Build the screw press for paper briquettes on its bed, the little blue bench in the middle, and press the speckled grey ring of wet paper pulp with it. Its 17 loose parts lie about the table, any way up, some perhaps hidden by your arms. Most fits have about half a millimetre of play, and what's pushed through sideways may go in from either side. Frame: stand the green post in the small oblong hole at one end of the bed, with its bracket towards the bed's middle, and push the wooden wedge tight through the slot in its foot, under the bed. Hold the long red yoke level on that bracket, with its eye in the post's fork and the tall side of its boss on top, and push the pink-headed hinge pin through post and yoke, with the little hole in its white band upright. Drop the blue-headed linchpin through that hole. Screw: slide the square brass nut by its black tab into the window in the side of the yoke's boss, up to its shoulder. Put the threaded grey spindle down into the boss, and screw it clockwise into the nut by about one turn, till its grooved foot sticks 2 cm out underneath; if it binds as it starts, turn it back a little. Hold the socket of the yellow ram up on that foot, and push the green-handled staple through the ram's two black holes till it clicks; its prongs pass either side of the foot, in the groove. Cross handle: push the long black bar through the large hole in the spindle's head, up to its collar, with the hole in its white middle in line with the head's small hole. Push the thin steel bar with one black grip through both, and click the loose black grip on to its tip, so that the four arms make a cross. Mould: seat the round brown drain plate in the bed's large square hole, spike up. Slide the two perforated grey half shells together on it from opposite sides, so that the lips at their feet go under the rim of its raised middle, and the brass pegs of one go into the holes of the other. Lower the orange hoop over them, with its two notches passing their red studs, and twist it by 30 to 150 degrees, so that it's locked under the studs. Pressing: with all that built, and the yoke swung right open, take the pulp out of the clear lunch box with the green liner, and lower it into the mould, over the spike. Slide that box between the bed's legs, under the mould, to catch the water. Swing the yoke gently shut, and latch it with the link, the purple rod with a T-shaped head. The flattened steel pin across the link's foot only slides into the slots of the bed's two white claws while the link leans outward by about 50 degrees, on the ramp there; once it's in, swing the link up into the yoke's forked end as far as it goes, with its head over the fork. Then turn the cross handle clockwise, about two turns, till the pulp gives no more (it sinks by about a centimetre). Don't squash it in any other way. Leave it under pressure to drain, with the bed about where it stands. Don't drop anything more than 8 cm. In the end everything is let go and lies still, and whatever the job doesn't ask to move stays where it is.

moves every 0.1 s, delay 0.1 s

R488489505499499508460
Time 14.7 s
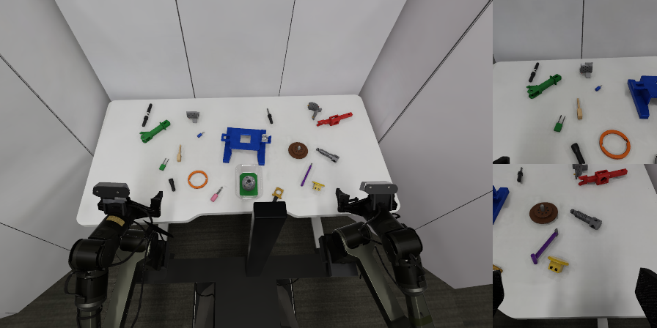C560 R582679337496558581600501504100 L429672332508552585599502490100

R477477509499497515460
R466465516498495520460
R460459520498494522463
R457458526496493519476
R455459530495492517491
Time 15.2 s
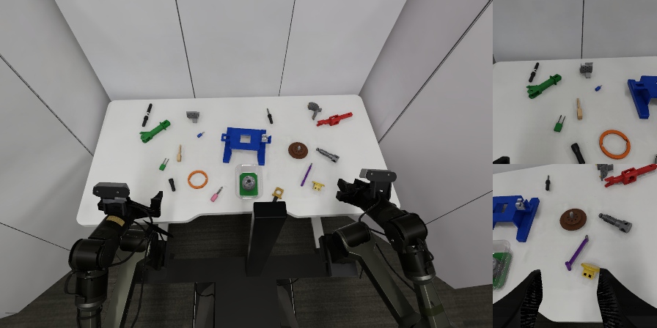C560 R572670341481560577597521508035 L429672332508552585599502490100

R459466533495492512500
R464473534495492509500
R470479531496493506500
R473483533497492503500
R475486536498491500500
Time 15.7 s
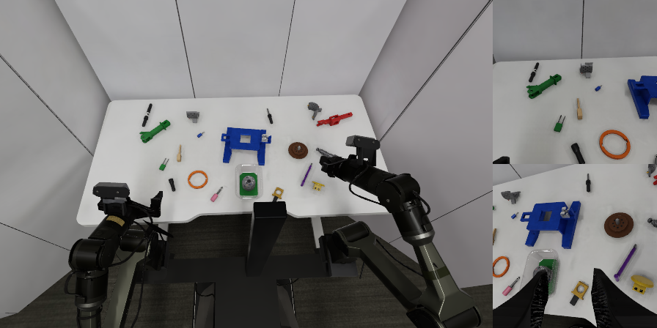C560 R556660353465564568592535515031 L429672332508552585599502490100

R478488536498492499500
R481494538499492496500
R483500540499491495500
R486503540499491494500
R489508540499489492500
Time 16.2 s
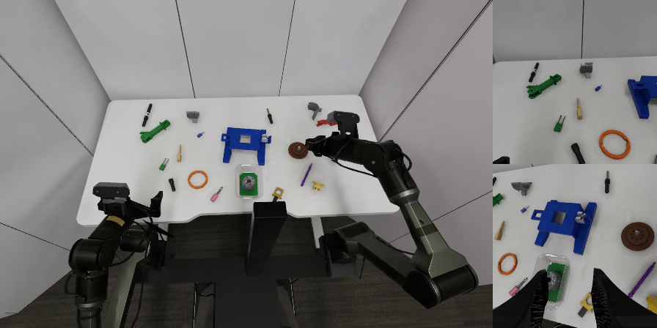C560 R548659366459569560591533524031 L429672332508552585599502490100

R492512541499489491500
R494513538500489491500
R497516538500489490500
R499521538500488490500
R501519534500488491500
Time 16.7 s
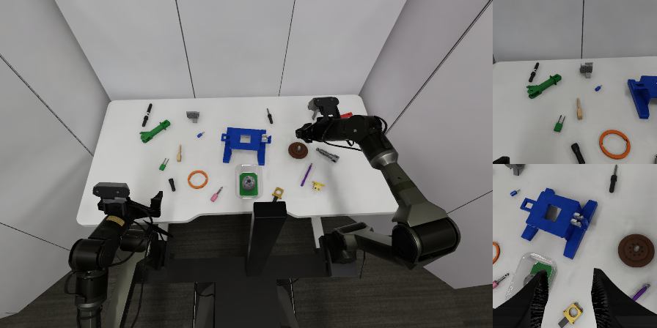C560 R544667381460577550590523537031 L429672332508552585599502490100

R503522532500487490500
R505525531500486490500
R506523527500488491500
R508526526500487491500
R510528526500486491500
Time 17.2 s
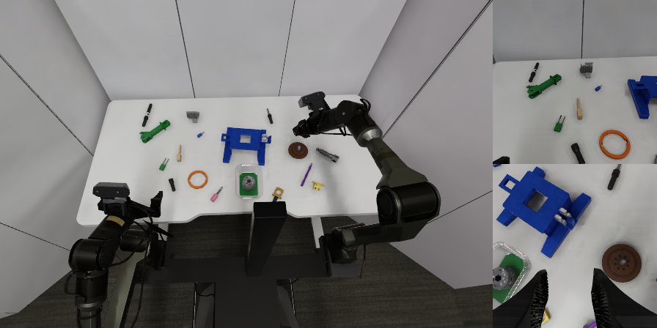C560 R545678392463584540584512553031 L429672332508552585599502490100

R510525523501487492500
R511527522500486492500
R513529521500485492500
R512526518500487493500
R513529515500486493500
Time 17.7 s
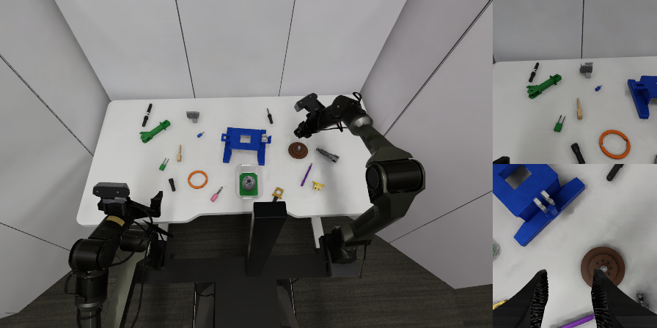C560 R549691399465588531573505568031 L429672332508552585599502490100

R515531515500484493500
R514527514500486494500
R514528512500486495500
R513527510500487495500
R512526509500487496500
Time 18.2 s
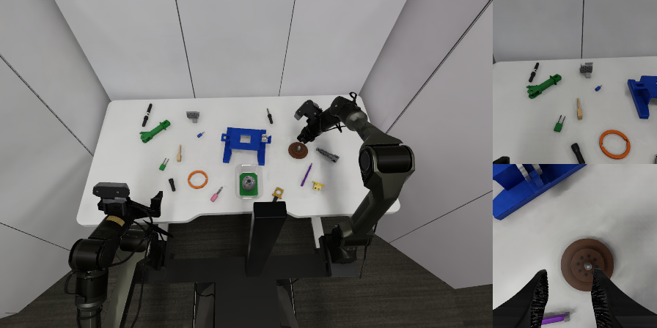C560 R554704403467592522558501581031 L429672332508552585599502490100

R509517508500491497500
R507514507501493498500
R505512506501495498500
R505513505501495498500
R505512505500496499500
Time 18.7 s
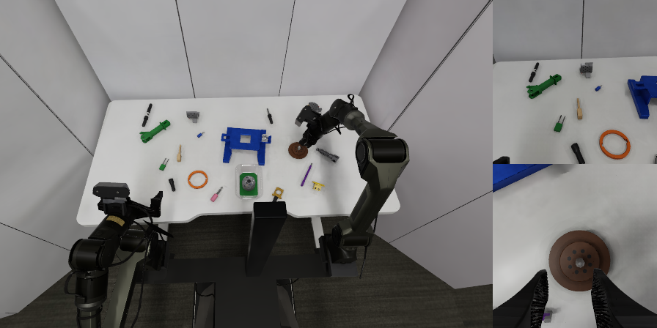C560 R556712404468593517548500588031 L429672332508552585599502490100

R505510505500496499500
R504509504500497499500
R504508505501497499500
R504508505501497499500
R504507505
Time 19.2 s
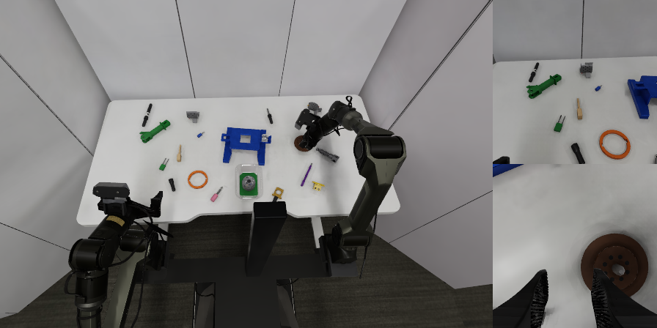C560 R557716405469594515543500590031 L429672332508552585599502490100

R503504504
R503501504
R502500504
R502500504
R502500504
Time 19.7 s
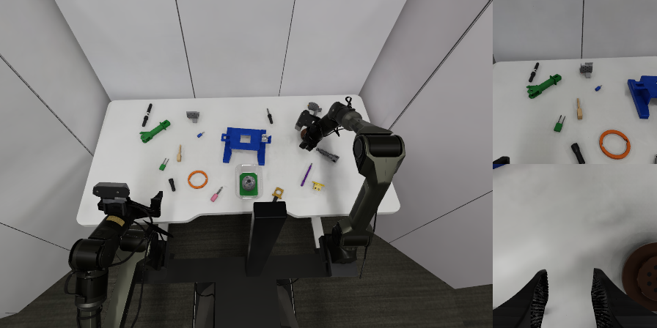C560 R558717405469594514542500591031 L429672332508552585599502490100

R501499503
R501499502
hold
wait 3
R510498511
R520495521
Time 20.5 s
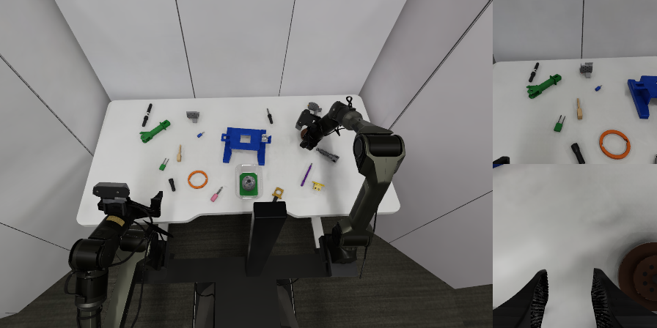C560 R558717407469594516542499591031 L429672332508552585599502490100

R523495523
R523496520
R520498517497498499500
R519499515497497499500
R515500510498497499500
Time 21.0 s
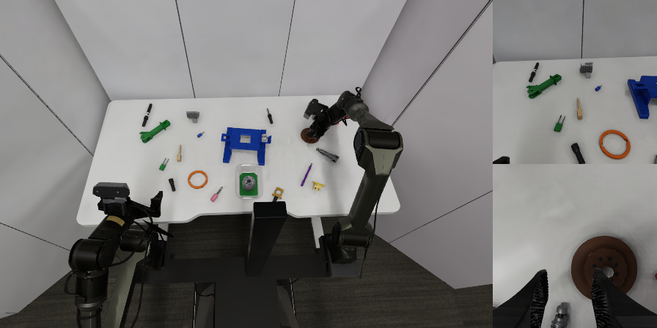C560 R567715418469593518544497590031 L429672332508552585599502490100

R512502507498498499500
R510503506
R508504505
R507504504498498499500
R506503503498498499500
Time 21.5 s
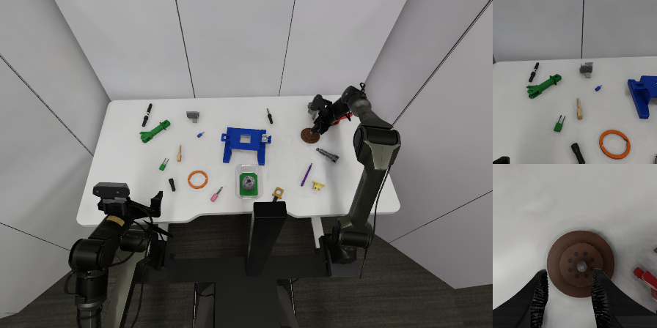C560 R571716424468593517543498590031 L429672332508552585599502490100

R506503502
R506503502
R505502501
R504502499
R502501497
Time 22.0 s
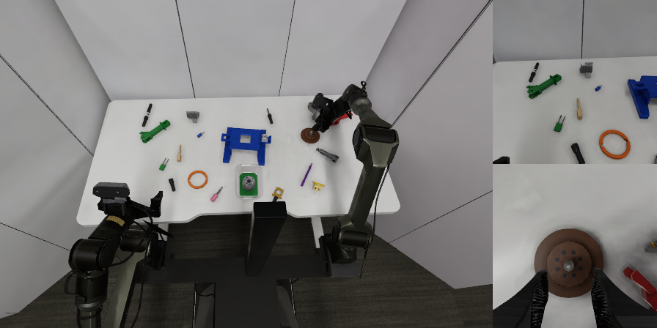C560 R573717426468593517542498591031 L429672332508552585599502490100

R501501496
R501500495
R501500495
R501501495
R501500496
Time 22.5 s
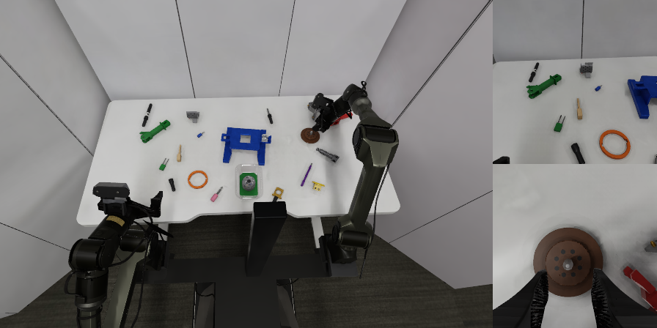C560 R573717426469593516542498591031 L429672332508552585599502490100

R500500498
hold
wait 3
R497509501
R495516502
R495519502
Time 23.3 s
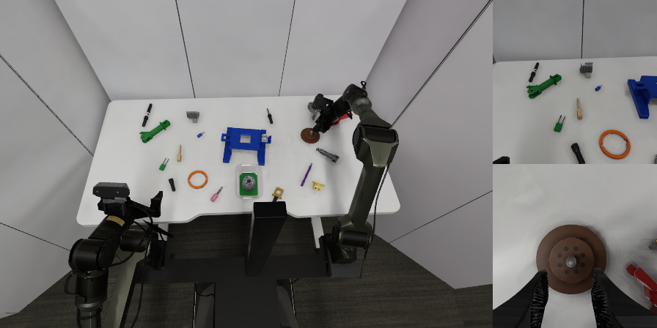C560 R573718425469594515541499591031 L429672332508552585599502490100

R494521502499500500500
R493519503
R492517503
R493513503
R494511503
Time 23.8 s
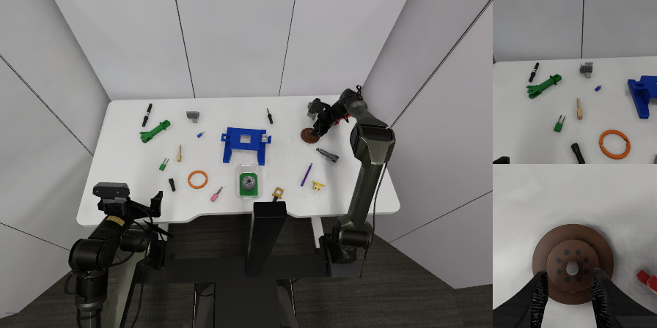C560 R572724426469594513541501591031 L429672332508552585599502490100

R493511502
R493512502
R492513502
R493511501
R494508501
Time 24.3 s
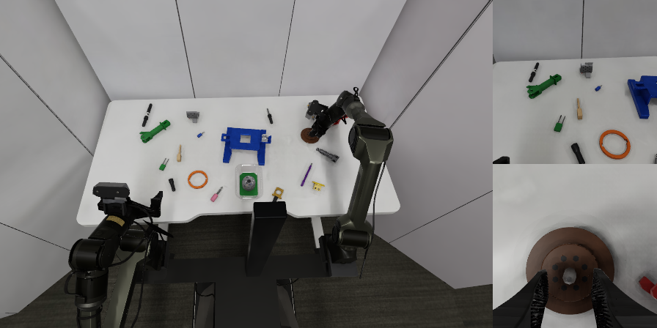C560 R572727426470594514541500591031 L429672332508552585599502490100

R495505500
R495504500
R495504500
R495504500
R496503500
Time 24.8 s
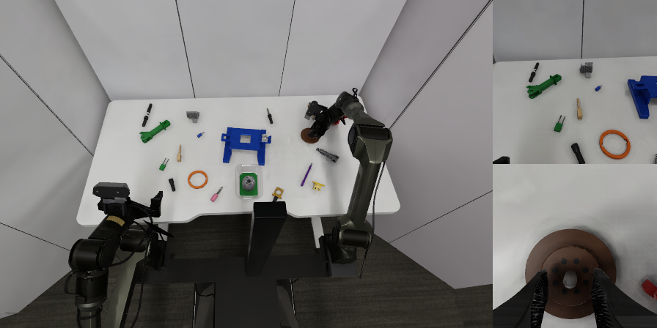C560 R571728426470594514541500591031 L429672332508552585599502490100

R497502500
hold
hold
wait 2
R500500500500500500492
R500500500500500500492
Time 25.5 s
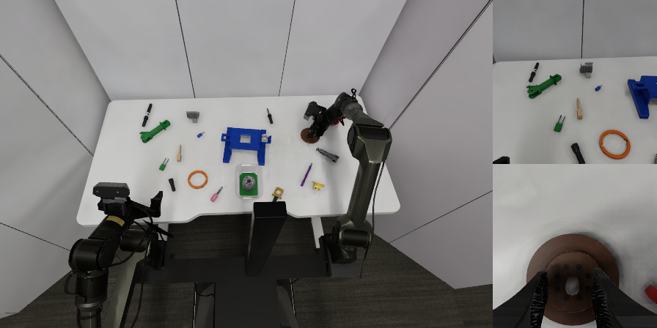C560 R570729426469594514541500591029 L429672332508552585599502490100

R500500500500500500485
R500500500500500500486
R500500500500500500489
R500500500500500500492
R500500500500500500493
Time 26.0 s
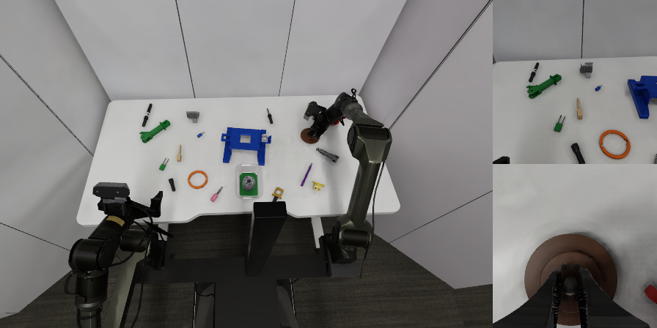C560 R570729427469594514541500591010 L429672332508552585599502490100

R500500500500500500495
R500500500500500500495
R496485495
R491469490
R482457484499501499491
R476448481
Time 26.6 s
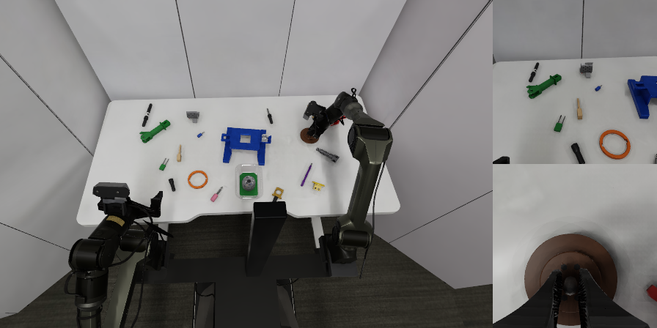C560 R568725425469594514541500591010 L429672332508552585599502490100

R468449477
R464453475
R463461478499502499491
R464468481
R468474485
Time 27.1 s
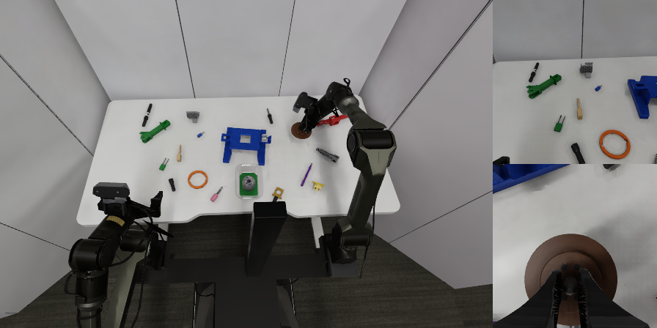C560 R554707417470594514542500591010 L429672332508552585599502490100

R467479487
R465482488
R466484490500502499491
R464487493
R462489496
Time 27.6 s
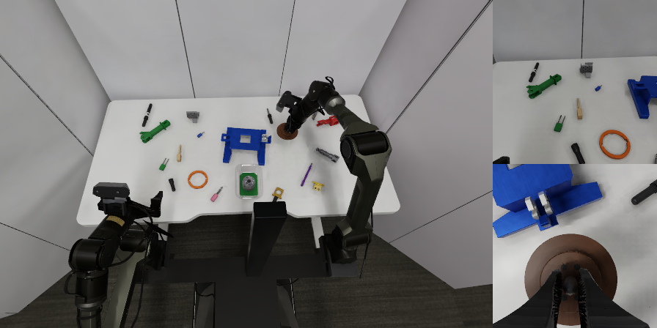C560 R539702412470595513543501591010 L429672332508552585599502490100

R463490499502502500491
R462496502502502500491
R462502504502502500491
R463504506502503501491
R463506509503503501491
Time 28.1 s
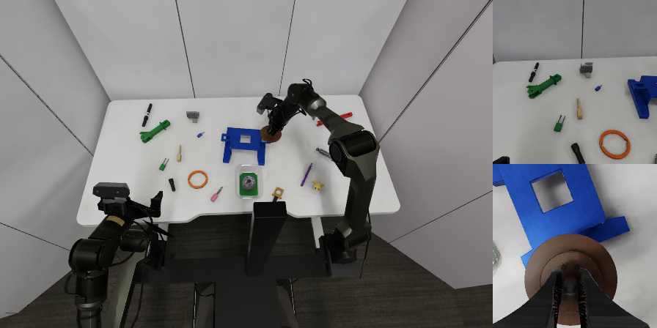C560 R522702409471595512543502590010 L429672332508552585599502490100

R464508511503503501491
R466508512504502501491
R477504511504502501491
R482502511504502501491
R484501512504502501491
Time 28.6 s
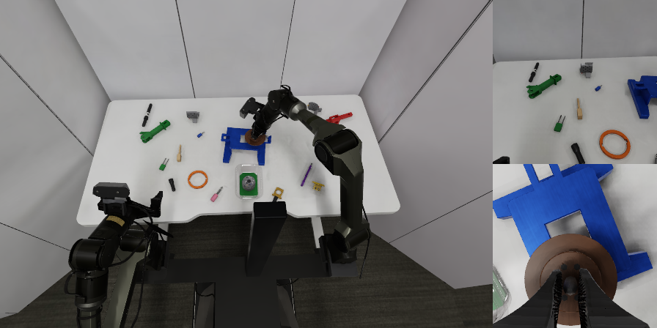C560 R509708409470595512545503589010 L429672332508552585599502490100

R484501512503501501491
R486501511503501500491
R489499509503501500491
R491498508503501500491
R492497508503501501491
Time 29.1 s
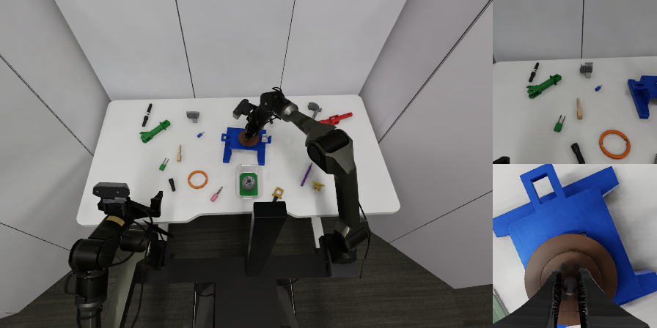C560 R503712411470595512545503589010 L429672332508552585599502490100

R492497509504501501491
R492497509504501501491
R493496509504501501491
R495495508503501500491
R498494507
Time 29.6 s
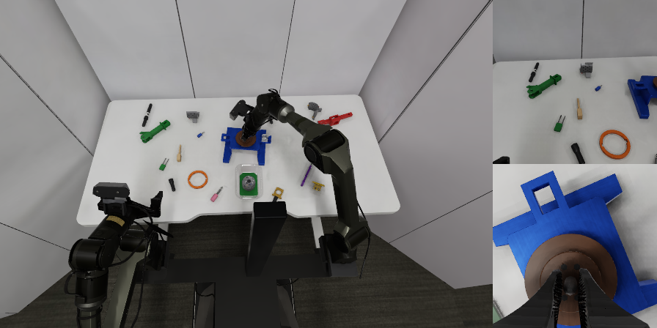C560 R501713411469594513545502589010 L429672332508552585599502490100

R499494507
R500494505
R501494505
R501494504
R500496502
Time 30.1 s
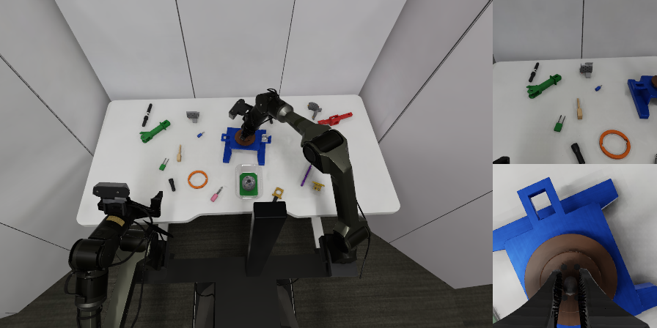C560 R500713413470594515546501589010 L429672332508552585599502490100

R500497501
hold
hold
hold
hold
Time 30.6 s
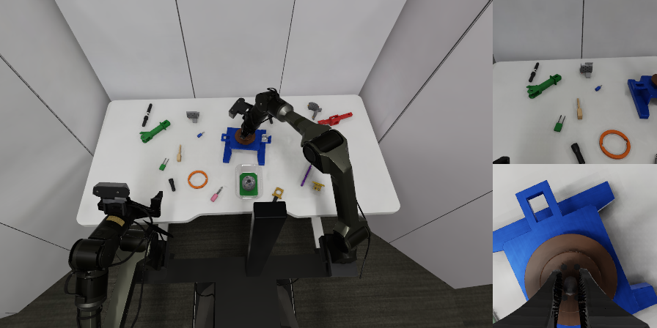C560 R500712413470594515546500589010 L429672332508552585599502490100

R501502499
R502505499501499499491
R502507499
R502506499
R501503500
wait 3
R500502501
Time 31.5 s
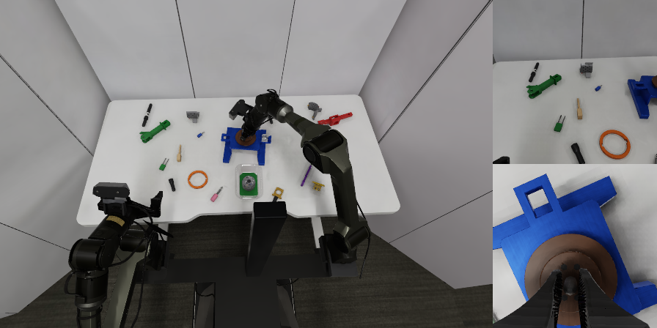C560 R501714413471594515546500589010 L429672332508552585599502490100

R500503501501498500491
R500503500
R501503500501500500491
R501504500
R501503500
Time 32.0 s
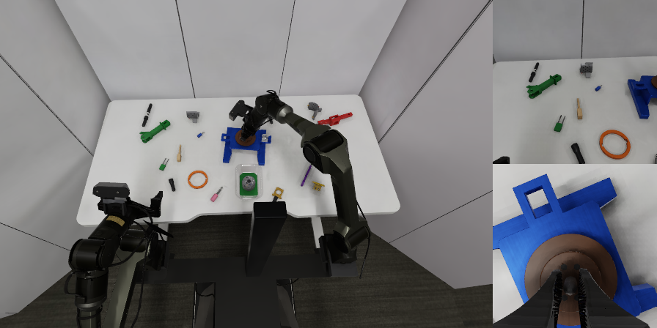C560 R500715413470594516545499589010 L429672332508552585599502490100

R501504500
R501505500
R501505500
R501504500
R501504500
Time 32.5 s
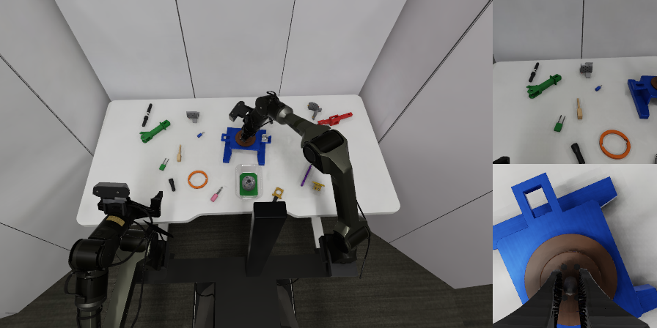C560 R500715413470594517545498589010 L429672332508552585599502490100

R501504500
R501504500
R501503500
R501503500
R501503500
R501503500
R501503500
R501503500
R501502500
R500502500
R500502500
hold
R500502500
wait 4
R500500500499500499506
R499498501
R499498501499502500500
R500499501499503501500
R501499500501501501500
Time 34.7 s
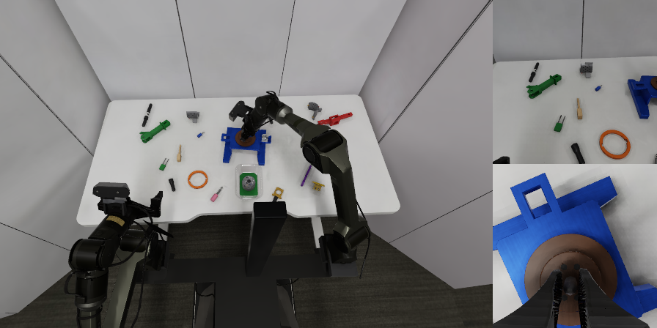C560 R500715413470594516546499589010 L429672332508552585599502490100

R501499500503499501500
R501500500503498499500
R500500499502496498500
R500500499500496497500
R500500499499495497500
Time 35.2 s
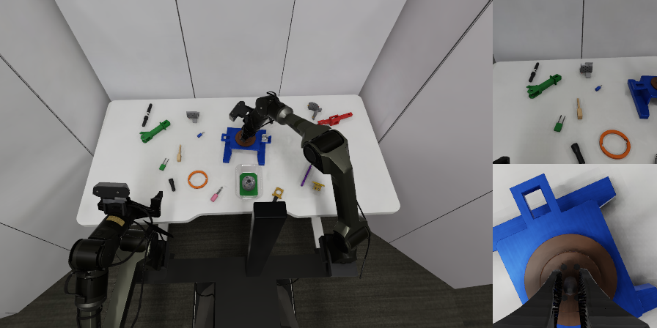C560 R500715413470594517546499589010 L429672332508552585599502490100

R500500500498497498500
R501501500498499499500
R501501500499500501500
R501501500500502502500
R501502499502502501500
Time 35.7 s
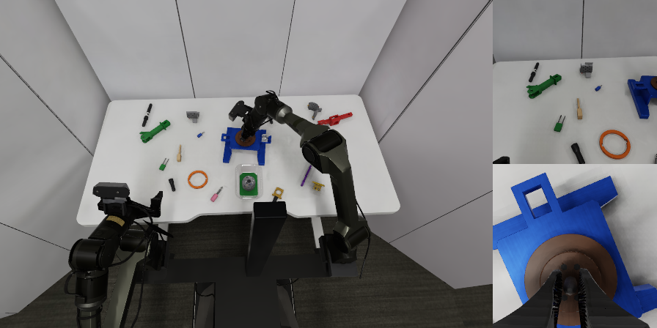C560 R500715413471594516545499589010 L429672332508552585599502490100

R501502499503503500500
R501502499502500498500
R501503499500498497500
R500502500499497498500
R499502501499498499500
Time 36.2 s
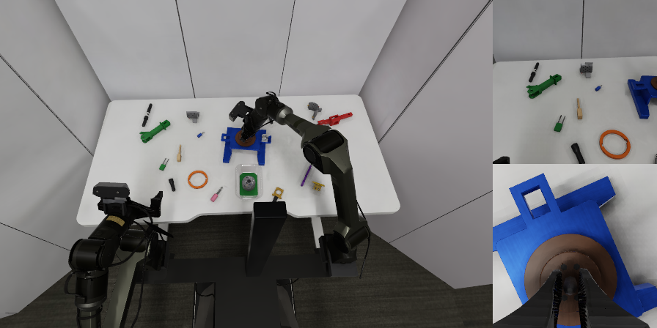C560 R500715413471594517547498588010 L429672332508552585599502490100

hold
hold
hold
hold
hold
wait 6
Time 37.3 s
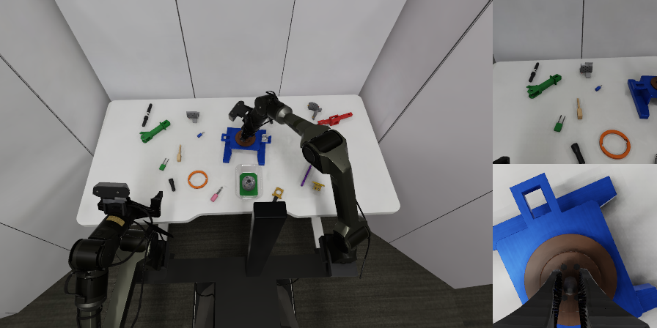C560 R500715413471594516546499589010 L429672332508552585599502490100

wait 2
R500500500
R500497500500500500500
R500498500500501501500
R501499501500502501500
R501499500501501501500
R501500500503500501500
R501500499503498500500
R501500499502496498500
R500500499500496498500
R501500499499496497500
R501501500499497498500
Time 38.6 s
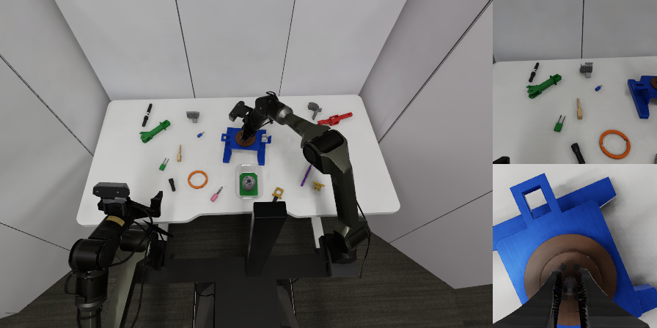C560 R500715413471594517546498589010 L429672332508552585599502490100

R501501500499499500500
R501501500500501501500
R501501500500502502500
R501502499502502501500
R501502499503503500500
R501503499502500498500
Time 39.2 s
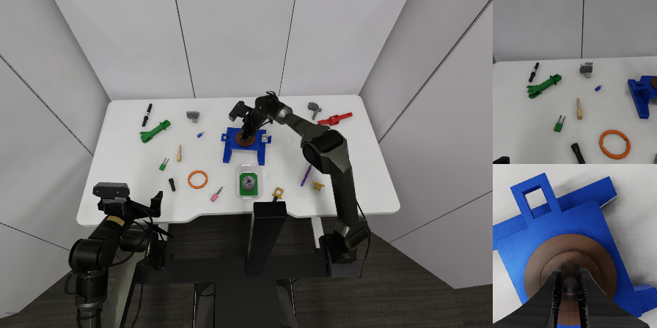C560 R500715413470594517546498589010 L429672332508552585599502490100

R501505499499498497500
R500503500499498498500
R500501500499499500500
hold
hold
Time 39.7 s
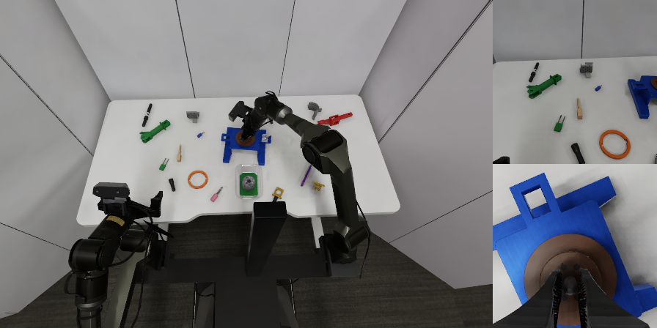C560 R500715413471594517546498589010 L429672332508552585599502490100

hold
hold
R499502500
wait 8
R499499500
R500497500501500499500
R500498500500501500500
R500499501499503501500
R501499501501502501500
R501499500502500501500
R501500500503499499500
R501500499502498498500
R500500499501497498500
R501500499500496497500
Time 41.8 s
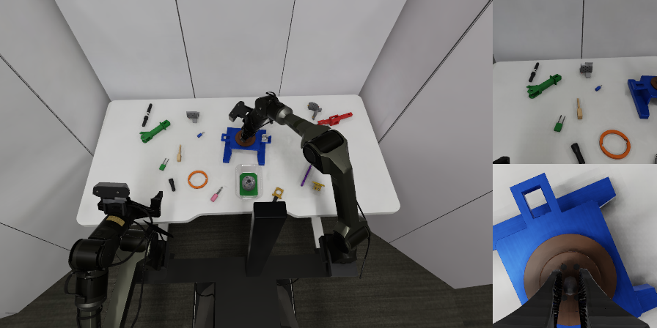C560 R500715413471594518546497589010 L429672332508552585599502490100

R501500499499497498500
R501501500498498499500
R501501500499500500500
R501501500500502501500
R501501499501503501500
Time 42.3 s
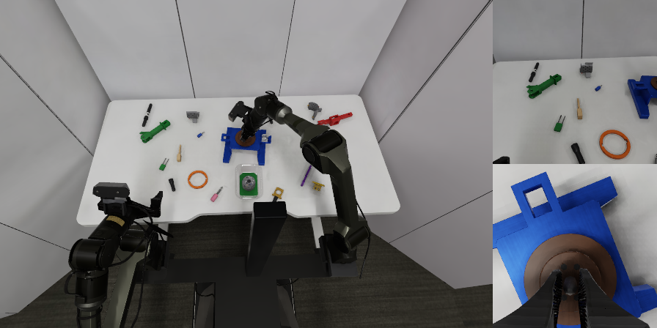C560 R500715413471594516544498590010 L429672332508552585599502490100

R501502499502503501500
R501503499502502499500
R501504499501500498500
R501506499
R501507500500500499500
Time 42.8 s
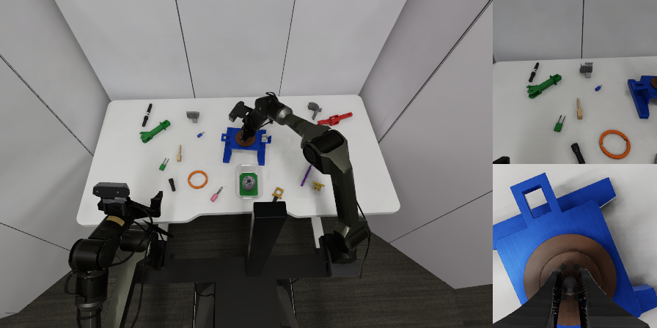C560 R500715413471594518545497589010 L429672332508552585599502490100

R500504500
R500501501
hold
hold
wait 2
R500497500500500499490
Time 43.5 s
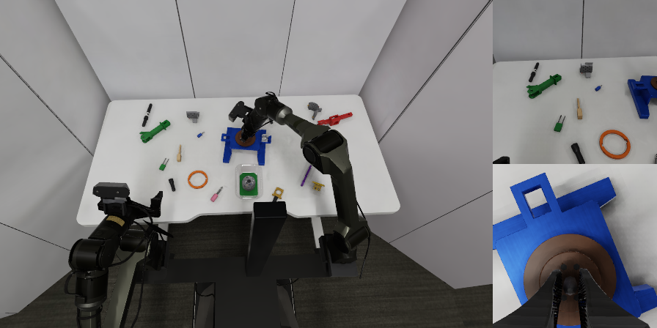C560 R500715413471594518545497589010 L429672332508552585599502490100

R500492500
R500492500
R500493500
R500493500
R500493500
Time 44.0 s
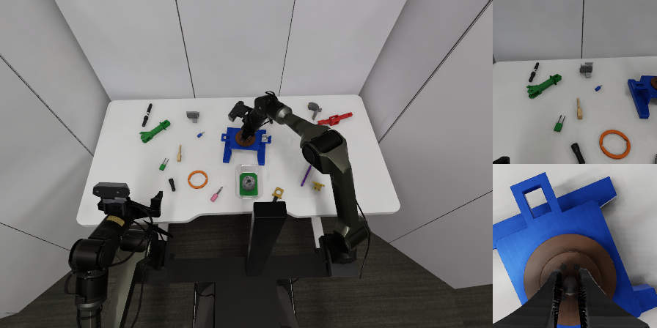C560 R500715413472594517545497589010 L429672332508552585599502490100

R500493500
R500494500
R500494500
R500494500
R500495500
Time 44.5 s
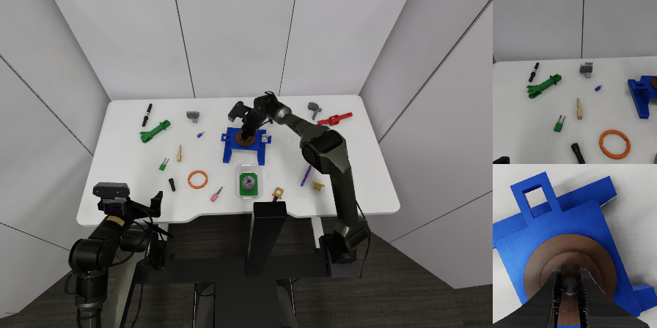C560 R500715413472595517544497590010 L429672332508552585599502490100

R500495500
R500496500
R500496500
R500496500
R500496500
R500497501
R500497501
R500498501
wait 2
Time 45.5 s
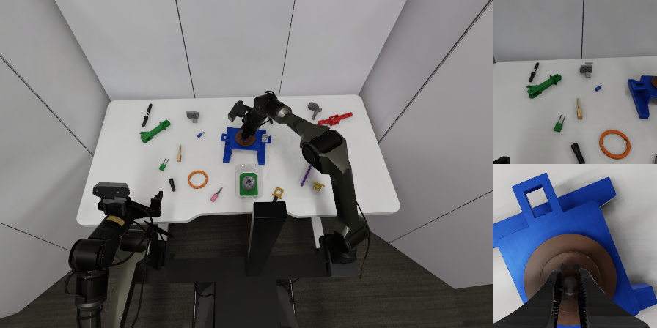C560 R500714413472595517544497590010 L429672332508552585599502490100

hold
hold
R500499500500501501491
R501498500
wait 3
R501502499
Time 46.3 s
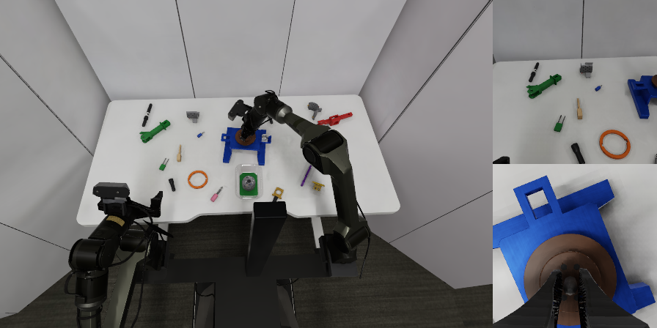C560 R500713413472594518544496590010 L429672332508552585599502490100

R501502499
R501502499
hold
hold
hold
hold
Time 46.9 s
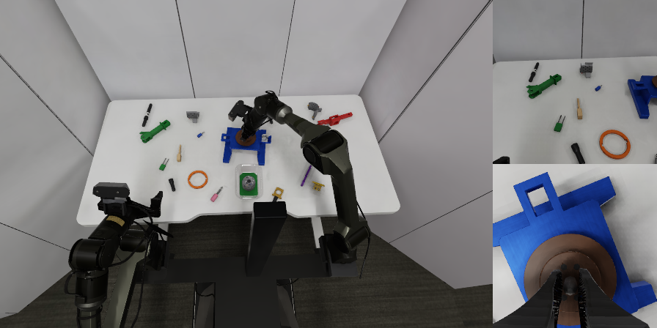C560 R501714413472594518544496589010 L429672332508552585599502490100

R499501501
R499503501
R499503501499502500491
R499503501499504500491
R500503501499502500491
R501504501499499500491
R501504500500496499491
R500504499500494499491
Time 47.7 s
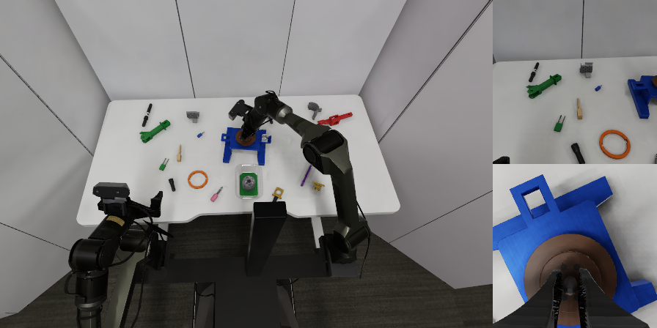C560 R501714413472594518547497588010 L429672332508552585599502490100

R499504499500496499491
R499504498499499499491
R499505499499502499491
R498505499499504500491
R499505500499502499491
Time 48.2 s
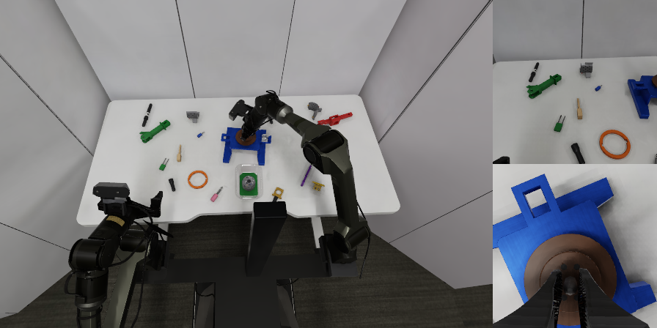C560 R501714413472594518546497589010 L429672332508552585599502490100

R500505500500499499491
R500507500
R500509500500497499491
R500509499
R499509499
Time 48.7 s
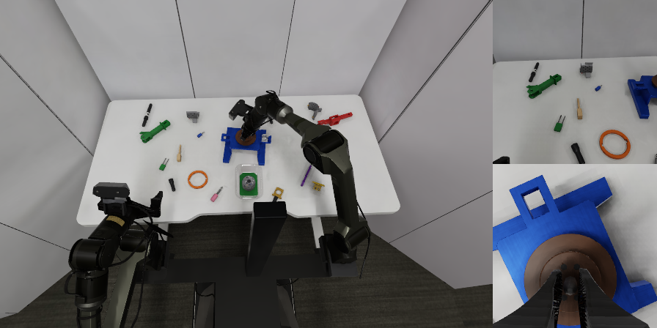C560 R501714413471594518547498588010 L429672332508552585599502490100

R500508499
R500507500
R500507500
R500507500
R500506500
R500506500
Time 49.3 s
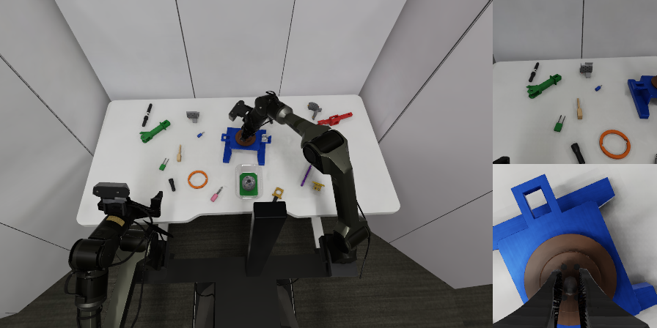C560 R500715413471594518546497589010 L429672332508552585599502490100

R500503500
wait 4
R500500500499500500506
R499498501
R499498501499502501500
R500499501499503501500
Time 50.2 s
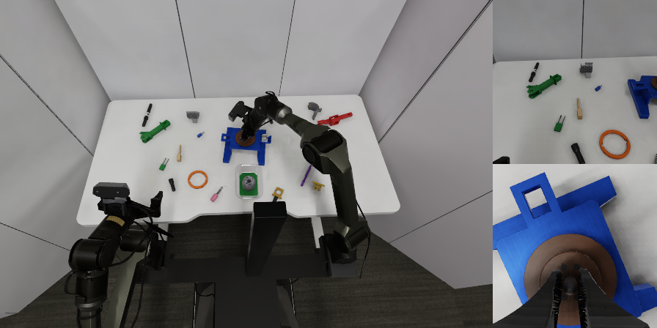C560 R500715413471594517546498589010 L429672332508552585599502490100

R501499500501502501500
R501499500503500501500
R501500500502499500500
R500500499501497499500
R500500499500497498500
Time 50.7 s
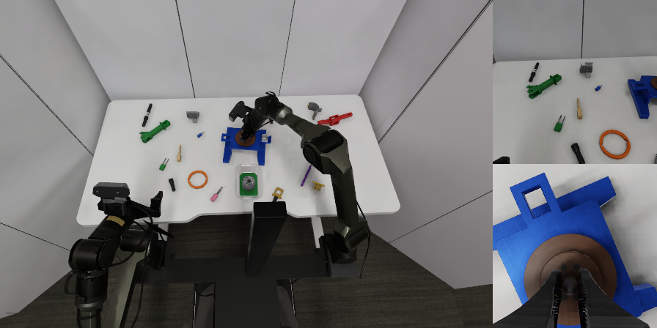C560 R500715413471594518546497589010 L429672332508552585599502490100

R500500499499497498500
R501501500
R501501501498500500500
R501501500499501501500
R501501500500503502500
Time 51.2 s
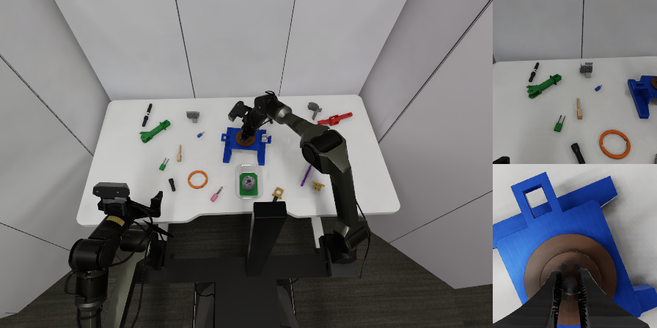C560 R500715413472595516545498590010 L429672332508552585599502490100

R502502500501503501500
R502502500502504501500
R501502499501501499500
R500503499500499498500
R500502500
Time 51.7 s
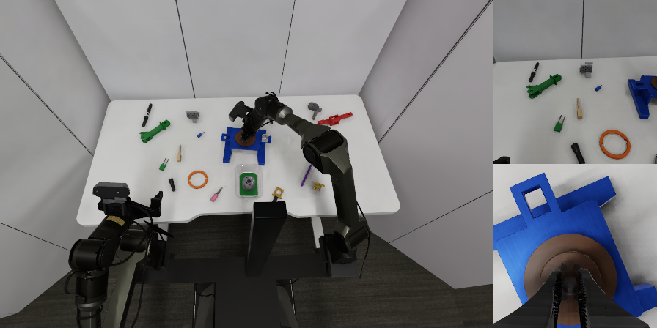C560 R500715413471594518546498589010 L429672332508552585599502490100

R500502501500499499500
R500502501
R501502501
R501502501
R501502501
R500502501
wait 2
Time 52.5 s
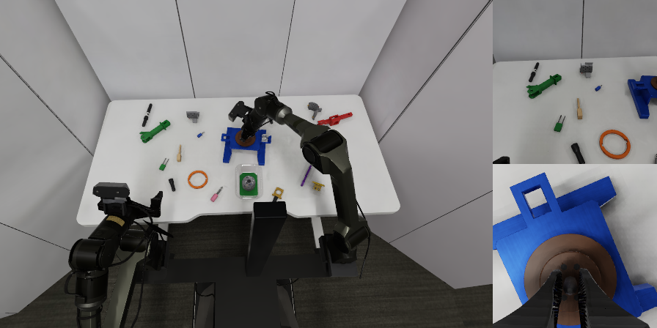C560 R500715413471594517546498589010 L429672332508552585599502490100

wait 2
R500499501500501501500
R500497500
R500498500499502501500
R500498500499503502500
R500498500500502502500
R500499499502500502500
R500499499502499500500
R500499498501497499500
R500499498500497499500
R500500499499497498500
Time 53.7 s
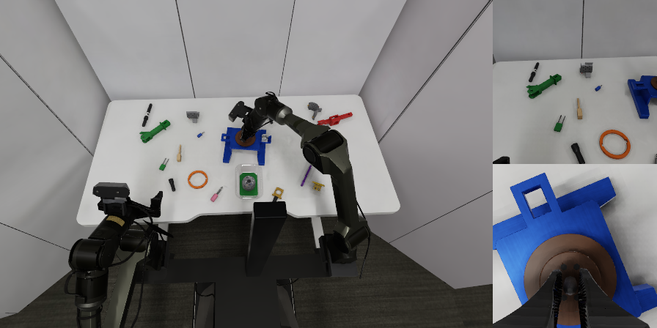C560 R500715413471594518545497589010 L429672332508552585599502490100

R500500499498498499500
R501500499498500501500
R501500500499501502500
R501501499500503503500
R502501499502503502500
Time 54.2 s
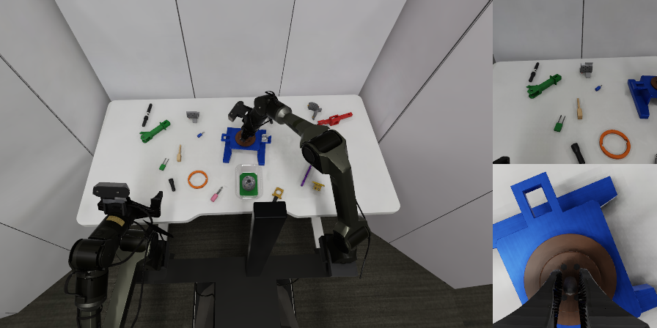C560 R500715413472594517545498590010 L429672332508552585599502490100

R501501499503504501500
R501503499501501499500
R500504498498498498500
R500502499498499499500
R500501500
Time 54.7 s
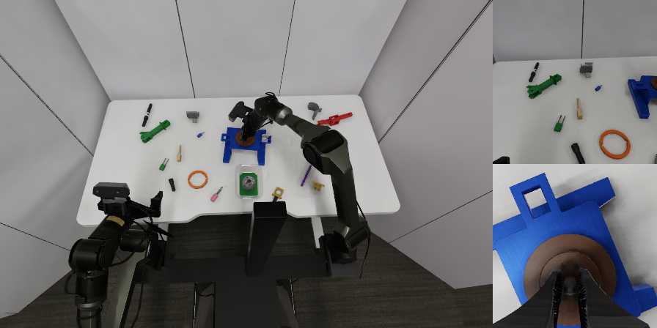C560 R500715413471594518545496589010 L429672332508552585599502490100

hold
hold
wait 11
R499499500
R499497500500501500500
R500497500500502501500
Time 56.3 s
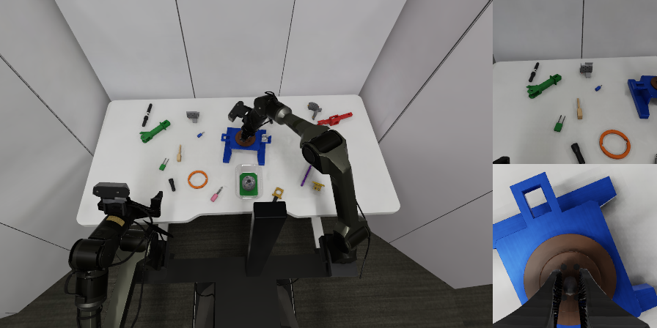C560 R500715413472594517545497589010 L429672332508552585599502490100

R500498500499504502500
R501499500501502502500
R501499500502501502500
R500499499502499500500
R500499499502498499500
R500499499501497498500
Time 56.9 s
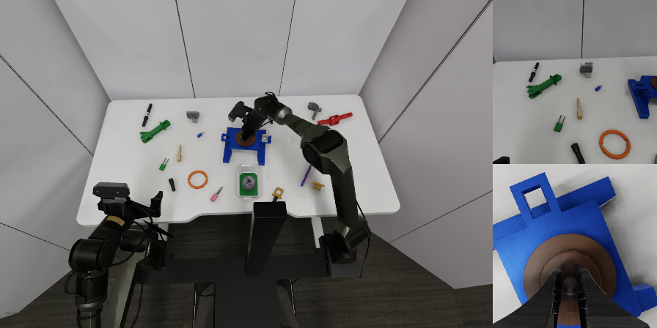C560 R500715413472594518545496589010 L429672332508552585599502490100

R501500499500497498500
R501500500499498499500
R501500500498499500500
R501500500499500501500
R501501500500502502500
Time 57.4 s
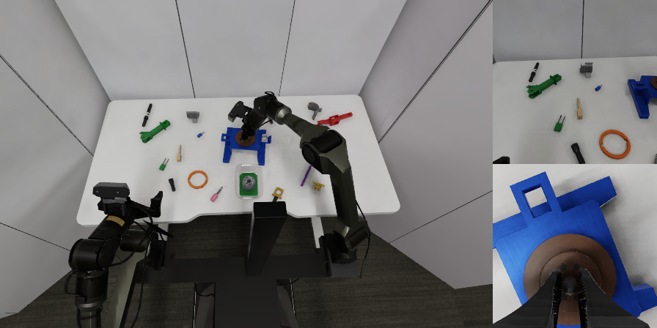C560 R500715413472595517544497590010 L429672332508552585599502490100

R501501499501503502500
R501501499502503501500
R501502499501502500500
R500504499500500498500
R501506499499500499500
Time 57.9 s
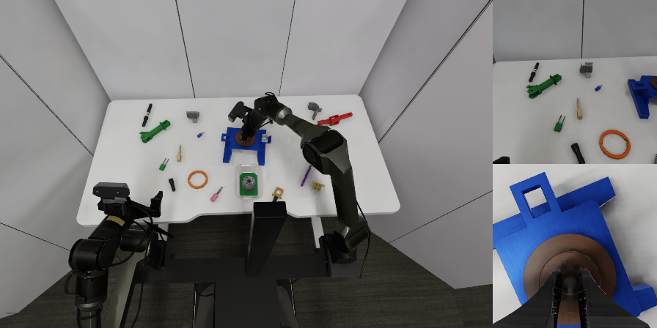C560 R500715413472594519545496589010 L429672332508552585599502490100

R501507500
R501504500
R499500500
hold
hold
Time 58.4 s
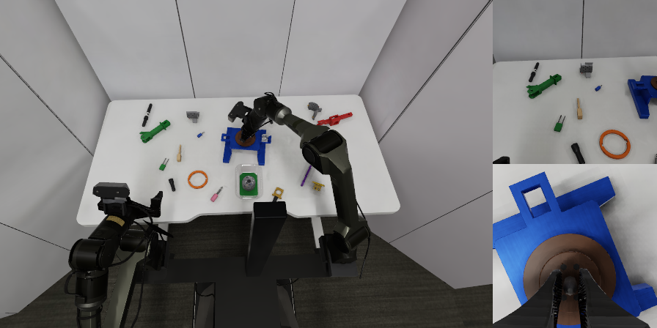C560 R500715413473594518545496589010 L429672332508552585599502490100

hold
hold
R500496500500500501490
R500492501
R500492500
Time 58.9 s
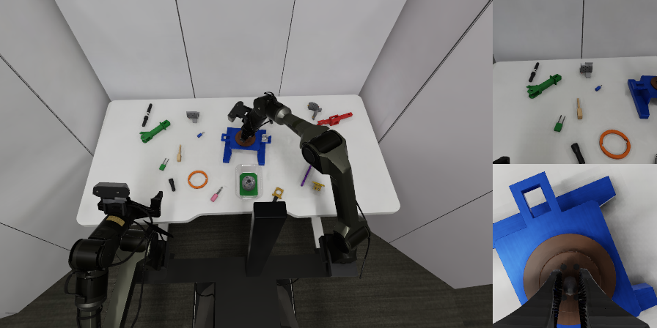C560 R500715413473595518545496589010 L429672332508552585599502490100

R499493500
R499493500
R499493500
R499493500
R499493500
R499493500
R500494500
R500494500
R500494500
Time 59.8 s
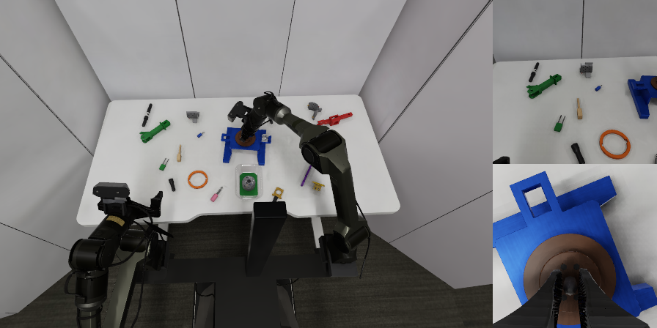C560 R500715413473595517544496590010 L429672332508552585599502490100

R500495500
R500495500
R500495500
R500496500
R500496500
R500497500
hold
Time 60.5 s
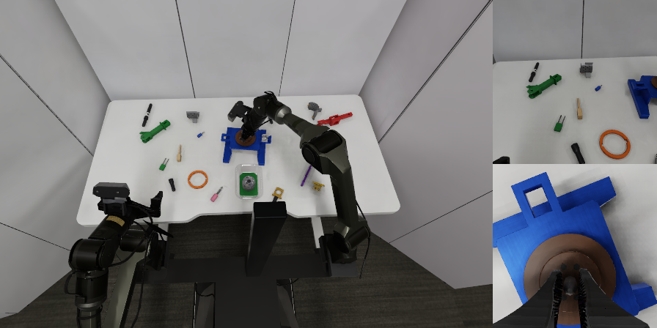C560 R500714413473595518544496590010 L429672332508552585599502490100

hold
hold
hold
R500501499499501500491
R500500499
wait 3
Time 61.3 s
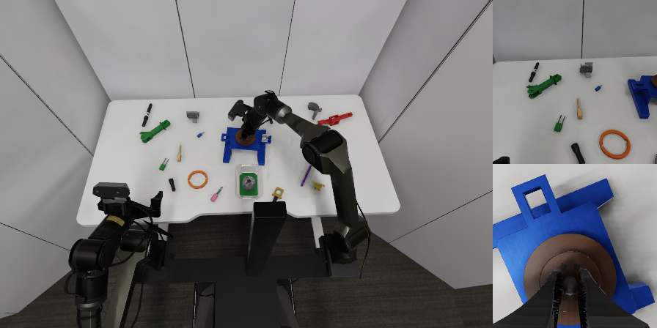C560 R500714413473594518544496589010 L429672332508552585599502490100

hold
R500502500499501499491
R500503500
R500504500499502499491
R501506500500503499491
R502506499500501499491
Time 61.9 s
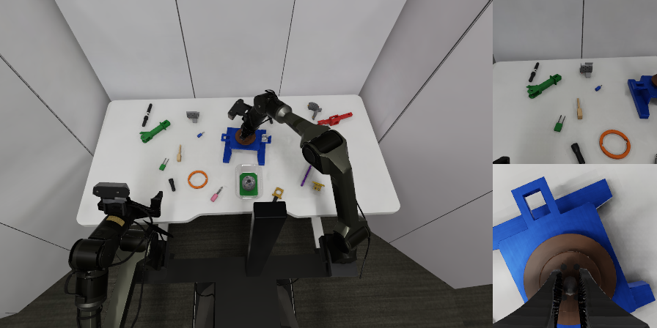C560 R500713413473595518547497588010 L429672332508552585599502490100

R502506499
R501506499500496499491
R500506499500494499491
R500505499501496499491
R500505500500499499491
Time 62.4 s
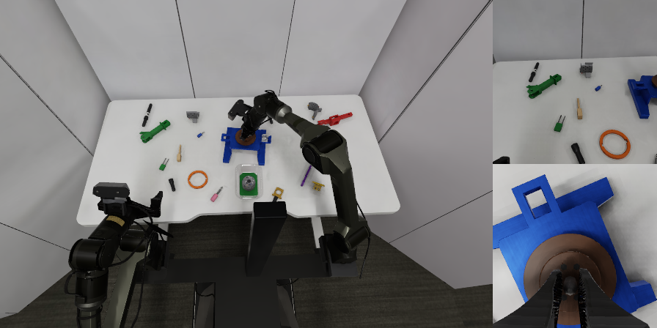C560 R500713413473595517545497589010 L429672332508552585599502490100

R500506501500503499491
R500506501500504499491
R501506501
R501506501500499499491
R501508500
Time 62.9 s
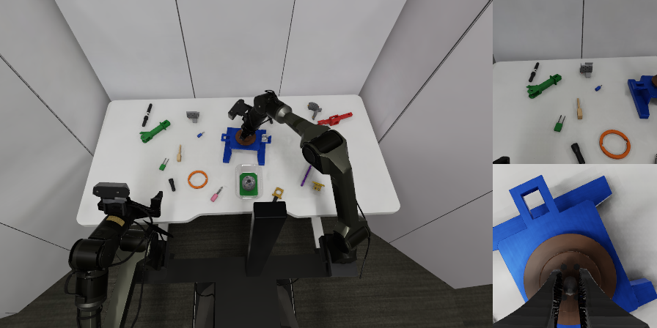C560 R501713413473595518548498588010 L429672332508552585599502490100

R500510500501497499491
R500510500
R500510500
R500509499
R500509499
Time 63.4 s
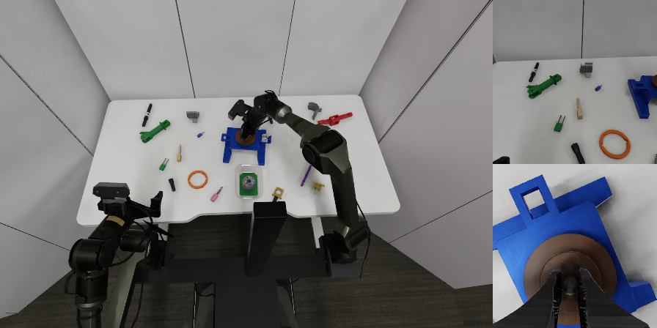C560 R500714413473595518547497588010 L429672332508552585599502490100

R500509499
R500508500
R500506500
R501504500
R501502500
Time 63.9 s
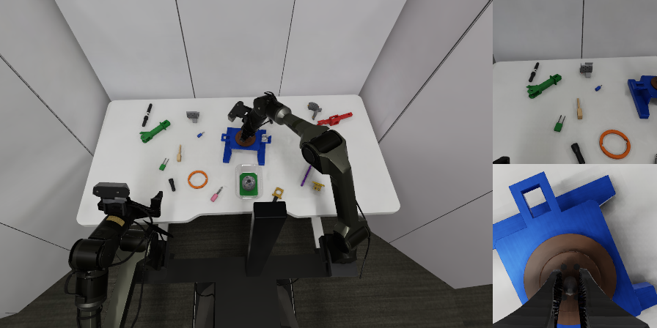C560 R500715413473595518546497589010 L429672332508552585599502490100

R501502500
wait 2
R500500500499501500506
R499498500
R499498501499503501500
R500499501499503502500
R500499500500502502500
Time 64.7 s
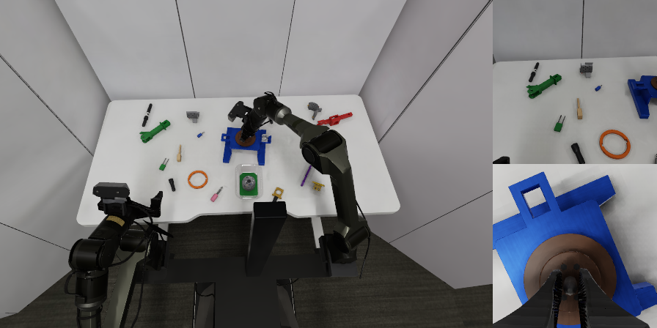C560 R500715413473595518546497589010 L429672332508552585599502490100

R501499500502500501500
R501500500502499500500
R500500500501498498500
R500500499499497498500
R500500499498497498500
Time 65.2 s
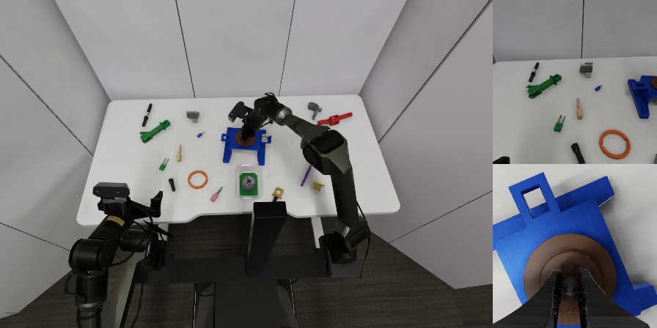C560 R500715413472594519546496589010 L429672332508552585599502490100

R501500500498498498500
R501501500497500500500
R501501500498501501500
R501501500499503502500
R501501500500503501500
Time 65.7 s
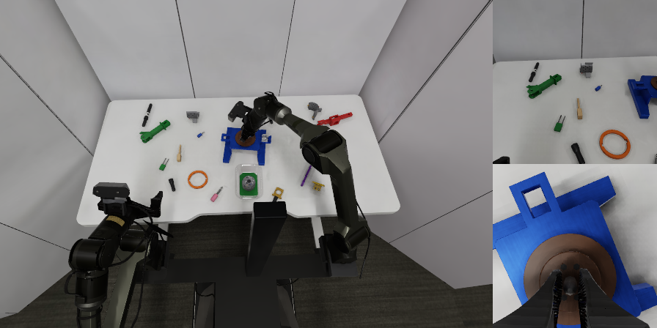C560 R500715413472594518545496589010 L429672332508552585599502490100

R501502500501504500500
R501502499501501498500
R500502499500499497500
R501502501499499498500
R500502501499499499500
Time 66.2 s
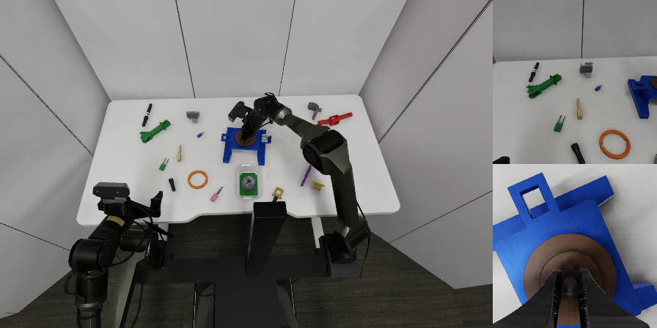C560 R500715413472594519547496588010 L429672332508552585599502490100

R500502501
hold
hold
hold
hold
hold
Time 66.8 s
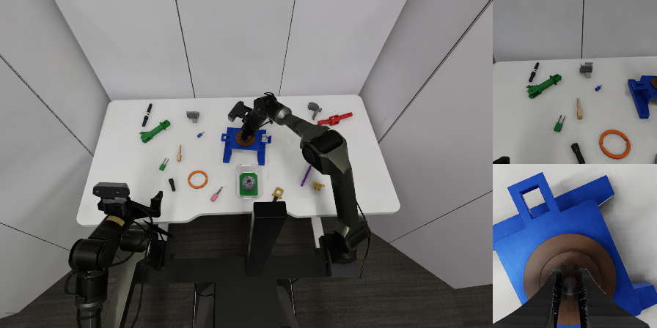C560 R500715413473594519547496588010 L429672332508552585599502490100

hold
hold
hold
R500499501
R500497501
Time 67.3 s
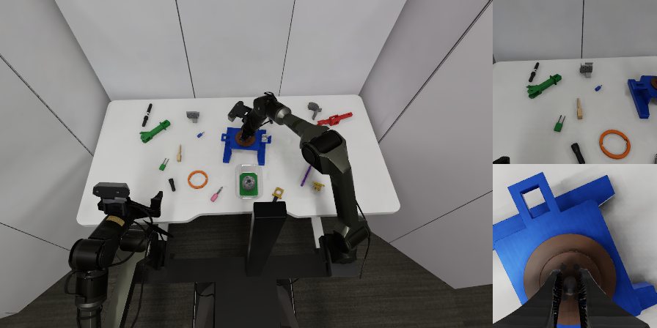C560 R500715413473595518547496588010 L429672332508552585599502490100

R500497501500502501500
R500498501499503501500
R501499500501502501500
R501499500503500501500
R500499499503499500500
R500499499502497499500
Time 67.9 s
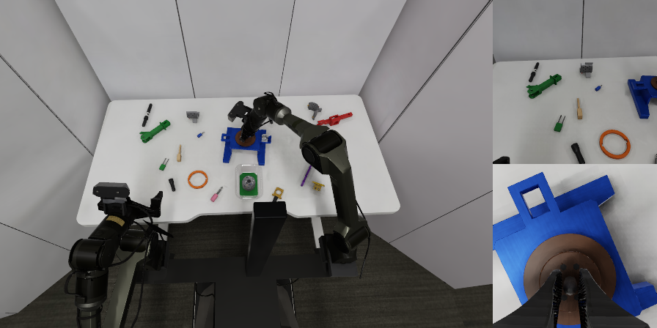C560 R500715413473594518547496588010 L429672332508552585599502490100

R501499499500497498500
R501500500499497498500
R501500500499498499500
R501500500499499500500
R501500500500501502500
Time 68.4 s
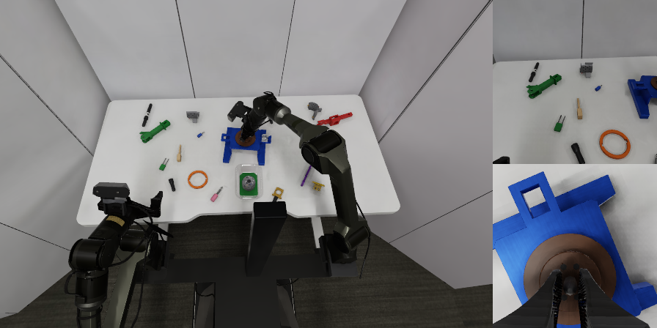C560 R500715413473595518546496589010 L429672332508552585599502490100

R501500500500503503500
R502501500502503501500
R502501499503503500500
R501503499502501499500
R501504500500498497500
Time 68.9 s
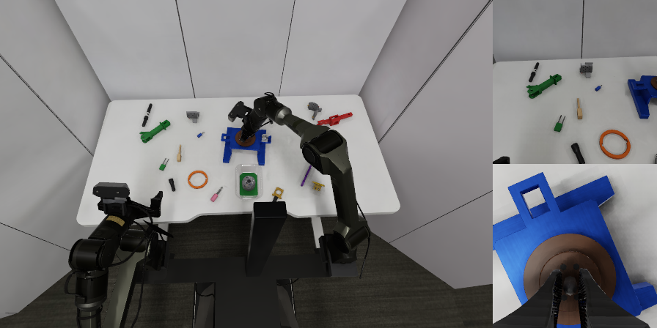C560 R500715413473594519547496588010 L429672332508552585599502490100

R501503500499499498500
R500501501499500500500
hold
hold
hold
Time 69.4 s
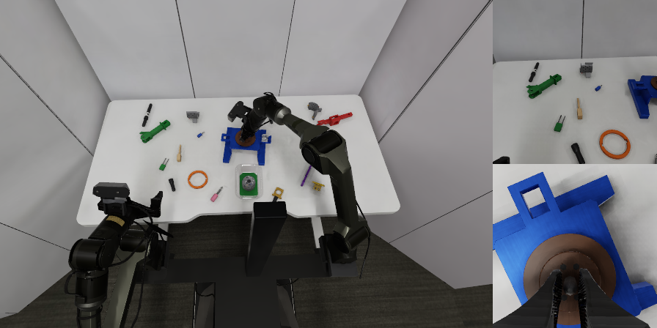C560 R500715413473595518546496589010 L429672332508552585599502490100

hold
R500499500
R500497500
R500498500499502500500
R500498500499503501500
R500498500501502501500
R501499500502501501500
R501499499502499500500
R501499499502498499500
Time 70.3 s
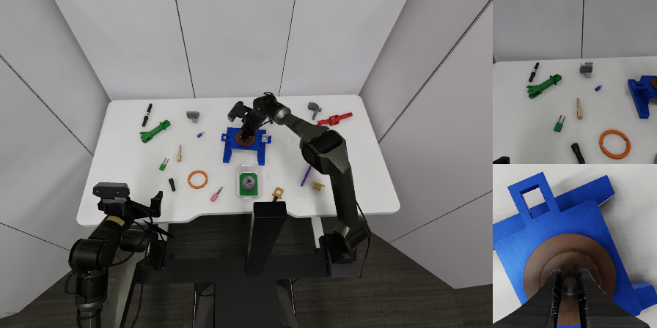C560 R500715413473595519546496589010 L429672332508552585599502490100

R500499499501498498500
R501500499500497498500
R501500500499498499500
R501500500498499499500
R502500500499500501500
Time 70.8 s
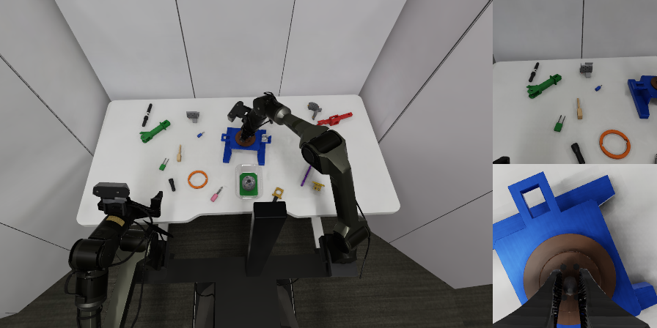C560 R500715413474595518546496589010 L429672332508552585599502490100

R501500500500502502500
R501501499502503501500
R502501499503504501500
R501502499502502500500
R501503499501500498500
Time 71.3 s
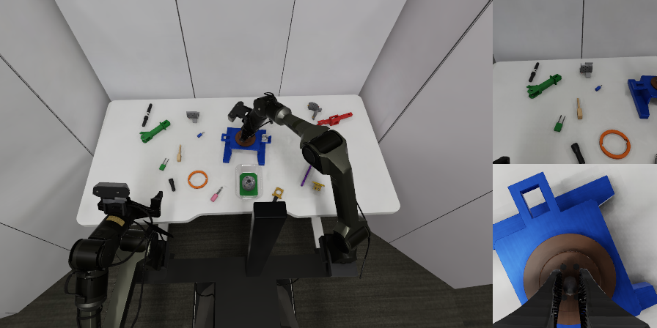C560 R500715413473594519546496588010 L429672332508552585599502490100

R501506500
R501507500499500499500
R501504500
R500500501
hold
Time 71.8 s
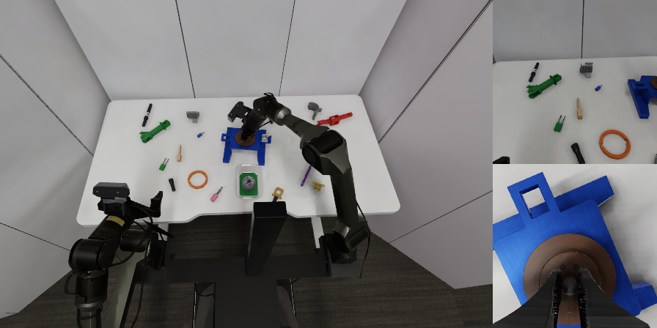C560 R500715413473594519546495588010 L429672332508552585599502490100

hold
hold
hold
R501496501500500500490
R500492501
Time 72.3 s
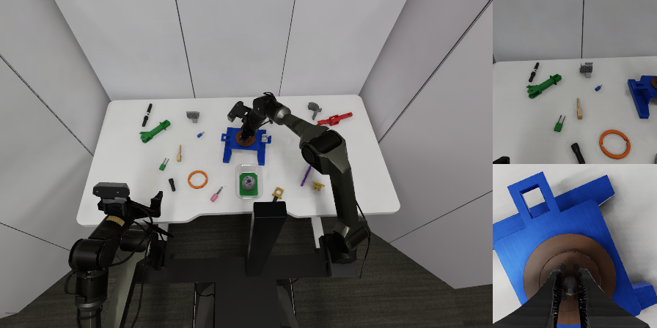C560 R500715413474595518546496589010 L429672332508552585599502490100

R500492500
R500493500
R500493500
R500493500
R501493501
R501493501
R500493500
R500494500
R500494500
R501495500
R500495500
R500495500
R500496500
R500496500
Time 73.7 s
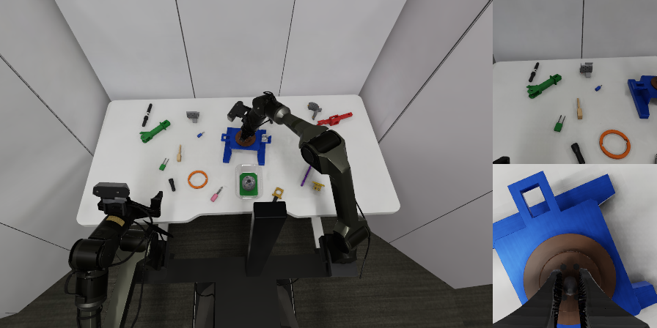C560 R500715413474595517546496589010 L429672332508552585599502490100

R500496500
R500498500
hold
hold
hold
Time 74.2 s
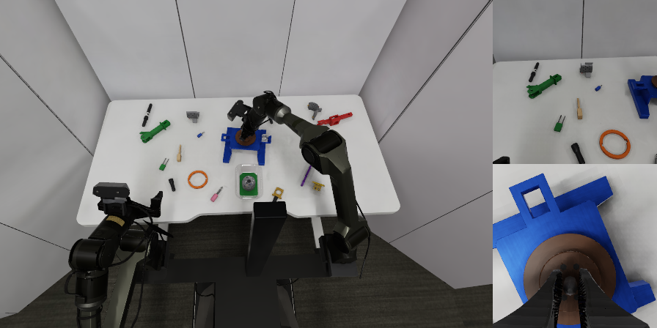C560 R500714413474595518546496589010 L429672332508552585599502490100

hold
R500501500
R501502500499499500491
R501502500499501500491
R501503499499502500491
R500503499
R500503498499500500491
R500503498499497500491
R499504499499495499491
R499504499499497499491
R499504500
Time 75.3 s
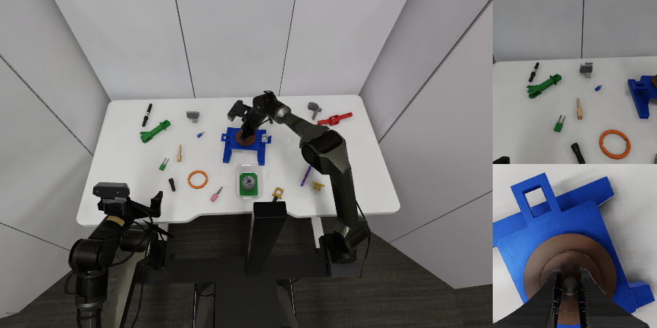C560 R500714413474595518544495590010 L429672332508552585599502490100

R500505499499503500491
R501506499499505500491
R501506499499503500491
R501506499499500500491
R500507500
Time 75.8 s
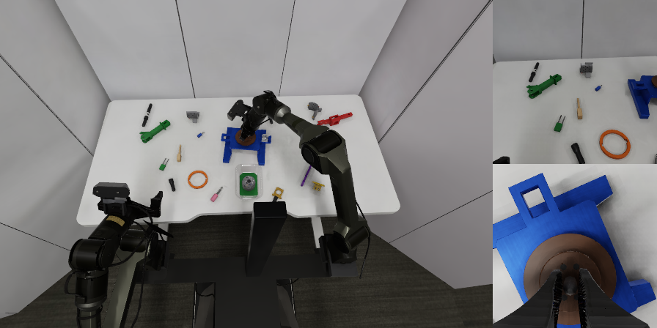C560 R500714413474595518546496588010 L429672332508552585599502490100

R500509499
R500509499
R500508499
R500508499
R500508499
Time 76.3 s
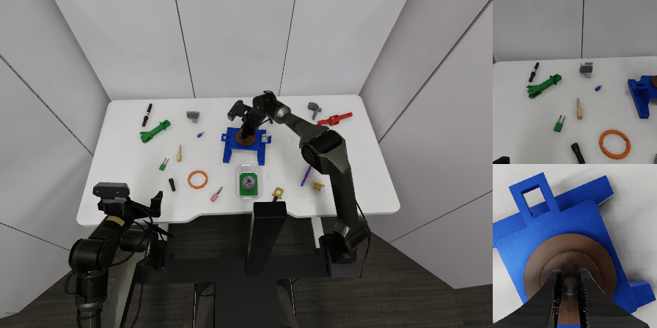C560 R500714413474595518546496589010 L429672332508552585599502490100

R500508499
R500508499
R500507499
R500506500
R500504500
R501502500
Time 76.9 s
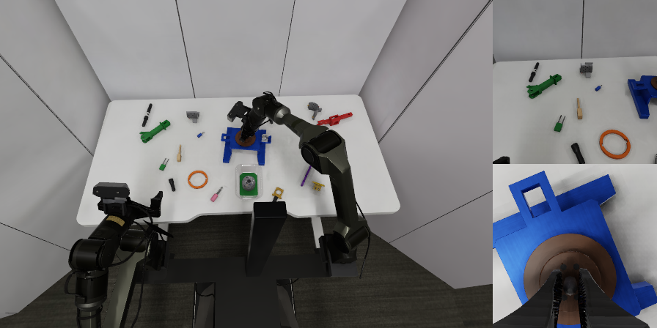C560 R500715413474595518545496589010 L429672332508552585599502490100

R500502500
R500502500
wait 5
R500499500500500500506
R500497500
R500498500499502501500
R500499500499503502500
R500499500501502502500
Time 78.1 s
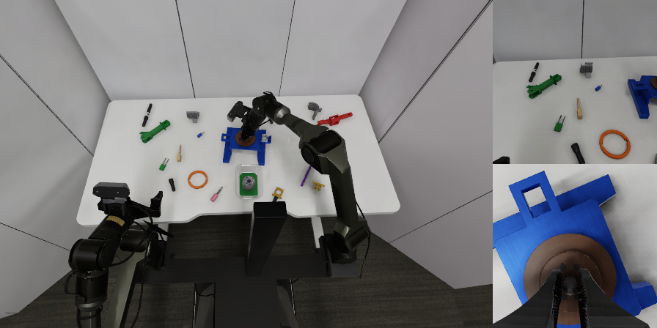C560 R500715413474595518546496589010 L429672332508552585599502490100

R501499499502500501500
R501499499502499500500
R500500498502497498500
R500500498500496498500
R500500498499496498500
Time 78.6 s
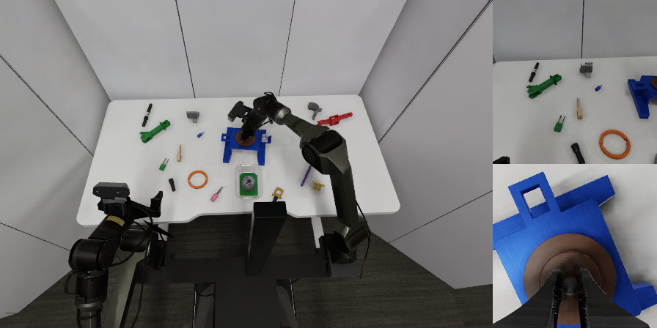C560 R500715413473595518546496589010 L429672332508552585599502490100

R501500499499497498500
R500501499498499499500
R500501499499501501500
R501501499500502502500
R501501499502503501500
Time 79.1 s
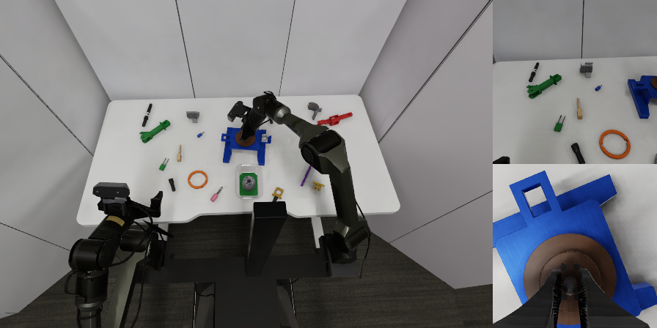C560 R500715413474595517545497589010 L429672332508552585599502490100

R501501499503503500500
R501502499501501499500
R501503499500499497500
R500502500500499498500
R500502500499500499500
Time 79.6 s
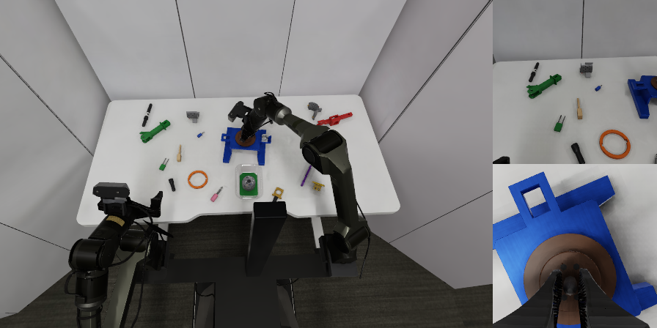C560 R500715413473595518546496589010 L429672332508552585599502490100

hold
hold
hold
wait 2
R500499500
R500497500
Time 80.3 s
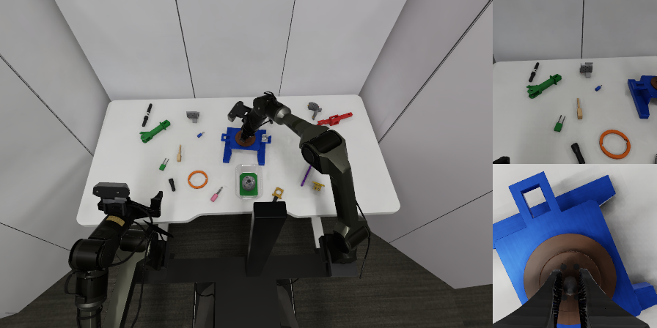C560 R500715413473595518546496589010 L429672332508552585599502490100

R500498501499502501500
R500498501499503501500
R501499500501502501500
R501499499503500501500
R501499499502499500500
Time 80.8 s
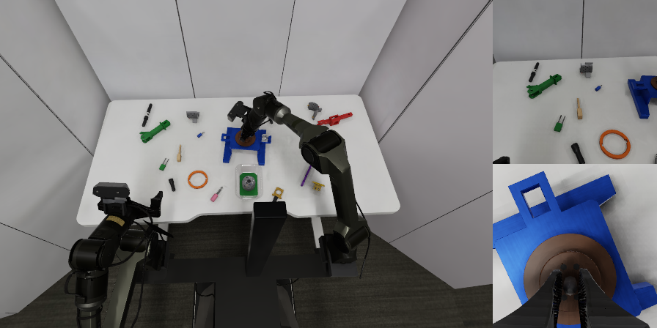C560 R500715413473595517546496589010 L429672332508552585599502490100

R501500499502498498500
R501500499500497498500
R500500499499497498500
R501500500498498499500
R501501500498499500500
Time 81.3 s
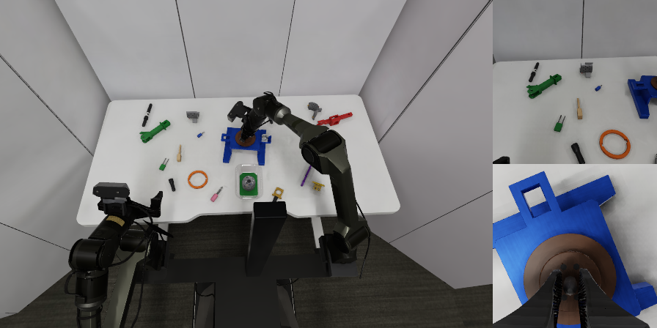C560 R500715413474595517545496589010 L429672332508552585599502490100

R501501500500501502500
R501501500501503503500
R501501499502503501500
R501502499503503500500
R501503499501501499500
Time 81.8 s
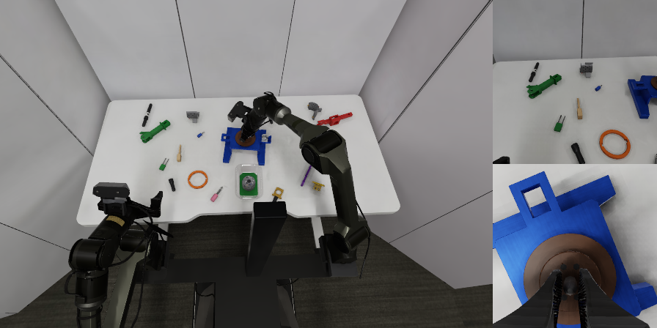C560 R500715413473595518546496589010 L429672332508552585599502490100

R501504499499498497500
R500503500499498498500
R500501501499499500500
hold
hold
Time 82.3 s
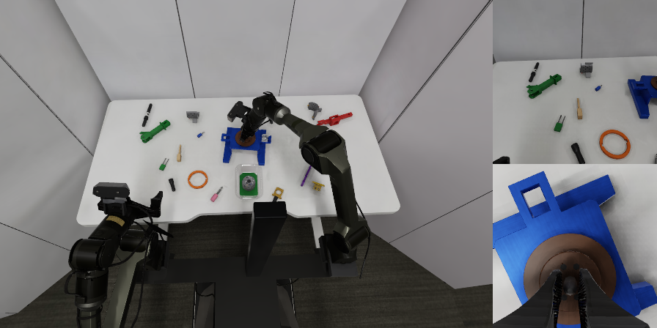C560 R500715413474595518546496589010 L429672332508552585599502490100

hold
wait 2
R499499500
R499497500500501500500
R500497500499503500500
R500498501499504501500
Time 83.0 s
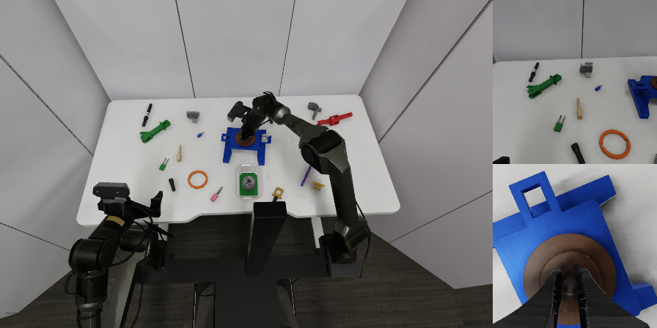C560 R500715413474595518545496589010 L429672332508552585599502490100

R500498500500503501500
R501498500502502501500
R501499499502500500500
R501499499502499499500
R501499499501498498500
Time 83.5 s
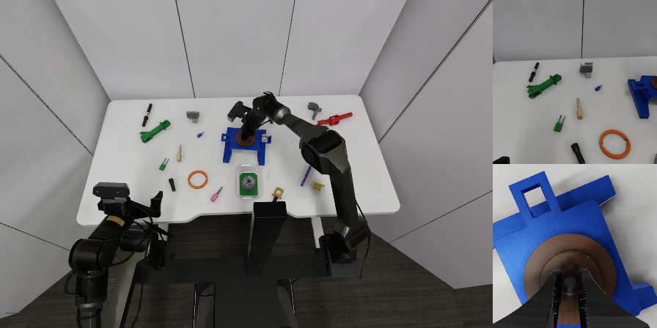C560 R500715413474595518545496589010 L429672332508552585599502490100

R501500499500498498500
R501500500499498499500
R501500500498499499500
R501500500499501501500
R501500500500503502500
R501501499501504501500
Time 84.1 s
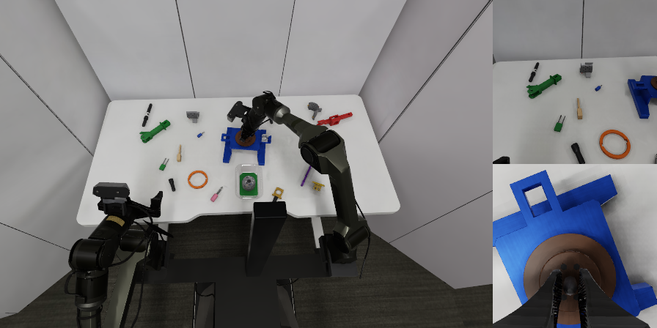C560 R500715413474595517544496590010 L429672332508552585599502490100

R501501499502505501500
R501502499502503500500
R501503499501501498500
R501505500500501499500
R501507500
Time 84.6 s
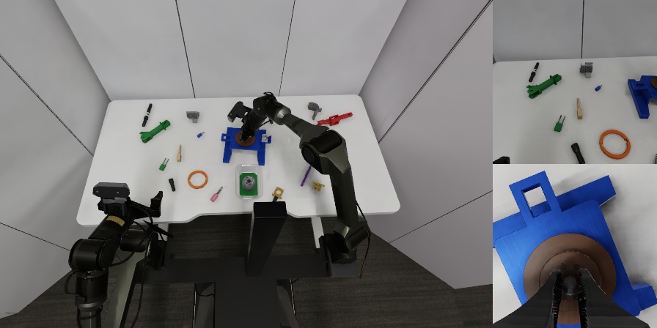C560 R500715413474595518545495589010 L429672332508552585599502490100

R500504500
R500500501
hold
hold
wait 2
R500496501500501500490
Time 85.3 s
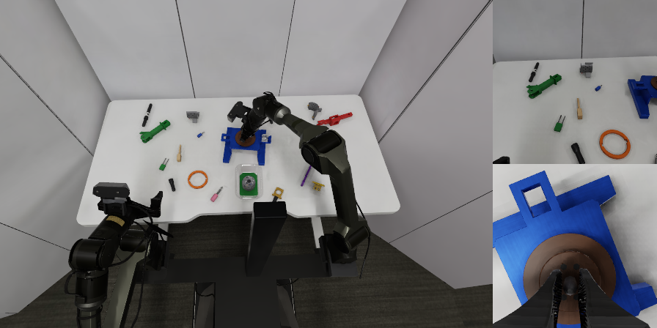C560 R500715413474595518545495589010 L429672332508552585599502490100

R500491501
R500492500
R500493500
R500493500
R500493500
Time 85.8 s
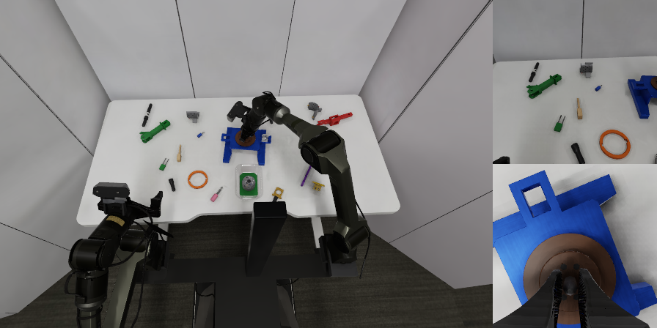C560 R500715413475595517545496589010 L429672332508552585599502490100

R500493500
R500493500
R500493500
R500494500
R500494500
R500495500
R500495500
R500495500
R500496500
R500496500
R500497500
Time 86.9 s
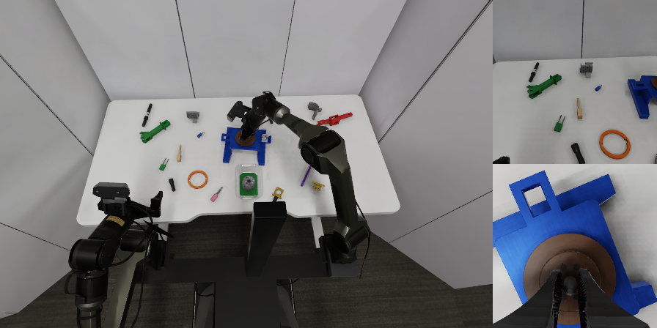C560 R500715413475595517545495589010 L429672332508552585599502490100

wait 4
R499502501
R499504501
R499505501
R499507501
R499507501
R500507501
R500507501
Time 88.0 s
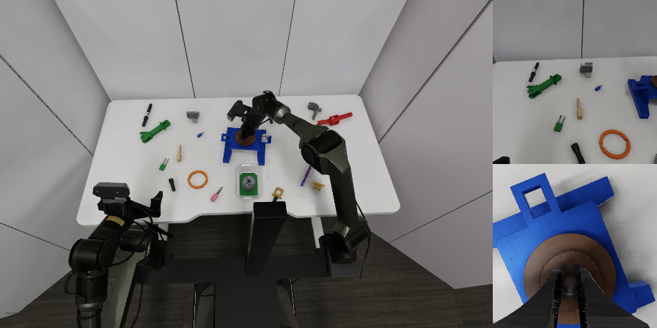C560 R500714413474595518545495589010 L429672332508552585599502490100

R500507500
R500507500
R500507500
R500506500
R500506500
R500505501
R500503501
hold
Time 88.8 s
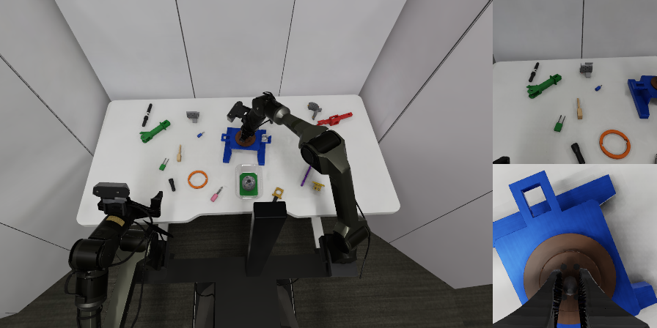C560 R500715413475595518545495589010 L429672332508552585599502490100

hold
R499501500500500500521
R499501500500500500521
R500501500500500500516
hold
R501498498
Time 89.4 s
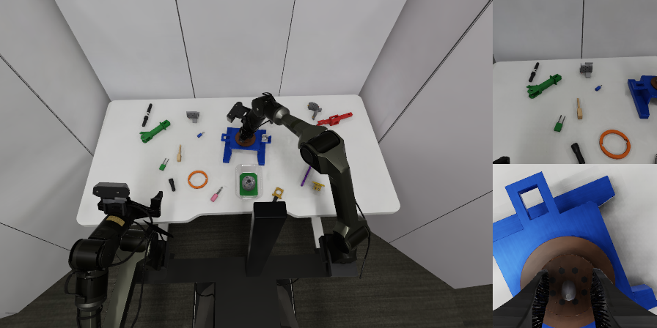C560 R500716413474595518545495589029 L429672332508552585599502490100

R501498498
R501498498
R505487497
R510475495499501500500
R517470499499503500500
R523471504499506500500
R531480513499510500500
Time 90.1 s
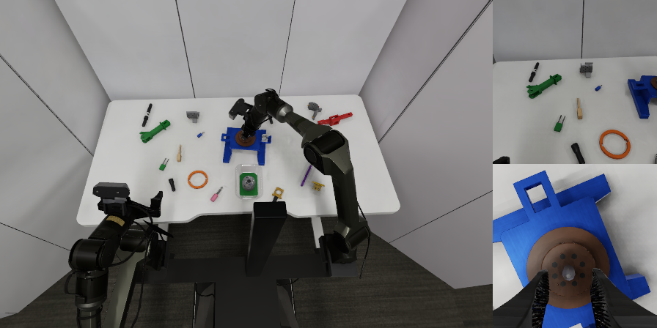C560 R503710413475595518546495589030 L429672332508552585599502490100

R535487520500512501500
R529492519501511501500
R531496521501511501500
R532498522501513501500
R534498524501513501500
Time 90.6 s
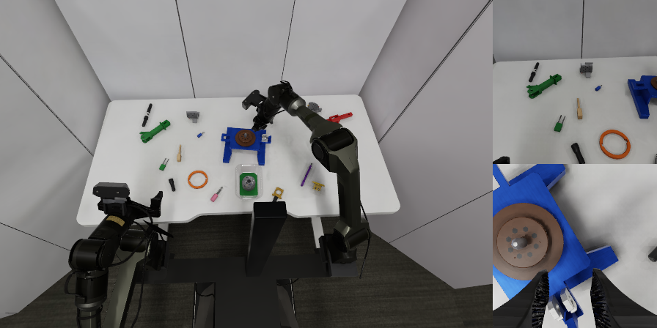C560 R515708419477595520558497581030 L429672332508552585599502490100

R537500525501514501500
R539502525502514501500
R539505524501514501500
R539506524501515501495
R540506523501515501495
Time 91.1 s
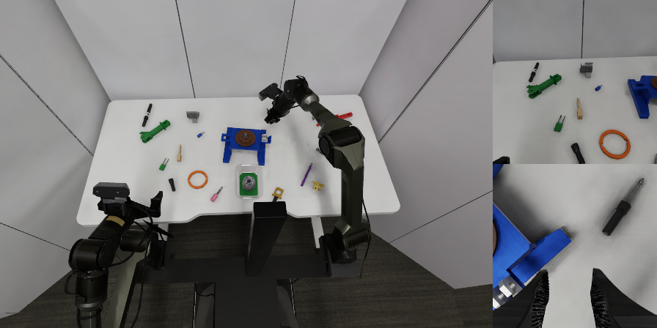C560 R530708428481595524573498569029 L429672332508552585599502490100

R540505522502514501500
R542504521502514501500
R543504520502514501500
R542504519502514501500
R543504517502514501500
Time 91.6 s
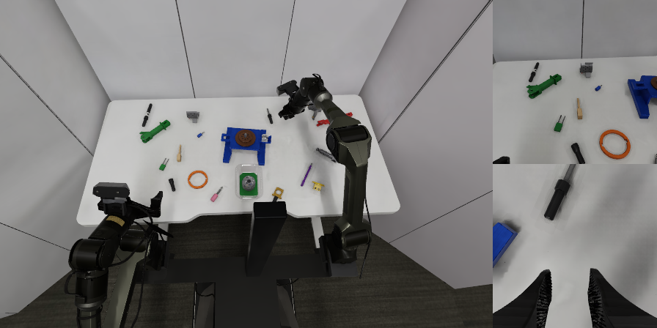C560 R546711435485595527585499553025 L429672332508552585599502490100

R544504516502514501500
R543504516502514501500
R544505515502514500500
R541506513502513500500
R537505512502512500500
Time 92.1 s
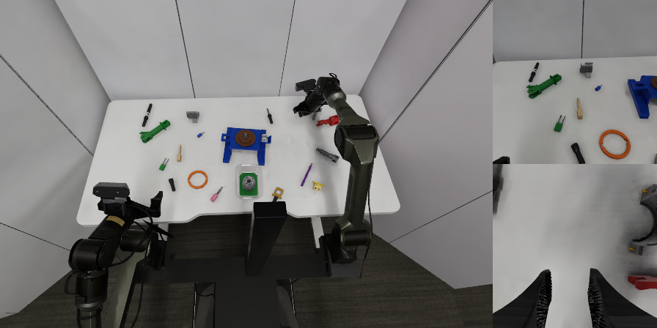C560 R563714440489595529593500536025 L429672332508552585599502490100

R528504510502509500500
R523504509503507500500
R519505509503506500500
R517505508502505500500
R515506506501505500500
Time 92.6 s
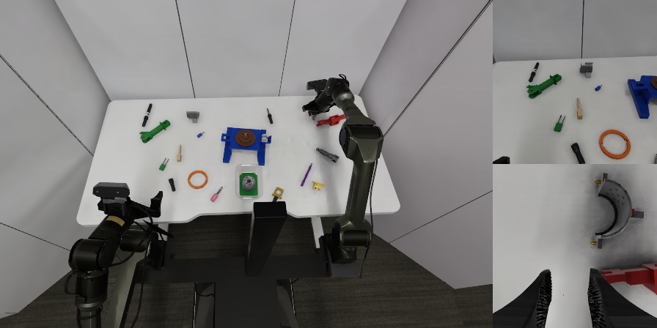C560 R573716443492594532597499526025 L429672332508552585599502490100

R512505506501504500500
R511503507502504500500
R511502507502503500500
R511502507502503500500
R511502507502503500500
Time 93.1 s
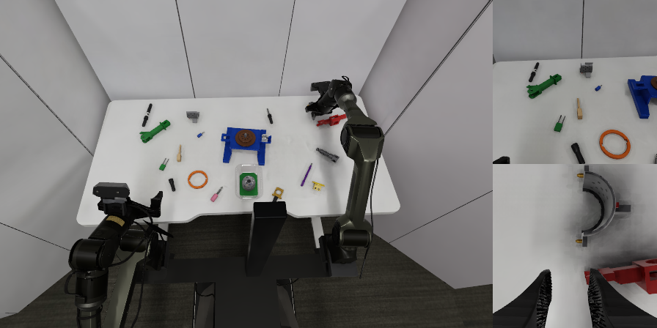C560 R577719443493595531598500521025 L429672332508552585599502490100

R508500506502502500500
R505499505
R503498505
R502498505
R502498505
R502498505
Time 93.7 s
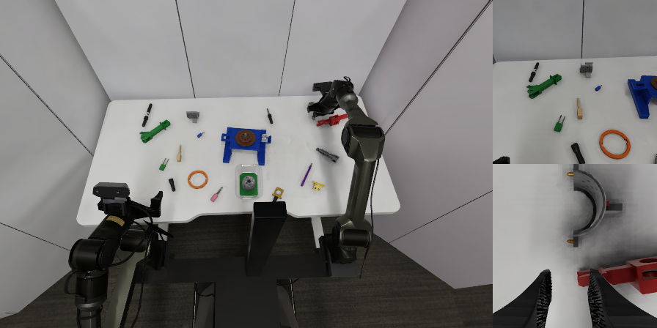C560 R579719444494595532598500520025 L429672332508552585599502490100

R502499504
R502500502
hold
hold
hold
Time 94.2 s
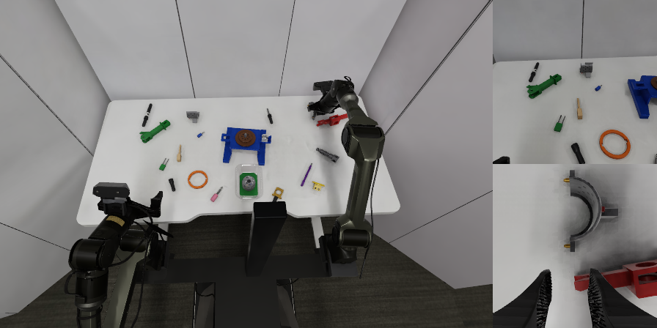C560 R579719445494594533598500519025 L429672332508552585599502490100

hold
R500509504
R500517506500501500500
R500519507
R499518506
R499514506
R499511505
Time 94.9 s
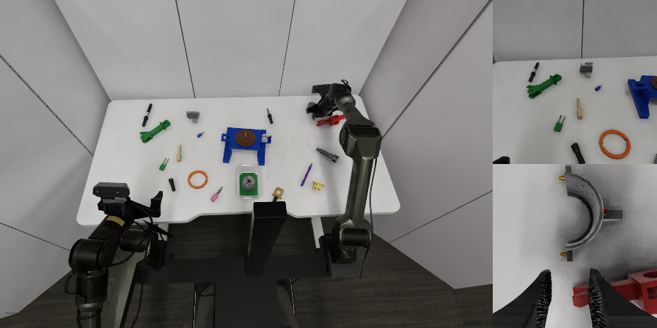C560 R580725447494594533598500518025 L429672332508552585599502490100

R498508504
R498507503
R498507503
R498508504
R498508504
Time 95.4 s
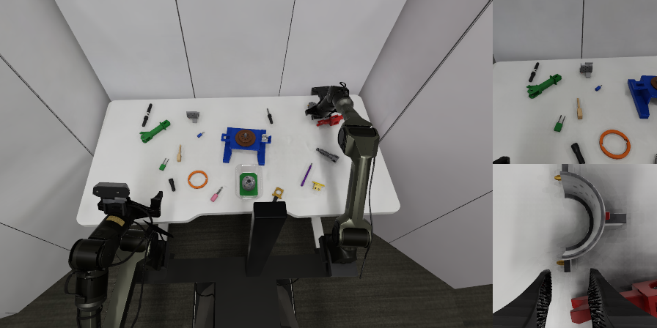C560 R580729448494594533598500518025 L429672332508552585599502490100

R498506503
R498502501
R498500501
R498499500
R498499500
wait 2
R499499500500500499494
R499499500500500499494
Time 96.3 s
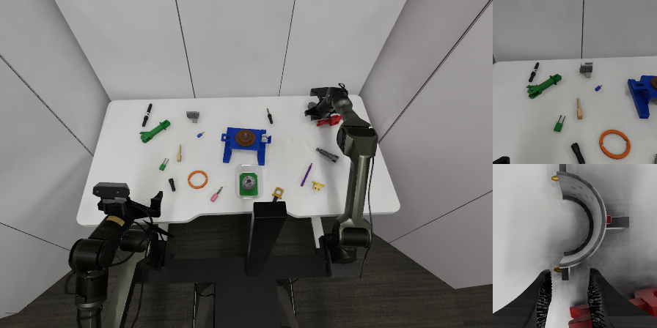C560 R580731449494594533598500517024 L429672332508552585599502490100

R499500500500500500489
R498500500500500500490
R498500500500500500492
R498500500500500500494
R499500500500500500495
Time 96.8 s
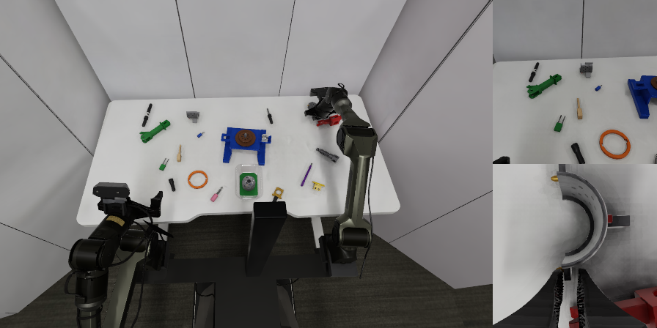C560 R580731449495594533598499517007 L429672332508552585599502490100

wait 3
R499486499500499500504
R497472498500498499500
R490463495499494498500
R483458493500491496500
R474463489500486494500
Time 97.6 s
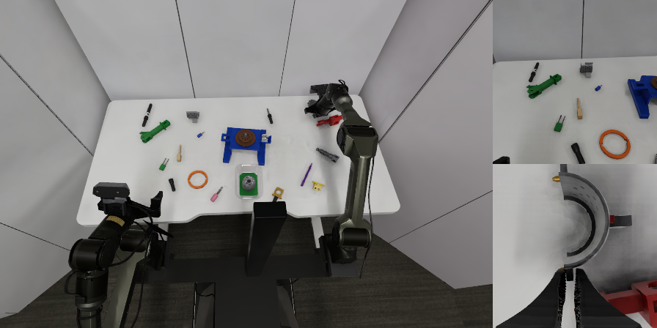C560 R578725448495594532598498520005 L429672332508552585599502490100

R468470485500482493500
R465478480499478492500
R464483476498477491500
R476489482498484494500
R477489481499484493500
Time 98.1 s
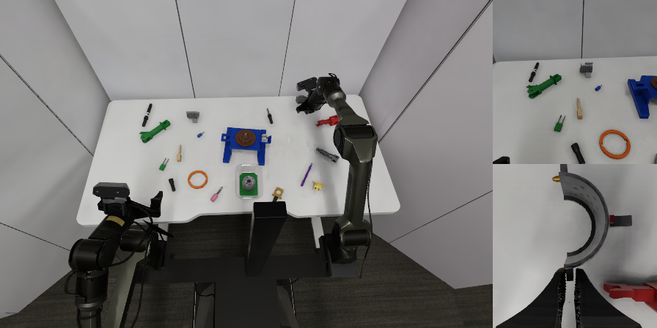C560 R565714443495594533590490543005 L429672332508552585599502490100

R475488479499482493500
R472486475500478491500
R467484474500476491500
R468484472501476491500
R470485472501476491500
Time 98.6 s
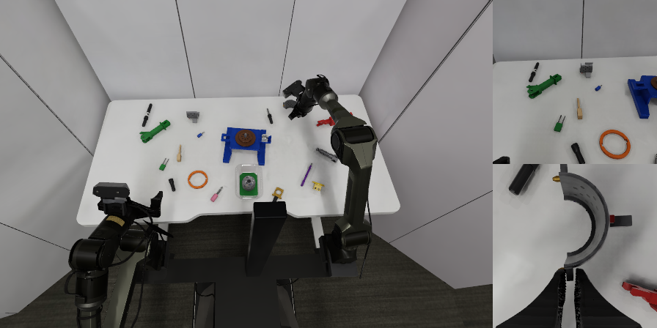C560 R554709434496595531573482565005 L429672332508552585599502490100

R472486471501476491500
R474486471502476491500
R475487470502477491500
R476487470502477491500
R478488469502477491500
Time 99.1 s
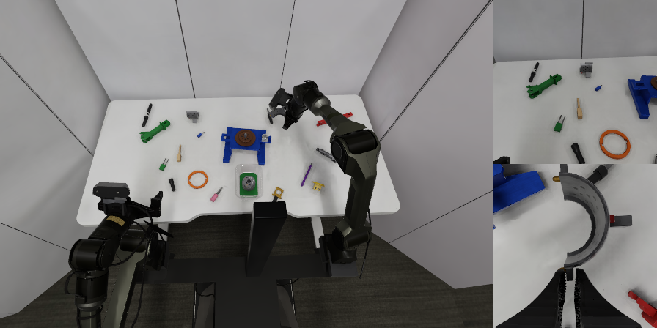C560 R542703421496595532546474585005 L429672332508552585599502490100

R480489468502476491500
R481490467502476491500
R482491467502476491500
R484492467502477491500
R486492467502477491500
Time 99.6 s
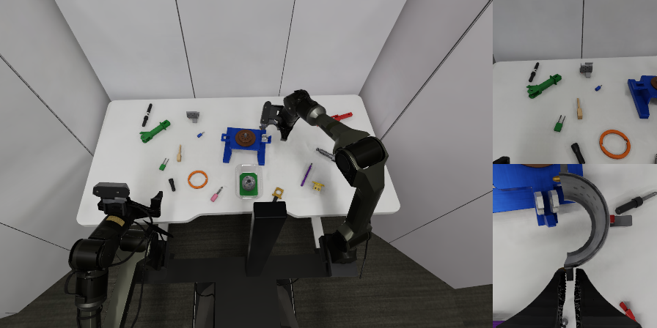C560 R534699408496594533513468594005 L429672332508552585599502490100

R488493467502477491500
R489493467502476491500
R490494466502476491500
R492495466502476491500
R494496467503477491500
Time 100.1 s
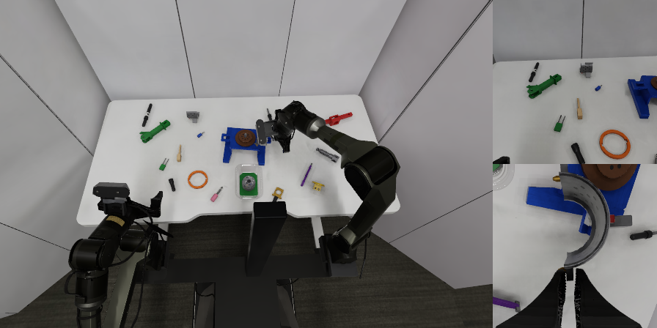C560 R529695394496594534479465591005 L429672332508552585599502490100

R495497467503477491500
R496498468503477491500
R497499468503476491500
R499499468503476491500
R500500468503476491500
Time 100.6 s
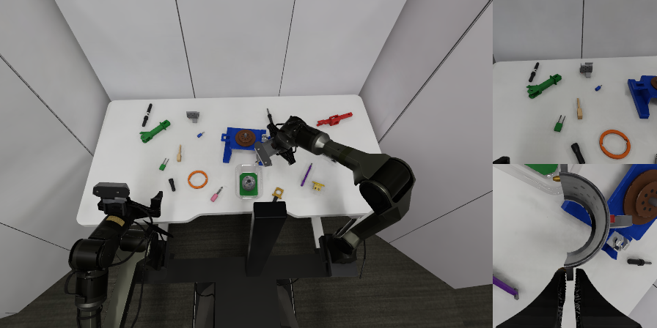C560 R527694381494593537447466578005 L429672332508552585599502490100

R502501469503477491500
R503502470503477491500
R504503470503477491500
R505503471504476491500
R506504472504476491500
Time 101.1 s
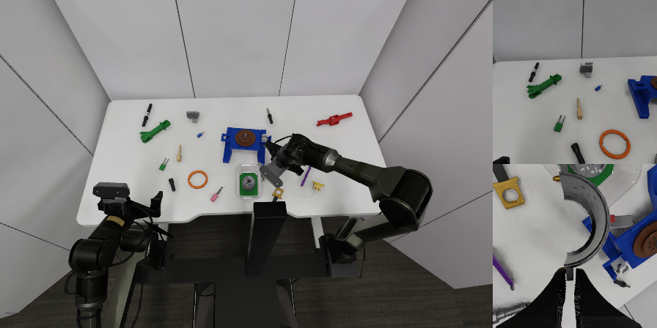C560 R527694368492592539422470555005 L429672332508552585599502490100

R507504473504477491500
R508505474504477491500
R509506474504477491500
R510508476504477491500
R510509478504478491500
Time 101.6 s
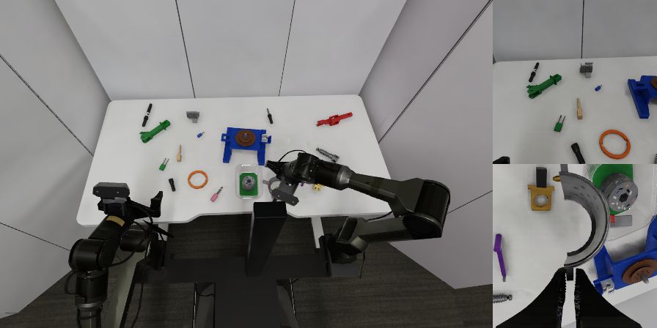C560 R530695357488590541406476525005 L429672332508552585599502490100

R507507485503484494500
R506509489503487495500
R506510492503488495500
R505510493502490495500
R504510497501492496500
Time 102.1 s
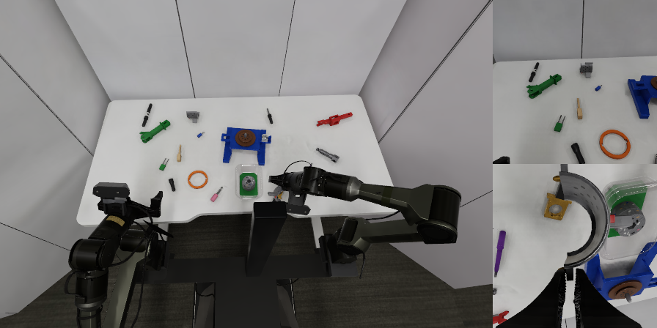C560 R533698351485589543402482503005 L429672332508552585599502490100

R502510499501495497500
R502511501501496498500
R502511502500497498500
R503512502500497497500
R503512501500498497500
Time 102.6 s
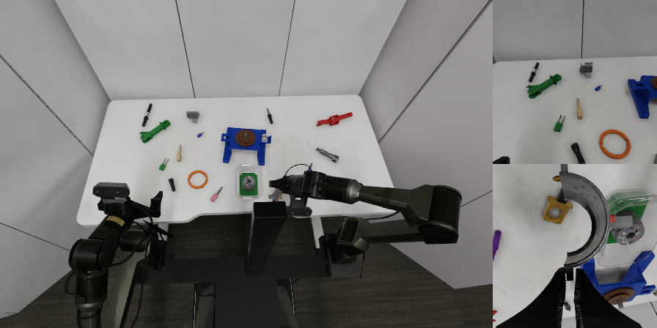C560 R532701351483589543402483496005 L429672332508552585599502490100

R504510501500499497500
R504507501
R504505500
R504505500
R504505500
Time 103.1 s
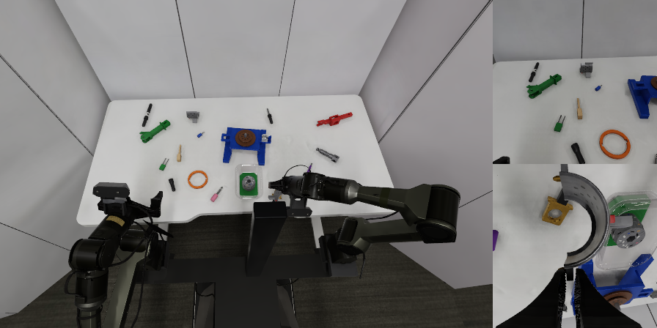C560 R532702351483588544402484493005 L429672332508552585599502490100

R504505500
R504504500
R503503500
R502502500
hold
hold
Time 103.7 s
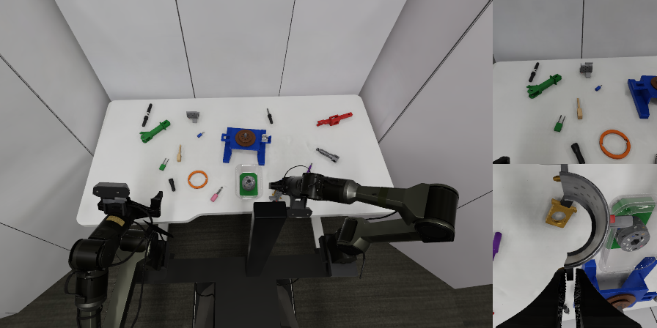C560 R533703351484589543401485494005 L429672332508552585599502490100

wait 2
L500481510497499500500
L500462520495498501500
L500450532493498501500
L499448539493498501500
L500459541493498500500
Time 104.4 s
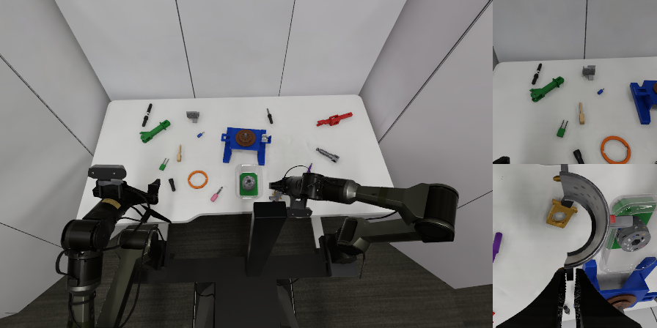C560 R533703351484589543401486494005 L429661339506558581600503491100

L499469541493497500500
L499478538494497501500
L498485540495497501500
L498490541495497501500
L498493540496498500500
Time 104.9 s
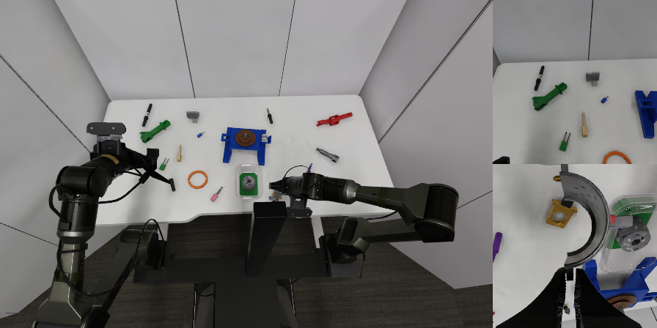C560 R533703351484589543401486494005 L428651354503567574600502493100

L498494529
L498496524499499500500
L500498522499500500500
L500499522
L500499520499499500500
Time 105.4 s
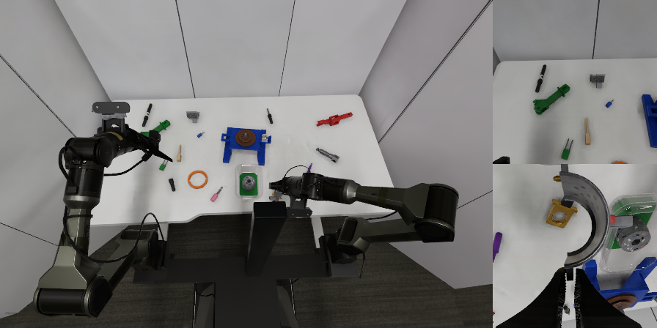C560 R533703351484589543401486494005 L427651365502571570600502495100

L500498517
L500497514
L499497513
L499497512501499500500
L499497512
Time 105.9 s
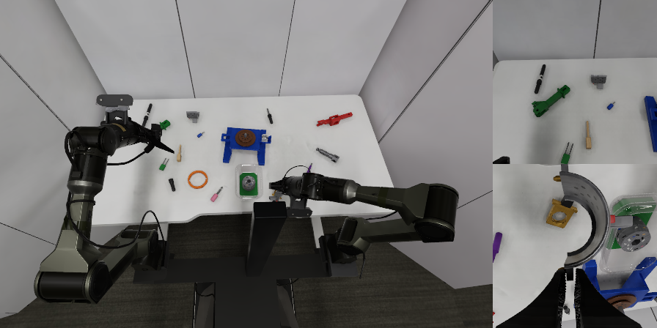C560 R533703351484589543401486494005 L427652370502573569600502496100

L499497511500499500500
L499497509
L499496506
L499496504
L499496503
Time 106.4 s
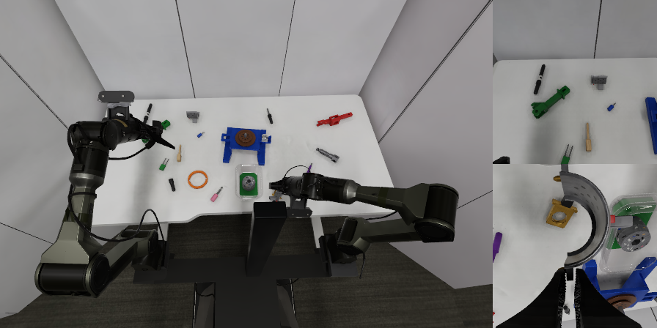C560 R533703351484589543401486494005 L427653373502573568600502496100

L499496503
L498497503
L499497503
L499498502
hold
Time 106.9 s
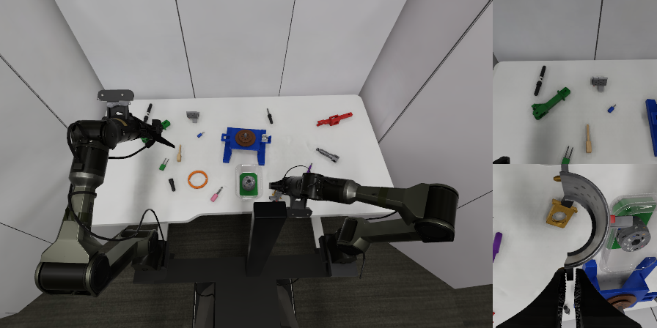C560 R533703351484589543401486494005 L427652373501573568600502496100

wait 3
L500499501501500500500
L500496504503501501500
L499491509506502502500
L499486513510503504500
L499479518514504506500
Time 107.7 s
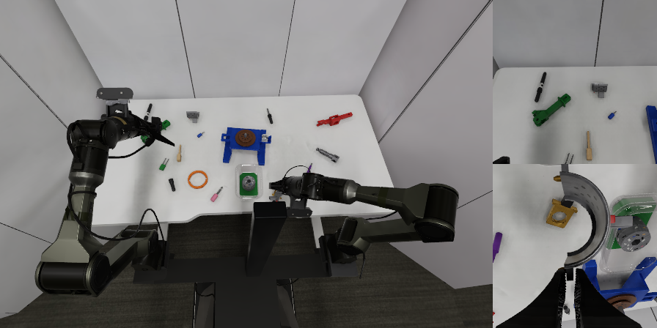C560 R533703351484589543401486494005 L427650375501570572600503496100

L499473521518505508500
L499467523521506510500
L499461524523506511500
L500456524525507512500
L501450522527506514500
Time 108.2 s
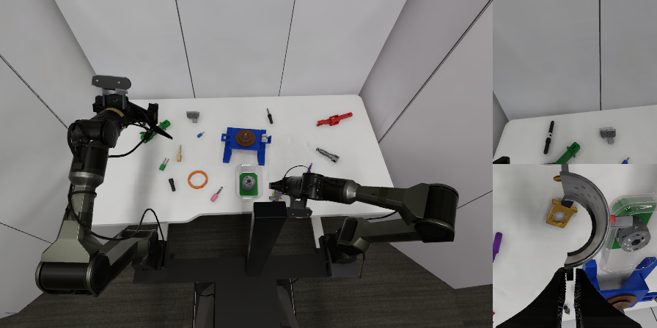C560 R533703351484589543401486494005 L426638384499548587599516493100

L501444519530506516500
L502439515532505515500
L502435509533504517500
L503434503534502517500
L504433497534501517500
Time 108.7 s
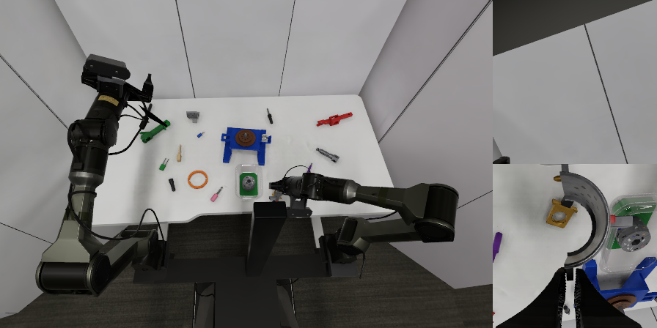C560 R533703351484589543401486494005 L426614391499508600592540498100

L506433491535500518500
L507435484534499518500
L508437478534498518500
L508441472534497517500
L509444467534496516500
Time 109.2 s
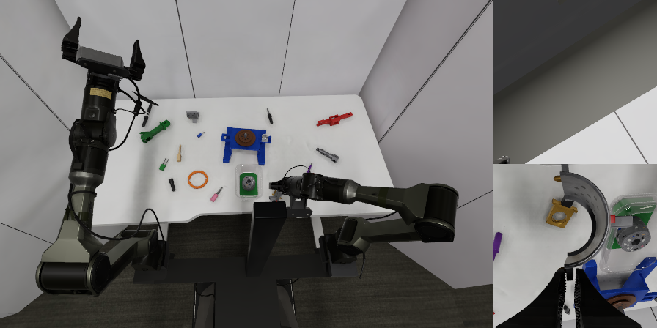C560 R533703351484589543401486494005 L428587387502461592580556522100

L509449463533495515500
L508456461531494513500
L508462460529494512500
L508468461527494510500
L508474462524494509500
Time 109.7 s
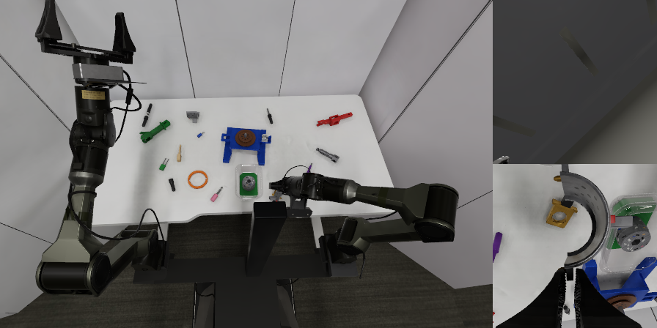C560 R533703351484589543401486494005 L432566371509425566566554552100

L506479465521495507500
L505484470518495506500
L505488475515496505500
L504492480511497504500
L502496488507497502500
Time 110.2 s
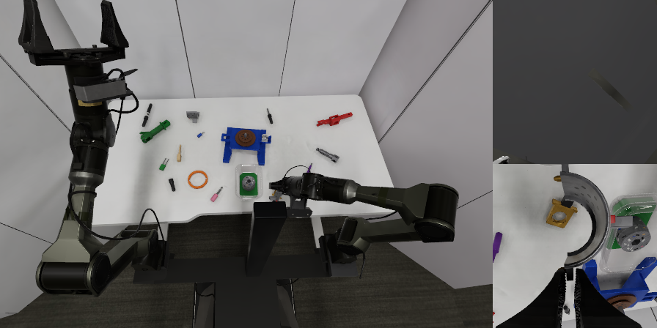C560 R533703351484589543401486494005 L434558358514411543557543570100

L501499495503498501500
hold
hold
L499502502
L499502502
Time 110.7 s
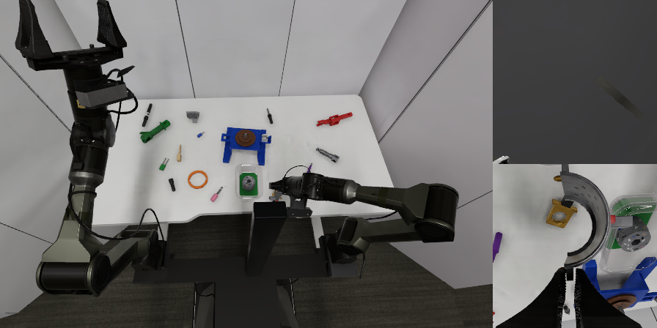C560 R533703351484589543401486494005 L435557356515409539555540573100

L500502502
L500501502
L500501502
L499501502
L500501502
L500501502
L500501501
hold
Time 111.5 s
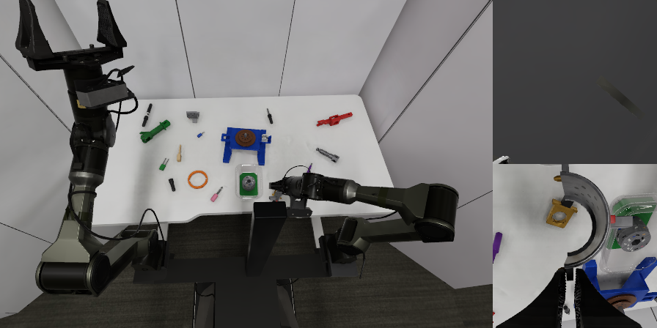C560 R533703351484589543401486494005 L435557356514409539554540574100

hold
L507514499495503500460
L514527497491506500460
L519538499488508501460
L520538493489507501460
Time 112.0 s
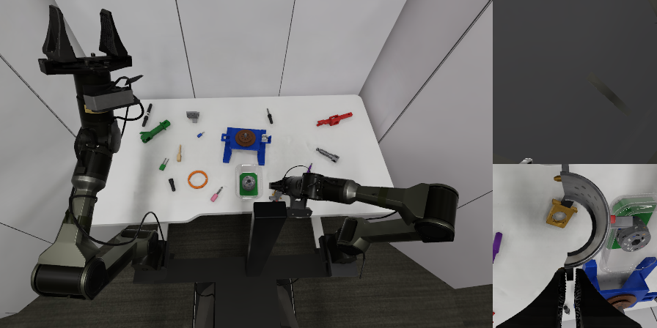C560 R533703351484589543401486494005 L438563358516413546558546567060

L520538492489508501470
L519538492489507502487
L519539493489507502500
L519538493489507502500
L519538493489507502500
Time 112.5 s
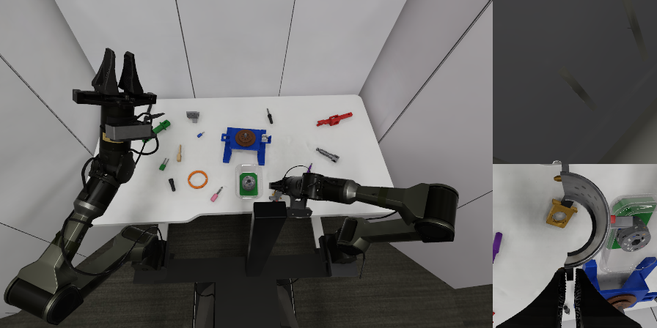C560 R533703351484589543401486494005 L447579354524421557565556551024

L519539494489507503500
L518538493489507503500
L518538493489507503500
L518538494489507503500
L517538494489507503500
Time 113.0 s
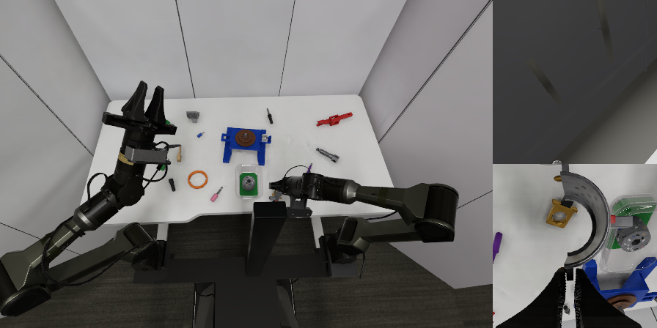C560 R533703351484589543401486494005 L457596352535434566568567531024

L516537494490507502500
L514535493491506502500
L513534494491506502500
L513534494491505502500
L513535495491505502500
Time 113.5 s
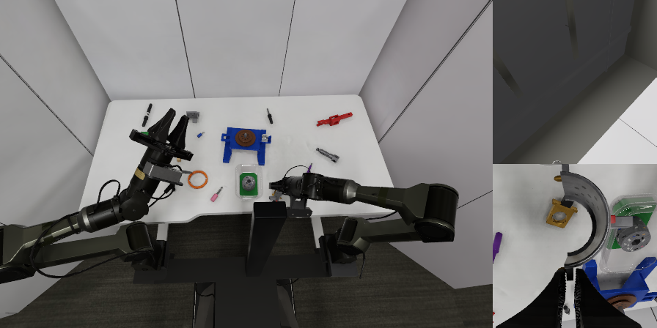C560 R533703351484589543401486494005 L466614350548448571566575510024

L514535495491506503500
L516536496491506504500
L518537496491507505500
L518538496490507505500
L518537496490507504500
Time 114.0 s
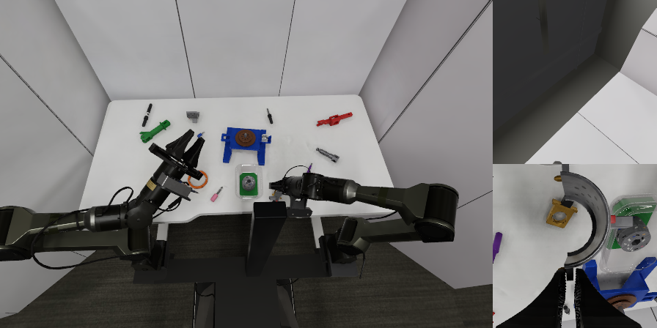C560 R533703351484589543401486494005 L474630348559462571560579492024

L519538495490508504500
L520539495490508505500
L521539495490508505500
L522538493491509506500
L522538493491510506500
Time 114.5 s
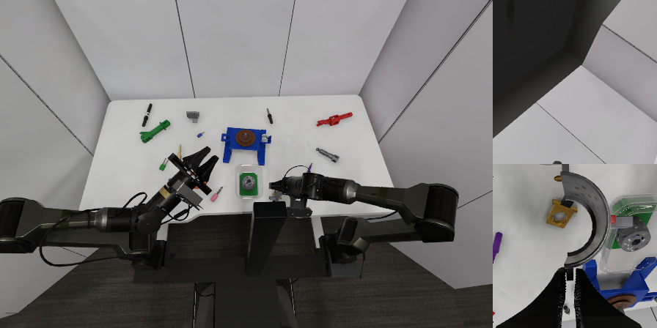C560 R533703351484589543401486494005 L482647346569479569552581473024

L522538493491510506500
L522538493491510507500
L522538493491509507500
L522538493492509507500
L521538494492509507500
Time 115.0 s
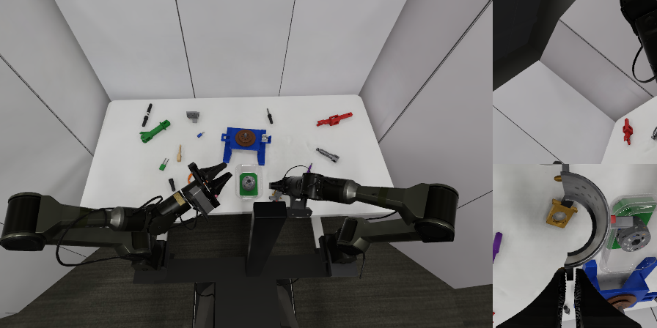C560 R533703351484589543401486494005 L491664343579496561538581456024

L521538494492510507500
L521536494493510506500
L522535493493510506500
L522534493493509506500
L522533493493509506500
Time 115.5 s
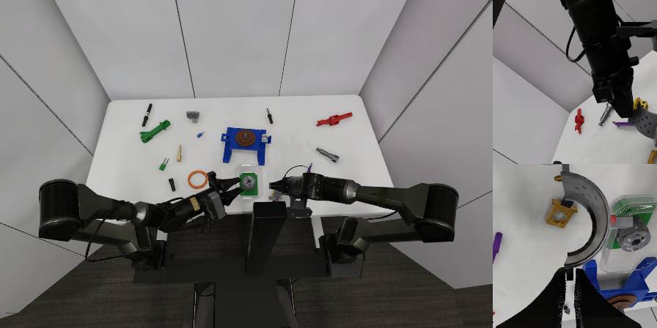C560 R533703351484589543401486494005 L499683341585517550519579441024

L523530495494509505500
L525527496495509504500
L525524497496509503500
L519514498497506501500
L518510499498505499500
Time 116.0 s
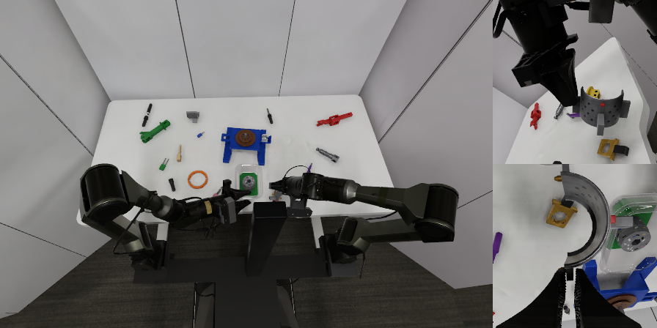C560 R533703351484589543401486494005 L507699338587533537501574432024

L517507500498504499500
L516506501498504499500
L515504501499503499500
L513503501499503499500
L511503502
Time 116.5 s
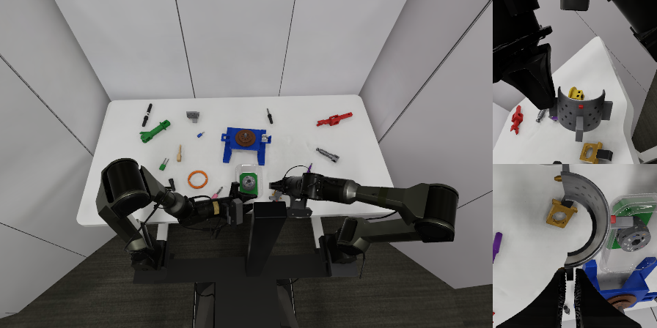C560 R533703351484589543401486494005 L511705338587537532495571430024

L510502502499502498500
L509501501499502498500
L510500502499502498500
L509498502
L508497502
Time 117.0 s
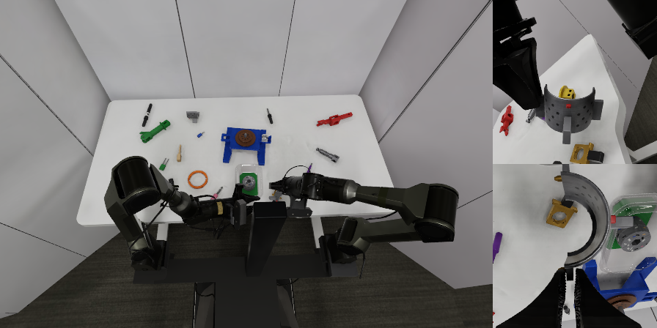C560 R533703351484589543401486494005 L514709338587540529492570429024

L506496502
L505494502
L504493502500500497500
L504493502500500497500
L504494502
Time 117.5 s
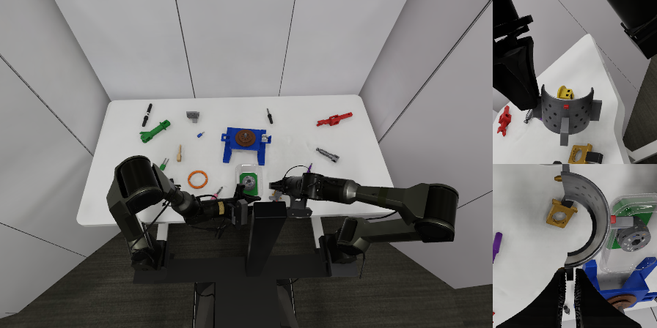C560 R533703351484589543401486494005 L514709338587540529492569429024

L503495501
L502496501
L501497501
hold
hold
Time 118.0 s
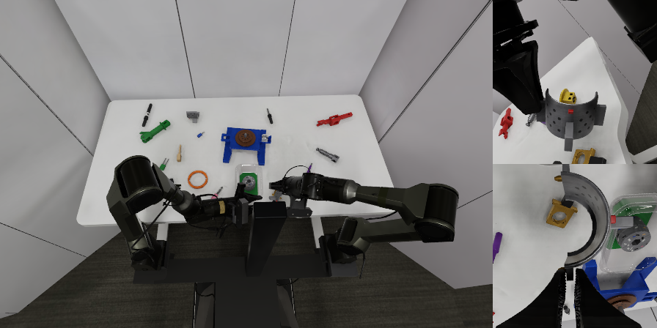C560 R533703351484589543401486494005 L515708338588539528492570429024

hold
L508500502501499499500
L515501504501498498500
L516503504
L514505503501498500500
L512506502
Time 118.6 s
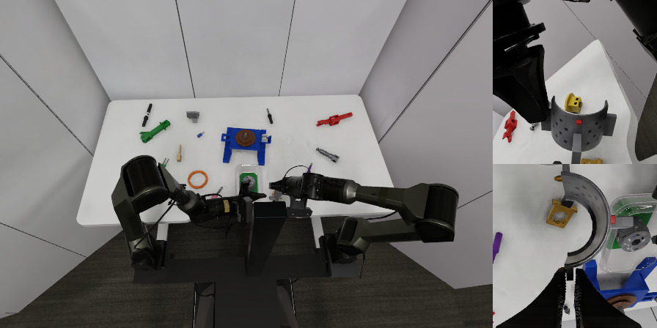C560 R533703351484589543401486494005 L519708340588536530496570429024

L511506502502499501500
L508507502
L506507501
L507506501
L508506501
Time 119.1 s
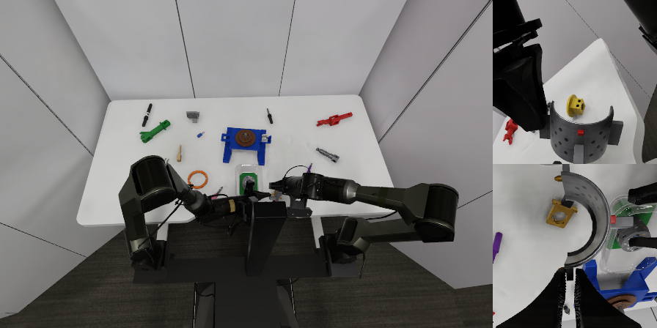C560 R533703351484589543401486494005 L523709341588535532497571430024

L507507501
L504507500500500501494
L502506499500500501494
L500504498500500501489
L500504498500500501490
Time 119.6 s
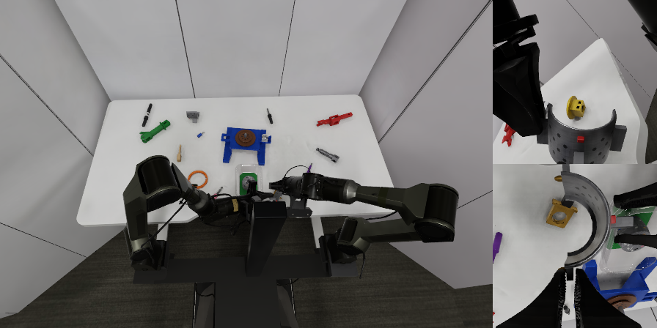C560 R533703351484589543401486494005 L525710342588535532497571430016

L500504498500500501492
L500504498500500502495
L500504498500501502495
L500504498500501502495
L499504498500501502495
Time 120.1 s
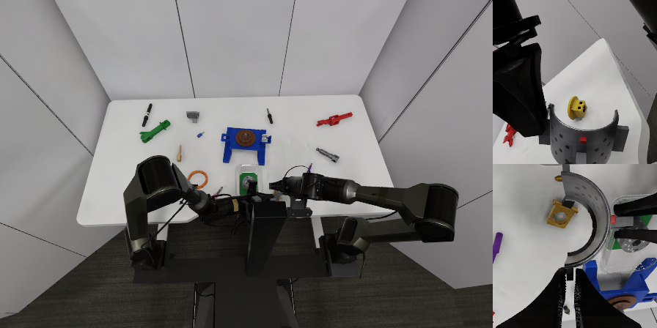C560 R533703351485589543401486494004 L526709342588534532498571430008

L499504498500500501504
L499503498
L499503499
L499503499
L499502499
L499502499
L499502499
L499502499
L499502499
L499502499
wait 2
R500499500500500500521
R500499500500500500521
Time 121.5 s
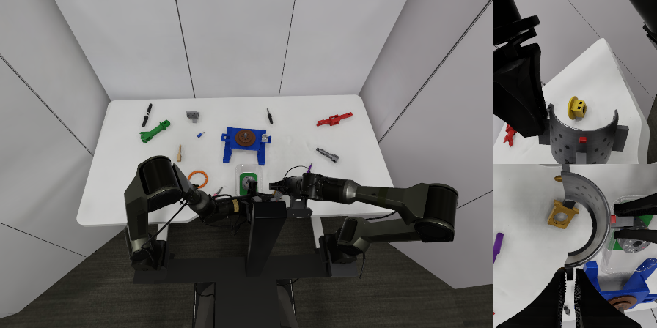C560 R533704351485589543401486494008 L526710342588535532497572430008

R500499500500499500514
L501494503
L502492504
L502492504
L502493503
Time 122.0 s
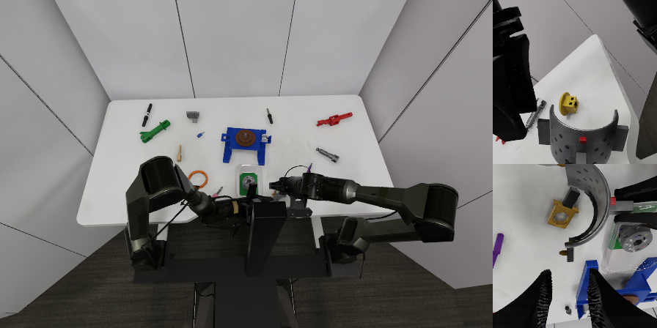C560 R533704351485589543401486495025 L525712341587537531495571430008

R502489495 L502494503
R504478490500501500500 L501494503
R508473491501503501500 L501495503
R511475494502504501500 L501496502
R514483506506506504500 L501498501
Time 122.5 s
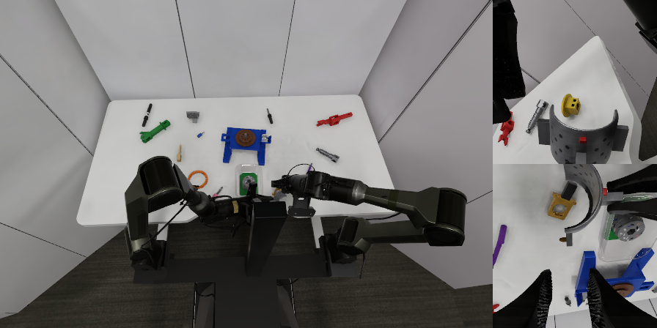C560 R535696350484588545401484496025 L525711341588537531495571430008

R516489516509508506500 L501498500
R518496528512510507500
R521502535513511507500
R515503528510508506500
R514504529510507506500 L502497511498495498500
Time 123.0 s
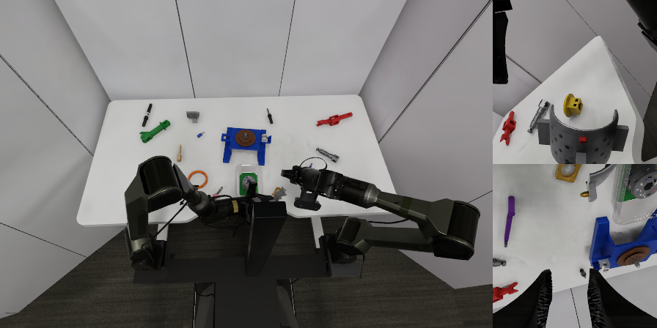C560 R542693358484580557403476506025 L525711341588536532496571430008

R516504533510506507500 L502494522496490496500
R517505533509506506500 L502494526496487496500
R516506534508504506500 L500495529495485496500
R517507535508504506500 L498497530494484496500
R516509534507503506500 L498498528494485496500
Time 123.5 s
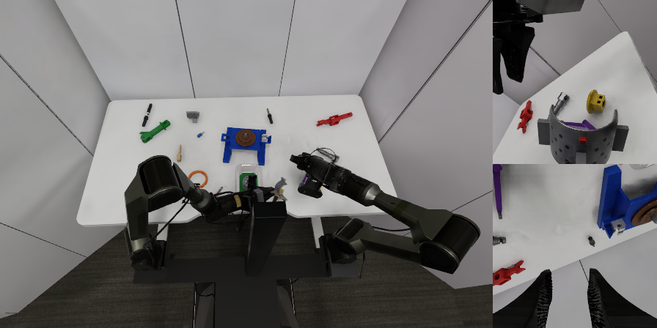C560 R549692373483570570407465513025 L526707349585531542510569428008

R509508521504501504500 L496499532493483495500
R502507508 L494499536492481494500
R499508500 L492500538491479493500
R499507498 L490499539491478492500
R499508497 L489500537491478492500
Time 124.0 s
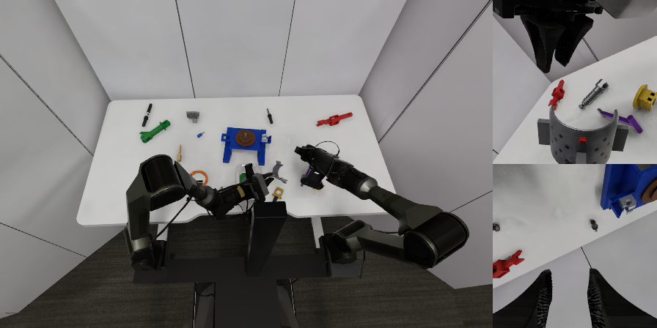C560 R552693380483565574409461513025 L525704363575527560535560428008

R498508497 L488500536491478491500
R499506498 L486500534491479491500
R499503499 L485501533491479491500
L483502531491479490500
L483503529491479490500
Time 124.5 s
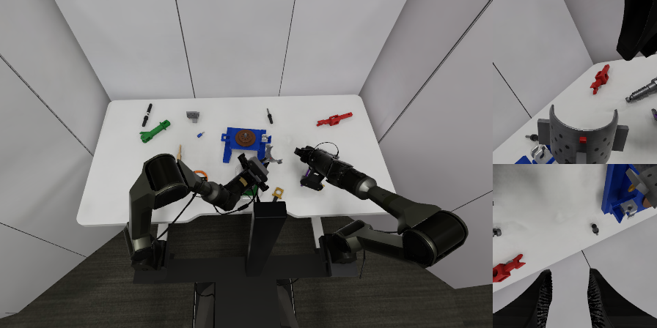C560 R552694380482566573409461513025 L520701377559524577563546438008

L482504527491479490500
L481504526491479490500
L480505524491480490500
L480507522491480489500
L480509520491480489500
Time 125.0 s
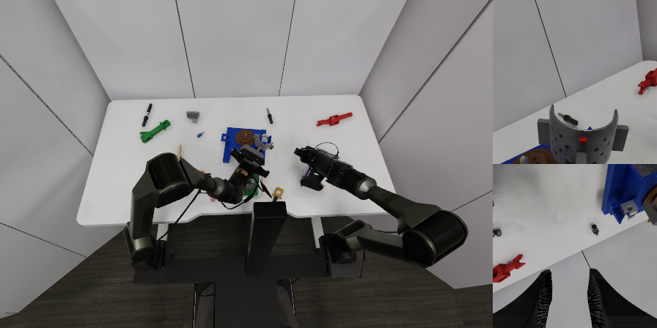C560 R552694380482566573409461513025 L513700388538525589585528456008

L480509518491480489500
L480510516491480489500
L480511514491481489500
L482515512492483490500
L485517509493486492500
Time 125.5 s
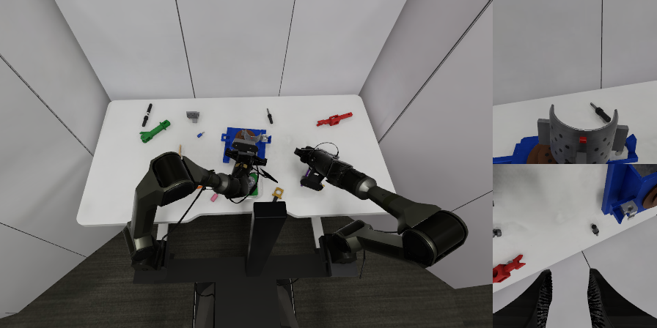C560 R552694380482566573409461513025 L505701395517530594597508479008

L490516506495490495500
L494515503497494498500
L496514501498497499500
L497514501
L498514501498498500500
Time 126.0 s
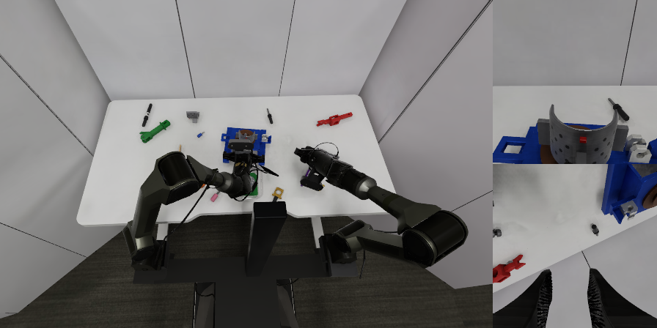C560 R552694380482566573409461513025 L501705397509533594600500491008

L498515501
L499514500499499500500
L499511500
L499508500
L500506500
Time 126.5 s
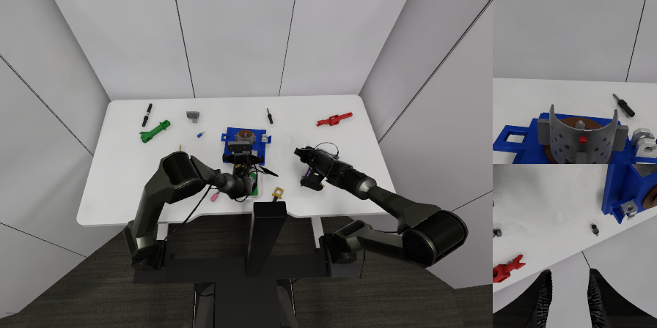C560 R552694380482566573409461513025 L501709397507534594600498494008

L500505500
L500505500
L500505500
L501504499
L501503499
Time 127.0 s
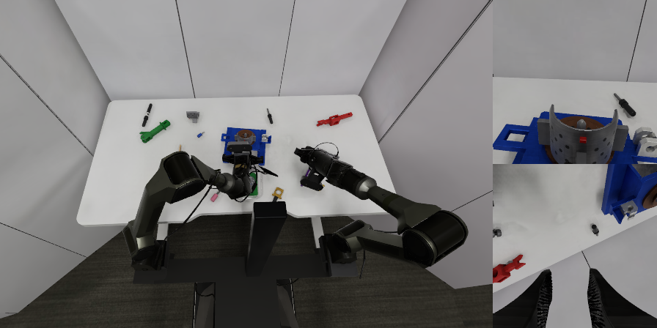C560 R552694380482566573409461513025 L500710397507534594600498494008

hold
hold
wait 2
L501506500
L502511500499501501500
L502512500
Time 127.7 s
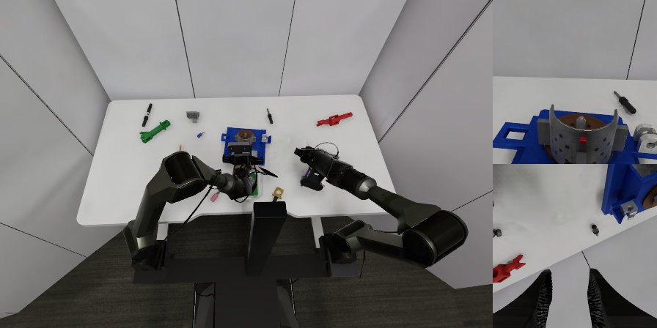C560 R552694380482566573409461513025 L501711397507535594600499493008

L501509501
L501506502
L500504504
L500504505
L500504505
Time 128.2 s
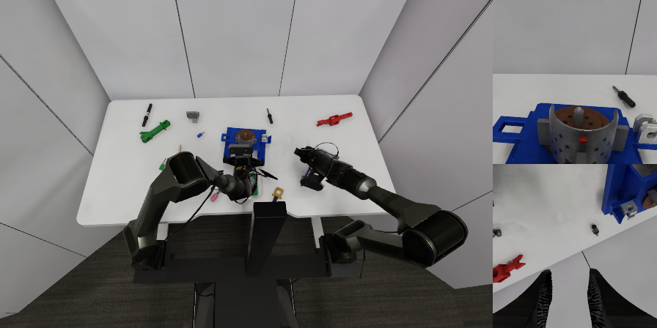C560 R552694380482566573409461513025 L501714397508534594600500492008

L500504504
L500503504
L500503504
L500503504
L500503505
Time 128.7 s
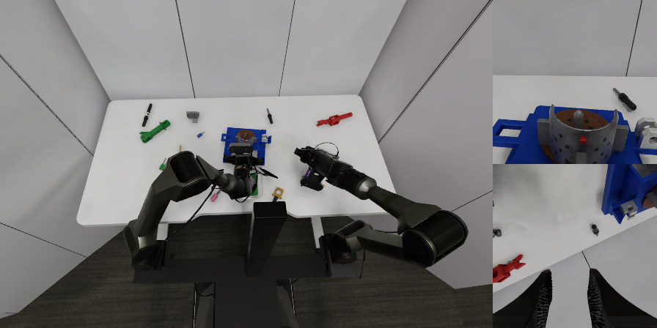C560 R552694380482566573409461513025 L501714399507534594600500492008

L501502506
L502502506
L502502506
L502502505
L502502504
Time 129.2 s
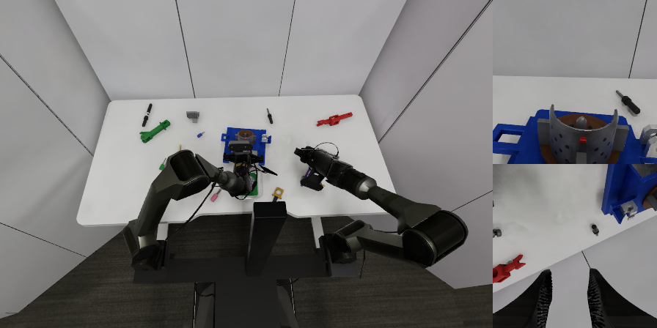C560 R552694380482566573409461513025 L501714401507534594600499493008

L502502502
L502502500
L501502499
L502502500
L502502500
L501501500
L501502500
L501502500
L501501500
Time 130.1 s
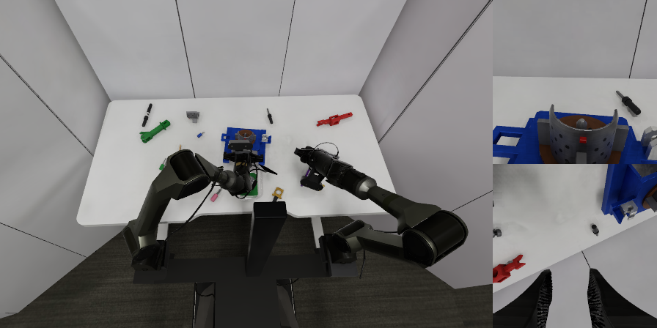C560 R552694380482566573409461513025 L501714402507534594600500493008

L501502499
L501502499
hold
hold
hold
hold
L500501499
L499501500
L500501500
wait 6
L500501501
L500500502
L500500503
L500500503
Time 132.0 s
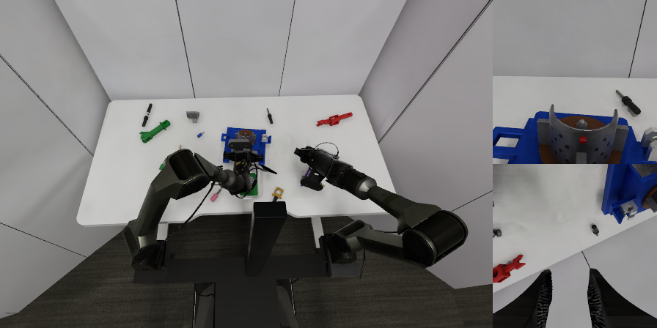C560 R552694380482566573409461513025 L501714402507535594600500493008

L500500503
L500500502
L500500500
hold
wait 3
L500500500500500500520
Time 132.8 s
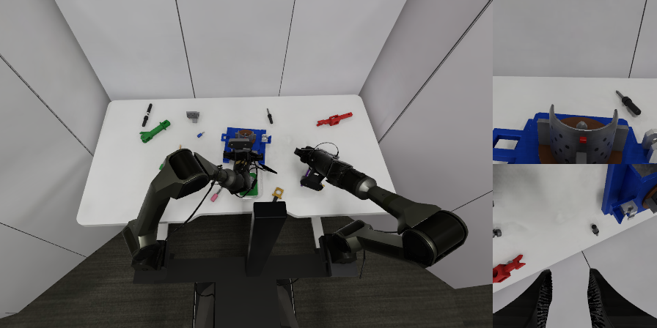C560 R552694380482566573409461513025 L501714403507535593600500492008

L500500500500500500520
L499499501501500500513
L498496502
L497496502
L497496502
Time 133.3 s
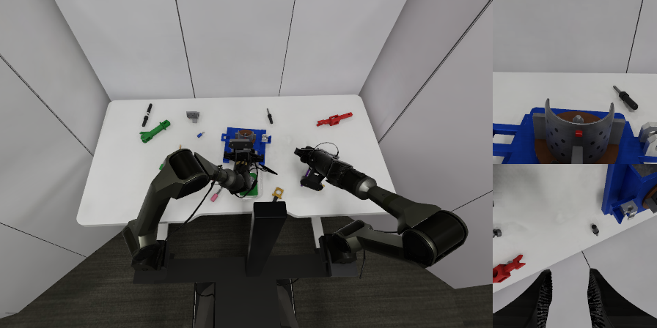C560 R552694380482566573409461513025 L502715402509537593600500491027

L495493490
L494490479501499499500
L492487474499498497500
L490485475497497495500
L484485486494496491500
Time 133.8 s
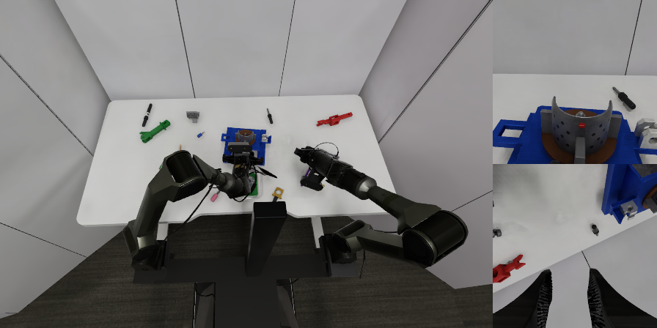C560 R552694380482566573409461513025 L500712397508536593600499492027

L479487496492495488500
L475491506490494485500
L472494512488493483500
L470496516486492482500
L472496516486493481500
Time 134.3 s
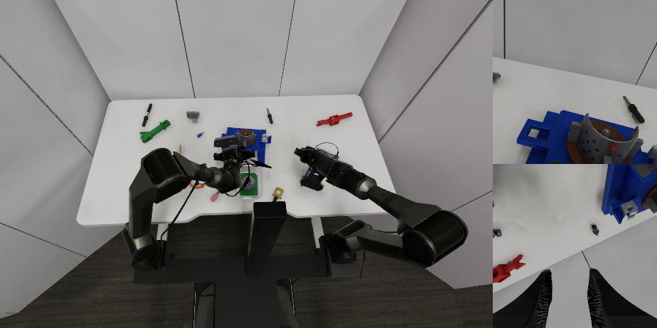C560 R552694380482566573409461513025 L492706398507543590598480502027

L473497516486494481500
L474498516486494481500
L474499516486495481500
L475499516487495481500
L476498517487495481500
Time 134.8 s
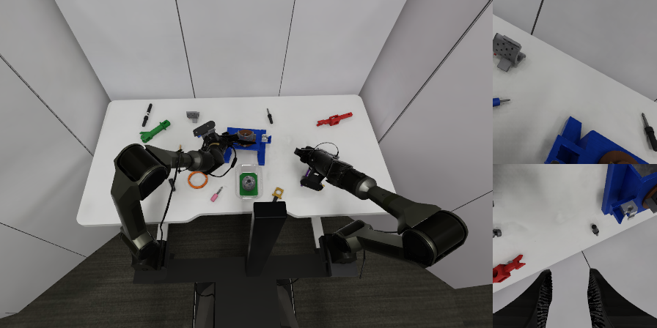C560 R552694380482566573409461513025 L479705406510555583588456519027

L478496517488494480500
L479494518488494480500
L479494519488494479500
L479495519488495479500
L479496518488495479500
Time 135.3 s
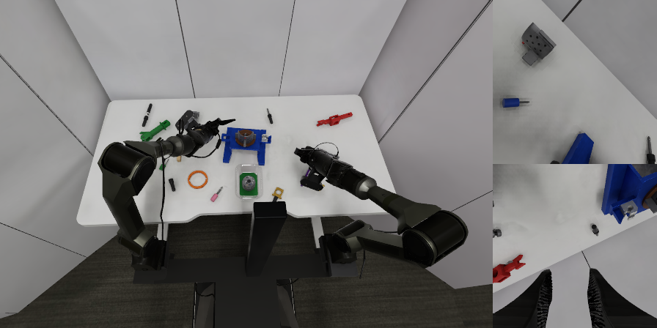C560 R552694380482566573409461513025 L467705414517565574570439537027

L479497518488495480500
L479500518488495480500
L479502518488495480500
L480503518488495479500
L480503518488495479500
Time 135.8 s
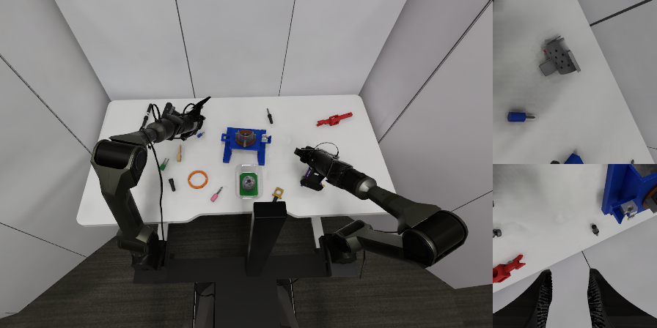C560 R552694380482566573409461513025 L456705423527569567547430554027

L480503518488495479500
L480503518488495479500
L481504517488495480500
L490502510491498486500
L492503509492498487500
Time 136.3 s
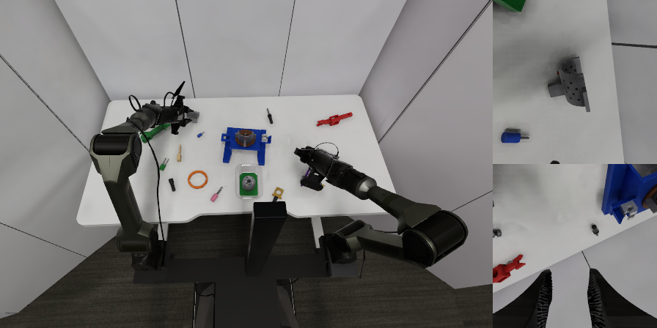C560 R552694380482566573409461513025 L445707431538570561521429568027

L493503509493499488500
L494503510493499488500
L496501506495499491500
L499501505496500493500
L501502505497500494500
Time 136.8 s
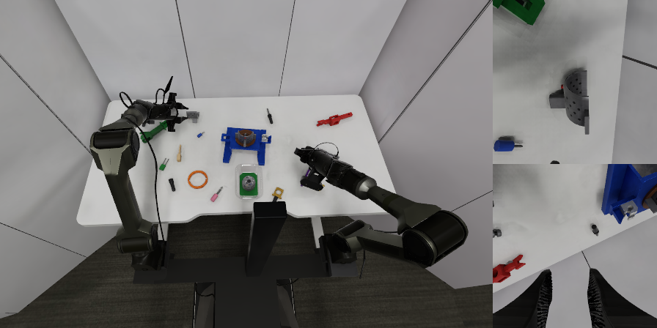C560 R552694380482566573409461513025 L440710435545569557508433574027

L502502506497500494500
L501502505497500494500
L501502505498500494500
L501501505498501494500
L502501505498501494500
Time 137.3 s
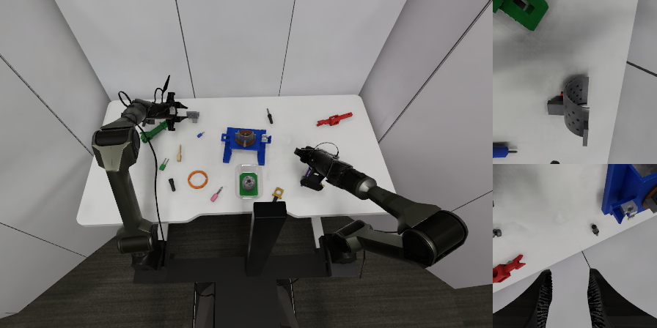C560 R552694380482566573409461513025 L439712438547568556503436577027

L503498503499501495500
L504496500499501496500
L504495499500501497500
L504495499500501497500
L504495500
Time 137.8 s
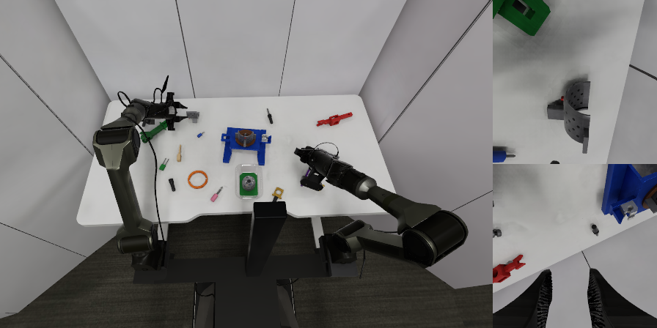C560 R552694380482566573409461513025 L439714439549568555501437578027

L504495500
L503496500
L501498500
hold
hold
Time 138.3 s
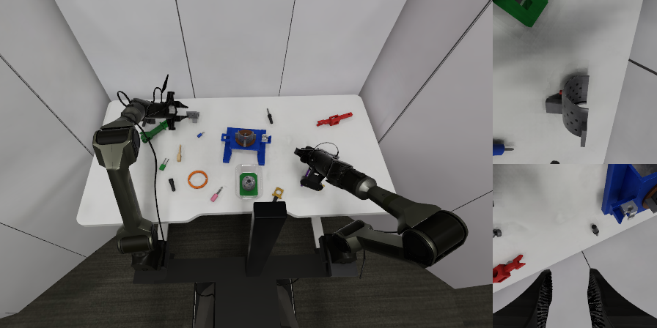C560 R552694380482566573409461513025 L440713439551567554500437578027

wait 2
L505506506
L508512510
L509514511
L511515510
L510513510
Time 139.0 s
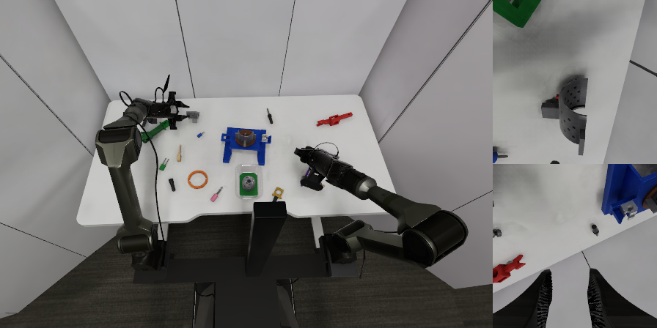C560 R552694380482566573409461513025 L441715441552567554500437578027

L509511509
L507509508
L506508507
L506507507
L506508507
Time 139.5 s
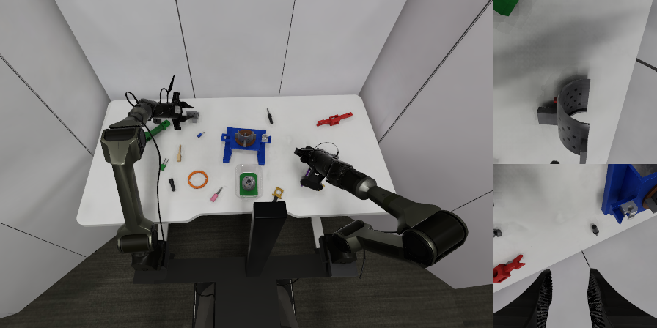C560 R552694380482566573409461513025 L444718444552567553500437578027

L506508506
L505507505
L504505503
L502503503
L502502502
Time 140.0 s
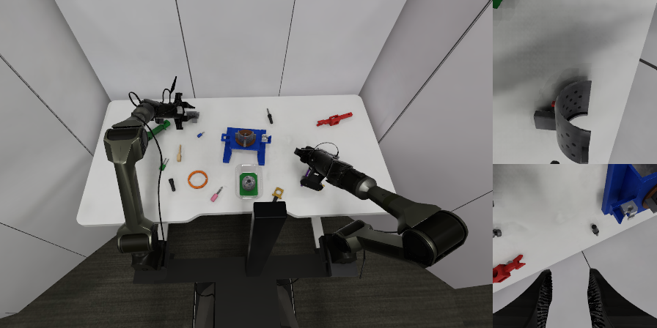C560 R552694380482566573409461513025 L445720445552567553500438578027

L502502502
L502503502
L501502501
hold
hold
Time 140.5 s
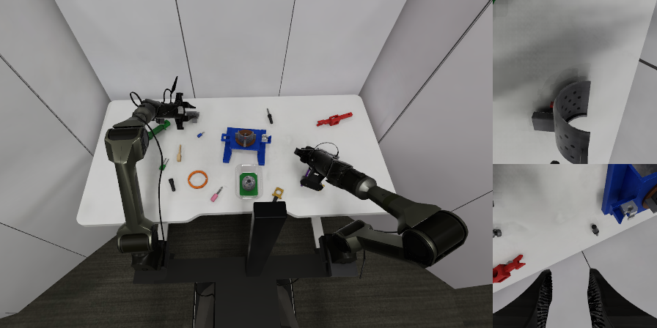C560 R552694380482566573409461513025 L446721446551567554500437578027

hold
hold
L500501500500500500494
L500501500500500500494
L500500500500500500489
L501500500500500500489
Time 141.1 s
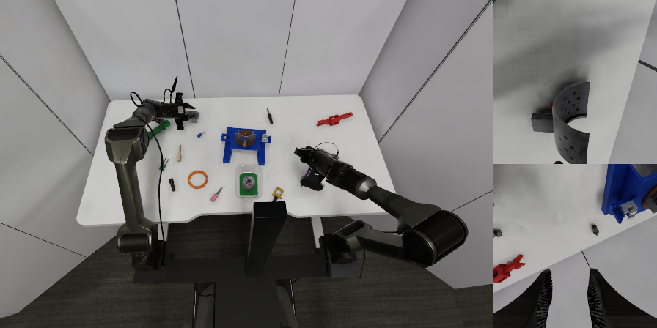C560 R552694380482566573409461513025 L445721446551567554500437578020

L500500500500500500490
L500500500500500500493
L500500500500500500495
L500501499500500500495
L500501499500500500495
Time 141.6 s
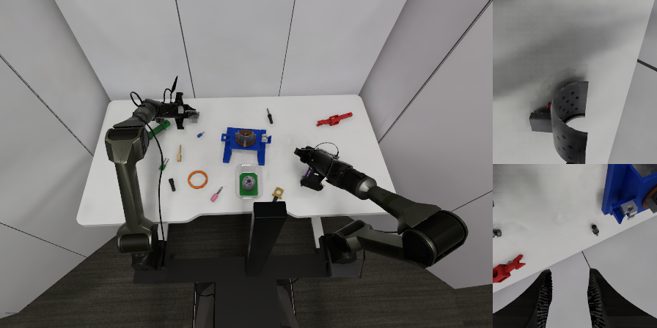C560 R552694380482566573409461513025 L446721446551567554500437578005

hold
R504500485501500501500 L502492499500501500504
R508500471 L503482499
R511500461502500501500 L505474499501502500500
R512501457502499502500 L511467499504504502500
R513501456 L519463499506506502500
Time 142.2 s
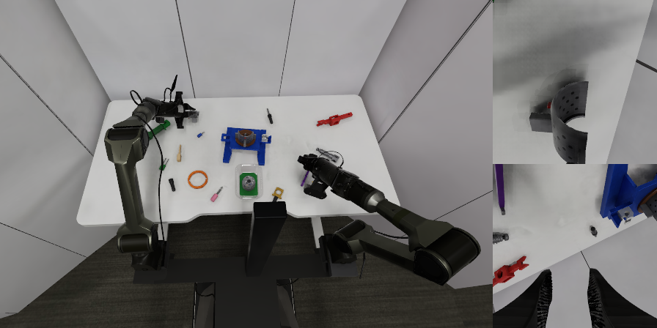C560 R554694371480564574409459511025 L446718446550567554499438578005

R511502460501499502500 L523466498506507502500
R508501463500497504500 L531469497507510503500
R507501465499496506500 L536472496508512505500
R504500469498495506500 L535475496508512505500
R502502480498497504500 L538477494510513506500
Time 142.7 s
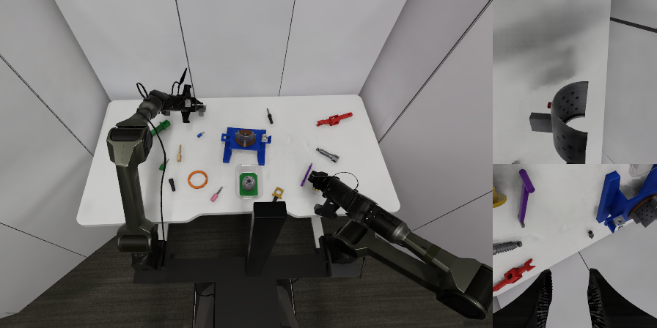C560 R558693356473561575412453507025 L456709445553566554509433573005

R502502491 L539478494511513507500
R501501497 L537480494511512507500
L538481493512512508500
L538481494513513509500
L534482495513512508500
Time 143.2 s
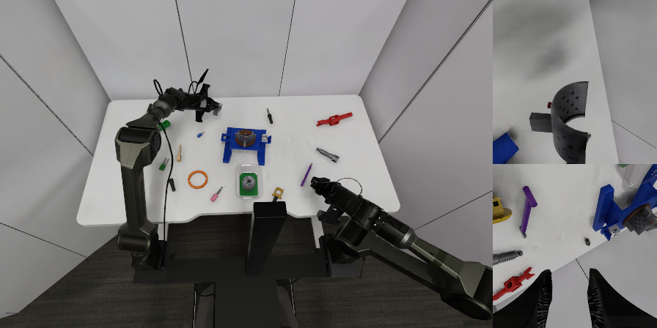C560 R558694352470562572413451506025 L473705442557565550526427564005

L535482493513512508500
L536481492515512509500
L532482493514511508500
L533483491514511508500
L534485489514512509500
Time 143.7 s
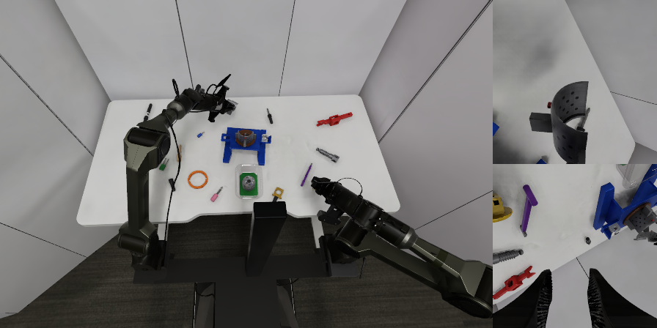C560 R558694352471562573413451506025 L488702438559564549543423548005

L529486490513510508500
L531487488514511508500
L533487487515512509500
L526489489513510508500
L528490486514511508500
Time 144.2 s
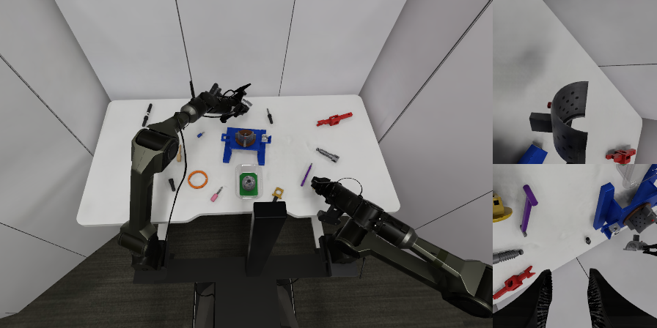C560 R558694352471562573413451506025 L503700433560563549557423529005

L530490485515512509500
L523491489513509508500
L526492486514510509500
L528494484516511510500
L532495481519513511500
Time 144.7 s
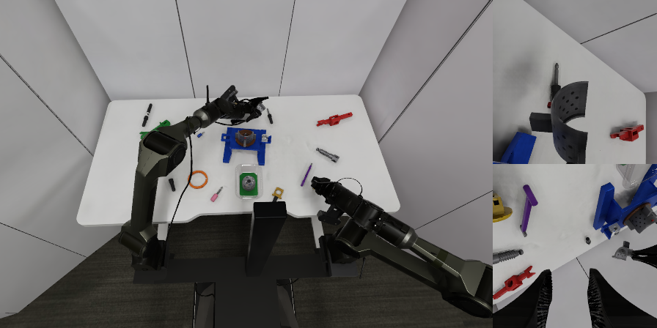C560 R558694352471562573413451506025 L515699427561562549568427509005

L534496479520514511500
L531499479520514512500
L529501480520514512500
L527504481520513512500
L526507481520513512500
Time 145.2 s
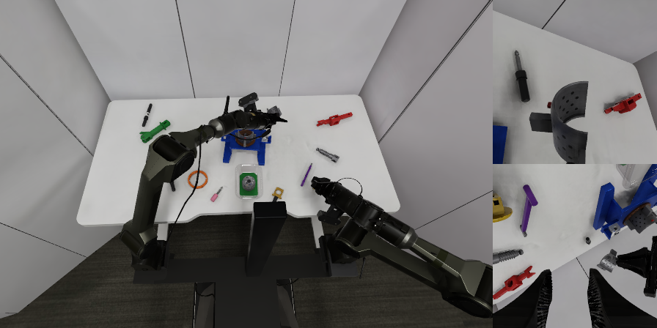C560 R558694352471562573413451506025 L529700418562560551576439479005

L524510481520513512500
L522511482520513512500
L521512482521513511500
L520513482521513511500
L519514482521514511500
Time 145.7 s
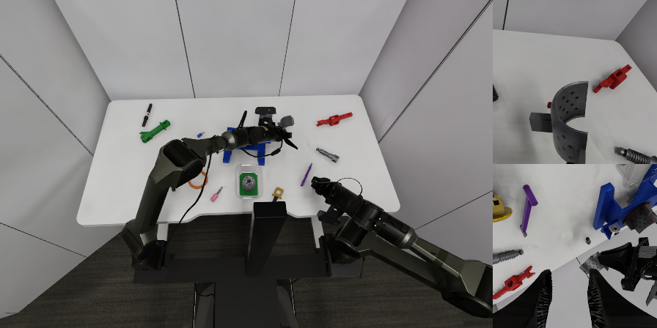C560 R558694352471562573413451506025 L539705409562557553578459452005

L518515482521514510500
L517517482520515509500
L516518481519514507500
L511511487513510504500
L509510490511508503500
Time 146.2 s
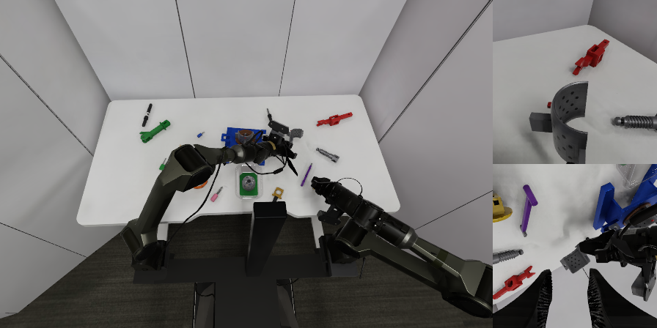C560 R558694352471562573413451506025 L546714401564554554571485431005

L507510493510507503500
L507511493510507503500
L505507495508505502500
L504506497506504501500
L503504498505503500500
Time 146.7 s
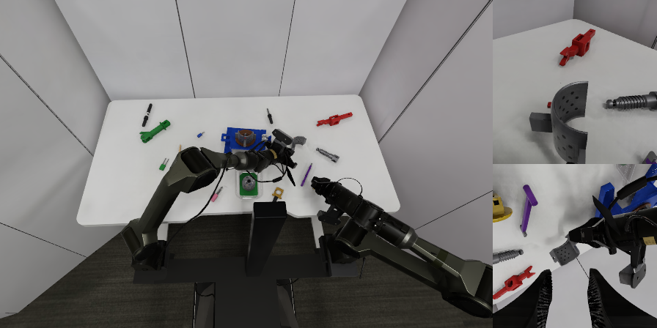C560 R558694352471562573413451506025 L548720398566553553565494425005

L503505499504502500500
L503505498504502500500
L502505498504502500500
L502504499504502500500
L502504499504502500500
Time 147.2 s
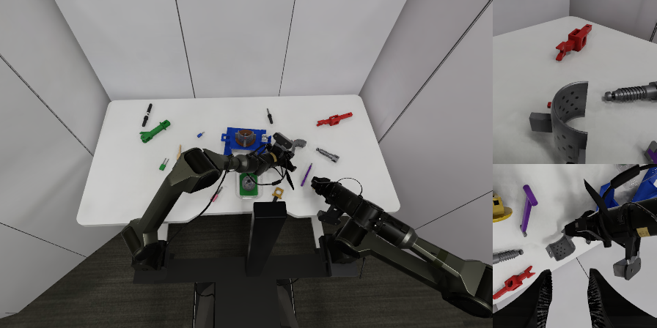C560 R558694352471562573413451506025 L548724397567552553564497423005

L502501499503502500500
L502498500503502500500
L502496500503502500500
L502496500
L502496500
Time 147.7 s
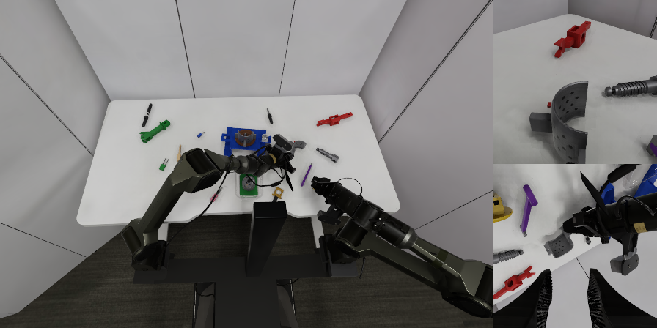C560 R558694352471562573413451506025 L548725397567552553563498423005

L502496500
L502496500
L502497500
L501498500
hold
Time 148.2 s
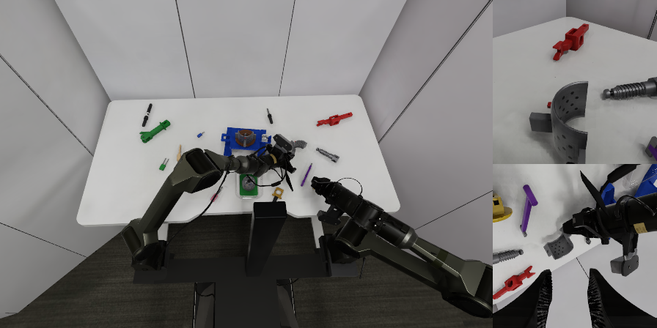C560 R558694352471562573413451506025 L549725397567551554563499422005

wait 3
L500504501
L500509501
L500508501
L500510501
L500509501
L500509501
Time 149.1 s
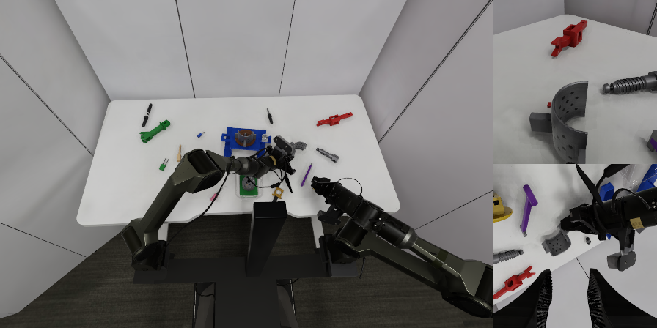C560 R558694352471562573413451506025 L549727396568551553562500421005

L500509502
L500509502
L500509502
L500506502
L500502503
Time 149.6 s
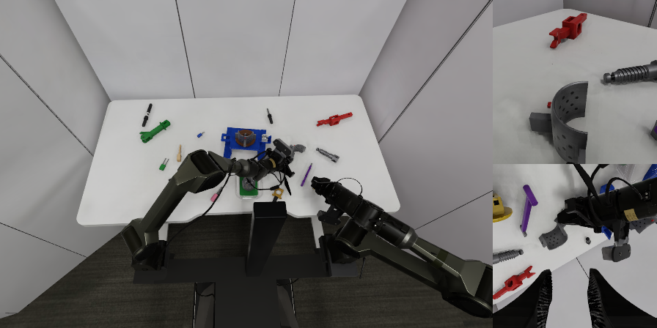C560 R558694352471562573413451506025 L549731396568551553561501421005

L500501503
L499501502
L499501503
L499501503
L499501502
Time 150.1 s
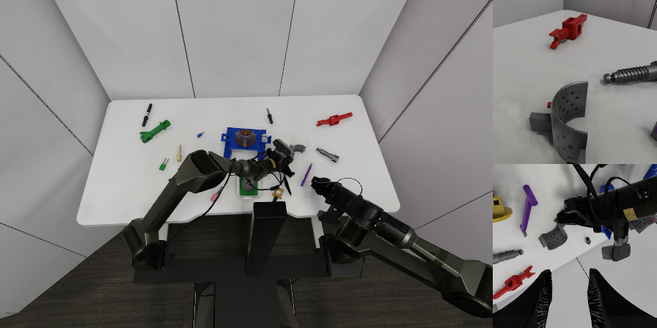C560 R558694352471562573413451506025 L549731396568551553562501421005

L499501502
L499501502
L499501502
hold
hold
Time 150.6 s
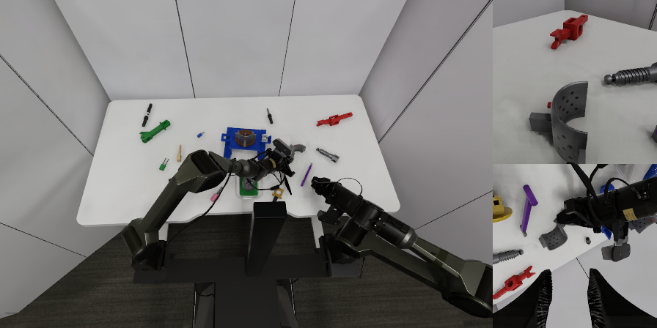C560 R558694352471562573413451506025 L549731397568550554562500422005

hold
hold
L500501500500499500524
L500501500500499500524
L500500500500500500515
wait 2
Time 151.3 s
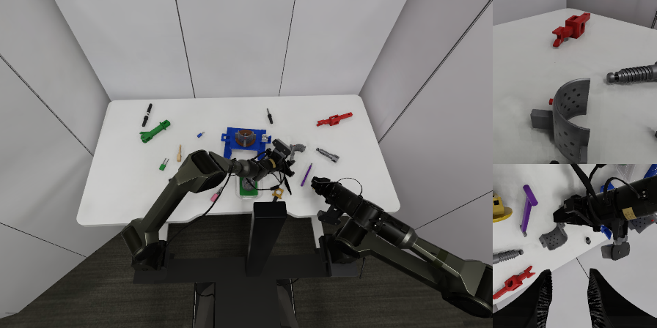C560 R558694352471562573413451506025 L549732397567551554563499422028

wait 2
R499500502495505503540 L493488495
R497499505491510507540 L486477491501499499500
R494498507487515510540 L478469488501496499500
R491496509486517513540 L474466489502493499500
R490495511487517514529 L469468491502488499500
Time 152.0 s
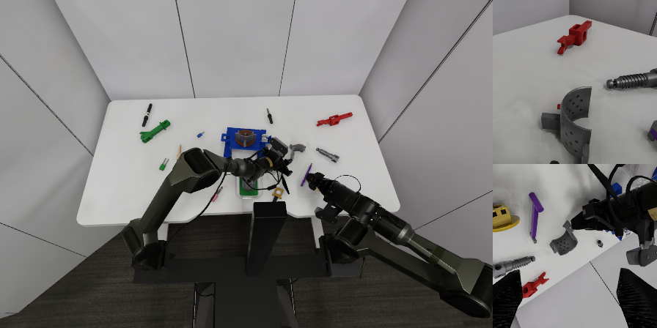C560 R558694353475568569416449520079 L544725395566550556564500423028

R492496511487518514513 L465471491502485498500
R492496508492512511500 L474482493502488499500
R491495510493512511500 L471485496502486499500
R491495512492514512500 L466485496503483499500
R492495511494512510500 L472489496502486499500
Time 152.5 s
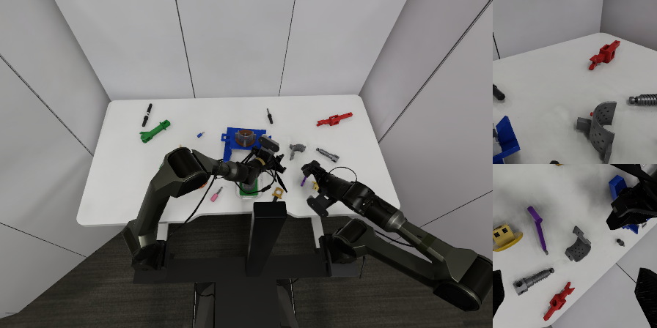C560 R556694356480575563429445544099 L533715393556546569577501436028

R491496512493513511500 L469490497503483498500
R491497514492515511500 L465491497503481498500
R491498518490518513500 L457493496504478498500
R491499519490519514500 L454494497504476498500
R491501520490520514500 L454499498504476498500
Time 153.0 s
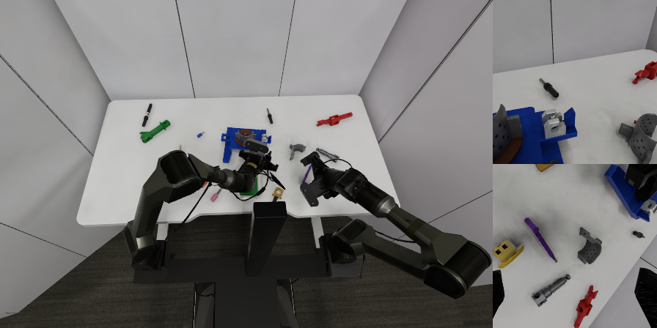C560 R555695360484581556447445564099 L519710393537541583591500459028

R491501521491520514500 L455502499504476498500
R492502522491520514500 L458507503503478498500
R493502523492520514500 L460512506503479498500
R494503524492521514500 L473513503501486499500
R494504525492521513500 L484511500500492500500
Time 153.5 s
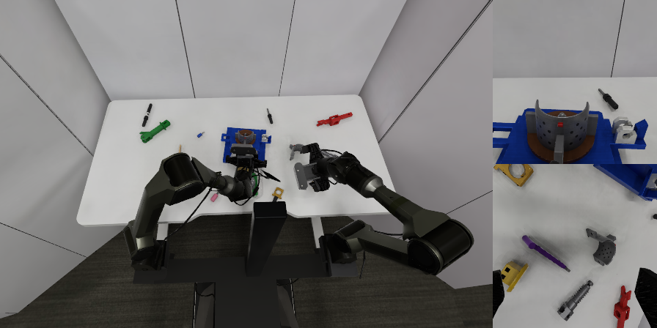C560 R553697367485587548474450583099 L504710394511534593599499488028

R495505526492522513500 L492507498499497501500
R496506526492522513500 L495505498
R498506527493522513500 L496505498
R498507528493522513500 L496505498
R499508528494522512500 L496505498
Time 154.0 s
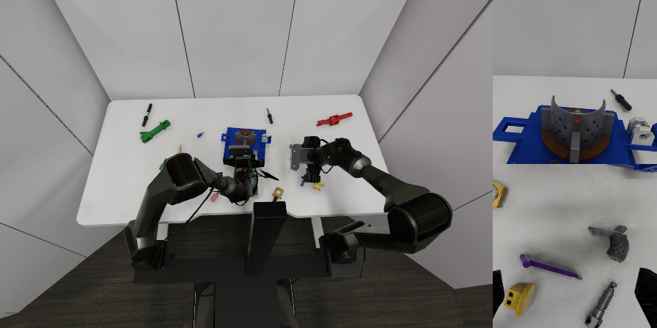C560 R552702375486591539506462592099 L501711395508534594600499492028

R500509528494522512500 L497504498
R502511529494522512500 L498502499
R503511529494523512500
R504512529494523512500
R505513529494523512500
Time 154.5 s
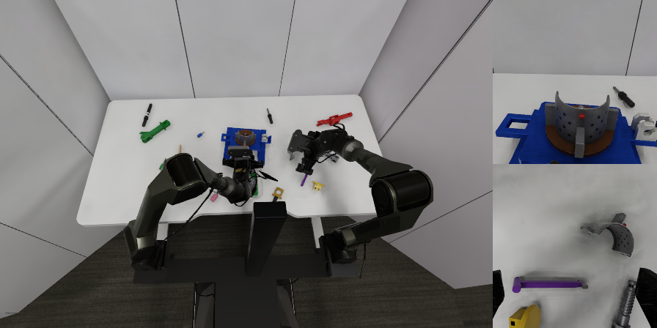C560 R553707384485594532537475590099 L501712394507535594600500493028

R506514529495523511500
R507514529495523511500
R508515528496522510500
R507515526496520509500
R506512522498516508500
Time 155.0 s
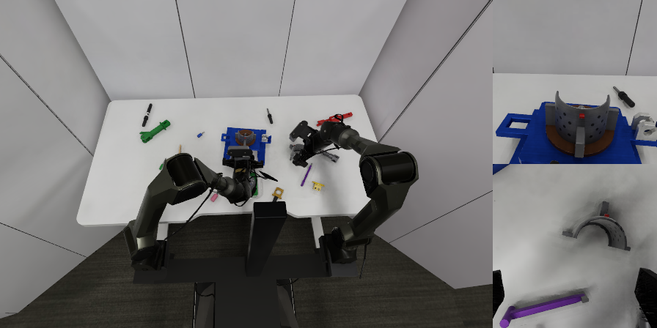C560 R556715392482595526563491577099 L501712394507535594600500493028

R504510519499512506500
R503508517500510505500
R502507516501508504500
R502506514501507503500
R502505513501506503500
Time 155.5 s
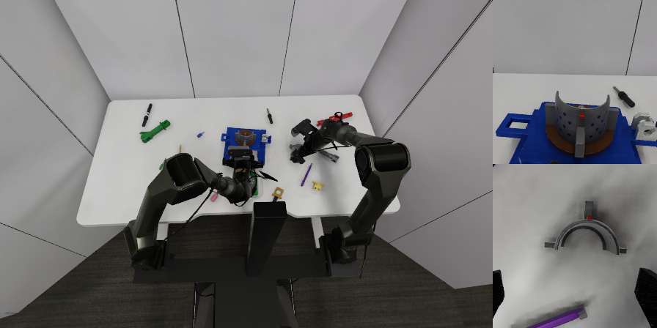C560 R557720396480595524573498568099 L501712394507535594600500493028

R503505513501506503500
R503505513501506503500
R502503512501505502500
R502500511502504501500
R501499509502503501500
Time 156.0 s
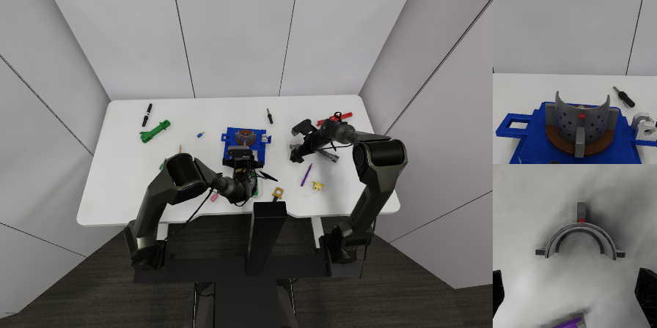C560 R557723398480595524577501564099 L501712394507535594600500493028

R501498509502502501500
R501498508502502501500
R502498508502502501500
R502499506
R501499504
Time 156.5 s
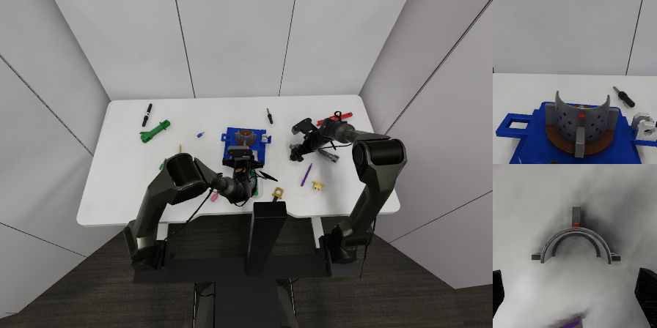C560 R557723400480595525578500563099 L501712394507535594600500493028

R500499502
hold
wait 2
R498509503
R497517505501501499500
R497518506
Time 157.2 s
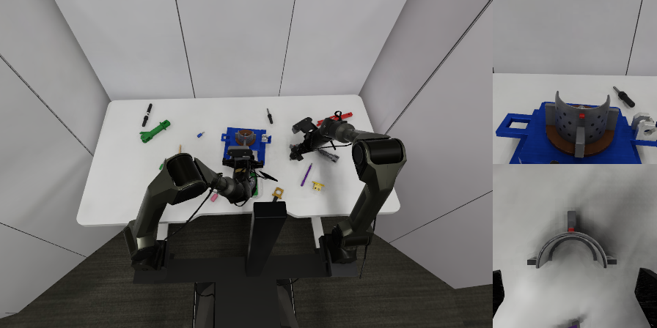C560 R557724401479594526579500561099 L501712394507535594600500493028

R497517505
R495515502
R494514501
R494511500
R495509500
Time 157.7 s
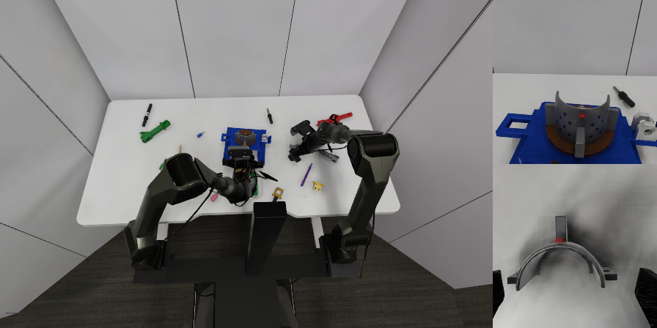C560 R557730403481594527580499559099 L501712394507535594600500493028

R495508501
R495509501
R494509501
R495506501
R495503500
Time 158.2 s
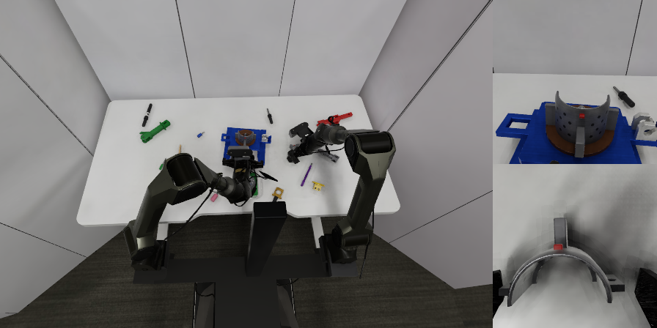C560 R556734404481594527580500559099 L501712394507535594600500493028

R496501500
R496500499
R496500499
R496500499
R497500499
hold
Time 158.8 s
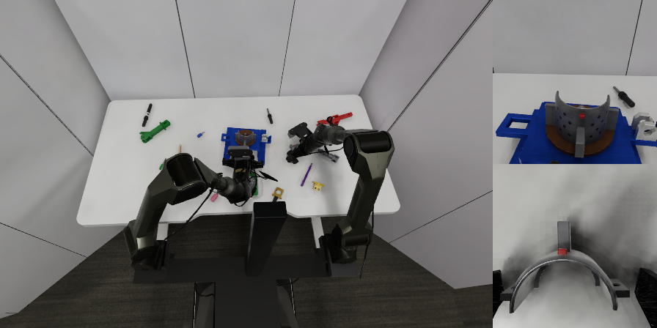C560 R556734404481594527580499560099 L501712394507535594600500493028

hold
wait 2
R500500500500500500494
R500500500500500500494
R500500500500500500489
R500500500500500500489
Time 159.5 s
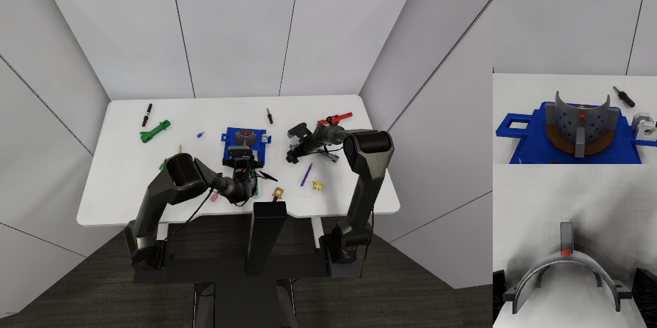C560 R555734404480594527579499561093 L501712394507535594600500493028

R500500500500500500489
R500500500500500500489
R500500500500500500489
R500500500500500500494
R500500500500500500494
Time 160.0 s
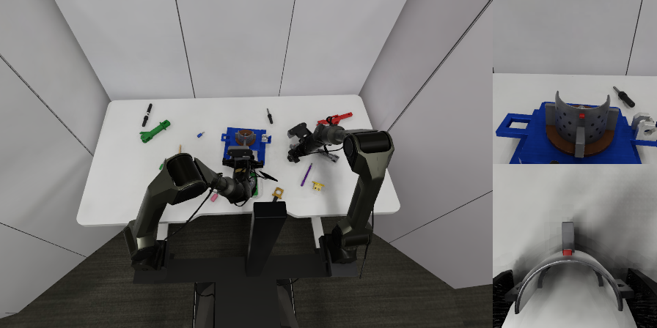C560 R555734404480594527579499561082 L501712394507535594600500493028

R499485500500501500494 L501503508
R498471501500501500504 L502506516
R492459502500504500500 L503508523
R487454503500505500500 L505508526
R489466501499505500500 L506506519
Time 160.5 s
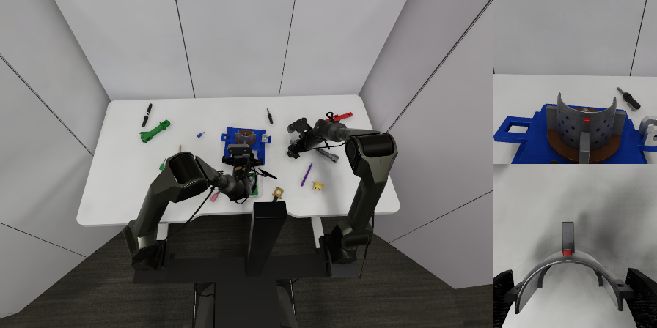C560 R554726405481594528581499559082 L500714398505534594600500494028

R485470503499507500500 L505504511500501500494
R480470505499509500500 L506502505500502500494
R479470505500510500500 L506501503500502500489
R476470506500512500500 L505500503500502499489
R473471508500514501500 L504500503499501499490
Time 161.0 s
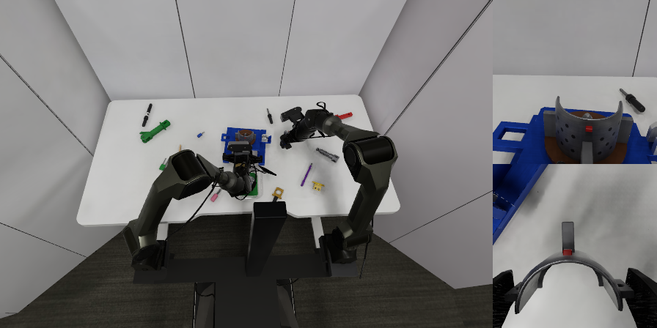C560 R545715407483594529586500551082 L500715401505534594600501494016

R473473508500514501500 L503500502499501499493
R470477509500515500500 L502501502499500500494
R469481509499516500500 L501501501500500500495
R470485508499516500500 L502500500500500500495
R469488509499516500500 L501500501500500500495
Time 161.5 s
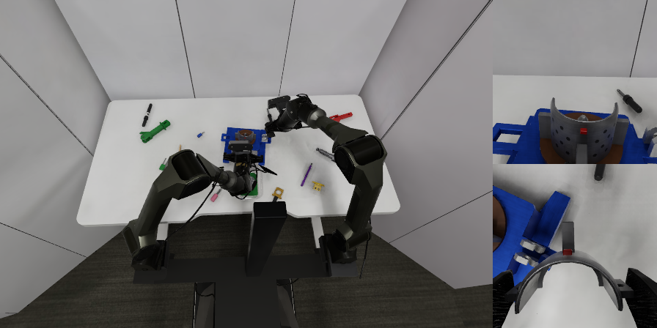C560 R531705411488594533594500534082 L501715402506534594600500493008

R467491510499517499500 L501500501500500500504
R470494509499516499500
R469499509499517499500
R468503511499518499500
R473504510500516499500
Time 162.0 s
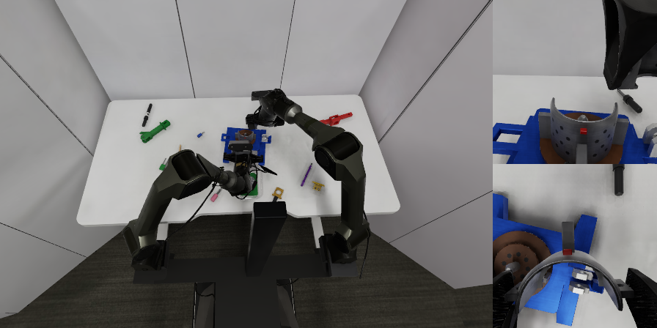C560 R516703415495594534599501514082 L501715402506534594600500493008

R477508508500514499500
R483510507500512499500
R486510507500510499500
R490508505500508499500
R495507503500506499500
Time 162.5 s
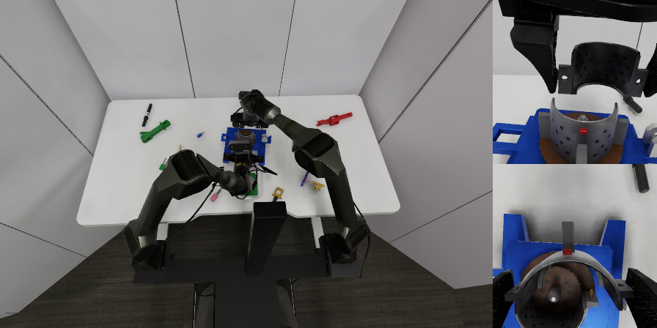C560 R505708418500594533600501498082 L501715402506534594600500493008

R498506502501504499500
R500506502501504498500
R500505503501503499500
R500505503501503499500
R500505503
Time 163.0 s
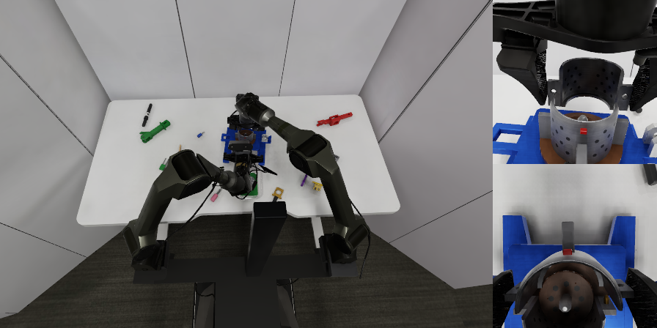C560 R503712418502594533600500494082 L501715402506534594600500493008

R499504504
R499501504
R500498504
R501496503
R501496503
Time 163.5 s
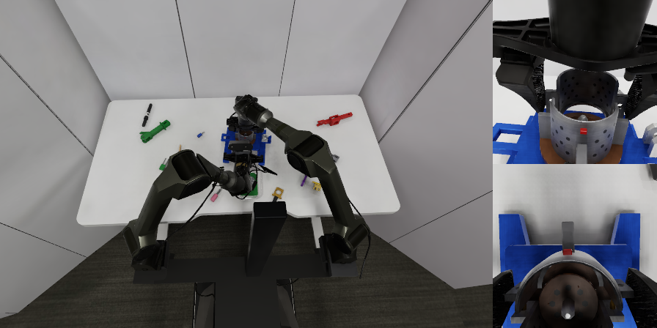C560 R503715418503595532600499493082 L501715402506534594600500493008

R501496503
R502496503
R501496503
R501497502
R500497501
R500498501
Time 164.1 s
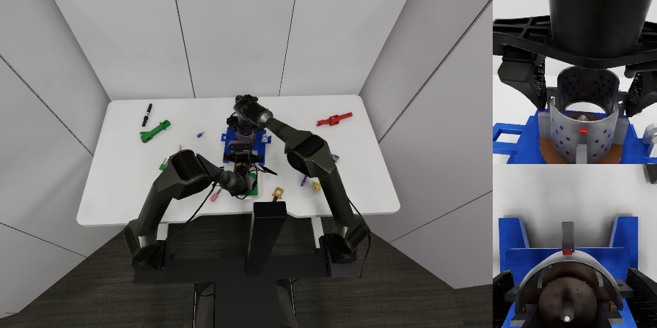C560 R503714419504594533600499492082 L501715402506534594600500493008

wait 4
R499505499
R497510498498501500500
R497512498
R498515497
R499514496
R499512495
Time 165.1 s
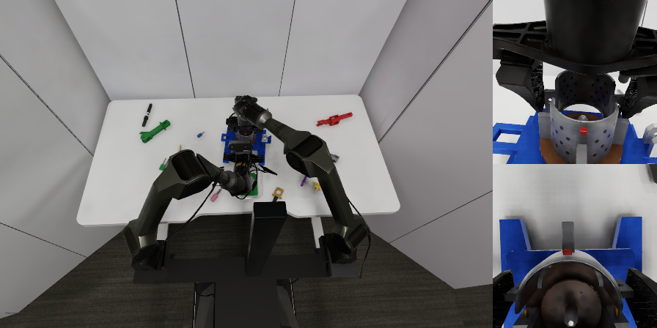C560 R502715419503594534600500491082 L501715402506534594600500493008

R500511493
R500510492
R501507493
R501505493
R500506492
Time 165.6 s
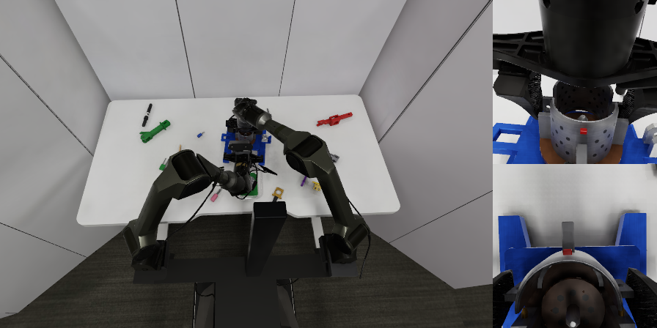C560 R502717418503594534600500491082 L501715402506534594600500493008

R500505491
R500505489
R500505488
R500505487
R500506486497501499500
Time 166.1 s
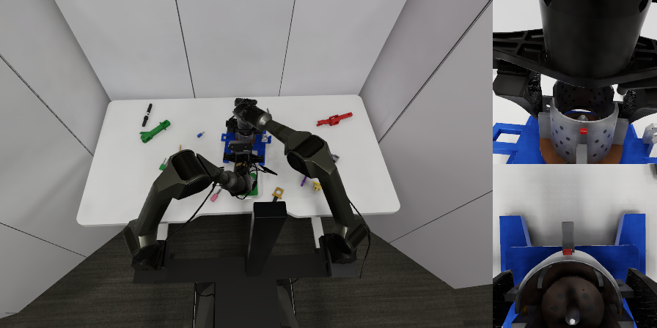C560 R502717418503594535600500492082 L501715402506534594600500493008

R499506487
R499505488
R499505488
R498505487497499499500
R498504489497499499500
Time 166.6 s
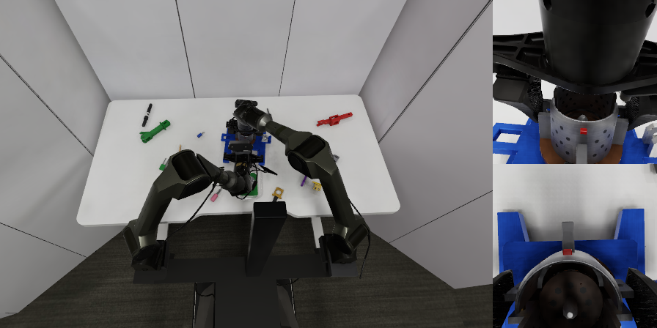C560 R502717417503593535600500491082 L501715402506534594600500493008

R498504490497499499500
R498504490497500499500
R498504490497500499500
R498504490497500499500
R498504490497499499500
R498504490497499499500
R498504490497499499500
R498504491497500499500
R499503492
R499503492
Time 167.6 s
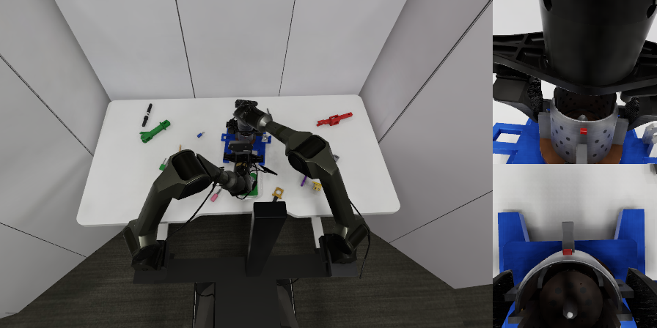C560 R502717417503593536600501491082 L501715402506534594600500493008

R499503492
R499503493
R499503493
R499503493
R499503493
R499503493
R499503493
R499503493
R499503493
R499503496498499499506
R500503500
R500502503
R500502506
R501502506
R501503506
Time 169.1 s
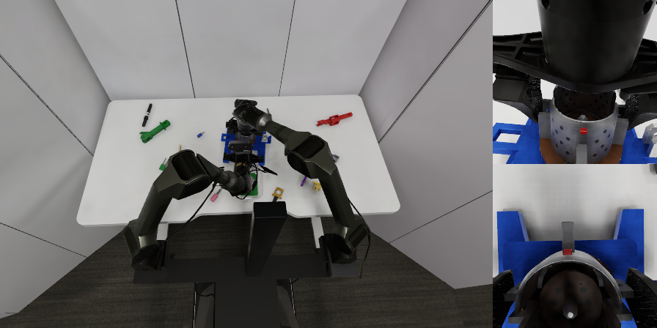C560 R502717417504594535600499492082 L501715402506534594600500493008

R501503506
R501503506
R500503506
R501503507500500501514
R501503506500500501507
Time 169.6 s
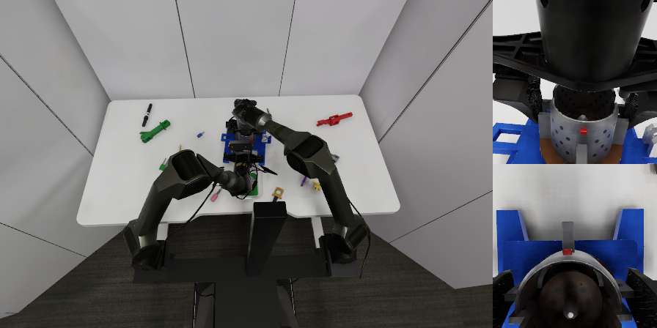C560 R502717417504594533600498492084 L501715402506534594600500494008

R501502506
R503499508
R504497508
R503497507
R502497506
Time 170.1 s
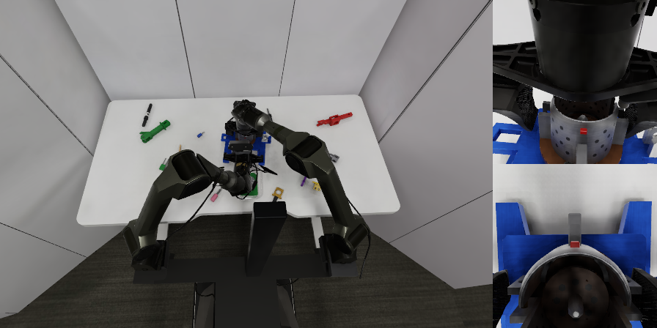C560 R501719416503595531600499492089 L501715402506534594600500494008

R503497507
R503499508
R502499509
R502500508
R503501504
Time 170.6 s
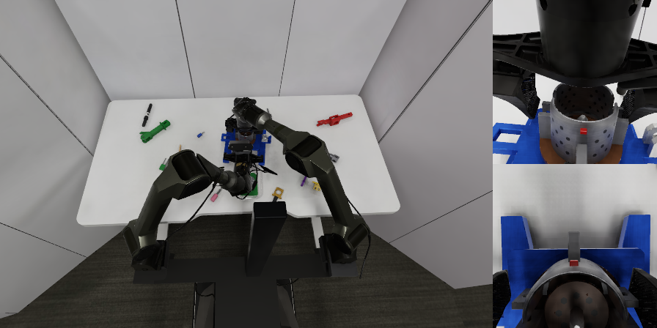C560 R501717419502594534600500492089 L501715402506534594600500494008

R503502500
R503502498499500499495
R502502497499501499495
R502502497499501499492
R502502497499501499492
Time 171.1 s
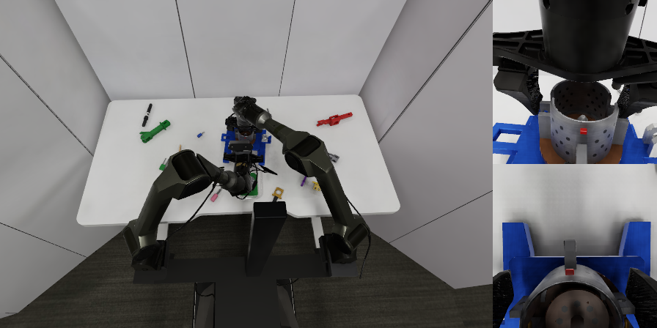C560 R501717420502594534600500493083 L501715402506534594600500494008

R502502497499500499492
R502502497499500499492
R502502498499500499495
R502502498499500499495
R502501498499500499506
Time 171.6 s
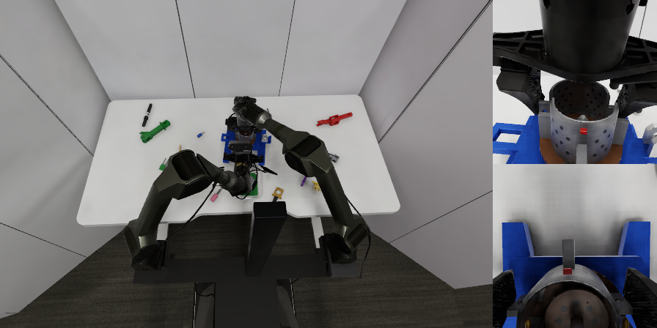C560 R501717420502594534600500493081 L501715402506534594600500494008

R501501499
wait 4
R502501500500501500500
R504501500
R504502499500502500500
R504502499
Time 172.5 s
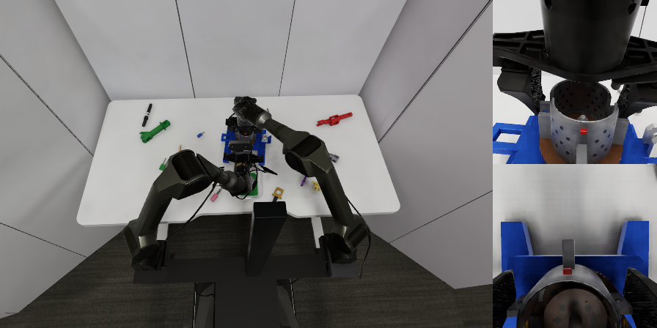C560 R502717420503594534600500493081 L501715402506534594600500494008

R502502499
R501502498
R500502498
R500503498
R499502497
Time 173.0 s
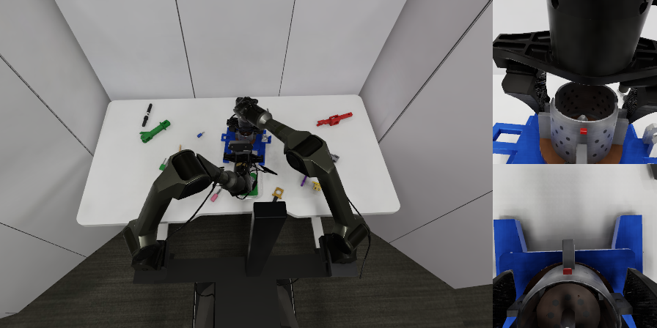C560 R503717419504594533599500490081 L501715402506534594600500494008

R499502497
R499502497
R499501496
R498501495
R498501493
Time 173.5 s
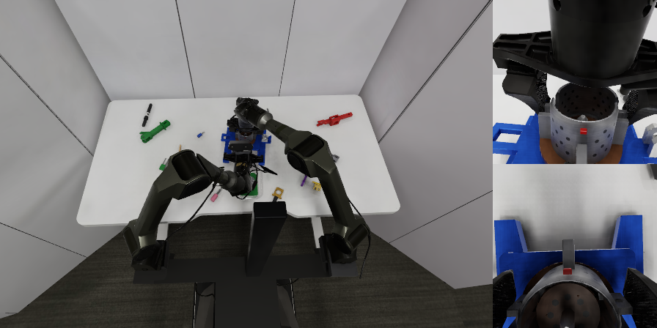C560 R503717419503594535599501490081 L501715402506534594600500494008

R498501493
R499501492
R500501495
R500501497
R500501497
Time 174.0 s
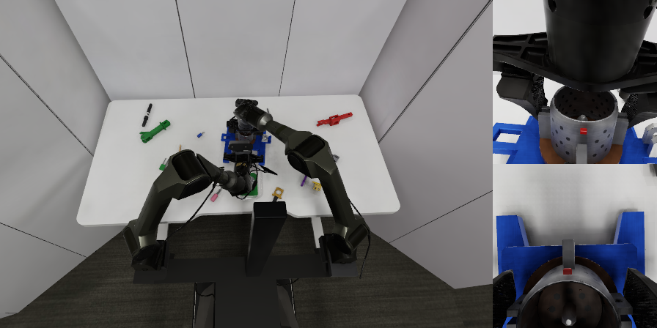C560 R503717418503594535600501491081 L501715402506534594600500493008

R500501497
R500501497
R500501497
R500501497
R500501497
R500501498
R501501498
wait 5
R501500500500500500520 L501501500500501500520
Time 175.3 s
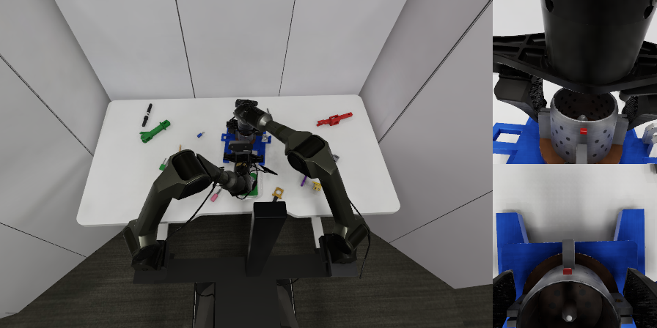C560 R502717417503594535600500491081 L501715402506534594600500494008

R500500500500500500520 L501500500500501500520
R499499501500500501512 L500500500500500500513
R495495506502499503500 L498500499
R494495506503499503500 L498500499
R494495505503499502500 L498499499
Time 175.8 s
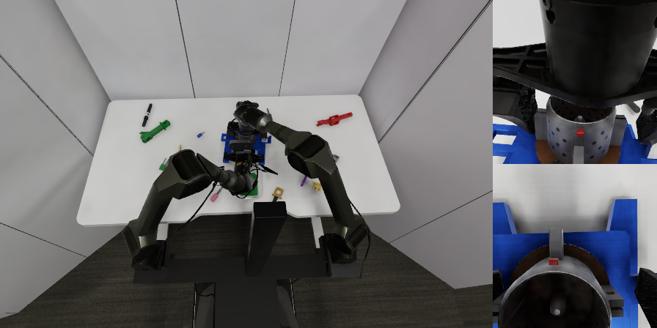C560 R504719415506595531599497490099 L502715403507534594600500493027

R495483501503499502500 L496495487
R496472496 L495491476499500500500
R498466492501496501500 L492485468499501498500
R498465489499493501500 L489479467498502496500
R499475488498488500500 L482473471497504493500
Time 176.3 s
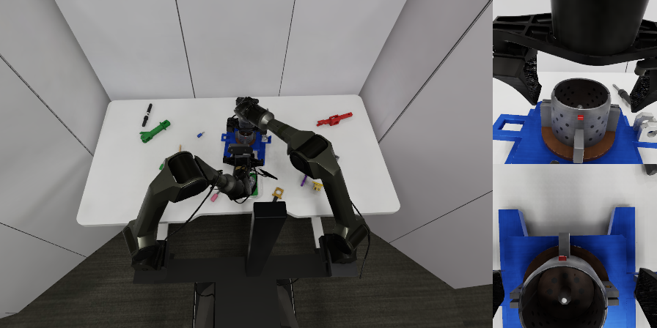C560 R503712415503594534600500492099 L501713396509536593600499491027

R499483490497484499500 L477470475494506491500
R501491492497481499500 L473470478492509490500
R502497493497479499500 L472472480490512489500
R503499495497483499500 L477479486492510492500
R503499498499484500500 L476482485492510493500
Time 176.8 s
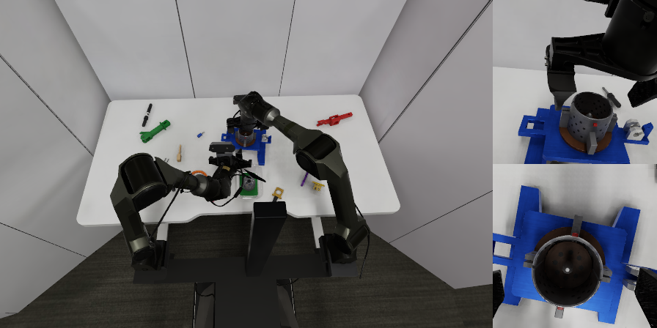C560 R503706412496596529599499516099 L492700387522541588597485483027

R502499498499483500500 L473482483491511495500
R502499499500484500500 L473485483491511496500
R502499499500483501495 L470487482491511498500
R502499498501483501495 L468489480490511500500
R501499498501484501492 L469491480491510500500
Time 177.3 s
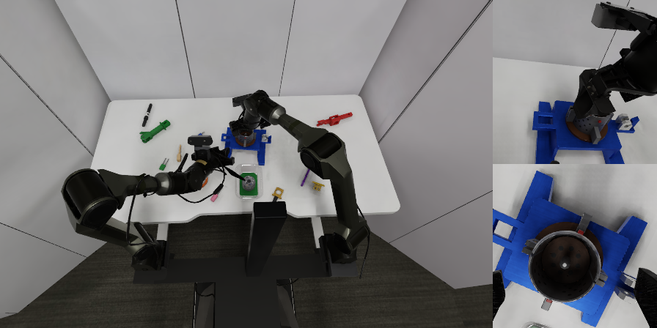C560 R504706411490596526593499538097 L481691381537548580593474473027

R501499499502483501492 L467496479490509504500
R501499499502482501494 L464499477489508506500
R502499499502484501500 L467502478490507507500
R502499499503484501500 L468506478489506509500
R501500499503485502500 L470509480490504511500
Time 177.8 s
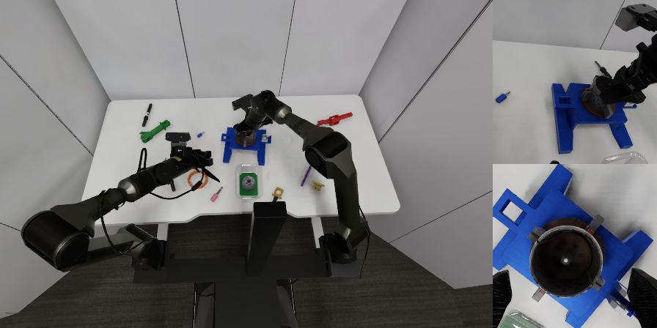C560 R504707411483596524581500558087 L467688374543558569590472467027

R501500499503486502500 L471509482490502511500
R500500500502490502500 L480505488493501508500
R500501500502492501500 L484503491495500506500
R500502500502493501500 L486503493496499505500
R500502500502494501500 L487503494497498505500
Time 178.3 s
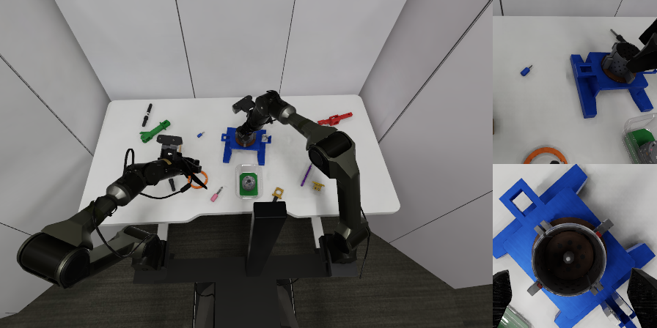C560 R504707410477595523570500571087 L458691368537571560592480467027

R500501501502495501500 L489502495497498504500
R500501501501496501500 L490501496498498504500
R500501501501496501500 L491501496498499503500
R500502500501497501500 L491501496498498503500
R500502500501497501500 L491501496498499503500
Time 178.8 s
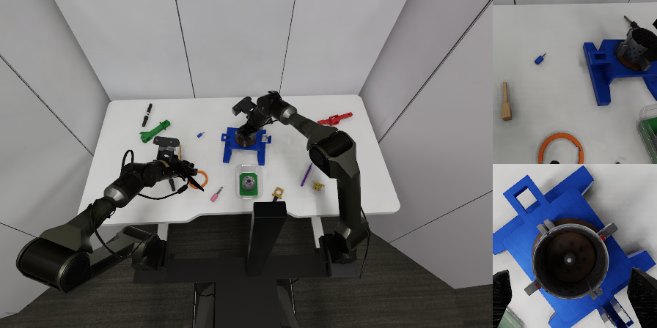C560 R504708410475594523565499576087 L454693366531576558594485469027

R500502500 L494500497
L496499499
L499498500
L499497500
L500497500
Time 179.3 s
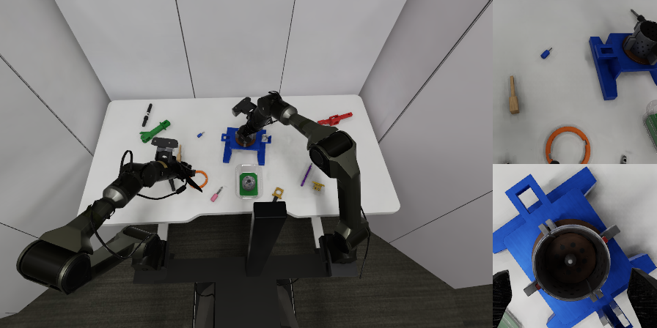C560 R504709410474594523563499578087 L452694365529577556595486471027

L500497500
L500498500
hold
hold
hold
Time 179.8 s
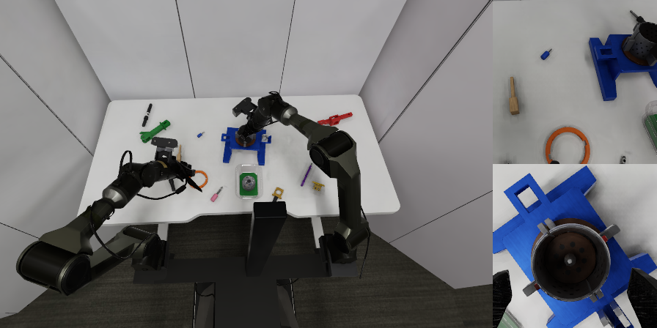C560 R504709411474594523563499577087 L452693365529577557595486470027

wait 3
R498507502
R496512504
R494515504
R495515503
R495513502
R495511503
R494511503
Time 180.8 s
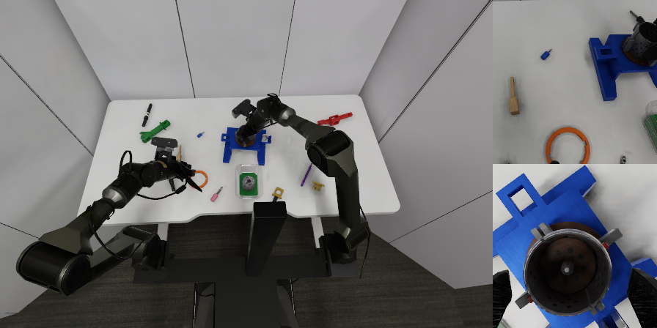C560 R503713412474594523564499577087 L452693365529577557595486470027

R494511504
R494510504
R494509504
R494506503
R495503502
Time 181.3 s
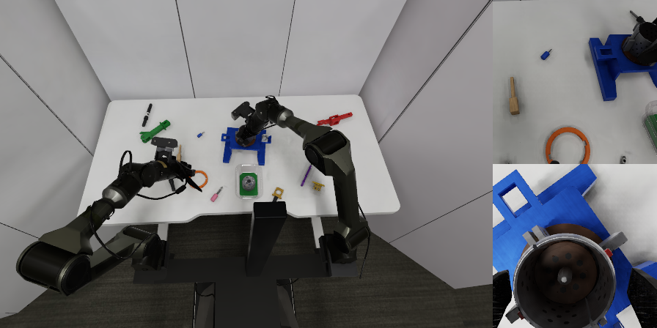C560 R503716412474594522564499577087 L452693365529577557595486470027

R495501502
R495501502
R495501501
R496501501
R496501500
R497501500
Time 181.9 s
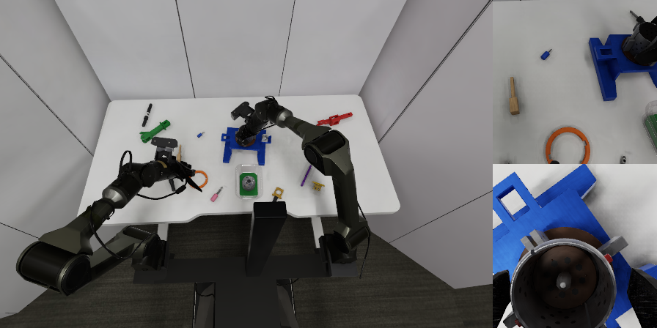C560 R502717413474594523564499577087 L452693365529577557595486470027

R498500499
hold
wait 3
R500500500500500500495
R500500500500500500495
R500500500500500500493
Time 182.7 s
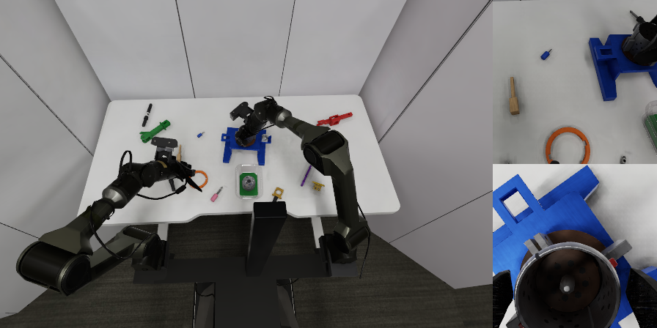C560 R502717413474594523563499577084 L452693365529577557595486470027

R500500500500500500493
R500500500500500500493
R500500500500500500493
R500500500500500500495
hold
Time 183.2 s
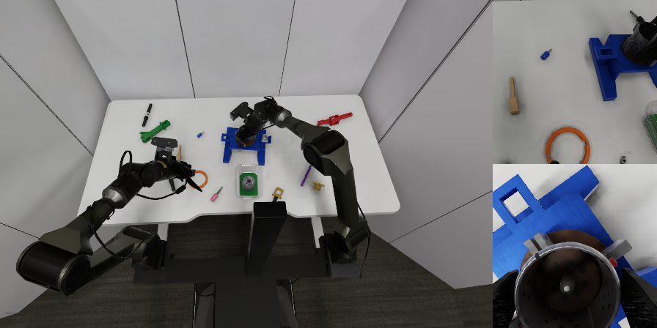C560 R502717413474594523563499577072 L452693365529577557595486470027

hold
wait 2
R500500500500500500495
R500500500500500500495
R500500500500500500493
R501500500500500500493
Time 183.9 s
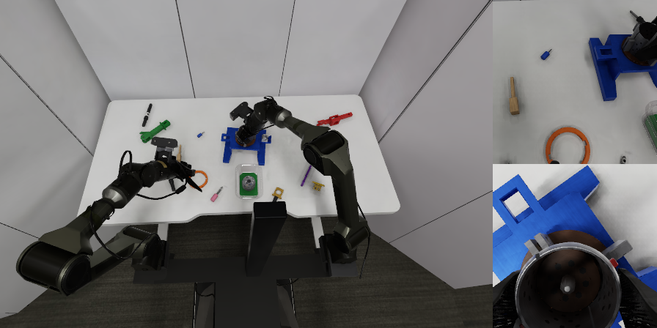C560 R501717413474594523563499577065 L452693365529577557595486470027

R501500501500500500493
R501500501500500500493
R502500501500500500493
R501500501500500500495
R501500501500500500495
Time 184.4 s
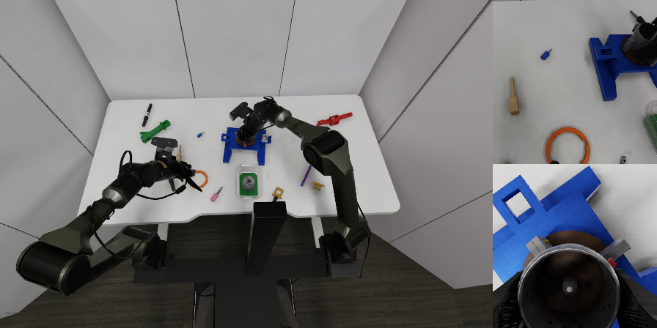C560 R501717413474594523563499577059 L452693365529577557595486470027

R500500500500500500506
hold
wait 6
R500500500500500500520 L509496499504501494500
R500500500500500500520 L519492499509502488500
R500500500500500500513 L530493502513501483500
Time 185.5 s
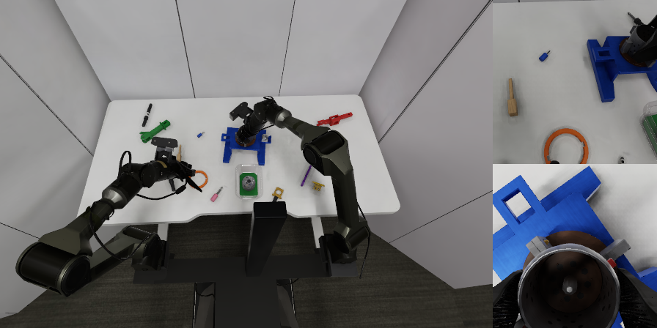C560 R501717413474594523563499577072 L453692365531575558594485469027

L537497505514499482500
L539502510514495485500
L539506514513492489500
L531510514510491494500
L527513516509489498500
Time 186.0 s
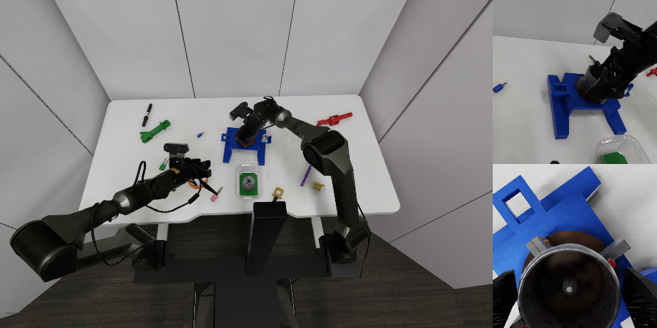C560 R501717413474594523563499577079 L470690368545554571589471466027

L528518517508488501500
L531517517509488501500
L531515521509487502500
L531515522509487503500
L531517522509487504500
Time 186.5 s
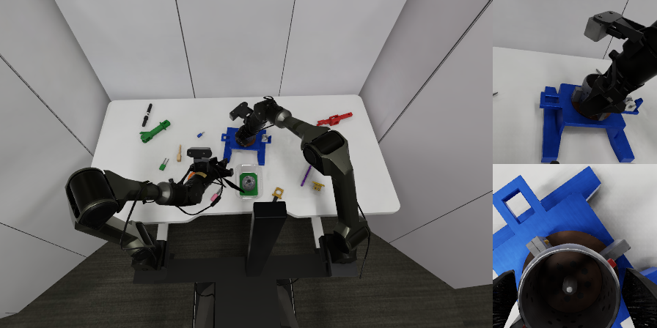C560 R501717413474594523563499577079 L482698376532547582594478476027

R502492498 L529519522509488506500
R504484496 L528520523509488508500
R506477494 L526519522509489509500
R505471493501498501500 L525520523508490510500
R503468493502498501500 L523521525508491510500
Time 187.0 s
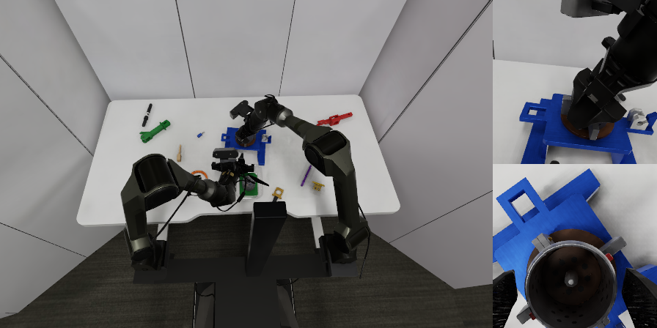C560 R502713412473594523563499578079 L495706386515540591599489489027

R502470494502497501500 L521520524507492509500
R495467493504494503500 L512513515505495506500
R488462493507491504500 L503507506503497504500
R488468494506492503500 L498502501502498502500
R481468492507490503500 L497501500
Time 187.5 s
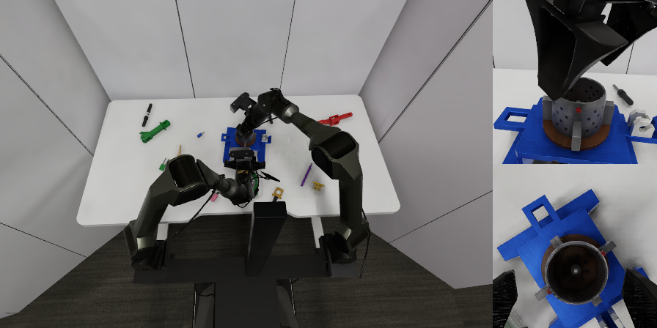C560 R500701411468591526558497581079 L502712393505535593600498495027

R475469489508487504500 L498501500
R477474489506488503500 L498501500
R472476486506486503500
R467478484507483502500
R474485485505486501500
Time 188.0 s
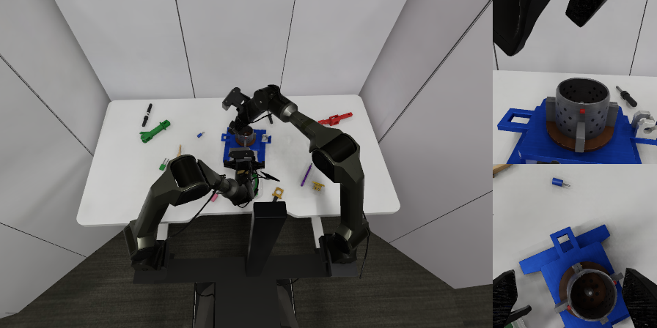C560 R491691408460587529545492589079 L501713393504534594600499496027

R472493482503485500518
R469500479502483498518
R475503482501486498510
R474510478500485497500
R473516476499484496500
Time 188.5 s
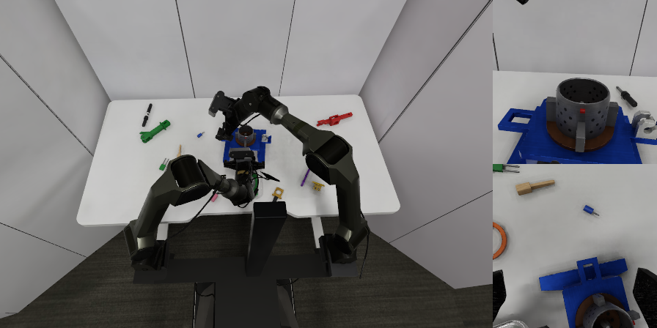C560 R480689402453585525526487596096 L501713393504534594600499497027

R476515479499485496500
R476520476498485495500
R477523474497484495500
R479523476497485495500
R480526474496485494500
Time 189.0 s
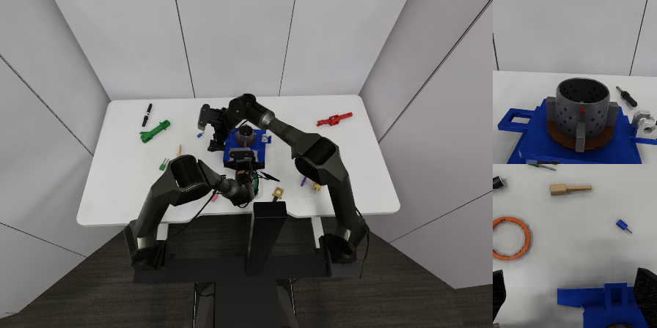C560 R470696394454588514506487599096 L501713393504534594600499496027

R481529473496485493500
R483528473496486494500
R484531472496487493500
R486531473496487494500
R488529475496488494500
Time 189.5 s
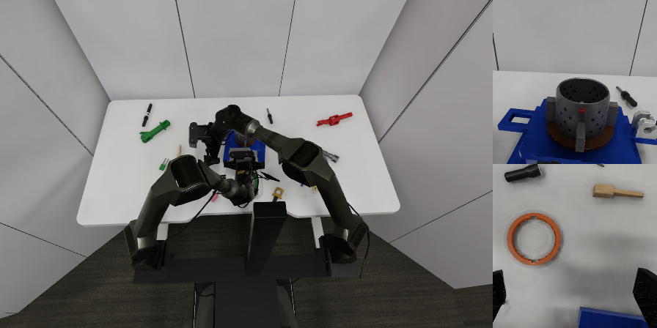C560 R463708385459591502487492599096 L501713393504534594600499496027

R493521481497491495500
R495517485497494496500
R495515487497495497500
R496515488497495497500
R496515488497495497500
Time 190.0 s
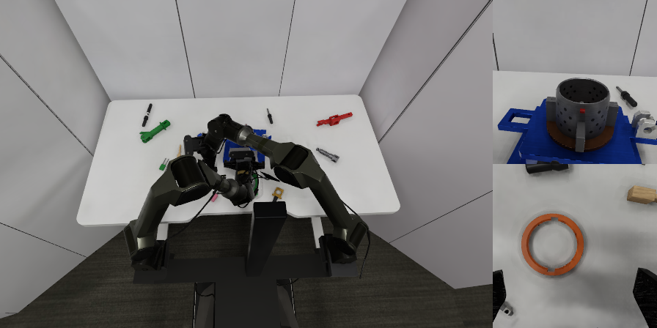C560 R460716379464593496478496597096 L501713393504534594600499496027

R497512488498496497500
R497510489498497498500
R498508490498497498500
R498508492498497498500
R498509492498497498500
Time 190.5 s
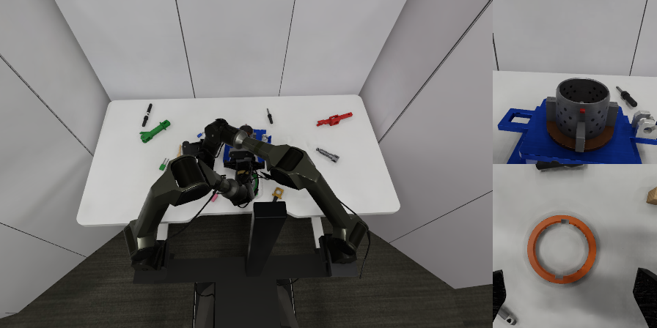C560 R459721377467594493474498597097 L501713393504534594600499496027

R499507492499497498500
R499504492
R500502493
R501501494
R502502495
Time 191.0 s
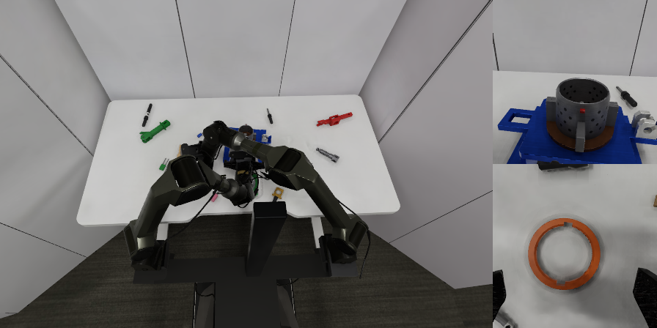C560 R458723376467594492473498596097 L501713393504534594600499496027

R502501495
R501501496
R501501497
R501501498
hold
hold
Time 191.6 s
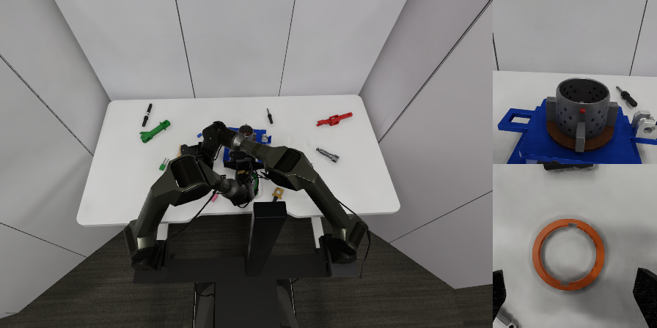C560 R458723375468594491472499596097 L501713393504534594600499496027

hold
R497510499
R494517498499500500500
R494520497
R493518498
R491513500
R491511501
R492508501
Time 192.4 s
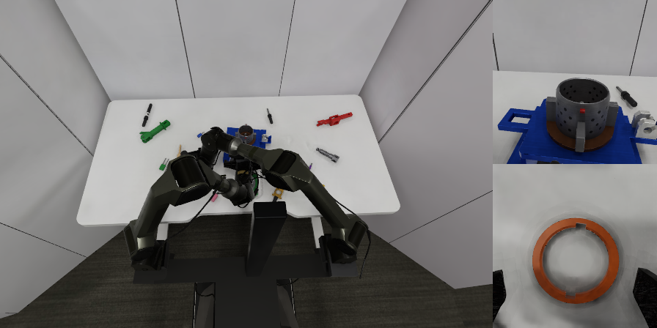C560 R458730373471595489471502596097 L501713393504534594600499496027

R492506501
R491505502
R491505502
R491506502
R492503502
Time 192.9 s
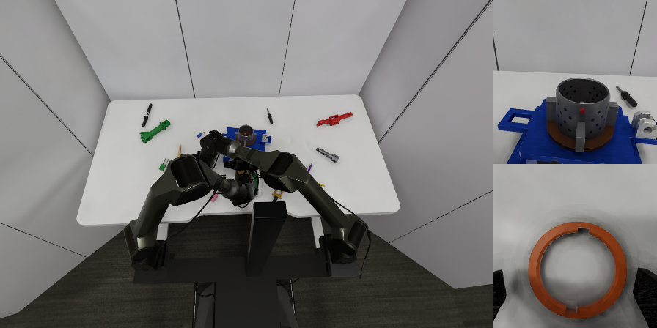C560 R457734372471595489471502596097 L501713393504534594600499496027

R493500502
R493498503
R494497503
R494497503
R495497503
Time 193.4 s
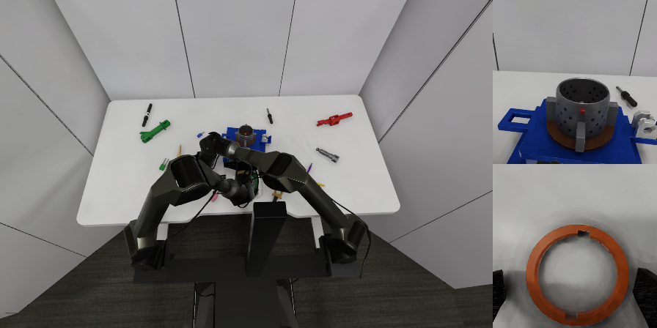C560 R456735372471595489471502596097 L501713393504534594600499496027

R496498502
R497499501
R498499501
hold
hold
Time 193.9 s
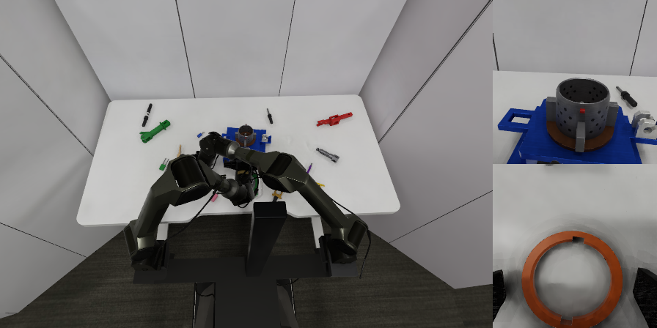C560 R455735373469594490471500596097 L501713393504534594600499496027

hold
hold
R501500500500499500494
R501500500500499500494
R501500500500500500489
R501500500500500500489
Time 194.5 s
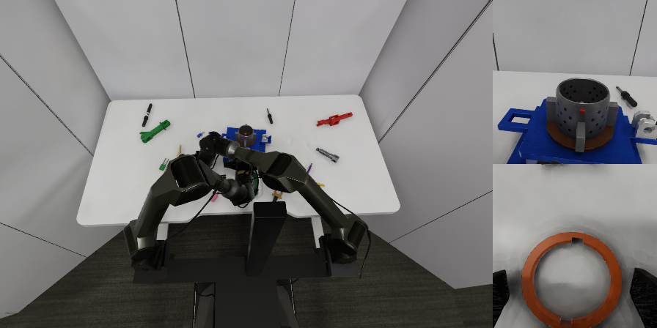C560 R455735373469594490471500596090 L501713393504534594600499497027

R501500500500500499489
R501500500500500499489
R501500500500500500489
R501500500500500500489
R501501500500500499494
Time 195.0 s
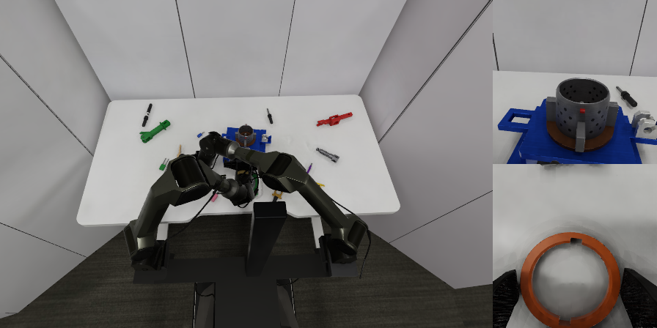C560 R455735373468594490471500596076 L501713393504534594600499497027

R501501500500500499494
R501486504500502501494 L501502506
R500471508501504502504 L501505513
R500467509502505503500 L500505515
R501459514503508505500 L500506518
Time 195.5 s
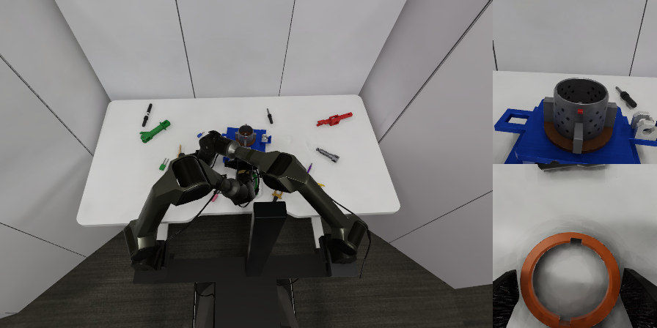C560 R454732373468594491473500596076 L502713395503534594600499497027

R503456519504511505500 L501507519
R505461520504512505500 L502507517
R508463523504514505500 L502505511499501501494
R510462524503516505500 L501503506499501501494
R509467523503515505500 L501502503499501501489
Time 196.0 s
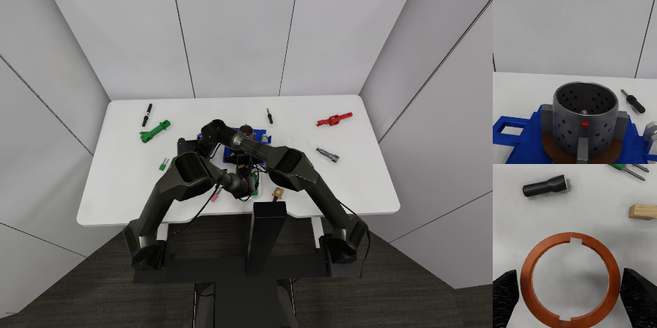C560 R454716378461592499486495599076 L501715401502534594600499498024

R512467525502518505500 L501502502499501500489
R515466527502521505500 L500502502499501500490
R513475521502516503500 L500502502499501500493
R516477522501518503500 L500501501499501500495
R519478523501520503500 L501501501499501500495
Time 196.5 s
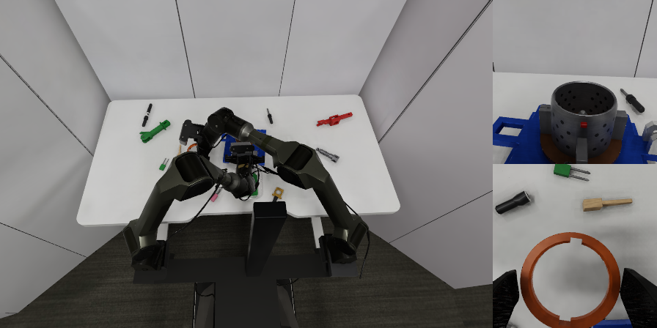C560 R458704386457590509509494599076 L501715401503534594600500497008

R523479526499524503500 L501501500499501500495
R525479528499525503500 L501501500499501500495
R526483527499525503500 L501501500499501500504
R527487525498525502500
R528491523498525502500
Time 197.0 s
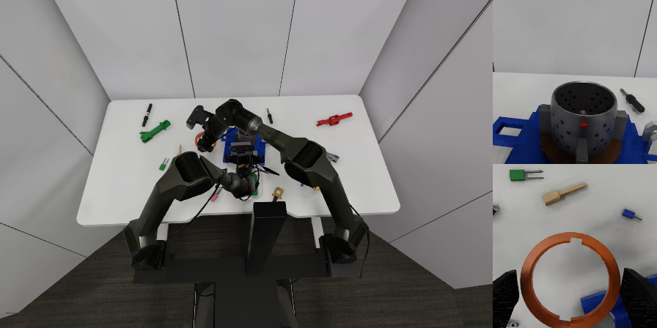C560 R466698394460590520538497592076 L501715401503534594600500497008

R528493523498525501500
R529496522497525501500
R529497521497525501500
R531500519497525500500
R532502518497525500500
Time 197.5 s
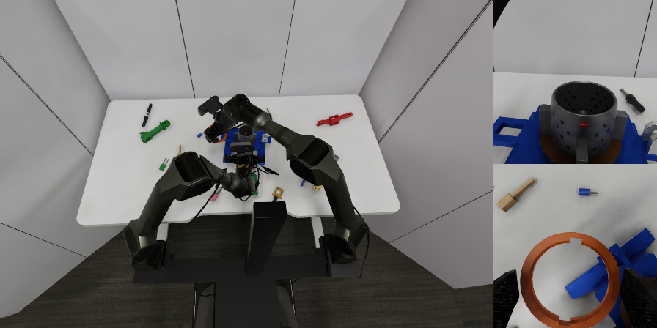C560 R476697402468590528567501575076 L501715401503534594600500497008

R533504517497525499500
R533505516497525499500
R534506516497525499500
R534506515497525498500
R533507514498524498500
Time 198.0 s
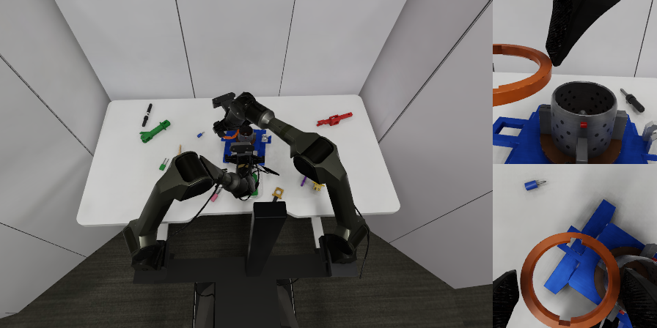C560 R487699407479592532587503548076 L501715401503534594600500497008

R531507512498522498500
R527508510498518498500
R523507508499514498500
R519507506499511498500
R516507505499510497500
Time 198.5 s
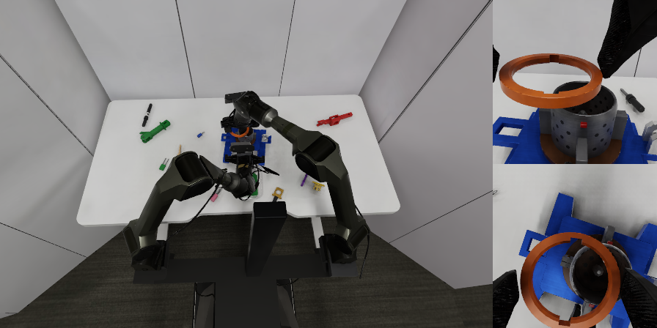C560 R496702411489593534597503525076 L501715401503534594600500497008

R515505505500509498500
R515506505499508497500
R515507505499507498500
R515507505499507497500
R512505505500505498500
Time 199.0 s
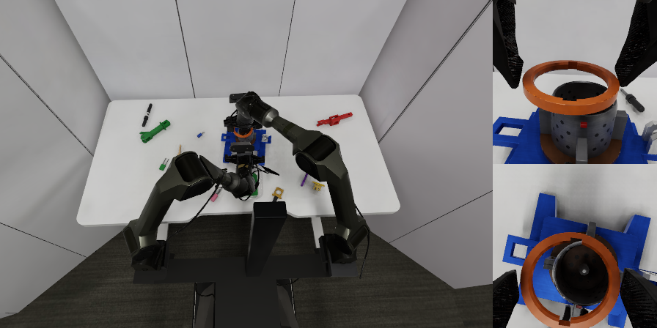C560 R499704412493594534599502515076 L501715401503534594600500497008

R509504504500503498500
R507503503
R507503503
R506503502
R506503502
R505503502
R504502501
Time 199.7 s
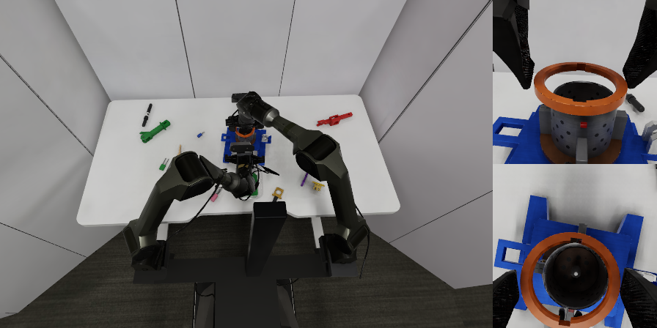C560 R501704413495594534599501512076 L501715401503534594600500497008

R502502501
R501501500
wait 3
R500500499
R500500498
R500502498
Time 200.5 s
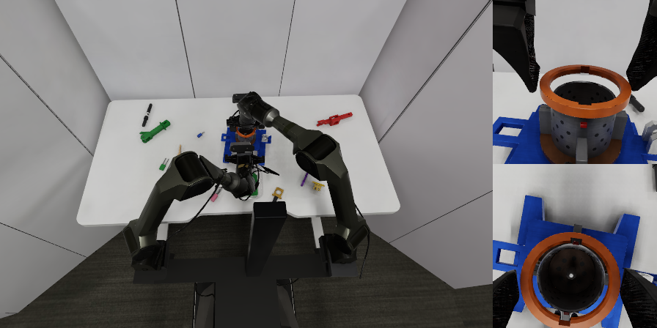C560 R502705413496594534599500512076 L501715401503534594600500497008

R500503499
R498502500
R497500501
R498500501
R498500500
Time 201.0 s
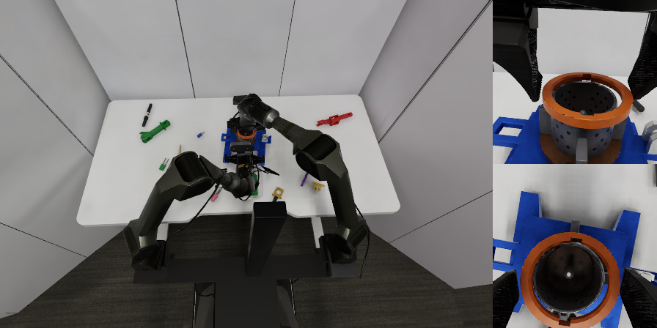C560 R502707412497594533599499511076 L501715401503534594600500497008

R498501500
R499503500
R499504500
R499505500
R499503500
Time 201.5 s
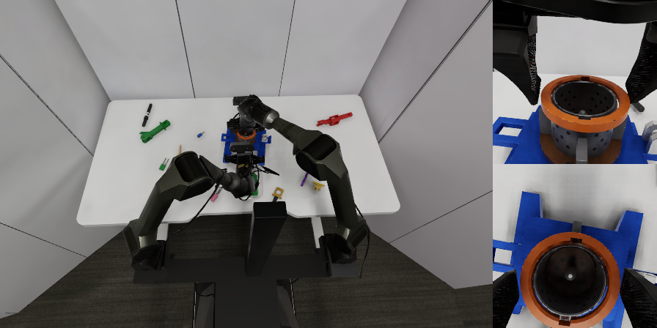C560 R502708412496594534599500511076 L501715401503534594600500497008

hold
hold
hold
R500504500500500500506
R499506500
R499507499
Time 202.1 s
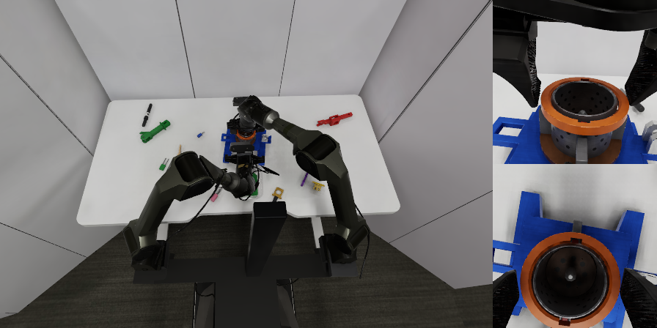C560 R502709412496594534599500511076 L501715401503534594600500497008

R500508499
R500506500
R500504501
R500502500
hold
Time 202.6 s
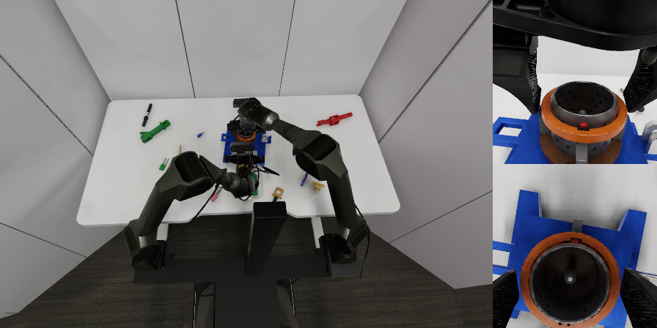C560 R502710412496594534599500511076 L501715401503534594600500497008

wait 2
R499500500500492499500
R499500500500484499500
R499500500500477499500
R499500500500475500500
R499500500500475500500
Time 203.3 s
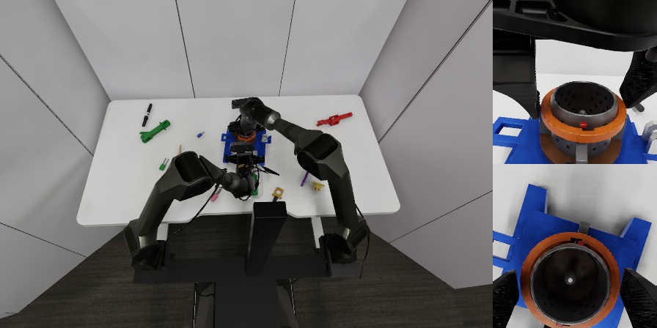C560 R502711413492594533596499527076 L501715401503534594600500497008

R499500500500475500500
R499500500500475500500
R499500500500474500500
R499500500500474500500
R499500499501474500500
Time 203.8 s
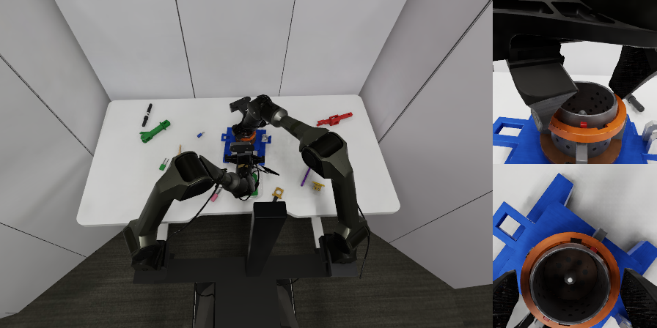C560 R501711413482594527582499558076 L501715401503534594600500497008

R499500499501475500500
R499500499500475500500
R499500499500475501500
R499500499499475501500
R498499500499483501500
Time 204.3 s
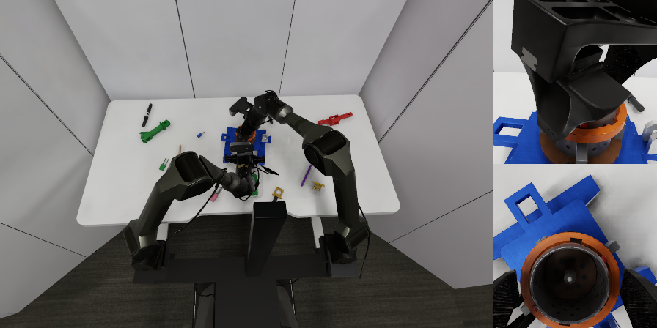C560 R501711413473594520557499582076 L501715401503534594600500497008

R498499500499491501500
R499500500499497501500
hold
hold
R499499500499499501521 L500501500500500500520
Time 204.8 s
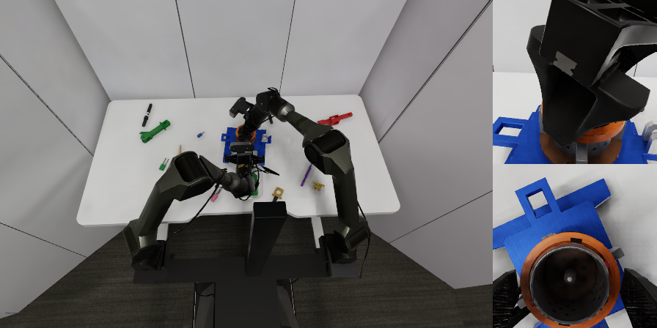C560 R501711413471594517547499588076 L501715401503534594600500497008

R499499500500500501521 L501501500500500500520
R498499500500500501513 L500499500501500500513
R497496501 L498497500
R497496501 L498498500
R498496502 L498498500
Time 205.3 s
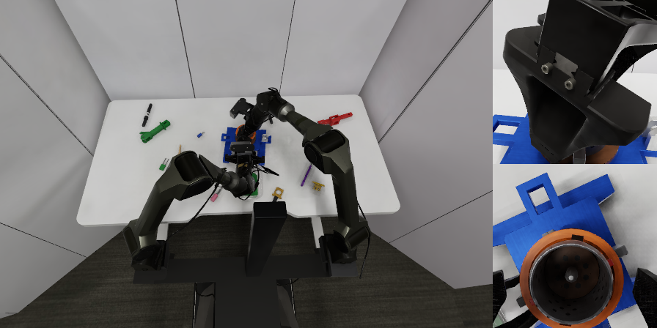C560 R501712412471595515547501588096 L502716401504536593600500495027

R499483502 L496494488
R500470502 L495490476500499500500
R504459501503500500500 L488488472497500501500
R508454500505501500500 L481486475494500502500
R509466500504501499500 L483490485495499502500
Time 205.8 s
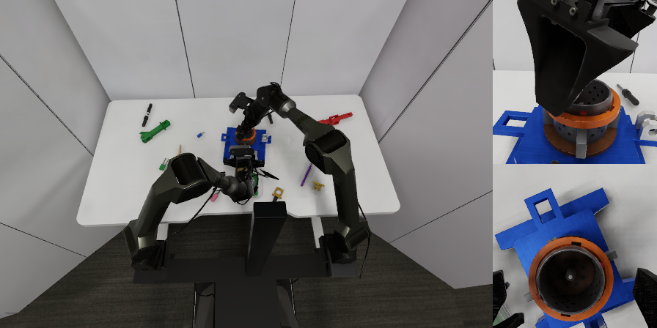C560 R501703413469594516546500589096 L500713395504536593600501495027

R513467502506502499500 L477495494492501503500
R518466502508502499500 L471498499488502505500
R519467502508502499500 L469499501487503505500
R523466500509503499500 L464500507487503505500
R524468499510503499500 L461501509486504505500
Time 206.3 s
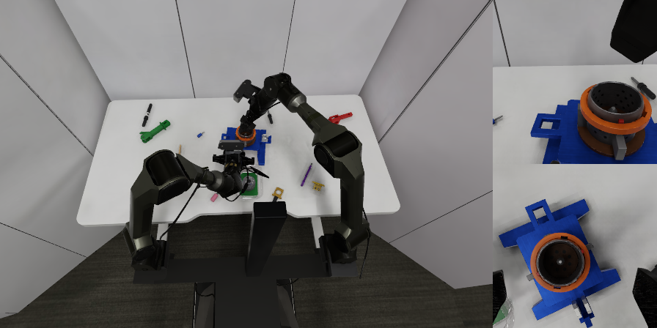C560 R505688414468591525547492588096 L490709394503546589600504494027

R526468499511503499500 L460502509486505505500
R526466498512504499500 L459502510486507505500
R527466496512504500500 L460502510487508505500
R528467493511505500500 L460502510487510504500
R520478496508504500500 L474503505491508503500
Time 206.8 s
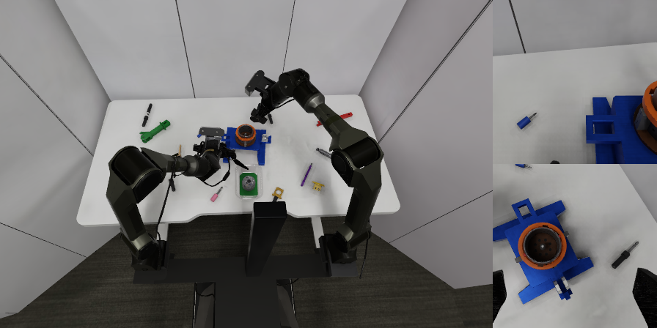C560 R514674412469587539551480584096 L473709400505561579599507488027

R520480494508504500500 L475503504492508502500
R523480490508505501500 L472504505492509502500
R528476487509506501500 L464504508490510502500
R521481492507505501500 L474503504492508501500
R521483489507505502500 L476502505493509500511
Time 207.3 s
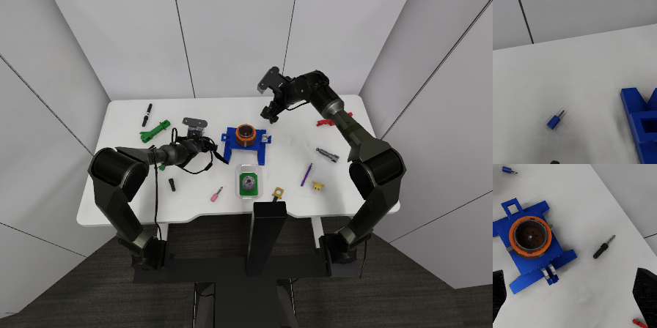C560 R522665408469581550555473579096 L459710404510570571597509479027

R524484485507505502500 L474500509494509499511
R528482481508507503500 L466499512494511499505
R529482478509507504500 L463499513495512500500
R530485476509508505500 L464501513496513499500
R529488474509508505500 L465503513496513498500
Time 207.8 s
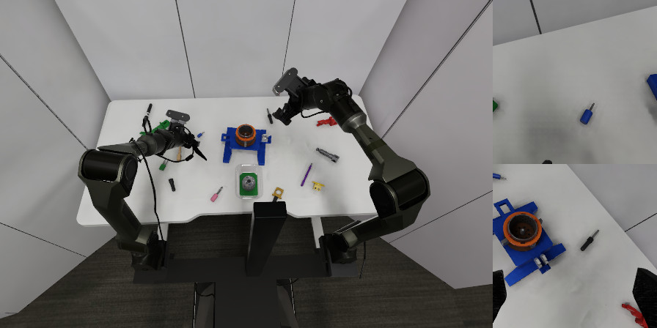C560 R532657401469575559562469572096 L444711408516575564594508467038

R529492472508508505500 L466505513496513497500
R528495471508508506500 L467505512496513497500
R527498470507508506500 L467506512496514498500
R526503470507509507500 L466507512497514498500
R525507469506509508500 L466507512498514497500
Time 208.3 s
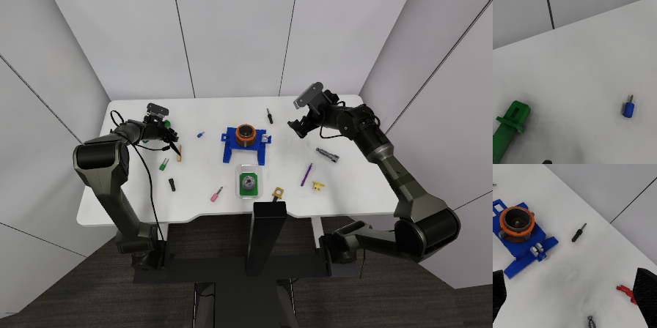C560 R543654388469566569571468562096 L427713414526578558589505454038

R524510470506509508500 L466507511499513497500
R522514470506509508500 L467508511499513497500
R520518470505508509500 L469509512500513497500
R519519473504508508500 L472509511500513497500
R513513483503506505500 L483506506500510497500
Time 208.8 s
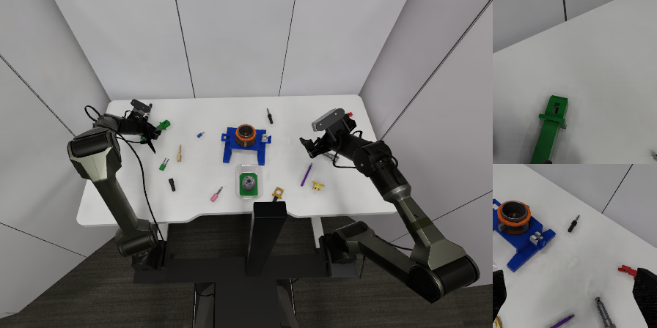C560 R553659375471557577581473551096 L411717420535577552581503441038

R509512486502505506500 L490505504500508497500
R507512488502504506500 L494505504500506497500
R507514489502504505500 L495505505500506497500
R506513491501503504500 L495504504500505497500
R505510493501503503500 L496503502500505497500
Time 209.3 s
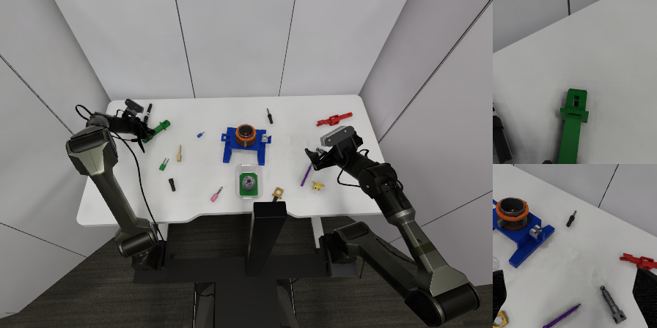C560 R557664369472553580586477546096 L405721423540577550576502435038

R504509494501503503500 L498502501500504497500
R503508494501502503500 L499501501500504497500
R504507495501502502500 L499501501500504497500
R503507495501501502500 L499501501500504497500
R503507496 L500501500500503498500
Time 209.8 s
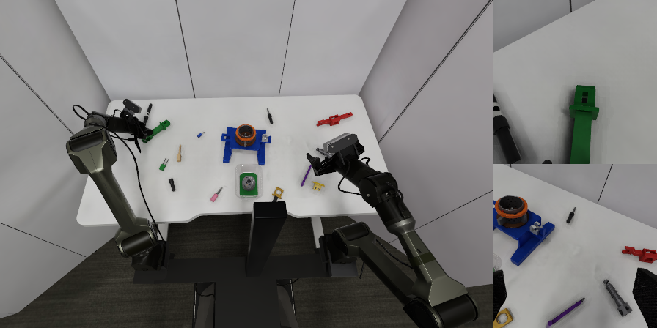C560 R559667366472552581588481543096 L402723425543576549574502433038

R502505497 L501499499500503498500
R501503499 L503498499500502498500
R501502500 L503497498500502498500
R501502500 L504497498500502497500
R501502500 L503497498500502497500
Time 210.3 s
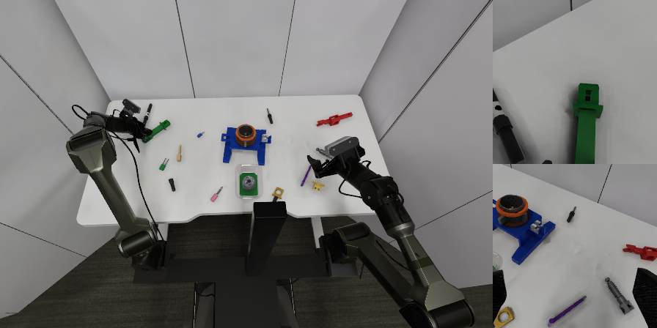C560 R559668365472551581589482542096 L402723425543576548573502432038

R501502501 L503498498
R500502501 L502498499
hold
hold
hold
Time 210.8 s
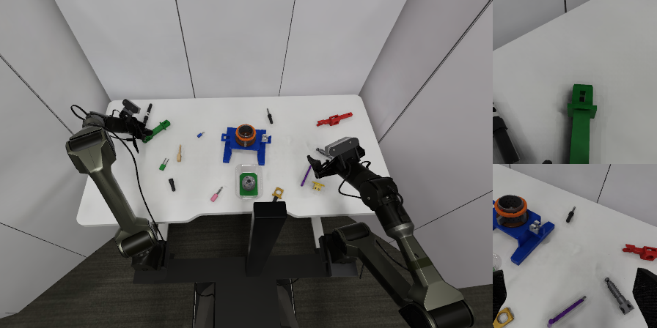C560 R559668365472551581589482542096 L402723424546576547572500430038

hold
hold
hold
hold
hold
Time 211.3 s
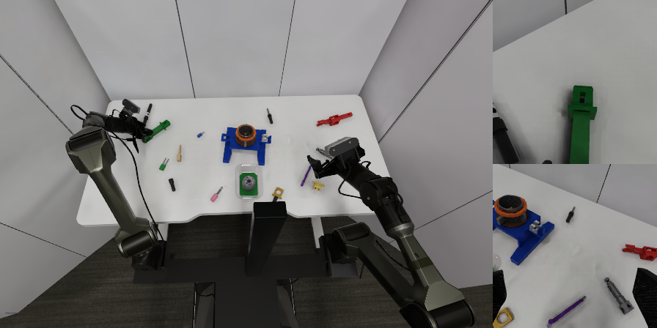C560 R559668365472551582589482542096 L402723424546575547572500431038

L504508505
L507514508
L508516509
L508515510
L508512510
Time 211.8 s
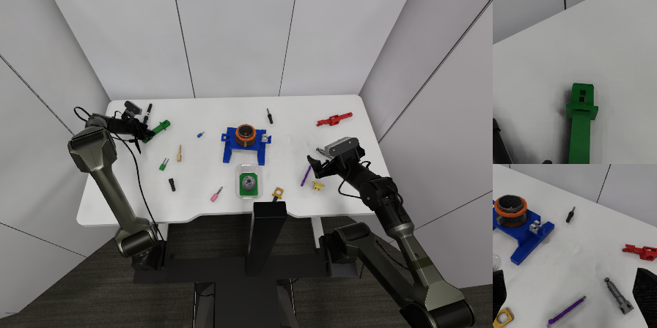C560 R559668365472551582589482542096 L404726426547575547572498431038

L506510510
L505508508
L504507507
L504507507
L505507508
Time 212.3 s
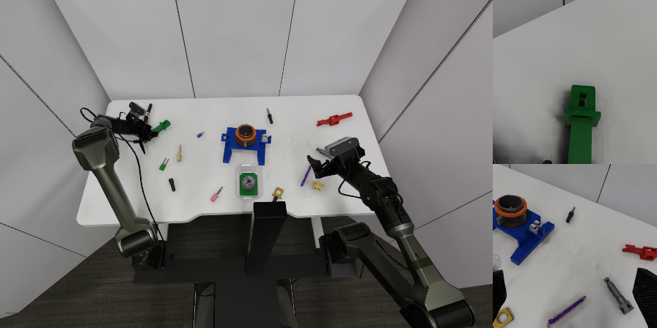C560 R559668365472551582589482542096 L406730428547575547572498431038

L505508508
L504506506
L502503504
L501501504
L501501503
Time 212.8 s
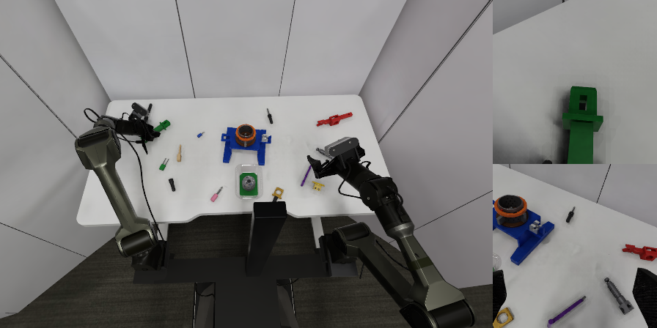C560 R559668365472551582589482542096 L407732429547575547572498431038

L501501503
L501501503
L501501502
hold
hold
hold
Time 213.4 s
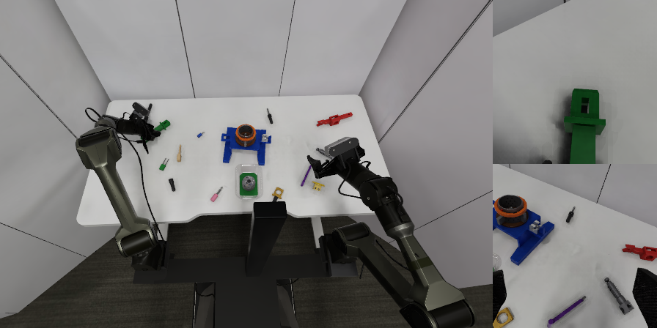C560 R559668365472551582589482542096 L407732430546575548572500431038

hold
L500500500500499500494
L500500500500500500494
L500500500500500500489
L501500499500500500489
L501500499500500500489
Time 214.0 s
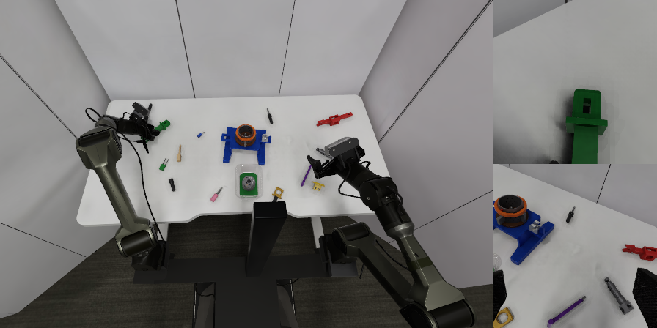C560 R559668365472551582589482542096 L407732430545575548573500431026

L501500499500500500489
L500500499499500500489
L500500499499500500494
L500500499499500500494
L502486499499501501494
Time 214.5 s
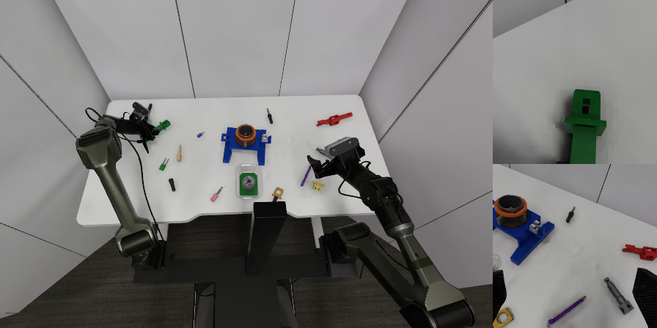C560 R559668365472551582589482542096 L407732430545575548572500431020

L503473499499502502504
L507466497499505504500
L511462497499508506500
L516468497498511510500
L520475496497514513500
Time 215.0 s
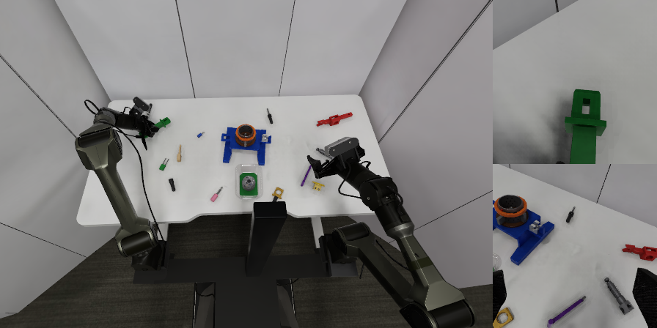C560 R559668365472551582589482542096 L409725429543579544569502427020

L522481495497516515500
L523484494497517516500
L523485494498518516500
L522485495499518517500
L521485495500518517500
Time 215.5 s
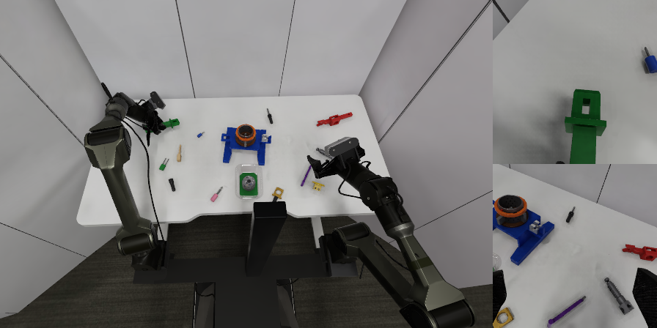C560 R559668365472551582589482542096 L419720427535589530548510413020

L521485495500517517500
L520484495501517517500
L520484495502518517500
L520484496503518517500
L520484496504518517500
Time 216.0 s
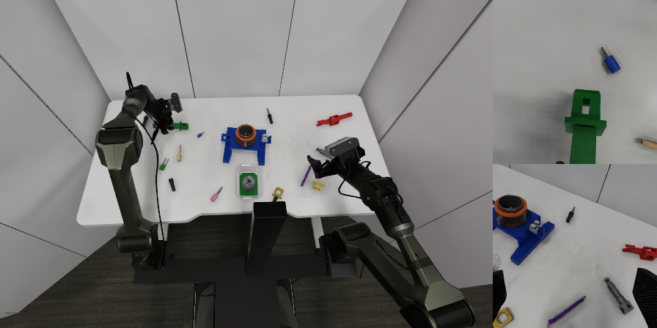C560 R559668365472551582589482542096 L429717424521595521520517404020

L520484497504518517500
L519485496505518517500
L519486496505518516500
L519486495505518516500
L519487495506519516500
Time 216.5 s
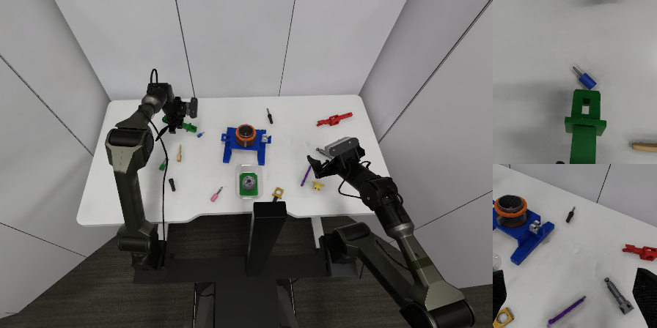C560 R559668365472551582589482542096 L439713422506597522490522403020

L519488495506519516500
L519487497508520516500
L519487498509520515500
L519486499510521515500
L520485500510521514500
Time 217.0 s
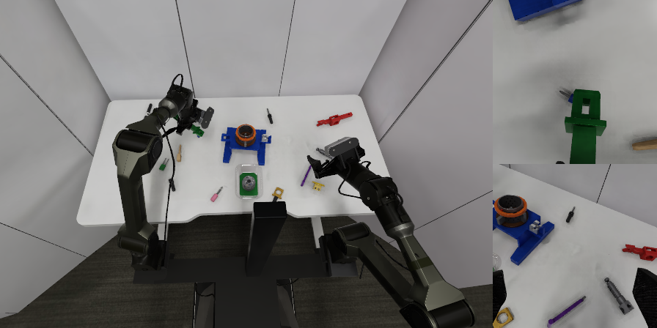C560 R559668365472551582589482542096 L448711418493596527460522411020

L521485500510521514500
L521485500510521513500
L521486500511521513500
L521485500511521512500
L521485500512521512500
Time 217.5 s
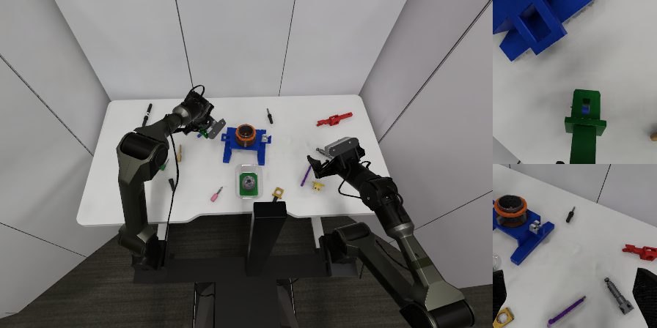C560 R559668365472551582589482542096 L457708417486591540432521429020

L522484500512521511500
L523484500512522511500
L523484500512522511500
L523485500512522510500
L524485500512522510500
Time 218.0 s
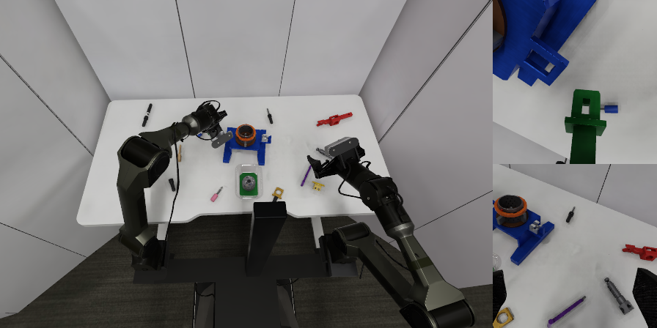C560 R559668365472551582589482542096 L466705415487583554413516454020

L524484500512522510500
L525484499513523509500
L524485499513523509500
L524486499512522508500
L517488501509515505500
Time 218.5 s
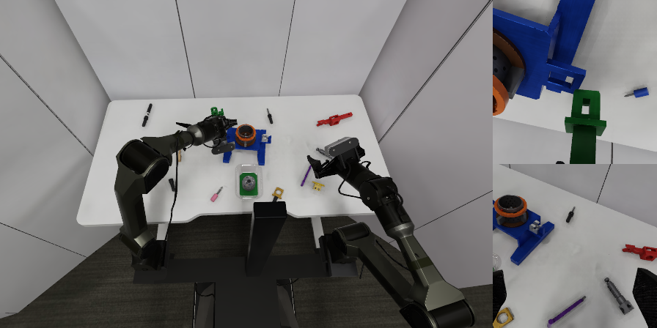C560 R559668365472551582589482542096 L475702414495574567401507485020

L515491500508512504500
L513494500508511503500
L511495500507510503500
L509497501505507502500
L506499502504505501500
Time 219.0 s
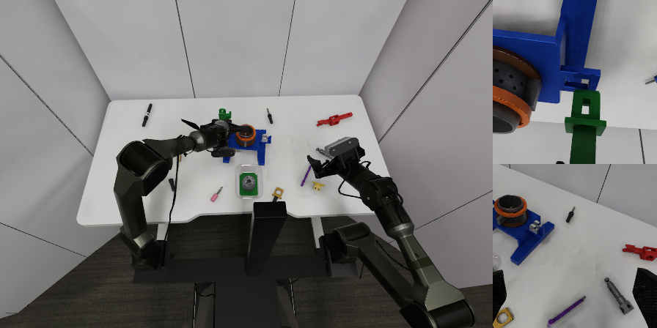C560 R559668365472551582589482542096 L480702413502568573400501502020

L505501502503504500500
L504504502503503500500
L505505502503503501500
L504505502502503501500
L503503502
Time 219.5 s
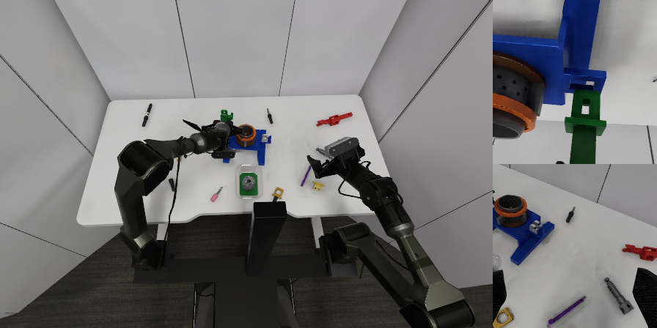C560 R559668365472551582589482542096 L481703413504566575400500506020

L502500501
L501499502
L501499502
L500499502
hold
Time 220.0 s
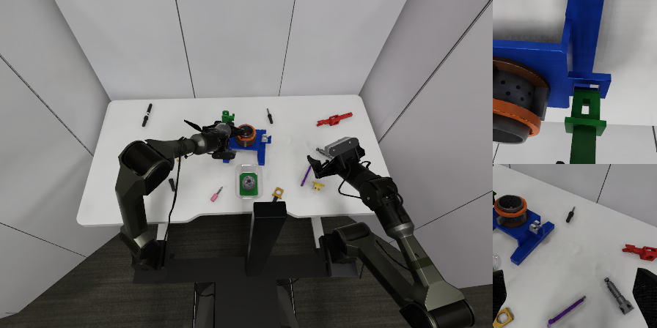C560 R559668365472551582589482542096 L482703413506566575400500508020

hold
hold
hold
L499501500500499499500
L499502499499498498500
L499504499
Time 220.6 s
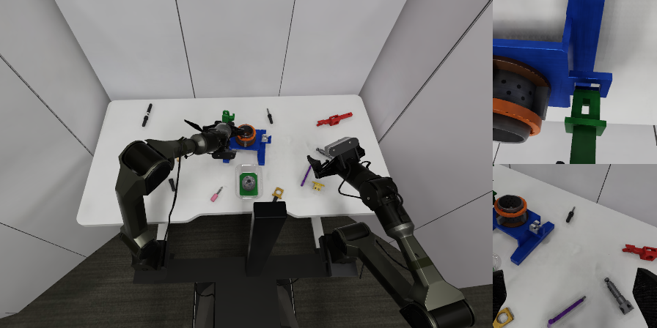C560 R559668365472551582589482542096 L483703413507565575400501508020

L499507499
L499507499
L499506499
L498504499
L498505499
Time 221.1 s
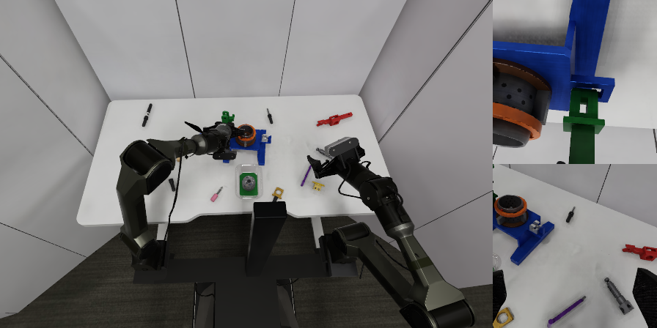C560 R559668365472551582589482542096 L483705413507565575400502507019

L498507499
L499510499
L499509499
L498509498
L498509497
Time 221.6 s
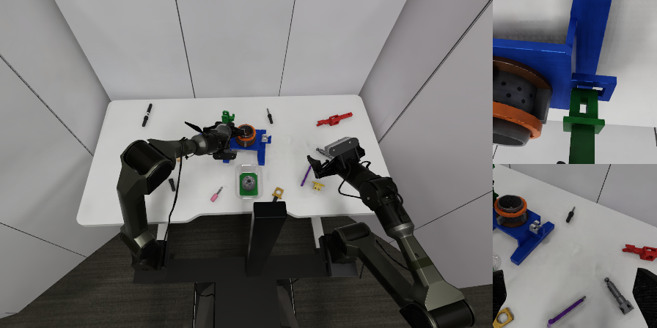C560 R559668365472551582589482542096 L483705414507564576400503507019

L498509497
L498509497
L498509497
L498508497
L498508497
L498507498
L498507498
L498507498
L499506498
L499506498
L499505498
L499505498
L499504499
L499504499
L500503499
L500503499
L500502500
L499502500
L500502499
L500503499
L500502500
L500502500
L500502500
L500500499
L499498499
L499496499
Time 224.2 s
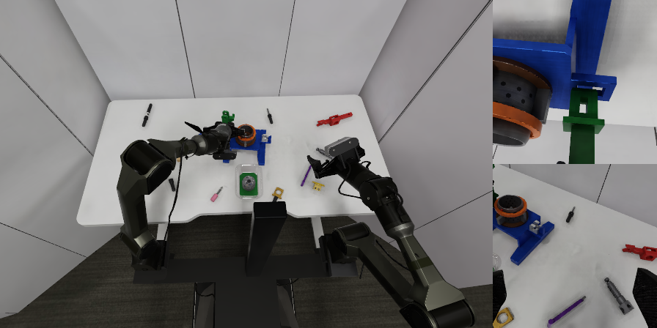C560 R559668365472551582589482542096 L483705414507564576400503507019

L499494499
L500495499
L500495500
L500495500
L500495500
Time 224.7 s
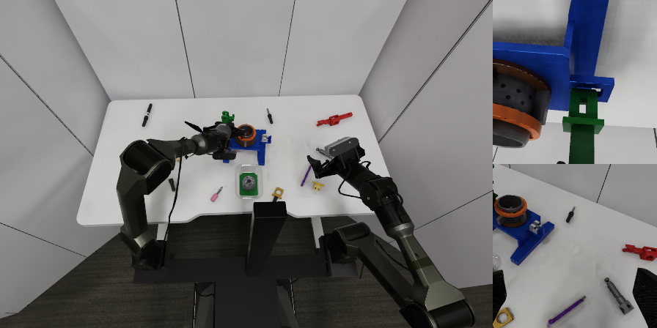C560 R559668365472551582589482542096 L483705413507565575400502507018

L500495500
L500495500
L500496501
L500496501
L500496501
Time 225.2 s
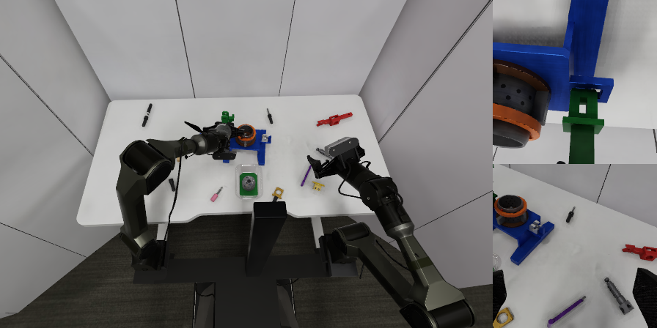C560 R559668365472551582589482542096 L483705413507566575400502507018

L500496501
L500496501
L500497501
L500497501
L500497501
L500497501
L500497501
L500497501
L500498501
L500498501
L500498501
L500498501
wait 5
L499499500502499501500
L499499500503498503500
L499499500502498503500
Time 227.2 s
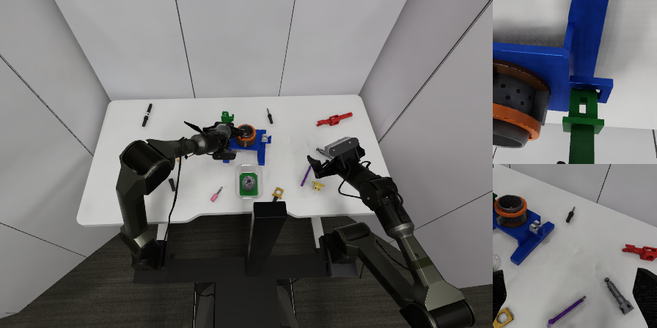C560 R559668365472551582589482542096 L482705413506566575400502506018

L500499500502499503500
L502498500
L503499500
L503499500
L503499500
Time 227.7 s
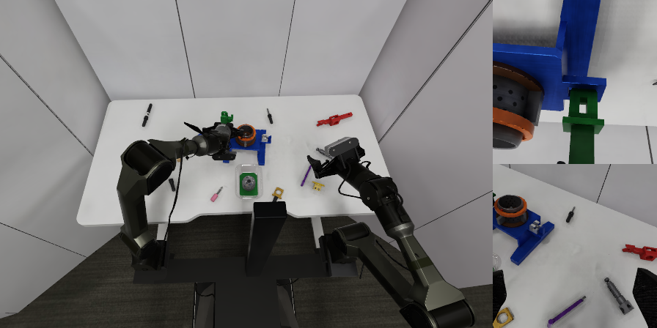C560 R559668365472551582589482542096 L481705413503565576400499505018

L503499500
L502499501
L502499501
L502499501
L502499500
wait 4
L502500500
L502501500
hold
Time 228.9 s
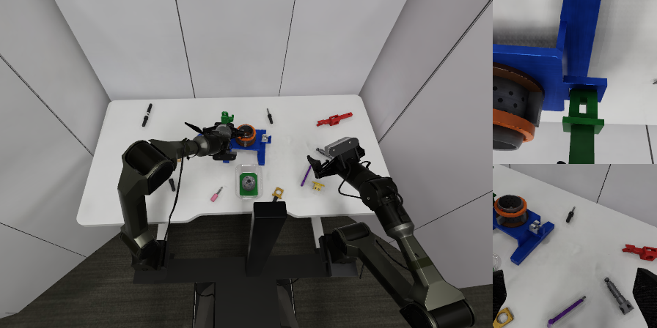C560 R559668365472551582589482542096 L482705413502564577400498505018

L500502500
L501502500
L501501501
L501501500
L501501499
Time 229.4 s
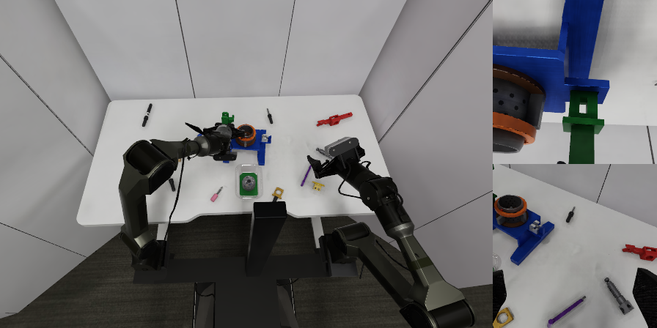C560 R559668365472551582589482542096 L482705413502564577400498504018

hold
L500501500
L500503500
L500506499
L500505499
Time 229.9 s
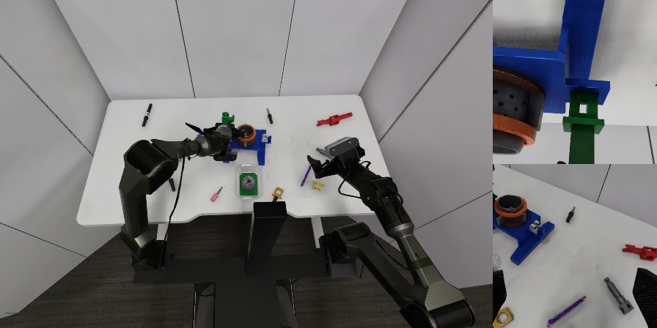C560 R559668365472551582589482542096 L482706413502564577400498504018

L500503499
hold
hold
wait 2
L500506499500501499500
L500510499
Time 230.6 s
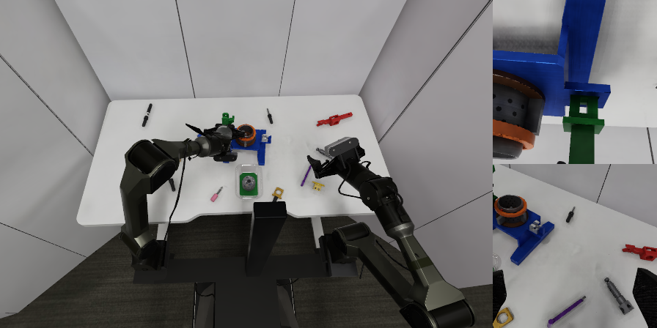C560 R559668365472551582589482542096 L482707413502564577400499504018

L501511499
L500511500
L500512500
L500513499
L500512499499501498500
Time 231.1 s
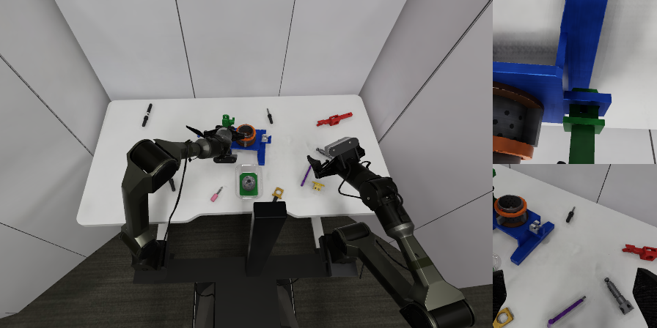C560 R559668365472551582589482542096 L482709413503563578400499505018

L500511499
L500510499
L500506500
L500503500
L500502500
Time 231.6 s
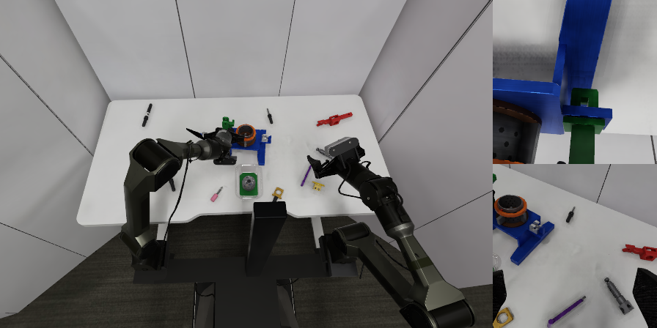C560 R559668365472551582589482542096 L482712413504563578400500505018

L500502500
L501502500
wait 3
L500501501499500500520
L500501501499500500520
L499500501500499501512
L497497502
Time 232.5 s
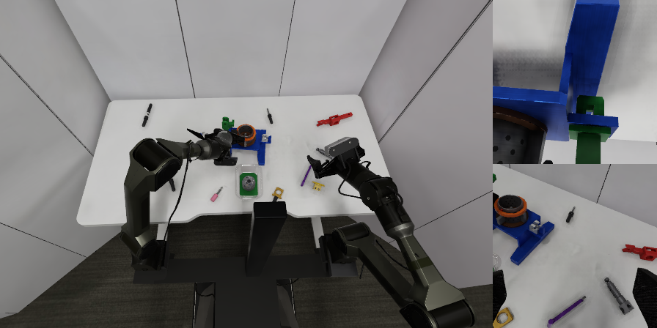C560 R559668365472551582589482542096 L483714412506565576400501507037

L497496503
L497496503
L497490491
L497484480500499500500
L496484471498498497500
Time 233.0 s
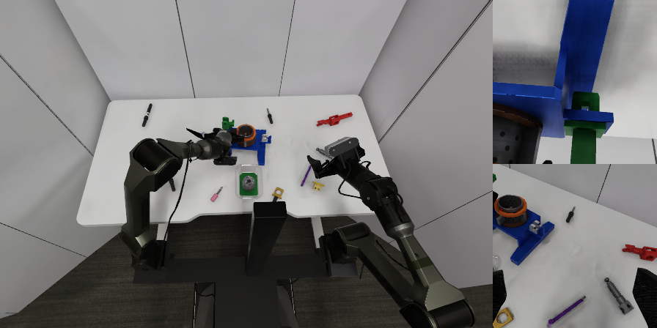C560 R559668365472551582589482542096 L482712412504564577400500506037

L495488468495497496500
L493501470492495493500
L492510472489493491500
L491519473487490487500
L494523474486489485500
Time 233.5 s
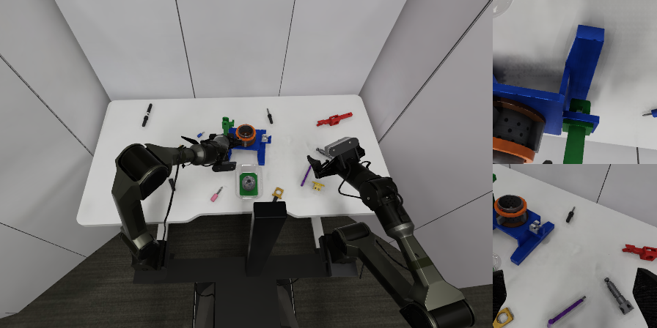C560 R559668365472551582589482542096 L480710402504569572400508498037

L495524475485488483500
L495523476485487482500
L496521477485486481500
L498520477486486480500
L499518478486485480500
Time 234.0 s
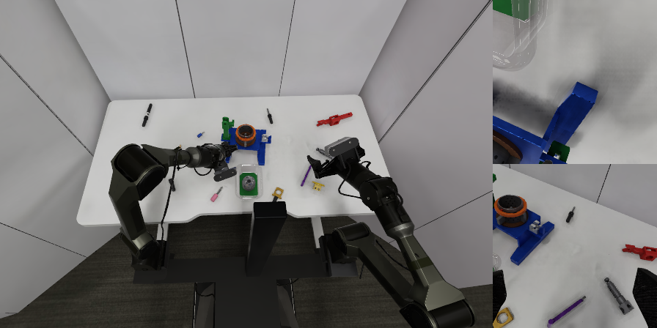C560 R559668365472551582589482542096 L477719393507580559406525477037

L500516478486485480500
L500514479487484481500
L500512479488483481500
L500510481488483481500
L501509482489482481500
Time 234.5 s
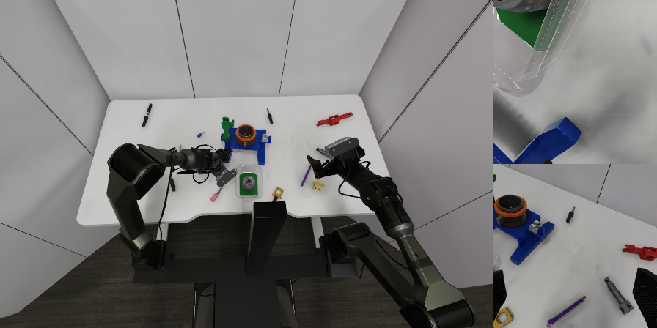C560 R559668365472551582589482542096 L477725385515586548421540453037

L501508484489482482500
L502507484490482482500
L502505486490481481500
L501503487491481481500
L501502489491480481500
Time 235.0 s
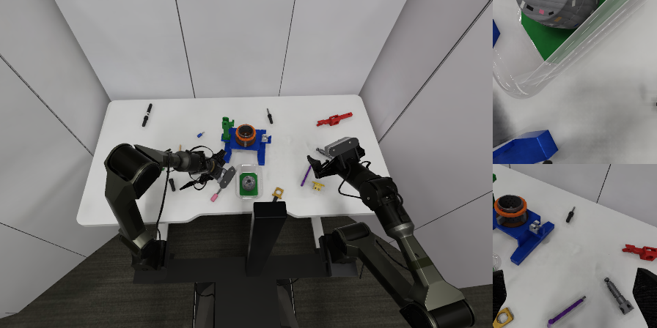C560 R559668365472551582589482542096 L477728380522588541445546431037

L501501490491480482500
L501500492492480482500
L501499493492479482500
L500498495493479482500
L499497497493479482500
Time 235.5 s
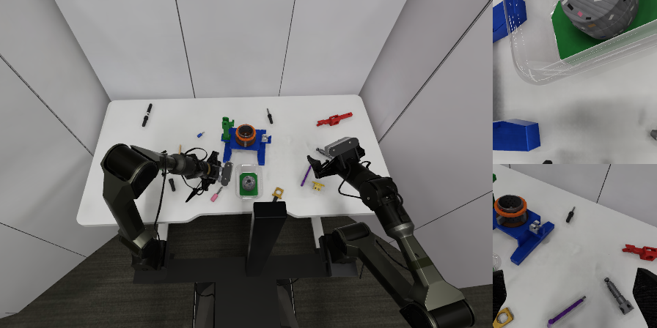C560 R559668365472551582589482542096 L476730377529587540476547415037

L498496498494478482500
L497496499495478482500
L496496500496478482500
L495495501496478483500
L494494503497478484500
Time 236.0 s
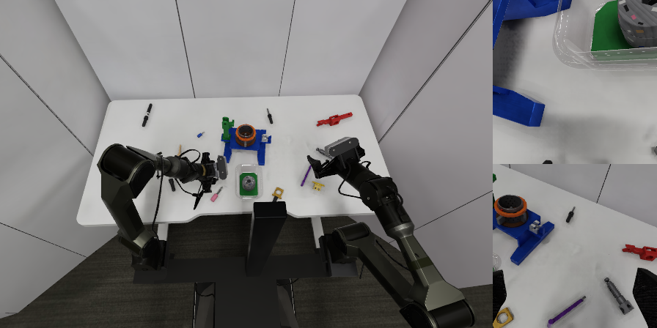C560 R559668365472551582589482542096 L474730376534584542511541410037

L492493503497477484500
L490493504498477484500
L489493505498476484500
L487493506499476484500
L485493507499476484500
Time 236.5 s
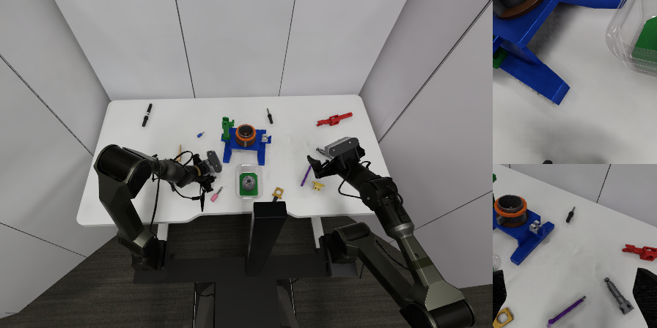C560 R559668365472551582589482542096 L470729378535580549544533416037

L483492507500476485500
L482492508501476485500
L480492508501475486500
L478491508502475486500
L475491507502475487500
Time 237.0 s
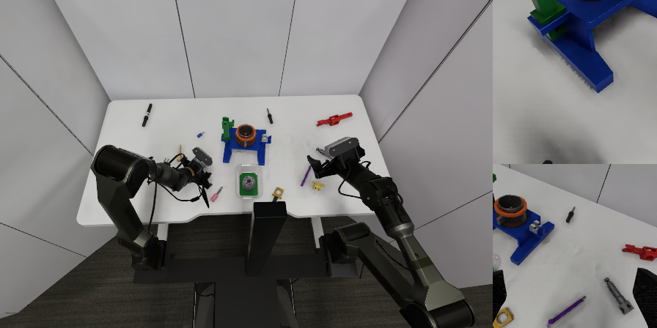C560 R559668365472551582589482542096 L463728380530575559572522435037

L473491506503475487500
L471491506503474488500
L470491505504474488500
L468491504505474489500
L466491504505474489500
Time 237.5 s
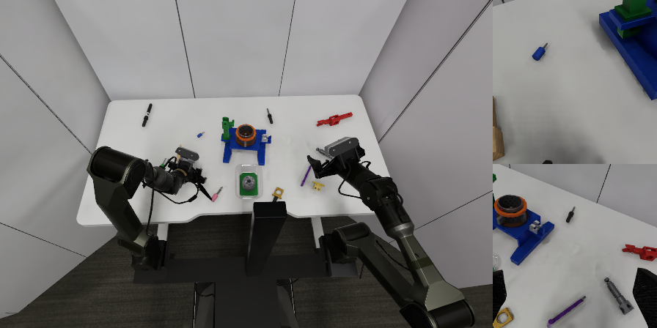C560 R559668365472551582589482542096 L453726382519571568592511463037

L476492503505482492500
L478493503505484494500
L479494502505486495500
L477495502504485495500
L482496501503489496500
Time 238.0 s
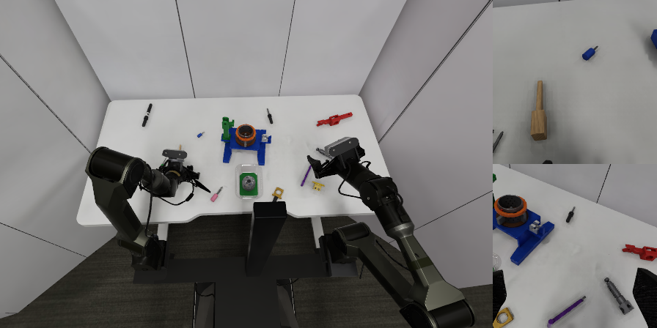C560 R559668365472551582589482542096 L444725383507567574599505486037

L485498502503491496500
L487499502503492497500
L488500502503492497500
L488501502503493498500
L488501502503493498500
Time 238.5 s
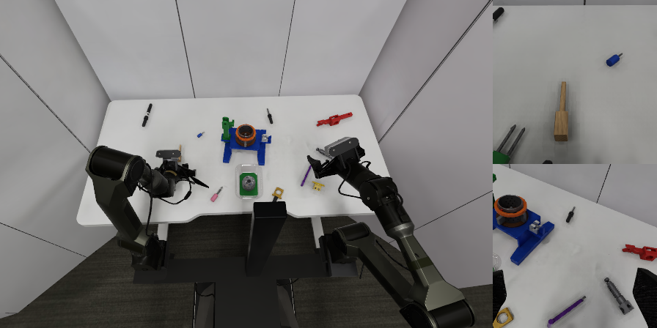C560 R559668365472551582589482542096 L439725384502566575600501496037

L488500502503492498500
L490500501503494498500
L492499501502495498500
L495498500502497499500
L497498499
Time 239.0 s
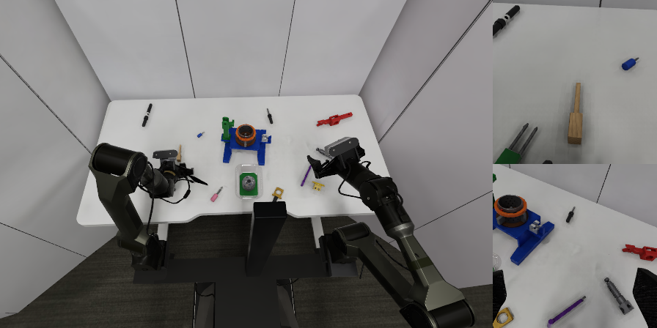C560 R559668365472551582589482542096 L436725385498565576600500503037

L497498499
L497498499
L497498499
L498499499
hold
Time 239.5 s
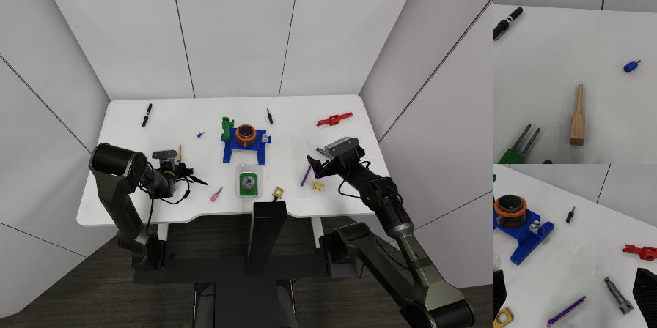C560 R559668365472551582589482542096 L436725385497564577600500504037

hold
hold
hold
L500507508
L499512514
L500512517
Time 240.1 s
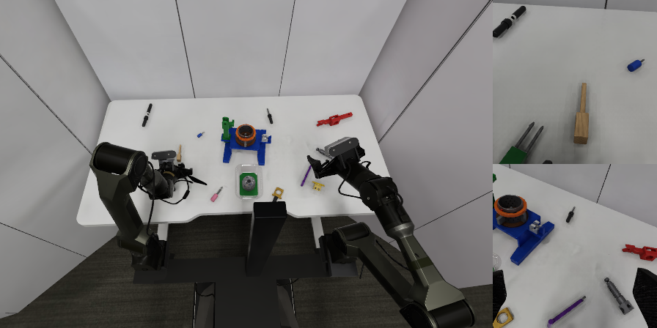C560 R559668365472551582589482542096 L435727385496564576600500505037

L503508519501502500500
L504506518
L503505516
L503504513
L503503513
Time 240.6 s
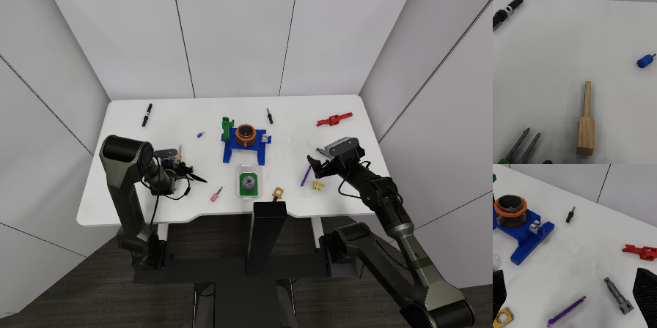C560 R559668365472551582589482542096 L434731389496565576600500505037

L504502513
L503502513
L503502513
L503501511
L504500508
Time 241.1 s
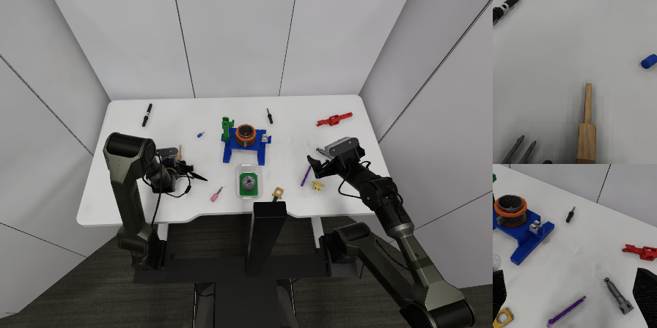C560 R559668365472551582589482542096 L434733392496565576600500505037

L503498507
L503497506
L504497506
L504497506
L503498505
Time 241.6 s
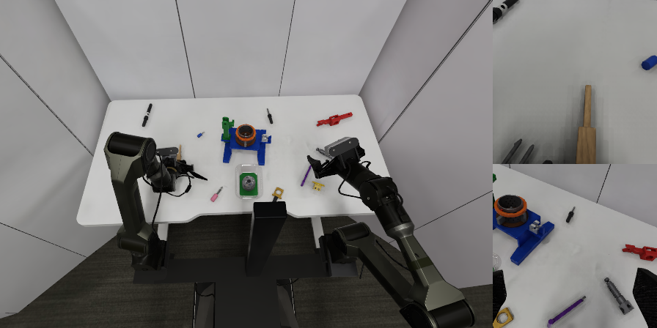C560 R559668365472551582589482542096 L434734393496565576600500505037

L502499503
hold
hold
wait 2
L500501499500500500494
L500501499500500500494
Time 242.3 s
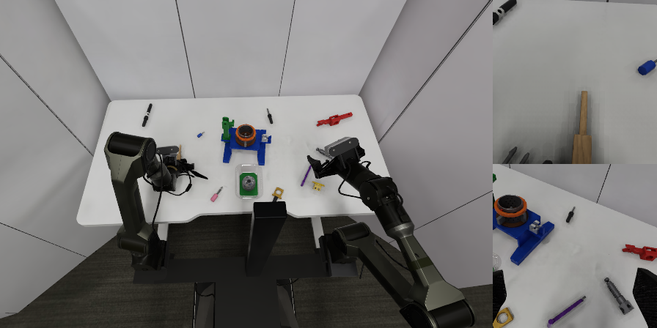C560 R559668365472551582589482542096 L435733394497564577600500504036

L500500500500500500489
L500499500500500500489
L500499500500500500489
L500499500500500500489
L500499500500500500490
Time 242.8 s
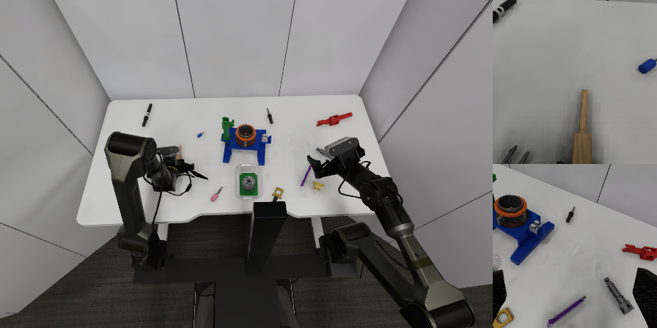C560 R559668365472551582589482542096 L435733394497564576600500504017

L500500500500500500492
L500500500500500500493
L500499500500500500495
L500500500500500500495
L508492494501503500504
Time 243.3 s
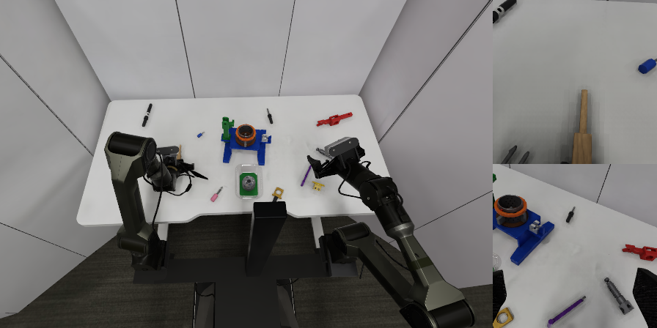C560 R559668365472551582589482542096 L435733394497564576600500504013

L517483488501506500500
L529483482501509501500
L537488478500511501500
L529495481500509502500
L530497485500508501500
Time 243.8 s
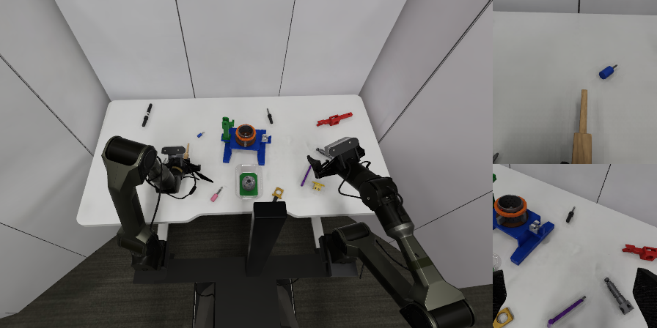C560 R559668365472551582589482542096 L444727391505562579600499494014

L534498489500509501500
L536497491501509501500
L539496497501509501500
L540495502502508501500
L539497504501508501500
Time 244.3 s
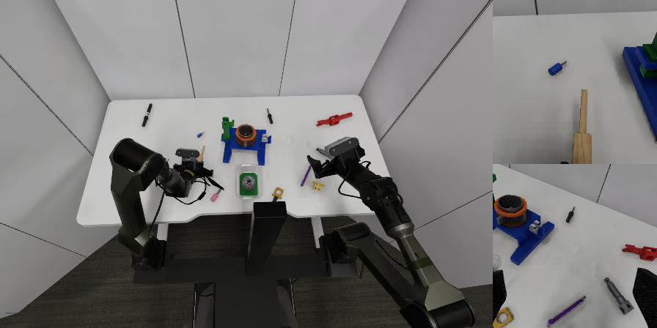C560 R559668365472551582589482542096 L459726388515560578598500482014

L526500502500505501500
L521503502499504501500
L518503502499504501500
L519503503499504501500
L517503503499503502500
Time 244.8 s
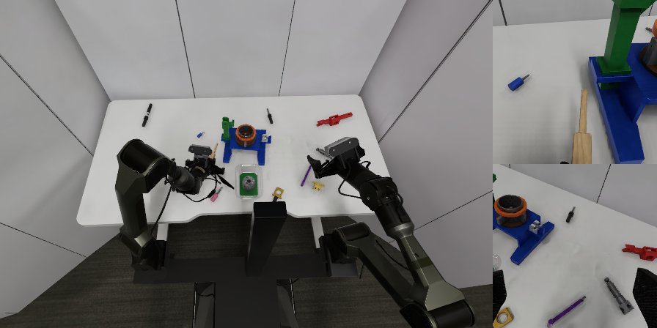C560 R559668365472551582589482542096 L470724391521559578597500474014

L514503502499503502500
L511503501
L509503501499502501500
L510503501
L510502501499502501500
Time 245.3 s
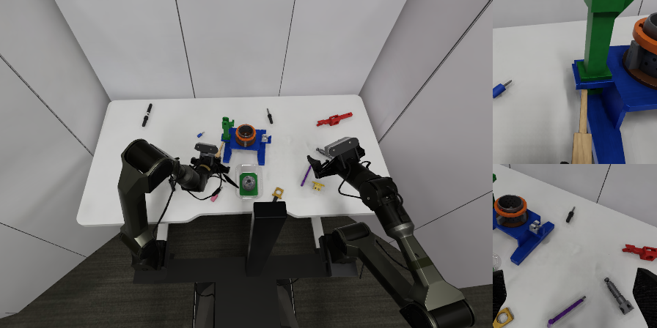C560 R559668365472551582589482542096 L475724392523559578596500472014

L510502501
L507502500
L504502500
L503502499
L502501499
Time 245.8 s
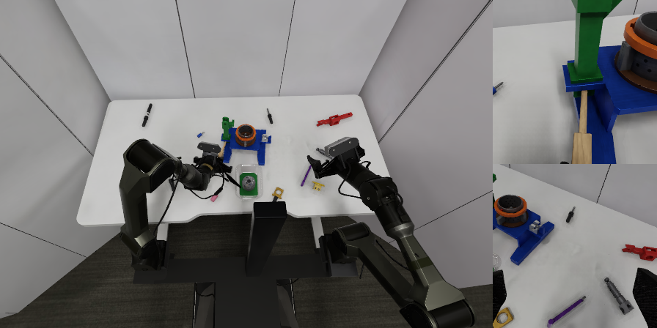C560 R559668365472551582589482542096 L477724393524559577596500470014

L502501499
L502502499
L502501500
L501501500
hold
hold
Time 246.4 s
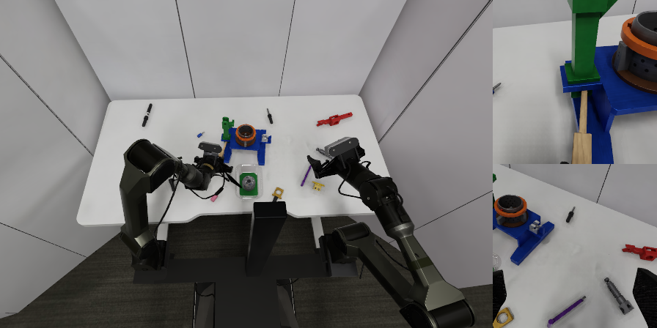C560 R559668365472551582589482542096 L477724393524559577595501470014

hold
L501502501
L502502504500500501500
L502502505
L501501505
L498500504
L496500503
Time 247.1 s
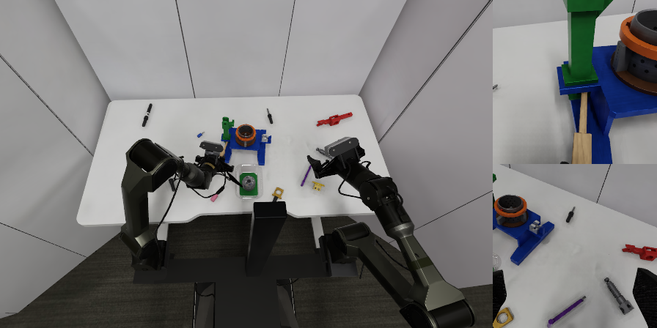C560 R559668365472551582589482542096 L478725394524560577595502469014

L498500502500496500500
L501500502500492499500
L503499502500488499500
L505498502501486499500
L504498503501488499500
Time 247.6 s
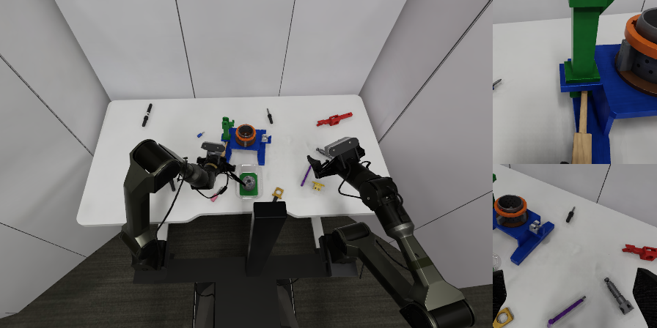C560 R559668365472551582589482542096 L479725394518561578597501477014

L503498505501490499500
L502497506502491499500
L502497507502491500500
L503497508502491500500
L501497508502494500500
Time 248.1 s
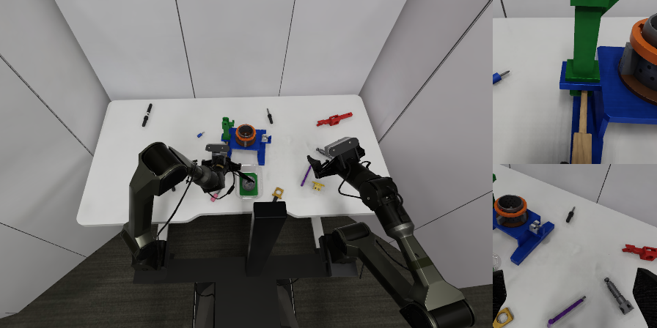C560 R559668365472551582589482542096 L482726394508561579600500490014

L499497507502497500500
L499497507
L498496507
L498496507
L498496507
L498496506
L498496506
L498496505
L498496505
L498496504
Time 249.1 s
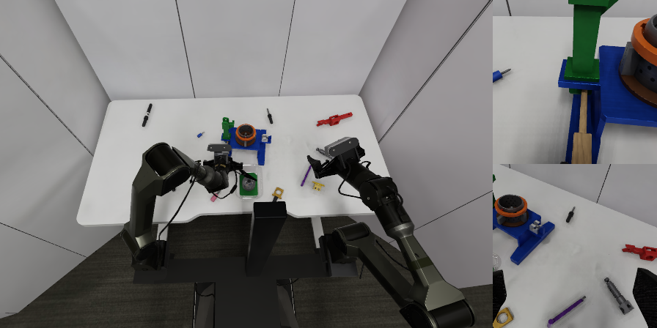C560 R559668365472551582589482542096 L482726394506561579600500493014

L499496504
L499497503
L499497502
L499497502
L499497502
L499497501
L499498501
L499498501
L499498501
L499498501
L499498501
L499498501
L499498501
L499498501
hold
L500499498
L500499495501498500500
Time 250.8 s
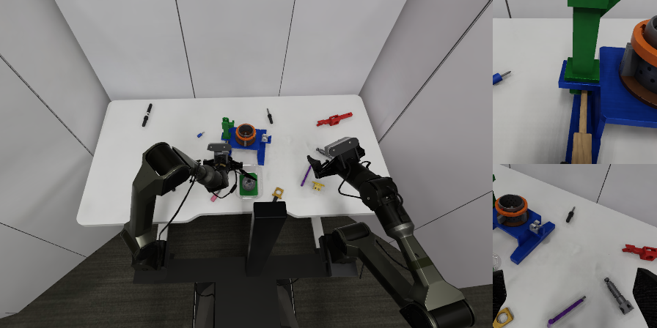C560 R559668365472551582589482542096 L482726395506561579600500493014

L500500493
L502500493500495499500
L505502492499492499500
L506504492498494499500
L504504492498496499500
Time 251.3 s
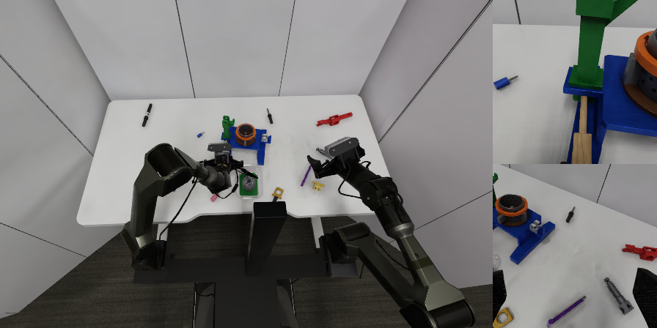C560 R559668365472551582589482542096 L482724395501558581600500499014

L502505492
L502505492
L502504493
L502504493
L502505493
L501505494
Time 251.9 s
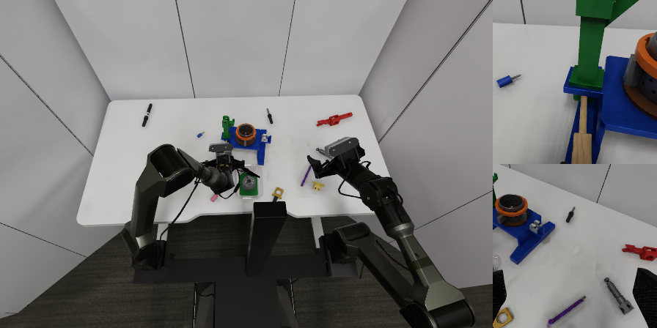C560 R559668365472551582589482542096 L482724395498558582600500502014

L502504495
L502504496
L502504496
L502504496
L501504497
L501503497
L501503498
L501503498
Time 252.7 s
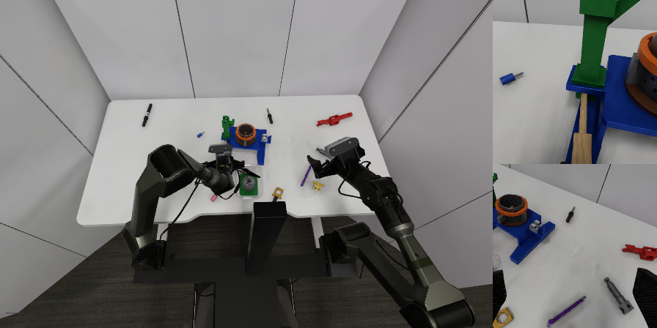C560 R559668365472551582589482542096 L482724394498558582600499503014

L502503498
L502502498
L502502499
L501502499
hold
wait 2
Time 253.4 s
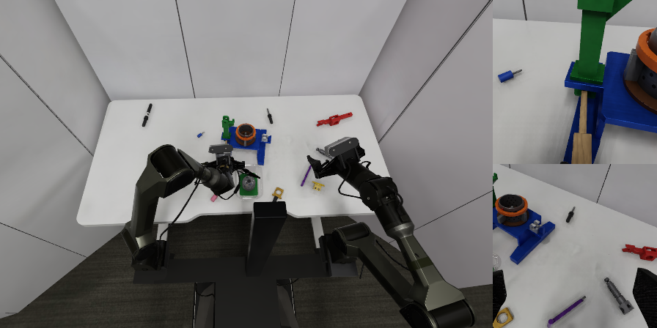C560 R559668365472551582589482542096 L482725394499559581600499502014

hold
L499500502502501500500
L498499503503502500500
L498499505503501500500
L497499506
L497499506
L497499506
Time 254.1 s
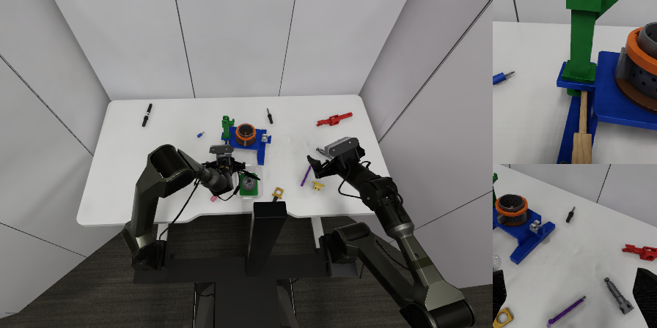C560 R559668365472551582589482542096 L484725394502558582600499498014

L496499507502500501500
L496499507502502501500
L494499508502505501500
L492501507501506501500
L492500507501506500500
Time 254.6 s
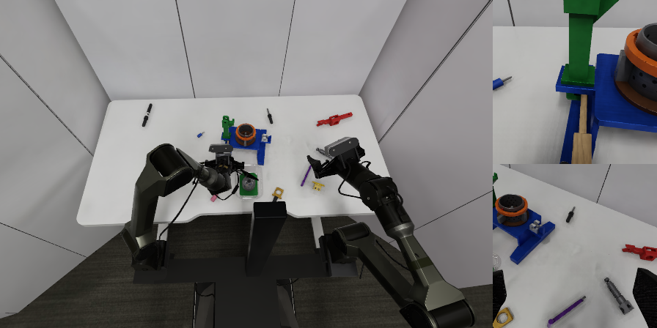C560 R559668365472551582589482542096 L483725395505557582600501494014

L493499509501505499500
L495499508501503499500
L496498508
L497498507
L497497507
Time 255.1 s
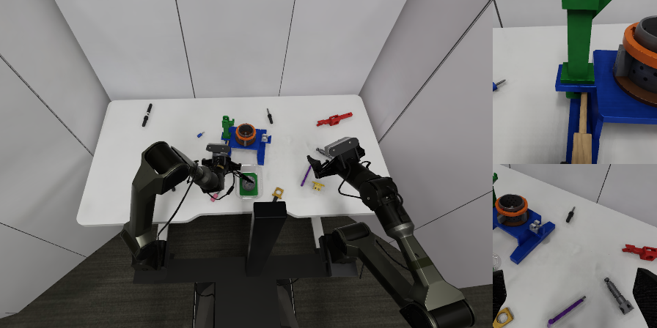C560 R559668365472551582589482542096 L482725395511557581599501486014

L497497507
L497497507
L497497507
L498497506
L498497506
L498497505
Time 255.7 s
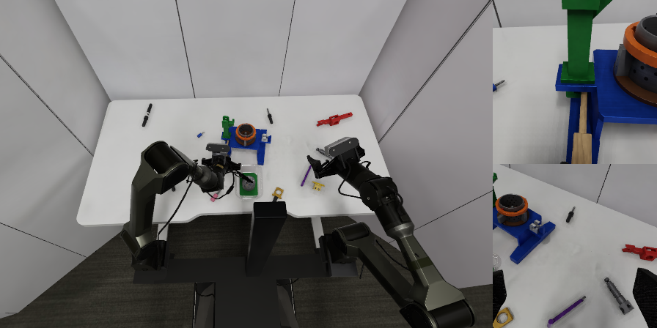C560 R559668365472551582589482542096 L482725396511558581599501485014

L498497504
L498498503
L499498503
L499498502
L499498502
L499498502
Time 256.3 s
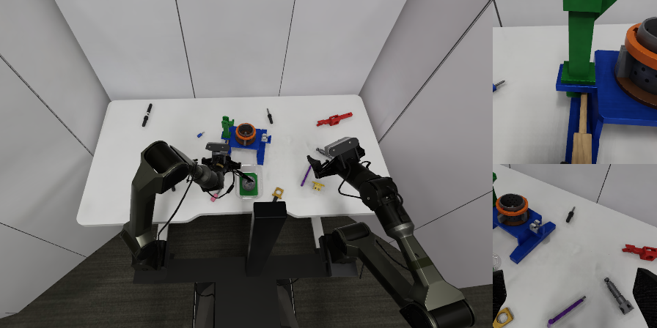C560 R559668365472551582589482542096 L482725396511557581599501486014

L499498502
L499498501
L499498501
L499498501
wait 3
L499499498
L499499495501499500500
L499500494
L501500493500495499500
L503501492499493499500
L507502492499491499500
L507502493499490500500
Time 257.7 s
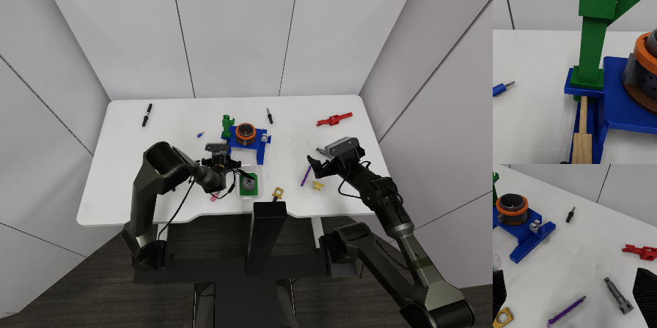C560 R559668365472551582589482542096 L481724397505555583600499495014

L506502493499494500500
L506502493
L507502493498502501500
L508503493498503502500
L508503493498504502500
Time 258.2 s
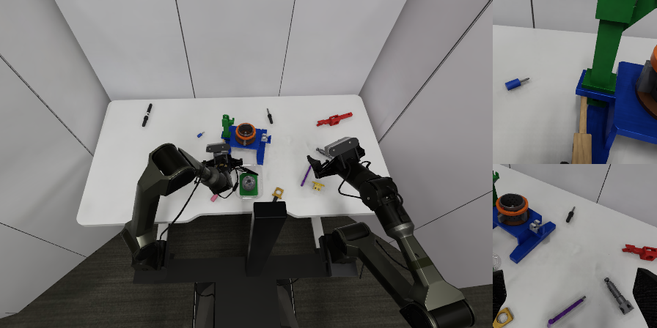C560 R559668365472551582589482542096 L480724397496555584600498506014

L508503493498504501500
L508503493498504501500
L507503494498504501500
L507503494499504501500
L505503495499503500500
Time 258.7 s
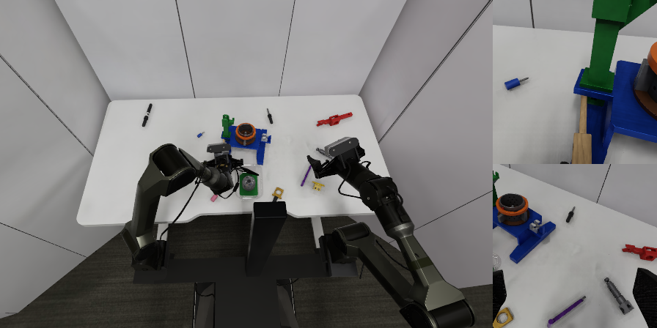C560 R559668365472551582589482542096 L481724396496555583600498506014

L504502496
L502502497
L500502498
L500502499
L499502499
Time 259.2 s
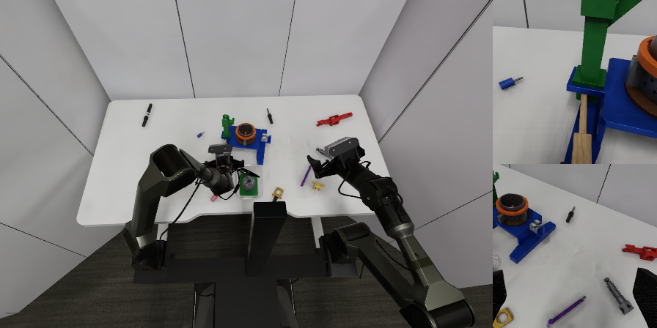C560 R559668365472551582589482542096 L482724396498555584600499503014

L499502499
L499502499
L499502499
L499502499
L499502500
L499502500
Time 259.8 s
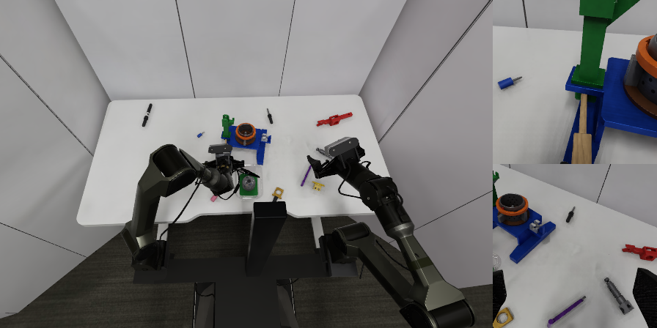C560 R559668365472551582589482542096 L482724395499555583600499503014

hold
L499501501500499501500
L500500503502499501500
L500500503
L500500504
L501499504
L501498505
L502498505
L502498505
L503498505
L503498505
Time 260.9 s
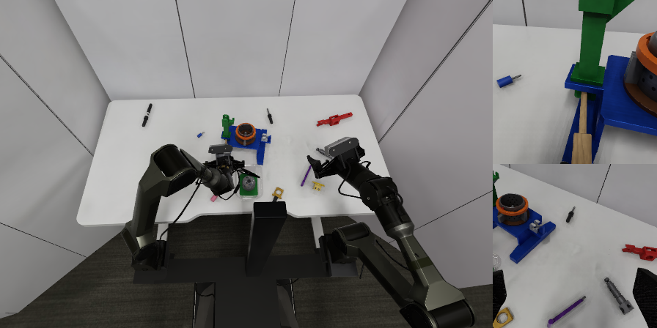C560 R559668365472551582589482542096 L482725396499555583600499503014

L502498505502501501500
L501498505
L500498504
L499499504
L499499504
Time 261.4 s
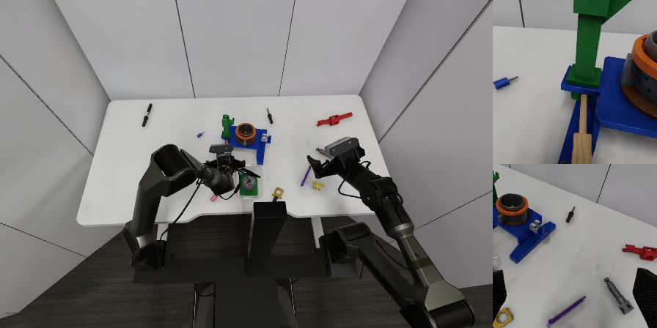C560 R559668365472551582589482542096 L483725396499555584600498502014

L500499503
L500498502
L500498502
L500499502
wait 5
L499499501
L498499501
L498498501
L497499501
L496499501
L496498501
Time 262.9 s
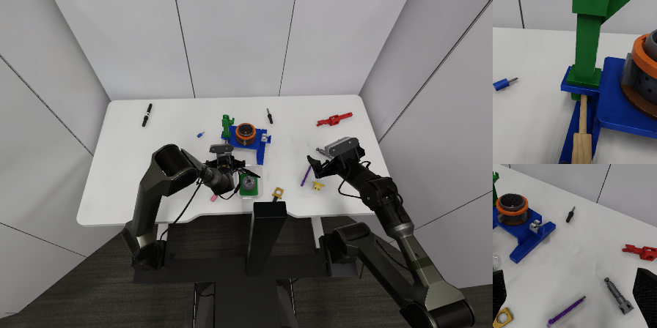C560 R559668365472551582589482542096 L483725396499554584600499501014

L496499501
L496499500
L496499500
L496498500
L497499500
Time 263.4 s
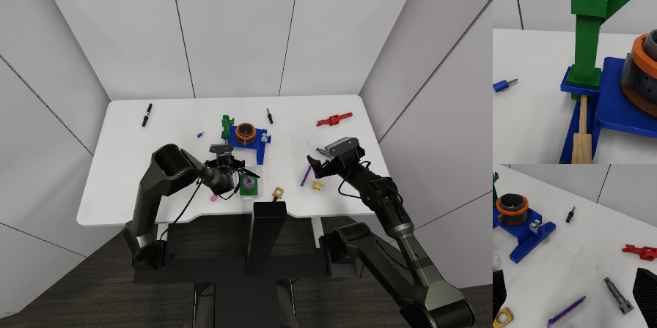C560 R559668365472551582589482542096 L483725397500554584600500501014

L497499500
L497499500
L497499500
L498499500
hold
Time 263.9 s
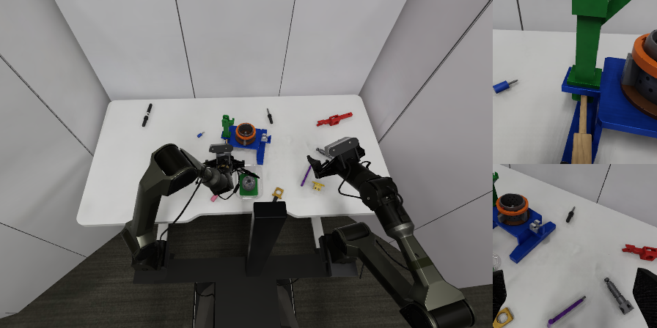C560 R559668365472551582589482542096 L482725397500554584600500500014

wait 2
L500500500499501500500
L500500501
L500501501500502501500
L500500502500502502500
L498500503501504502500
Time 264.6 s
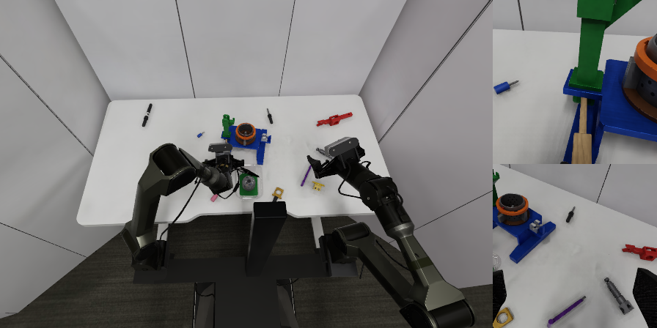C560 R559668365472551582589482542096 L482724397500554584600499500014

L498501503500506502500
L497501503500507502500
L497500503500507501500
L497501503500507501500
L497501504500507501500
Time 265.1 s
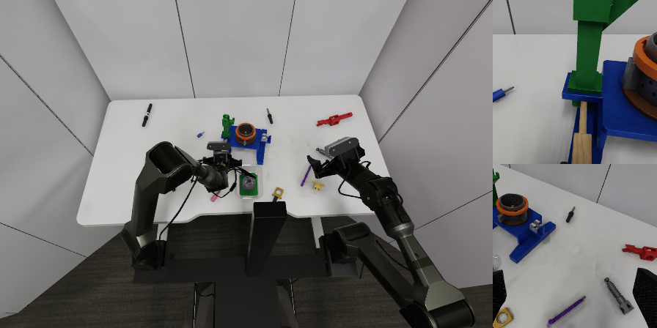C560 R559668365472551582589482542096 L481724398505554584600501493014

L499501503500505501500
hold
hold
hold
hold
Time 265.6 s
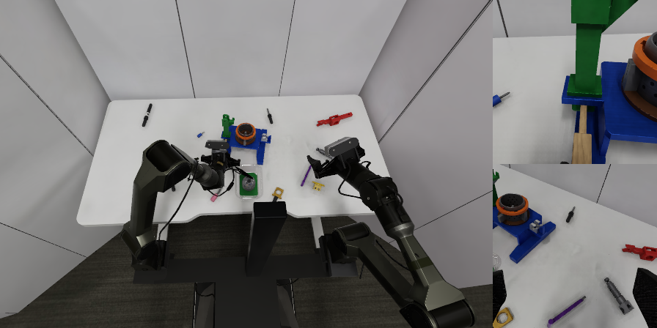C560 R559668365472551582589482542096 L480724400509554584599502488014

L501500503499501500506
L501500506
L501500506
L502500508
L502500509500501499500
L502500510
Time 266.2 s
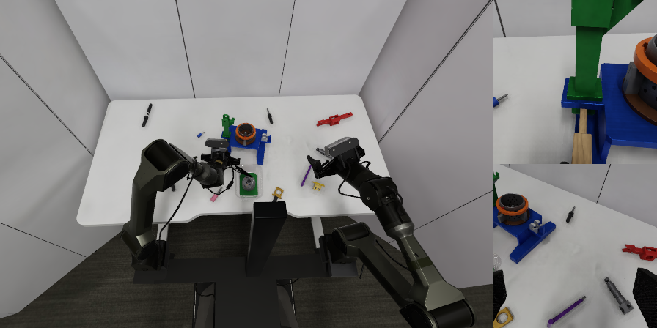C560 R559668365472551582589482542096 L480724401510555583599501487014

L502500511
L503500511
L502500509
L502500507
L501500505
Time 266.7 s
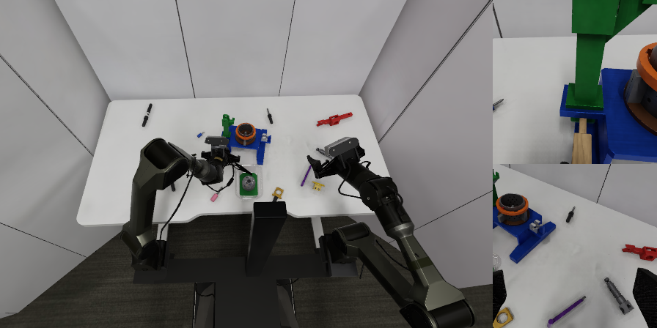C560 R559668365472551582589482542096 L481724403511555583599500486014

L501500505
L501500504
L501500504
L501500503
L501500502
hold
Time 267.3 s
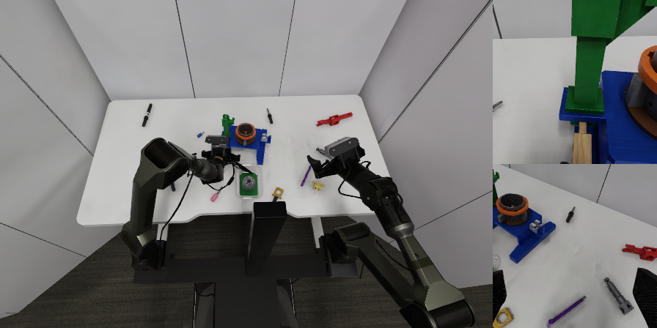C560 R559668365472551582589482542096 L481724404511555583599500487014

hold
hold
hold
L501500500500501500514
L501500500
hold
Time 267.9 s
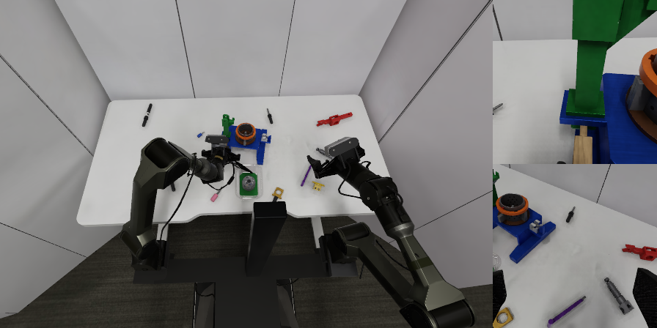C560 R559668365472551582589482542096 L480724405510554584599500487022

L502503497498501500493
L502503496498501500495
L502503497499501500494
L502503497
L502502497
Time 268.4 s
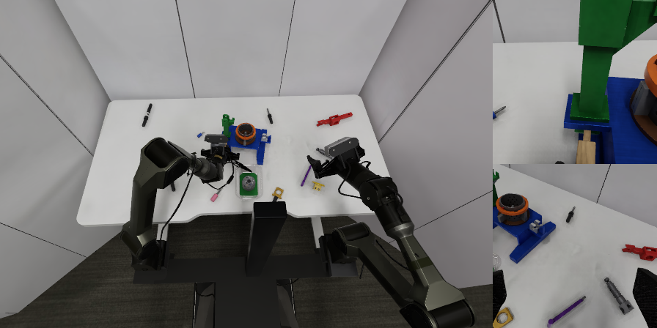C560 R559668365472551582589482542096 L480723406510553584599500488020

L501503497
L501502497
L501502498
L499496487
L496489477498500500500
L495485473497499498500
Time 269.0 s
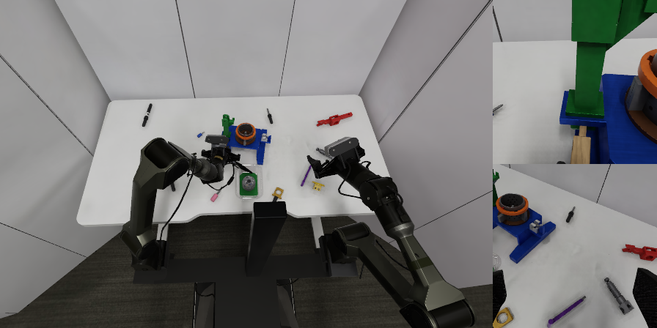C560 R559668365472551582589482542096 L481723404511554583599500486019

L493483476496498495500
L493489483492497491500
L494494489490496488500
L495499496487495485500
L494501500485493483500
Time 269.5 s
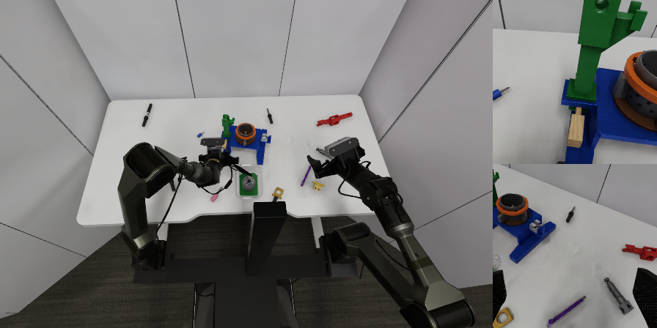C560 R559668365472551582589482542096 L480718396515559579599489489019

L495501502484492483500
L498499504485492482500
L499496506485492482500
L498495506485491482500
L497494506485491483500
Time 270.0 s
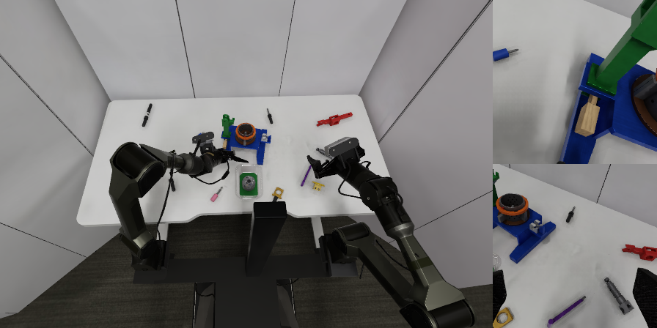C560 R559668365472551582589482542096 L478720395523571566594465505019

L497493506485490483500
L495492505484490484500
L494492504483489485500
L493491504483489486540
L492490504483489486540
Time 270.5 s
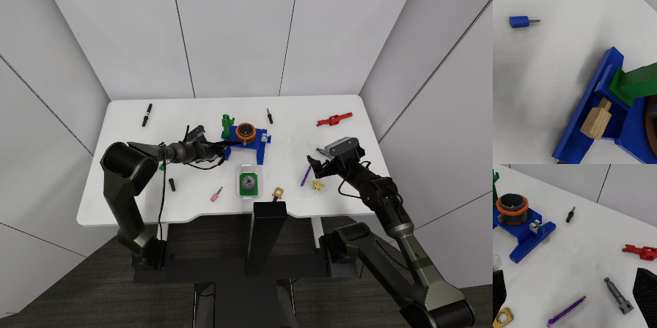C560 R559668365472551582589482542096 L477719396531579553582450528025

L491489503483488487540
L489489503483488488531
L489489503482486489519
L488489503482486490506
L487488504482486491500
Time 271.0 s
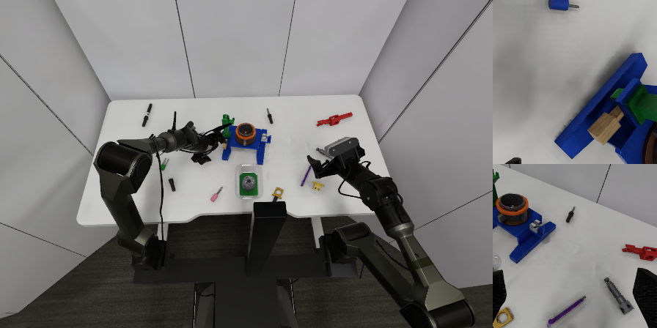C560 R559668365472551582589482542096 L473716396537585538565447554083

L487489504482485491500
L488490504482485492500
L489493505481485493500
L490494507481485493500
L492494509481484493500
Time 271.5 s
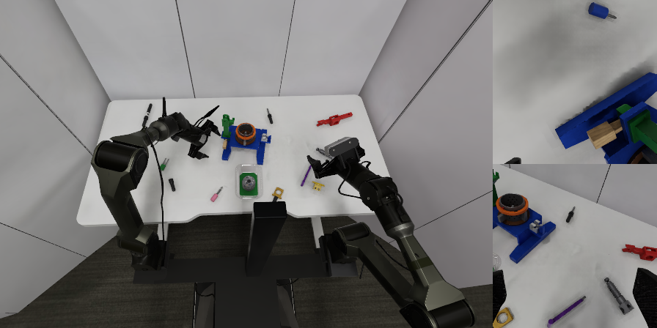C560 R559668365472551582589482542096 L469712398541588526546456577083

L496496512481484493500
L499497514481484492500
L506500518482484492500
L510502519483486492500
L510502516487489494500
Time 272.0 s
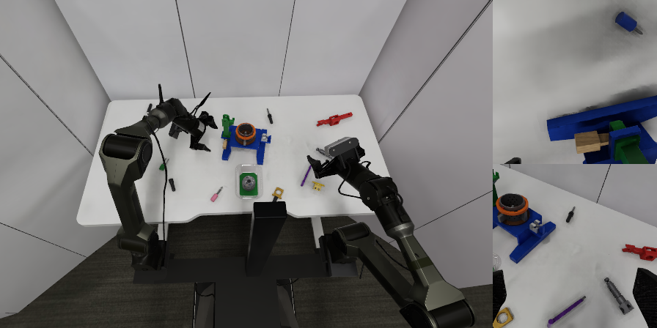C560 R559668365472551582589482542096 L469711404545588513524474594083

L510503512491492495500
L510504509493493496500
L509504509495494496500
L510503507496496496500
L510502506496497496500
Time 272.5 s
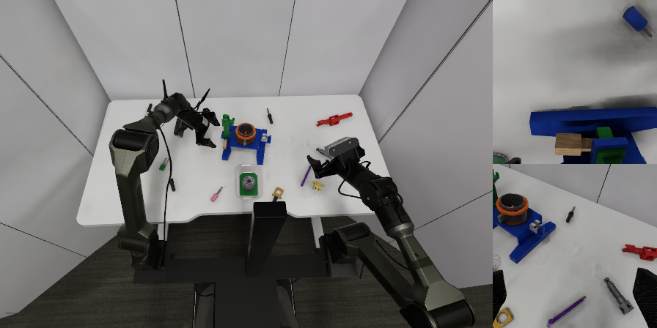C560 R559668365472551582589482542096 L472714409548587509512483598083

L510501505496497496500
L510501505496497497500
L509502505497497497500
L507501504498498497500
L505499502498499498500
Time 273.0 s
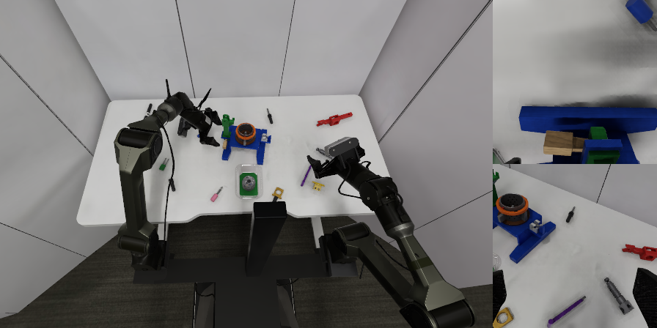C560 R559668365472551582589482542096 L475715411550586508508487599083

L504498501
L503497501
L502498500
L502499500
L502499500
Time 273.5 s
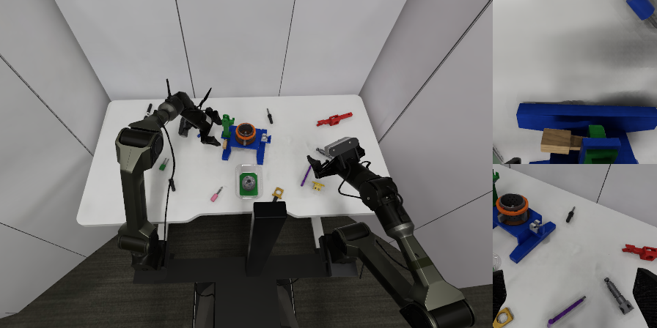C560 R559668365472551582589482542096 L475715411551586507507487599083

hold
hold
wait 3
L504506500
L507511500
L509513501
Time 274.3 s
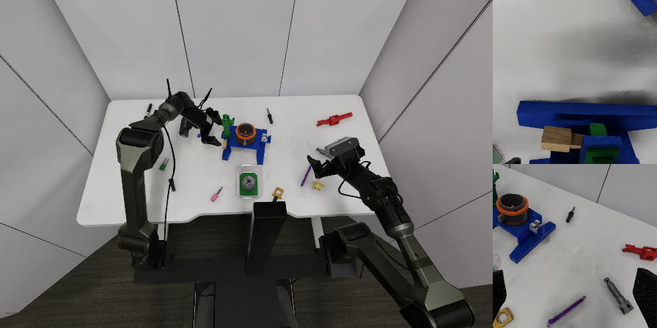C560 R559668365472551582589482542096 L476716411552585506508489599083

L506510502
L504509503
L503508503
L504509503
L504510502501500500500
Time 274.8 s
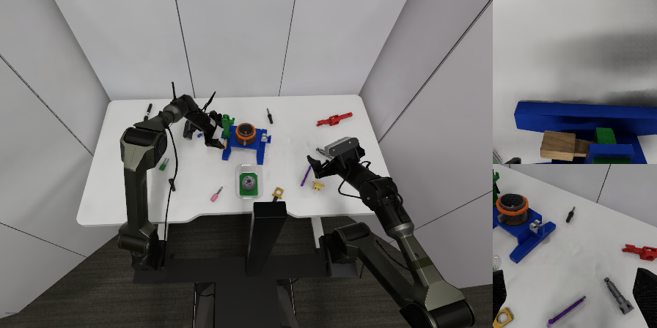C560 R559668365472551582589482542096 L479719411552585505508490599083

L504510502
L503509502
L502506503
L501504503
L500502503
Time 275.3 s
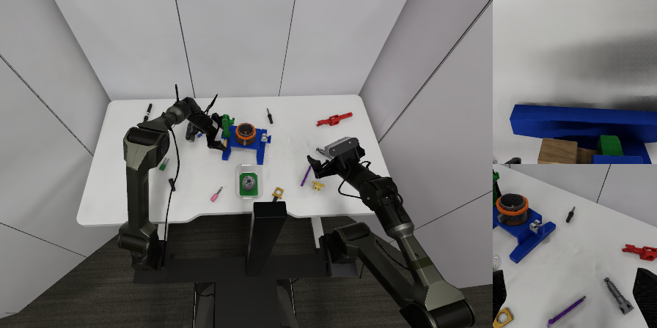C560 R559668365472551582589482542096 L481722410553585504508491599083

L499501503
L499501503
L499501503
L499501502
L499501501
hold
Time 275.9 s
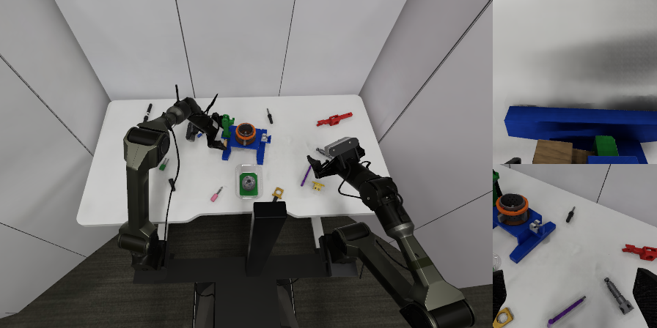C560 R559668365472551582589482542096 L481722411552585505508489599083

hold
hold
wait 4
L500500500500500500490
L500500500500500500490
L500500500500500500495
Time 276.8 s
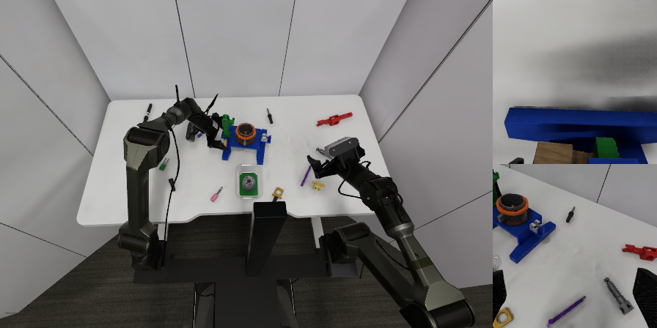C560 R559668365472551582589482542096 L481723411552585506508489599076

hold
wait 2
L500500500500500500494
L500500501500500500494
L500500502500500500460
L500500502500500500460
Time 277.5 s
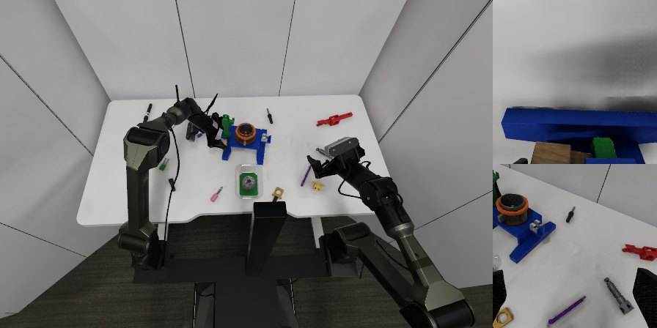C560 R559668365472551582589482542096 L481723412552585506507489599073

L500500502500500500460
L500500502500501500460
L500500502501501500460
hold
hold
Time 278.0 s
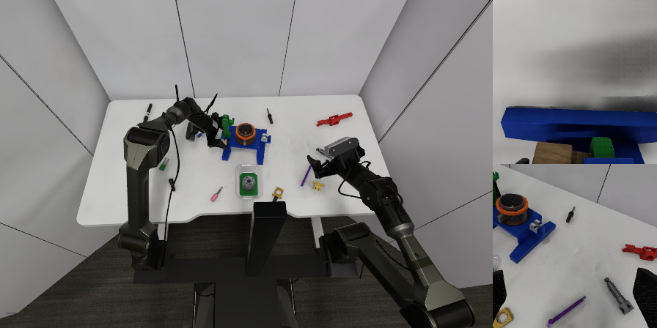C560 R559668365472551582589482542096 L481723412552585506507489599071

hold
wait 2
L500500500500501500520
L500500500500501500520
L500500500500501500517
hold
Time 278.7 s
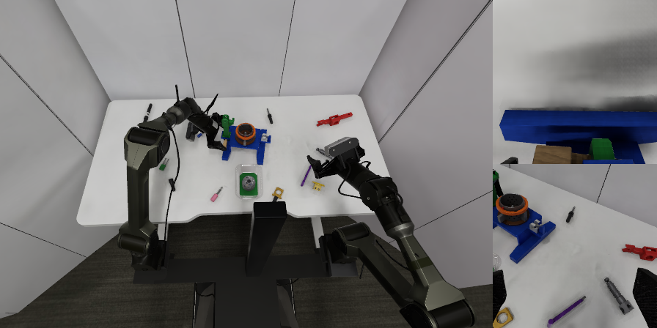C560 R559668365472551582589482542096 L481723412552585505509488599088

L500498501
hold
hold
R510497512503506498495 L490496500
R519495524505510496495 L480494500
R522493528507512495493 L476493500501500500500
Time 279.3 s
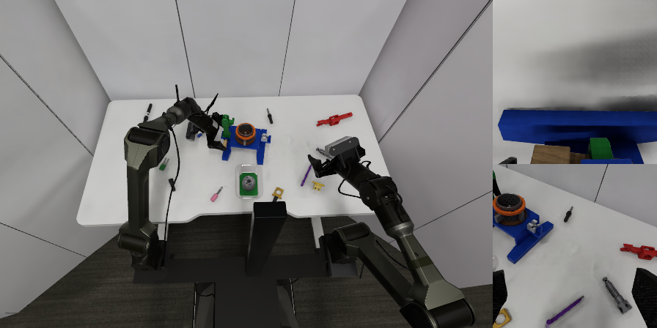C560 R561668367475551583590481539093 L480723412552585506509488599089

R524493532508511494493 L472490495502501500500
R527493534509511495493 L472489489503503500500
R527494533509510495493 L475488486503503500500
R526499533509508495493 L477485481506504500500
R526506533507506495493 L479482477508505500500
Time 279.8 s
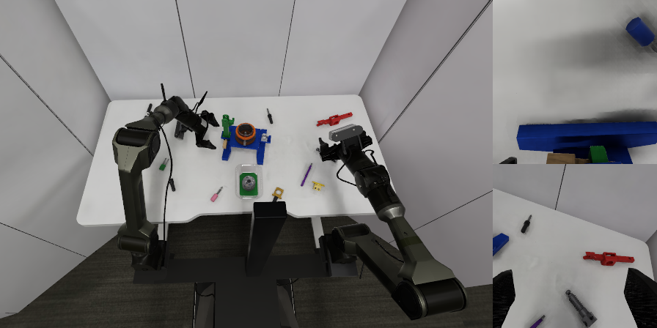C560 R570667380491543590593471523081 L470719410552585509510484598089

R526510533506505495493 L479481476511506500500
R526514533505502496493 L479479475513506500500
R525517532504500497493 L479478472514506500500
R523519531503498499493 L480478471514506500500
R520522529502496501493 L481478470515507499500
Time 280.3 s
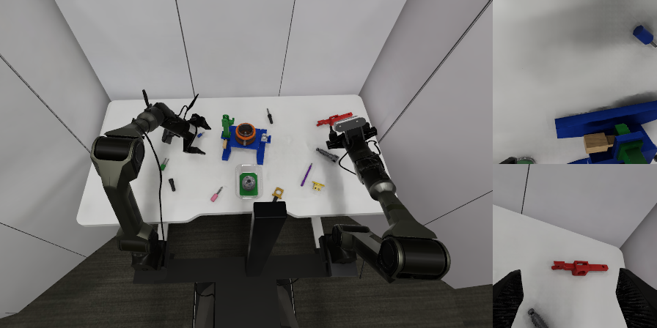C560 R581673394501538593592464514068 L463710399553583516519470594089

R519523529502496501500 L481478469515507499500
R520520529503497503500 L481478469515507500500
R520520529503497503500 L481478469515507500500
R521521528503496503500 L481478469516507500500
R520522527502495503500 L482478468515507500500
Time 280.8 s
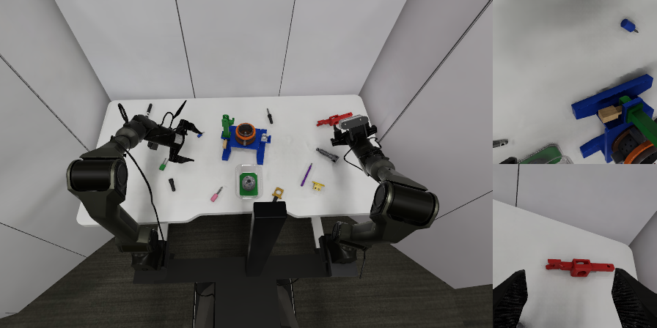C560 R589686405495539592593469518063 L455700387555579528527452583089

R519524527502495504500 L488486478510505500500
R518525526501495506500 L496493486504504499500
R518526525501495506500 L500499492
R518527524501495508500 L501501494
R518528524501494508500 L501501495
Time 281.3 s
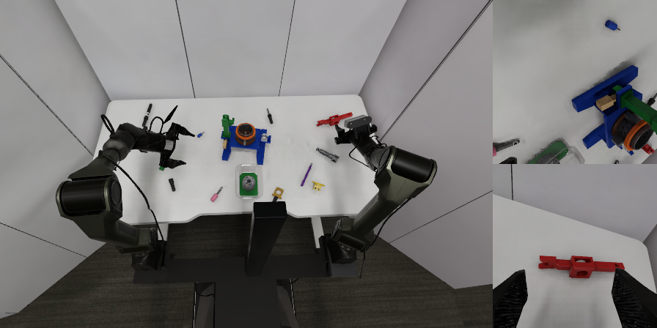C560 R596699416486539591594477524063 L451695382556576534532443576089

R517528523501495509500 L501501495
R516529523500495510500 L501500496
R515529522500495510500 L501500497
R514526520500496509500
R510517515501497506500
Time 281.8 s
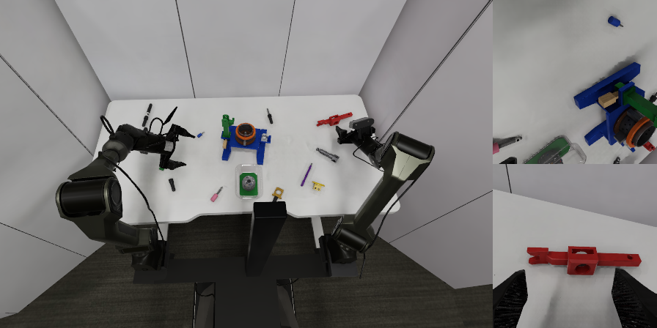C560 R602713425475538589595490531063 L452695381557575533531443576089

R507513513501498505500
R506510513501498504500
R506509512501499504500
R505507510501499503500
R505505508501499503500
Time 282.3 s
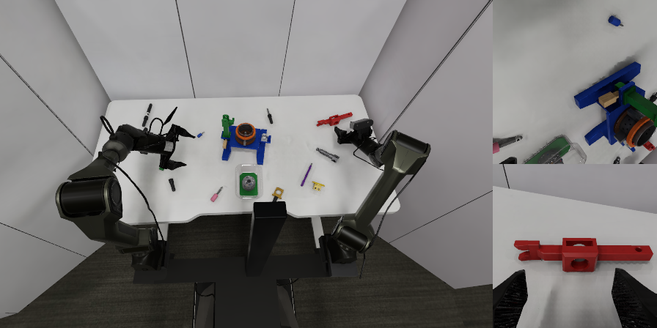C560 R603721430470537588594497534063 L452695380557575533531443576089

R505503508
R505503507501499502500
R505503507
R504503507501500502500
R504501506
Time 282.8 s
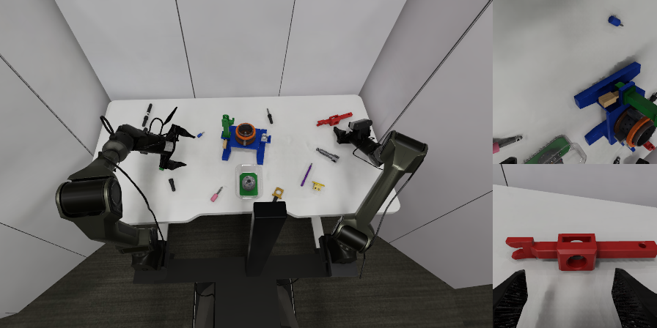C560 R604724433468537587594500535063 L452695380557575533531443576089

R503498504
R503496502
R502495502
R502495502
R502495502
R502496501
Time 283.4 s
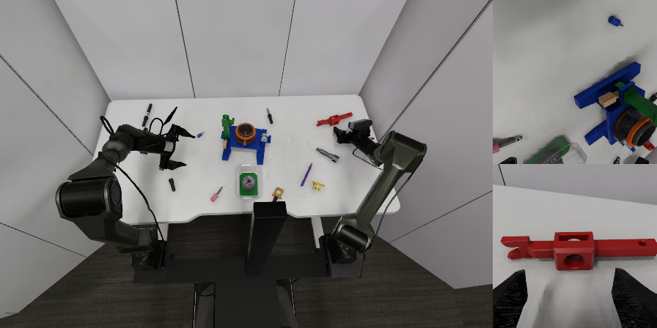C560 R604725434467536587594501535063 L452695380557575533531443576089

R502497501
R502498500
hold
hold
hold
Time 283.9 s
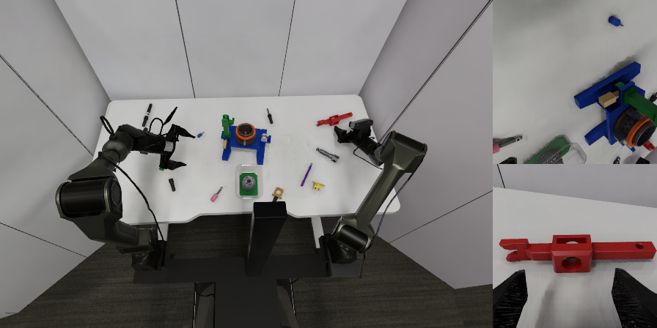C560 R605725434467536588594501535063 L452695380557575533531443576089

hold
R497502509
R495505516
R494507518
R493510516
R494510514
R496509513
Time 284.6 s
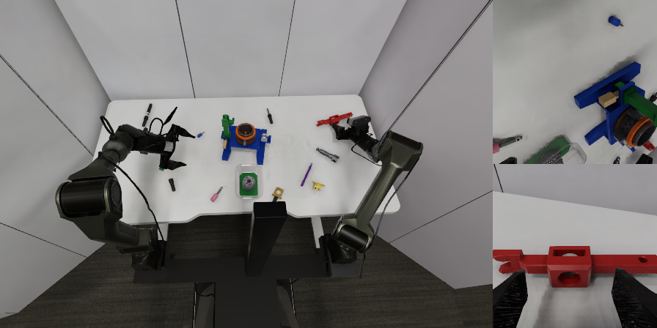C560 R604725439467534588593500536063 L452695380557575533531443576089

R497508510
R497508509
R497508509
R496509509
R496508509
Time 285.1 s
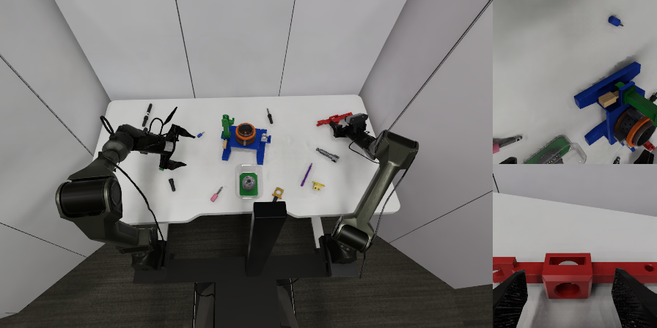C560 R602726443467534588593500536063 L452695380557575533531443576089

R497507507
R498506504
R499506502
R500505502
R499505501
R499505501
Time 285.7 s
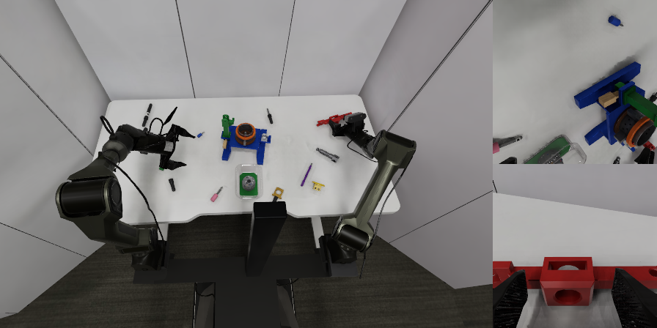C560 R602727445467535588593500535063 L452695380557575533531443576089

R499505501
R499504500
hold
hold
hold
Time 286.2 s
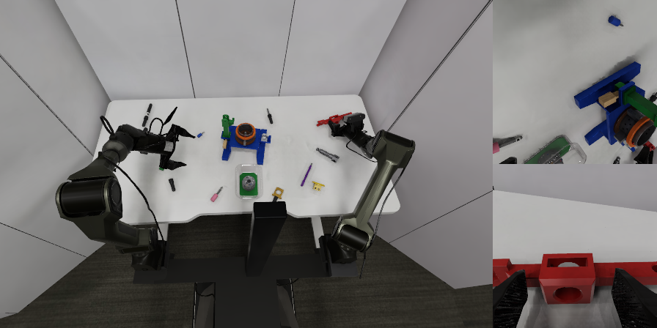C560 R602729445468536588594500534063 L452695380557575533531443576089

hold
R500500500500500500460
R500500500500500500460
R500500500500500500460
R500500500500500500460
R500500500500500500460
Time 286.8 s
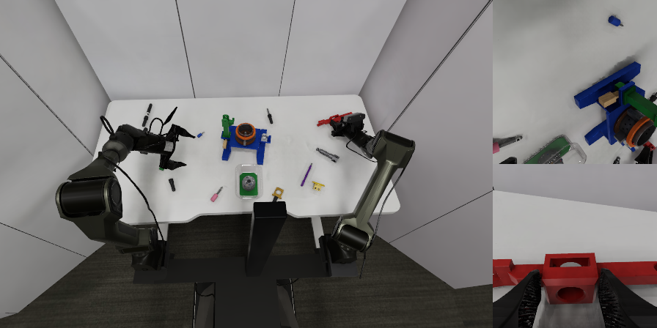C560 R602729445468536588594501534042 L452695380557575533531443576089

R500500500500500500460
R498486499500500499490
R497472498499500498490
R493466493499500494490
R488463490499499490490
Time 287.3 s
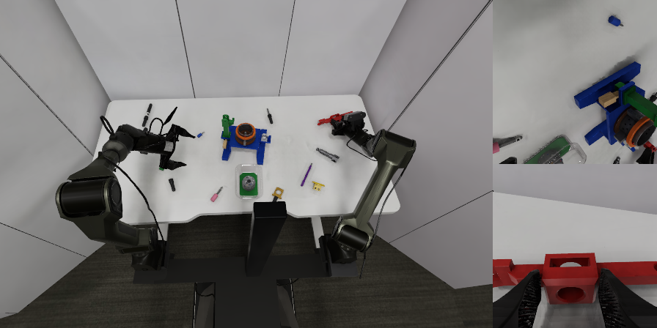C560 R602725444469537588594500533042 L452695380557575533531443576089

R482472485497498485490
R478480481495497481490
R476486478494496478490
R475489477494496476490
R475491477494496476490
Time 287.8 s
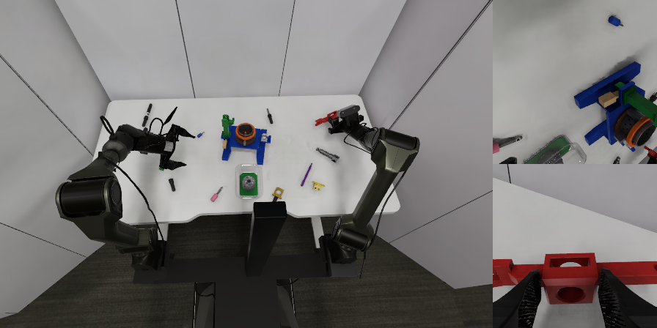C560 R594716438475549584591481538042 L452695380557575533531443576089

R475491476494496476490
R476492476493496477490
R476493475492495477490
R476494475491494478490
R476495475490493478490
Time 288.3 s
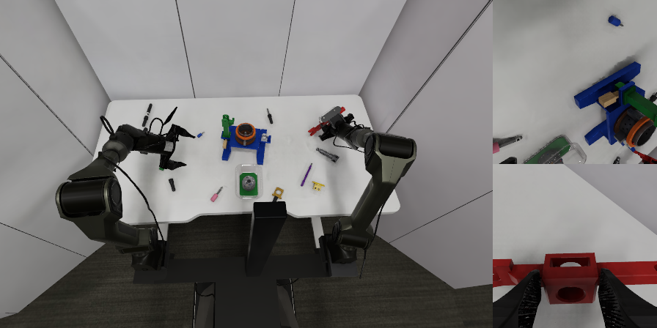C560 R583713428488563577577457547042 L452695380557575533531443576089

R476495475490492479490
R476496474489492479490
R476497474488491480490
R477498474488491480490
R478499474487491481490
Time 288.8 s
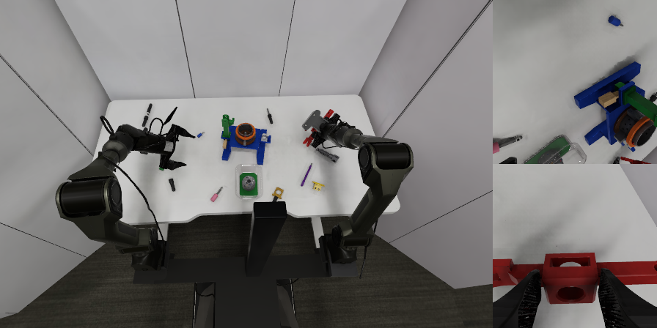C560 R572712418499575566556446563042 L452695380557575533531443576089

R478499475487490482490
R478498476487489483490
R478496479487488483490
R478496479487488484490
R478496479487487485490
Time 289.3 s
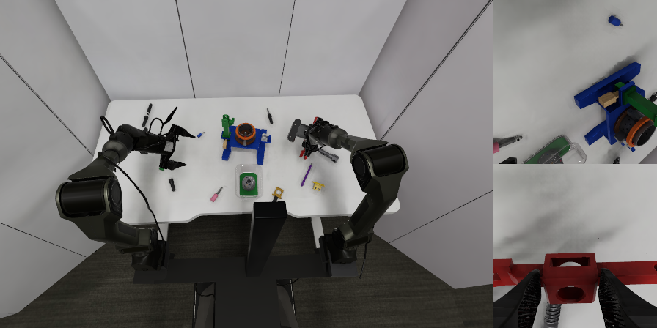C560 R563713407510586551530449580042 L452695380557575533531443576089

R478498479486487485490
R479500480485486486490
R479502479484486486490
R480503479484486487490
R480504479484486487490
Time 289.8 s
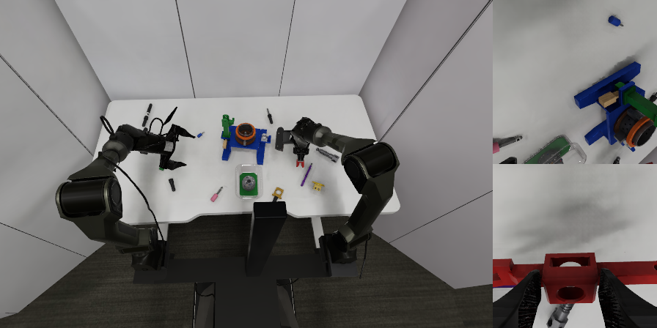C560 R553713398518591536505462593042 L452695380557575533531443576089

R481504479483486488490
R482506479483485488490
R483506480483485489490
R489504486489490492490
R491506489491492494490
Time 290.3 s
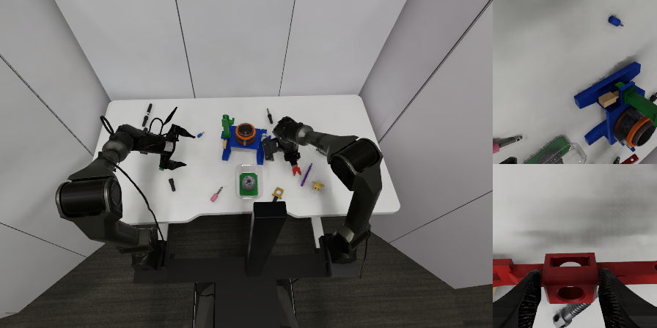C560 R544716390527594520481485597042 L452695380557575533531443576089

R493507491492493494490
R493508492492493495490
R495509494494495496490
R498508496496497497490
R499508498497498498490
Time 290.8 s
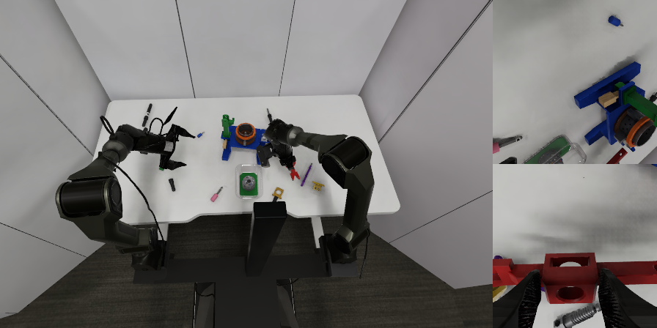C560 R541719386531594513472495596042 L452695380557575533531443576089

R500507499498498498490
R499507499498498498490
R499507499499498498490
R499505500
R500503501
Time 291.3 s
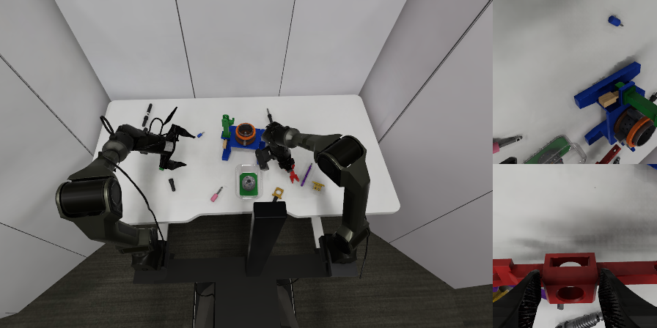C560 R540723385533594511471499596042 L452695380557575533531443576089

R500501502
R501500502
R501500502
R501500502
R501500502
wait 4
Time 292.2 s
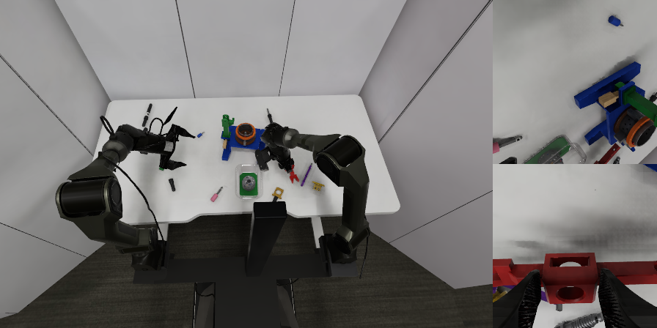C560 R540723385533594511470499595042 L452695380557575533531443576089

hold
R500506500
R499510500500500501490
R500512500
R501510499
R502509498
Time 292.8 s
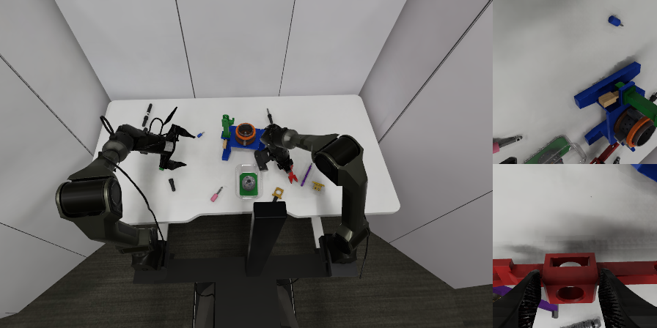C560 R539725386532594512469498595042 L452695380557575533531443576089

R503509498499500501490
R503510497
R503511497
R503510497
R503507498
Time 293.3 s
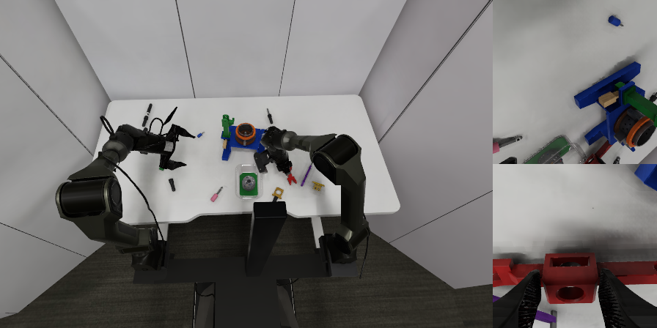C560 R539729386530594513468498595042 L452695380557575533531443576089

R504504498
R504502498
R504502498
R504502498
R504502498
R504501498
R503501499
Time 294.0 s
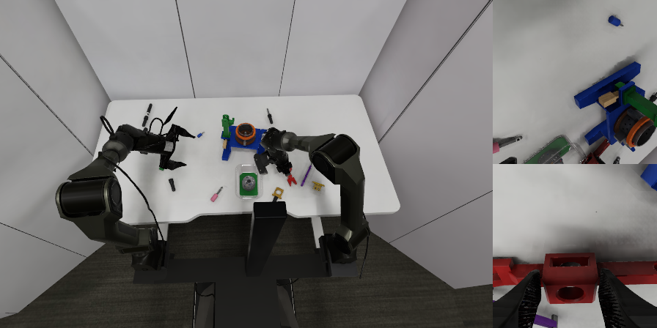C560 R539730385531594512468498595042 L452695380557575533531443576089

hold
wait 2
R500500500500501500526
R500500500500500500526
R500500500500500500522
hold
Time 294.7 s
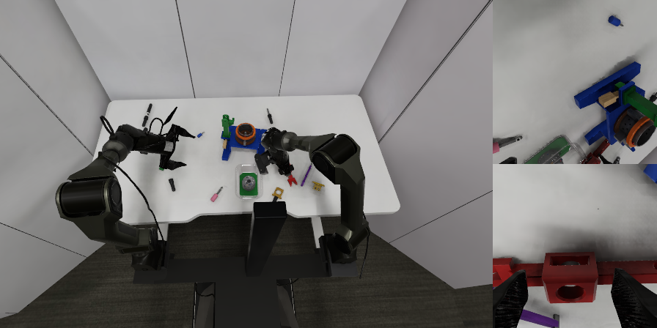C560 R540730385531594512469498595064 L452695380557575533531443576089

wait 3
R496486498
R492473496500501501500
R491460493501502503500
R490452492502503505500
R493449489502505510500
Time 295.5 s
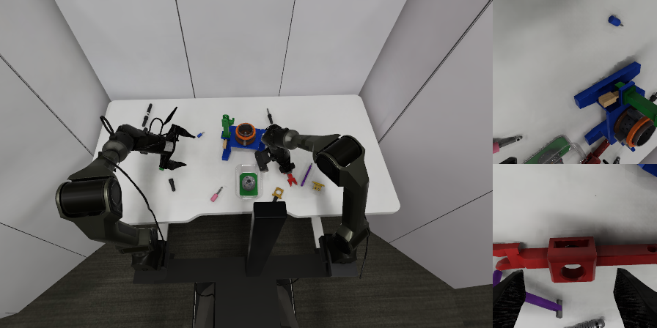C560 R540723385531594512471497596066 L452695380557575533531443576089

R496448487503508513500
R499450486504511516500
R503454485504513518500
R506461484503514518500
R506466485503515519500
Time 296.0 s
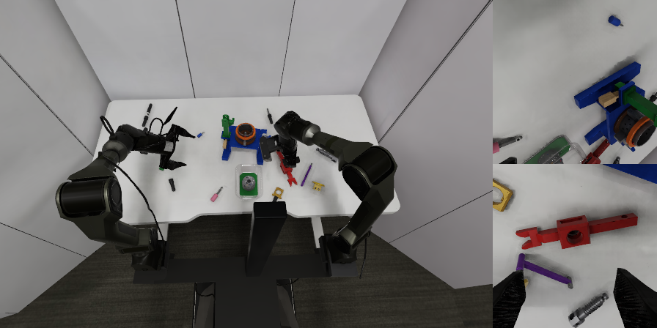C560 R539703381514598516484487598066 L452695380557575533531443576089

R505471486503516519500
R504474488503517518500
R503478490504518518500
R501481493505518519500
R500485495506518519500
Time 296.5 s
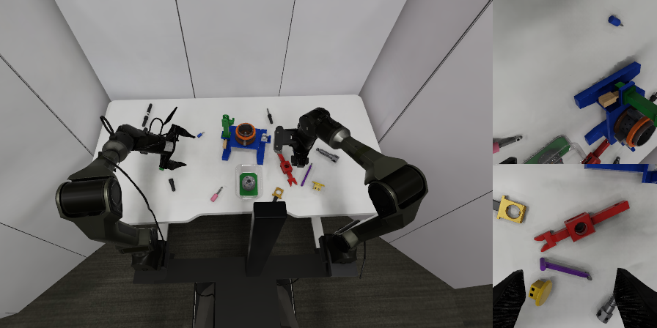C560 R543692376495598518510482598066 L452695380557575533531443576089

R500488496506519519500
R499492497506519518488
R499495498506520518488
R499498500506520517493
R499501501507520517500
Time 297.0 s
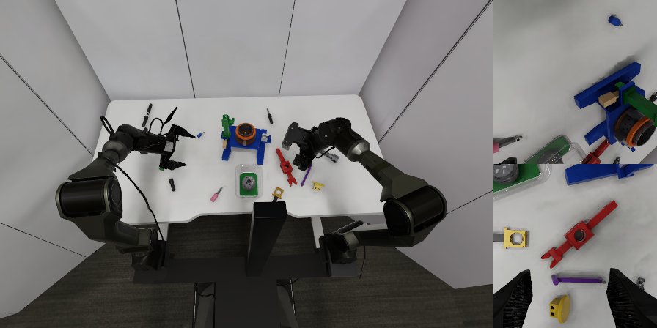C560 R545690374480594528539482590055 L452695380557575533531443576089

R498505502507520517500
R498508503508520517500
R498512505508521516500
R499514507509521516500
R499518508509521516500
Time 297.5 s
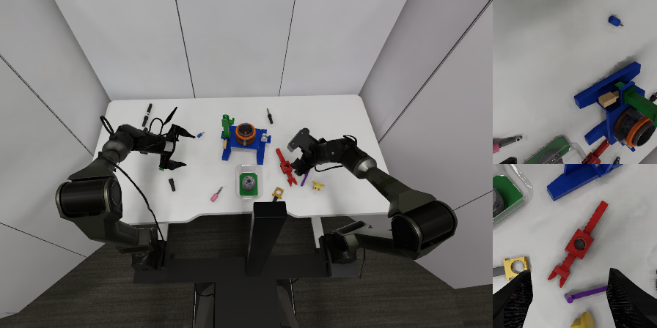C560 R546696373472587541565485575055 L452695380557575533531443576089

R498520508510521516500
R497524510511521516500
R496527511511521515500
R496532512510519514500
R496531513509517512500
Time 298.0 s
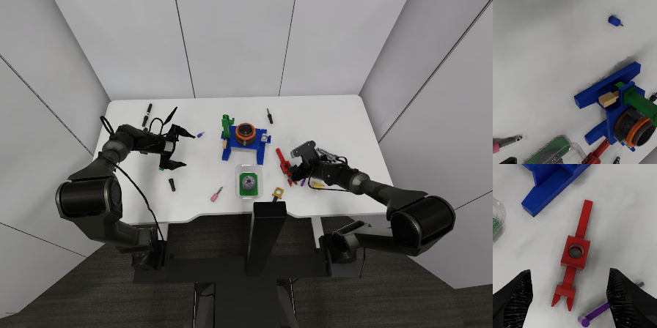C560 R546708375471576558585493552055 L452695380557575533531443576089

R496525512509514510500
R495518512508509507500
R496514511506507505500
R496512510505506505500
R496511508504505504500
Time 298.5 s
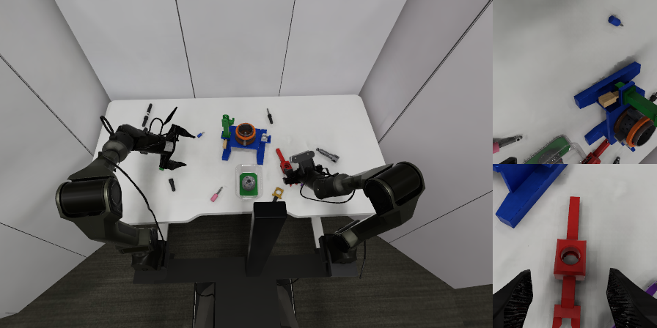C560 R546719378475569568593497537055 L452695380557575533531443576089

R497508506503504503500
R497506505503503502500
R498506505502503502500
R498507505502503502500
R498507505502503502500
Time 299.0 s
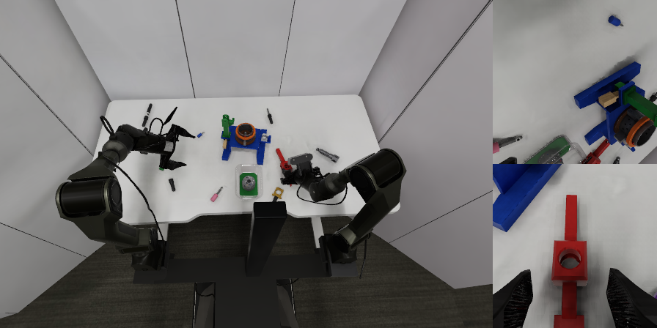C560 R545724380476567571594499533055 L452695380557575533531443576089

R498504504503502502500
R498500503502501502500
R498498502
R499499501
R499499501
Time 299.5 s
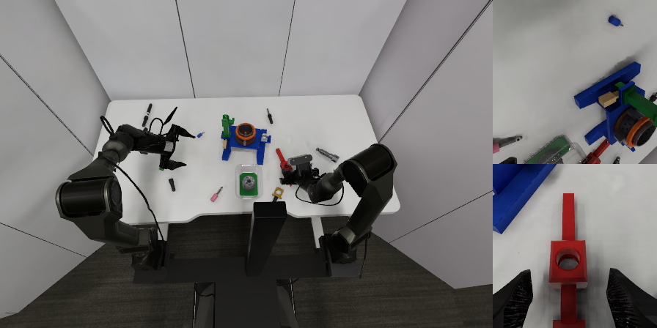C560 R545725381477566572595500531055 L452695380557575533531443576089

R499499501
R499499501
hold
hold
hold
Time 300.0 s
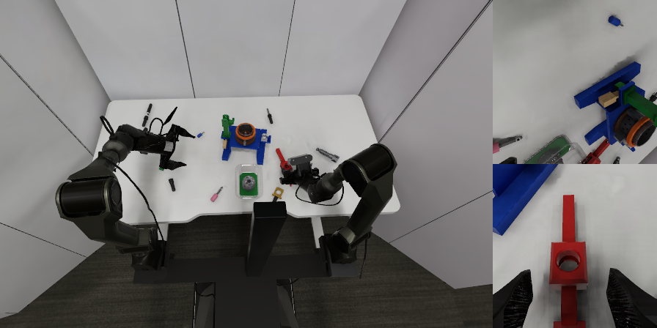C560 R545725381476565572595501531055 L452695380557575533531443576089

R497506507
R495511513
R493511516
R493507518
R495506516
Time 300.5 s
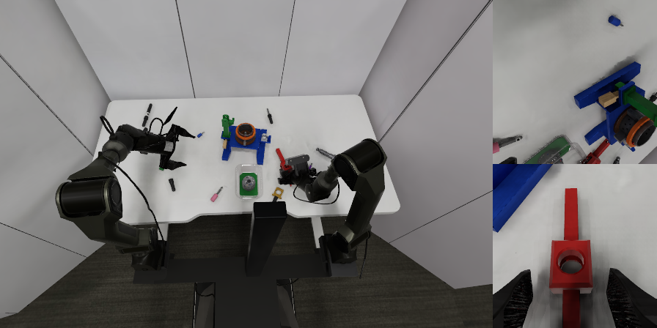C560 R543729383476566571595500532055 L452695380557575533531443576089

R496505515
R496503513
R497502512
R497502512
R497502512
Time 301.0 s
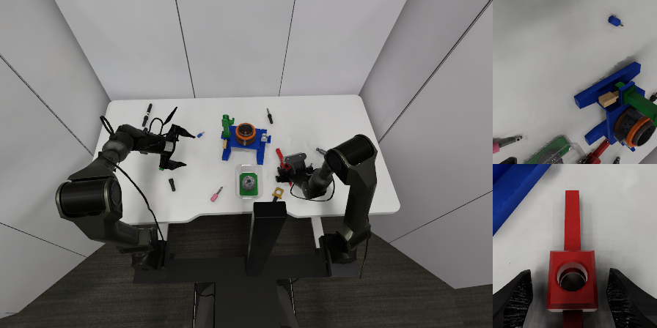C560 R542732387476566571595500532055 L452695380557575533531443576089

R497502512
R498500510
R499499508
R499498506
R499497506
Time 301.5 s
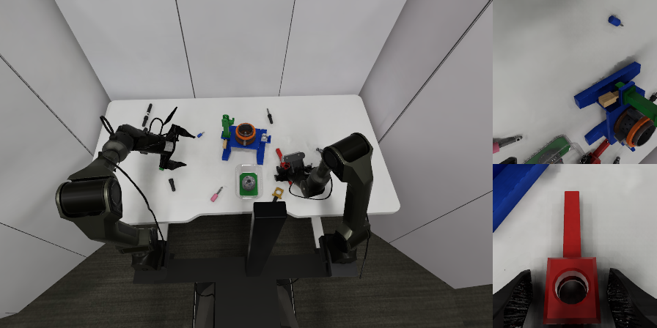C560 R541734388476566571595500532055 L452695380557575533531443576089

R499497506
R499497506
R499497504
R500498502
hold
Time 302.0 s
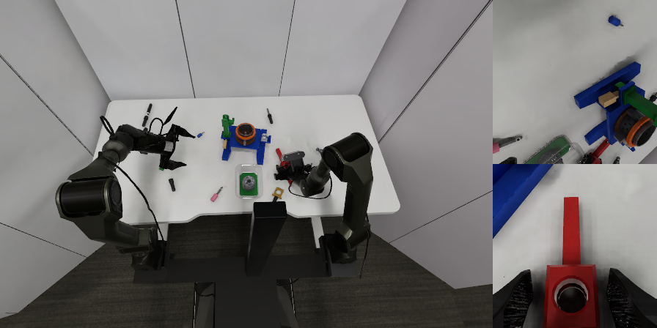C560 R541733390476565572595500531055 L452695380557575533531443576089

hold
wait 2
R500500500500500499460
R500500500500499499460
R500500500500500500460
R500500500500500500468
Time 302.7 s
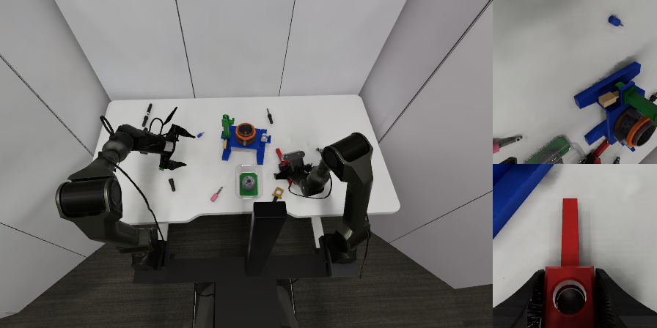C560 R541733390476565572595500531034 L452695380557575533531443576089

R500500500500500500467
R500500500500500500467
R500485507502500499490
R500469515503501498490
R499456525504501497490
R499452531504502496490
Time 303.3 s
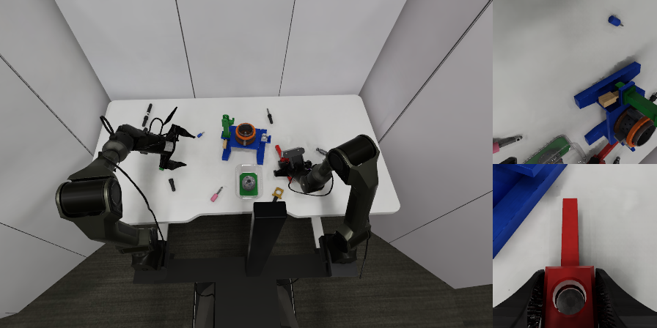C560 R540728393476564573595499532034 L452695380557575533531443576089

R496452533503500496490
R492452534502498496490
R486450531500494497490
R482449527500491498490
R476449521499487500490
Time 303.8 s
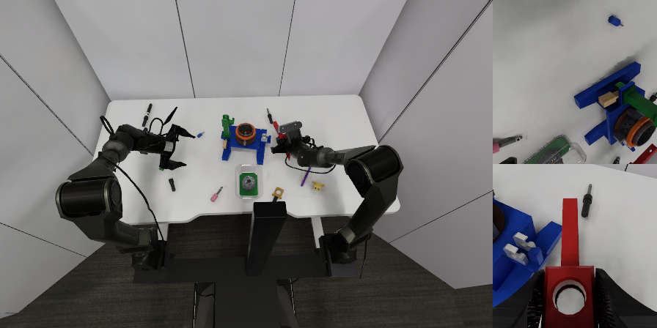C560 R536708407476561575594494535034 L452695380557575533531443576089

R473450518499484501490
R470453513499480501490
R469456509500478500490
R468460505502476501490
R467463503502476502490
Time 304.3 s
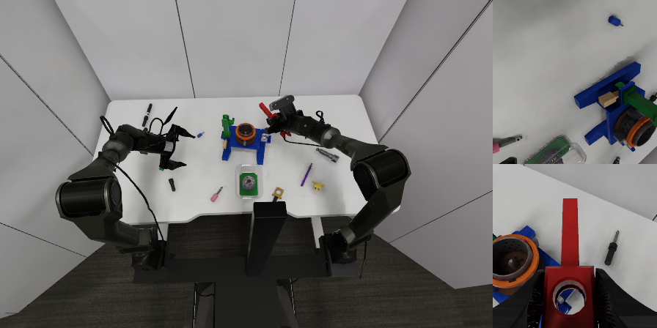C560 R524689414459562567583494556034 L452695380557575533531443576089

R469472501501476501490
R471480500500476501490
R474490499499476500490
R475494498500475500490
R478502497499475499490
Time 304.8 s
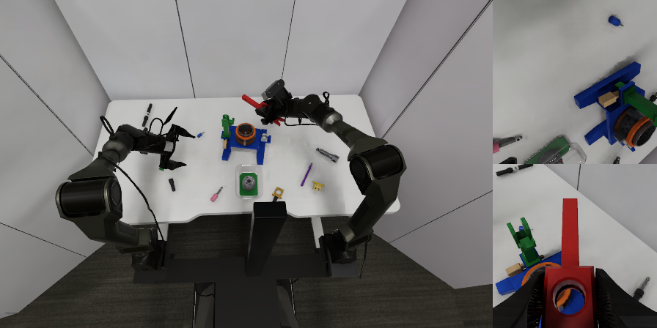C560 R513678415438560551560494580034 L452695380557575533531443576089

R480507496498475499490
R484516496497476499490
R487520495496478499490
R491516496497484500490
R493514495496487500490
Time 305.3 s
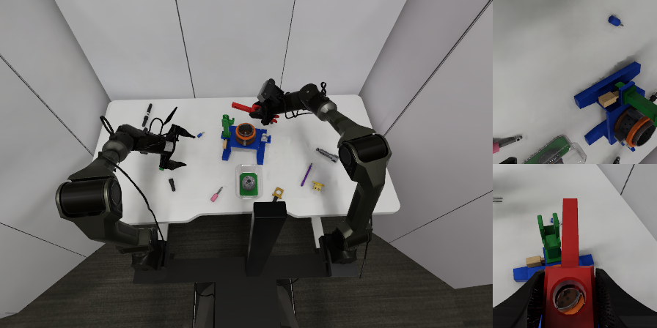C560 R506683415428563529533495594034 L452695380557575533531443576089

R495511496497490501490
R496510497497492501490
R497510497497493500490
R497508497497494501490
R497508497498494501490
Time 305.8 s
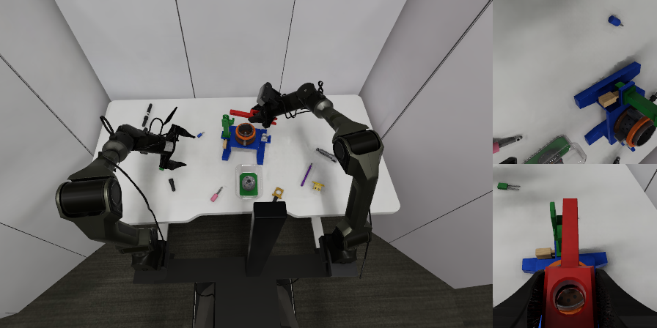C560 R505688414425564518522498598034 L452695380557575533531443576089

R498508496498494500490
R498508497498494500490
R498504497498496501490
R498502497499497501490
R499500497
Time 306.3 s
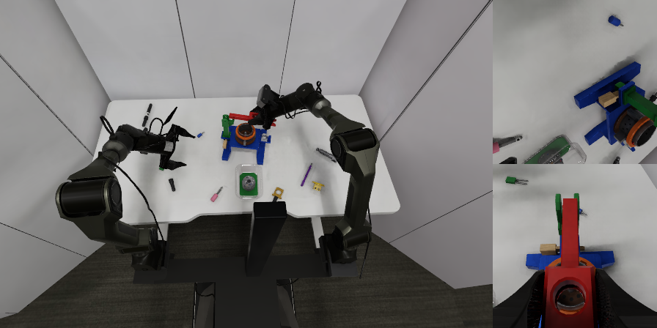C560 R505691414425565513516499599034 L452695380557575533531443576089

R499500498
R498500498
R498500497
R498499498
R499499499
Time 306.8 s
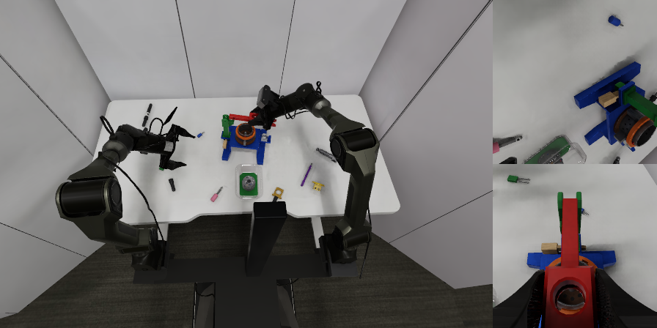C560 R505692413425565512515500599034 L452695380557575533531443576089

hold
hold
hold
R501504501499500499490
R502509501
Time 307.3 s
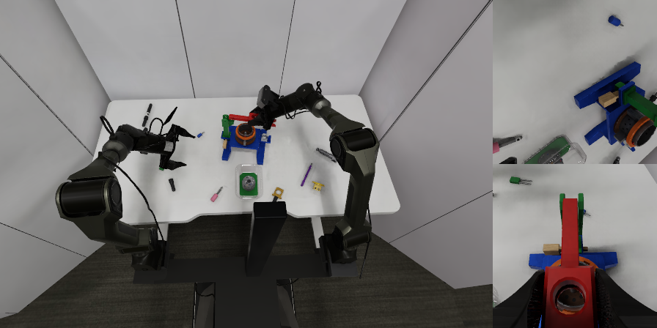C560 R505692413424564511515500599034 L452695380557575533531443576089

R503508501
R503509501
R502510500
R501508500
R499507500
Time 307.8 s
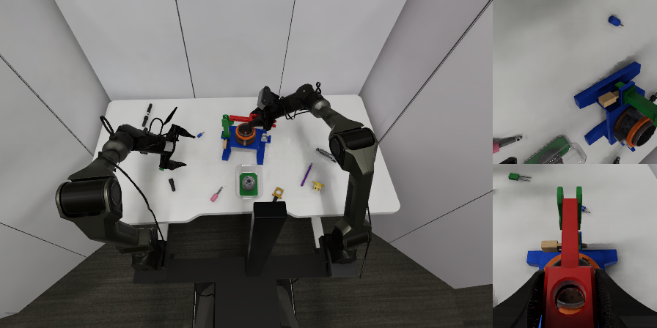C560 R505694414424564510514500599034 L452695380557575533531443576089

R498507500
R497506500
R496505501
R496504501
R496503500
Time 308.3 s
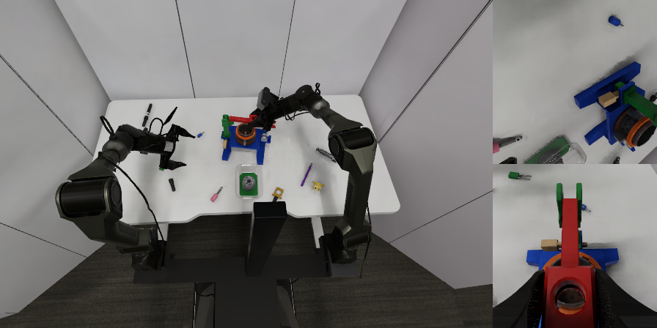C560 R505695414424565510514501599034 L452695380557575533531443576089

R495502501
R493502502
R494501502
R495501501
R497501501
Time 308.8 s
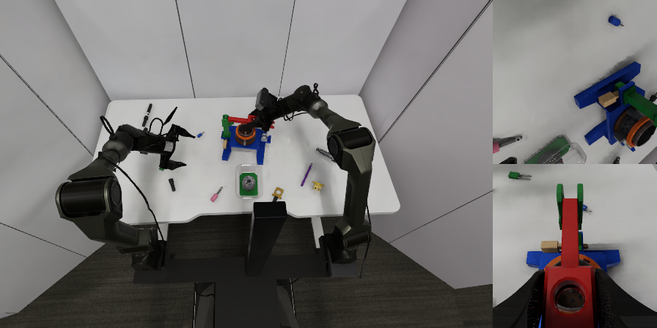C560 R504696414424565510514501599034 L452695380557575533531443576089

R497501501
R497501501
R497501501
hold
hold
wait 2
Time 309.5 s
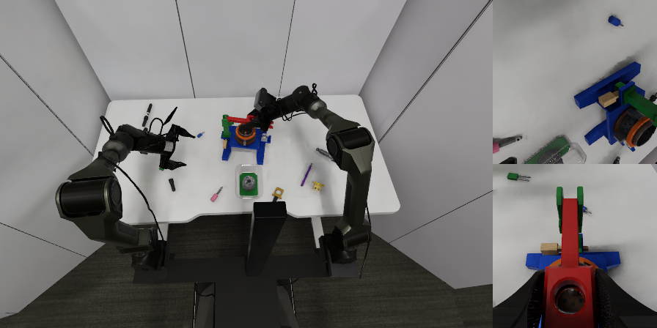C560 R503696414424565510514501599034 L452695380557575533531443576089

hold
R497500501
R493500501
R493500501
R493500501
R493500502
R493500502
R492500502
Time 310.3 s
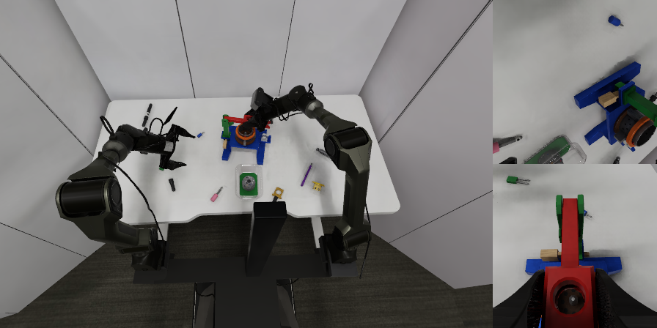C560 R500696414424565510515501599034 L452695380557575533531443576089

R492500502
R495500501
R497500501
hold
hold
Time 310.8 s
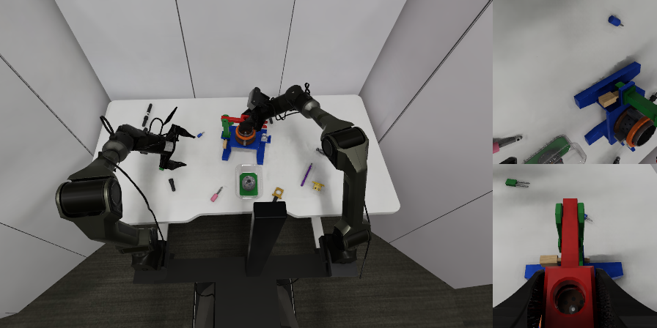C560 R497696414424565510515501599034 L452695380557575533531443576089

hold
hold
L505508492500506505460
L510515484500512510460
L512521478500517513461
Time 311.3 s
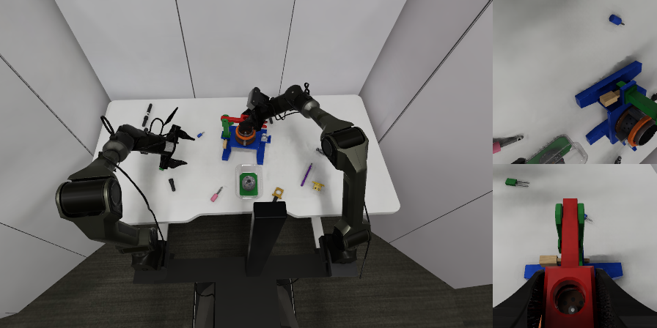C560 R497696415425565510514501599034 L453696379557576531534444575065

L512523477500519515480
L510522478501519516493
L509521479502519516500
L507521480502519515500
L506520482503519514500
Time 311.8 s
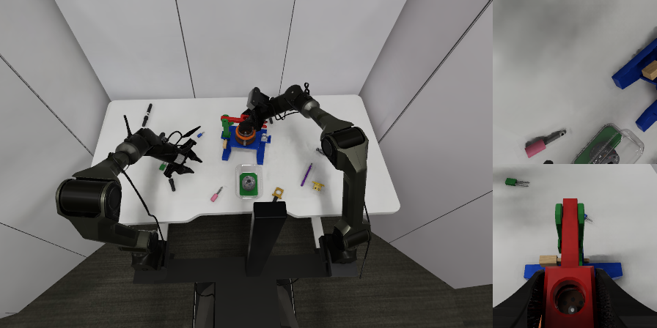C560 R497696415425565510514501599034 L459703369548586516563453562036

L505519483504519514500
L504518484505519514500
L504517485505520514500
L504516486506520513500
L504515488506520512500
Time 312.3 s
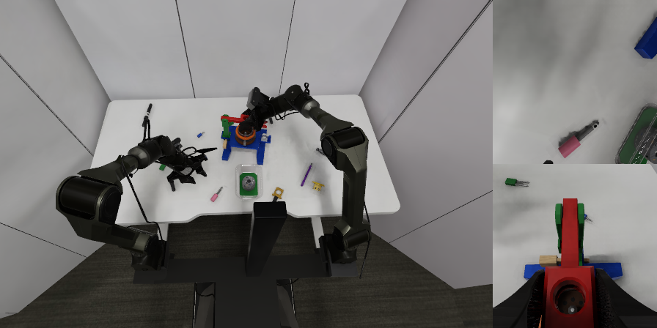C560 R497696415425565510514501599034 L462709361536593508585464539036

L503514489507520512500
L504513490507520511500
L504513491508521511500
L505511492508521510500
L506510492508521510500
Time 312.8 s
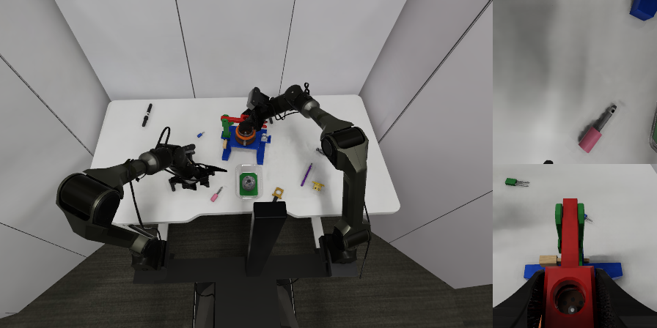C560 R497696415425565510514501599034 L464714356524597507597476510036

L506509493509521509500
L507509494509521509500
L508508495509521508500
L509508495509522507500
L510508495509521506500
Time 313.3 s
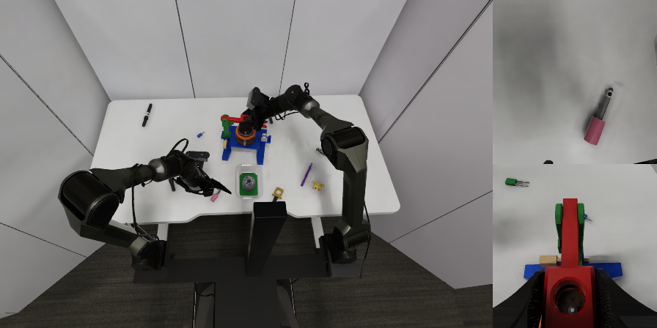C560 R497696415425565510514501599034 L467716352515598512597488479036

L510509496509520505500
L508507498507515504500
L507508500505510503500
L506508500504508502500
L506510500503507501500
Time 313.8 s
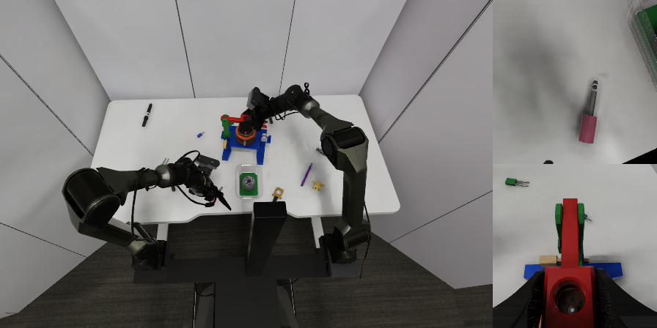C560 R497696415425565510514501599034 L469719350511598517591497458036

L506510500503508501500
L507510501503508501500
L505507501503506501500
L504505501502504500500
L503503501
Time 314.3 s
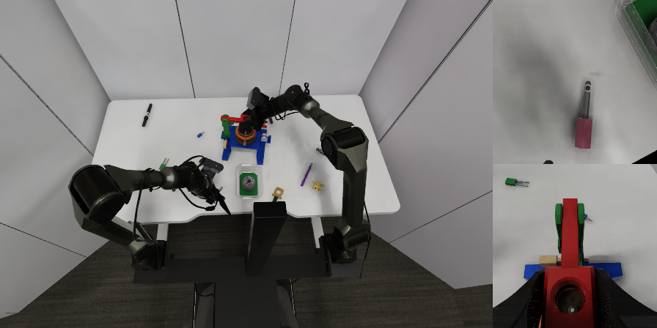C560 R497696415425565510514501599034 L471721350511598519587500451036

L503502500
L502502500
L502503500
L502502501
L501501501
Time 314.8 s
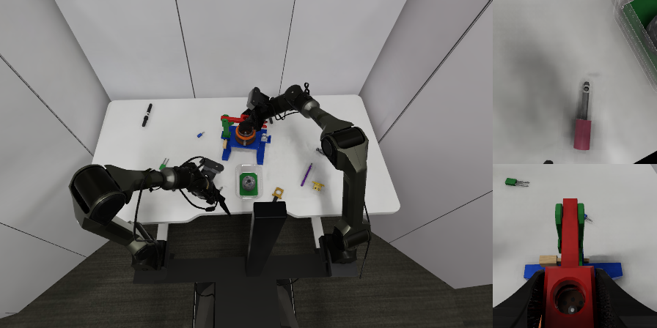C560 R497696415425565510514501599034 L471722350512597519587499450036

hold
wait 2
L502510502
L503518503
L503519503501501500500
L503518504
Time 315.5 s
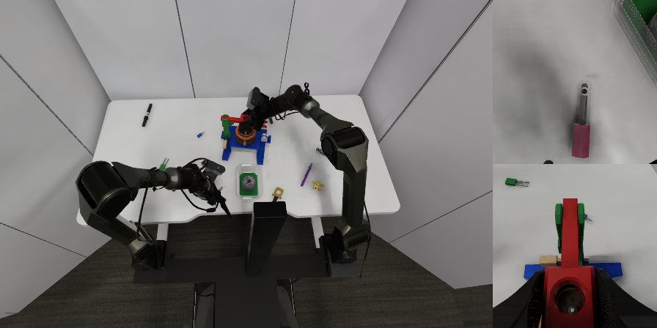C560 R497696415425565510514501599034 L472725350511597519586500449036

L502515504
L502513503
L501510503
L500509503
L500508503
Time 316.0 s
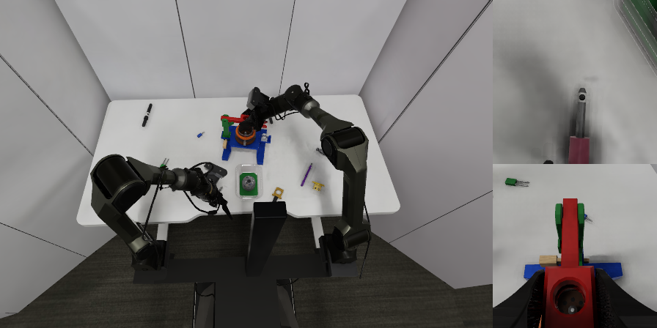C560 R497696415425565510514501599034 L473731352512597520585500448036

L500508503
L499509503
L499507502
L499504501
L498502501
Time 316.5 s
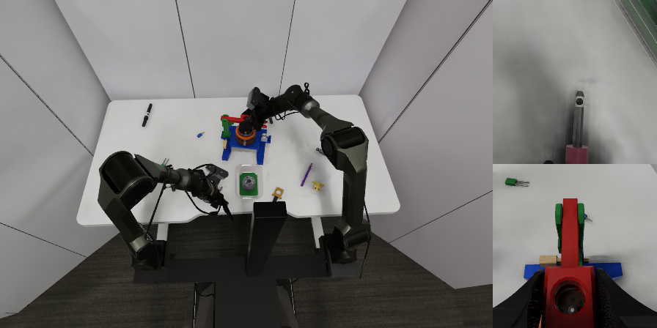C560 R497696415425565510514501599034 L474734352512597520585500447036

L498501501
L497500501
L497500501
L498500501
hold
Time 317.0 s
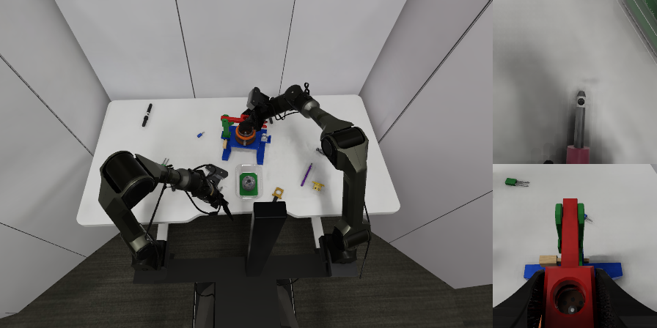C560 R497696415425565510514501599034 L473735352512597520585500448036

hold
hold
L500500500500500500494
L500500500500500500494
L500500500500500500489
L500500500500500500489
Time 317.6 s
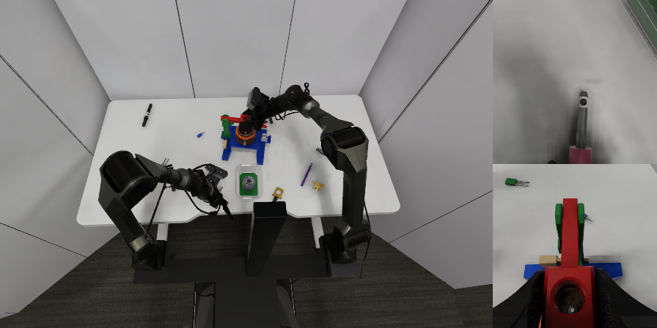C560 R497696415425565510514501599034 L473735352512597520586500448029

L500500500500500500489
L500500500500500500489
L500500500500500500490
L500500500500500500492
L500500500500500500495
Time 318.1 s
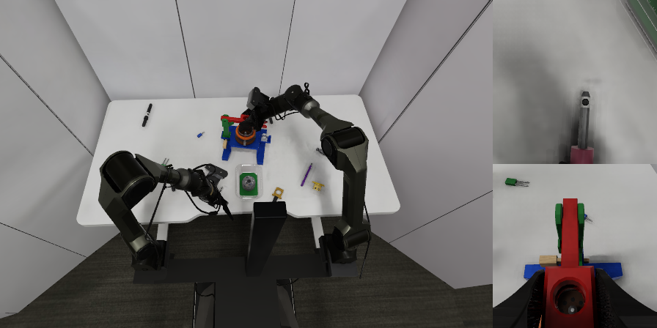C560 R497696415425565510514501599034 L473735352512597520586500448016

L500500500500500500495
L503487509500498500504
L507475518501496500500
L512465532503493500500
L515461540504491499500
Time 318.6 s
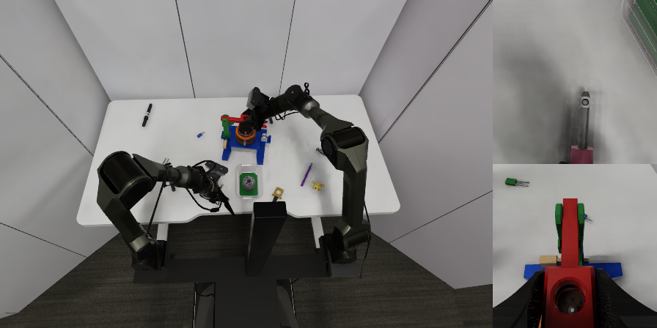C560 R497696415425565510514501599034 L474731356511597521587500451016

L515461547504490499500
L515460550504489499500
L512460551504488499500
L509461549503487499500
L505459548503486499500
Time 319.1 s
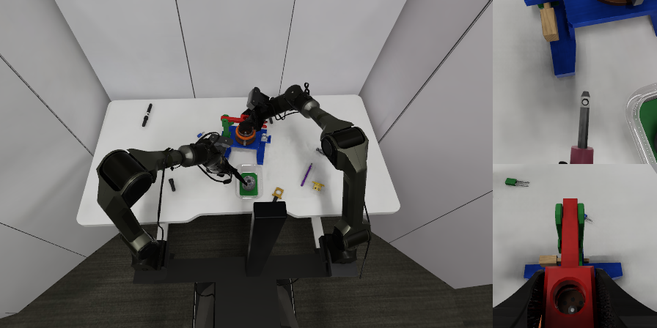C560 R497696415425565510514501599034 L479716375509595529594502465016

L503457547503486498500
L501455546503485498500
L499454545502485497500
L499469529501490498500
L499484513500495499500
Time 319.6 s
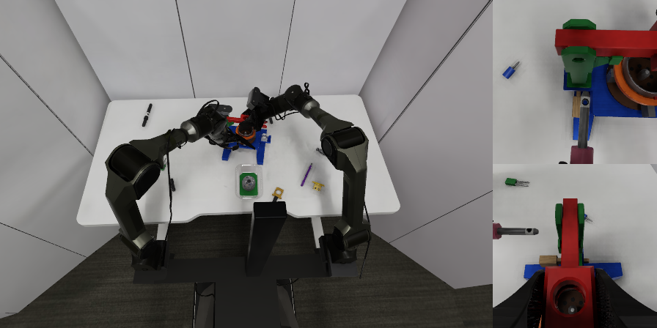C560 R497696415425565510514501599034 L480699395505593535599501484016

L500495502
L501498500
L502497501
L502496501
L502496500
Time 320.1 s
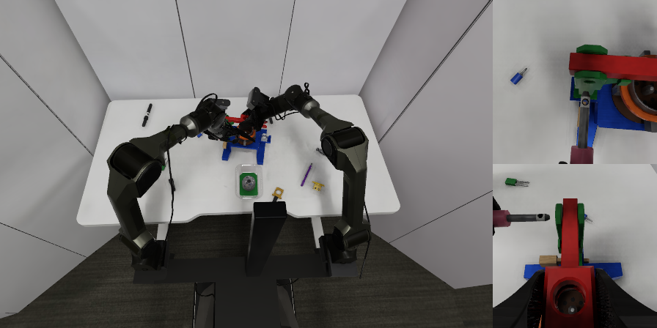C560 R497696415425565510514501599034 L479698397504594535599501487016

L501498500
hold
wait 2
L501499501499500501500
L502499502
L502499503
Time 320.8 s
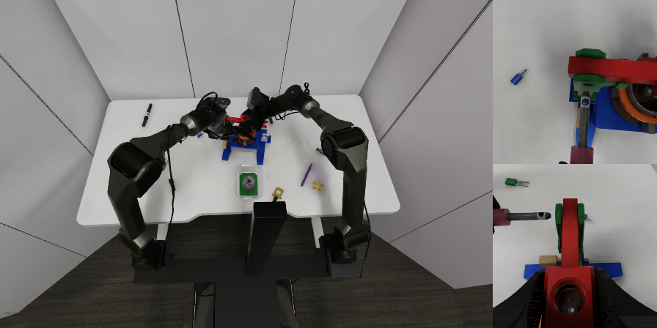C560 R497696415425565510514501599034 L480697398504594535599501488016

L502500504
L501501503
L501501503
L500501503
L500501503
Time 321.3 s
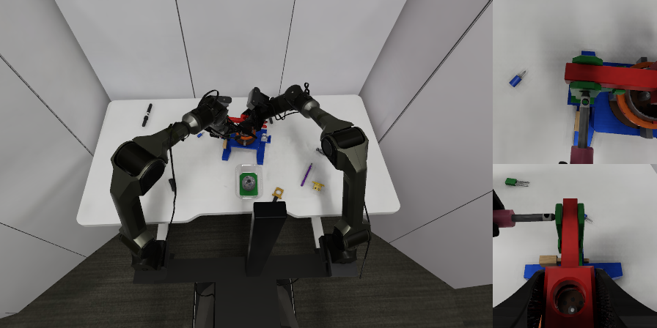C560 R497696415425565510514501599034 L481697399504594534599500488016

L499501504
L499500506
L500500507
L501500508
L500500506
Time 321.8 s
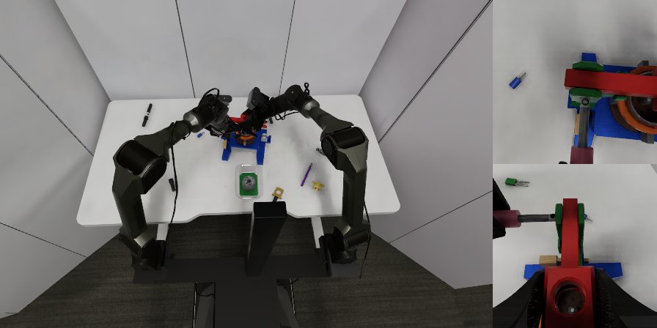C560 R497696415425565510514501599034 L481697400503594534599501489016

L500500504
hold
hold
hold
hold
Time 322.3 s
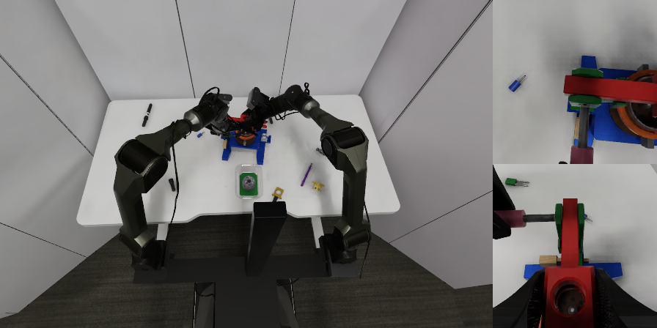C560 R497696415425565510514501599034 L481697401503594534599501489016

L500500505500500500507
L501500508
L501499510
L501500511
L501500511
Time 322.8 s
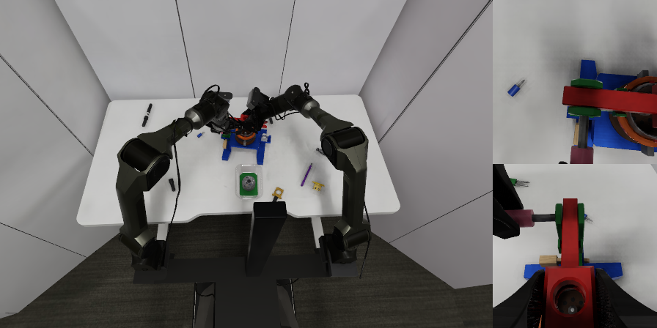C560 R497696415425565510514501599034 L481697404503594534599501488016

L501499511
L501499511
L501499510
L500499507
L500498506
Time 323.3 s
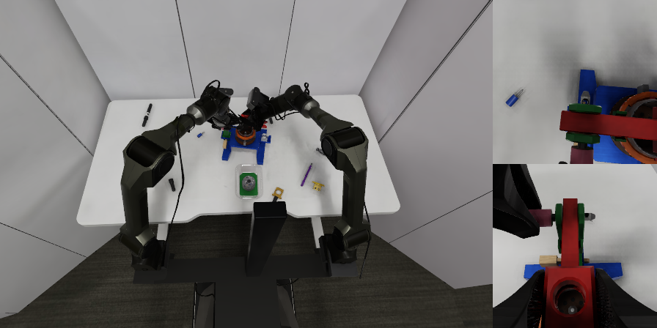C560 R497696415425565510514501599034 L481697408503594534599501488016

L500497506
L501497505
L501497504
L501499502
L500501500
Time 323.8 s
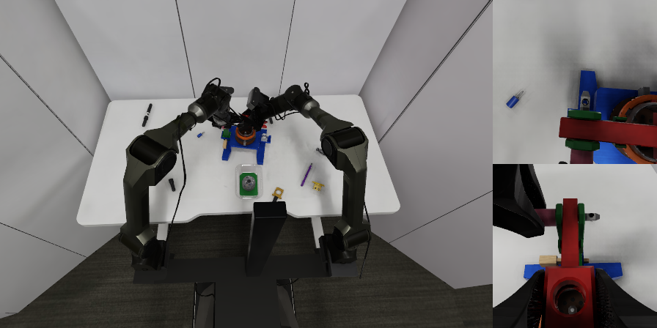C560 R497696415425565510514501599034 L482697409502595532599501488016

hold
hold
hold
hold
hold
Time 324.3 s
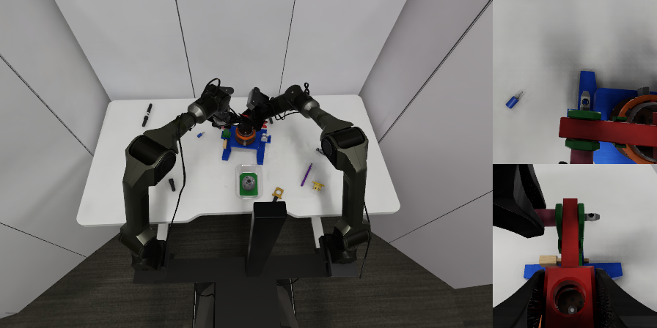C560 R497696415425565510514501599034 L482697409503594533599501488016

hold
hold
hold
R501500500500499500522 L500501501501500500520
R500500500500499500522 L500501501501500500520
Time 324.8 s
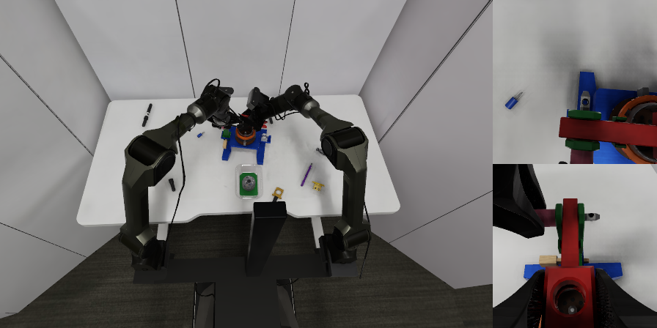C560 R497696415425565510514501599034 L482697409504594533599501488020

R500500500500499500518 L499500500500500501512
hold
R500502499
R500502498
R500502498
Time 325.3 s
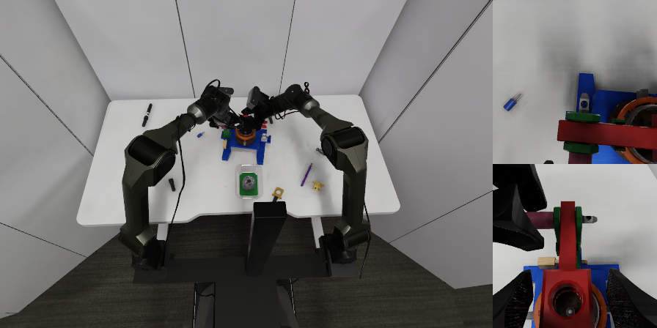C560 R497695415425565511514500599054 L482697409504594534599500488036

R510493497 L498494488
R521485496499500499500 L497488478
R531477495499503499500 L494485475499504500500
R537472495498506499500 L491484476498506500500
R540473495497510500500 L487489488497511501500
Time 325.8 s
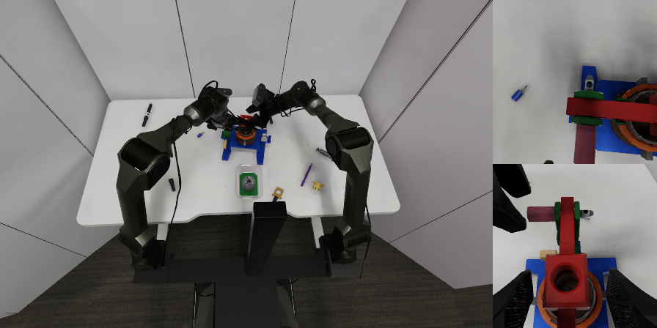C560 R503691415425565511515500599054 L480693405503594534599501487036

R540476495496512500500 L484494497495514501500
R532483495496510500500 L486498501495512501500
R532483495495512500500 L483502507496514501500
R535483494495515500500 L481504514497517500500
R532485494495514500500 L485505514498516499500
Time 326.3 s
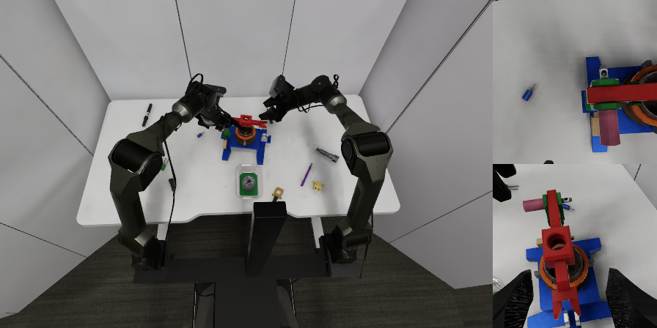C560 R517681415427566520530505595054 L473691404507596529596502472036

R533484493495515500500 L481513517498517499500
R535484493495517501500 L478520518498517499500
R532486493496515501500 L482519517499516498500
R532486492497515501500 L481523519501515497500
R531487491496515501500 L481526520503515497500
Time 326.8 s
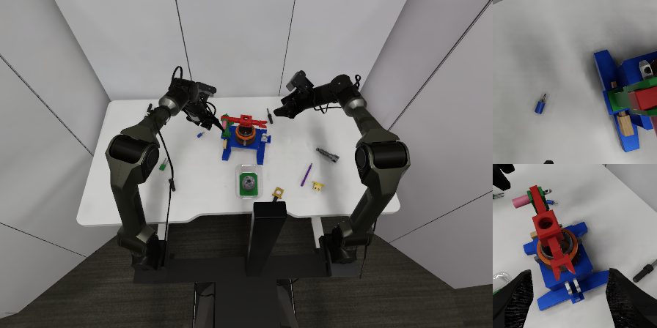C560 R530674412431567529548511587054 L463697410513597523588499452036

R531488490496516501500 L481528519503515497500
R531489490496517501500 L480534517503513498500
R531489489497517501500 L480537515503512498500
R531490489497517501500 L482536514503510498500
R530490489498517501500 L485538514503509498500
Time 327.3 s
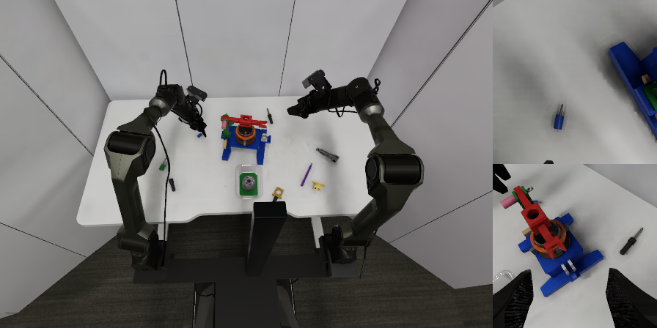C560 R542669408437568539564517575054 L454708416520595523578499437036

R528492489498516502500 L488536513503507498500
R525493490498514502500 L491533511503506498500
R521495491498512501500 L493528508502505498500
R518496492499511501500 L496518505502503498500
R516497492499510501500 L499510502
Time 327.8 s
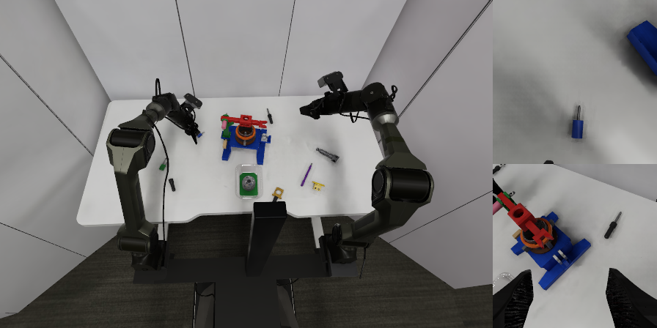C560 R551665404444568547576521561054 L449720420523594524572500430036

R515497493499509501500 L501505501
R514497494500508500500 L501504500
R512498495500508500500 L501504500
R511499495500507500500 L501504500
R511499496500507500500 L500503500
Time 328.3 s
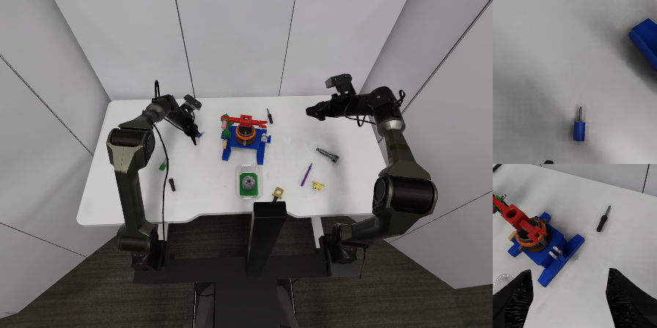C560 R555664401448568551581523554054 L449722421525594524571500430036

R511498496500507500500
R509499497500505500500
R507500499500504500500
R505501500
R503501500
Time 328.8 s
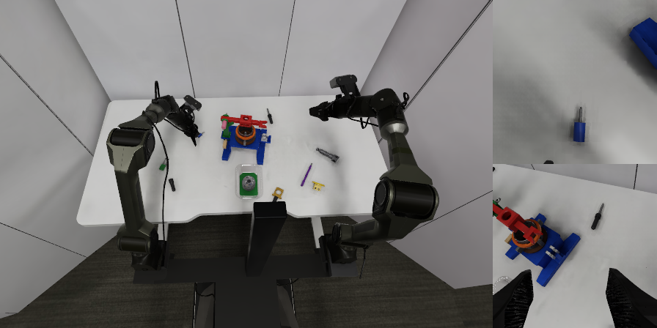C560 R558663400450568553584524549054 L449722421525594525571499430036

R503501500
R503501500
R503501500
R502500500
hold
hold
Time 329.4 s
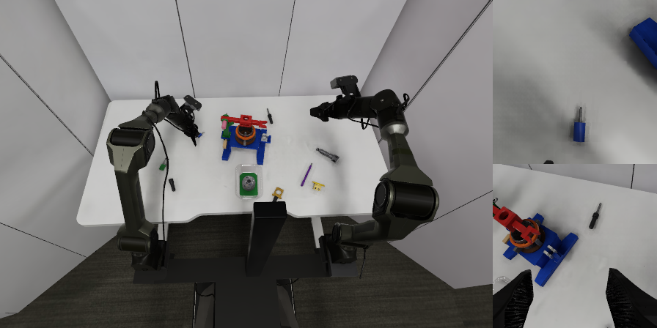C560 R559663400451568554585523548054 L449722421525594525571499430036

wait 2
L502509503
L504516505
L505517506
L505515507
L505511508
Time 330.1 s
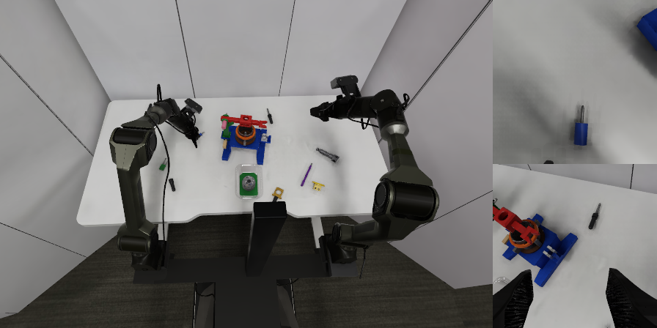C560 R559663400451568554585523548054 L449728421525594523572498430036

L506508508
L507504508
L507502508
L508502508
L508503507
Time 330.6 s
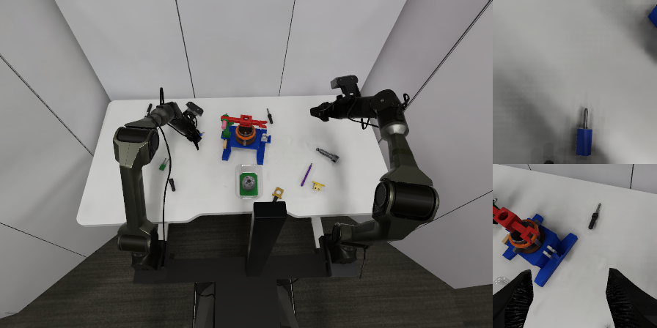C560 R559663400451568554585523548054 L450733422524594523572498431036

L508503507
L507501506
L506498506
L505497505
L505497504
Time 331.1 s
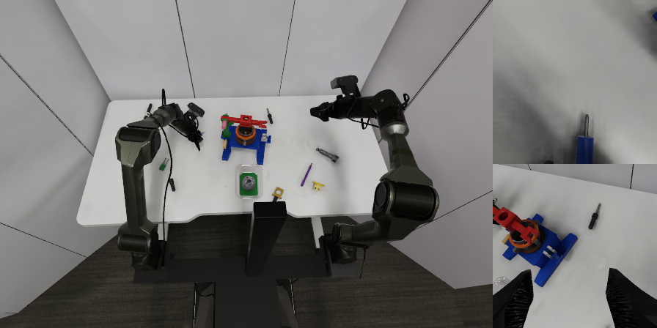C560 R559663400451568554585523548054 L450735423524594523572498431036

L505497504
L505497504
L504497503
L503497502
L501498502
L500498501
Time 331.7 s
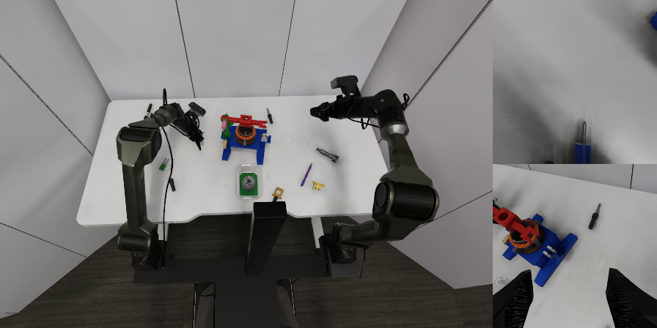C560 R559663400451568554585523548054 L452735424525594524571499430036

hold
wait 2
L500500500500500500494
L500499500500500500494
L500499500500500500489
L500500500500500500489
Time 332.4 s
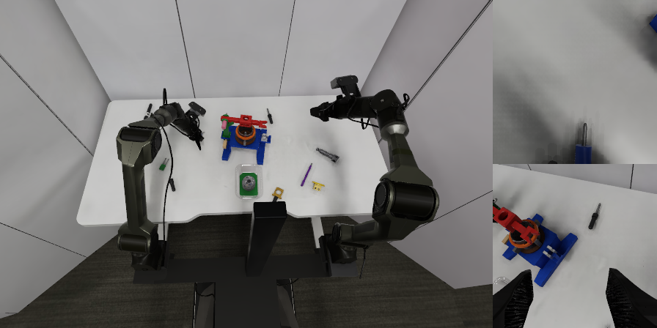C560 R559663400451568554585523548054 L452734424525594524571499430029

L500500500500500500489
L500500500500500500489
L500500500500500500490
L500500500500500500493
L500500500500500500494
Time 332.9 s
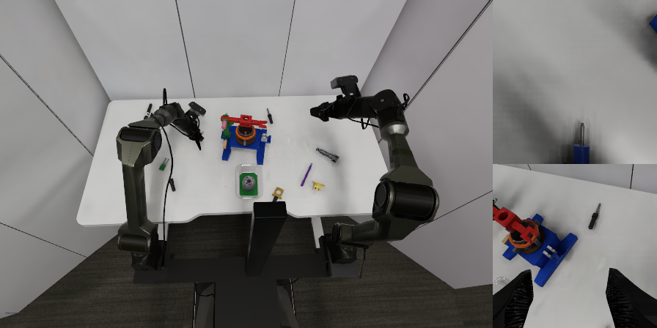C560 R559663400451568554585523548054 L452734424525594524571499430011

L500500500500500500495
L500500500500500500495
L501488499498496498504
L503476499497493496500
L505468498495488493500
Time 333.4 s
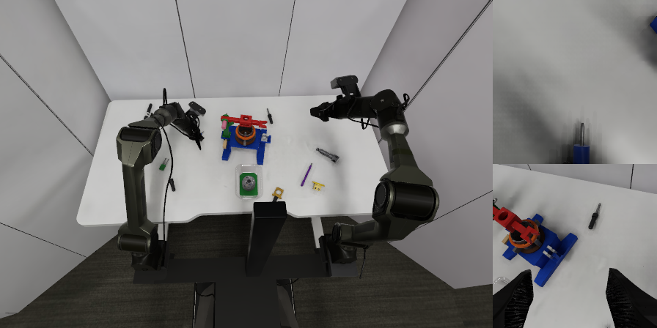C560 R559663400451568554585523548054 L452733424525594525572499431011

L507465497494486491500
L508468496492483489500
L508472495491481488500
L507474495490480487500
L507475496490480487500
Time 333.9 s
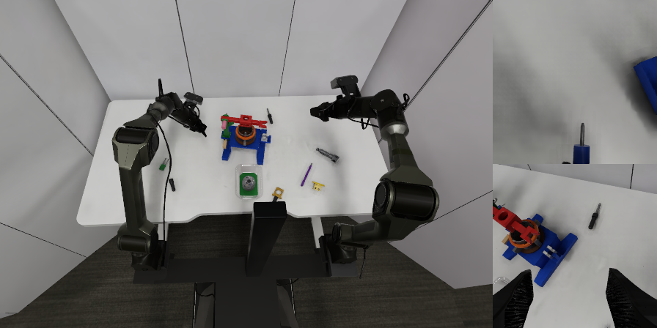C560 R559663400451568554585523548054 L455721424532592524584485447011

L507475496490480487500
L507475496489479487500
L507476496489480487500
L507477496489480487500
L506477496489480487500
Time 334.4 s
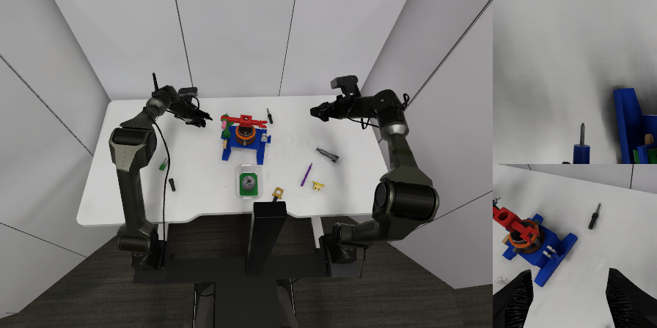C560 R559663400451568554585523548054 L459713424541589523590465474011

L506477497489480487500
L507478497488481486500
L507478497488481486500
L507479496488481486500
L507479497488482487500
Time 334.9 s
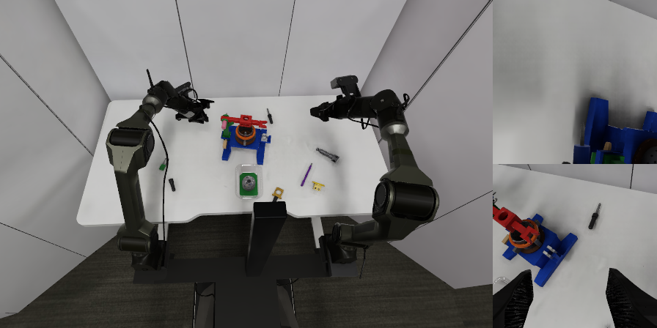C560 R559663400451568554585523548054 L463705424550584523586448504011

L507480497487482487500
L507481496487482487500
L507481496487482486500
L507482496487483486500
L507484495486483486500
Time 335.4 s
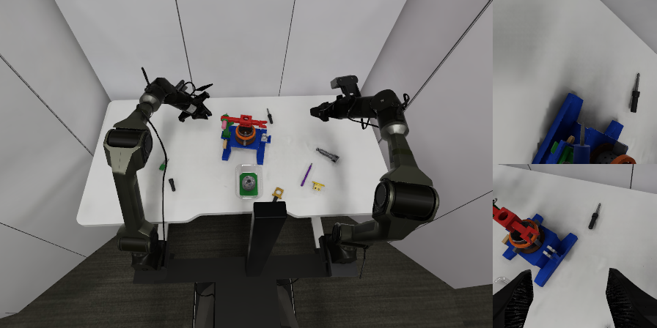C560 R559663400451568554585523548054 L466698424558578525571437532011

L507486494484484486500
L507488494484484486500
L507488493484484486500
L507489494484484486500
L507489494484485486500
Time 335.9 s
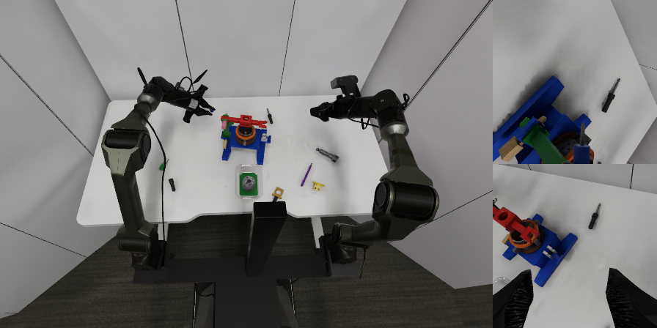C560 R559663400451568554585523548054 L470693424566570526548434557011

L506490495484485486500
L506491494484485486500
L507491494483485485500
L507492495483485485500
L507492497483485485500
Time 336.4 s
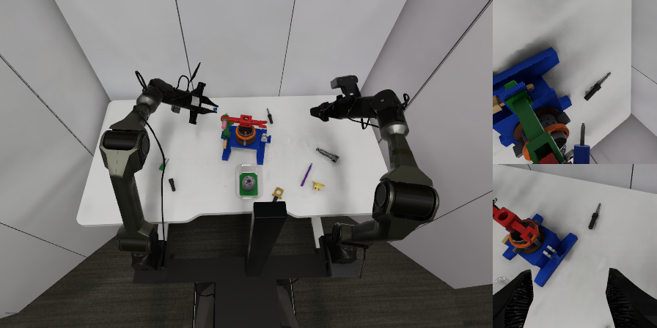C560 R559663400451568554585523548054 L474689422574562527522441577011

L506493497484486485500
L506493498484486485500
L506494498484486485500
L506494498483486485500
L506495498483486485500
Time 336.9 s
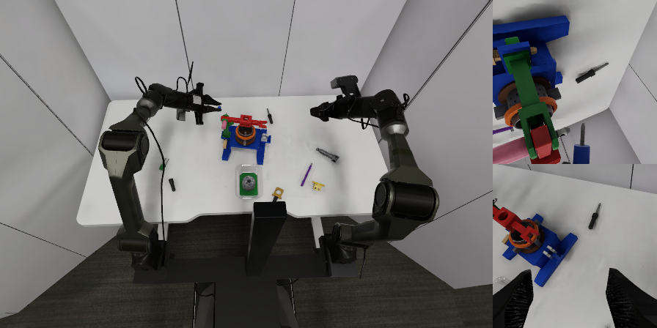C560 R559663400451568554585523548054 L477687422580552529496456590011

L507495498483487485500
L507496497483488485500
L508497497483488484500
L509498496483489484500
L510499496483489484500
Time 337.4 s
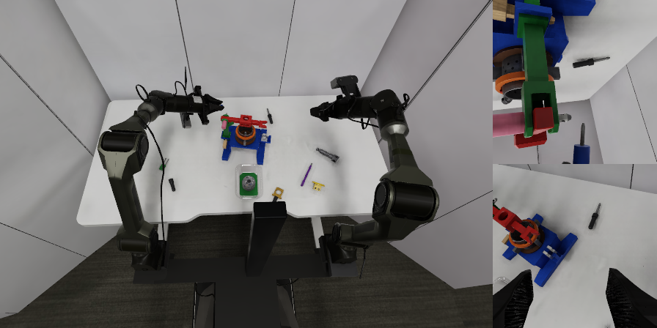C560 R559663400451568554585523548054 L480686422584543534472479594011

L510500496483490484500
L507500497488493489500
L504500497493496493500
L502500497496499497500
L501501496497500498500
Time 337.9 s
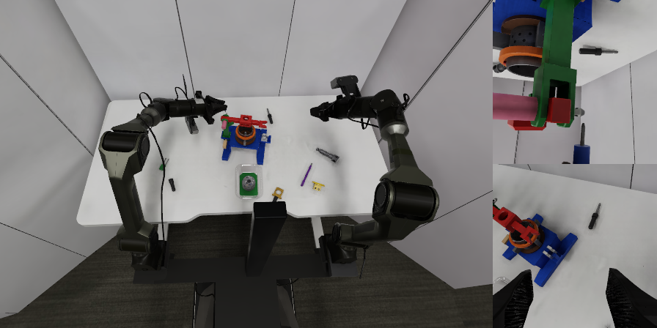C560 R559663400451568554585523548054 L482686422586535538460497592011

L501501496
L501501496
L501501497
L501500497
L501499498
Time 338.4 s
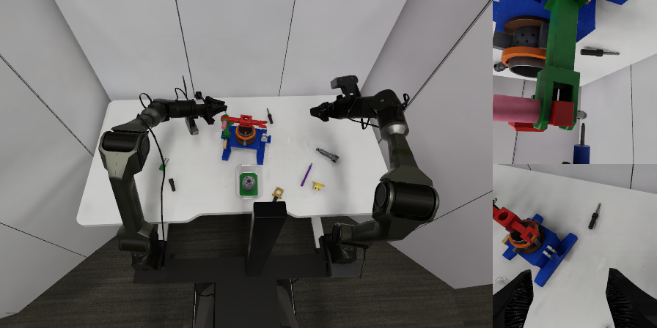C560 R559663400451568554585523548054 L482686422586535538460499591011

L501499498
L501499498
hold
hold
hold
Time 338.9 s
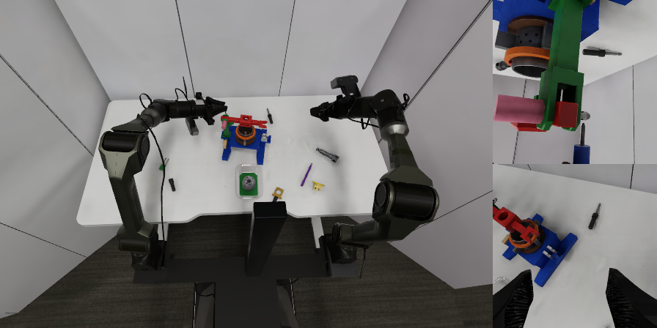C560 R559663400451568554585523548054 L483686421586535537460500592011

hold
L502499500501501502500
L503500500501502503500
L503500500501501503500
L502500501
L501499502
L499499503
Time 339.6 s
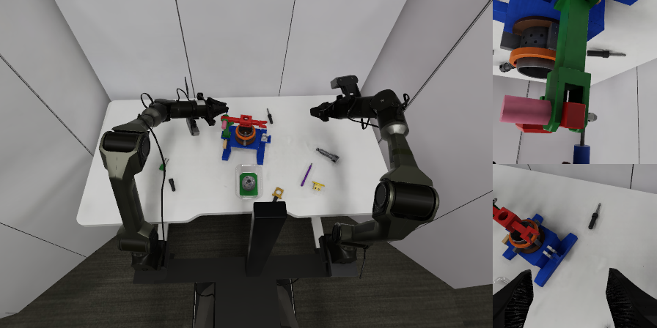C560 R559663400451568554585523548054 L484686420586536536461500592011

L499499503
L499499503
L499499504
L499499503
L499500502
hold
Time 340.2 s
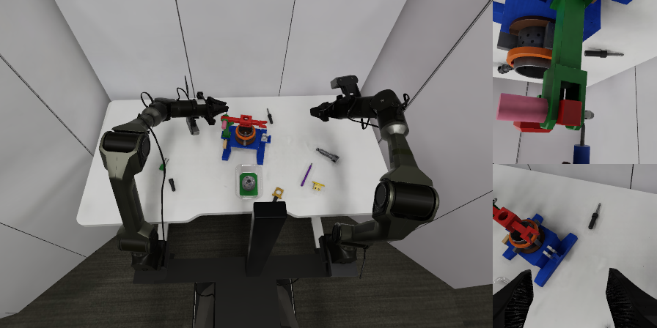C560 R559663400451568554585523548054 L483686421586536536461499592011

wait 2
L500501500
L501502500
L501502500
L501503500
L500504500
L500504500
L500505500
L500507500
L500506500
L500506500
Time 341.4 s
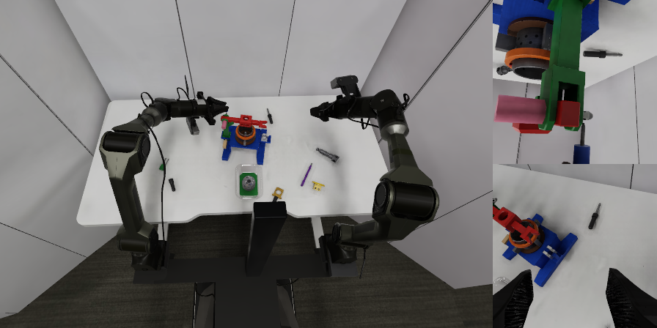C560 R559663400451568554585523548054 L484686421586537537461498592011

L500506500
L500506500
L500506500
L500506500
L500505499
L500503499
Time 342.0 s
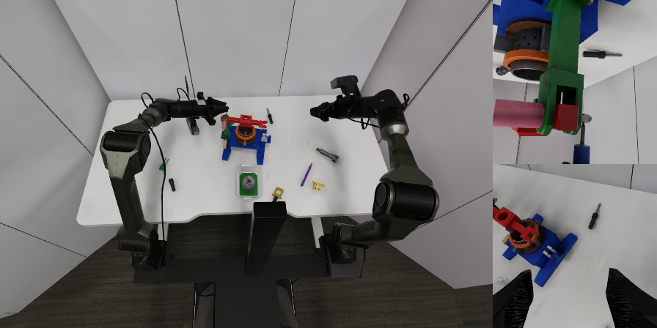C560 R559663400451568554585523548054 L484687421586536537461498592011

L500503499
L500502499
L500502499
L500502499
L500502499
L500502499
L500502499
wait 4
L500501499
L500500499
L500499499
L500498499
L499499498
L499499498
L499499498
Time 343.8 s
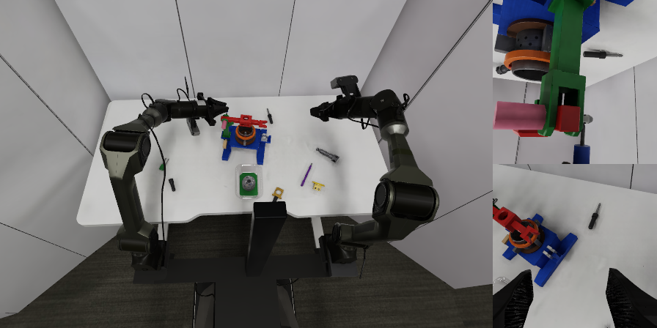C560 R559663400451568554585523548054 L484687421586536537461499592011

L500498500
L500495501
L501495502
L501495502
L501495502
L500495502
L501495502
L500495502
L500495502
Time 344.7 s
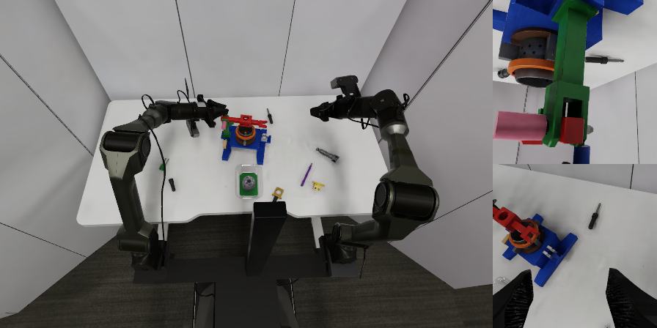C560 R559663400451568554585523548054 L483689420585537537461499592011

L500495502
L500496501
L500496501
L501496501
L500497501
L500497501
L500498500
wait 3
L500501501499500499506
L501502501
L500502501
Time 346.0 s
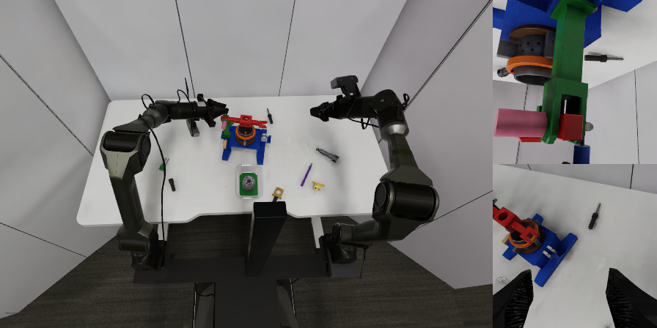C560 R559663400451568554585523548054 L483688421586537537461499592012

L500502501
L500502500
L500502500
L500502500
hold
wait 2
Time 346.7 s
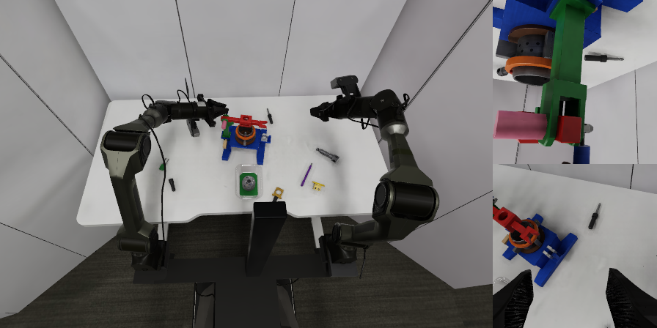C560 R559663400451568554585523548054 L483689421586536536461500592012

hold
hold
R499514500496504506500 L500500500500500499517
R497528500493509511500 L500500500500500499517
R497539500490513515500 L489496495500500500510
R498541501489515516500 L478492490
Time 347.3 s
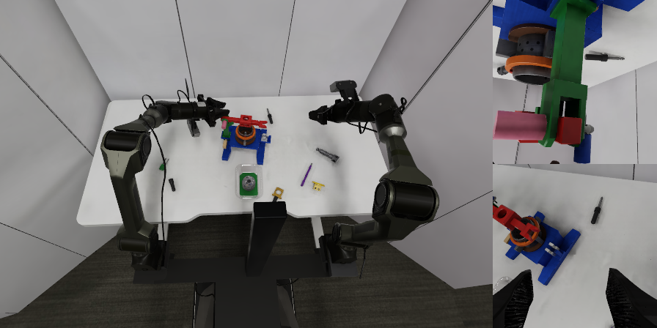C560 R558669399450568553585530542054 L484689421586536536461500592027

R500542500488516516500 L475491485502502502500
R501543499487517515500 L476491481504504504500
R502543496487518514500 L487496477507509507500
R503543494487519514500 L496499474508512509500
R503529497491513510500 L505503473510514512500
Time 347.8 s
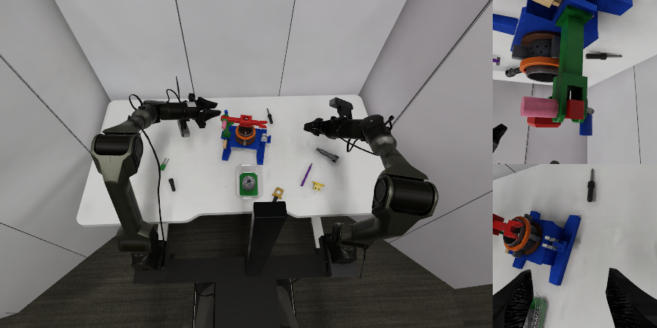C560 R558686397448568552584552516054 L476685416587536534465494594028

R502516500495507506500 L511506472512515513500
R502505502498503502500 L515508471513517513500
R501503501 L518509471513518513500
R501503501 L517509471513517514500
R500503500 L517509471514517514500
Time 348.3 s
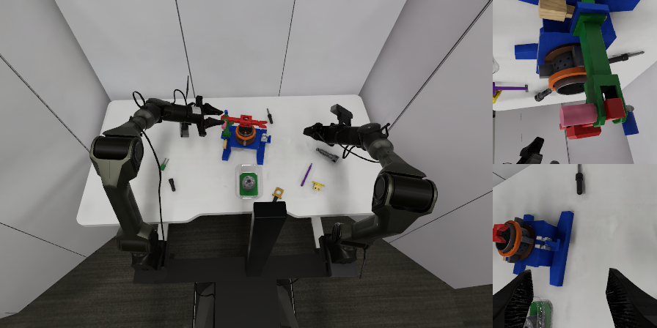C560 R558691396449568553582557505054 L481686407586545522488475596028

R500503500 L516510472514517514500
R500502500 L515511474515516514500
L514512475515516515500
L514512476515516515500
L514513476515516515500
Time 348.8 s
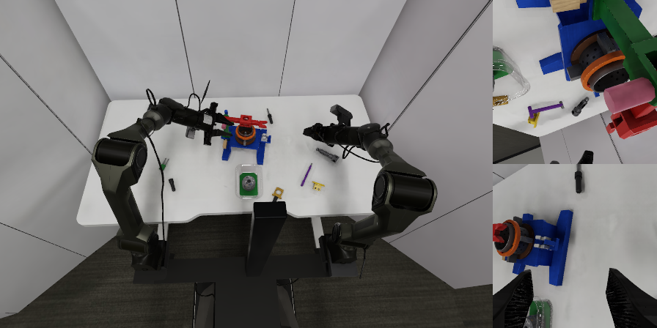C560 R558691396449568552582557505054 L489688396582557510517459590028

L513513477516516514500
L513513477516515514500
L513513478516515514500
L513513479516515514506
L513513479516516514506
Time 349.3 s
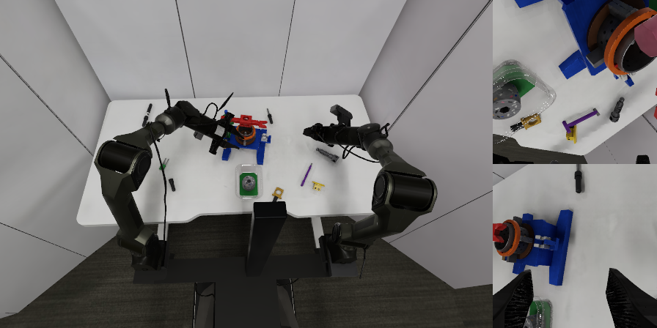C560 R558691396449568552582557505054 L497692386572569503545450574029

L513514480517515514500
L513514480517516514500
L513513480517516513500
L513513480517516513500
L513513481517515513500
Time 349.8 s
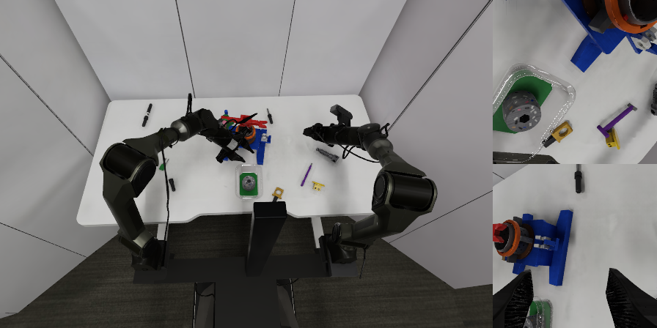C560 R558691396449568552582557505054 L504697376559581500570448549033

L513513481517515513500
L514513481517514512500
L514514482516515512500
L515515482516515512500
L515516482516515512500
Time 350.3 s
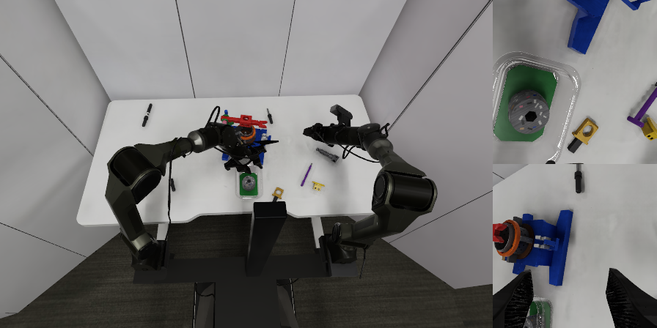C560 R558691396449568552582557505054 L511702366545589504587456520033

L517516483517515511500
L518514484517515510500
L519514484517516510500
L520513484517516510500
L521513484517516509500
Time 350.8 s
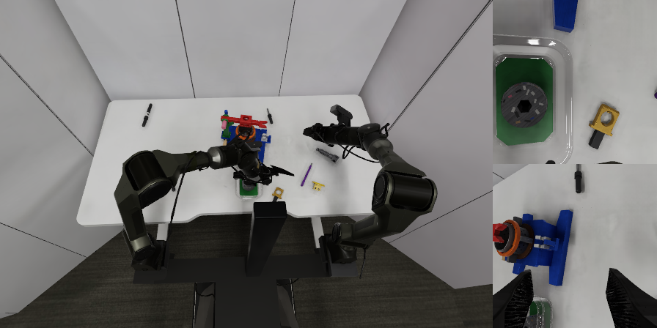C560 R558691396449568552582557505054 L516710357529595512596472492033

L521513483516516509500
L520514485515515509500
L517514487513513508500
L513512490511511506500
L511510494508508505500
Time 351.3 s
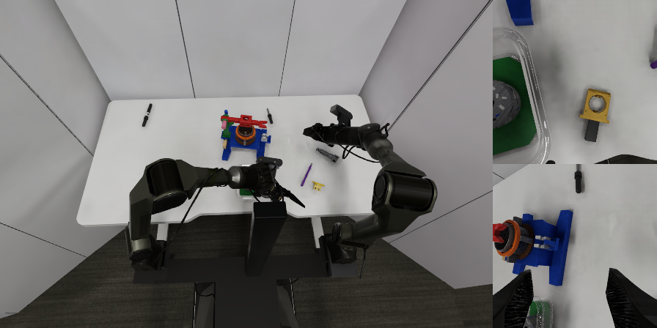C560 R558691396449568552582557505054 L524716350520595523594489468033

L509509497507506503500
L508507499505505502500
L507507499505504501500
L507506499504504501500
L508506498504504501500
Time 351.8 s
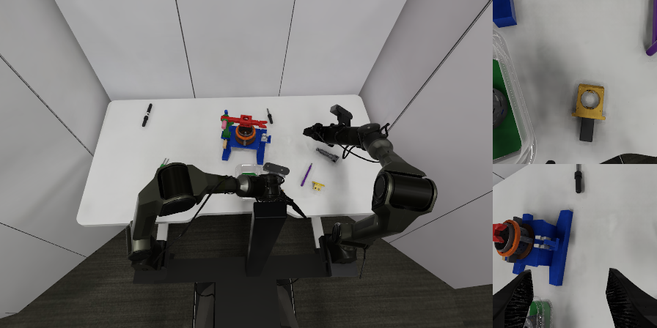C560 R558691396449568552582557505054 L526720348516595528592496460033

L508505498504504501500
L507503499504503500500
L505501500503502499500
L504499501
L503499501
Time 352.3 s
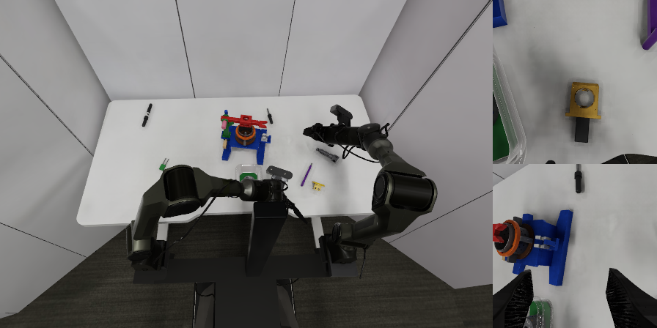C560 R558691396449568552582557505054 L527722347515594530590499457033

L503499501
L503499501
L502499500
hold
hold
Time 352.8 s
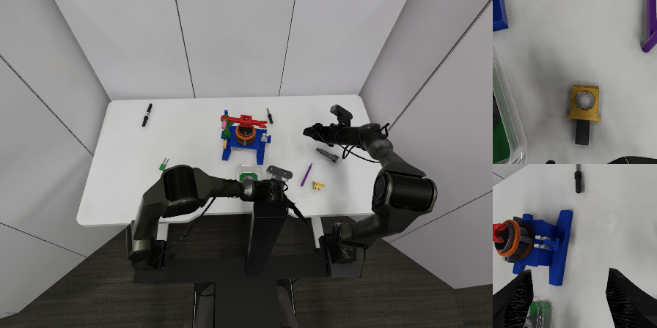C560 R558691396449568552582557505054 L527722347515594531590500457033

hold
hold
hold
hold
hold
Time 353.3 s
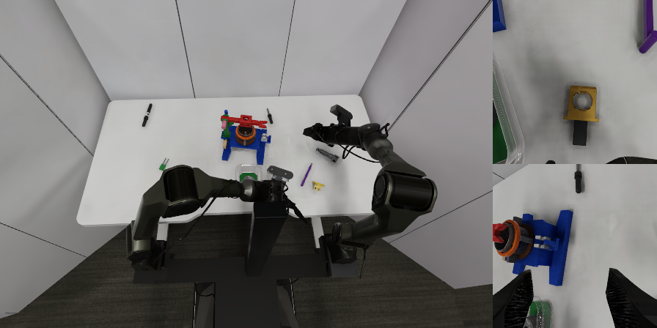C560 R558691396449568552582557505054 L528722347516594531590499457033

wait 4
L502509504
L503517506
L503519507
L501519509
L500517509
L500515508
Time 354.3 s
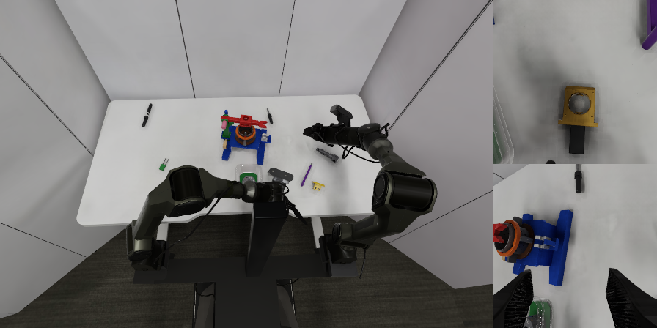C560 R558691396449568552582557505054 L529727348517594531590499456033

L500512507
L500511506
L500510507
L501510507
L501510507
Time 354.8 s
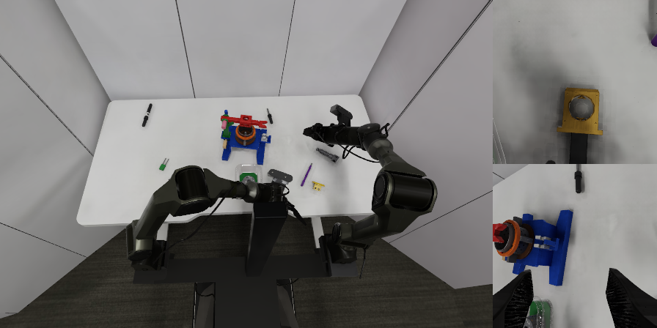C560 R558691396449568552582557505054 L529732349516594531590499456033

L501507506
L502504506
L501501505
L501500505
L501500505
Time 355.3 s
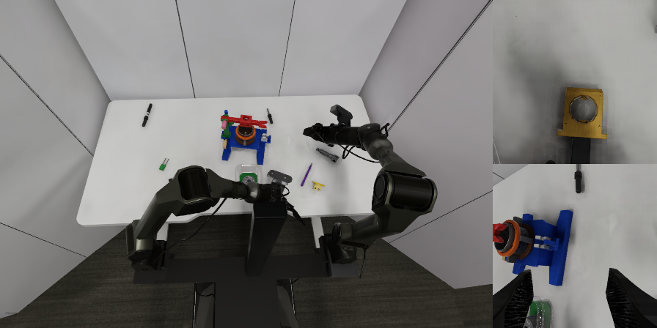C560 R558691396449568552582557505054 L529734350516594531590500456033

L501500505
L501500504
L502499503
L502499501
hold
hold
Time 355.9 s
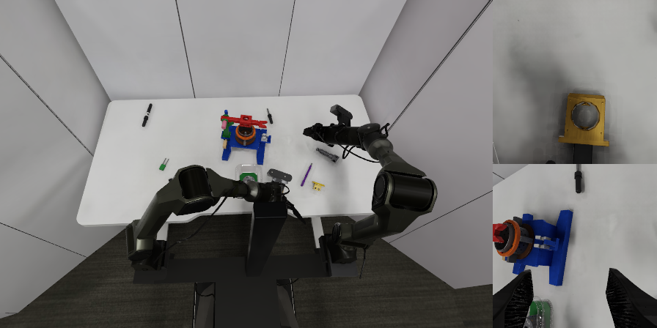C560 R558691396449568552582557505054 L529734351516594531590499457033

hold
L500500500501500501494
L500500500501500501494
L499500500500500501489
L499500499500500501489
L499500498500500501489
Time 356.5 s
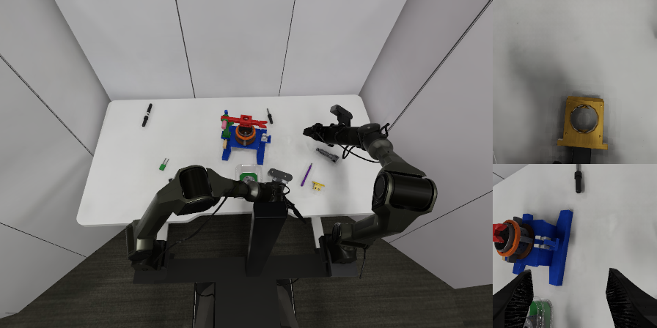C560 R558691396449568552582557505054 L530734352516593532590499457021

L499500498500500500490
L500500499500500500492
L500500499500500500493
L499500499500500500495
L499500499500500500495
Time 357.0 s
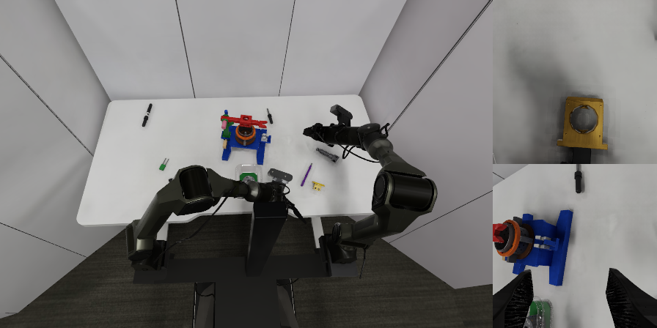C560 R558691396449568552582557505054 L530734352516593532590499457014

L497484505501499500504
L494468511501498500500
L491454521502497499500
L490446530503495497500
L486445537505494497500
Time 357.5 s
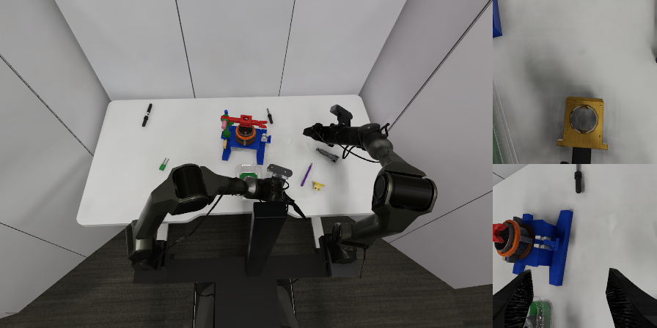C560 R558691396449568552582557505054 L528726354515593533591500458014

L482447541505493497500
L478450544506492497500
L475453546506492497500
L474461543506492498500
L474467541507493498500
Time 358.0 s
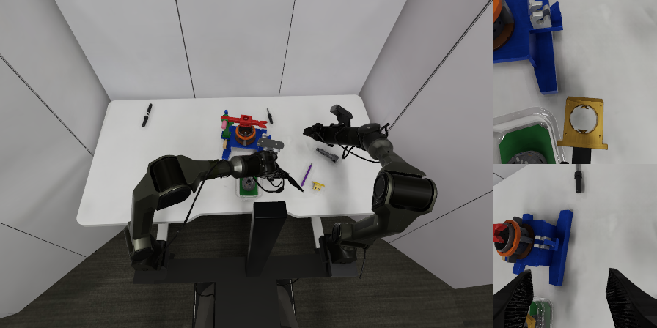C560 R558691396449568552582557505054 L521707370514590541595499469014

L476473536506494499500
L475478536507494499500
L474482536507494499500
L474484534507494498500
L481489524505496498500
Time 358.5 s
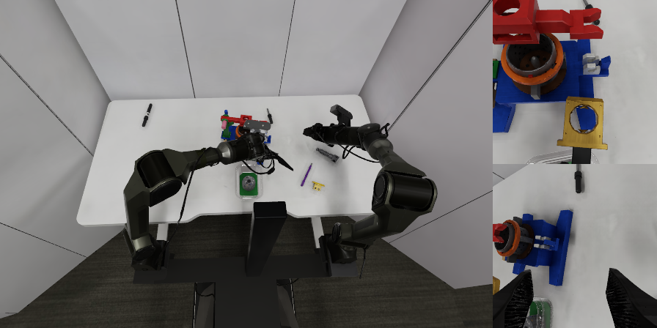C560 R558691396449568552582557505054 L510700383510587548598501478014

L484493520504497498500
L486496517504497498500
L486497517504497498500
L487496516504497498500
L490495514504498498500
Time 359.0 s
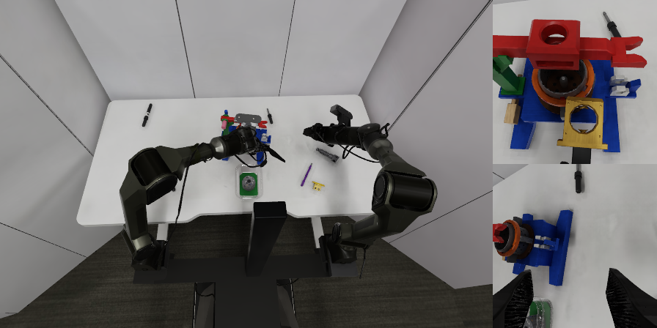C560 R558691396449568552582557505054 L503699389507585552599502483014

L491495512503498498500
L493496510503499498500
L493496510503499498500
L492496510503499498500
L493495509503499498500
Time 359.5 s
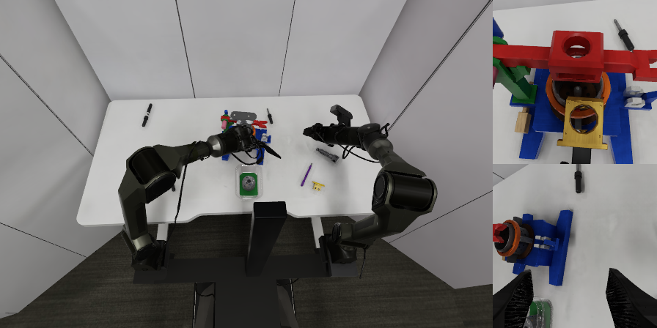C560 R558691396449568552582557505054 L500699393506584554599502486014

L495495507502499498500
L498495506
L499495504
L499495504
L499495504
L499495504
L500495503
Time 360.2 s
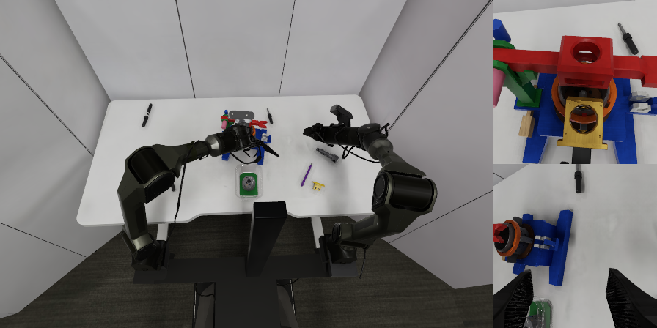C560 R558691396449568552582557505054 L499699394506583555599502487014

L500497502
L499499501
hold
hold
hold
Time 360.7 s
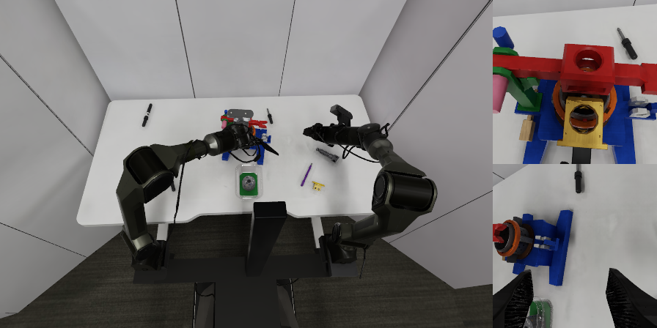C560 R558691396449568552582557505054 L499698395507583556599501487014

hold
L501499502
L502499504501500501500
L502498506
L503498508
L502500507
L501503506
L501503504498500502500
L501502503495500502500
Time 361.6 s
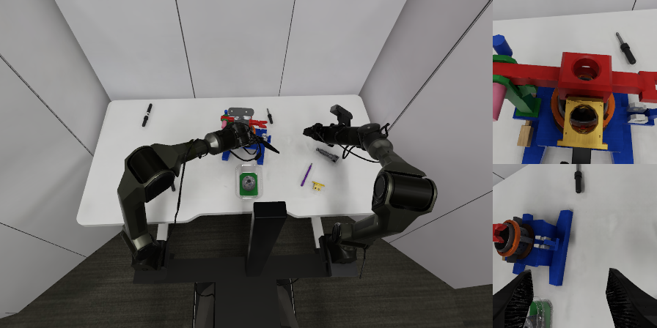C560 R558691396449568552582557505054 L499698397507582557599501487014

L501499502490500503500
L500497501485500504500
L500496502485500504500
L500496501486501503500
L500498501488501503500
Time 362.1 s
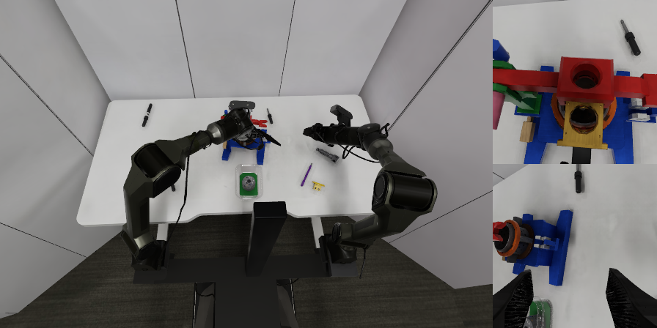C560 R558691396449568552582557505054 L499696398504589545599501488014

L501498502490501502500
L501499501493501501500
L501500499496501501500
L501501498
hold
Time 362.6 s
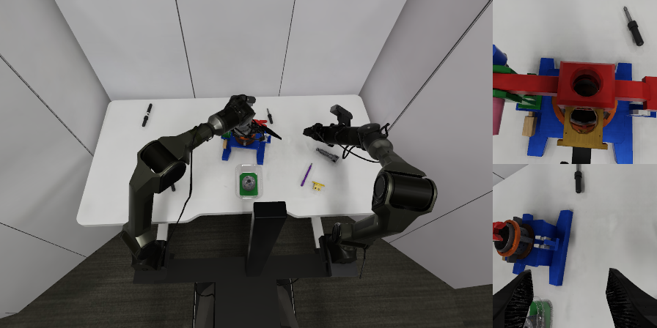C560 R558691396449568552582557505054 L499695399504593537599501487014

hold
hold
hold
hold
hold
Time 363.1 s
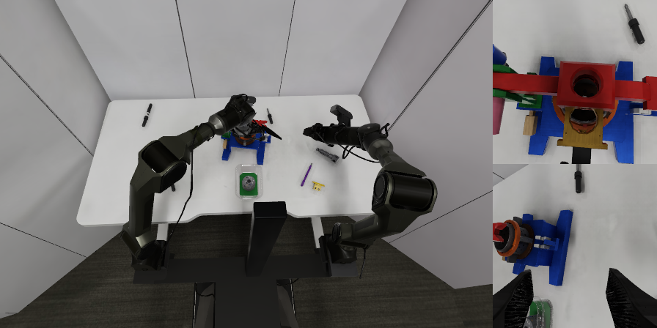C560 R558691396449568552582557505054 L499695399503593536599502487014

hold
L501500505500500499508
L502500509
L502500512
L502499512
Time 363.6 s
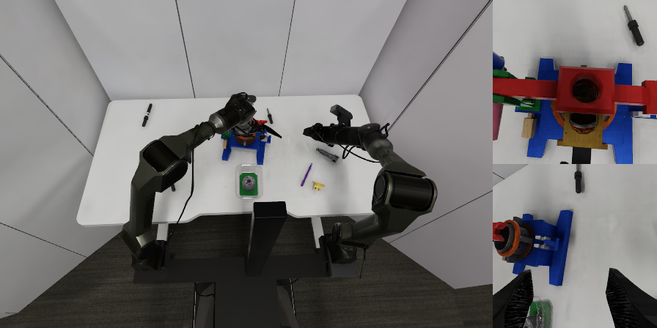C560 R558691396449568552582557505054 L500695400503593536599501487014

L501499508
L501499507
L501499507500499499500
L501499507
L501498507
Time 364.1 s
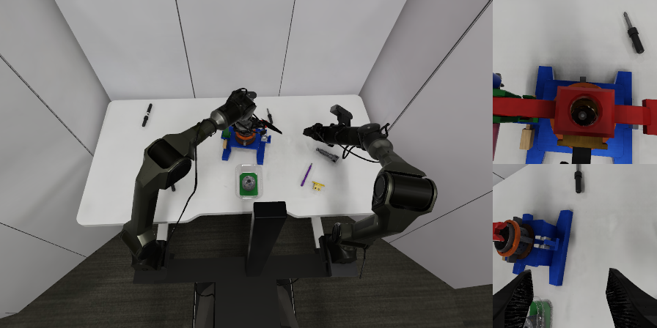C560 R558691396449568552582557505054 L500695404504593536599501488014

L501498506
L500499503
L500500501
hold
hold
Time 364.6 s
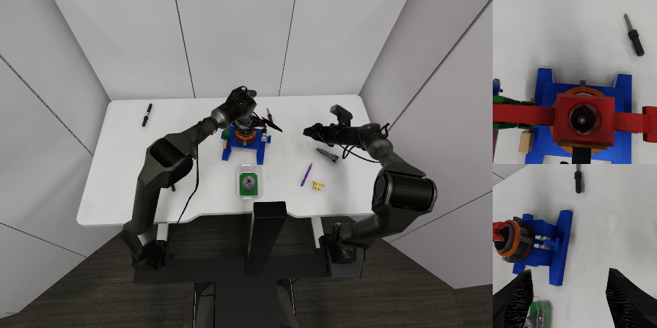C560 R558691396449568552582557505054 L500695405504594535599501488014

hold
hold
L500500501501500500520
L500500501501500500520
L499500500501500500511
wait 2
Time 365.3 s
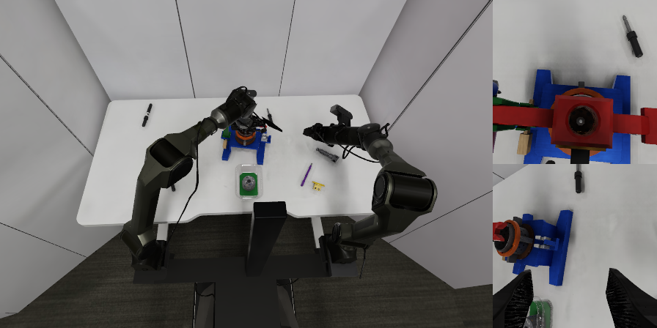C560 R558691396449568552582557505054 L500695405504593536599500488033

hold
R504504501495505503486 L497494488
R508507501490510506486 L494489476
R512510501485514509493 L488482470501499497500
R514510502484516509500 L485478470502499495500
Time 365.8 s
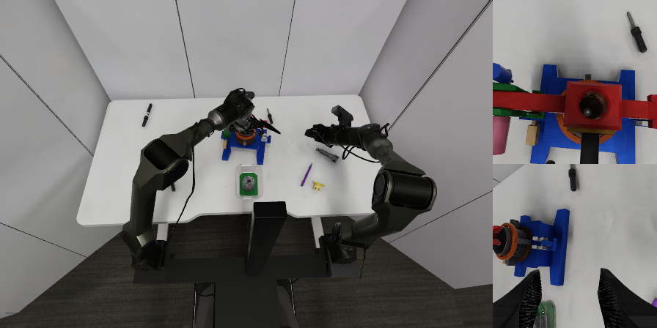C560 R560693396450570551579561495041 L498693401503593536599501488033

R513508502486515507500 L477477477503498492500
R511506501487513507500 L472478483504497491500
R509504501490510505500 L474482489503496491500
R508503501490509505500 L471484491503495490500
R508504501490509505500 L468485490504495489500
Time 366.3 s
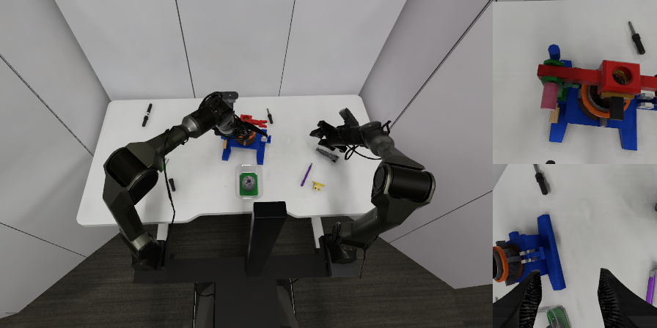C560 R564697397453575547569564467041 L488683393511590542599493490033

R508504501490510505500 L467485488504495489500
R509505501490510505500 L466486487506495489500
R509505501490511504500 L466488485506495489500
R509504501490510504500 L466489484507495489500
R509504500490511504500 L466492482508494490500
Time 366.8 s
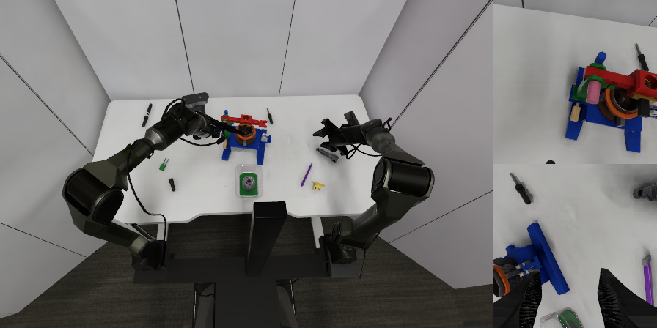C560 R568700397455578543558562447041 L472677387519584550598479498033

R509504501490511504500 L466494481509493490500
R509505501491511504500 L467495480509493490500
R509505501491511504500 L467497479509493489500
R510505501491512504500 L468499478510493489500
R509504501490511503500 L469500478510493490500
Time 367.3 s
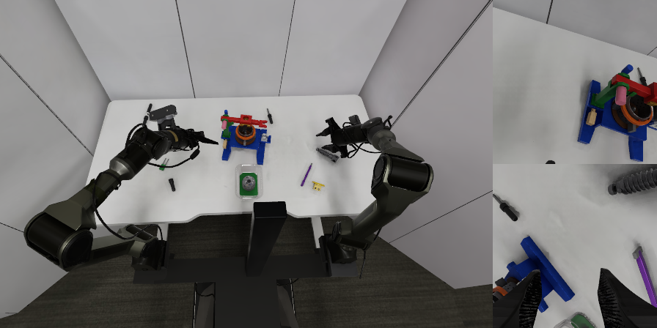C560 R571703397458581540544557430041 L457674378524574563594466504033

R511505501489514504500 L481500486507495493500
R512507500488516504500 L492499494503498496500
R513508500487518504500
R514508501486519504500
R514508501487519504500 L502500500
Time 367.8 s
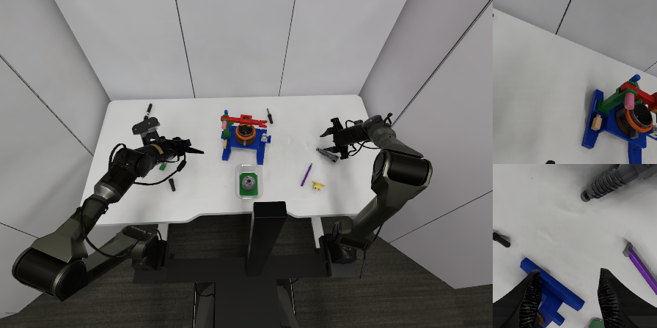C560 R575706397462585535523546414041 L450674373525567570591460506033

R514508501487519504500 L502500501
R514508500487520503500 L502500501
R514508501487520503500
R514508500487520503500
R515508500488521503500
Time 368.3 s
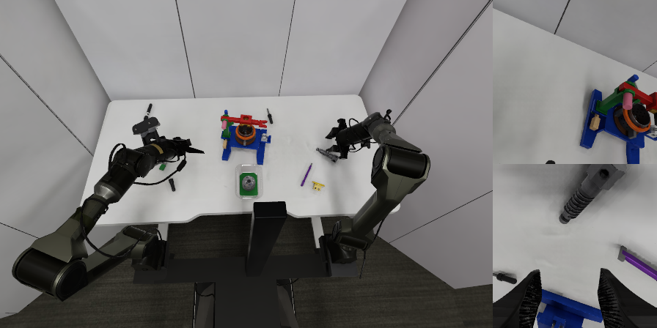C560 R580711398466590529495529405041 L450674373525567570591459506033

R515508500488521502500
R515508500488521501500
R515509501488521501500
R514509500489521501500
R514510500490521501500
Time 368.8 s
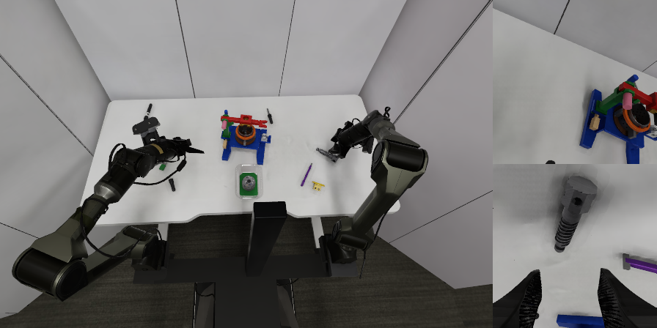C560 R584715398472593523466513407041 L450674373525567570591459506033

R512509500491519500500
R510507501493514500500
R508506502495510499500
R506506503497507499500
R505506502497506499500
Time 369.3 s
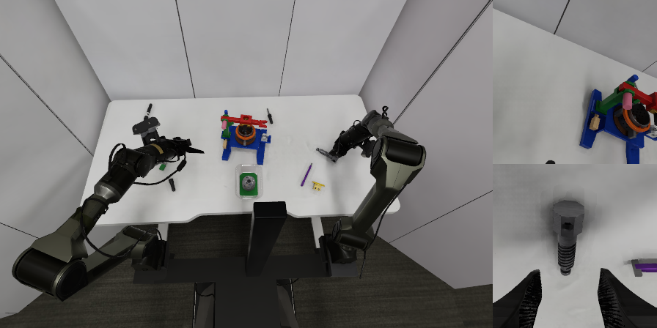C560 R587719398476595519446503416041 L450674373525567570591459506033

R505506503498506499500
R504506504498506499500
R504505504499504499500
R504502504
R503500504
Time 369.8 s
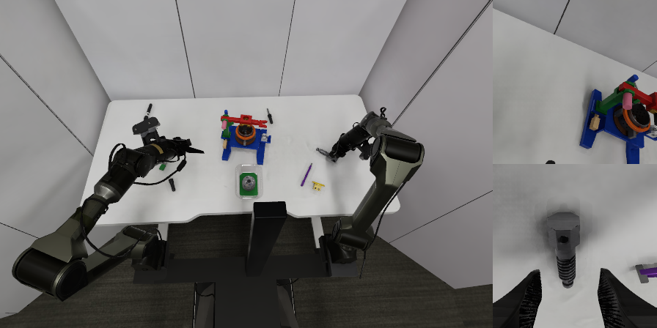C560 R588722398476596516439498421041 L450674373525567570591459506033

R503498504
R502498503
R502498503
R502498503
R502498503
R502499502
hold
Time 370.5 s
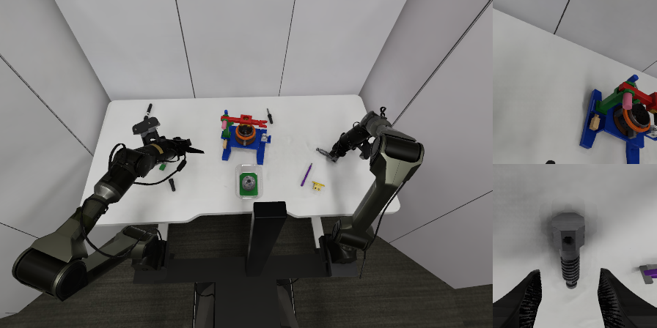C560 R589722399477596517439499421041 L450674373525567570591459506033

hold
hold
R497509502
R495517504
R495519504
R494518503
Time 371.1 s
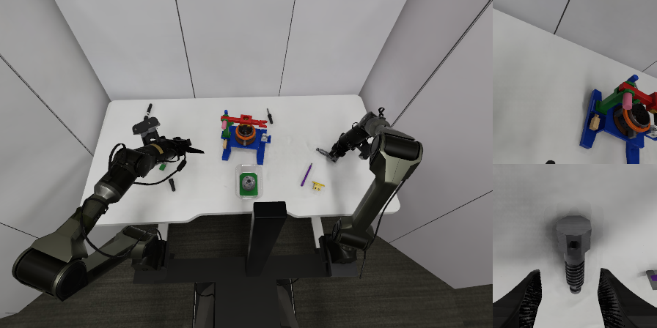C560 R589725400479596517439500421041 L450674373525567570591459506033

R493516501
R492515500
R493513499
R493512498
R493511498
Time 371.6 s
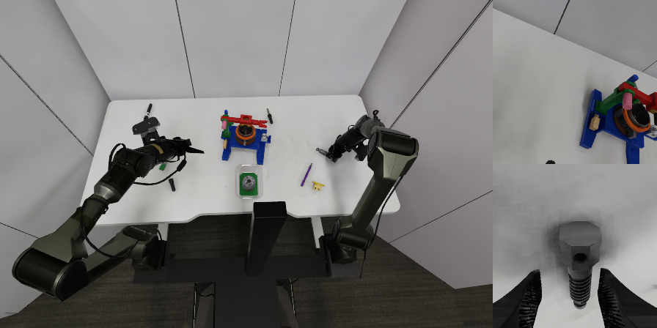C560 R588730402479596518439501421041 L450674373525567570591459506033

R493511497
R493511498
R494509497
R495506497
R495504496
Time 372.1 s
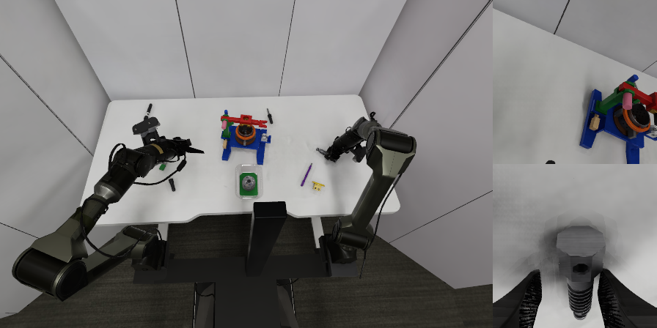C560 R588733402479596518439501421041 L450674373525567570591459506033

R495503496
R495503496
R495503496
R496502496
R498501498
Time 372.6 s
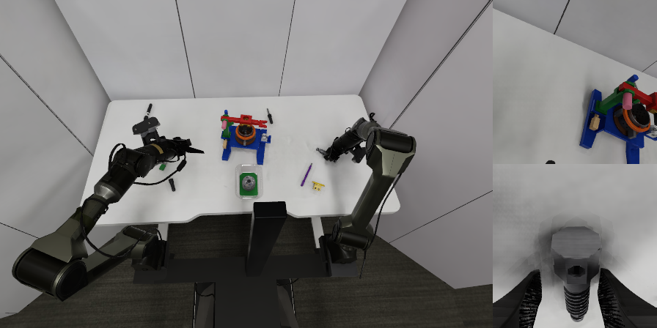C560 R587734402478596517439500421041 L450674373525567570591459506033

hold
hold
hold
R500500500500500500460
R500500500500500500460
R500500500500500500474
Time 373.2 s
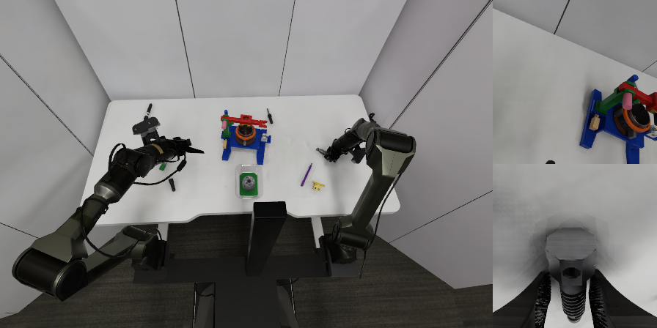C560 R587734401478596517439500421023 L450674373525567570591459506033

R500500500500500500481
R500500500500500500481
R500500500500500500481
R499487499501496498490
R499475498503493496490
R498466497505488493490
R497463497507485492490
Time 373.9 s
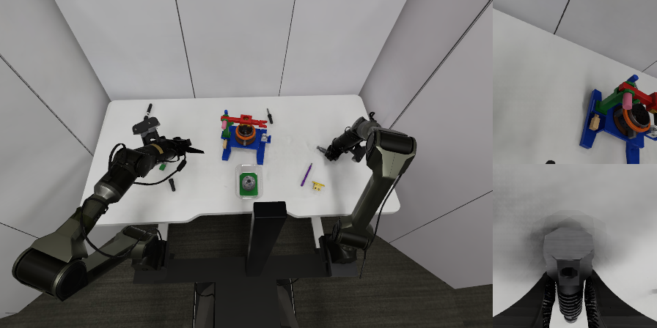C560 R586731402479596518441503419020 L450674373525567570591459506033

R496467497508482490490
R495470498508480490490
R494472499509479489490
R494472501509479488490
R493473502510479488490
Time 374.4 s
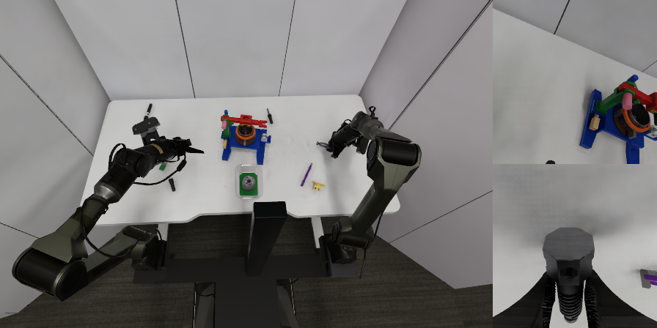C560 R584719401485596525464518408020 L450674373525567570591459506033

R492473504510479488490
R492473506511479488490
R491473508512479488490
R490473508512479488490
R489473509512479487490
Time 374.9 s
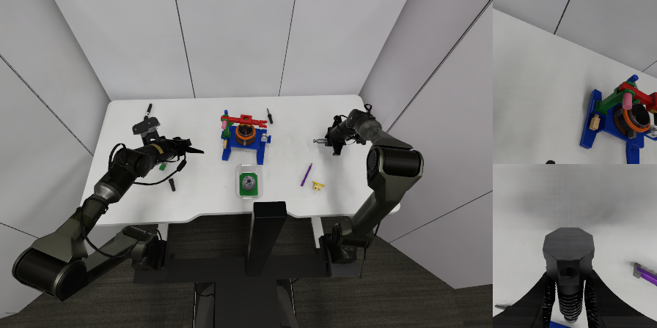C560 R579710402489594533494532406020 L450674373525567570591459506033

R487473510512479487490
R486473510513479487490
R485474510513479488490
R484474511513480488490
R483474511513480488490
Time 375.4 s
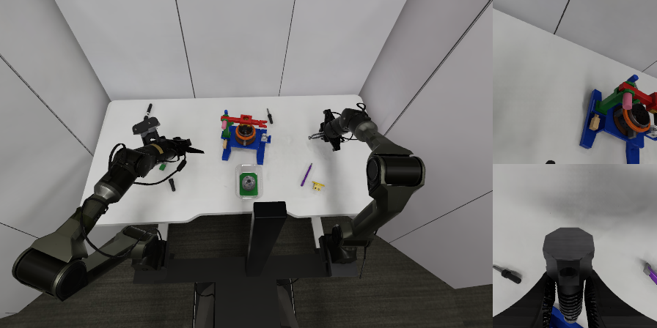C560 R572702404490590543526544414020 L450674373525567570591459506033

R482473512514480488490
R481473512515479488490
R479474512515479488490
R478475512515480488490
R476474512515480488490
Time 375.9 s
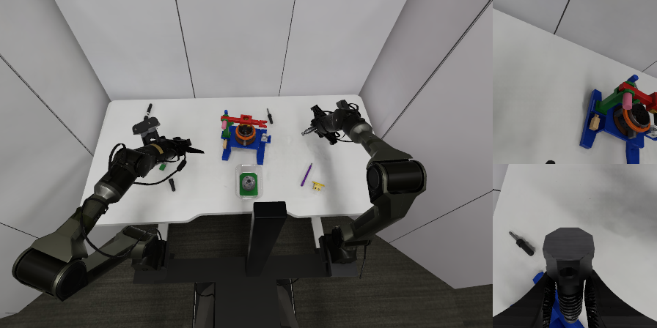C560 R564695408488584553554551433020 L450674373525567570591459506033

R475474512515480488490
R474474512516480488490
R473474513517481488490
R472473513517481489490
R471474512517481489490
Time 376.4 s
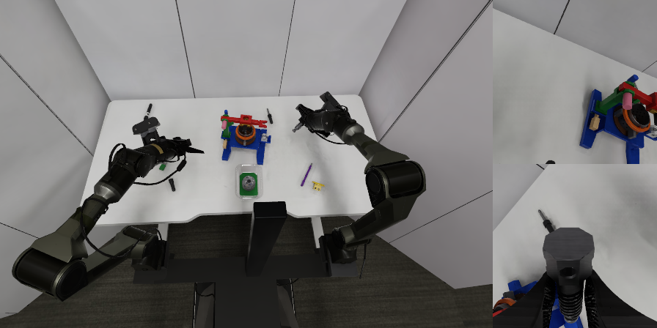C560 R553690411483576562576550459020 L450674373525567570591459506033

R470474512517480489490
R468474512518481490490
R467474512519481490490
R465475512519481490490
R465477511519481490490
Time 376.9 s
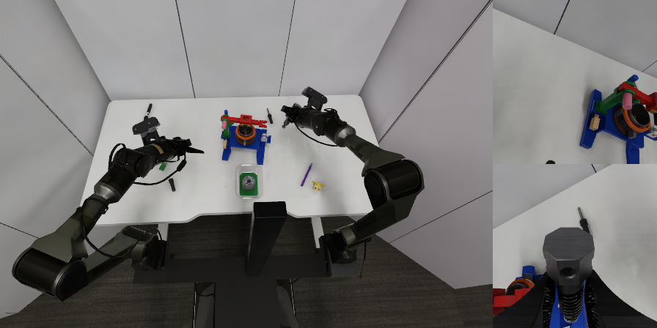C560 R540684413474567570589545490020 L450674373525567570591459506033

R464479510519481490490
R463478510519481490490
R462479509520482491490
R461479508520482491490
R460478507521482492490
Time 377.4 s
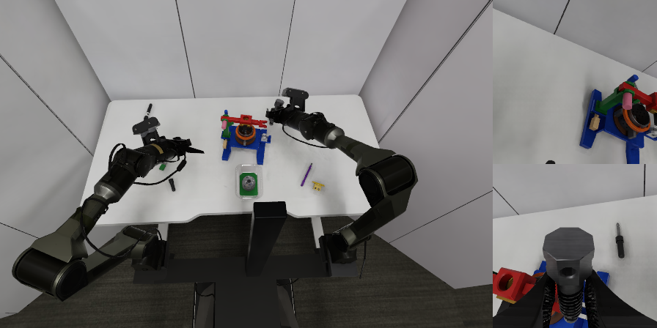C560 R526681414463557574592532521020 L450674373525567570591459506033

R459479506521482492490
R461479506521483493490
R465480505519485494490
R470481505517487496490
R480482505512492498490
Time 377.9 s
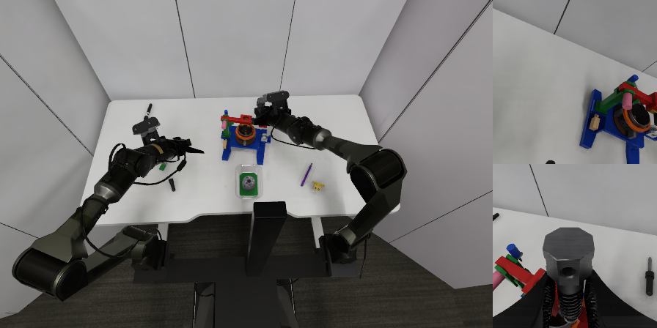C560 R511680415452546574587515547020 L450674373525567570591459506033

R483483504511493499490
R484484504510494499490
R484484504510494500490
R484485504510494500490
R482485503509494501490
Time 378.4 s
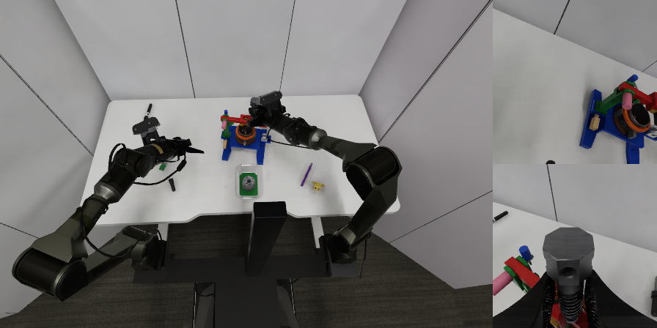C560 R507679415448542574584507555020 L450674373525567570591459506033

R480486503509494501490
R478487502509493502490
R478487501508494503490
R480489500506495504490
R482489500504496504490
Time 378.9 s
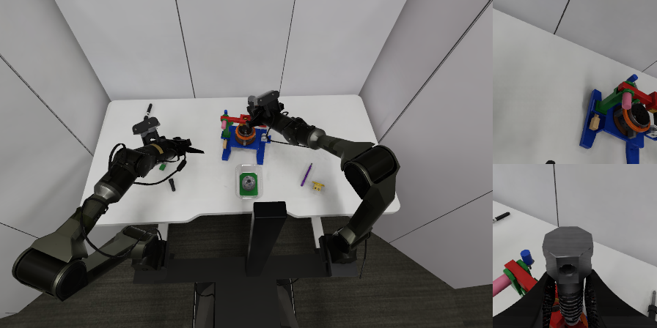C560 R506678416446539575581500558020 L450674373525567570591459506033

R483490499504496504490
R483490499503496504490
R483490498503497504490
R484490498503497505490
R484490498503497504490
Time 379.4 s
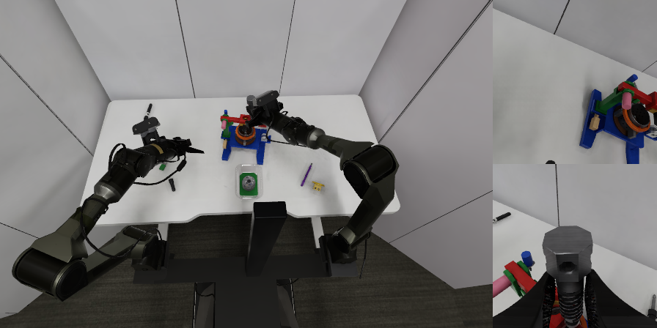C560 R505678416446539575581499559020 L450674373525567570591459506033

R484490498503497505490
R485491498502497504490
R486492497502497504490
R486492497502497504490
R486492497502497504490
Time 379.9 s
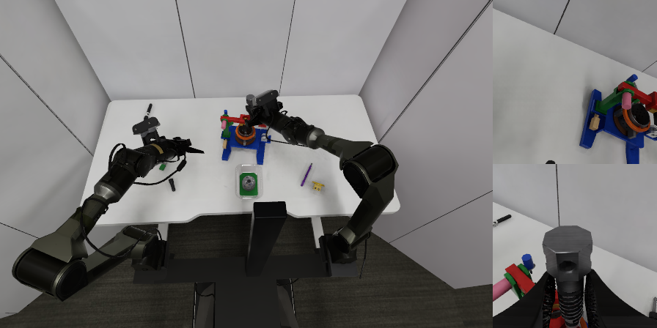C560 R503678416444537574580500560020 L450674373525567570591459506033

R493492500502499502490
R502492504
R505494504
R505496503
R504497502
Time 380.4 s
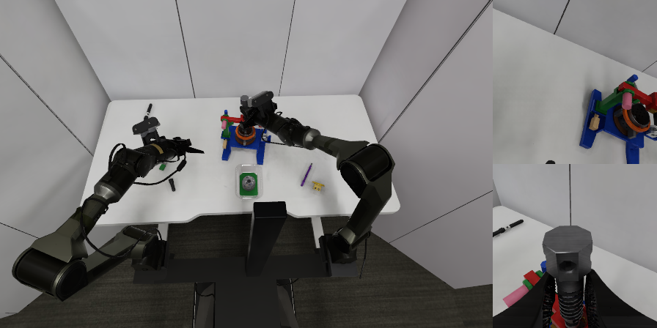C560 R499677415441535573578502562020 L450674373525567570591459506033

R503497501
R503497501
R502497501
R502498501
hold
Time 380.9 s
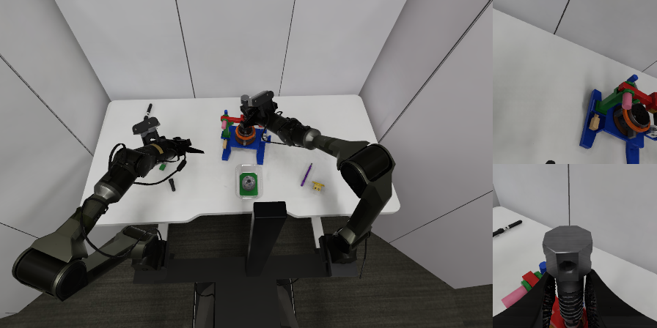C560 R500677415442535573578501562020 L450674373525567570591459506033

hold
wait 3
R500501500502500502490
R500500500505500504490
R501500500507500506490
R501502499508500507490
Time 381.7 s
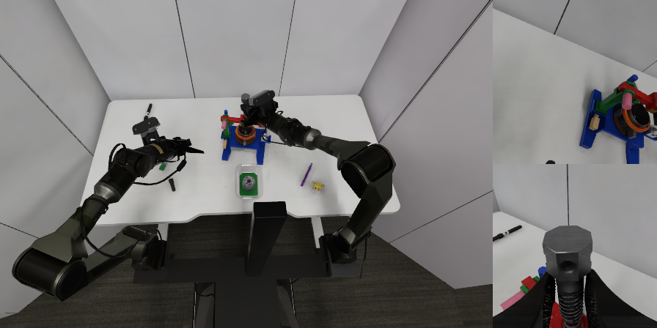C560 R500675416441531575579501562020 L450674373525567570591459506033

R501505499505500504490
R500507499
R500509499
R500509499
R500510499
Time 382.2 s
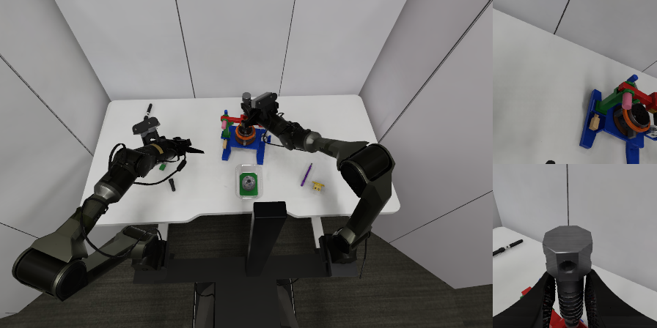C560 R500673416440523576579502562020 L450674373525567570591459506033

R500510499
R500508499
R500505500
hold
hold
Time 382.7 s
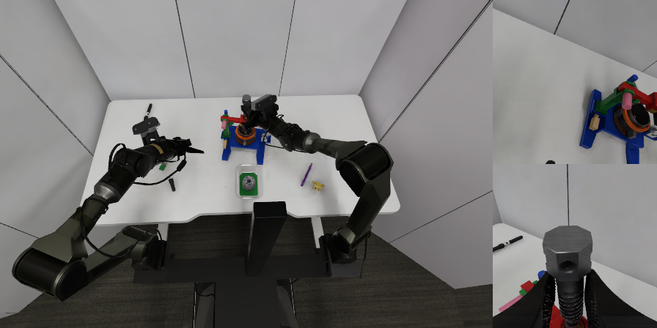C560 R500676415440524576579502562020 L450674373525567570591459506033

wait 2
R500502500
R500505500
R500505500
R500504500
R500502500
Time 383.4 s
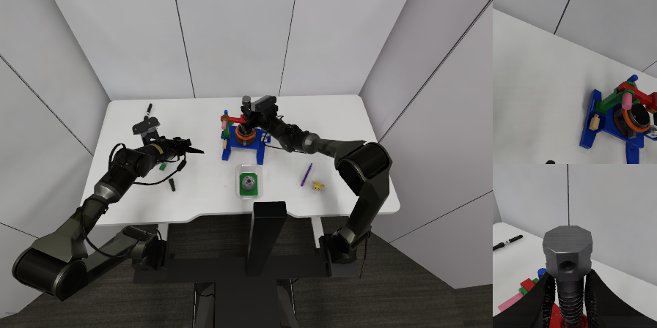C560 R500677415440524576579502562020 L450674373525567570591459506033

R500502500
R500503500
R500504500
R500505501
R500506501
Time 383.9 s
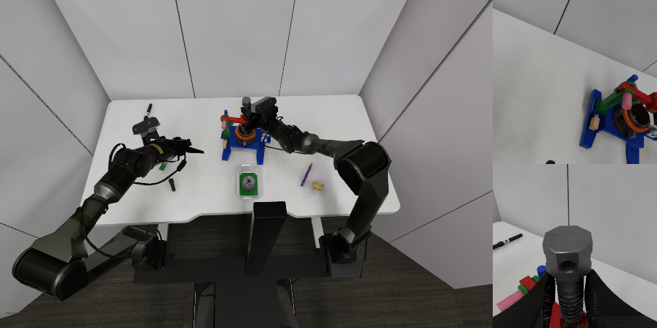C560 R500678415440524576579502562020 L450674373525567570591459506033

R500507500
R500507500
R500507500
R500506500
R500504500
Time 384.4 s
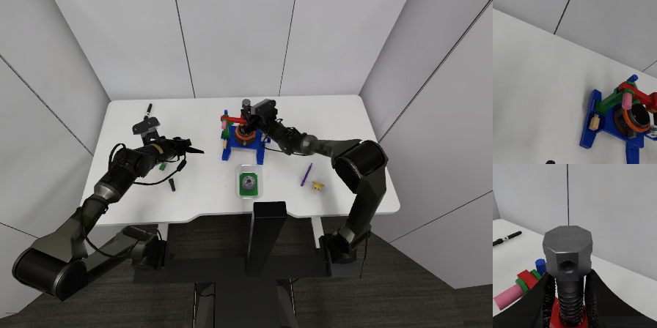C560 R500681415440524576579502562020 L450674373525567570591459506033

hold
hold
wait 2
R499501500500501500507
R499502500
R499503500
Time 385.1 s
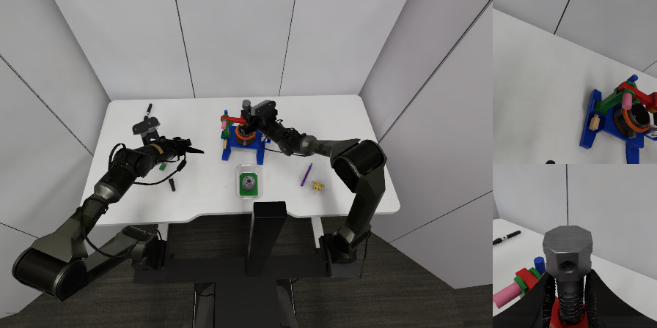C560 R501682416440524577579502561020 L450674373525567570591459506033

R498503500
R499503499
R500504499
R499504498
R498504497
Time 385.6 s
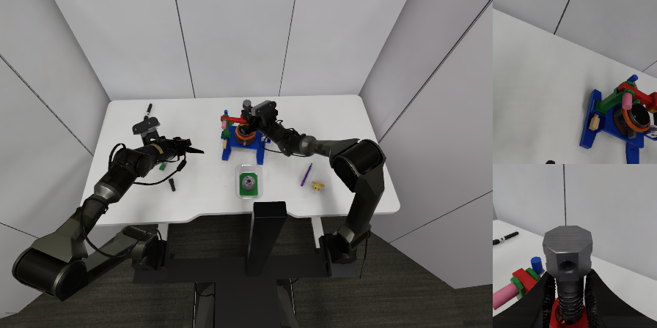C560 R501682416441523577580502561020 L450674373525567570591459506033

R497504498
R498505499
R498508499
R498510499
R498513499
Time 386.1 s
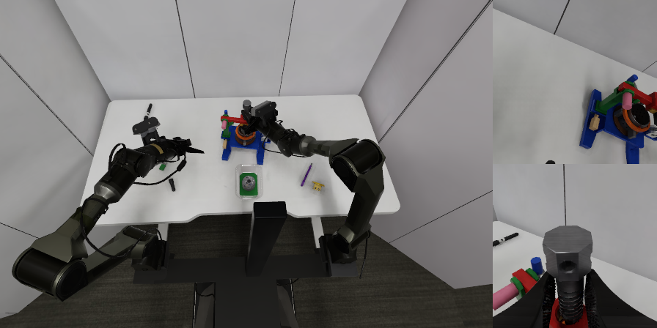C560 R501682416441522577580502561020 L450674373525567570591459506033

R498515499
R499516499
R498515499
R499515498497499498500
R499516498497499497500
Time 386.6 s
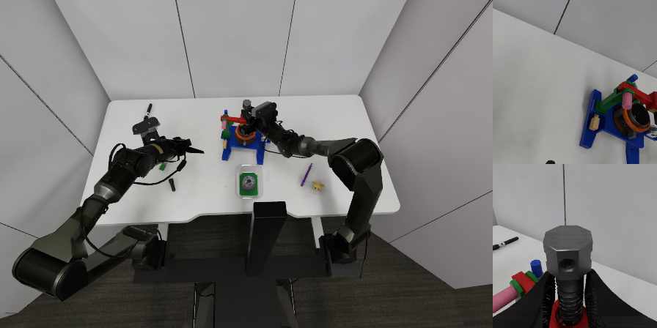C560 R501682416440519578580502561020 L450674373525567570591459506033

R499516498497499497500
R498516498496499497500
R499515498496499497500
R499514498496500497500
R499514498496500497500
R499513498497500498500
R499513498497499498500
R499511498497499498500
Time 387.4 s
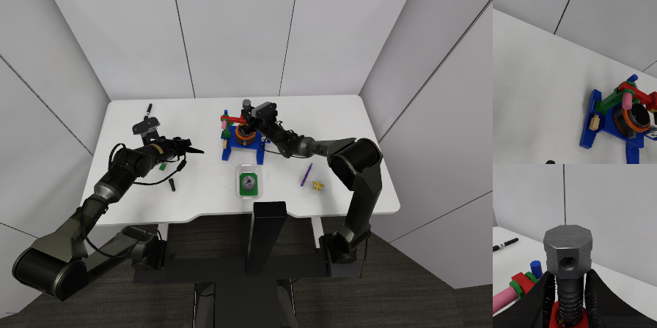C560 R501682417440518578580501561020 L450674373525567570591459506033

R500511498497500498500
R500511498497500498500
R500511498497500498500
R500511498497500498500
R500511498497500498500
R500511498497500498500
R499511498497500498500
R500511498497500498500
R500511498497500498500
R500507498498500499500
R500503499499500501500
R500499499501500502500
R501497499502500502500
R501496499502500503500
R502495500502500504500
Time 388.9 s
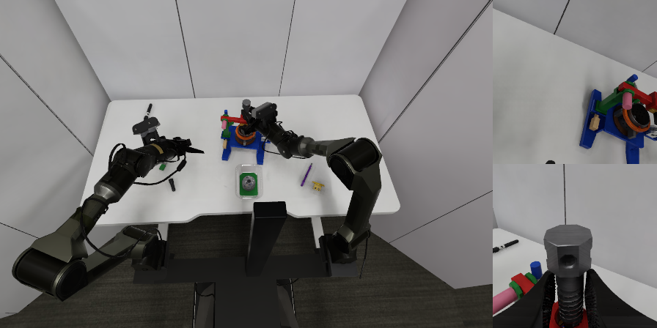C560 R501682417440517578579501561020 L450674373525567570591459506033

R501496499502500503500
R501496498503500501500
R499497498502499499500
R499497499500500498500
R500498500499500500500
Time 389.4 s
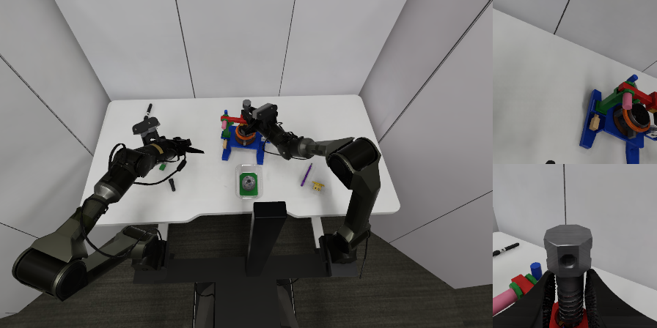C560 R501682417440515578579502561020 L450674373525567570591459506033

R501498501498500501500
R501497500500500502500
R502497499502500502500
R500498498502500500500
R499499498502500498500
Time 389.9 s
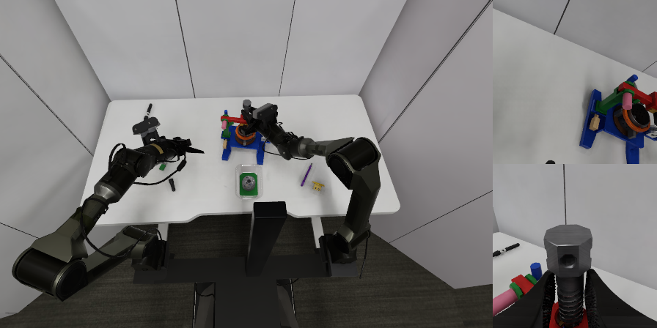C560 R501682416439514578579502561020 L450674373525567570591459506033

R500500499500500498500
R500501500499500500500
hold
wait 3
R500499500
R500498500
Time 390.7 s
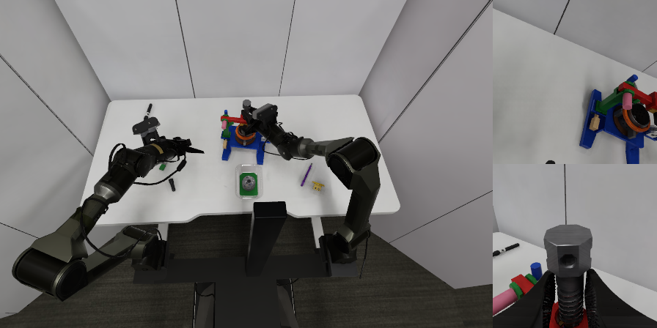C560 R501682416439514578579501561020 L450674373525567570591459506033

R500497500
R500495500
R500494500
R500494499
R500494499
R499494499
R499494499
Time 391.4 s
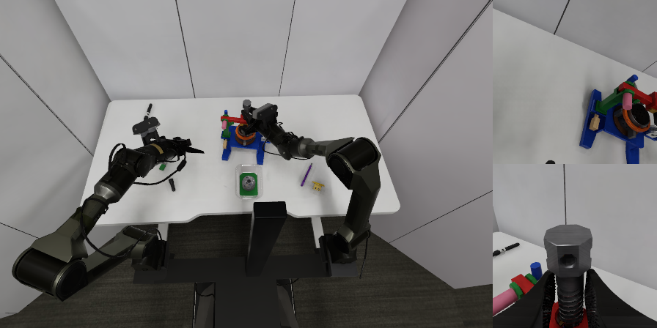C560 R501683416440515578579502561020 L450674373525567570591459506033

R499494499
R499494499
R500494499
R501489501503500502500
R501488501504500502500
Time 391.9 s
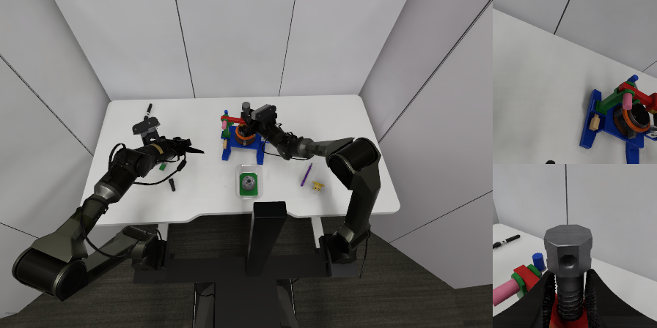C560 R500685416440519577579502561020 L450674373525567570591459506033

R500489501504500502500
R500489501503500502500
R500490501503500502500
R500491501503500502500
R500493500
R500496500
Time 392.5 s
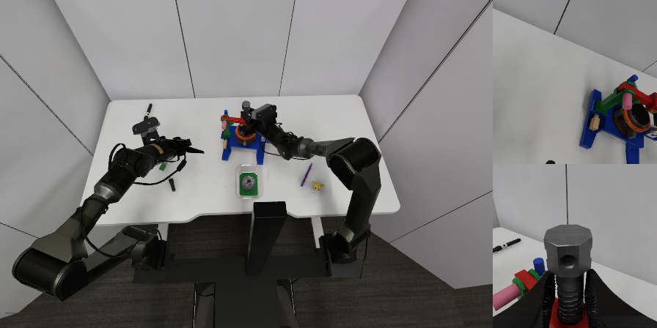C560 R500683416439517578579502561020 L450674373525567570591459506033

R500498500
hold
hold
hold
R500501500
R500502500
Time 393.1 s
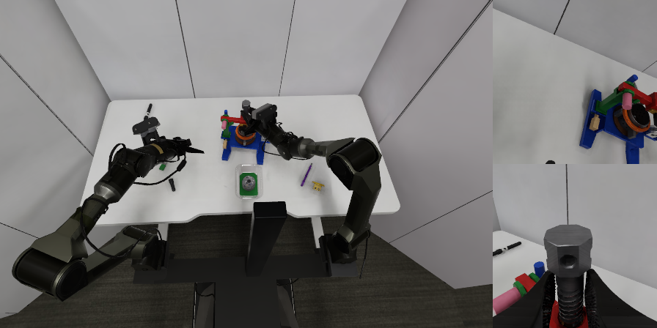C560 R500682416439515578579502561020 L450674373525567570591459506033

R500504500
R500506499
R500507499
R500509500
R500510500
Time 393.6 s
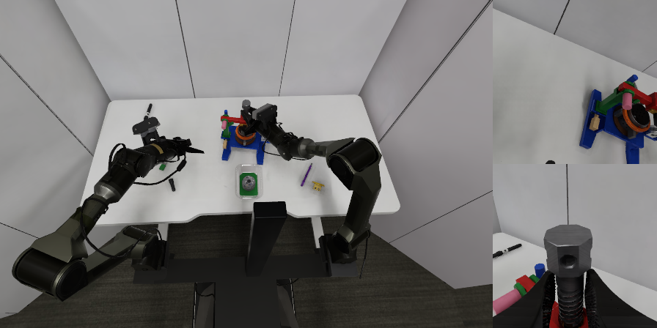C560 R500682416439514578579502562020 L450674373525567570591459506033

R500511501
R500510500
R501509500
R501509500
R501509501
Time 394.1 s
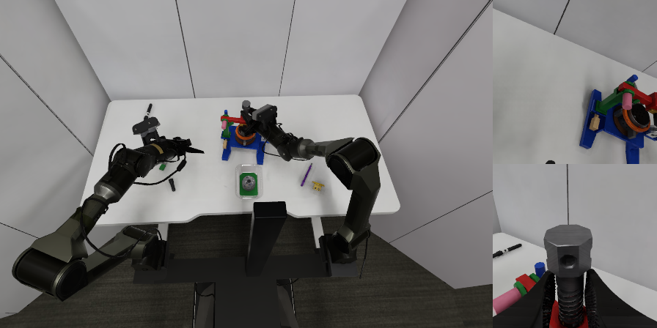C560 R500682415439513578579502562020 L450674373525567570591459506033

R500508501
R500508500
R500507500
R500507500
R500507500
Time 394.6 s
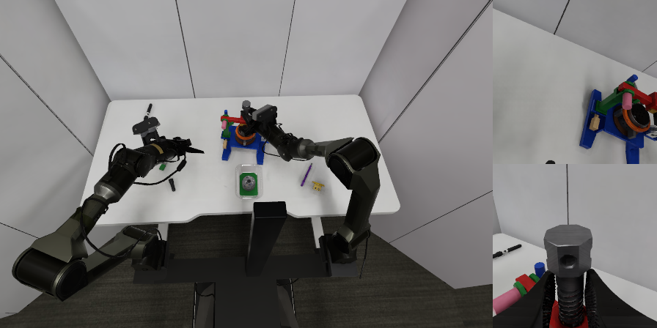C560 R500682416439513578579502561020 L450674373525567570591459506033

R500506500
R500506500
R501506500
R500505500
R500505500
R500505500
R500505500
R500504500
R500504500
R500504500
R500504500
R500503500
R500503500
R500496500
R500485500503500502500
R500486500503500502500
R500487500503500502500
R500488500503500502500
R500488500503500502500
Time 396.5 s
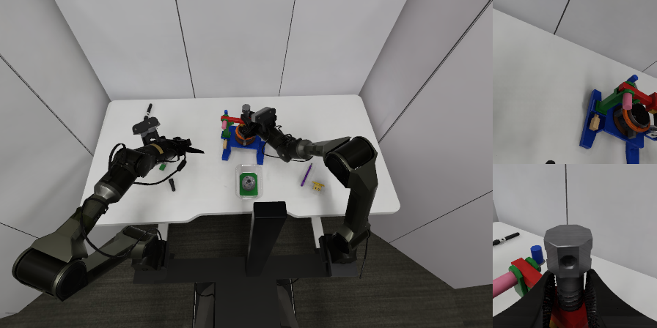C560 R500687416440518578579502561020 L450674373525567570591459506033

R500490500502500502500
R499492500
R499495500
R500498501
R500498501
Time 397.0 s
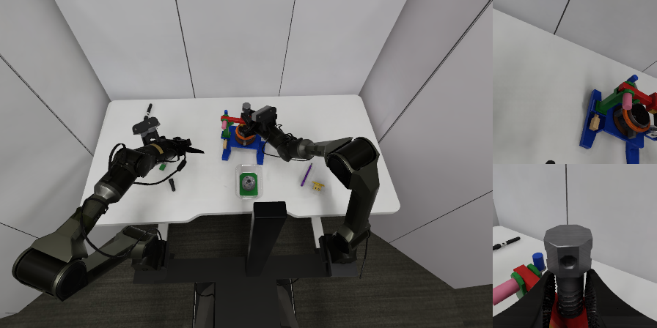C560 R500685415439517578579502561020 L450674373525567570591459506033

hold
hold
hold
R500502500501501501500
R500505500501502501500
R500507500
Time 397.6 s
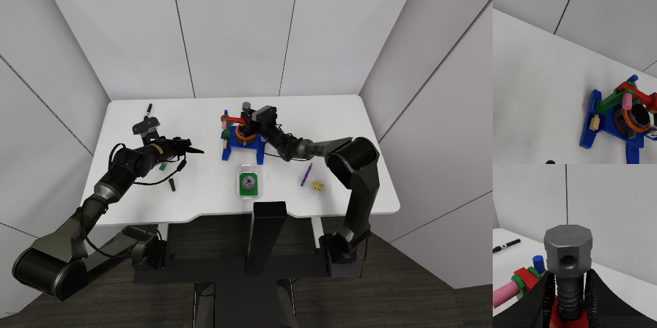C560 R500684416439515578579502561020 L450674373525567570591459506033

R500512500
R500512499
R500511499
R500510499
R500510499
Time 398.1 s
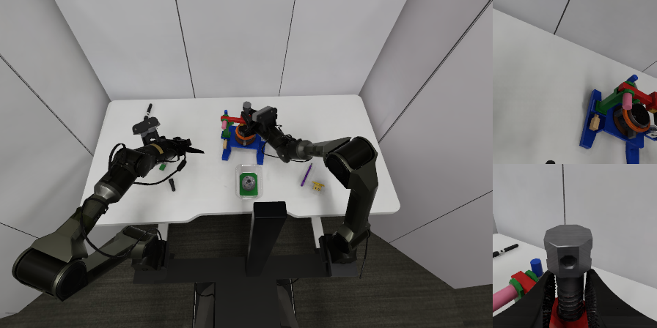C560 R501684416440513579580503560020 L450674373525567570591459506033

R500510499
R500509499
R500508499
R500505499
R500503500
R500502500
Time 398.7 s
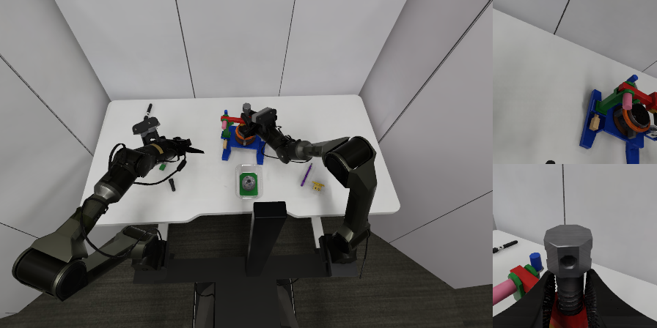C560 R501686416441514579580502560020 L450674373525567570591459506033

hold
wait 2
L491508509503498504500
L481516518506497507500
L474521524509496509500
L471527525509496511500
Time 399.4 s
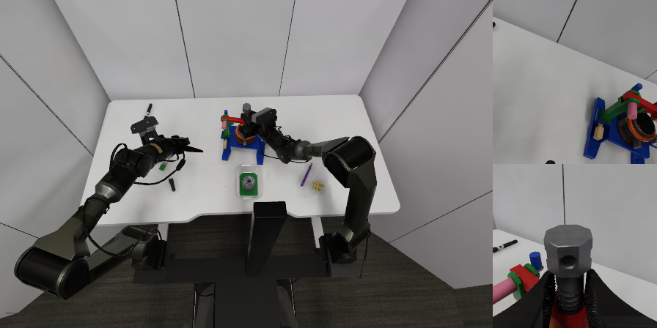C560 R501686416441514579580502560020 L447675377522564574592461507033

L471527526509497512500
L471527526508498512500
L472526525508499512500
L472527525507500512500
L472525524507500511500
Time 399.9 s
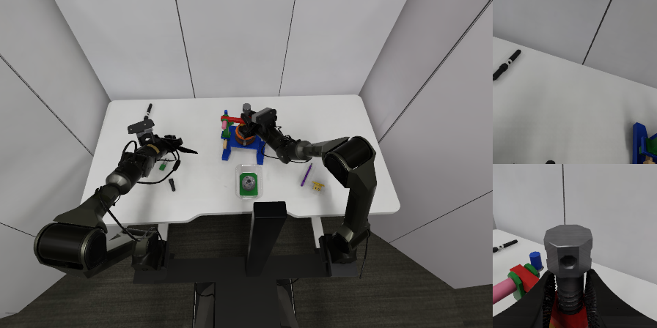C560 R501686416441514579580502560020 L435686388508559581596474509033

L472526525507501511500
L473526524506502510500
L474525524506502510500
L474525523505503509500
L473525523505503509500
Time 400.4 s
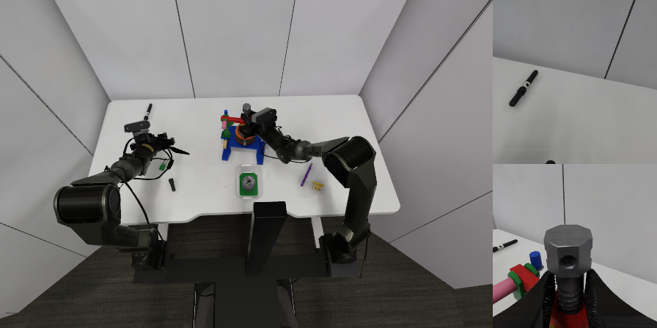C560 R501686416441515579580502560020 L423697398501552585599486507033

L474523524505503508500
L475520527506504508500
L474519528507504507500
L474519527506504507500
L474520527506505506500
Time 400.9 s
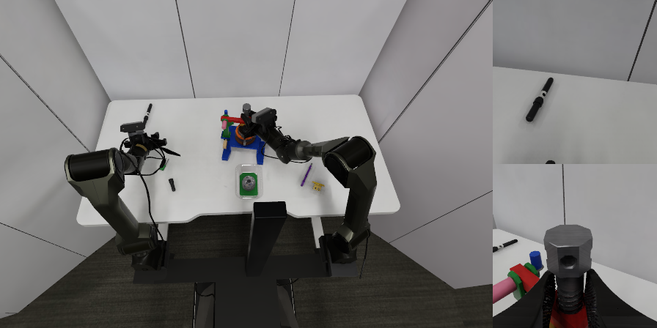C560 R501686416441515579580502560020 L412708408499548588600495504033

L474520527505505505500
L474520526505505504500
L475520526505505503500
L476520526505505502500
L479518525505505502500
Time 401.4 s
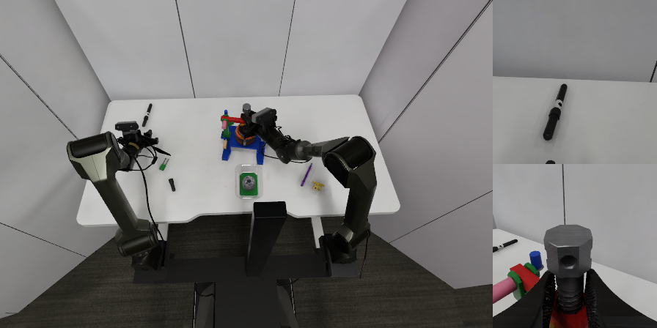C560 R501686416441515579580502560020 L400717419501543590600500498033

L486512517504504501500
L490509515503503500500
L491508514503502500500
L492508514
L493507511
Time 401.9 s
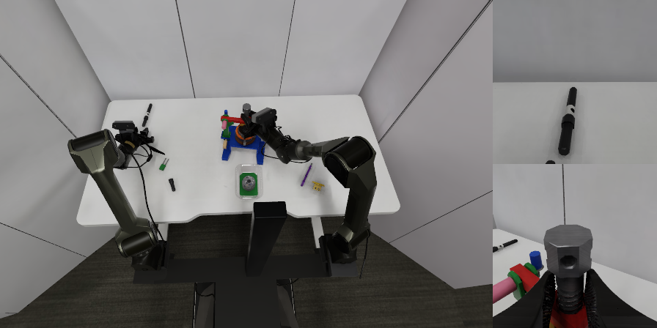C560 R501686416441515579580502560020 L394724427505539592600502494033

L494505509501501499500
L495503508
L495503507501501499500
L495504506
L495504505501501499500
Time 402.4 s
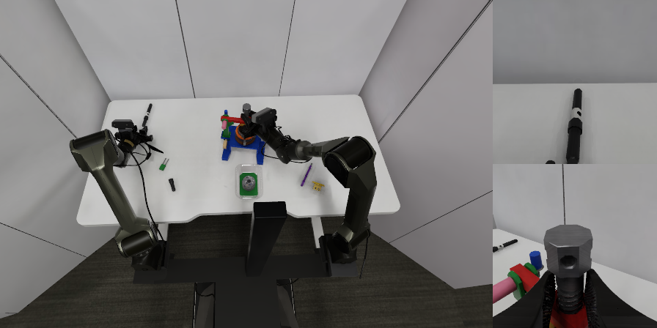C560 R501686416441515579580502560020 L392726430506537593600502493033

L496503504
L498501503
hold
hold
hold
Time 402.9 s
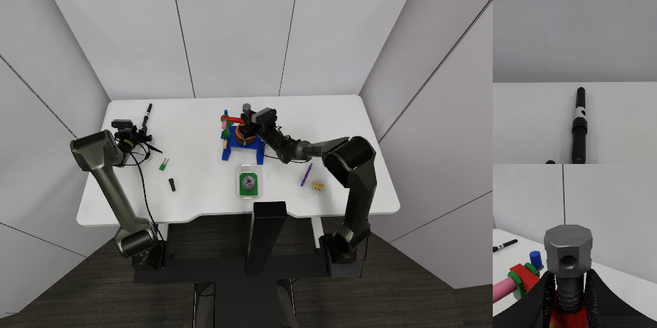C560 R501686416441515579580502560020 L391728432507537593600502492033

hold
L500502509
L500505517
L501506518500499500500
L503508516
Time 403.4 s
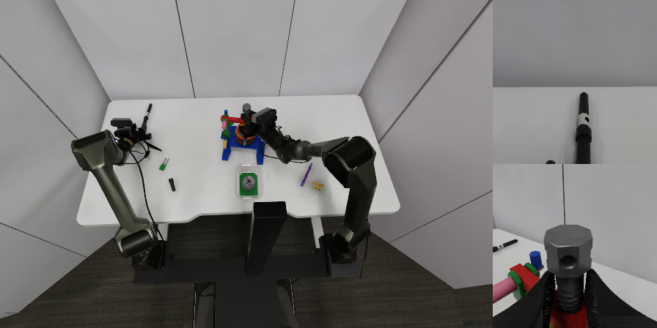C560 R501686416441515579580502560020 L390727435507535593600501492033

L504509514
L502508512
L501507509
L501506508
L502506508
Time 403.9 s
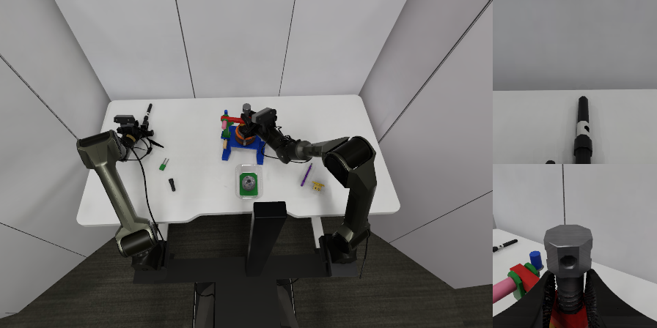C560 R501686416441515579580502560020 L390729440507535593600502492033

L502506509
L502506509
L501505506
L501504503
L501504501
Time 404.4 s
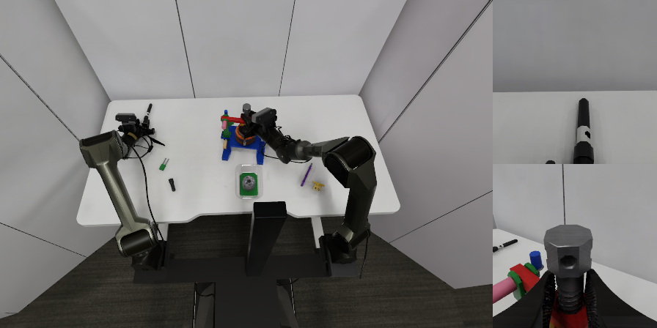C560 R501686416441515579580502560020 L391731443507535593600502492033

L501503500
L501503500
L501503500
hold
hold
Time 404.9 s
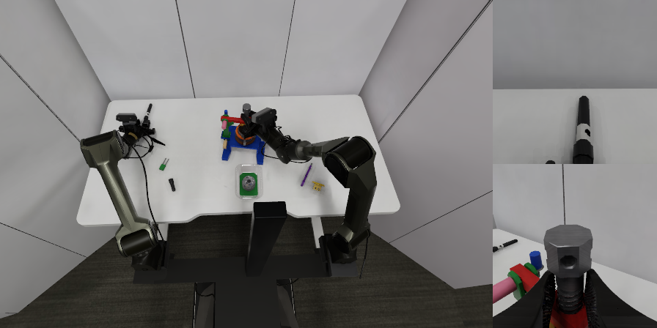C560 R501686416441515579580502560020 L391731443506536593600501493033

hold
hold
L500500500500500499494
L500500500500500499494
L500500500500500500489
L500500500500500500489
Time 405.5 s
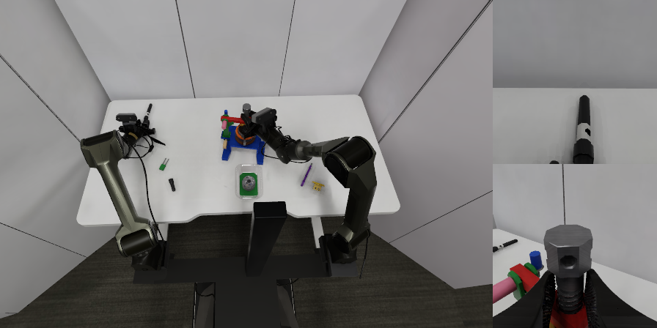C560 R501686416441515579580502560020 L391732443506536593600501494026

L500500500500500500489
L500500500501500500490
L500500500501500500492
L500500500500500500493
L500500500500500500495
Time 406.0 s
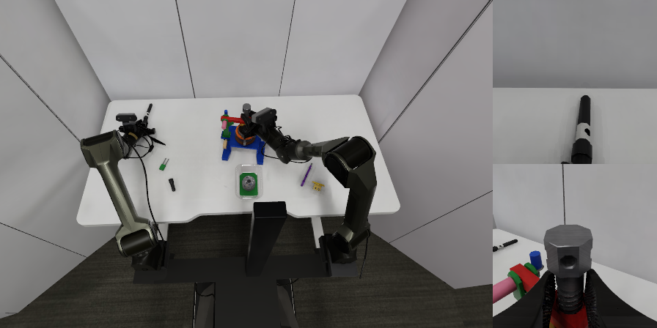C560 R501686416441515579580502560020 L391732443506536593600501494013

L500500500500500500495
L509488495501503503504
L518476490502505505500
L531468482503509508500
L540462478504512510500
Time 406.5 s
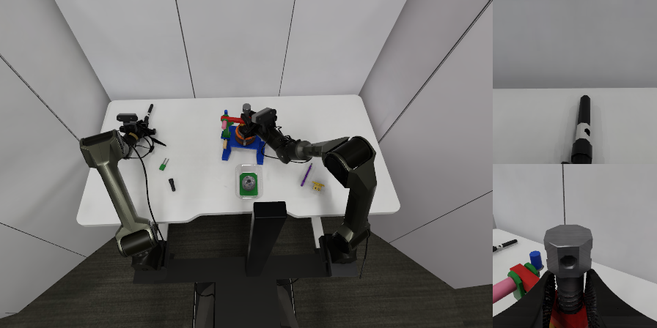C560 R501686416441515579580502560020 L393729441507537593600503492013

L542465477505513511500
L541469477505512511500
L538474479505511510500
L537476479505511510500
L537475479505511509500
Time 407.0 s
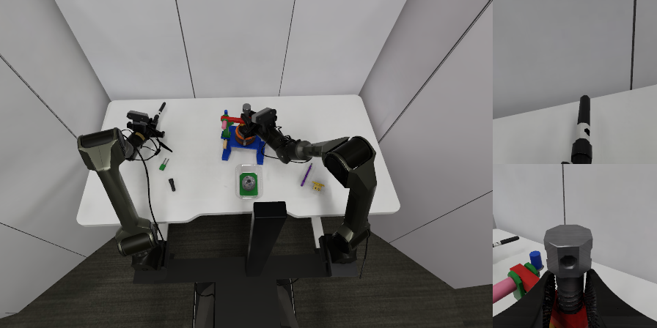C560 R501686416441515579580502560020 L409718433516535592596516477013

L535475479505510509500
L536475478506510509500
L537475478506511509500
L535476478506510508500
L535475478506510508500
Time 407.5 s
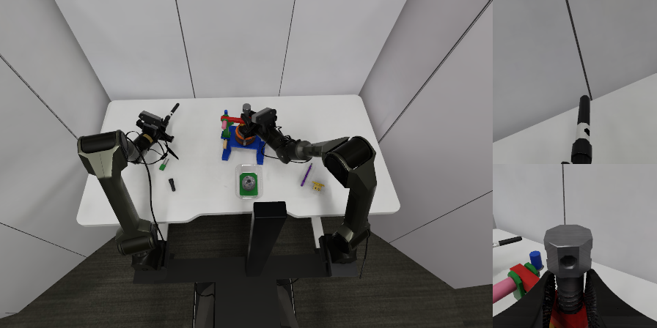C560 R501686416441515579580502560020 L423710425525533591589529465013

L536476478506510508500
L535476478506510508500
L535477478506510508500
L534477477506509508500
L533479477505509508500
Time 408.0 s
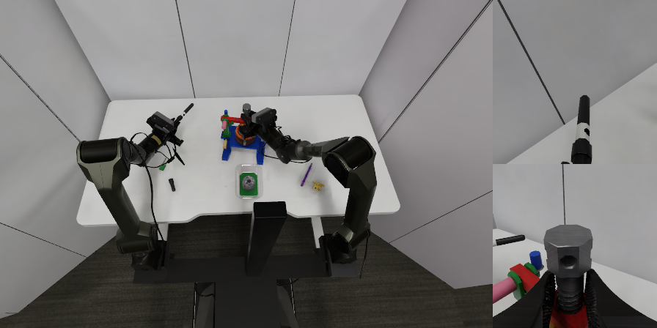C560 R501686416441515579580502560020 L438700418535529589579542455013

L533481477505509508500
L533481477505509508500
L532482477505508508500
L532482476505508507500
L532482476505508507500
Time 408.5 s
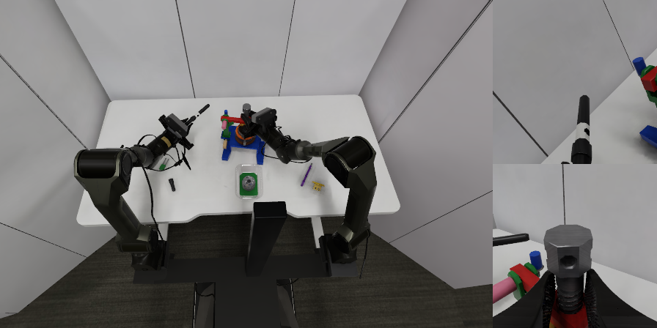C560 R501686416441515579580502560020 L452692410544526586567554449013

L531482477505508507500
L531482477505508507500
L531482477505508507500
L529483478505508507500
L520489484503505505500
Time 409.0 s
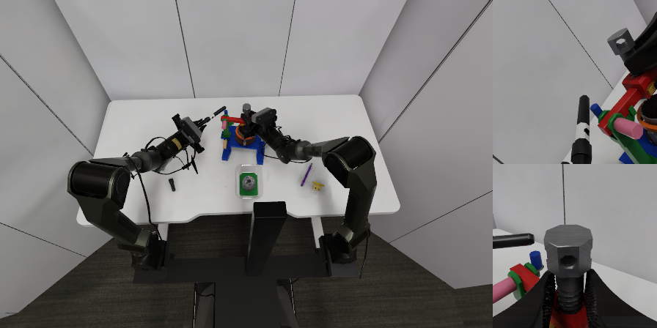C560 R501686416441515579580502560020 L467683402552524582555564446013

L515492486502504504500
L513493488502503504500
L513492488503504504500
L512492489502503503500
L509493491502502502500
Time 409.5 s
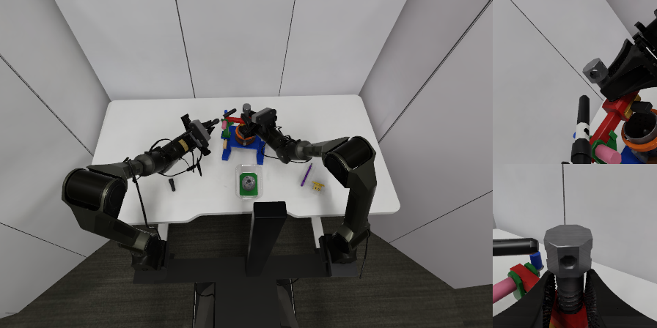C560 R501686416441515579580502560020 L474680397557524579547569445012

L507494493502502502500
L506494494502502502500
L506494494
L506493494502502502500
L505493495
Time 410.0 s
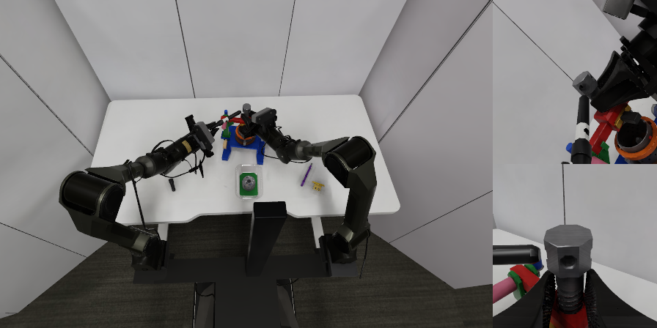C560 R501686416441515579580502560020 L477678395559524577544571445012

L503494497
L502495499
L500495500
L499495500
L499495500
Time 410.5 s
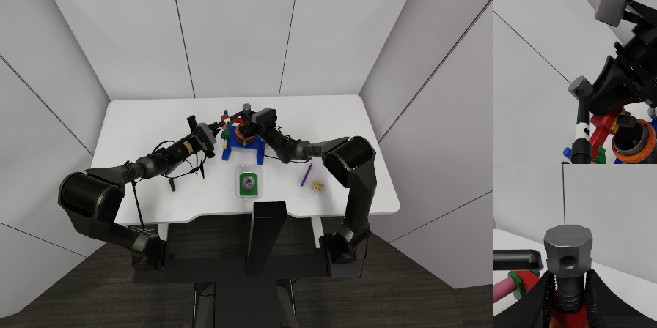C560 R501686416441515579580502560020 L479678394559524577542572445012

L500495500
L500496500
L500497500
hold
hold
hold
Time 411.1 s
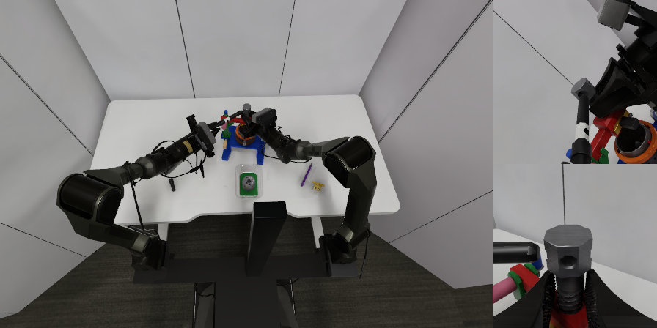C560 R501686416441515579580502560020 L479677394559524577542572445012

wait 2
L501499500
L502498499500499500500
L503498500
L503499502
L503499503
L503500503
L503502502
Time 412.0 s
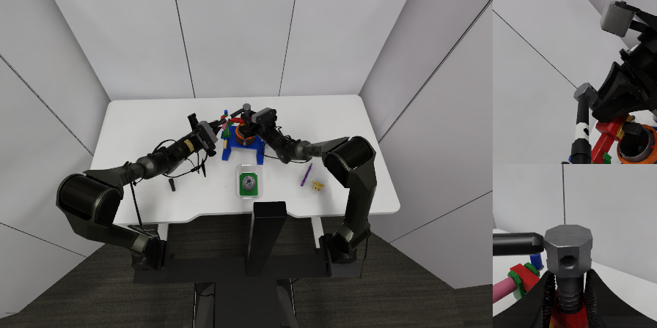C560 R501686416441515579580502560020 L480675394559523578543573446012

L502504502
L504504503
L506504505
L505504504
L504504503
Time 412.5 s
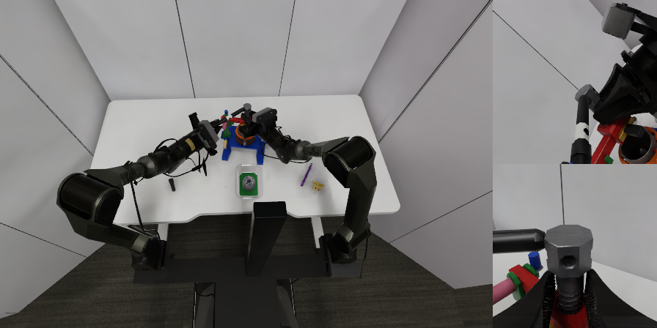C560 R501687416441515580581504559020 L480675395558523578543573447012

L503504503
L503504503
L503504503
L503504503
L502504502
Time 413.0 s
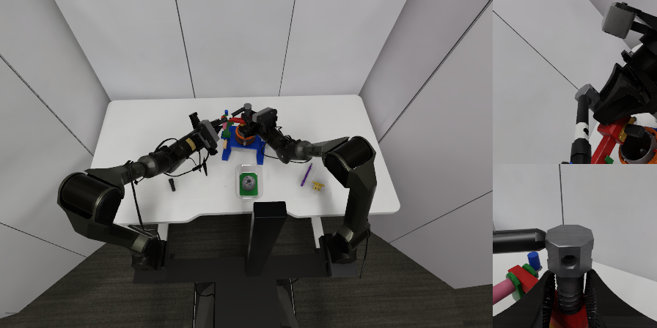C560 R501687416441515580581504559020 L481675395558523578543573446012

L503503502
L503503502
L503503502
L503502502
L503502502
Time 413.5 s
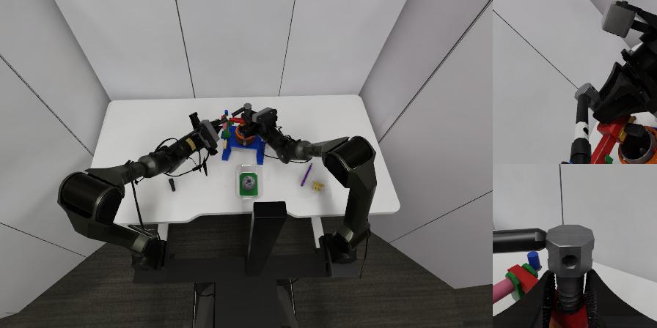C560 R501687416441515580581503559020 L481675395558523578543573446013

L503502502
L503502502
L503502502
L503502502
L500502500
L498502498
L496502497
L494502496
L495502496
L496503496
R501500500498501503500 L498503497
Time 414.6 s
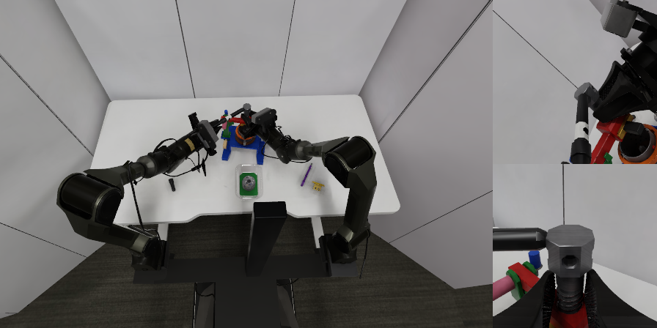C560 R501687416441515579580500560020 L480675395558524578543573446013

R501500500498501503500 L498502497
R501500500499501502500 L498502497
L498503497
L498502497
L499501498
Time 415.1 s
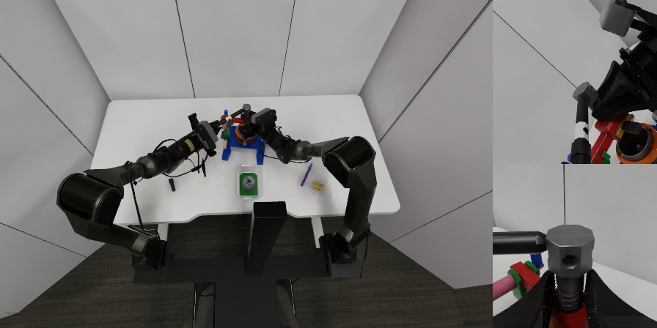C560 R500687416441515579580500560020 L480676394558524578542572446013

hold
hold
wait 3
L499500500499499502500
L498501501498499504500
L498502501498499504500
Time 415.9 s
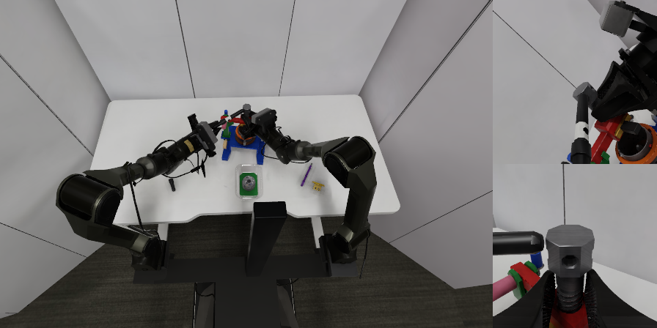C560 R501687416441515579580501560020 L479676394558524578543572446013

L499502502498499503500
L500499502
L501497502
L502497502
L502498502
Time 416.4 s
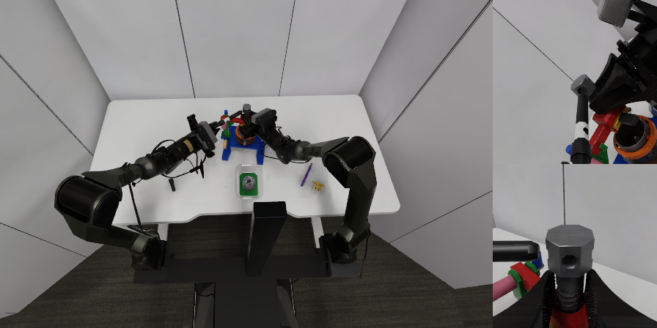C560 R501687416441515579580501560020 L478677394557527578541572445013

hold
hold
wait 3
L502501501
L503501502
L503502502
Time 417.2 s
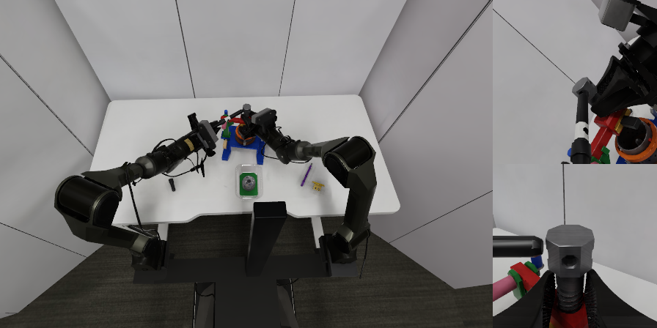C560 R501687416441515579580501560020 L479676394557527578541573445013

L502503503
L501503502
L501502502
L501502502
L501503502
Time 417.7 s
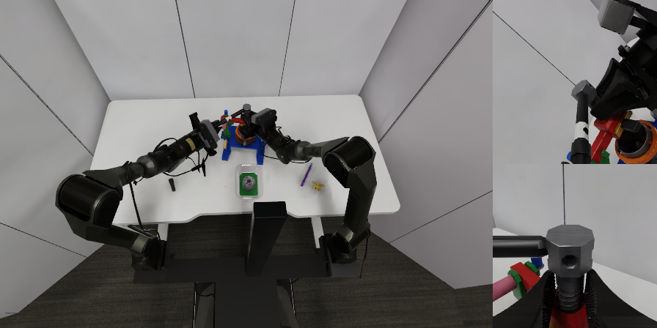C560 R501687416441515579580501560020 L480676395557527578541573445013

L501503502
L501502502
L503501504
L504501505
L503502504
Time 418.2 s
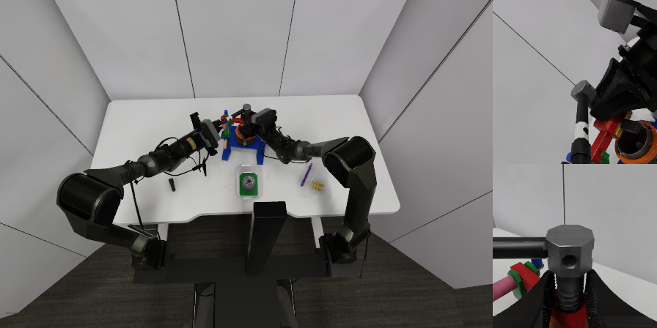C560 R501687416441515579580501560020 L481676395557527578541573445013

L502501503
L501501502
hold
hold
hold
hold
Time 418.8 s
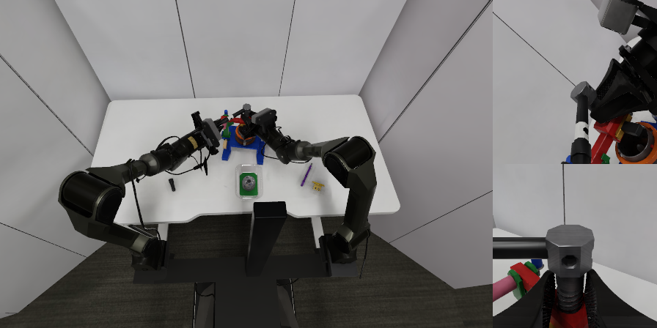C560 R501687416441515579580501560020 L481676396557527578541573445013

hold
hold
L503501503500500499506
L507501506
L510500508
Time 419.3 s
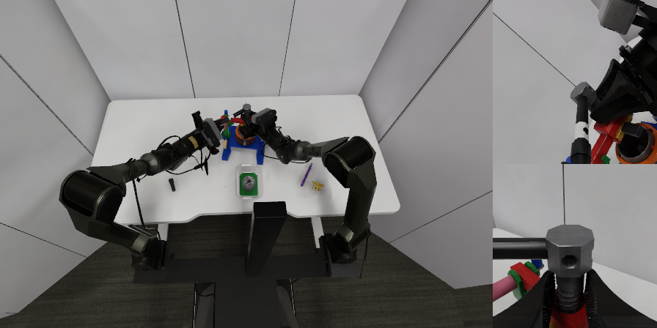C560 R501687416441515579580501560020 L482676397557527578541573445013

L511499508
L508500506
L506500505
L506499504
L506499505
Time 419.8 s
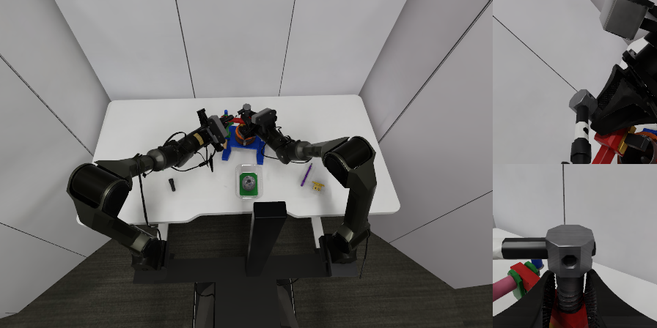C560 R501687416441515579580501560020 L486677399557527577541572445013

L505499503
L505499504
L505499504
L505499503
L503499502
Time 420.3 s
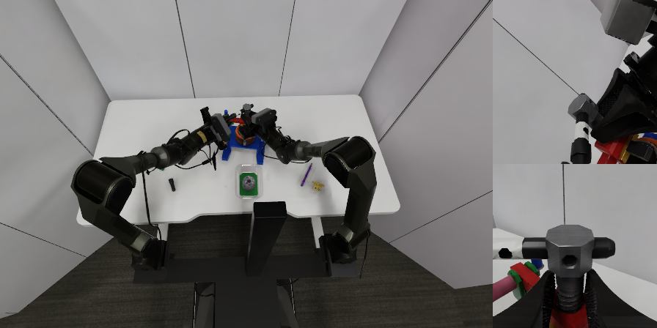C560 R501687416441514579580501560020 L488677401557527577541572445013

hold
hold
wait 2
L504499503
L508500506
L511500509
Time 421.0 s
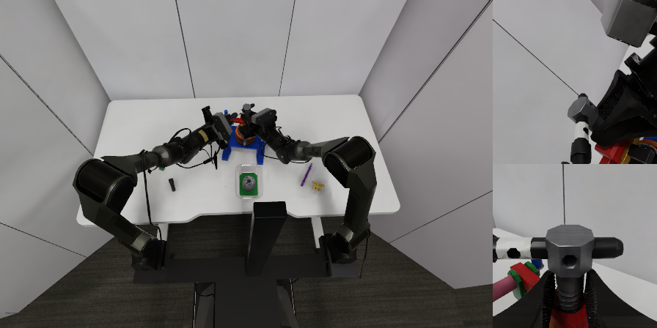C560 R501687416441514579580501560020 L489677402557527577541572444013

L513499509
L512500509500499499500
L510500508
L508500506
L507499505
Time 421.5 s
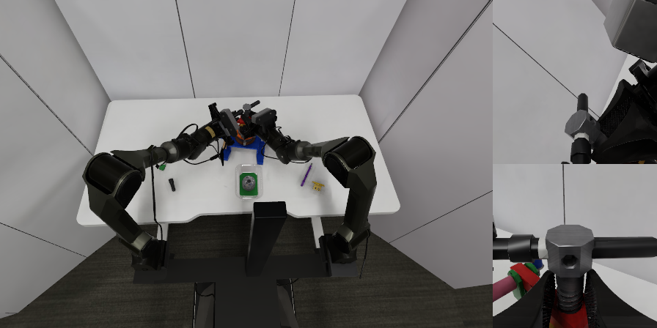C560 R501687416441514579580501560020 L494677406557527578542572445013

L506499505
L505499504
L504499503
L501499501
L499499500
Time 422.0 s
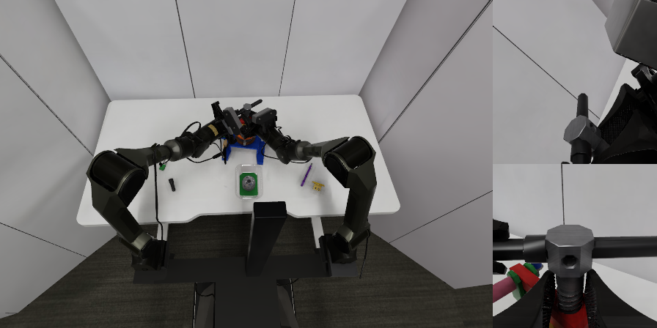C560 R501687416441514580581502559020 L496677407557527578541572445013

hold
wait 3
R500500500500500500521
R500500500500500500521
R500500500500500500512
hold
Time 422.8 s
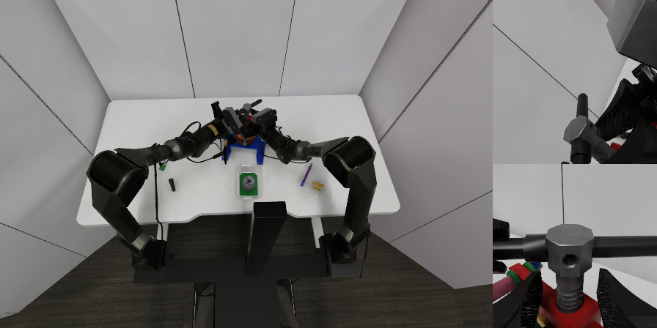C560 R501687416441514580581502559040 L496677407556527578542572444013

hold
hold
R507498491
R515496482
R521491481500502500500
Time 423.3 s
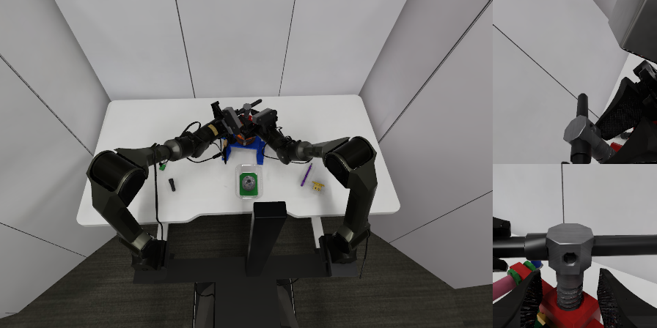C560 R502686414441515580581502559040 L496677407557527578542572444013

R523487484501502500500
R526479500502504499500
R529475513503506498500
R531471526501508496500
R531468534500509495500
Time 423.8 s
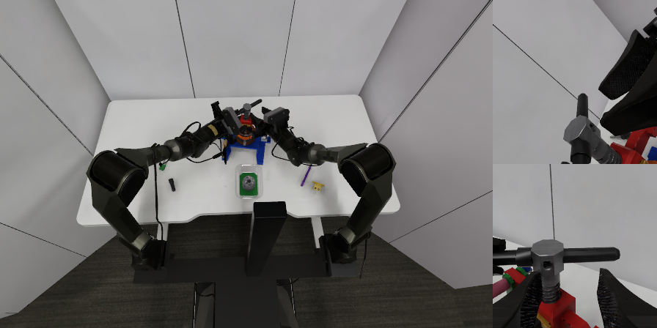C560 R511678413445512583583500555040 L496677407557527578542572445013

R534467539499510494500
R536468541497510493500
R536475537495510493500
R534480532494509494500
R530485526494508495500
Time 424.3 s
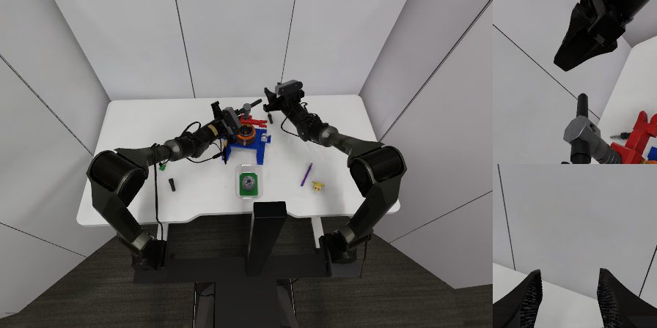C560 R524665429458517589590495543040 L496677407557527578542572445013

R531490526491509495500
R534495528489510495500
R529500523489508496500
R527513522485509496495
R526522522482510497495
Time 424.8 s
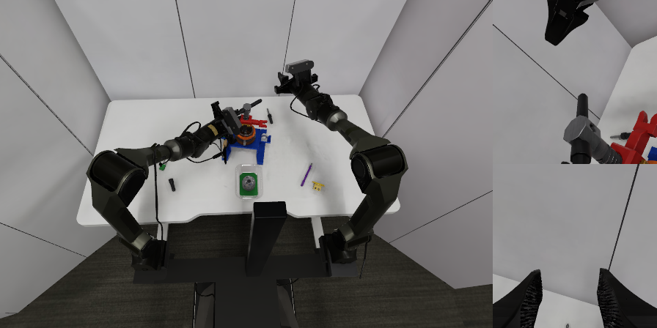C560 R536660439470528591594493534039 L496677407557527578542572445013

R521535521479510497495
R517545517478510498500
R511538511484507498500
R505539506485505499500
R501540505486505500500
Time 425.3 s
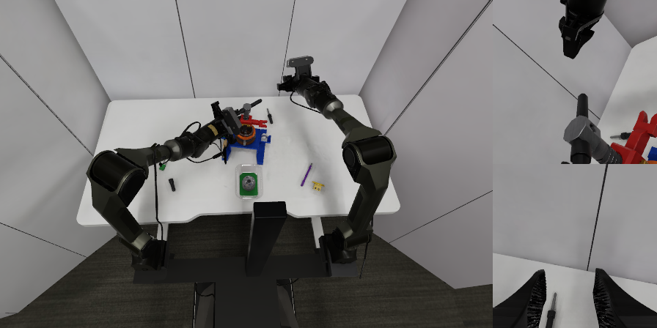C560 R541672446480550584597496525034 L496677407557527578542572445013

R499539504486505500500
R496543502486505500500
R492545499486503499500
R490543498487503499500
R489544496487503499500
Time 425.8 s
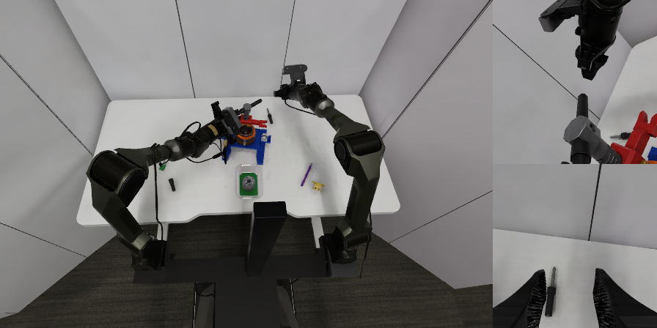C560 R540688447485565575598499520034 L496677407557527578542572445013

R488544494488503499500
R488543494488502499500
R488543493489502498500
R489542493489502498500
R490539493490503499500
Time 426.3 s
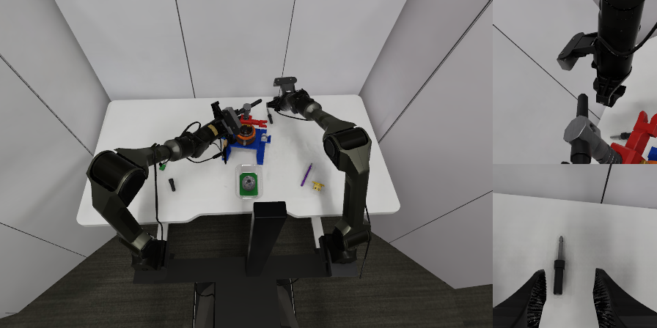C560 R535705444488576564598500518034 L496677407557527578542572445013

R493528495493502499500
R495523496494502498500
R496520498495501498500
R496520498496501498500
R497519498496501499500
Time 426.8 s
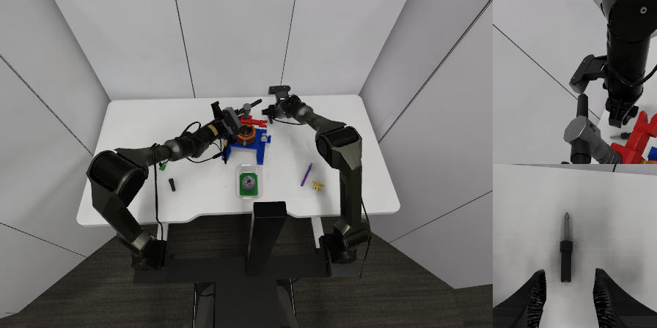C560 R533716442490581558599501516034 L496677407557527578542572445013

R498516498496501499500
R498512499497501499500
R498511499497501499500
R497512499497501499500
R498512498497501499500
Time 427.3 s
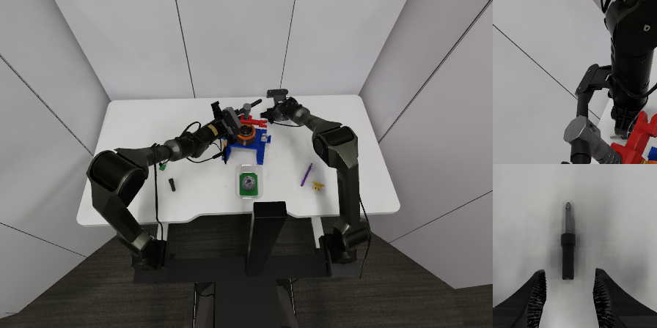C560 R532720442491583556599500515034 L496677407557527578542572445013

R498510498497501499500
R499507498
R500505498
R500504498
R500504499
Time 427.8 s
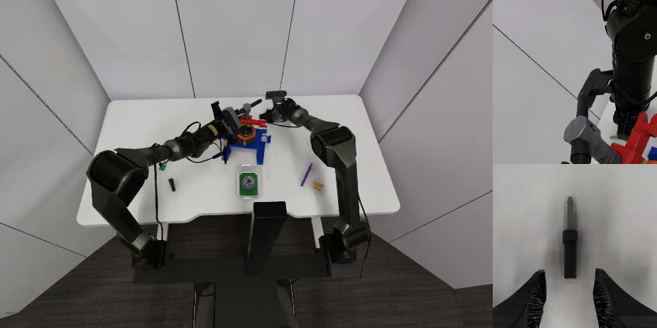C560 R531723442492584554599500515034 L496677407557527578542572445013

R500504499
R500503499
hold
hold
hold
hold
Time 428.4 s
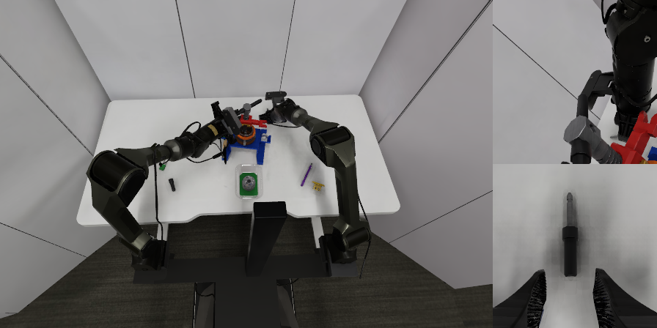C560 R531723441493584553599500514034 L496677407557527578542572445013

R499508505
R498515510
R498516510500499499500
R499515510
R500512509
R500509509
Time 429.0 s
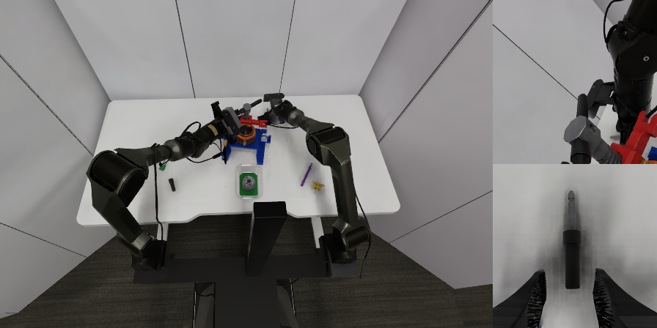C560 R530729444493585553599499514034 L496677407557527578542572445013

R501507508
R501505508
R501505507
R502506507
R502507507
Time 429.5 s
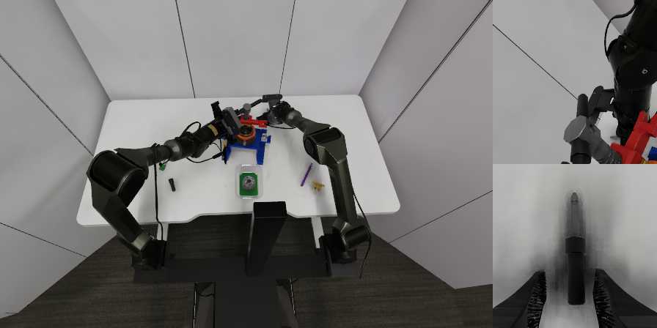C560 R529733446493585553599499515034 L496677407557527578542572445013

R502504505
R502501504
R502499503
R503498503
R503499502
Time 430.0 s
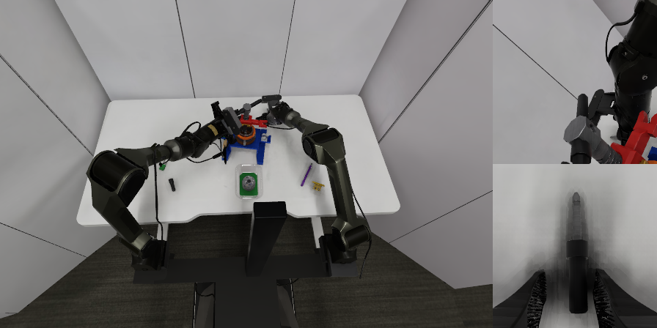C560 R529734447493585553599499515034 L496677407557527578542572445013

R503499502
R503499502
R502499502
hold
hold
hold
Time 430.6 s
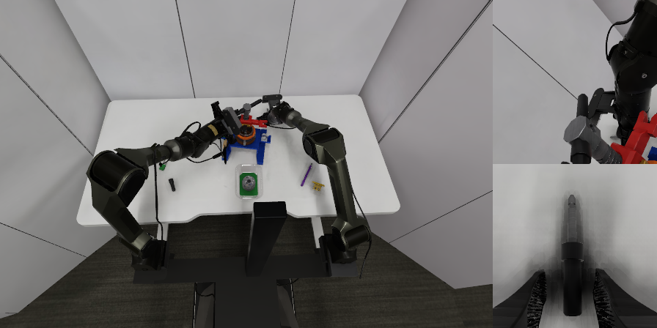C560 R530734448493585553599498515034 L496677407557527578542572445013

hold
hold
R500500500500500500494
R500500500500500500494
R500500500500500500489
R500500500500500500489
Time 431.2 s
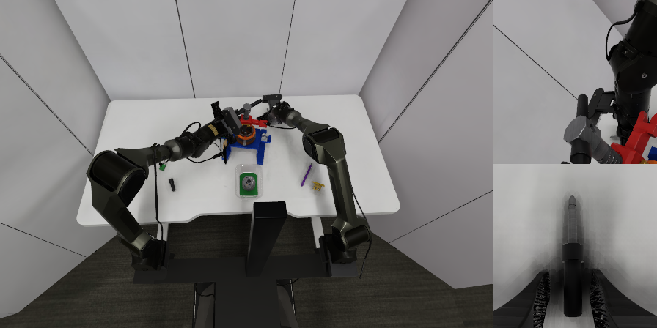C560 R529734448493584553599499515026 L496677407557527578542572445013

R500500500500500500489
R500500500500500500490
R500500500500500500492
R500500500500500500493
R500500500500500500495
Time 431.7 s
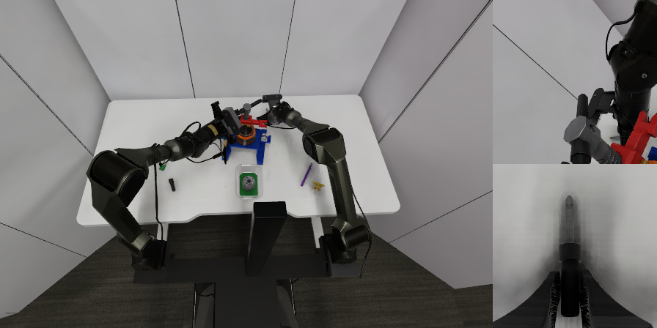C560 R529734448493584553599499515012 L496677407557527578542572445013

R500500500500500500495
R505483496499499499504
R510466493499498498500
R516450486499496497500
R520443481498495496500
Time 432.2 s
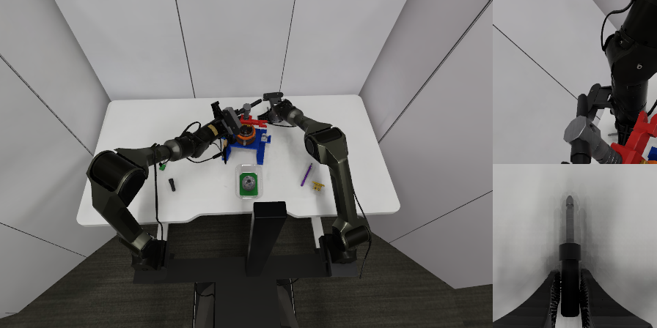C560 R531728447493584553598498517012 L496677407557527578542572445013

R519444473498493497500
R517447466497491498500
R509452458496489500500
R503454454496488502500
R492459450497486505500
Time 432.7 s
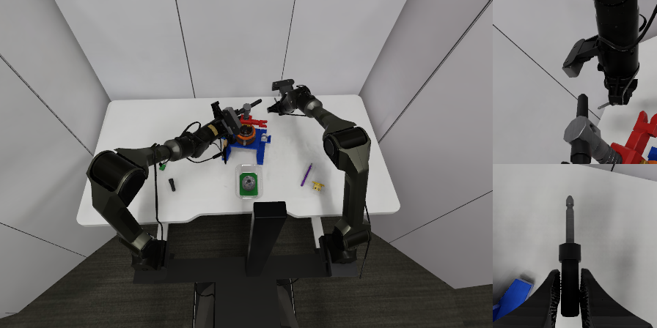C560 R537705437488585551596497529012 L496677407557527578542572445013

R485462447497486508500
R480470450498487509500
R478477455498488509500
R478482459498489509500
R475484460499489510500
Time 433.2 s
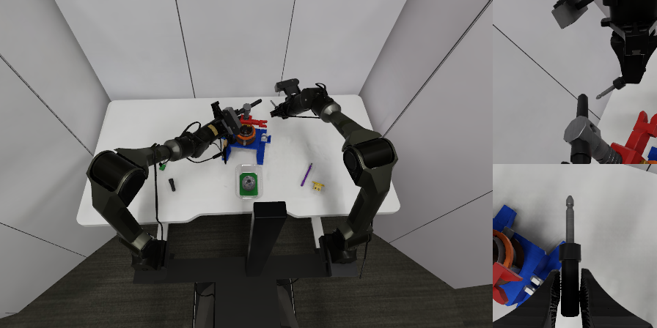C560 R532690419470583547589508544012 L496677407557527578542572445013

R473485459499490511500
R473486462500491511500
R479489473500494508500
R482491478501495507500
R484493481500496507500
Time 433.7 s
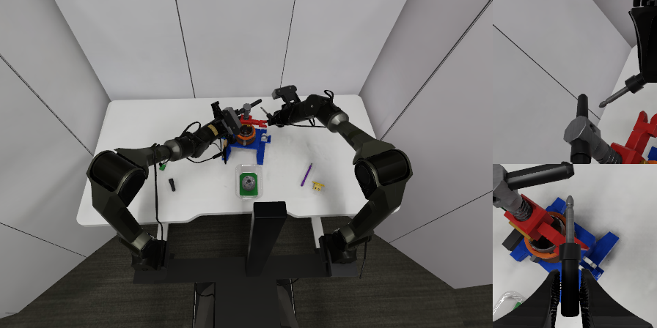C560 R524685406454579542582519553013 L496677407557527578542572445013

R484494481500496506500
R485494483500496506500
R487494486501497505500
R489495488501498504500
R491496489500498503500
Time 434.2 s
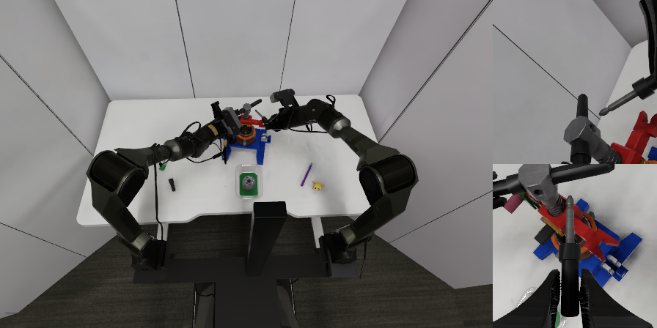C560 R519682400447575540579525556013 L496677407557527578542572445013

R491497489500498503500
R491497489500498503500
R491497489500498503500
R494498492500498502500
R496499494
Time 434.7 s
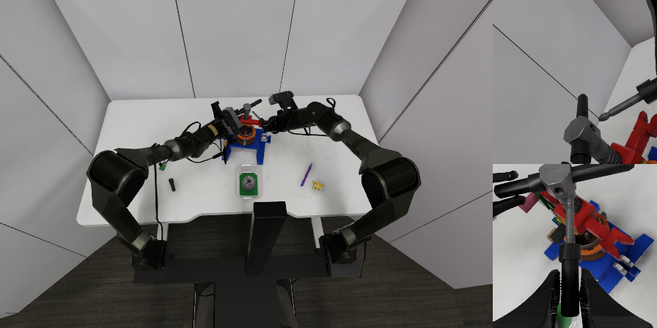C560 R517681397444573540577528558013 L496677407557527578542572445013

R497500496
R497500496
R497499496
R497499496
R498500497
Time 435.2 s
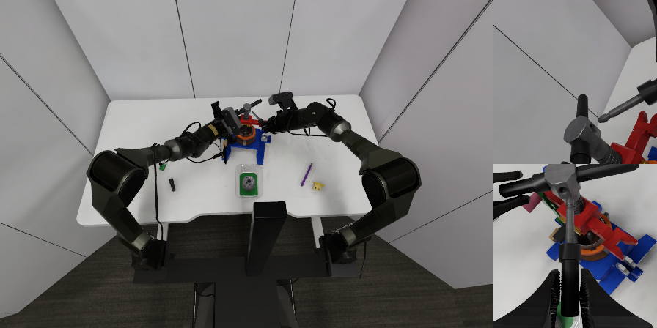C560 R517681397443572539576528558013 L496677407557527578542572445013

R498500498
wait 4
R501499500499499500500
R501498501499498499500
R500498503
R498497505
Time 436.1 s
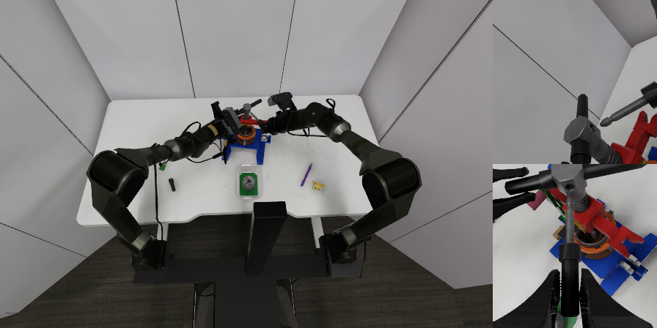C560 R516680396442572538575529559013 L496677407557527578542572445013

R498500506
R499502505
R500503505
R500502505
R499502506
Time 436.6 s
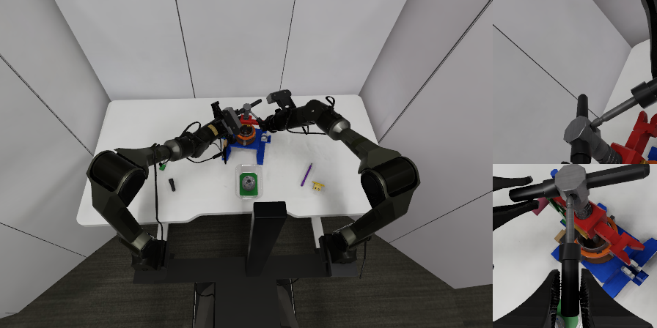C560 R515679397442572538575529560013 L496677407557527578542572445013

R498502506
R499503505
R500502504
R500502503
R500502503
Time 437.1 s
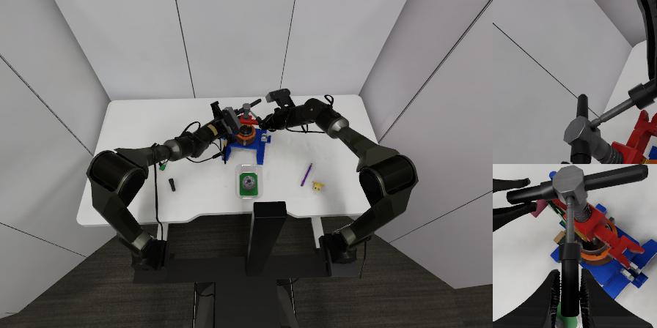C560 R515680398442572538575529560013 L495677407556527578542572445013

R500502503
R500501502
hold
hold
hold
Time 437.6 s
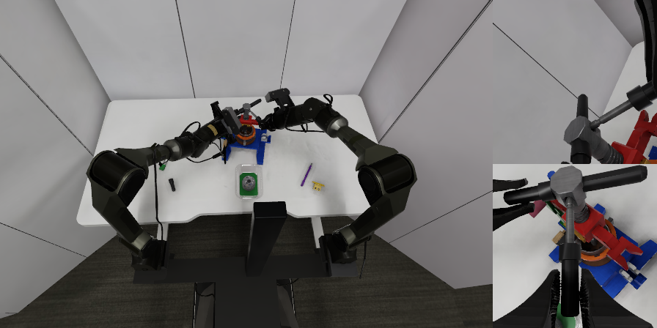C560 R515680399443573537575528560013 L495677407556527578542572445013

R498500503500500500506
R495499506
R494499509
R494499509500500499500
R494499509
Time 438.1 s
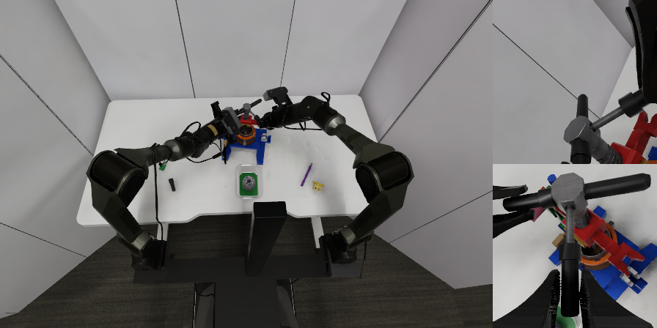C560 R513680400443573537575528560013 L496677407557527578542572445013

R494499509
R494499509499500499500
R494499509
R494499509
R494499508
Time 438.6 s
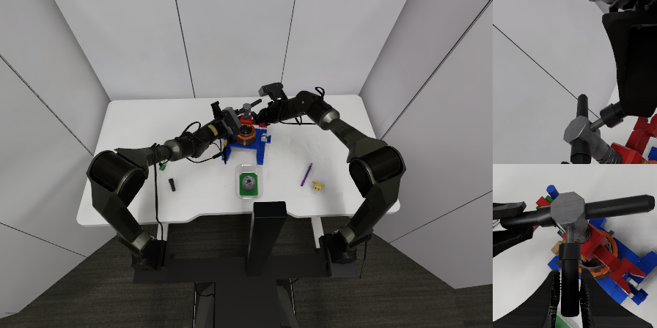C560 R510680404444574536575528560013 L496677407557527578542572445013

R496499506
R497499505500500499500
R497499506
R497499505
R498499504
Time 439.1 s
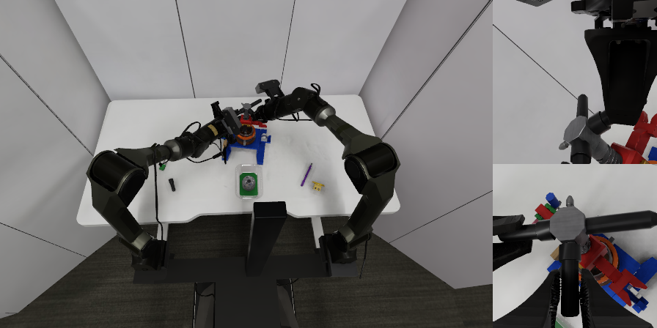C560 R508680407444575536575527560013 L496677407557527578542572445013

R498499504
R499500503
R500500501
hold
hold
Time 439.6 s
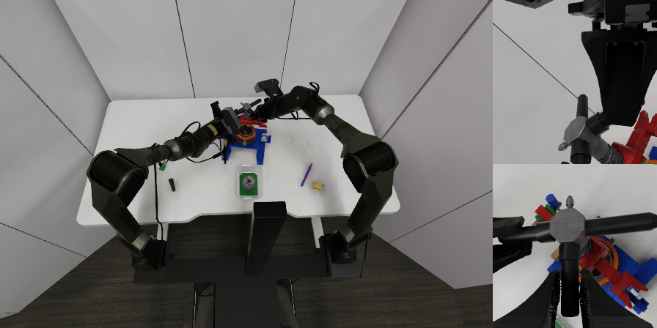C560 R508680407444575535575527560013 L495677407556527578542572445013

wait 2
L501500499500500500520
L501501499500500500520
L500501500500500500512
L498501501
L497501501
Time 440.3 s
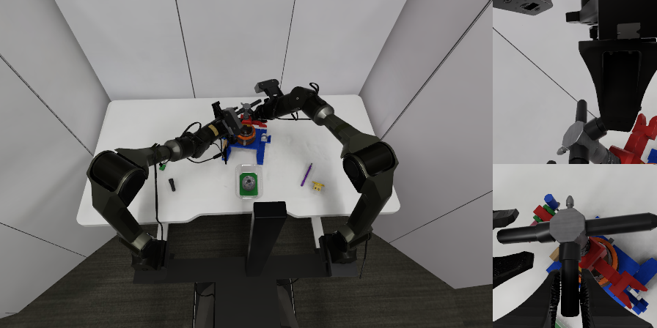C560 R508680407445575536575527560013 L496676407557526578542572445032

L497501501
L490499492
L482497482498499500500
L478498477496498499500
L476500477494497499500
L477510482489495498500
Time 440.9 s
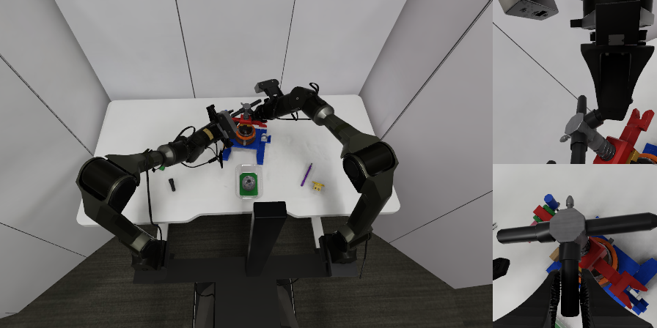C560 R508680407445575536575527560013 L492675401557526578543571444032

L477518486484494497500
L477525490481491496500
L477529492478490496500
L477531492478489496500
L476531493477487495500
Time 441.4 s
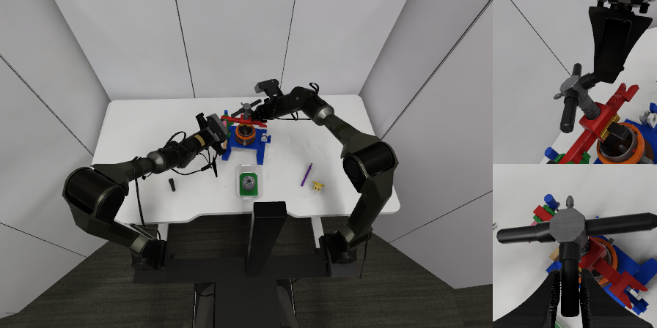C560 R508680407445575536575527560013 L484681396551539577553556436032

L476531491478487495500
L475530491478486495500
L474529489478485495500
L474528488479485496500
L474528487480485497500
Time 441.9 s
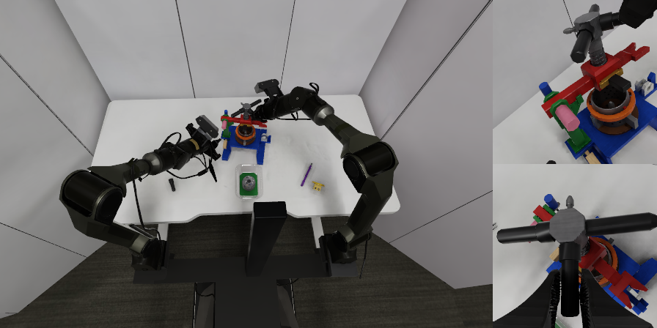C560 R508680407445575536575527560013 L475691393541556572569532435032

L473527486480484497500
L473526485480482496500
L473526484480482496500
L473525483481481496500
L472524482481481497500
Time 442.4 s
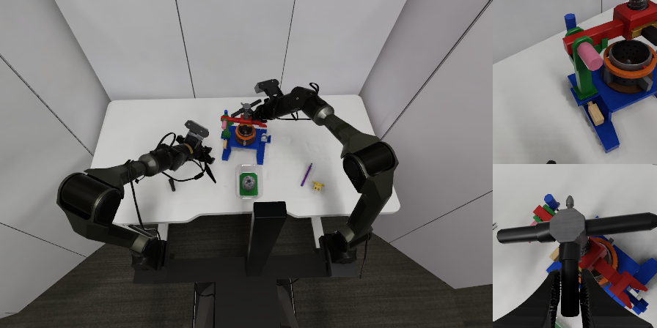C560 R508680407445575536575527560013 L466700388530570564584512447032

L472523481482480498500
L471522480483480499500
L471521479483480499500
L470520478484480500500
L471519477484479500500
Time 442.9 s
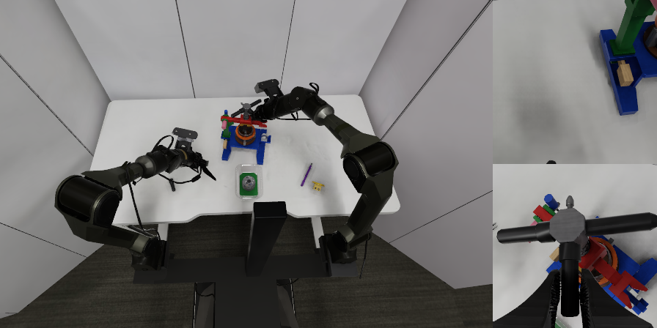C560 R508680407445575536575527560013 L456708381518582554595498470032

L471518476484478500500
L471517476485478500500
L470516475485479501500
L471515474486478502500
L471514473486478502500
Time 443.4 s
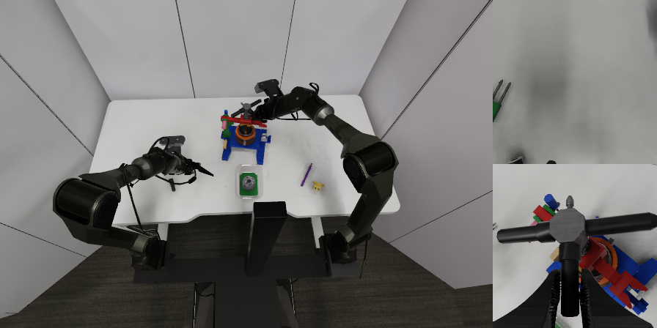C560 R508680407445575536575527560013 L446714373507591541600493500032

L479510479490484502500
L480509481491486502500
L482509483492487503500
L481510483491488503500
L485508486493491503500
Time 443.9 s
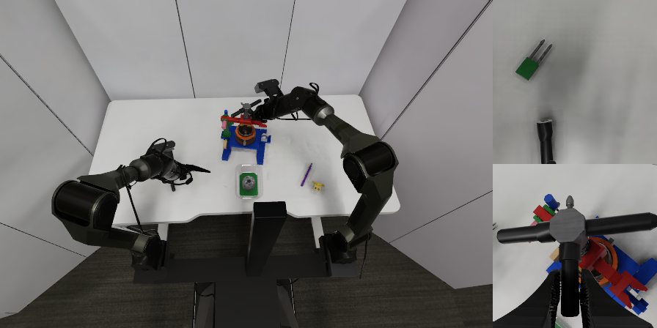C560 R508680407445575536575527560013 L440717367499595531597494522032

L487509488494493503500
L489510488494494502500
L488511489494494503500
L488511489494495503500
L489511489494494503500
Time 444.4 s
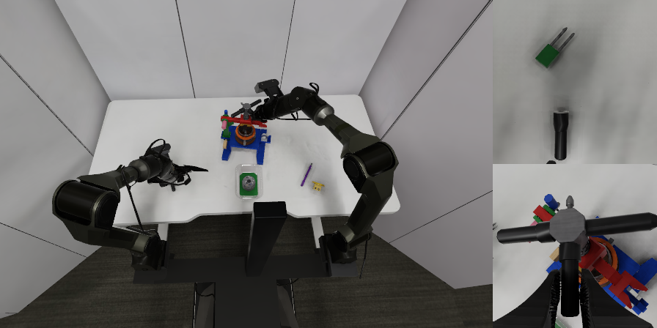C560 R508680407445575536575527560013 L437719364496596527595495531032

L488511489494495503500
L489510490495495503500
L491508491496497503500
L493506493496499503500
L494505494497500503500
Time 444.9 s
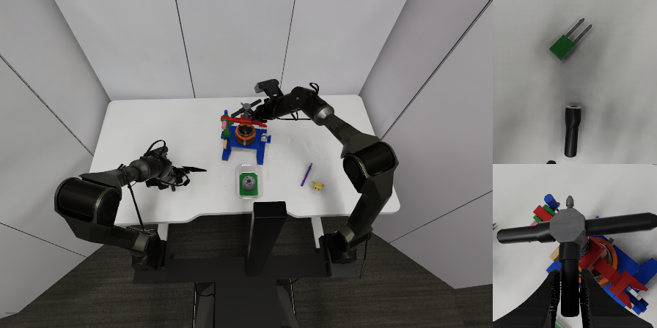C560 R508680407445575536575527560013 L435721363494597524593497537032

L495505494497500502500
L495504495497500502500
L496503495497500502500
L497502496
L498501498
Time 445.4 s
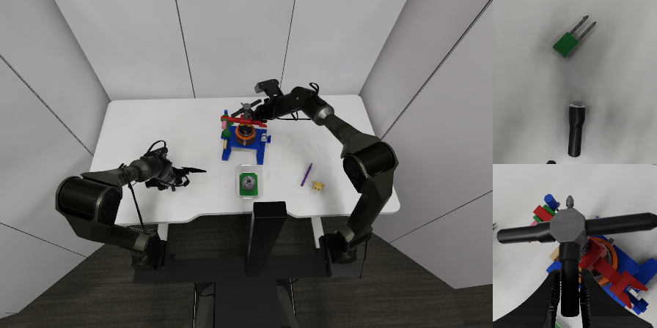C560 R508680407445575536575527560013 L434722362493597523593498537032

L499501499
hold
hold
hold
L499510502
L498517504
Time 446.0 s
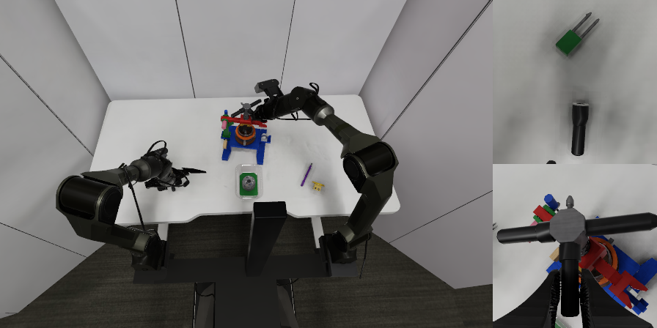C560 R508680407445575536575527560013 L434723361492597521593500537032

L498519504
L500517506
L501514507502499498500
L501513506
L501510505
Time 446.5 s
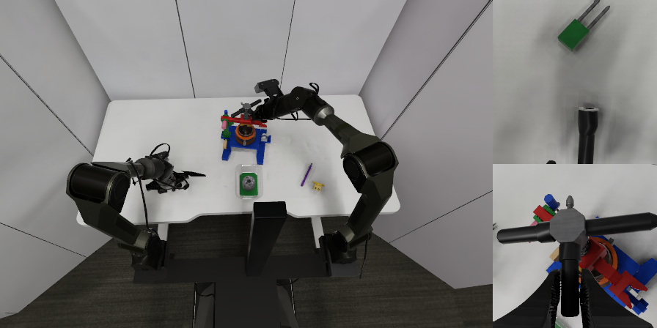C560 R508680407445575536575527560013 L432730362490598520593502537032

L502508505
L502508505
L502508504
L502509504
L502506504
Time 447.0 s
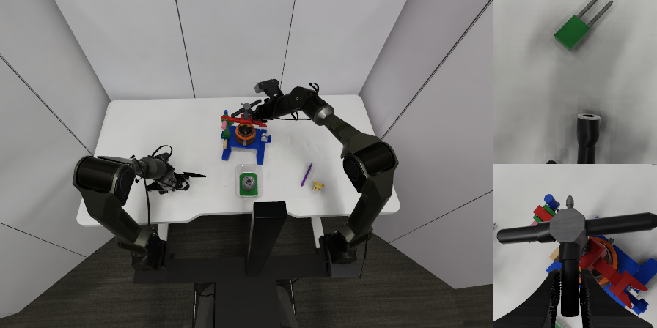C560 R508680407445575536575527560013 L432733363490598520593502537032

L502503503
L502501502
L502500502
L502500502
L502500502
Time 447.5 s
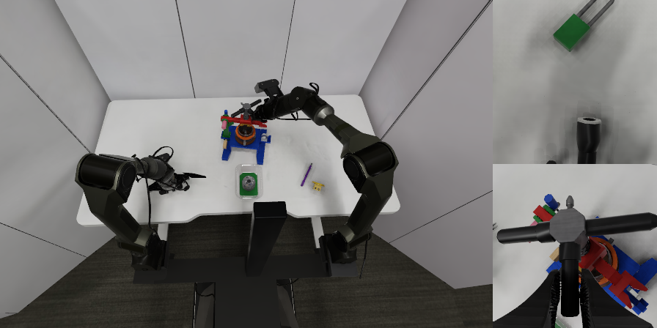C560 R508680407445575536575527560013 L432734363491598520593501537032

L502500501
hold
hold
hold
hold
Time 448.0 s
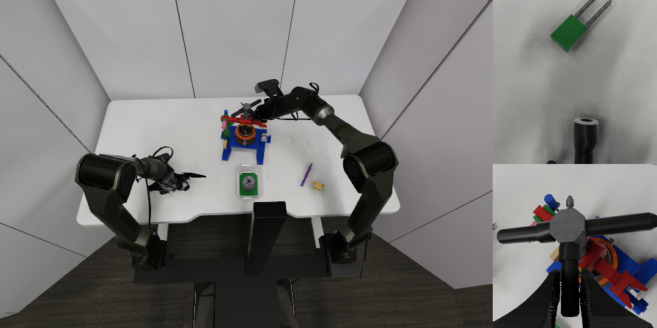C560 R508680407445575536575527560013 L432735363492597521593500537032

L500500500500500500494
L500500500500500500494
L500500500500500500489
L500500500500500500489
L500500500500500500489
L500500500500500500490
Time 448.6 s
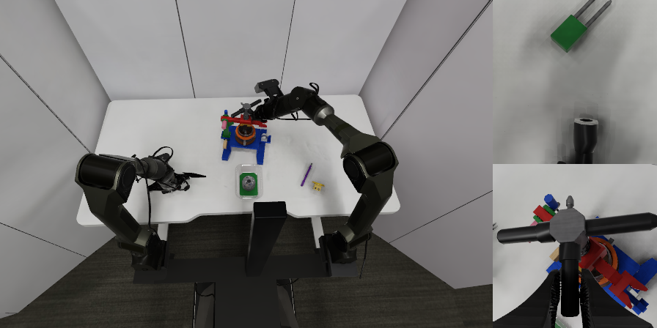C560 R508680407445575536575527560013 L432735363492597521593500537016

L500500500500500500492
L500500500500500500493
L500500500500500500495
L500500500500500500495
L503490508503503501504
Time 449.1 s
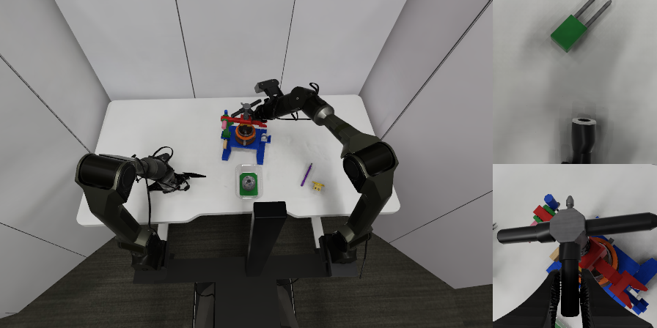C560 R508680407445575536575527560013 L432735363492597521593500537012

L505481517505507501500
L508476528509512501500
L511474537511517501500
L514477542513519502500
L515478544514520502500
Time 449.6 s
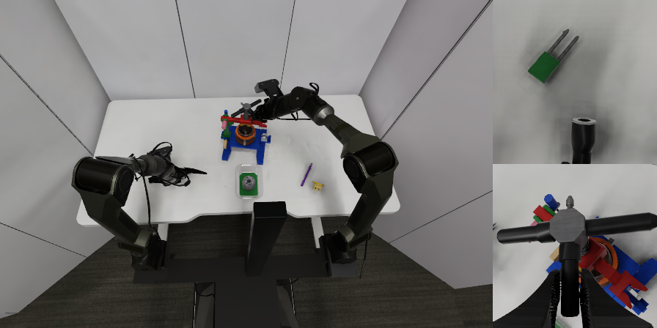C560 R508680407445575536575527560013 L434729371494595529597498526012

L513483534511515501500
L513484535511517502500
L515484538512518503500
L512486531510515503500
L514483533512516503500
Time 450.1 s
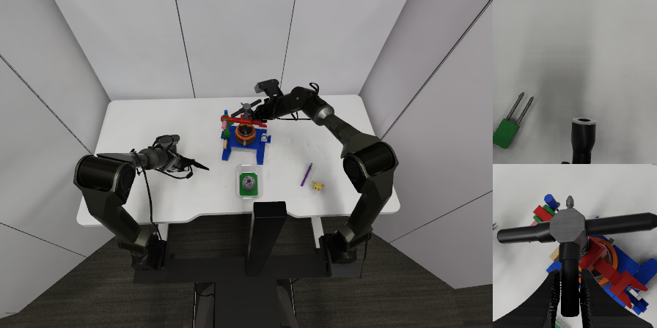C560 R508680407445575536575527560013 L439724384500590543600498505012

L516481536513518504500
L519478541515521504500
L521476542516522505500
L522475541517522505500
L522474539517522506500
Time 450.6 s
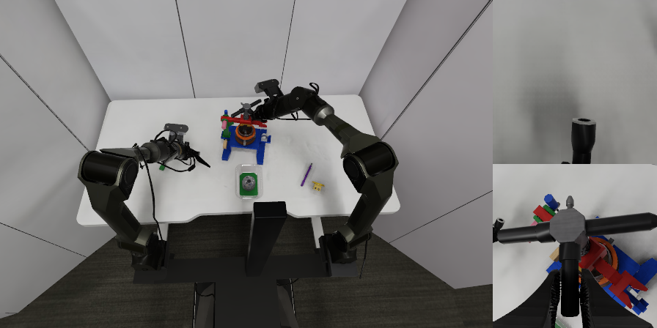C560 R508680407445575536575527560013 L445718397508583556598504481012

L522473537517522506500
L523473536517522506500
L523473534517522506500
L523472532517522507500
L524472530518521507500
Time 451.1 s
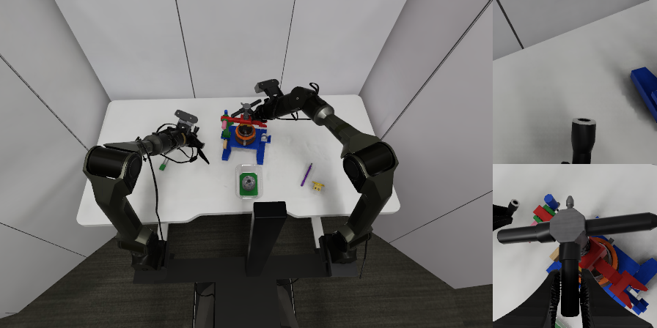C560 R508680407445575536575527560013 L452710410520571567588517456012

L524472528518521507500
L524472527518521507500
L523471526518520507500
L524471523518520508500
L524471521518520508500
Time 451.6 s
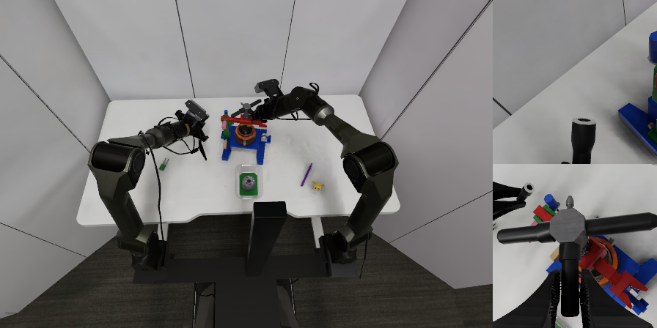C560 R508680407445575536575527560013 L461702420533559573571535439012

L523472519518519508500
L524472517518520508500
L523473516519519508500
L523473514519519508500
L523474512519519508500
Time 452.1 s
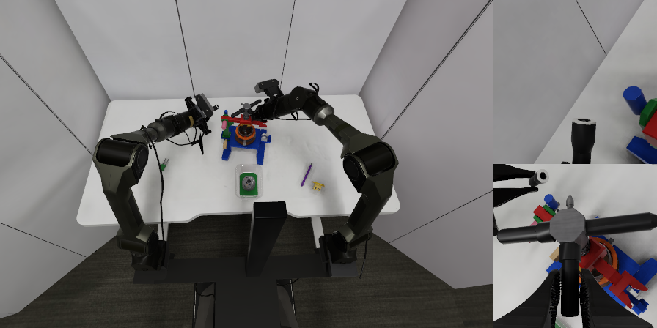C560 R508680407445575536575527560013 L470695426547548574549556433012

L522474511519519508500
L522475509519519508500
L521476507519519508500
L521477505519519509500
L520478504519518509500
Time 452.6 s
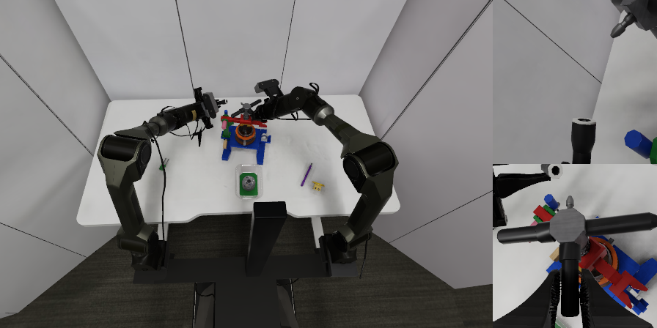C560 R508680407445575536575527560013 L478688430561538569524574438012

L519479503519518508500
L519480502519518508500
L518481501519518508500
L517482499519518508500
L515484498518517508500
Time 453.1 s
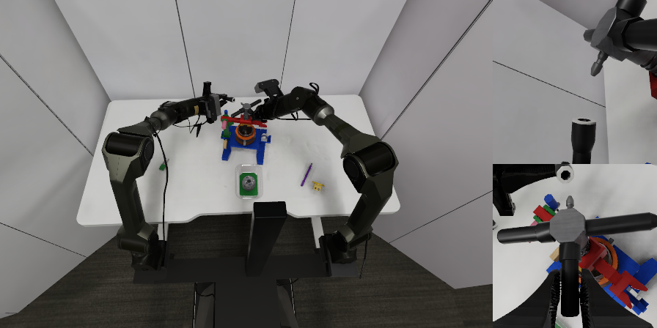C560 R508680407445575536575527560013 L485683430573532560501588452012

L513486498516514507500
L511488498515512506500
L507490499510508503500
L507490499510508503500
L507489499511509504500
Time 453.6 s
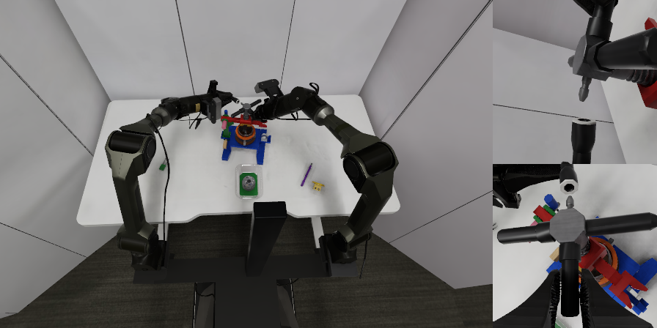C560 R508680407445575536575527560013 L489681429580529552486594468012

L509489498513511505500
L507490499510509503500
L504491500507505501500
L502492501504502500500
L501492502504501500500
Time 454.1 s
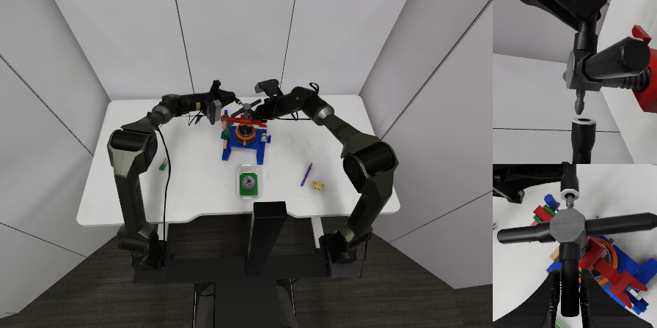C560 R508680407445575536575527560013 L491680428584528546480596479012

L501492502503500500500
L501492502503500500500
L501493502
L500495501
L500496501
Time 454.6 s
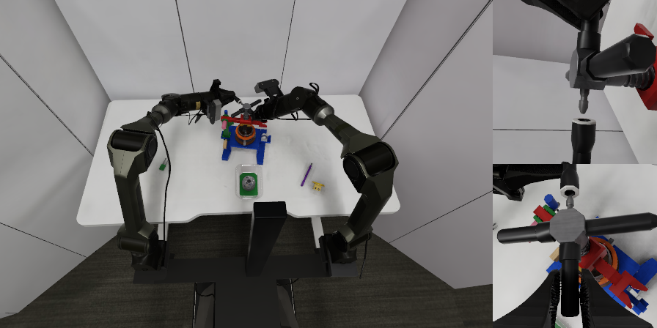C560 R508680407445575536575527560013 L491679428584528546479596481012

L500498500
L500498500
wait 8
L501501500499502500500
L502502500499503499500
L502502499
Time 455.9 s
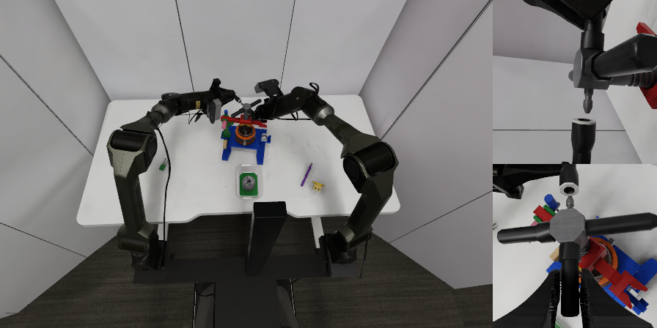C560 R508680407445575536575527560013 L491678429585527546479596482012

L502505498
L502506499
L501506499
L501506499
L501504499
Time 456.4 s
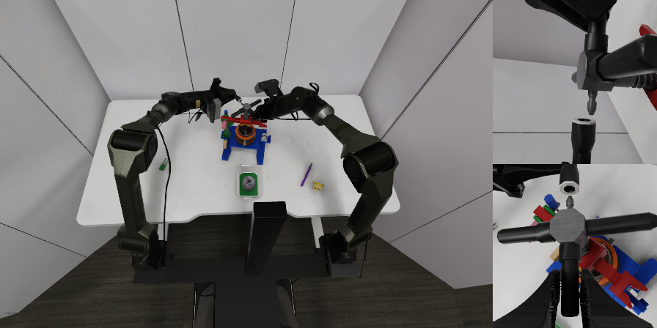C560 R508680407445575536575527560013 L492678428586526545480596482012

L501503499
hold
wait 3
L501500499501500499500
L501500498
L501500498
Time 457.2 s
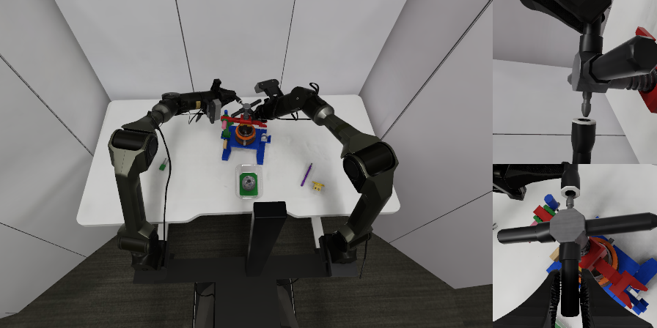C560 R508680407445575536575527560013 L492679428586526544480596482012

L501501497
L501502497
L502501496
L503500495
L503500495
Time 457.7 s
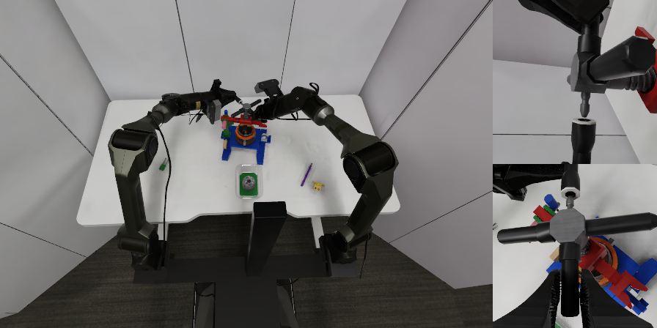C560 R508680407445575536575527560013 L492679428586526544480596482012

L503499496
L503497497
L502497497
L502497497
L502497497
L502498498
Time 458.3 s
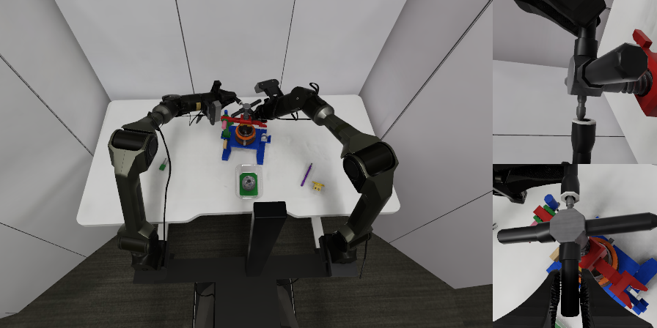C560 R508680407445575536575527560013 L492680427586526544480596482012

hold
hold
hold
hold
L502500496500498501490
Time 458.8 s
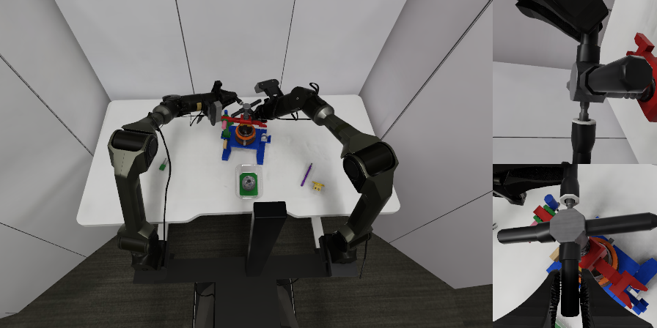C560 R508680407445575536575527560013 L493679427586525544480596482012

L505499492501497501490
L505499493
L507500492
L507500492
L508500491
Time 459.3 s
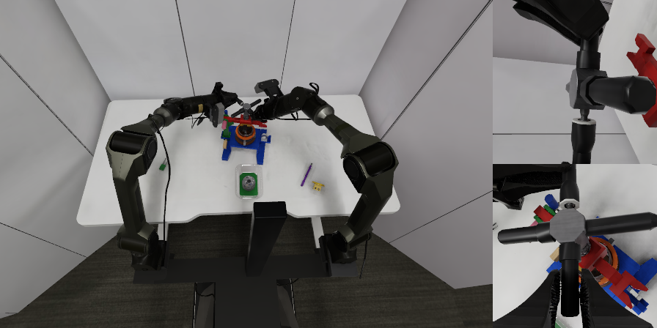C560 R508680407445575536575527560013 L493679425584526548480596482012

L510500489
L510500490500503500490
L509499491500504499490
L508500493500504499490
L506500495500504499490
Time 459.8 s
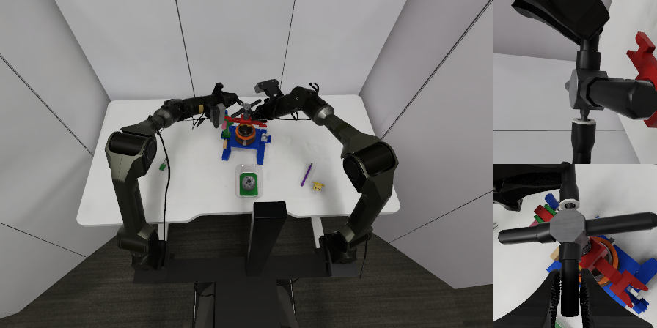C560 R508680407445575535575527560013 L493679425582527550480596482012

L505500497500504499490
L505500496500504499490
L505500496500504499490
L505500496500504499490
L505500496500504499490
L505500496500504499490
L505500496500504499490
L505500496500504499490
L505500496499503499490
L504500497
L504500497
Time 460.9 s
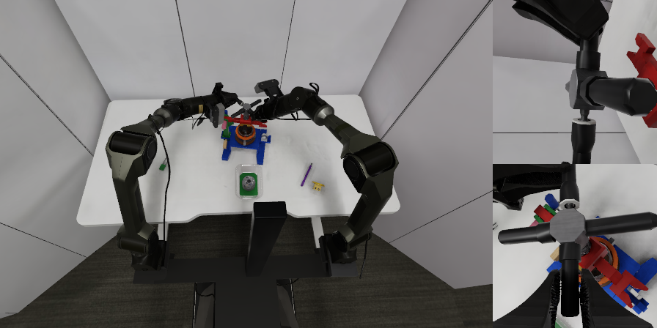C560 R508680407445575535575527560013 L493679425584526548480596482012

L504499497
L503499497
L503499498
L503499498
L502499498
L502499498
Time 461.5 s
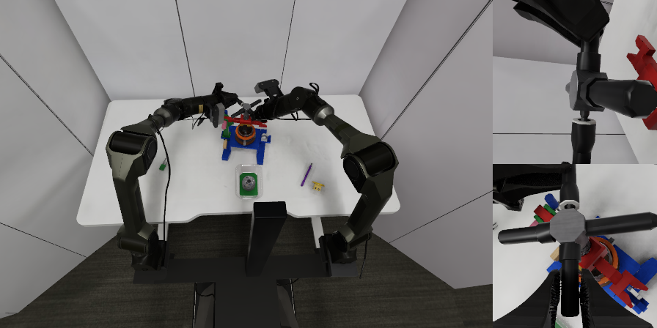C560 R508680407445575535575527560013 L494679425584526548480596482012

hold
L497500503
L497500503
L497500502
L498500502
L498500502
R500501500500500500521 L498500502500499501521
R500501500500500500521 L498500502500499501521
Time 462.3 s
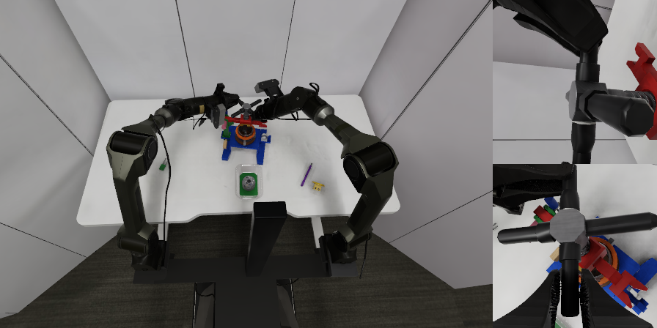C560 R508680407445575536575527560016 L495679424585526546480596482014

R500501499500499500513 L497500502500499500516
R500502497 L495500504
R500503497 L495500504
R500503497 L496500503
R500503497 L496500503
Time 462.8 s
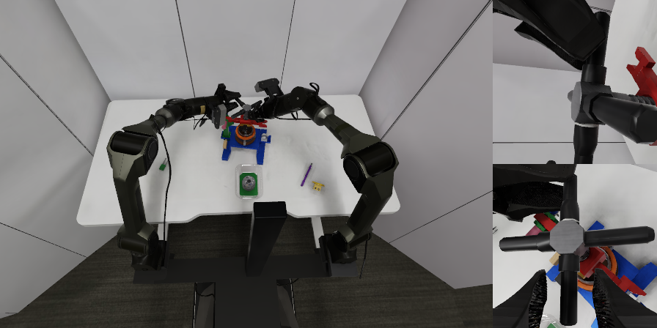C560 R508679408444574537575527560033 L496679423585526545480596482032

R507492493498500499500 L486497496
R514482489499500498500 L475494490
R517474491500502496500 L470493483499497498500
R519471498502504494500 L472493479497496496500
R514480509503506489495 L478496478494494493500
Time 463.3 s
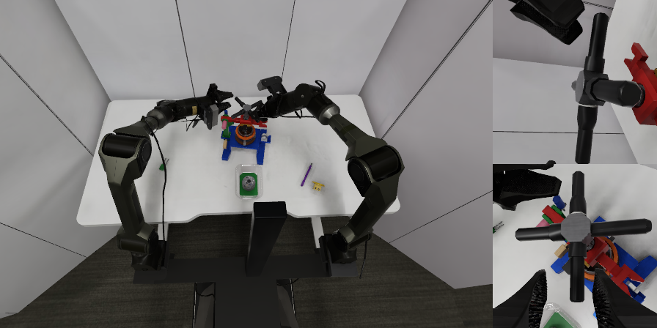C560 R510674405445575536575526561033 L488677421584525548482596481032

R510489517504508485495 L483497479492491490500
R505507524505510482493 L488499481491489487500
R501525528506510480493 L491500482490487485500
R500525521504508485493 L492502484489486484500
R500515513502505492493 L494503484488485484500
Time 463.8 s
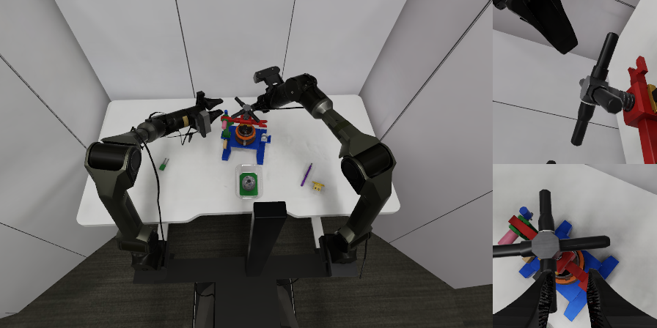C560 R513672412465582546584505554022 L481676413580519557500595469032

R500504508502502497493 L496505485488485484500
R499499505502501500493 L497507486488485484500
R499500504501500500494 L496509487488485484500
R499501504501500499495 L496510488488485484500
R499501503501500499495 L497511489488485484505
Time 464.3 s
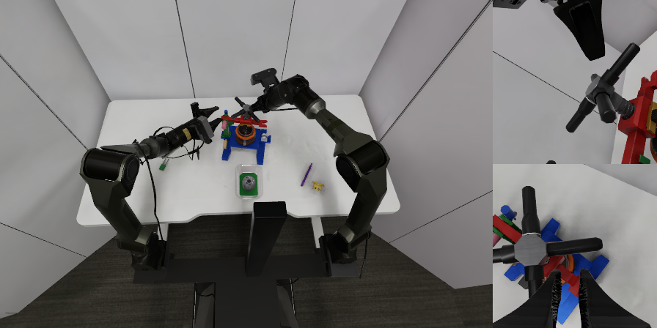C560 R513674413470583548586501552010 L479678407569512571529585457032

R499502502501500500495 L498511490489485484505
R499501501501500500495 L498512491489485484500
L498512491489485484500
L498514492489485484500
R501502499 L499517493488485484500
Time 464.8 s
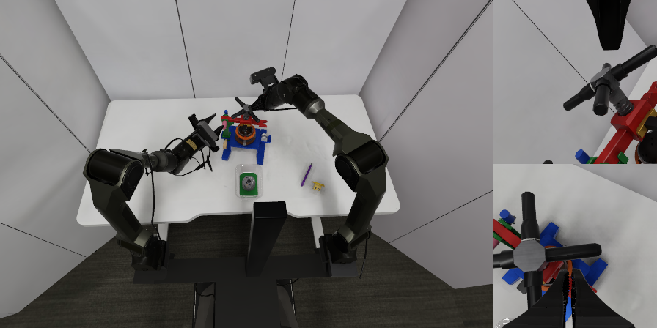C560 R513674414470582549586500552000 L479682404555511583557568454037

R501502499499500500506 L499521495488485484500
R501502499 L500524496487485484500
L500526497487485483500
L501527497487485483500
L501528498487485484500
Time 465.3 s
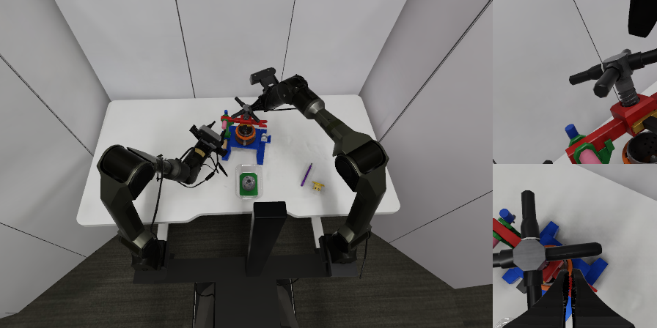C560 R513674414470582549586500552000 L479689402538514591579546460037

L502528499487485484500
L503527502487485484500
L505526503488485483500
L506526505489485484500
L506526505490487486500
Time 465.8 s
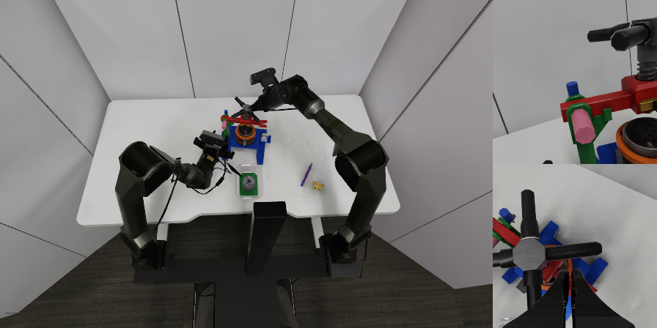C560 R513675414470582549586500552000 L479700403522523595594521474037

L506523505491490489500
L505520505493494492500
L506517505494496494500
L507515504495497496500
L506513504496498496500
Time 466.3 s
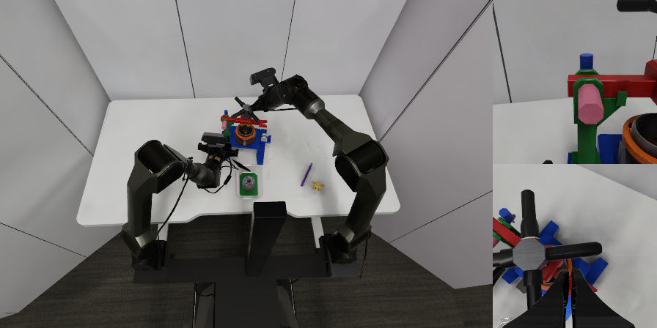C560 R513675414470582549586500552000 L480707406512528595599506485037

L506513503496498497500
L506512503496498497500
L506512503496498497500
L505510501497499498500
L505508500
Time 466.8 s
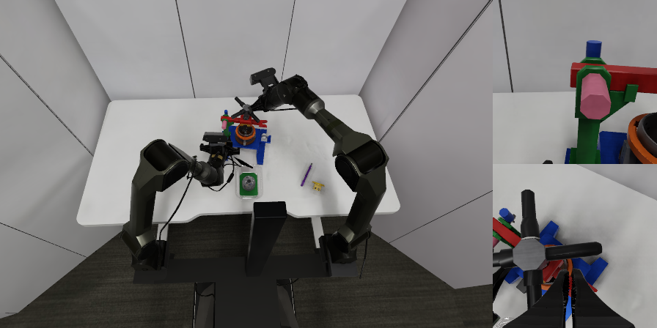C560 R513675414470582549586500552000 L480710408509531595600501490037

L505506499
L505505498
L505505498
L504505498
L504504498
L503503499
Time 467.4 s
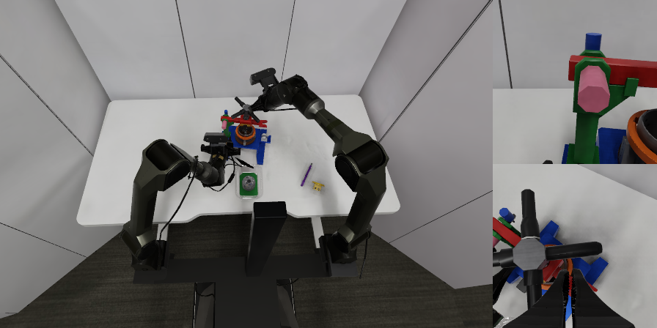C560 R513675414470582549586500552000 L481711408509532594600501490037

L502501500
hold
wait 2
R500506500500500500490 L500502506
R500511500 L501504512
R499513500 L501505515
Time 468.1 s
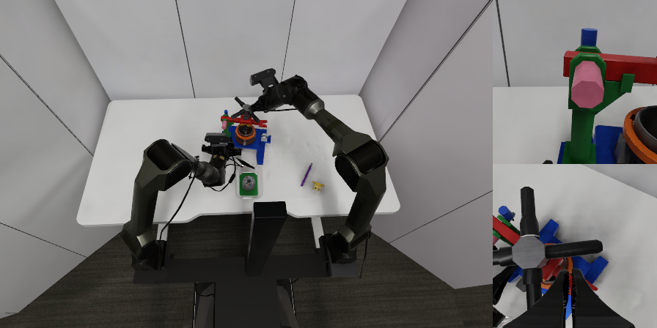C560 R513676414471583548586500552000 L482712408510533594599500490037

R498507502 L500503511
R498505503 L500502510500501500500
R499504503 L499502509
R499506503 L500503510
R499506503 L500503510
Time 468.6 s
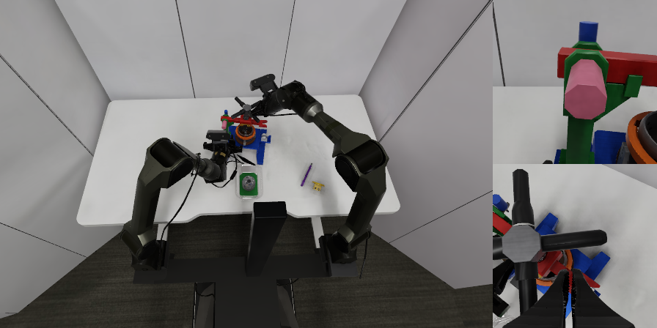C560 R514680413471583547586500552000 L483714412510533594599500490037

R499505503 L500502510
R498504503 L500502509
R498502503 L499501506500501501463
R498500503 L499500504500501501463
R499499503 L499500502500501501478
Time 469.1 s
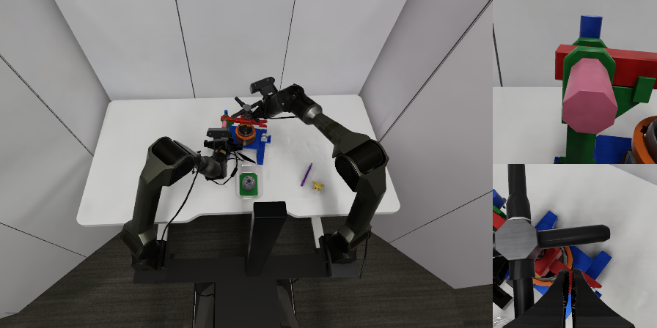C560 R514683413471583548586500552000 L483715415510533594599499490020

R499499503 L500500502500501501483
R499499502 L500500502500501501483
L500500502500501501483
hold
hold
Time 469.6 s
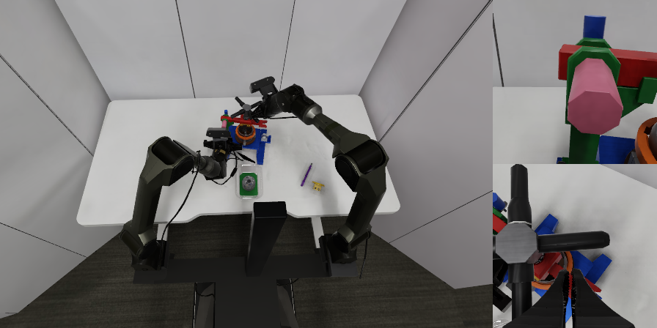C560 R513682414470582549586500552000 L482715415510533594599499490018

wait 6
R497500491500498499500
R494501483500496499500
R487500478500495500500
R482495478501493500500
R478493481502493501500
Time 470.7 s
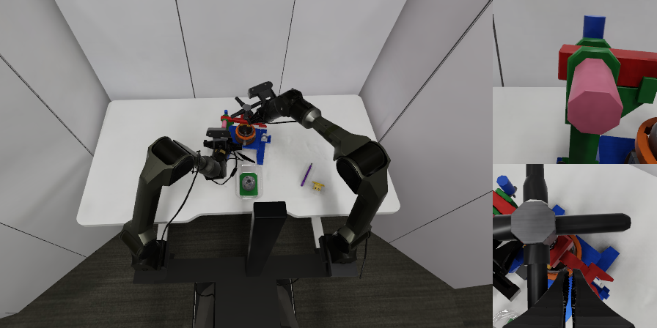C560 R511685409470583546584500554000 L482715415510533594599499490018

R476494484502493500500
R473494489502493500500
R472494493501493500500
R471494500501494500500
R472495504501495500500
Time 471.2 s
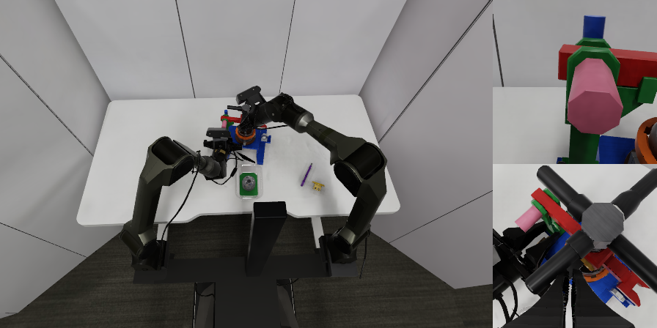C560 R501684404465582544579500562000 L482715415510533594599499490018

R474496509500496500500
R476496513
R479496517
R482496519
R487496521500500499500
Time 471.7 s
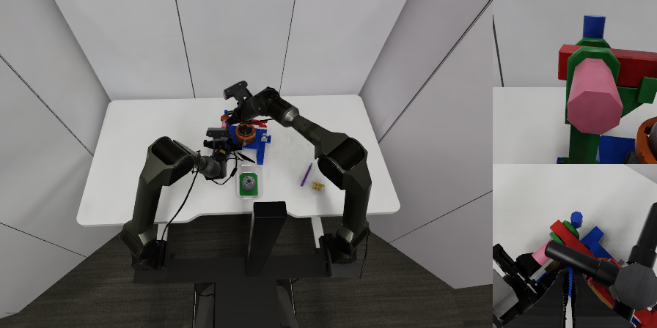C560 R491683409463582544577500564000 L482715415510533594599499490018

R492496523500501499500
R499496523500502499500
R503497521500503500500
R506497518
R505496512
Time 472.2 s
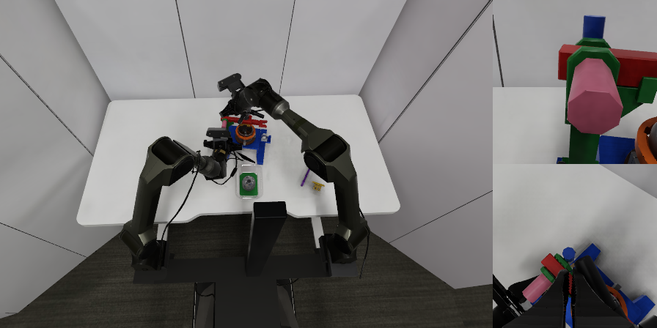C560 R488684418464582544578500563000 L482715415510533594599499490018

R506496509500502499500
R506496507
R507496508
R508496508500502500500
R508496509
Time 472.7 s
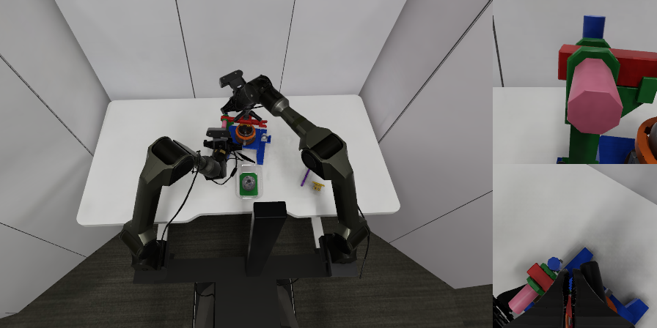C560 R489684421465582545579500561000 L482715415510533594599499490018

R508497509
R506497506
R505497503
R503497501
R502496500
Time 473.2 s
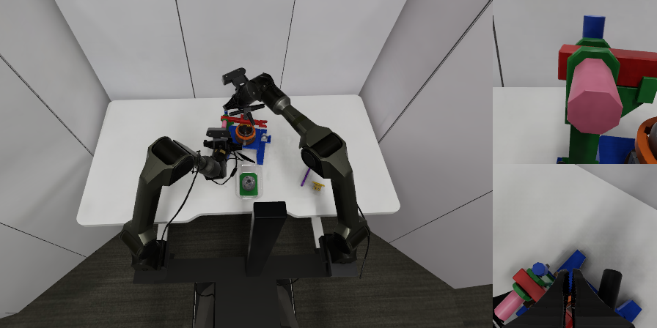C560 R491684424466582546580500559000 L482715415510533594599500490018

R502496500
R502496500
R501497500
R501498500
hold
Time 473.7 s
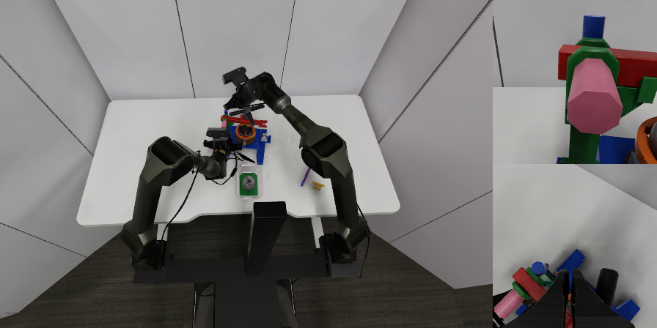C560 R491683424466582545580500560000 L482715415510533594599500490018

hold
hold
R507500505500503500500
R515501511500505500500
R523502512500506500500
R528503511500506500500
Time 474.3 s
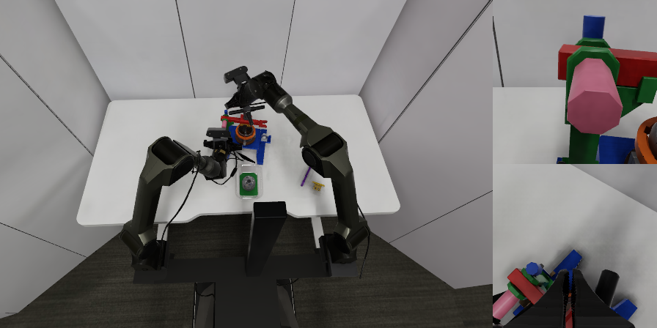C560 R493683426467582546581500558000 L482715415510533594599500490018

R530504505500506500500
R529502501501506500500
R527501495501505500500
R525501490501504500500
R523502485501503500500
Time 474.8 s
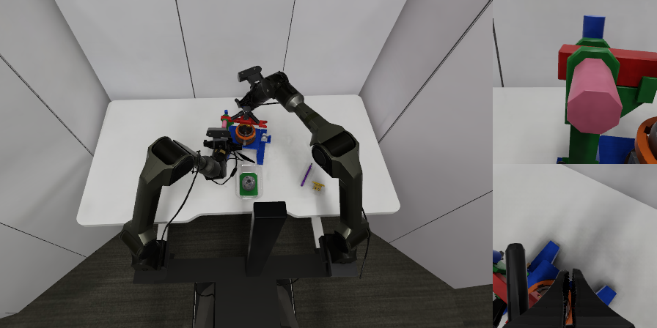C560 R505684427471583548585500552000 L482715415510533594599500490018

R521502482
R516501479
R512501476
R505500474501499501500
R501500474501498501500
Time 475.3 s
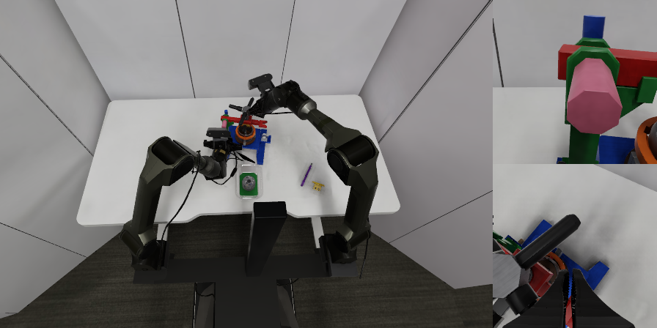C560 R513685418472583548586500550000 L482715415510533594599500490018

R494500474502496500500
R487500473502494500500
R481500475502493500500
R479500477501493500500
R476500482501493500500
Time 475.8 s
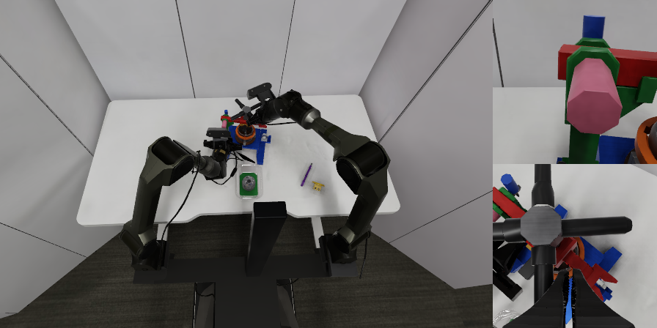C560 R510685408469583546583500555000 L482715415510533594599500490018

R474500485502493500500
R481500490502495500500
R481500495501496501500
R482500499501497501500
R480500500501497500500
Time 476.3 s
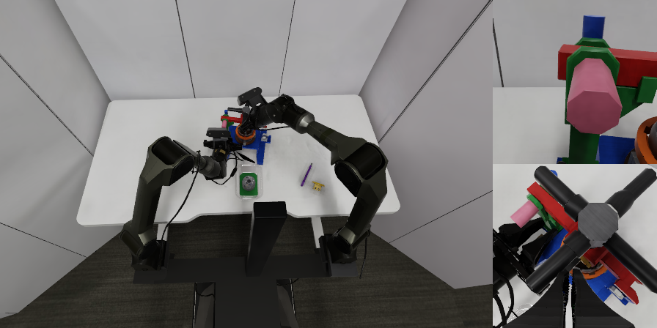C560 R503685404465583544579500561000 L482715415510533594599500490018

R485501499
R487501500501498500500
R490502501
R489501502500498499500
R489501502
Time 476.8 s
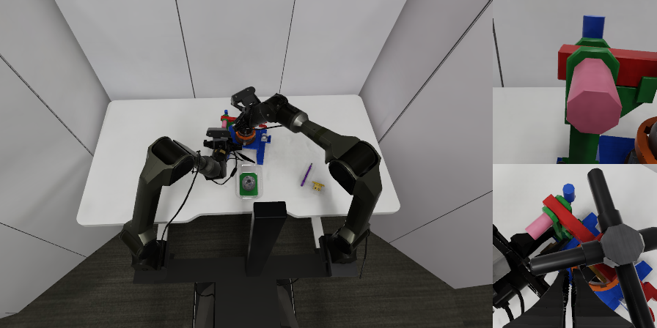C560 R498685404464582544577501563000 L482715415510533594599500490018

R489501502
R489502501500498500500
R492502500
R495502499
R496501498
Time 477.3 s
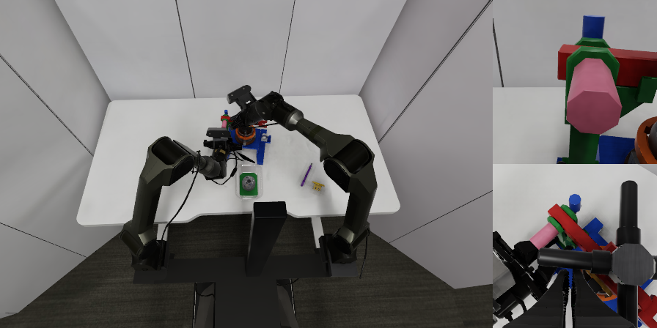C560 R495685406463582543577500564000 L482715415510533594599500490018

R496501498
R496501498
R496501498
R497501499
R498500499
hold
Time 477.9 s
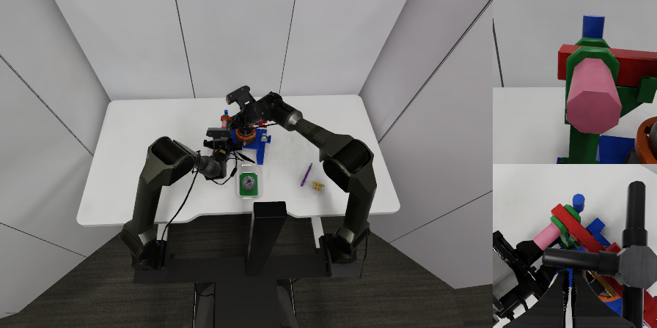C560 R494685405463583543576500565000 L482715415510533594599500490018

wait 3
L501500501500501500521
L501500501500501500521
L501500501500501500516
hold
hold
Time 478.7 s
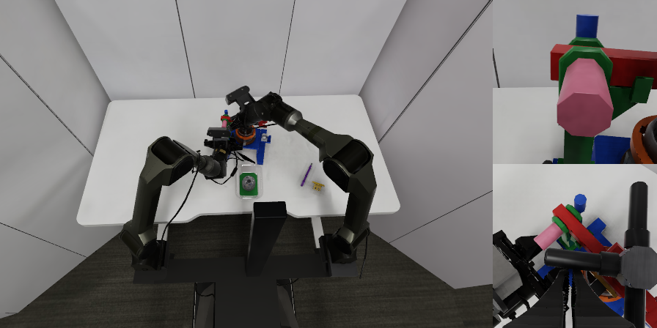C560 R494685405463583543576500565000 L483715416511534594599500488037

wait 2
L497496488
L495492477
L491489468499500498500
L489485465499501496500
L482483465498503493500
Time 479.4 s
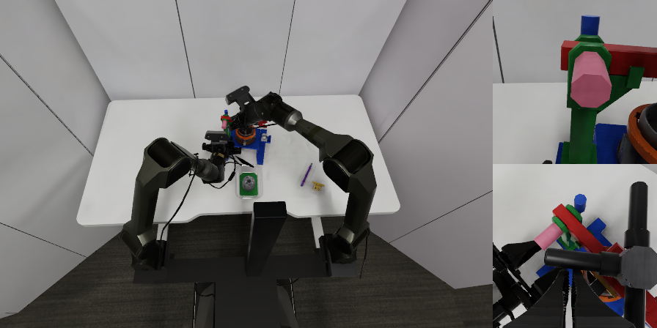C560 R494685405463583543576500565000 L482714409512535593599499487037

L477483465497505491500
L473483467496507490500
L470484468495508490500
L475489474494507492500
L475491473493506494500
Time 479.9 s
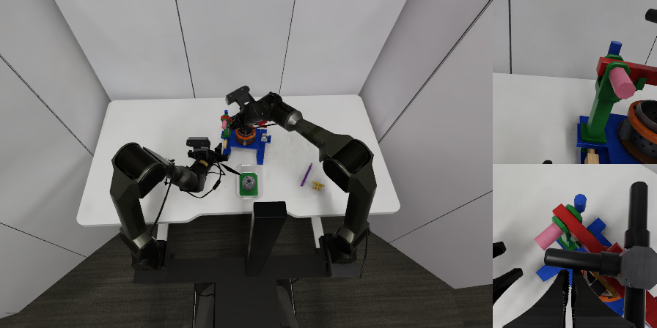C560 R494685405463583543576500565000 L472706396523537590597486481037

L474491472493506496500
L475492473493506497500
L473492472492504500500
L471492470492503501500
L473493471492502502500
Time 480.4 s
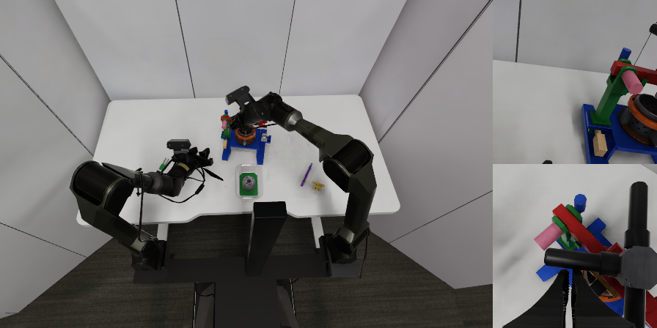C560 R494685405463583543576500565000 L462701387531543585595478477037

R504497498 L472495470492500504500
R508494497500501500500 L470494469491499506500
R510492495 L471495471491499506500
R511488493500503501500 L481500479493499504500
R512486490499504502500 L491504487496500503500
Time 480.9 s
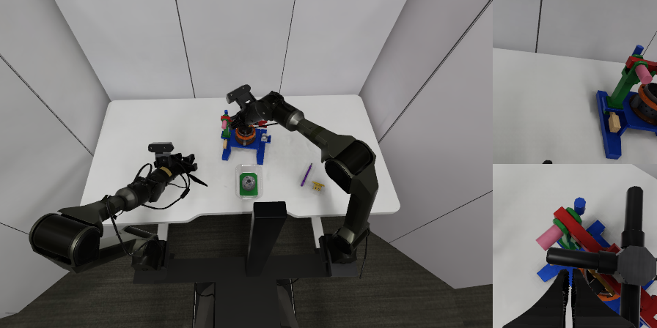C560 R495683404462581544576500565000 L451696376528551581596479480037

R510489485497506505500 L496505494
R509494482496507508500 L498504496
R505503479495510513500 L499503496
R501508478495512517500 L499503496
R499511479495514520500 L500502497
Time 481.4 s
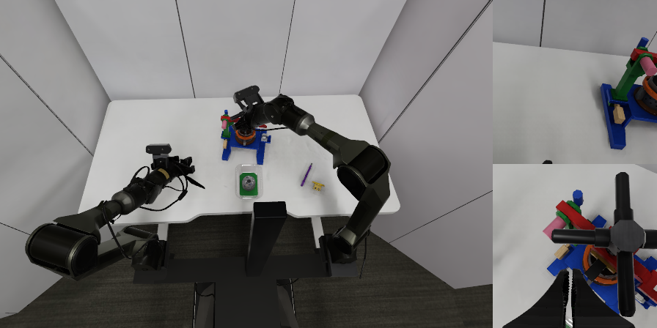C560 R498679399458579545581510557000 L449697374527554580596480480037

R498511480494514520500 L500501498
R499511483494514521500
R499511484494515520500
R501510487495515520500
R501510488495516520500
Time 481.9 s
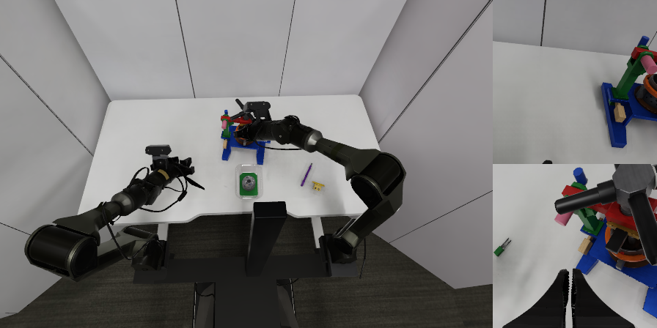C560 R498684391448570549585536538000 L449697374527554580596481480037

R503510491495516520500
R504509492494516520500
R506509495495516519537
R507509496495516519537
R508509499495517519527
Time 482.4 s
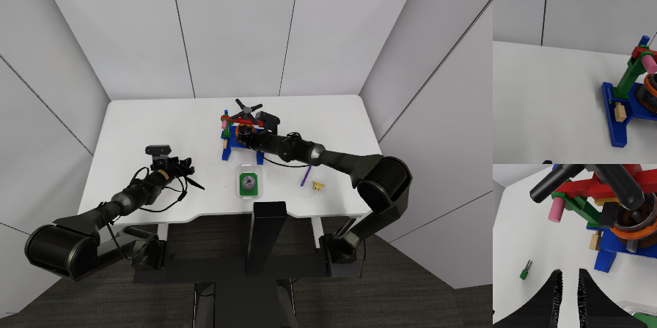C560 R499688388443560556578560516019 L449697374527554580596481481037

R510508500495517518508
R511508503496517518500
R512509504496517518500
R513510505496517518500
R515513506496518517500
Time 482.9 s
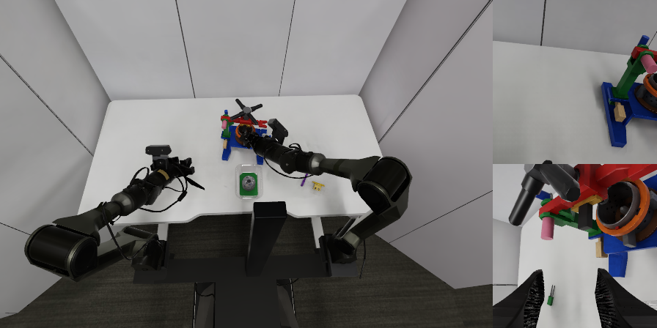C560 R502690390443548567562579495037 L449697374527554580596481480037

R516513508496518517500
R517513510496518517500
R519512512497518517500
R520512513498518516500
R521511514499519516500
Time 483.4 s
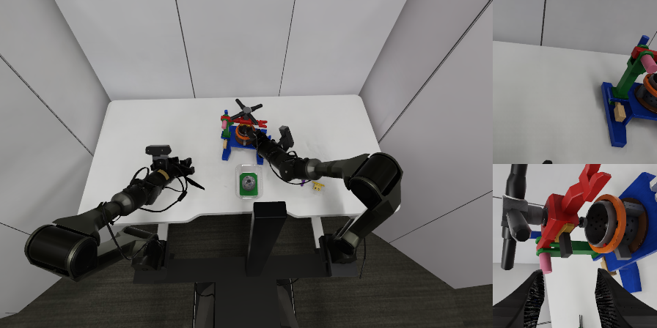C560 R507693394451538578537590479037 L449697374527554580596481480037

R522511515500519516500
R522509515500518515500
R521508514501516513500
R518507512501513510500
R516506511501511508500
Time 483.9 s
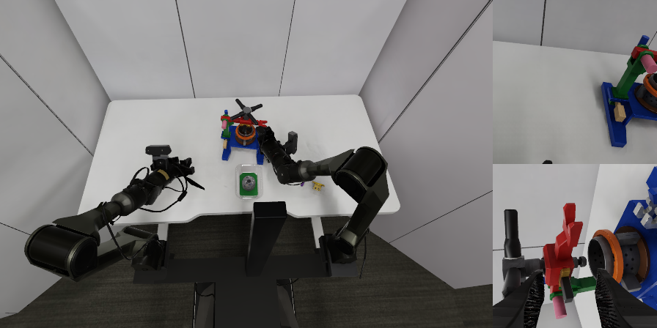C560 R514695401464528589511596474037 L449697374527554580596481480037

R513505510501509506500
R510503509501507505500
R509502509501507504500
R510501510501507504500
R510502510502507504500
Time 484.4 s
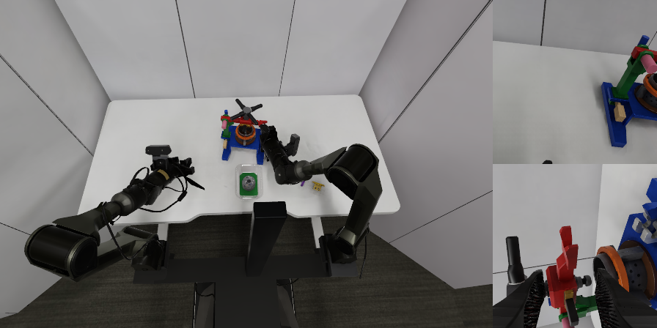C560 R516696404471524593500597474037 L449697374527554580596481480037

R509502508501505503500
R507502505501504502500
R506502503
R505502502
R504502502
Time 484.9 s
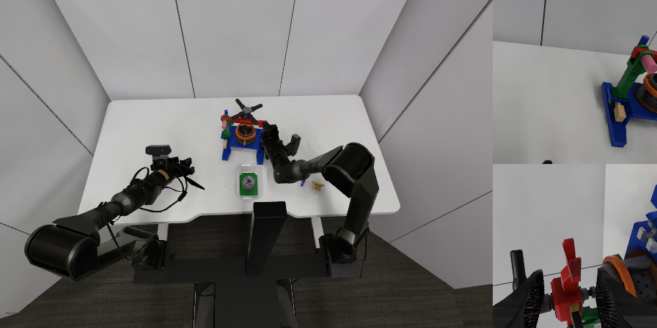C560 R518696406475522594495597476037 L449697374527554580596481480037

R504502502
R504502502
R503501501
hold
hold
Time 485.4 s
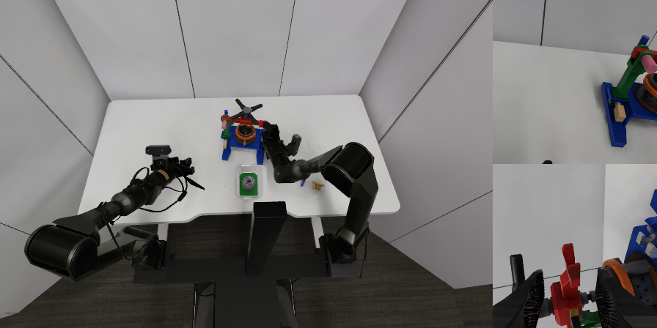C560 R519696407476522595494597476037 L449697374527554580596481480037

hold
R499502507
R498503512
R497503514
R495502509
R494503507
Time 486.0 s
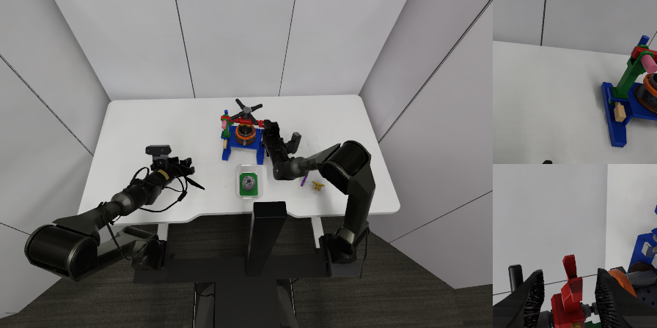C560 R519697410478521595494597477037 L449697374527554580596481480037

R494504507
R494504508
R494504508
R494503508
R494503506
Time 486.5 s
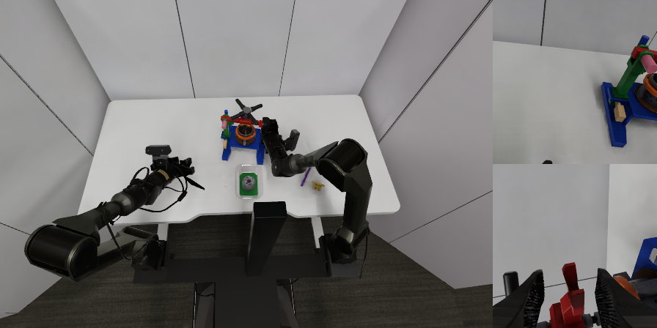C560 R518697414478521595494597477037 L449697374527554580596481480037

R495503504
R496503501
R496502500
R496502499
R496502499
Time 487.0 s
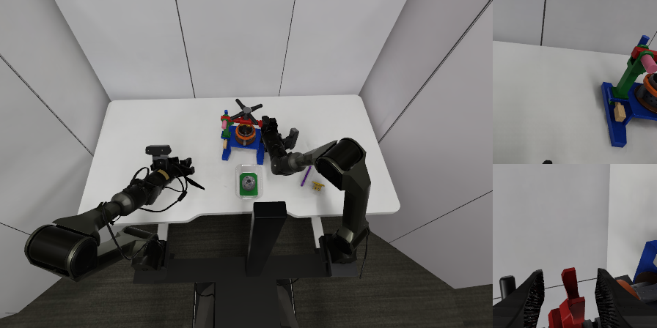C560 R518698415478521595494597477037 L449697374527554580596481480037

R496502499
R497501499
R498500500
hold
hold
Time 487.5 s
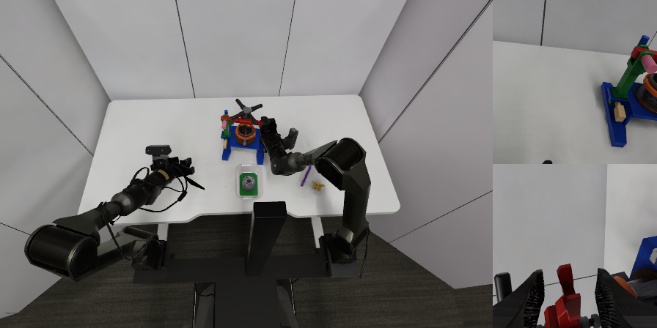C560 R517698415476522595495597476037 L449697374527554580596481480037

hold
hold
R500491500501502492483
R500482500501503484483
R500475500502504478491
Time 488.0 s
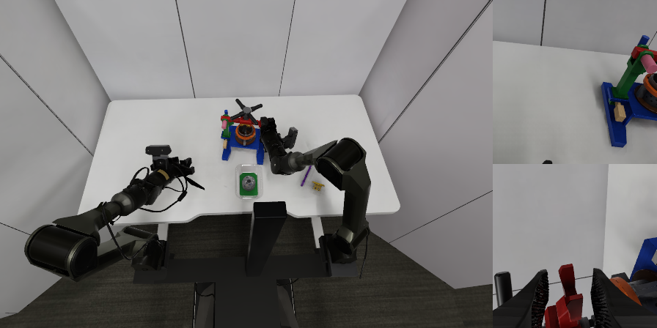C560 R517698415477523595499597476026 L449697374527554580596481480037

R499471498502504477500
R497469499503504477500
R495466499504503476500
R492466499504503476500
R490467498504502476500
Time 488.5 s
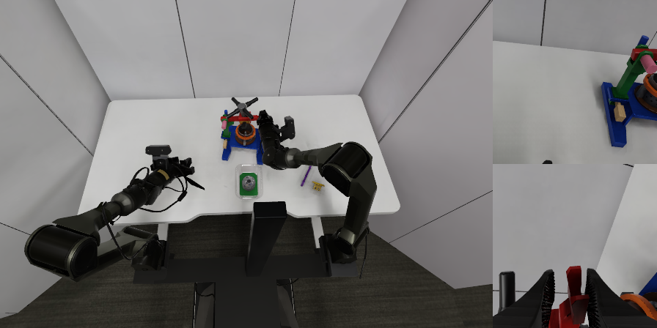C560 R517688416490525596528593478021 L449697374527554580596481480037

R488467499504501476500
R487467499505501476500
R485468499505501476500
R484470498505501476500
R483474499504501475500
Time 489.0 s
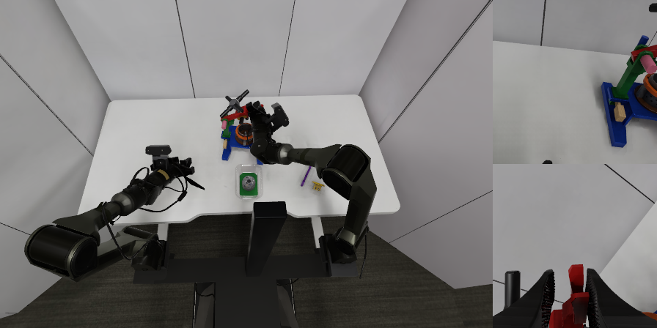C560 R512676417497521598557581484021 L449697374527554580596481480037

R483477500504501474500
R481479500503500474500
R480480500503500475500
R478482500503499475500
R477483500503499475500
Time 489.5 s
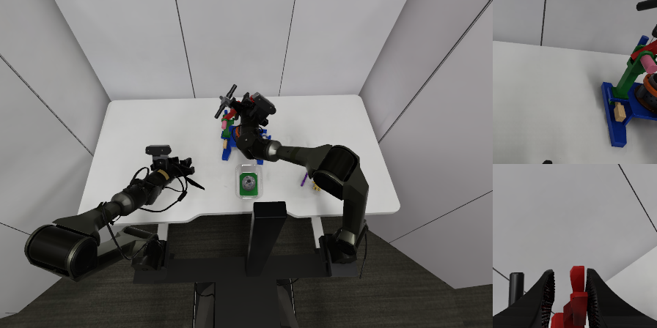C560 R504667418502515599580558489021 L449697374527554580596481480037

R476486500503498475500
R475487500502498475500
R473490500502497475500
R472491500501497475500
R472494501501497475500
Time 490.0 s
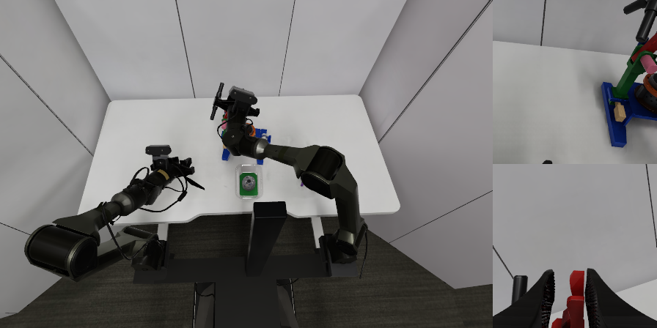C560 R493661419501509600596529496021 L449697374527554580596481480037

R471496501501496475500
R471499501500496475500
R470501500500496475500
R470504501499495476500
R471506500499495478500
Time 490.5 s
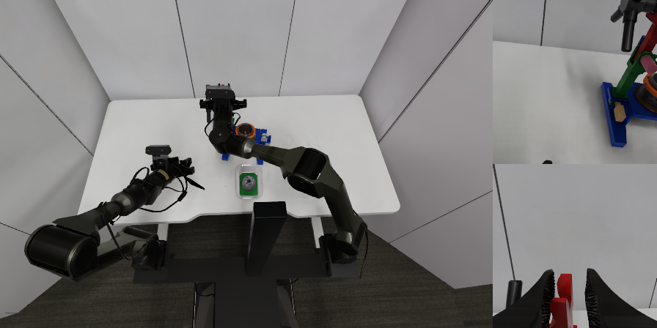C560 R482659421498506600600496502021 L449697374527554580596481480037

R478506500498495484500
R482506499498496487500
R484506499498497489500
R485506499498497490500
R486506499498497491500
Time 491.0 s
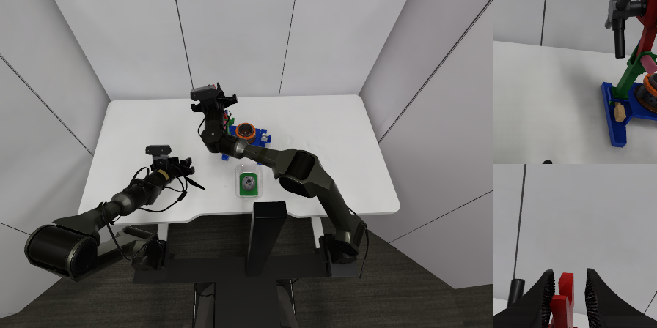C560 R474660422494507600596475507021 L449697374527554580596481480037

R487506498498497492500
R488506499498497492500
R491506498498498494500
R491506498498498494500
R490506498498498494500
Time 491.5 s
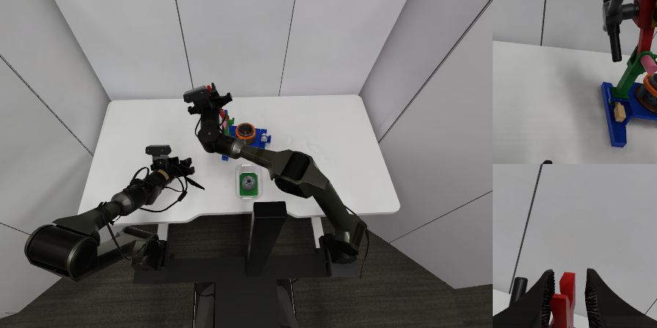C560 R471661422492508599593465511021 L449697374527554580596481480037

R491505498498498495500
R493504497499498497500
R495503497
R495503497
R495502497
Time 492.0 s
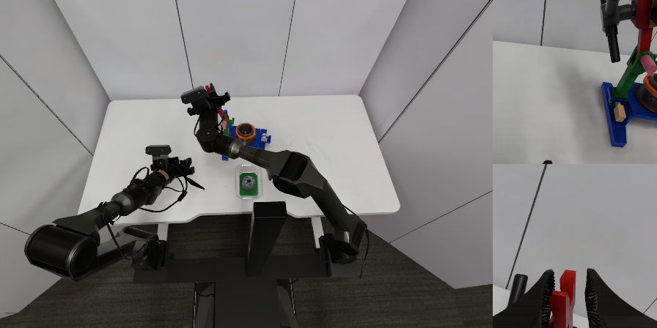C560 R470662422492509599591460511021 L449697374527554580596481480037

R496502497
R496502497
R497501497
R498501498
hold
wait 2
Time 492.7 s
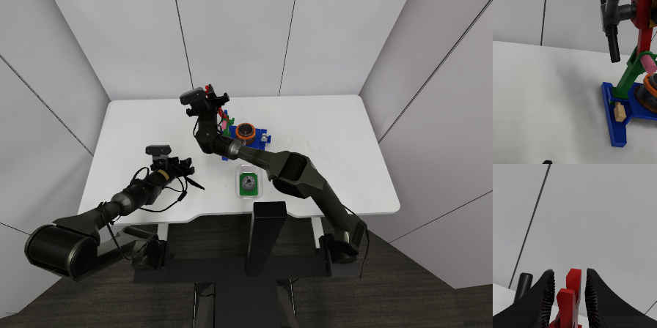C560 R469662422491509599591460512021 L449697374527554580596481480037

hold
R502499487499500501520 L492489503495499506500
R503498475500500501520 L484478506490497511500
R507491467501498503511 L477473509486497515500
R513484465503497505500 L475475510484498517500
R524475470505495508500 L475484508483499515500
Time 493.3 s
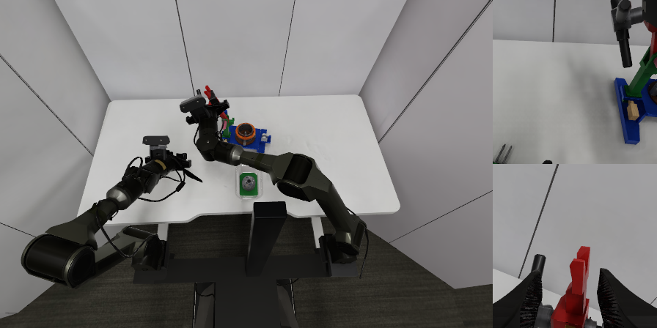C560 R469664414487512599590460516040 L445691376519565574598490484037

R531471475507493510500 L475490508482499514500
R525476484506494509500 L481497506486499511500
R525478486505491509500 L483504506486500509500
R529480486504489509500 L481508507486500508500
R530481488503489508500 L481507508487501508500
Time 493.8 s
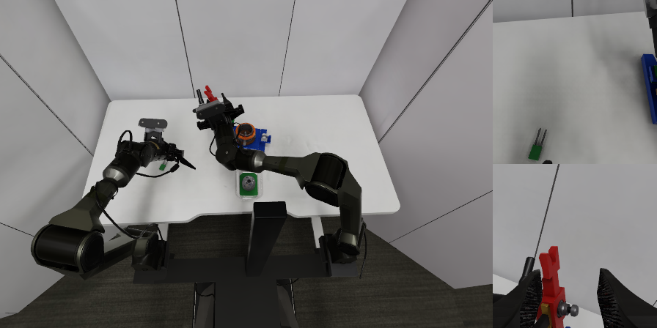C560 R479656404476505597592470524040 L437688378507581558599501485037

R534481488502489508500 L481512508486502507500
R536483487501488507500 L481517508485502506500
R536486486500488507500 L482519508486502505500
R537489485499488505500 L482524507486502503500
R538492484497489504500 L482528508485503503500
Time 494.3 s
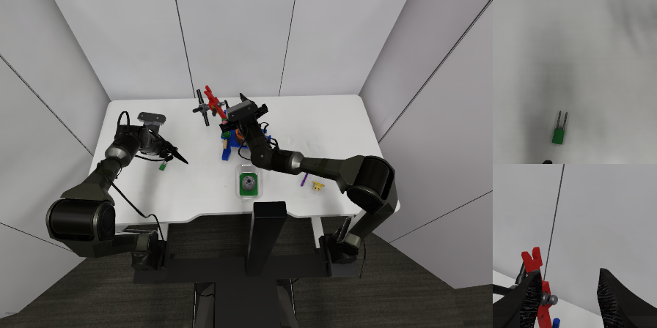C560 R493650398460503592590480540040 L430695380501591541598507481037

R537495485496490503500 L482529508486503502500
R538499485493491501500 L483533508486503501500
R539502485491492500500 L484536508487503500500
R538505485490493498500 L485536507488503500500
R538509485489495497500 L487538507490503500500
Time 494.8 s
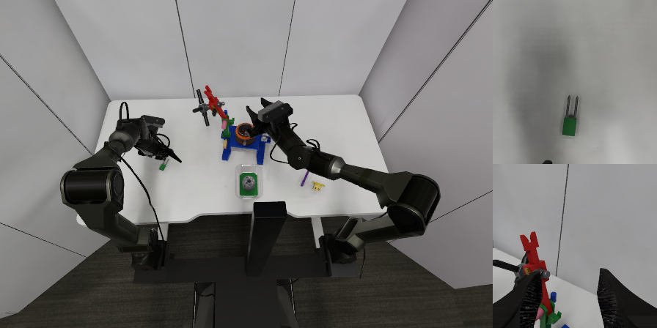C560 R508649392448510585584488553040 L423708382502598522597504476037

R538512485488496496500 L488539508491502499500
R536513486487497496500 L489538509493502499500
R536517486486500496500 L492524509497501499500
R537520486485501495500 L494511508
R533519487487502495500 L496502508
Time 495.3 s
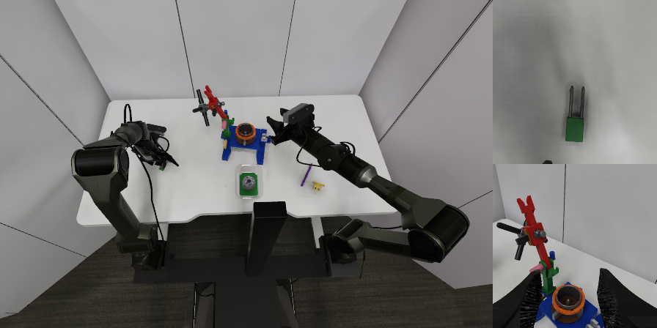C560 R523655386445529578581495559040 L420722382504600509596499472037

R532520487486503495500 L497500507
R533522487485505495500 L497500506
R529519490487506495500 L497500506
R529522491488507494500 L498500505
R528522492489508494500 L499500503
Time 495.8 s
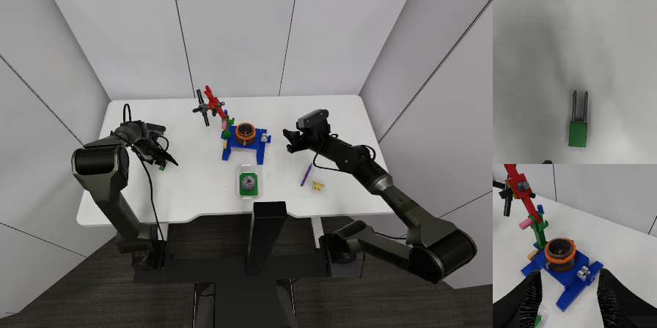C560 R535663380451548573583501556040 L419722384504599510596499472037

R527521492489508495500
R518513495493506497500
R515510497495505498500
R513509498496505498500
R514510498496506497500
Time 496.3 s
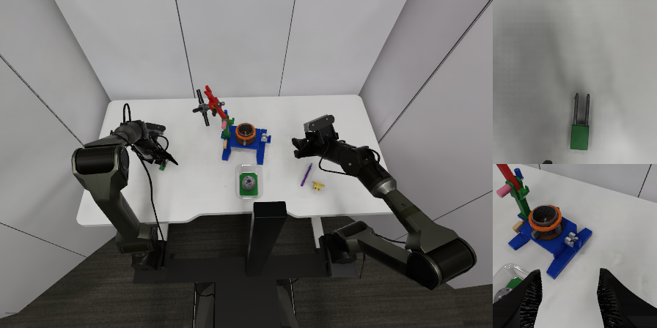C560 R543671377460560569587503549040 L419722384504599511596499472037

R513509498497505497500
R511507499498504498500
R509505499498503498500
R508505500498503499500
R509505500498504499500
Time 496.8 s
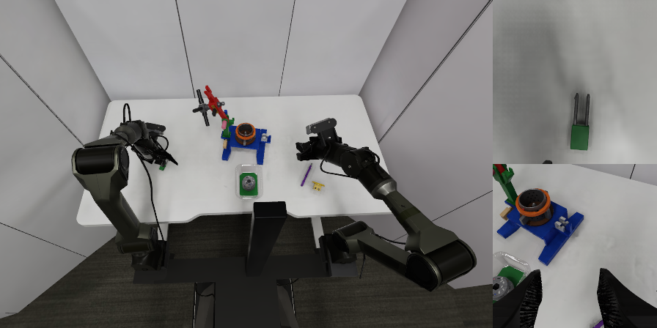C560 R547675376465566567590502544040 L419722384504599511596499472037

R509504500499503499500
R507502500
R505500501
R503499502
R502498502
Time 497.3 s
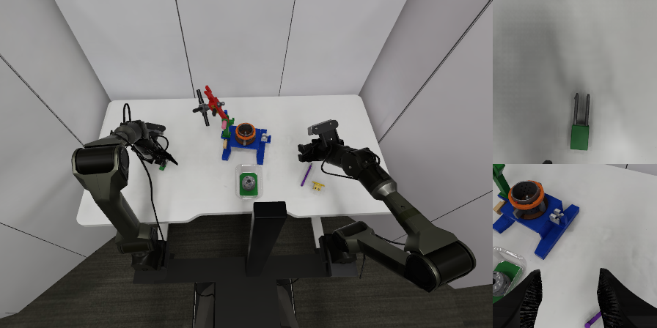C560 R549676375467568566591503542040 L419722384504599511596499472037

R502498502
R502498502
R502498502
R501498502
R501498502
R500498501
R500498501
hold
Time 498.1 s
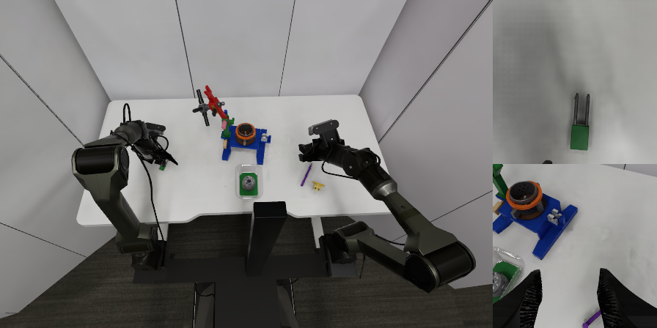C560 R549676375468567566591502541040 L419722384504599511596499472037

hold
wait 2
L500510502
L500518503
L500520503
L501519501
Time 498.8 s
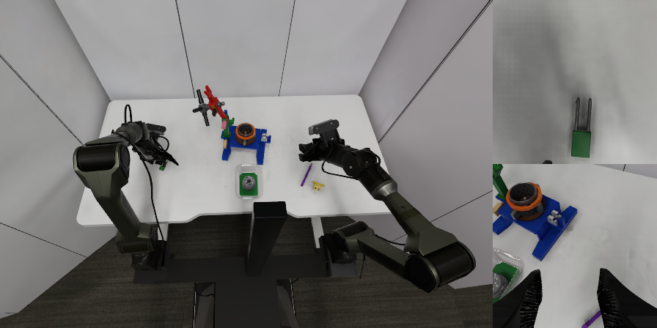C560 R549676375468567567591502541040 L419725385504599511596500473037

L501517499
L502516497
L502514496
L502512496
L501512496
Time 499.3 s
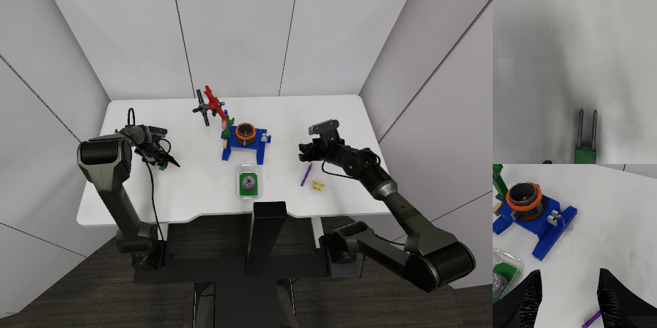C560 R549676375468567567591502541040 L419731387503599512596500473037

L502512495
L502512495
L502510495
L502507495
L502504494
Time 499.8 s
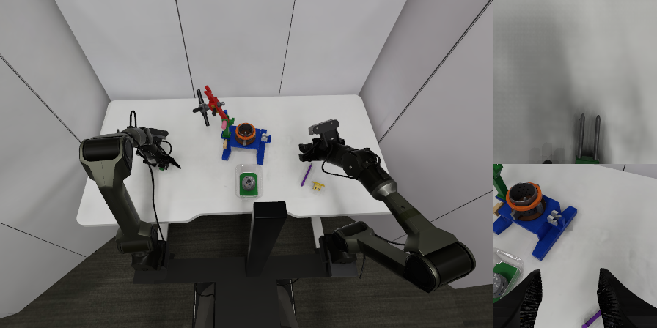C560 R549676375468567567591502541040 L419734387503599512596500473037

L502503494
L502503494
L502502495
L501501497
L501501499
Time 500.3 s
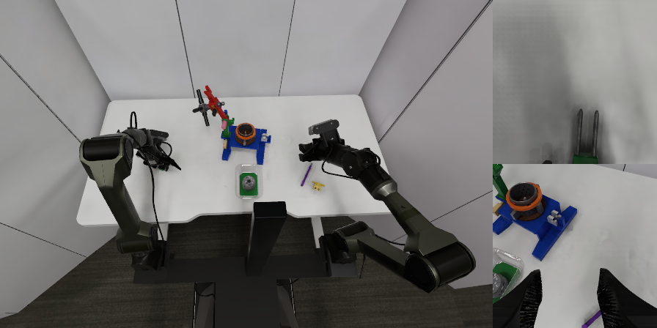C560 R549676375468567567591502541040 L419735386504599511596499473037

hold
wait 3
L500500500500500500494
L500500500500500500494
L500500500500500500489
L500500500500500500489
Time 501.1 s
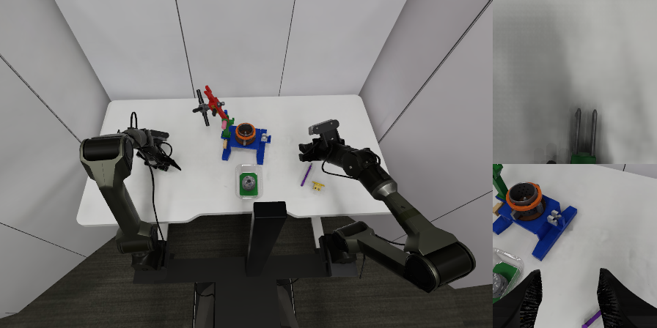C560 R549676375468567567591502541040 L419735386504599511596499473030

L500500500500500500489
L500500500500500500489
L500500500500500500490
L500500500500500500491
L500500500500500500494
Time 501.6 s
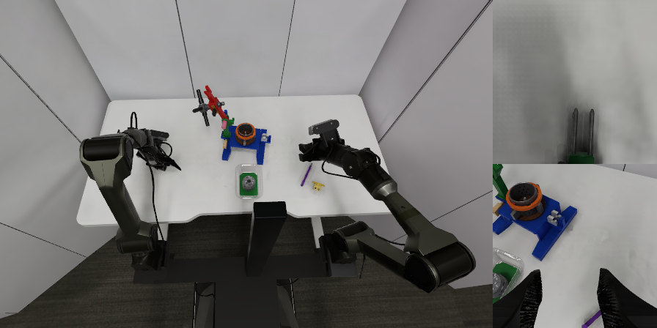C560 R549676375468567567591502541040 L419735386504599511596499473017

L500500500500500500494
L503486499500501500504
L507473498500503500500
L518467493500507500500
L526468490499510500500
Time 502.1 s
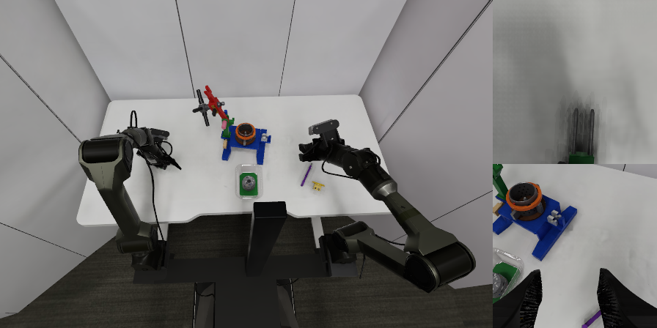C560 R549676375468567567591502541040 L421731386504599512596499471017

L533476488499514501500
L537484485499516501500
L533490485499515501500
L533494481499515501500
L533495478499516501500
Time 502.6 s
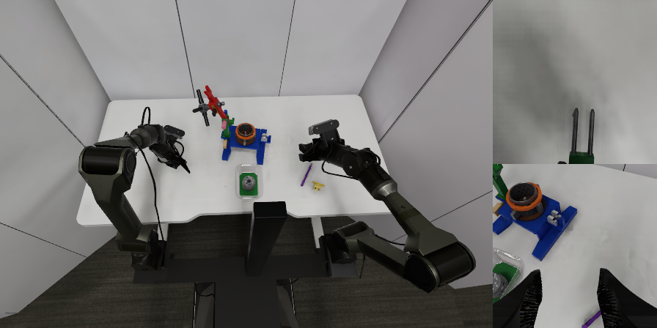C560 R549676375468567567591502541040 L435724382507599511588499453017

L533495478499516501500
L532496476499517501500
L532496474500518501500
L529496475500517501500
L528496473500517501500
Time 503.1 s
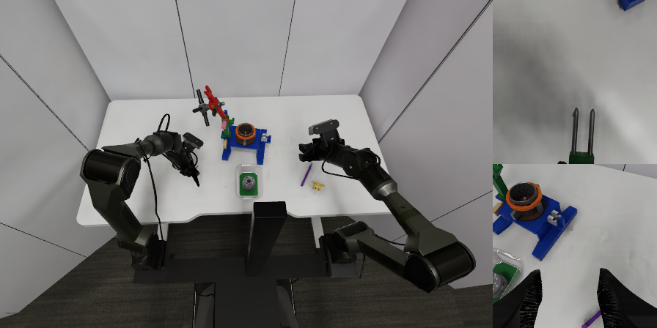C560 R549676375468567567591502541040 L450723373509599508576498435017

L527496472500518502500
L524496473500517502500
L522496471500518501500
L522497468501518501500
L519497472501516501500
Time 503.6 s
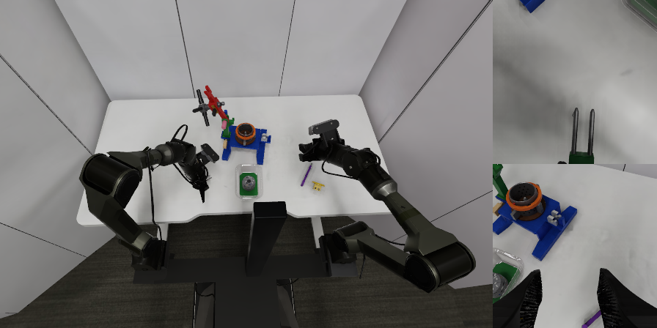C560 R549676375468567567591502541040 L462722361510599505558498418017

L518498470501517501500
L517497471501517500500
L515498474501515500500
L512500478502514500500
L510502481502512500500
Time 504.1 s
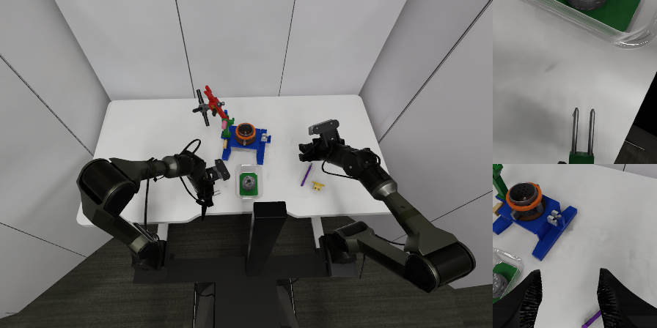C560 R549676375468567567591502541040 L470722349510599502538498407017

L508503484502511500500
L506502488502509500500
L504503492502506500500
L502505495502505500500
L502506497502503500500
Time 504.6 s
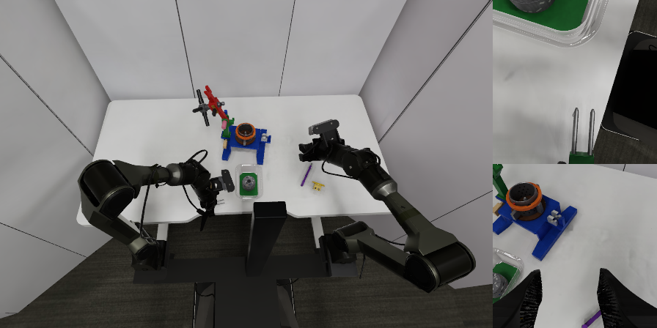C560 R549676375468567567591502541040 L473724342511599501526498403018

L501507498501503500500
L501508498
L501508497500503500500
L501506498
L500504499
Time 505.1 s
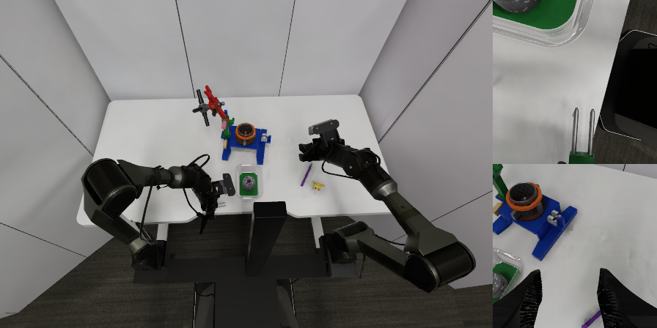C560 R549676375468567567591502541040 L474727341511599502523499403018

hold
hold
hold
hold
L500505500
L500510500500500501500
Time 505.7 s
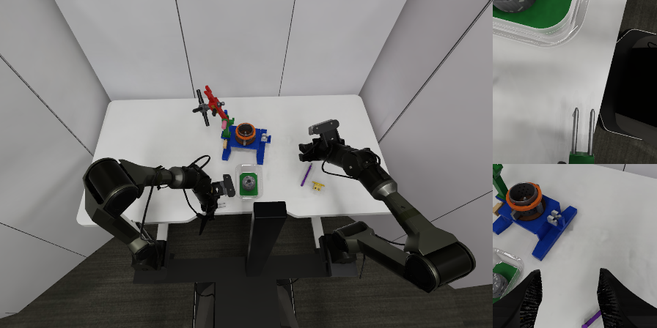C560 R549676375468567567591502541040 L474727341511599502522500402018

L500508500
L500508500
L500508501
L500509501501501501500
L500509501
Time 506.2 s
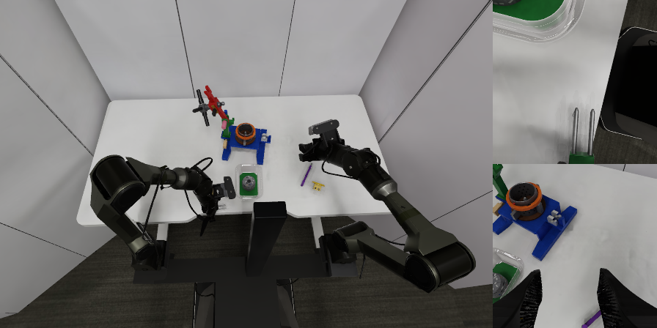C560 R549676375468567567591502541040 L474731340511599502521499402018

L500509501
L500509501
L500507501
L500504501
hold
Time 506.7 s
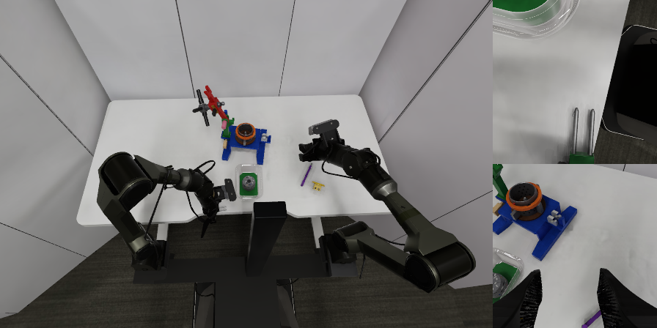C560 R549676375468567567591502541040 L474734340510599502520500402018

hold
hold
R502489500501504505500 L499500500500500500525
R504477500503509510500 L499500500500500500525
R505467499504512515500 L499487500500499500515
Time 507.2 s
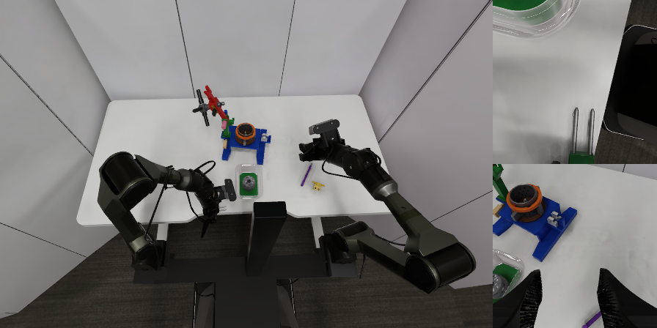C560 R549674375468566568592504540040 L474735340510599502521500402033

R506465498504513517500 L498474500
R506465498503512517500 L501466500499497499500
R507466498503512517500 L504463501499495498500
R507466498503511518500 L513468503498490496500
R507466498503511518500 L520472504497485494500
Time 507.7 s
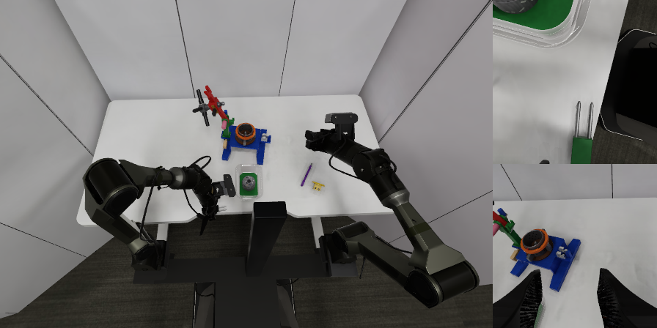C560 R552660376466553578594523525040 L474726341511599503523500403041

R504477498502507513500 L526478505495481492500
R502489498500504508500 L530481505494479490500
R501498499499502503500 L532483505494478490500
L533485505493477490500
L533487505492477490500
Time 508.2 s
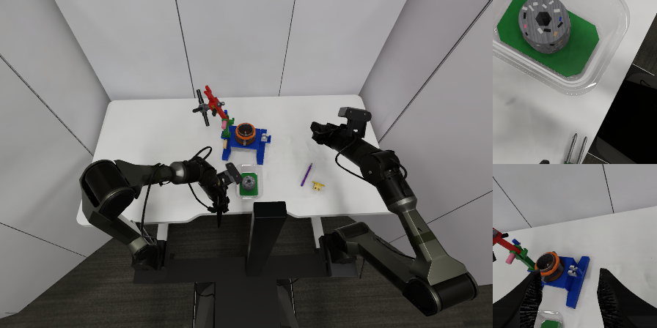C560 R553652375466546582592535518040 L484719344521598502547492412041

L534488505492477490500
L534488506492477490500
L535488507492477490500
L536488508492477489500
L537488509492477489500
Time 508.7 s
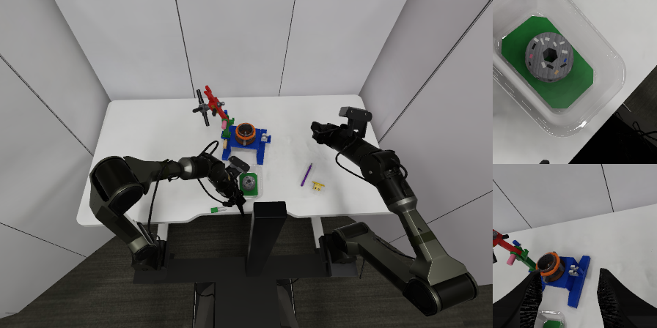C560 R553652375466546582592536517040 L495716346531595500570478432041

L537488509491477489500
L537488509491477489500
L536488509491478489494
L536488509491478489494
L536489509490478489489
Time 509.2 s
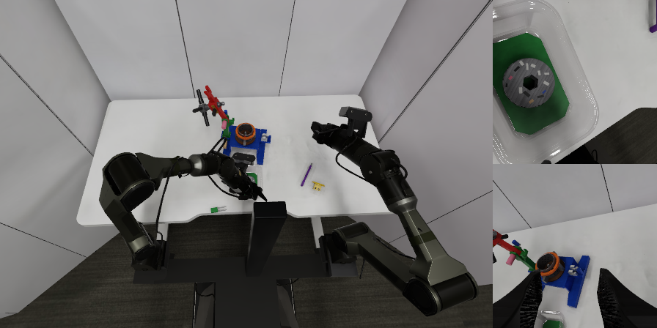C560 R553652375467546582592536517040 L508714348541591501583463459037

L536489509489478489489
L536489509489478489489
L536489509489479489489
L536490509489479489492
L536490510489479490500
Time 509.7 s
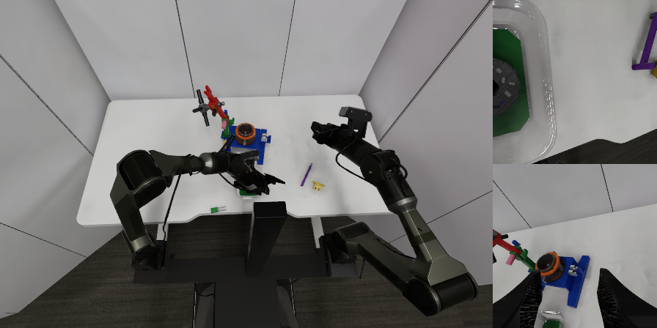C560 R553652375467546582592536517040 L520713351551586502586449490018

L536490510488479490500
L536490510488479489500
L535491509487479489500
L535491509487479489500
L535492509487480490500
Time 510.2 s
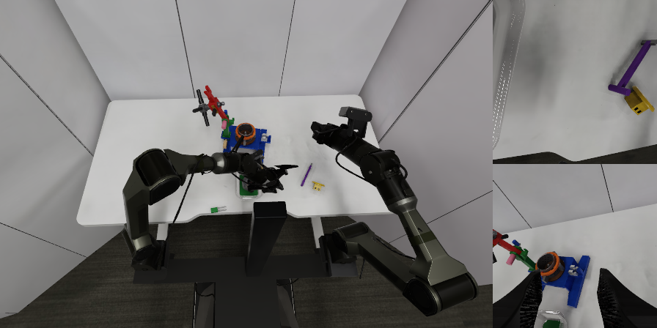C560 R553652375467546582592536517040 L532713354559581504578442523016

L535492510487480490500
L535492510486480490500
L535492509486481489500
L535492509486481489500
L534492509486481490500
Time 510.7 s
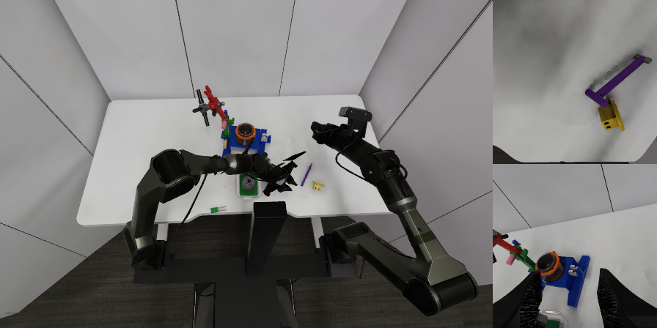C560 R553652375467546582592536517040 L544714357566575507561441553016

L533494509486482490500
L531494508487484491500
L525494507490488492500
L521494506493491494500
L518495506495493495500
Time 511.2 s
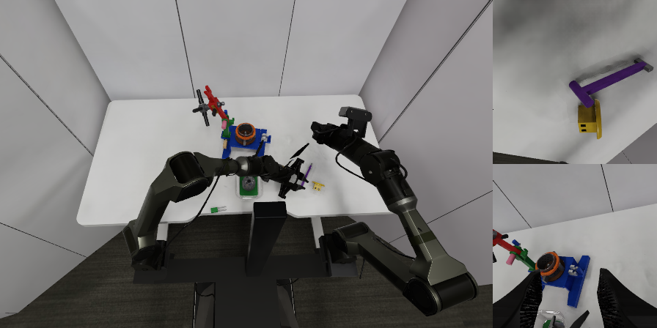C560 R553652375467546582592536517040 L555716360571570509542448574016

L517495505496495495500
L515495505497496496500
L514494504498496496500
L514493504498496496500
L513493504498496496500
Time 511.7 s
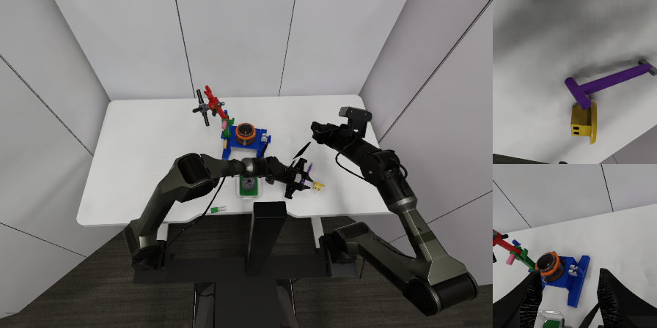C560 R553652375467546582592536517040 L559718361572569510536451579016

L511493504499497496500
L508492504500498497500
L506491503500499497500
L506489503
L506489502
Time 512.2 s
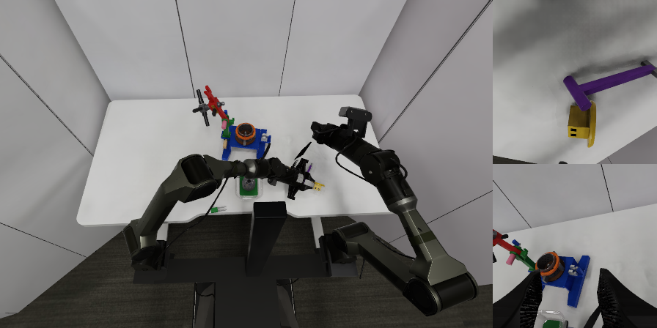C560 R553652375467546582592536517040 L561719361572568511533452581016

L505490502
L504492501
L502495501
L502496500
L501498500
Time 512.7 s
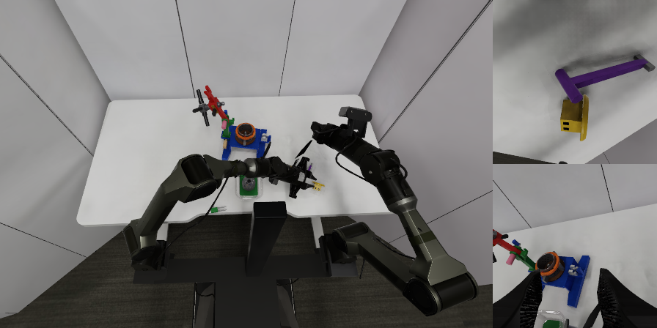C560 R553652375467546582592536517040 L562717362573567512531451581016

hold
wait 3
L508505501
L514510502
L515513501
L512516499
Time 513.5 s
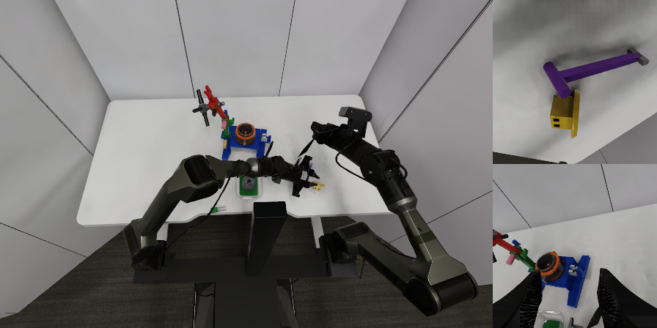C560 R553652375467546582592536517040 L565717363575565513530450581016

L510515499
L509513500
L507511499
L506510499
L506510499
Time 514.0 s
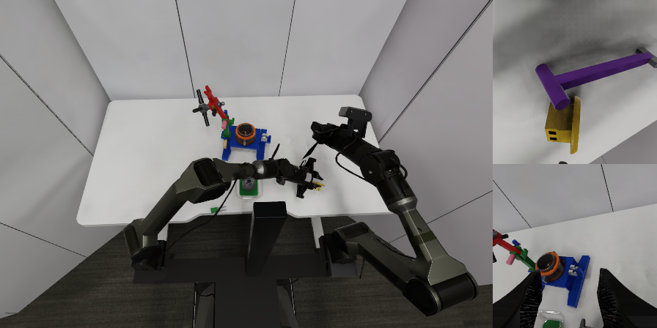C560 R553652375467546582592536517040 L569721364574566513530450581016

L506510499
L506510499
L503510498
L501510497
L499510497
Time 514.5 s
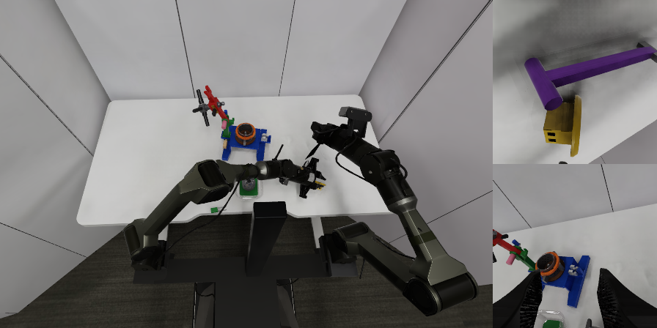C560 R553652375467546582592536517040 L572722365575565513530450581016

L498509497
L498510497
L498510497
L498509497
L498508497
L498508498
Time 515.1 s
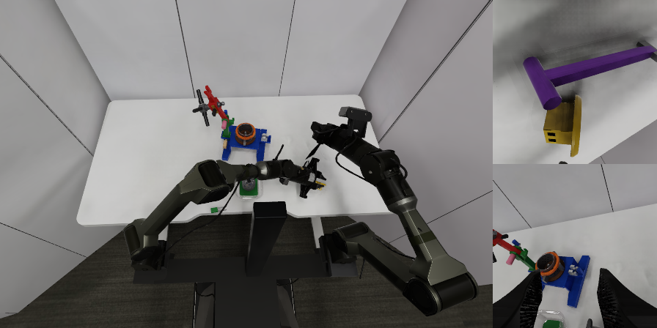C560 R553652375467546582592536517040 L572722365575565513530450581016

L498507498
L498506498
L498506499
L499506499
L499505498
L499505499
L499505499
L499504499
L499504499
L499504499
L499504499
L499504499
hold
L501490503
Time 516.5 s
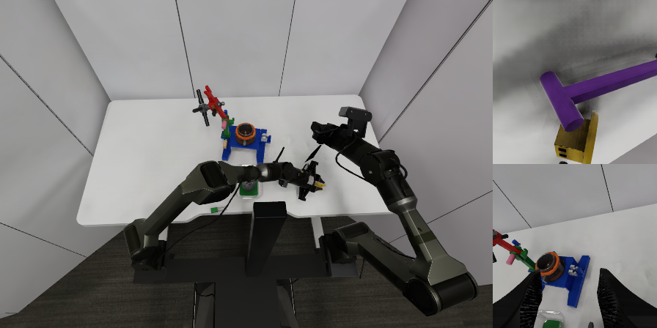C560 R553652375467546582592536517040 L572726364573567512532451581015

L501490503
L501488503501499497500
L502486504501499497500
L502485504502499497500
L503483505502499497500
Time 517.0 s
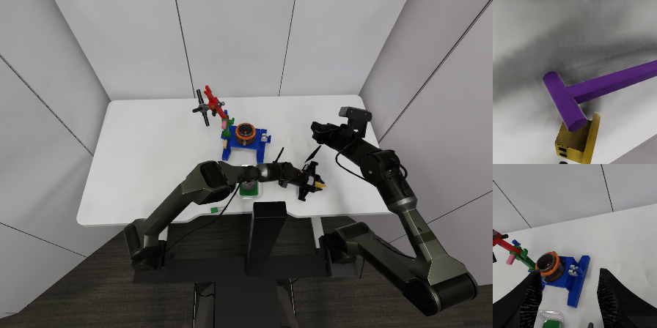C560 R553652375467546582592536517040 L572726363573567511532451581015

L503483505501499497500
L503483505501499497500
L503483504501499496500
L503483505502499496500
L503484505502499497500
L503483505502499497500
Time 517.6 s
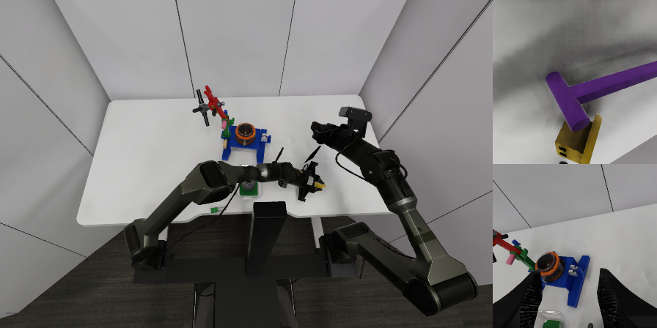C560 R553652375467546582592536517040 L571726363573567511532452582015

L503484505502499497500
L503486505502499497500
L502491504
L502496503
L501498503
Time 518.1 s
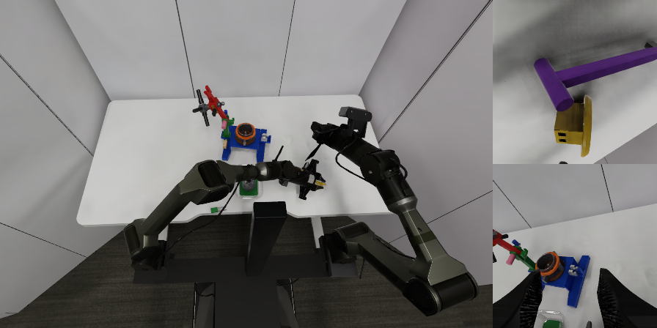C560 R553652375467546582592536517040 L572723363574566512531450581015

L501499502
hold
hold
hold
hold
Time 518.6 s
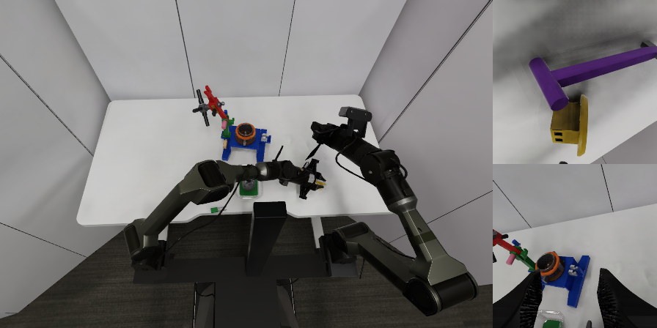C560 R553652375467546582592536517040 L572722364575565513530449581015

L501502502499499500500
L503504503
L503506504499498501500
L502510504499498502500
L500511502
L499510500
L498510499
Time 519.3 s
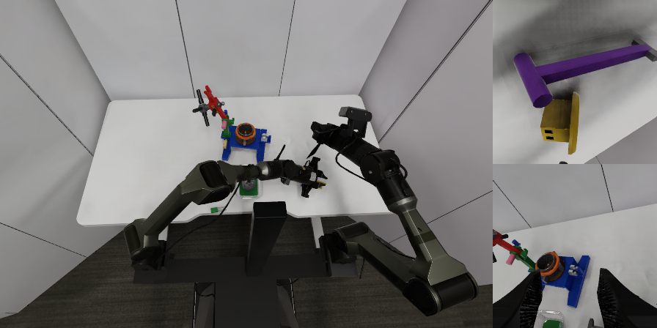C560 R553652375467546582592536517040 L574721366575564515528449581015

L498510499
L498510499
L498510498
L498509498
L498509498
L499508498
L499508498
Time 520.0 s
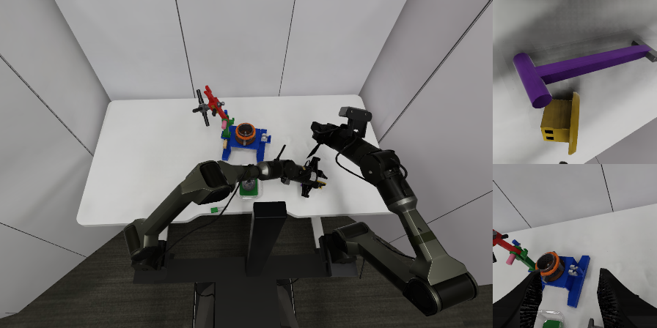C560 R553652375467546582592536517040 L574722366575564515527449582015

L498507498
L498507498
L498507498
L498506498
L498506498
L499505499
L499505499
L499505499
L499504499
L499504499
L499504499
L499504499
L499503499
L499503499
L499503499
L499503499
L499503499
L499503499
L499503499
L493496498
L488489498
L482481499501501501500
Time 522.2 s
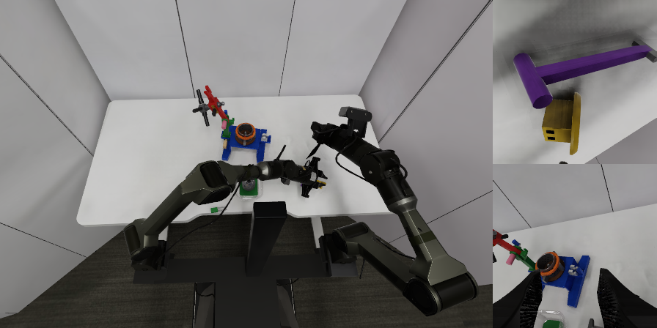C560 R553652375467546582592536517040 L573723365574566514529450582015

L483463504503500498500
L483445511506501495500
L484434516509502494500
L491438516509502493500
L490437517511502493500
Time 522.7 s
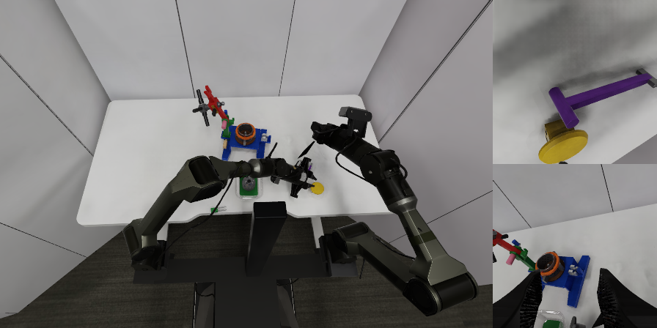C560 R553652375467546582592536517040 L563720365570570514533450580015

L486437518513503494500
L485437519513503494500
L483434520514503494500
L480434521515503494500
L479435519515504495500
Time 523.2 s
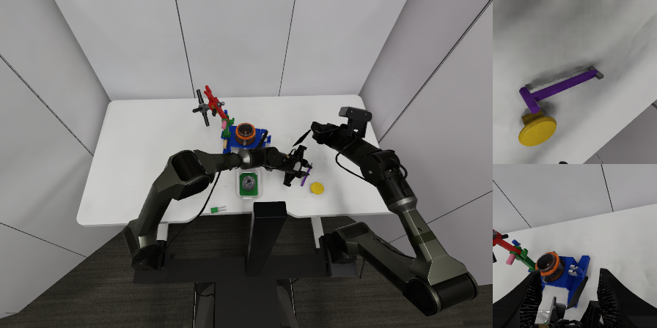C560 R553652375467546582592536517040 L556708371571567519536441572015

L477435518516504495500
L475435518517504495500
L475437516517503496500
L473437515517503496500
L471437514517503497500
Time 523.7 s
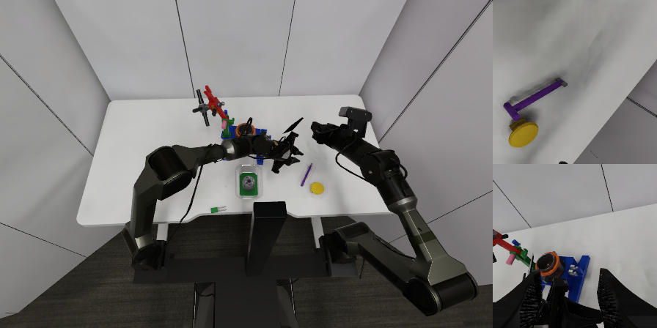C560 R553652375467546582592536517040 L546695377572564526541431559015

L471439513517503497500
L469439512517503497500
L467440511518503498500
L467442509518503498500
L465443508519502498500
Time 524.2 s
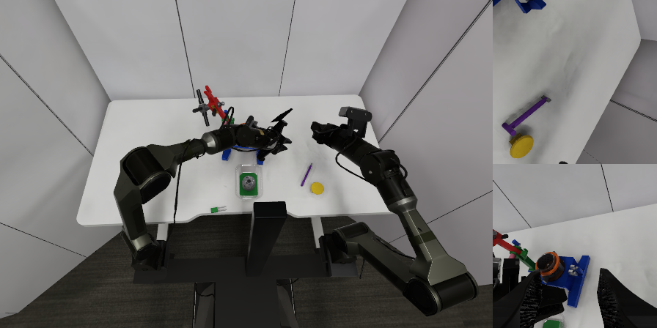C560 R553652375467546582592536517040 L534682381571562533546423544015

L463443507519502499500
L464445506518502499500
L462445504519502500500
L460447502520502501500
L461449501519501500500
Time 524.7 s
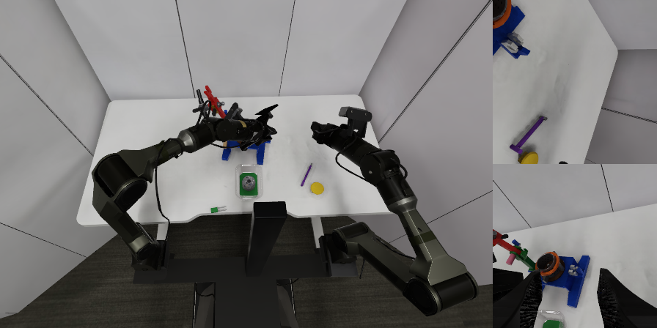C560 R553652375467546582592536517040 L520671383569559541552419527015

R502512504495501499531 L460450500520501501500
R504524507490502498531 L458451499520501502500
R505531509486503497518 L460452497519501502500
R507536508485504497500 L458453495520501503500
R508537507484505497500 L457455493520501504500
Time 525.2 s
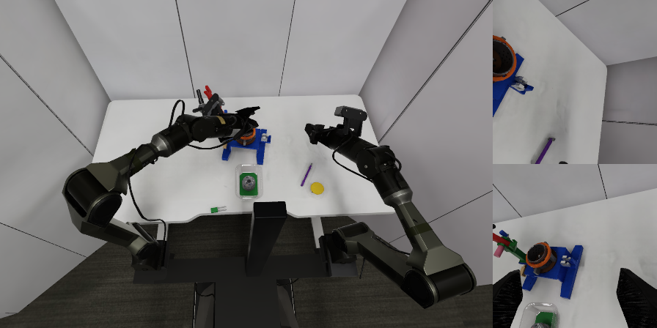C560 R554659377469555578593534513070 L505661383566556551560420510015

R509534507485505497500 L459458493519500504500
R511537505484505496500 L458459491520500504500
R512538504484505496500 L456460490520500505500
R511533503486505497500 L460462489519500504500
R512534501485505497500 L459463488519499505500
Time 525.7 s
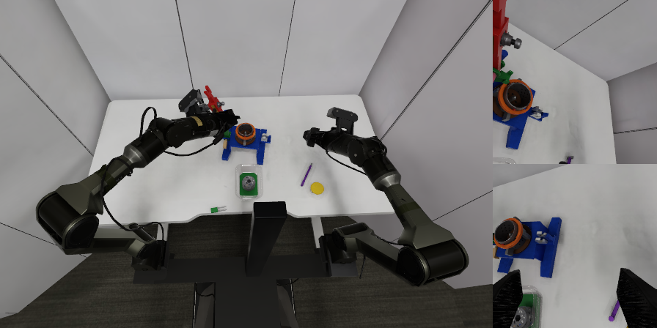C560 R556673380476572566595531501071 L489654381560552560569428494015

R513537499484506497500 L457465486520499506500
R512533498485505497500 L462467486518499506500
R513534496484506497500 L461468484519499507500
R515537494483506497500 L459470482520498508500
R513532494485506497500 L463472484518498507500
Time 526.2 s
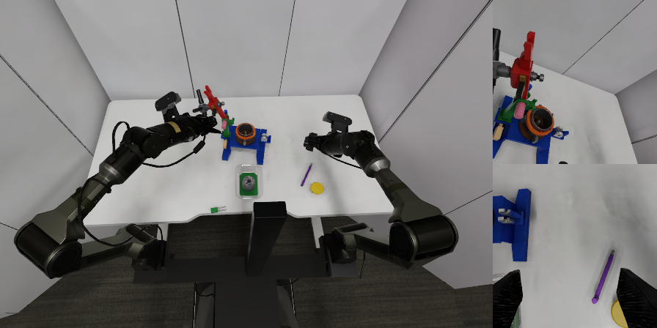C560 R560687380484585550596525489071 L475649376553549569578440482015

R514532492484506497500 L463473482518498507500
R515535490483506497500 L460474480519497509500
R513529490485505497500 L467476482517498507500
R514531488484506497500 L465478481517497509500
R516534485482507497500 L462480479518496511500
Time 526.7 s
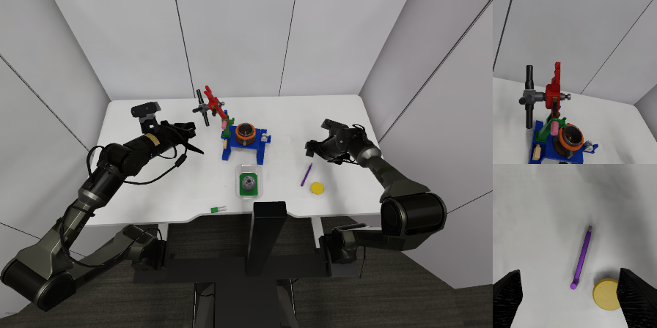C560 R565699378491594532596517479071 L461647371544544578587457476015

R513527487486506497500 L470481482515497508500
R513526485486505497500 L481481487511498504500
R512526485486505497500 L491479491508500499500
R513527483485505498500 L496481493507500497500
R509519486490504498500 L497480493507500496500
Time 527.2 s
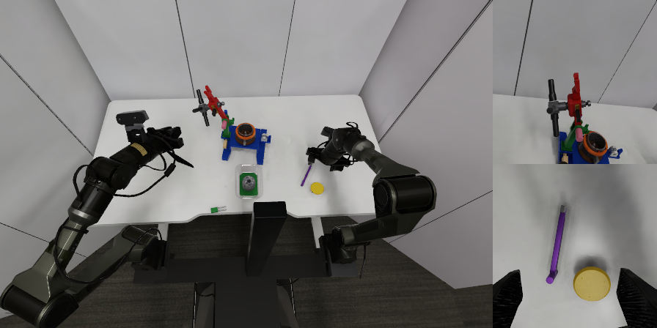C560 R569710374497599515595508471071 L453647367537541583592470474015

R508516488492503499500 L498479492506500496500
R507516488493503499500 L498478493507500496500
R507517487492503499500 L499481494506500496500
R506515488493503499500 L499485497504500497500
R505513490494503499500 L500489499503500498500
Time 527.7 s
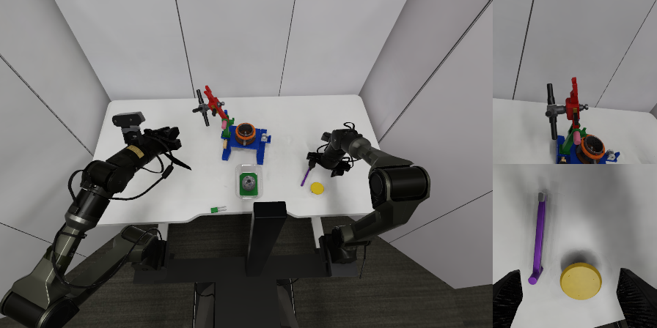C560 R571715371499600506595503468071 L452644365538537585591469473015

R505512490495502499500 L500493500
R505512490495502499500 L500497500
R505512491495502499500
R505510493496502499500
R504507493498502499500
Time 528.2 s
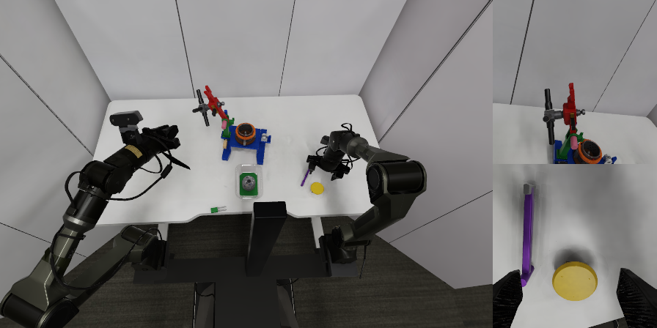C560 R572719370500600501594500467071 L452642365538535585591468473015

R504505494
R503504494
R503503495
R503503495
R503502495
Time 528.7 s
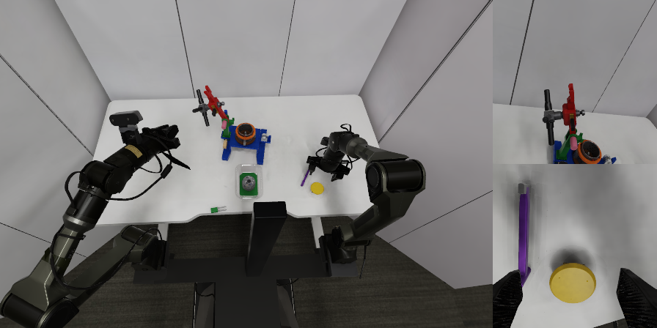C560 R572720369500600500594500466071 L452642365538535585591468473015

R502502496
R501501497
hold
hold
hold
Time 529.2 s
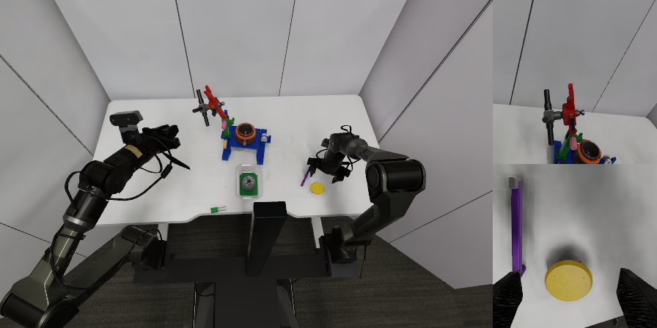C560 R573721368501600499594499465071 L452642365538535585591468472015

hold
R496505493504498499500
R492511486509495497500
R493510488508495498500
R492510491509495498500
R491510492509495498500
R492509493507495498500
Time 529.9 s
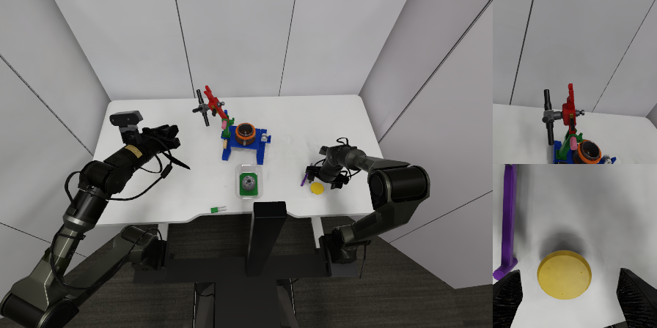C560 R572725363503600508595499469071 L452642365538535585591468472015

R494510497505497499500
R496510500503498499500
R496510501502498500500
R497508500
R498508500
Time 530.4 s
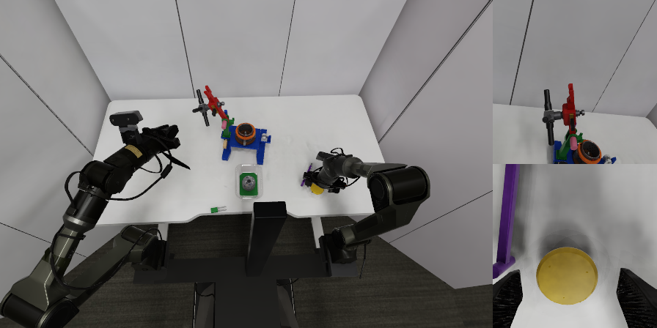C560 R571728362504599514596500471071 L452642365538535585591468472015

R498509500
R499511500
R499511500
R499508500
R499505499
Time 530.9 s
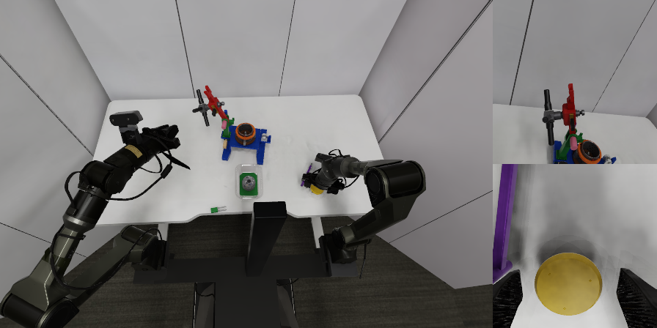C560 R570731362504599515596500473071 L452642365538535585591468472015

R499503499
R499503498
R499503498
R499503498
R499502499
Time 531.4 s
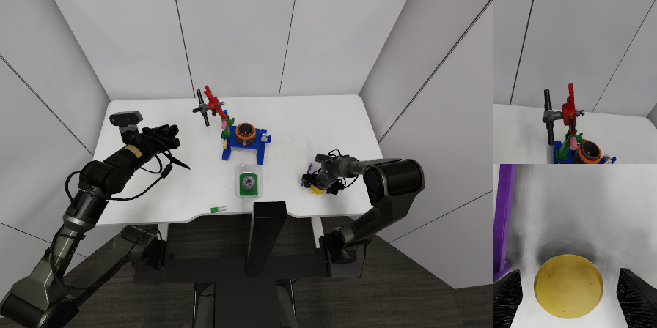C560 R570732362504599515596500473071 L452642365538535585591468472015

hold
hold
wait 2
R500500500501500500494
R500500500501500500494
R500500500500500500489
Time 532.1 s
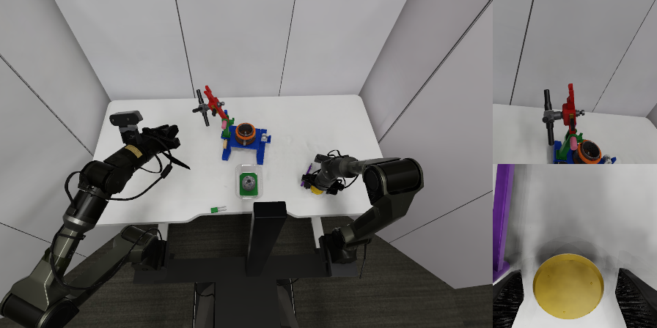C560 R570732362504599514596500473067 L452642365538535585591468472015

R500499500500500500489
R500499500500500500489
R500499500500500500489
R500499500500500500489
R500499500500500500489
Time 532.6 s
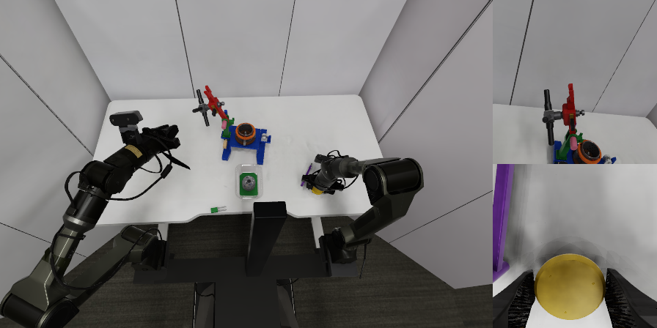C560 R570732362504599514596500473051 L452642365538535585591468472015

R500499500500500500494
R500499500500500500494
R495486502500501502494 L515499504502505500510
R489472504501501504505 L529499508504511501510
R488468505501501504500 L533499509505512501506
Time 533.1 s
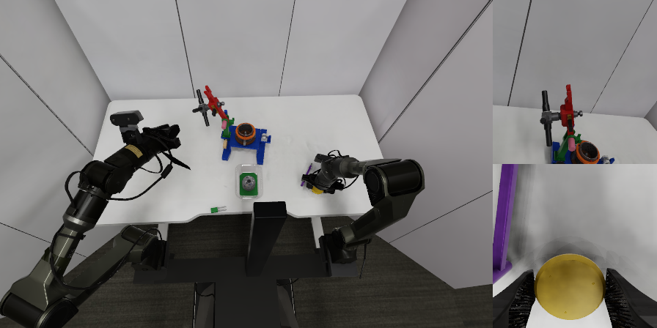C560 R570730362504599515596501473050 L454641365540534585590468470022

R483466507501501506500 L536503512505512501500
R480465509501501507500 L539505514504511500500
R478465510502501508500 L539507515503511500500
R474466512502502510500 L538511516503508499500
R472466514502501510500 L538512518503507498500
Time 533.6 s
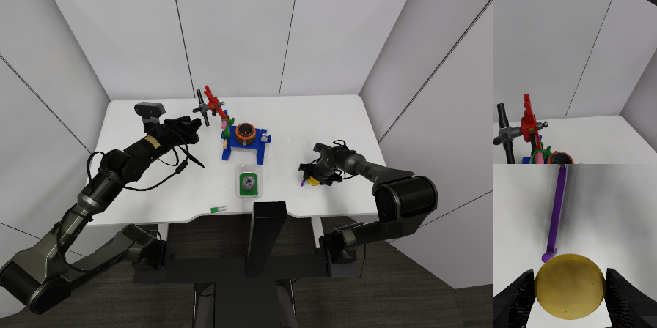C560 R563717365496599516595509471050 L468640371553527580584471454025

R471466515502501511500 L538513519503505497500
R470466517503500512500 L533519521502502497500
R469467517503500512500 L530522522501499496500
R468467519503500512500 L528525523500497496500
R467468520503500513500 L523528523499494496500
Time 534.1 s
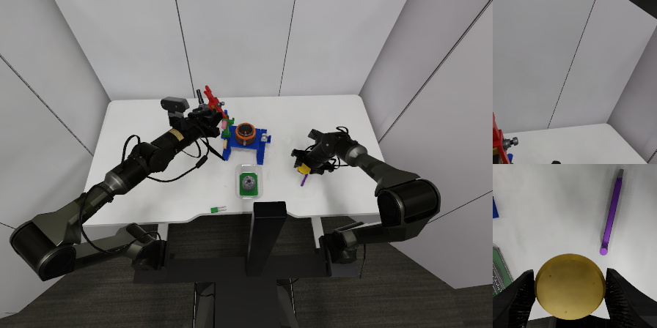C560 R551705371481597518592524470050 L481644381558520579580469449025

R466470520503499513500 L517529523499490496500
R466472521503499513500 L512530524499488496500
R465474522503498514500 L506532522498487496500
R465475523504498514500 L502533520498487497500
R465476524504497514500 L500533518498487497500
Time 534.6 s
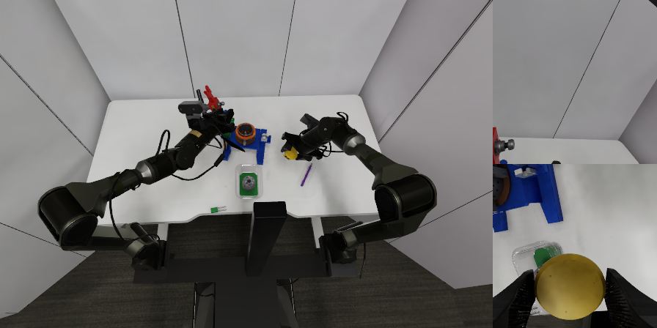C560 R538694378464591522587541472050 L487653391547516587584463461025

R464477525504497514500 L496532516498487497500
R464477527505497514500 L494531514498487497500
R464478527505497514500 L492530512498487497500
R464478529506498514500 L492528513499488497500
R464479531507498515500 L491527513499488498500
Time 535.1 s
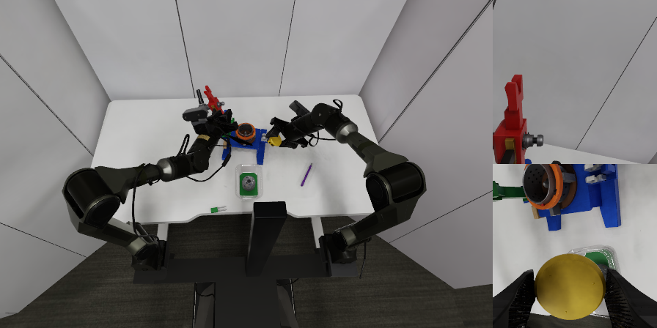C560 R523686387447582523579557476050 L484663398530514594589459478025

R464479531507498515500 L492526514499489498500
R464480532507497515500 L495519508499493499500
R464481533507497514500 L500511503499497499500
R464481533508498514500 L502505500
R464482533508498514500 L503504499
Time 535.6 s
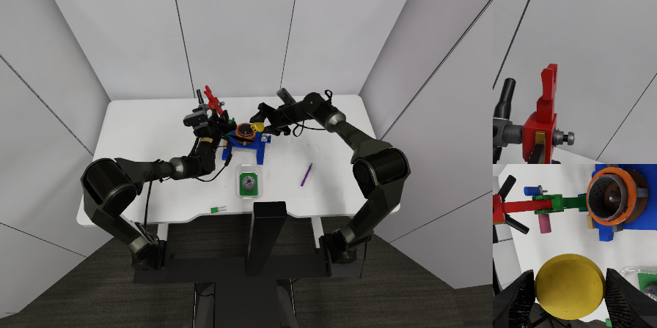C560 R509680398432569525567572483050 L480669403518514597590458489025

R464483533508498515500 L504504499
R467485532508498514500 L504504499
R477488524506499510500 L504503499
R481489521505499508500 L503502499
R483490519505499507500 L502501499
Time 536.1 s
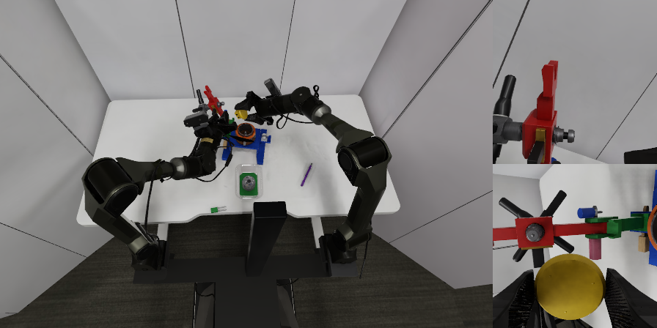C560 R496677408420555526554584490050 L481670403518514597590458489025

R484490518505499507500
R485492515504499506500
R488492514504500506500
R490493512504500505500
R491493511504500504500
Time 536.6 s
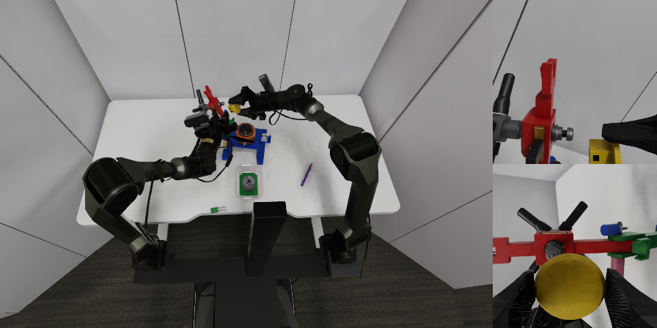C560 R490676413416548526548588493050 L481670402519514597590457489025

R492493511503500504500
R493493511503500504500
R493493510503500503500
R495494507503500502500
R497494505502500502500
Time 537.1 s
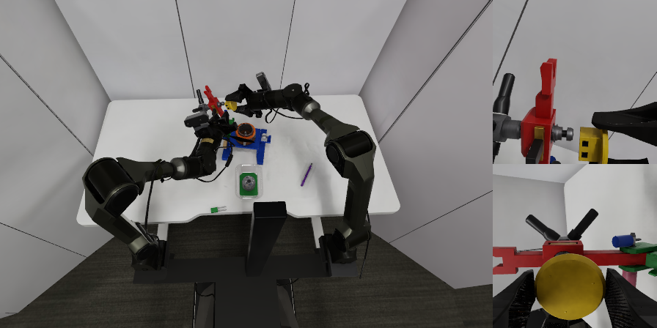C560 R487675415414544527544589495050 L481670402519514597590457489025

R498494504
R499494504
R499494504
R499495504
R500496504
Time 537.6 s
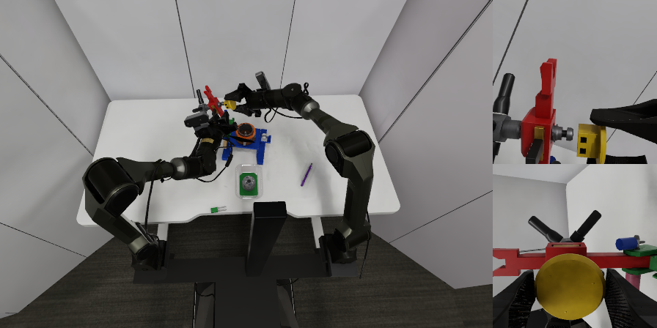C560 R487674416414543527544590496050 L481670402519514597590457489025

R500497502
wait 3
R499500500
R497501499499499501500
R497501499
R498501499
hold
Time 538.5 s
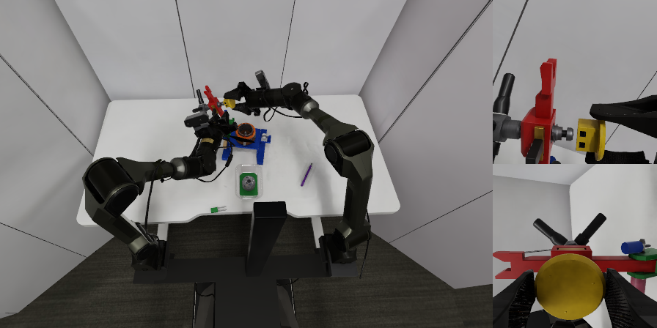C560 R486674417413542527542591496050 L481670402519514597590457489025

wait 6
R498501498
R497501498498499500500
R497501498
R497501498
R497502498
R497502499
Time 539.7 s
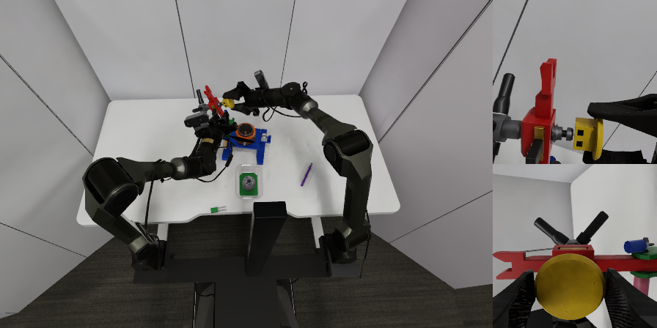C560 R485674417413541526541591495050 L481670402519514597590457489025

R496503500
R496504500
R497504500
R498503499
R498502500
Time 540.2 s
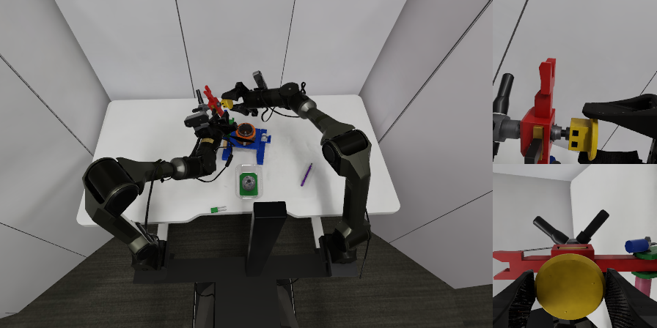C560 R484674416413541525541591495050 L481670402519514597590457489025

hold
hold
hold
hold
R497501500501501500506
R495503500
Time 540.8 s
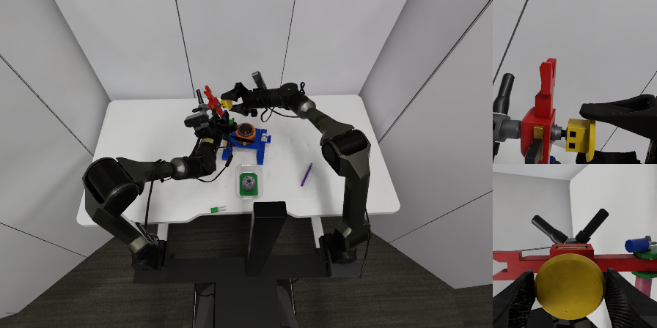C560 R483675416413542525542591495050 L481670402519514597590457489025

R494503500502501500500
R493504499
R493504500
R496503500
R498501500
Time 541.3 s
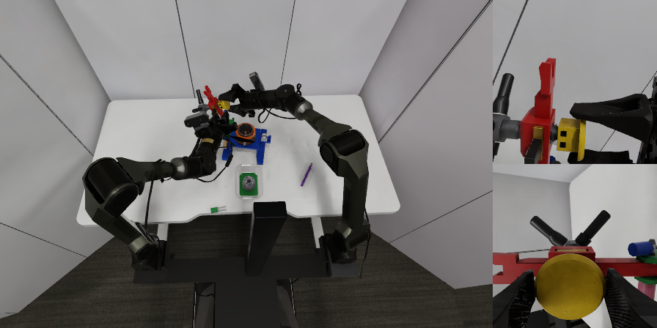C560 R481676416413542527542590496050 L481670402519514597590457489025

hold
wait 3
L501501506500500500494
L502501512500501500494
L502501512500501499495
L501501513
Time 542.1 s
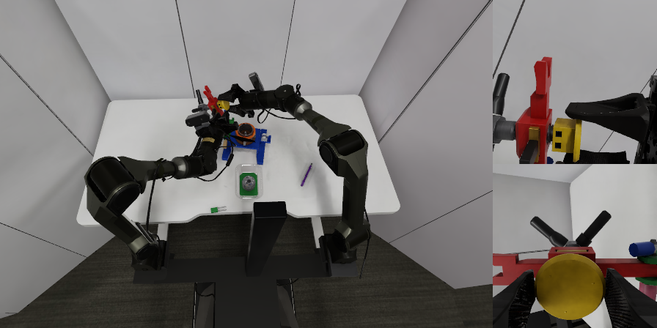C560 R481676417413541527542591496050 L482671404519514597590458488020

L502503512
L502503512
L501503509
L501502509
L501502509
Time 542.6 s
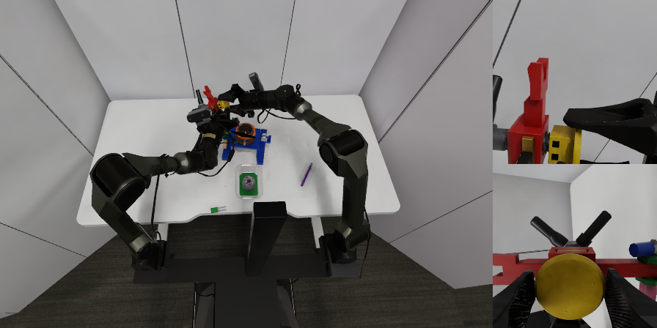C560 R481676417413541527542591496050 L482671408520513597589457488019

L501502510
L501503511
L500502508499501500500
L500502505499501500494
L500502503499501500494
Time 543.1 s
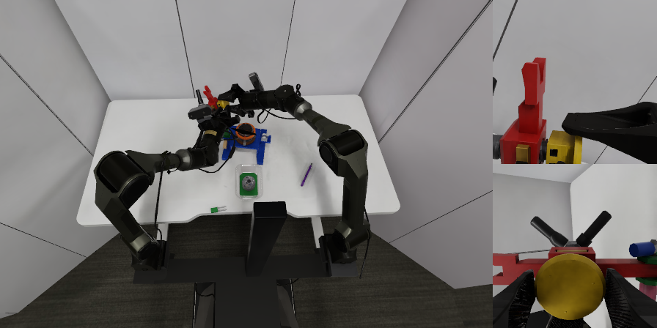C560 R481676417413541527542591496050 L483671411520513597589457487017

L499502503499500500491
L499502503499500500493
L499501502499500499495
L500500501500500499495
L501500501500500499495
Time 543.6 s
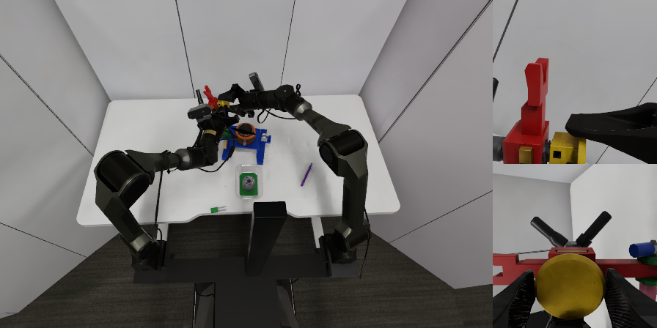C560 R481676417413541527542591496050 L482672411520514597590458487005

hold
L500500501500500499504
hold
hold
hold
hold
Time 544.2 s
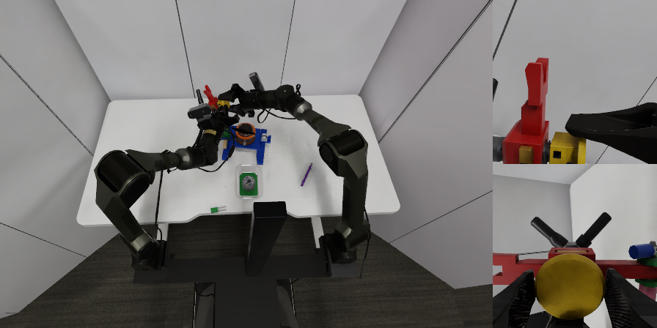C560 R481676417413541528542591496050 L482672412520513597590458487005

hold
R500500499500500500521
R500500499500500500521
R500500499500500500513
hold
hold
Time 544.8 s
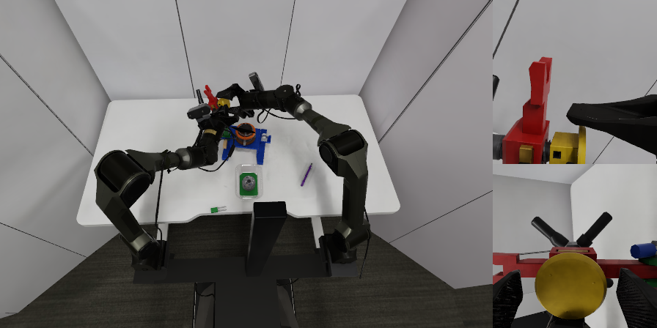C560 R481676417413541528542591496070 L483672412520513597588454488005

hold
hold
hold
hold
hold
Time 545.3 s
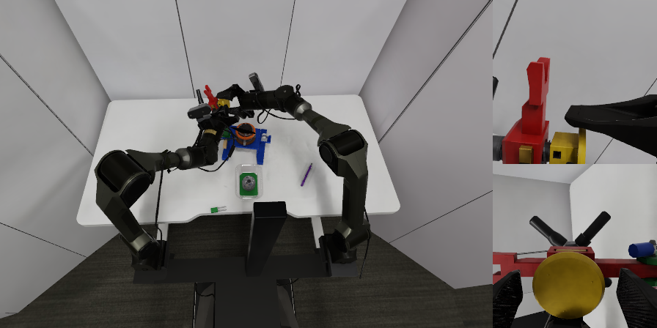C560 R481676417413541527542591496070 L483672412520513597589456487005

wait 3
L500500500497501501500
L499500500494503501500
R512495496 L500499500492504501500
R523491491500499499500 L500499500491504500500
R530491486501497498500 L500499500490504500500
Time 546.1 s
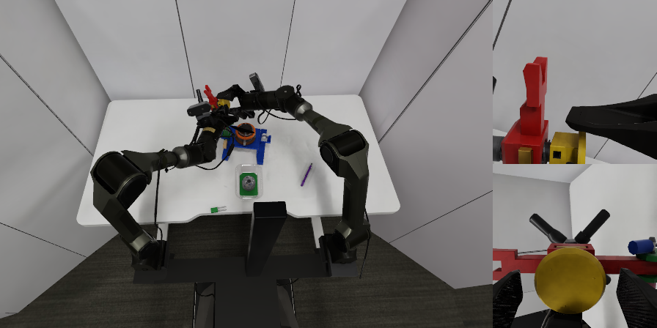C560 R482675415413542527542591496070 L483672412523518596590458487005

R534493485503495497500 L500499500490504500500
R531503480505491495500 L500499500490504501500
R527512476507487492500 L500499500490504501500
R522519473509484490500 L500499499491504501500
R519522471511482489500 L500499499490504500500
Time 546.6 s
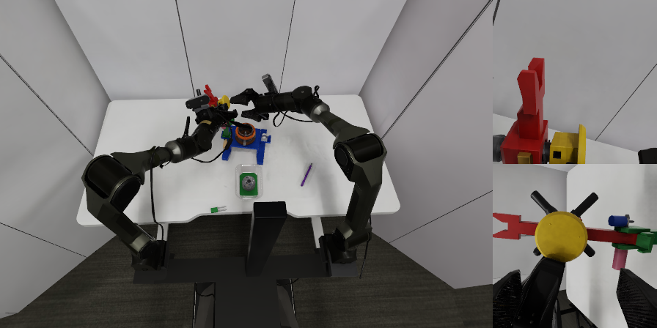C560 R493674408413544521546589506070 L482671412527530591590458487005

R516524470511481489500 L500499499493503499500
R514524470512480489500 L501500499496502499500
R511524470512480489500
R510524470512480488500
R508525470511481488494
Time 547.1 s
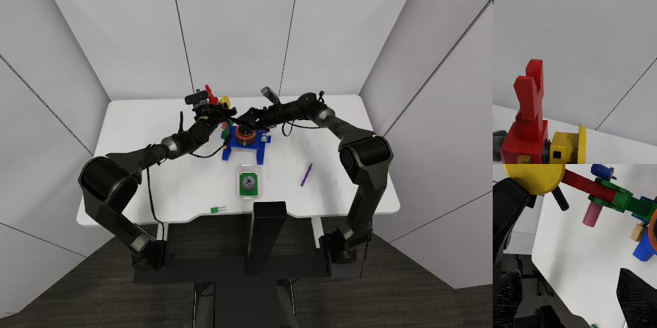C560 R499682397416553507552579533070 L482671412530536589590458487005

R506525469511480488494
R502525468511480488489
R500524468511479489489
R498524468511480489489
R497525469511480489489
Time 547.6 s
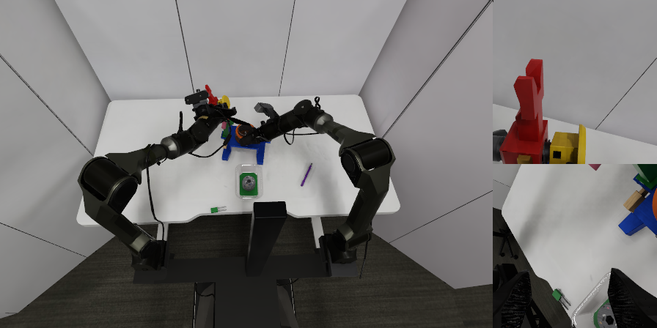C560 R500691385424565496551564558055 L482671412530536588590457487005

R495525470512480488489
R493525472512481488489
R491525473513481488492
R490525474512482488500
R488525475513482489500
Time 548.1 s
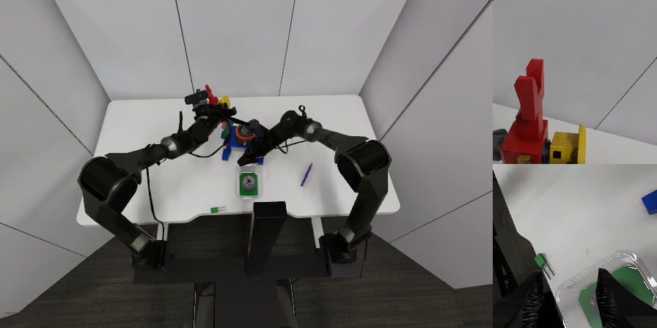C560 R497700372436576487538546580038 L482671412530536588589457487005

R486525475513482489500
R483525475513482489500
R482526475512482488500
R480528475512482488500
R478528477512483488500
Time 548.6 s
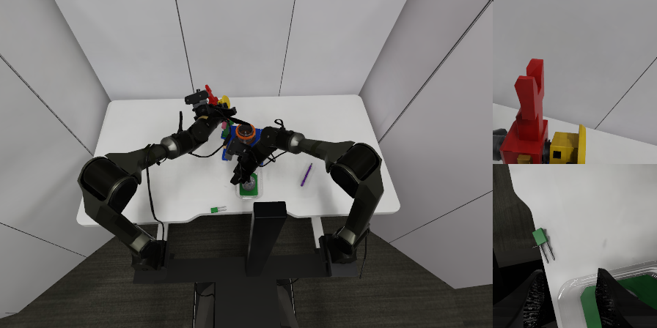C560 R491708359451586485518527595037 L482671412530536588589457487005

R474525479512483489500
R471523480512484490500
R480517488509489493500
R480516489508490493500
R479516490508491494500
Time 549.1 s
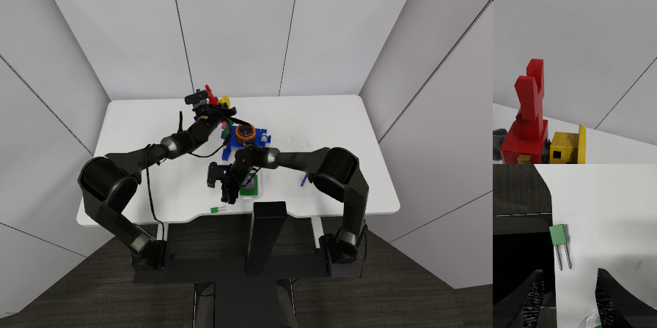C560 R482717348466593488497512599037 L482671412530536588589457487005

R477516490508491494500
R485512494506494496500
R487511498505496497500
R488511499504497497500
R487511498504497497500
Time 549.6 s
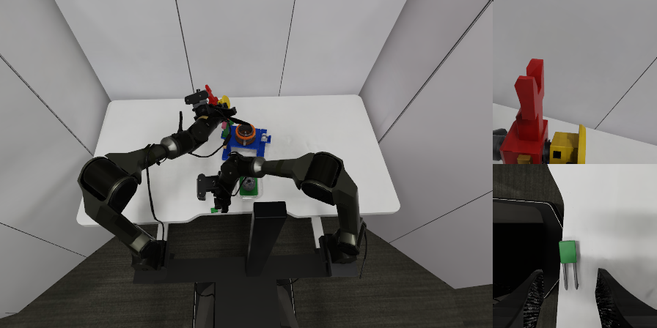C560 R476721343473596492486505599037 L482671412530536588589457487005

R489510498503497497500
R491509499503498498500
R493508499502498498500
R493508499502499498500
R492508500502498498500
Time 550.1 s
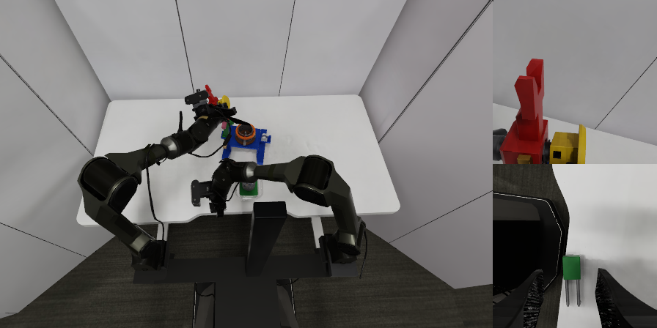C560 R472724341475597494482502598037 L482671412530536588589457487005

R493508500502499498500
R496506501
R498505501
R499503502
R499503503
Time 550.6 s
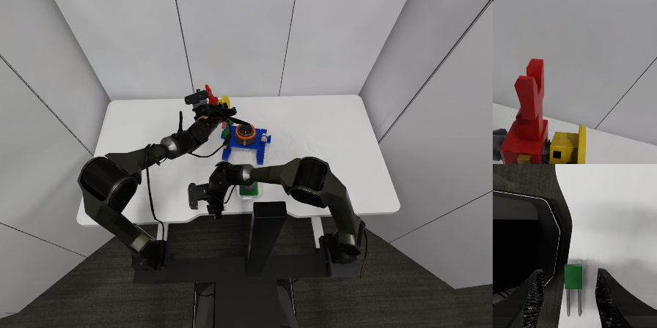C560 R471726341476597495480501598037 L482671412530536588589457487005

R499503503
R499503503
R500503502
R500502501
hold
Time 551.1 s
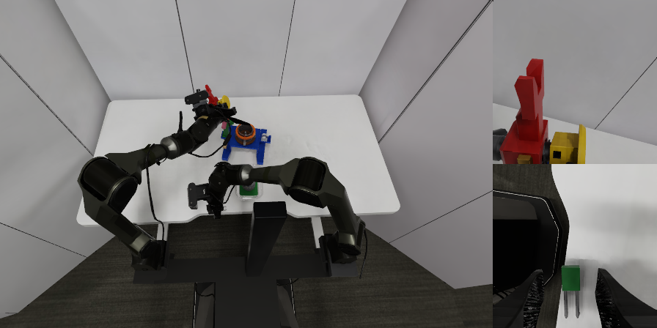C560 R470726341477597495480500598037 L482671412530536588589457487005

hold
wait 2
R499507499500499500495
R499512499500499500495
R499513498
R497513499
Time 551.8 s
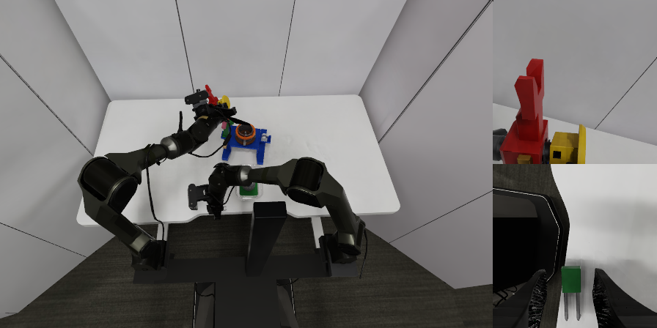C560 R470729341478597495480501598033 L482671412530536588589457487005

R497512499
R498512499
R498509499
R499508499
R498509499
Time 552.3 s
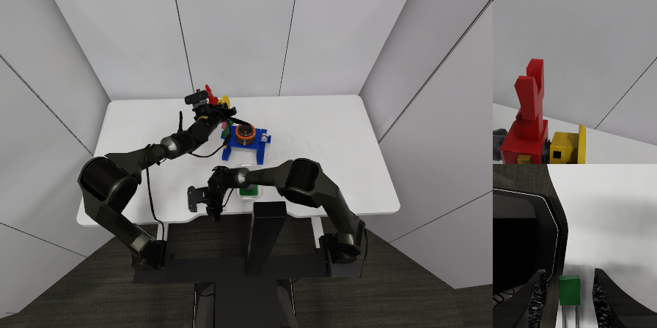C560 R470732341478597495480500598033 L482671412530536588589457487005

R498510499
R498508499
R499505499
R499502499
R499501499
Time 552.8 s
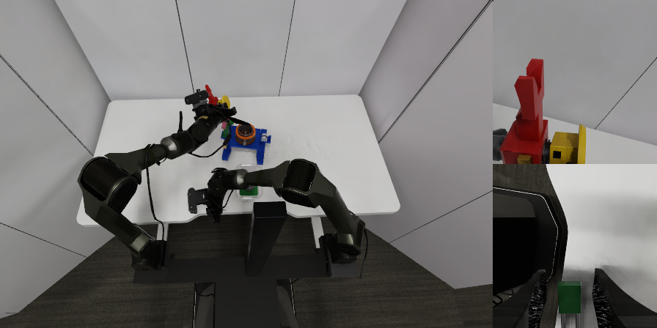C560 R469735341478598496480500598033 L482671412530536588589457487005

hold
hold
hold
hold
hold
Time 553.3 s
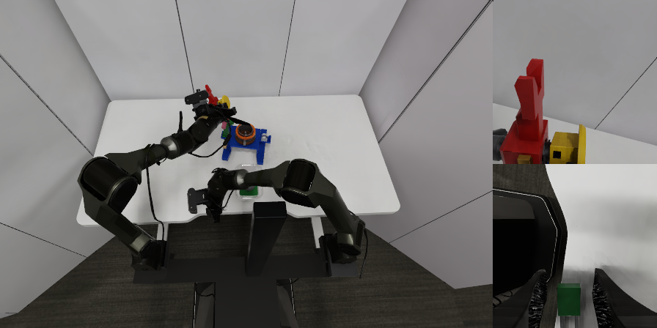C560 R469735341477597496480500598033 L482671412530536588589457487005

hold
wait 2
R500499500500500500494
R500500500500500500494
R500500500500500500489
R500500500500500500489
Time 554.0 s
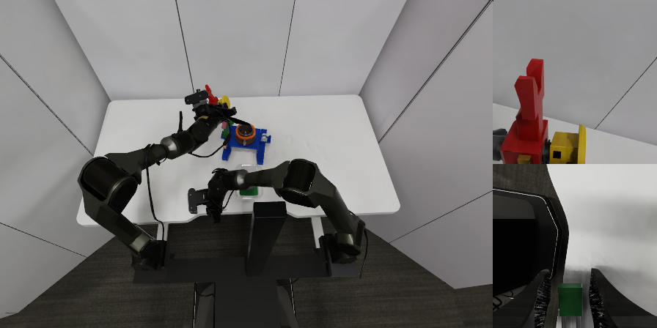C560 R469735341477597495480500598025 L482671412530536588589457487005

R500500500500500500489
R500500500500500500491
R500500500500500500491
R500500500500500500494
R500500500500500500495
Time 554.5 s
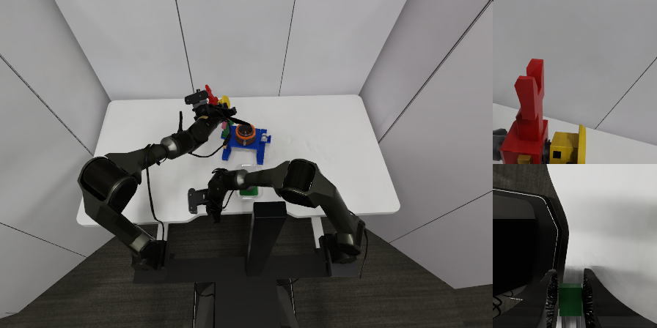C560 R469735341477597495480500598017 L482671412530536588589457487005

R506487502500501500504
R512474504500503500500
R518467507498507501500
R522467509497510501500
R527475513494515502500
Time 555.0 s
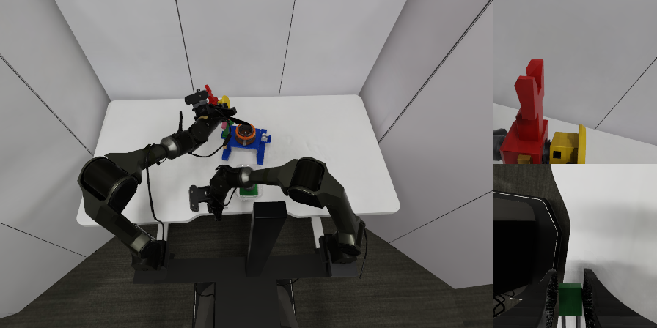C560 R471728341475597496482500598017 L482671412530536588589457487005

R528480514493519503500
R526484516491522504500
R523485518491524505500
R521485520492525506500
R520485521492525506500
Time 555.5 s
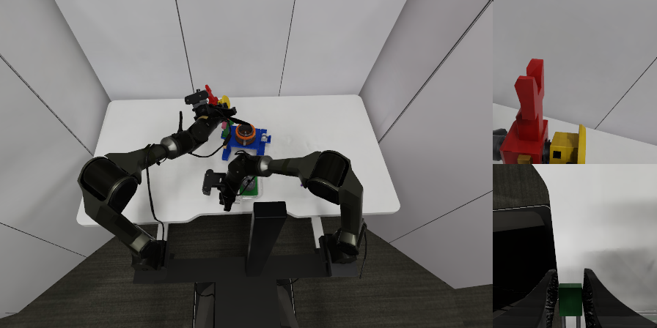C560 R482721346471595493507510599017 L482671412530536588589457487005

R519485523491525506500
R518485524491525507500
R517485525491524507500
R516485525491524507500
R515485527490524507500
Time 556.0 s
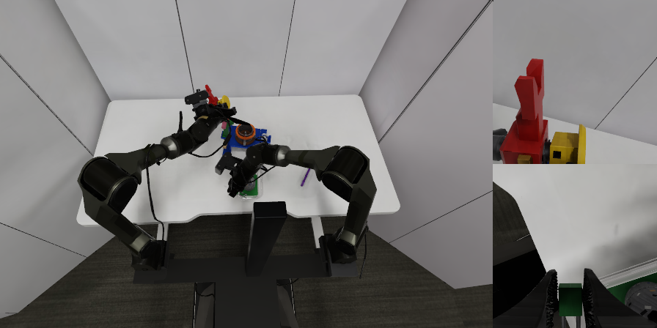C560 R489716355461592493537523590017 L482671412530536588589457487005

R515485527490524507500
R514485527489523507500
R514485527489523507500
R512485528489522508500
R511483529489522509500
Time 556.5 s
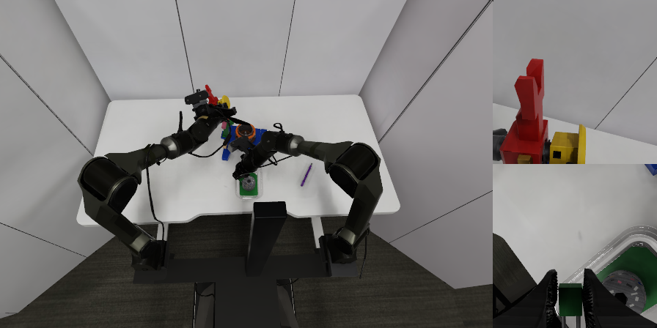C560 R494711366451587496561538569017 L482671412530536588589457487005

R508481532489522509500
R507480534489522509500
R505480536489521510500
R505483536488521510500
R503484537487520510500
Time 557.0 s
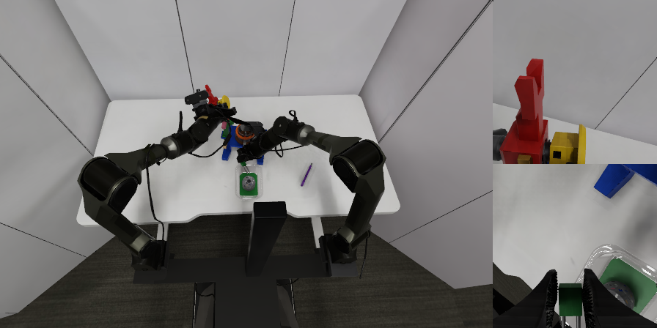C560 R497705379441581501574553542017 L482671412530536588589457487005

R502484539487520511500
R501483541487520511500
R500483542487520511500
R499483543487520512500
R498483543488519512500
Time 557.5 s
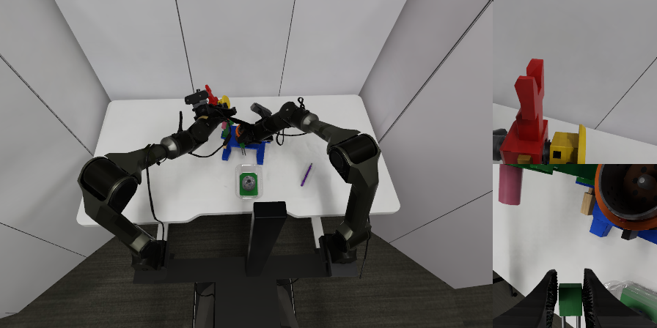C560 R497700395432573507573567511017 L482671412530536588589457487005

R499487530491513509500
R498487530491512509500
R496485534491513510500
R497487531492511508500
R497487533492512509500
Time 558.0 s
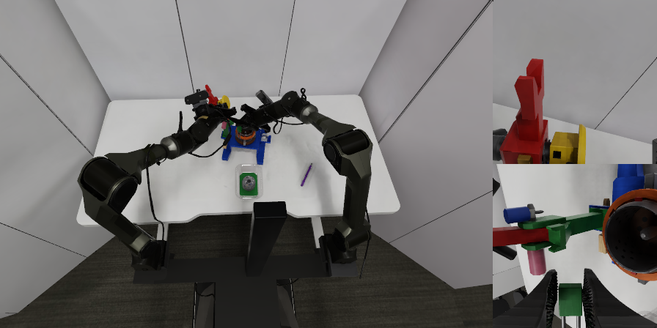C560 R495696409426566513564576487017 L482671412530536588589457487005

R496486536491512510500
R496487533491511509500
R495486535491511510500
R494486534492511510500
R494486533492510510500
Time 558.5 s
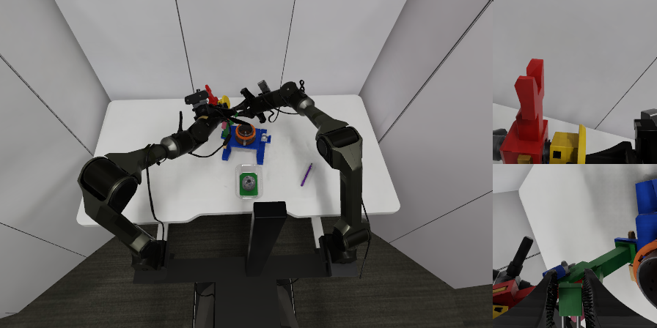C560 R491692423421559519552580469017 L482671412530536588589457487005

R494486528493509509500
R495487522494507507500
R496488517495506506500
R497490514496505505500
R498492510497503504500
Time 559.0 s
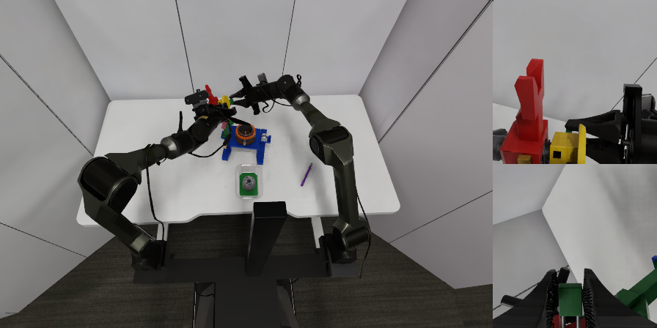C560 R488688433418552524539581457017 L482671412530536588589457487005

R495490505497503503500
R491487500497503504500
R494489499498502503500
R496491498
R498492500
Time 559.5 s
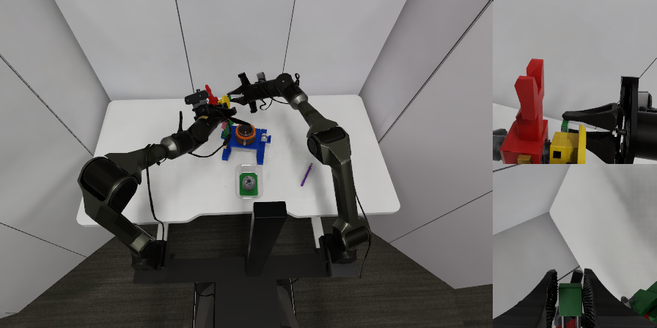C560 R486687434417551525534580451017 L482671412530536588589457487005

R500492501
R500492501
R500492501
R500492501
R500494500
R500496500
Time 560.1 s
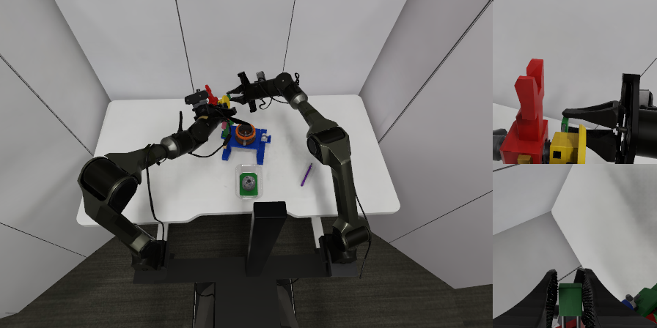C560 R485686435417550526534581451017 L482671412530536588589457487005

hold
hold
hold
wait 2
R500500499499501499500
R500500498498501498500
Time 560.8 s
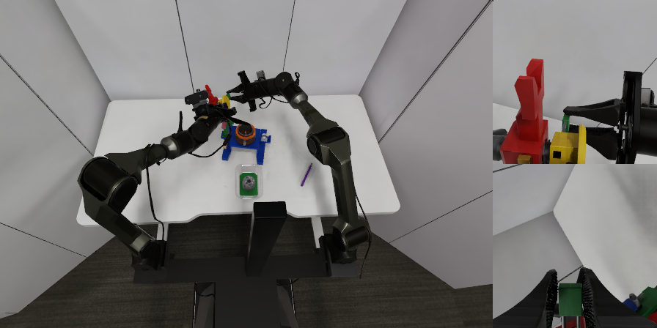C560 R485685435417550526533581452017 L482671412530536588589457487005

R499500497498501498500
R498500495
R497500495
R497501495
R498505495
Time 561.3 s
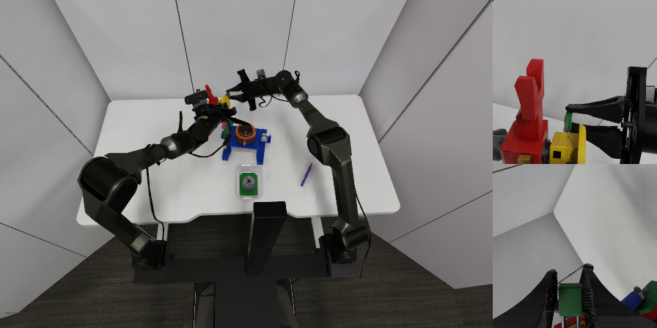C560 R485683434418550526533580451017 L482671412530536588589457487005

R499507496
R498506495
R497504494
R497504494
R497504495
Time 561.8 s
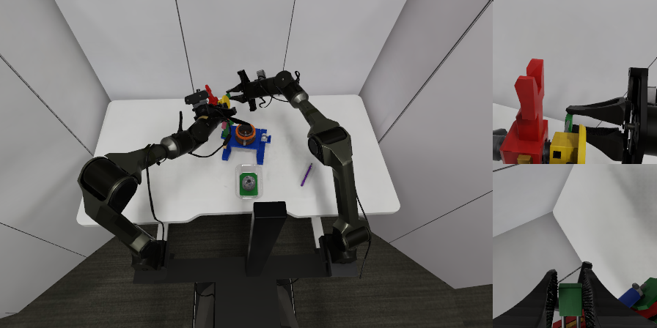C560 R485683433418551527533580450017 L482671412530536588589457487005

R496504495
R496504495
R496504495
R496504495
R495504495
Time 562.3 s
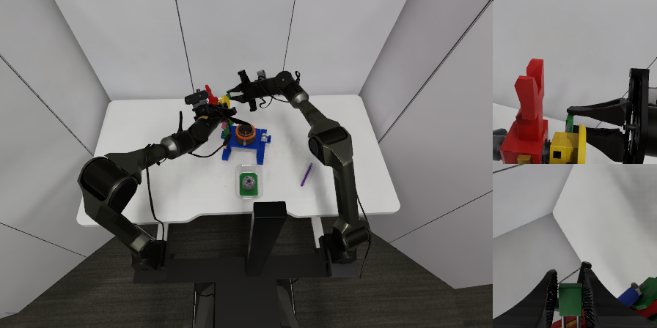C560 R486683433418551527533580450017 L482671412530536588589457487005

R496503496
R497502497
R497501497
R498501498
R498500498
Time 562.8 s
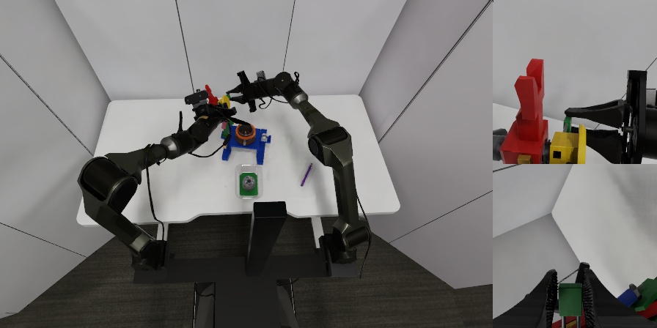C560 R485684433419552527534580450017 L482671412530536588589457487005

hold
R501499501
R501499501
R502499502
R502500502
R501499502
R501500502
R501499501
R501499502
R500499499500501500490
R499497496501500500490
R497497493
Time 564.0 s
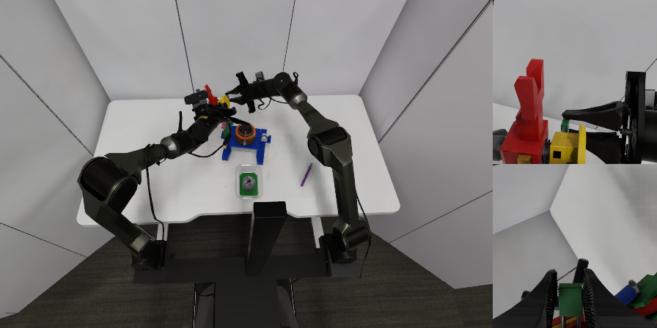C560 R484684432418552526535579450017 L482671412530536588589457488005

R496496490
R494495488
R493494487502498501490
R493494487
R494496489
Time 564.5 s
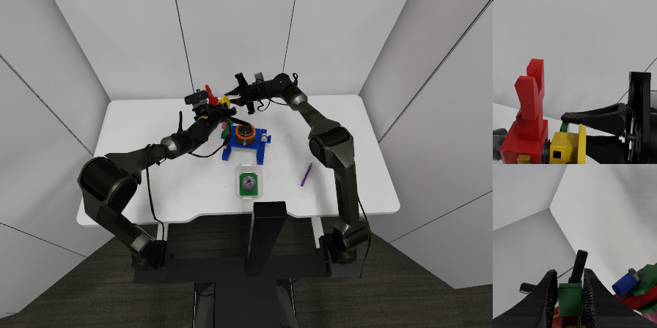C560 R483682429418552526535580451017 L482671412530536588589457487005

R496498493
R497498494
R497498494
R497498495
R498499496
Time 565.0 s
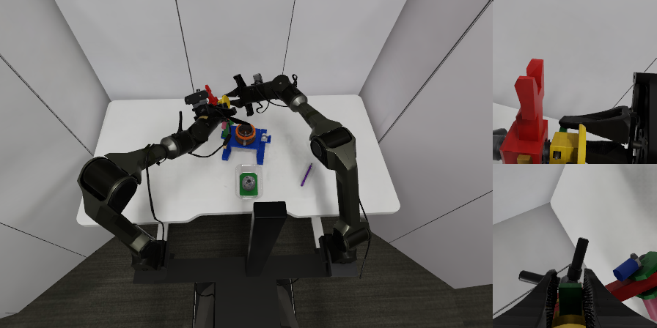C560 R482681426418551526535580451017 L482671412530536588589457487005

R499500498
R500501500
hold
hold
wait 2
R499500499
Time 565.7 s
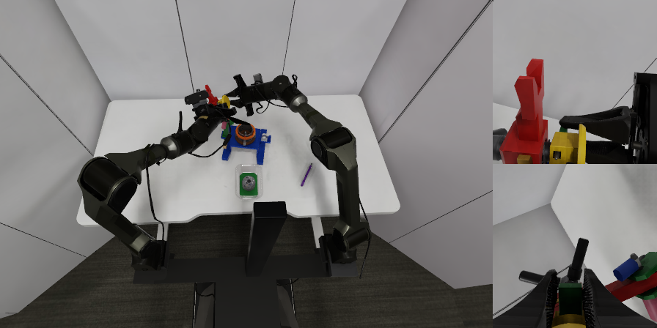C560 R482681426418551526535581452017 L482671412530536588589457487005

R498500497
R498499496
R498499494
R498499495
R498499495
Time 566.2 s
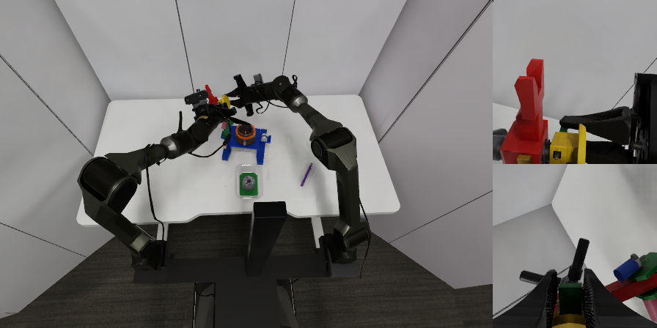C560 R482681426418551527534581452017 L482671412530536588589457487006

R498499496
R498499496
R498499496
R498499496
R498499496
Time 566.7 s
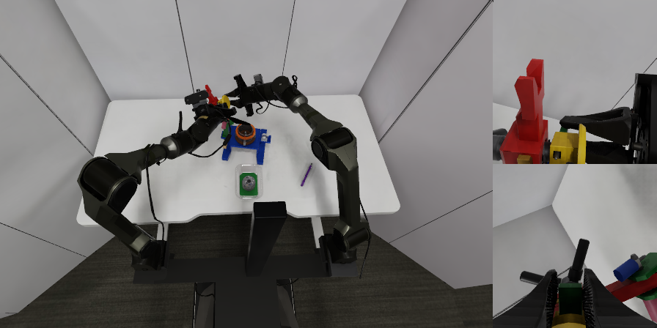C560 R482681426418551528534581452017 L482671412530536588589457487006

R498499496
R498499497
R497499497
R498499497
R498499497
R498499497
R498499497
R498499498
R498499498
R498499498
R498499498
R498499498
R498499498
R498499498
R499500498
R499500498
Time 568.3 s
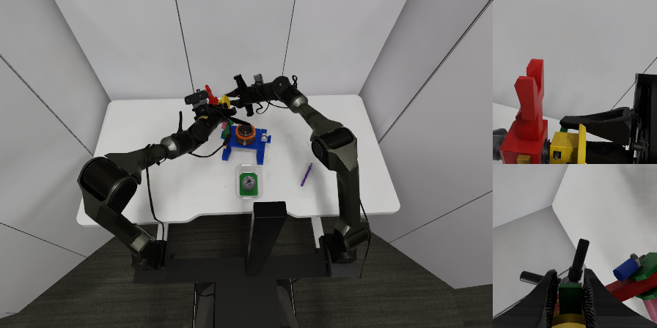C560 R483681426418551528534581452017 L482671412530536588589456487006

R499500498
R499500498
R499500499
hold
R498499497
R496498495
R496498494
R494497492
R495498492
R494498493
R494498493
R494498493
R494498493
R494498493
R494498493
R494498493
R494498493
R494498493
R494498493
R494498493
R494498493
R496499496
R497500498
R498501500
R500502503
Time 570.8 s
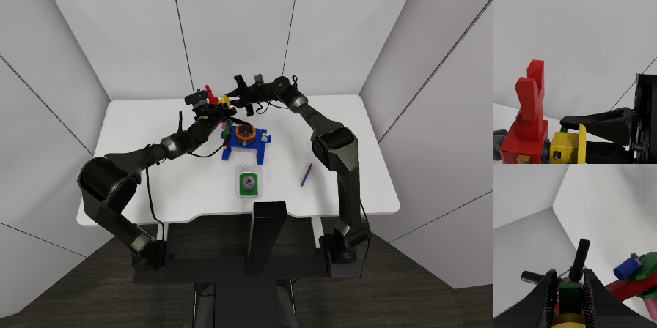C560 R483681426419551529534581452017 L482671412530536588589456487006

R500502503
R501503505
R503504507
R504504507
R504503507
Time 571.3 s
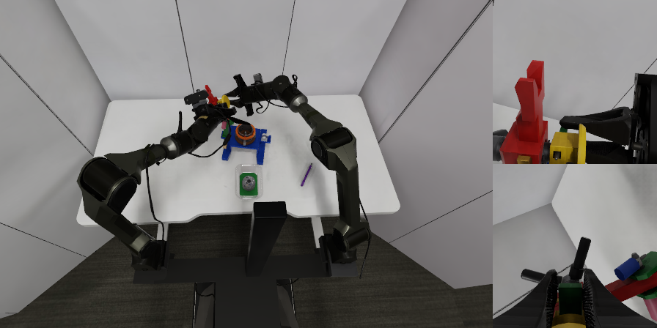C560 R482681426418551526534581452017 L482671412530536588589456488005

R504503507
R504504507
R504504507
R504504507
R504503507
R504503506
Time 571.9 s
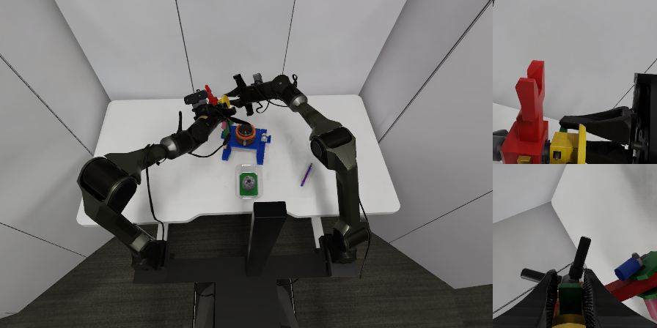C560 R482681426417550525535581452017 L482671412530536588589456488005

R504503506
R504503506
R504502505
R504502505
R503502505
R503502505
R503501504
R503501504
R503501503
R502501503
R502501502
R502501502
R501501502
hold
R501501502
R502501503
R502501503
R501501502
R502501502
R502501502
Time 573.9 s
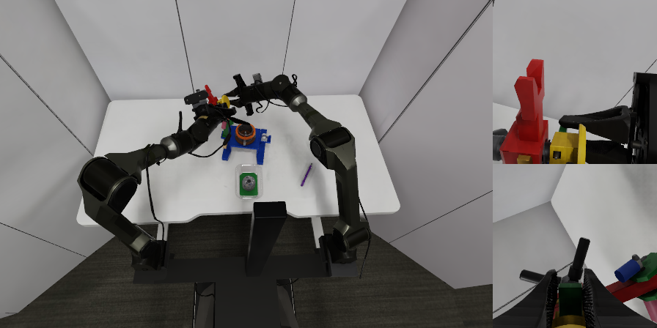C560 R482681426417550525535581452017 L482671412530536588589456488005

R502501502
R502501502
R502501502
R501501502
R501501502
R501501502
R501501501
hold
R501501501
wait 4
R499500498
R498499495
R497498493
R495496491
R495496491
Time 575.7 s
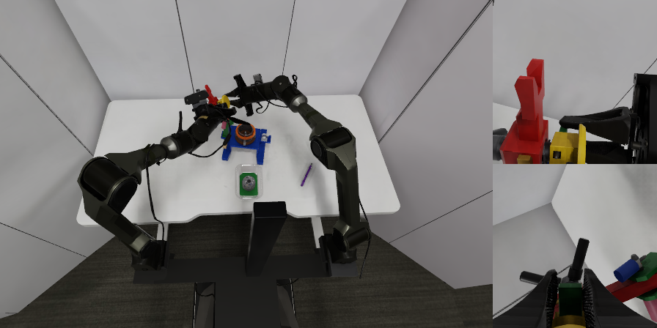C560 R482681426418550526534581451017 L482671412530536588589456488006

R494497491
R494496490
R494496491
R495496491
R496498494
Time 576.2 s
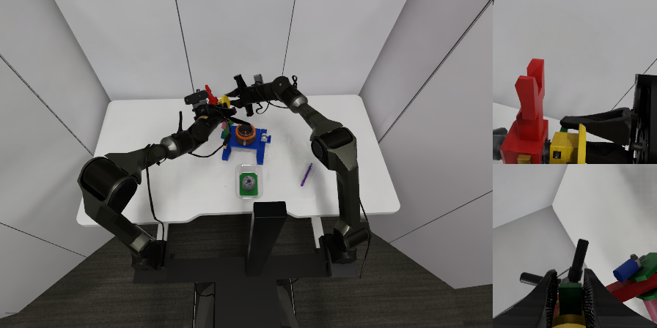C560 R482681426418550527533581451017 L482671412530536588589456488006

R497498497
R497499498
R496498496500497500490
R497498496
R497498496
R497498496
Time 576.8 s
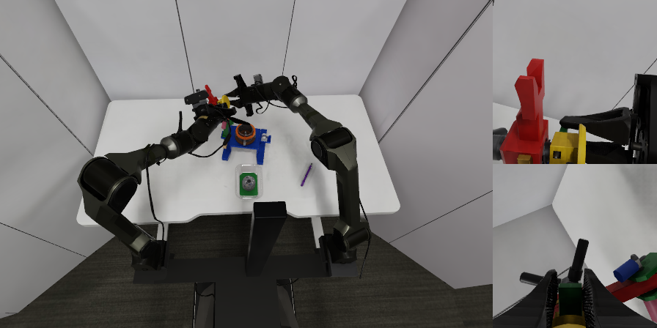C560 R482681426418550527533581451017 L482671412530536588589456488006

R497498496
R497498496
R497498496
R497498496
R497498496
R497498497
R498499497
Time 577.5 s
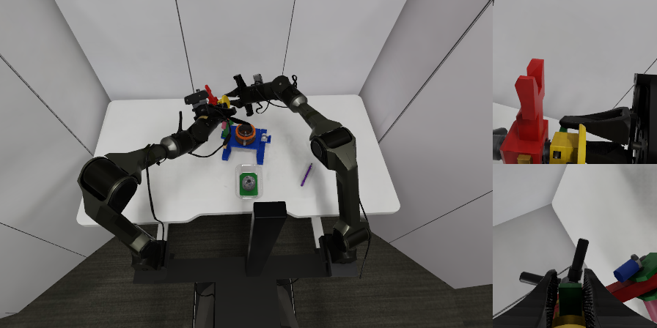C560 R482681426418550526534581451017 L482671412530536588589456488006

R499499498
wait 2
R498498496
R496497493
R495496491
R494496489
R493496489
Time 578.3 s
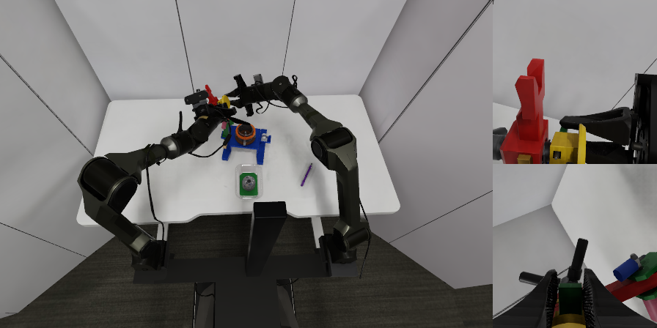C560 R482681426418551527534581451017 L482671412530536588589456488005

R493496490
R493496491
R493496491
R493496491
R494497492
R496498494
R497498496
R497499498
R497499498
R497499498
R497498497
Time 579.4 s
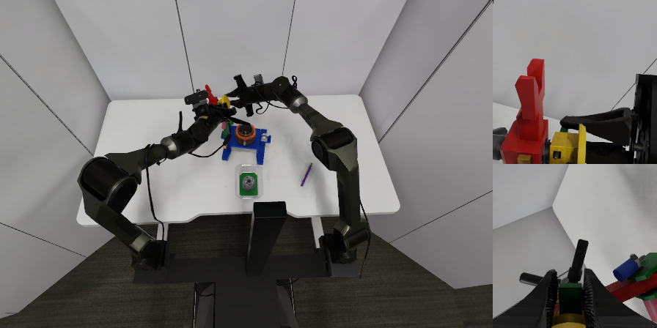C560 R482681426419551528533581451017 L482671412530536588589456488005

R498499497
R498498498
R498499498
R498499498
R498499498
R498499498
R498499498
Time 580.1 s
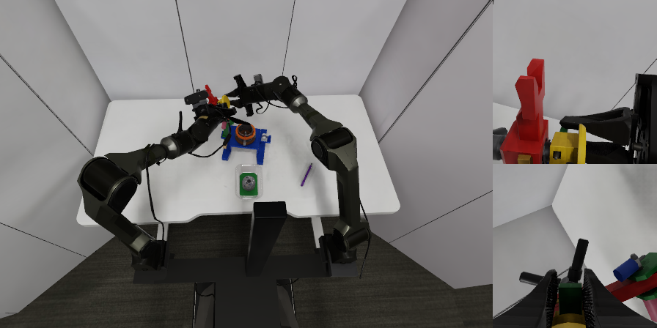C560 R482681426418551527534581452017 L482671412530536588589456488005

R498499498
R498499498
R499499498
R499499498
R499499498
R499499498
R499499498
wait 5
R500500500
R500501502
R500501501500500500514
R500500501500500500510
R500501501500500500507
R501500503
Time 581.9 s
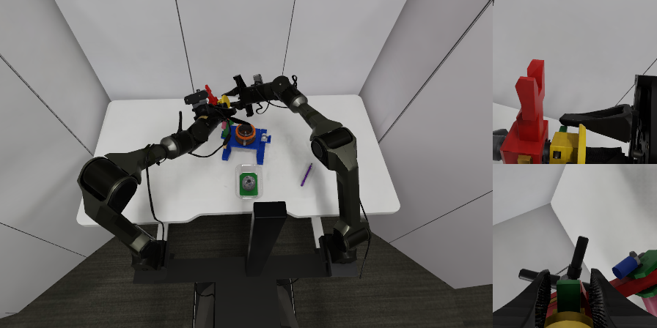C560 R482681425418551526534580451027 L482671412530536588589456488005

R501500503
R501500503
R501501506
R502503508
R503504508
R504506510
R504507513
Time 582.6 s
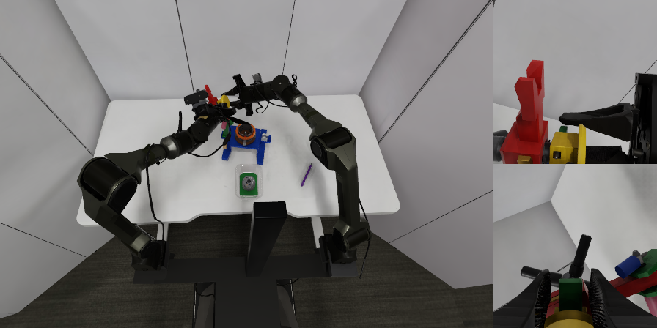C560 R482681425417550525535581452027 L482671412530536588589456488005

R505507513
R505507513501503499500
R506507513501504499500
R507506513500504499500
R507506512500504499500
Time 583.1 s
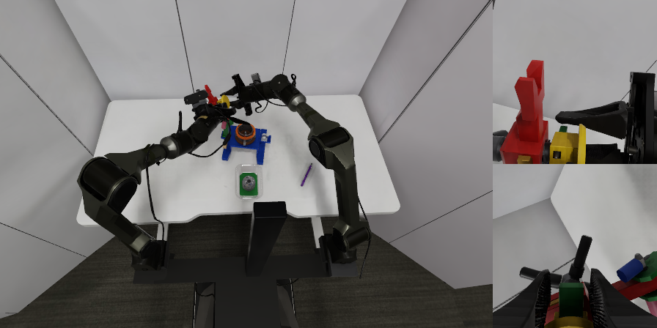C560 R481681426417550523535581453027 L482671412530536588589456488005

R508506512500505499500
R508506512500505500500
R508506512500505500500
R507506510500504499500
R507505510500504499500
R506504508500503500500
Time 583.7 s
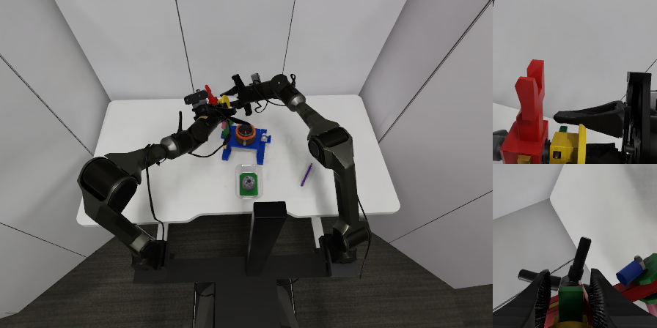C560 R481682426417550523535580452027 L482671412530536588589456488005

R505502506
R504501504
R503500503
hold
hold
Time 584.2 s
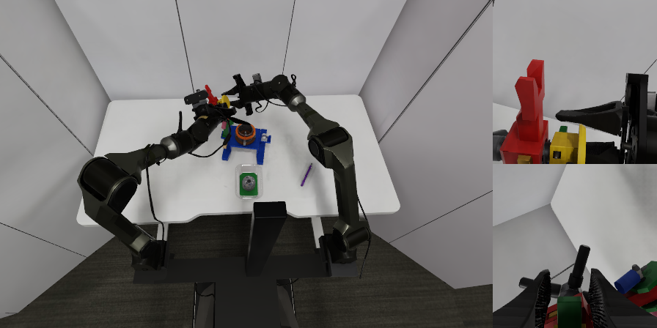C560 R482683428417551525534580451027 L482671412530536588589456488005

hold
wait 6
R501501501
R502502503
R501502502
hold
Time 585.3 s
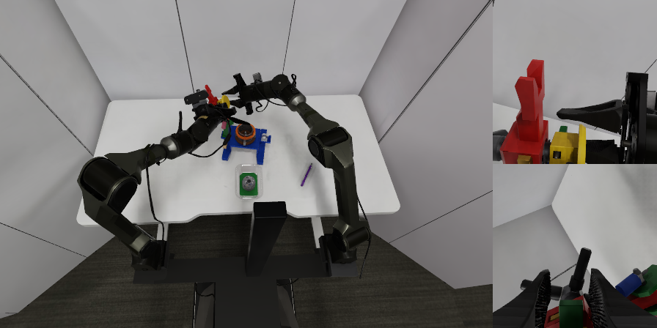C560 R482683429417550526534581452027 L482671412530536588589456488005

R500501499500499500492
R499500498500499500492
R499500498500499500486
R499500498499500500488
R499500499500500500491
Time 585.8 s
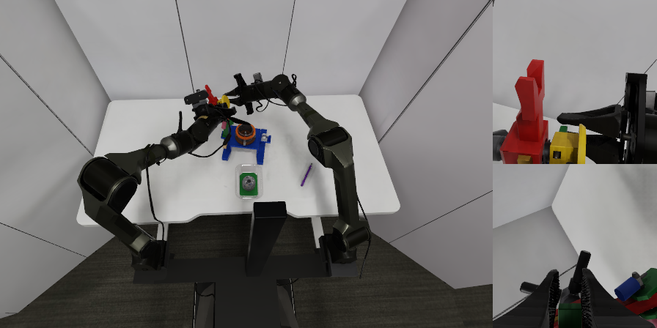C560 R482683430418550526534581452011 L482671412530536588589456488005

R500500499500500500494
hold
hold
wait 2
R499500497
R498499495
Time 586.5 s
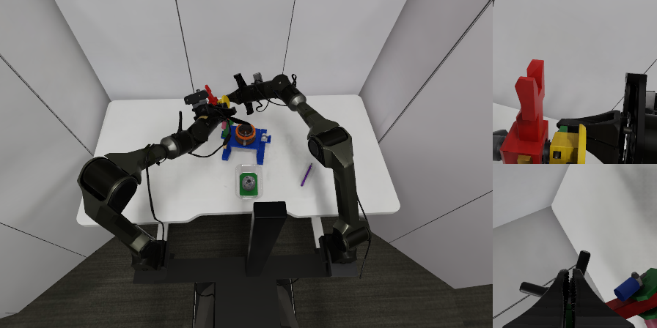C560 R482683429418550526535581452000 L482671412530536588589456488005

R498497495
R497495496
R496494496
R495494495
R495495496
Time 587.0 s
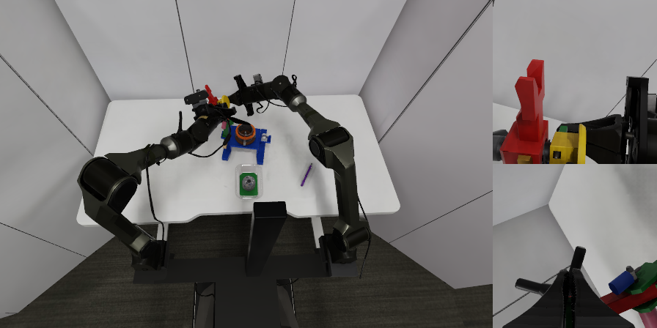C560 R482684428418551525535580452000 L482671412530536588589456488005

R496495497
R496495497
R496496498
R496496498
R496496498
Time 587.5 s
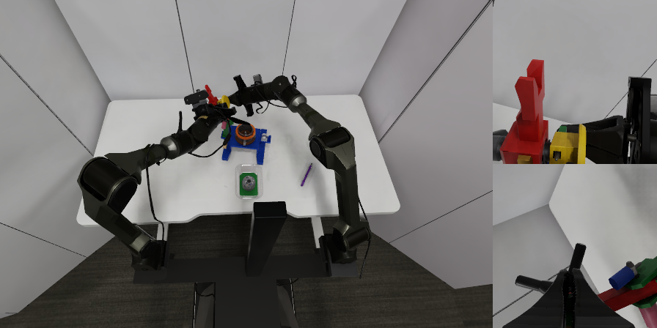C560 R482683427418551526535580452000 L482671412530536588589456488005

R496496499
R496497499
R496497498
R497497498
R497498498
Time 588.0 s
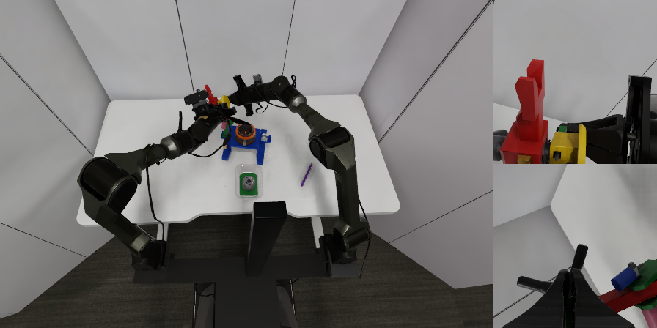C560 R482683427418551527535581452000 L482671412530536588589456488005

R497499497
R497499498
R498499498
R498499498
R498499498
R498499499
R499499499
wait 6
R498499498
R498498497
R497498496
R496499494
R496499494
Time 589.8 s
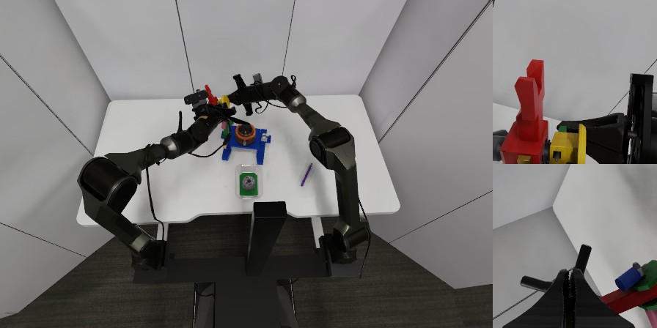C560 R482682428418550528534581452000 L482671412530536588589456488005

R496499494
R496499494
R496499494
R496499494
R497499494
R497500495
R497500495
R497500495
R497500495
R497500496
R497501496
R497501496
R497501496
R497501496
R498501497
R498501497
R498500497
R498500497
R498500497
R498501497
R498501497
R498501497
R502502503
R507503509
R516500510 L500500500500500500514
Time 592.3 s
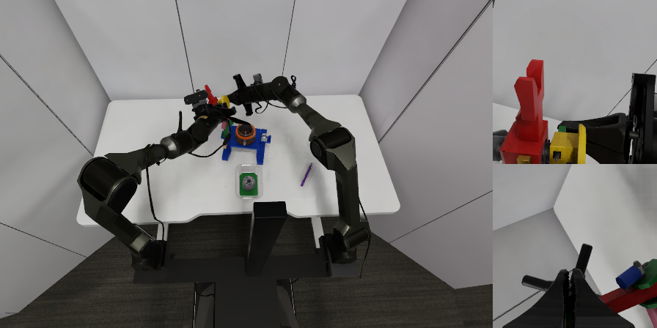C560 R482682427418550528534581452000 L482671412530536588589456488005

R524498511 L500500500500500500513
R537494513 L499500500500500500508
R546489516502504499500
R543493519502506498500
R537499524503508498500
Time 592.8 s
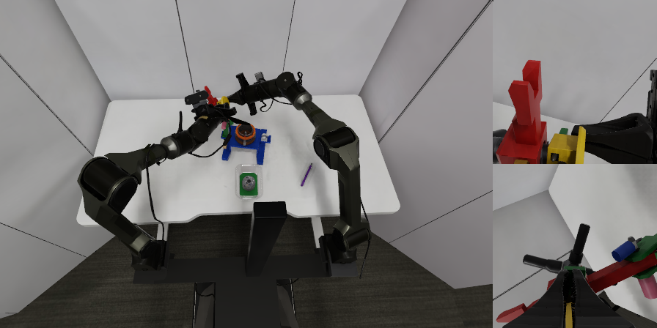C560 R485677423415550519537580453000 L482671412530537588589456488017

R532507529503510498500
R530510531503511498500 L496496491
R530510532503511498500 L493493484
R530509532503511498500 L492492480
R526508528502510498500 L494492486
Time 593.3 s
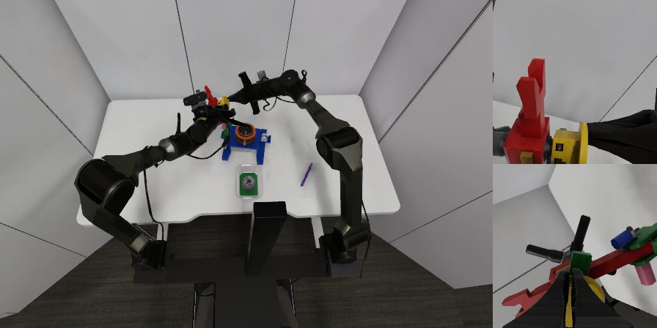C560 R487676422415550518537580453000 L481671410530537588589456487017

R519508521502508498500 L495493488
R509508512501504498500 L495494489
R503506505 L495494488
R500503501 L495494489
L494494490
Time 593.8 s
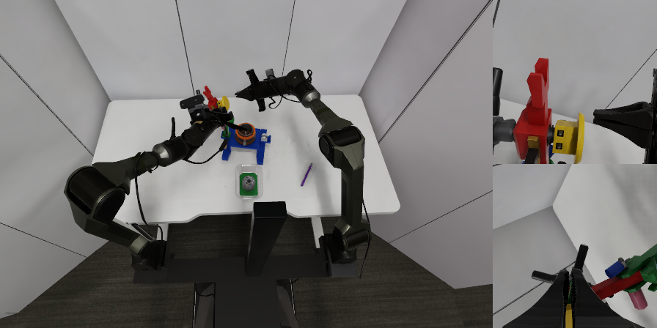C560 R493678429418551525535580452000 L480669405531537588589456487017

R499497500 L494494491
R499497500 L494495491
R499497500 L495495493
R499498499 L496496496
R500498499 L496497498
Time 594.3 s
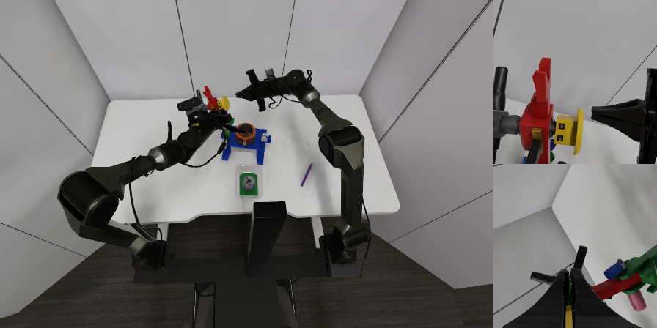C560 R493678429418551525535581452000 L479667402531537588589456487017

L497498498
L497498499
L497498499
L497498499
L498499499
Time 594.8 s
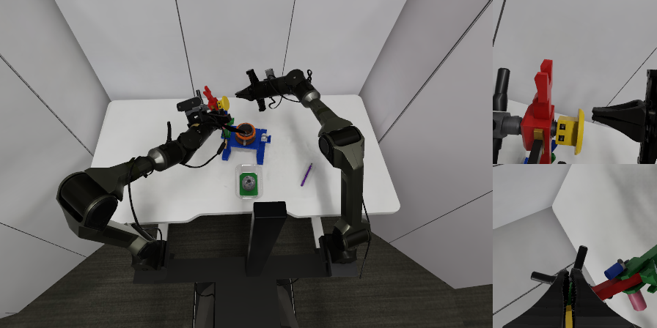C560 R493678429418551525535581452000 L479667402531536588589456487017

hold
hold
hold
R501504492504497497540 L491508492496502498500
R503508485508494493540 L481517484493503497500
R504511483510493492540 L479521481492504496500
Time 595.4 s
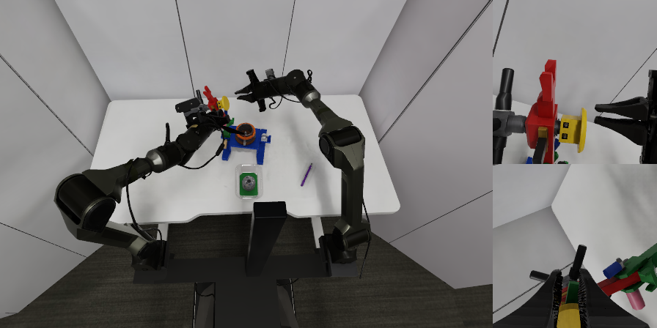C560 R493678428418551525537581454020 L477668400531537588589456487017

R505512483511492491538 L478523479490505496500
R504514481512491490525 L477524478489505496500
R503513481511492490511 L478523479489504497500
R503514480512491490500 L476525478487503498500
R504515480513490489500 L474527477485502499500
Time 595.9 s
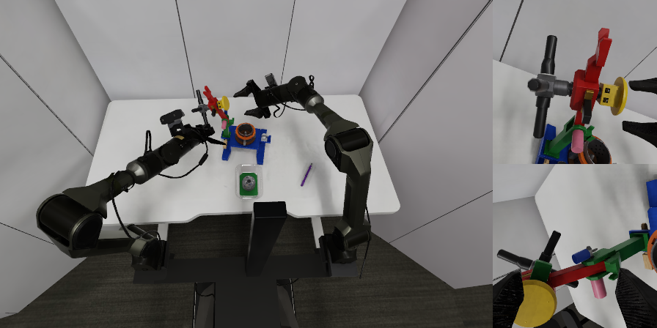C560 R496682420421557523550581470069 L467676391536546581586450490017

R503514482512491491500 L477524479486502499500
R504514480512490490500 L477524478484502499500
R505515478513488489500 L476524477482500499500
R503512483511490491500 L482519482485500499500
R504514481512489490500 L481522480484498501500
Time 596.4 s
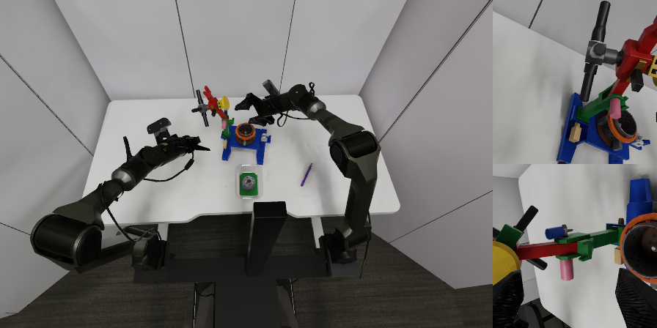C560 R498686412425562521562578491069 L457684383537560571585448500017

R505516478513488489500 L478524478482497502500
R506518474514485487500 L483518483485497501500
R506518473515484487500 L490512488490498501500
R506518473515483487500 L496505494495499500500
R506518473515483487500 L498502498
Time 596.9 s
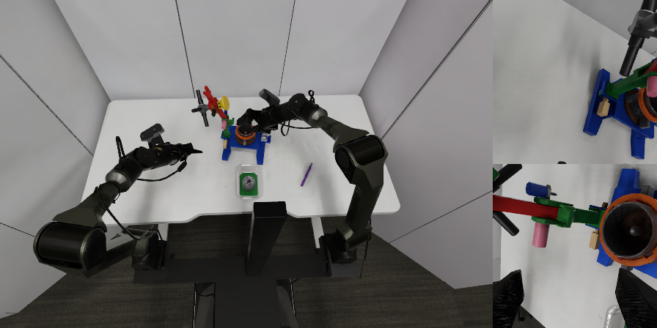C560 R501691403430569519571568516069 L451690377534572561586450510017

R506518473515483487500 L499502498
R506518474515482488500 L499502498
R507518474515482488500 L499501499
R507518474515482488500
R507518474514481488500
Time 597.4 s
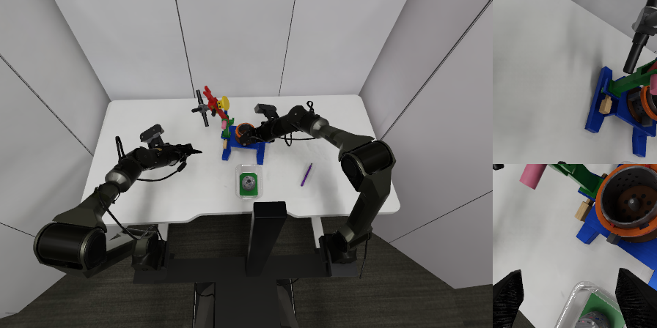C560 R504697392436575517573552545069 L451691376534573559586450512017

R507518474514481488500
R507518474514481489500
R507518474513481489500
R506517474513480489500
R507517475513480489500
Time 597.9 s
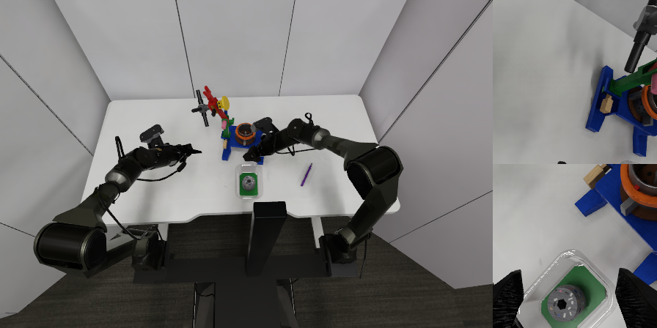C560 R507703381442580515563532571069 L451691376534573559586450512017

R507517475513480489500
R507517475513480490500
R505513483509486493500
R504513485508487494500
R503513486507488494500
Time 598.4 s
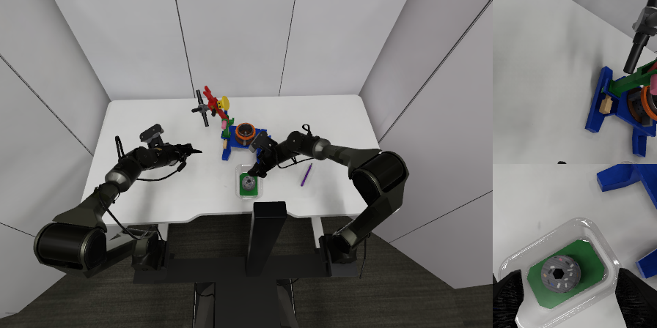C560 R509708372448584514545514588069 L451691376534573559586450512017

R503513485507488494500
R502513488506489494500
R501512491505492495500
R500512493504493496500
R500513493503494497500
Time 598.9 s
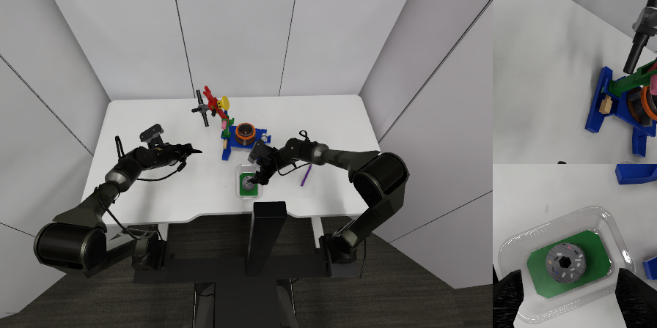C560 R509711368451586513534505594069 L451691376534573559586450512017

R500513493503494497500
R500514493502495497500
R500513494501497497500
R501510496
R501508497
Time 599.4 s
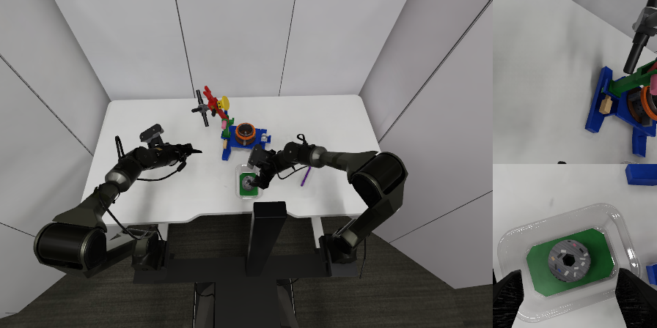C560 R509713366452586513527500596069 L451691376534573559586450512017

R501508497
R502508497
R502508497
R502506498
R501504499
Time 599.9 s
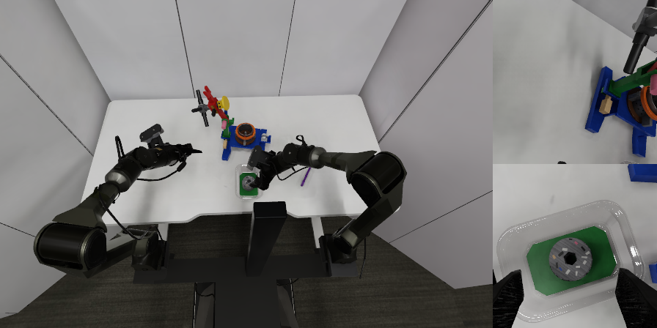C560 R509714366452587513527500596069 L451691376534573559586450512017

hold
hold
hold
hold
R495508501
R491516502
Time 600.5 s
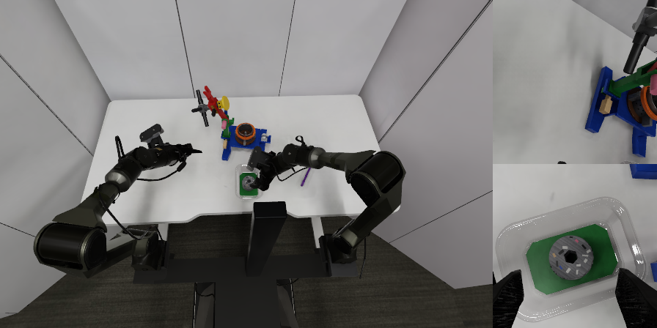C560 R509715366453587513527500596069 L451691376534573559586450512017

R490517502
R491515503
R492512503
R493510503
R494507503
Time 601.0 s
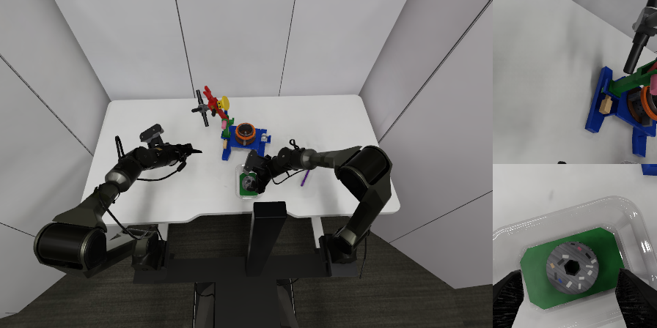C560 R507722366454588513526500597069 L451691376534573559586450512017

R494505503
R493505503
R493505504
R492504504
R493501504
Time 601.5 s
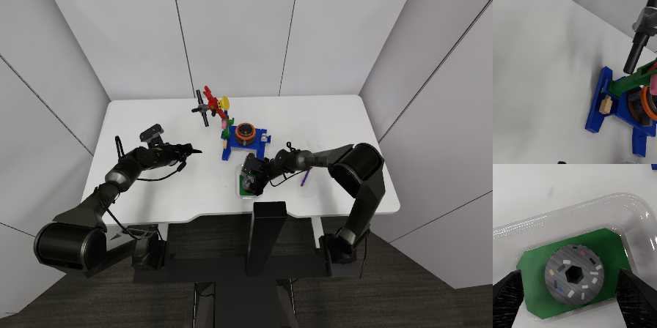C560 R505726366454588512526500597069 L451691376534573559586450512017

R494498505
R495496505
R496496505
R496496505
R496496504
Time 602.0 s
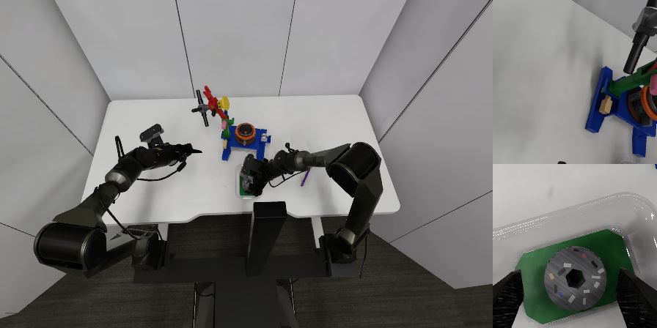C560 R505727366454588512526500597069 L451691376534573559586450512017

R497496504
R498498502
R499499501
hold
hold
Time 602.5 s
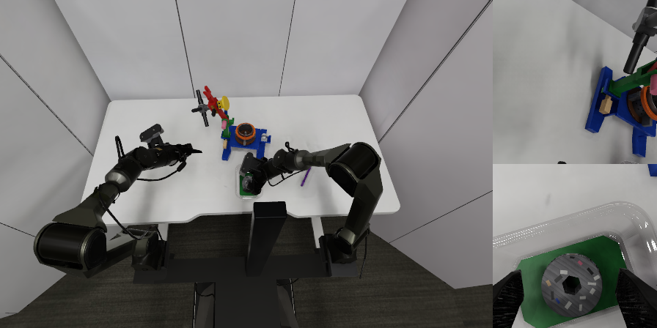C560 R504726367453587513527500596069 L451691376534573559586450512017

R500500500500500500495
R500500500501499500495
R500500500501499500494
R500500500500500500494
R501500500500500500494
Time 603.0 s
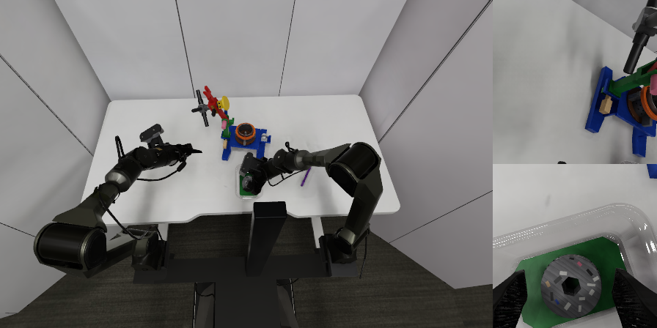C560 R503726367453587513526500597062 L451691376534573559586450512017

R501500499500500500494
R501500499500500500494
R501500500500500500494
R501500500500500500494
R501500500500500500494
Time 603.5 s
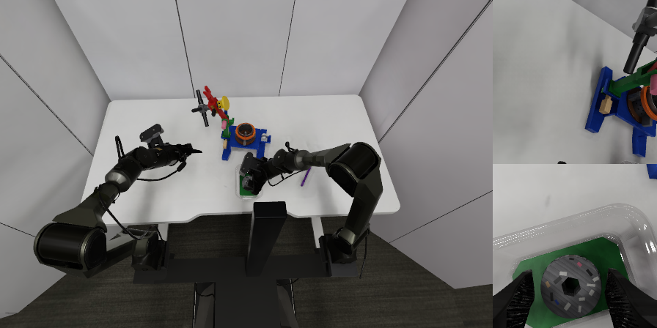C560 R503726367453587513526500597051 L451691376534573559586450512017

R500500499500500500494
R500500499500500500494
R500500499500500500494
R501500499500500500495
R501500499500500500507
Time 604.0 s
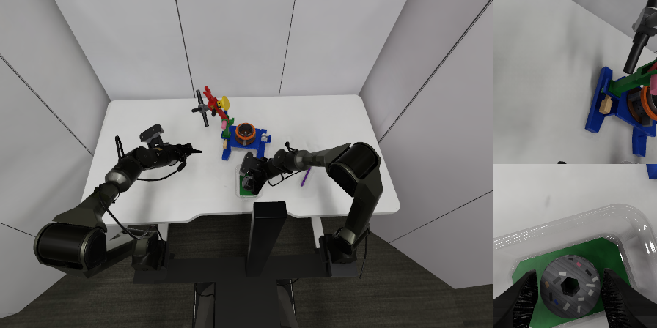C560 R503726367453587513526500597046 L451691376534573559586450512017

R500483506499501500500
R500466513499502501500
R499452524499504502500
R499446532499505503500
R499447539498507503500
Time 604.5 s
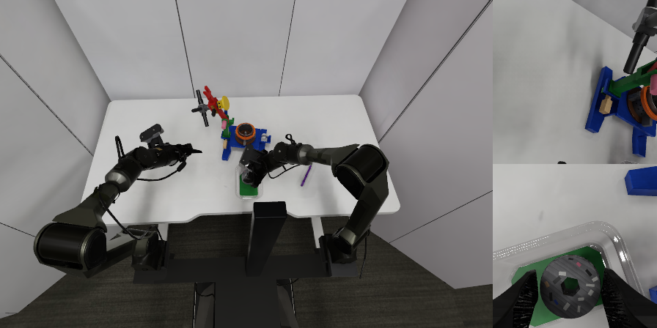C560 R503717372452586514529500596046 L451691376534573559586450512017

R500449544498508502500
R500459544499508501500
R501469542499509500500
R501479539499509499500
R501486541499510498500
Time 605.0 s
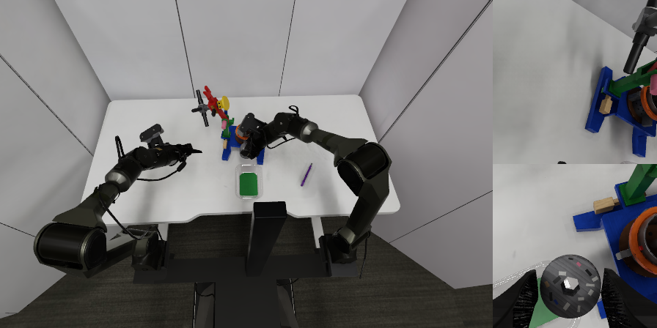C560 R501699389450585518539503592046 L451691376534573559586450512017

R501490542499511498500
R502493541499511498500
R503496529500508498500
R503499525500508498500
R502501523500507498500
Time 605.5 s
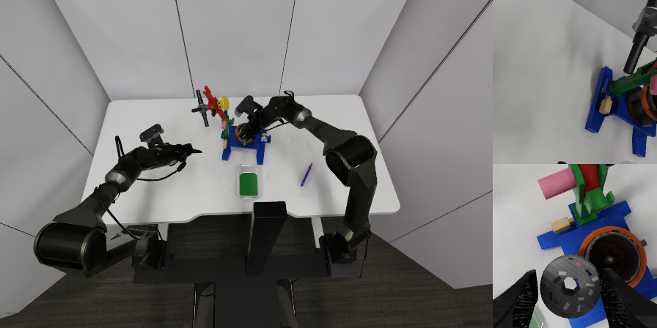C560 R500696403455586524550503587046 L451691376534573559586450512017

R501501523501507498500
R502501520501506498500
R502500517501506499500
R502500515501505499500
R502499514501504499500
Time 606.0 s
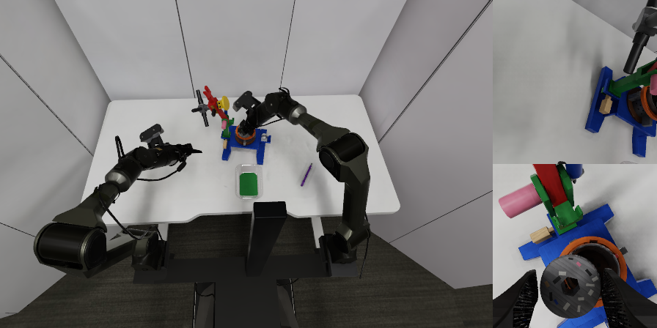C560 R499698409458587527557501582046 L451691376534573559586450512017

R503499514501504499500
R503499514501504499500
R503499512501504499500
R503498509
R503498506
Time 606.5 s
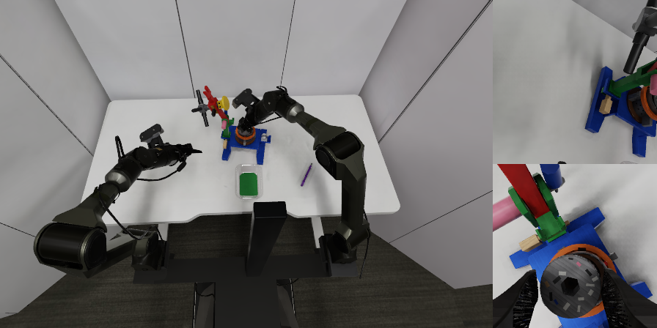C560 R499699413460587529560501580046 L451691376534573559586450512017

R502497505
R502497505
R502497505
R502498504
R502499502
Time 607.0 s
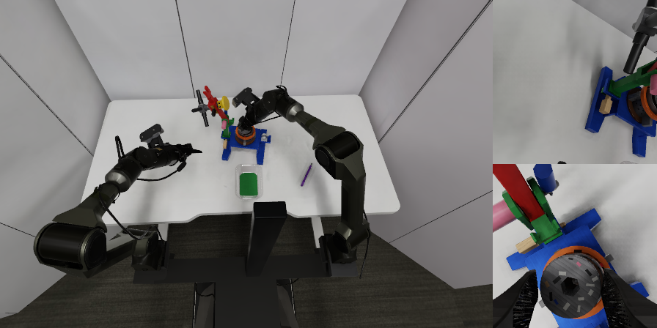C560 R500698414460587530561500579046 L451691376534573559586450512017

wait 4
R500502500
R501503501
R501503501
R501503501
R501502500
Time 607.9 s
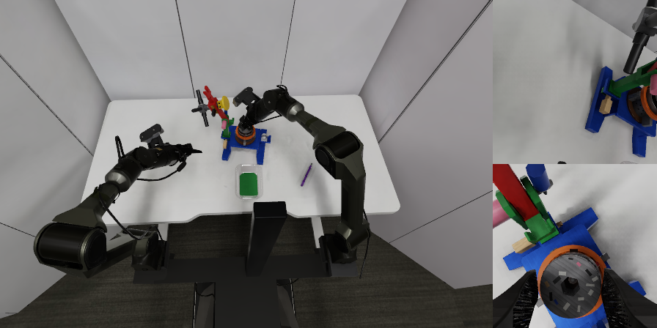C560 R500698415461587530561500579046 L451691376534573559586450512017

hold
hold
hold
hold
hold
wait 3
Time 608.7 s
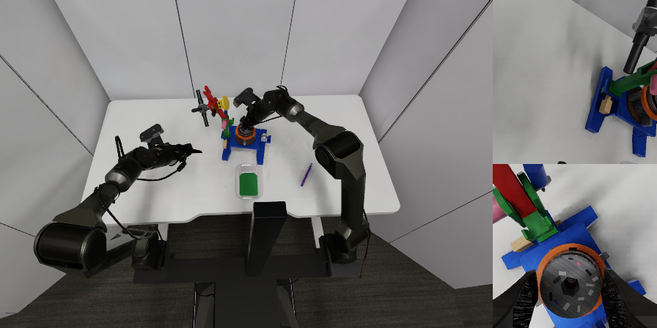C560 R501699415461587530561500579046 L451691376534573559586450512017

hold
R499498501498499500500
R499497501495498500500
R499497501495498500500
R499499499496499500500
R498500498
R498500498
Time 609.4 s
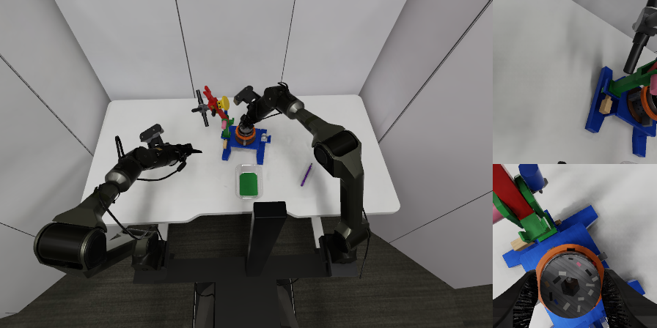C560 R501699415461588527560502580046 L451691376534573559586450512017

R498499498
R498499498
R498499499
R498500499
hold
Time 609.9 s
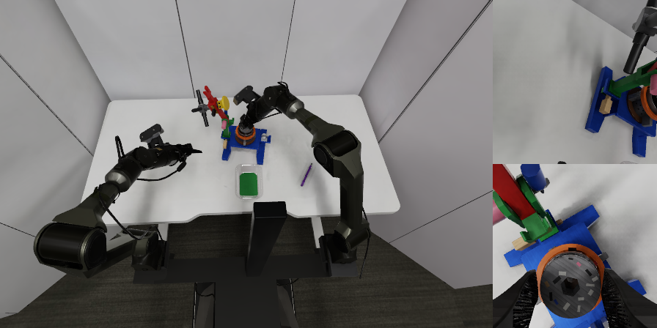C560 R501698415461588526560503580046 L451691376534573559586450512017

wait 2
R500501500
R500503500
R500504500
R500504500
R500505500
R500505500
R500507500
R500510501
R501508501
R501506501
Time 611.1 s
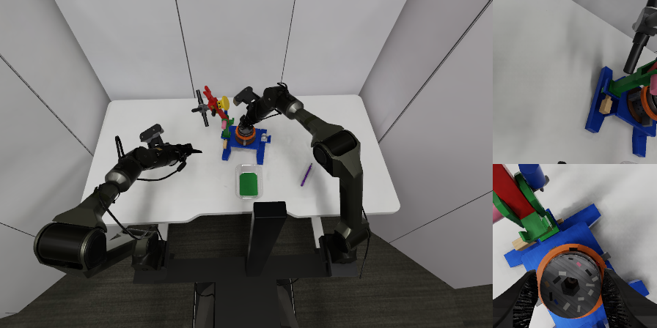C560 R500700415461588526560503580046 L451691376534573559586450512017

R501504500
R500503500
R500503500
R500502501
hold
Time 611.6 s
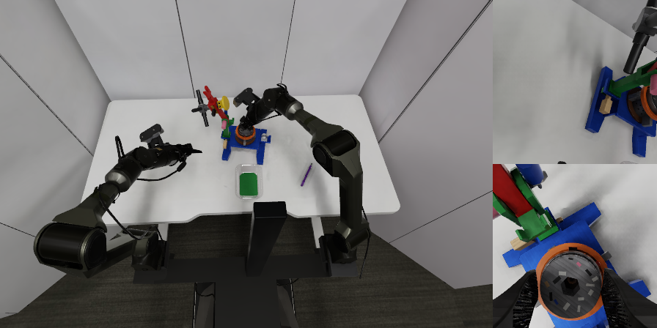C560 R500701415461588526560503580046 L451691376534573559586450512017

hold
hold
hold
R501504500501500500500
R501506500502500500500
R500507500503501500500
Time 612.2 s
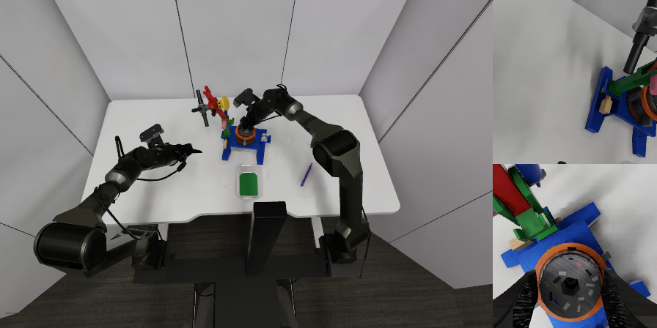C560 R501702415461588526560503580046 L451691376534573559586450512017

R500505500503501501500
R500505499503501501500
R500502500503500500500
hold
R500498500
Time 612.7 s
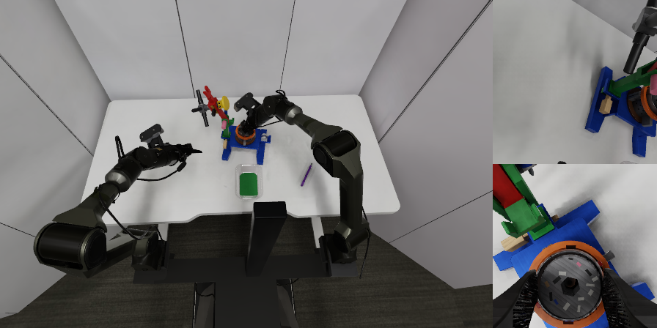C560 R501706415461587529562501579046 L451691376534573559586450512017

R500497499
R500496499
R500497500
R500497500
R500497500
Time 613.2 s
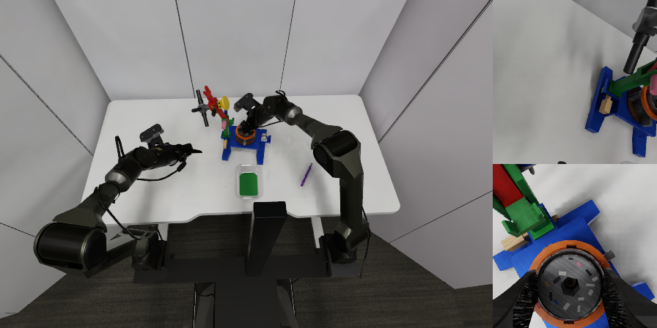C560 R501706415461587530561501579046 L451691376534573559586450512017

R500498500
hold
hold
hold
R500500500500500500519
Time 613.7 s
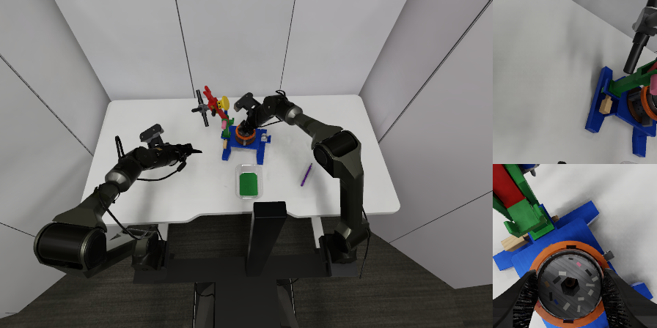C560 R501705415461587530561500579046 L451691376534573559586450512017

R500500500500500500519
R500500500500500500511
hold
hold
hold
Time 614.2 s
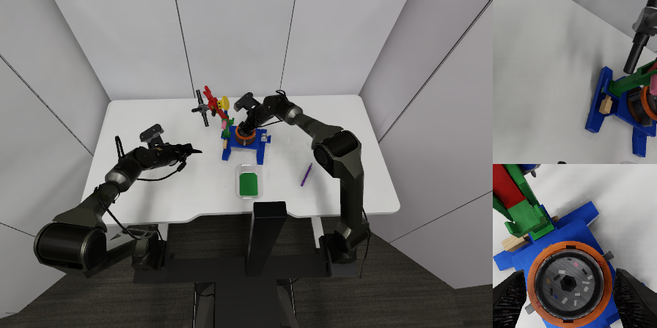C560 R501705415461587530561500579064 L451691376534573559586450512017

R504493497 L513506495495503501540
R508485494 L526513490490506501540
R510482492 L532516488487508501528
R515481490499502500500 L534518484486508503508
R518482489498504500500 L536518482486508504500
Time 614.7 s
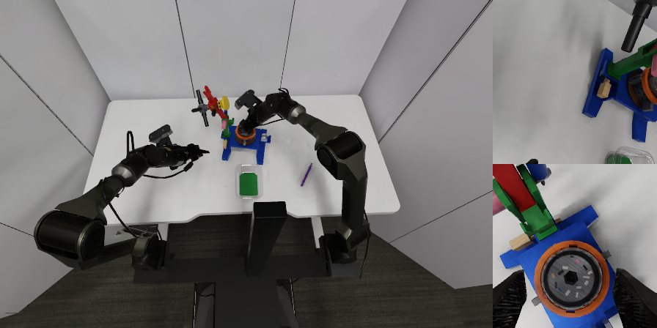C560 R501700414460586531561499579064 L458694374536579550587452512058

R520484490498505501500 L534517481486507504500
R524484490498508502500 L533518479487507506500
R528485490498510502500 L533519477488507508500
R529485490497511503500 L533519477488506509500
R531486490498513504500 L531520477490505511500
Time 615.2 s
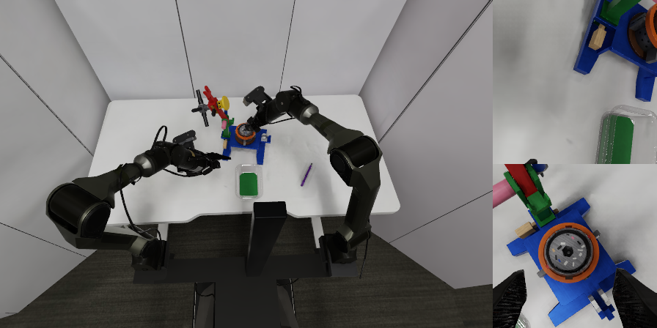C560 R509691410460585534566500575064 L472702367534589531591461511059

R533487489498514504500 L531520475492504512500
R534488489498515505500 L531520474494504513500
R533487489499516505500 L530519474497503513500
R533488488500516505500 L530518474499503513500
R533489487500516506500 L530517474501502514500
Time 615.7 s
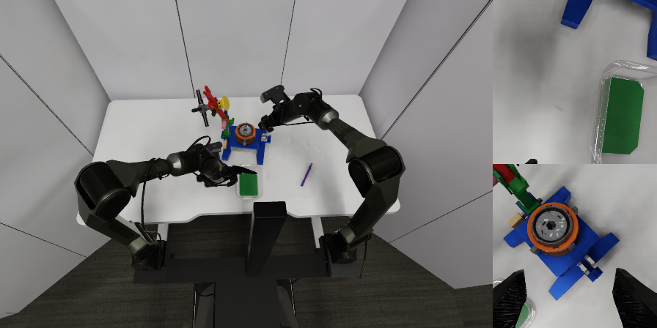C560 R521685405462584540578505563064 L486710358521596520597477509059

R534491486500516506500 L530517475504502513500
R534492485500516506500 L529517475507502512500
R531494485500516506500 L527516477508501511500
R532495483501517507500 L526519478510501509500
R534496480501518507500 L525522479511501508500
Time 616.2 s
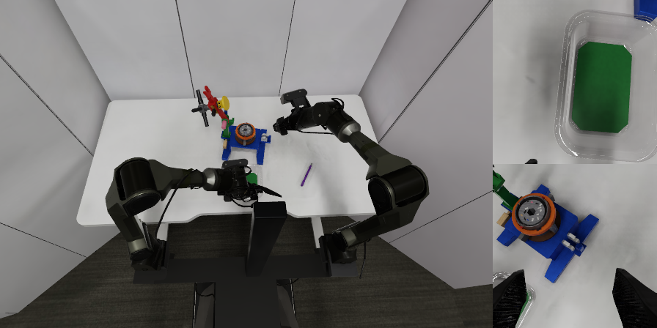C560 R534680398465581548588511546064 L500717348506596526600493504059

R529497483501515506500 L520520483509501506500
R528499482501515507500 L510511491506500503500
R527501482501515507500 L503503497503500502500
R526502483500515506500
R518502489500511505500 L498499499
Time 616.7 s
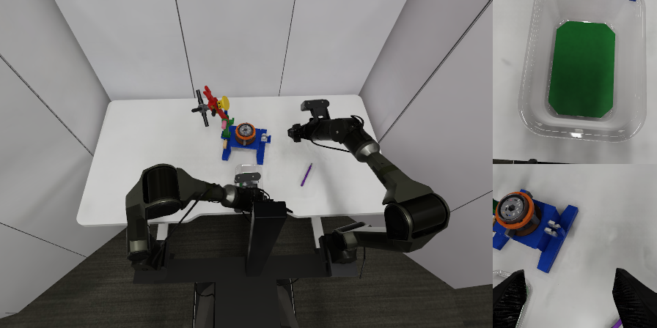C560 R546679389469577556594517528064 L506724344501594534600498503059

R514502491500509504500 L498499499
R514503492500508503500 L498499498
R513503492500508504500 L498500499
R512503493500508503500
R510503494500507503500
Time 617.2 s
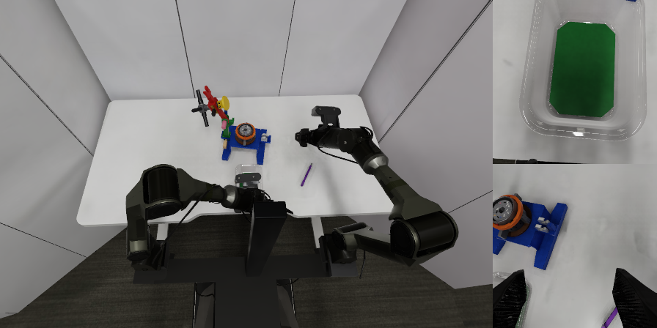C560 R551679385472576559596522518064 L506723343500594534600499503059

R510503495500506503500
R510503495500506502500
R509503495500505502500
R507502497500505502500
R506502499500504502500
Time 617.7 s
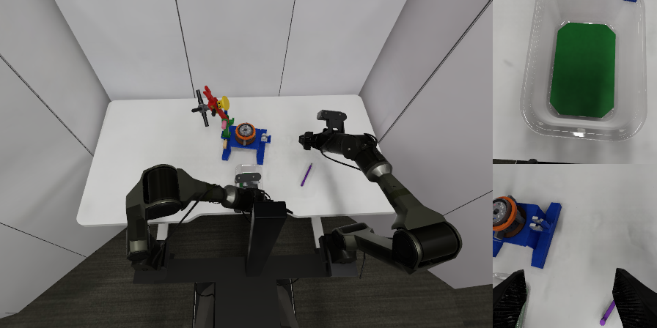C560 R554679382473575561596524513064 L506723344500594534600499502059

R504502500500503502500
R504502501
R503502501
R502501501
hold
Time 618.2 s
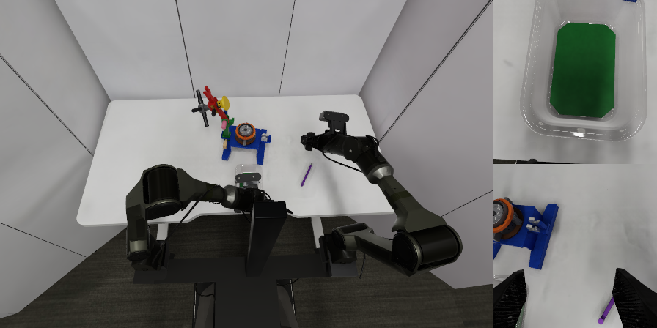C560 R555679382474574562596525511064 L506723344500594534600499502059

hold
hold
hold
hold
L499505504500500500495
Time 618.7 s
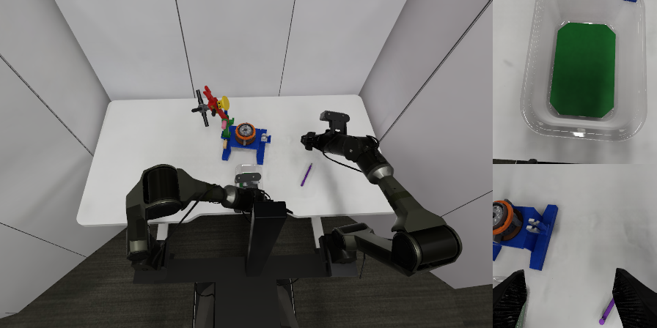C560 R555679382474574562596526510064 L506723344500594534600499502059

L499510509500500500495
L497510514
L496507518500501499500
L494504520500503499500
L492503521500505499500
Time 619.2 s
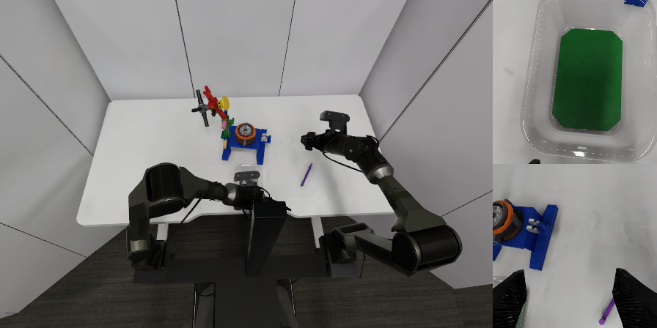C560 R555679382474574562596526510064 L505726347499594535600500503055

L490502523500506499500
L489500524500506499500
L490498524501506499500
L491497524501506499500
L495497517501504499500
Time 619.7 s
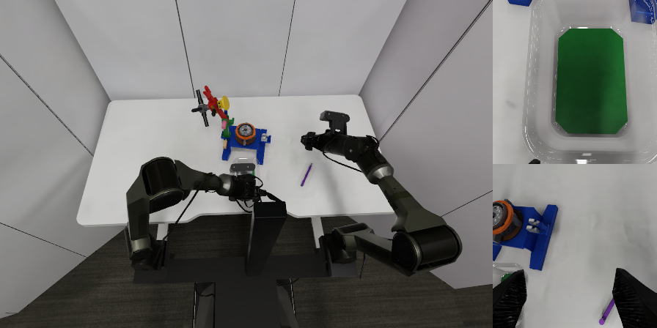C560 R555679382474574562596526510064 L500727355500594534600501497055

L496497516500504498500
L496497515500504498500
L497497515500505498500
L497497511500503498500
L498497509
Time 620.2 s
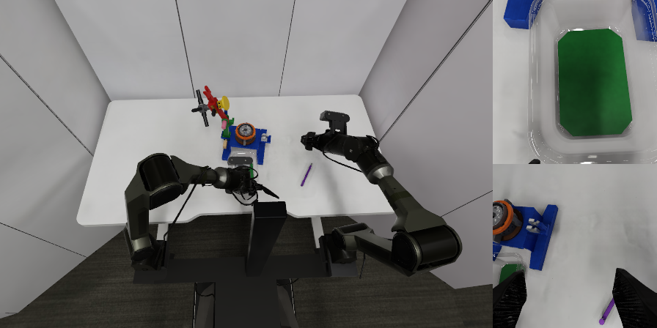C560 R555679382474574562596526510064 L498727361501594534600502492055

L498497508
L498497509500502497500
L498497510500502497500
L498497510500502497500
L499497508
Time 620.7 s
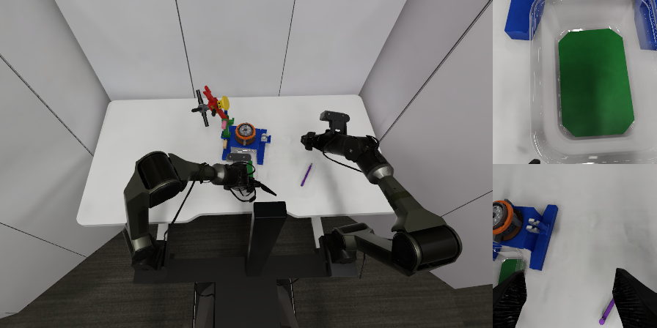C560 R555679382474574562596526510064 L496727364502594534599502490055

L500497505
L501497502
L502497502
L502496502
L501497501
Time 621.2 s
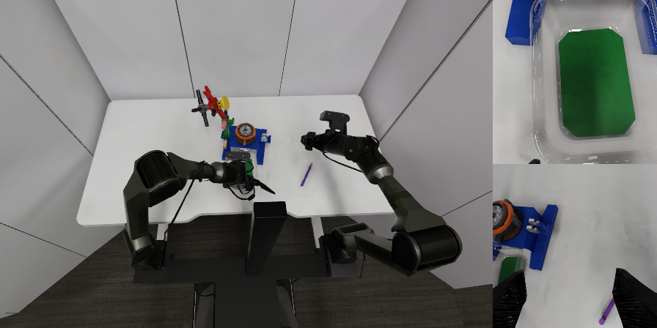C560 R555679382474574562596526510064 L496727366503594534599501489055

L501498501
hold
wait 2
L501500494
L501500489500501500500
L507500489
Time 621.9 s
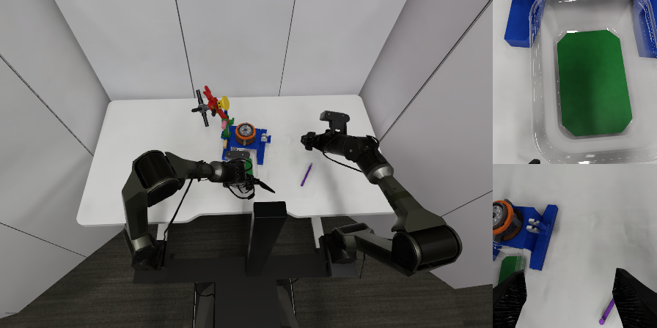C560 R555679382474574562596526510064 L496726366504594534599500489055

L513500489
L515499496
L514500502
L508501507
L503502509
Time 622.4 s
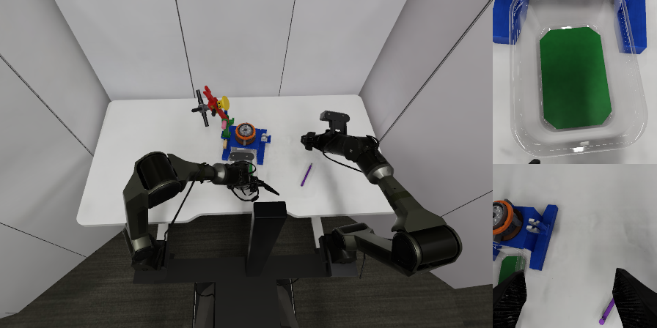C560 R555679382474574562596526510064 L501725364507593535599497487055

L500502511
L499501513
L497501514
L497502514
L497502513
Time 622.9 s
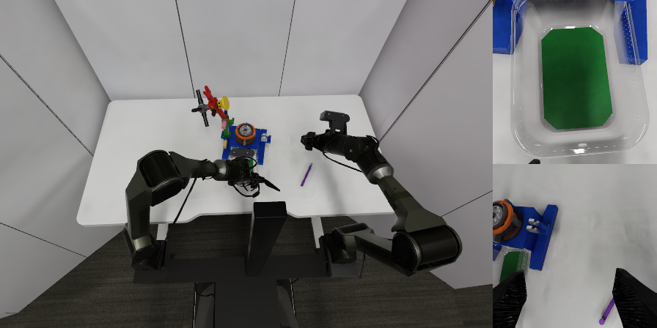C560 R555679382474574562596526510064 L501726368507594534599497488055

L497502512
L498501510
L498501510
L498501510
L498501510
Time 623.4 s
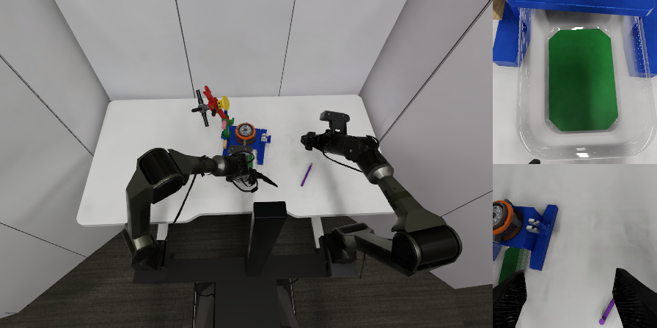C560 R555679382474574562596526510064 L499726372506594534599498488055

L499501507
L501501504
L501501503
L501501502
L501501502
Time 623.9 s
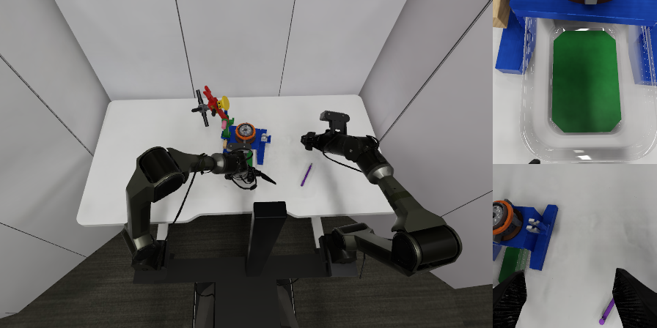C560 R555679382474574562596526510064 L498726374505594534599498488055

L502502502
L501501502
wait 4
L503500498
L505501496
L505501499
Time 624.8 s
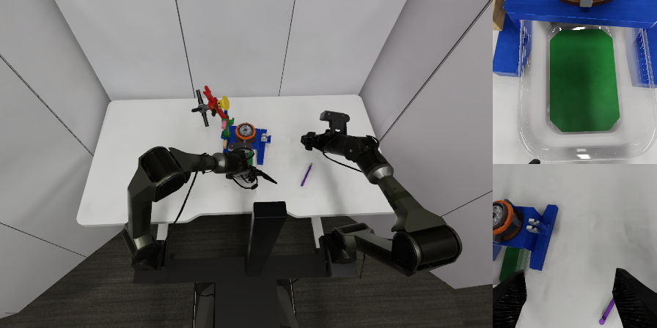C560 R555679382474574562596526510064 L499726374505594534599499488055

L505500502
L503500506
L501499508
L499499509
L498500509
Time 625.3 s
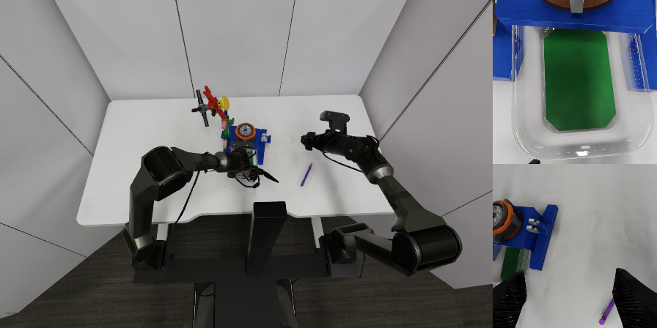C560 R555679382474574562596526510064 L500726376505594534599499488055

L498500507
L499500507
L499500507
L498500507
L499500504
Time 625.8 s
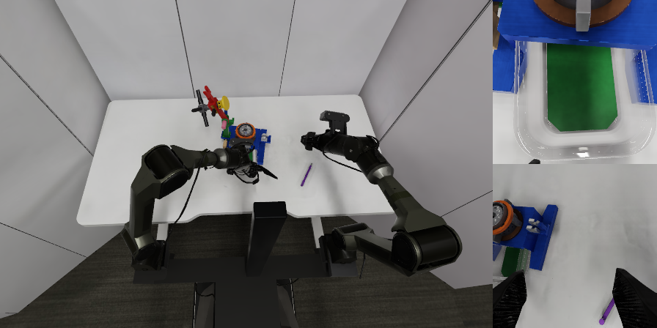C560 R555679382474574562596526510064 L499726379505594534599499488055

hold
hold
hold
hold
L501500506
L501500513
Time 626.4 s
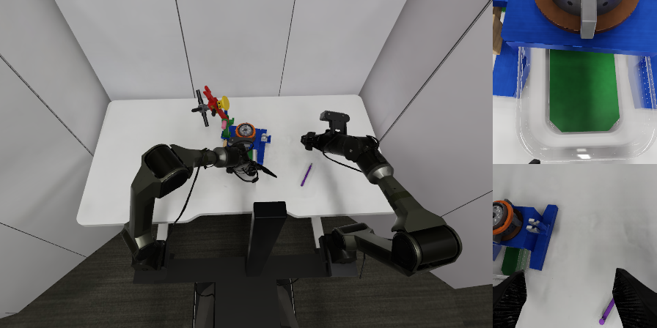C560 R555679382474574562596526510064 L499726380505594534599499488055

L502499517501501500500
L502499519
L502499518
L502499517
L502499511
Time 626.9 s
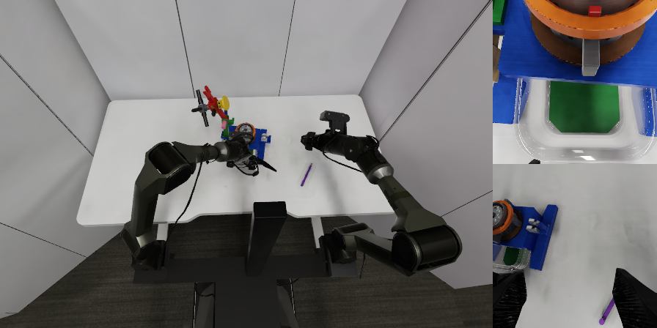C560 R555679382474574562596526510064 L499726387505594534599500488055

L501499509
L501499509
L501499510
L502499510
L502499509
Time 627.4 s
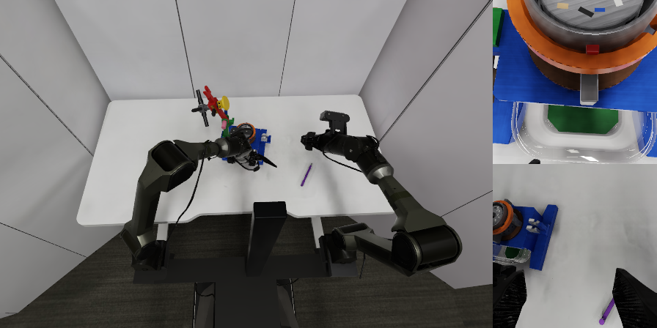C560 R555679382474574562596526510064 L499727391505594534599500487055

L501499509
L500499508
L500499505
L500499502
hold
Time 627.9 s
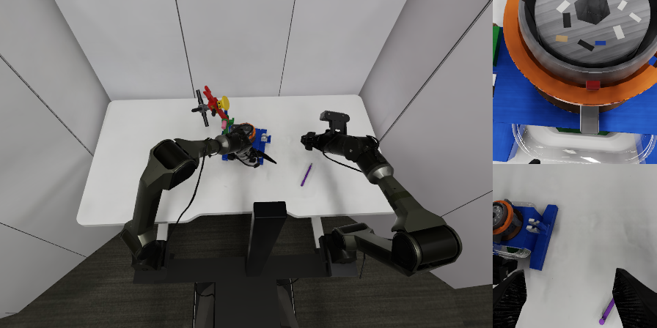C560 R555679382474574562596526510064 L499726394505594534599500487055

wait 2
L498489493
L496479487
L488470482500500498500
L482465477499500496500
L474465474499501493500
L467466474499501490500
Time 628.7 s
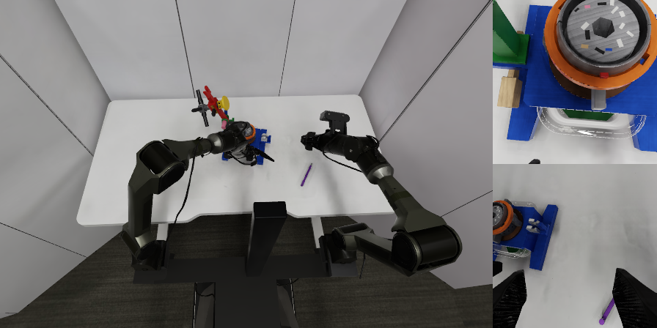C560 R555679382474574562596526510064 L496716390508593535599496487055

L463463479502501487500
L463460485504501485500
L466456493507501484500
L467453499509501484500
L470451508511501484494
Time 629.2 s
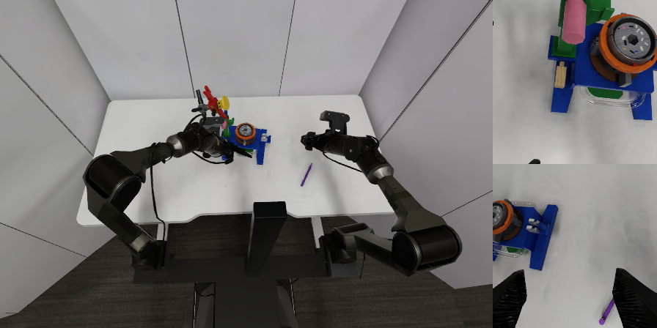C560 R555679382474574562596526510064 L481700383524589538597480487055

L473450515513500485494
L477450522514499487489
L480451527515499488491
L483450533516498490495
L486448537518498490500
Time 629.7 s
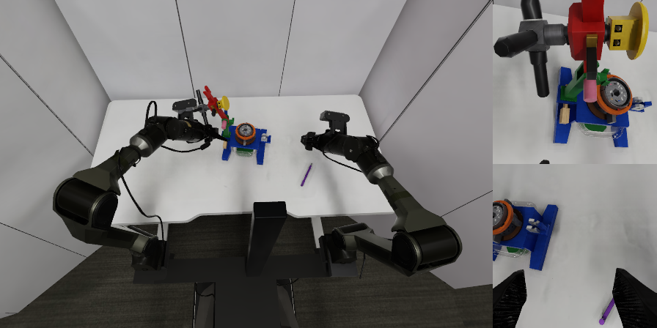C560 R555679382474574562596526510064 L470681390539577551592465483041

L489449541518497492500
L491451543518496493500
L495464537514496495500
L498479529509497497500
L500488520506498498500
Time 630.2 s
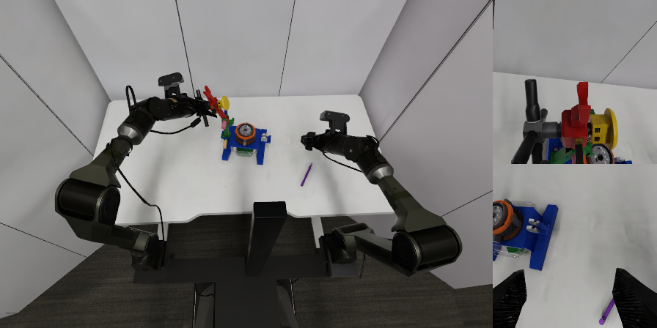C560 R555679382474574562596526510064 L466663405543560567589460478041

L500492516504498498500
L500492513504498498500
L500493513504498498500
L500493512504498499500
L499493512504498499500
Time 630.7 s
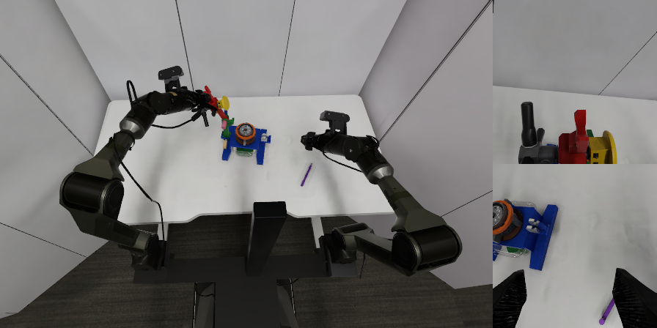C560 R555679382474574562596526510064 L466661410544557570589460477041

L499493511504498499500
L499495508503498499500
L499496506
L499497504
L499497504
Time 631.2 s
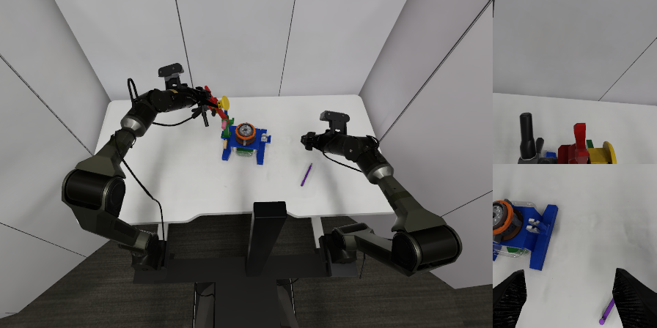C560 R555679382474574562596526510064 L466660412543555571589460477041

L499497504
L499497504
L500497503
L500498502
hold
hold
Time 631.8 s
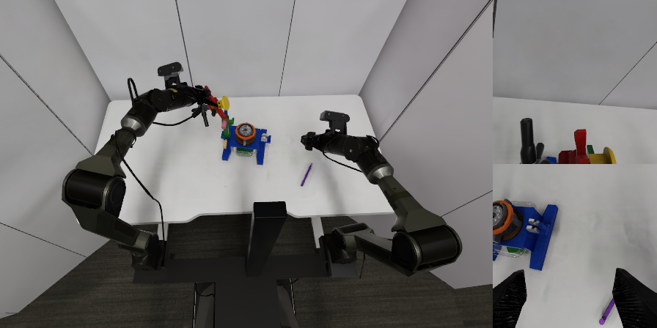C560 R555679382474574562596526510064 L466659413543554573589460477041

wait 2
L503504505
L505507509
L506508511
L506506507
L506504505
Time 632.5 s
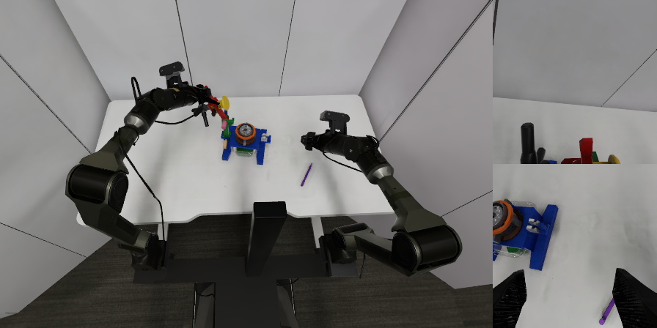C560 R555679382474574562596526510064 L466661416542554573589460479041

L507503504
L507503505
L507504505
L507504505
L507504505
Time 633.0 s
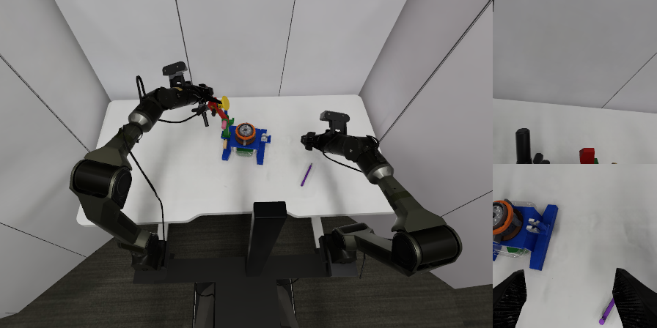C560 R555679382474574562596526510064 L468663419542554573589459479041

L505502503
L504501500
L503500499
L503499498
L503500498
L503500498
L502500499
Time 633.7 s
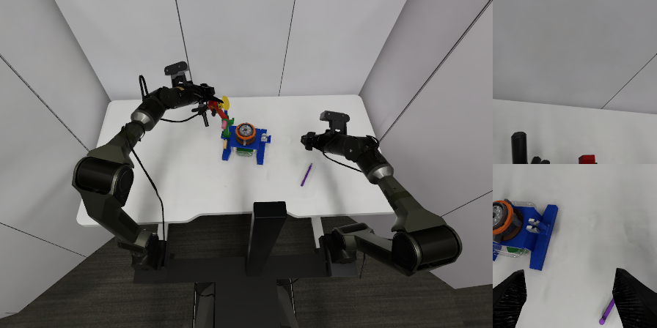C560 R555679382474574562596526510064 L469664420542554573589459479041

hold
hold
hold
L509496499502501506494
L517493500504502512494
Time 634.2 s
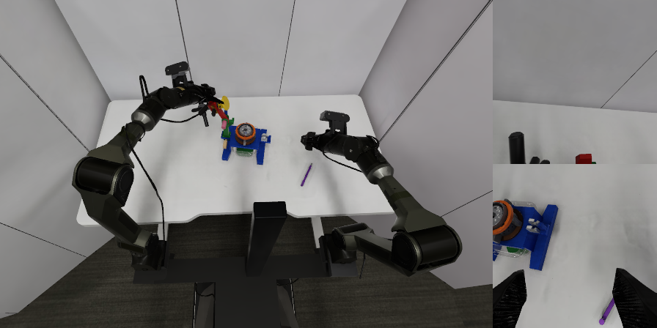C560 R555679382474574562596526510064 L469664420542554573589460478039

L524492499507501517489
L524493499508500521489
L526495497509500522491
L526497497509501522500
L524499497509501522500
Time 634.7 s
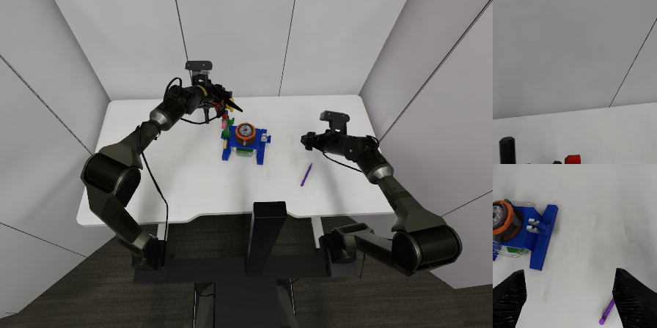C560 R555679382474574562596526510064 L480661419531556577595487471023

L523501498509501522500
L523503498510501522500
L522504498510500522500
L522506498509500523500
L520508499509501523500
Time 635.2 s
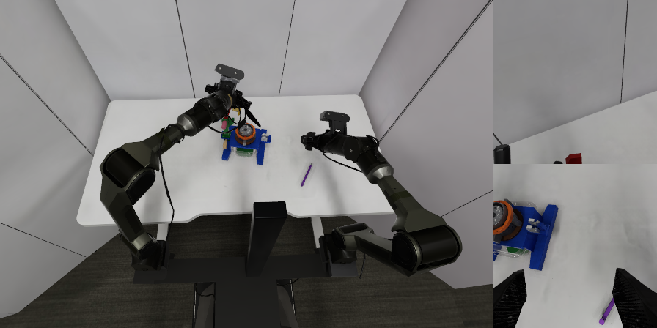C560 R555679382474574562596526510064 L493662418519554582592520466023

L519510499509501523500
L518511499509501523500
L516512500509501523500
L515513500509501523500
L513513501509502523500
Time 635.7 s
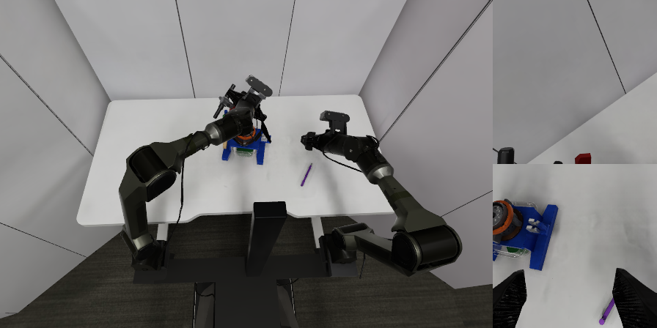C560 R555679382474574562596526510064 L505668416510549586578549462023

L512514501509502524500
L510515501508502524500
L509516501508503524500
L508517502508503524500
L507517502508503524500
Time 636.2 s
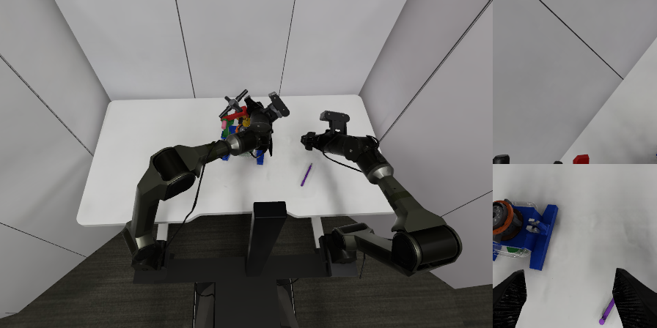C560 R555679382474574562596526510064 L514678415504545589555574460023

L505518503508503524500
L503518503508503524500
L501518503507503524500
L499515504507502523500
L497507504506501517500
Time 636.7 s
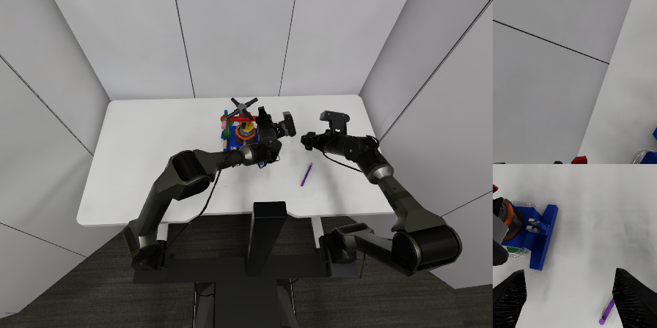C560 R555679382474574562596526510064 L519690414500542591524588460023

L495502504506500513500
L495500504505500511500
L494496504505499508500
L494496504505499507500
L494496504505499507500
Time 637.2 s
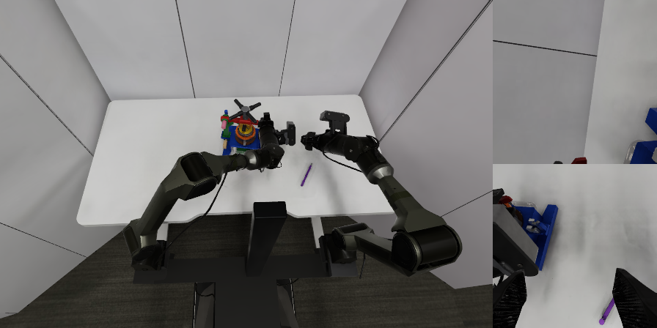C560 R555679382474574562596526510064 L519696414498540592507591460023

L494498504505499508500
L494499503504499508500
L493497503504498506500
L493498503504498506500
L494501503504499507500
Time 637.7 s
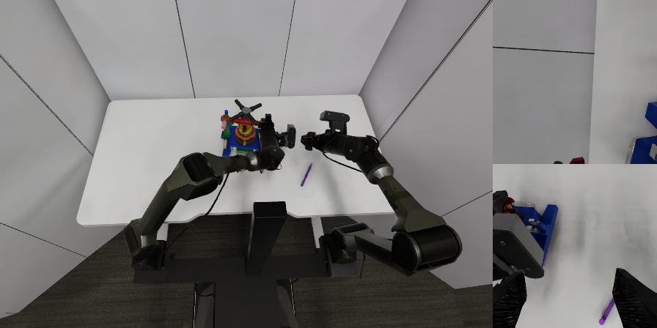C560 R555679382474574562596526510064 L519698414497539592499592461023

L494501502504499506500
L494499502503498505500
L494498502503498503500
L494498502502498503500
L494498502502498502500
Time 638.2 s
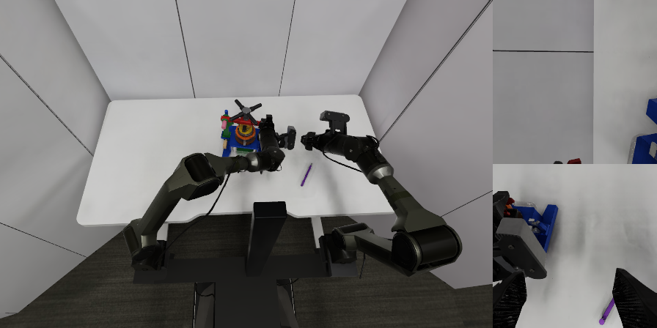C560 R555679382474574562596526510064 L519699415496537593494592462023

L494498501502498502500
L495498501502498501500
L496499501
L498499501
hold
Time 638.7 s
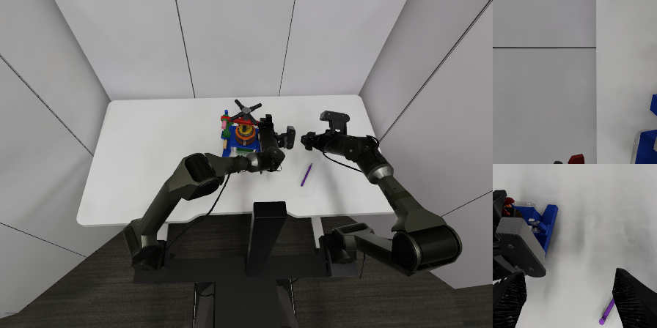C560 R555679382474574562596526510064 L518698415494536593493593464023

hold
hold
L509501500500500500520
L517502500500500500520
L523500500500500500510
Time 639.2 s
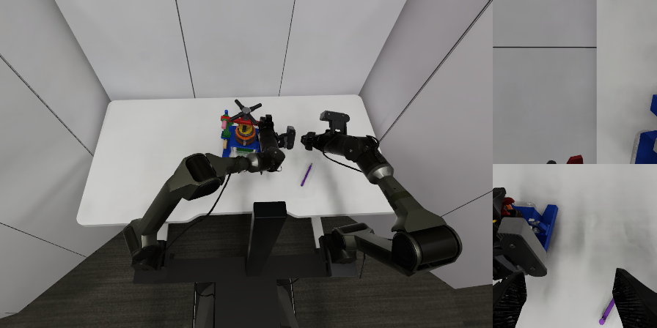C560 R555679382474574562596526510064 L519699415494535593493593464037

L518499499
L515498499
L513498500
L513498500
L513498499
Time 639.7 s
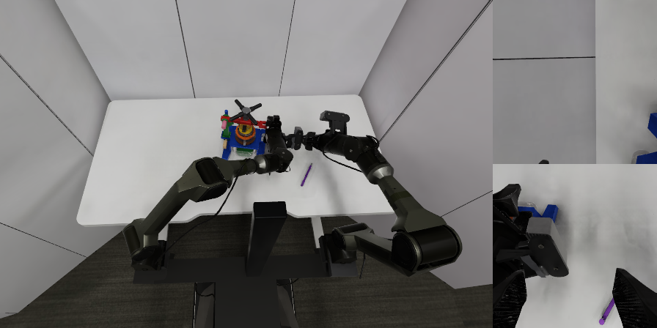C560 R555679382474574562596526510064 L525700416494535593493593465042

L512498499
L511497499
L511497499
L509497499
L507497499
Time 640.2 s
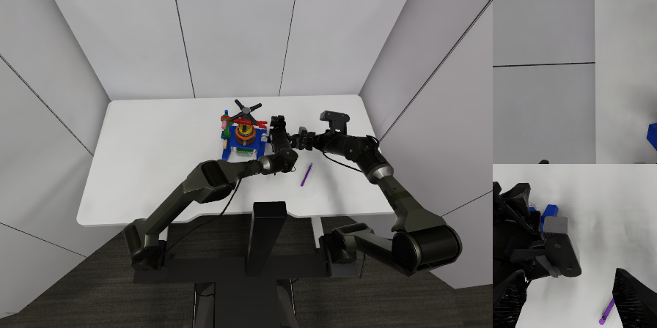C560 R555679382474574562596526510064 L529700416493535593493593465042

L504497499
L503497499
L503497499
L503497499
L503498499
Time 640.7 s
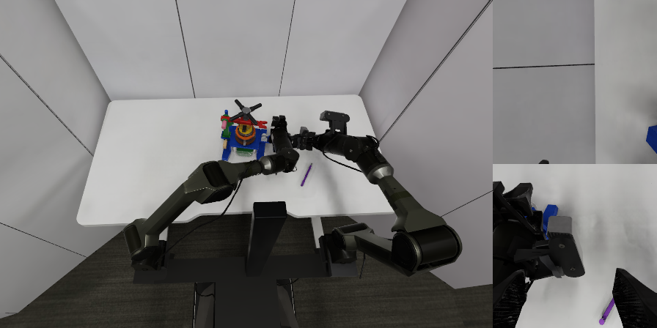C560 R555679382474574562596526510064 L530700416493535593493593464042

L502498499
hold
hold
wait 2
R505504490500495493495
R511507480501491486495
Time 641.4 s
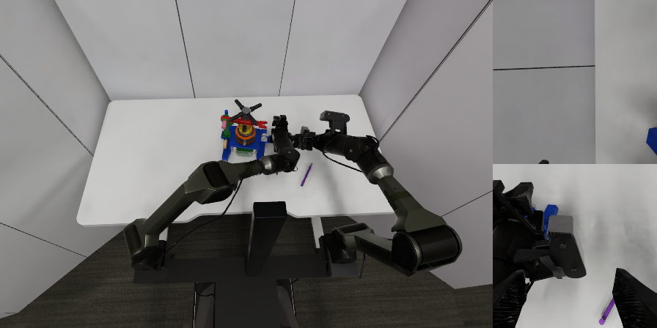C560 R555680382474574562596525510063 L530699416494536593493593464042

R515510472501487481494
R517511470501485479494
R517512471500484478494
R517512472500484478494
R518512473500484479494
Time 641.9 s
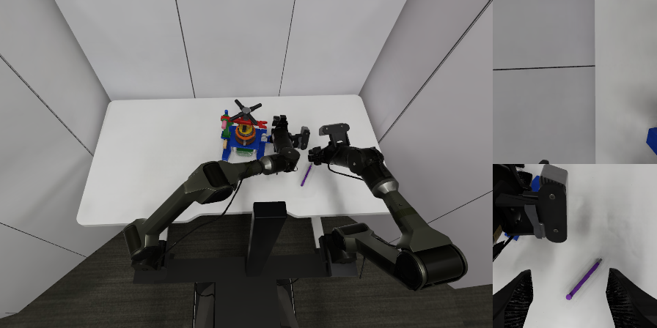C560 R561683372481578560596502527053 L530699416494536593493593464042

R518513474500484479494
R518513475499484479494
R518513476499484478494
R519514477498484478494
R519515478497484478494
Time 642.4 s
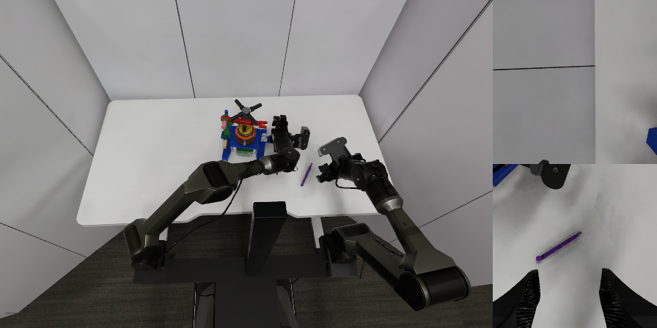C560 R568688363491582557585477547042 L530699416494536593493593464042

R519514479496484479494
R519514480496484479494
R518513481496484479494
R519512482496484479494
R519511483496484479500
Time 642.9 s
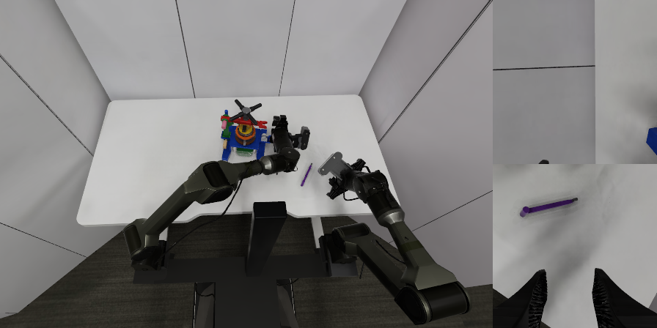C560 R575693356501584554563458565031 L530699416494536593493593464042

R519511483496483480500
R518510484495483480500
R518510485495483480500
R518509486494484480500
R518509487494484480500
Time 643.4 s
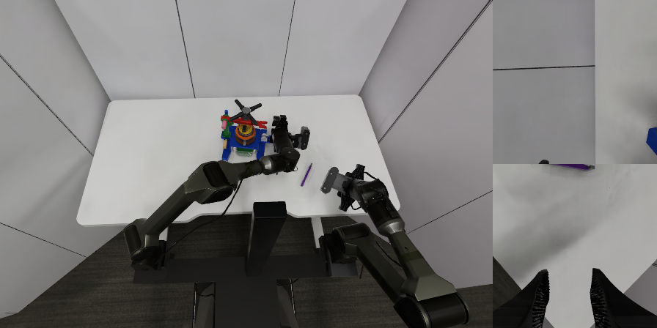C560 R582698350512585551534448579029 L530699416494536593493593464042

R517508489494484480500
R516507490493483480500
R515506492493483481500
R515505493493483481500
R513504495492483482500
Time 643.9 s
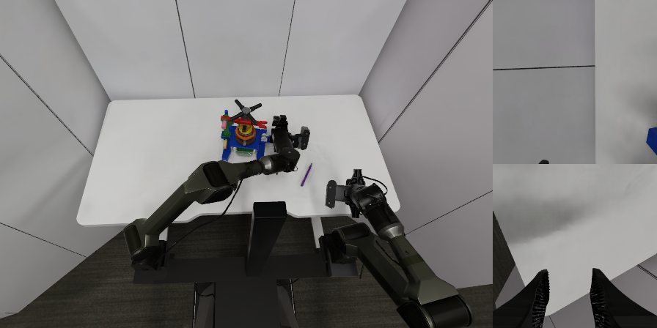C560 R588701347522585549501450587029 L530699416494536593493593464042

R512503496492482482500
R510502499491482483500
R509503500490481483500
R506503503490481483500
R503502506490481484500
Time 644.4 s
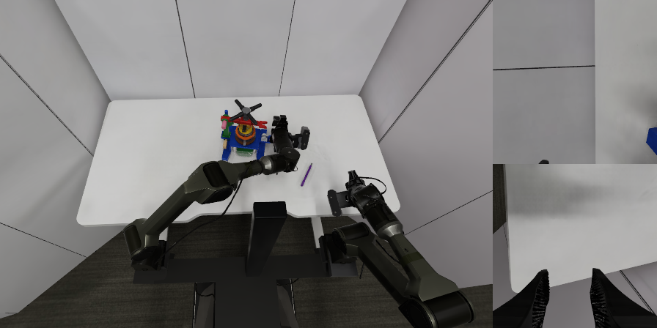C560 R591702347529583547469462587029 L530699416494536593493593464042

R499502510490481485500
R496501514490480486500
R490500520491479488500
R484498526493478490500
R476500531493478493500
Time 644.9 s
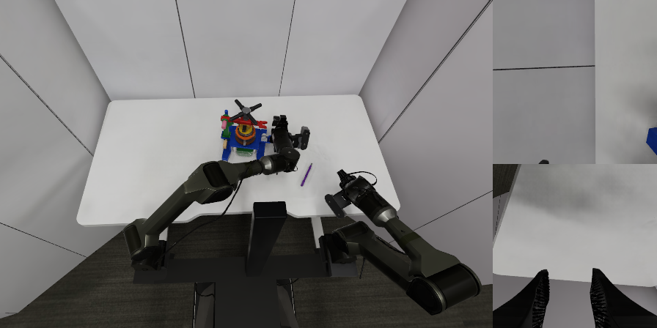C560 R589704351532584543441482579029 L530699416494536593493593464042

R471503533492478494500
R478503525495484496500
R476506524495487497500
R473509525495487498500
R471509526495487499500
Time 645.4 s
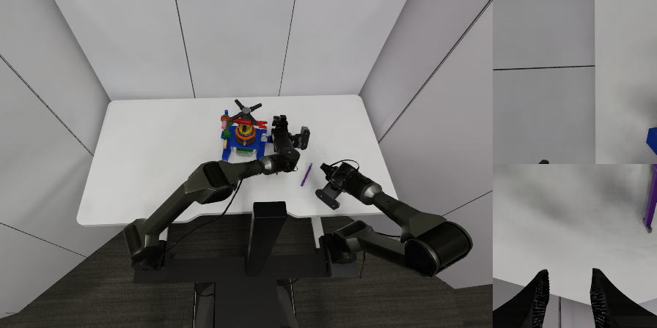C560 R580707360527587541423494564029 L530699416494536593493593464042

R469512526495488500500
R469515525495490501500
R470516523496491502500
R478511517497494502500
R482511513498495502500
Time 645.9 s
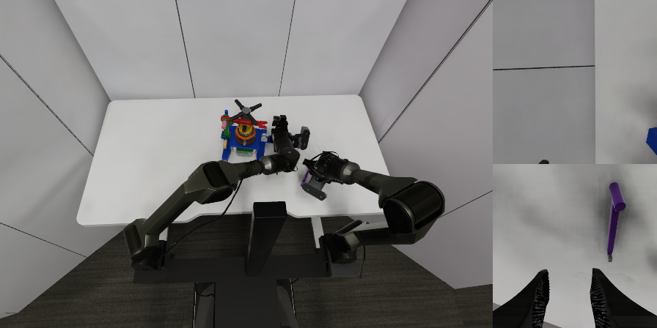C560 R569713369522590537415500553029 L530699416494536593493593464042

R485511511498497501500
R486511510499497501500
R487509510500498502500
R489506509500498502500
R491504508
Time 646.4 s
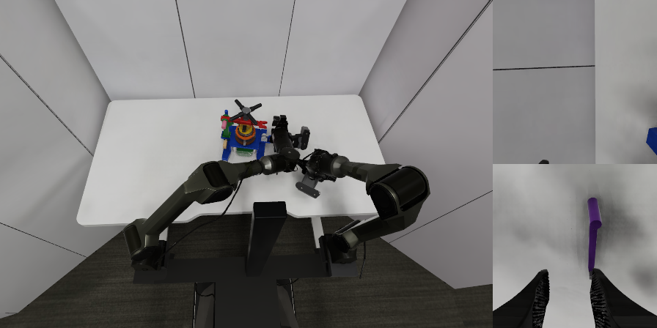C560 R564719372519592534413500549029 L530699416494536593493593464042

R492504508
R492504507500499500500
R492504508
R493502507500498501500
R495501505
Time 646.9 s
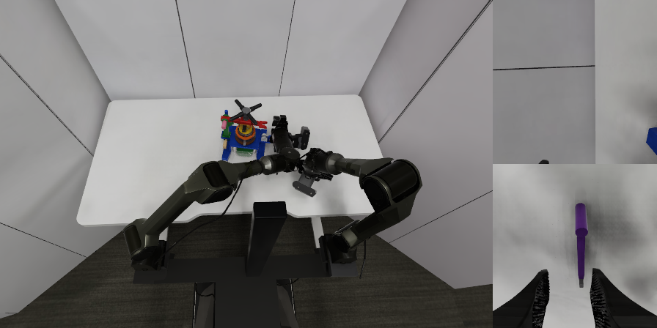C560 R561721373518593533412500548029 L530699416494536593493593464042

R496499504
R497498503
R498498503
R498498503
R499499502
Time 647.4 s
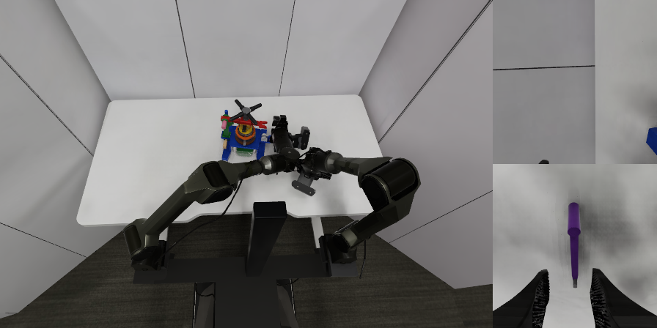C560 R560721374517593533412499547029 L530699416494536593493593464042

hold
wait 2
R502509503
R503517506
R503518507
R504517507
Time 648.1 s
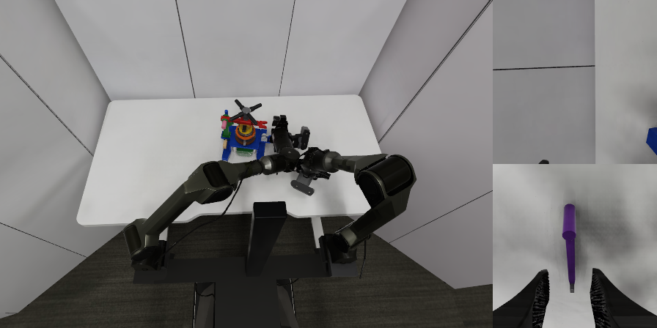C560 R560724376517593533412499547029 L530699416494536593493593464042

R505515505
R506514503
R505511501
R505510500
R505510499
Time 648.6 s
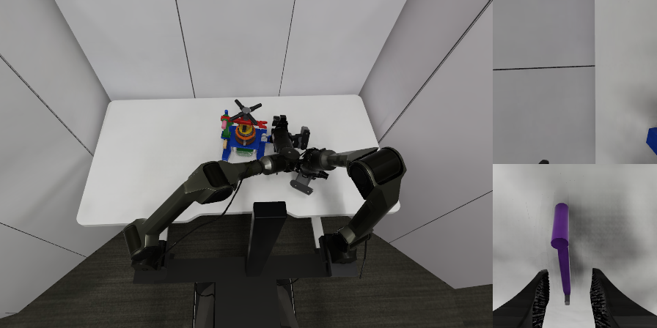C560 R560729379516593534412498547029 L530699416494536593493593464042

R506511499
R506511499
R505509498
R504506497
R504504496
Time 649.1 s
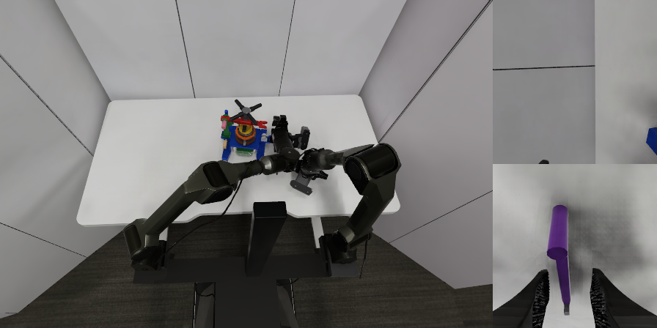C560 R561732380516593534412498547029 L530699416494536593493593464042

R504503496
R504503496
R503502496
R502501498
hold
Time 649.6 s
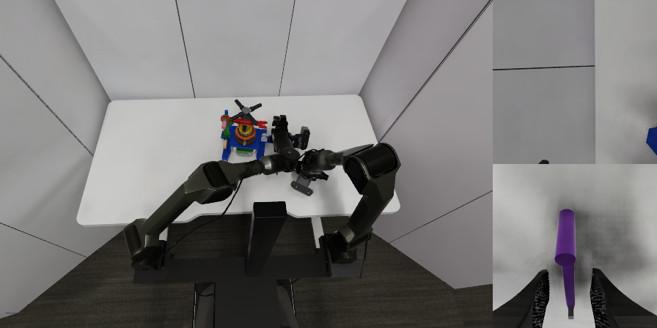C560 R562733379517593534412499547029 L530699416494536593493593464042

hold
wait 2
R500500500500500499494
R500500500500500499494
R499500500500500500489
R499500500500500500489
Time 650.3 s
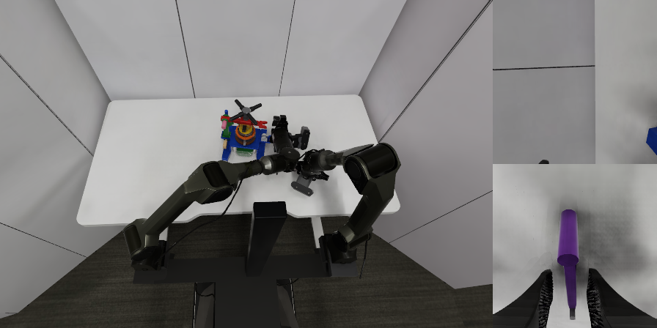C560 R562733379517593534412499547022 L530699416494536593493593464042

R499500500500500500490
R499500500500500500492
R499500500500500500494
R499500500500500500495
R499500500500500500495
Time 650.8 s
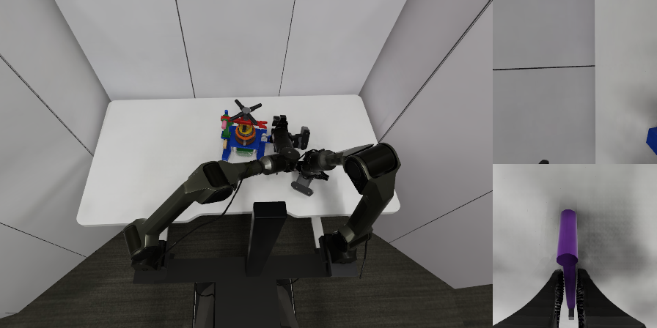C560 R562733379517593534412499547008 L530699416494536593493593464042

R499500500500500500495
R499500500500500500504 L493487503500497497500
L485474505501495494500
L481466507501493492500
L474460509501492491500
L470461509500491491500
L470465508500491491500
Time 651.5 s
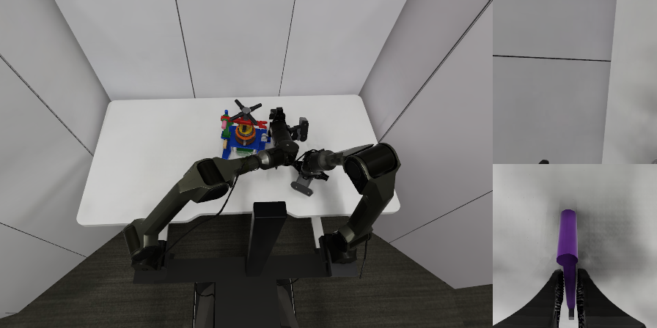C560 R562733379517593534412499547008 L526689417491535593502594465042

L468467507499491491500
L467469506499491491500
L467471505498491492500
L465471505498491491500
L463471504497492491500
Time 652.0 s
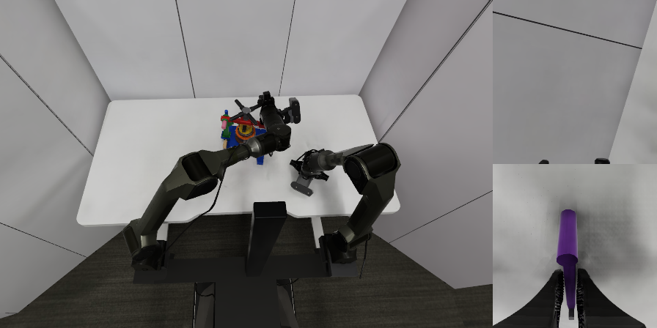C560 R562733379517593534412499547008 L516674419486536592518592466042

L464473503497493492500
R499486500500501501500 L458471502496492490500
R498473500501501502500 L451470501495491489500
R496469499501503504500 L449474499494492489500
R494471499502504505500 L451478498493492490500
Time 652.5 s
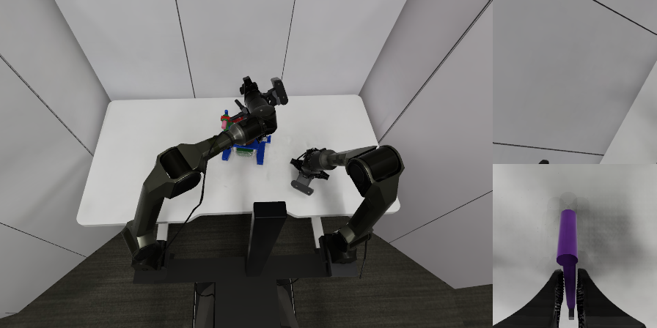C560 R561729379516593533412498548008 L501661419482542589536587466042

R494476499502505505500 L457484497493494491500
R492481499503506507500 L458489494492494492500
R489485499503508509500 L457493492491495492500
R488488499504509510500 L459494491492495492500
R487489499504510512500 L458497489491495492500
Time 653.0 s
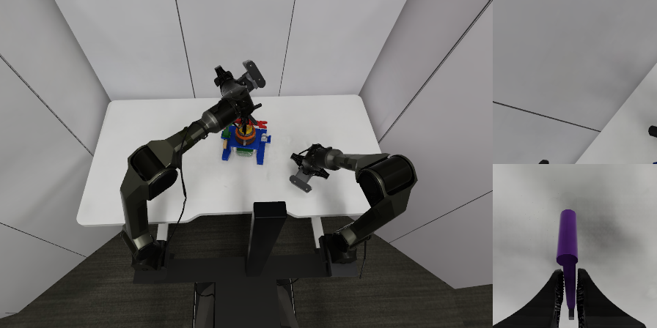C560 R558723377511594533417490555008 L484653417481553583551577463042

R486490500504512513500 L457499486490495491500
R486492500504511512500 L460501485490496491500
R485493499504512513500 L461504482489497491500
R484492500504512514500 L461506479489497490500
R486493500504511513500 L465507479489497491500
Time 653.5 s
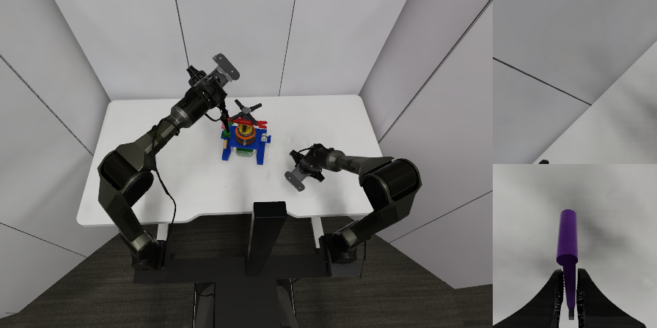C560 R554720377504594534429478567008 L468652410483565574564564458042

R485493499503512514500 L467508476489498489500
R485493499503513514500 L469510473489498488500
R486492500503512513500 L474510475490499489500
R485492501503513514500 L477510473491500486500
R484491502504514516500 L478512469491500484500
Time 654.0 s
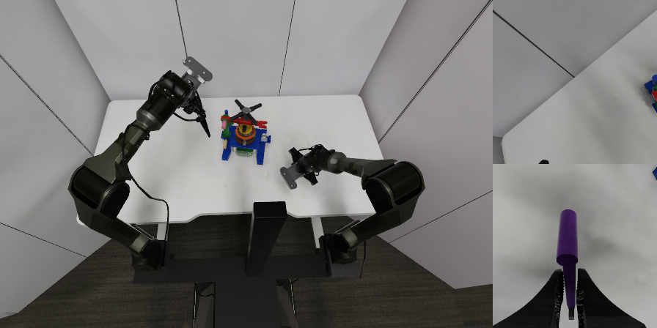C560 R548719376495593536446467577008 L454654400491577563575546454042

R487492501503511513500 L485509477494500487500
R486491502503512514500 L490509477496501485500
R485490503503514515500 L491510475496501482500
R484489504503517517500 L492513472496500478500
R484488504503517517500 L496512474497500478500
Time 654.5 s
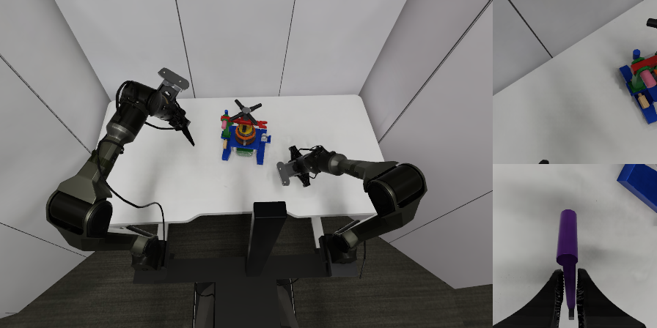C560 R543717376486591539468459585008 L447658388507584554584524452042

R488490503503513514500 L499509482499500483500
R488489504503513515500 L501505492501500491500
R487489505503514516500 L501501499502500496500
R489490505503511513500 L500500503
R490489505502511512500 L500500503
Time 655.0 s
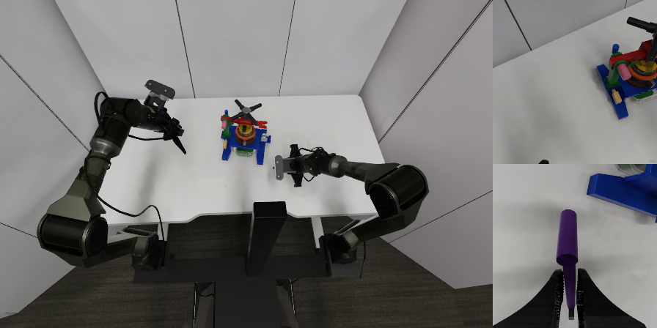C560 R538715377478588543493455589008 L447660381521583552587508452042

R491489505502510512500 L500500503
R490489505502511513500 L500500503
R492490505503508510500 L500500502
R493490505503508509500
R493490505503508510500
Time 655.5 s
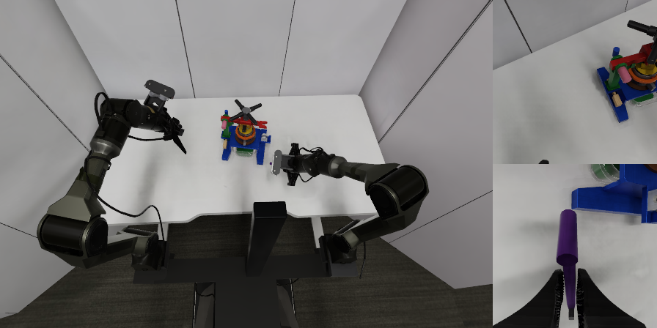C560 R535713378473585546511456589008 L447660382522582553587508452042

R493489506503509511500
R493490506503507510500
R495491505503505507500
R497492503503503504500
R499493502503501503500
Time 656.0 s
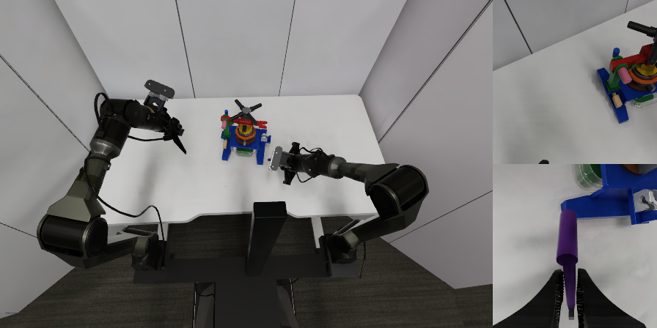C560 R533712379470582548524457587008 L447660382522582554587508452042

R499494502503500502500
R499494502503499501500
R499493503503500502500
R500494502503500501500
R500496502
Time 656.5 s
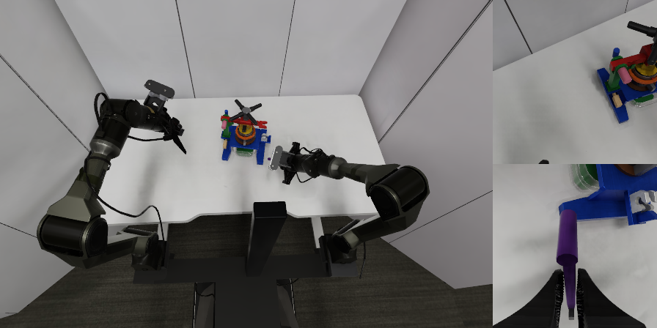C560 R533711379469581550525457586008 L447660382522582554587508452042

hold
hold
hold
hold
R496498502499505506500
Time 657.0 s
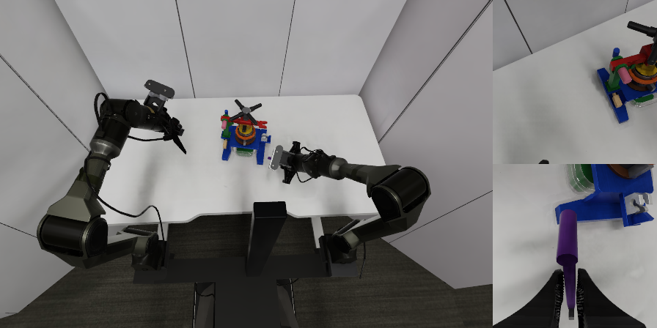C560 R533711380469580551526456586008 L447660382522582554587508452042

R493495505499511512500
R491493507499515516500
R490492508499518518500
R490493509498518518500
R491493509498518518500
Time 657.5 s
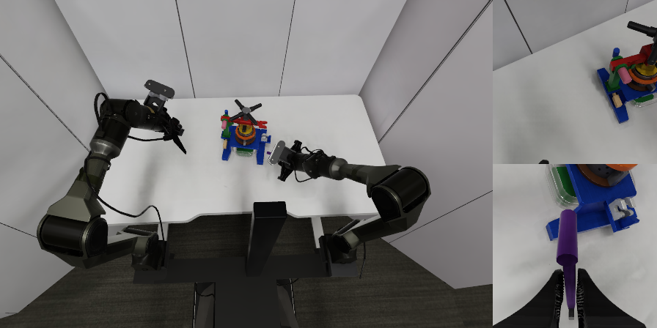C560 R530708382464575555545462581008 L447660382522582554587508452042

R491494510498518518500
R493496510498518518500
R494496511498518517500
R495496511498517518500
R495496512498517518500
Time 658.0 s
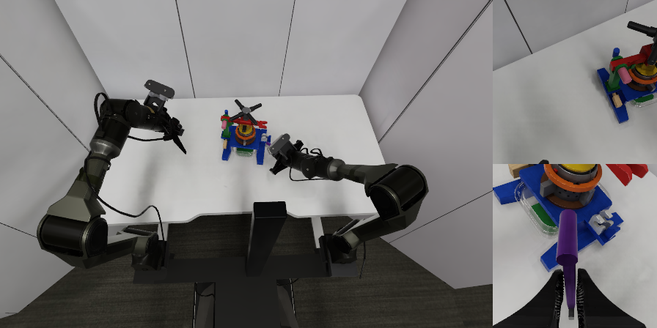C560 R527704386461567563571478567008 L447660382522582554587508452042

R496497512497517519500
R496497512498516518500
R497497513498516519500
R498497514498516519500
R499497514498516520500
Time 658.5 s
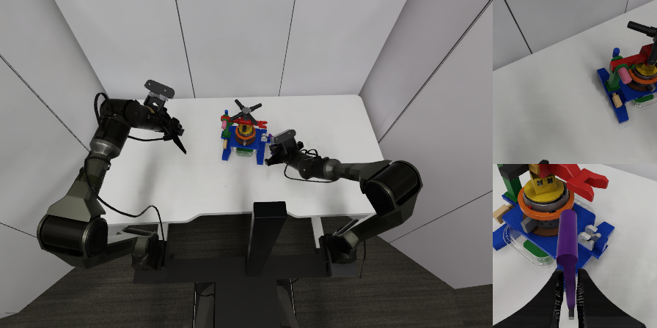C560 R526702391460558571587499549008 L447660382522582554587508452042

R499497514498516520500
R500497514499516520500
R501497515499516519500
R502496515499516519500
R502497516500516520500
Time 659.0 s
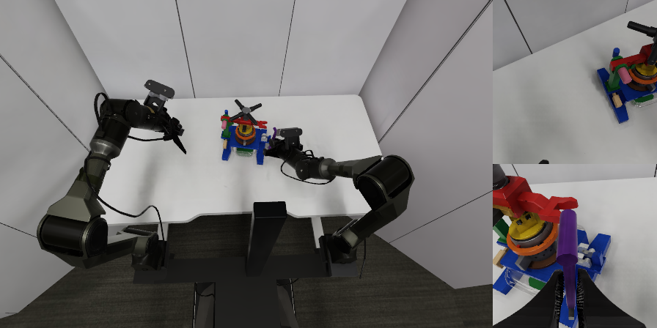C560 R526701396463550578593524529008 L447660382522582554587508452042

R502496517500515520500
R502495518501515521500
R503494518502515521500
R504495518502515521500
R505495518502515520500
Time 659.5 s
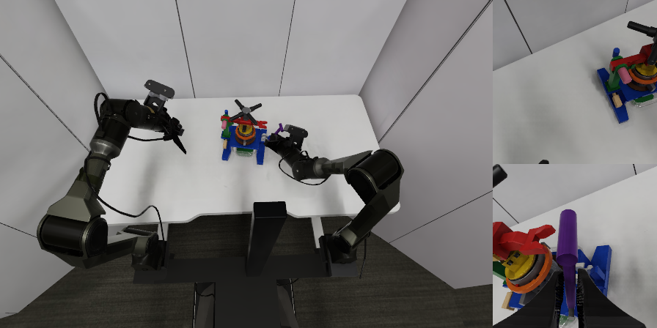C560 R527700402468541585587549509008 L447660382522582554587508452042

R505496518503514520500
R506498518503514520500
R506502517503513518500
R506505515503511516500
R505504511502507511500
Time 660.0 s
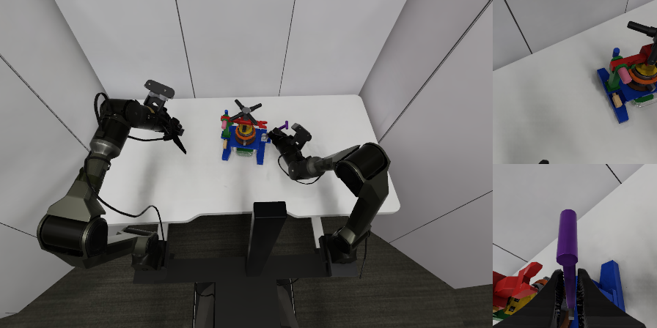C560 R530700407476532592571570494008 L447660382522582554587508452042

R504505508502505507500
R503505506501503503500
R503507505501502502500
R503508505
R504508505501502502500
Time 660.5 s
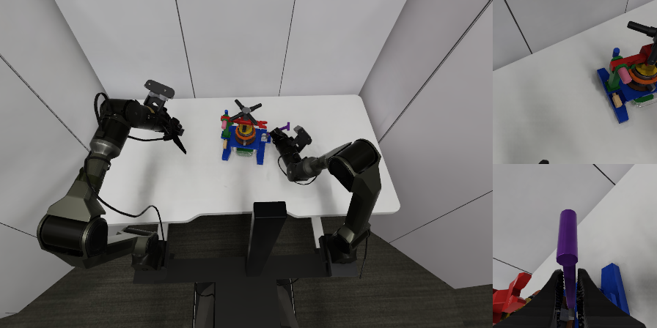C560 R531703409479529593564576491008 L447660382522582554587508452042

R504508504
R503506503
R502504503
R502503502
R502503502
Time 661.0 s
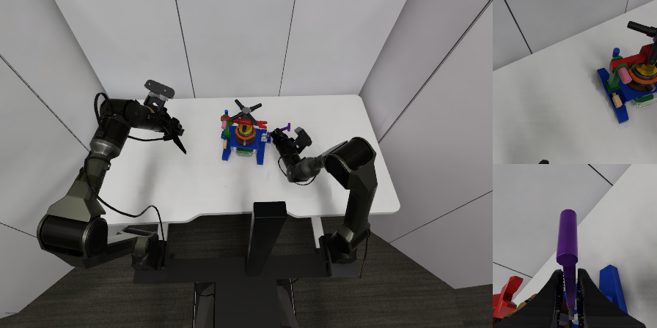C560 R532704410479528594562578491008 L447660382522582554587508452042

R502503502
R502503502
R501502501
hold
hold
hold
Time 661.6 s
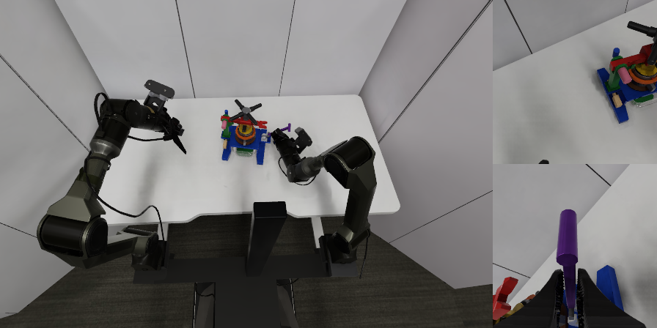C560 R532705410480528594563577490008 L447660382522582554587508452042

R501504501
R501508502500500499500
R499509502
R497507502
R495503502
R495504501
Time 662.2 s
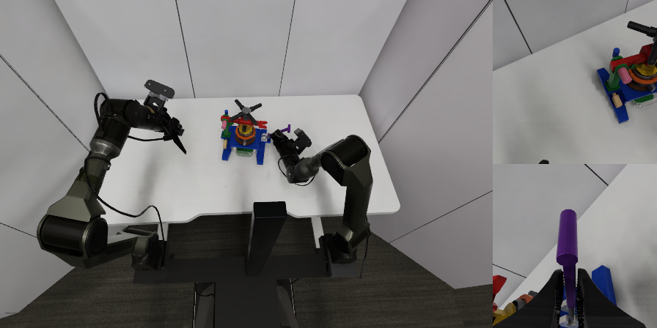C560 R532707411480528594564576491008 L447660382522582554587508452042

R496504500
R496504500
R496504500
R496504500
R495505500
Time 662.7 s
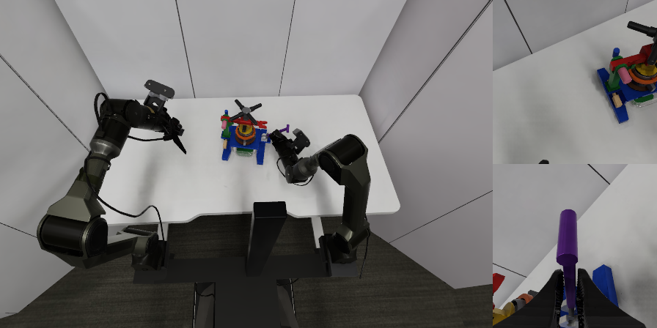C560 R531708411480527594564576492008 L447660382522582554587508452042

R494506500
R494506500
R494506500
R495504500
R496504500
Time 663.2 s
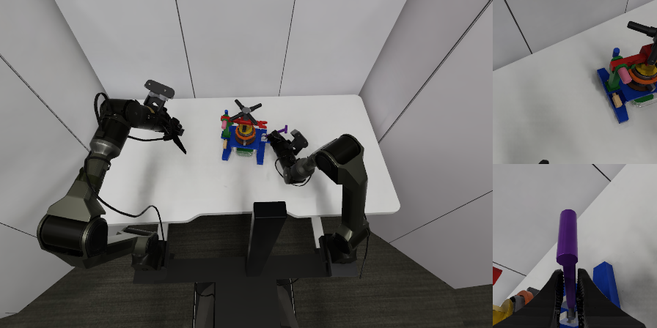C560 R530709411480527594564576492008 L447660382522582554587508452042

R496504500
R496504500
R496504500
R496504500
R496504500
R497504501
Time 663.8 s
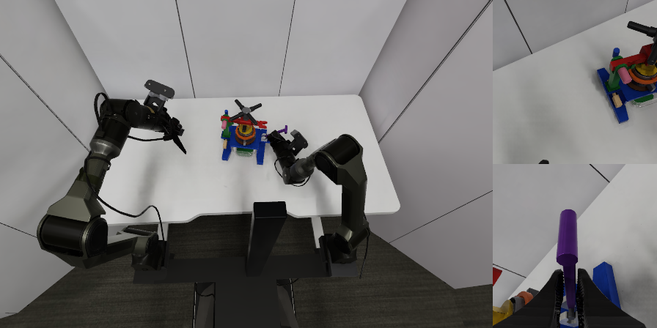C560 R530709411481527594564576491008 L447660382522582554587508452042

R497504501
R497503501
R497504500
R496504500
R496504500
R499501500
R502499499
R502499498
R501499498
R500500498
R499501498
R497502498
R497503498
R497503499
R496504499
R495505499
R495505499
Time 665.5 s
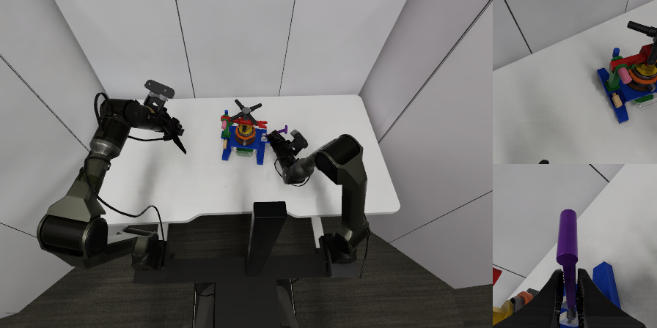C560 R530709411481527594564577491008 L447660382522582554587508452042

R495505499
R495505499
R495505499
R495505499
R495505499
R495505500
R495505499
R495505499
R495505499
R495505499
R495504499
R495505499
R495505499
R497503499
R499501498
R501499498
R503498498
R503498497
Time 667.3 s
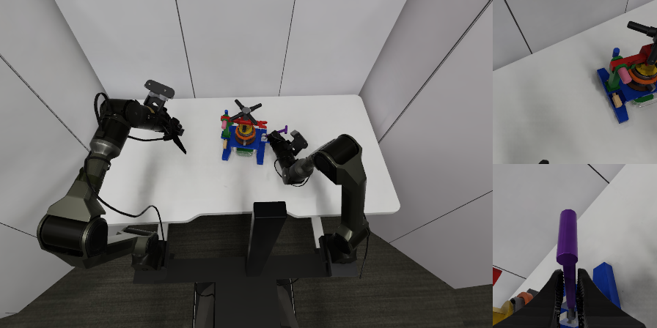C560 R530709411481527595564577491008 L447660382522582554587508452042

R502498496
R501499496
R501500496
R501499496
R501499497
R502499497
R502499496
R502499497
R502500497
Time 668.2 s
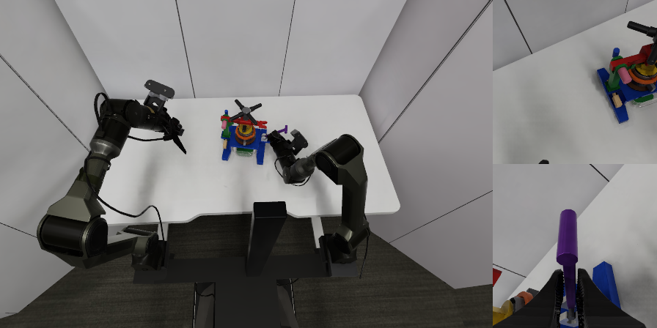C560 R530709411481528594564577491008 L447660382522582554587508452042

R501500497
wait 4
R500501501
R500501502
R500501502
hold
hold
hold
R499501502
R499501502
R498501502
R498501502
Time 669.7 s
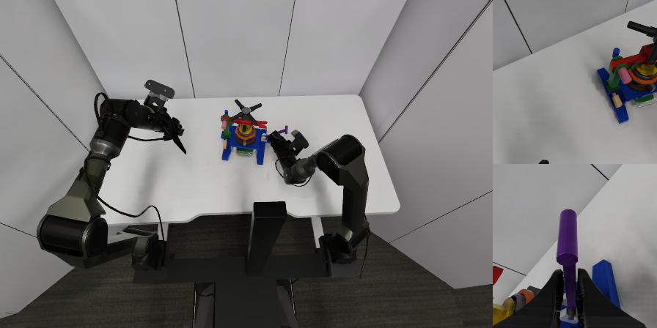C560 R530709411480528594564577491008 L447660382522582554587508452042

R498501502
R498501502
R498502502
hold
R499501500
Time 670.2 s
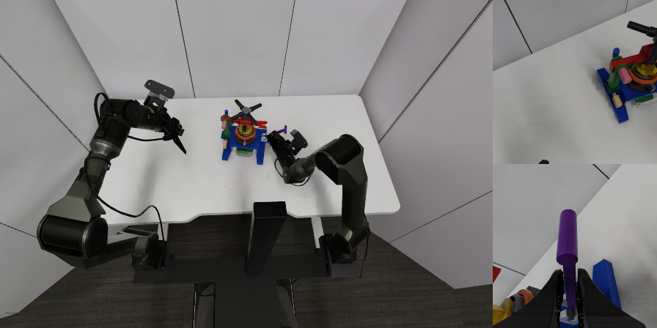C560 R529710411480528594564577491008 L447660382522582554587508452042

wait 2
R499501499
R499502500
hold
R499501500
hold
R499501500
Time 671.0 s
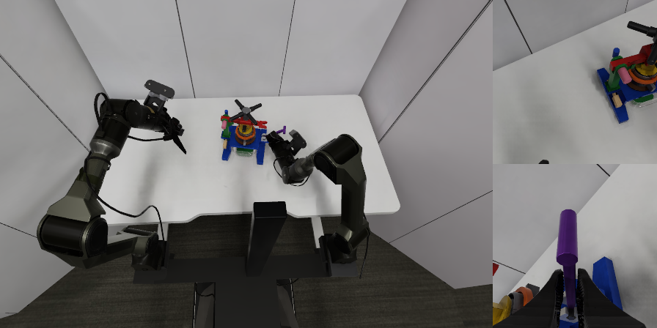C560 R529711411479528594564576491008 L447660382522582554587508452042

hold
hold
hold
hold
hold
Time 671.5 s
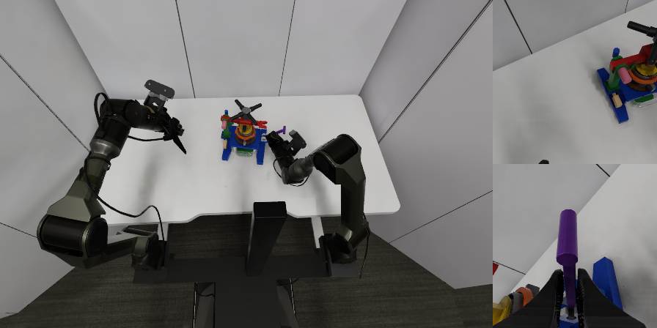C560 R528711411480528594564577491008 L447660382522582554587508452042

R499500500500501497500
R498500501500501495500
R497499501500500492500
R497499502499500491500
R497499502498500489500
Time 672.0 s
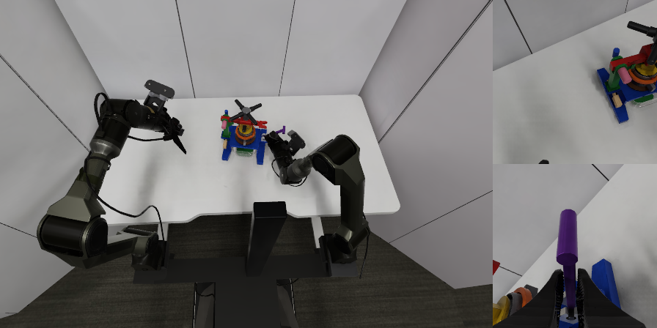C560 R528710411483528594567574491008 L447660382522582554587508452042

R497498501497500489500
R496497501496500484500
R495496502495500480500
R493495502495500477500
R493495502495500476500
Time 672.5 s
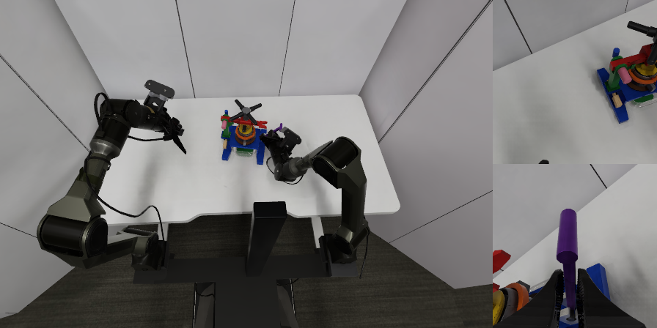C560 R527709412489533594580558489008 L447660382522582554587508452042

R494496502495500476500
R493496502495500477500
R495497501496500484500
R498498501497500491500
R500499501499500497500
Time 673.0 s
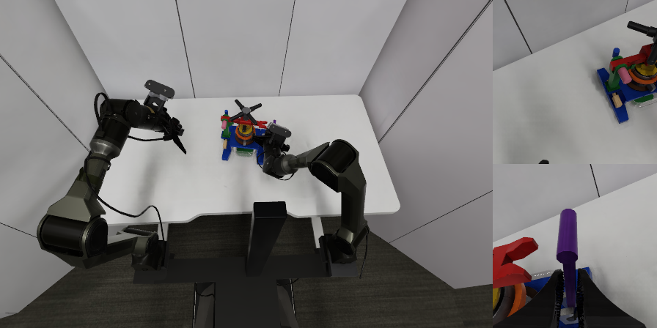C560 R524707412500539592594532487008 L447660382522582554587508452042

hold
hold
hold
R499498501502500494500
R497497501503501489500
R496497501503501488500
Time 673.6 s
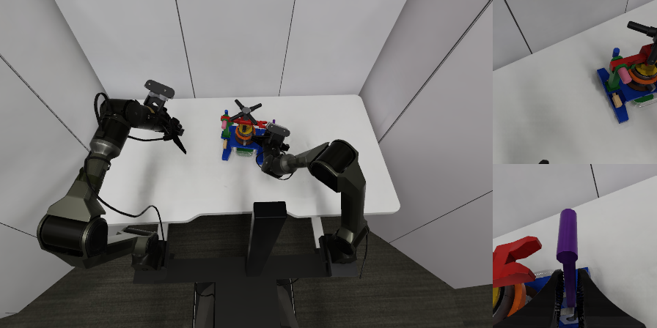C560 R524707412501539592595528487008 L447660382522582554587508452042

R497497501502501489500
R498497502501501490500
R498497502501501491500
R498497502500501491500
R498498502500501491500
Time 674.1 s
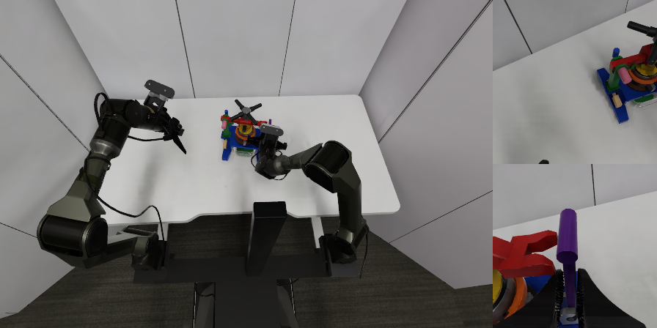C560 R522707412507537593598514487008 L447660382522582554587508452042

R497498502500501491500
R497498502500501491500
R497498502500501491500
R497498502500501491500
R497498502500500491500
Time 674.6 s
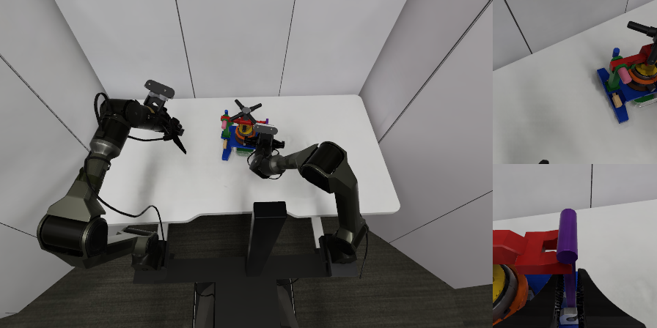C560 R521706412512537592599502486008 L447660382522582554587508452042

R497498502500500491500
R497498502500500491500
R497498502500501492500
R499498503499501495500
R500499503
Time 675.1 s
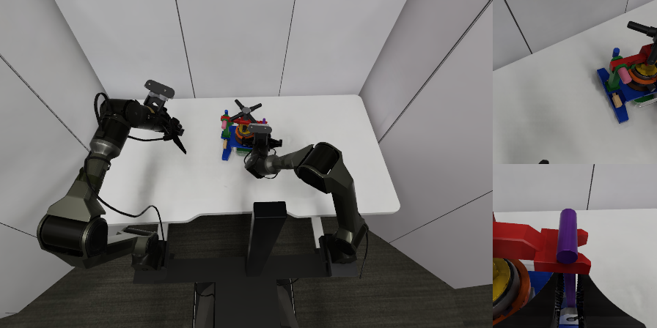C560 R519706412516537591599490486008 L447660382522582554587508452042

R500499502
R499499502
R499499502
R499499502
R499499502
R499499501
R499499501
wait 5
R499499501500499500518
R499499501500499500518
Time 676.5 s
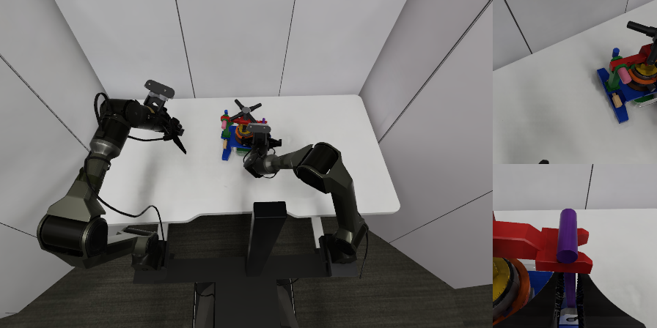C560 R519706412517537591598488486010 L447660382522582554587508452042

R500499500500499501512
R502500499
R503500499
R503500498
R501497490 L512499509499501499494
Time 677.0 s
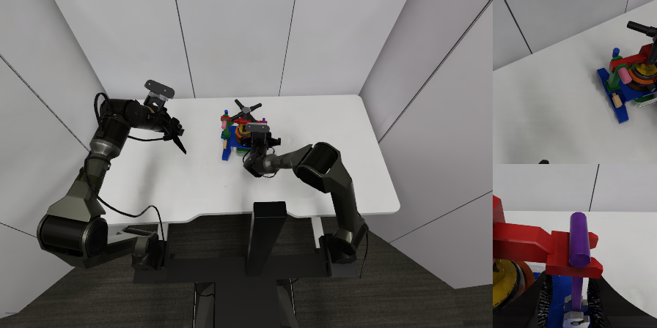C560 R518706413516537592598488488024 L447660382522582554587508452042

R498495482 L524498518499501499494
R496492477499501500500 L533497525499501499489
R492493476499499499500 L535499528499501499489
R491494478498497499500 L536499530499501499489
R491495480498496498500 L536499530500501499489
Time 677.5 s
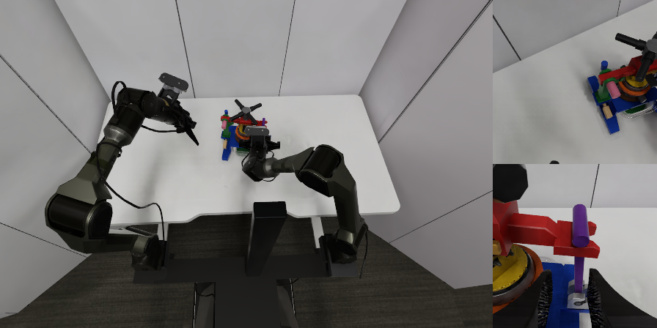C560 R517704407514538591599489489024 L457661389524583551586506450026

R486498484497493497500 L537501529500500499489
R481502487496491497500 L537502529500500499489
R479505489495489497500 L536503529500500499492
R475507490494486497500 L536505529500500499494
R472506491495484496500 L536506528500501499495
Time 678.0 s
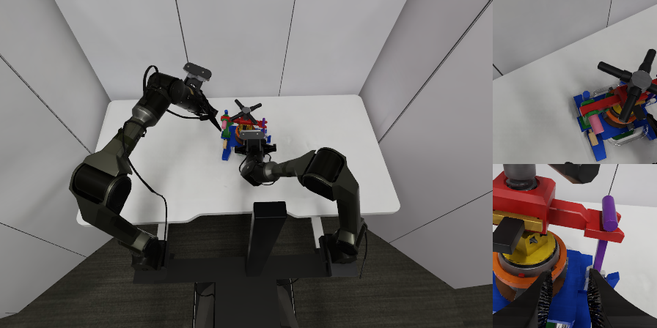C560 R511704402506542590599486499024 L471662400526583549586504449005

R470506492495483496500 L536507527
R468505493496483496500 L536509527499501499500
R467504493497482496500 L536511526
R466502493498482496500 L534513524
R465501493498482496500 L534515523498500500500
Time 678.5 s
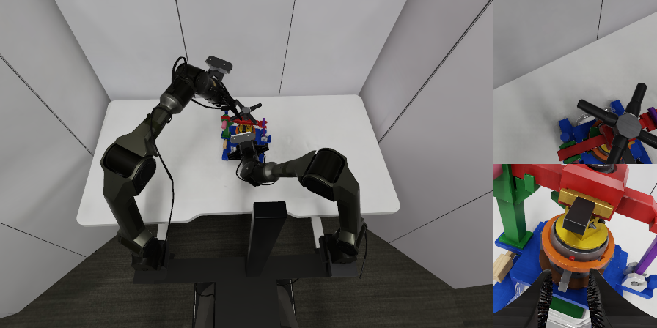C560 R501708400490549587596482521024 L485666412528583548585502447000

R464501492499482496500 L534515523
R465501491499482496500 L533516523
R466502490499482496500 L532517522498500500500
R466502489500481496500 L532519522
R467503489500482496500 L531519521
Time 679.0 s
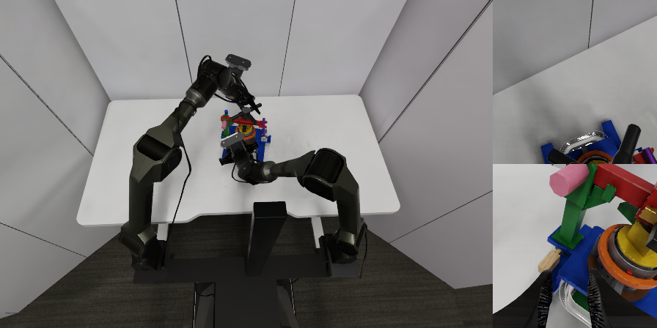C560 R489708397473551581588479543024 L499673423529583547585500447000

R464503487500479495500 L521513512
R461503484501477494500 L511507503
R460504481501475492500 L503501499
R460504480502475492500 L501498499
R462505478502475491500 L501498499
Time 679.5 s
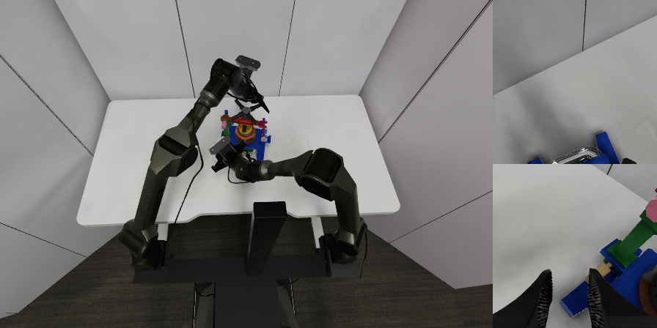C560 R476710392454554571571474566024 L505678427529584546585499447000

R464506477502475491500
R468507476503475490500
R470508476503475490500
R473509476503475489500
R476510476504476489500
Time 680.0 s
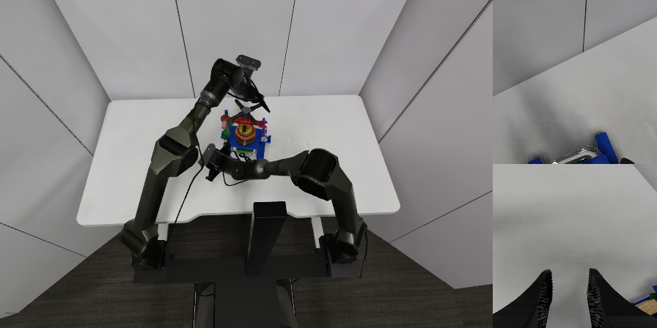C560 R464713384441559554542465584024 L505677427529584546585500447000

R480511476504477488514
R482512477504477488514
R485512478505477487507
R488513478505477486500
R491514480506478485500
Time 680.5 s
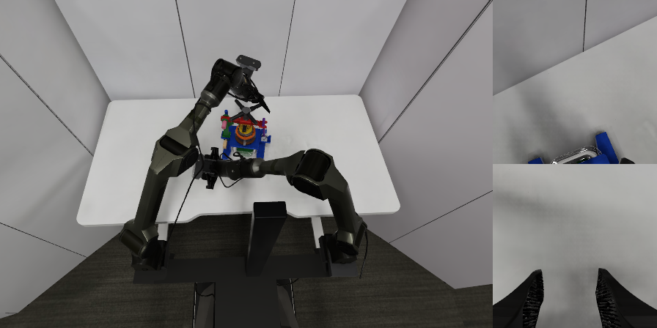C560 R459717376437568538508457590038 L505677427529584546585500447000

R493514482506479485500
R496514484507480485500
R499515486507481484500
R502515489507482484500
R504515492507483483500
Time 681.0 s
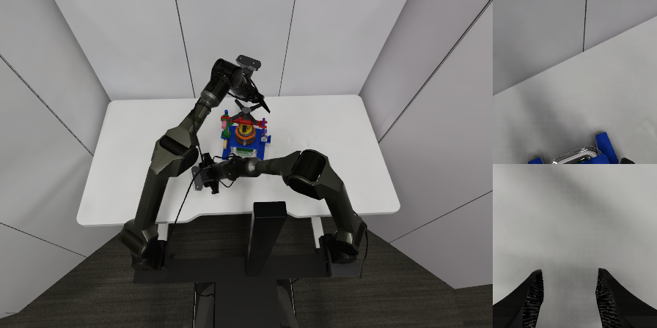C560 R458723370443577527472451583038 L505677427529584546585500447000

R506514495508484483500
R508513497509484482500
R510512500509485482500
R511511503509485482500
R512510507510486482500
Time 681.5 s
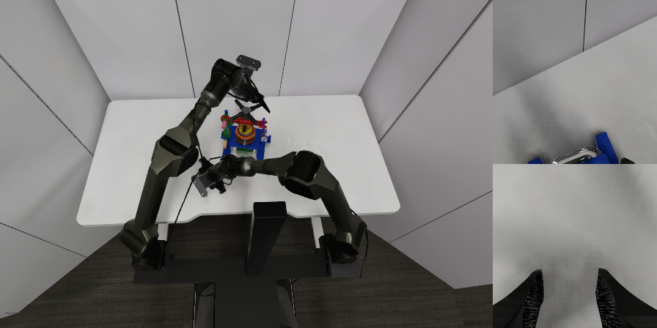C560 R463729370457587525444453568038 L505677427529584546585500447000

R513509509511486481500
R514506512512487481500
R515504514513488481500
R515501517514489481500
R515499519514489481500
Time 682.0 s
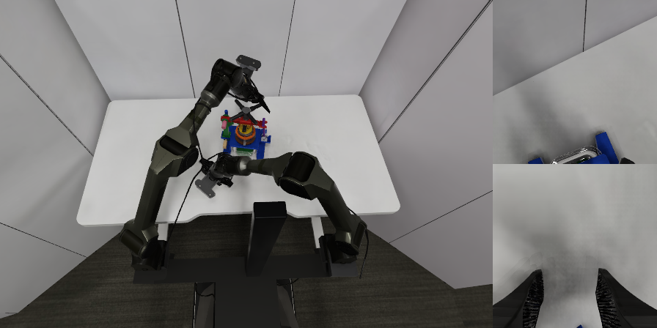C560 R469732376475591533422460549038 L505677427529584546585500447000

R514496522515490481500
R514493523515491481500
R513490525516492481500
R513487526517493481500
R513483527518494481500
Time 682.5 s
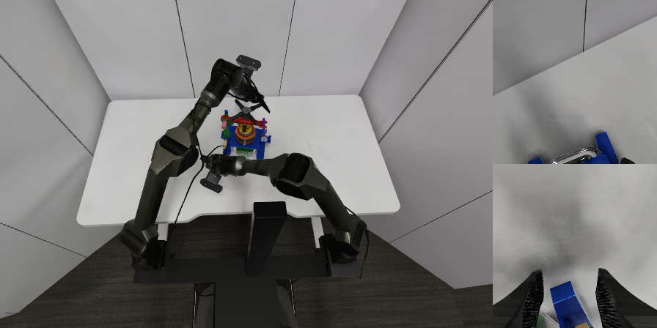C560 R475729386491586550409473531038 L505677427529584546585500447000

R512480528519495482500
R510476528519496483500
R508473528520496484500
R504481518514497489500
R502482515512498491500
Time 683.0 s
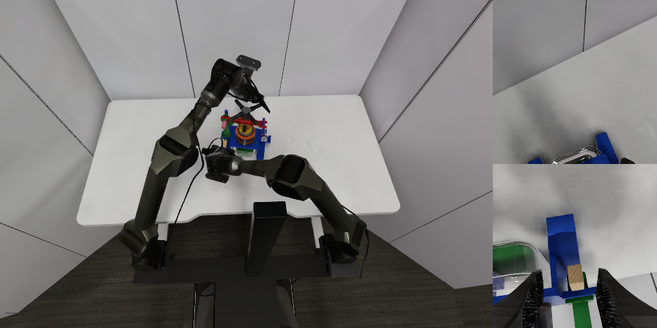C560 R480721398505571570403488519038 L505677427529584546585500447000

R500483514512498492500
R500482515512499492500
R500487510509499494500
R499489509507499495500
R499491508506499496500
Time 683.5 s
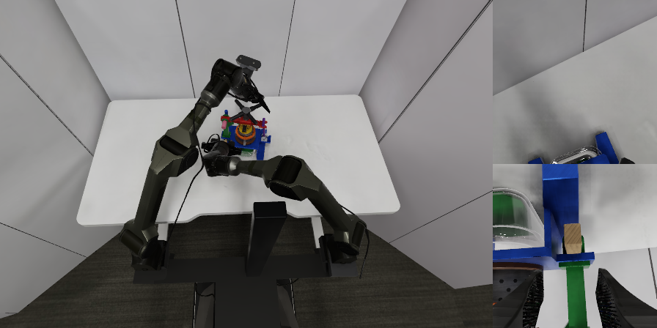C560 R481715405509559580401495515038 L505677427529584546585500447000

R499492508506500496500
R500493508506500497500
R501493508505500497500
R501493508505500497500
R501493508505500497500
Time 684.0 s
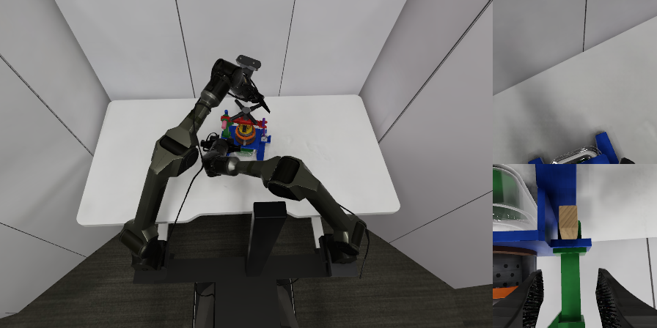C560 R480713407509553584401497513038 L505677427529584546585500447000

R501494507505501498500
R502496505503501499500
R502498503
R501498502
R501499501
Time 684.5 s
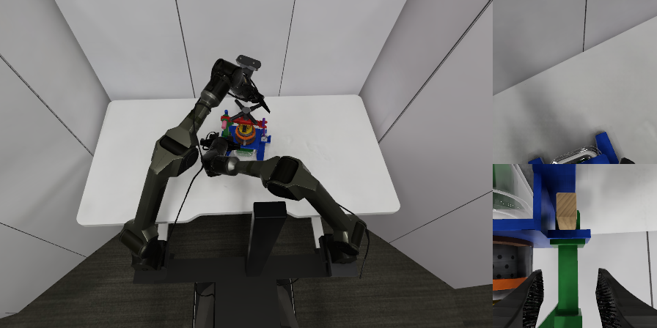C560 R480712409510550586401499512038 L505677427529584546585500447000

hold
hold
hold
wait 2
R501503506 L500506501
R502506511 L501511501500501499500
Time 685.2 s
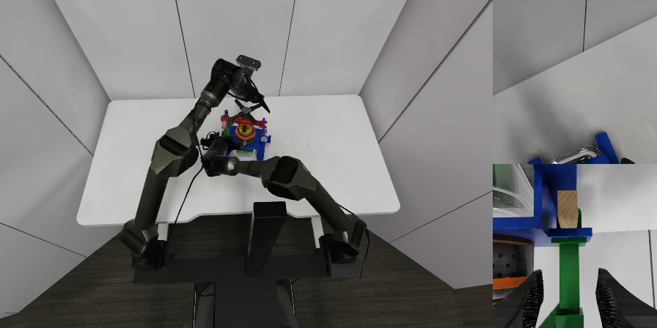C560 R480711409511549586401499513038 L505678427528584546585500447000

R502507514 L501513501
R501506510 L501507502
R499505508 L500503502
R497505507 L500502502
R497505508 L500503502
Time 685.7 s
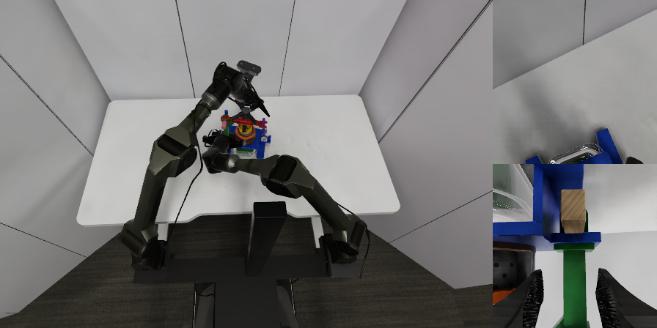C560 R482713414512549586401499515038 L505683427528585545585500447000

R498505508 L500504502
R498505508 L500504502
R498505508 L500503502
R497504505499498500462 L499500502
R497502502499498500462 L499498502
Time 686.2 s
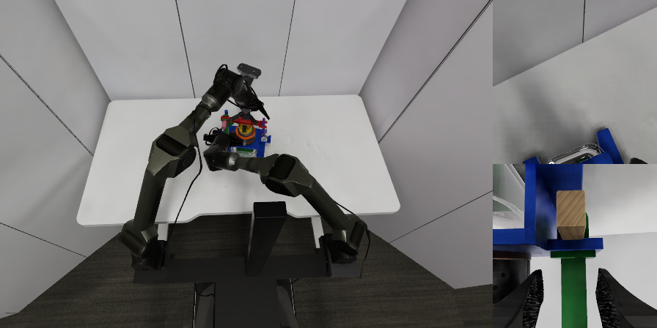C560 R482715417512549586401498515031 L505686427528585545585500447000

R496501501499498500477 L499497502
R499501500499499500483 L499497502
R499501500499499500483 L499497502
R499501500499499500483 L499498501
hold
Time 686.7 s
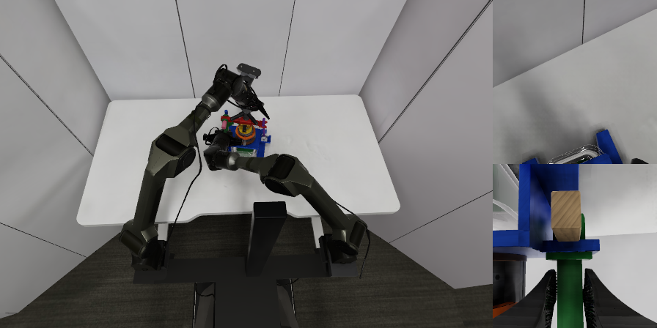C560 R482715417511549586401498514018 L506685427529584545585500447000

hold
hold
hold
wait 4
L508500497500502500500
L516500493500503500500
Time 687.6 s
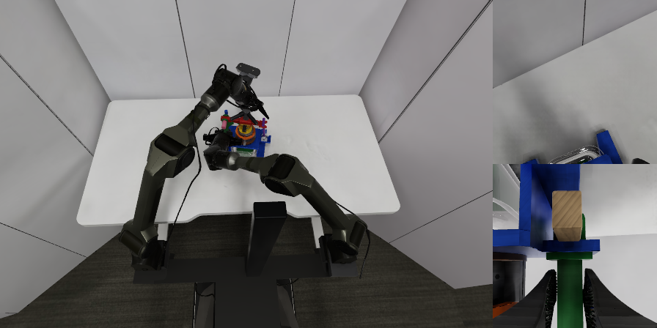C560 R482715417511549586401499513018 L505685427529584546585499447000

L521500487500504500500
L524502482500506501500
L521504478499506501500
L517506476499505501500
L512505474499505501500
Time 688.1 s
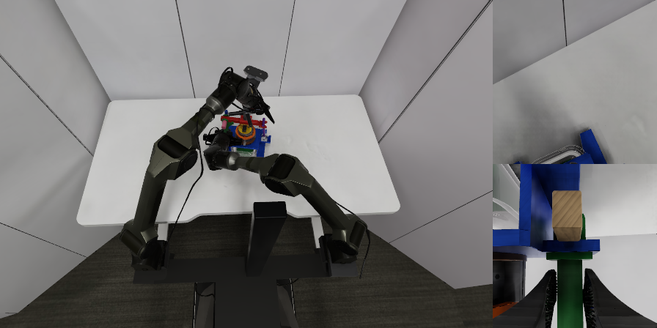C560 R482715417511549586401499513018 L512685422532584544581499442000

L510504473500504501500
L504503473500504501500
L500504473500503501500
L495503475
L492502477
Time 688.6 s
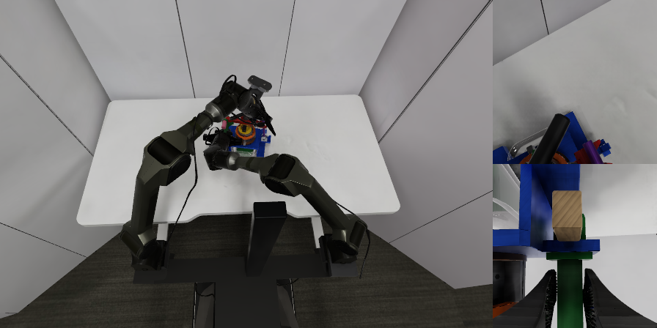C560 R482715417511549586401499513018 L514686411534584541578499437000

L488501480
L485501482
L482501486
L479501490500498500500
L476501496500496500500
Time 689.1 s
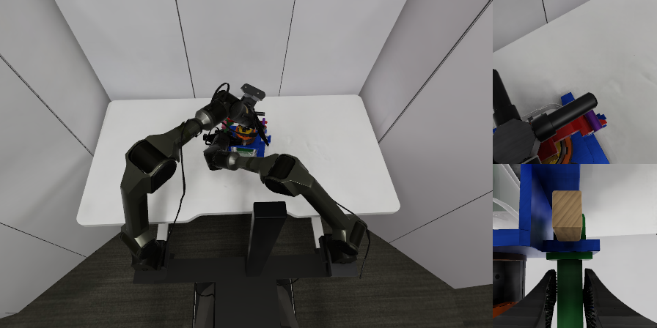C560 R482715417511549586401499513018 L508686403535584541578499437000

L474502500500495500500
L474502505501494500500
L475502508501494500500
L477501513500494500500
L478501516500493500500
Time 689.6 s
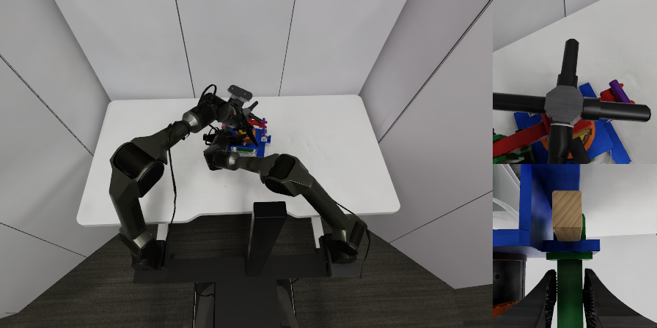C560 R482715417511549586401499513018 L498686403532584544581499442000

L481501519500494501500
L485501521500494500500
L490500524500495500500
L493502526499495500500
L497503526499496501500
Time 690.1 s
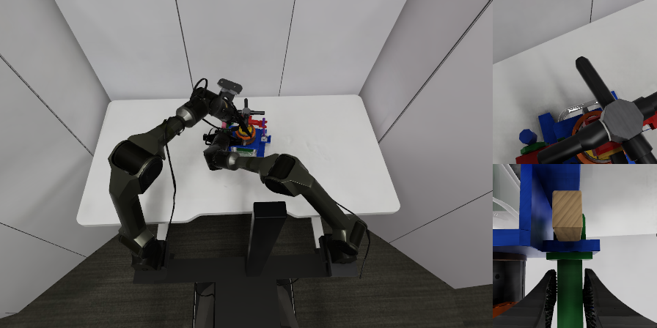C560 R482715417511549586401499513018 L491685411529583548586500449000

L501504525498497501500
L506504523
L509504523
L513504520
L517502519
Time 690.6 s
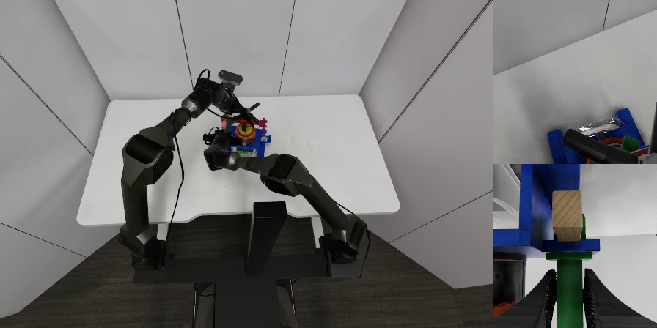C560 R482715417511550586401499513018 L491687421526584547588500452000

L522500516501502500500
L527499514502503499500
L530498509502504499500
L530498503501504499500
L528499499501505499500
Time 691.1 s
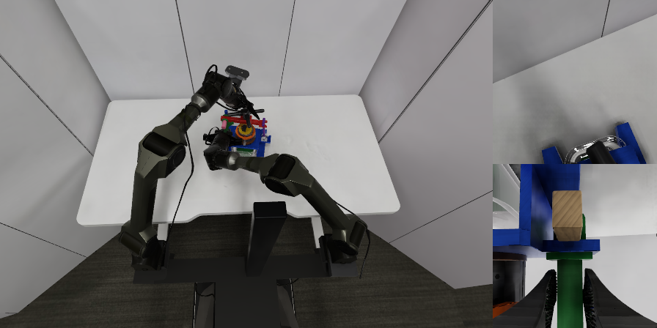C560 R482715417511550586401499513018 L497688428526585546587500451000

L522499497501504500500
L520500495501504500500
L521500494500504500500
L522501492500504499500
L523501491500504500500
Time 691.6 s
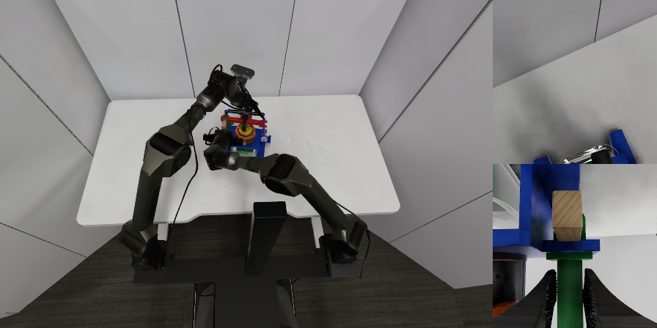C560 R482715417511550586401499513018 L501688429527584547586500450000

L523501491500505500500
L523501490500505499500
L519502491499504499500
L518502491499503499500
L518502491499503499500
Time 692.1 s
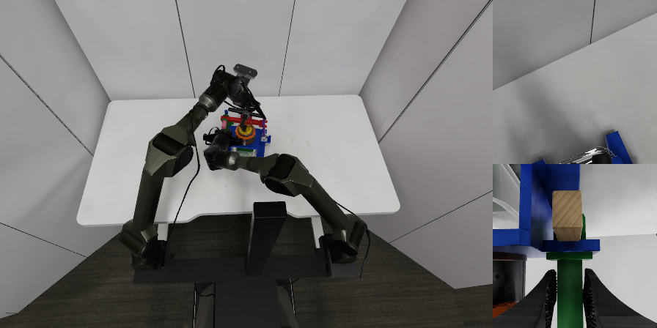C560 R482715417511550586401499513018 L503687429528584547585501448000

L518503490499503499500
L517503490499503499500
L515504491499503500500
L513504491
L511505492
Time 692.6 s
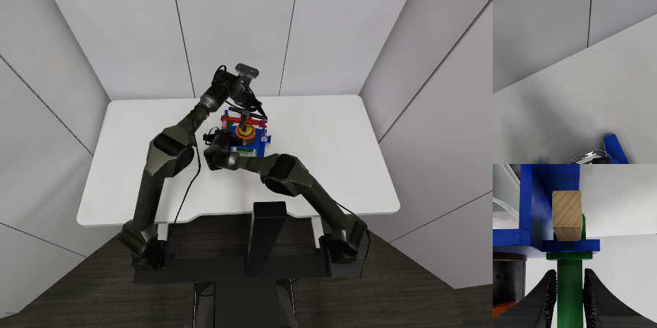C560 R482715417511550586401499513018 L504686429529583548585502447000

L507506494
L504507495
L503506496
L501506497
L497506498
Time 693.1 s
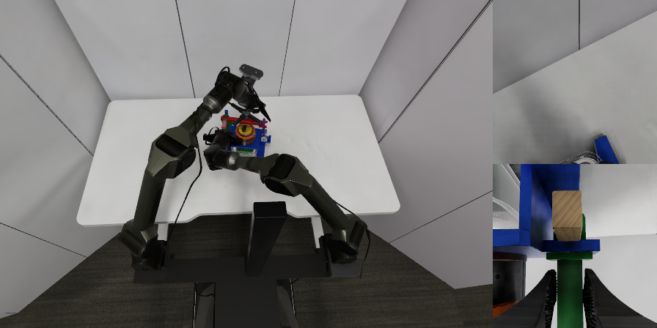C560 R482715417511550586401499513018 L508686427530582548583501445000

L494506501
L494506501
L495505501
L495505501
L495505501
L496504501
L496504501
L496503501
L497503501
L497502501
L497502501
L497502501
L498502501
L498502500
L498502500
L498502500
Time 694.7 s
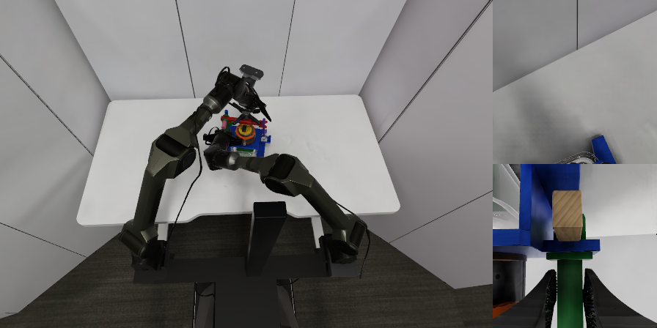C560 R482715417511550586401499513018 L508686427531582547584500445000

hold
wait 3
L493493501499499500500
L487486502499498500500
L486475497
L487463493
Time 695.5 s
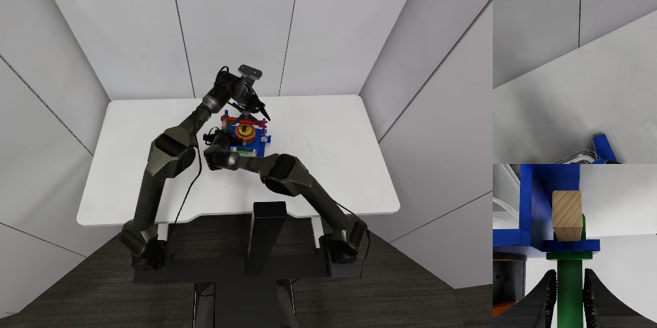C560 R482715417511550586401499513018 L506687427530584546584499446000

L491462481503501499500
L493463470505503498500
L494468470506503497500
L495477467505504498500
L496485462504505498500
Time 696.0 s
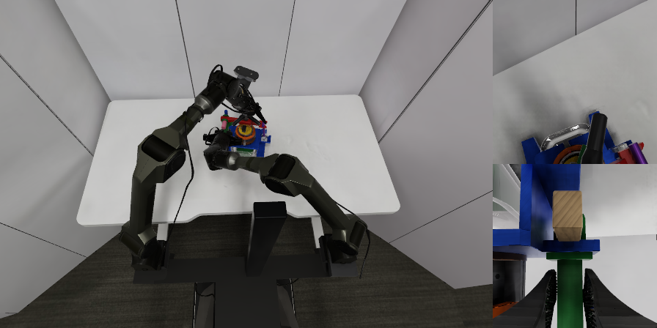C560 R482715417511550586401499513018 L503681417530585543583499444000

L495489463504504499500
L496497475505503498500
L498500487506502497500
L498493503510500494500
L499489512512499493500
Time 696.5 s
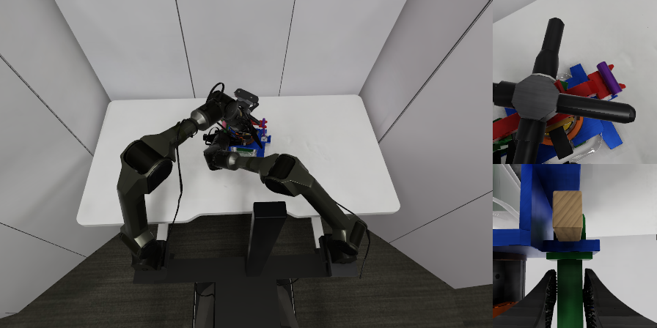C560 R482715417511550586401499513018 L501691399528590533579498439000

L493482519512497493500
L487476523512495493500
L481469529512493493500
L479466533512492493500
L481465537512492494500
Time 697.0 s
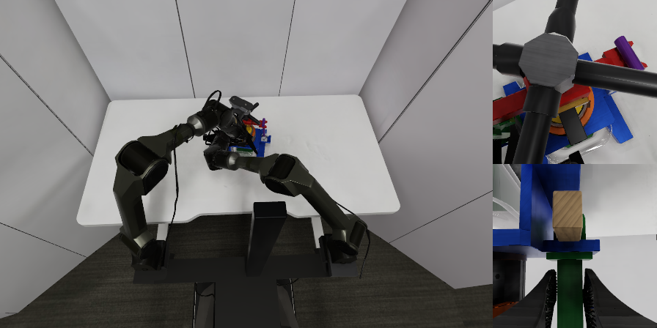C560 R482715417511550586401499513018 L497696399527590535581498442000

L483466539512493494500
L486466543512493494500
L488466547512493495500
L494465549512494495500
L498465549512495495500
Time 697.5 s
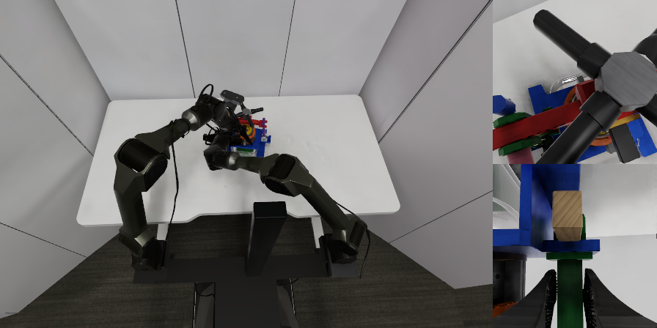C560 R482715417511550586401499513018 L491696406524590537586498449000

L505464549513497495500
L509464548513498495500
L515462549515499494500
R498500498 L519460553517499493500
R499501498 L522458552519500492500
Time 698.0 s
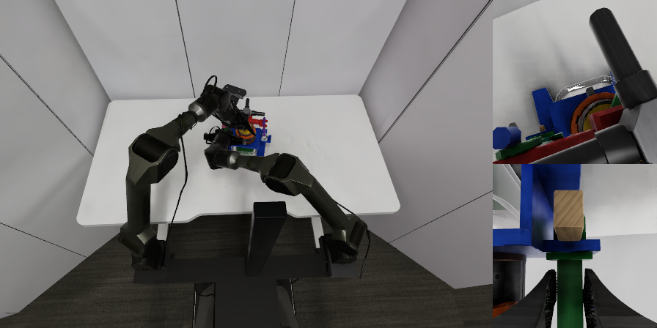C560 R482715418511549586401499513018 L492699412521593530587497451000

R499501497 L526454553521501491500
R497500495 L522452551523500489500
R494501493 L524452548524501489500
R492500490 L526452547524501488500
R491500490 L530453547525502488500
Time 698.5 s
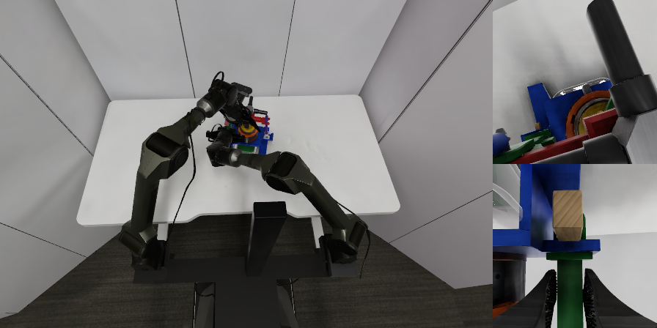C560 R485715421512549586401499515018 L496700414518595525586497450000

R490501489 L528453546525502487500
R489501488 L530452544526502487500
R487501486 L531453542526502487500
R486500486 L532453541526503486500
R485500485 L535453539525503486500
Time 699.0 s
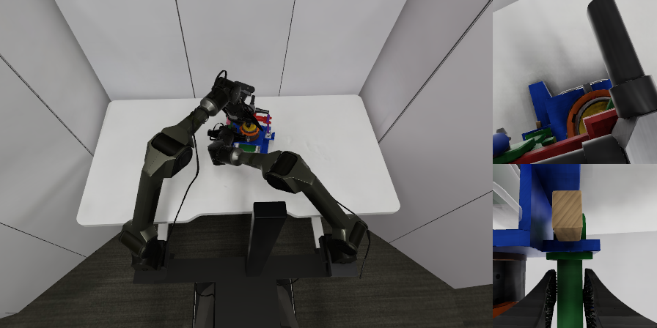C560 R486715422514549586401499516018 L497700415517595525586498449000

R485501485 L536453539525503486500
R484500485 L538453538525504485500
R483500484499497500490 L536453537526504485500
R482500483499496500490 L535453537526503485500
R482500483499496500490 L535453537525503485500
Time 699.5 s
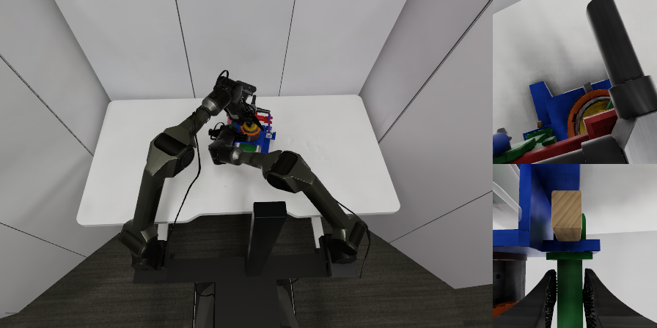C560 R487715423514549586401499517018 L498700416516596525586499448000

R482500483499496500490 L535453537525503484500
R482500483499496500490 L535453537525503484500
R482500483499496500490 L535453537525503484500
R482500483499496500490 L535453537525503484500
R482500483499496500490 L534453537525503484500
R482500483499496500490 L534453537525503484500
R482500483499496500490 L535453537525503484500
R482500483499496500490 L535453537525503484500
R481500483499496500490 L535453537525503484500
R482500483499496500490 L534453537525503484500
R482500483499496500490 L500500500500500500500
R482500483499496500490
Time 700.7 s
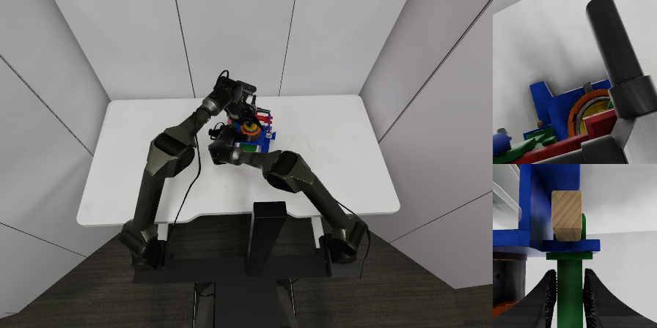C560 R487715423514549586401499517018 L498700416516596525586499448000

R482500483499496500490 L504496504
R482500484499496500490 L504493509505500498500
R482500484499496500490 L504491511506500498500
R482500484499496500490 L504491511506500498500
R482500484499496500490 L502488510509501496500
R482500484499496500490 L501485509511503495500
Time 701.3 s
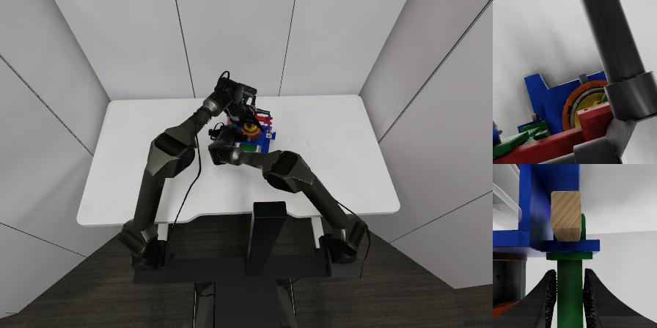C560 R487715422515549586401499517018 L498701414516596522585498448000

R482500484499496500490 L500483507513504494500
R482500484499496500490 L499481505513505494500
R482500484499496500490 L497478504513505495500
R482500484499496500490 L496475503513505495500
R482500484499496500490 L495468501513503494500
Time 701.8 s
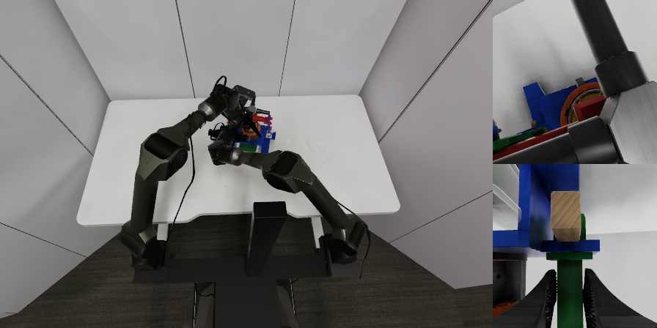C560 R487715422515548586401499517018 L498701413521593529583499444000

R482500484499496500490 L494460500514503493500
R482500485499496500490 L494451499514501491500
R482500485499496500490 L494447498514501491500
R482500484499496500490 L493446497514500491500
R482500484499496500490 L493447496514500491500
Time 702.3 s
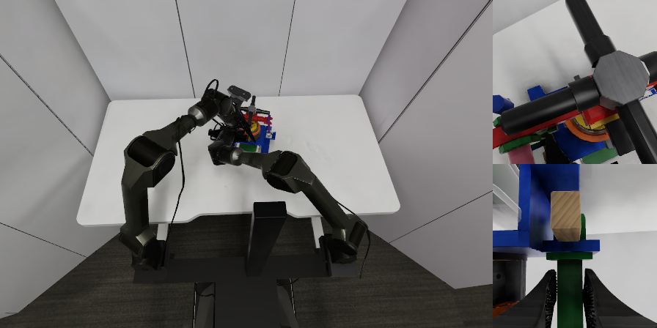C560 R487715422515548586401499517018 L495694408527589537581500442000

R482500484499496500490 L493448496514500491500
R482500484499496500490 L493448495514500491500
R482500485499496500490 L495456499511500493500
R482500484499496500490 L497465503509500495500
R482500484499496500490 L499472505507500496500
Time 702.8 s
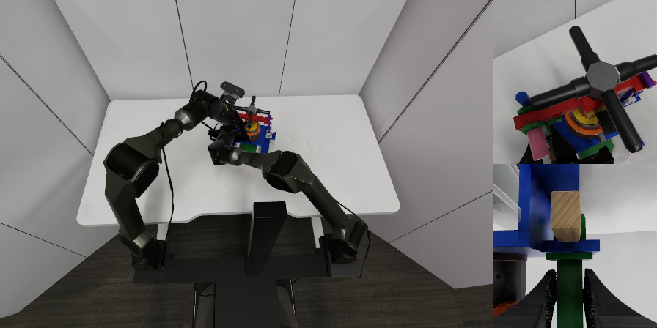C560 R487715422515548586401499517018 L493684405532584545581500442000

R482500484499496500490 L499475506507500496500
R482500485499496500490 L499475506507500496500
R482500484499496500490 L499475506507500496500
R482500485499496500490 L499478505506500497500
R482500485499496500490 L499485505504500498500
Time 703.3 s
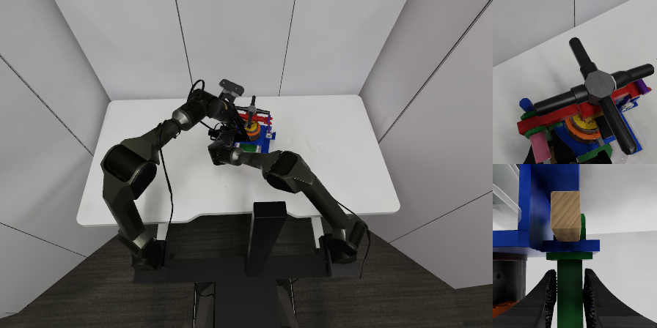C560 R487715422515548586401499517018 L493680405534581547581500442000

R482500484499496500490 L499491504
R482500484499496500490 L499495504
R482500485499496500490 L499497502
R482500485499496500490 L499498501
R482500484499496500490
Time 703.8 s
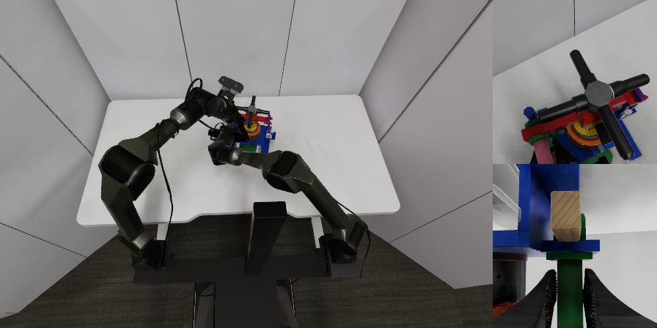C560 R487715422515548586401499517018 L493678405535580549581501441000

R482500485499496500490
R482500485499496500490
R482500484499496500490
R480500482499495500490 L498504497494498504500
R478500479499494500490 L496506494488497508500
R477500476499494500490 L493511490482495512500
R475500474499493501490 L490518487478494515500
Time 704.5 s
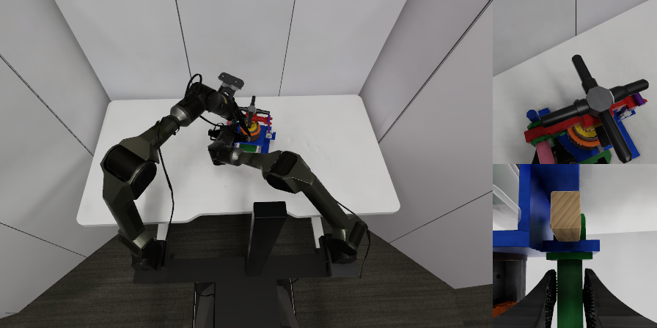C560 R487715422515548586401500517018 L493676406533582546582500443000

R474500473499493501490 L492518488483496512500
R474501472499493501490 L495515490490498508500
R474500473499493501490 L498511493495499504500
R474500473499492501490 L499508496497500503500
R474500473499492501490 L499508496497500503500
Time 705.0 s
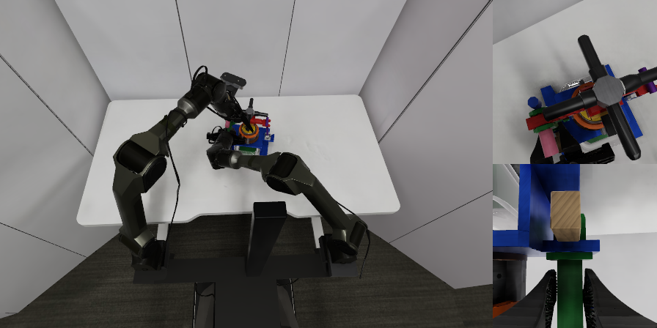C560 R485715418513548587401500515018 L491678404523591535584499446000

R474500473499492501490 L499508496497500503500
R475500475499493501490 L499507497498500502500
R475500476499493501490 L500504498
R475500475499492501490 L500503499
R475500476499492501490 L500502499
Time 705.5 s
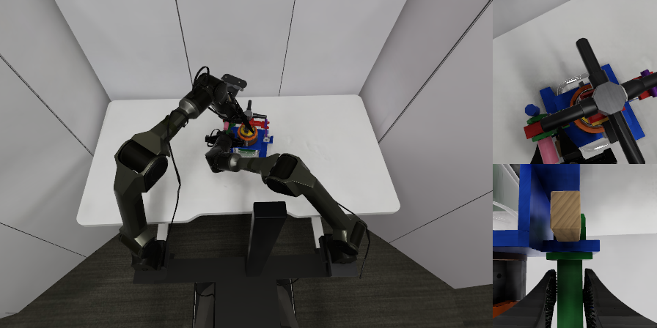C560 R484715416512548587401500513018 L491680403522592533584500446000

R476500477499493501490 L499502499
R477499480499493501490 L499502499
R478499481499494501490 L499502499
R478499481499494501490
R478499481499494501490
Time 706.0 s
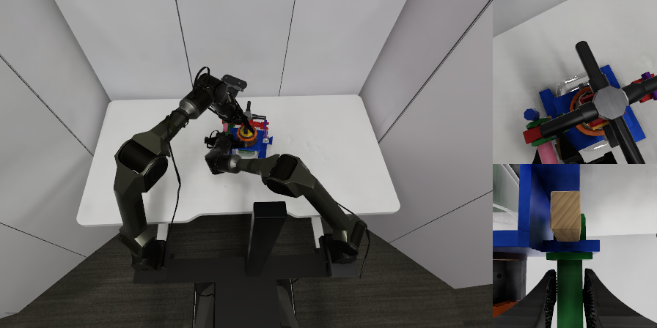C560 R483715414511548587401500512018 L491680403521592533584500446000

R478500481499494501490
R478500481498493501490
R478499481498493501490
R478500481499494501490
R478499481499494501490
R478499482499494501490
R478500481499494501490
R478500481499494501490
R500500500500500500490 L500500500
hold
R497500498
R497500498
R497500498
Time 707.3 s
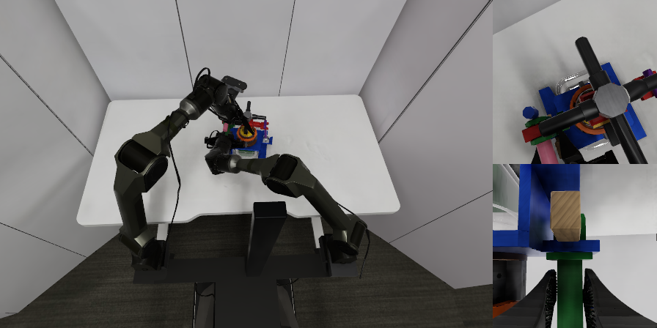C560 R483715414511548587401500512018 L491681402521592532584500446000

R497500498
R497500498
R497501498
R497501498
R498500498 L501508502498500501500
R498500498 L503516504497500502500
R498500499 L503520506497500502500
R499500499 L502521509497500502500
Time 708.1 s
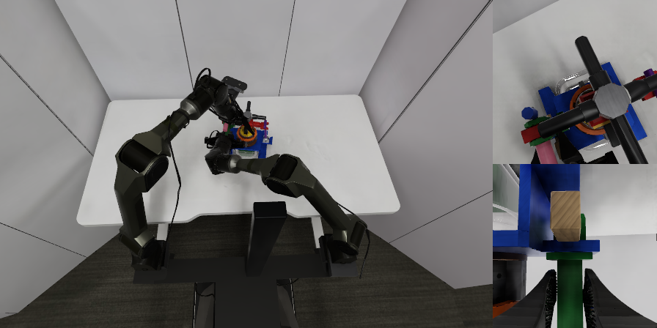C560 R483715414511548587401500512018 L491683403520593531584500446000

L499514513498498501500
L496507517
L496502517500497500500
L496500514
L497501511499498501500
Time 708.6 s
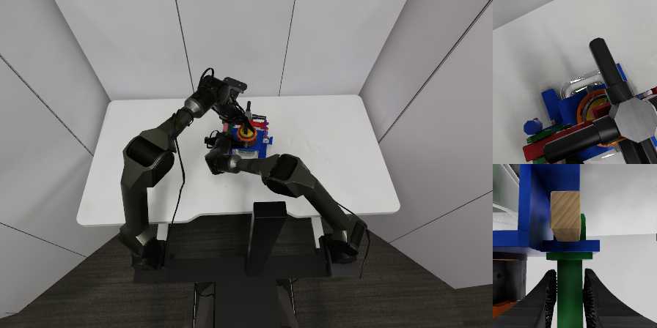C560 R483715414511548587401500512018 L490687407519593531585500448000

L497502510
L498502511499498500500
L498502513
L498501513501498500500
L499501514
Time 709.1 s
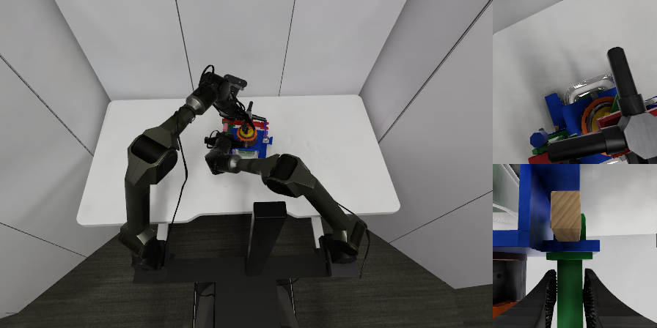C560 R483715414511548587401500512018 L491687410518594530586500449000

L500501514501499499500
L500500514502499499500
L499500512
L500500513
L501499515503499498500
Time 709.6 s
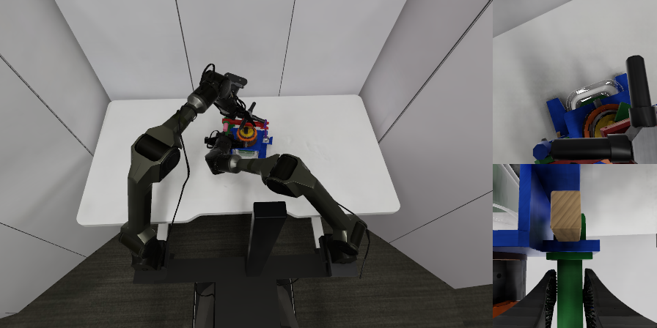C560 R483715414511548587401500512018 L491687413518593531586500450000

L501499514503499498500
L500499511
L501498510
L501498509
L501498509
L501498509
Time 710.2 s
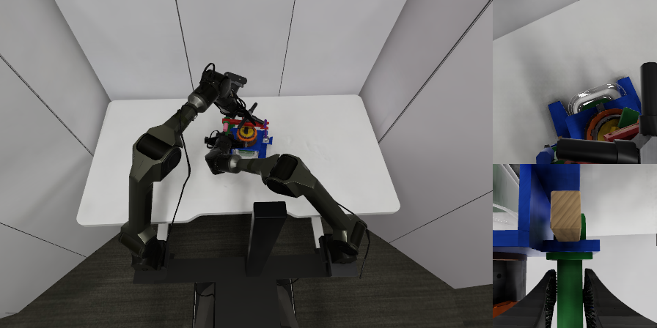C560 R483715414511548587401500512018 L491688414518593531587500450000

L501498508
L501498506
L501497504
L501497502
L501497501
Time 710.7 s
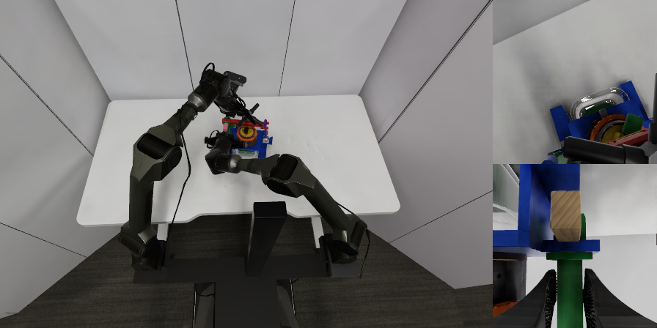C560 R483715414511548587401500512018 L491688416518593533587500451000

L501498501
L501498501
hold
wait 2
L502497504
L504496508501500499500
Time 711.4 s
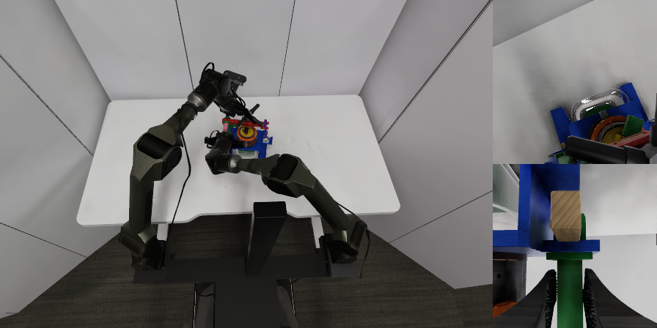C560 R483715414511548587401500512018 L491688417519592533587500451000

L506497510502500498500
L507500508
L509503507500501499500
L511504506500502499500
L512505503500502500500
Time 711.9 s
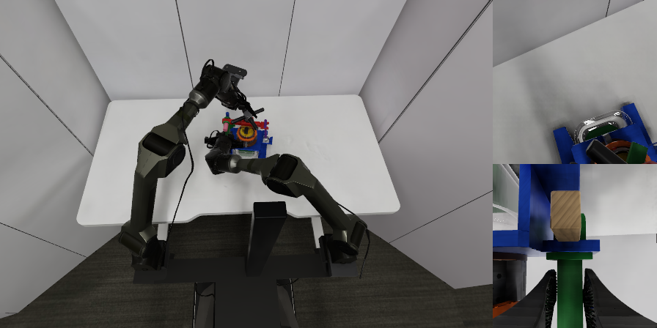C560 R483715414511548587401500512018 L492685423521590539588500452000

L514506501500502500500
L515509498498503500500
L517511495497503501500
L519512493497504501500
L520512490497504501500
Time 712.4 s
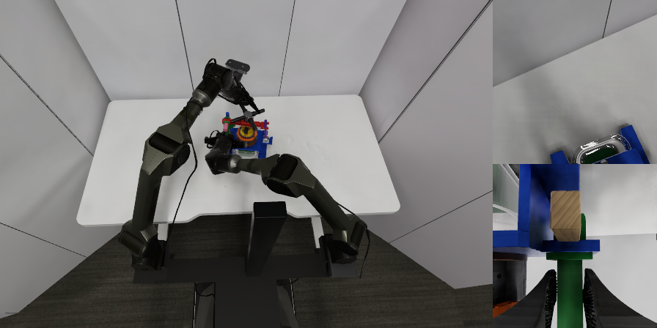C560 R483715414511548587401500512018 L497684429525586544587500451000

L519513489496504502500
L517512489496504502500
L511512489496503503500
L509513486495503503500
L509513486495503503500
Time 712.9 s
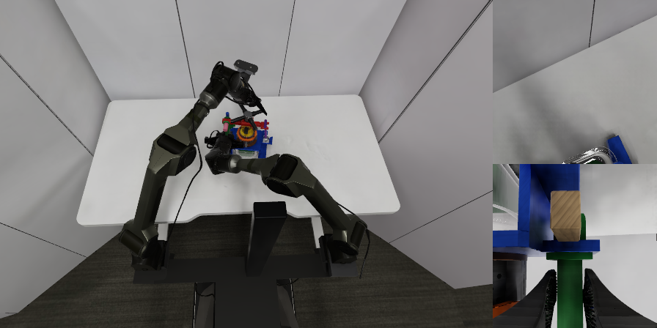C560 R483715414511548587401500512018 L503684430528584546585500448000

L509512487495503503500
L510512487495503503500
L510512486495503503500
L510513484495503504500
L508513484495503504500
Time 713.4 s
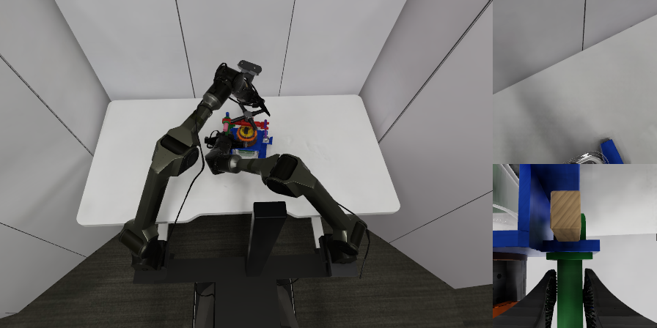C560 R483715414511548587401500512018 L507684429530584546584500446000

L504513486494502504500
L501513488494501504500
L499513488494501504500
L498514487494501504500
L498514487494501504500
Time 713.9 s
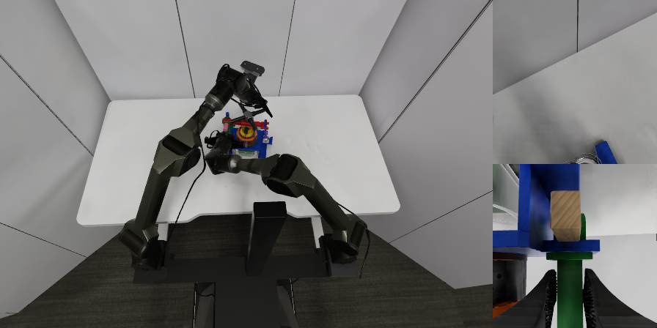C560 R483715414511548587401500512018 L509684429531583546584500445000

L498512488494501504500
L499506491496501503500
L499502495
hold
hold
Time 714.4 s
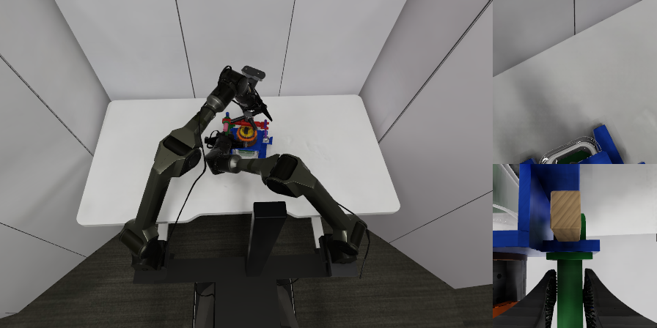C560 R483715414511548587401500512018 L508688425528587541583500444000

L501498501
hold
hold
hold
hold
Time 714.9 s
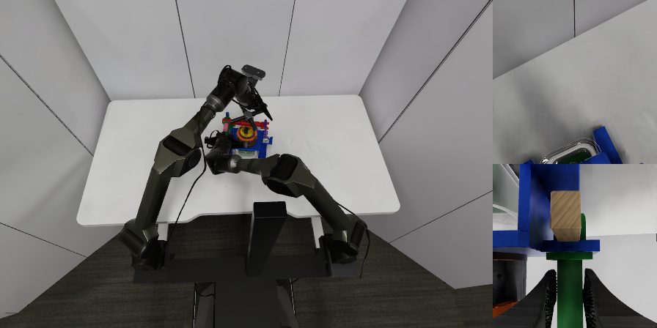C560 R483715414511548587401500512018 L508687426528587541583500444000

hold
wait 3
L499486499503500498500
L499471498506500496500
L494469486504501497500
L491472477502502498500
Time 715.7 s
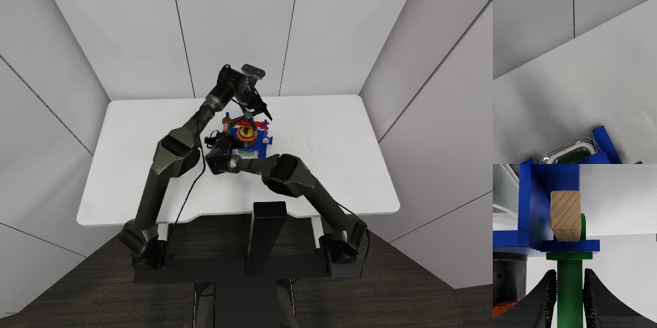C560 R483715414511548587401500512018 L508684424529586542583500444000

L486485467498502501500
L485495462496502503500
L486500465495502503500
L486502465495502504500
L484504464495502504500
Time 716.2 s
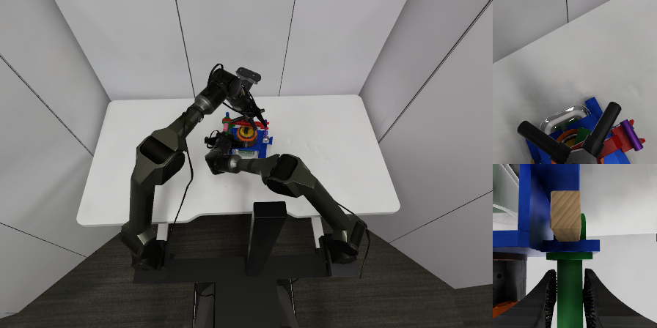C560 R483715414511548587401500512018 L503679411527589537581499441000

L487504470495501504500
L491512481496501503500
L494522489495500504500
L493526495495499504500
L493525501497498503500
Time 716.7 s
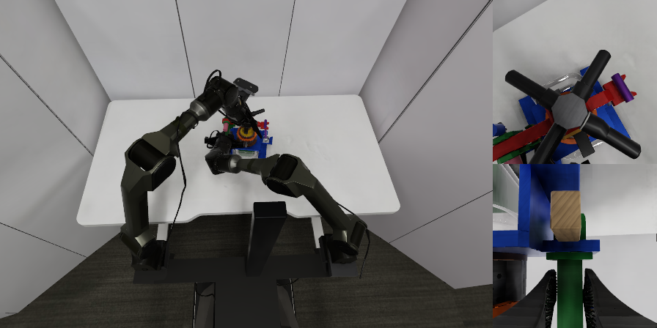C560 R483715414511548587401500512018 L499683401523593530580499440000

L490518507498496501500
L486512512499495501500
L486506513500495500500
L487504512500495500500
L490503511500496500500
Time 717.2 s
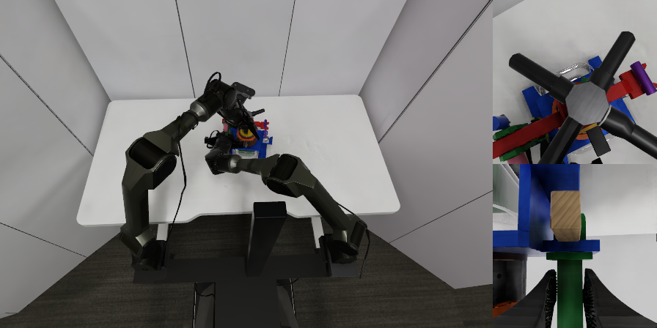C560 R483715414511548587401500512018 L496688402520594528581499442000

L491503511500496499500
L492502512501496499500
L491501513501496499500
L491501515501496500500
L490501517501496500500
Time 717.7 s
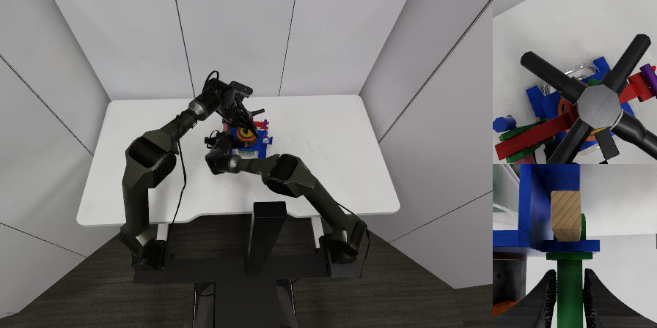C560 R483715414511548587401500512018 L495688403520594527582498443000

L490501518501495500500
L490501519502495500500
L491500520502496499500
L491500521502496499500
L491500522503496499500
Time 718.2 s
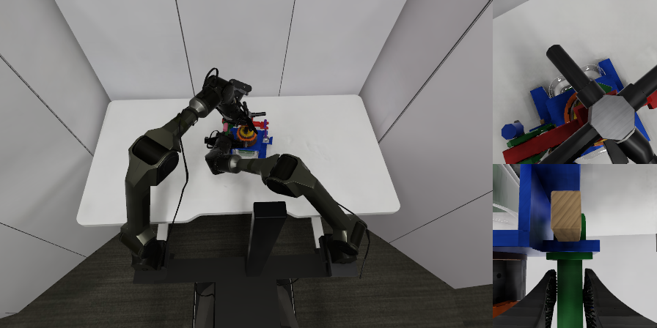C560 R483715414511548587401500512018 L494688406519594526584498445000

L492500521503496499500
L494500520503496499500
L494500520503496499500
L495500521504496499500
L495499521504497499500
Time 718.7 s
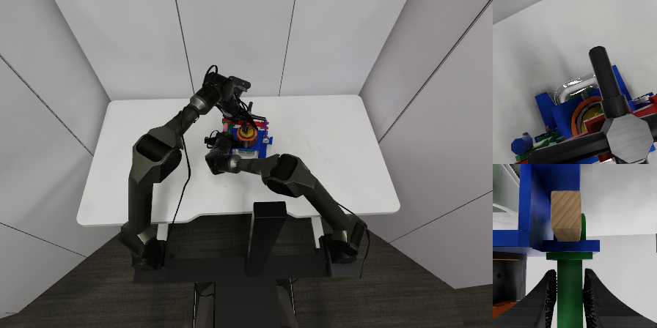C560 R483715414511548587401500512018 L493689410519594527585498447000

L496499521505497498500
L497498521505497498500
L498497521505498498500
L500496521506498498500
L499496517505498498500
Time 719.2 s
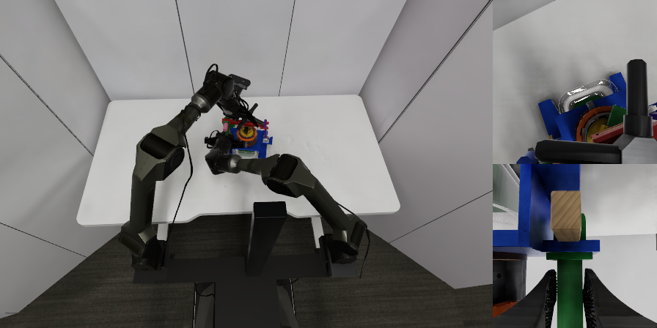C560 R483715414511548587401500512018 L493690413519594528585498448000

L499495516506498497500
L499495516506498497500
L499495516506498498500
L499495516506498497500
L499494516506498497500
L499495515505498498500
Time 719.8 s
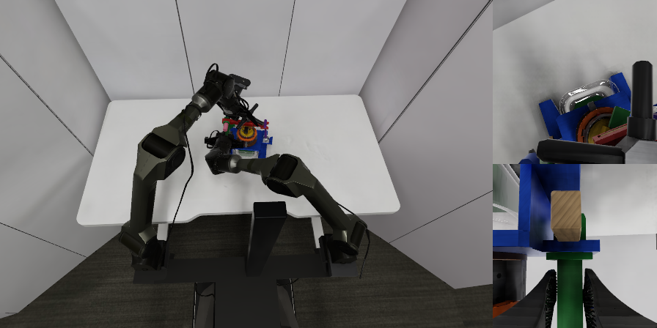C560 R483715414511548587401500512018 L493690414519594528586498448000

L500495511504499498500
L501496504
L502497499
L503499495
L502499495
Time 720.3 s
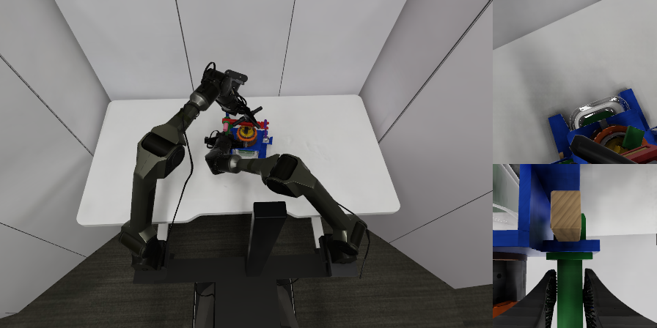C560 R483715414511548587401500512018 L492689419520592533587499450000

L502500495
L502500495
L502500495
L501500496
L501500496
L501501496
L501501497
L500501498
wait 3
L502501501501500500500
L504501503
L505501505
L507500507502500499500
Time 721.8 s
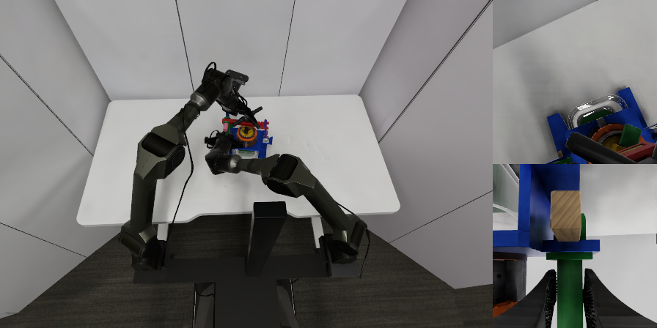C560 R483715414511548587401500512018 L493689418520592533587499450000

L508500509503500499500
L510500511504500498500
L511500511504500498500
L511500511504500498500
L511500511504501498500
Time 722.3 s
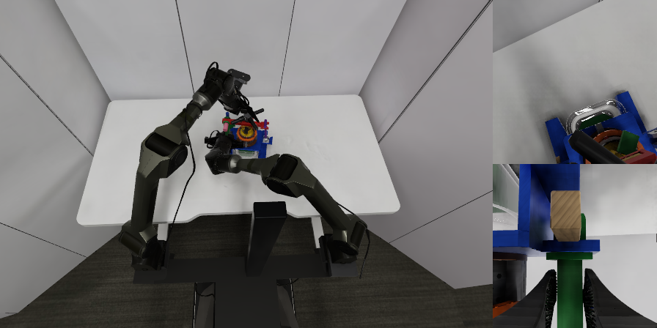C560 R483715414511548587401500512018 L494689420520592534586500449000

L511500511504500498500
L512500511504501498500
L512500510504501498500
L512500509503501498500
L512500508503501498500
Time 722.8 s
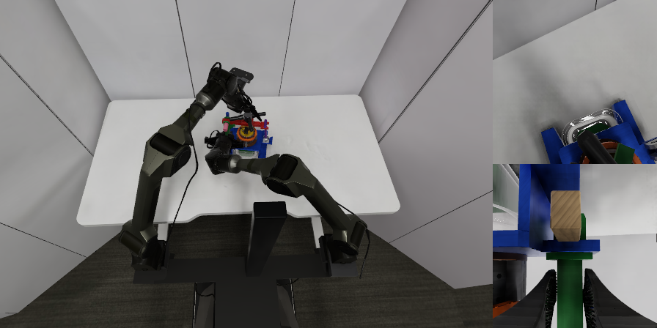C560 R483715414511548587401500512018 L497689422521591536586500448000

L512501507503501498500
L512502505502501498500
L514502504502501498500
L515502504502502498500
L515503502502502499500
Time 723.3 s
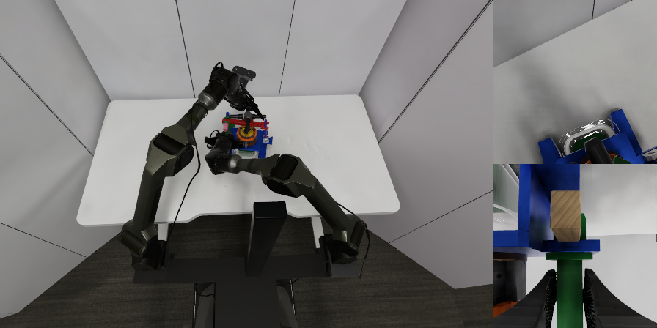C560 R483715414511548587401500512018 L500688424523590538585500448000

L515503502
L514504501502502499500
L513504500
L513505498
L515505498501502499500
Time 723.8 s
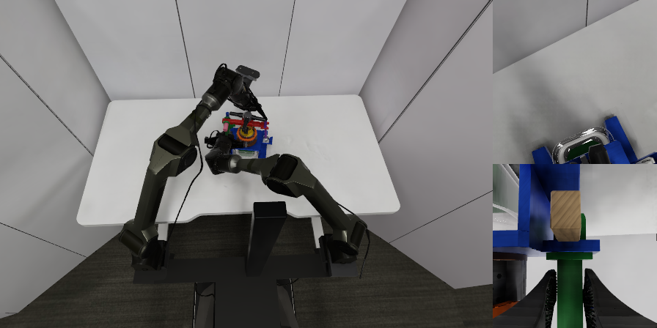C560 R483715414511548587401500512018 L503688425524589540584501446000

L513505498
L511504498
L510504498
L510505499
L510504499
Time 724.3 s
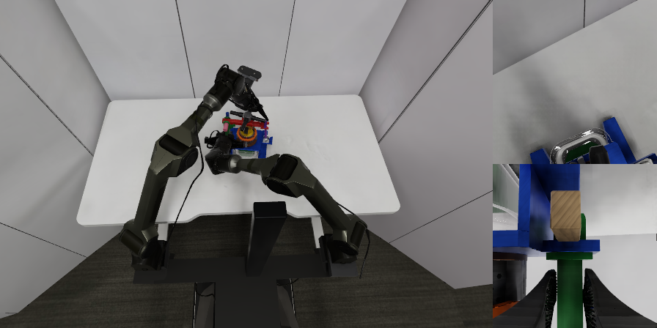C560 R483715414511548587401500512018 L504688425524588540584501446000

L509504499
L508504499
L504504499
L501503500
L501503499
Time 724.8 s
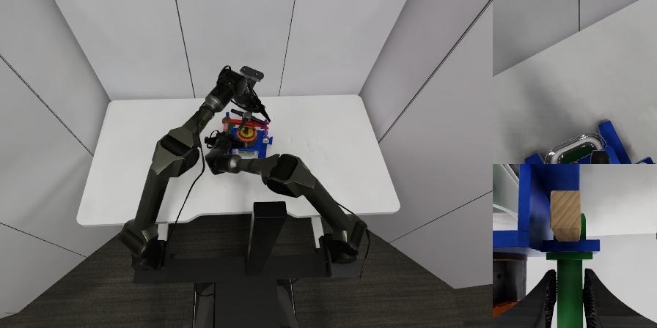C560 R483715414511548587401500512018 L506688425526588541583501445000

L500504498
L500503498
L500503499
L500503499
L499502499
L499502499
L499502499
L499502499
L499502499
L499502499
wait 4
L497492499500500499500
L495483499502500497500
L496474494503501496500
L497465491506502496500
L499469479504503498500
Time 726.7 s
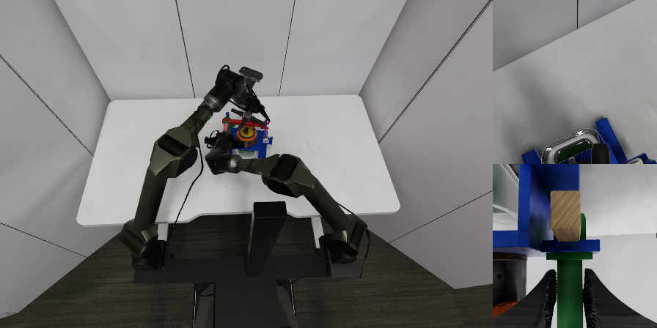C560 R483715414511548587401500512018 L506687423527588539583499445000

L501476469502505500500
L502482468501506501500
L502488465499506503500
L497491468499505504500
L493490474500503504500
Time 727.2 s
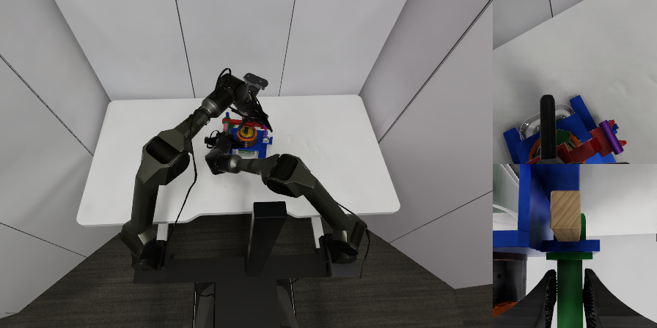C560 R483715414511548587401500512018 L510683408530589534579497438000

L492500481499502505500
L490507489498501506500
L487514498498500506500
L485517503498499506500
L480511507499497505500
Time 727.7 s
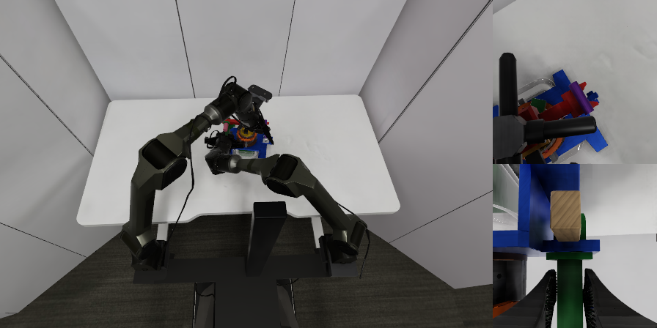C560 R483715414511548587401500512018 L510688398527593526576496435000

L476505508501496504500
L474497511503496502500
L475492513504495501500
L477487517505495500500
L479486517506496499500
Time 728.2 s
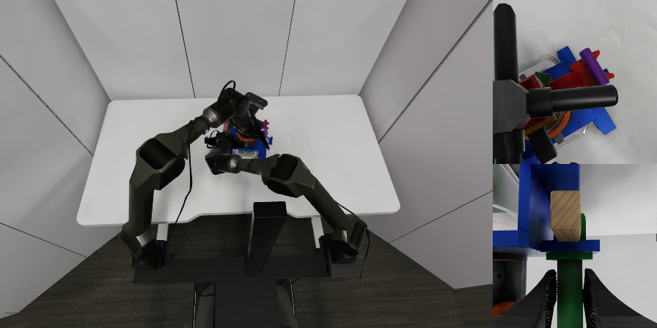C560 R483715414511548587401500512018 L505693396522595522577497437000

L480487517506496499500
L481487517506496500500
L482487518505496500500
L482487518505496500500
L481488518505496500500
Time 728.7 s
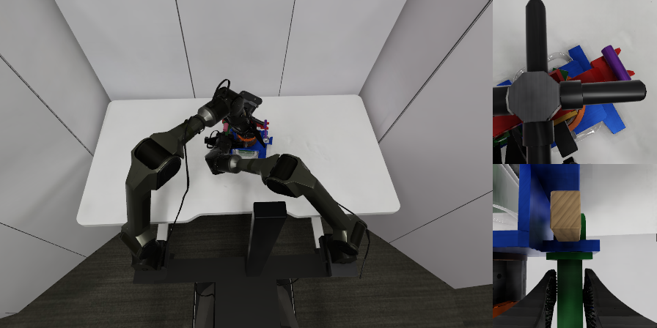C560 R483715414511548587401500512018 L502693397522595523579497439000

L481488518505496500500
L482488519505496500500
L481488520505496500500
L480488522505495500500
L478488523505495500500
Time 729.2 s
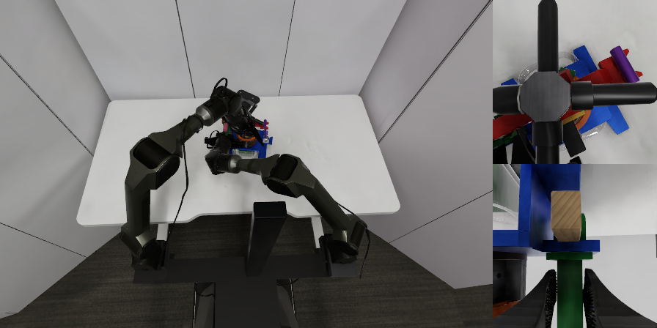C560 R483715414511548587401501512018 L501693398522595523580496441000

L477488525506495501500
L477488527506495501500
L477488528506495501500
L477488529506495502500
L477489529506495502500
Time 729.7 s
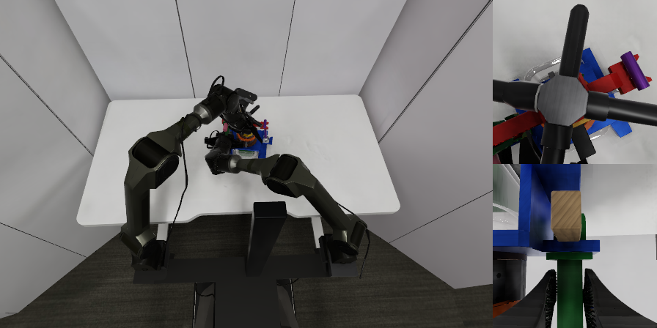C560 R483715414511548587401501512018 L499692400523595523582495443000

L477491528505495502500
L477491529505495502500
L477491530505495502500
L478491531506495502500
L478491532506495502500
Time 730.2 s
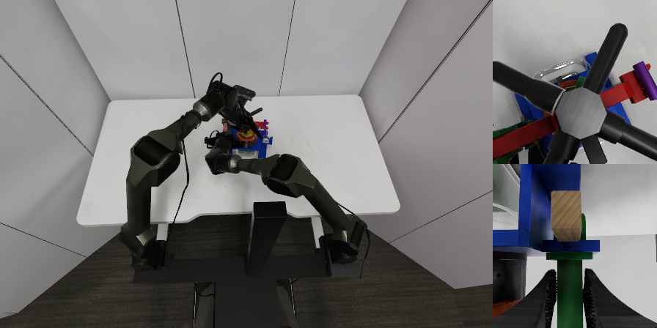C560 R483715414511548587401501512018 L498692402522595523583494445000

L479491529506495502500
L480491526506496502500
L481491524507496502500
L481491524507497502500
L481491524507497502500
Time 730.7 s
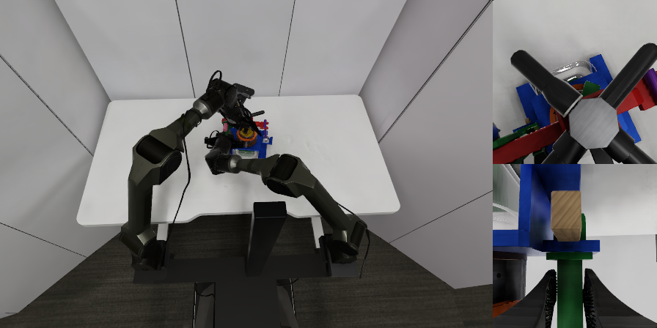C560 R483715414511548587401501512018 L497692404521595523584494446000

L481491524507497502500
L483491521506497501500
L486492518506497501500
L492493513505498500500
L502495504
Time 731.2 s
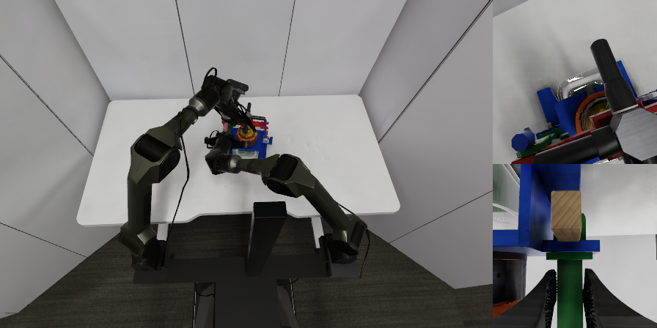C560 R483715414511548587401501512018 L491692409518595527586498449000

L507495499
L508496498
L507496498
L507496498
L506497499
L505497499
L504497499
L504498499
L504498499
L503498499
L502498499
L502499499
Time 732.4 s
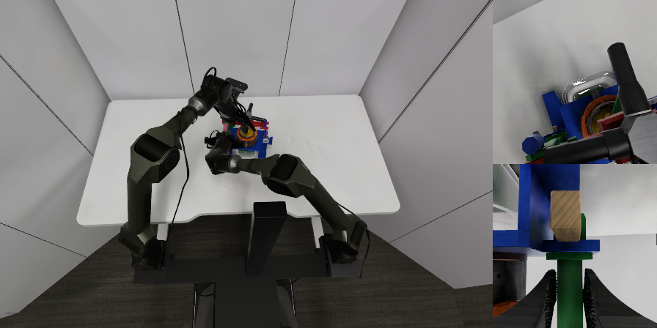C560 R483715414511548587401500512018 L491691410518594528586499449000

L501499500
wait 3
L500499502
L500499505501499499500
L499498507
L499499509
L499498511
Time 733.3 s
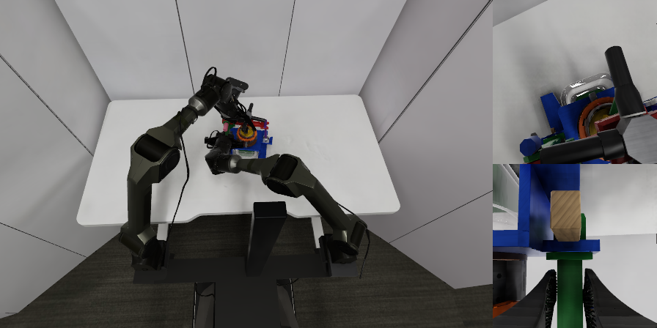C560 R483715414511548587401500512018 L492690411518594529586499448000

L499499511
L499499511501498500500
L499498512
L500498514503498499500
L500497515504499499500
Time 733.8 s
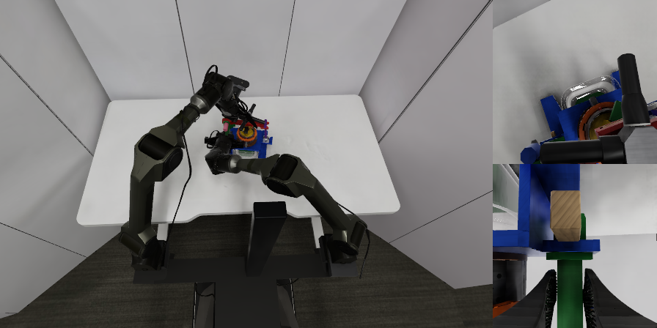C560 R483715414511548587401500512018 L492690412518594528586499449000

L500497514504499498500
L500497513504499498500
L499497513504499498500
L499498513504498499500
L499497512504499499500
L499497512504499498500
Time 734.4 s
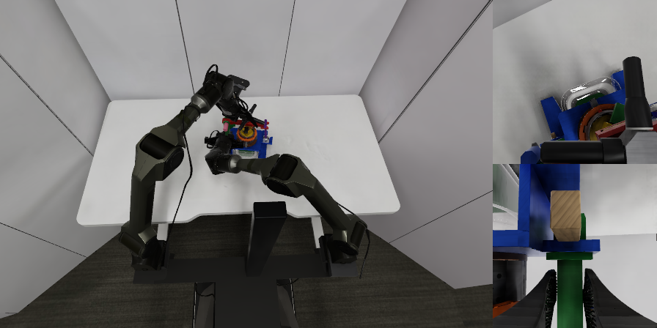C560 R483715414511548587401500512018 L493690413518594527586499449000

L500497512504499498500
L499497512504499498500
L499498512504499499500
L499498512504499499500
L499497512504499498500
L499497512504498498500
L499498512504499498500
L499497514504499499500
L500498516504499499500
L500497517504499499500
L500497518504499498500
L500497517504499498500
L499497517505499498500
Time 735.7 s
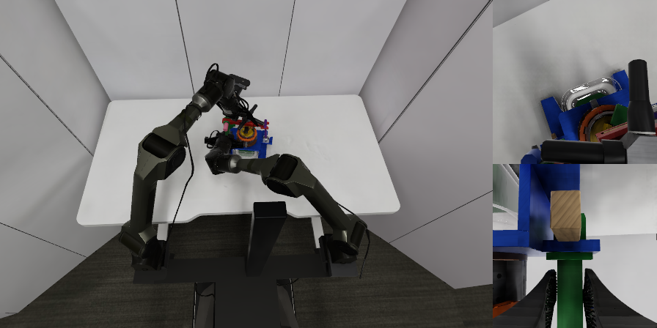C560 R483715414511548587401500512018 L493690413517595526586499449000

L499497516505498498500
L499497516505498498500
L499497516505498498500
L499497515505499498500
L499497515505499498500
L499497515505498498500
L499497515505498498500
L499497515505498498500
L499497515505499498500
L499497515505499498500
L500497515505499498500
L497499510505499498500
L495500504504499499500
R500500499500500500521 L495500498504499499500
R500500500500500500521 L494499492502500500500
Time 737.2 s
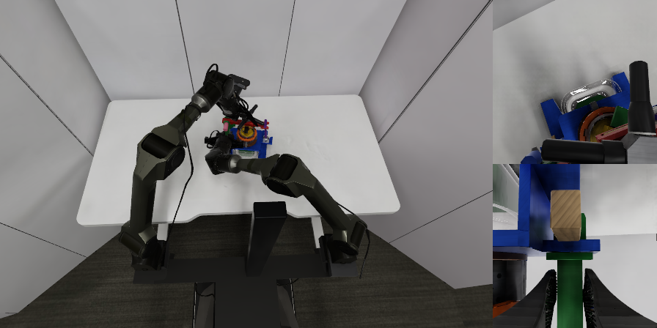C560 R483715414511548587401500512019 L493690414518594528586498449000

R500500500500500500517 L494496487
R508499507 L494494484500501501500
R507493498 L492486482503501500500
R505487486 L489482481504501499500
R504481475500501499500 L478485475504501498500
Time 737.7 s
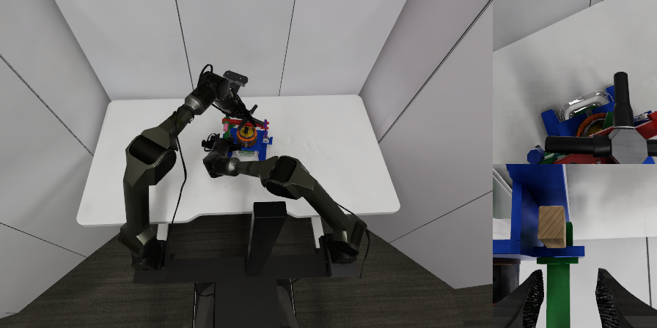C560 R480716410508549587400499509038 L493682412525589538585499448000

R504476470 L469491470504501498500
R508481480500502499500 L472502474
R512482483500502499500 L469508473500501501500
R514483482499500499500 L465513469499502501500
R515482480498500499500 L462515466499502500500
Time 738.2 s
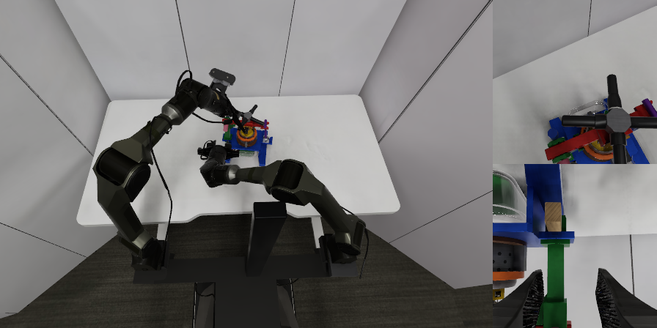C560 R478710398504551586400499505038 L486671405532581550584500446000

R519482481498499499500 L461513465500502500500
R524484483497498499500 L461512464501503499500
R528486486497497499500 L462513464500503499500
R534488491498497499500 L462513464500503499500
R539489494498497500500 L463513463500503499500
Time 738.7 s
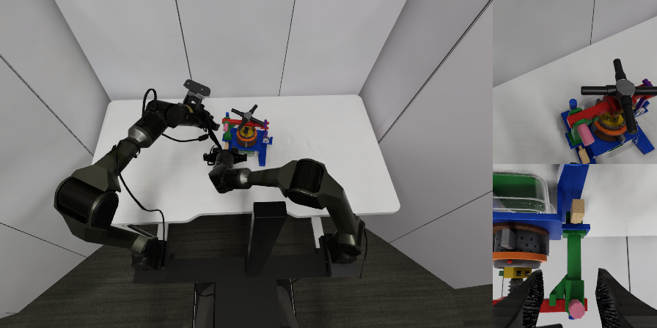C560 R485704389499555583400500499038 L472667394538572558583501444000

R542490497498498500500 L465514463499504499500
R544489500499498500500 L478517471496504500500
R548489502499498499500 L490520480494503501500
R547490503500498499500 L497522485491503502500
R547490502500498499500 L499523487491502502500
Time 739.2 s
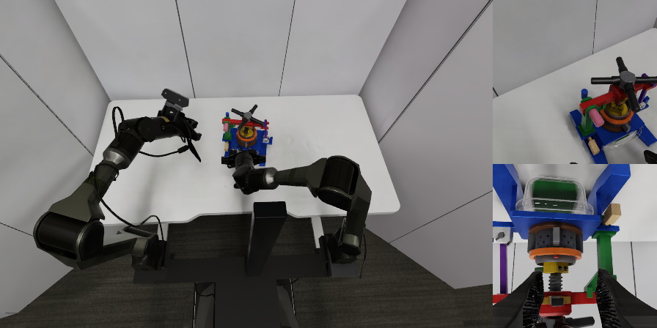C560 R499701384494559580400499493038 L462664386542565564582503443000

R548489501499498499500 L499523487491502502500
R546490501499498499500 L499523487490502502500
R547490501499497498500 L500519489491502502500
R546491500499497498500 L500513492494502502500
R544491500500497498500 L500509495496501501500
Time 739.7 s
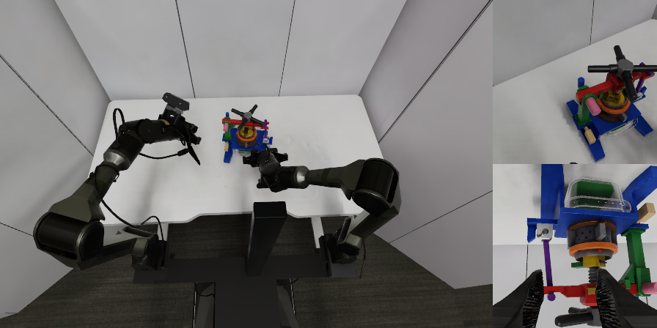C560 R516697382489562577401497488038 L462668384542568560581501442000

R533493502 L500506498
R529494502500499497500 L500503500
R527495503
R527495502500499497500
R525497502
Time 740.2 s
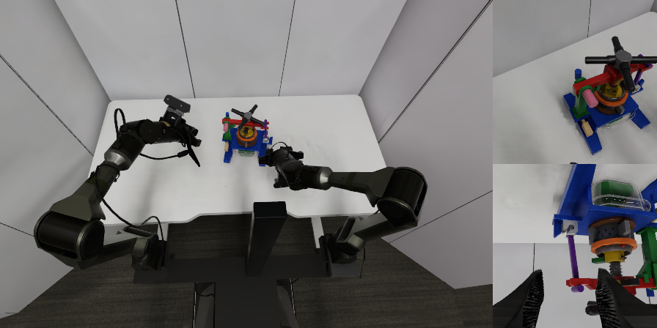C560 R526695381485563576402498483038 L462670383542570558581500441000

R522498502
R519498502
R519498502499502499500
R518498502
R518499502499501498500
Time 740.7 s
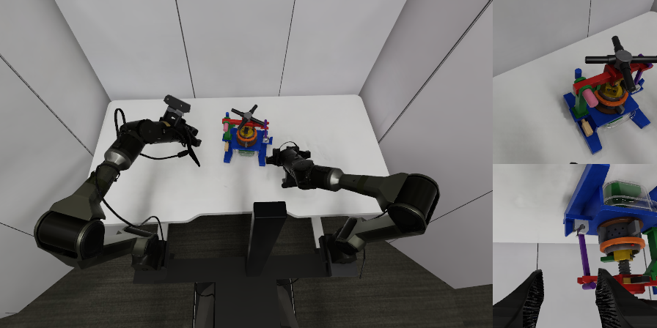C560 R531694381484564575402497481038 L462670383542570558581500441000

R517499502
R514500503
R512500503
R510500504
R510500504
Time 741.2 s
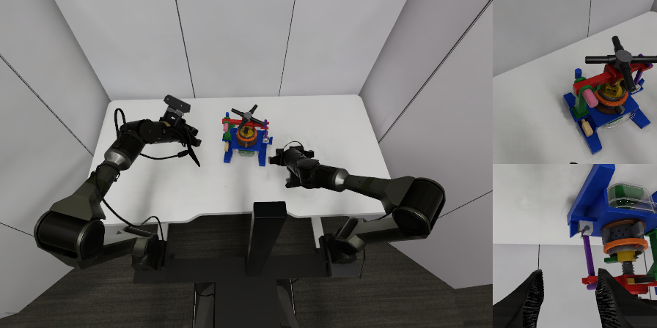C560 R533694381483565574402498480038 L462670383542570558581500441000

R510500504501503499500
R510500504
R508500503
R505499502
R503499501
R502499501
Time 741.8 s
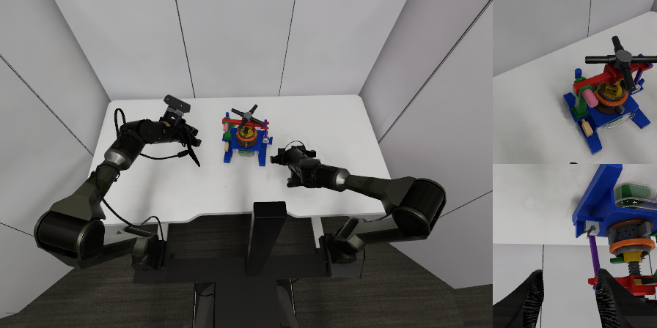C560 R535694381484565575402498481038 L462670383542570558581500441000

R502499501
R502499501
hold
hold
hold
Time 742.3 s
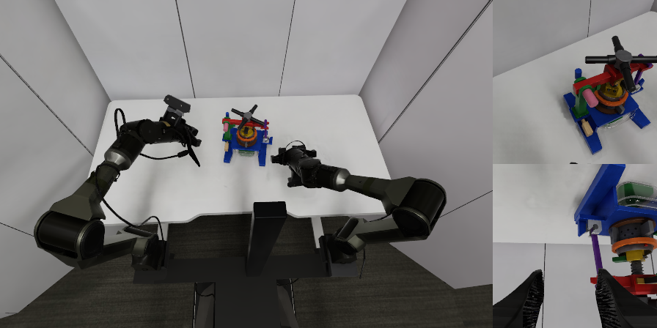C560 R535694381485564575402499482038 L462670383542570558581500441000

hold
L500500500500500500540
L500500500500500500540
L500500500500500500537
L500500500500500500517
L500500500500500500506
hold
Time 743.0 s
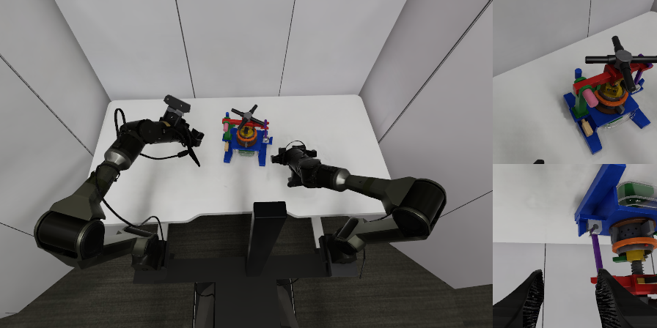C560 R535694381485564575402499482038 L462670383542570558581500441049

hold
hold
hold
hold
hold
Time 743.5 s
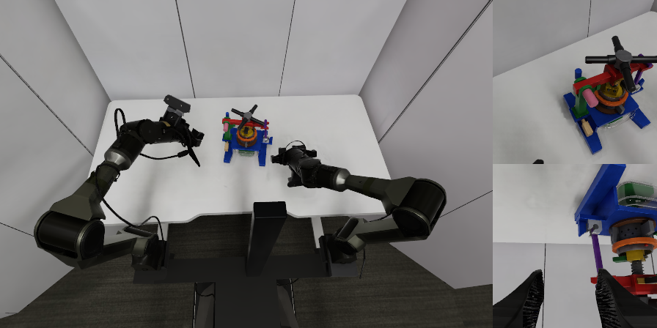C560 R535694381485564575402499482038 L462670383542570558581500441049

hold
hold
hold
hold
hold
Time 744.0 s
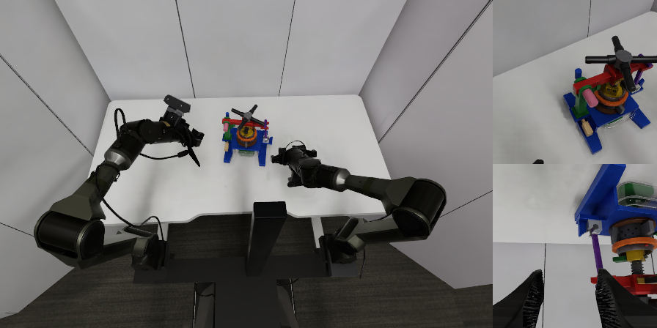C560 R535694381485564575402499482038 L462670383542570558581500441049

hold
hold
hold
hold
hold
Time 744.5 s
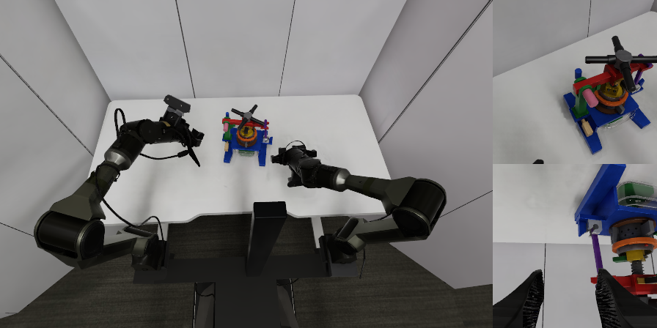C560 R535694381485564575402499482038 L462670383542570558581500441049

done
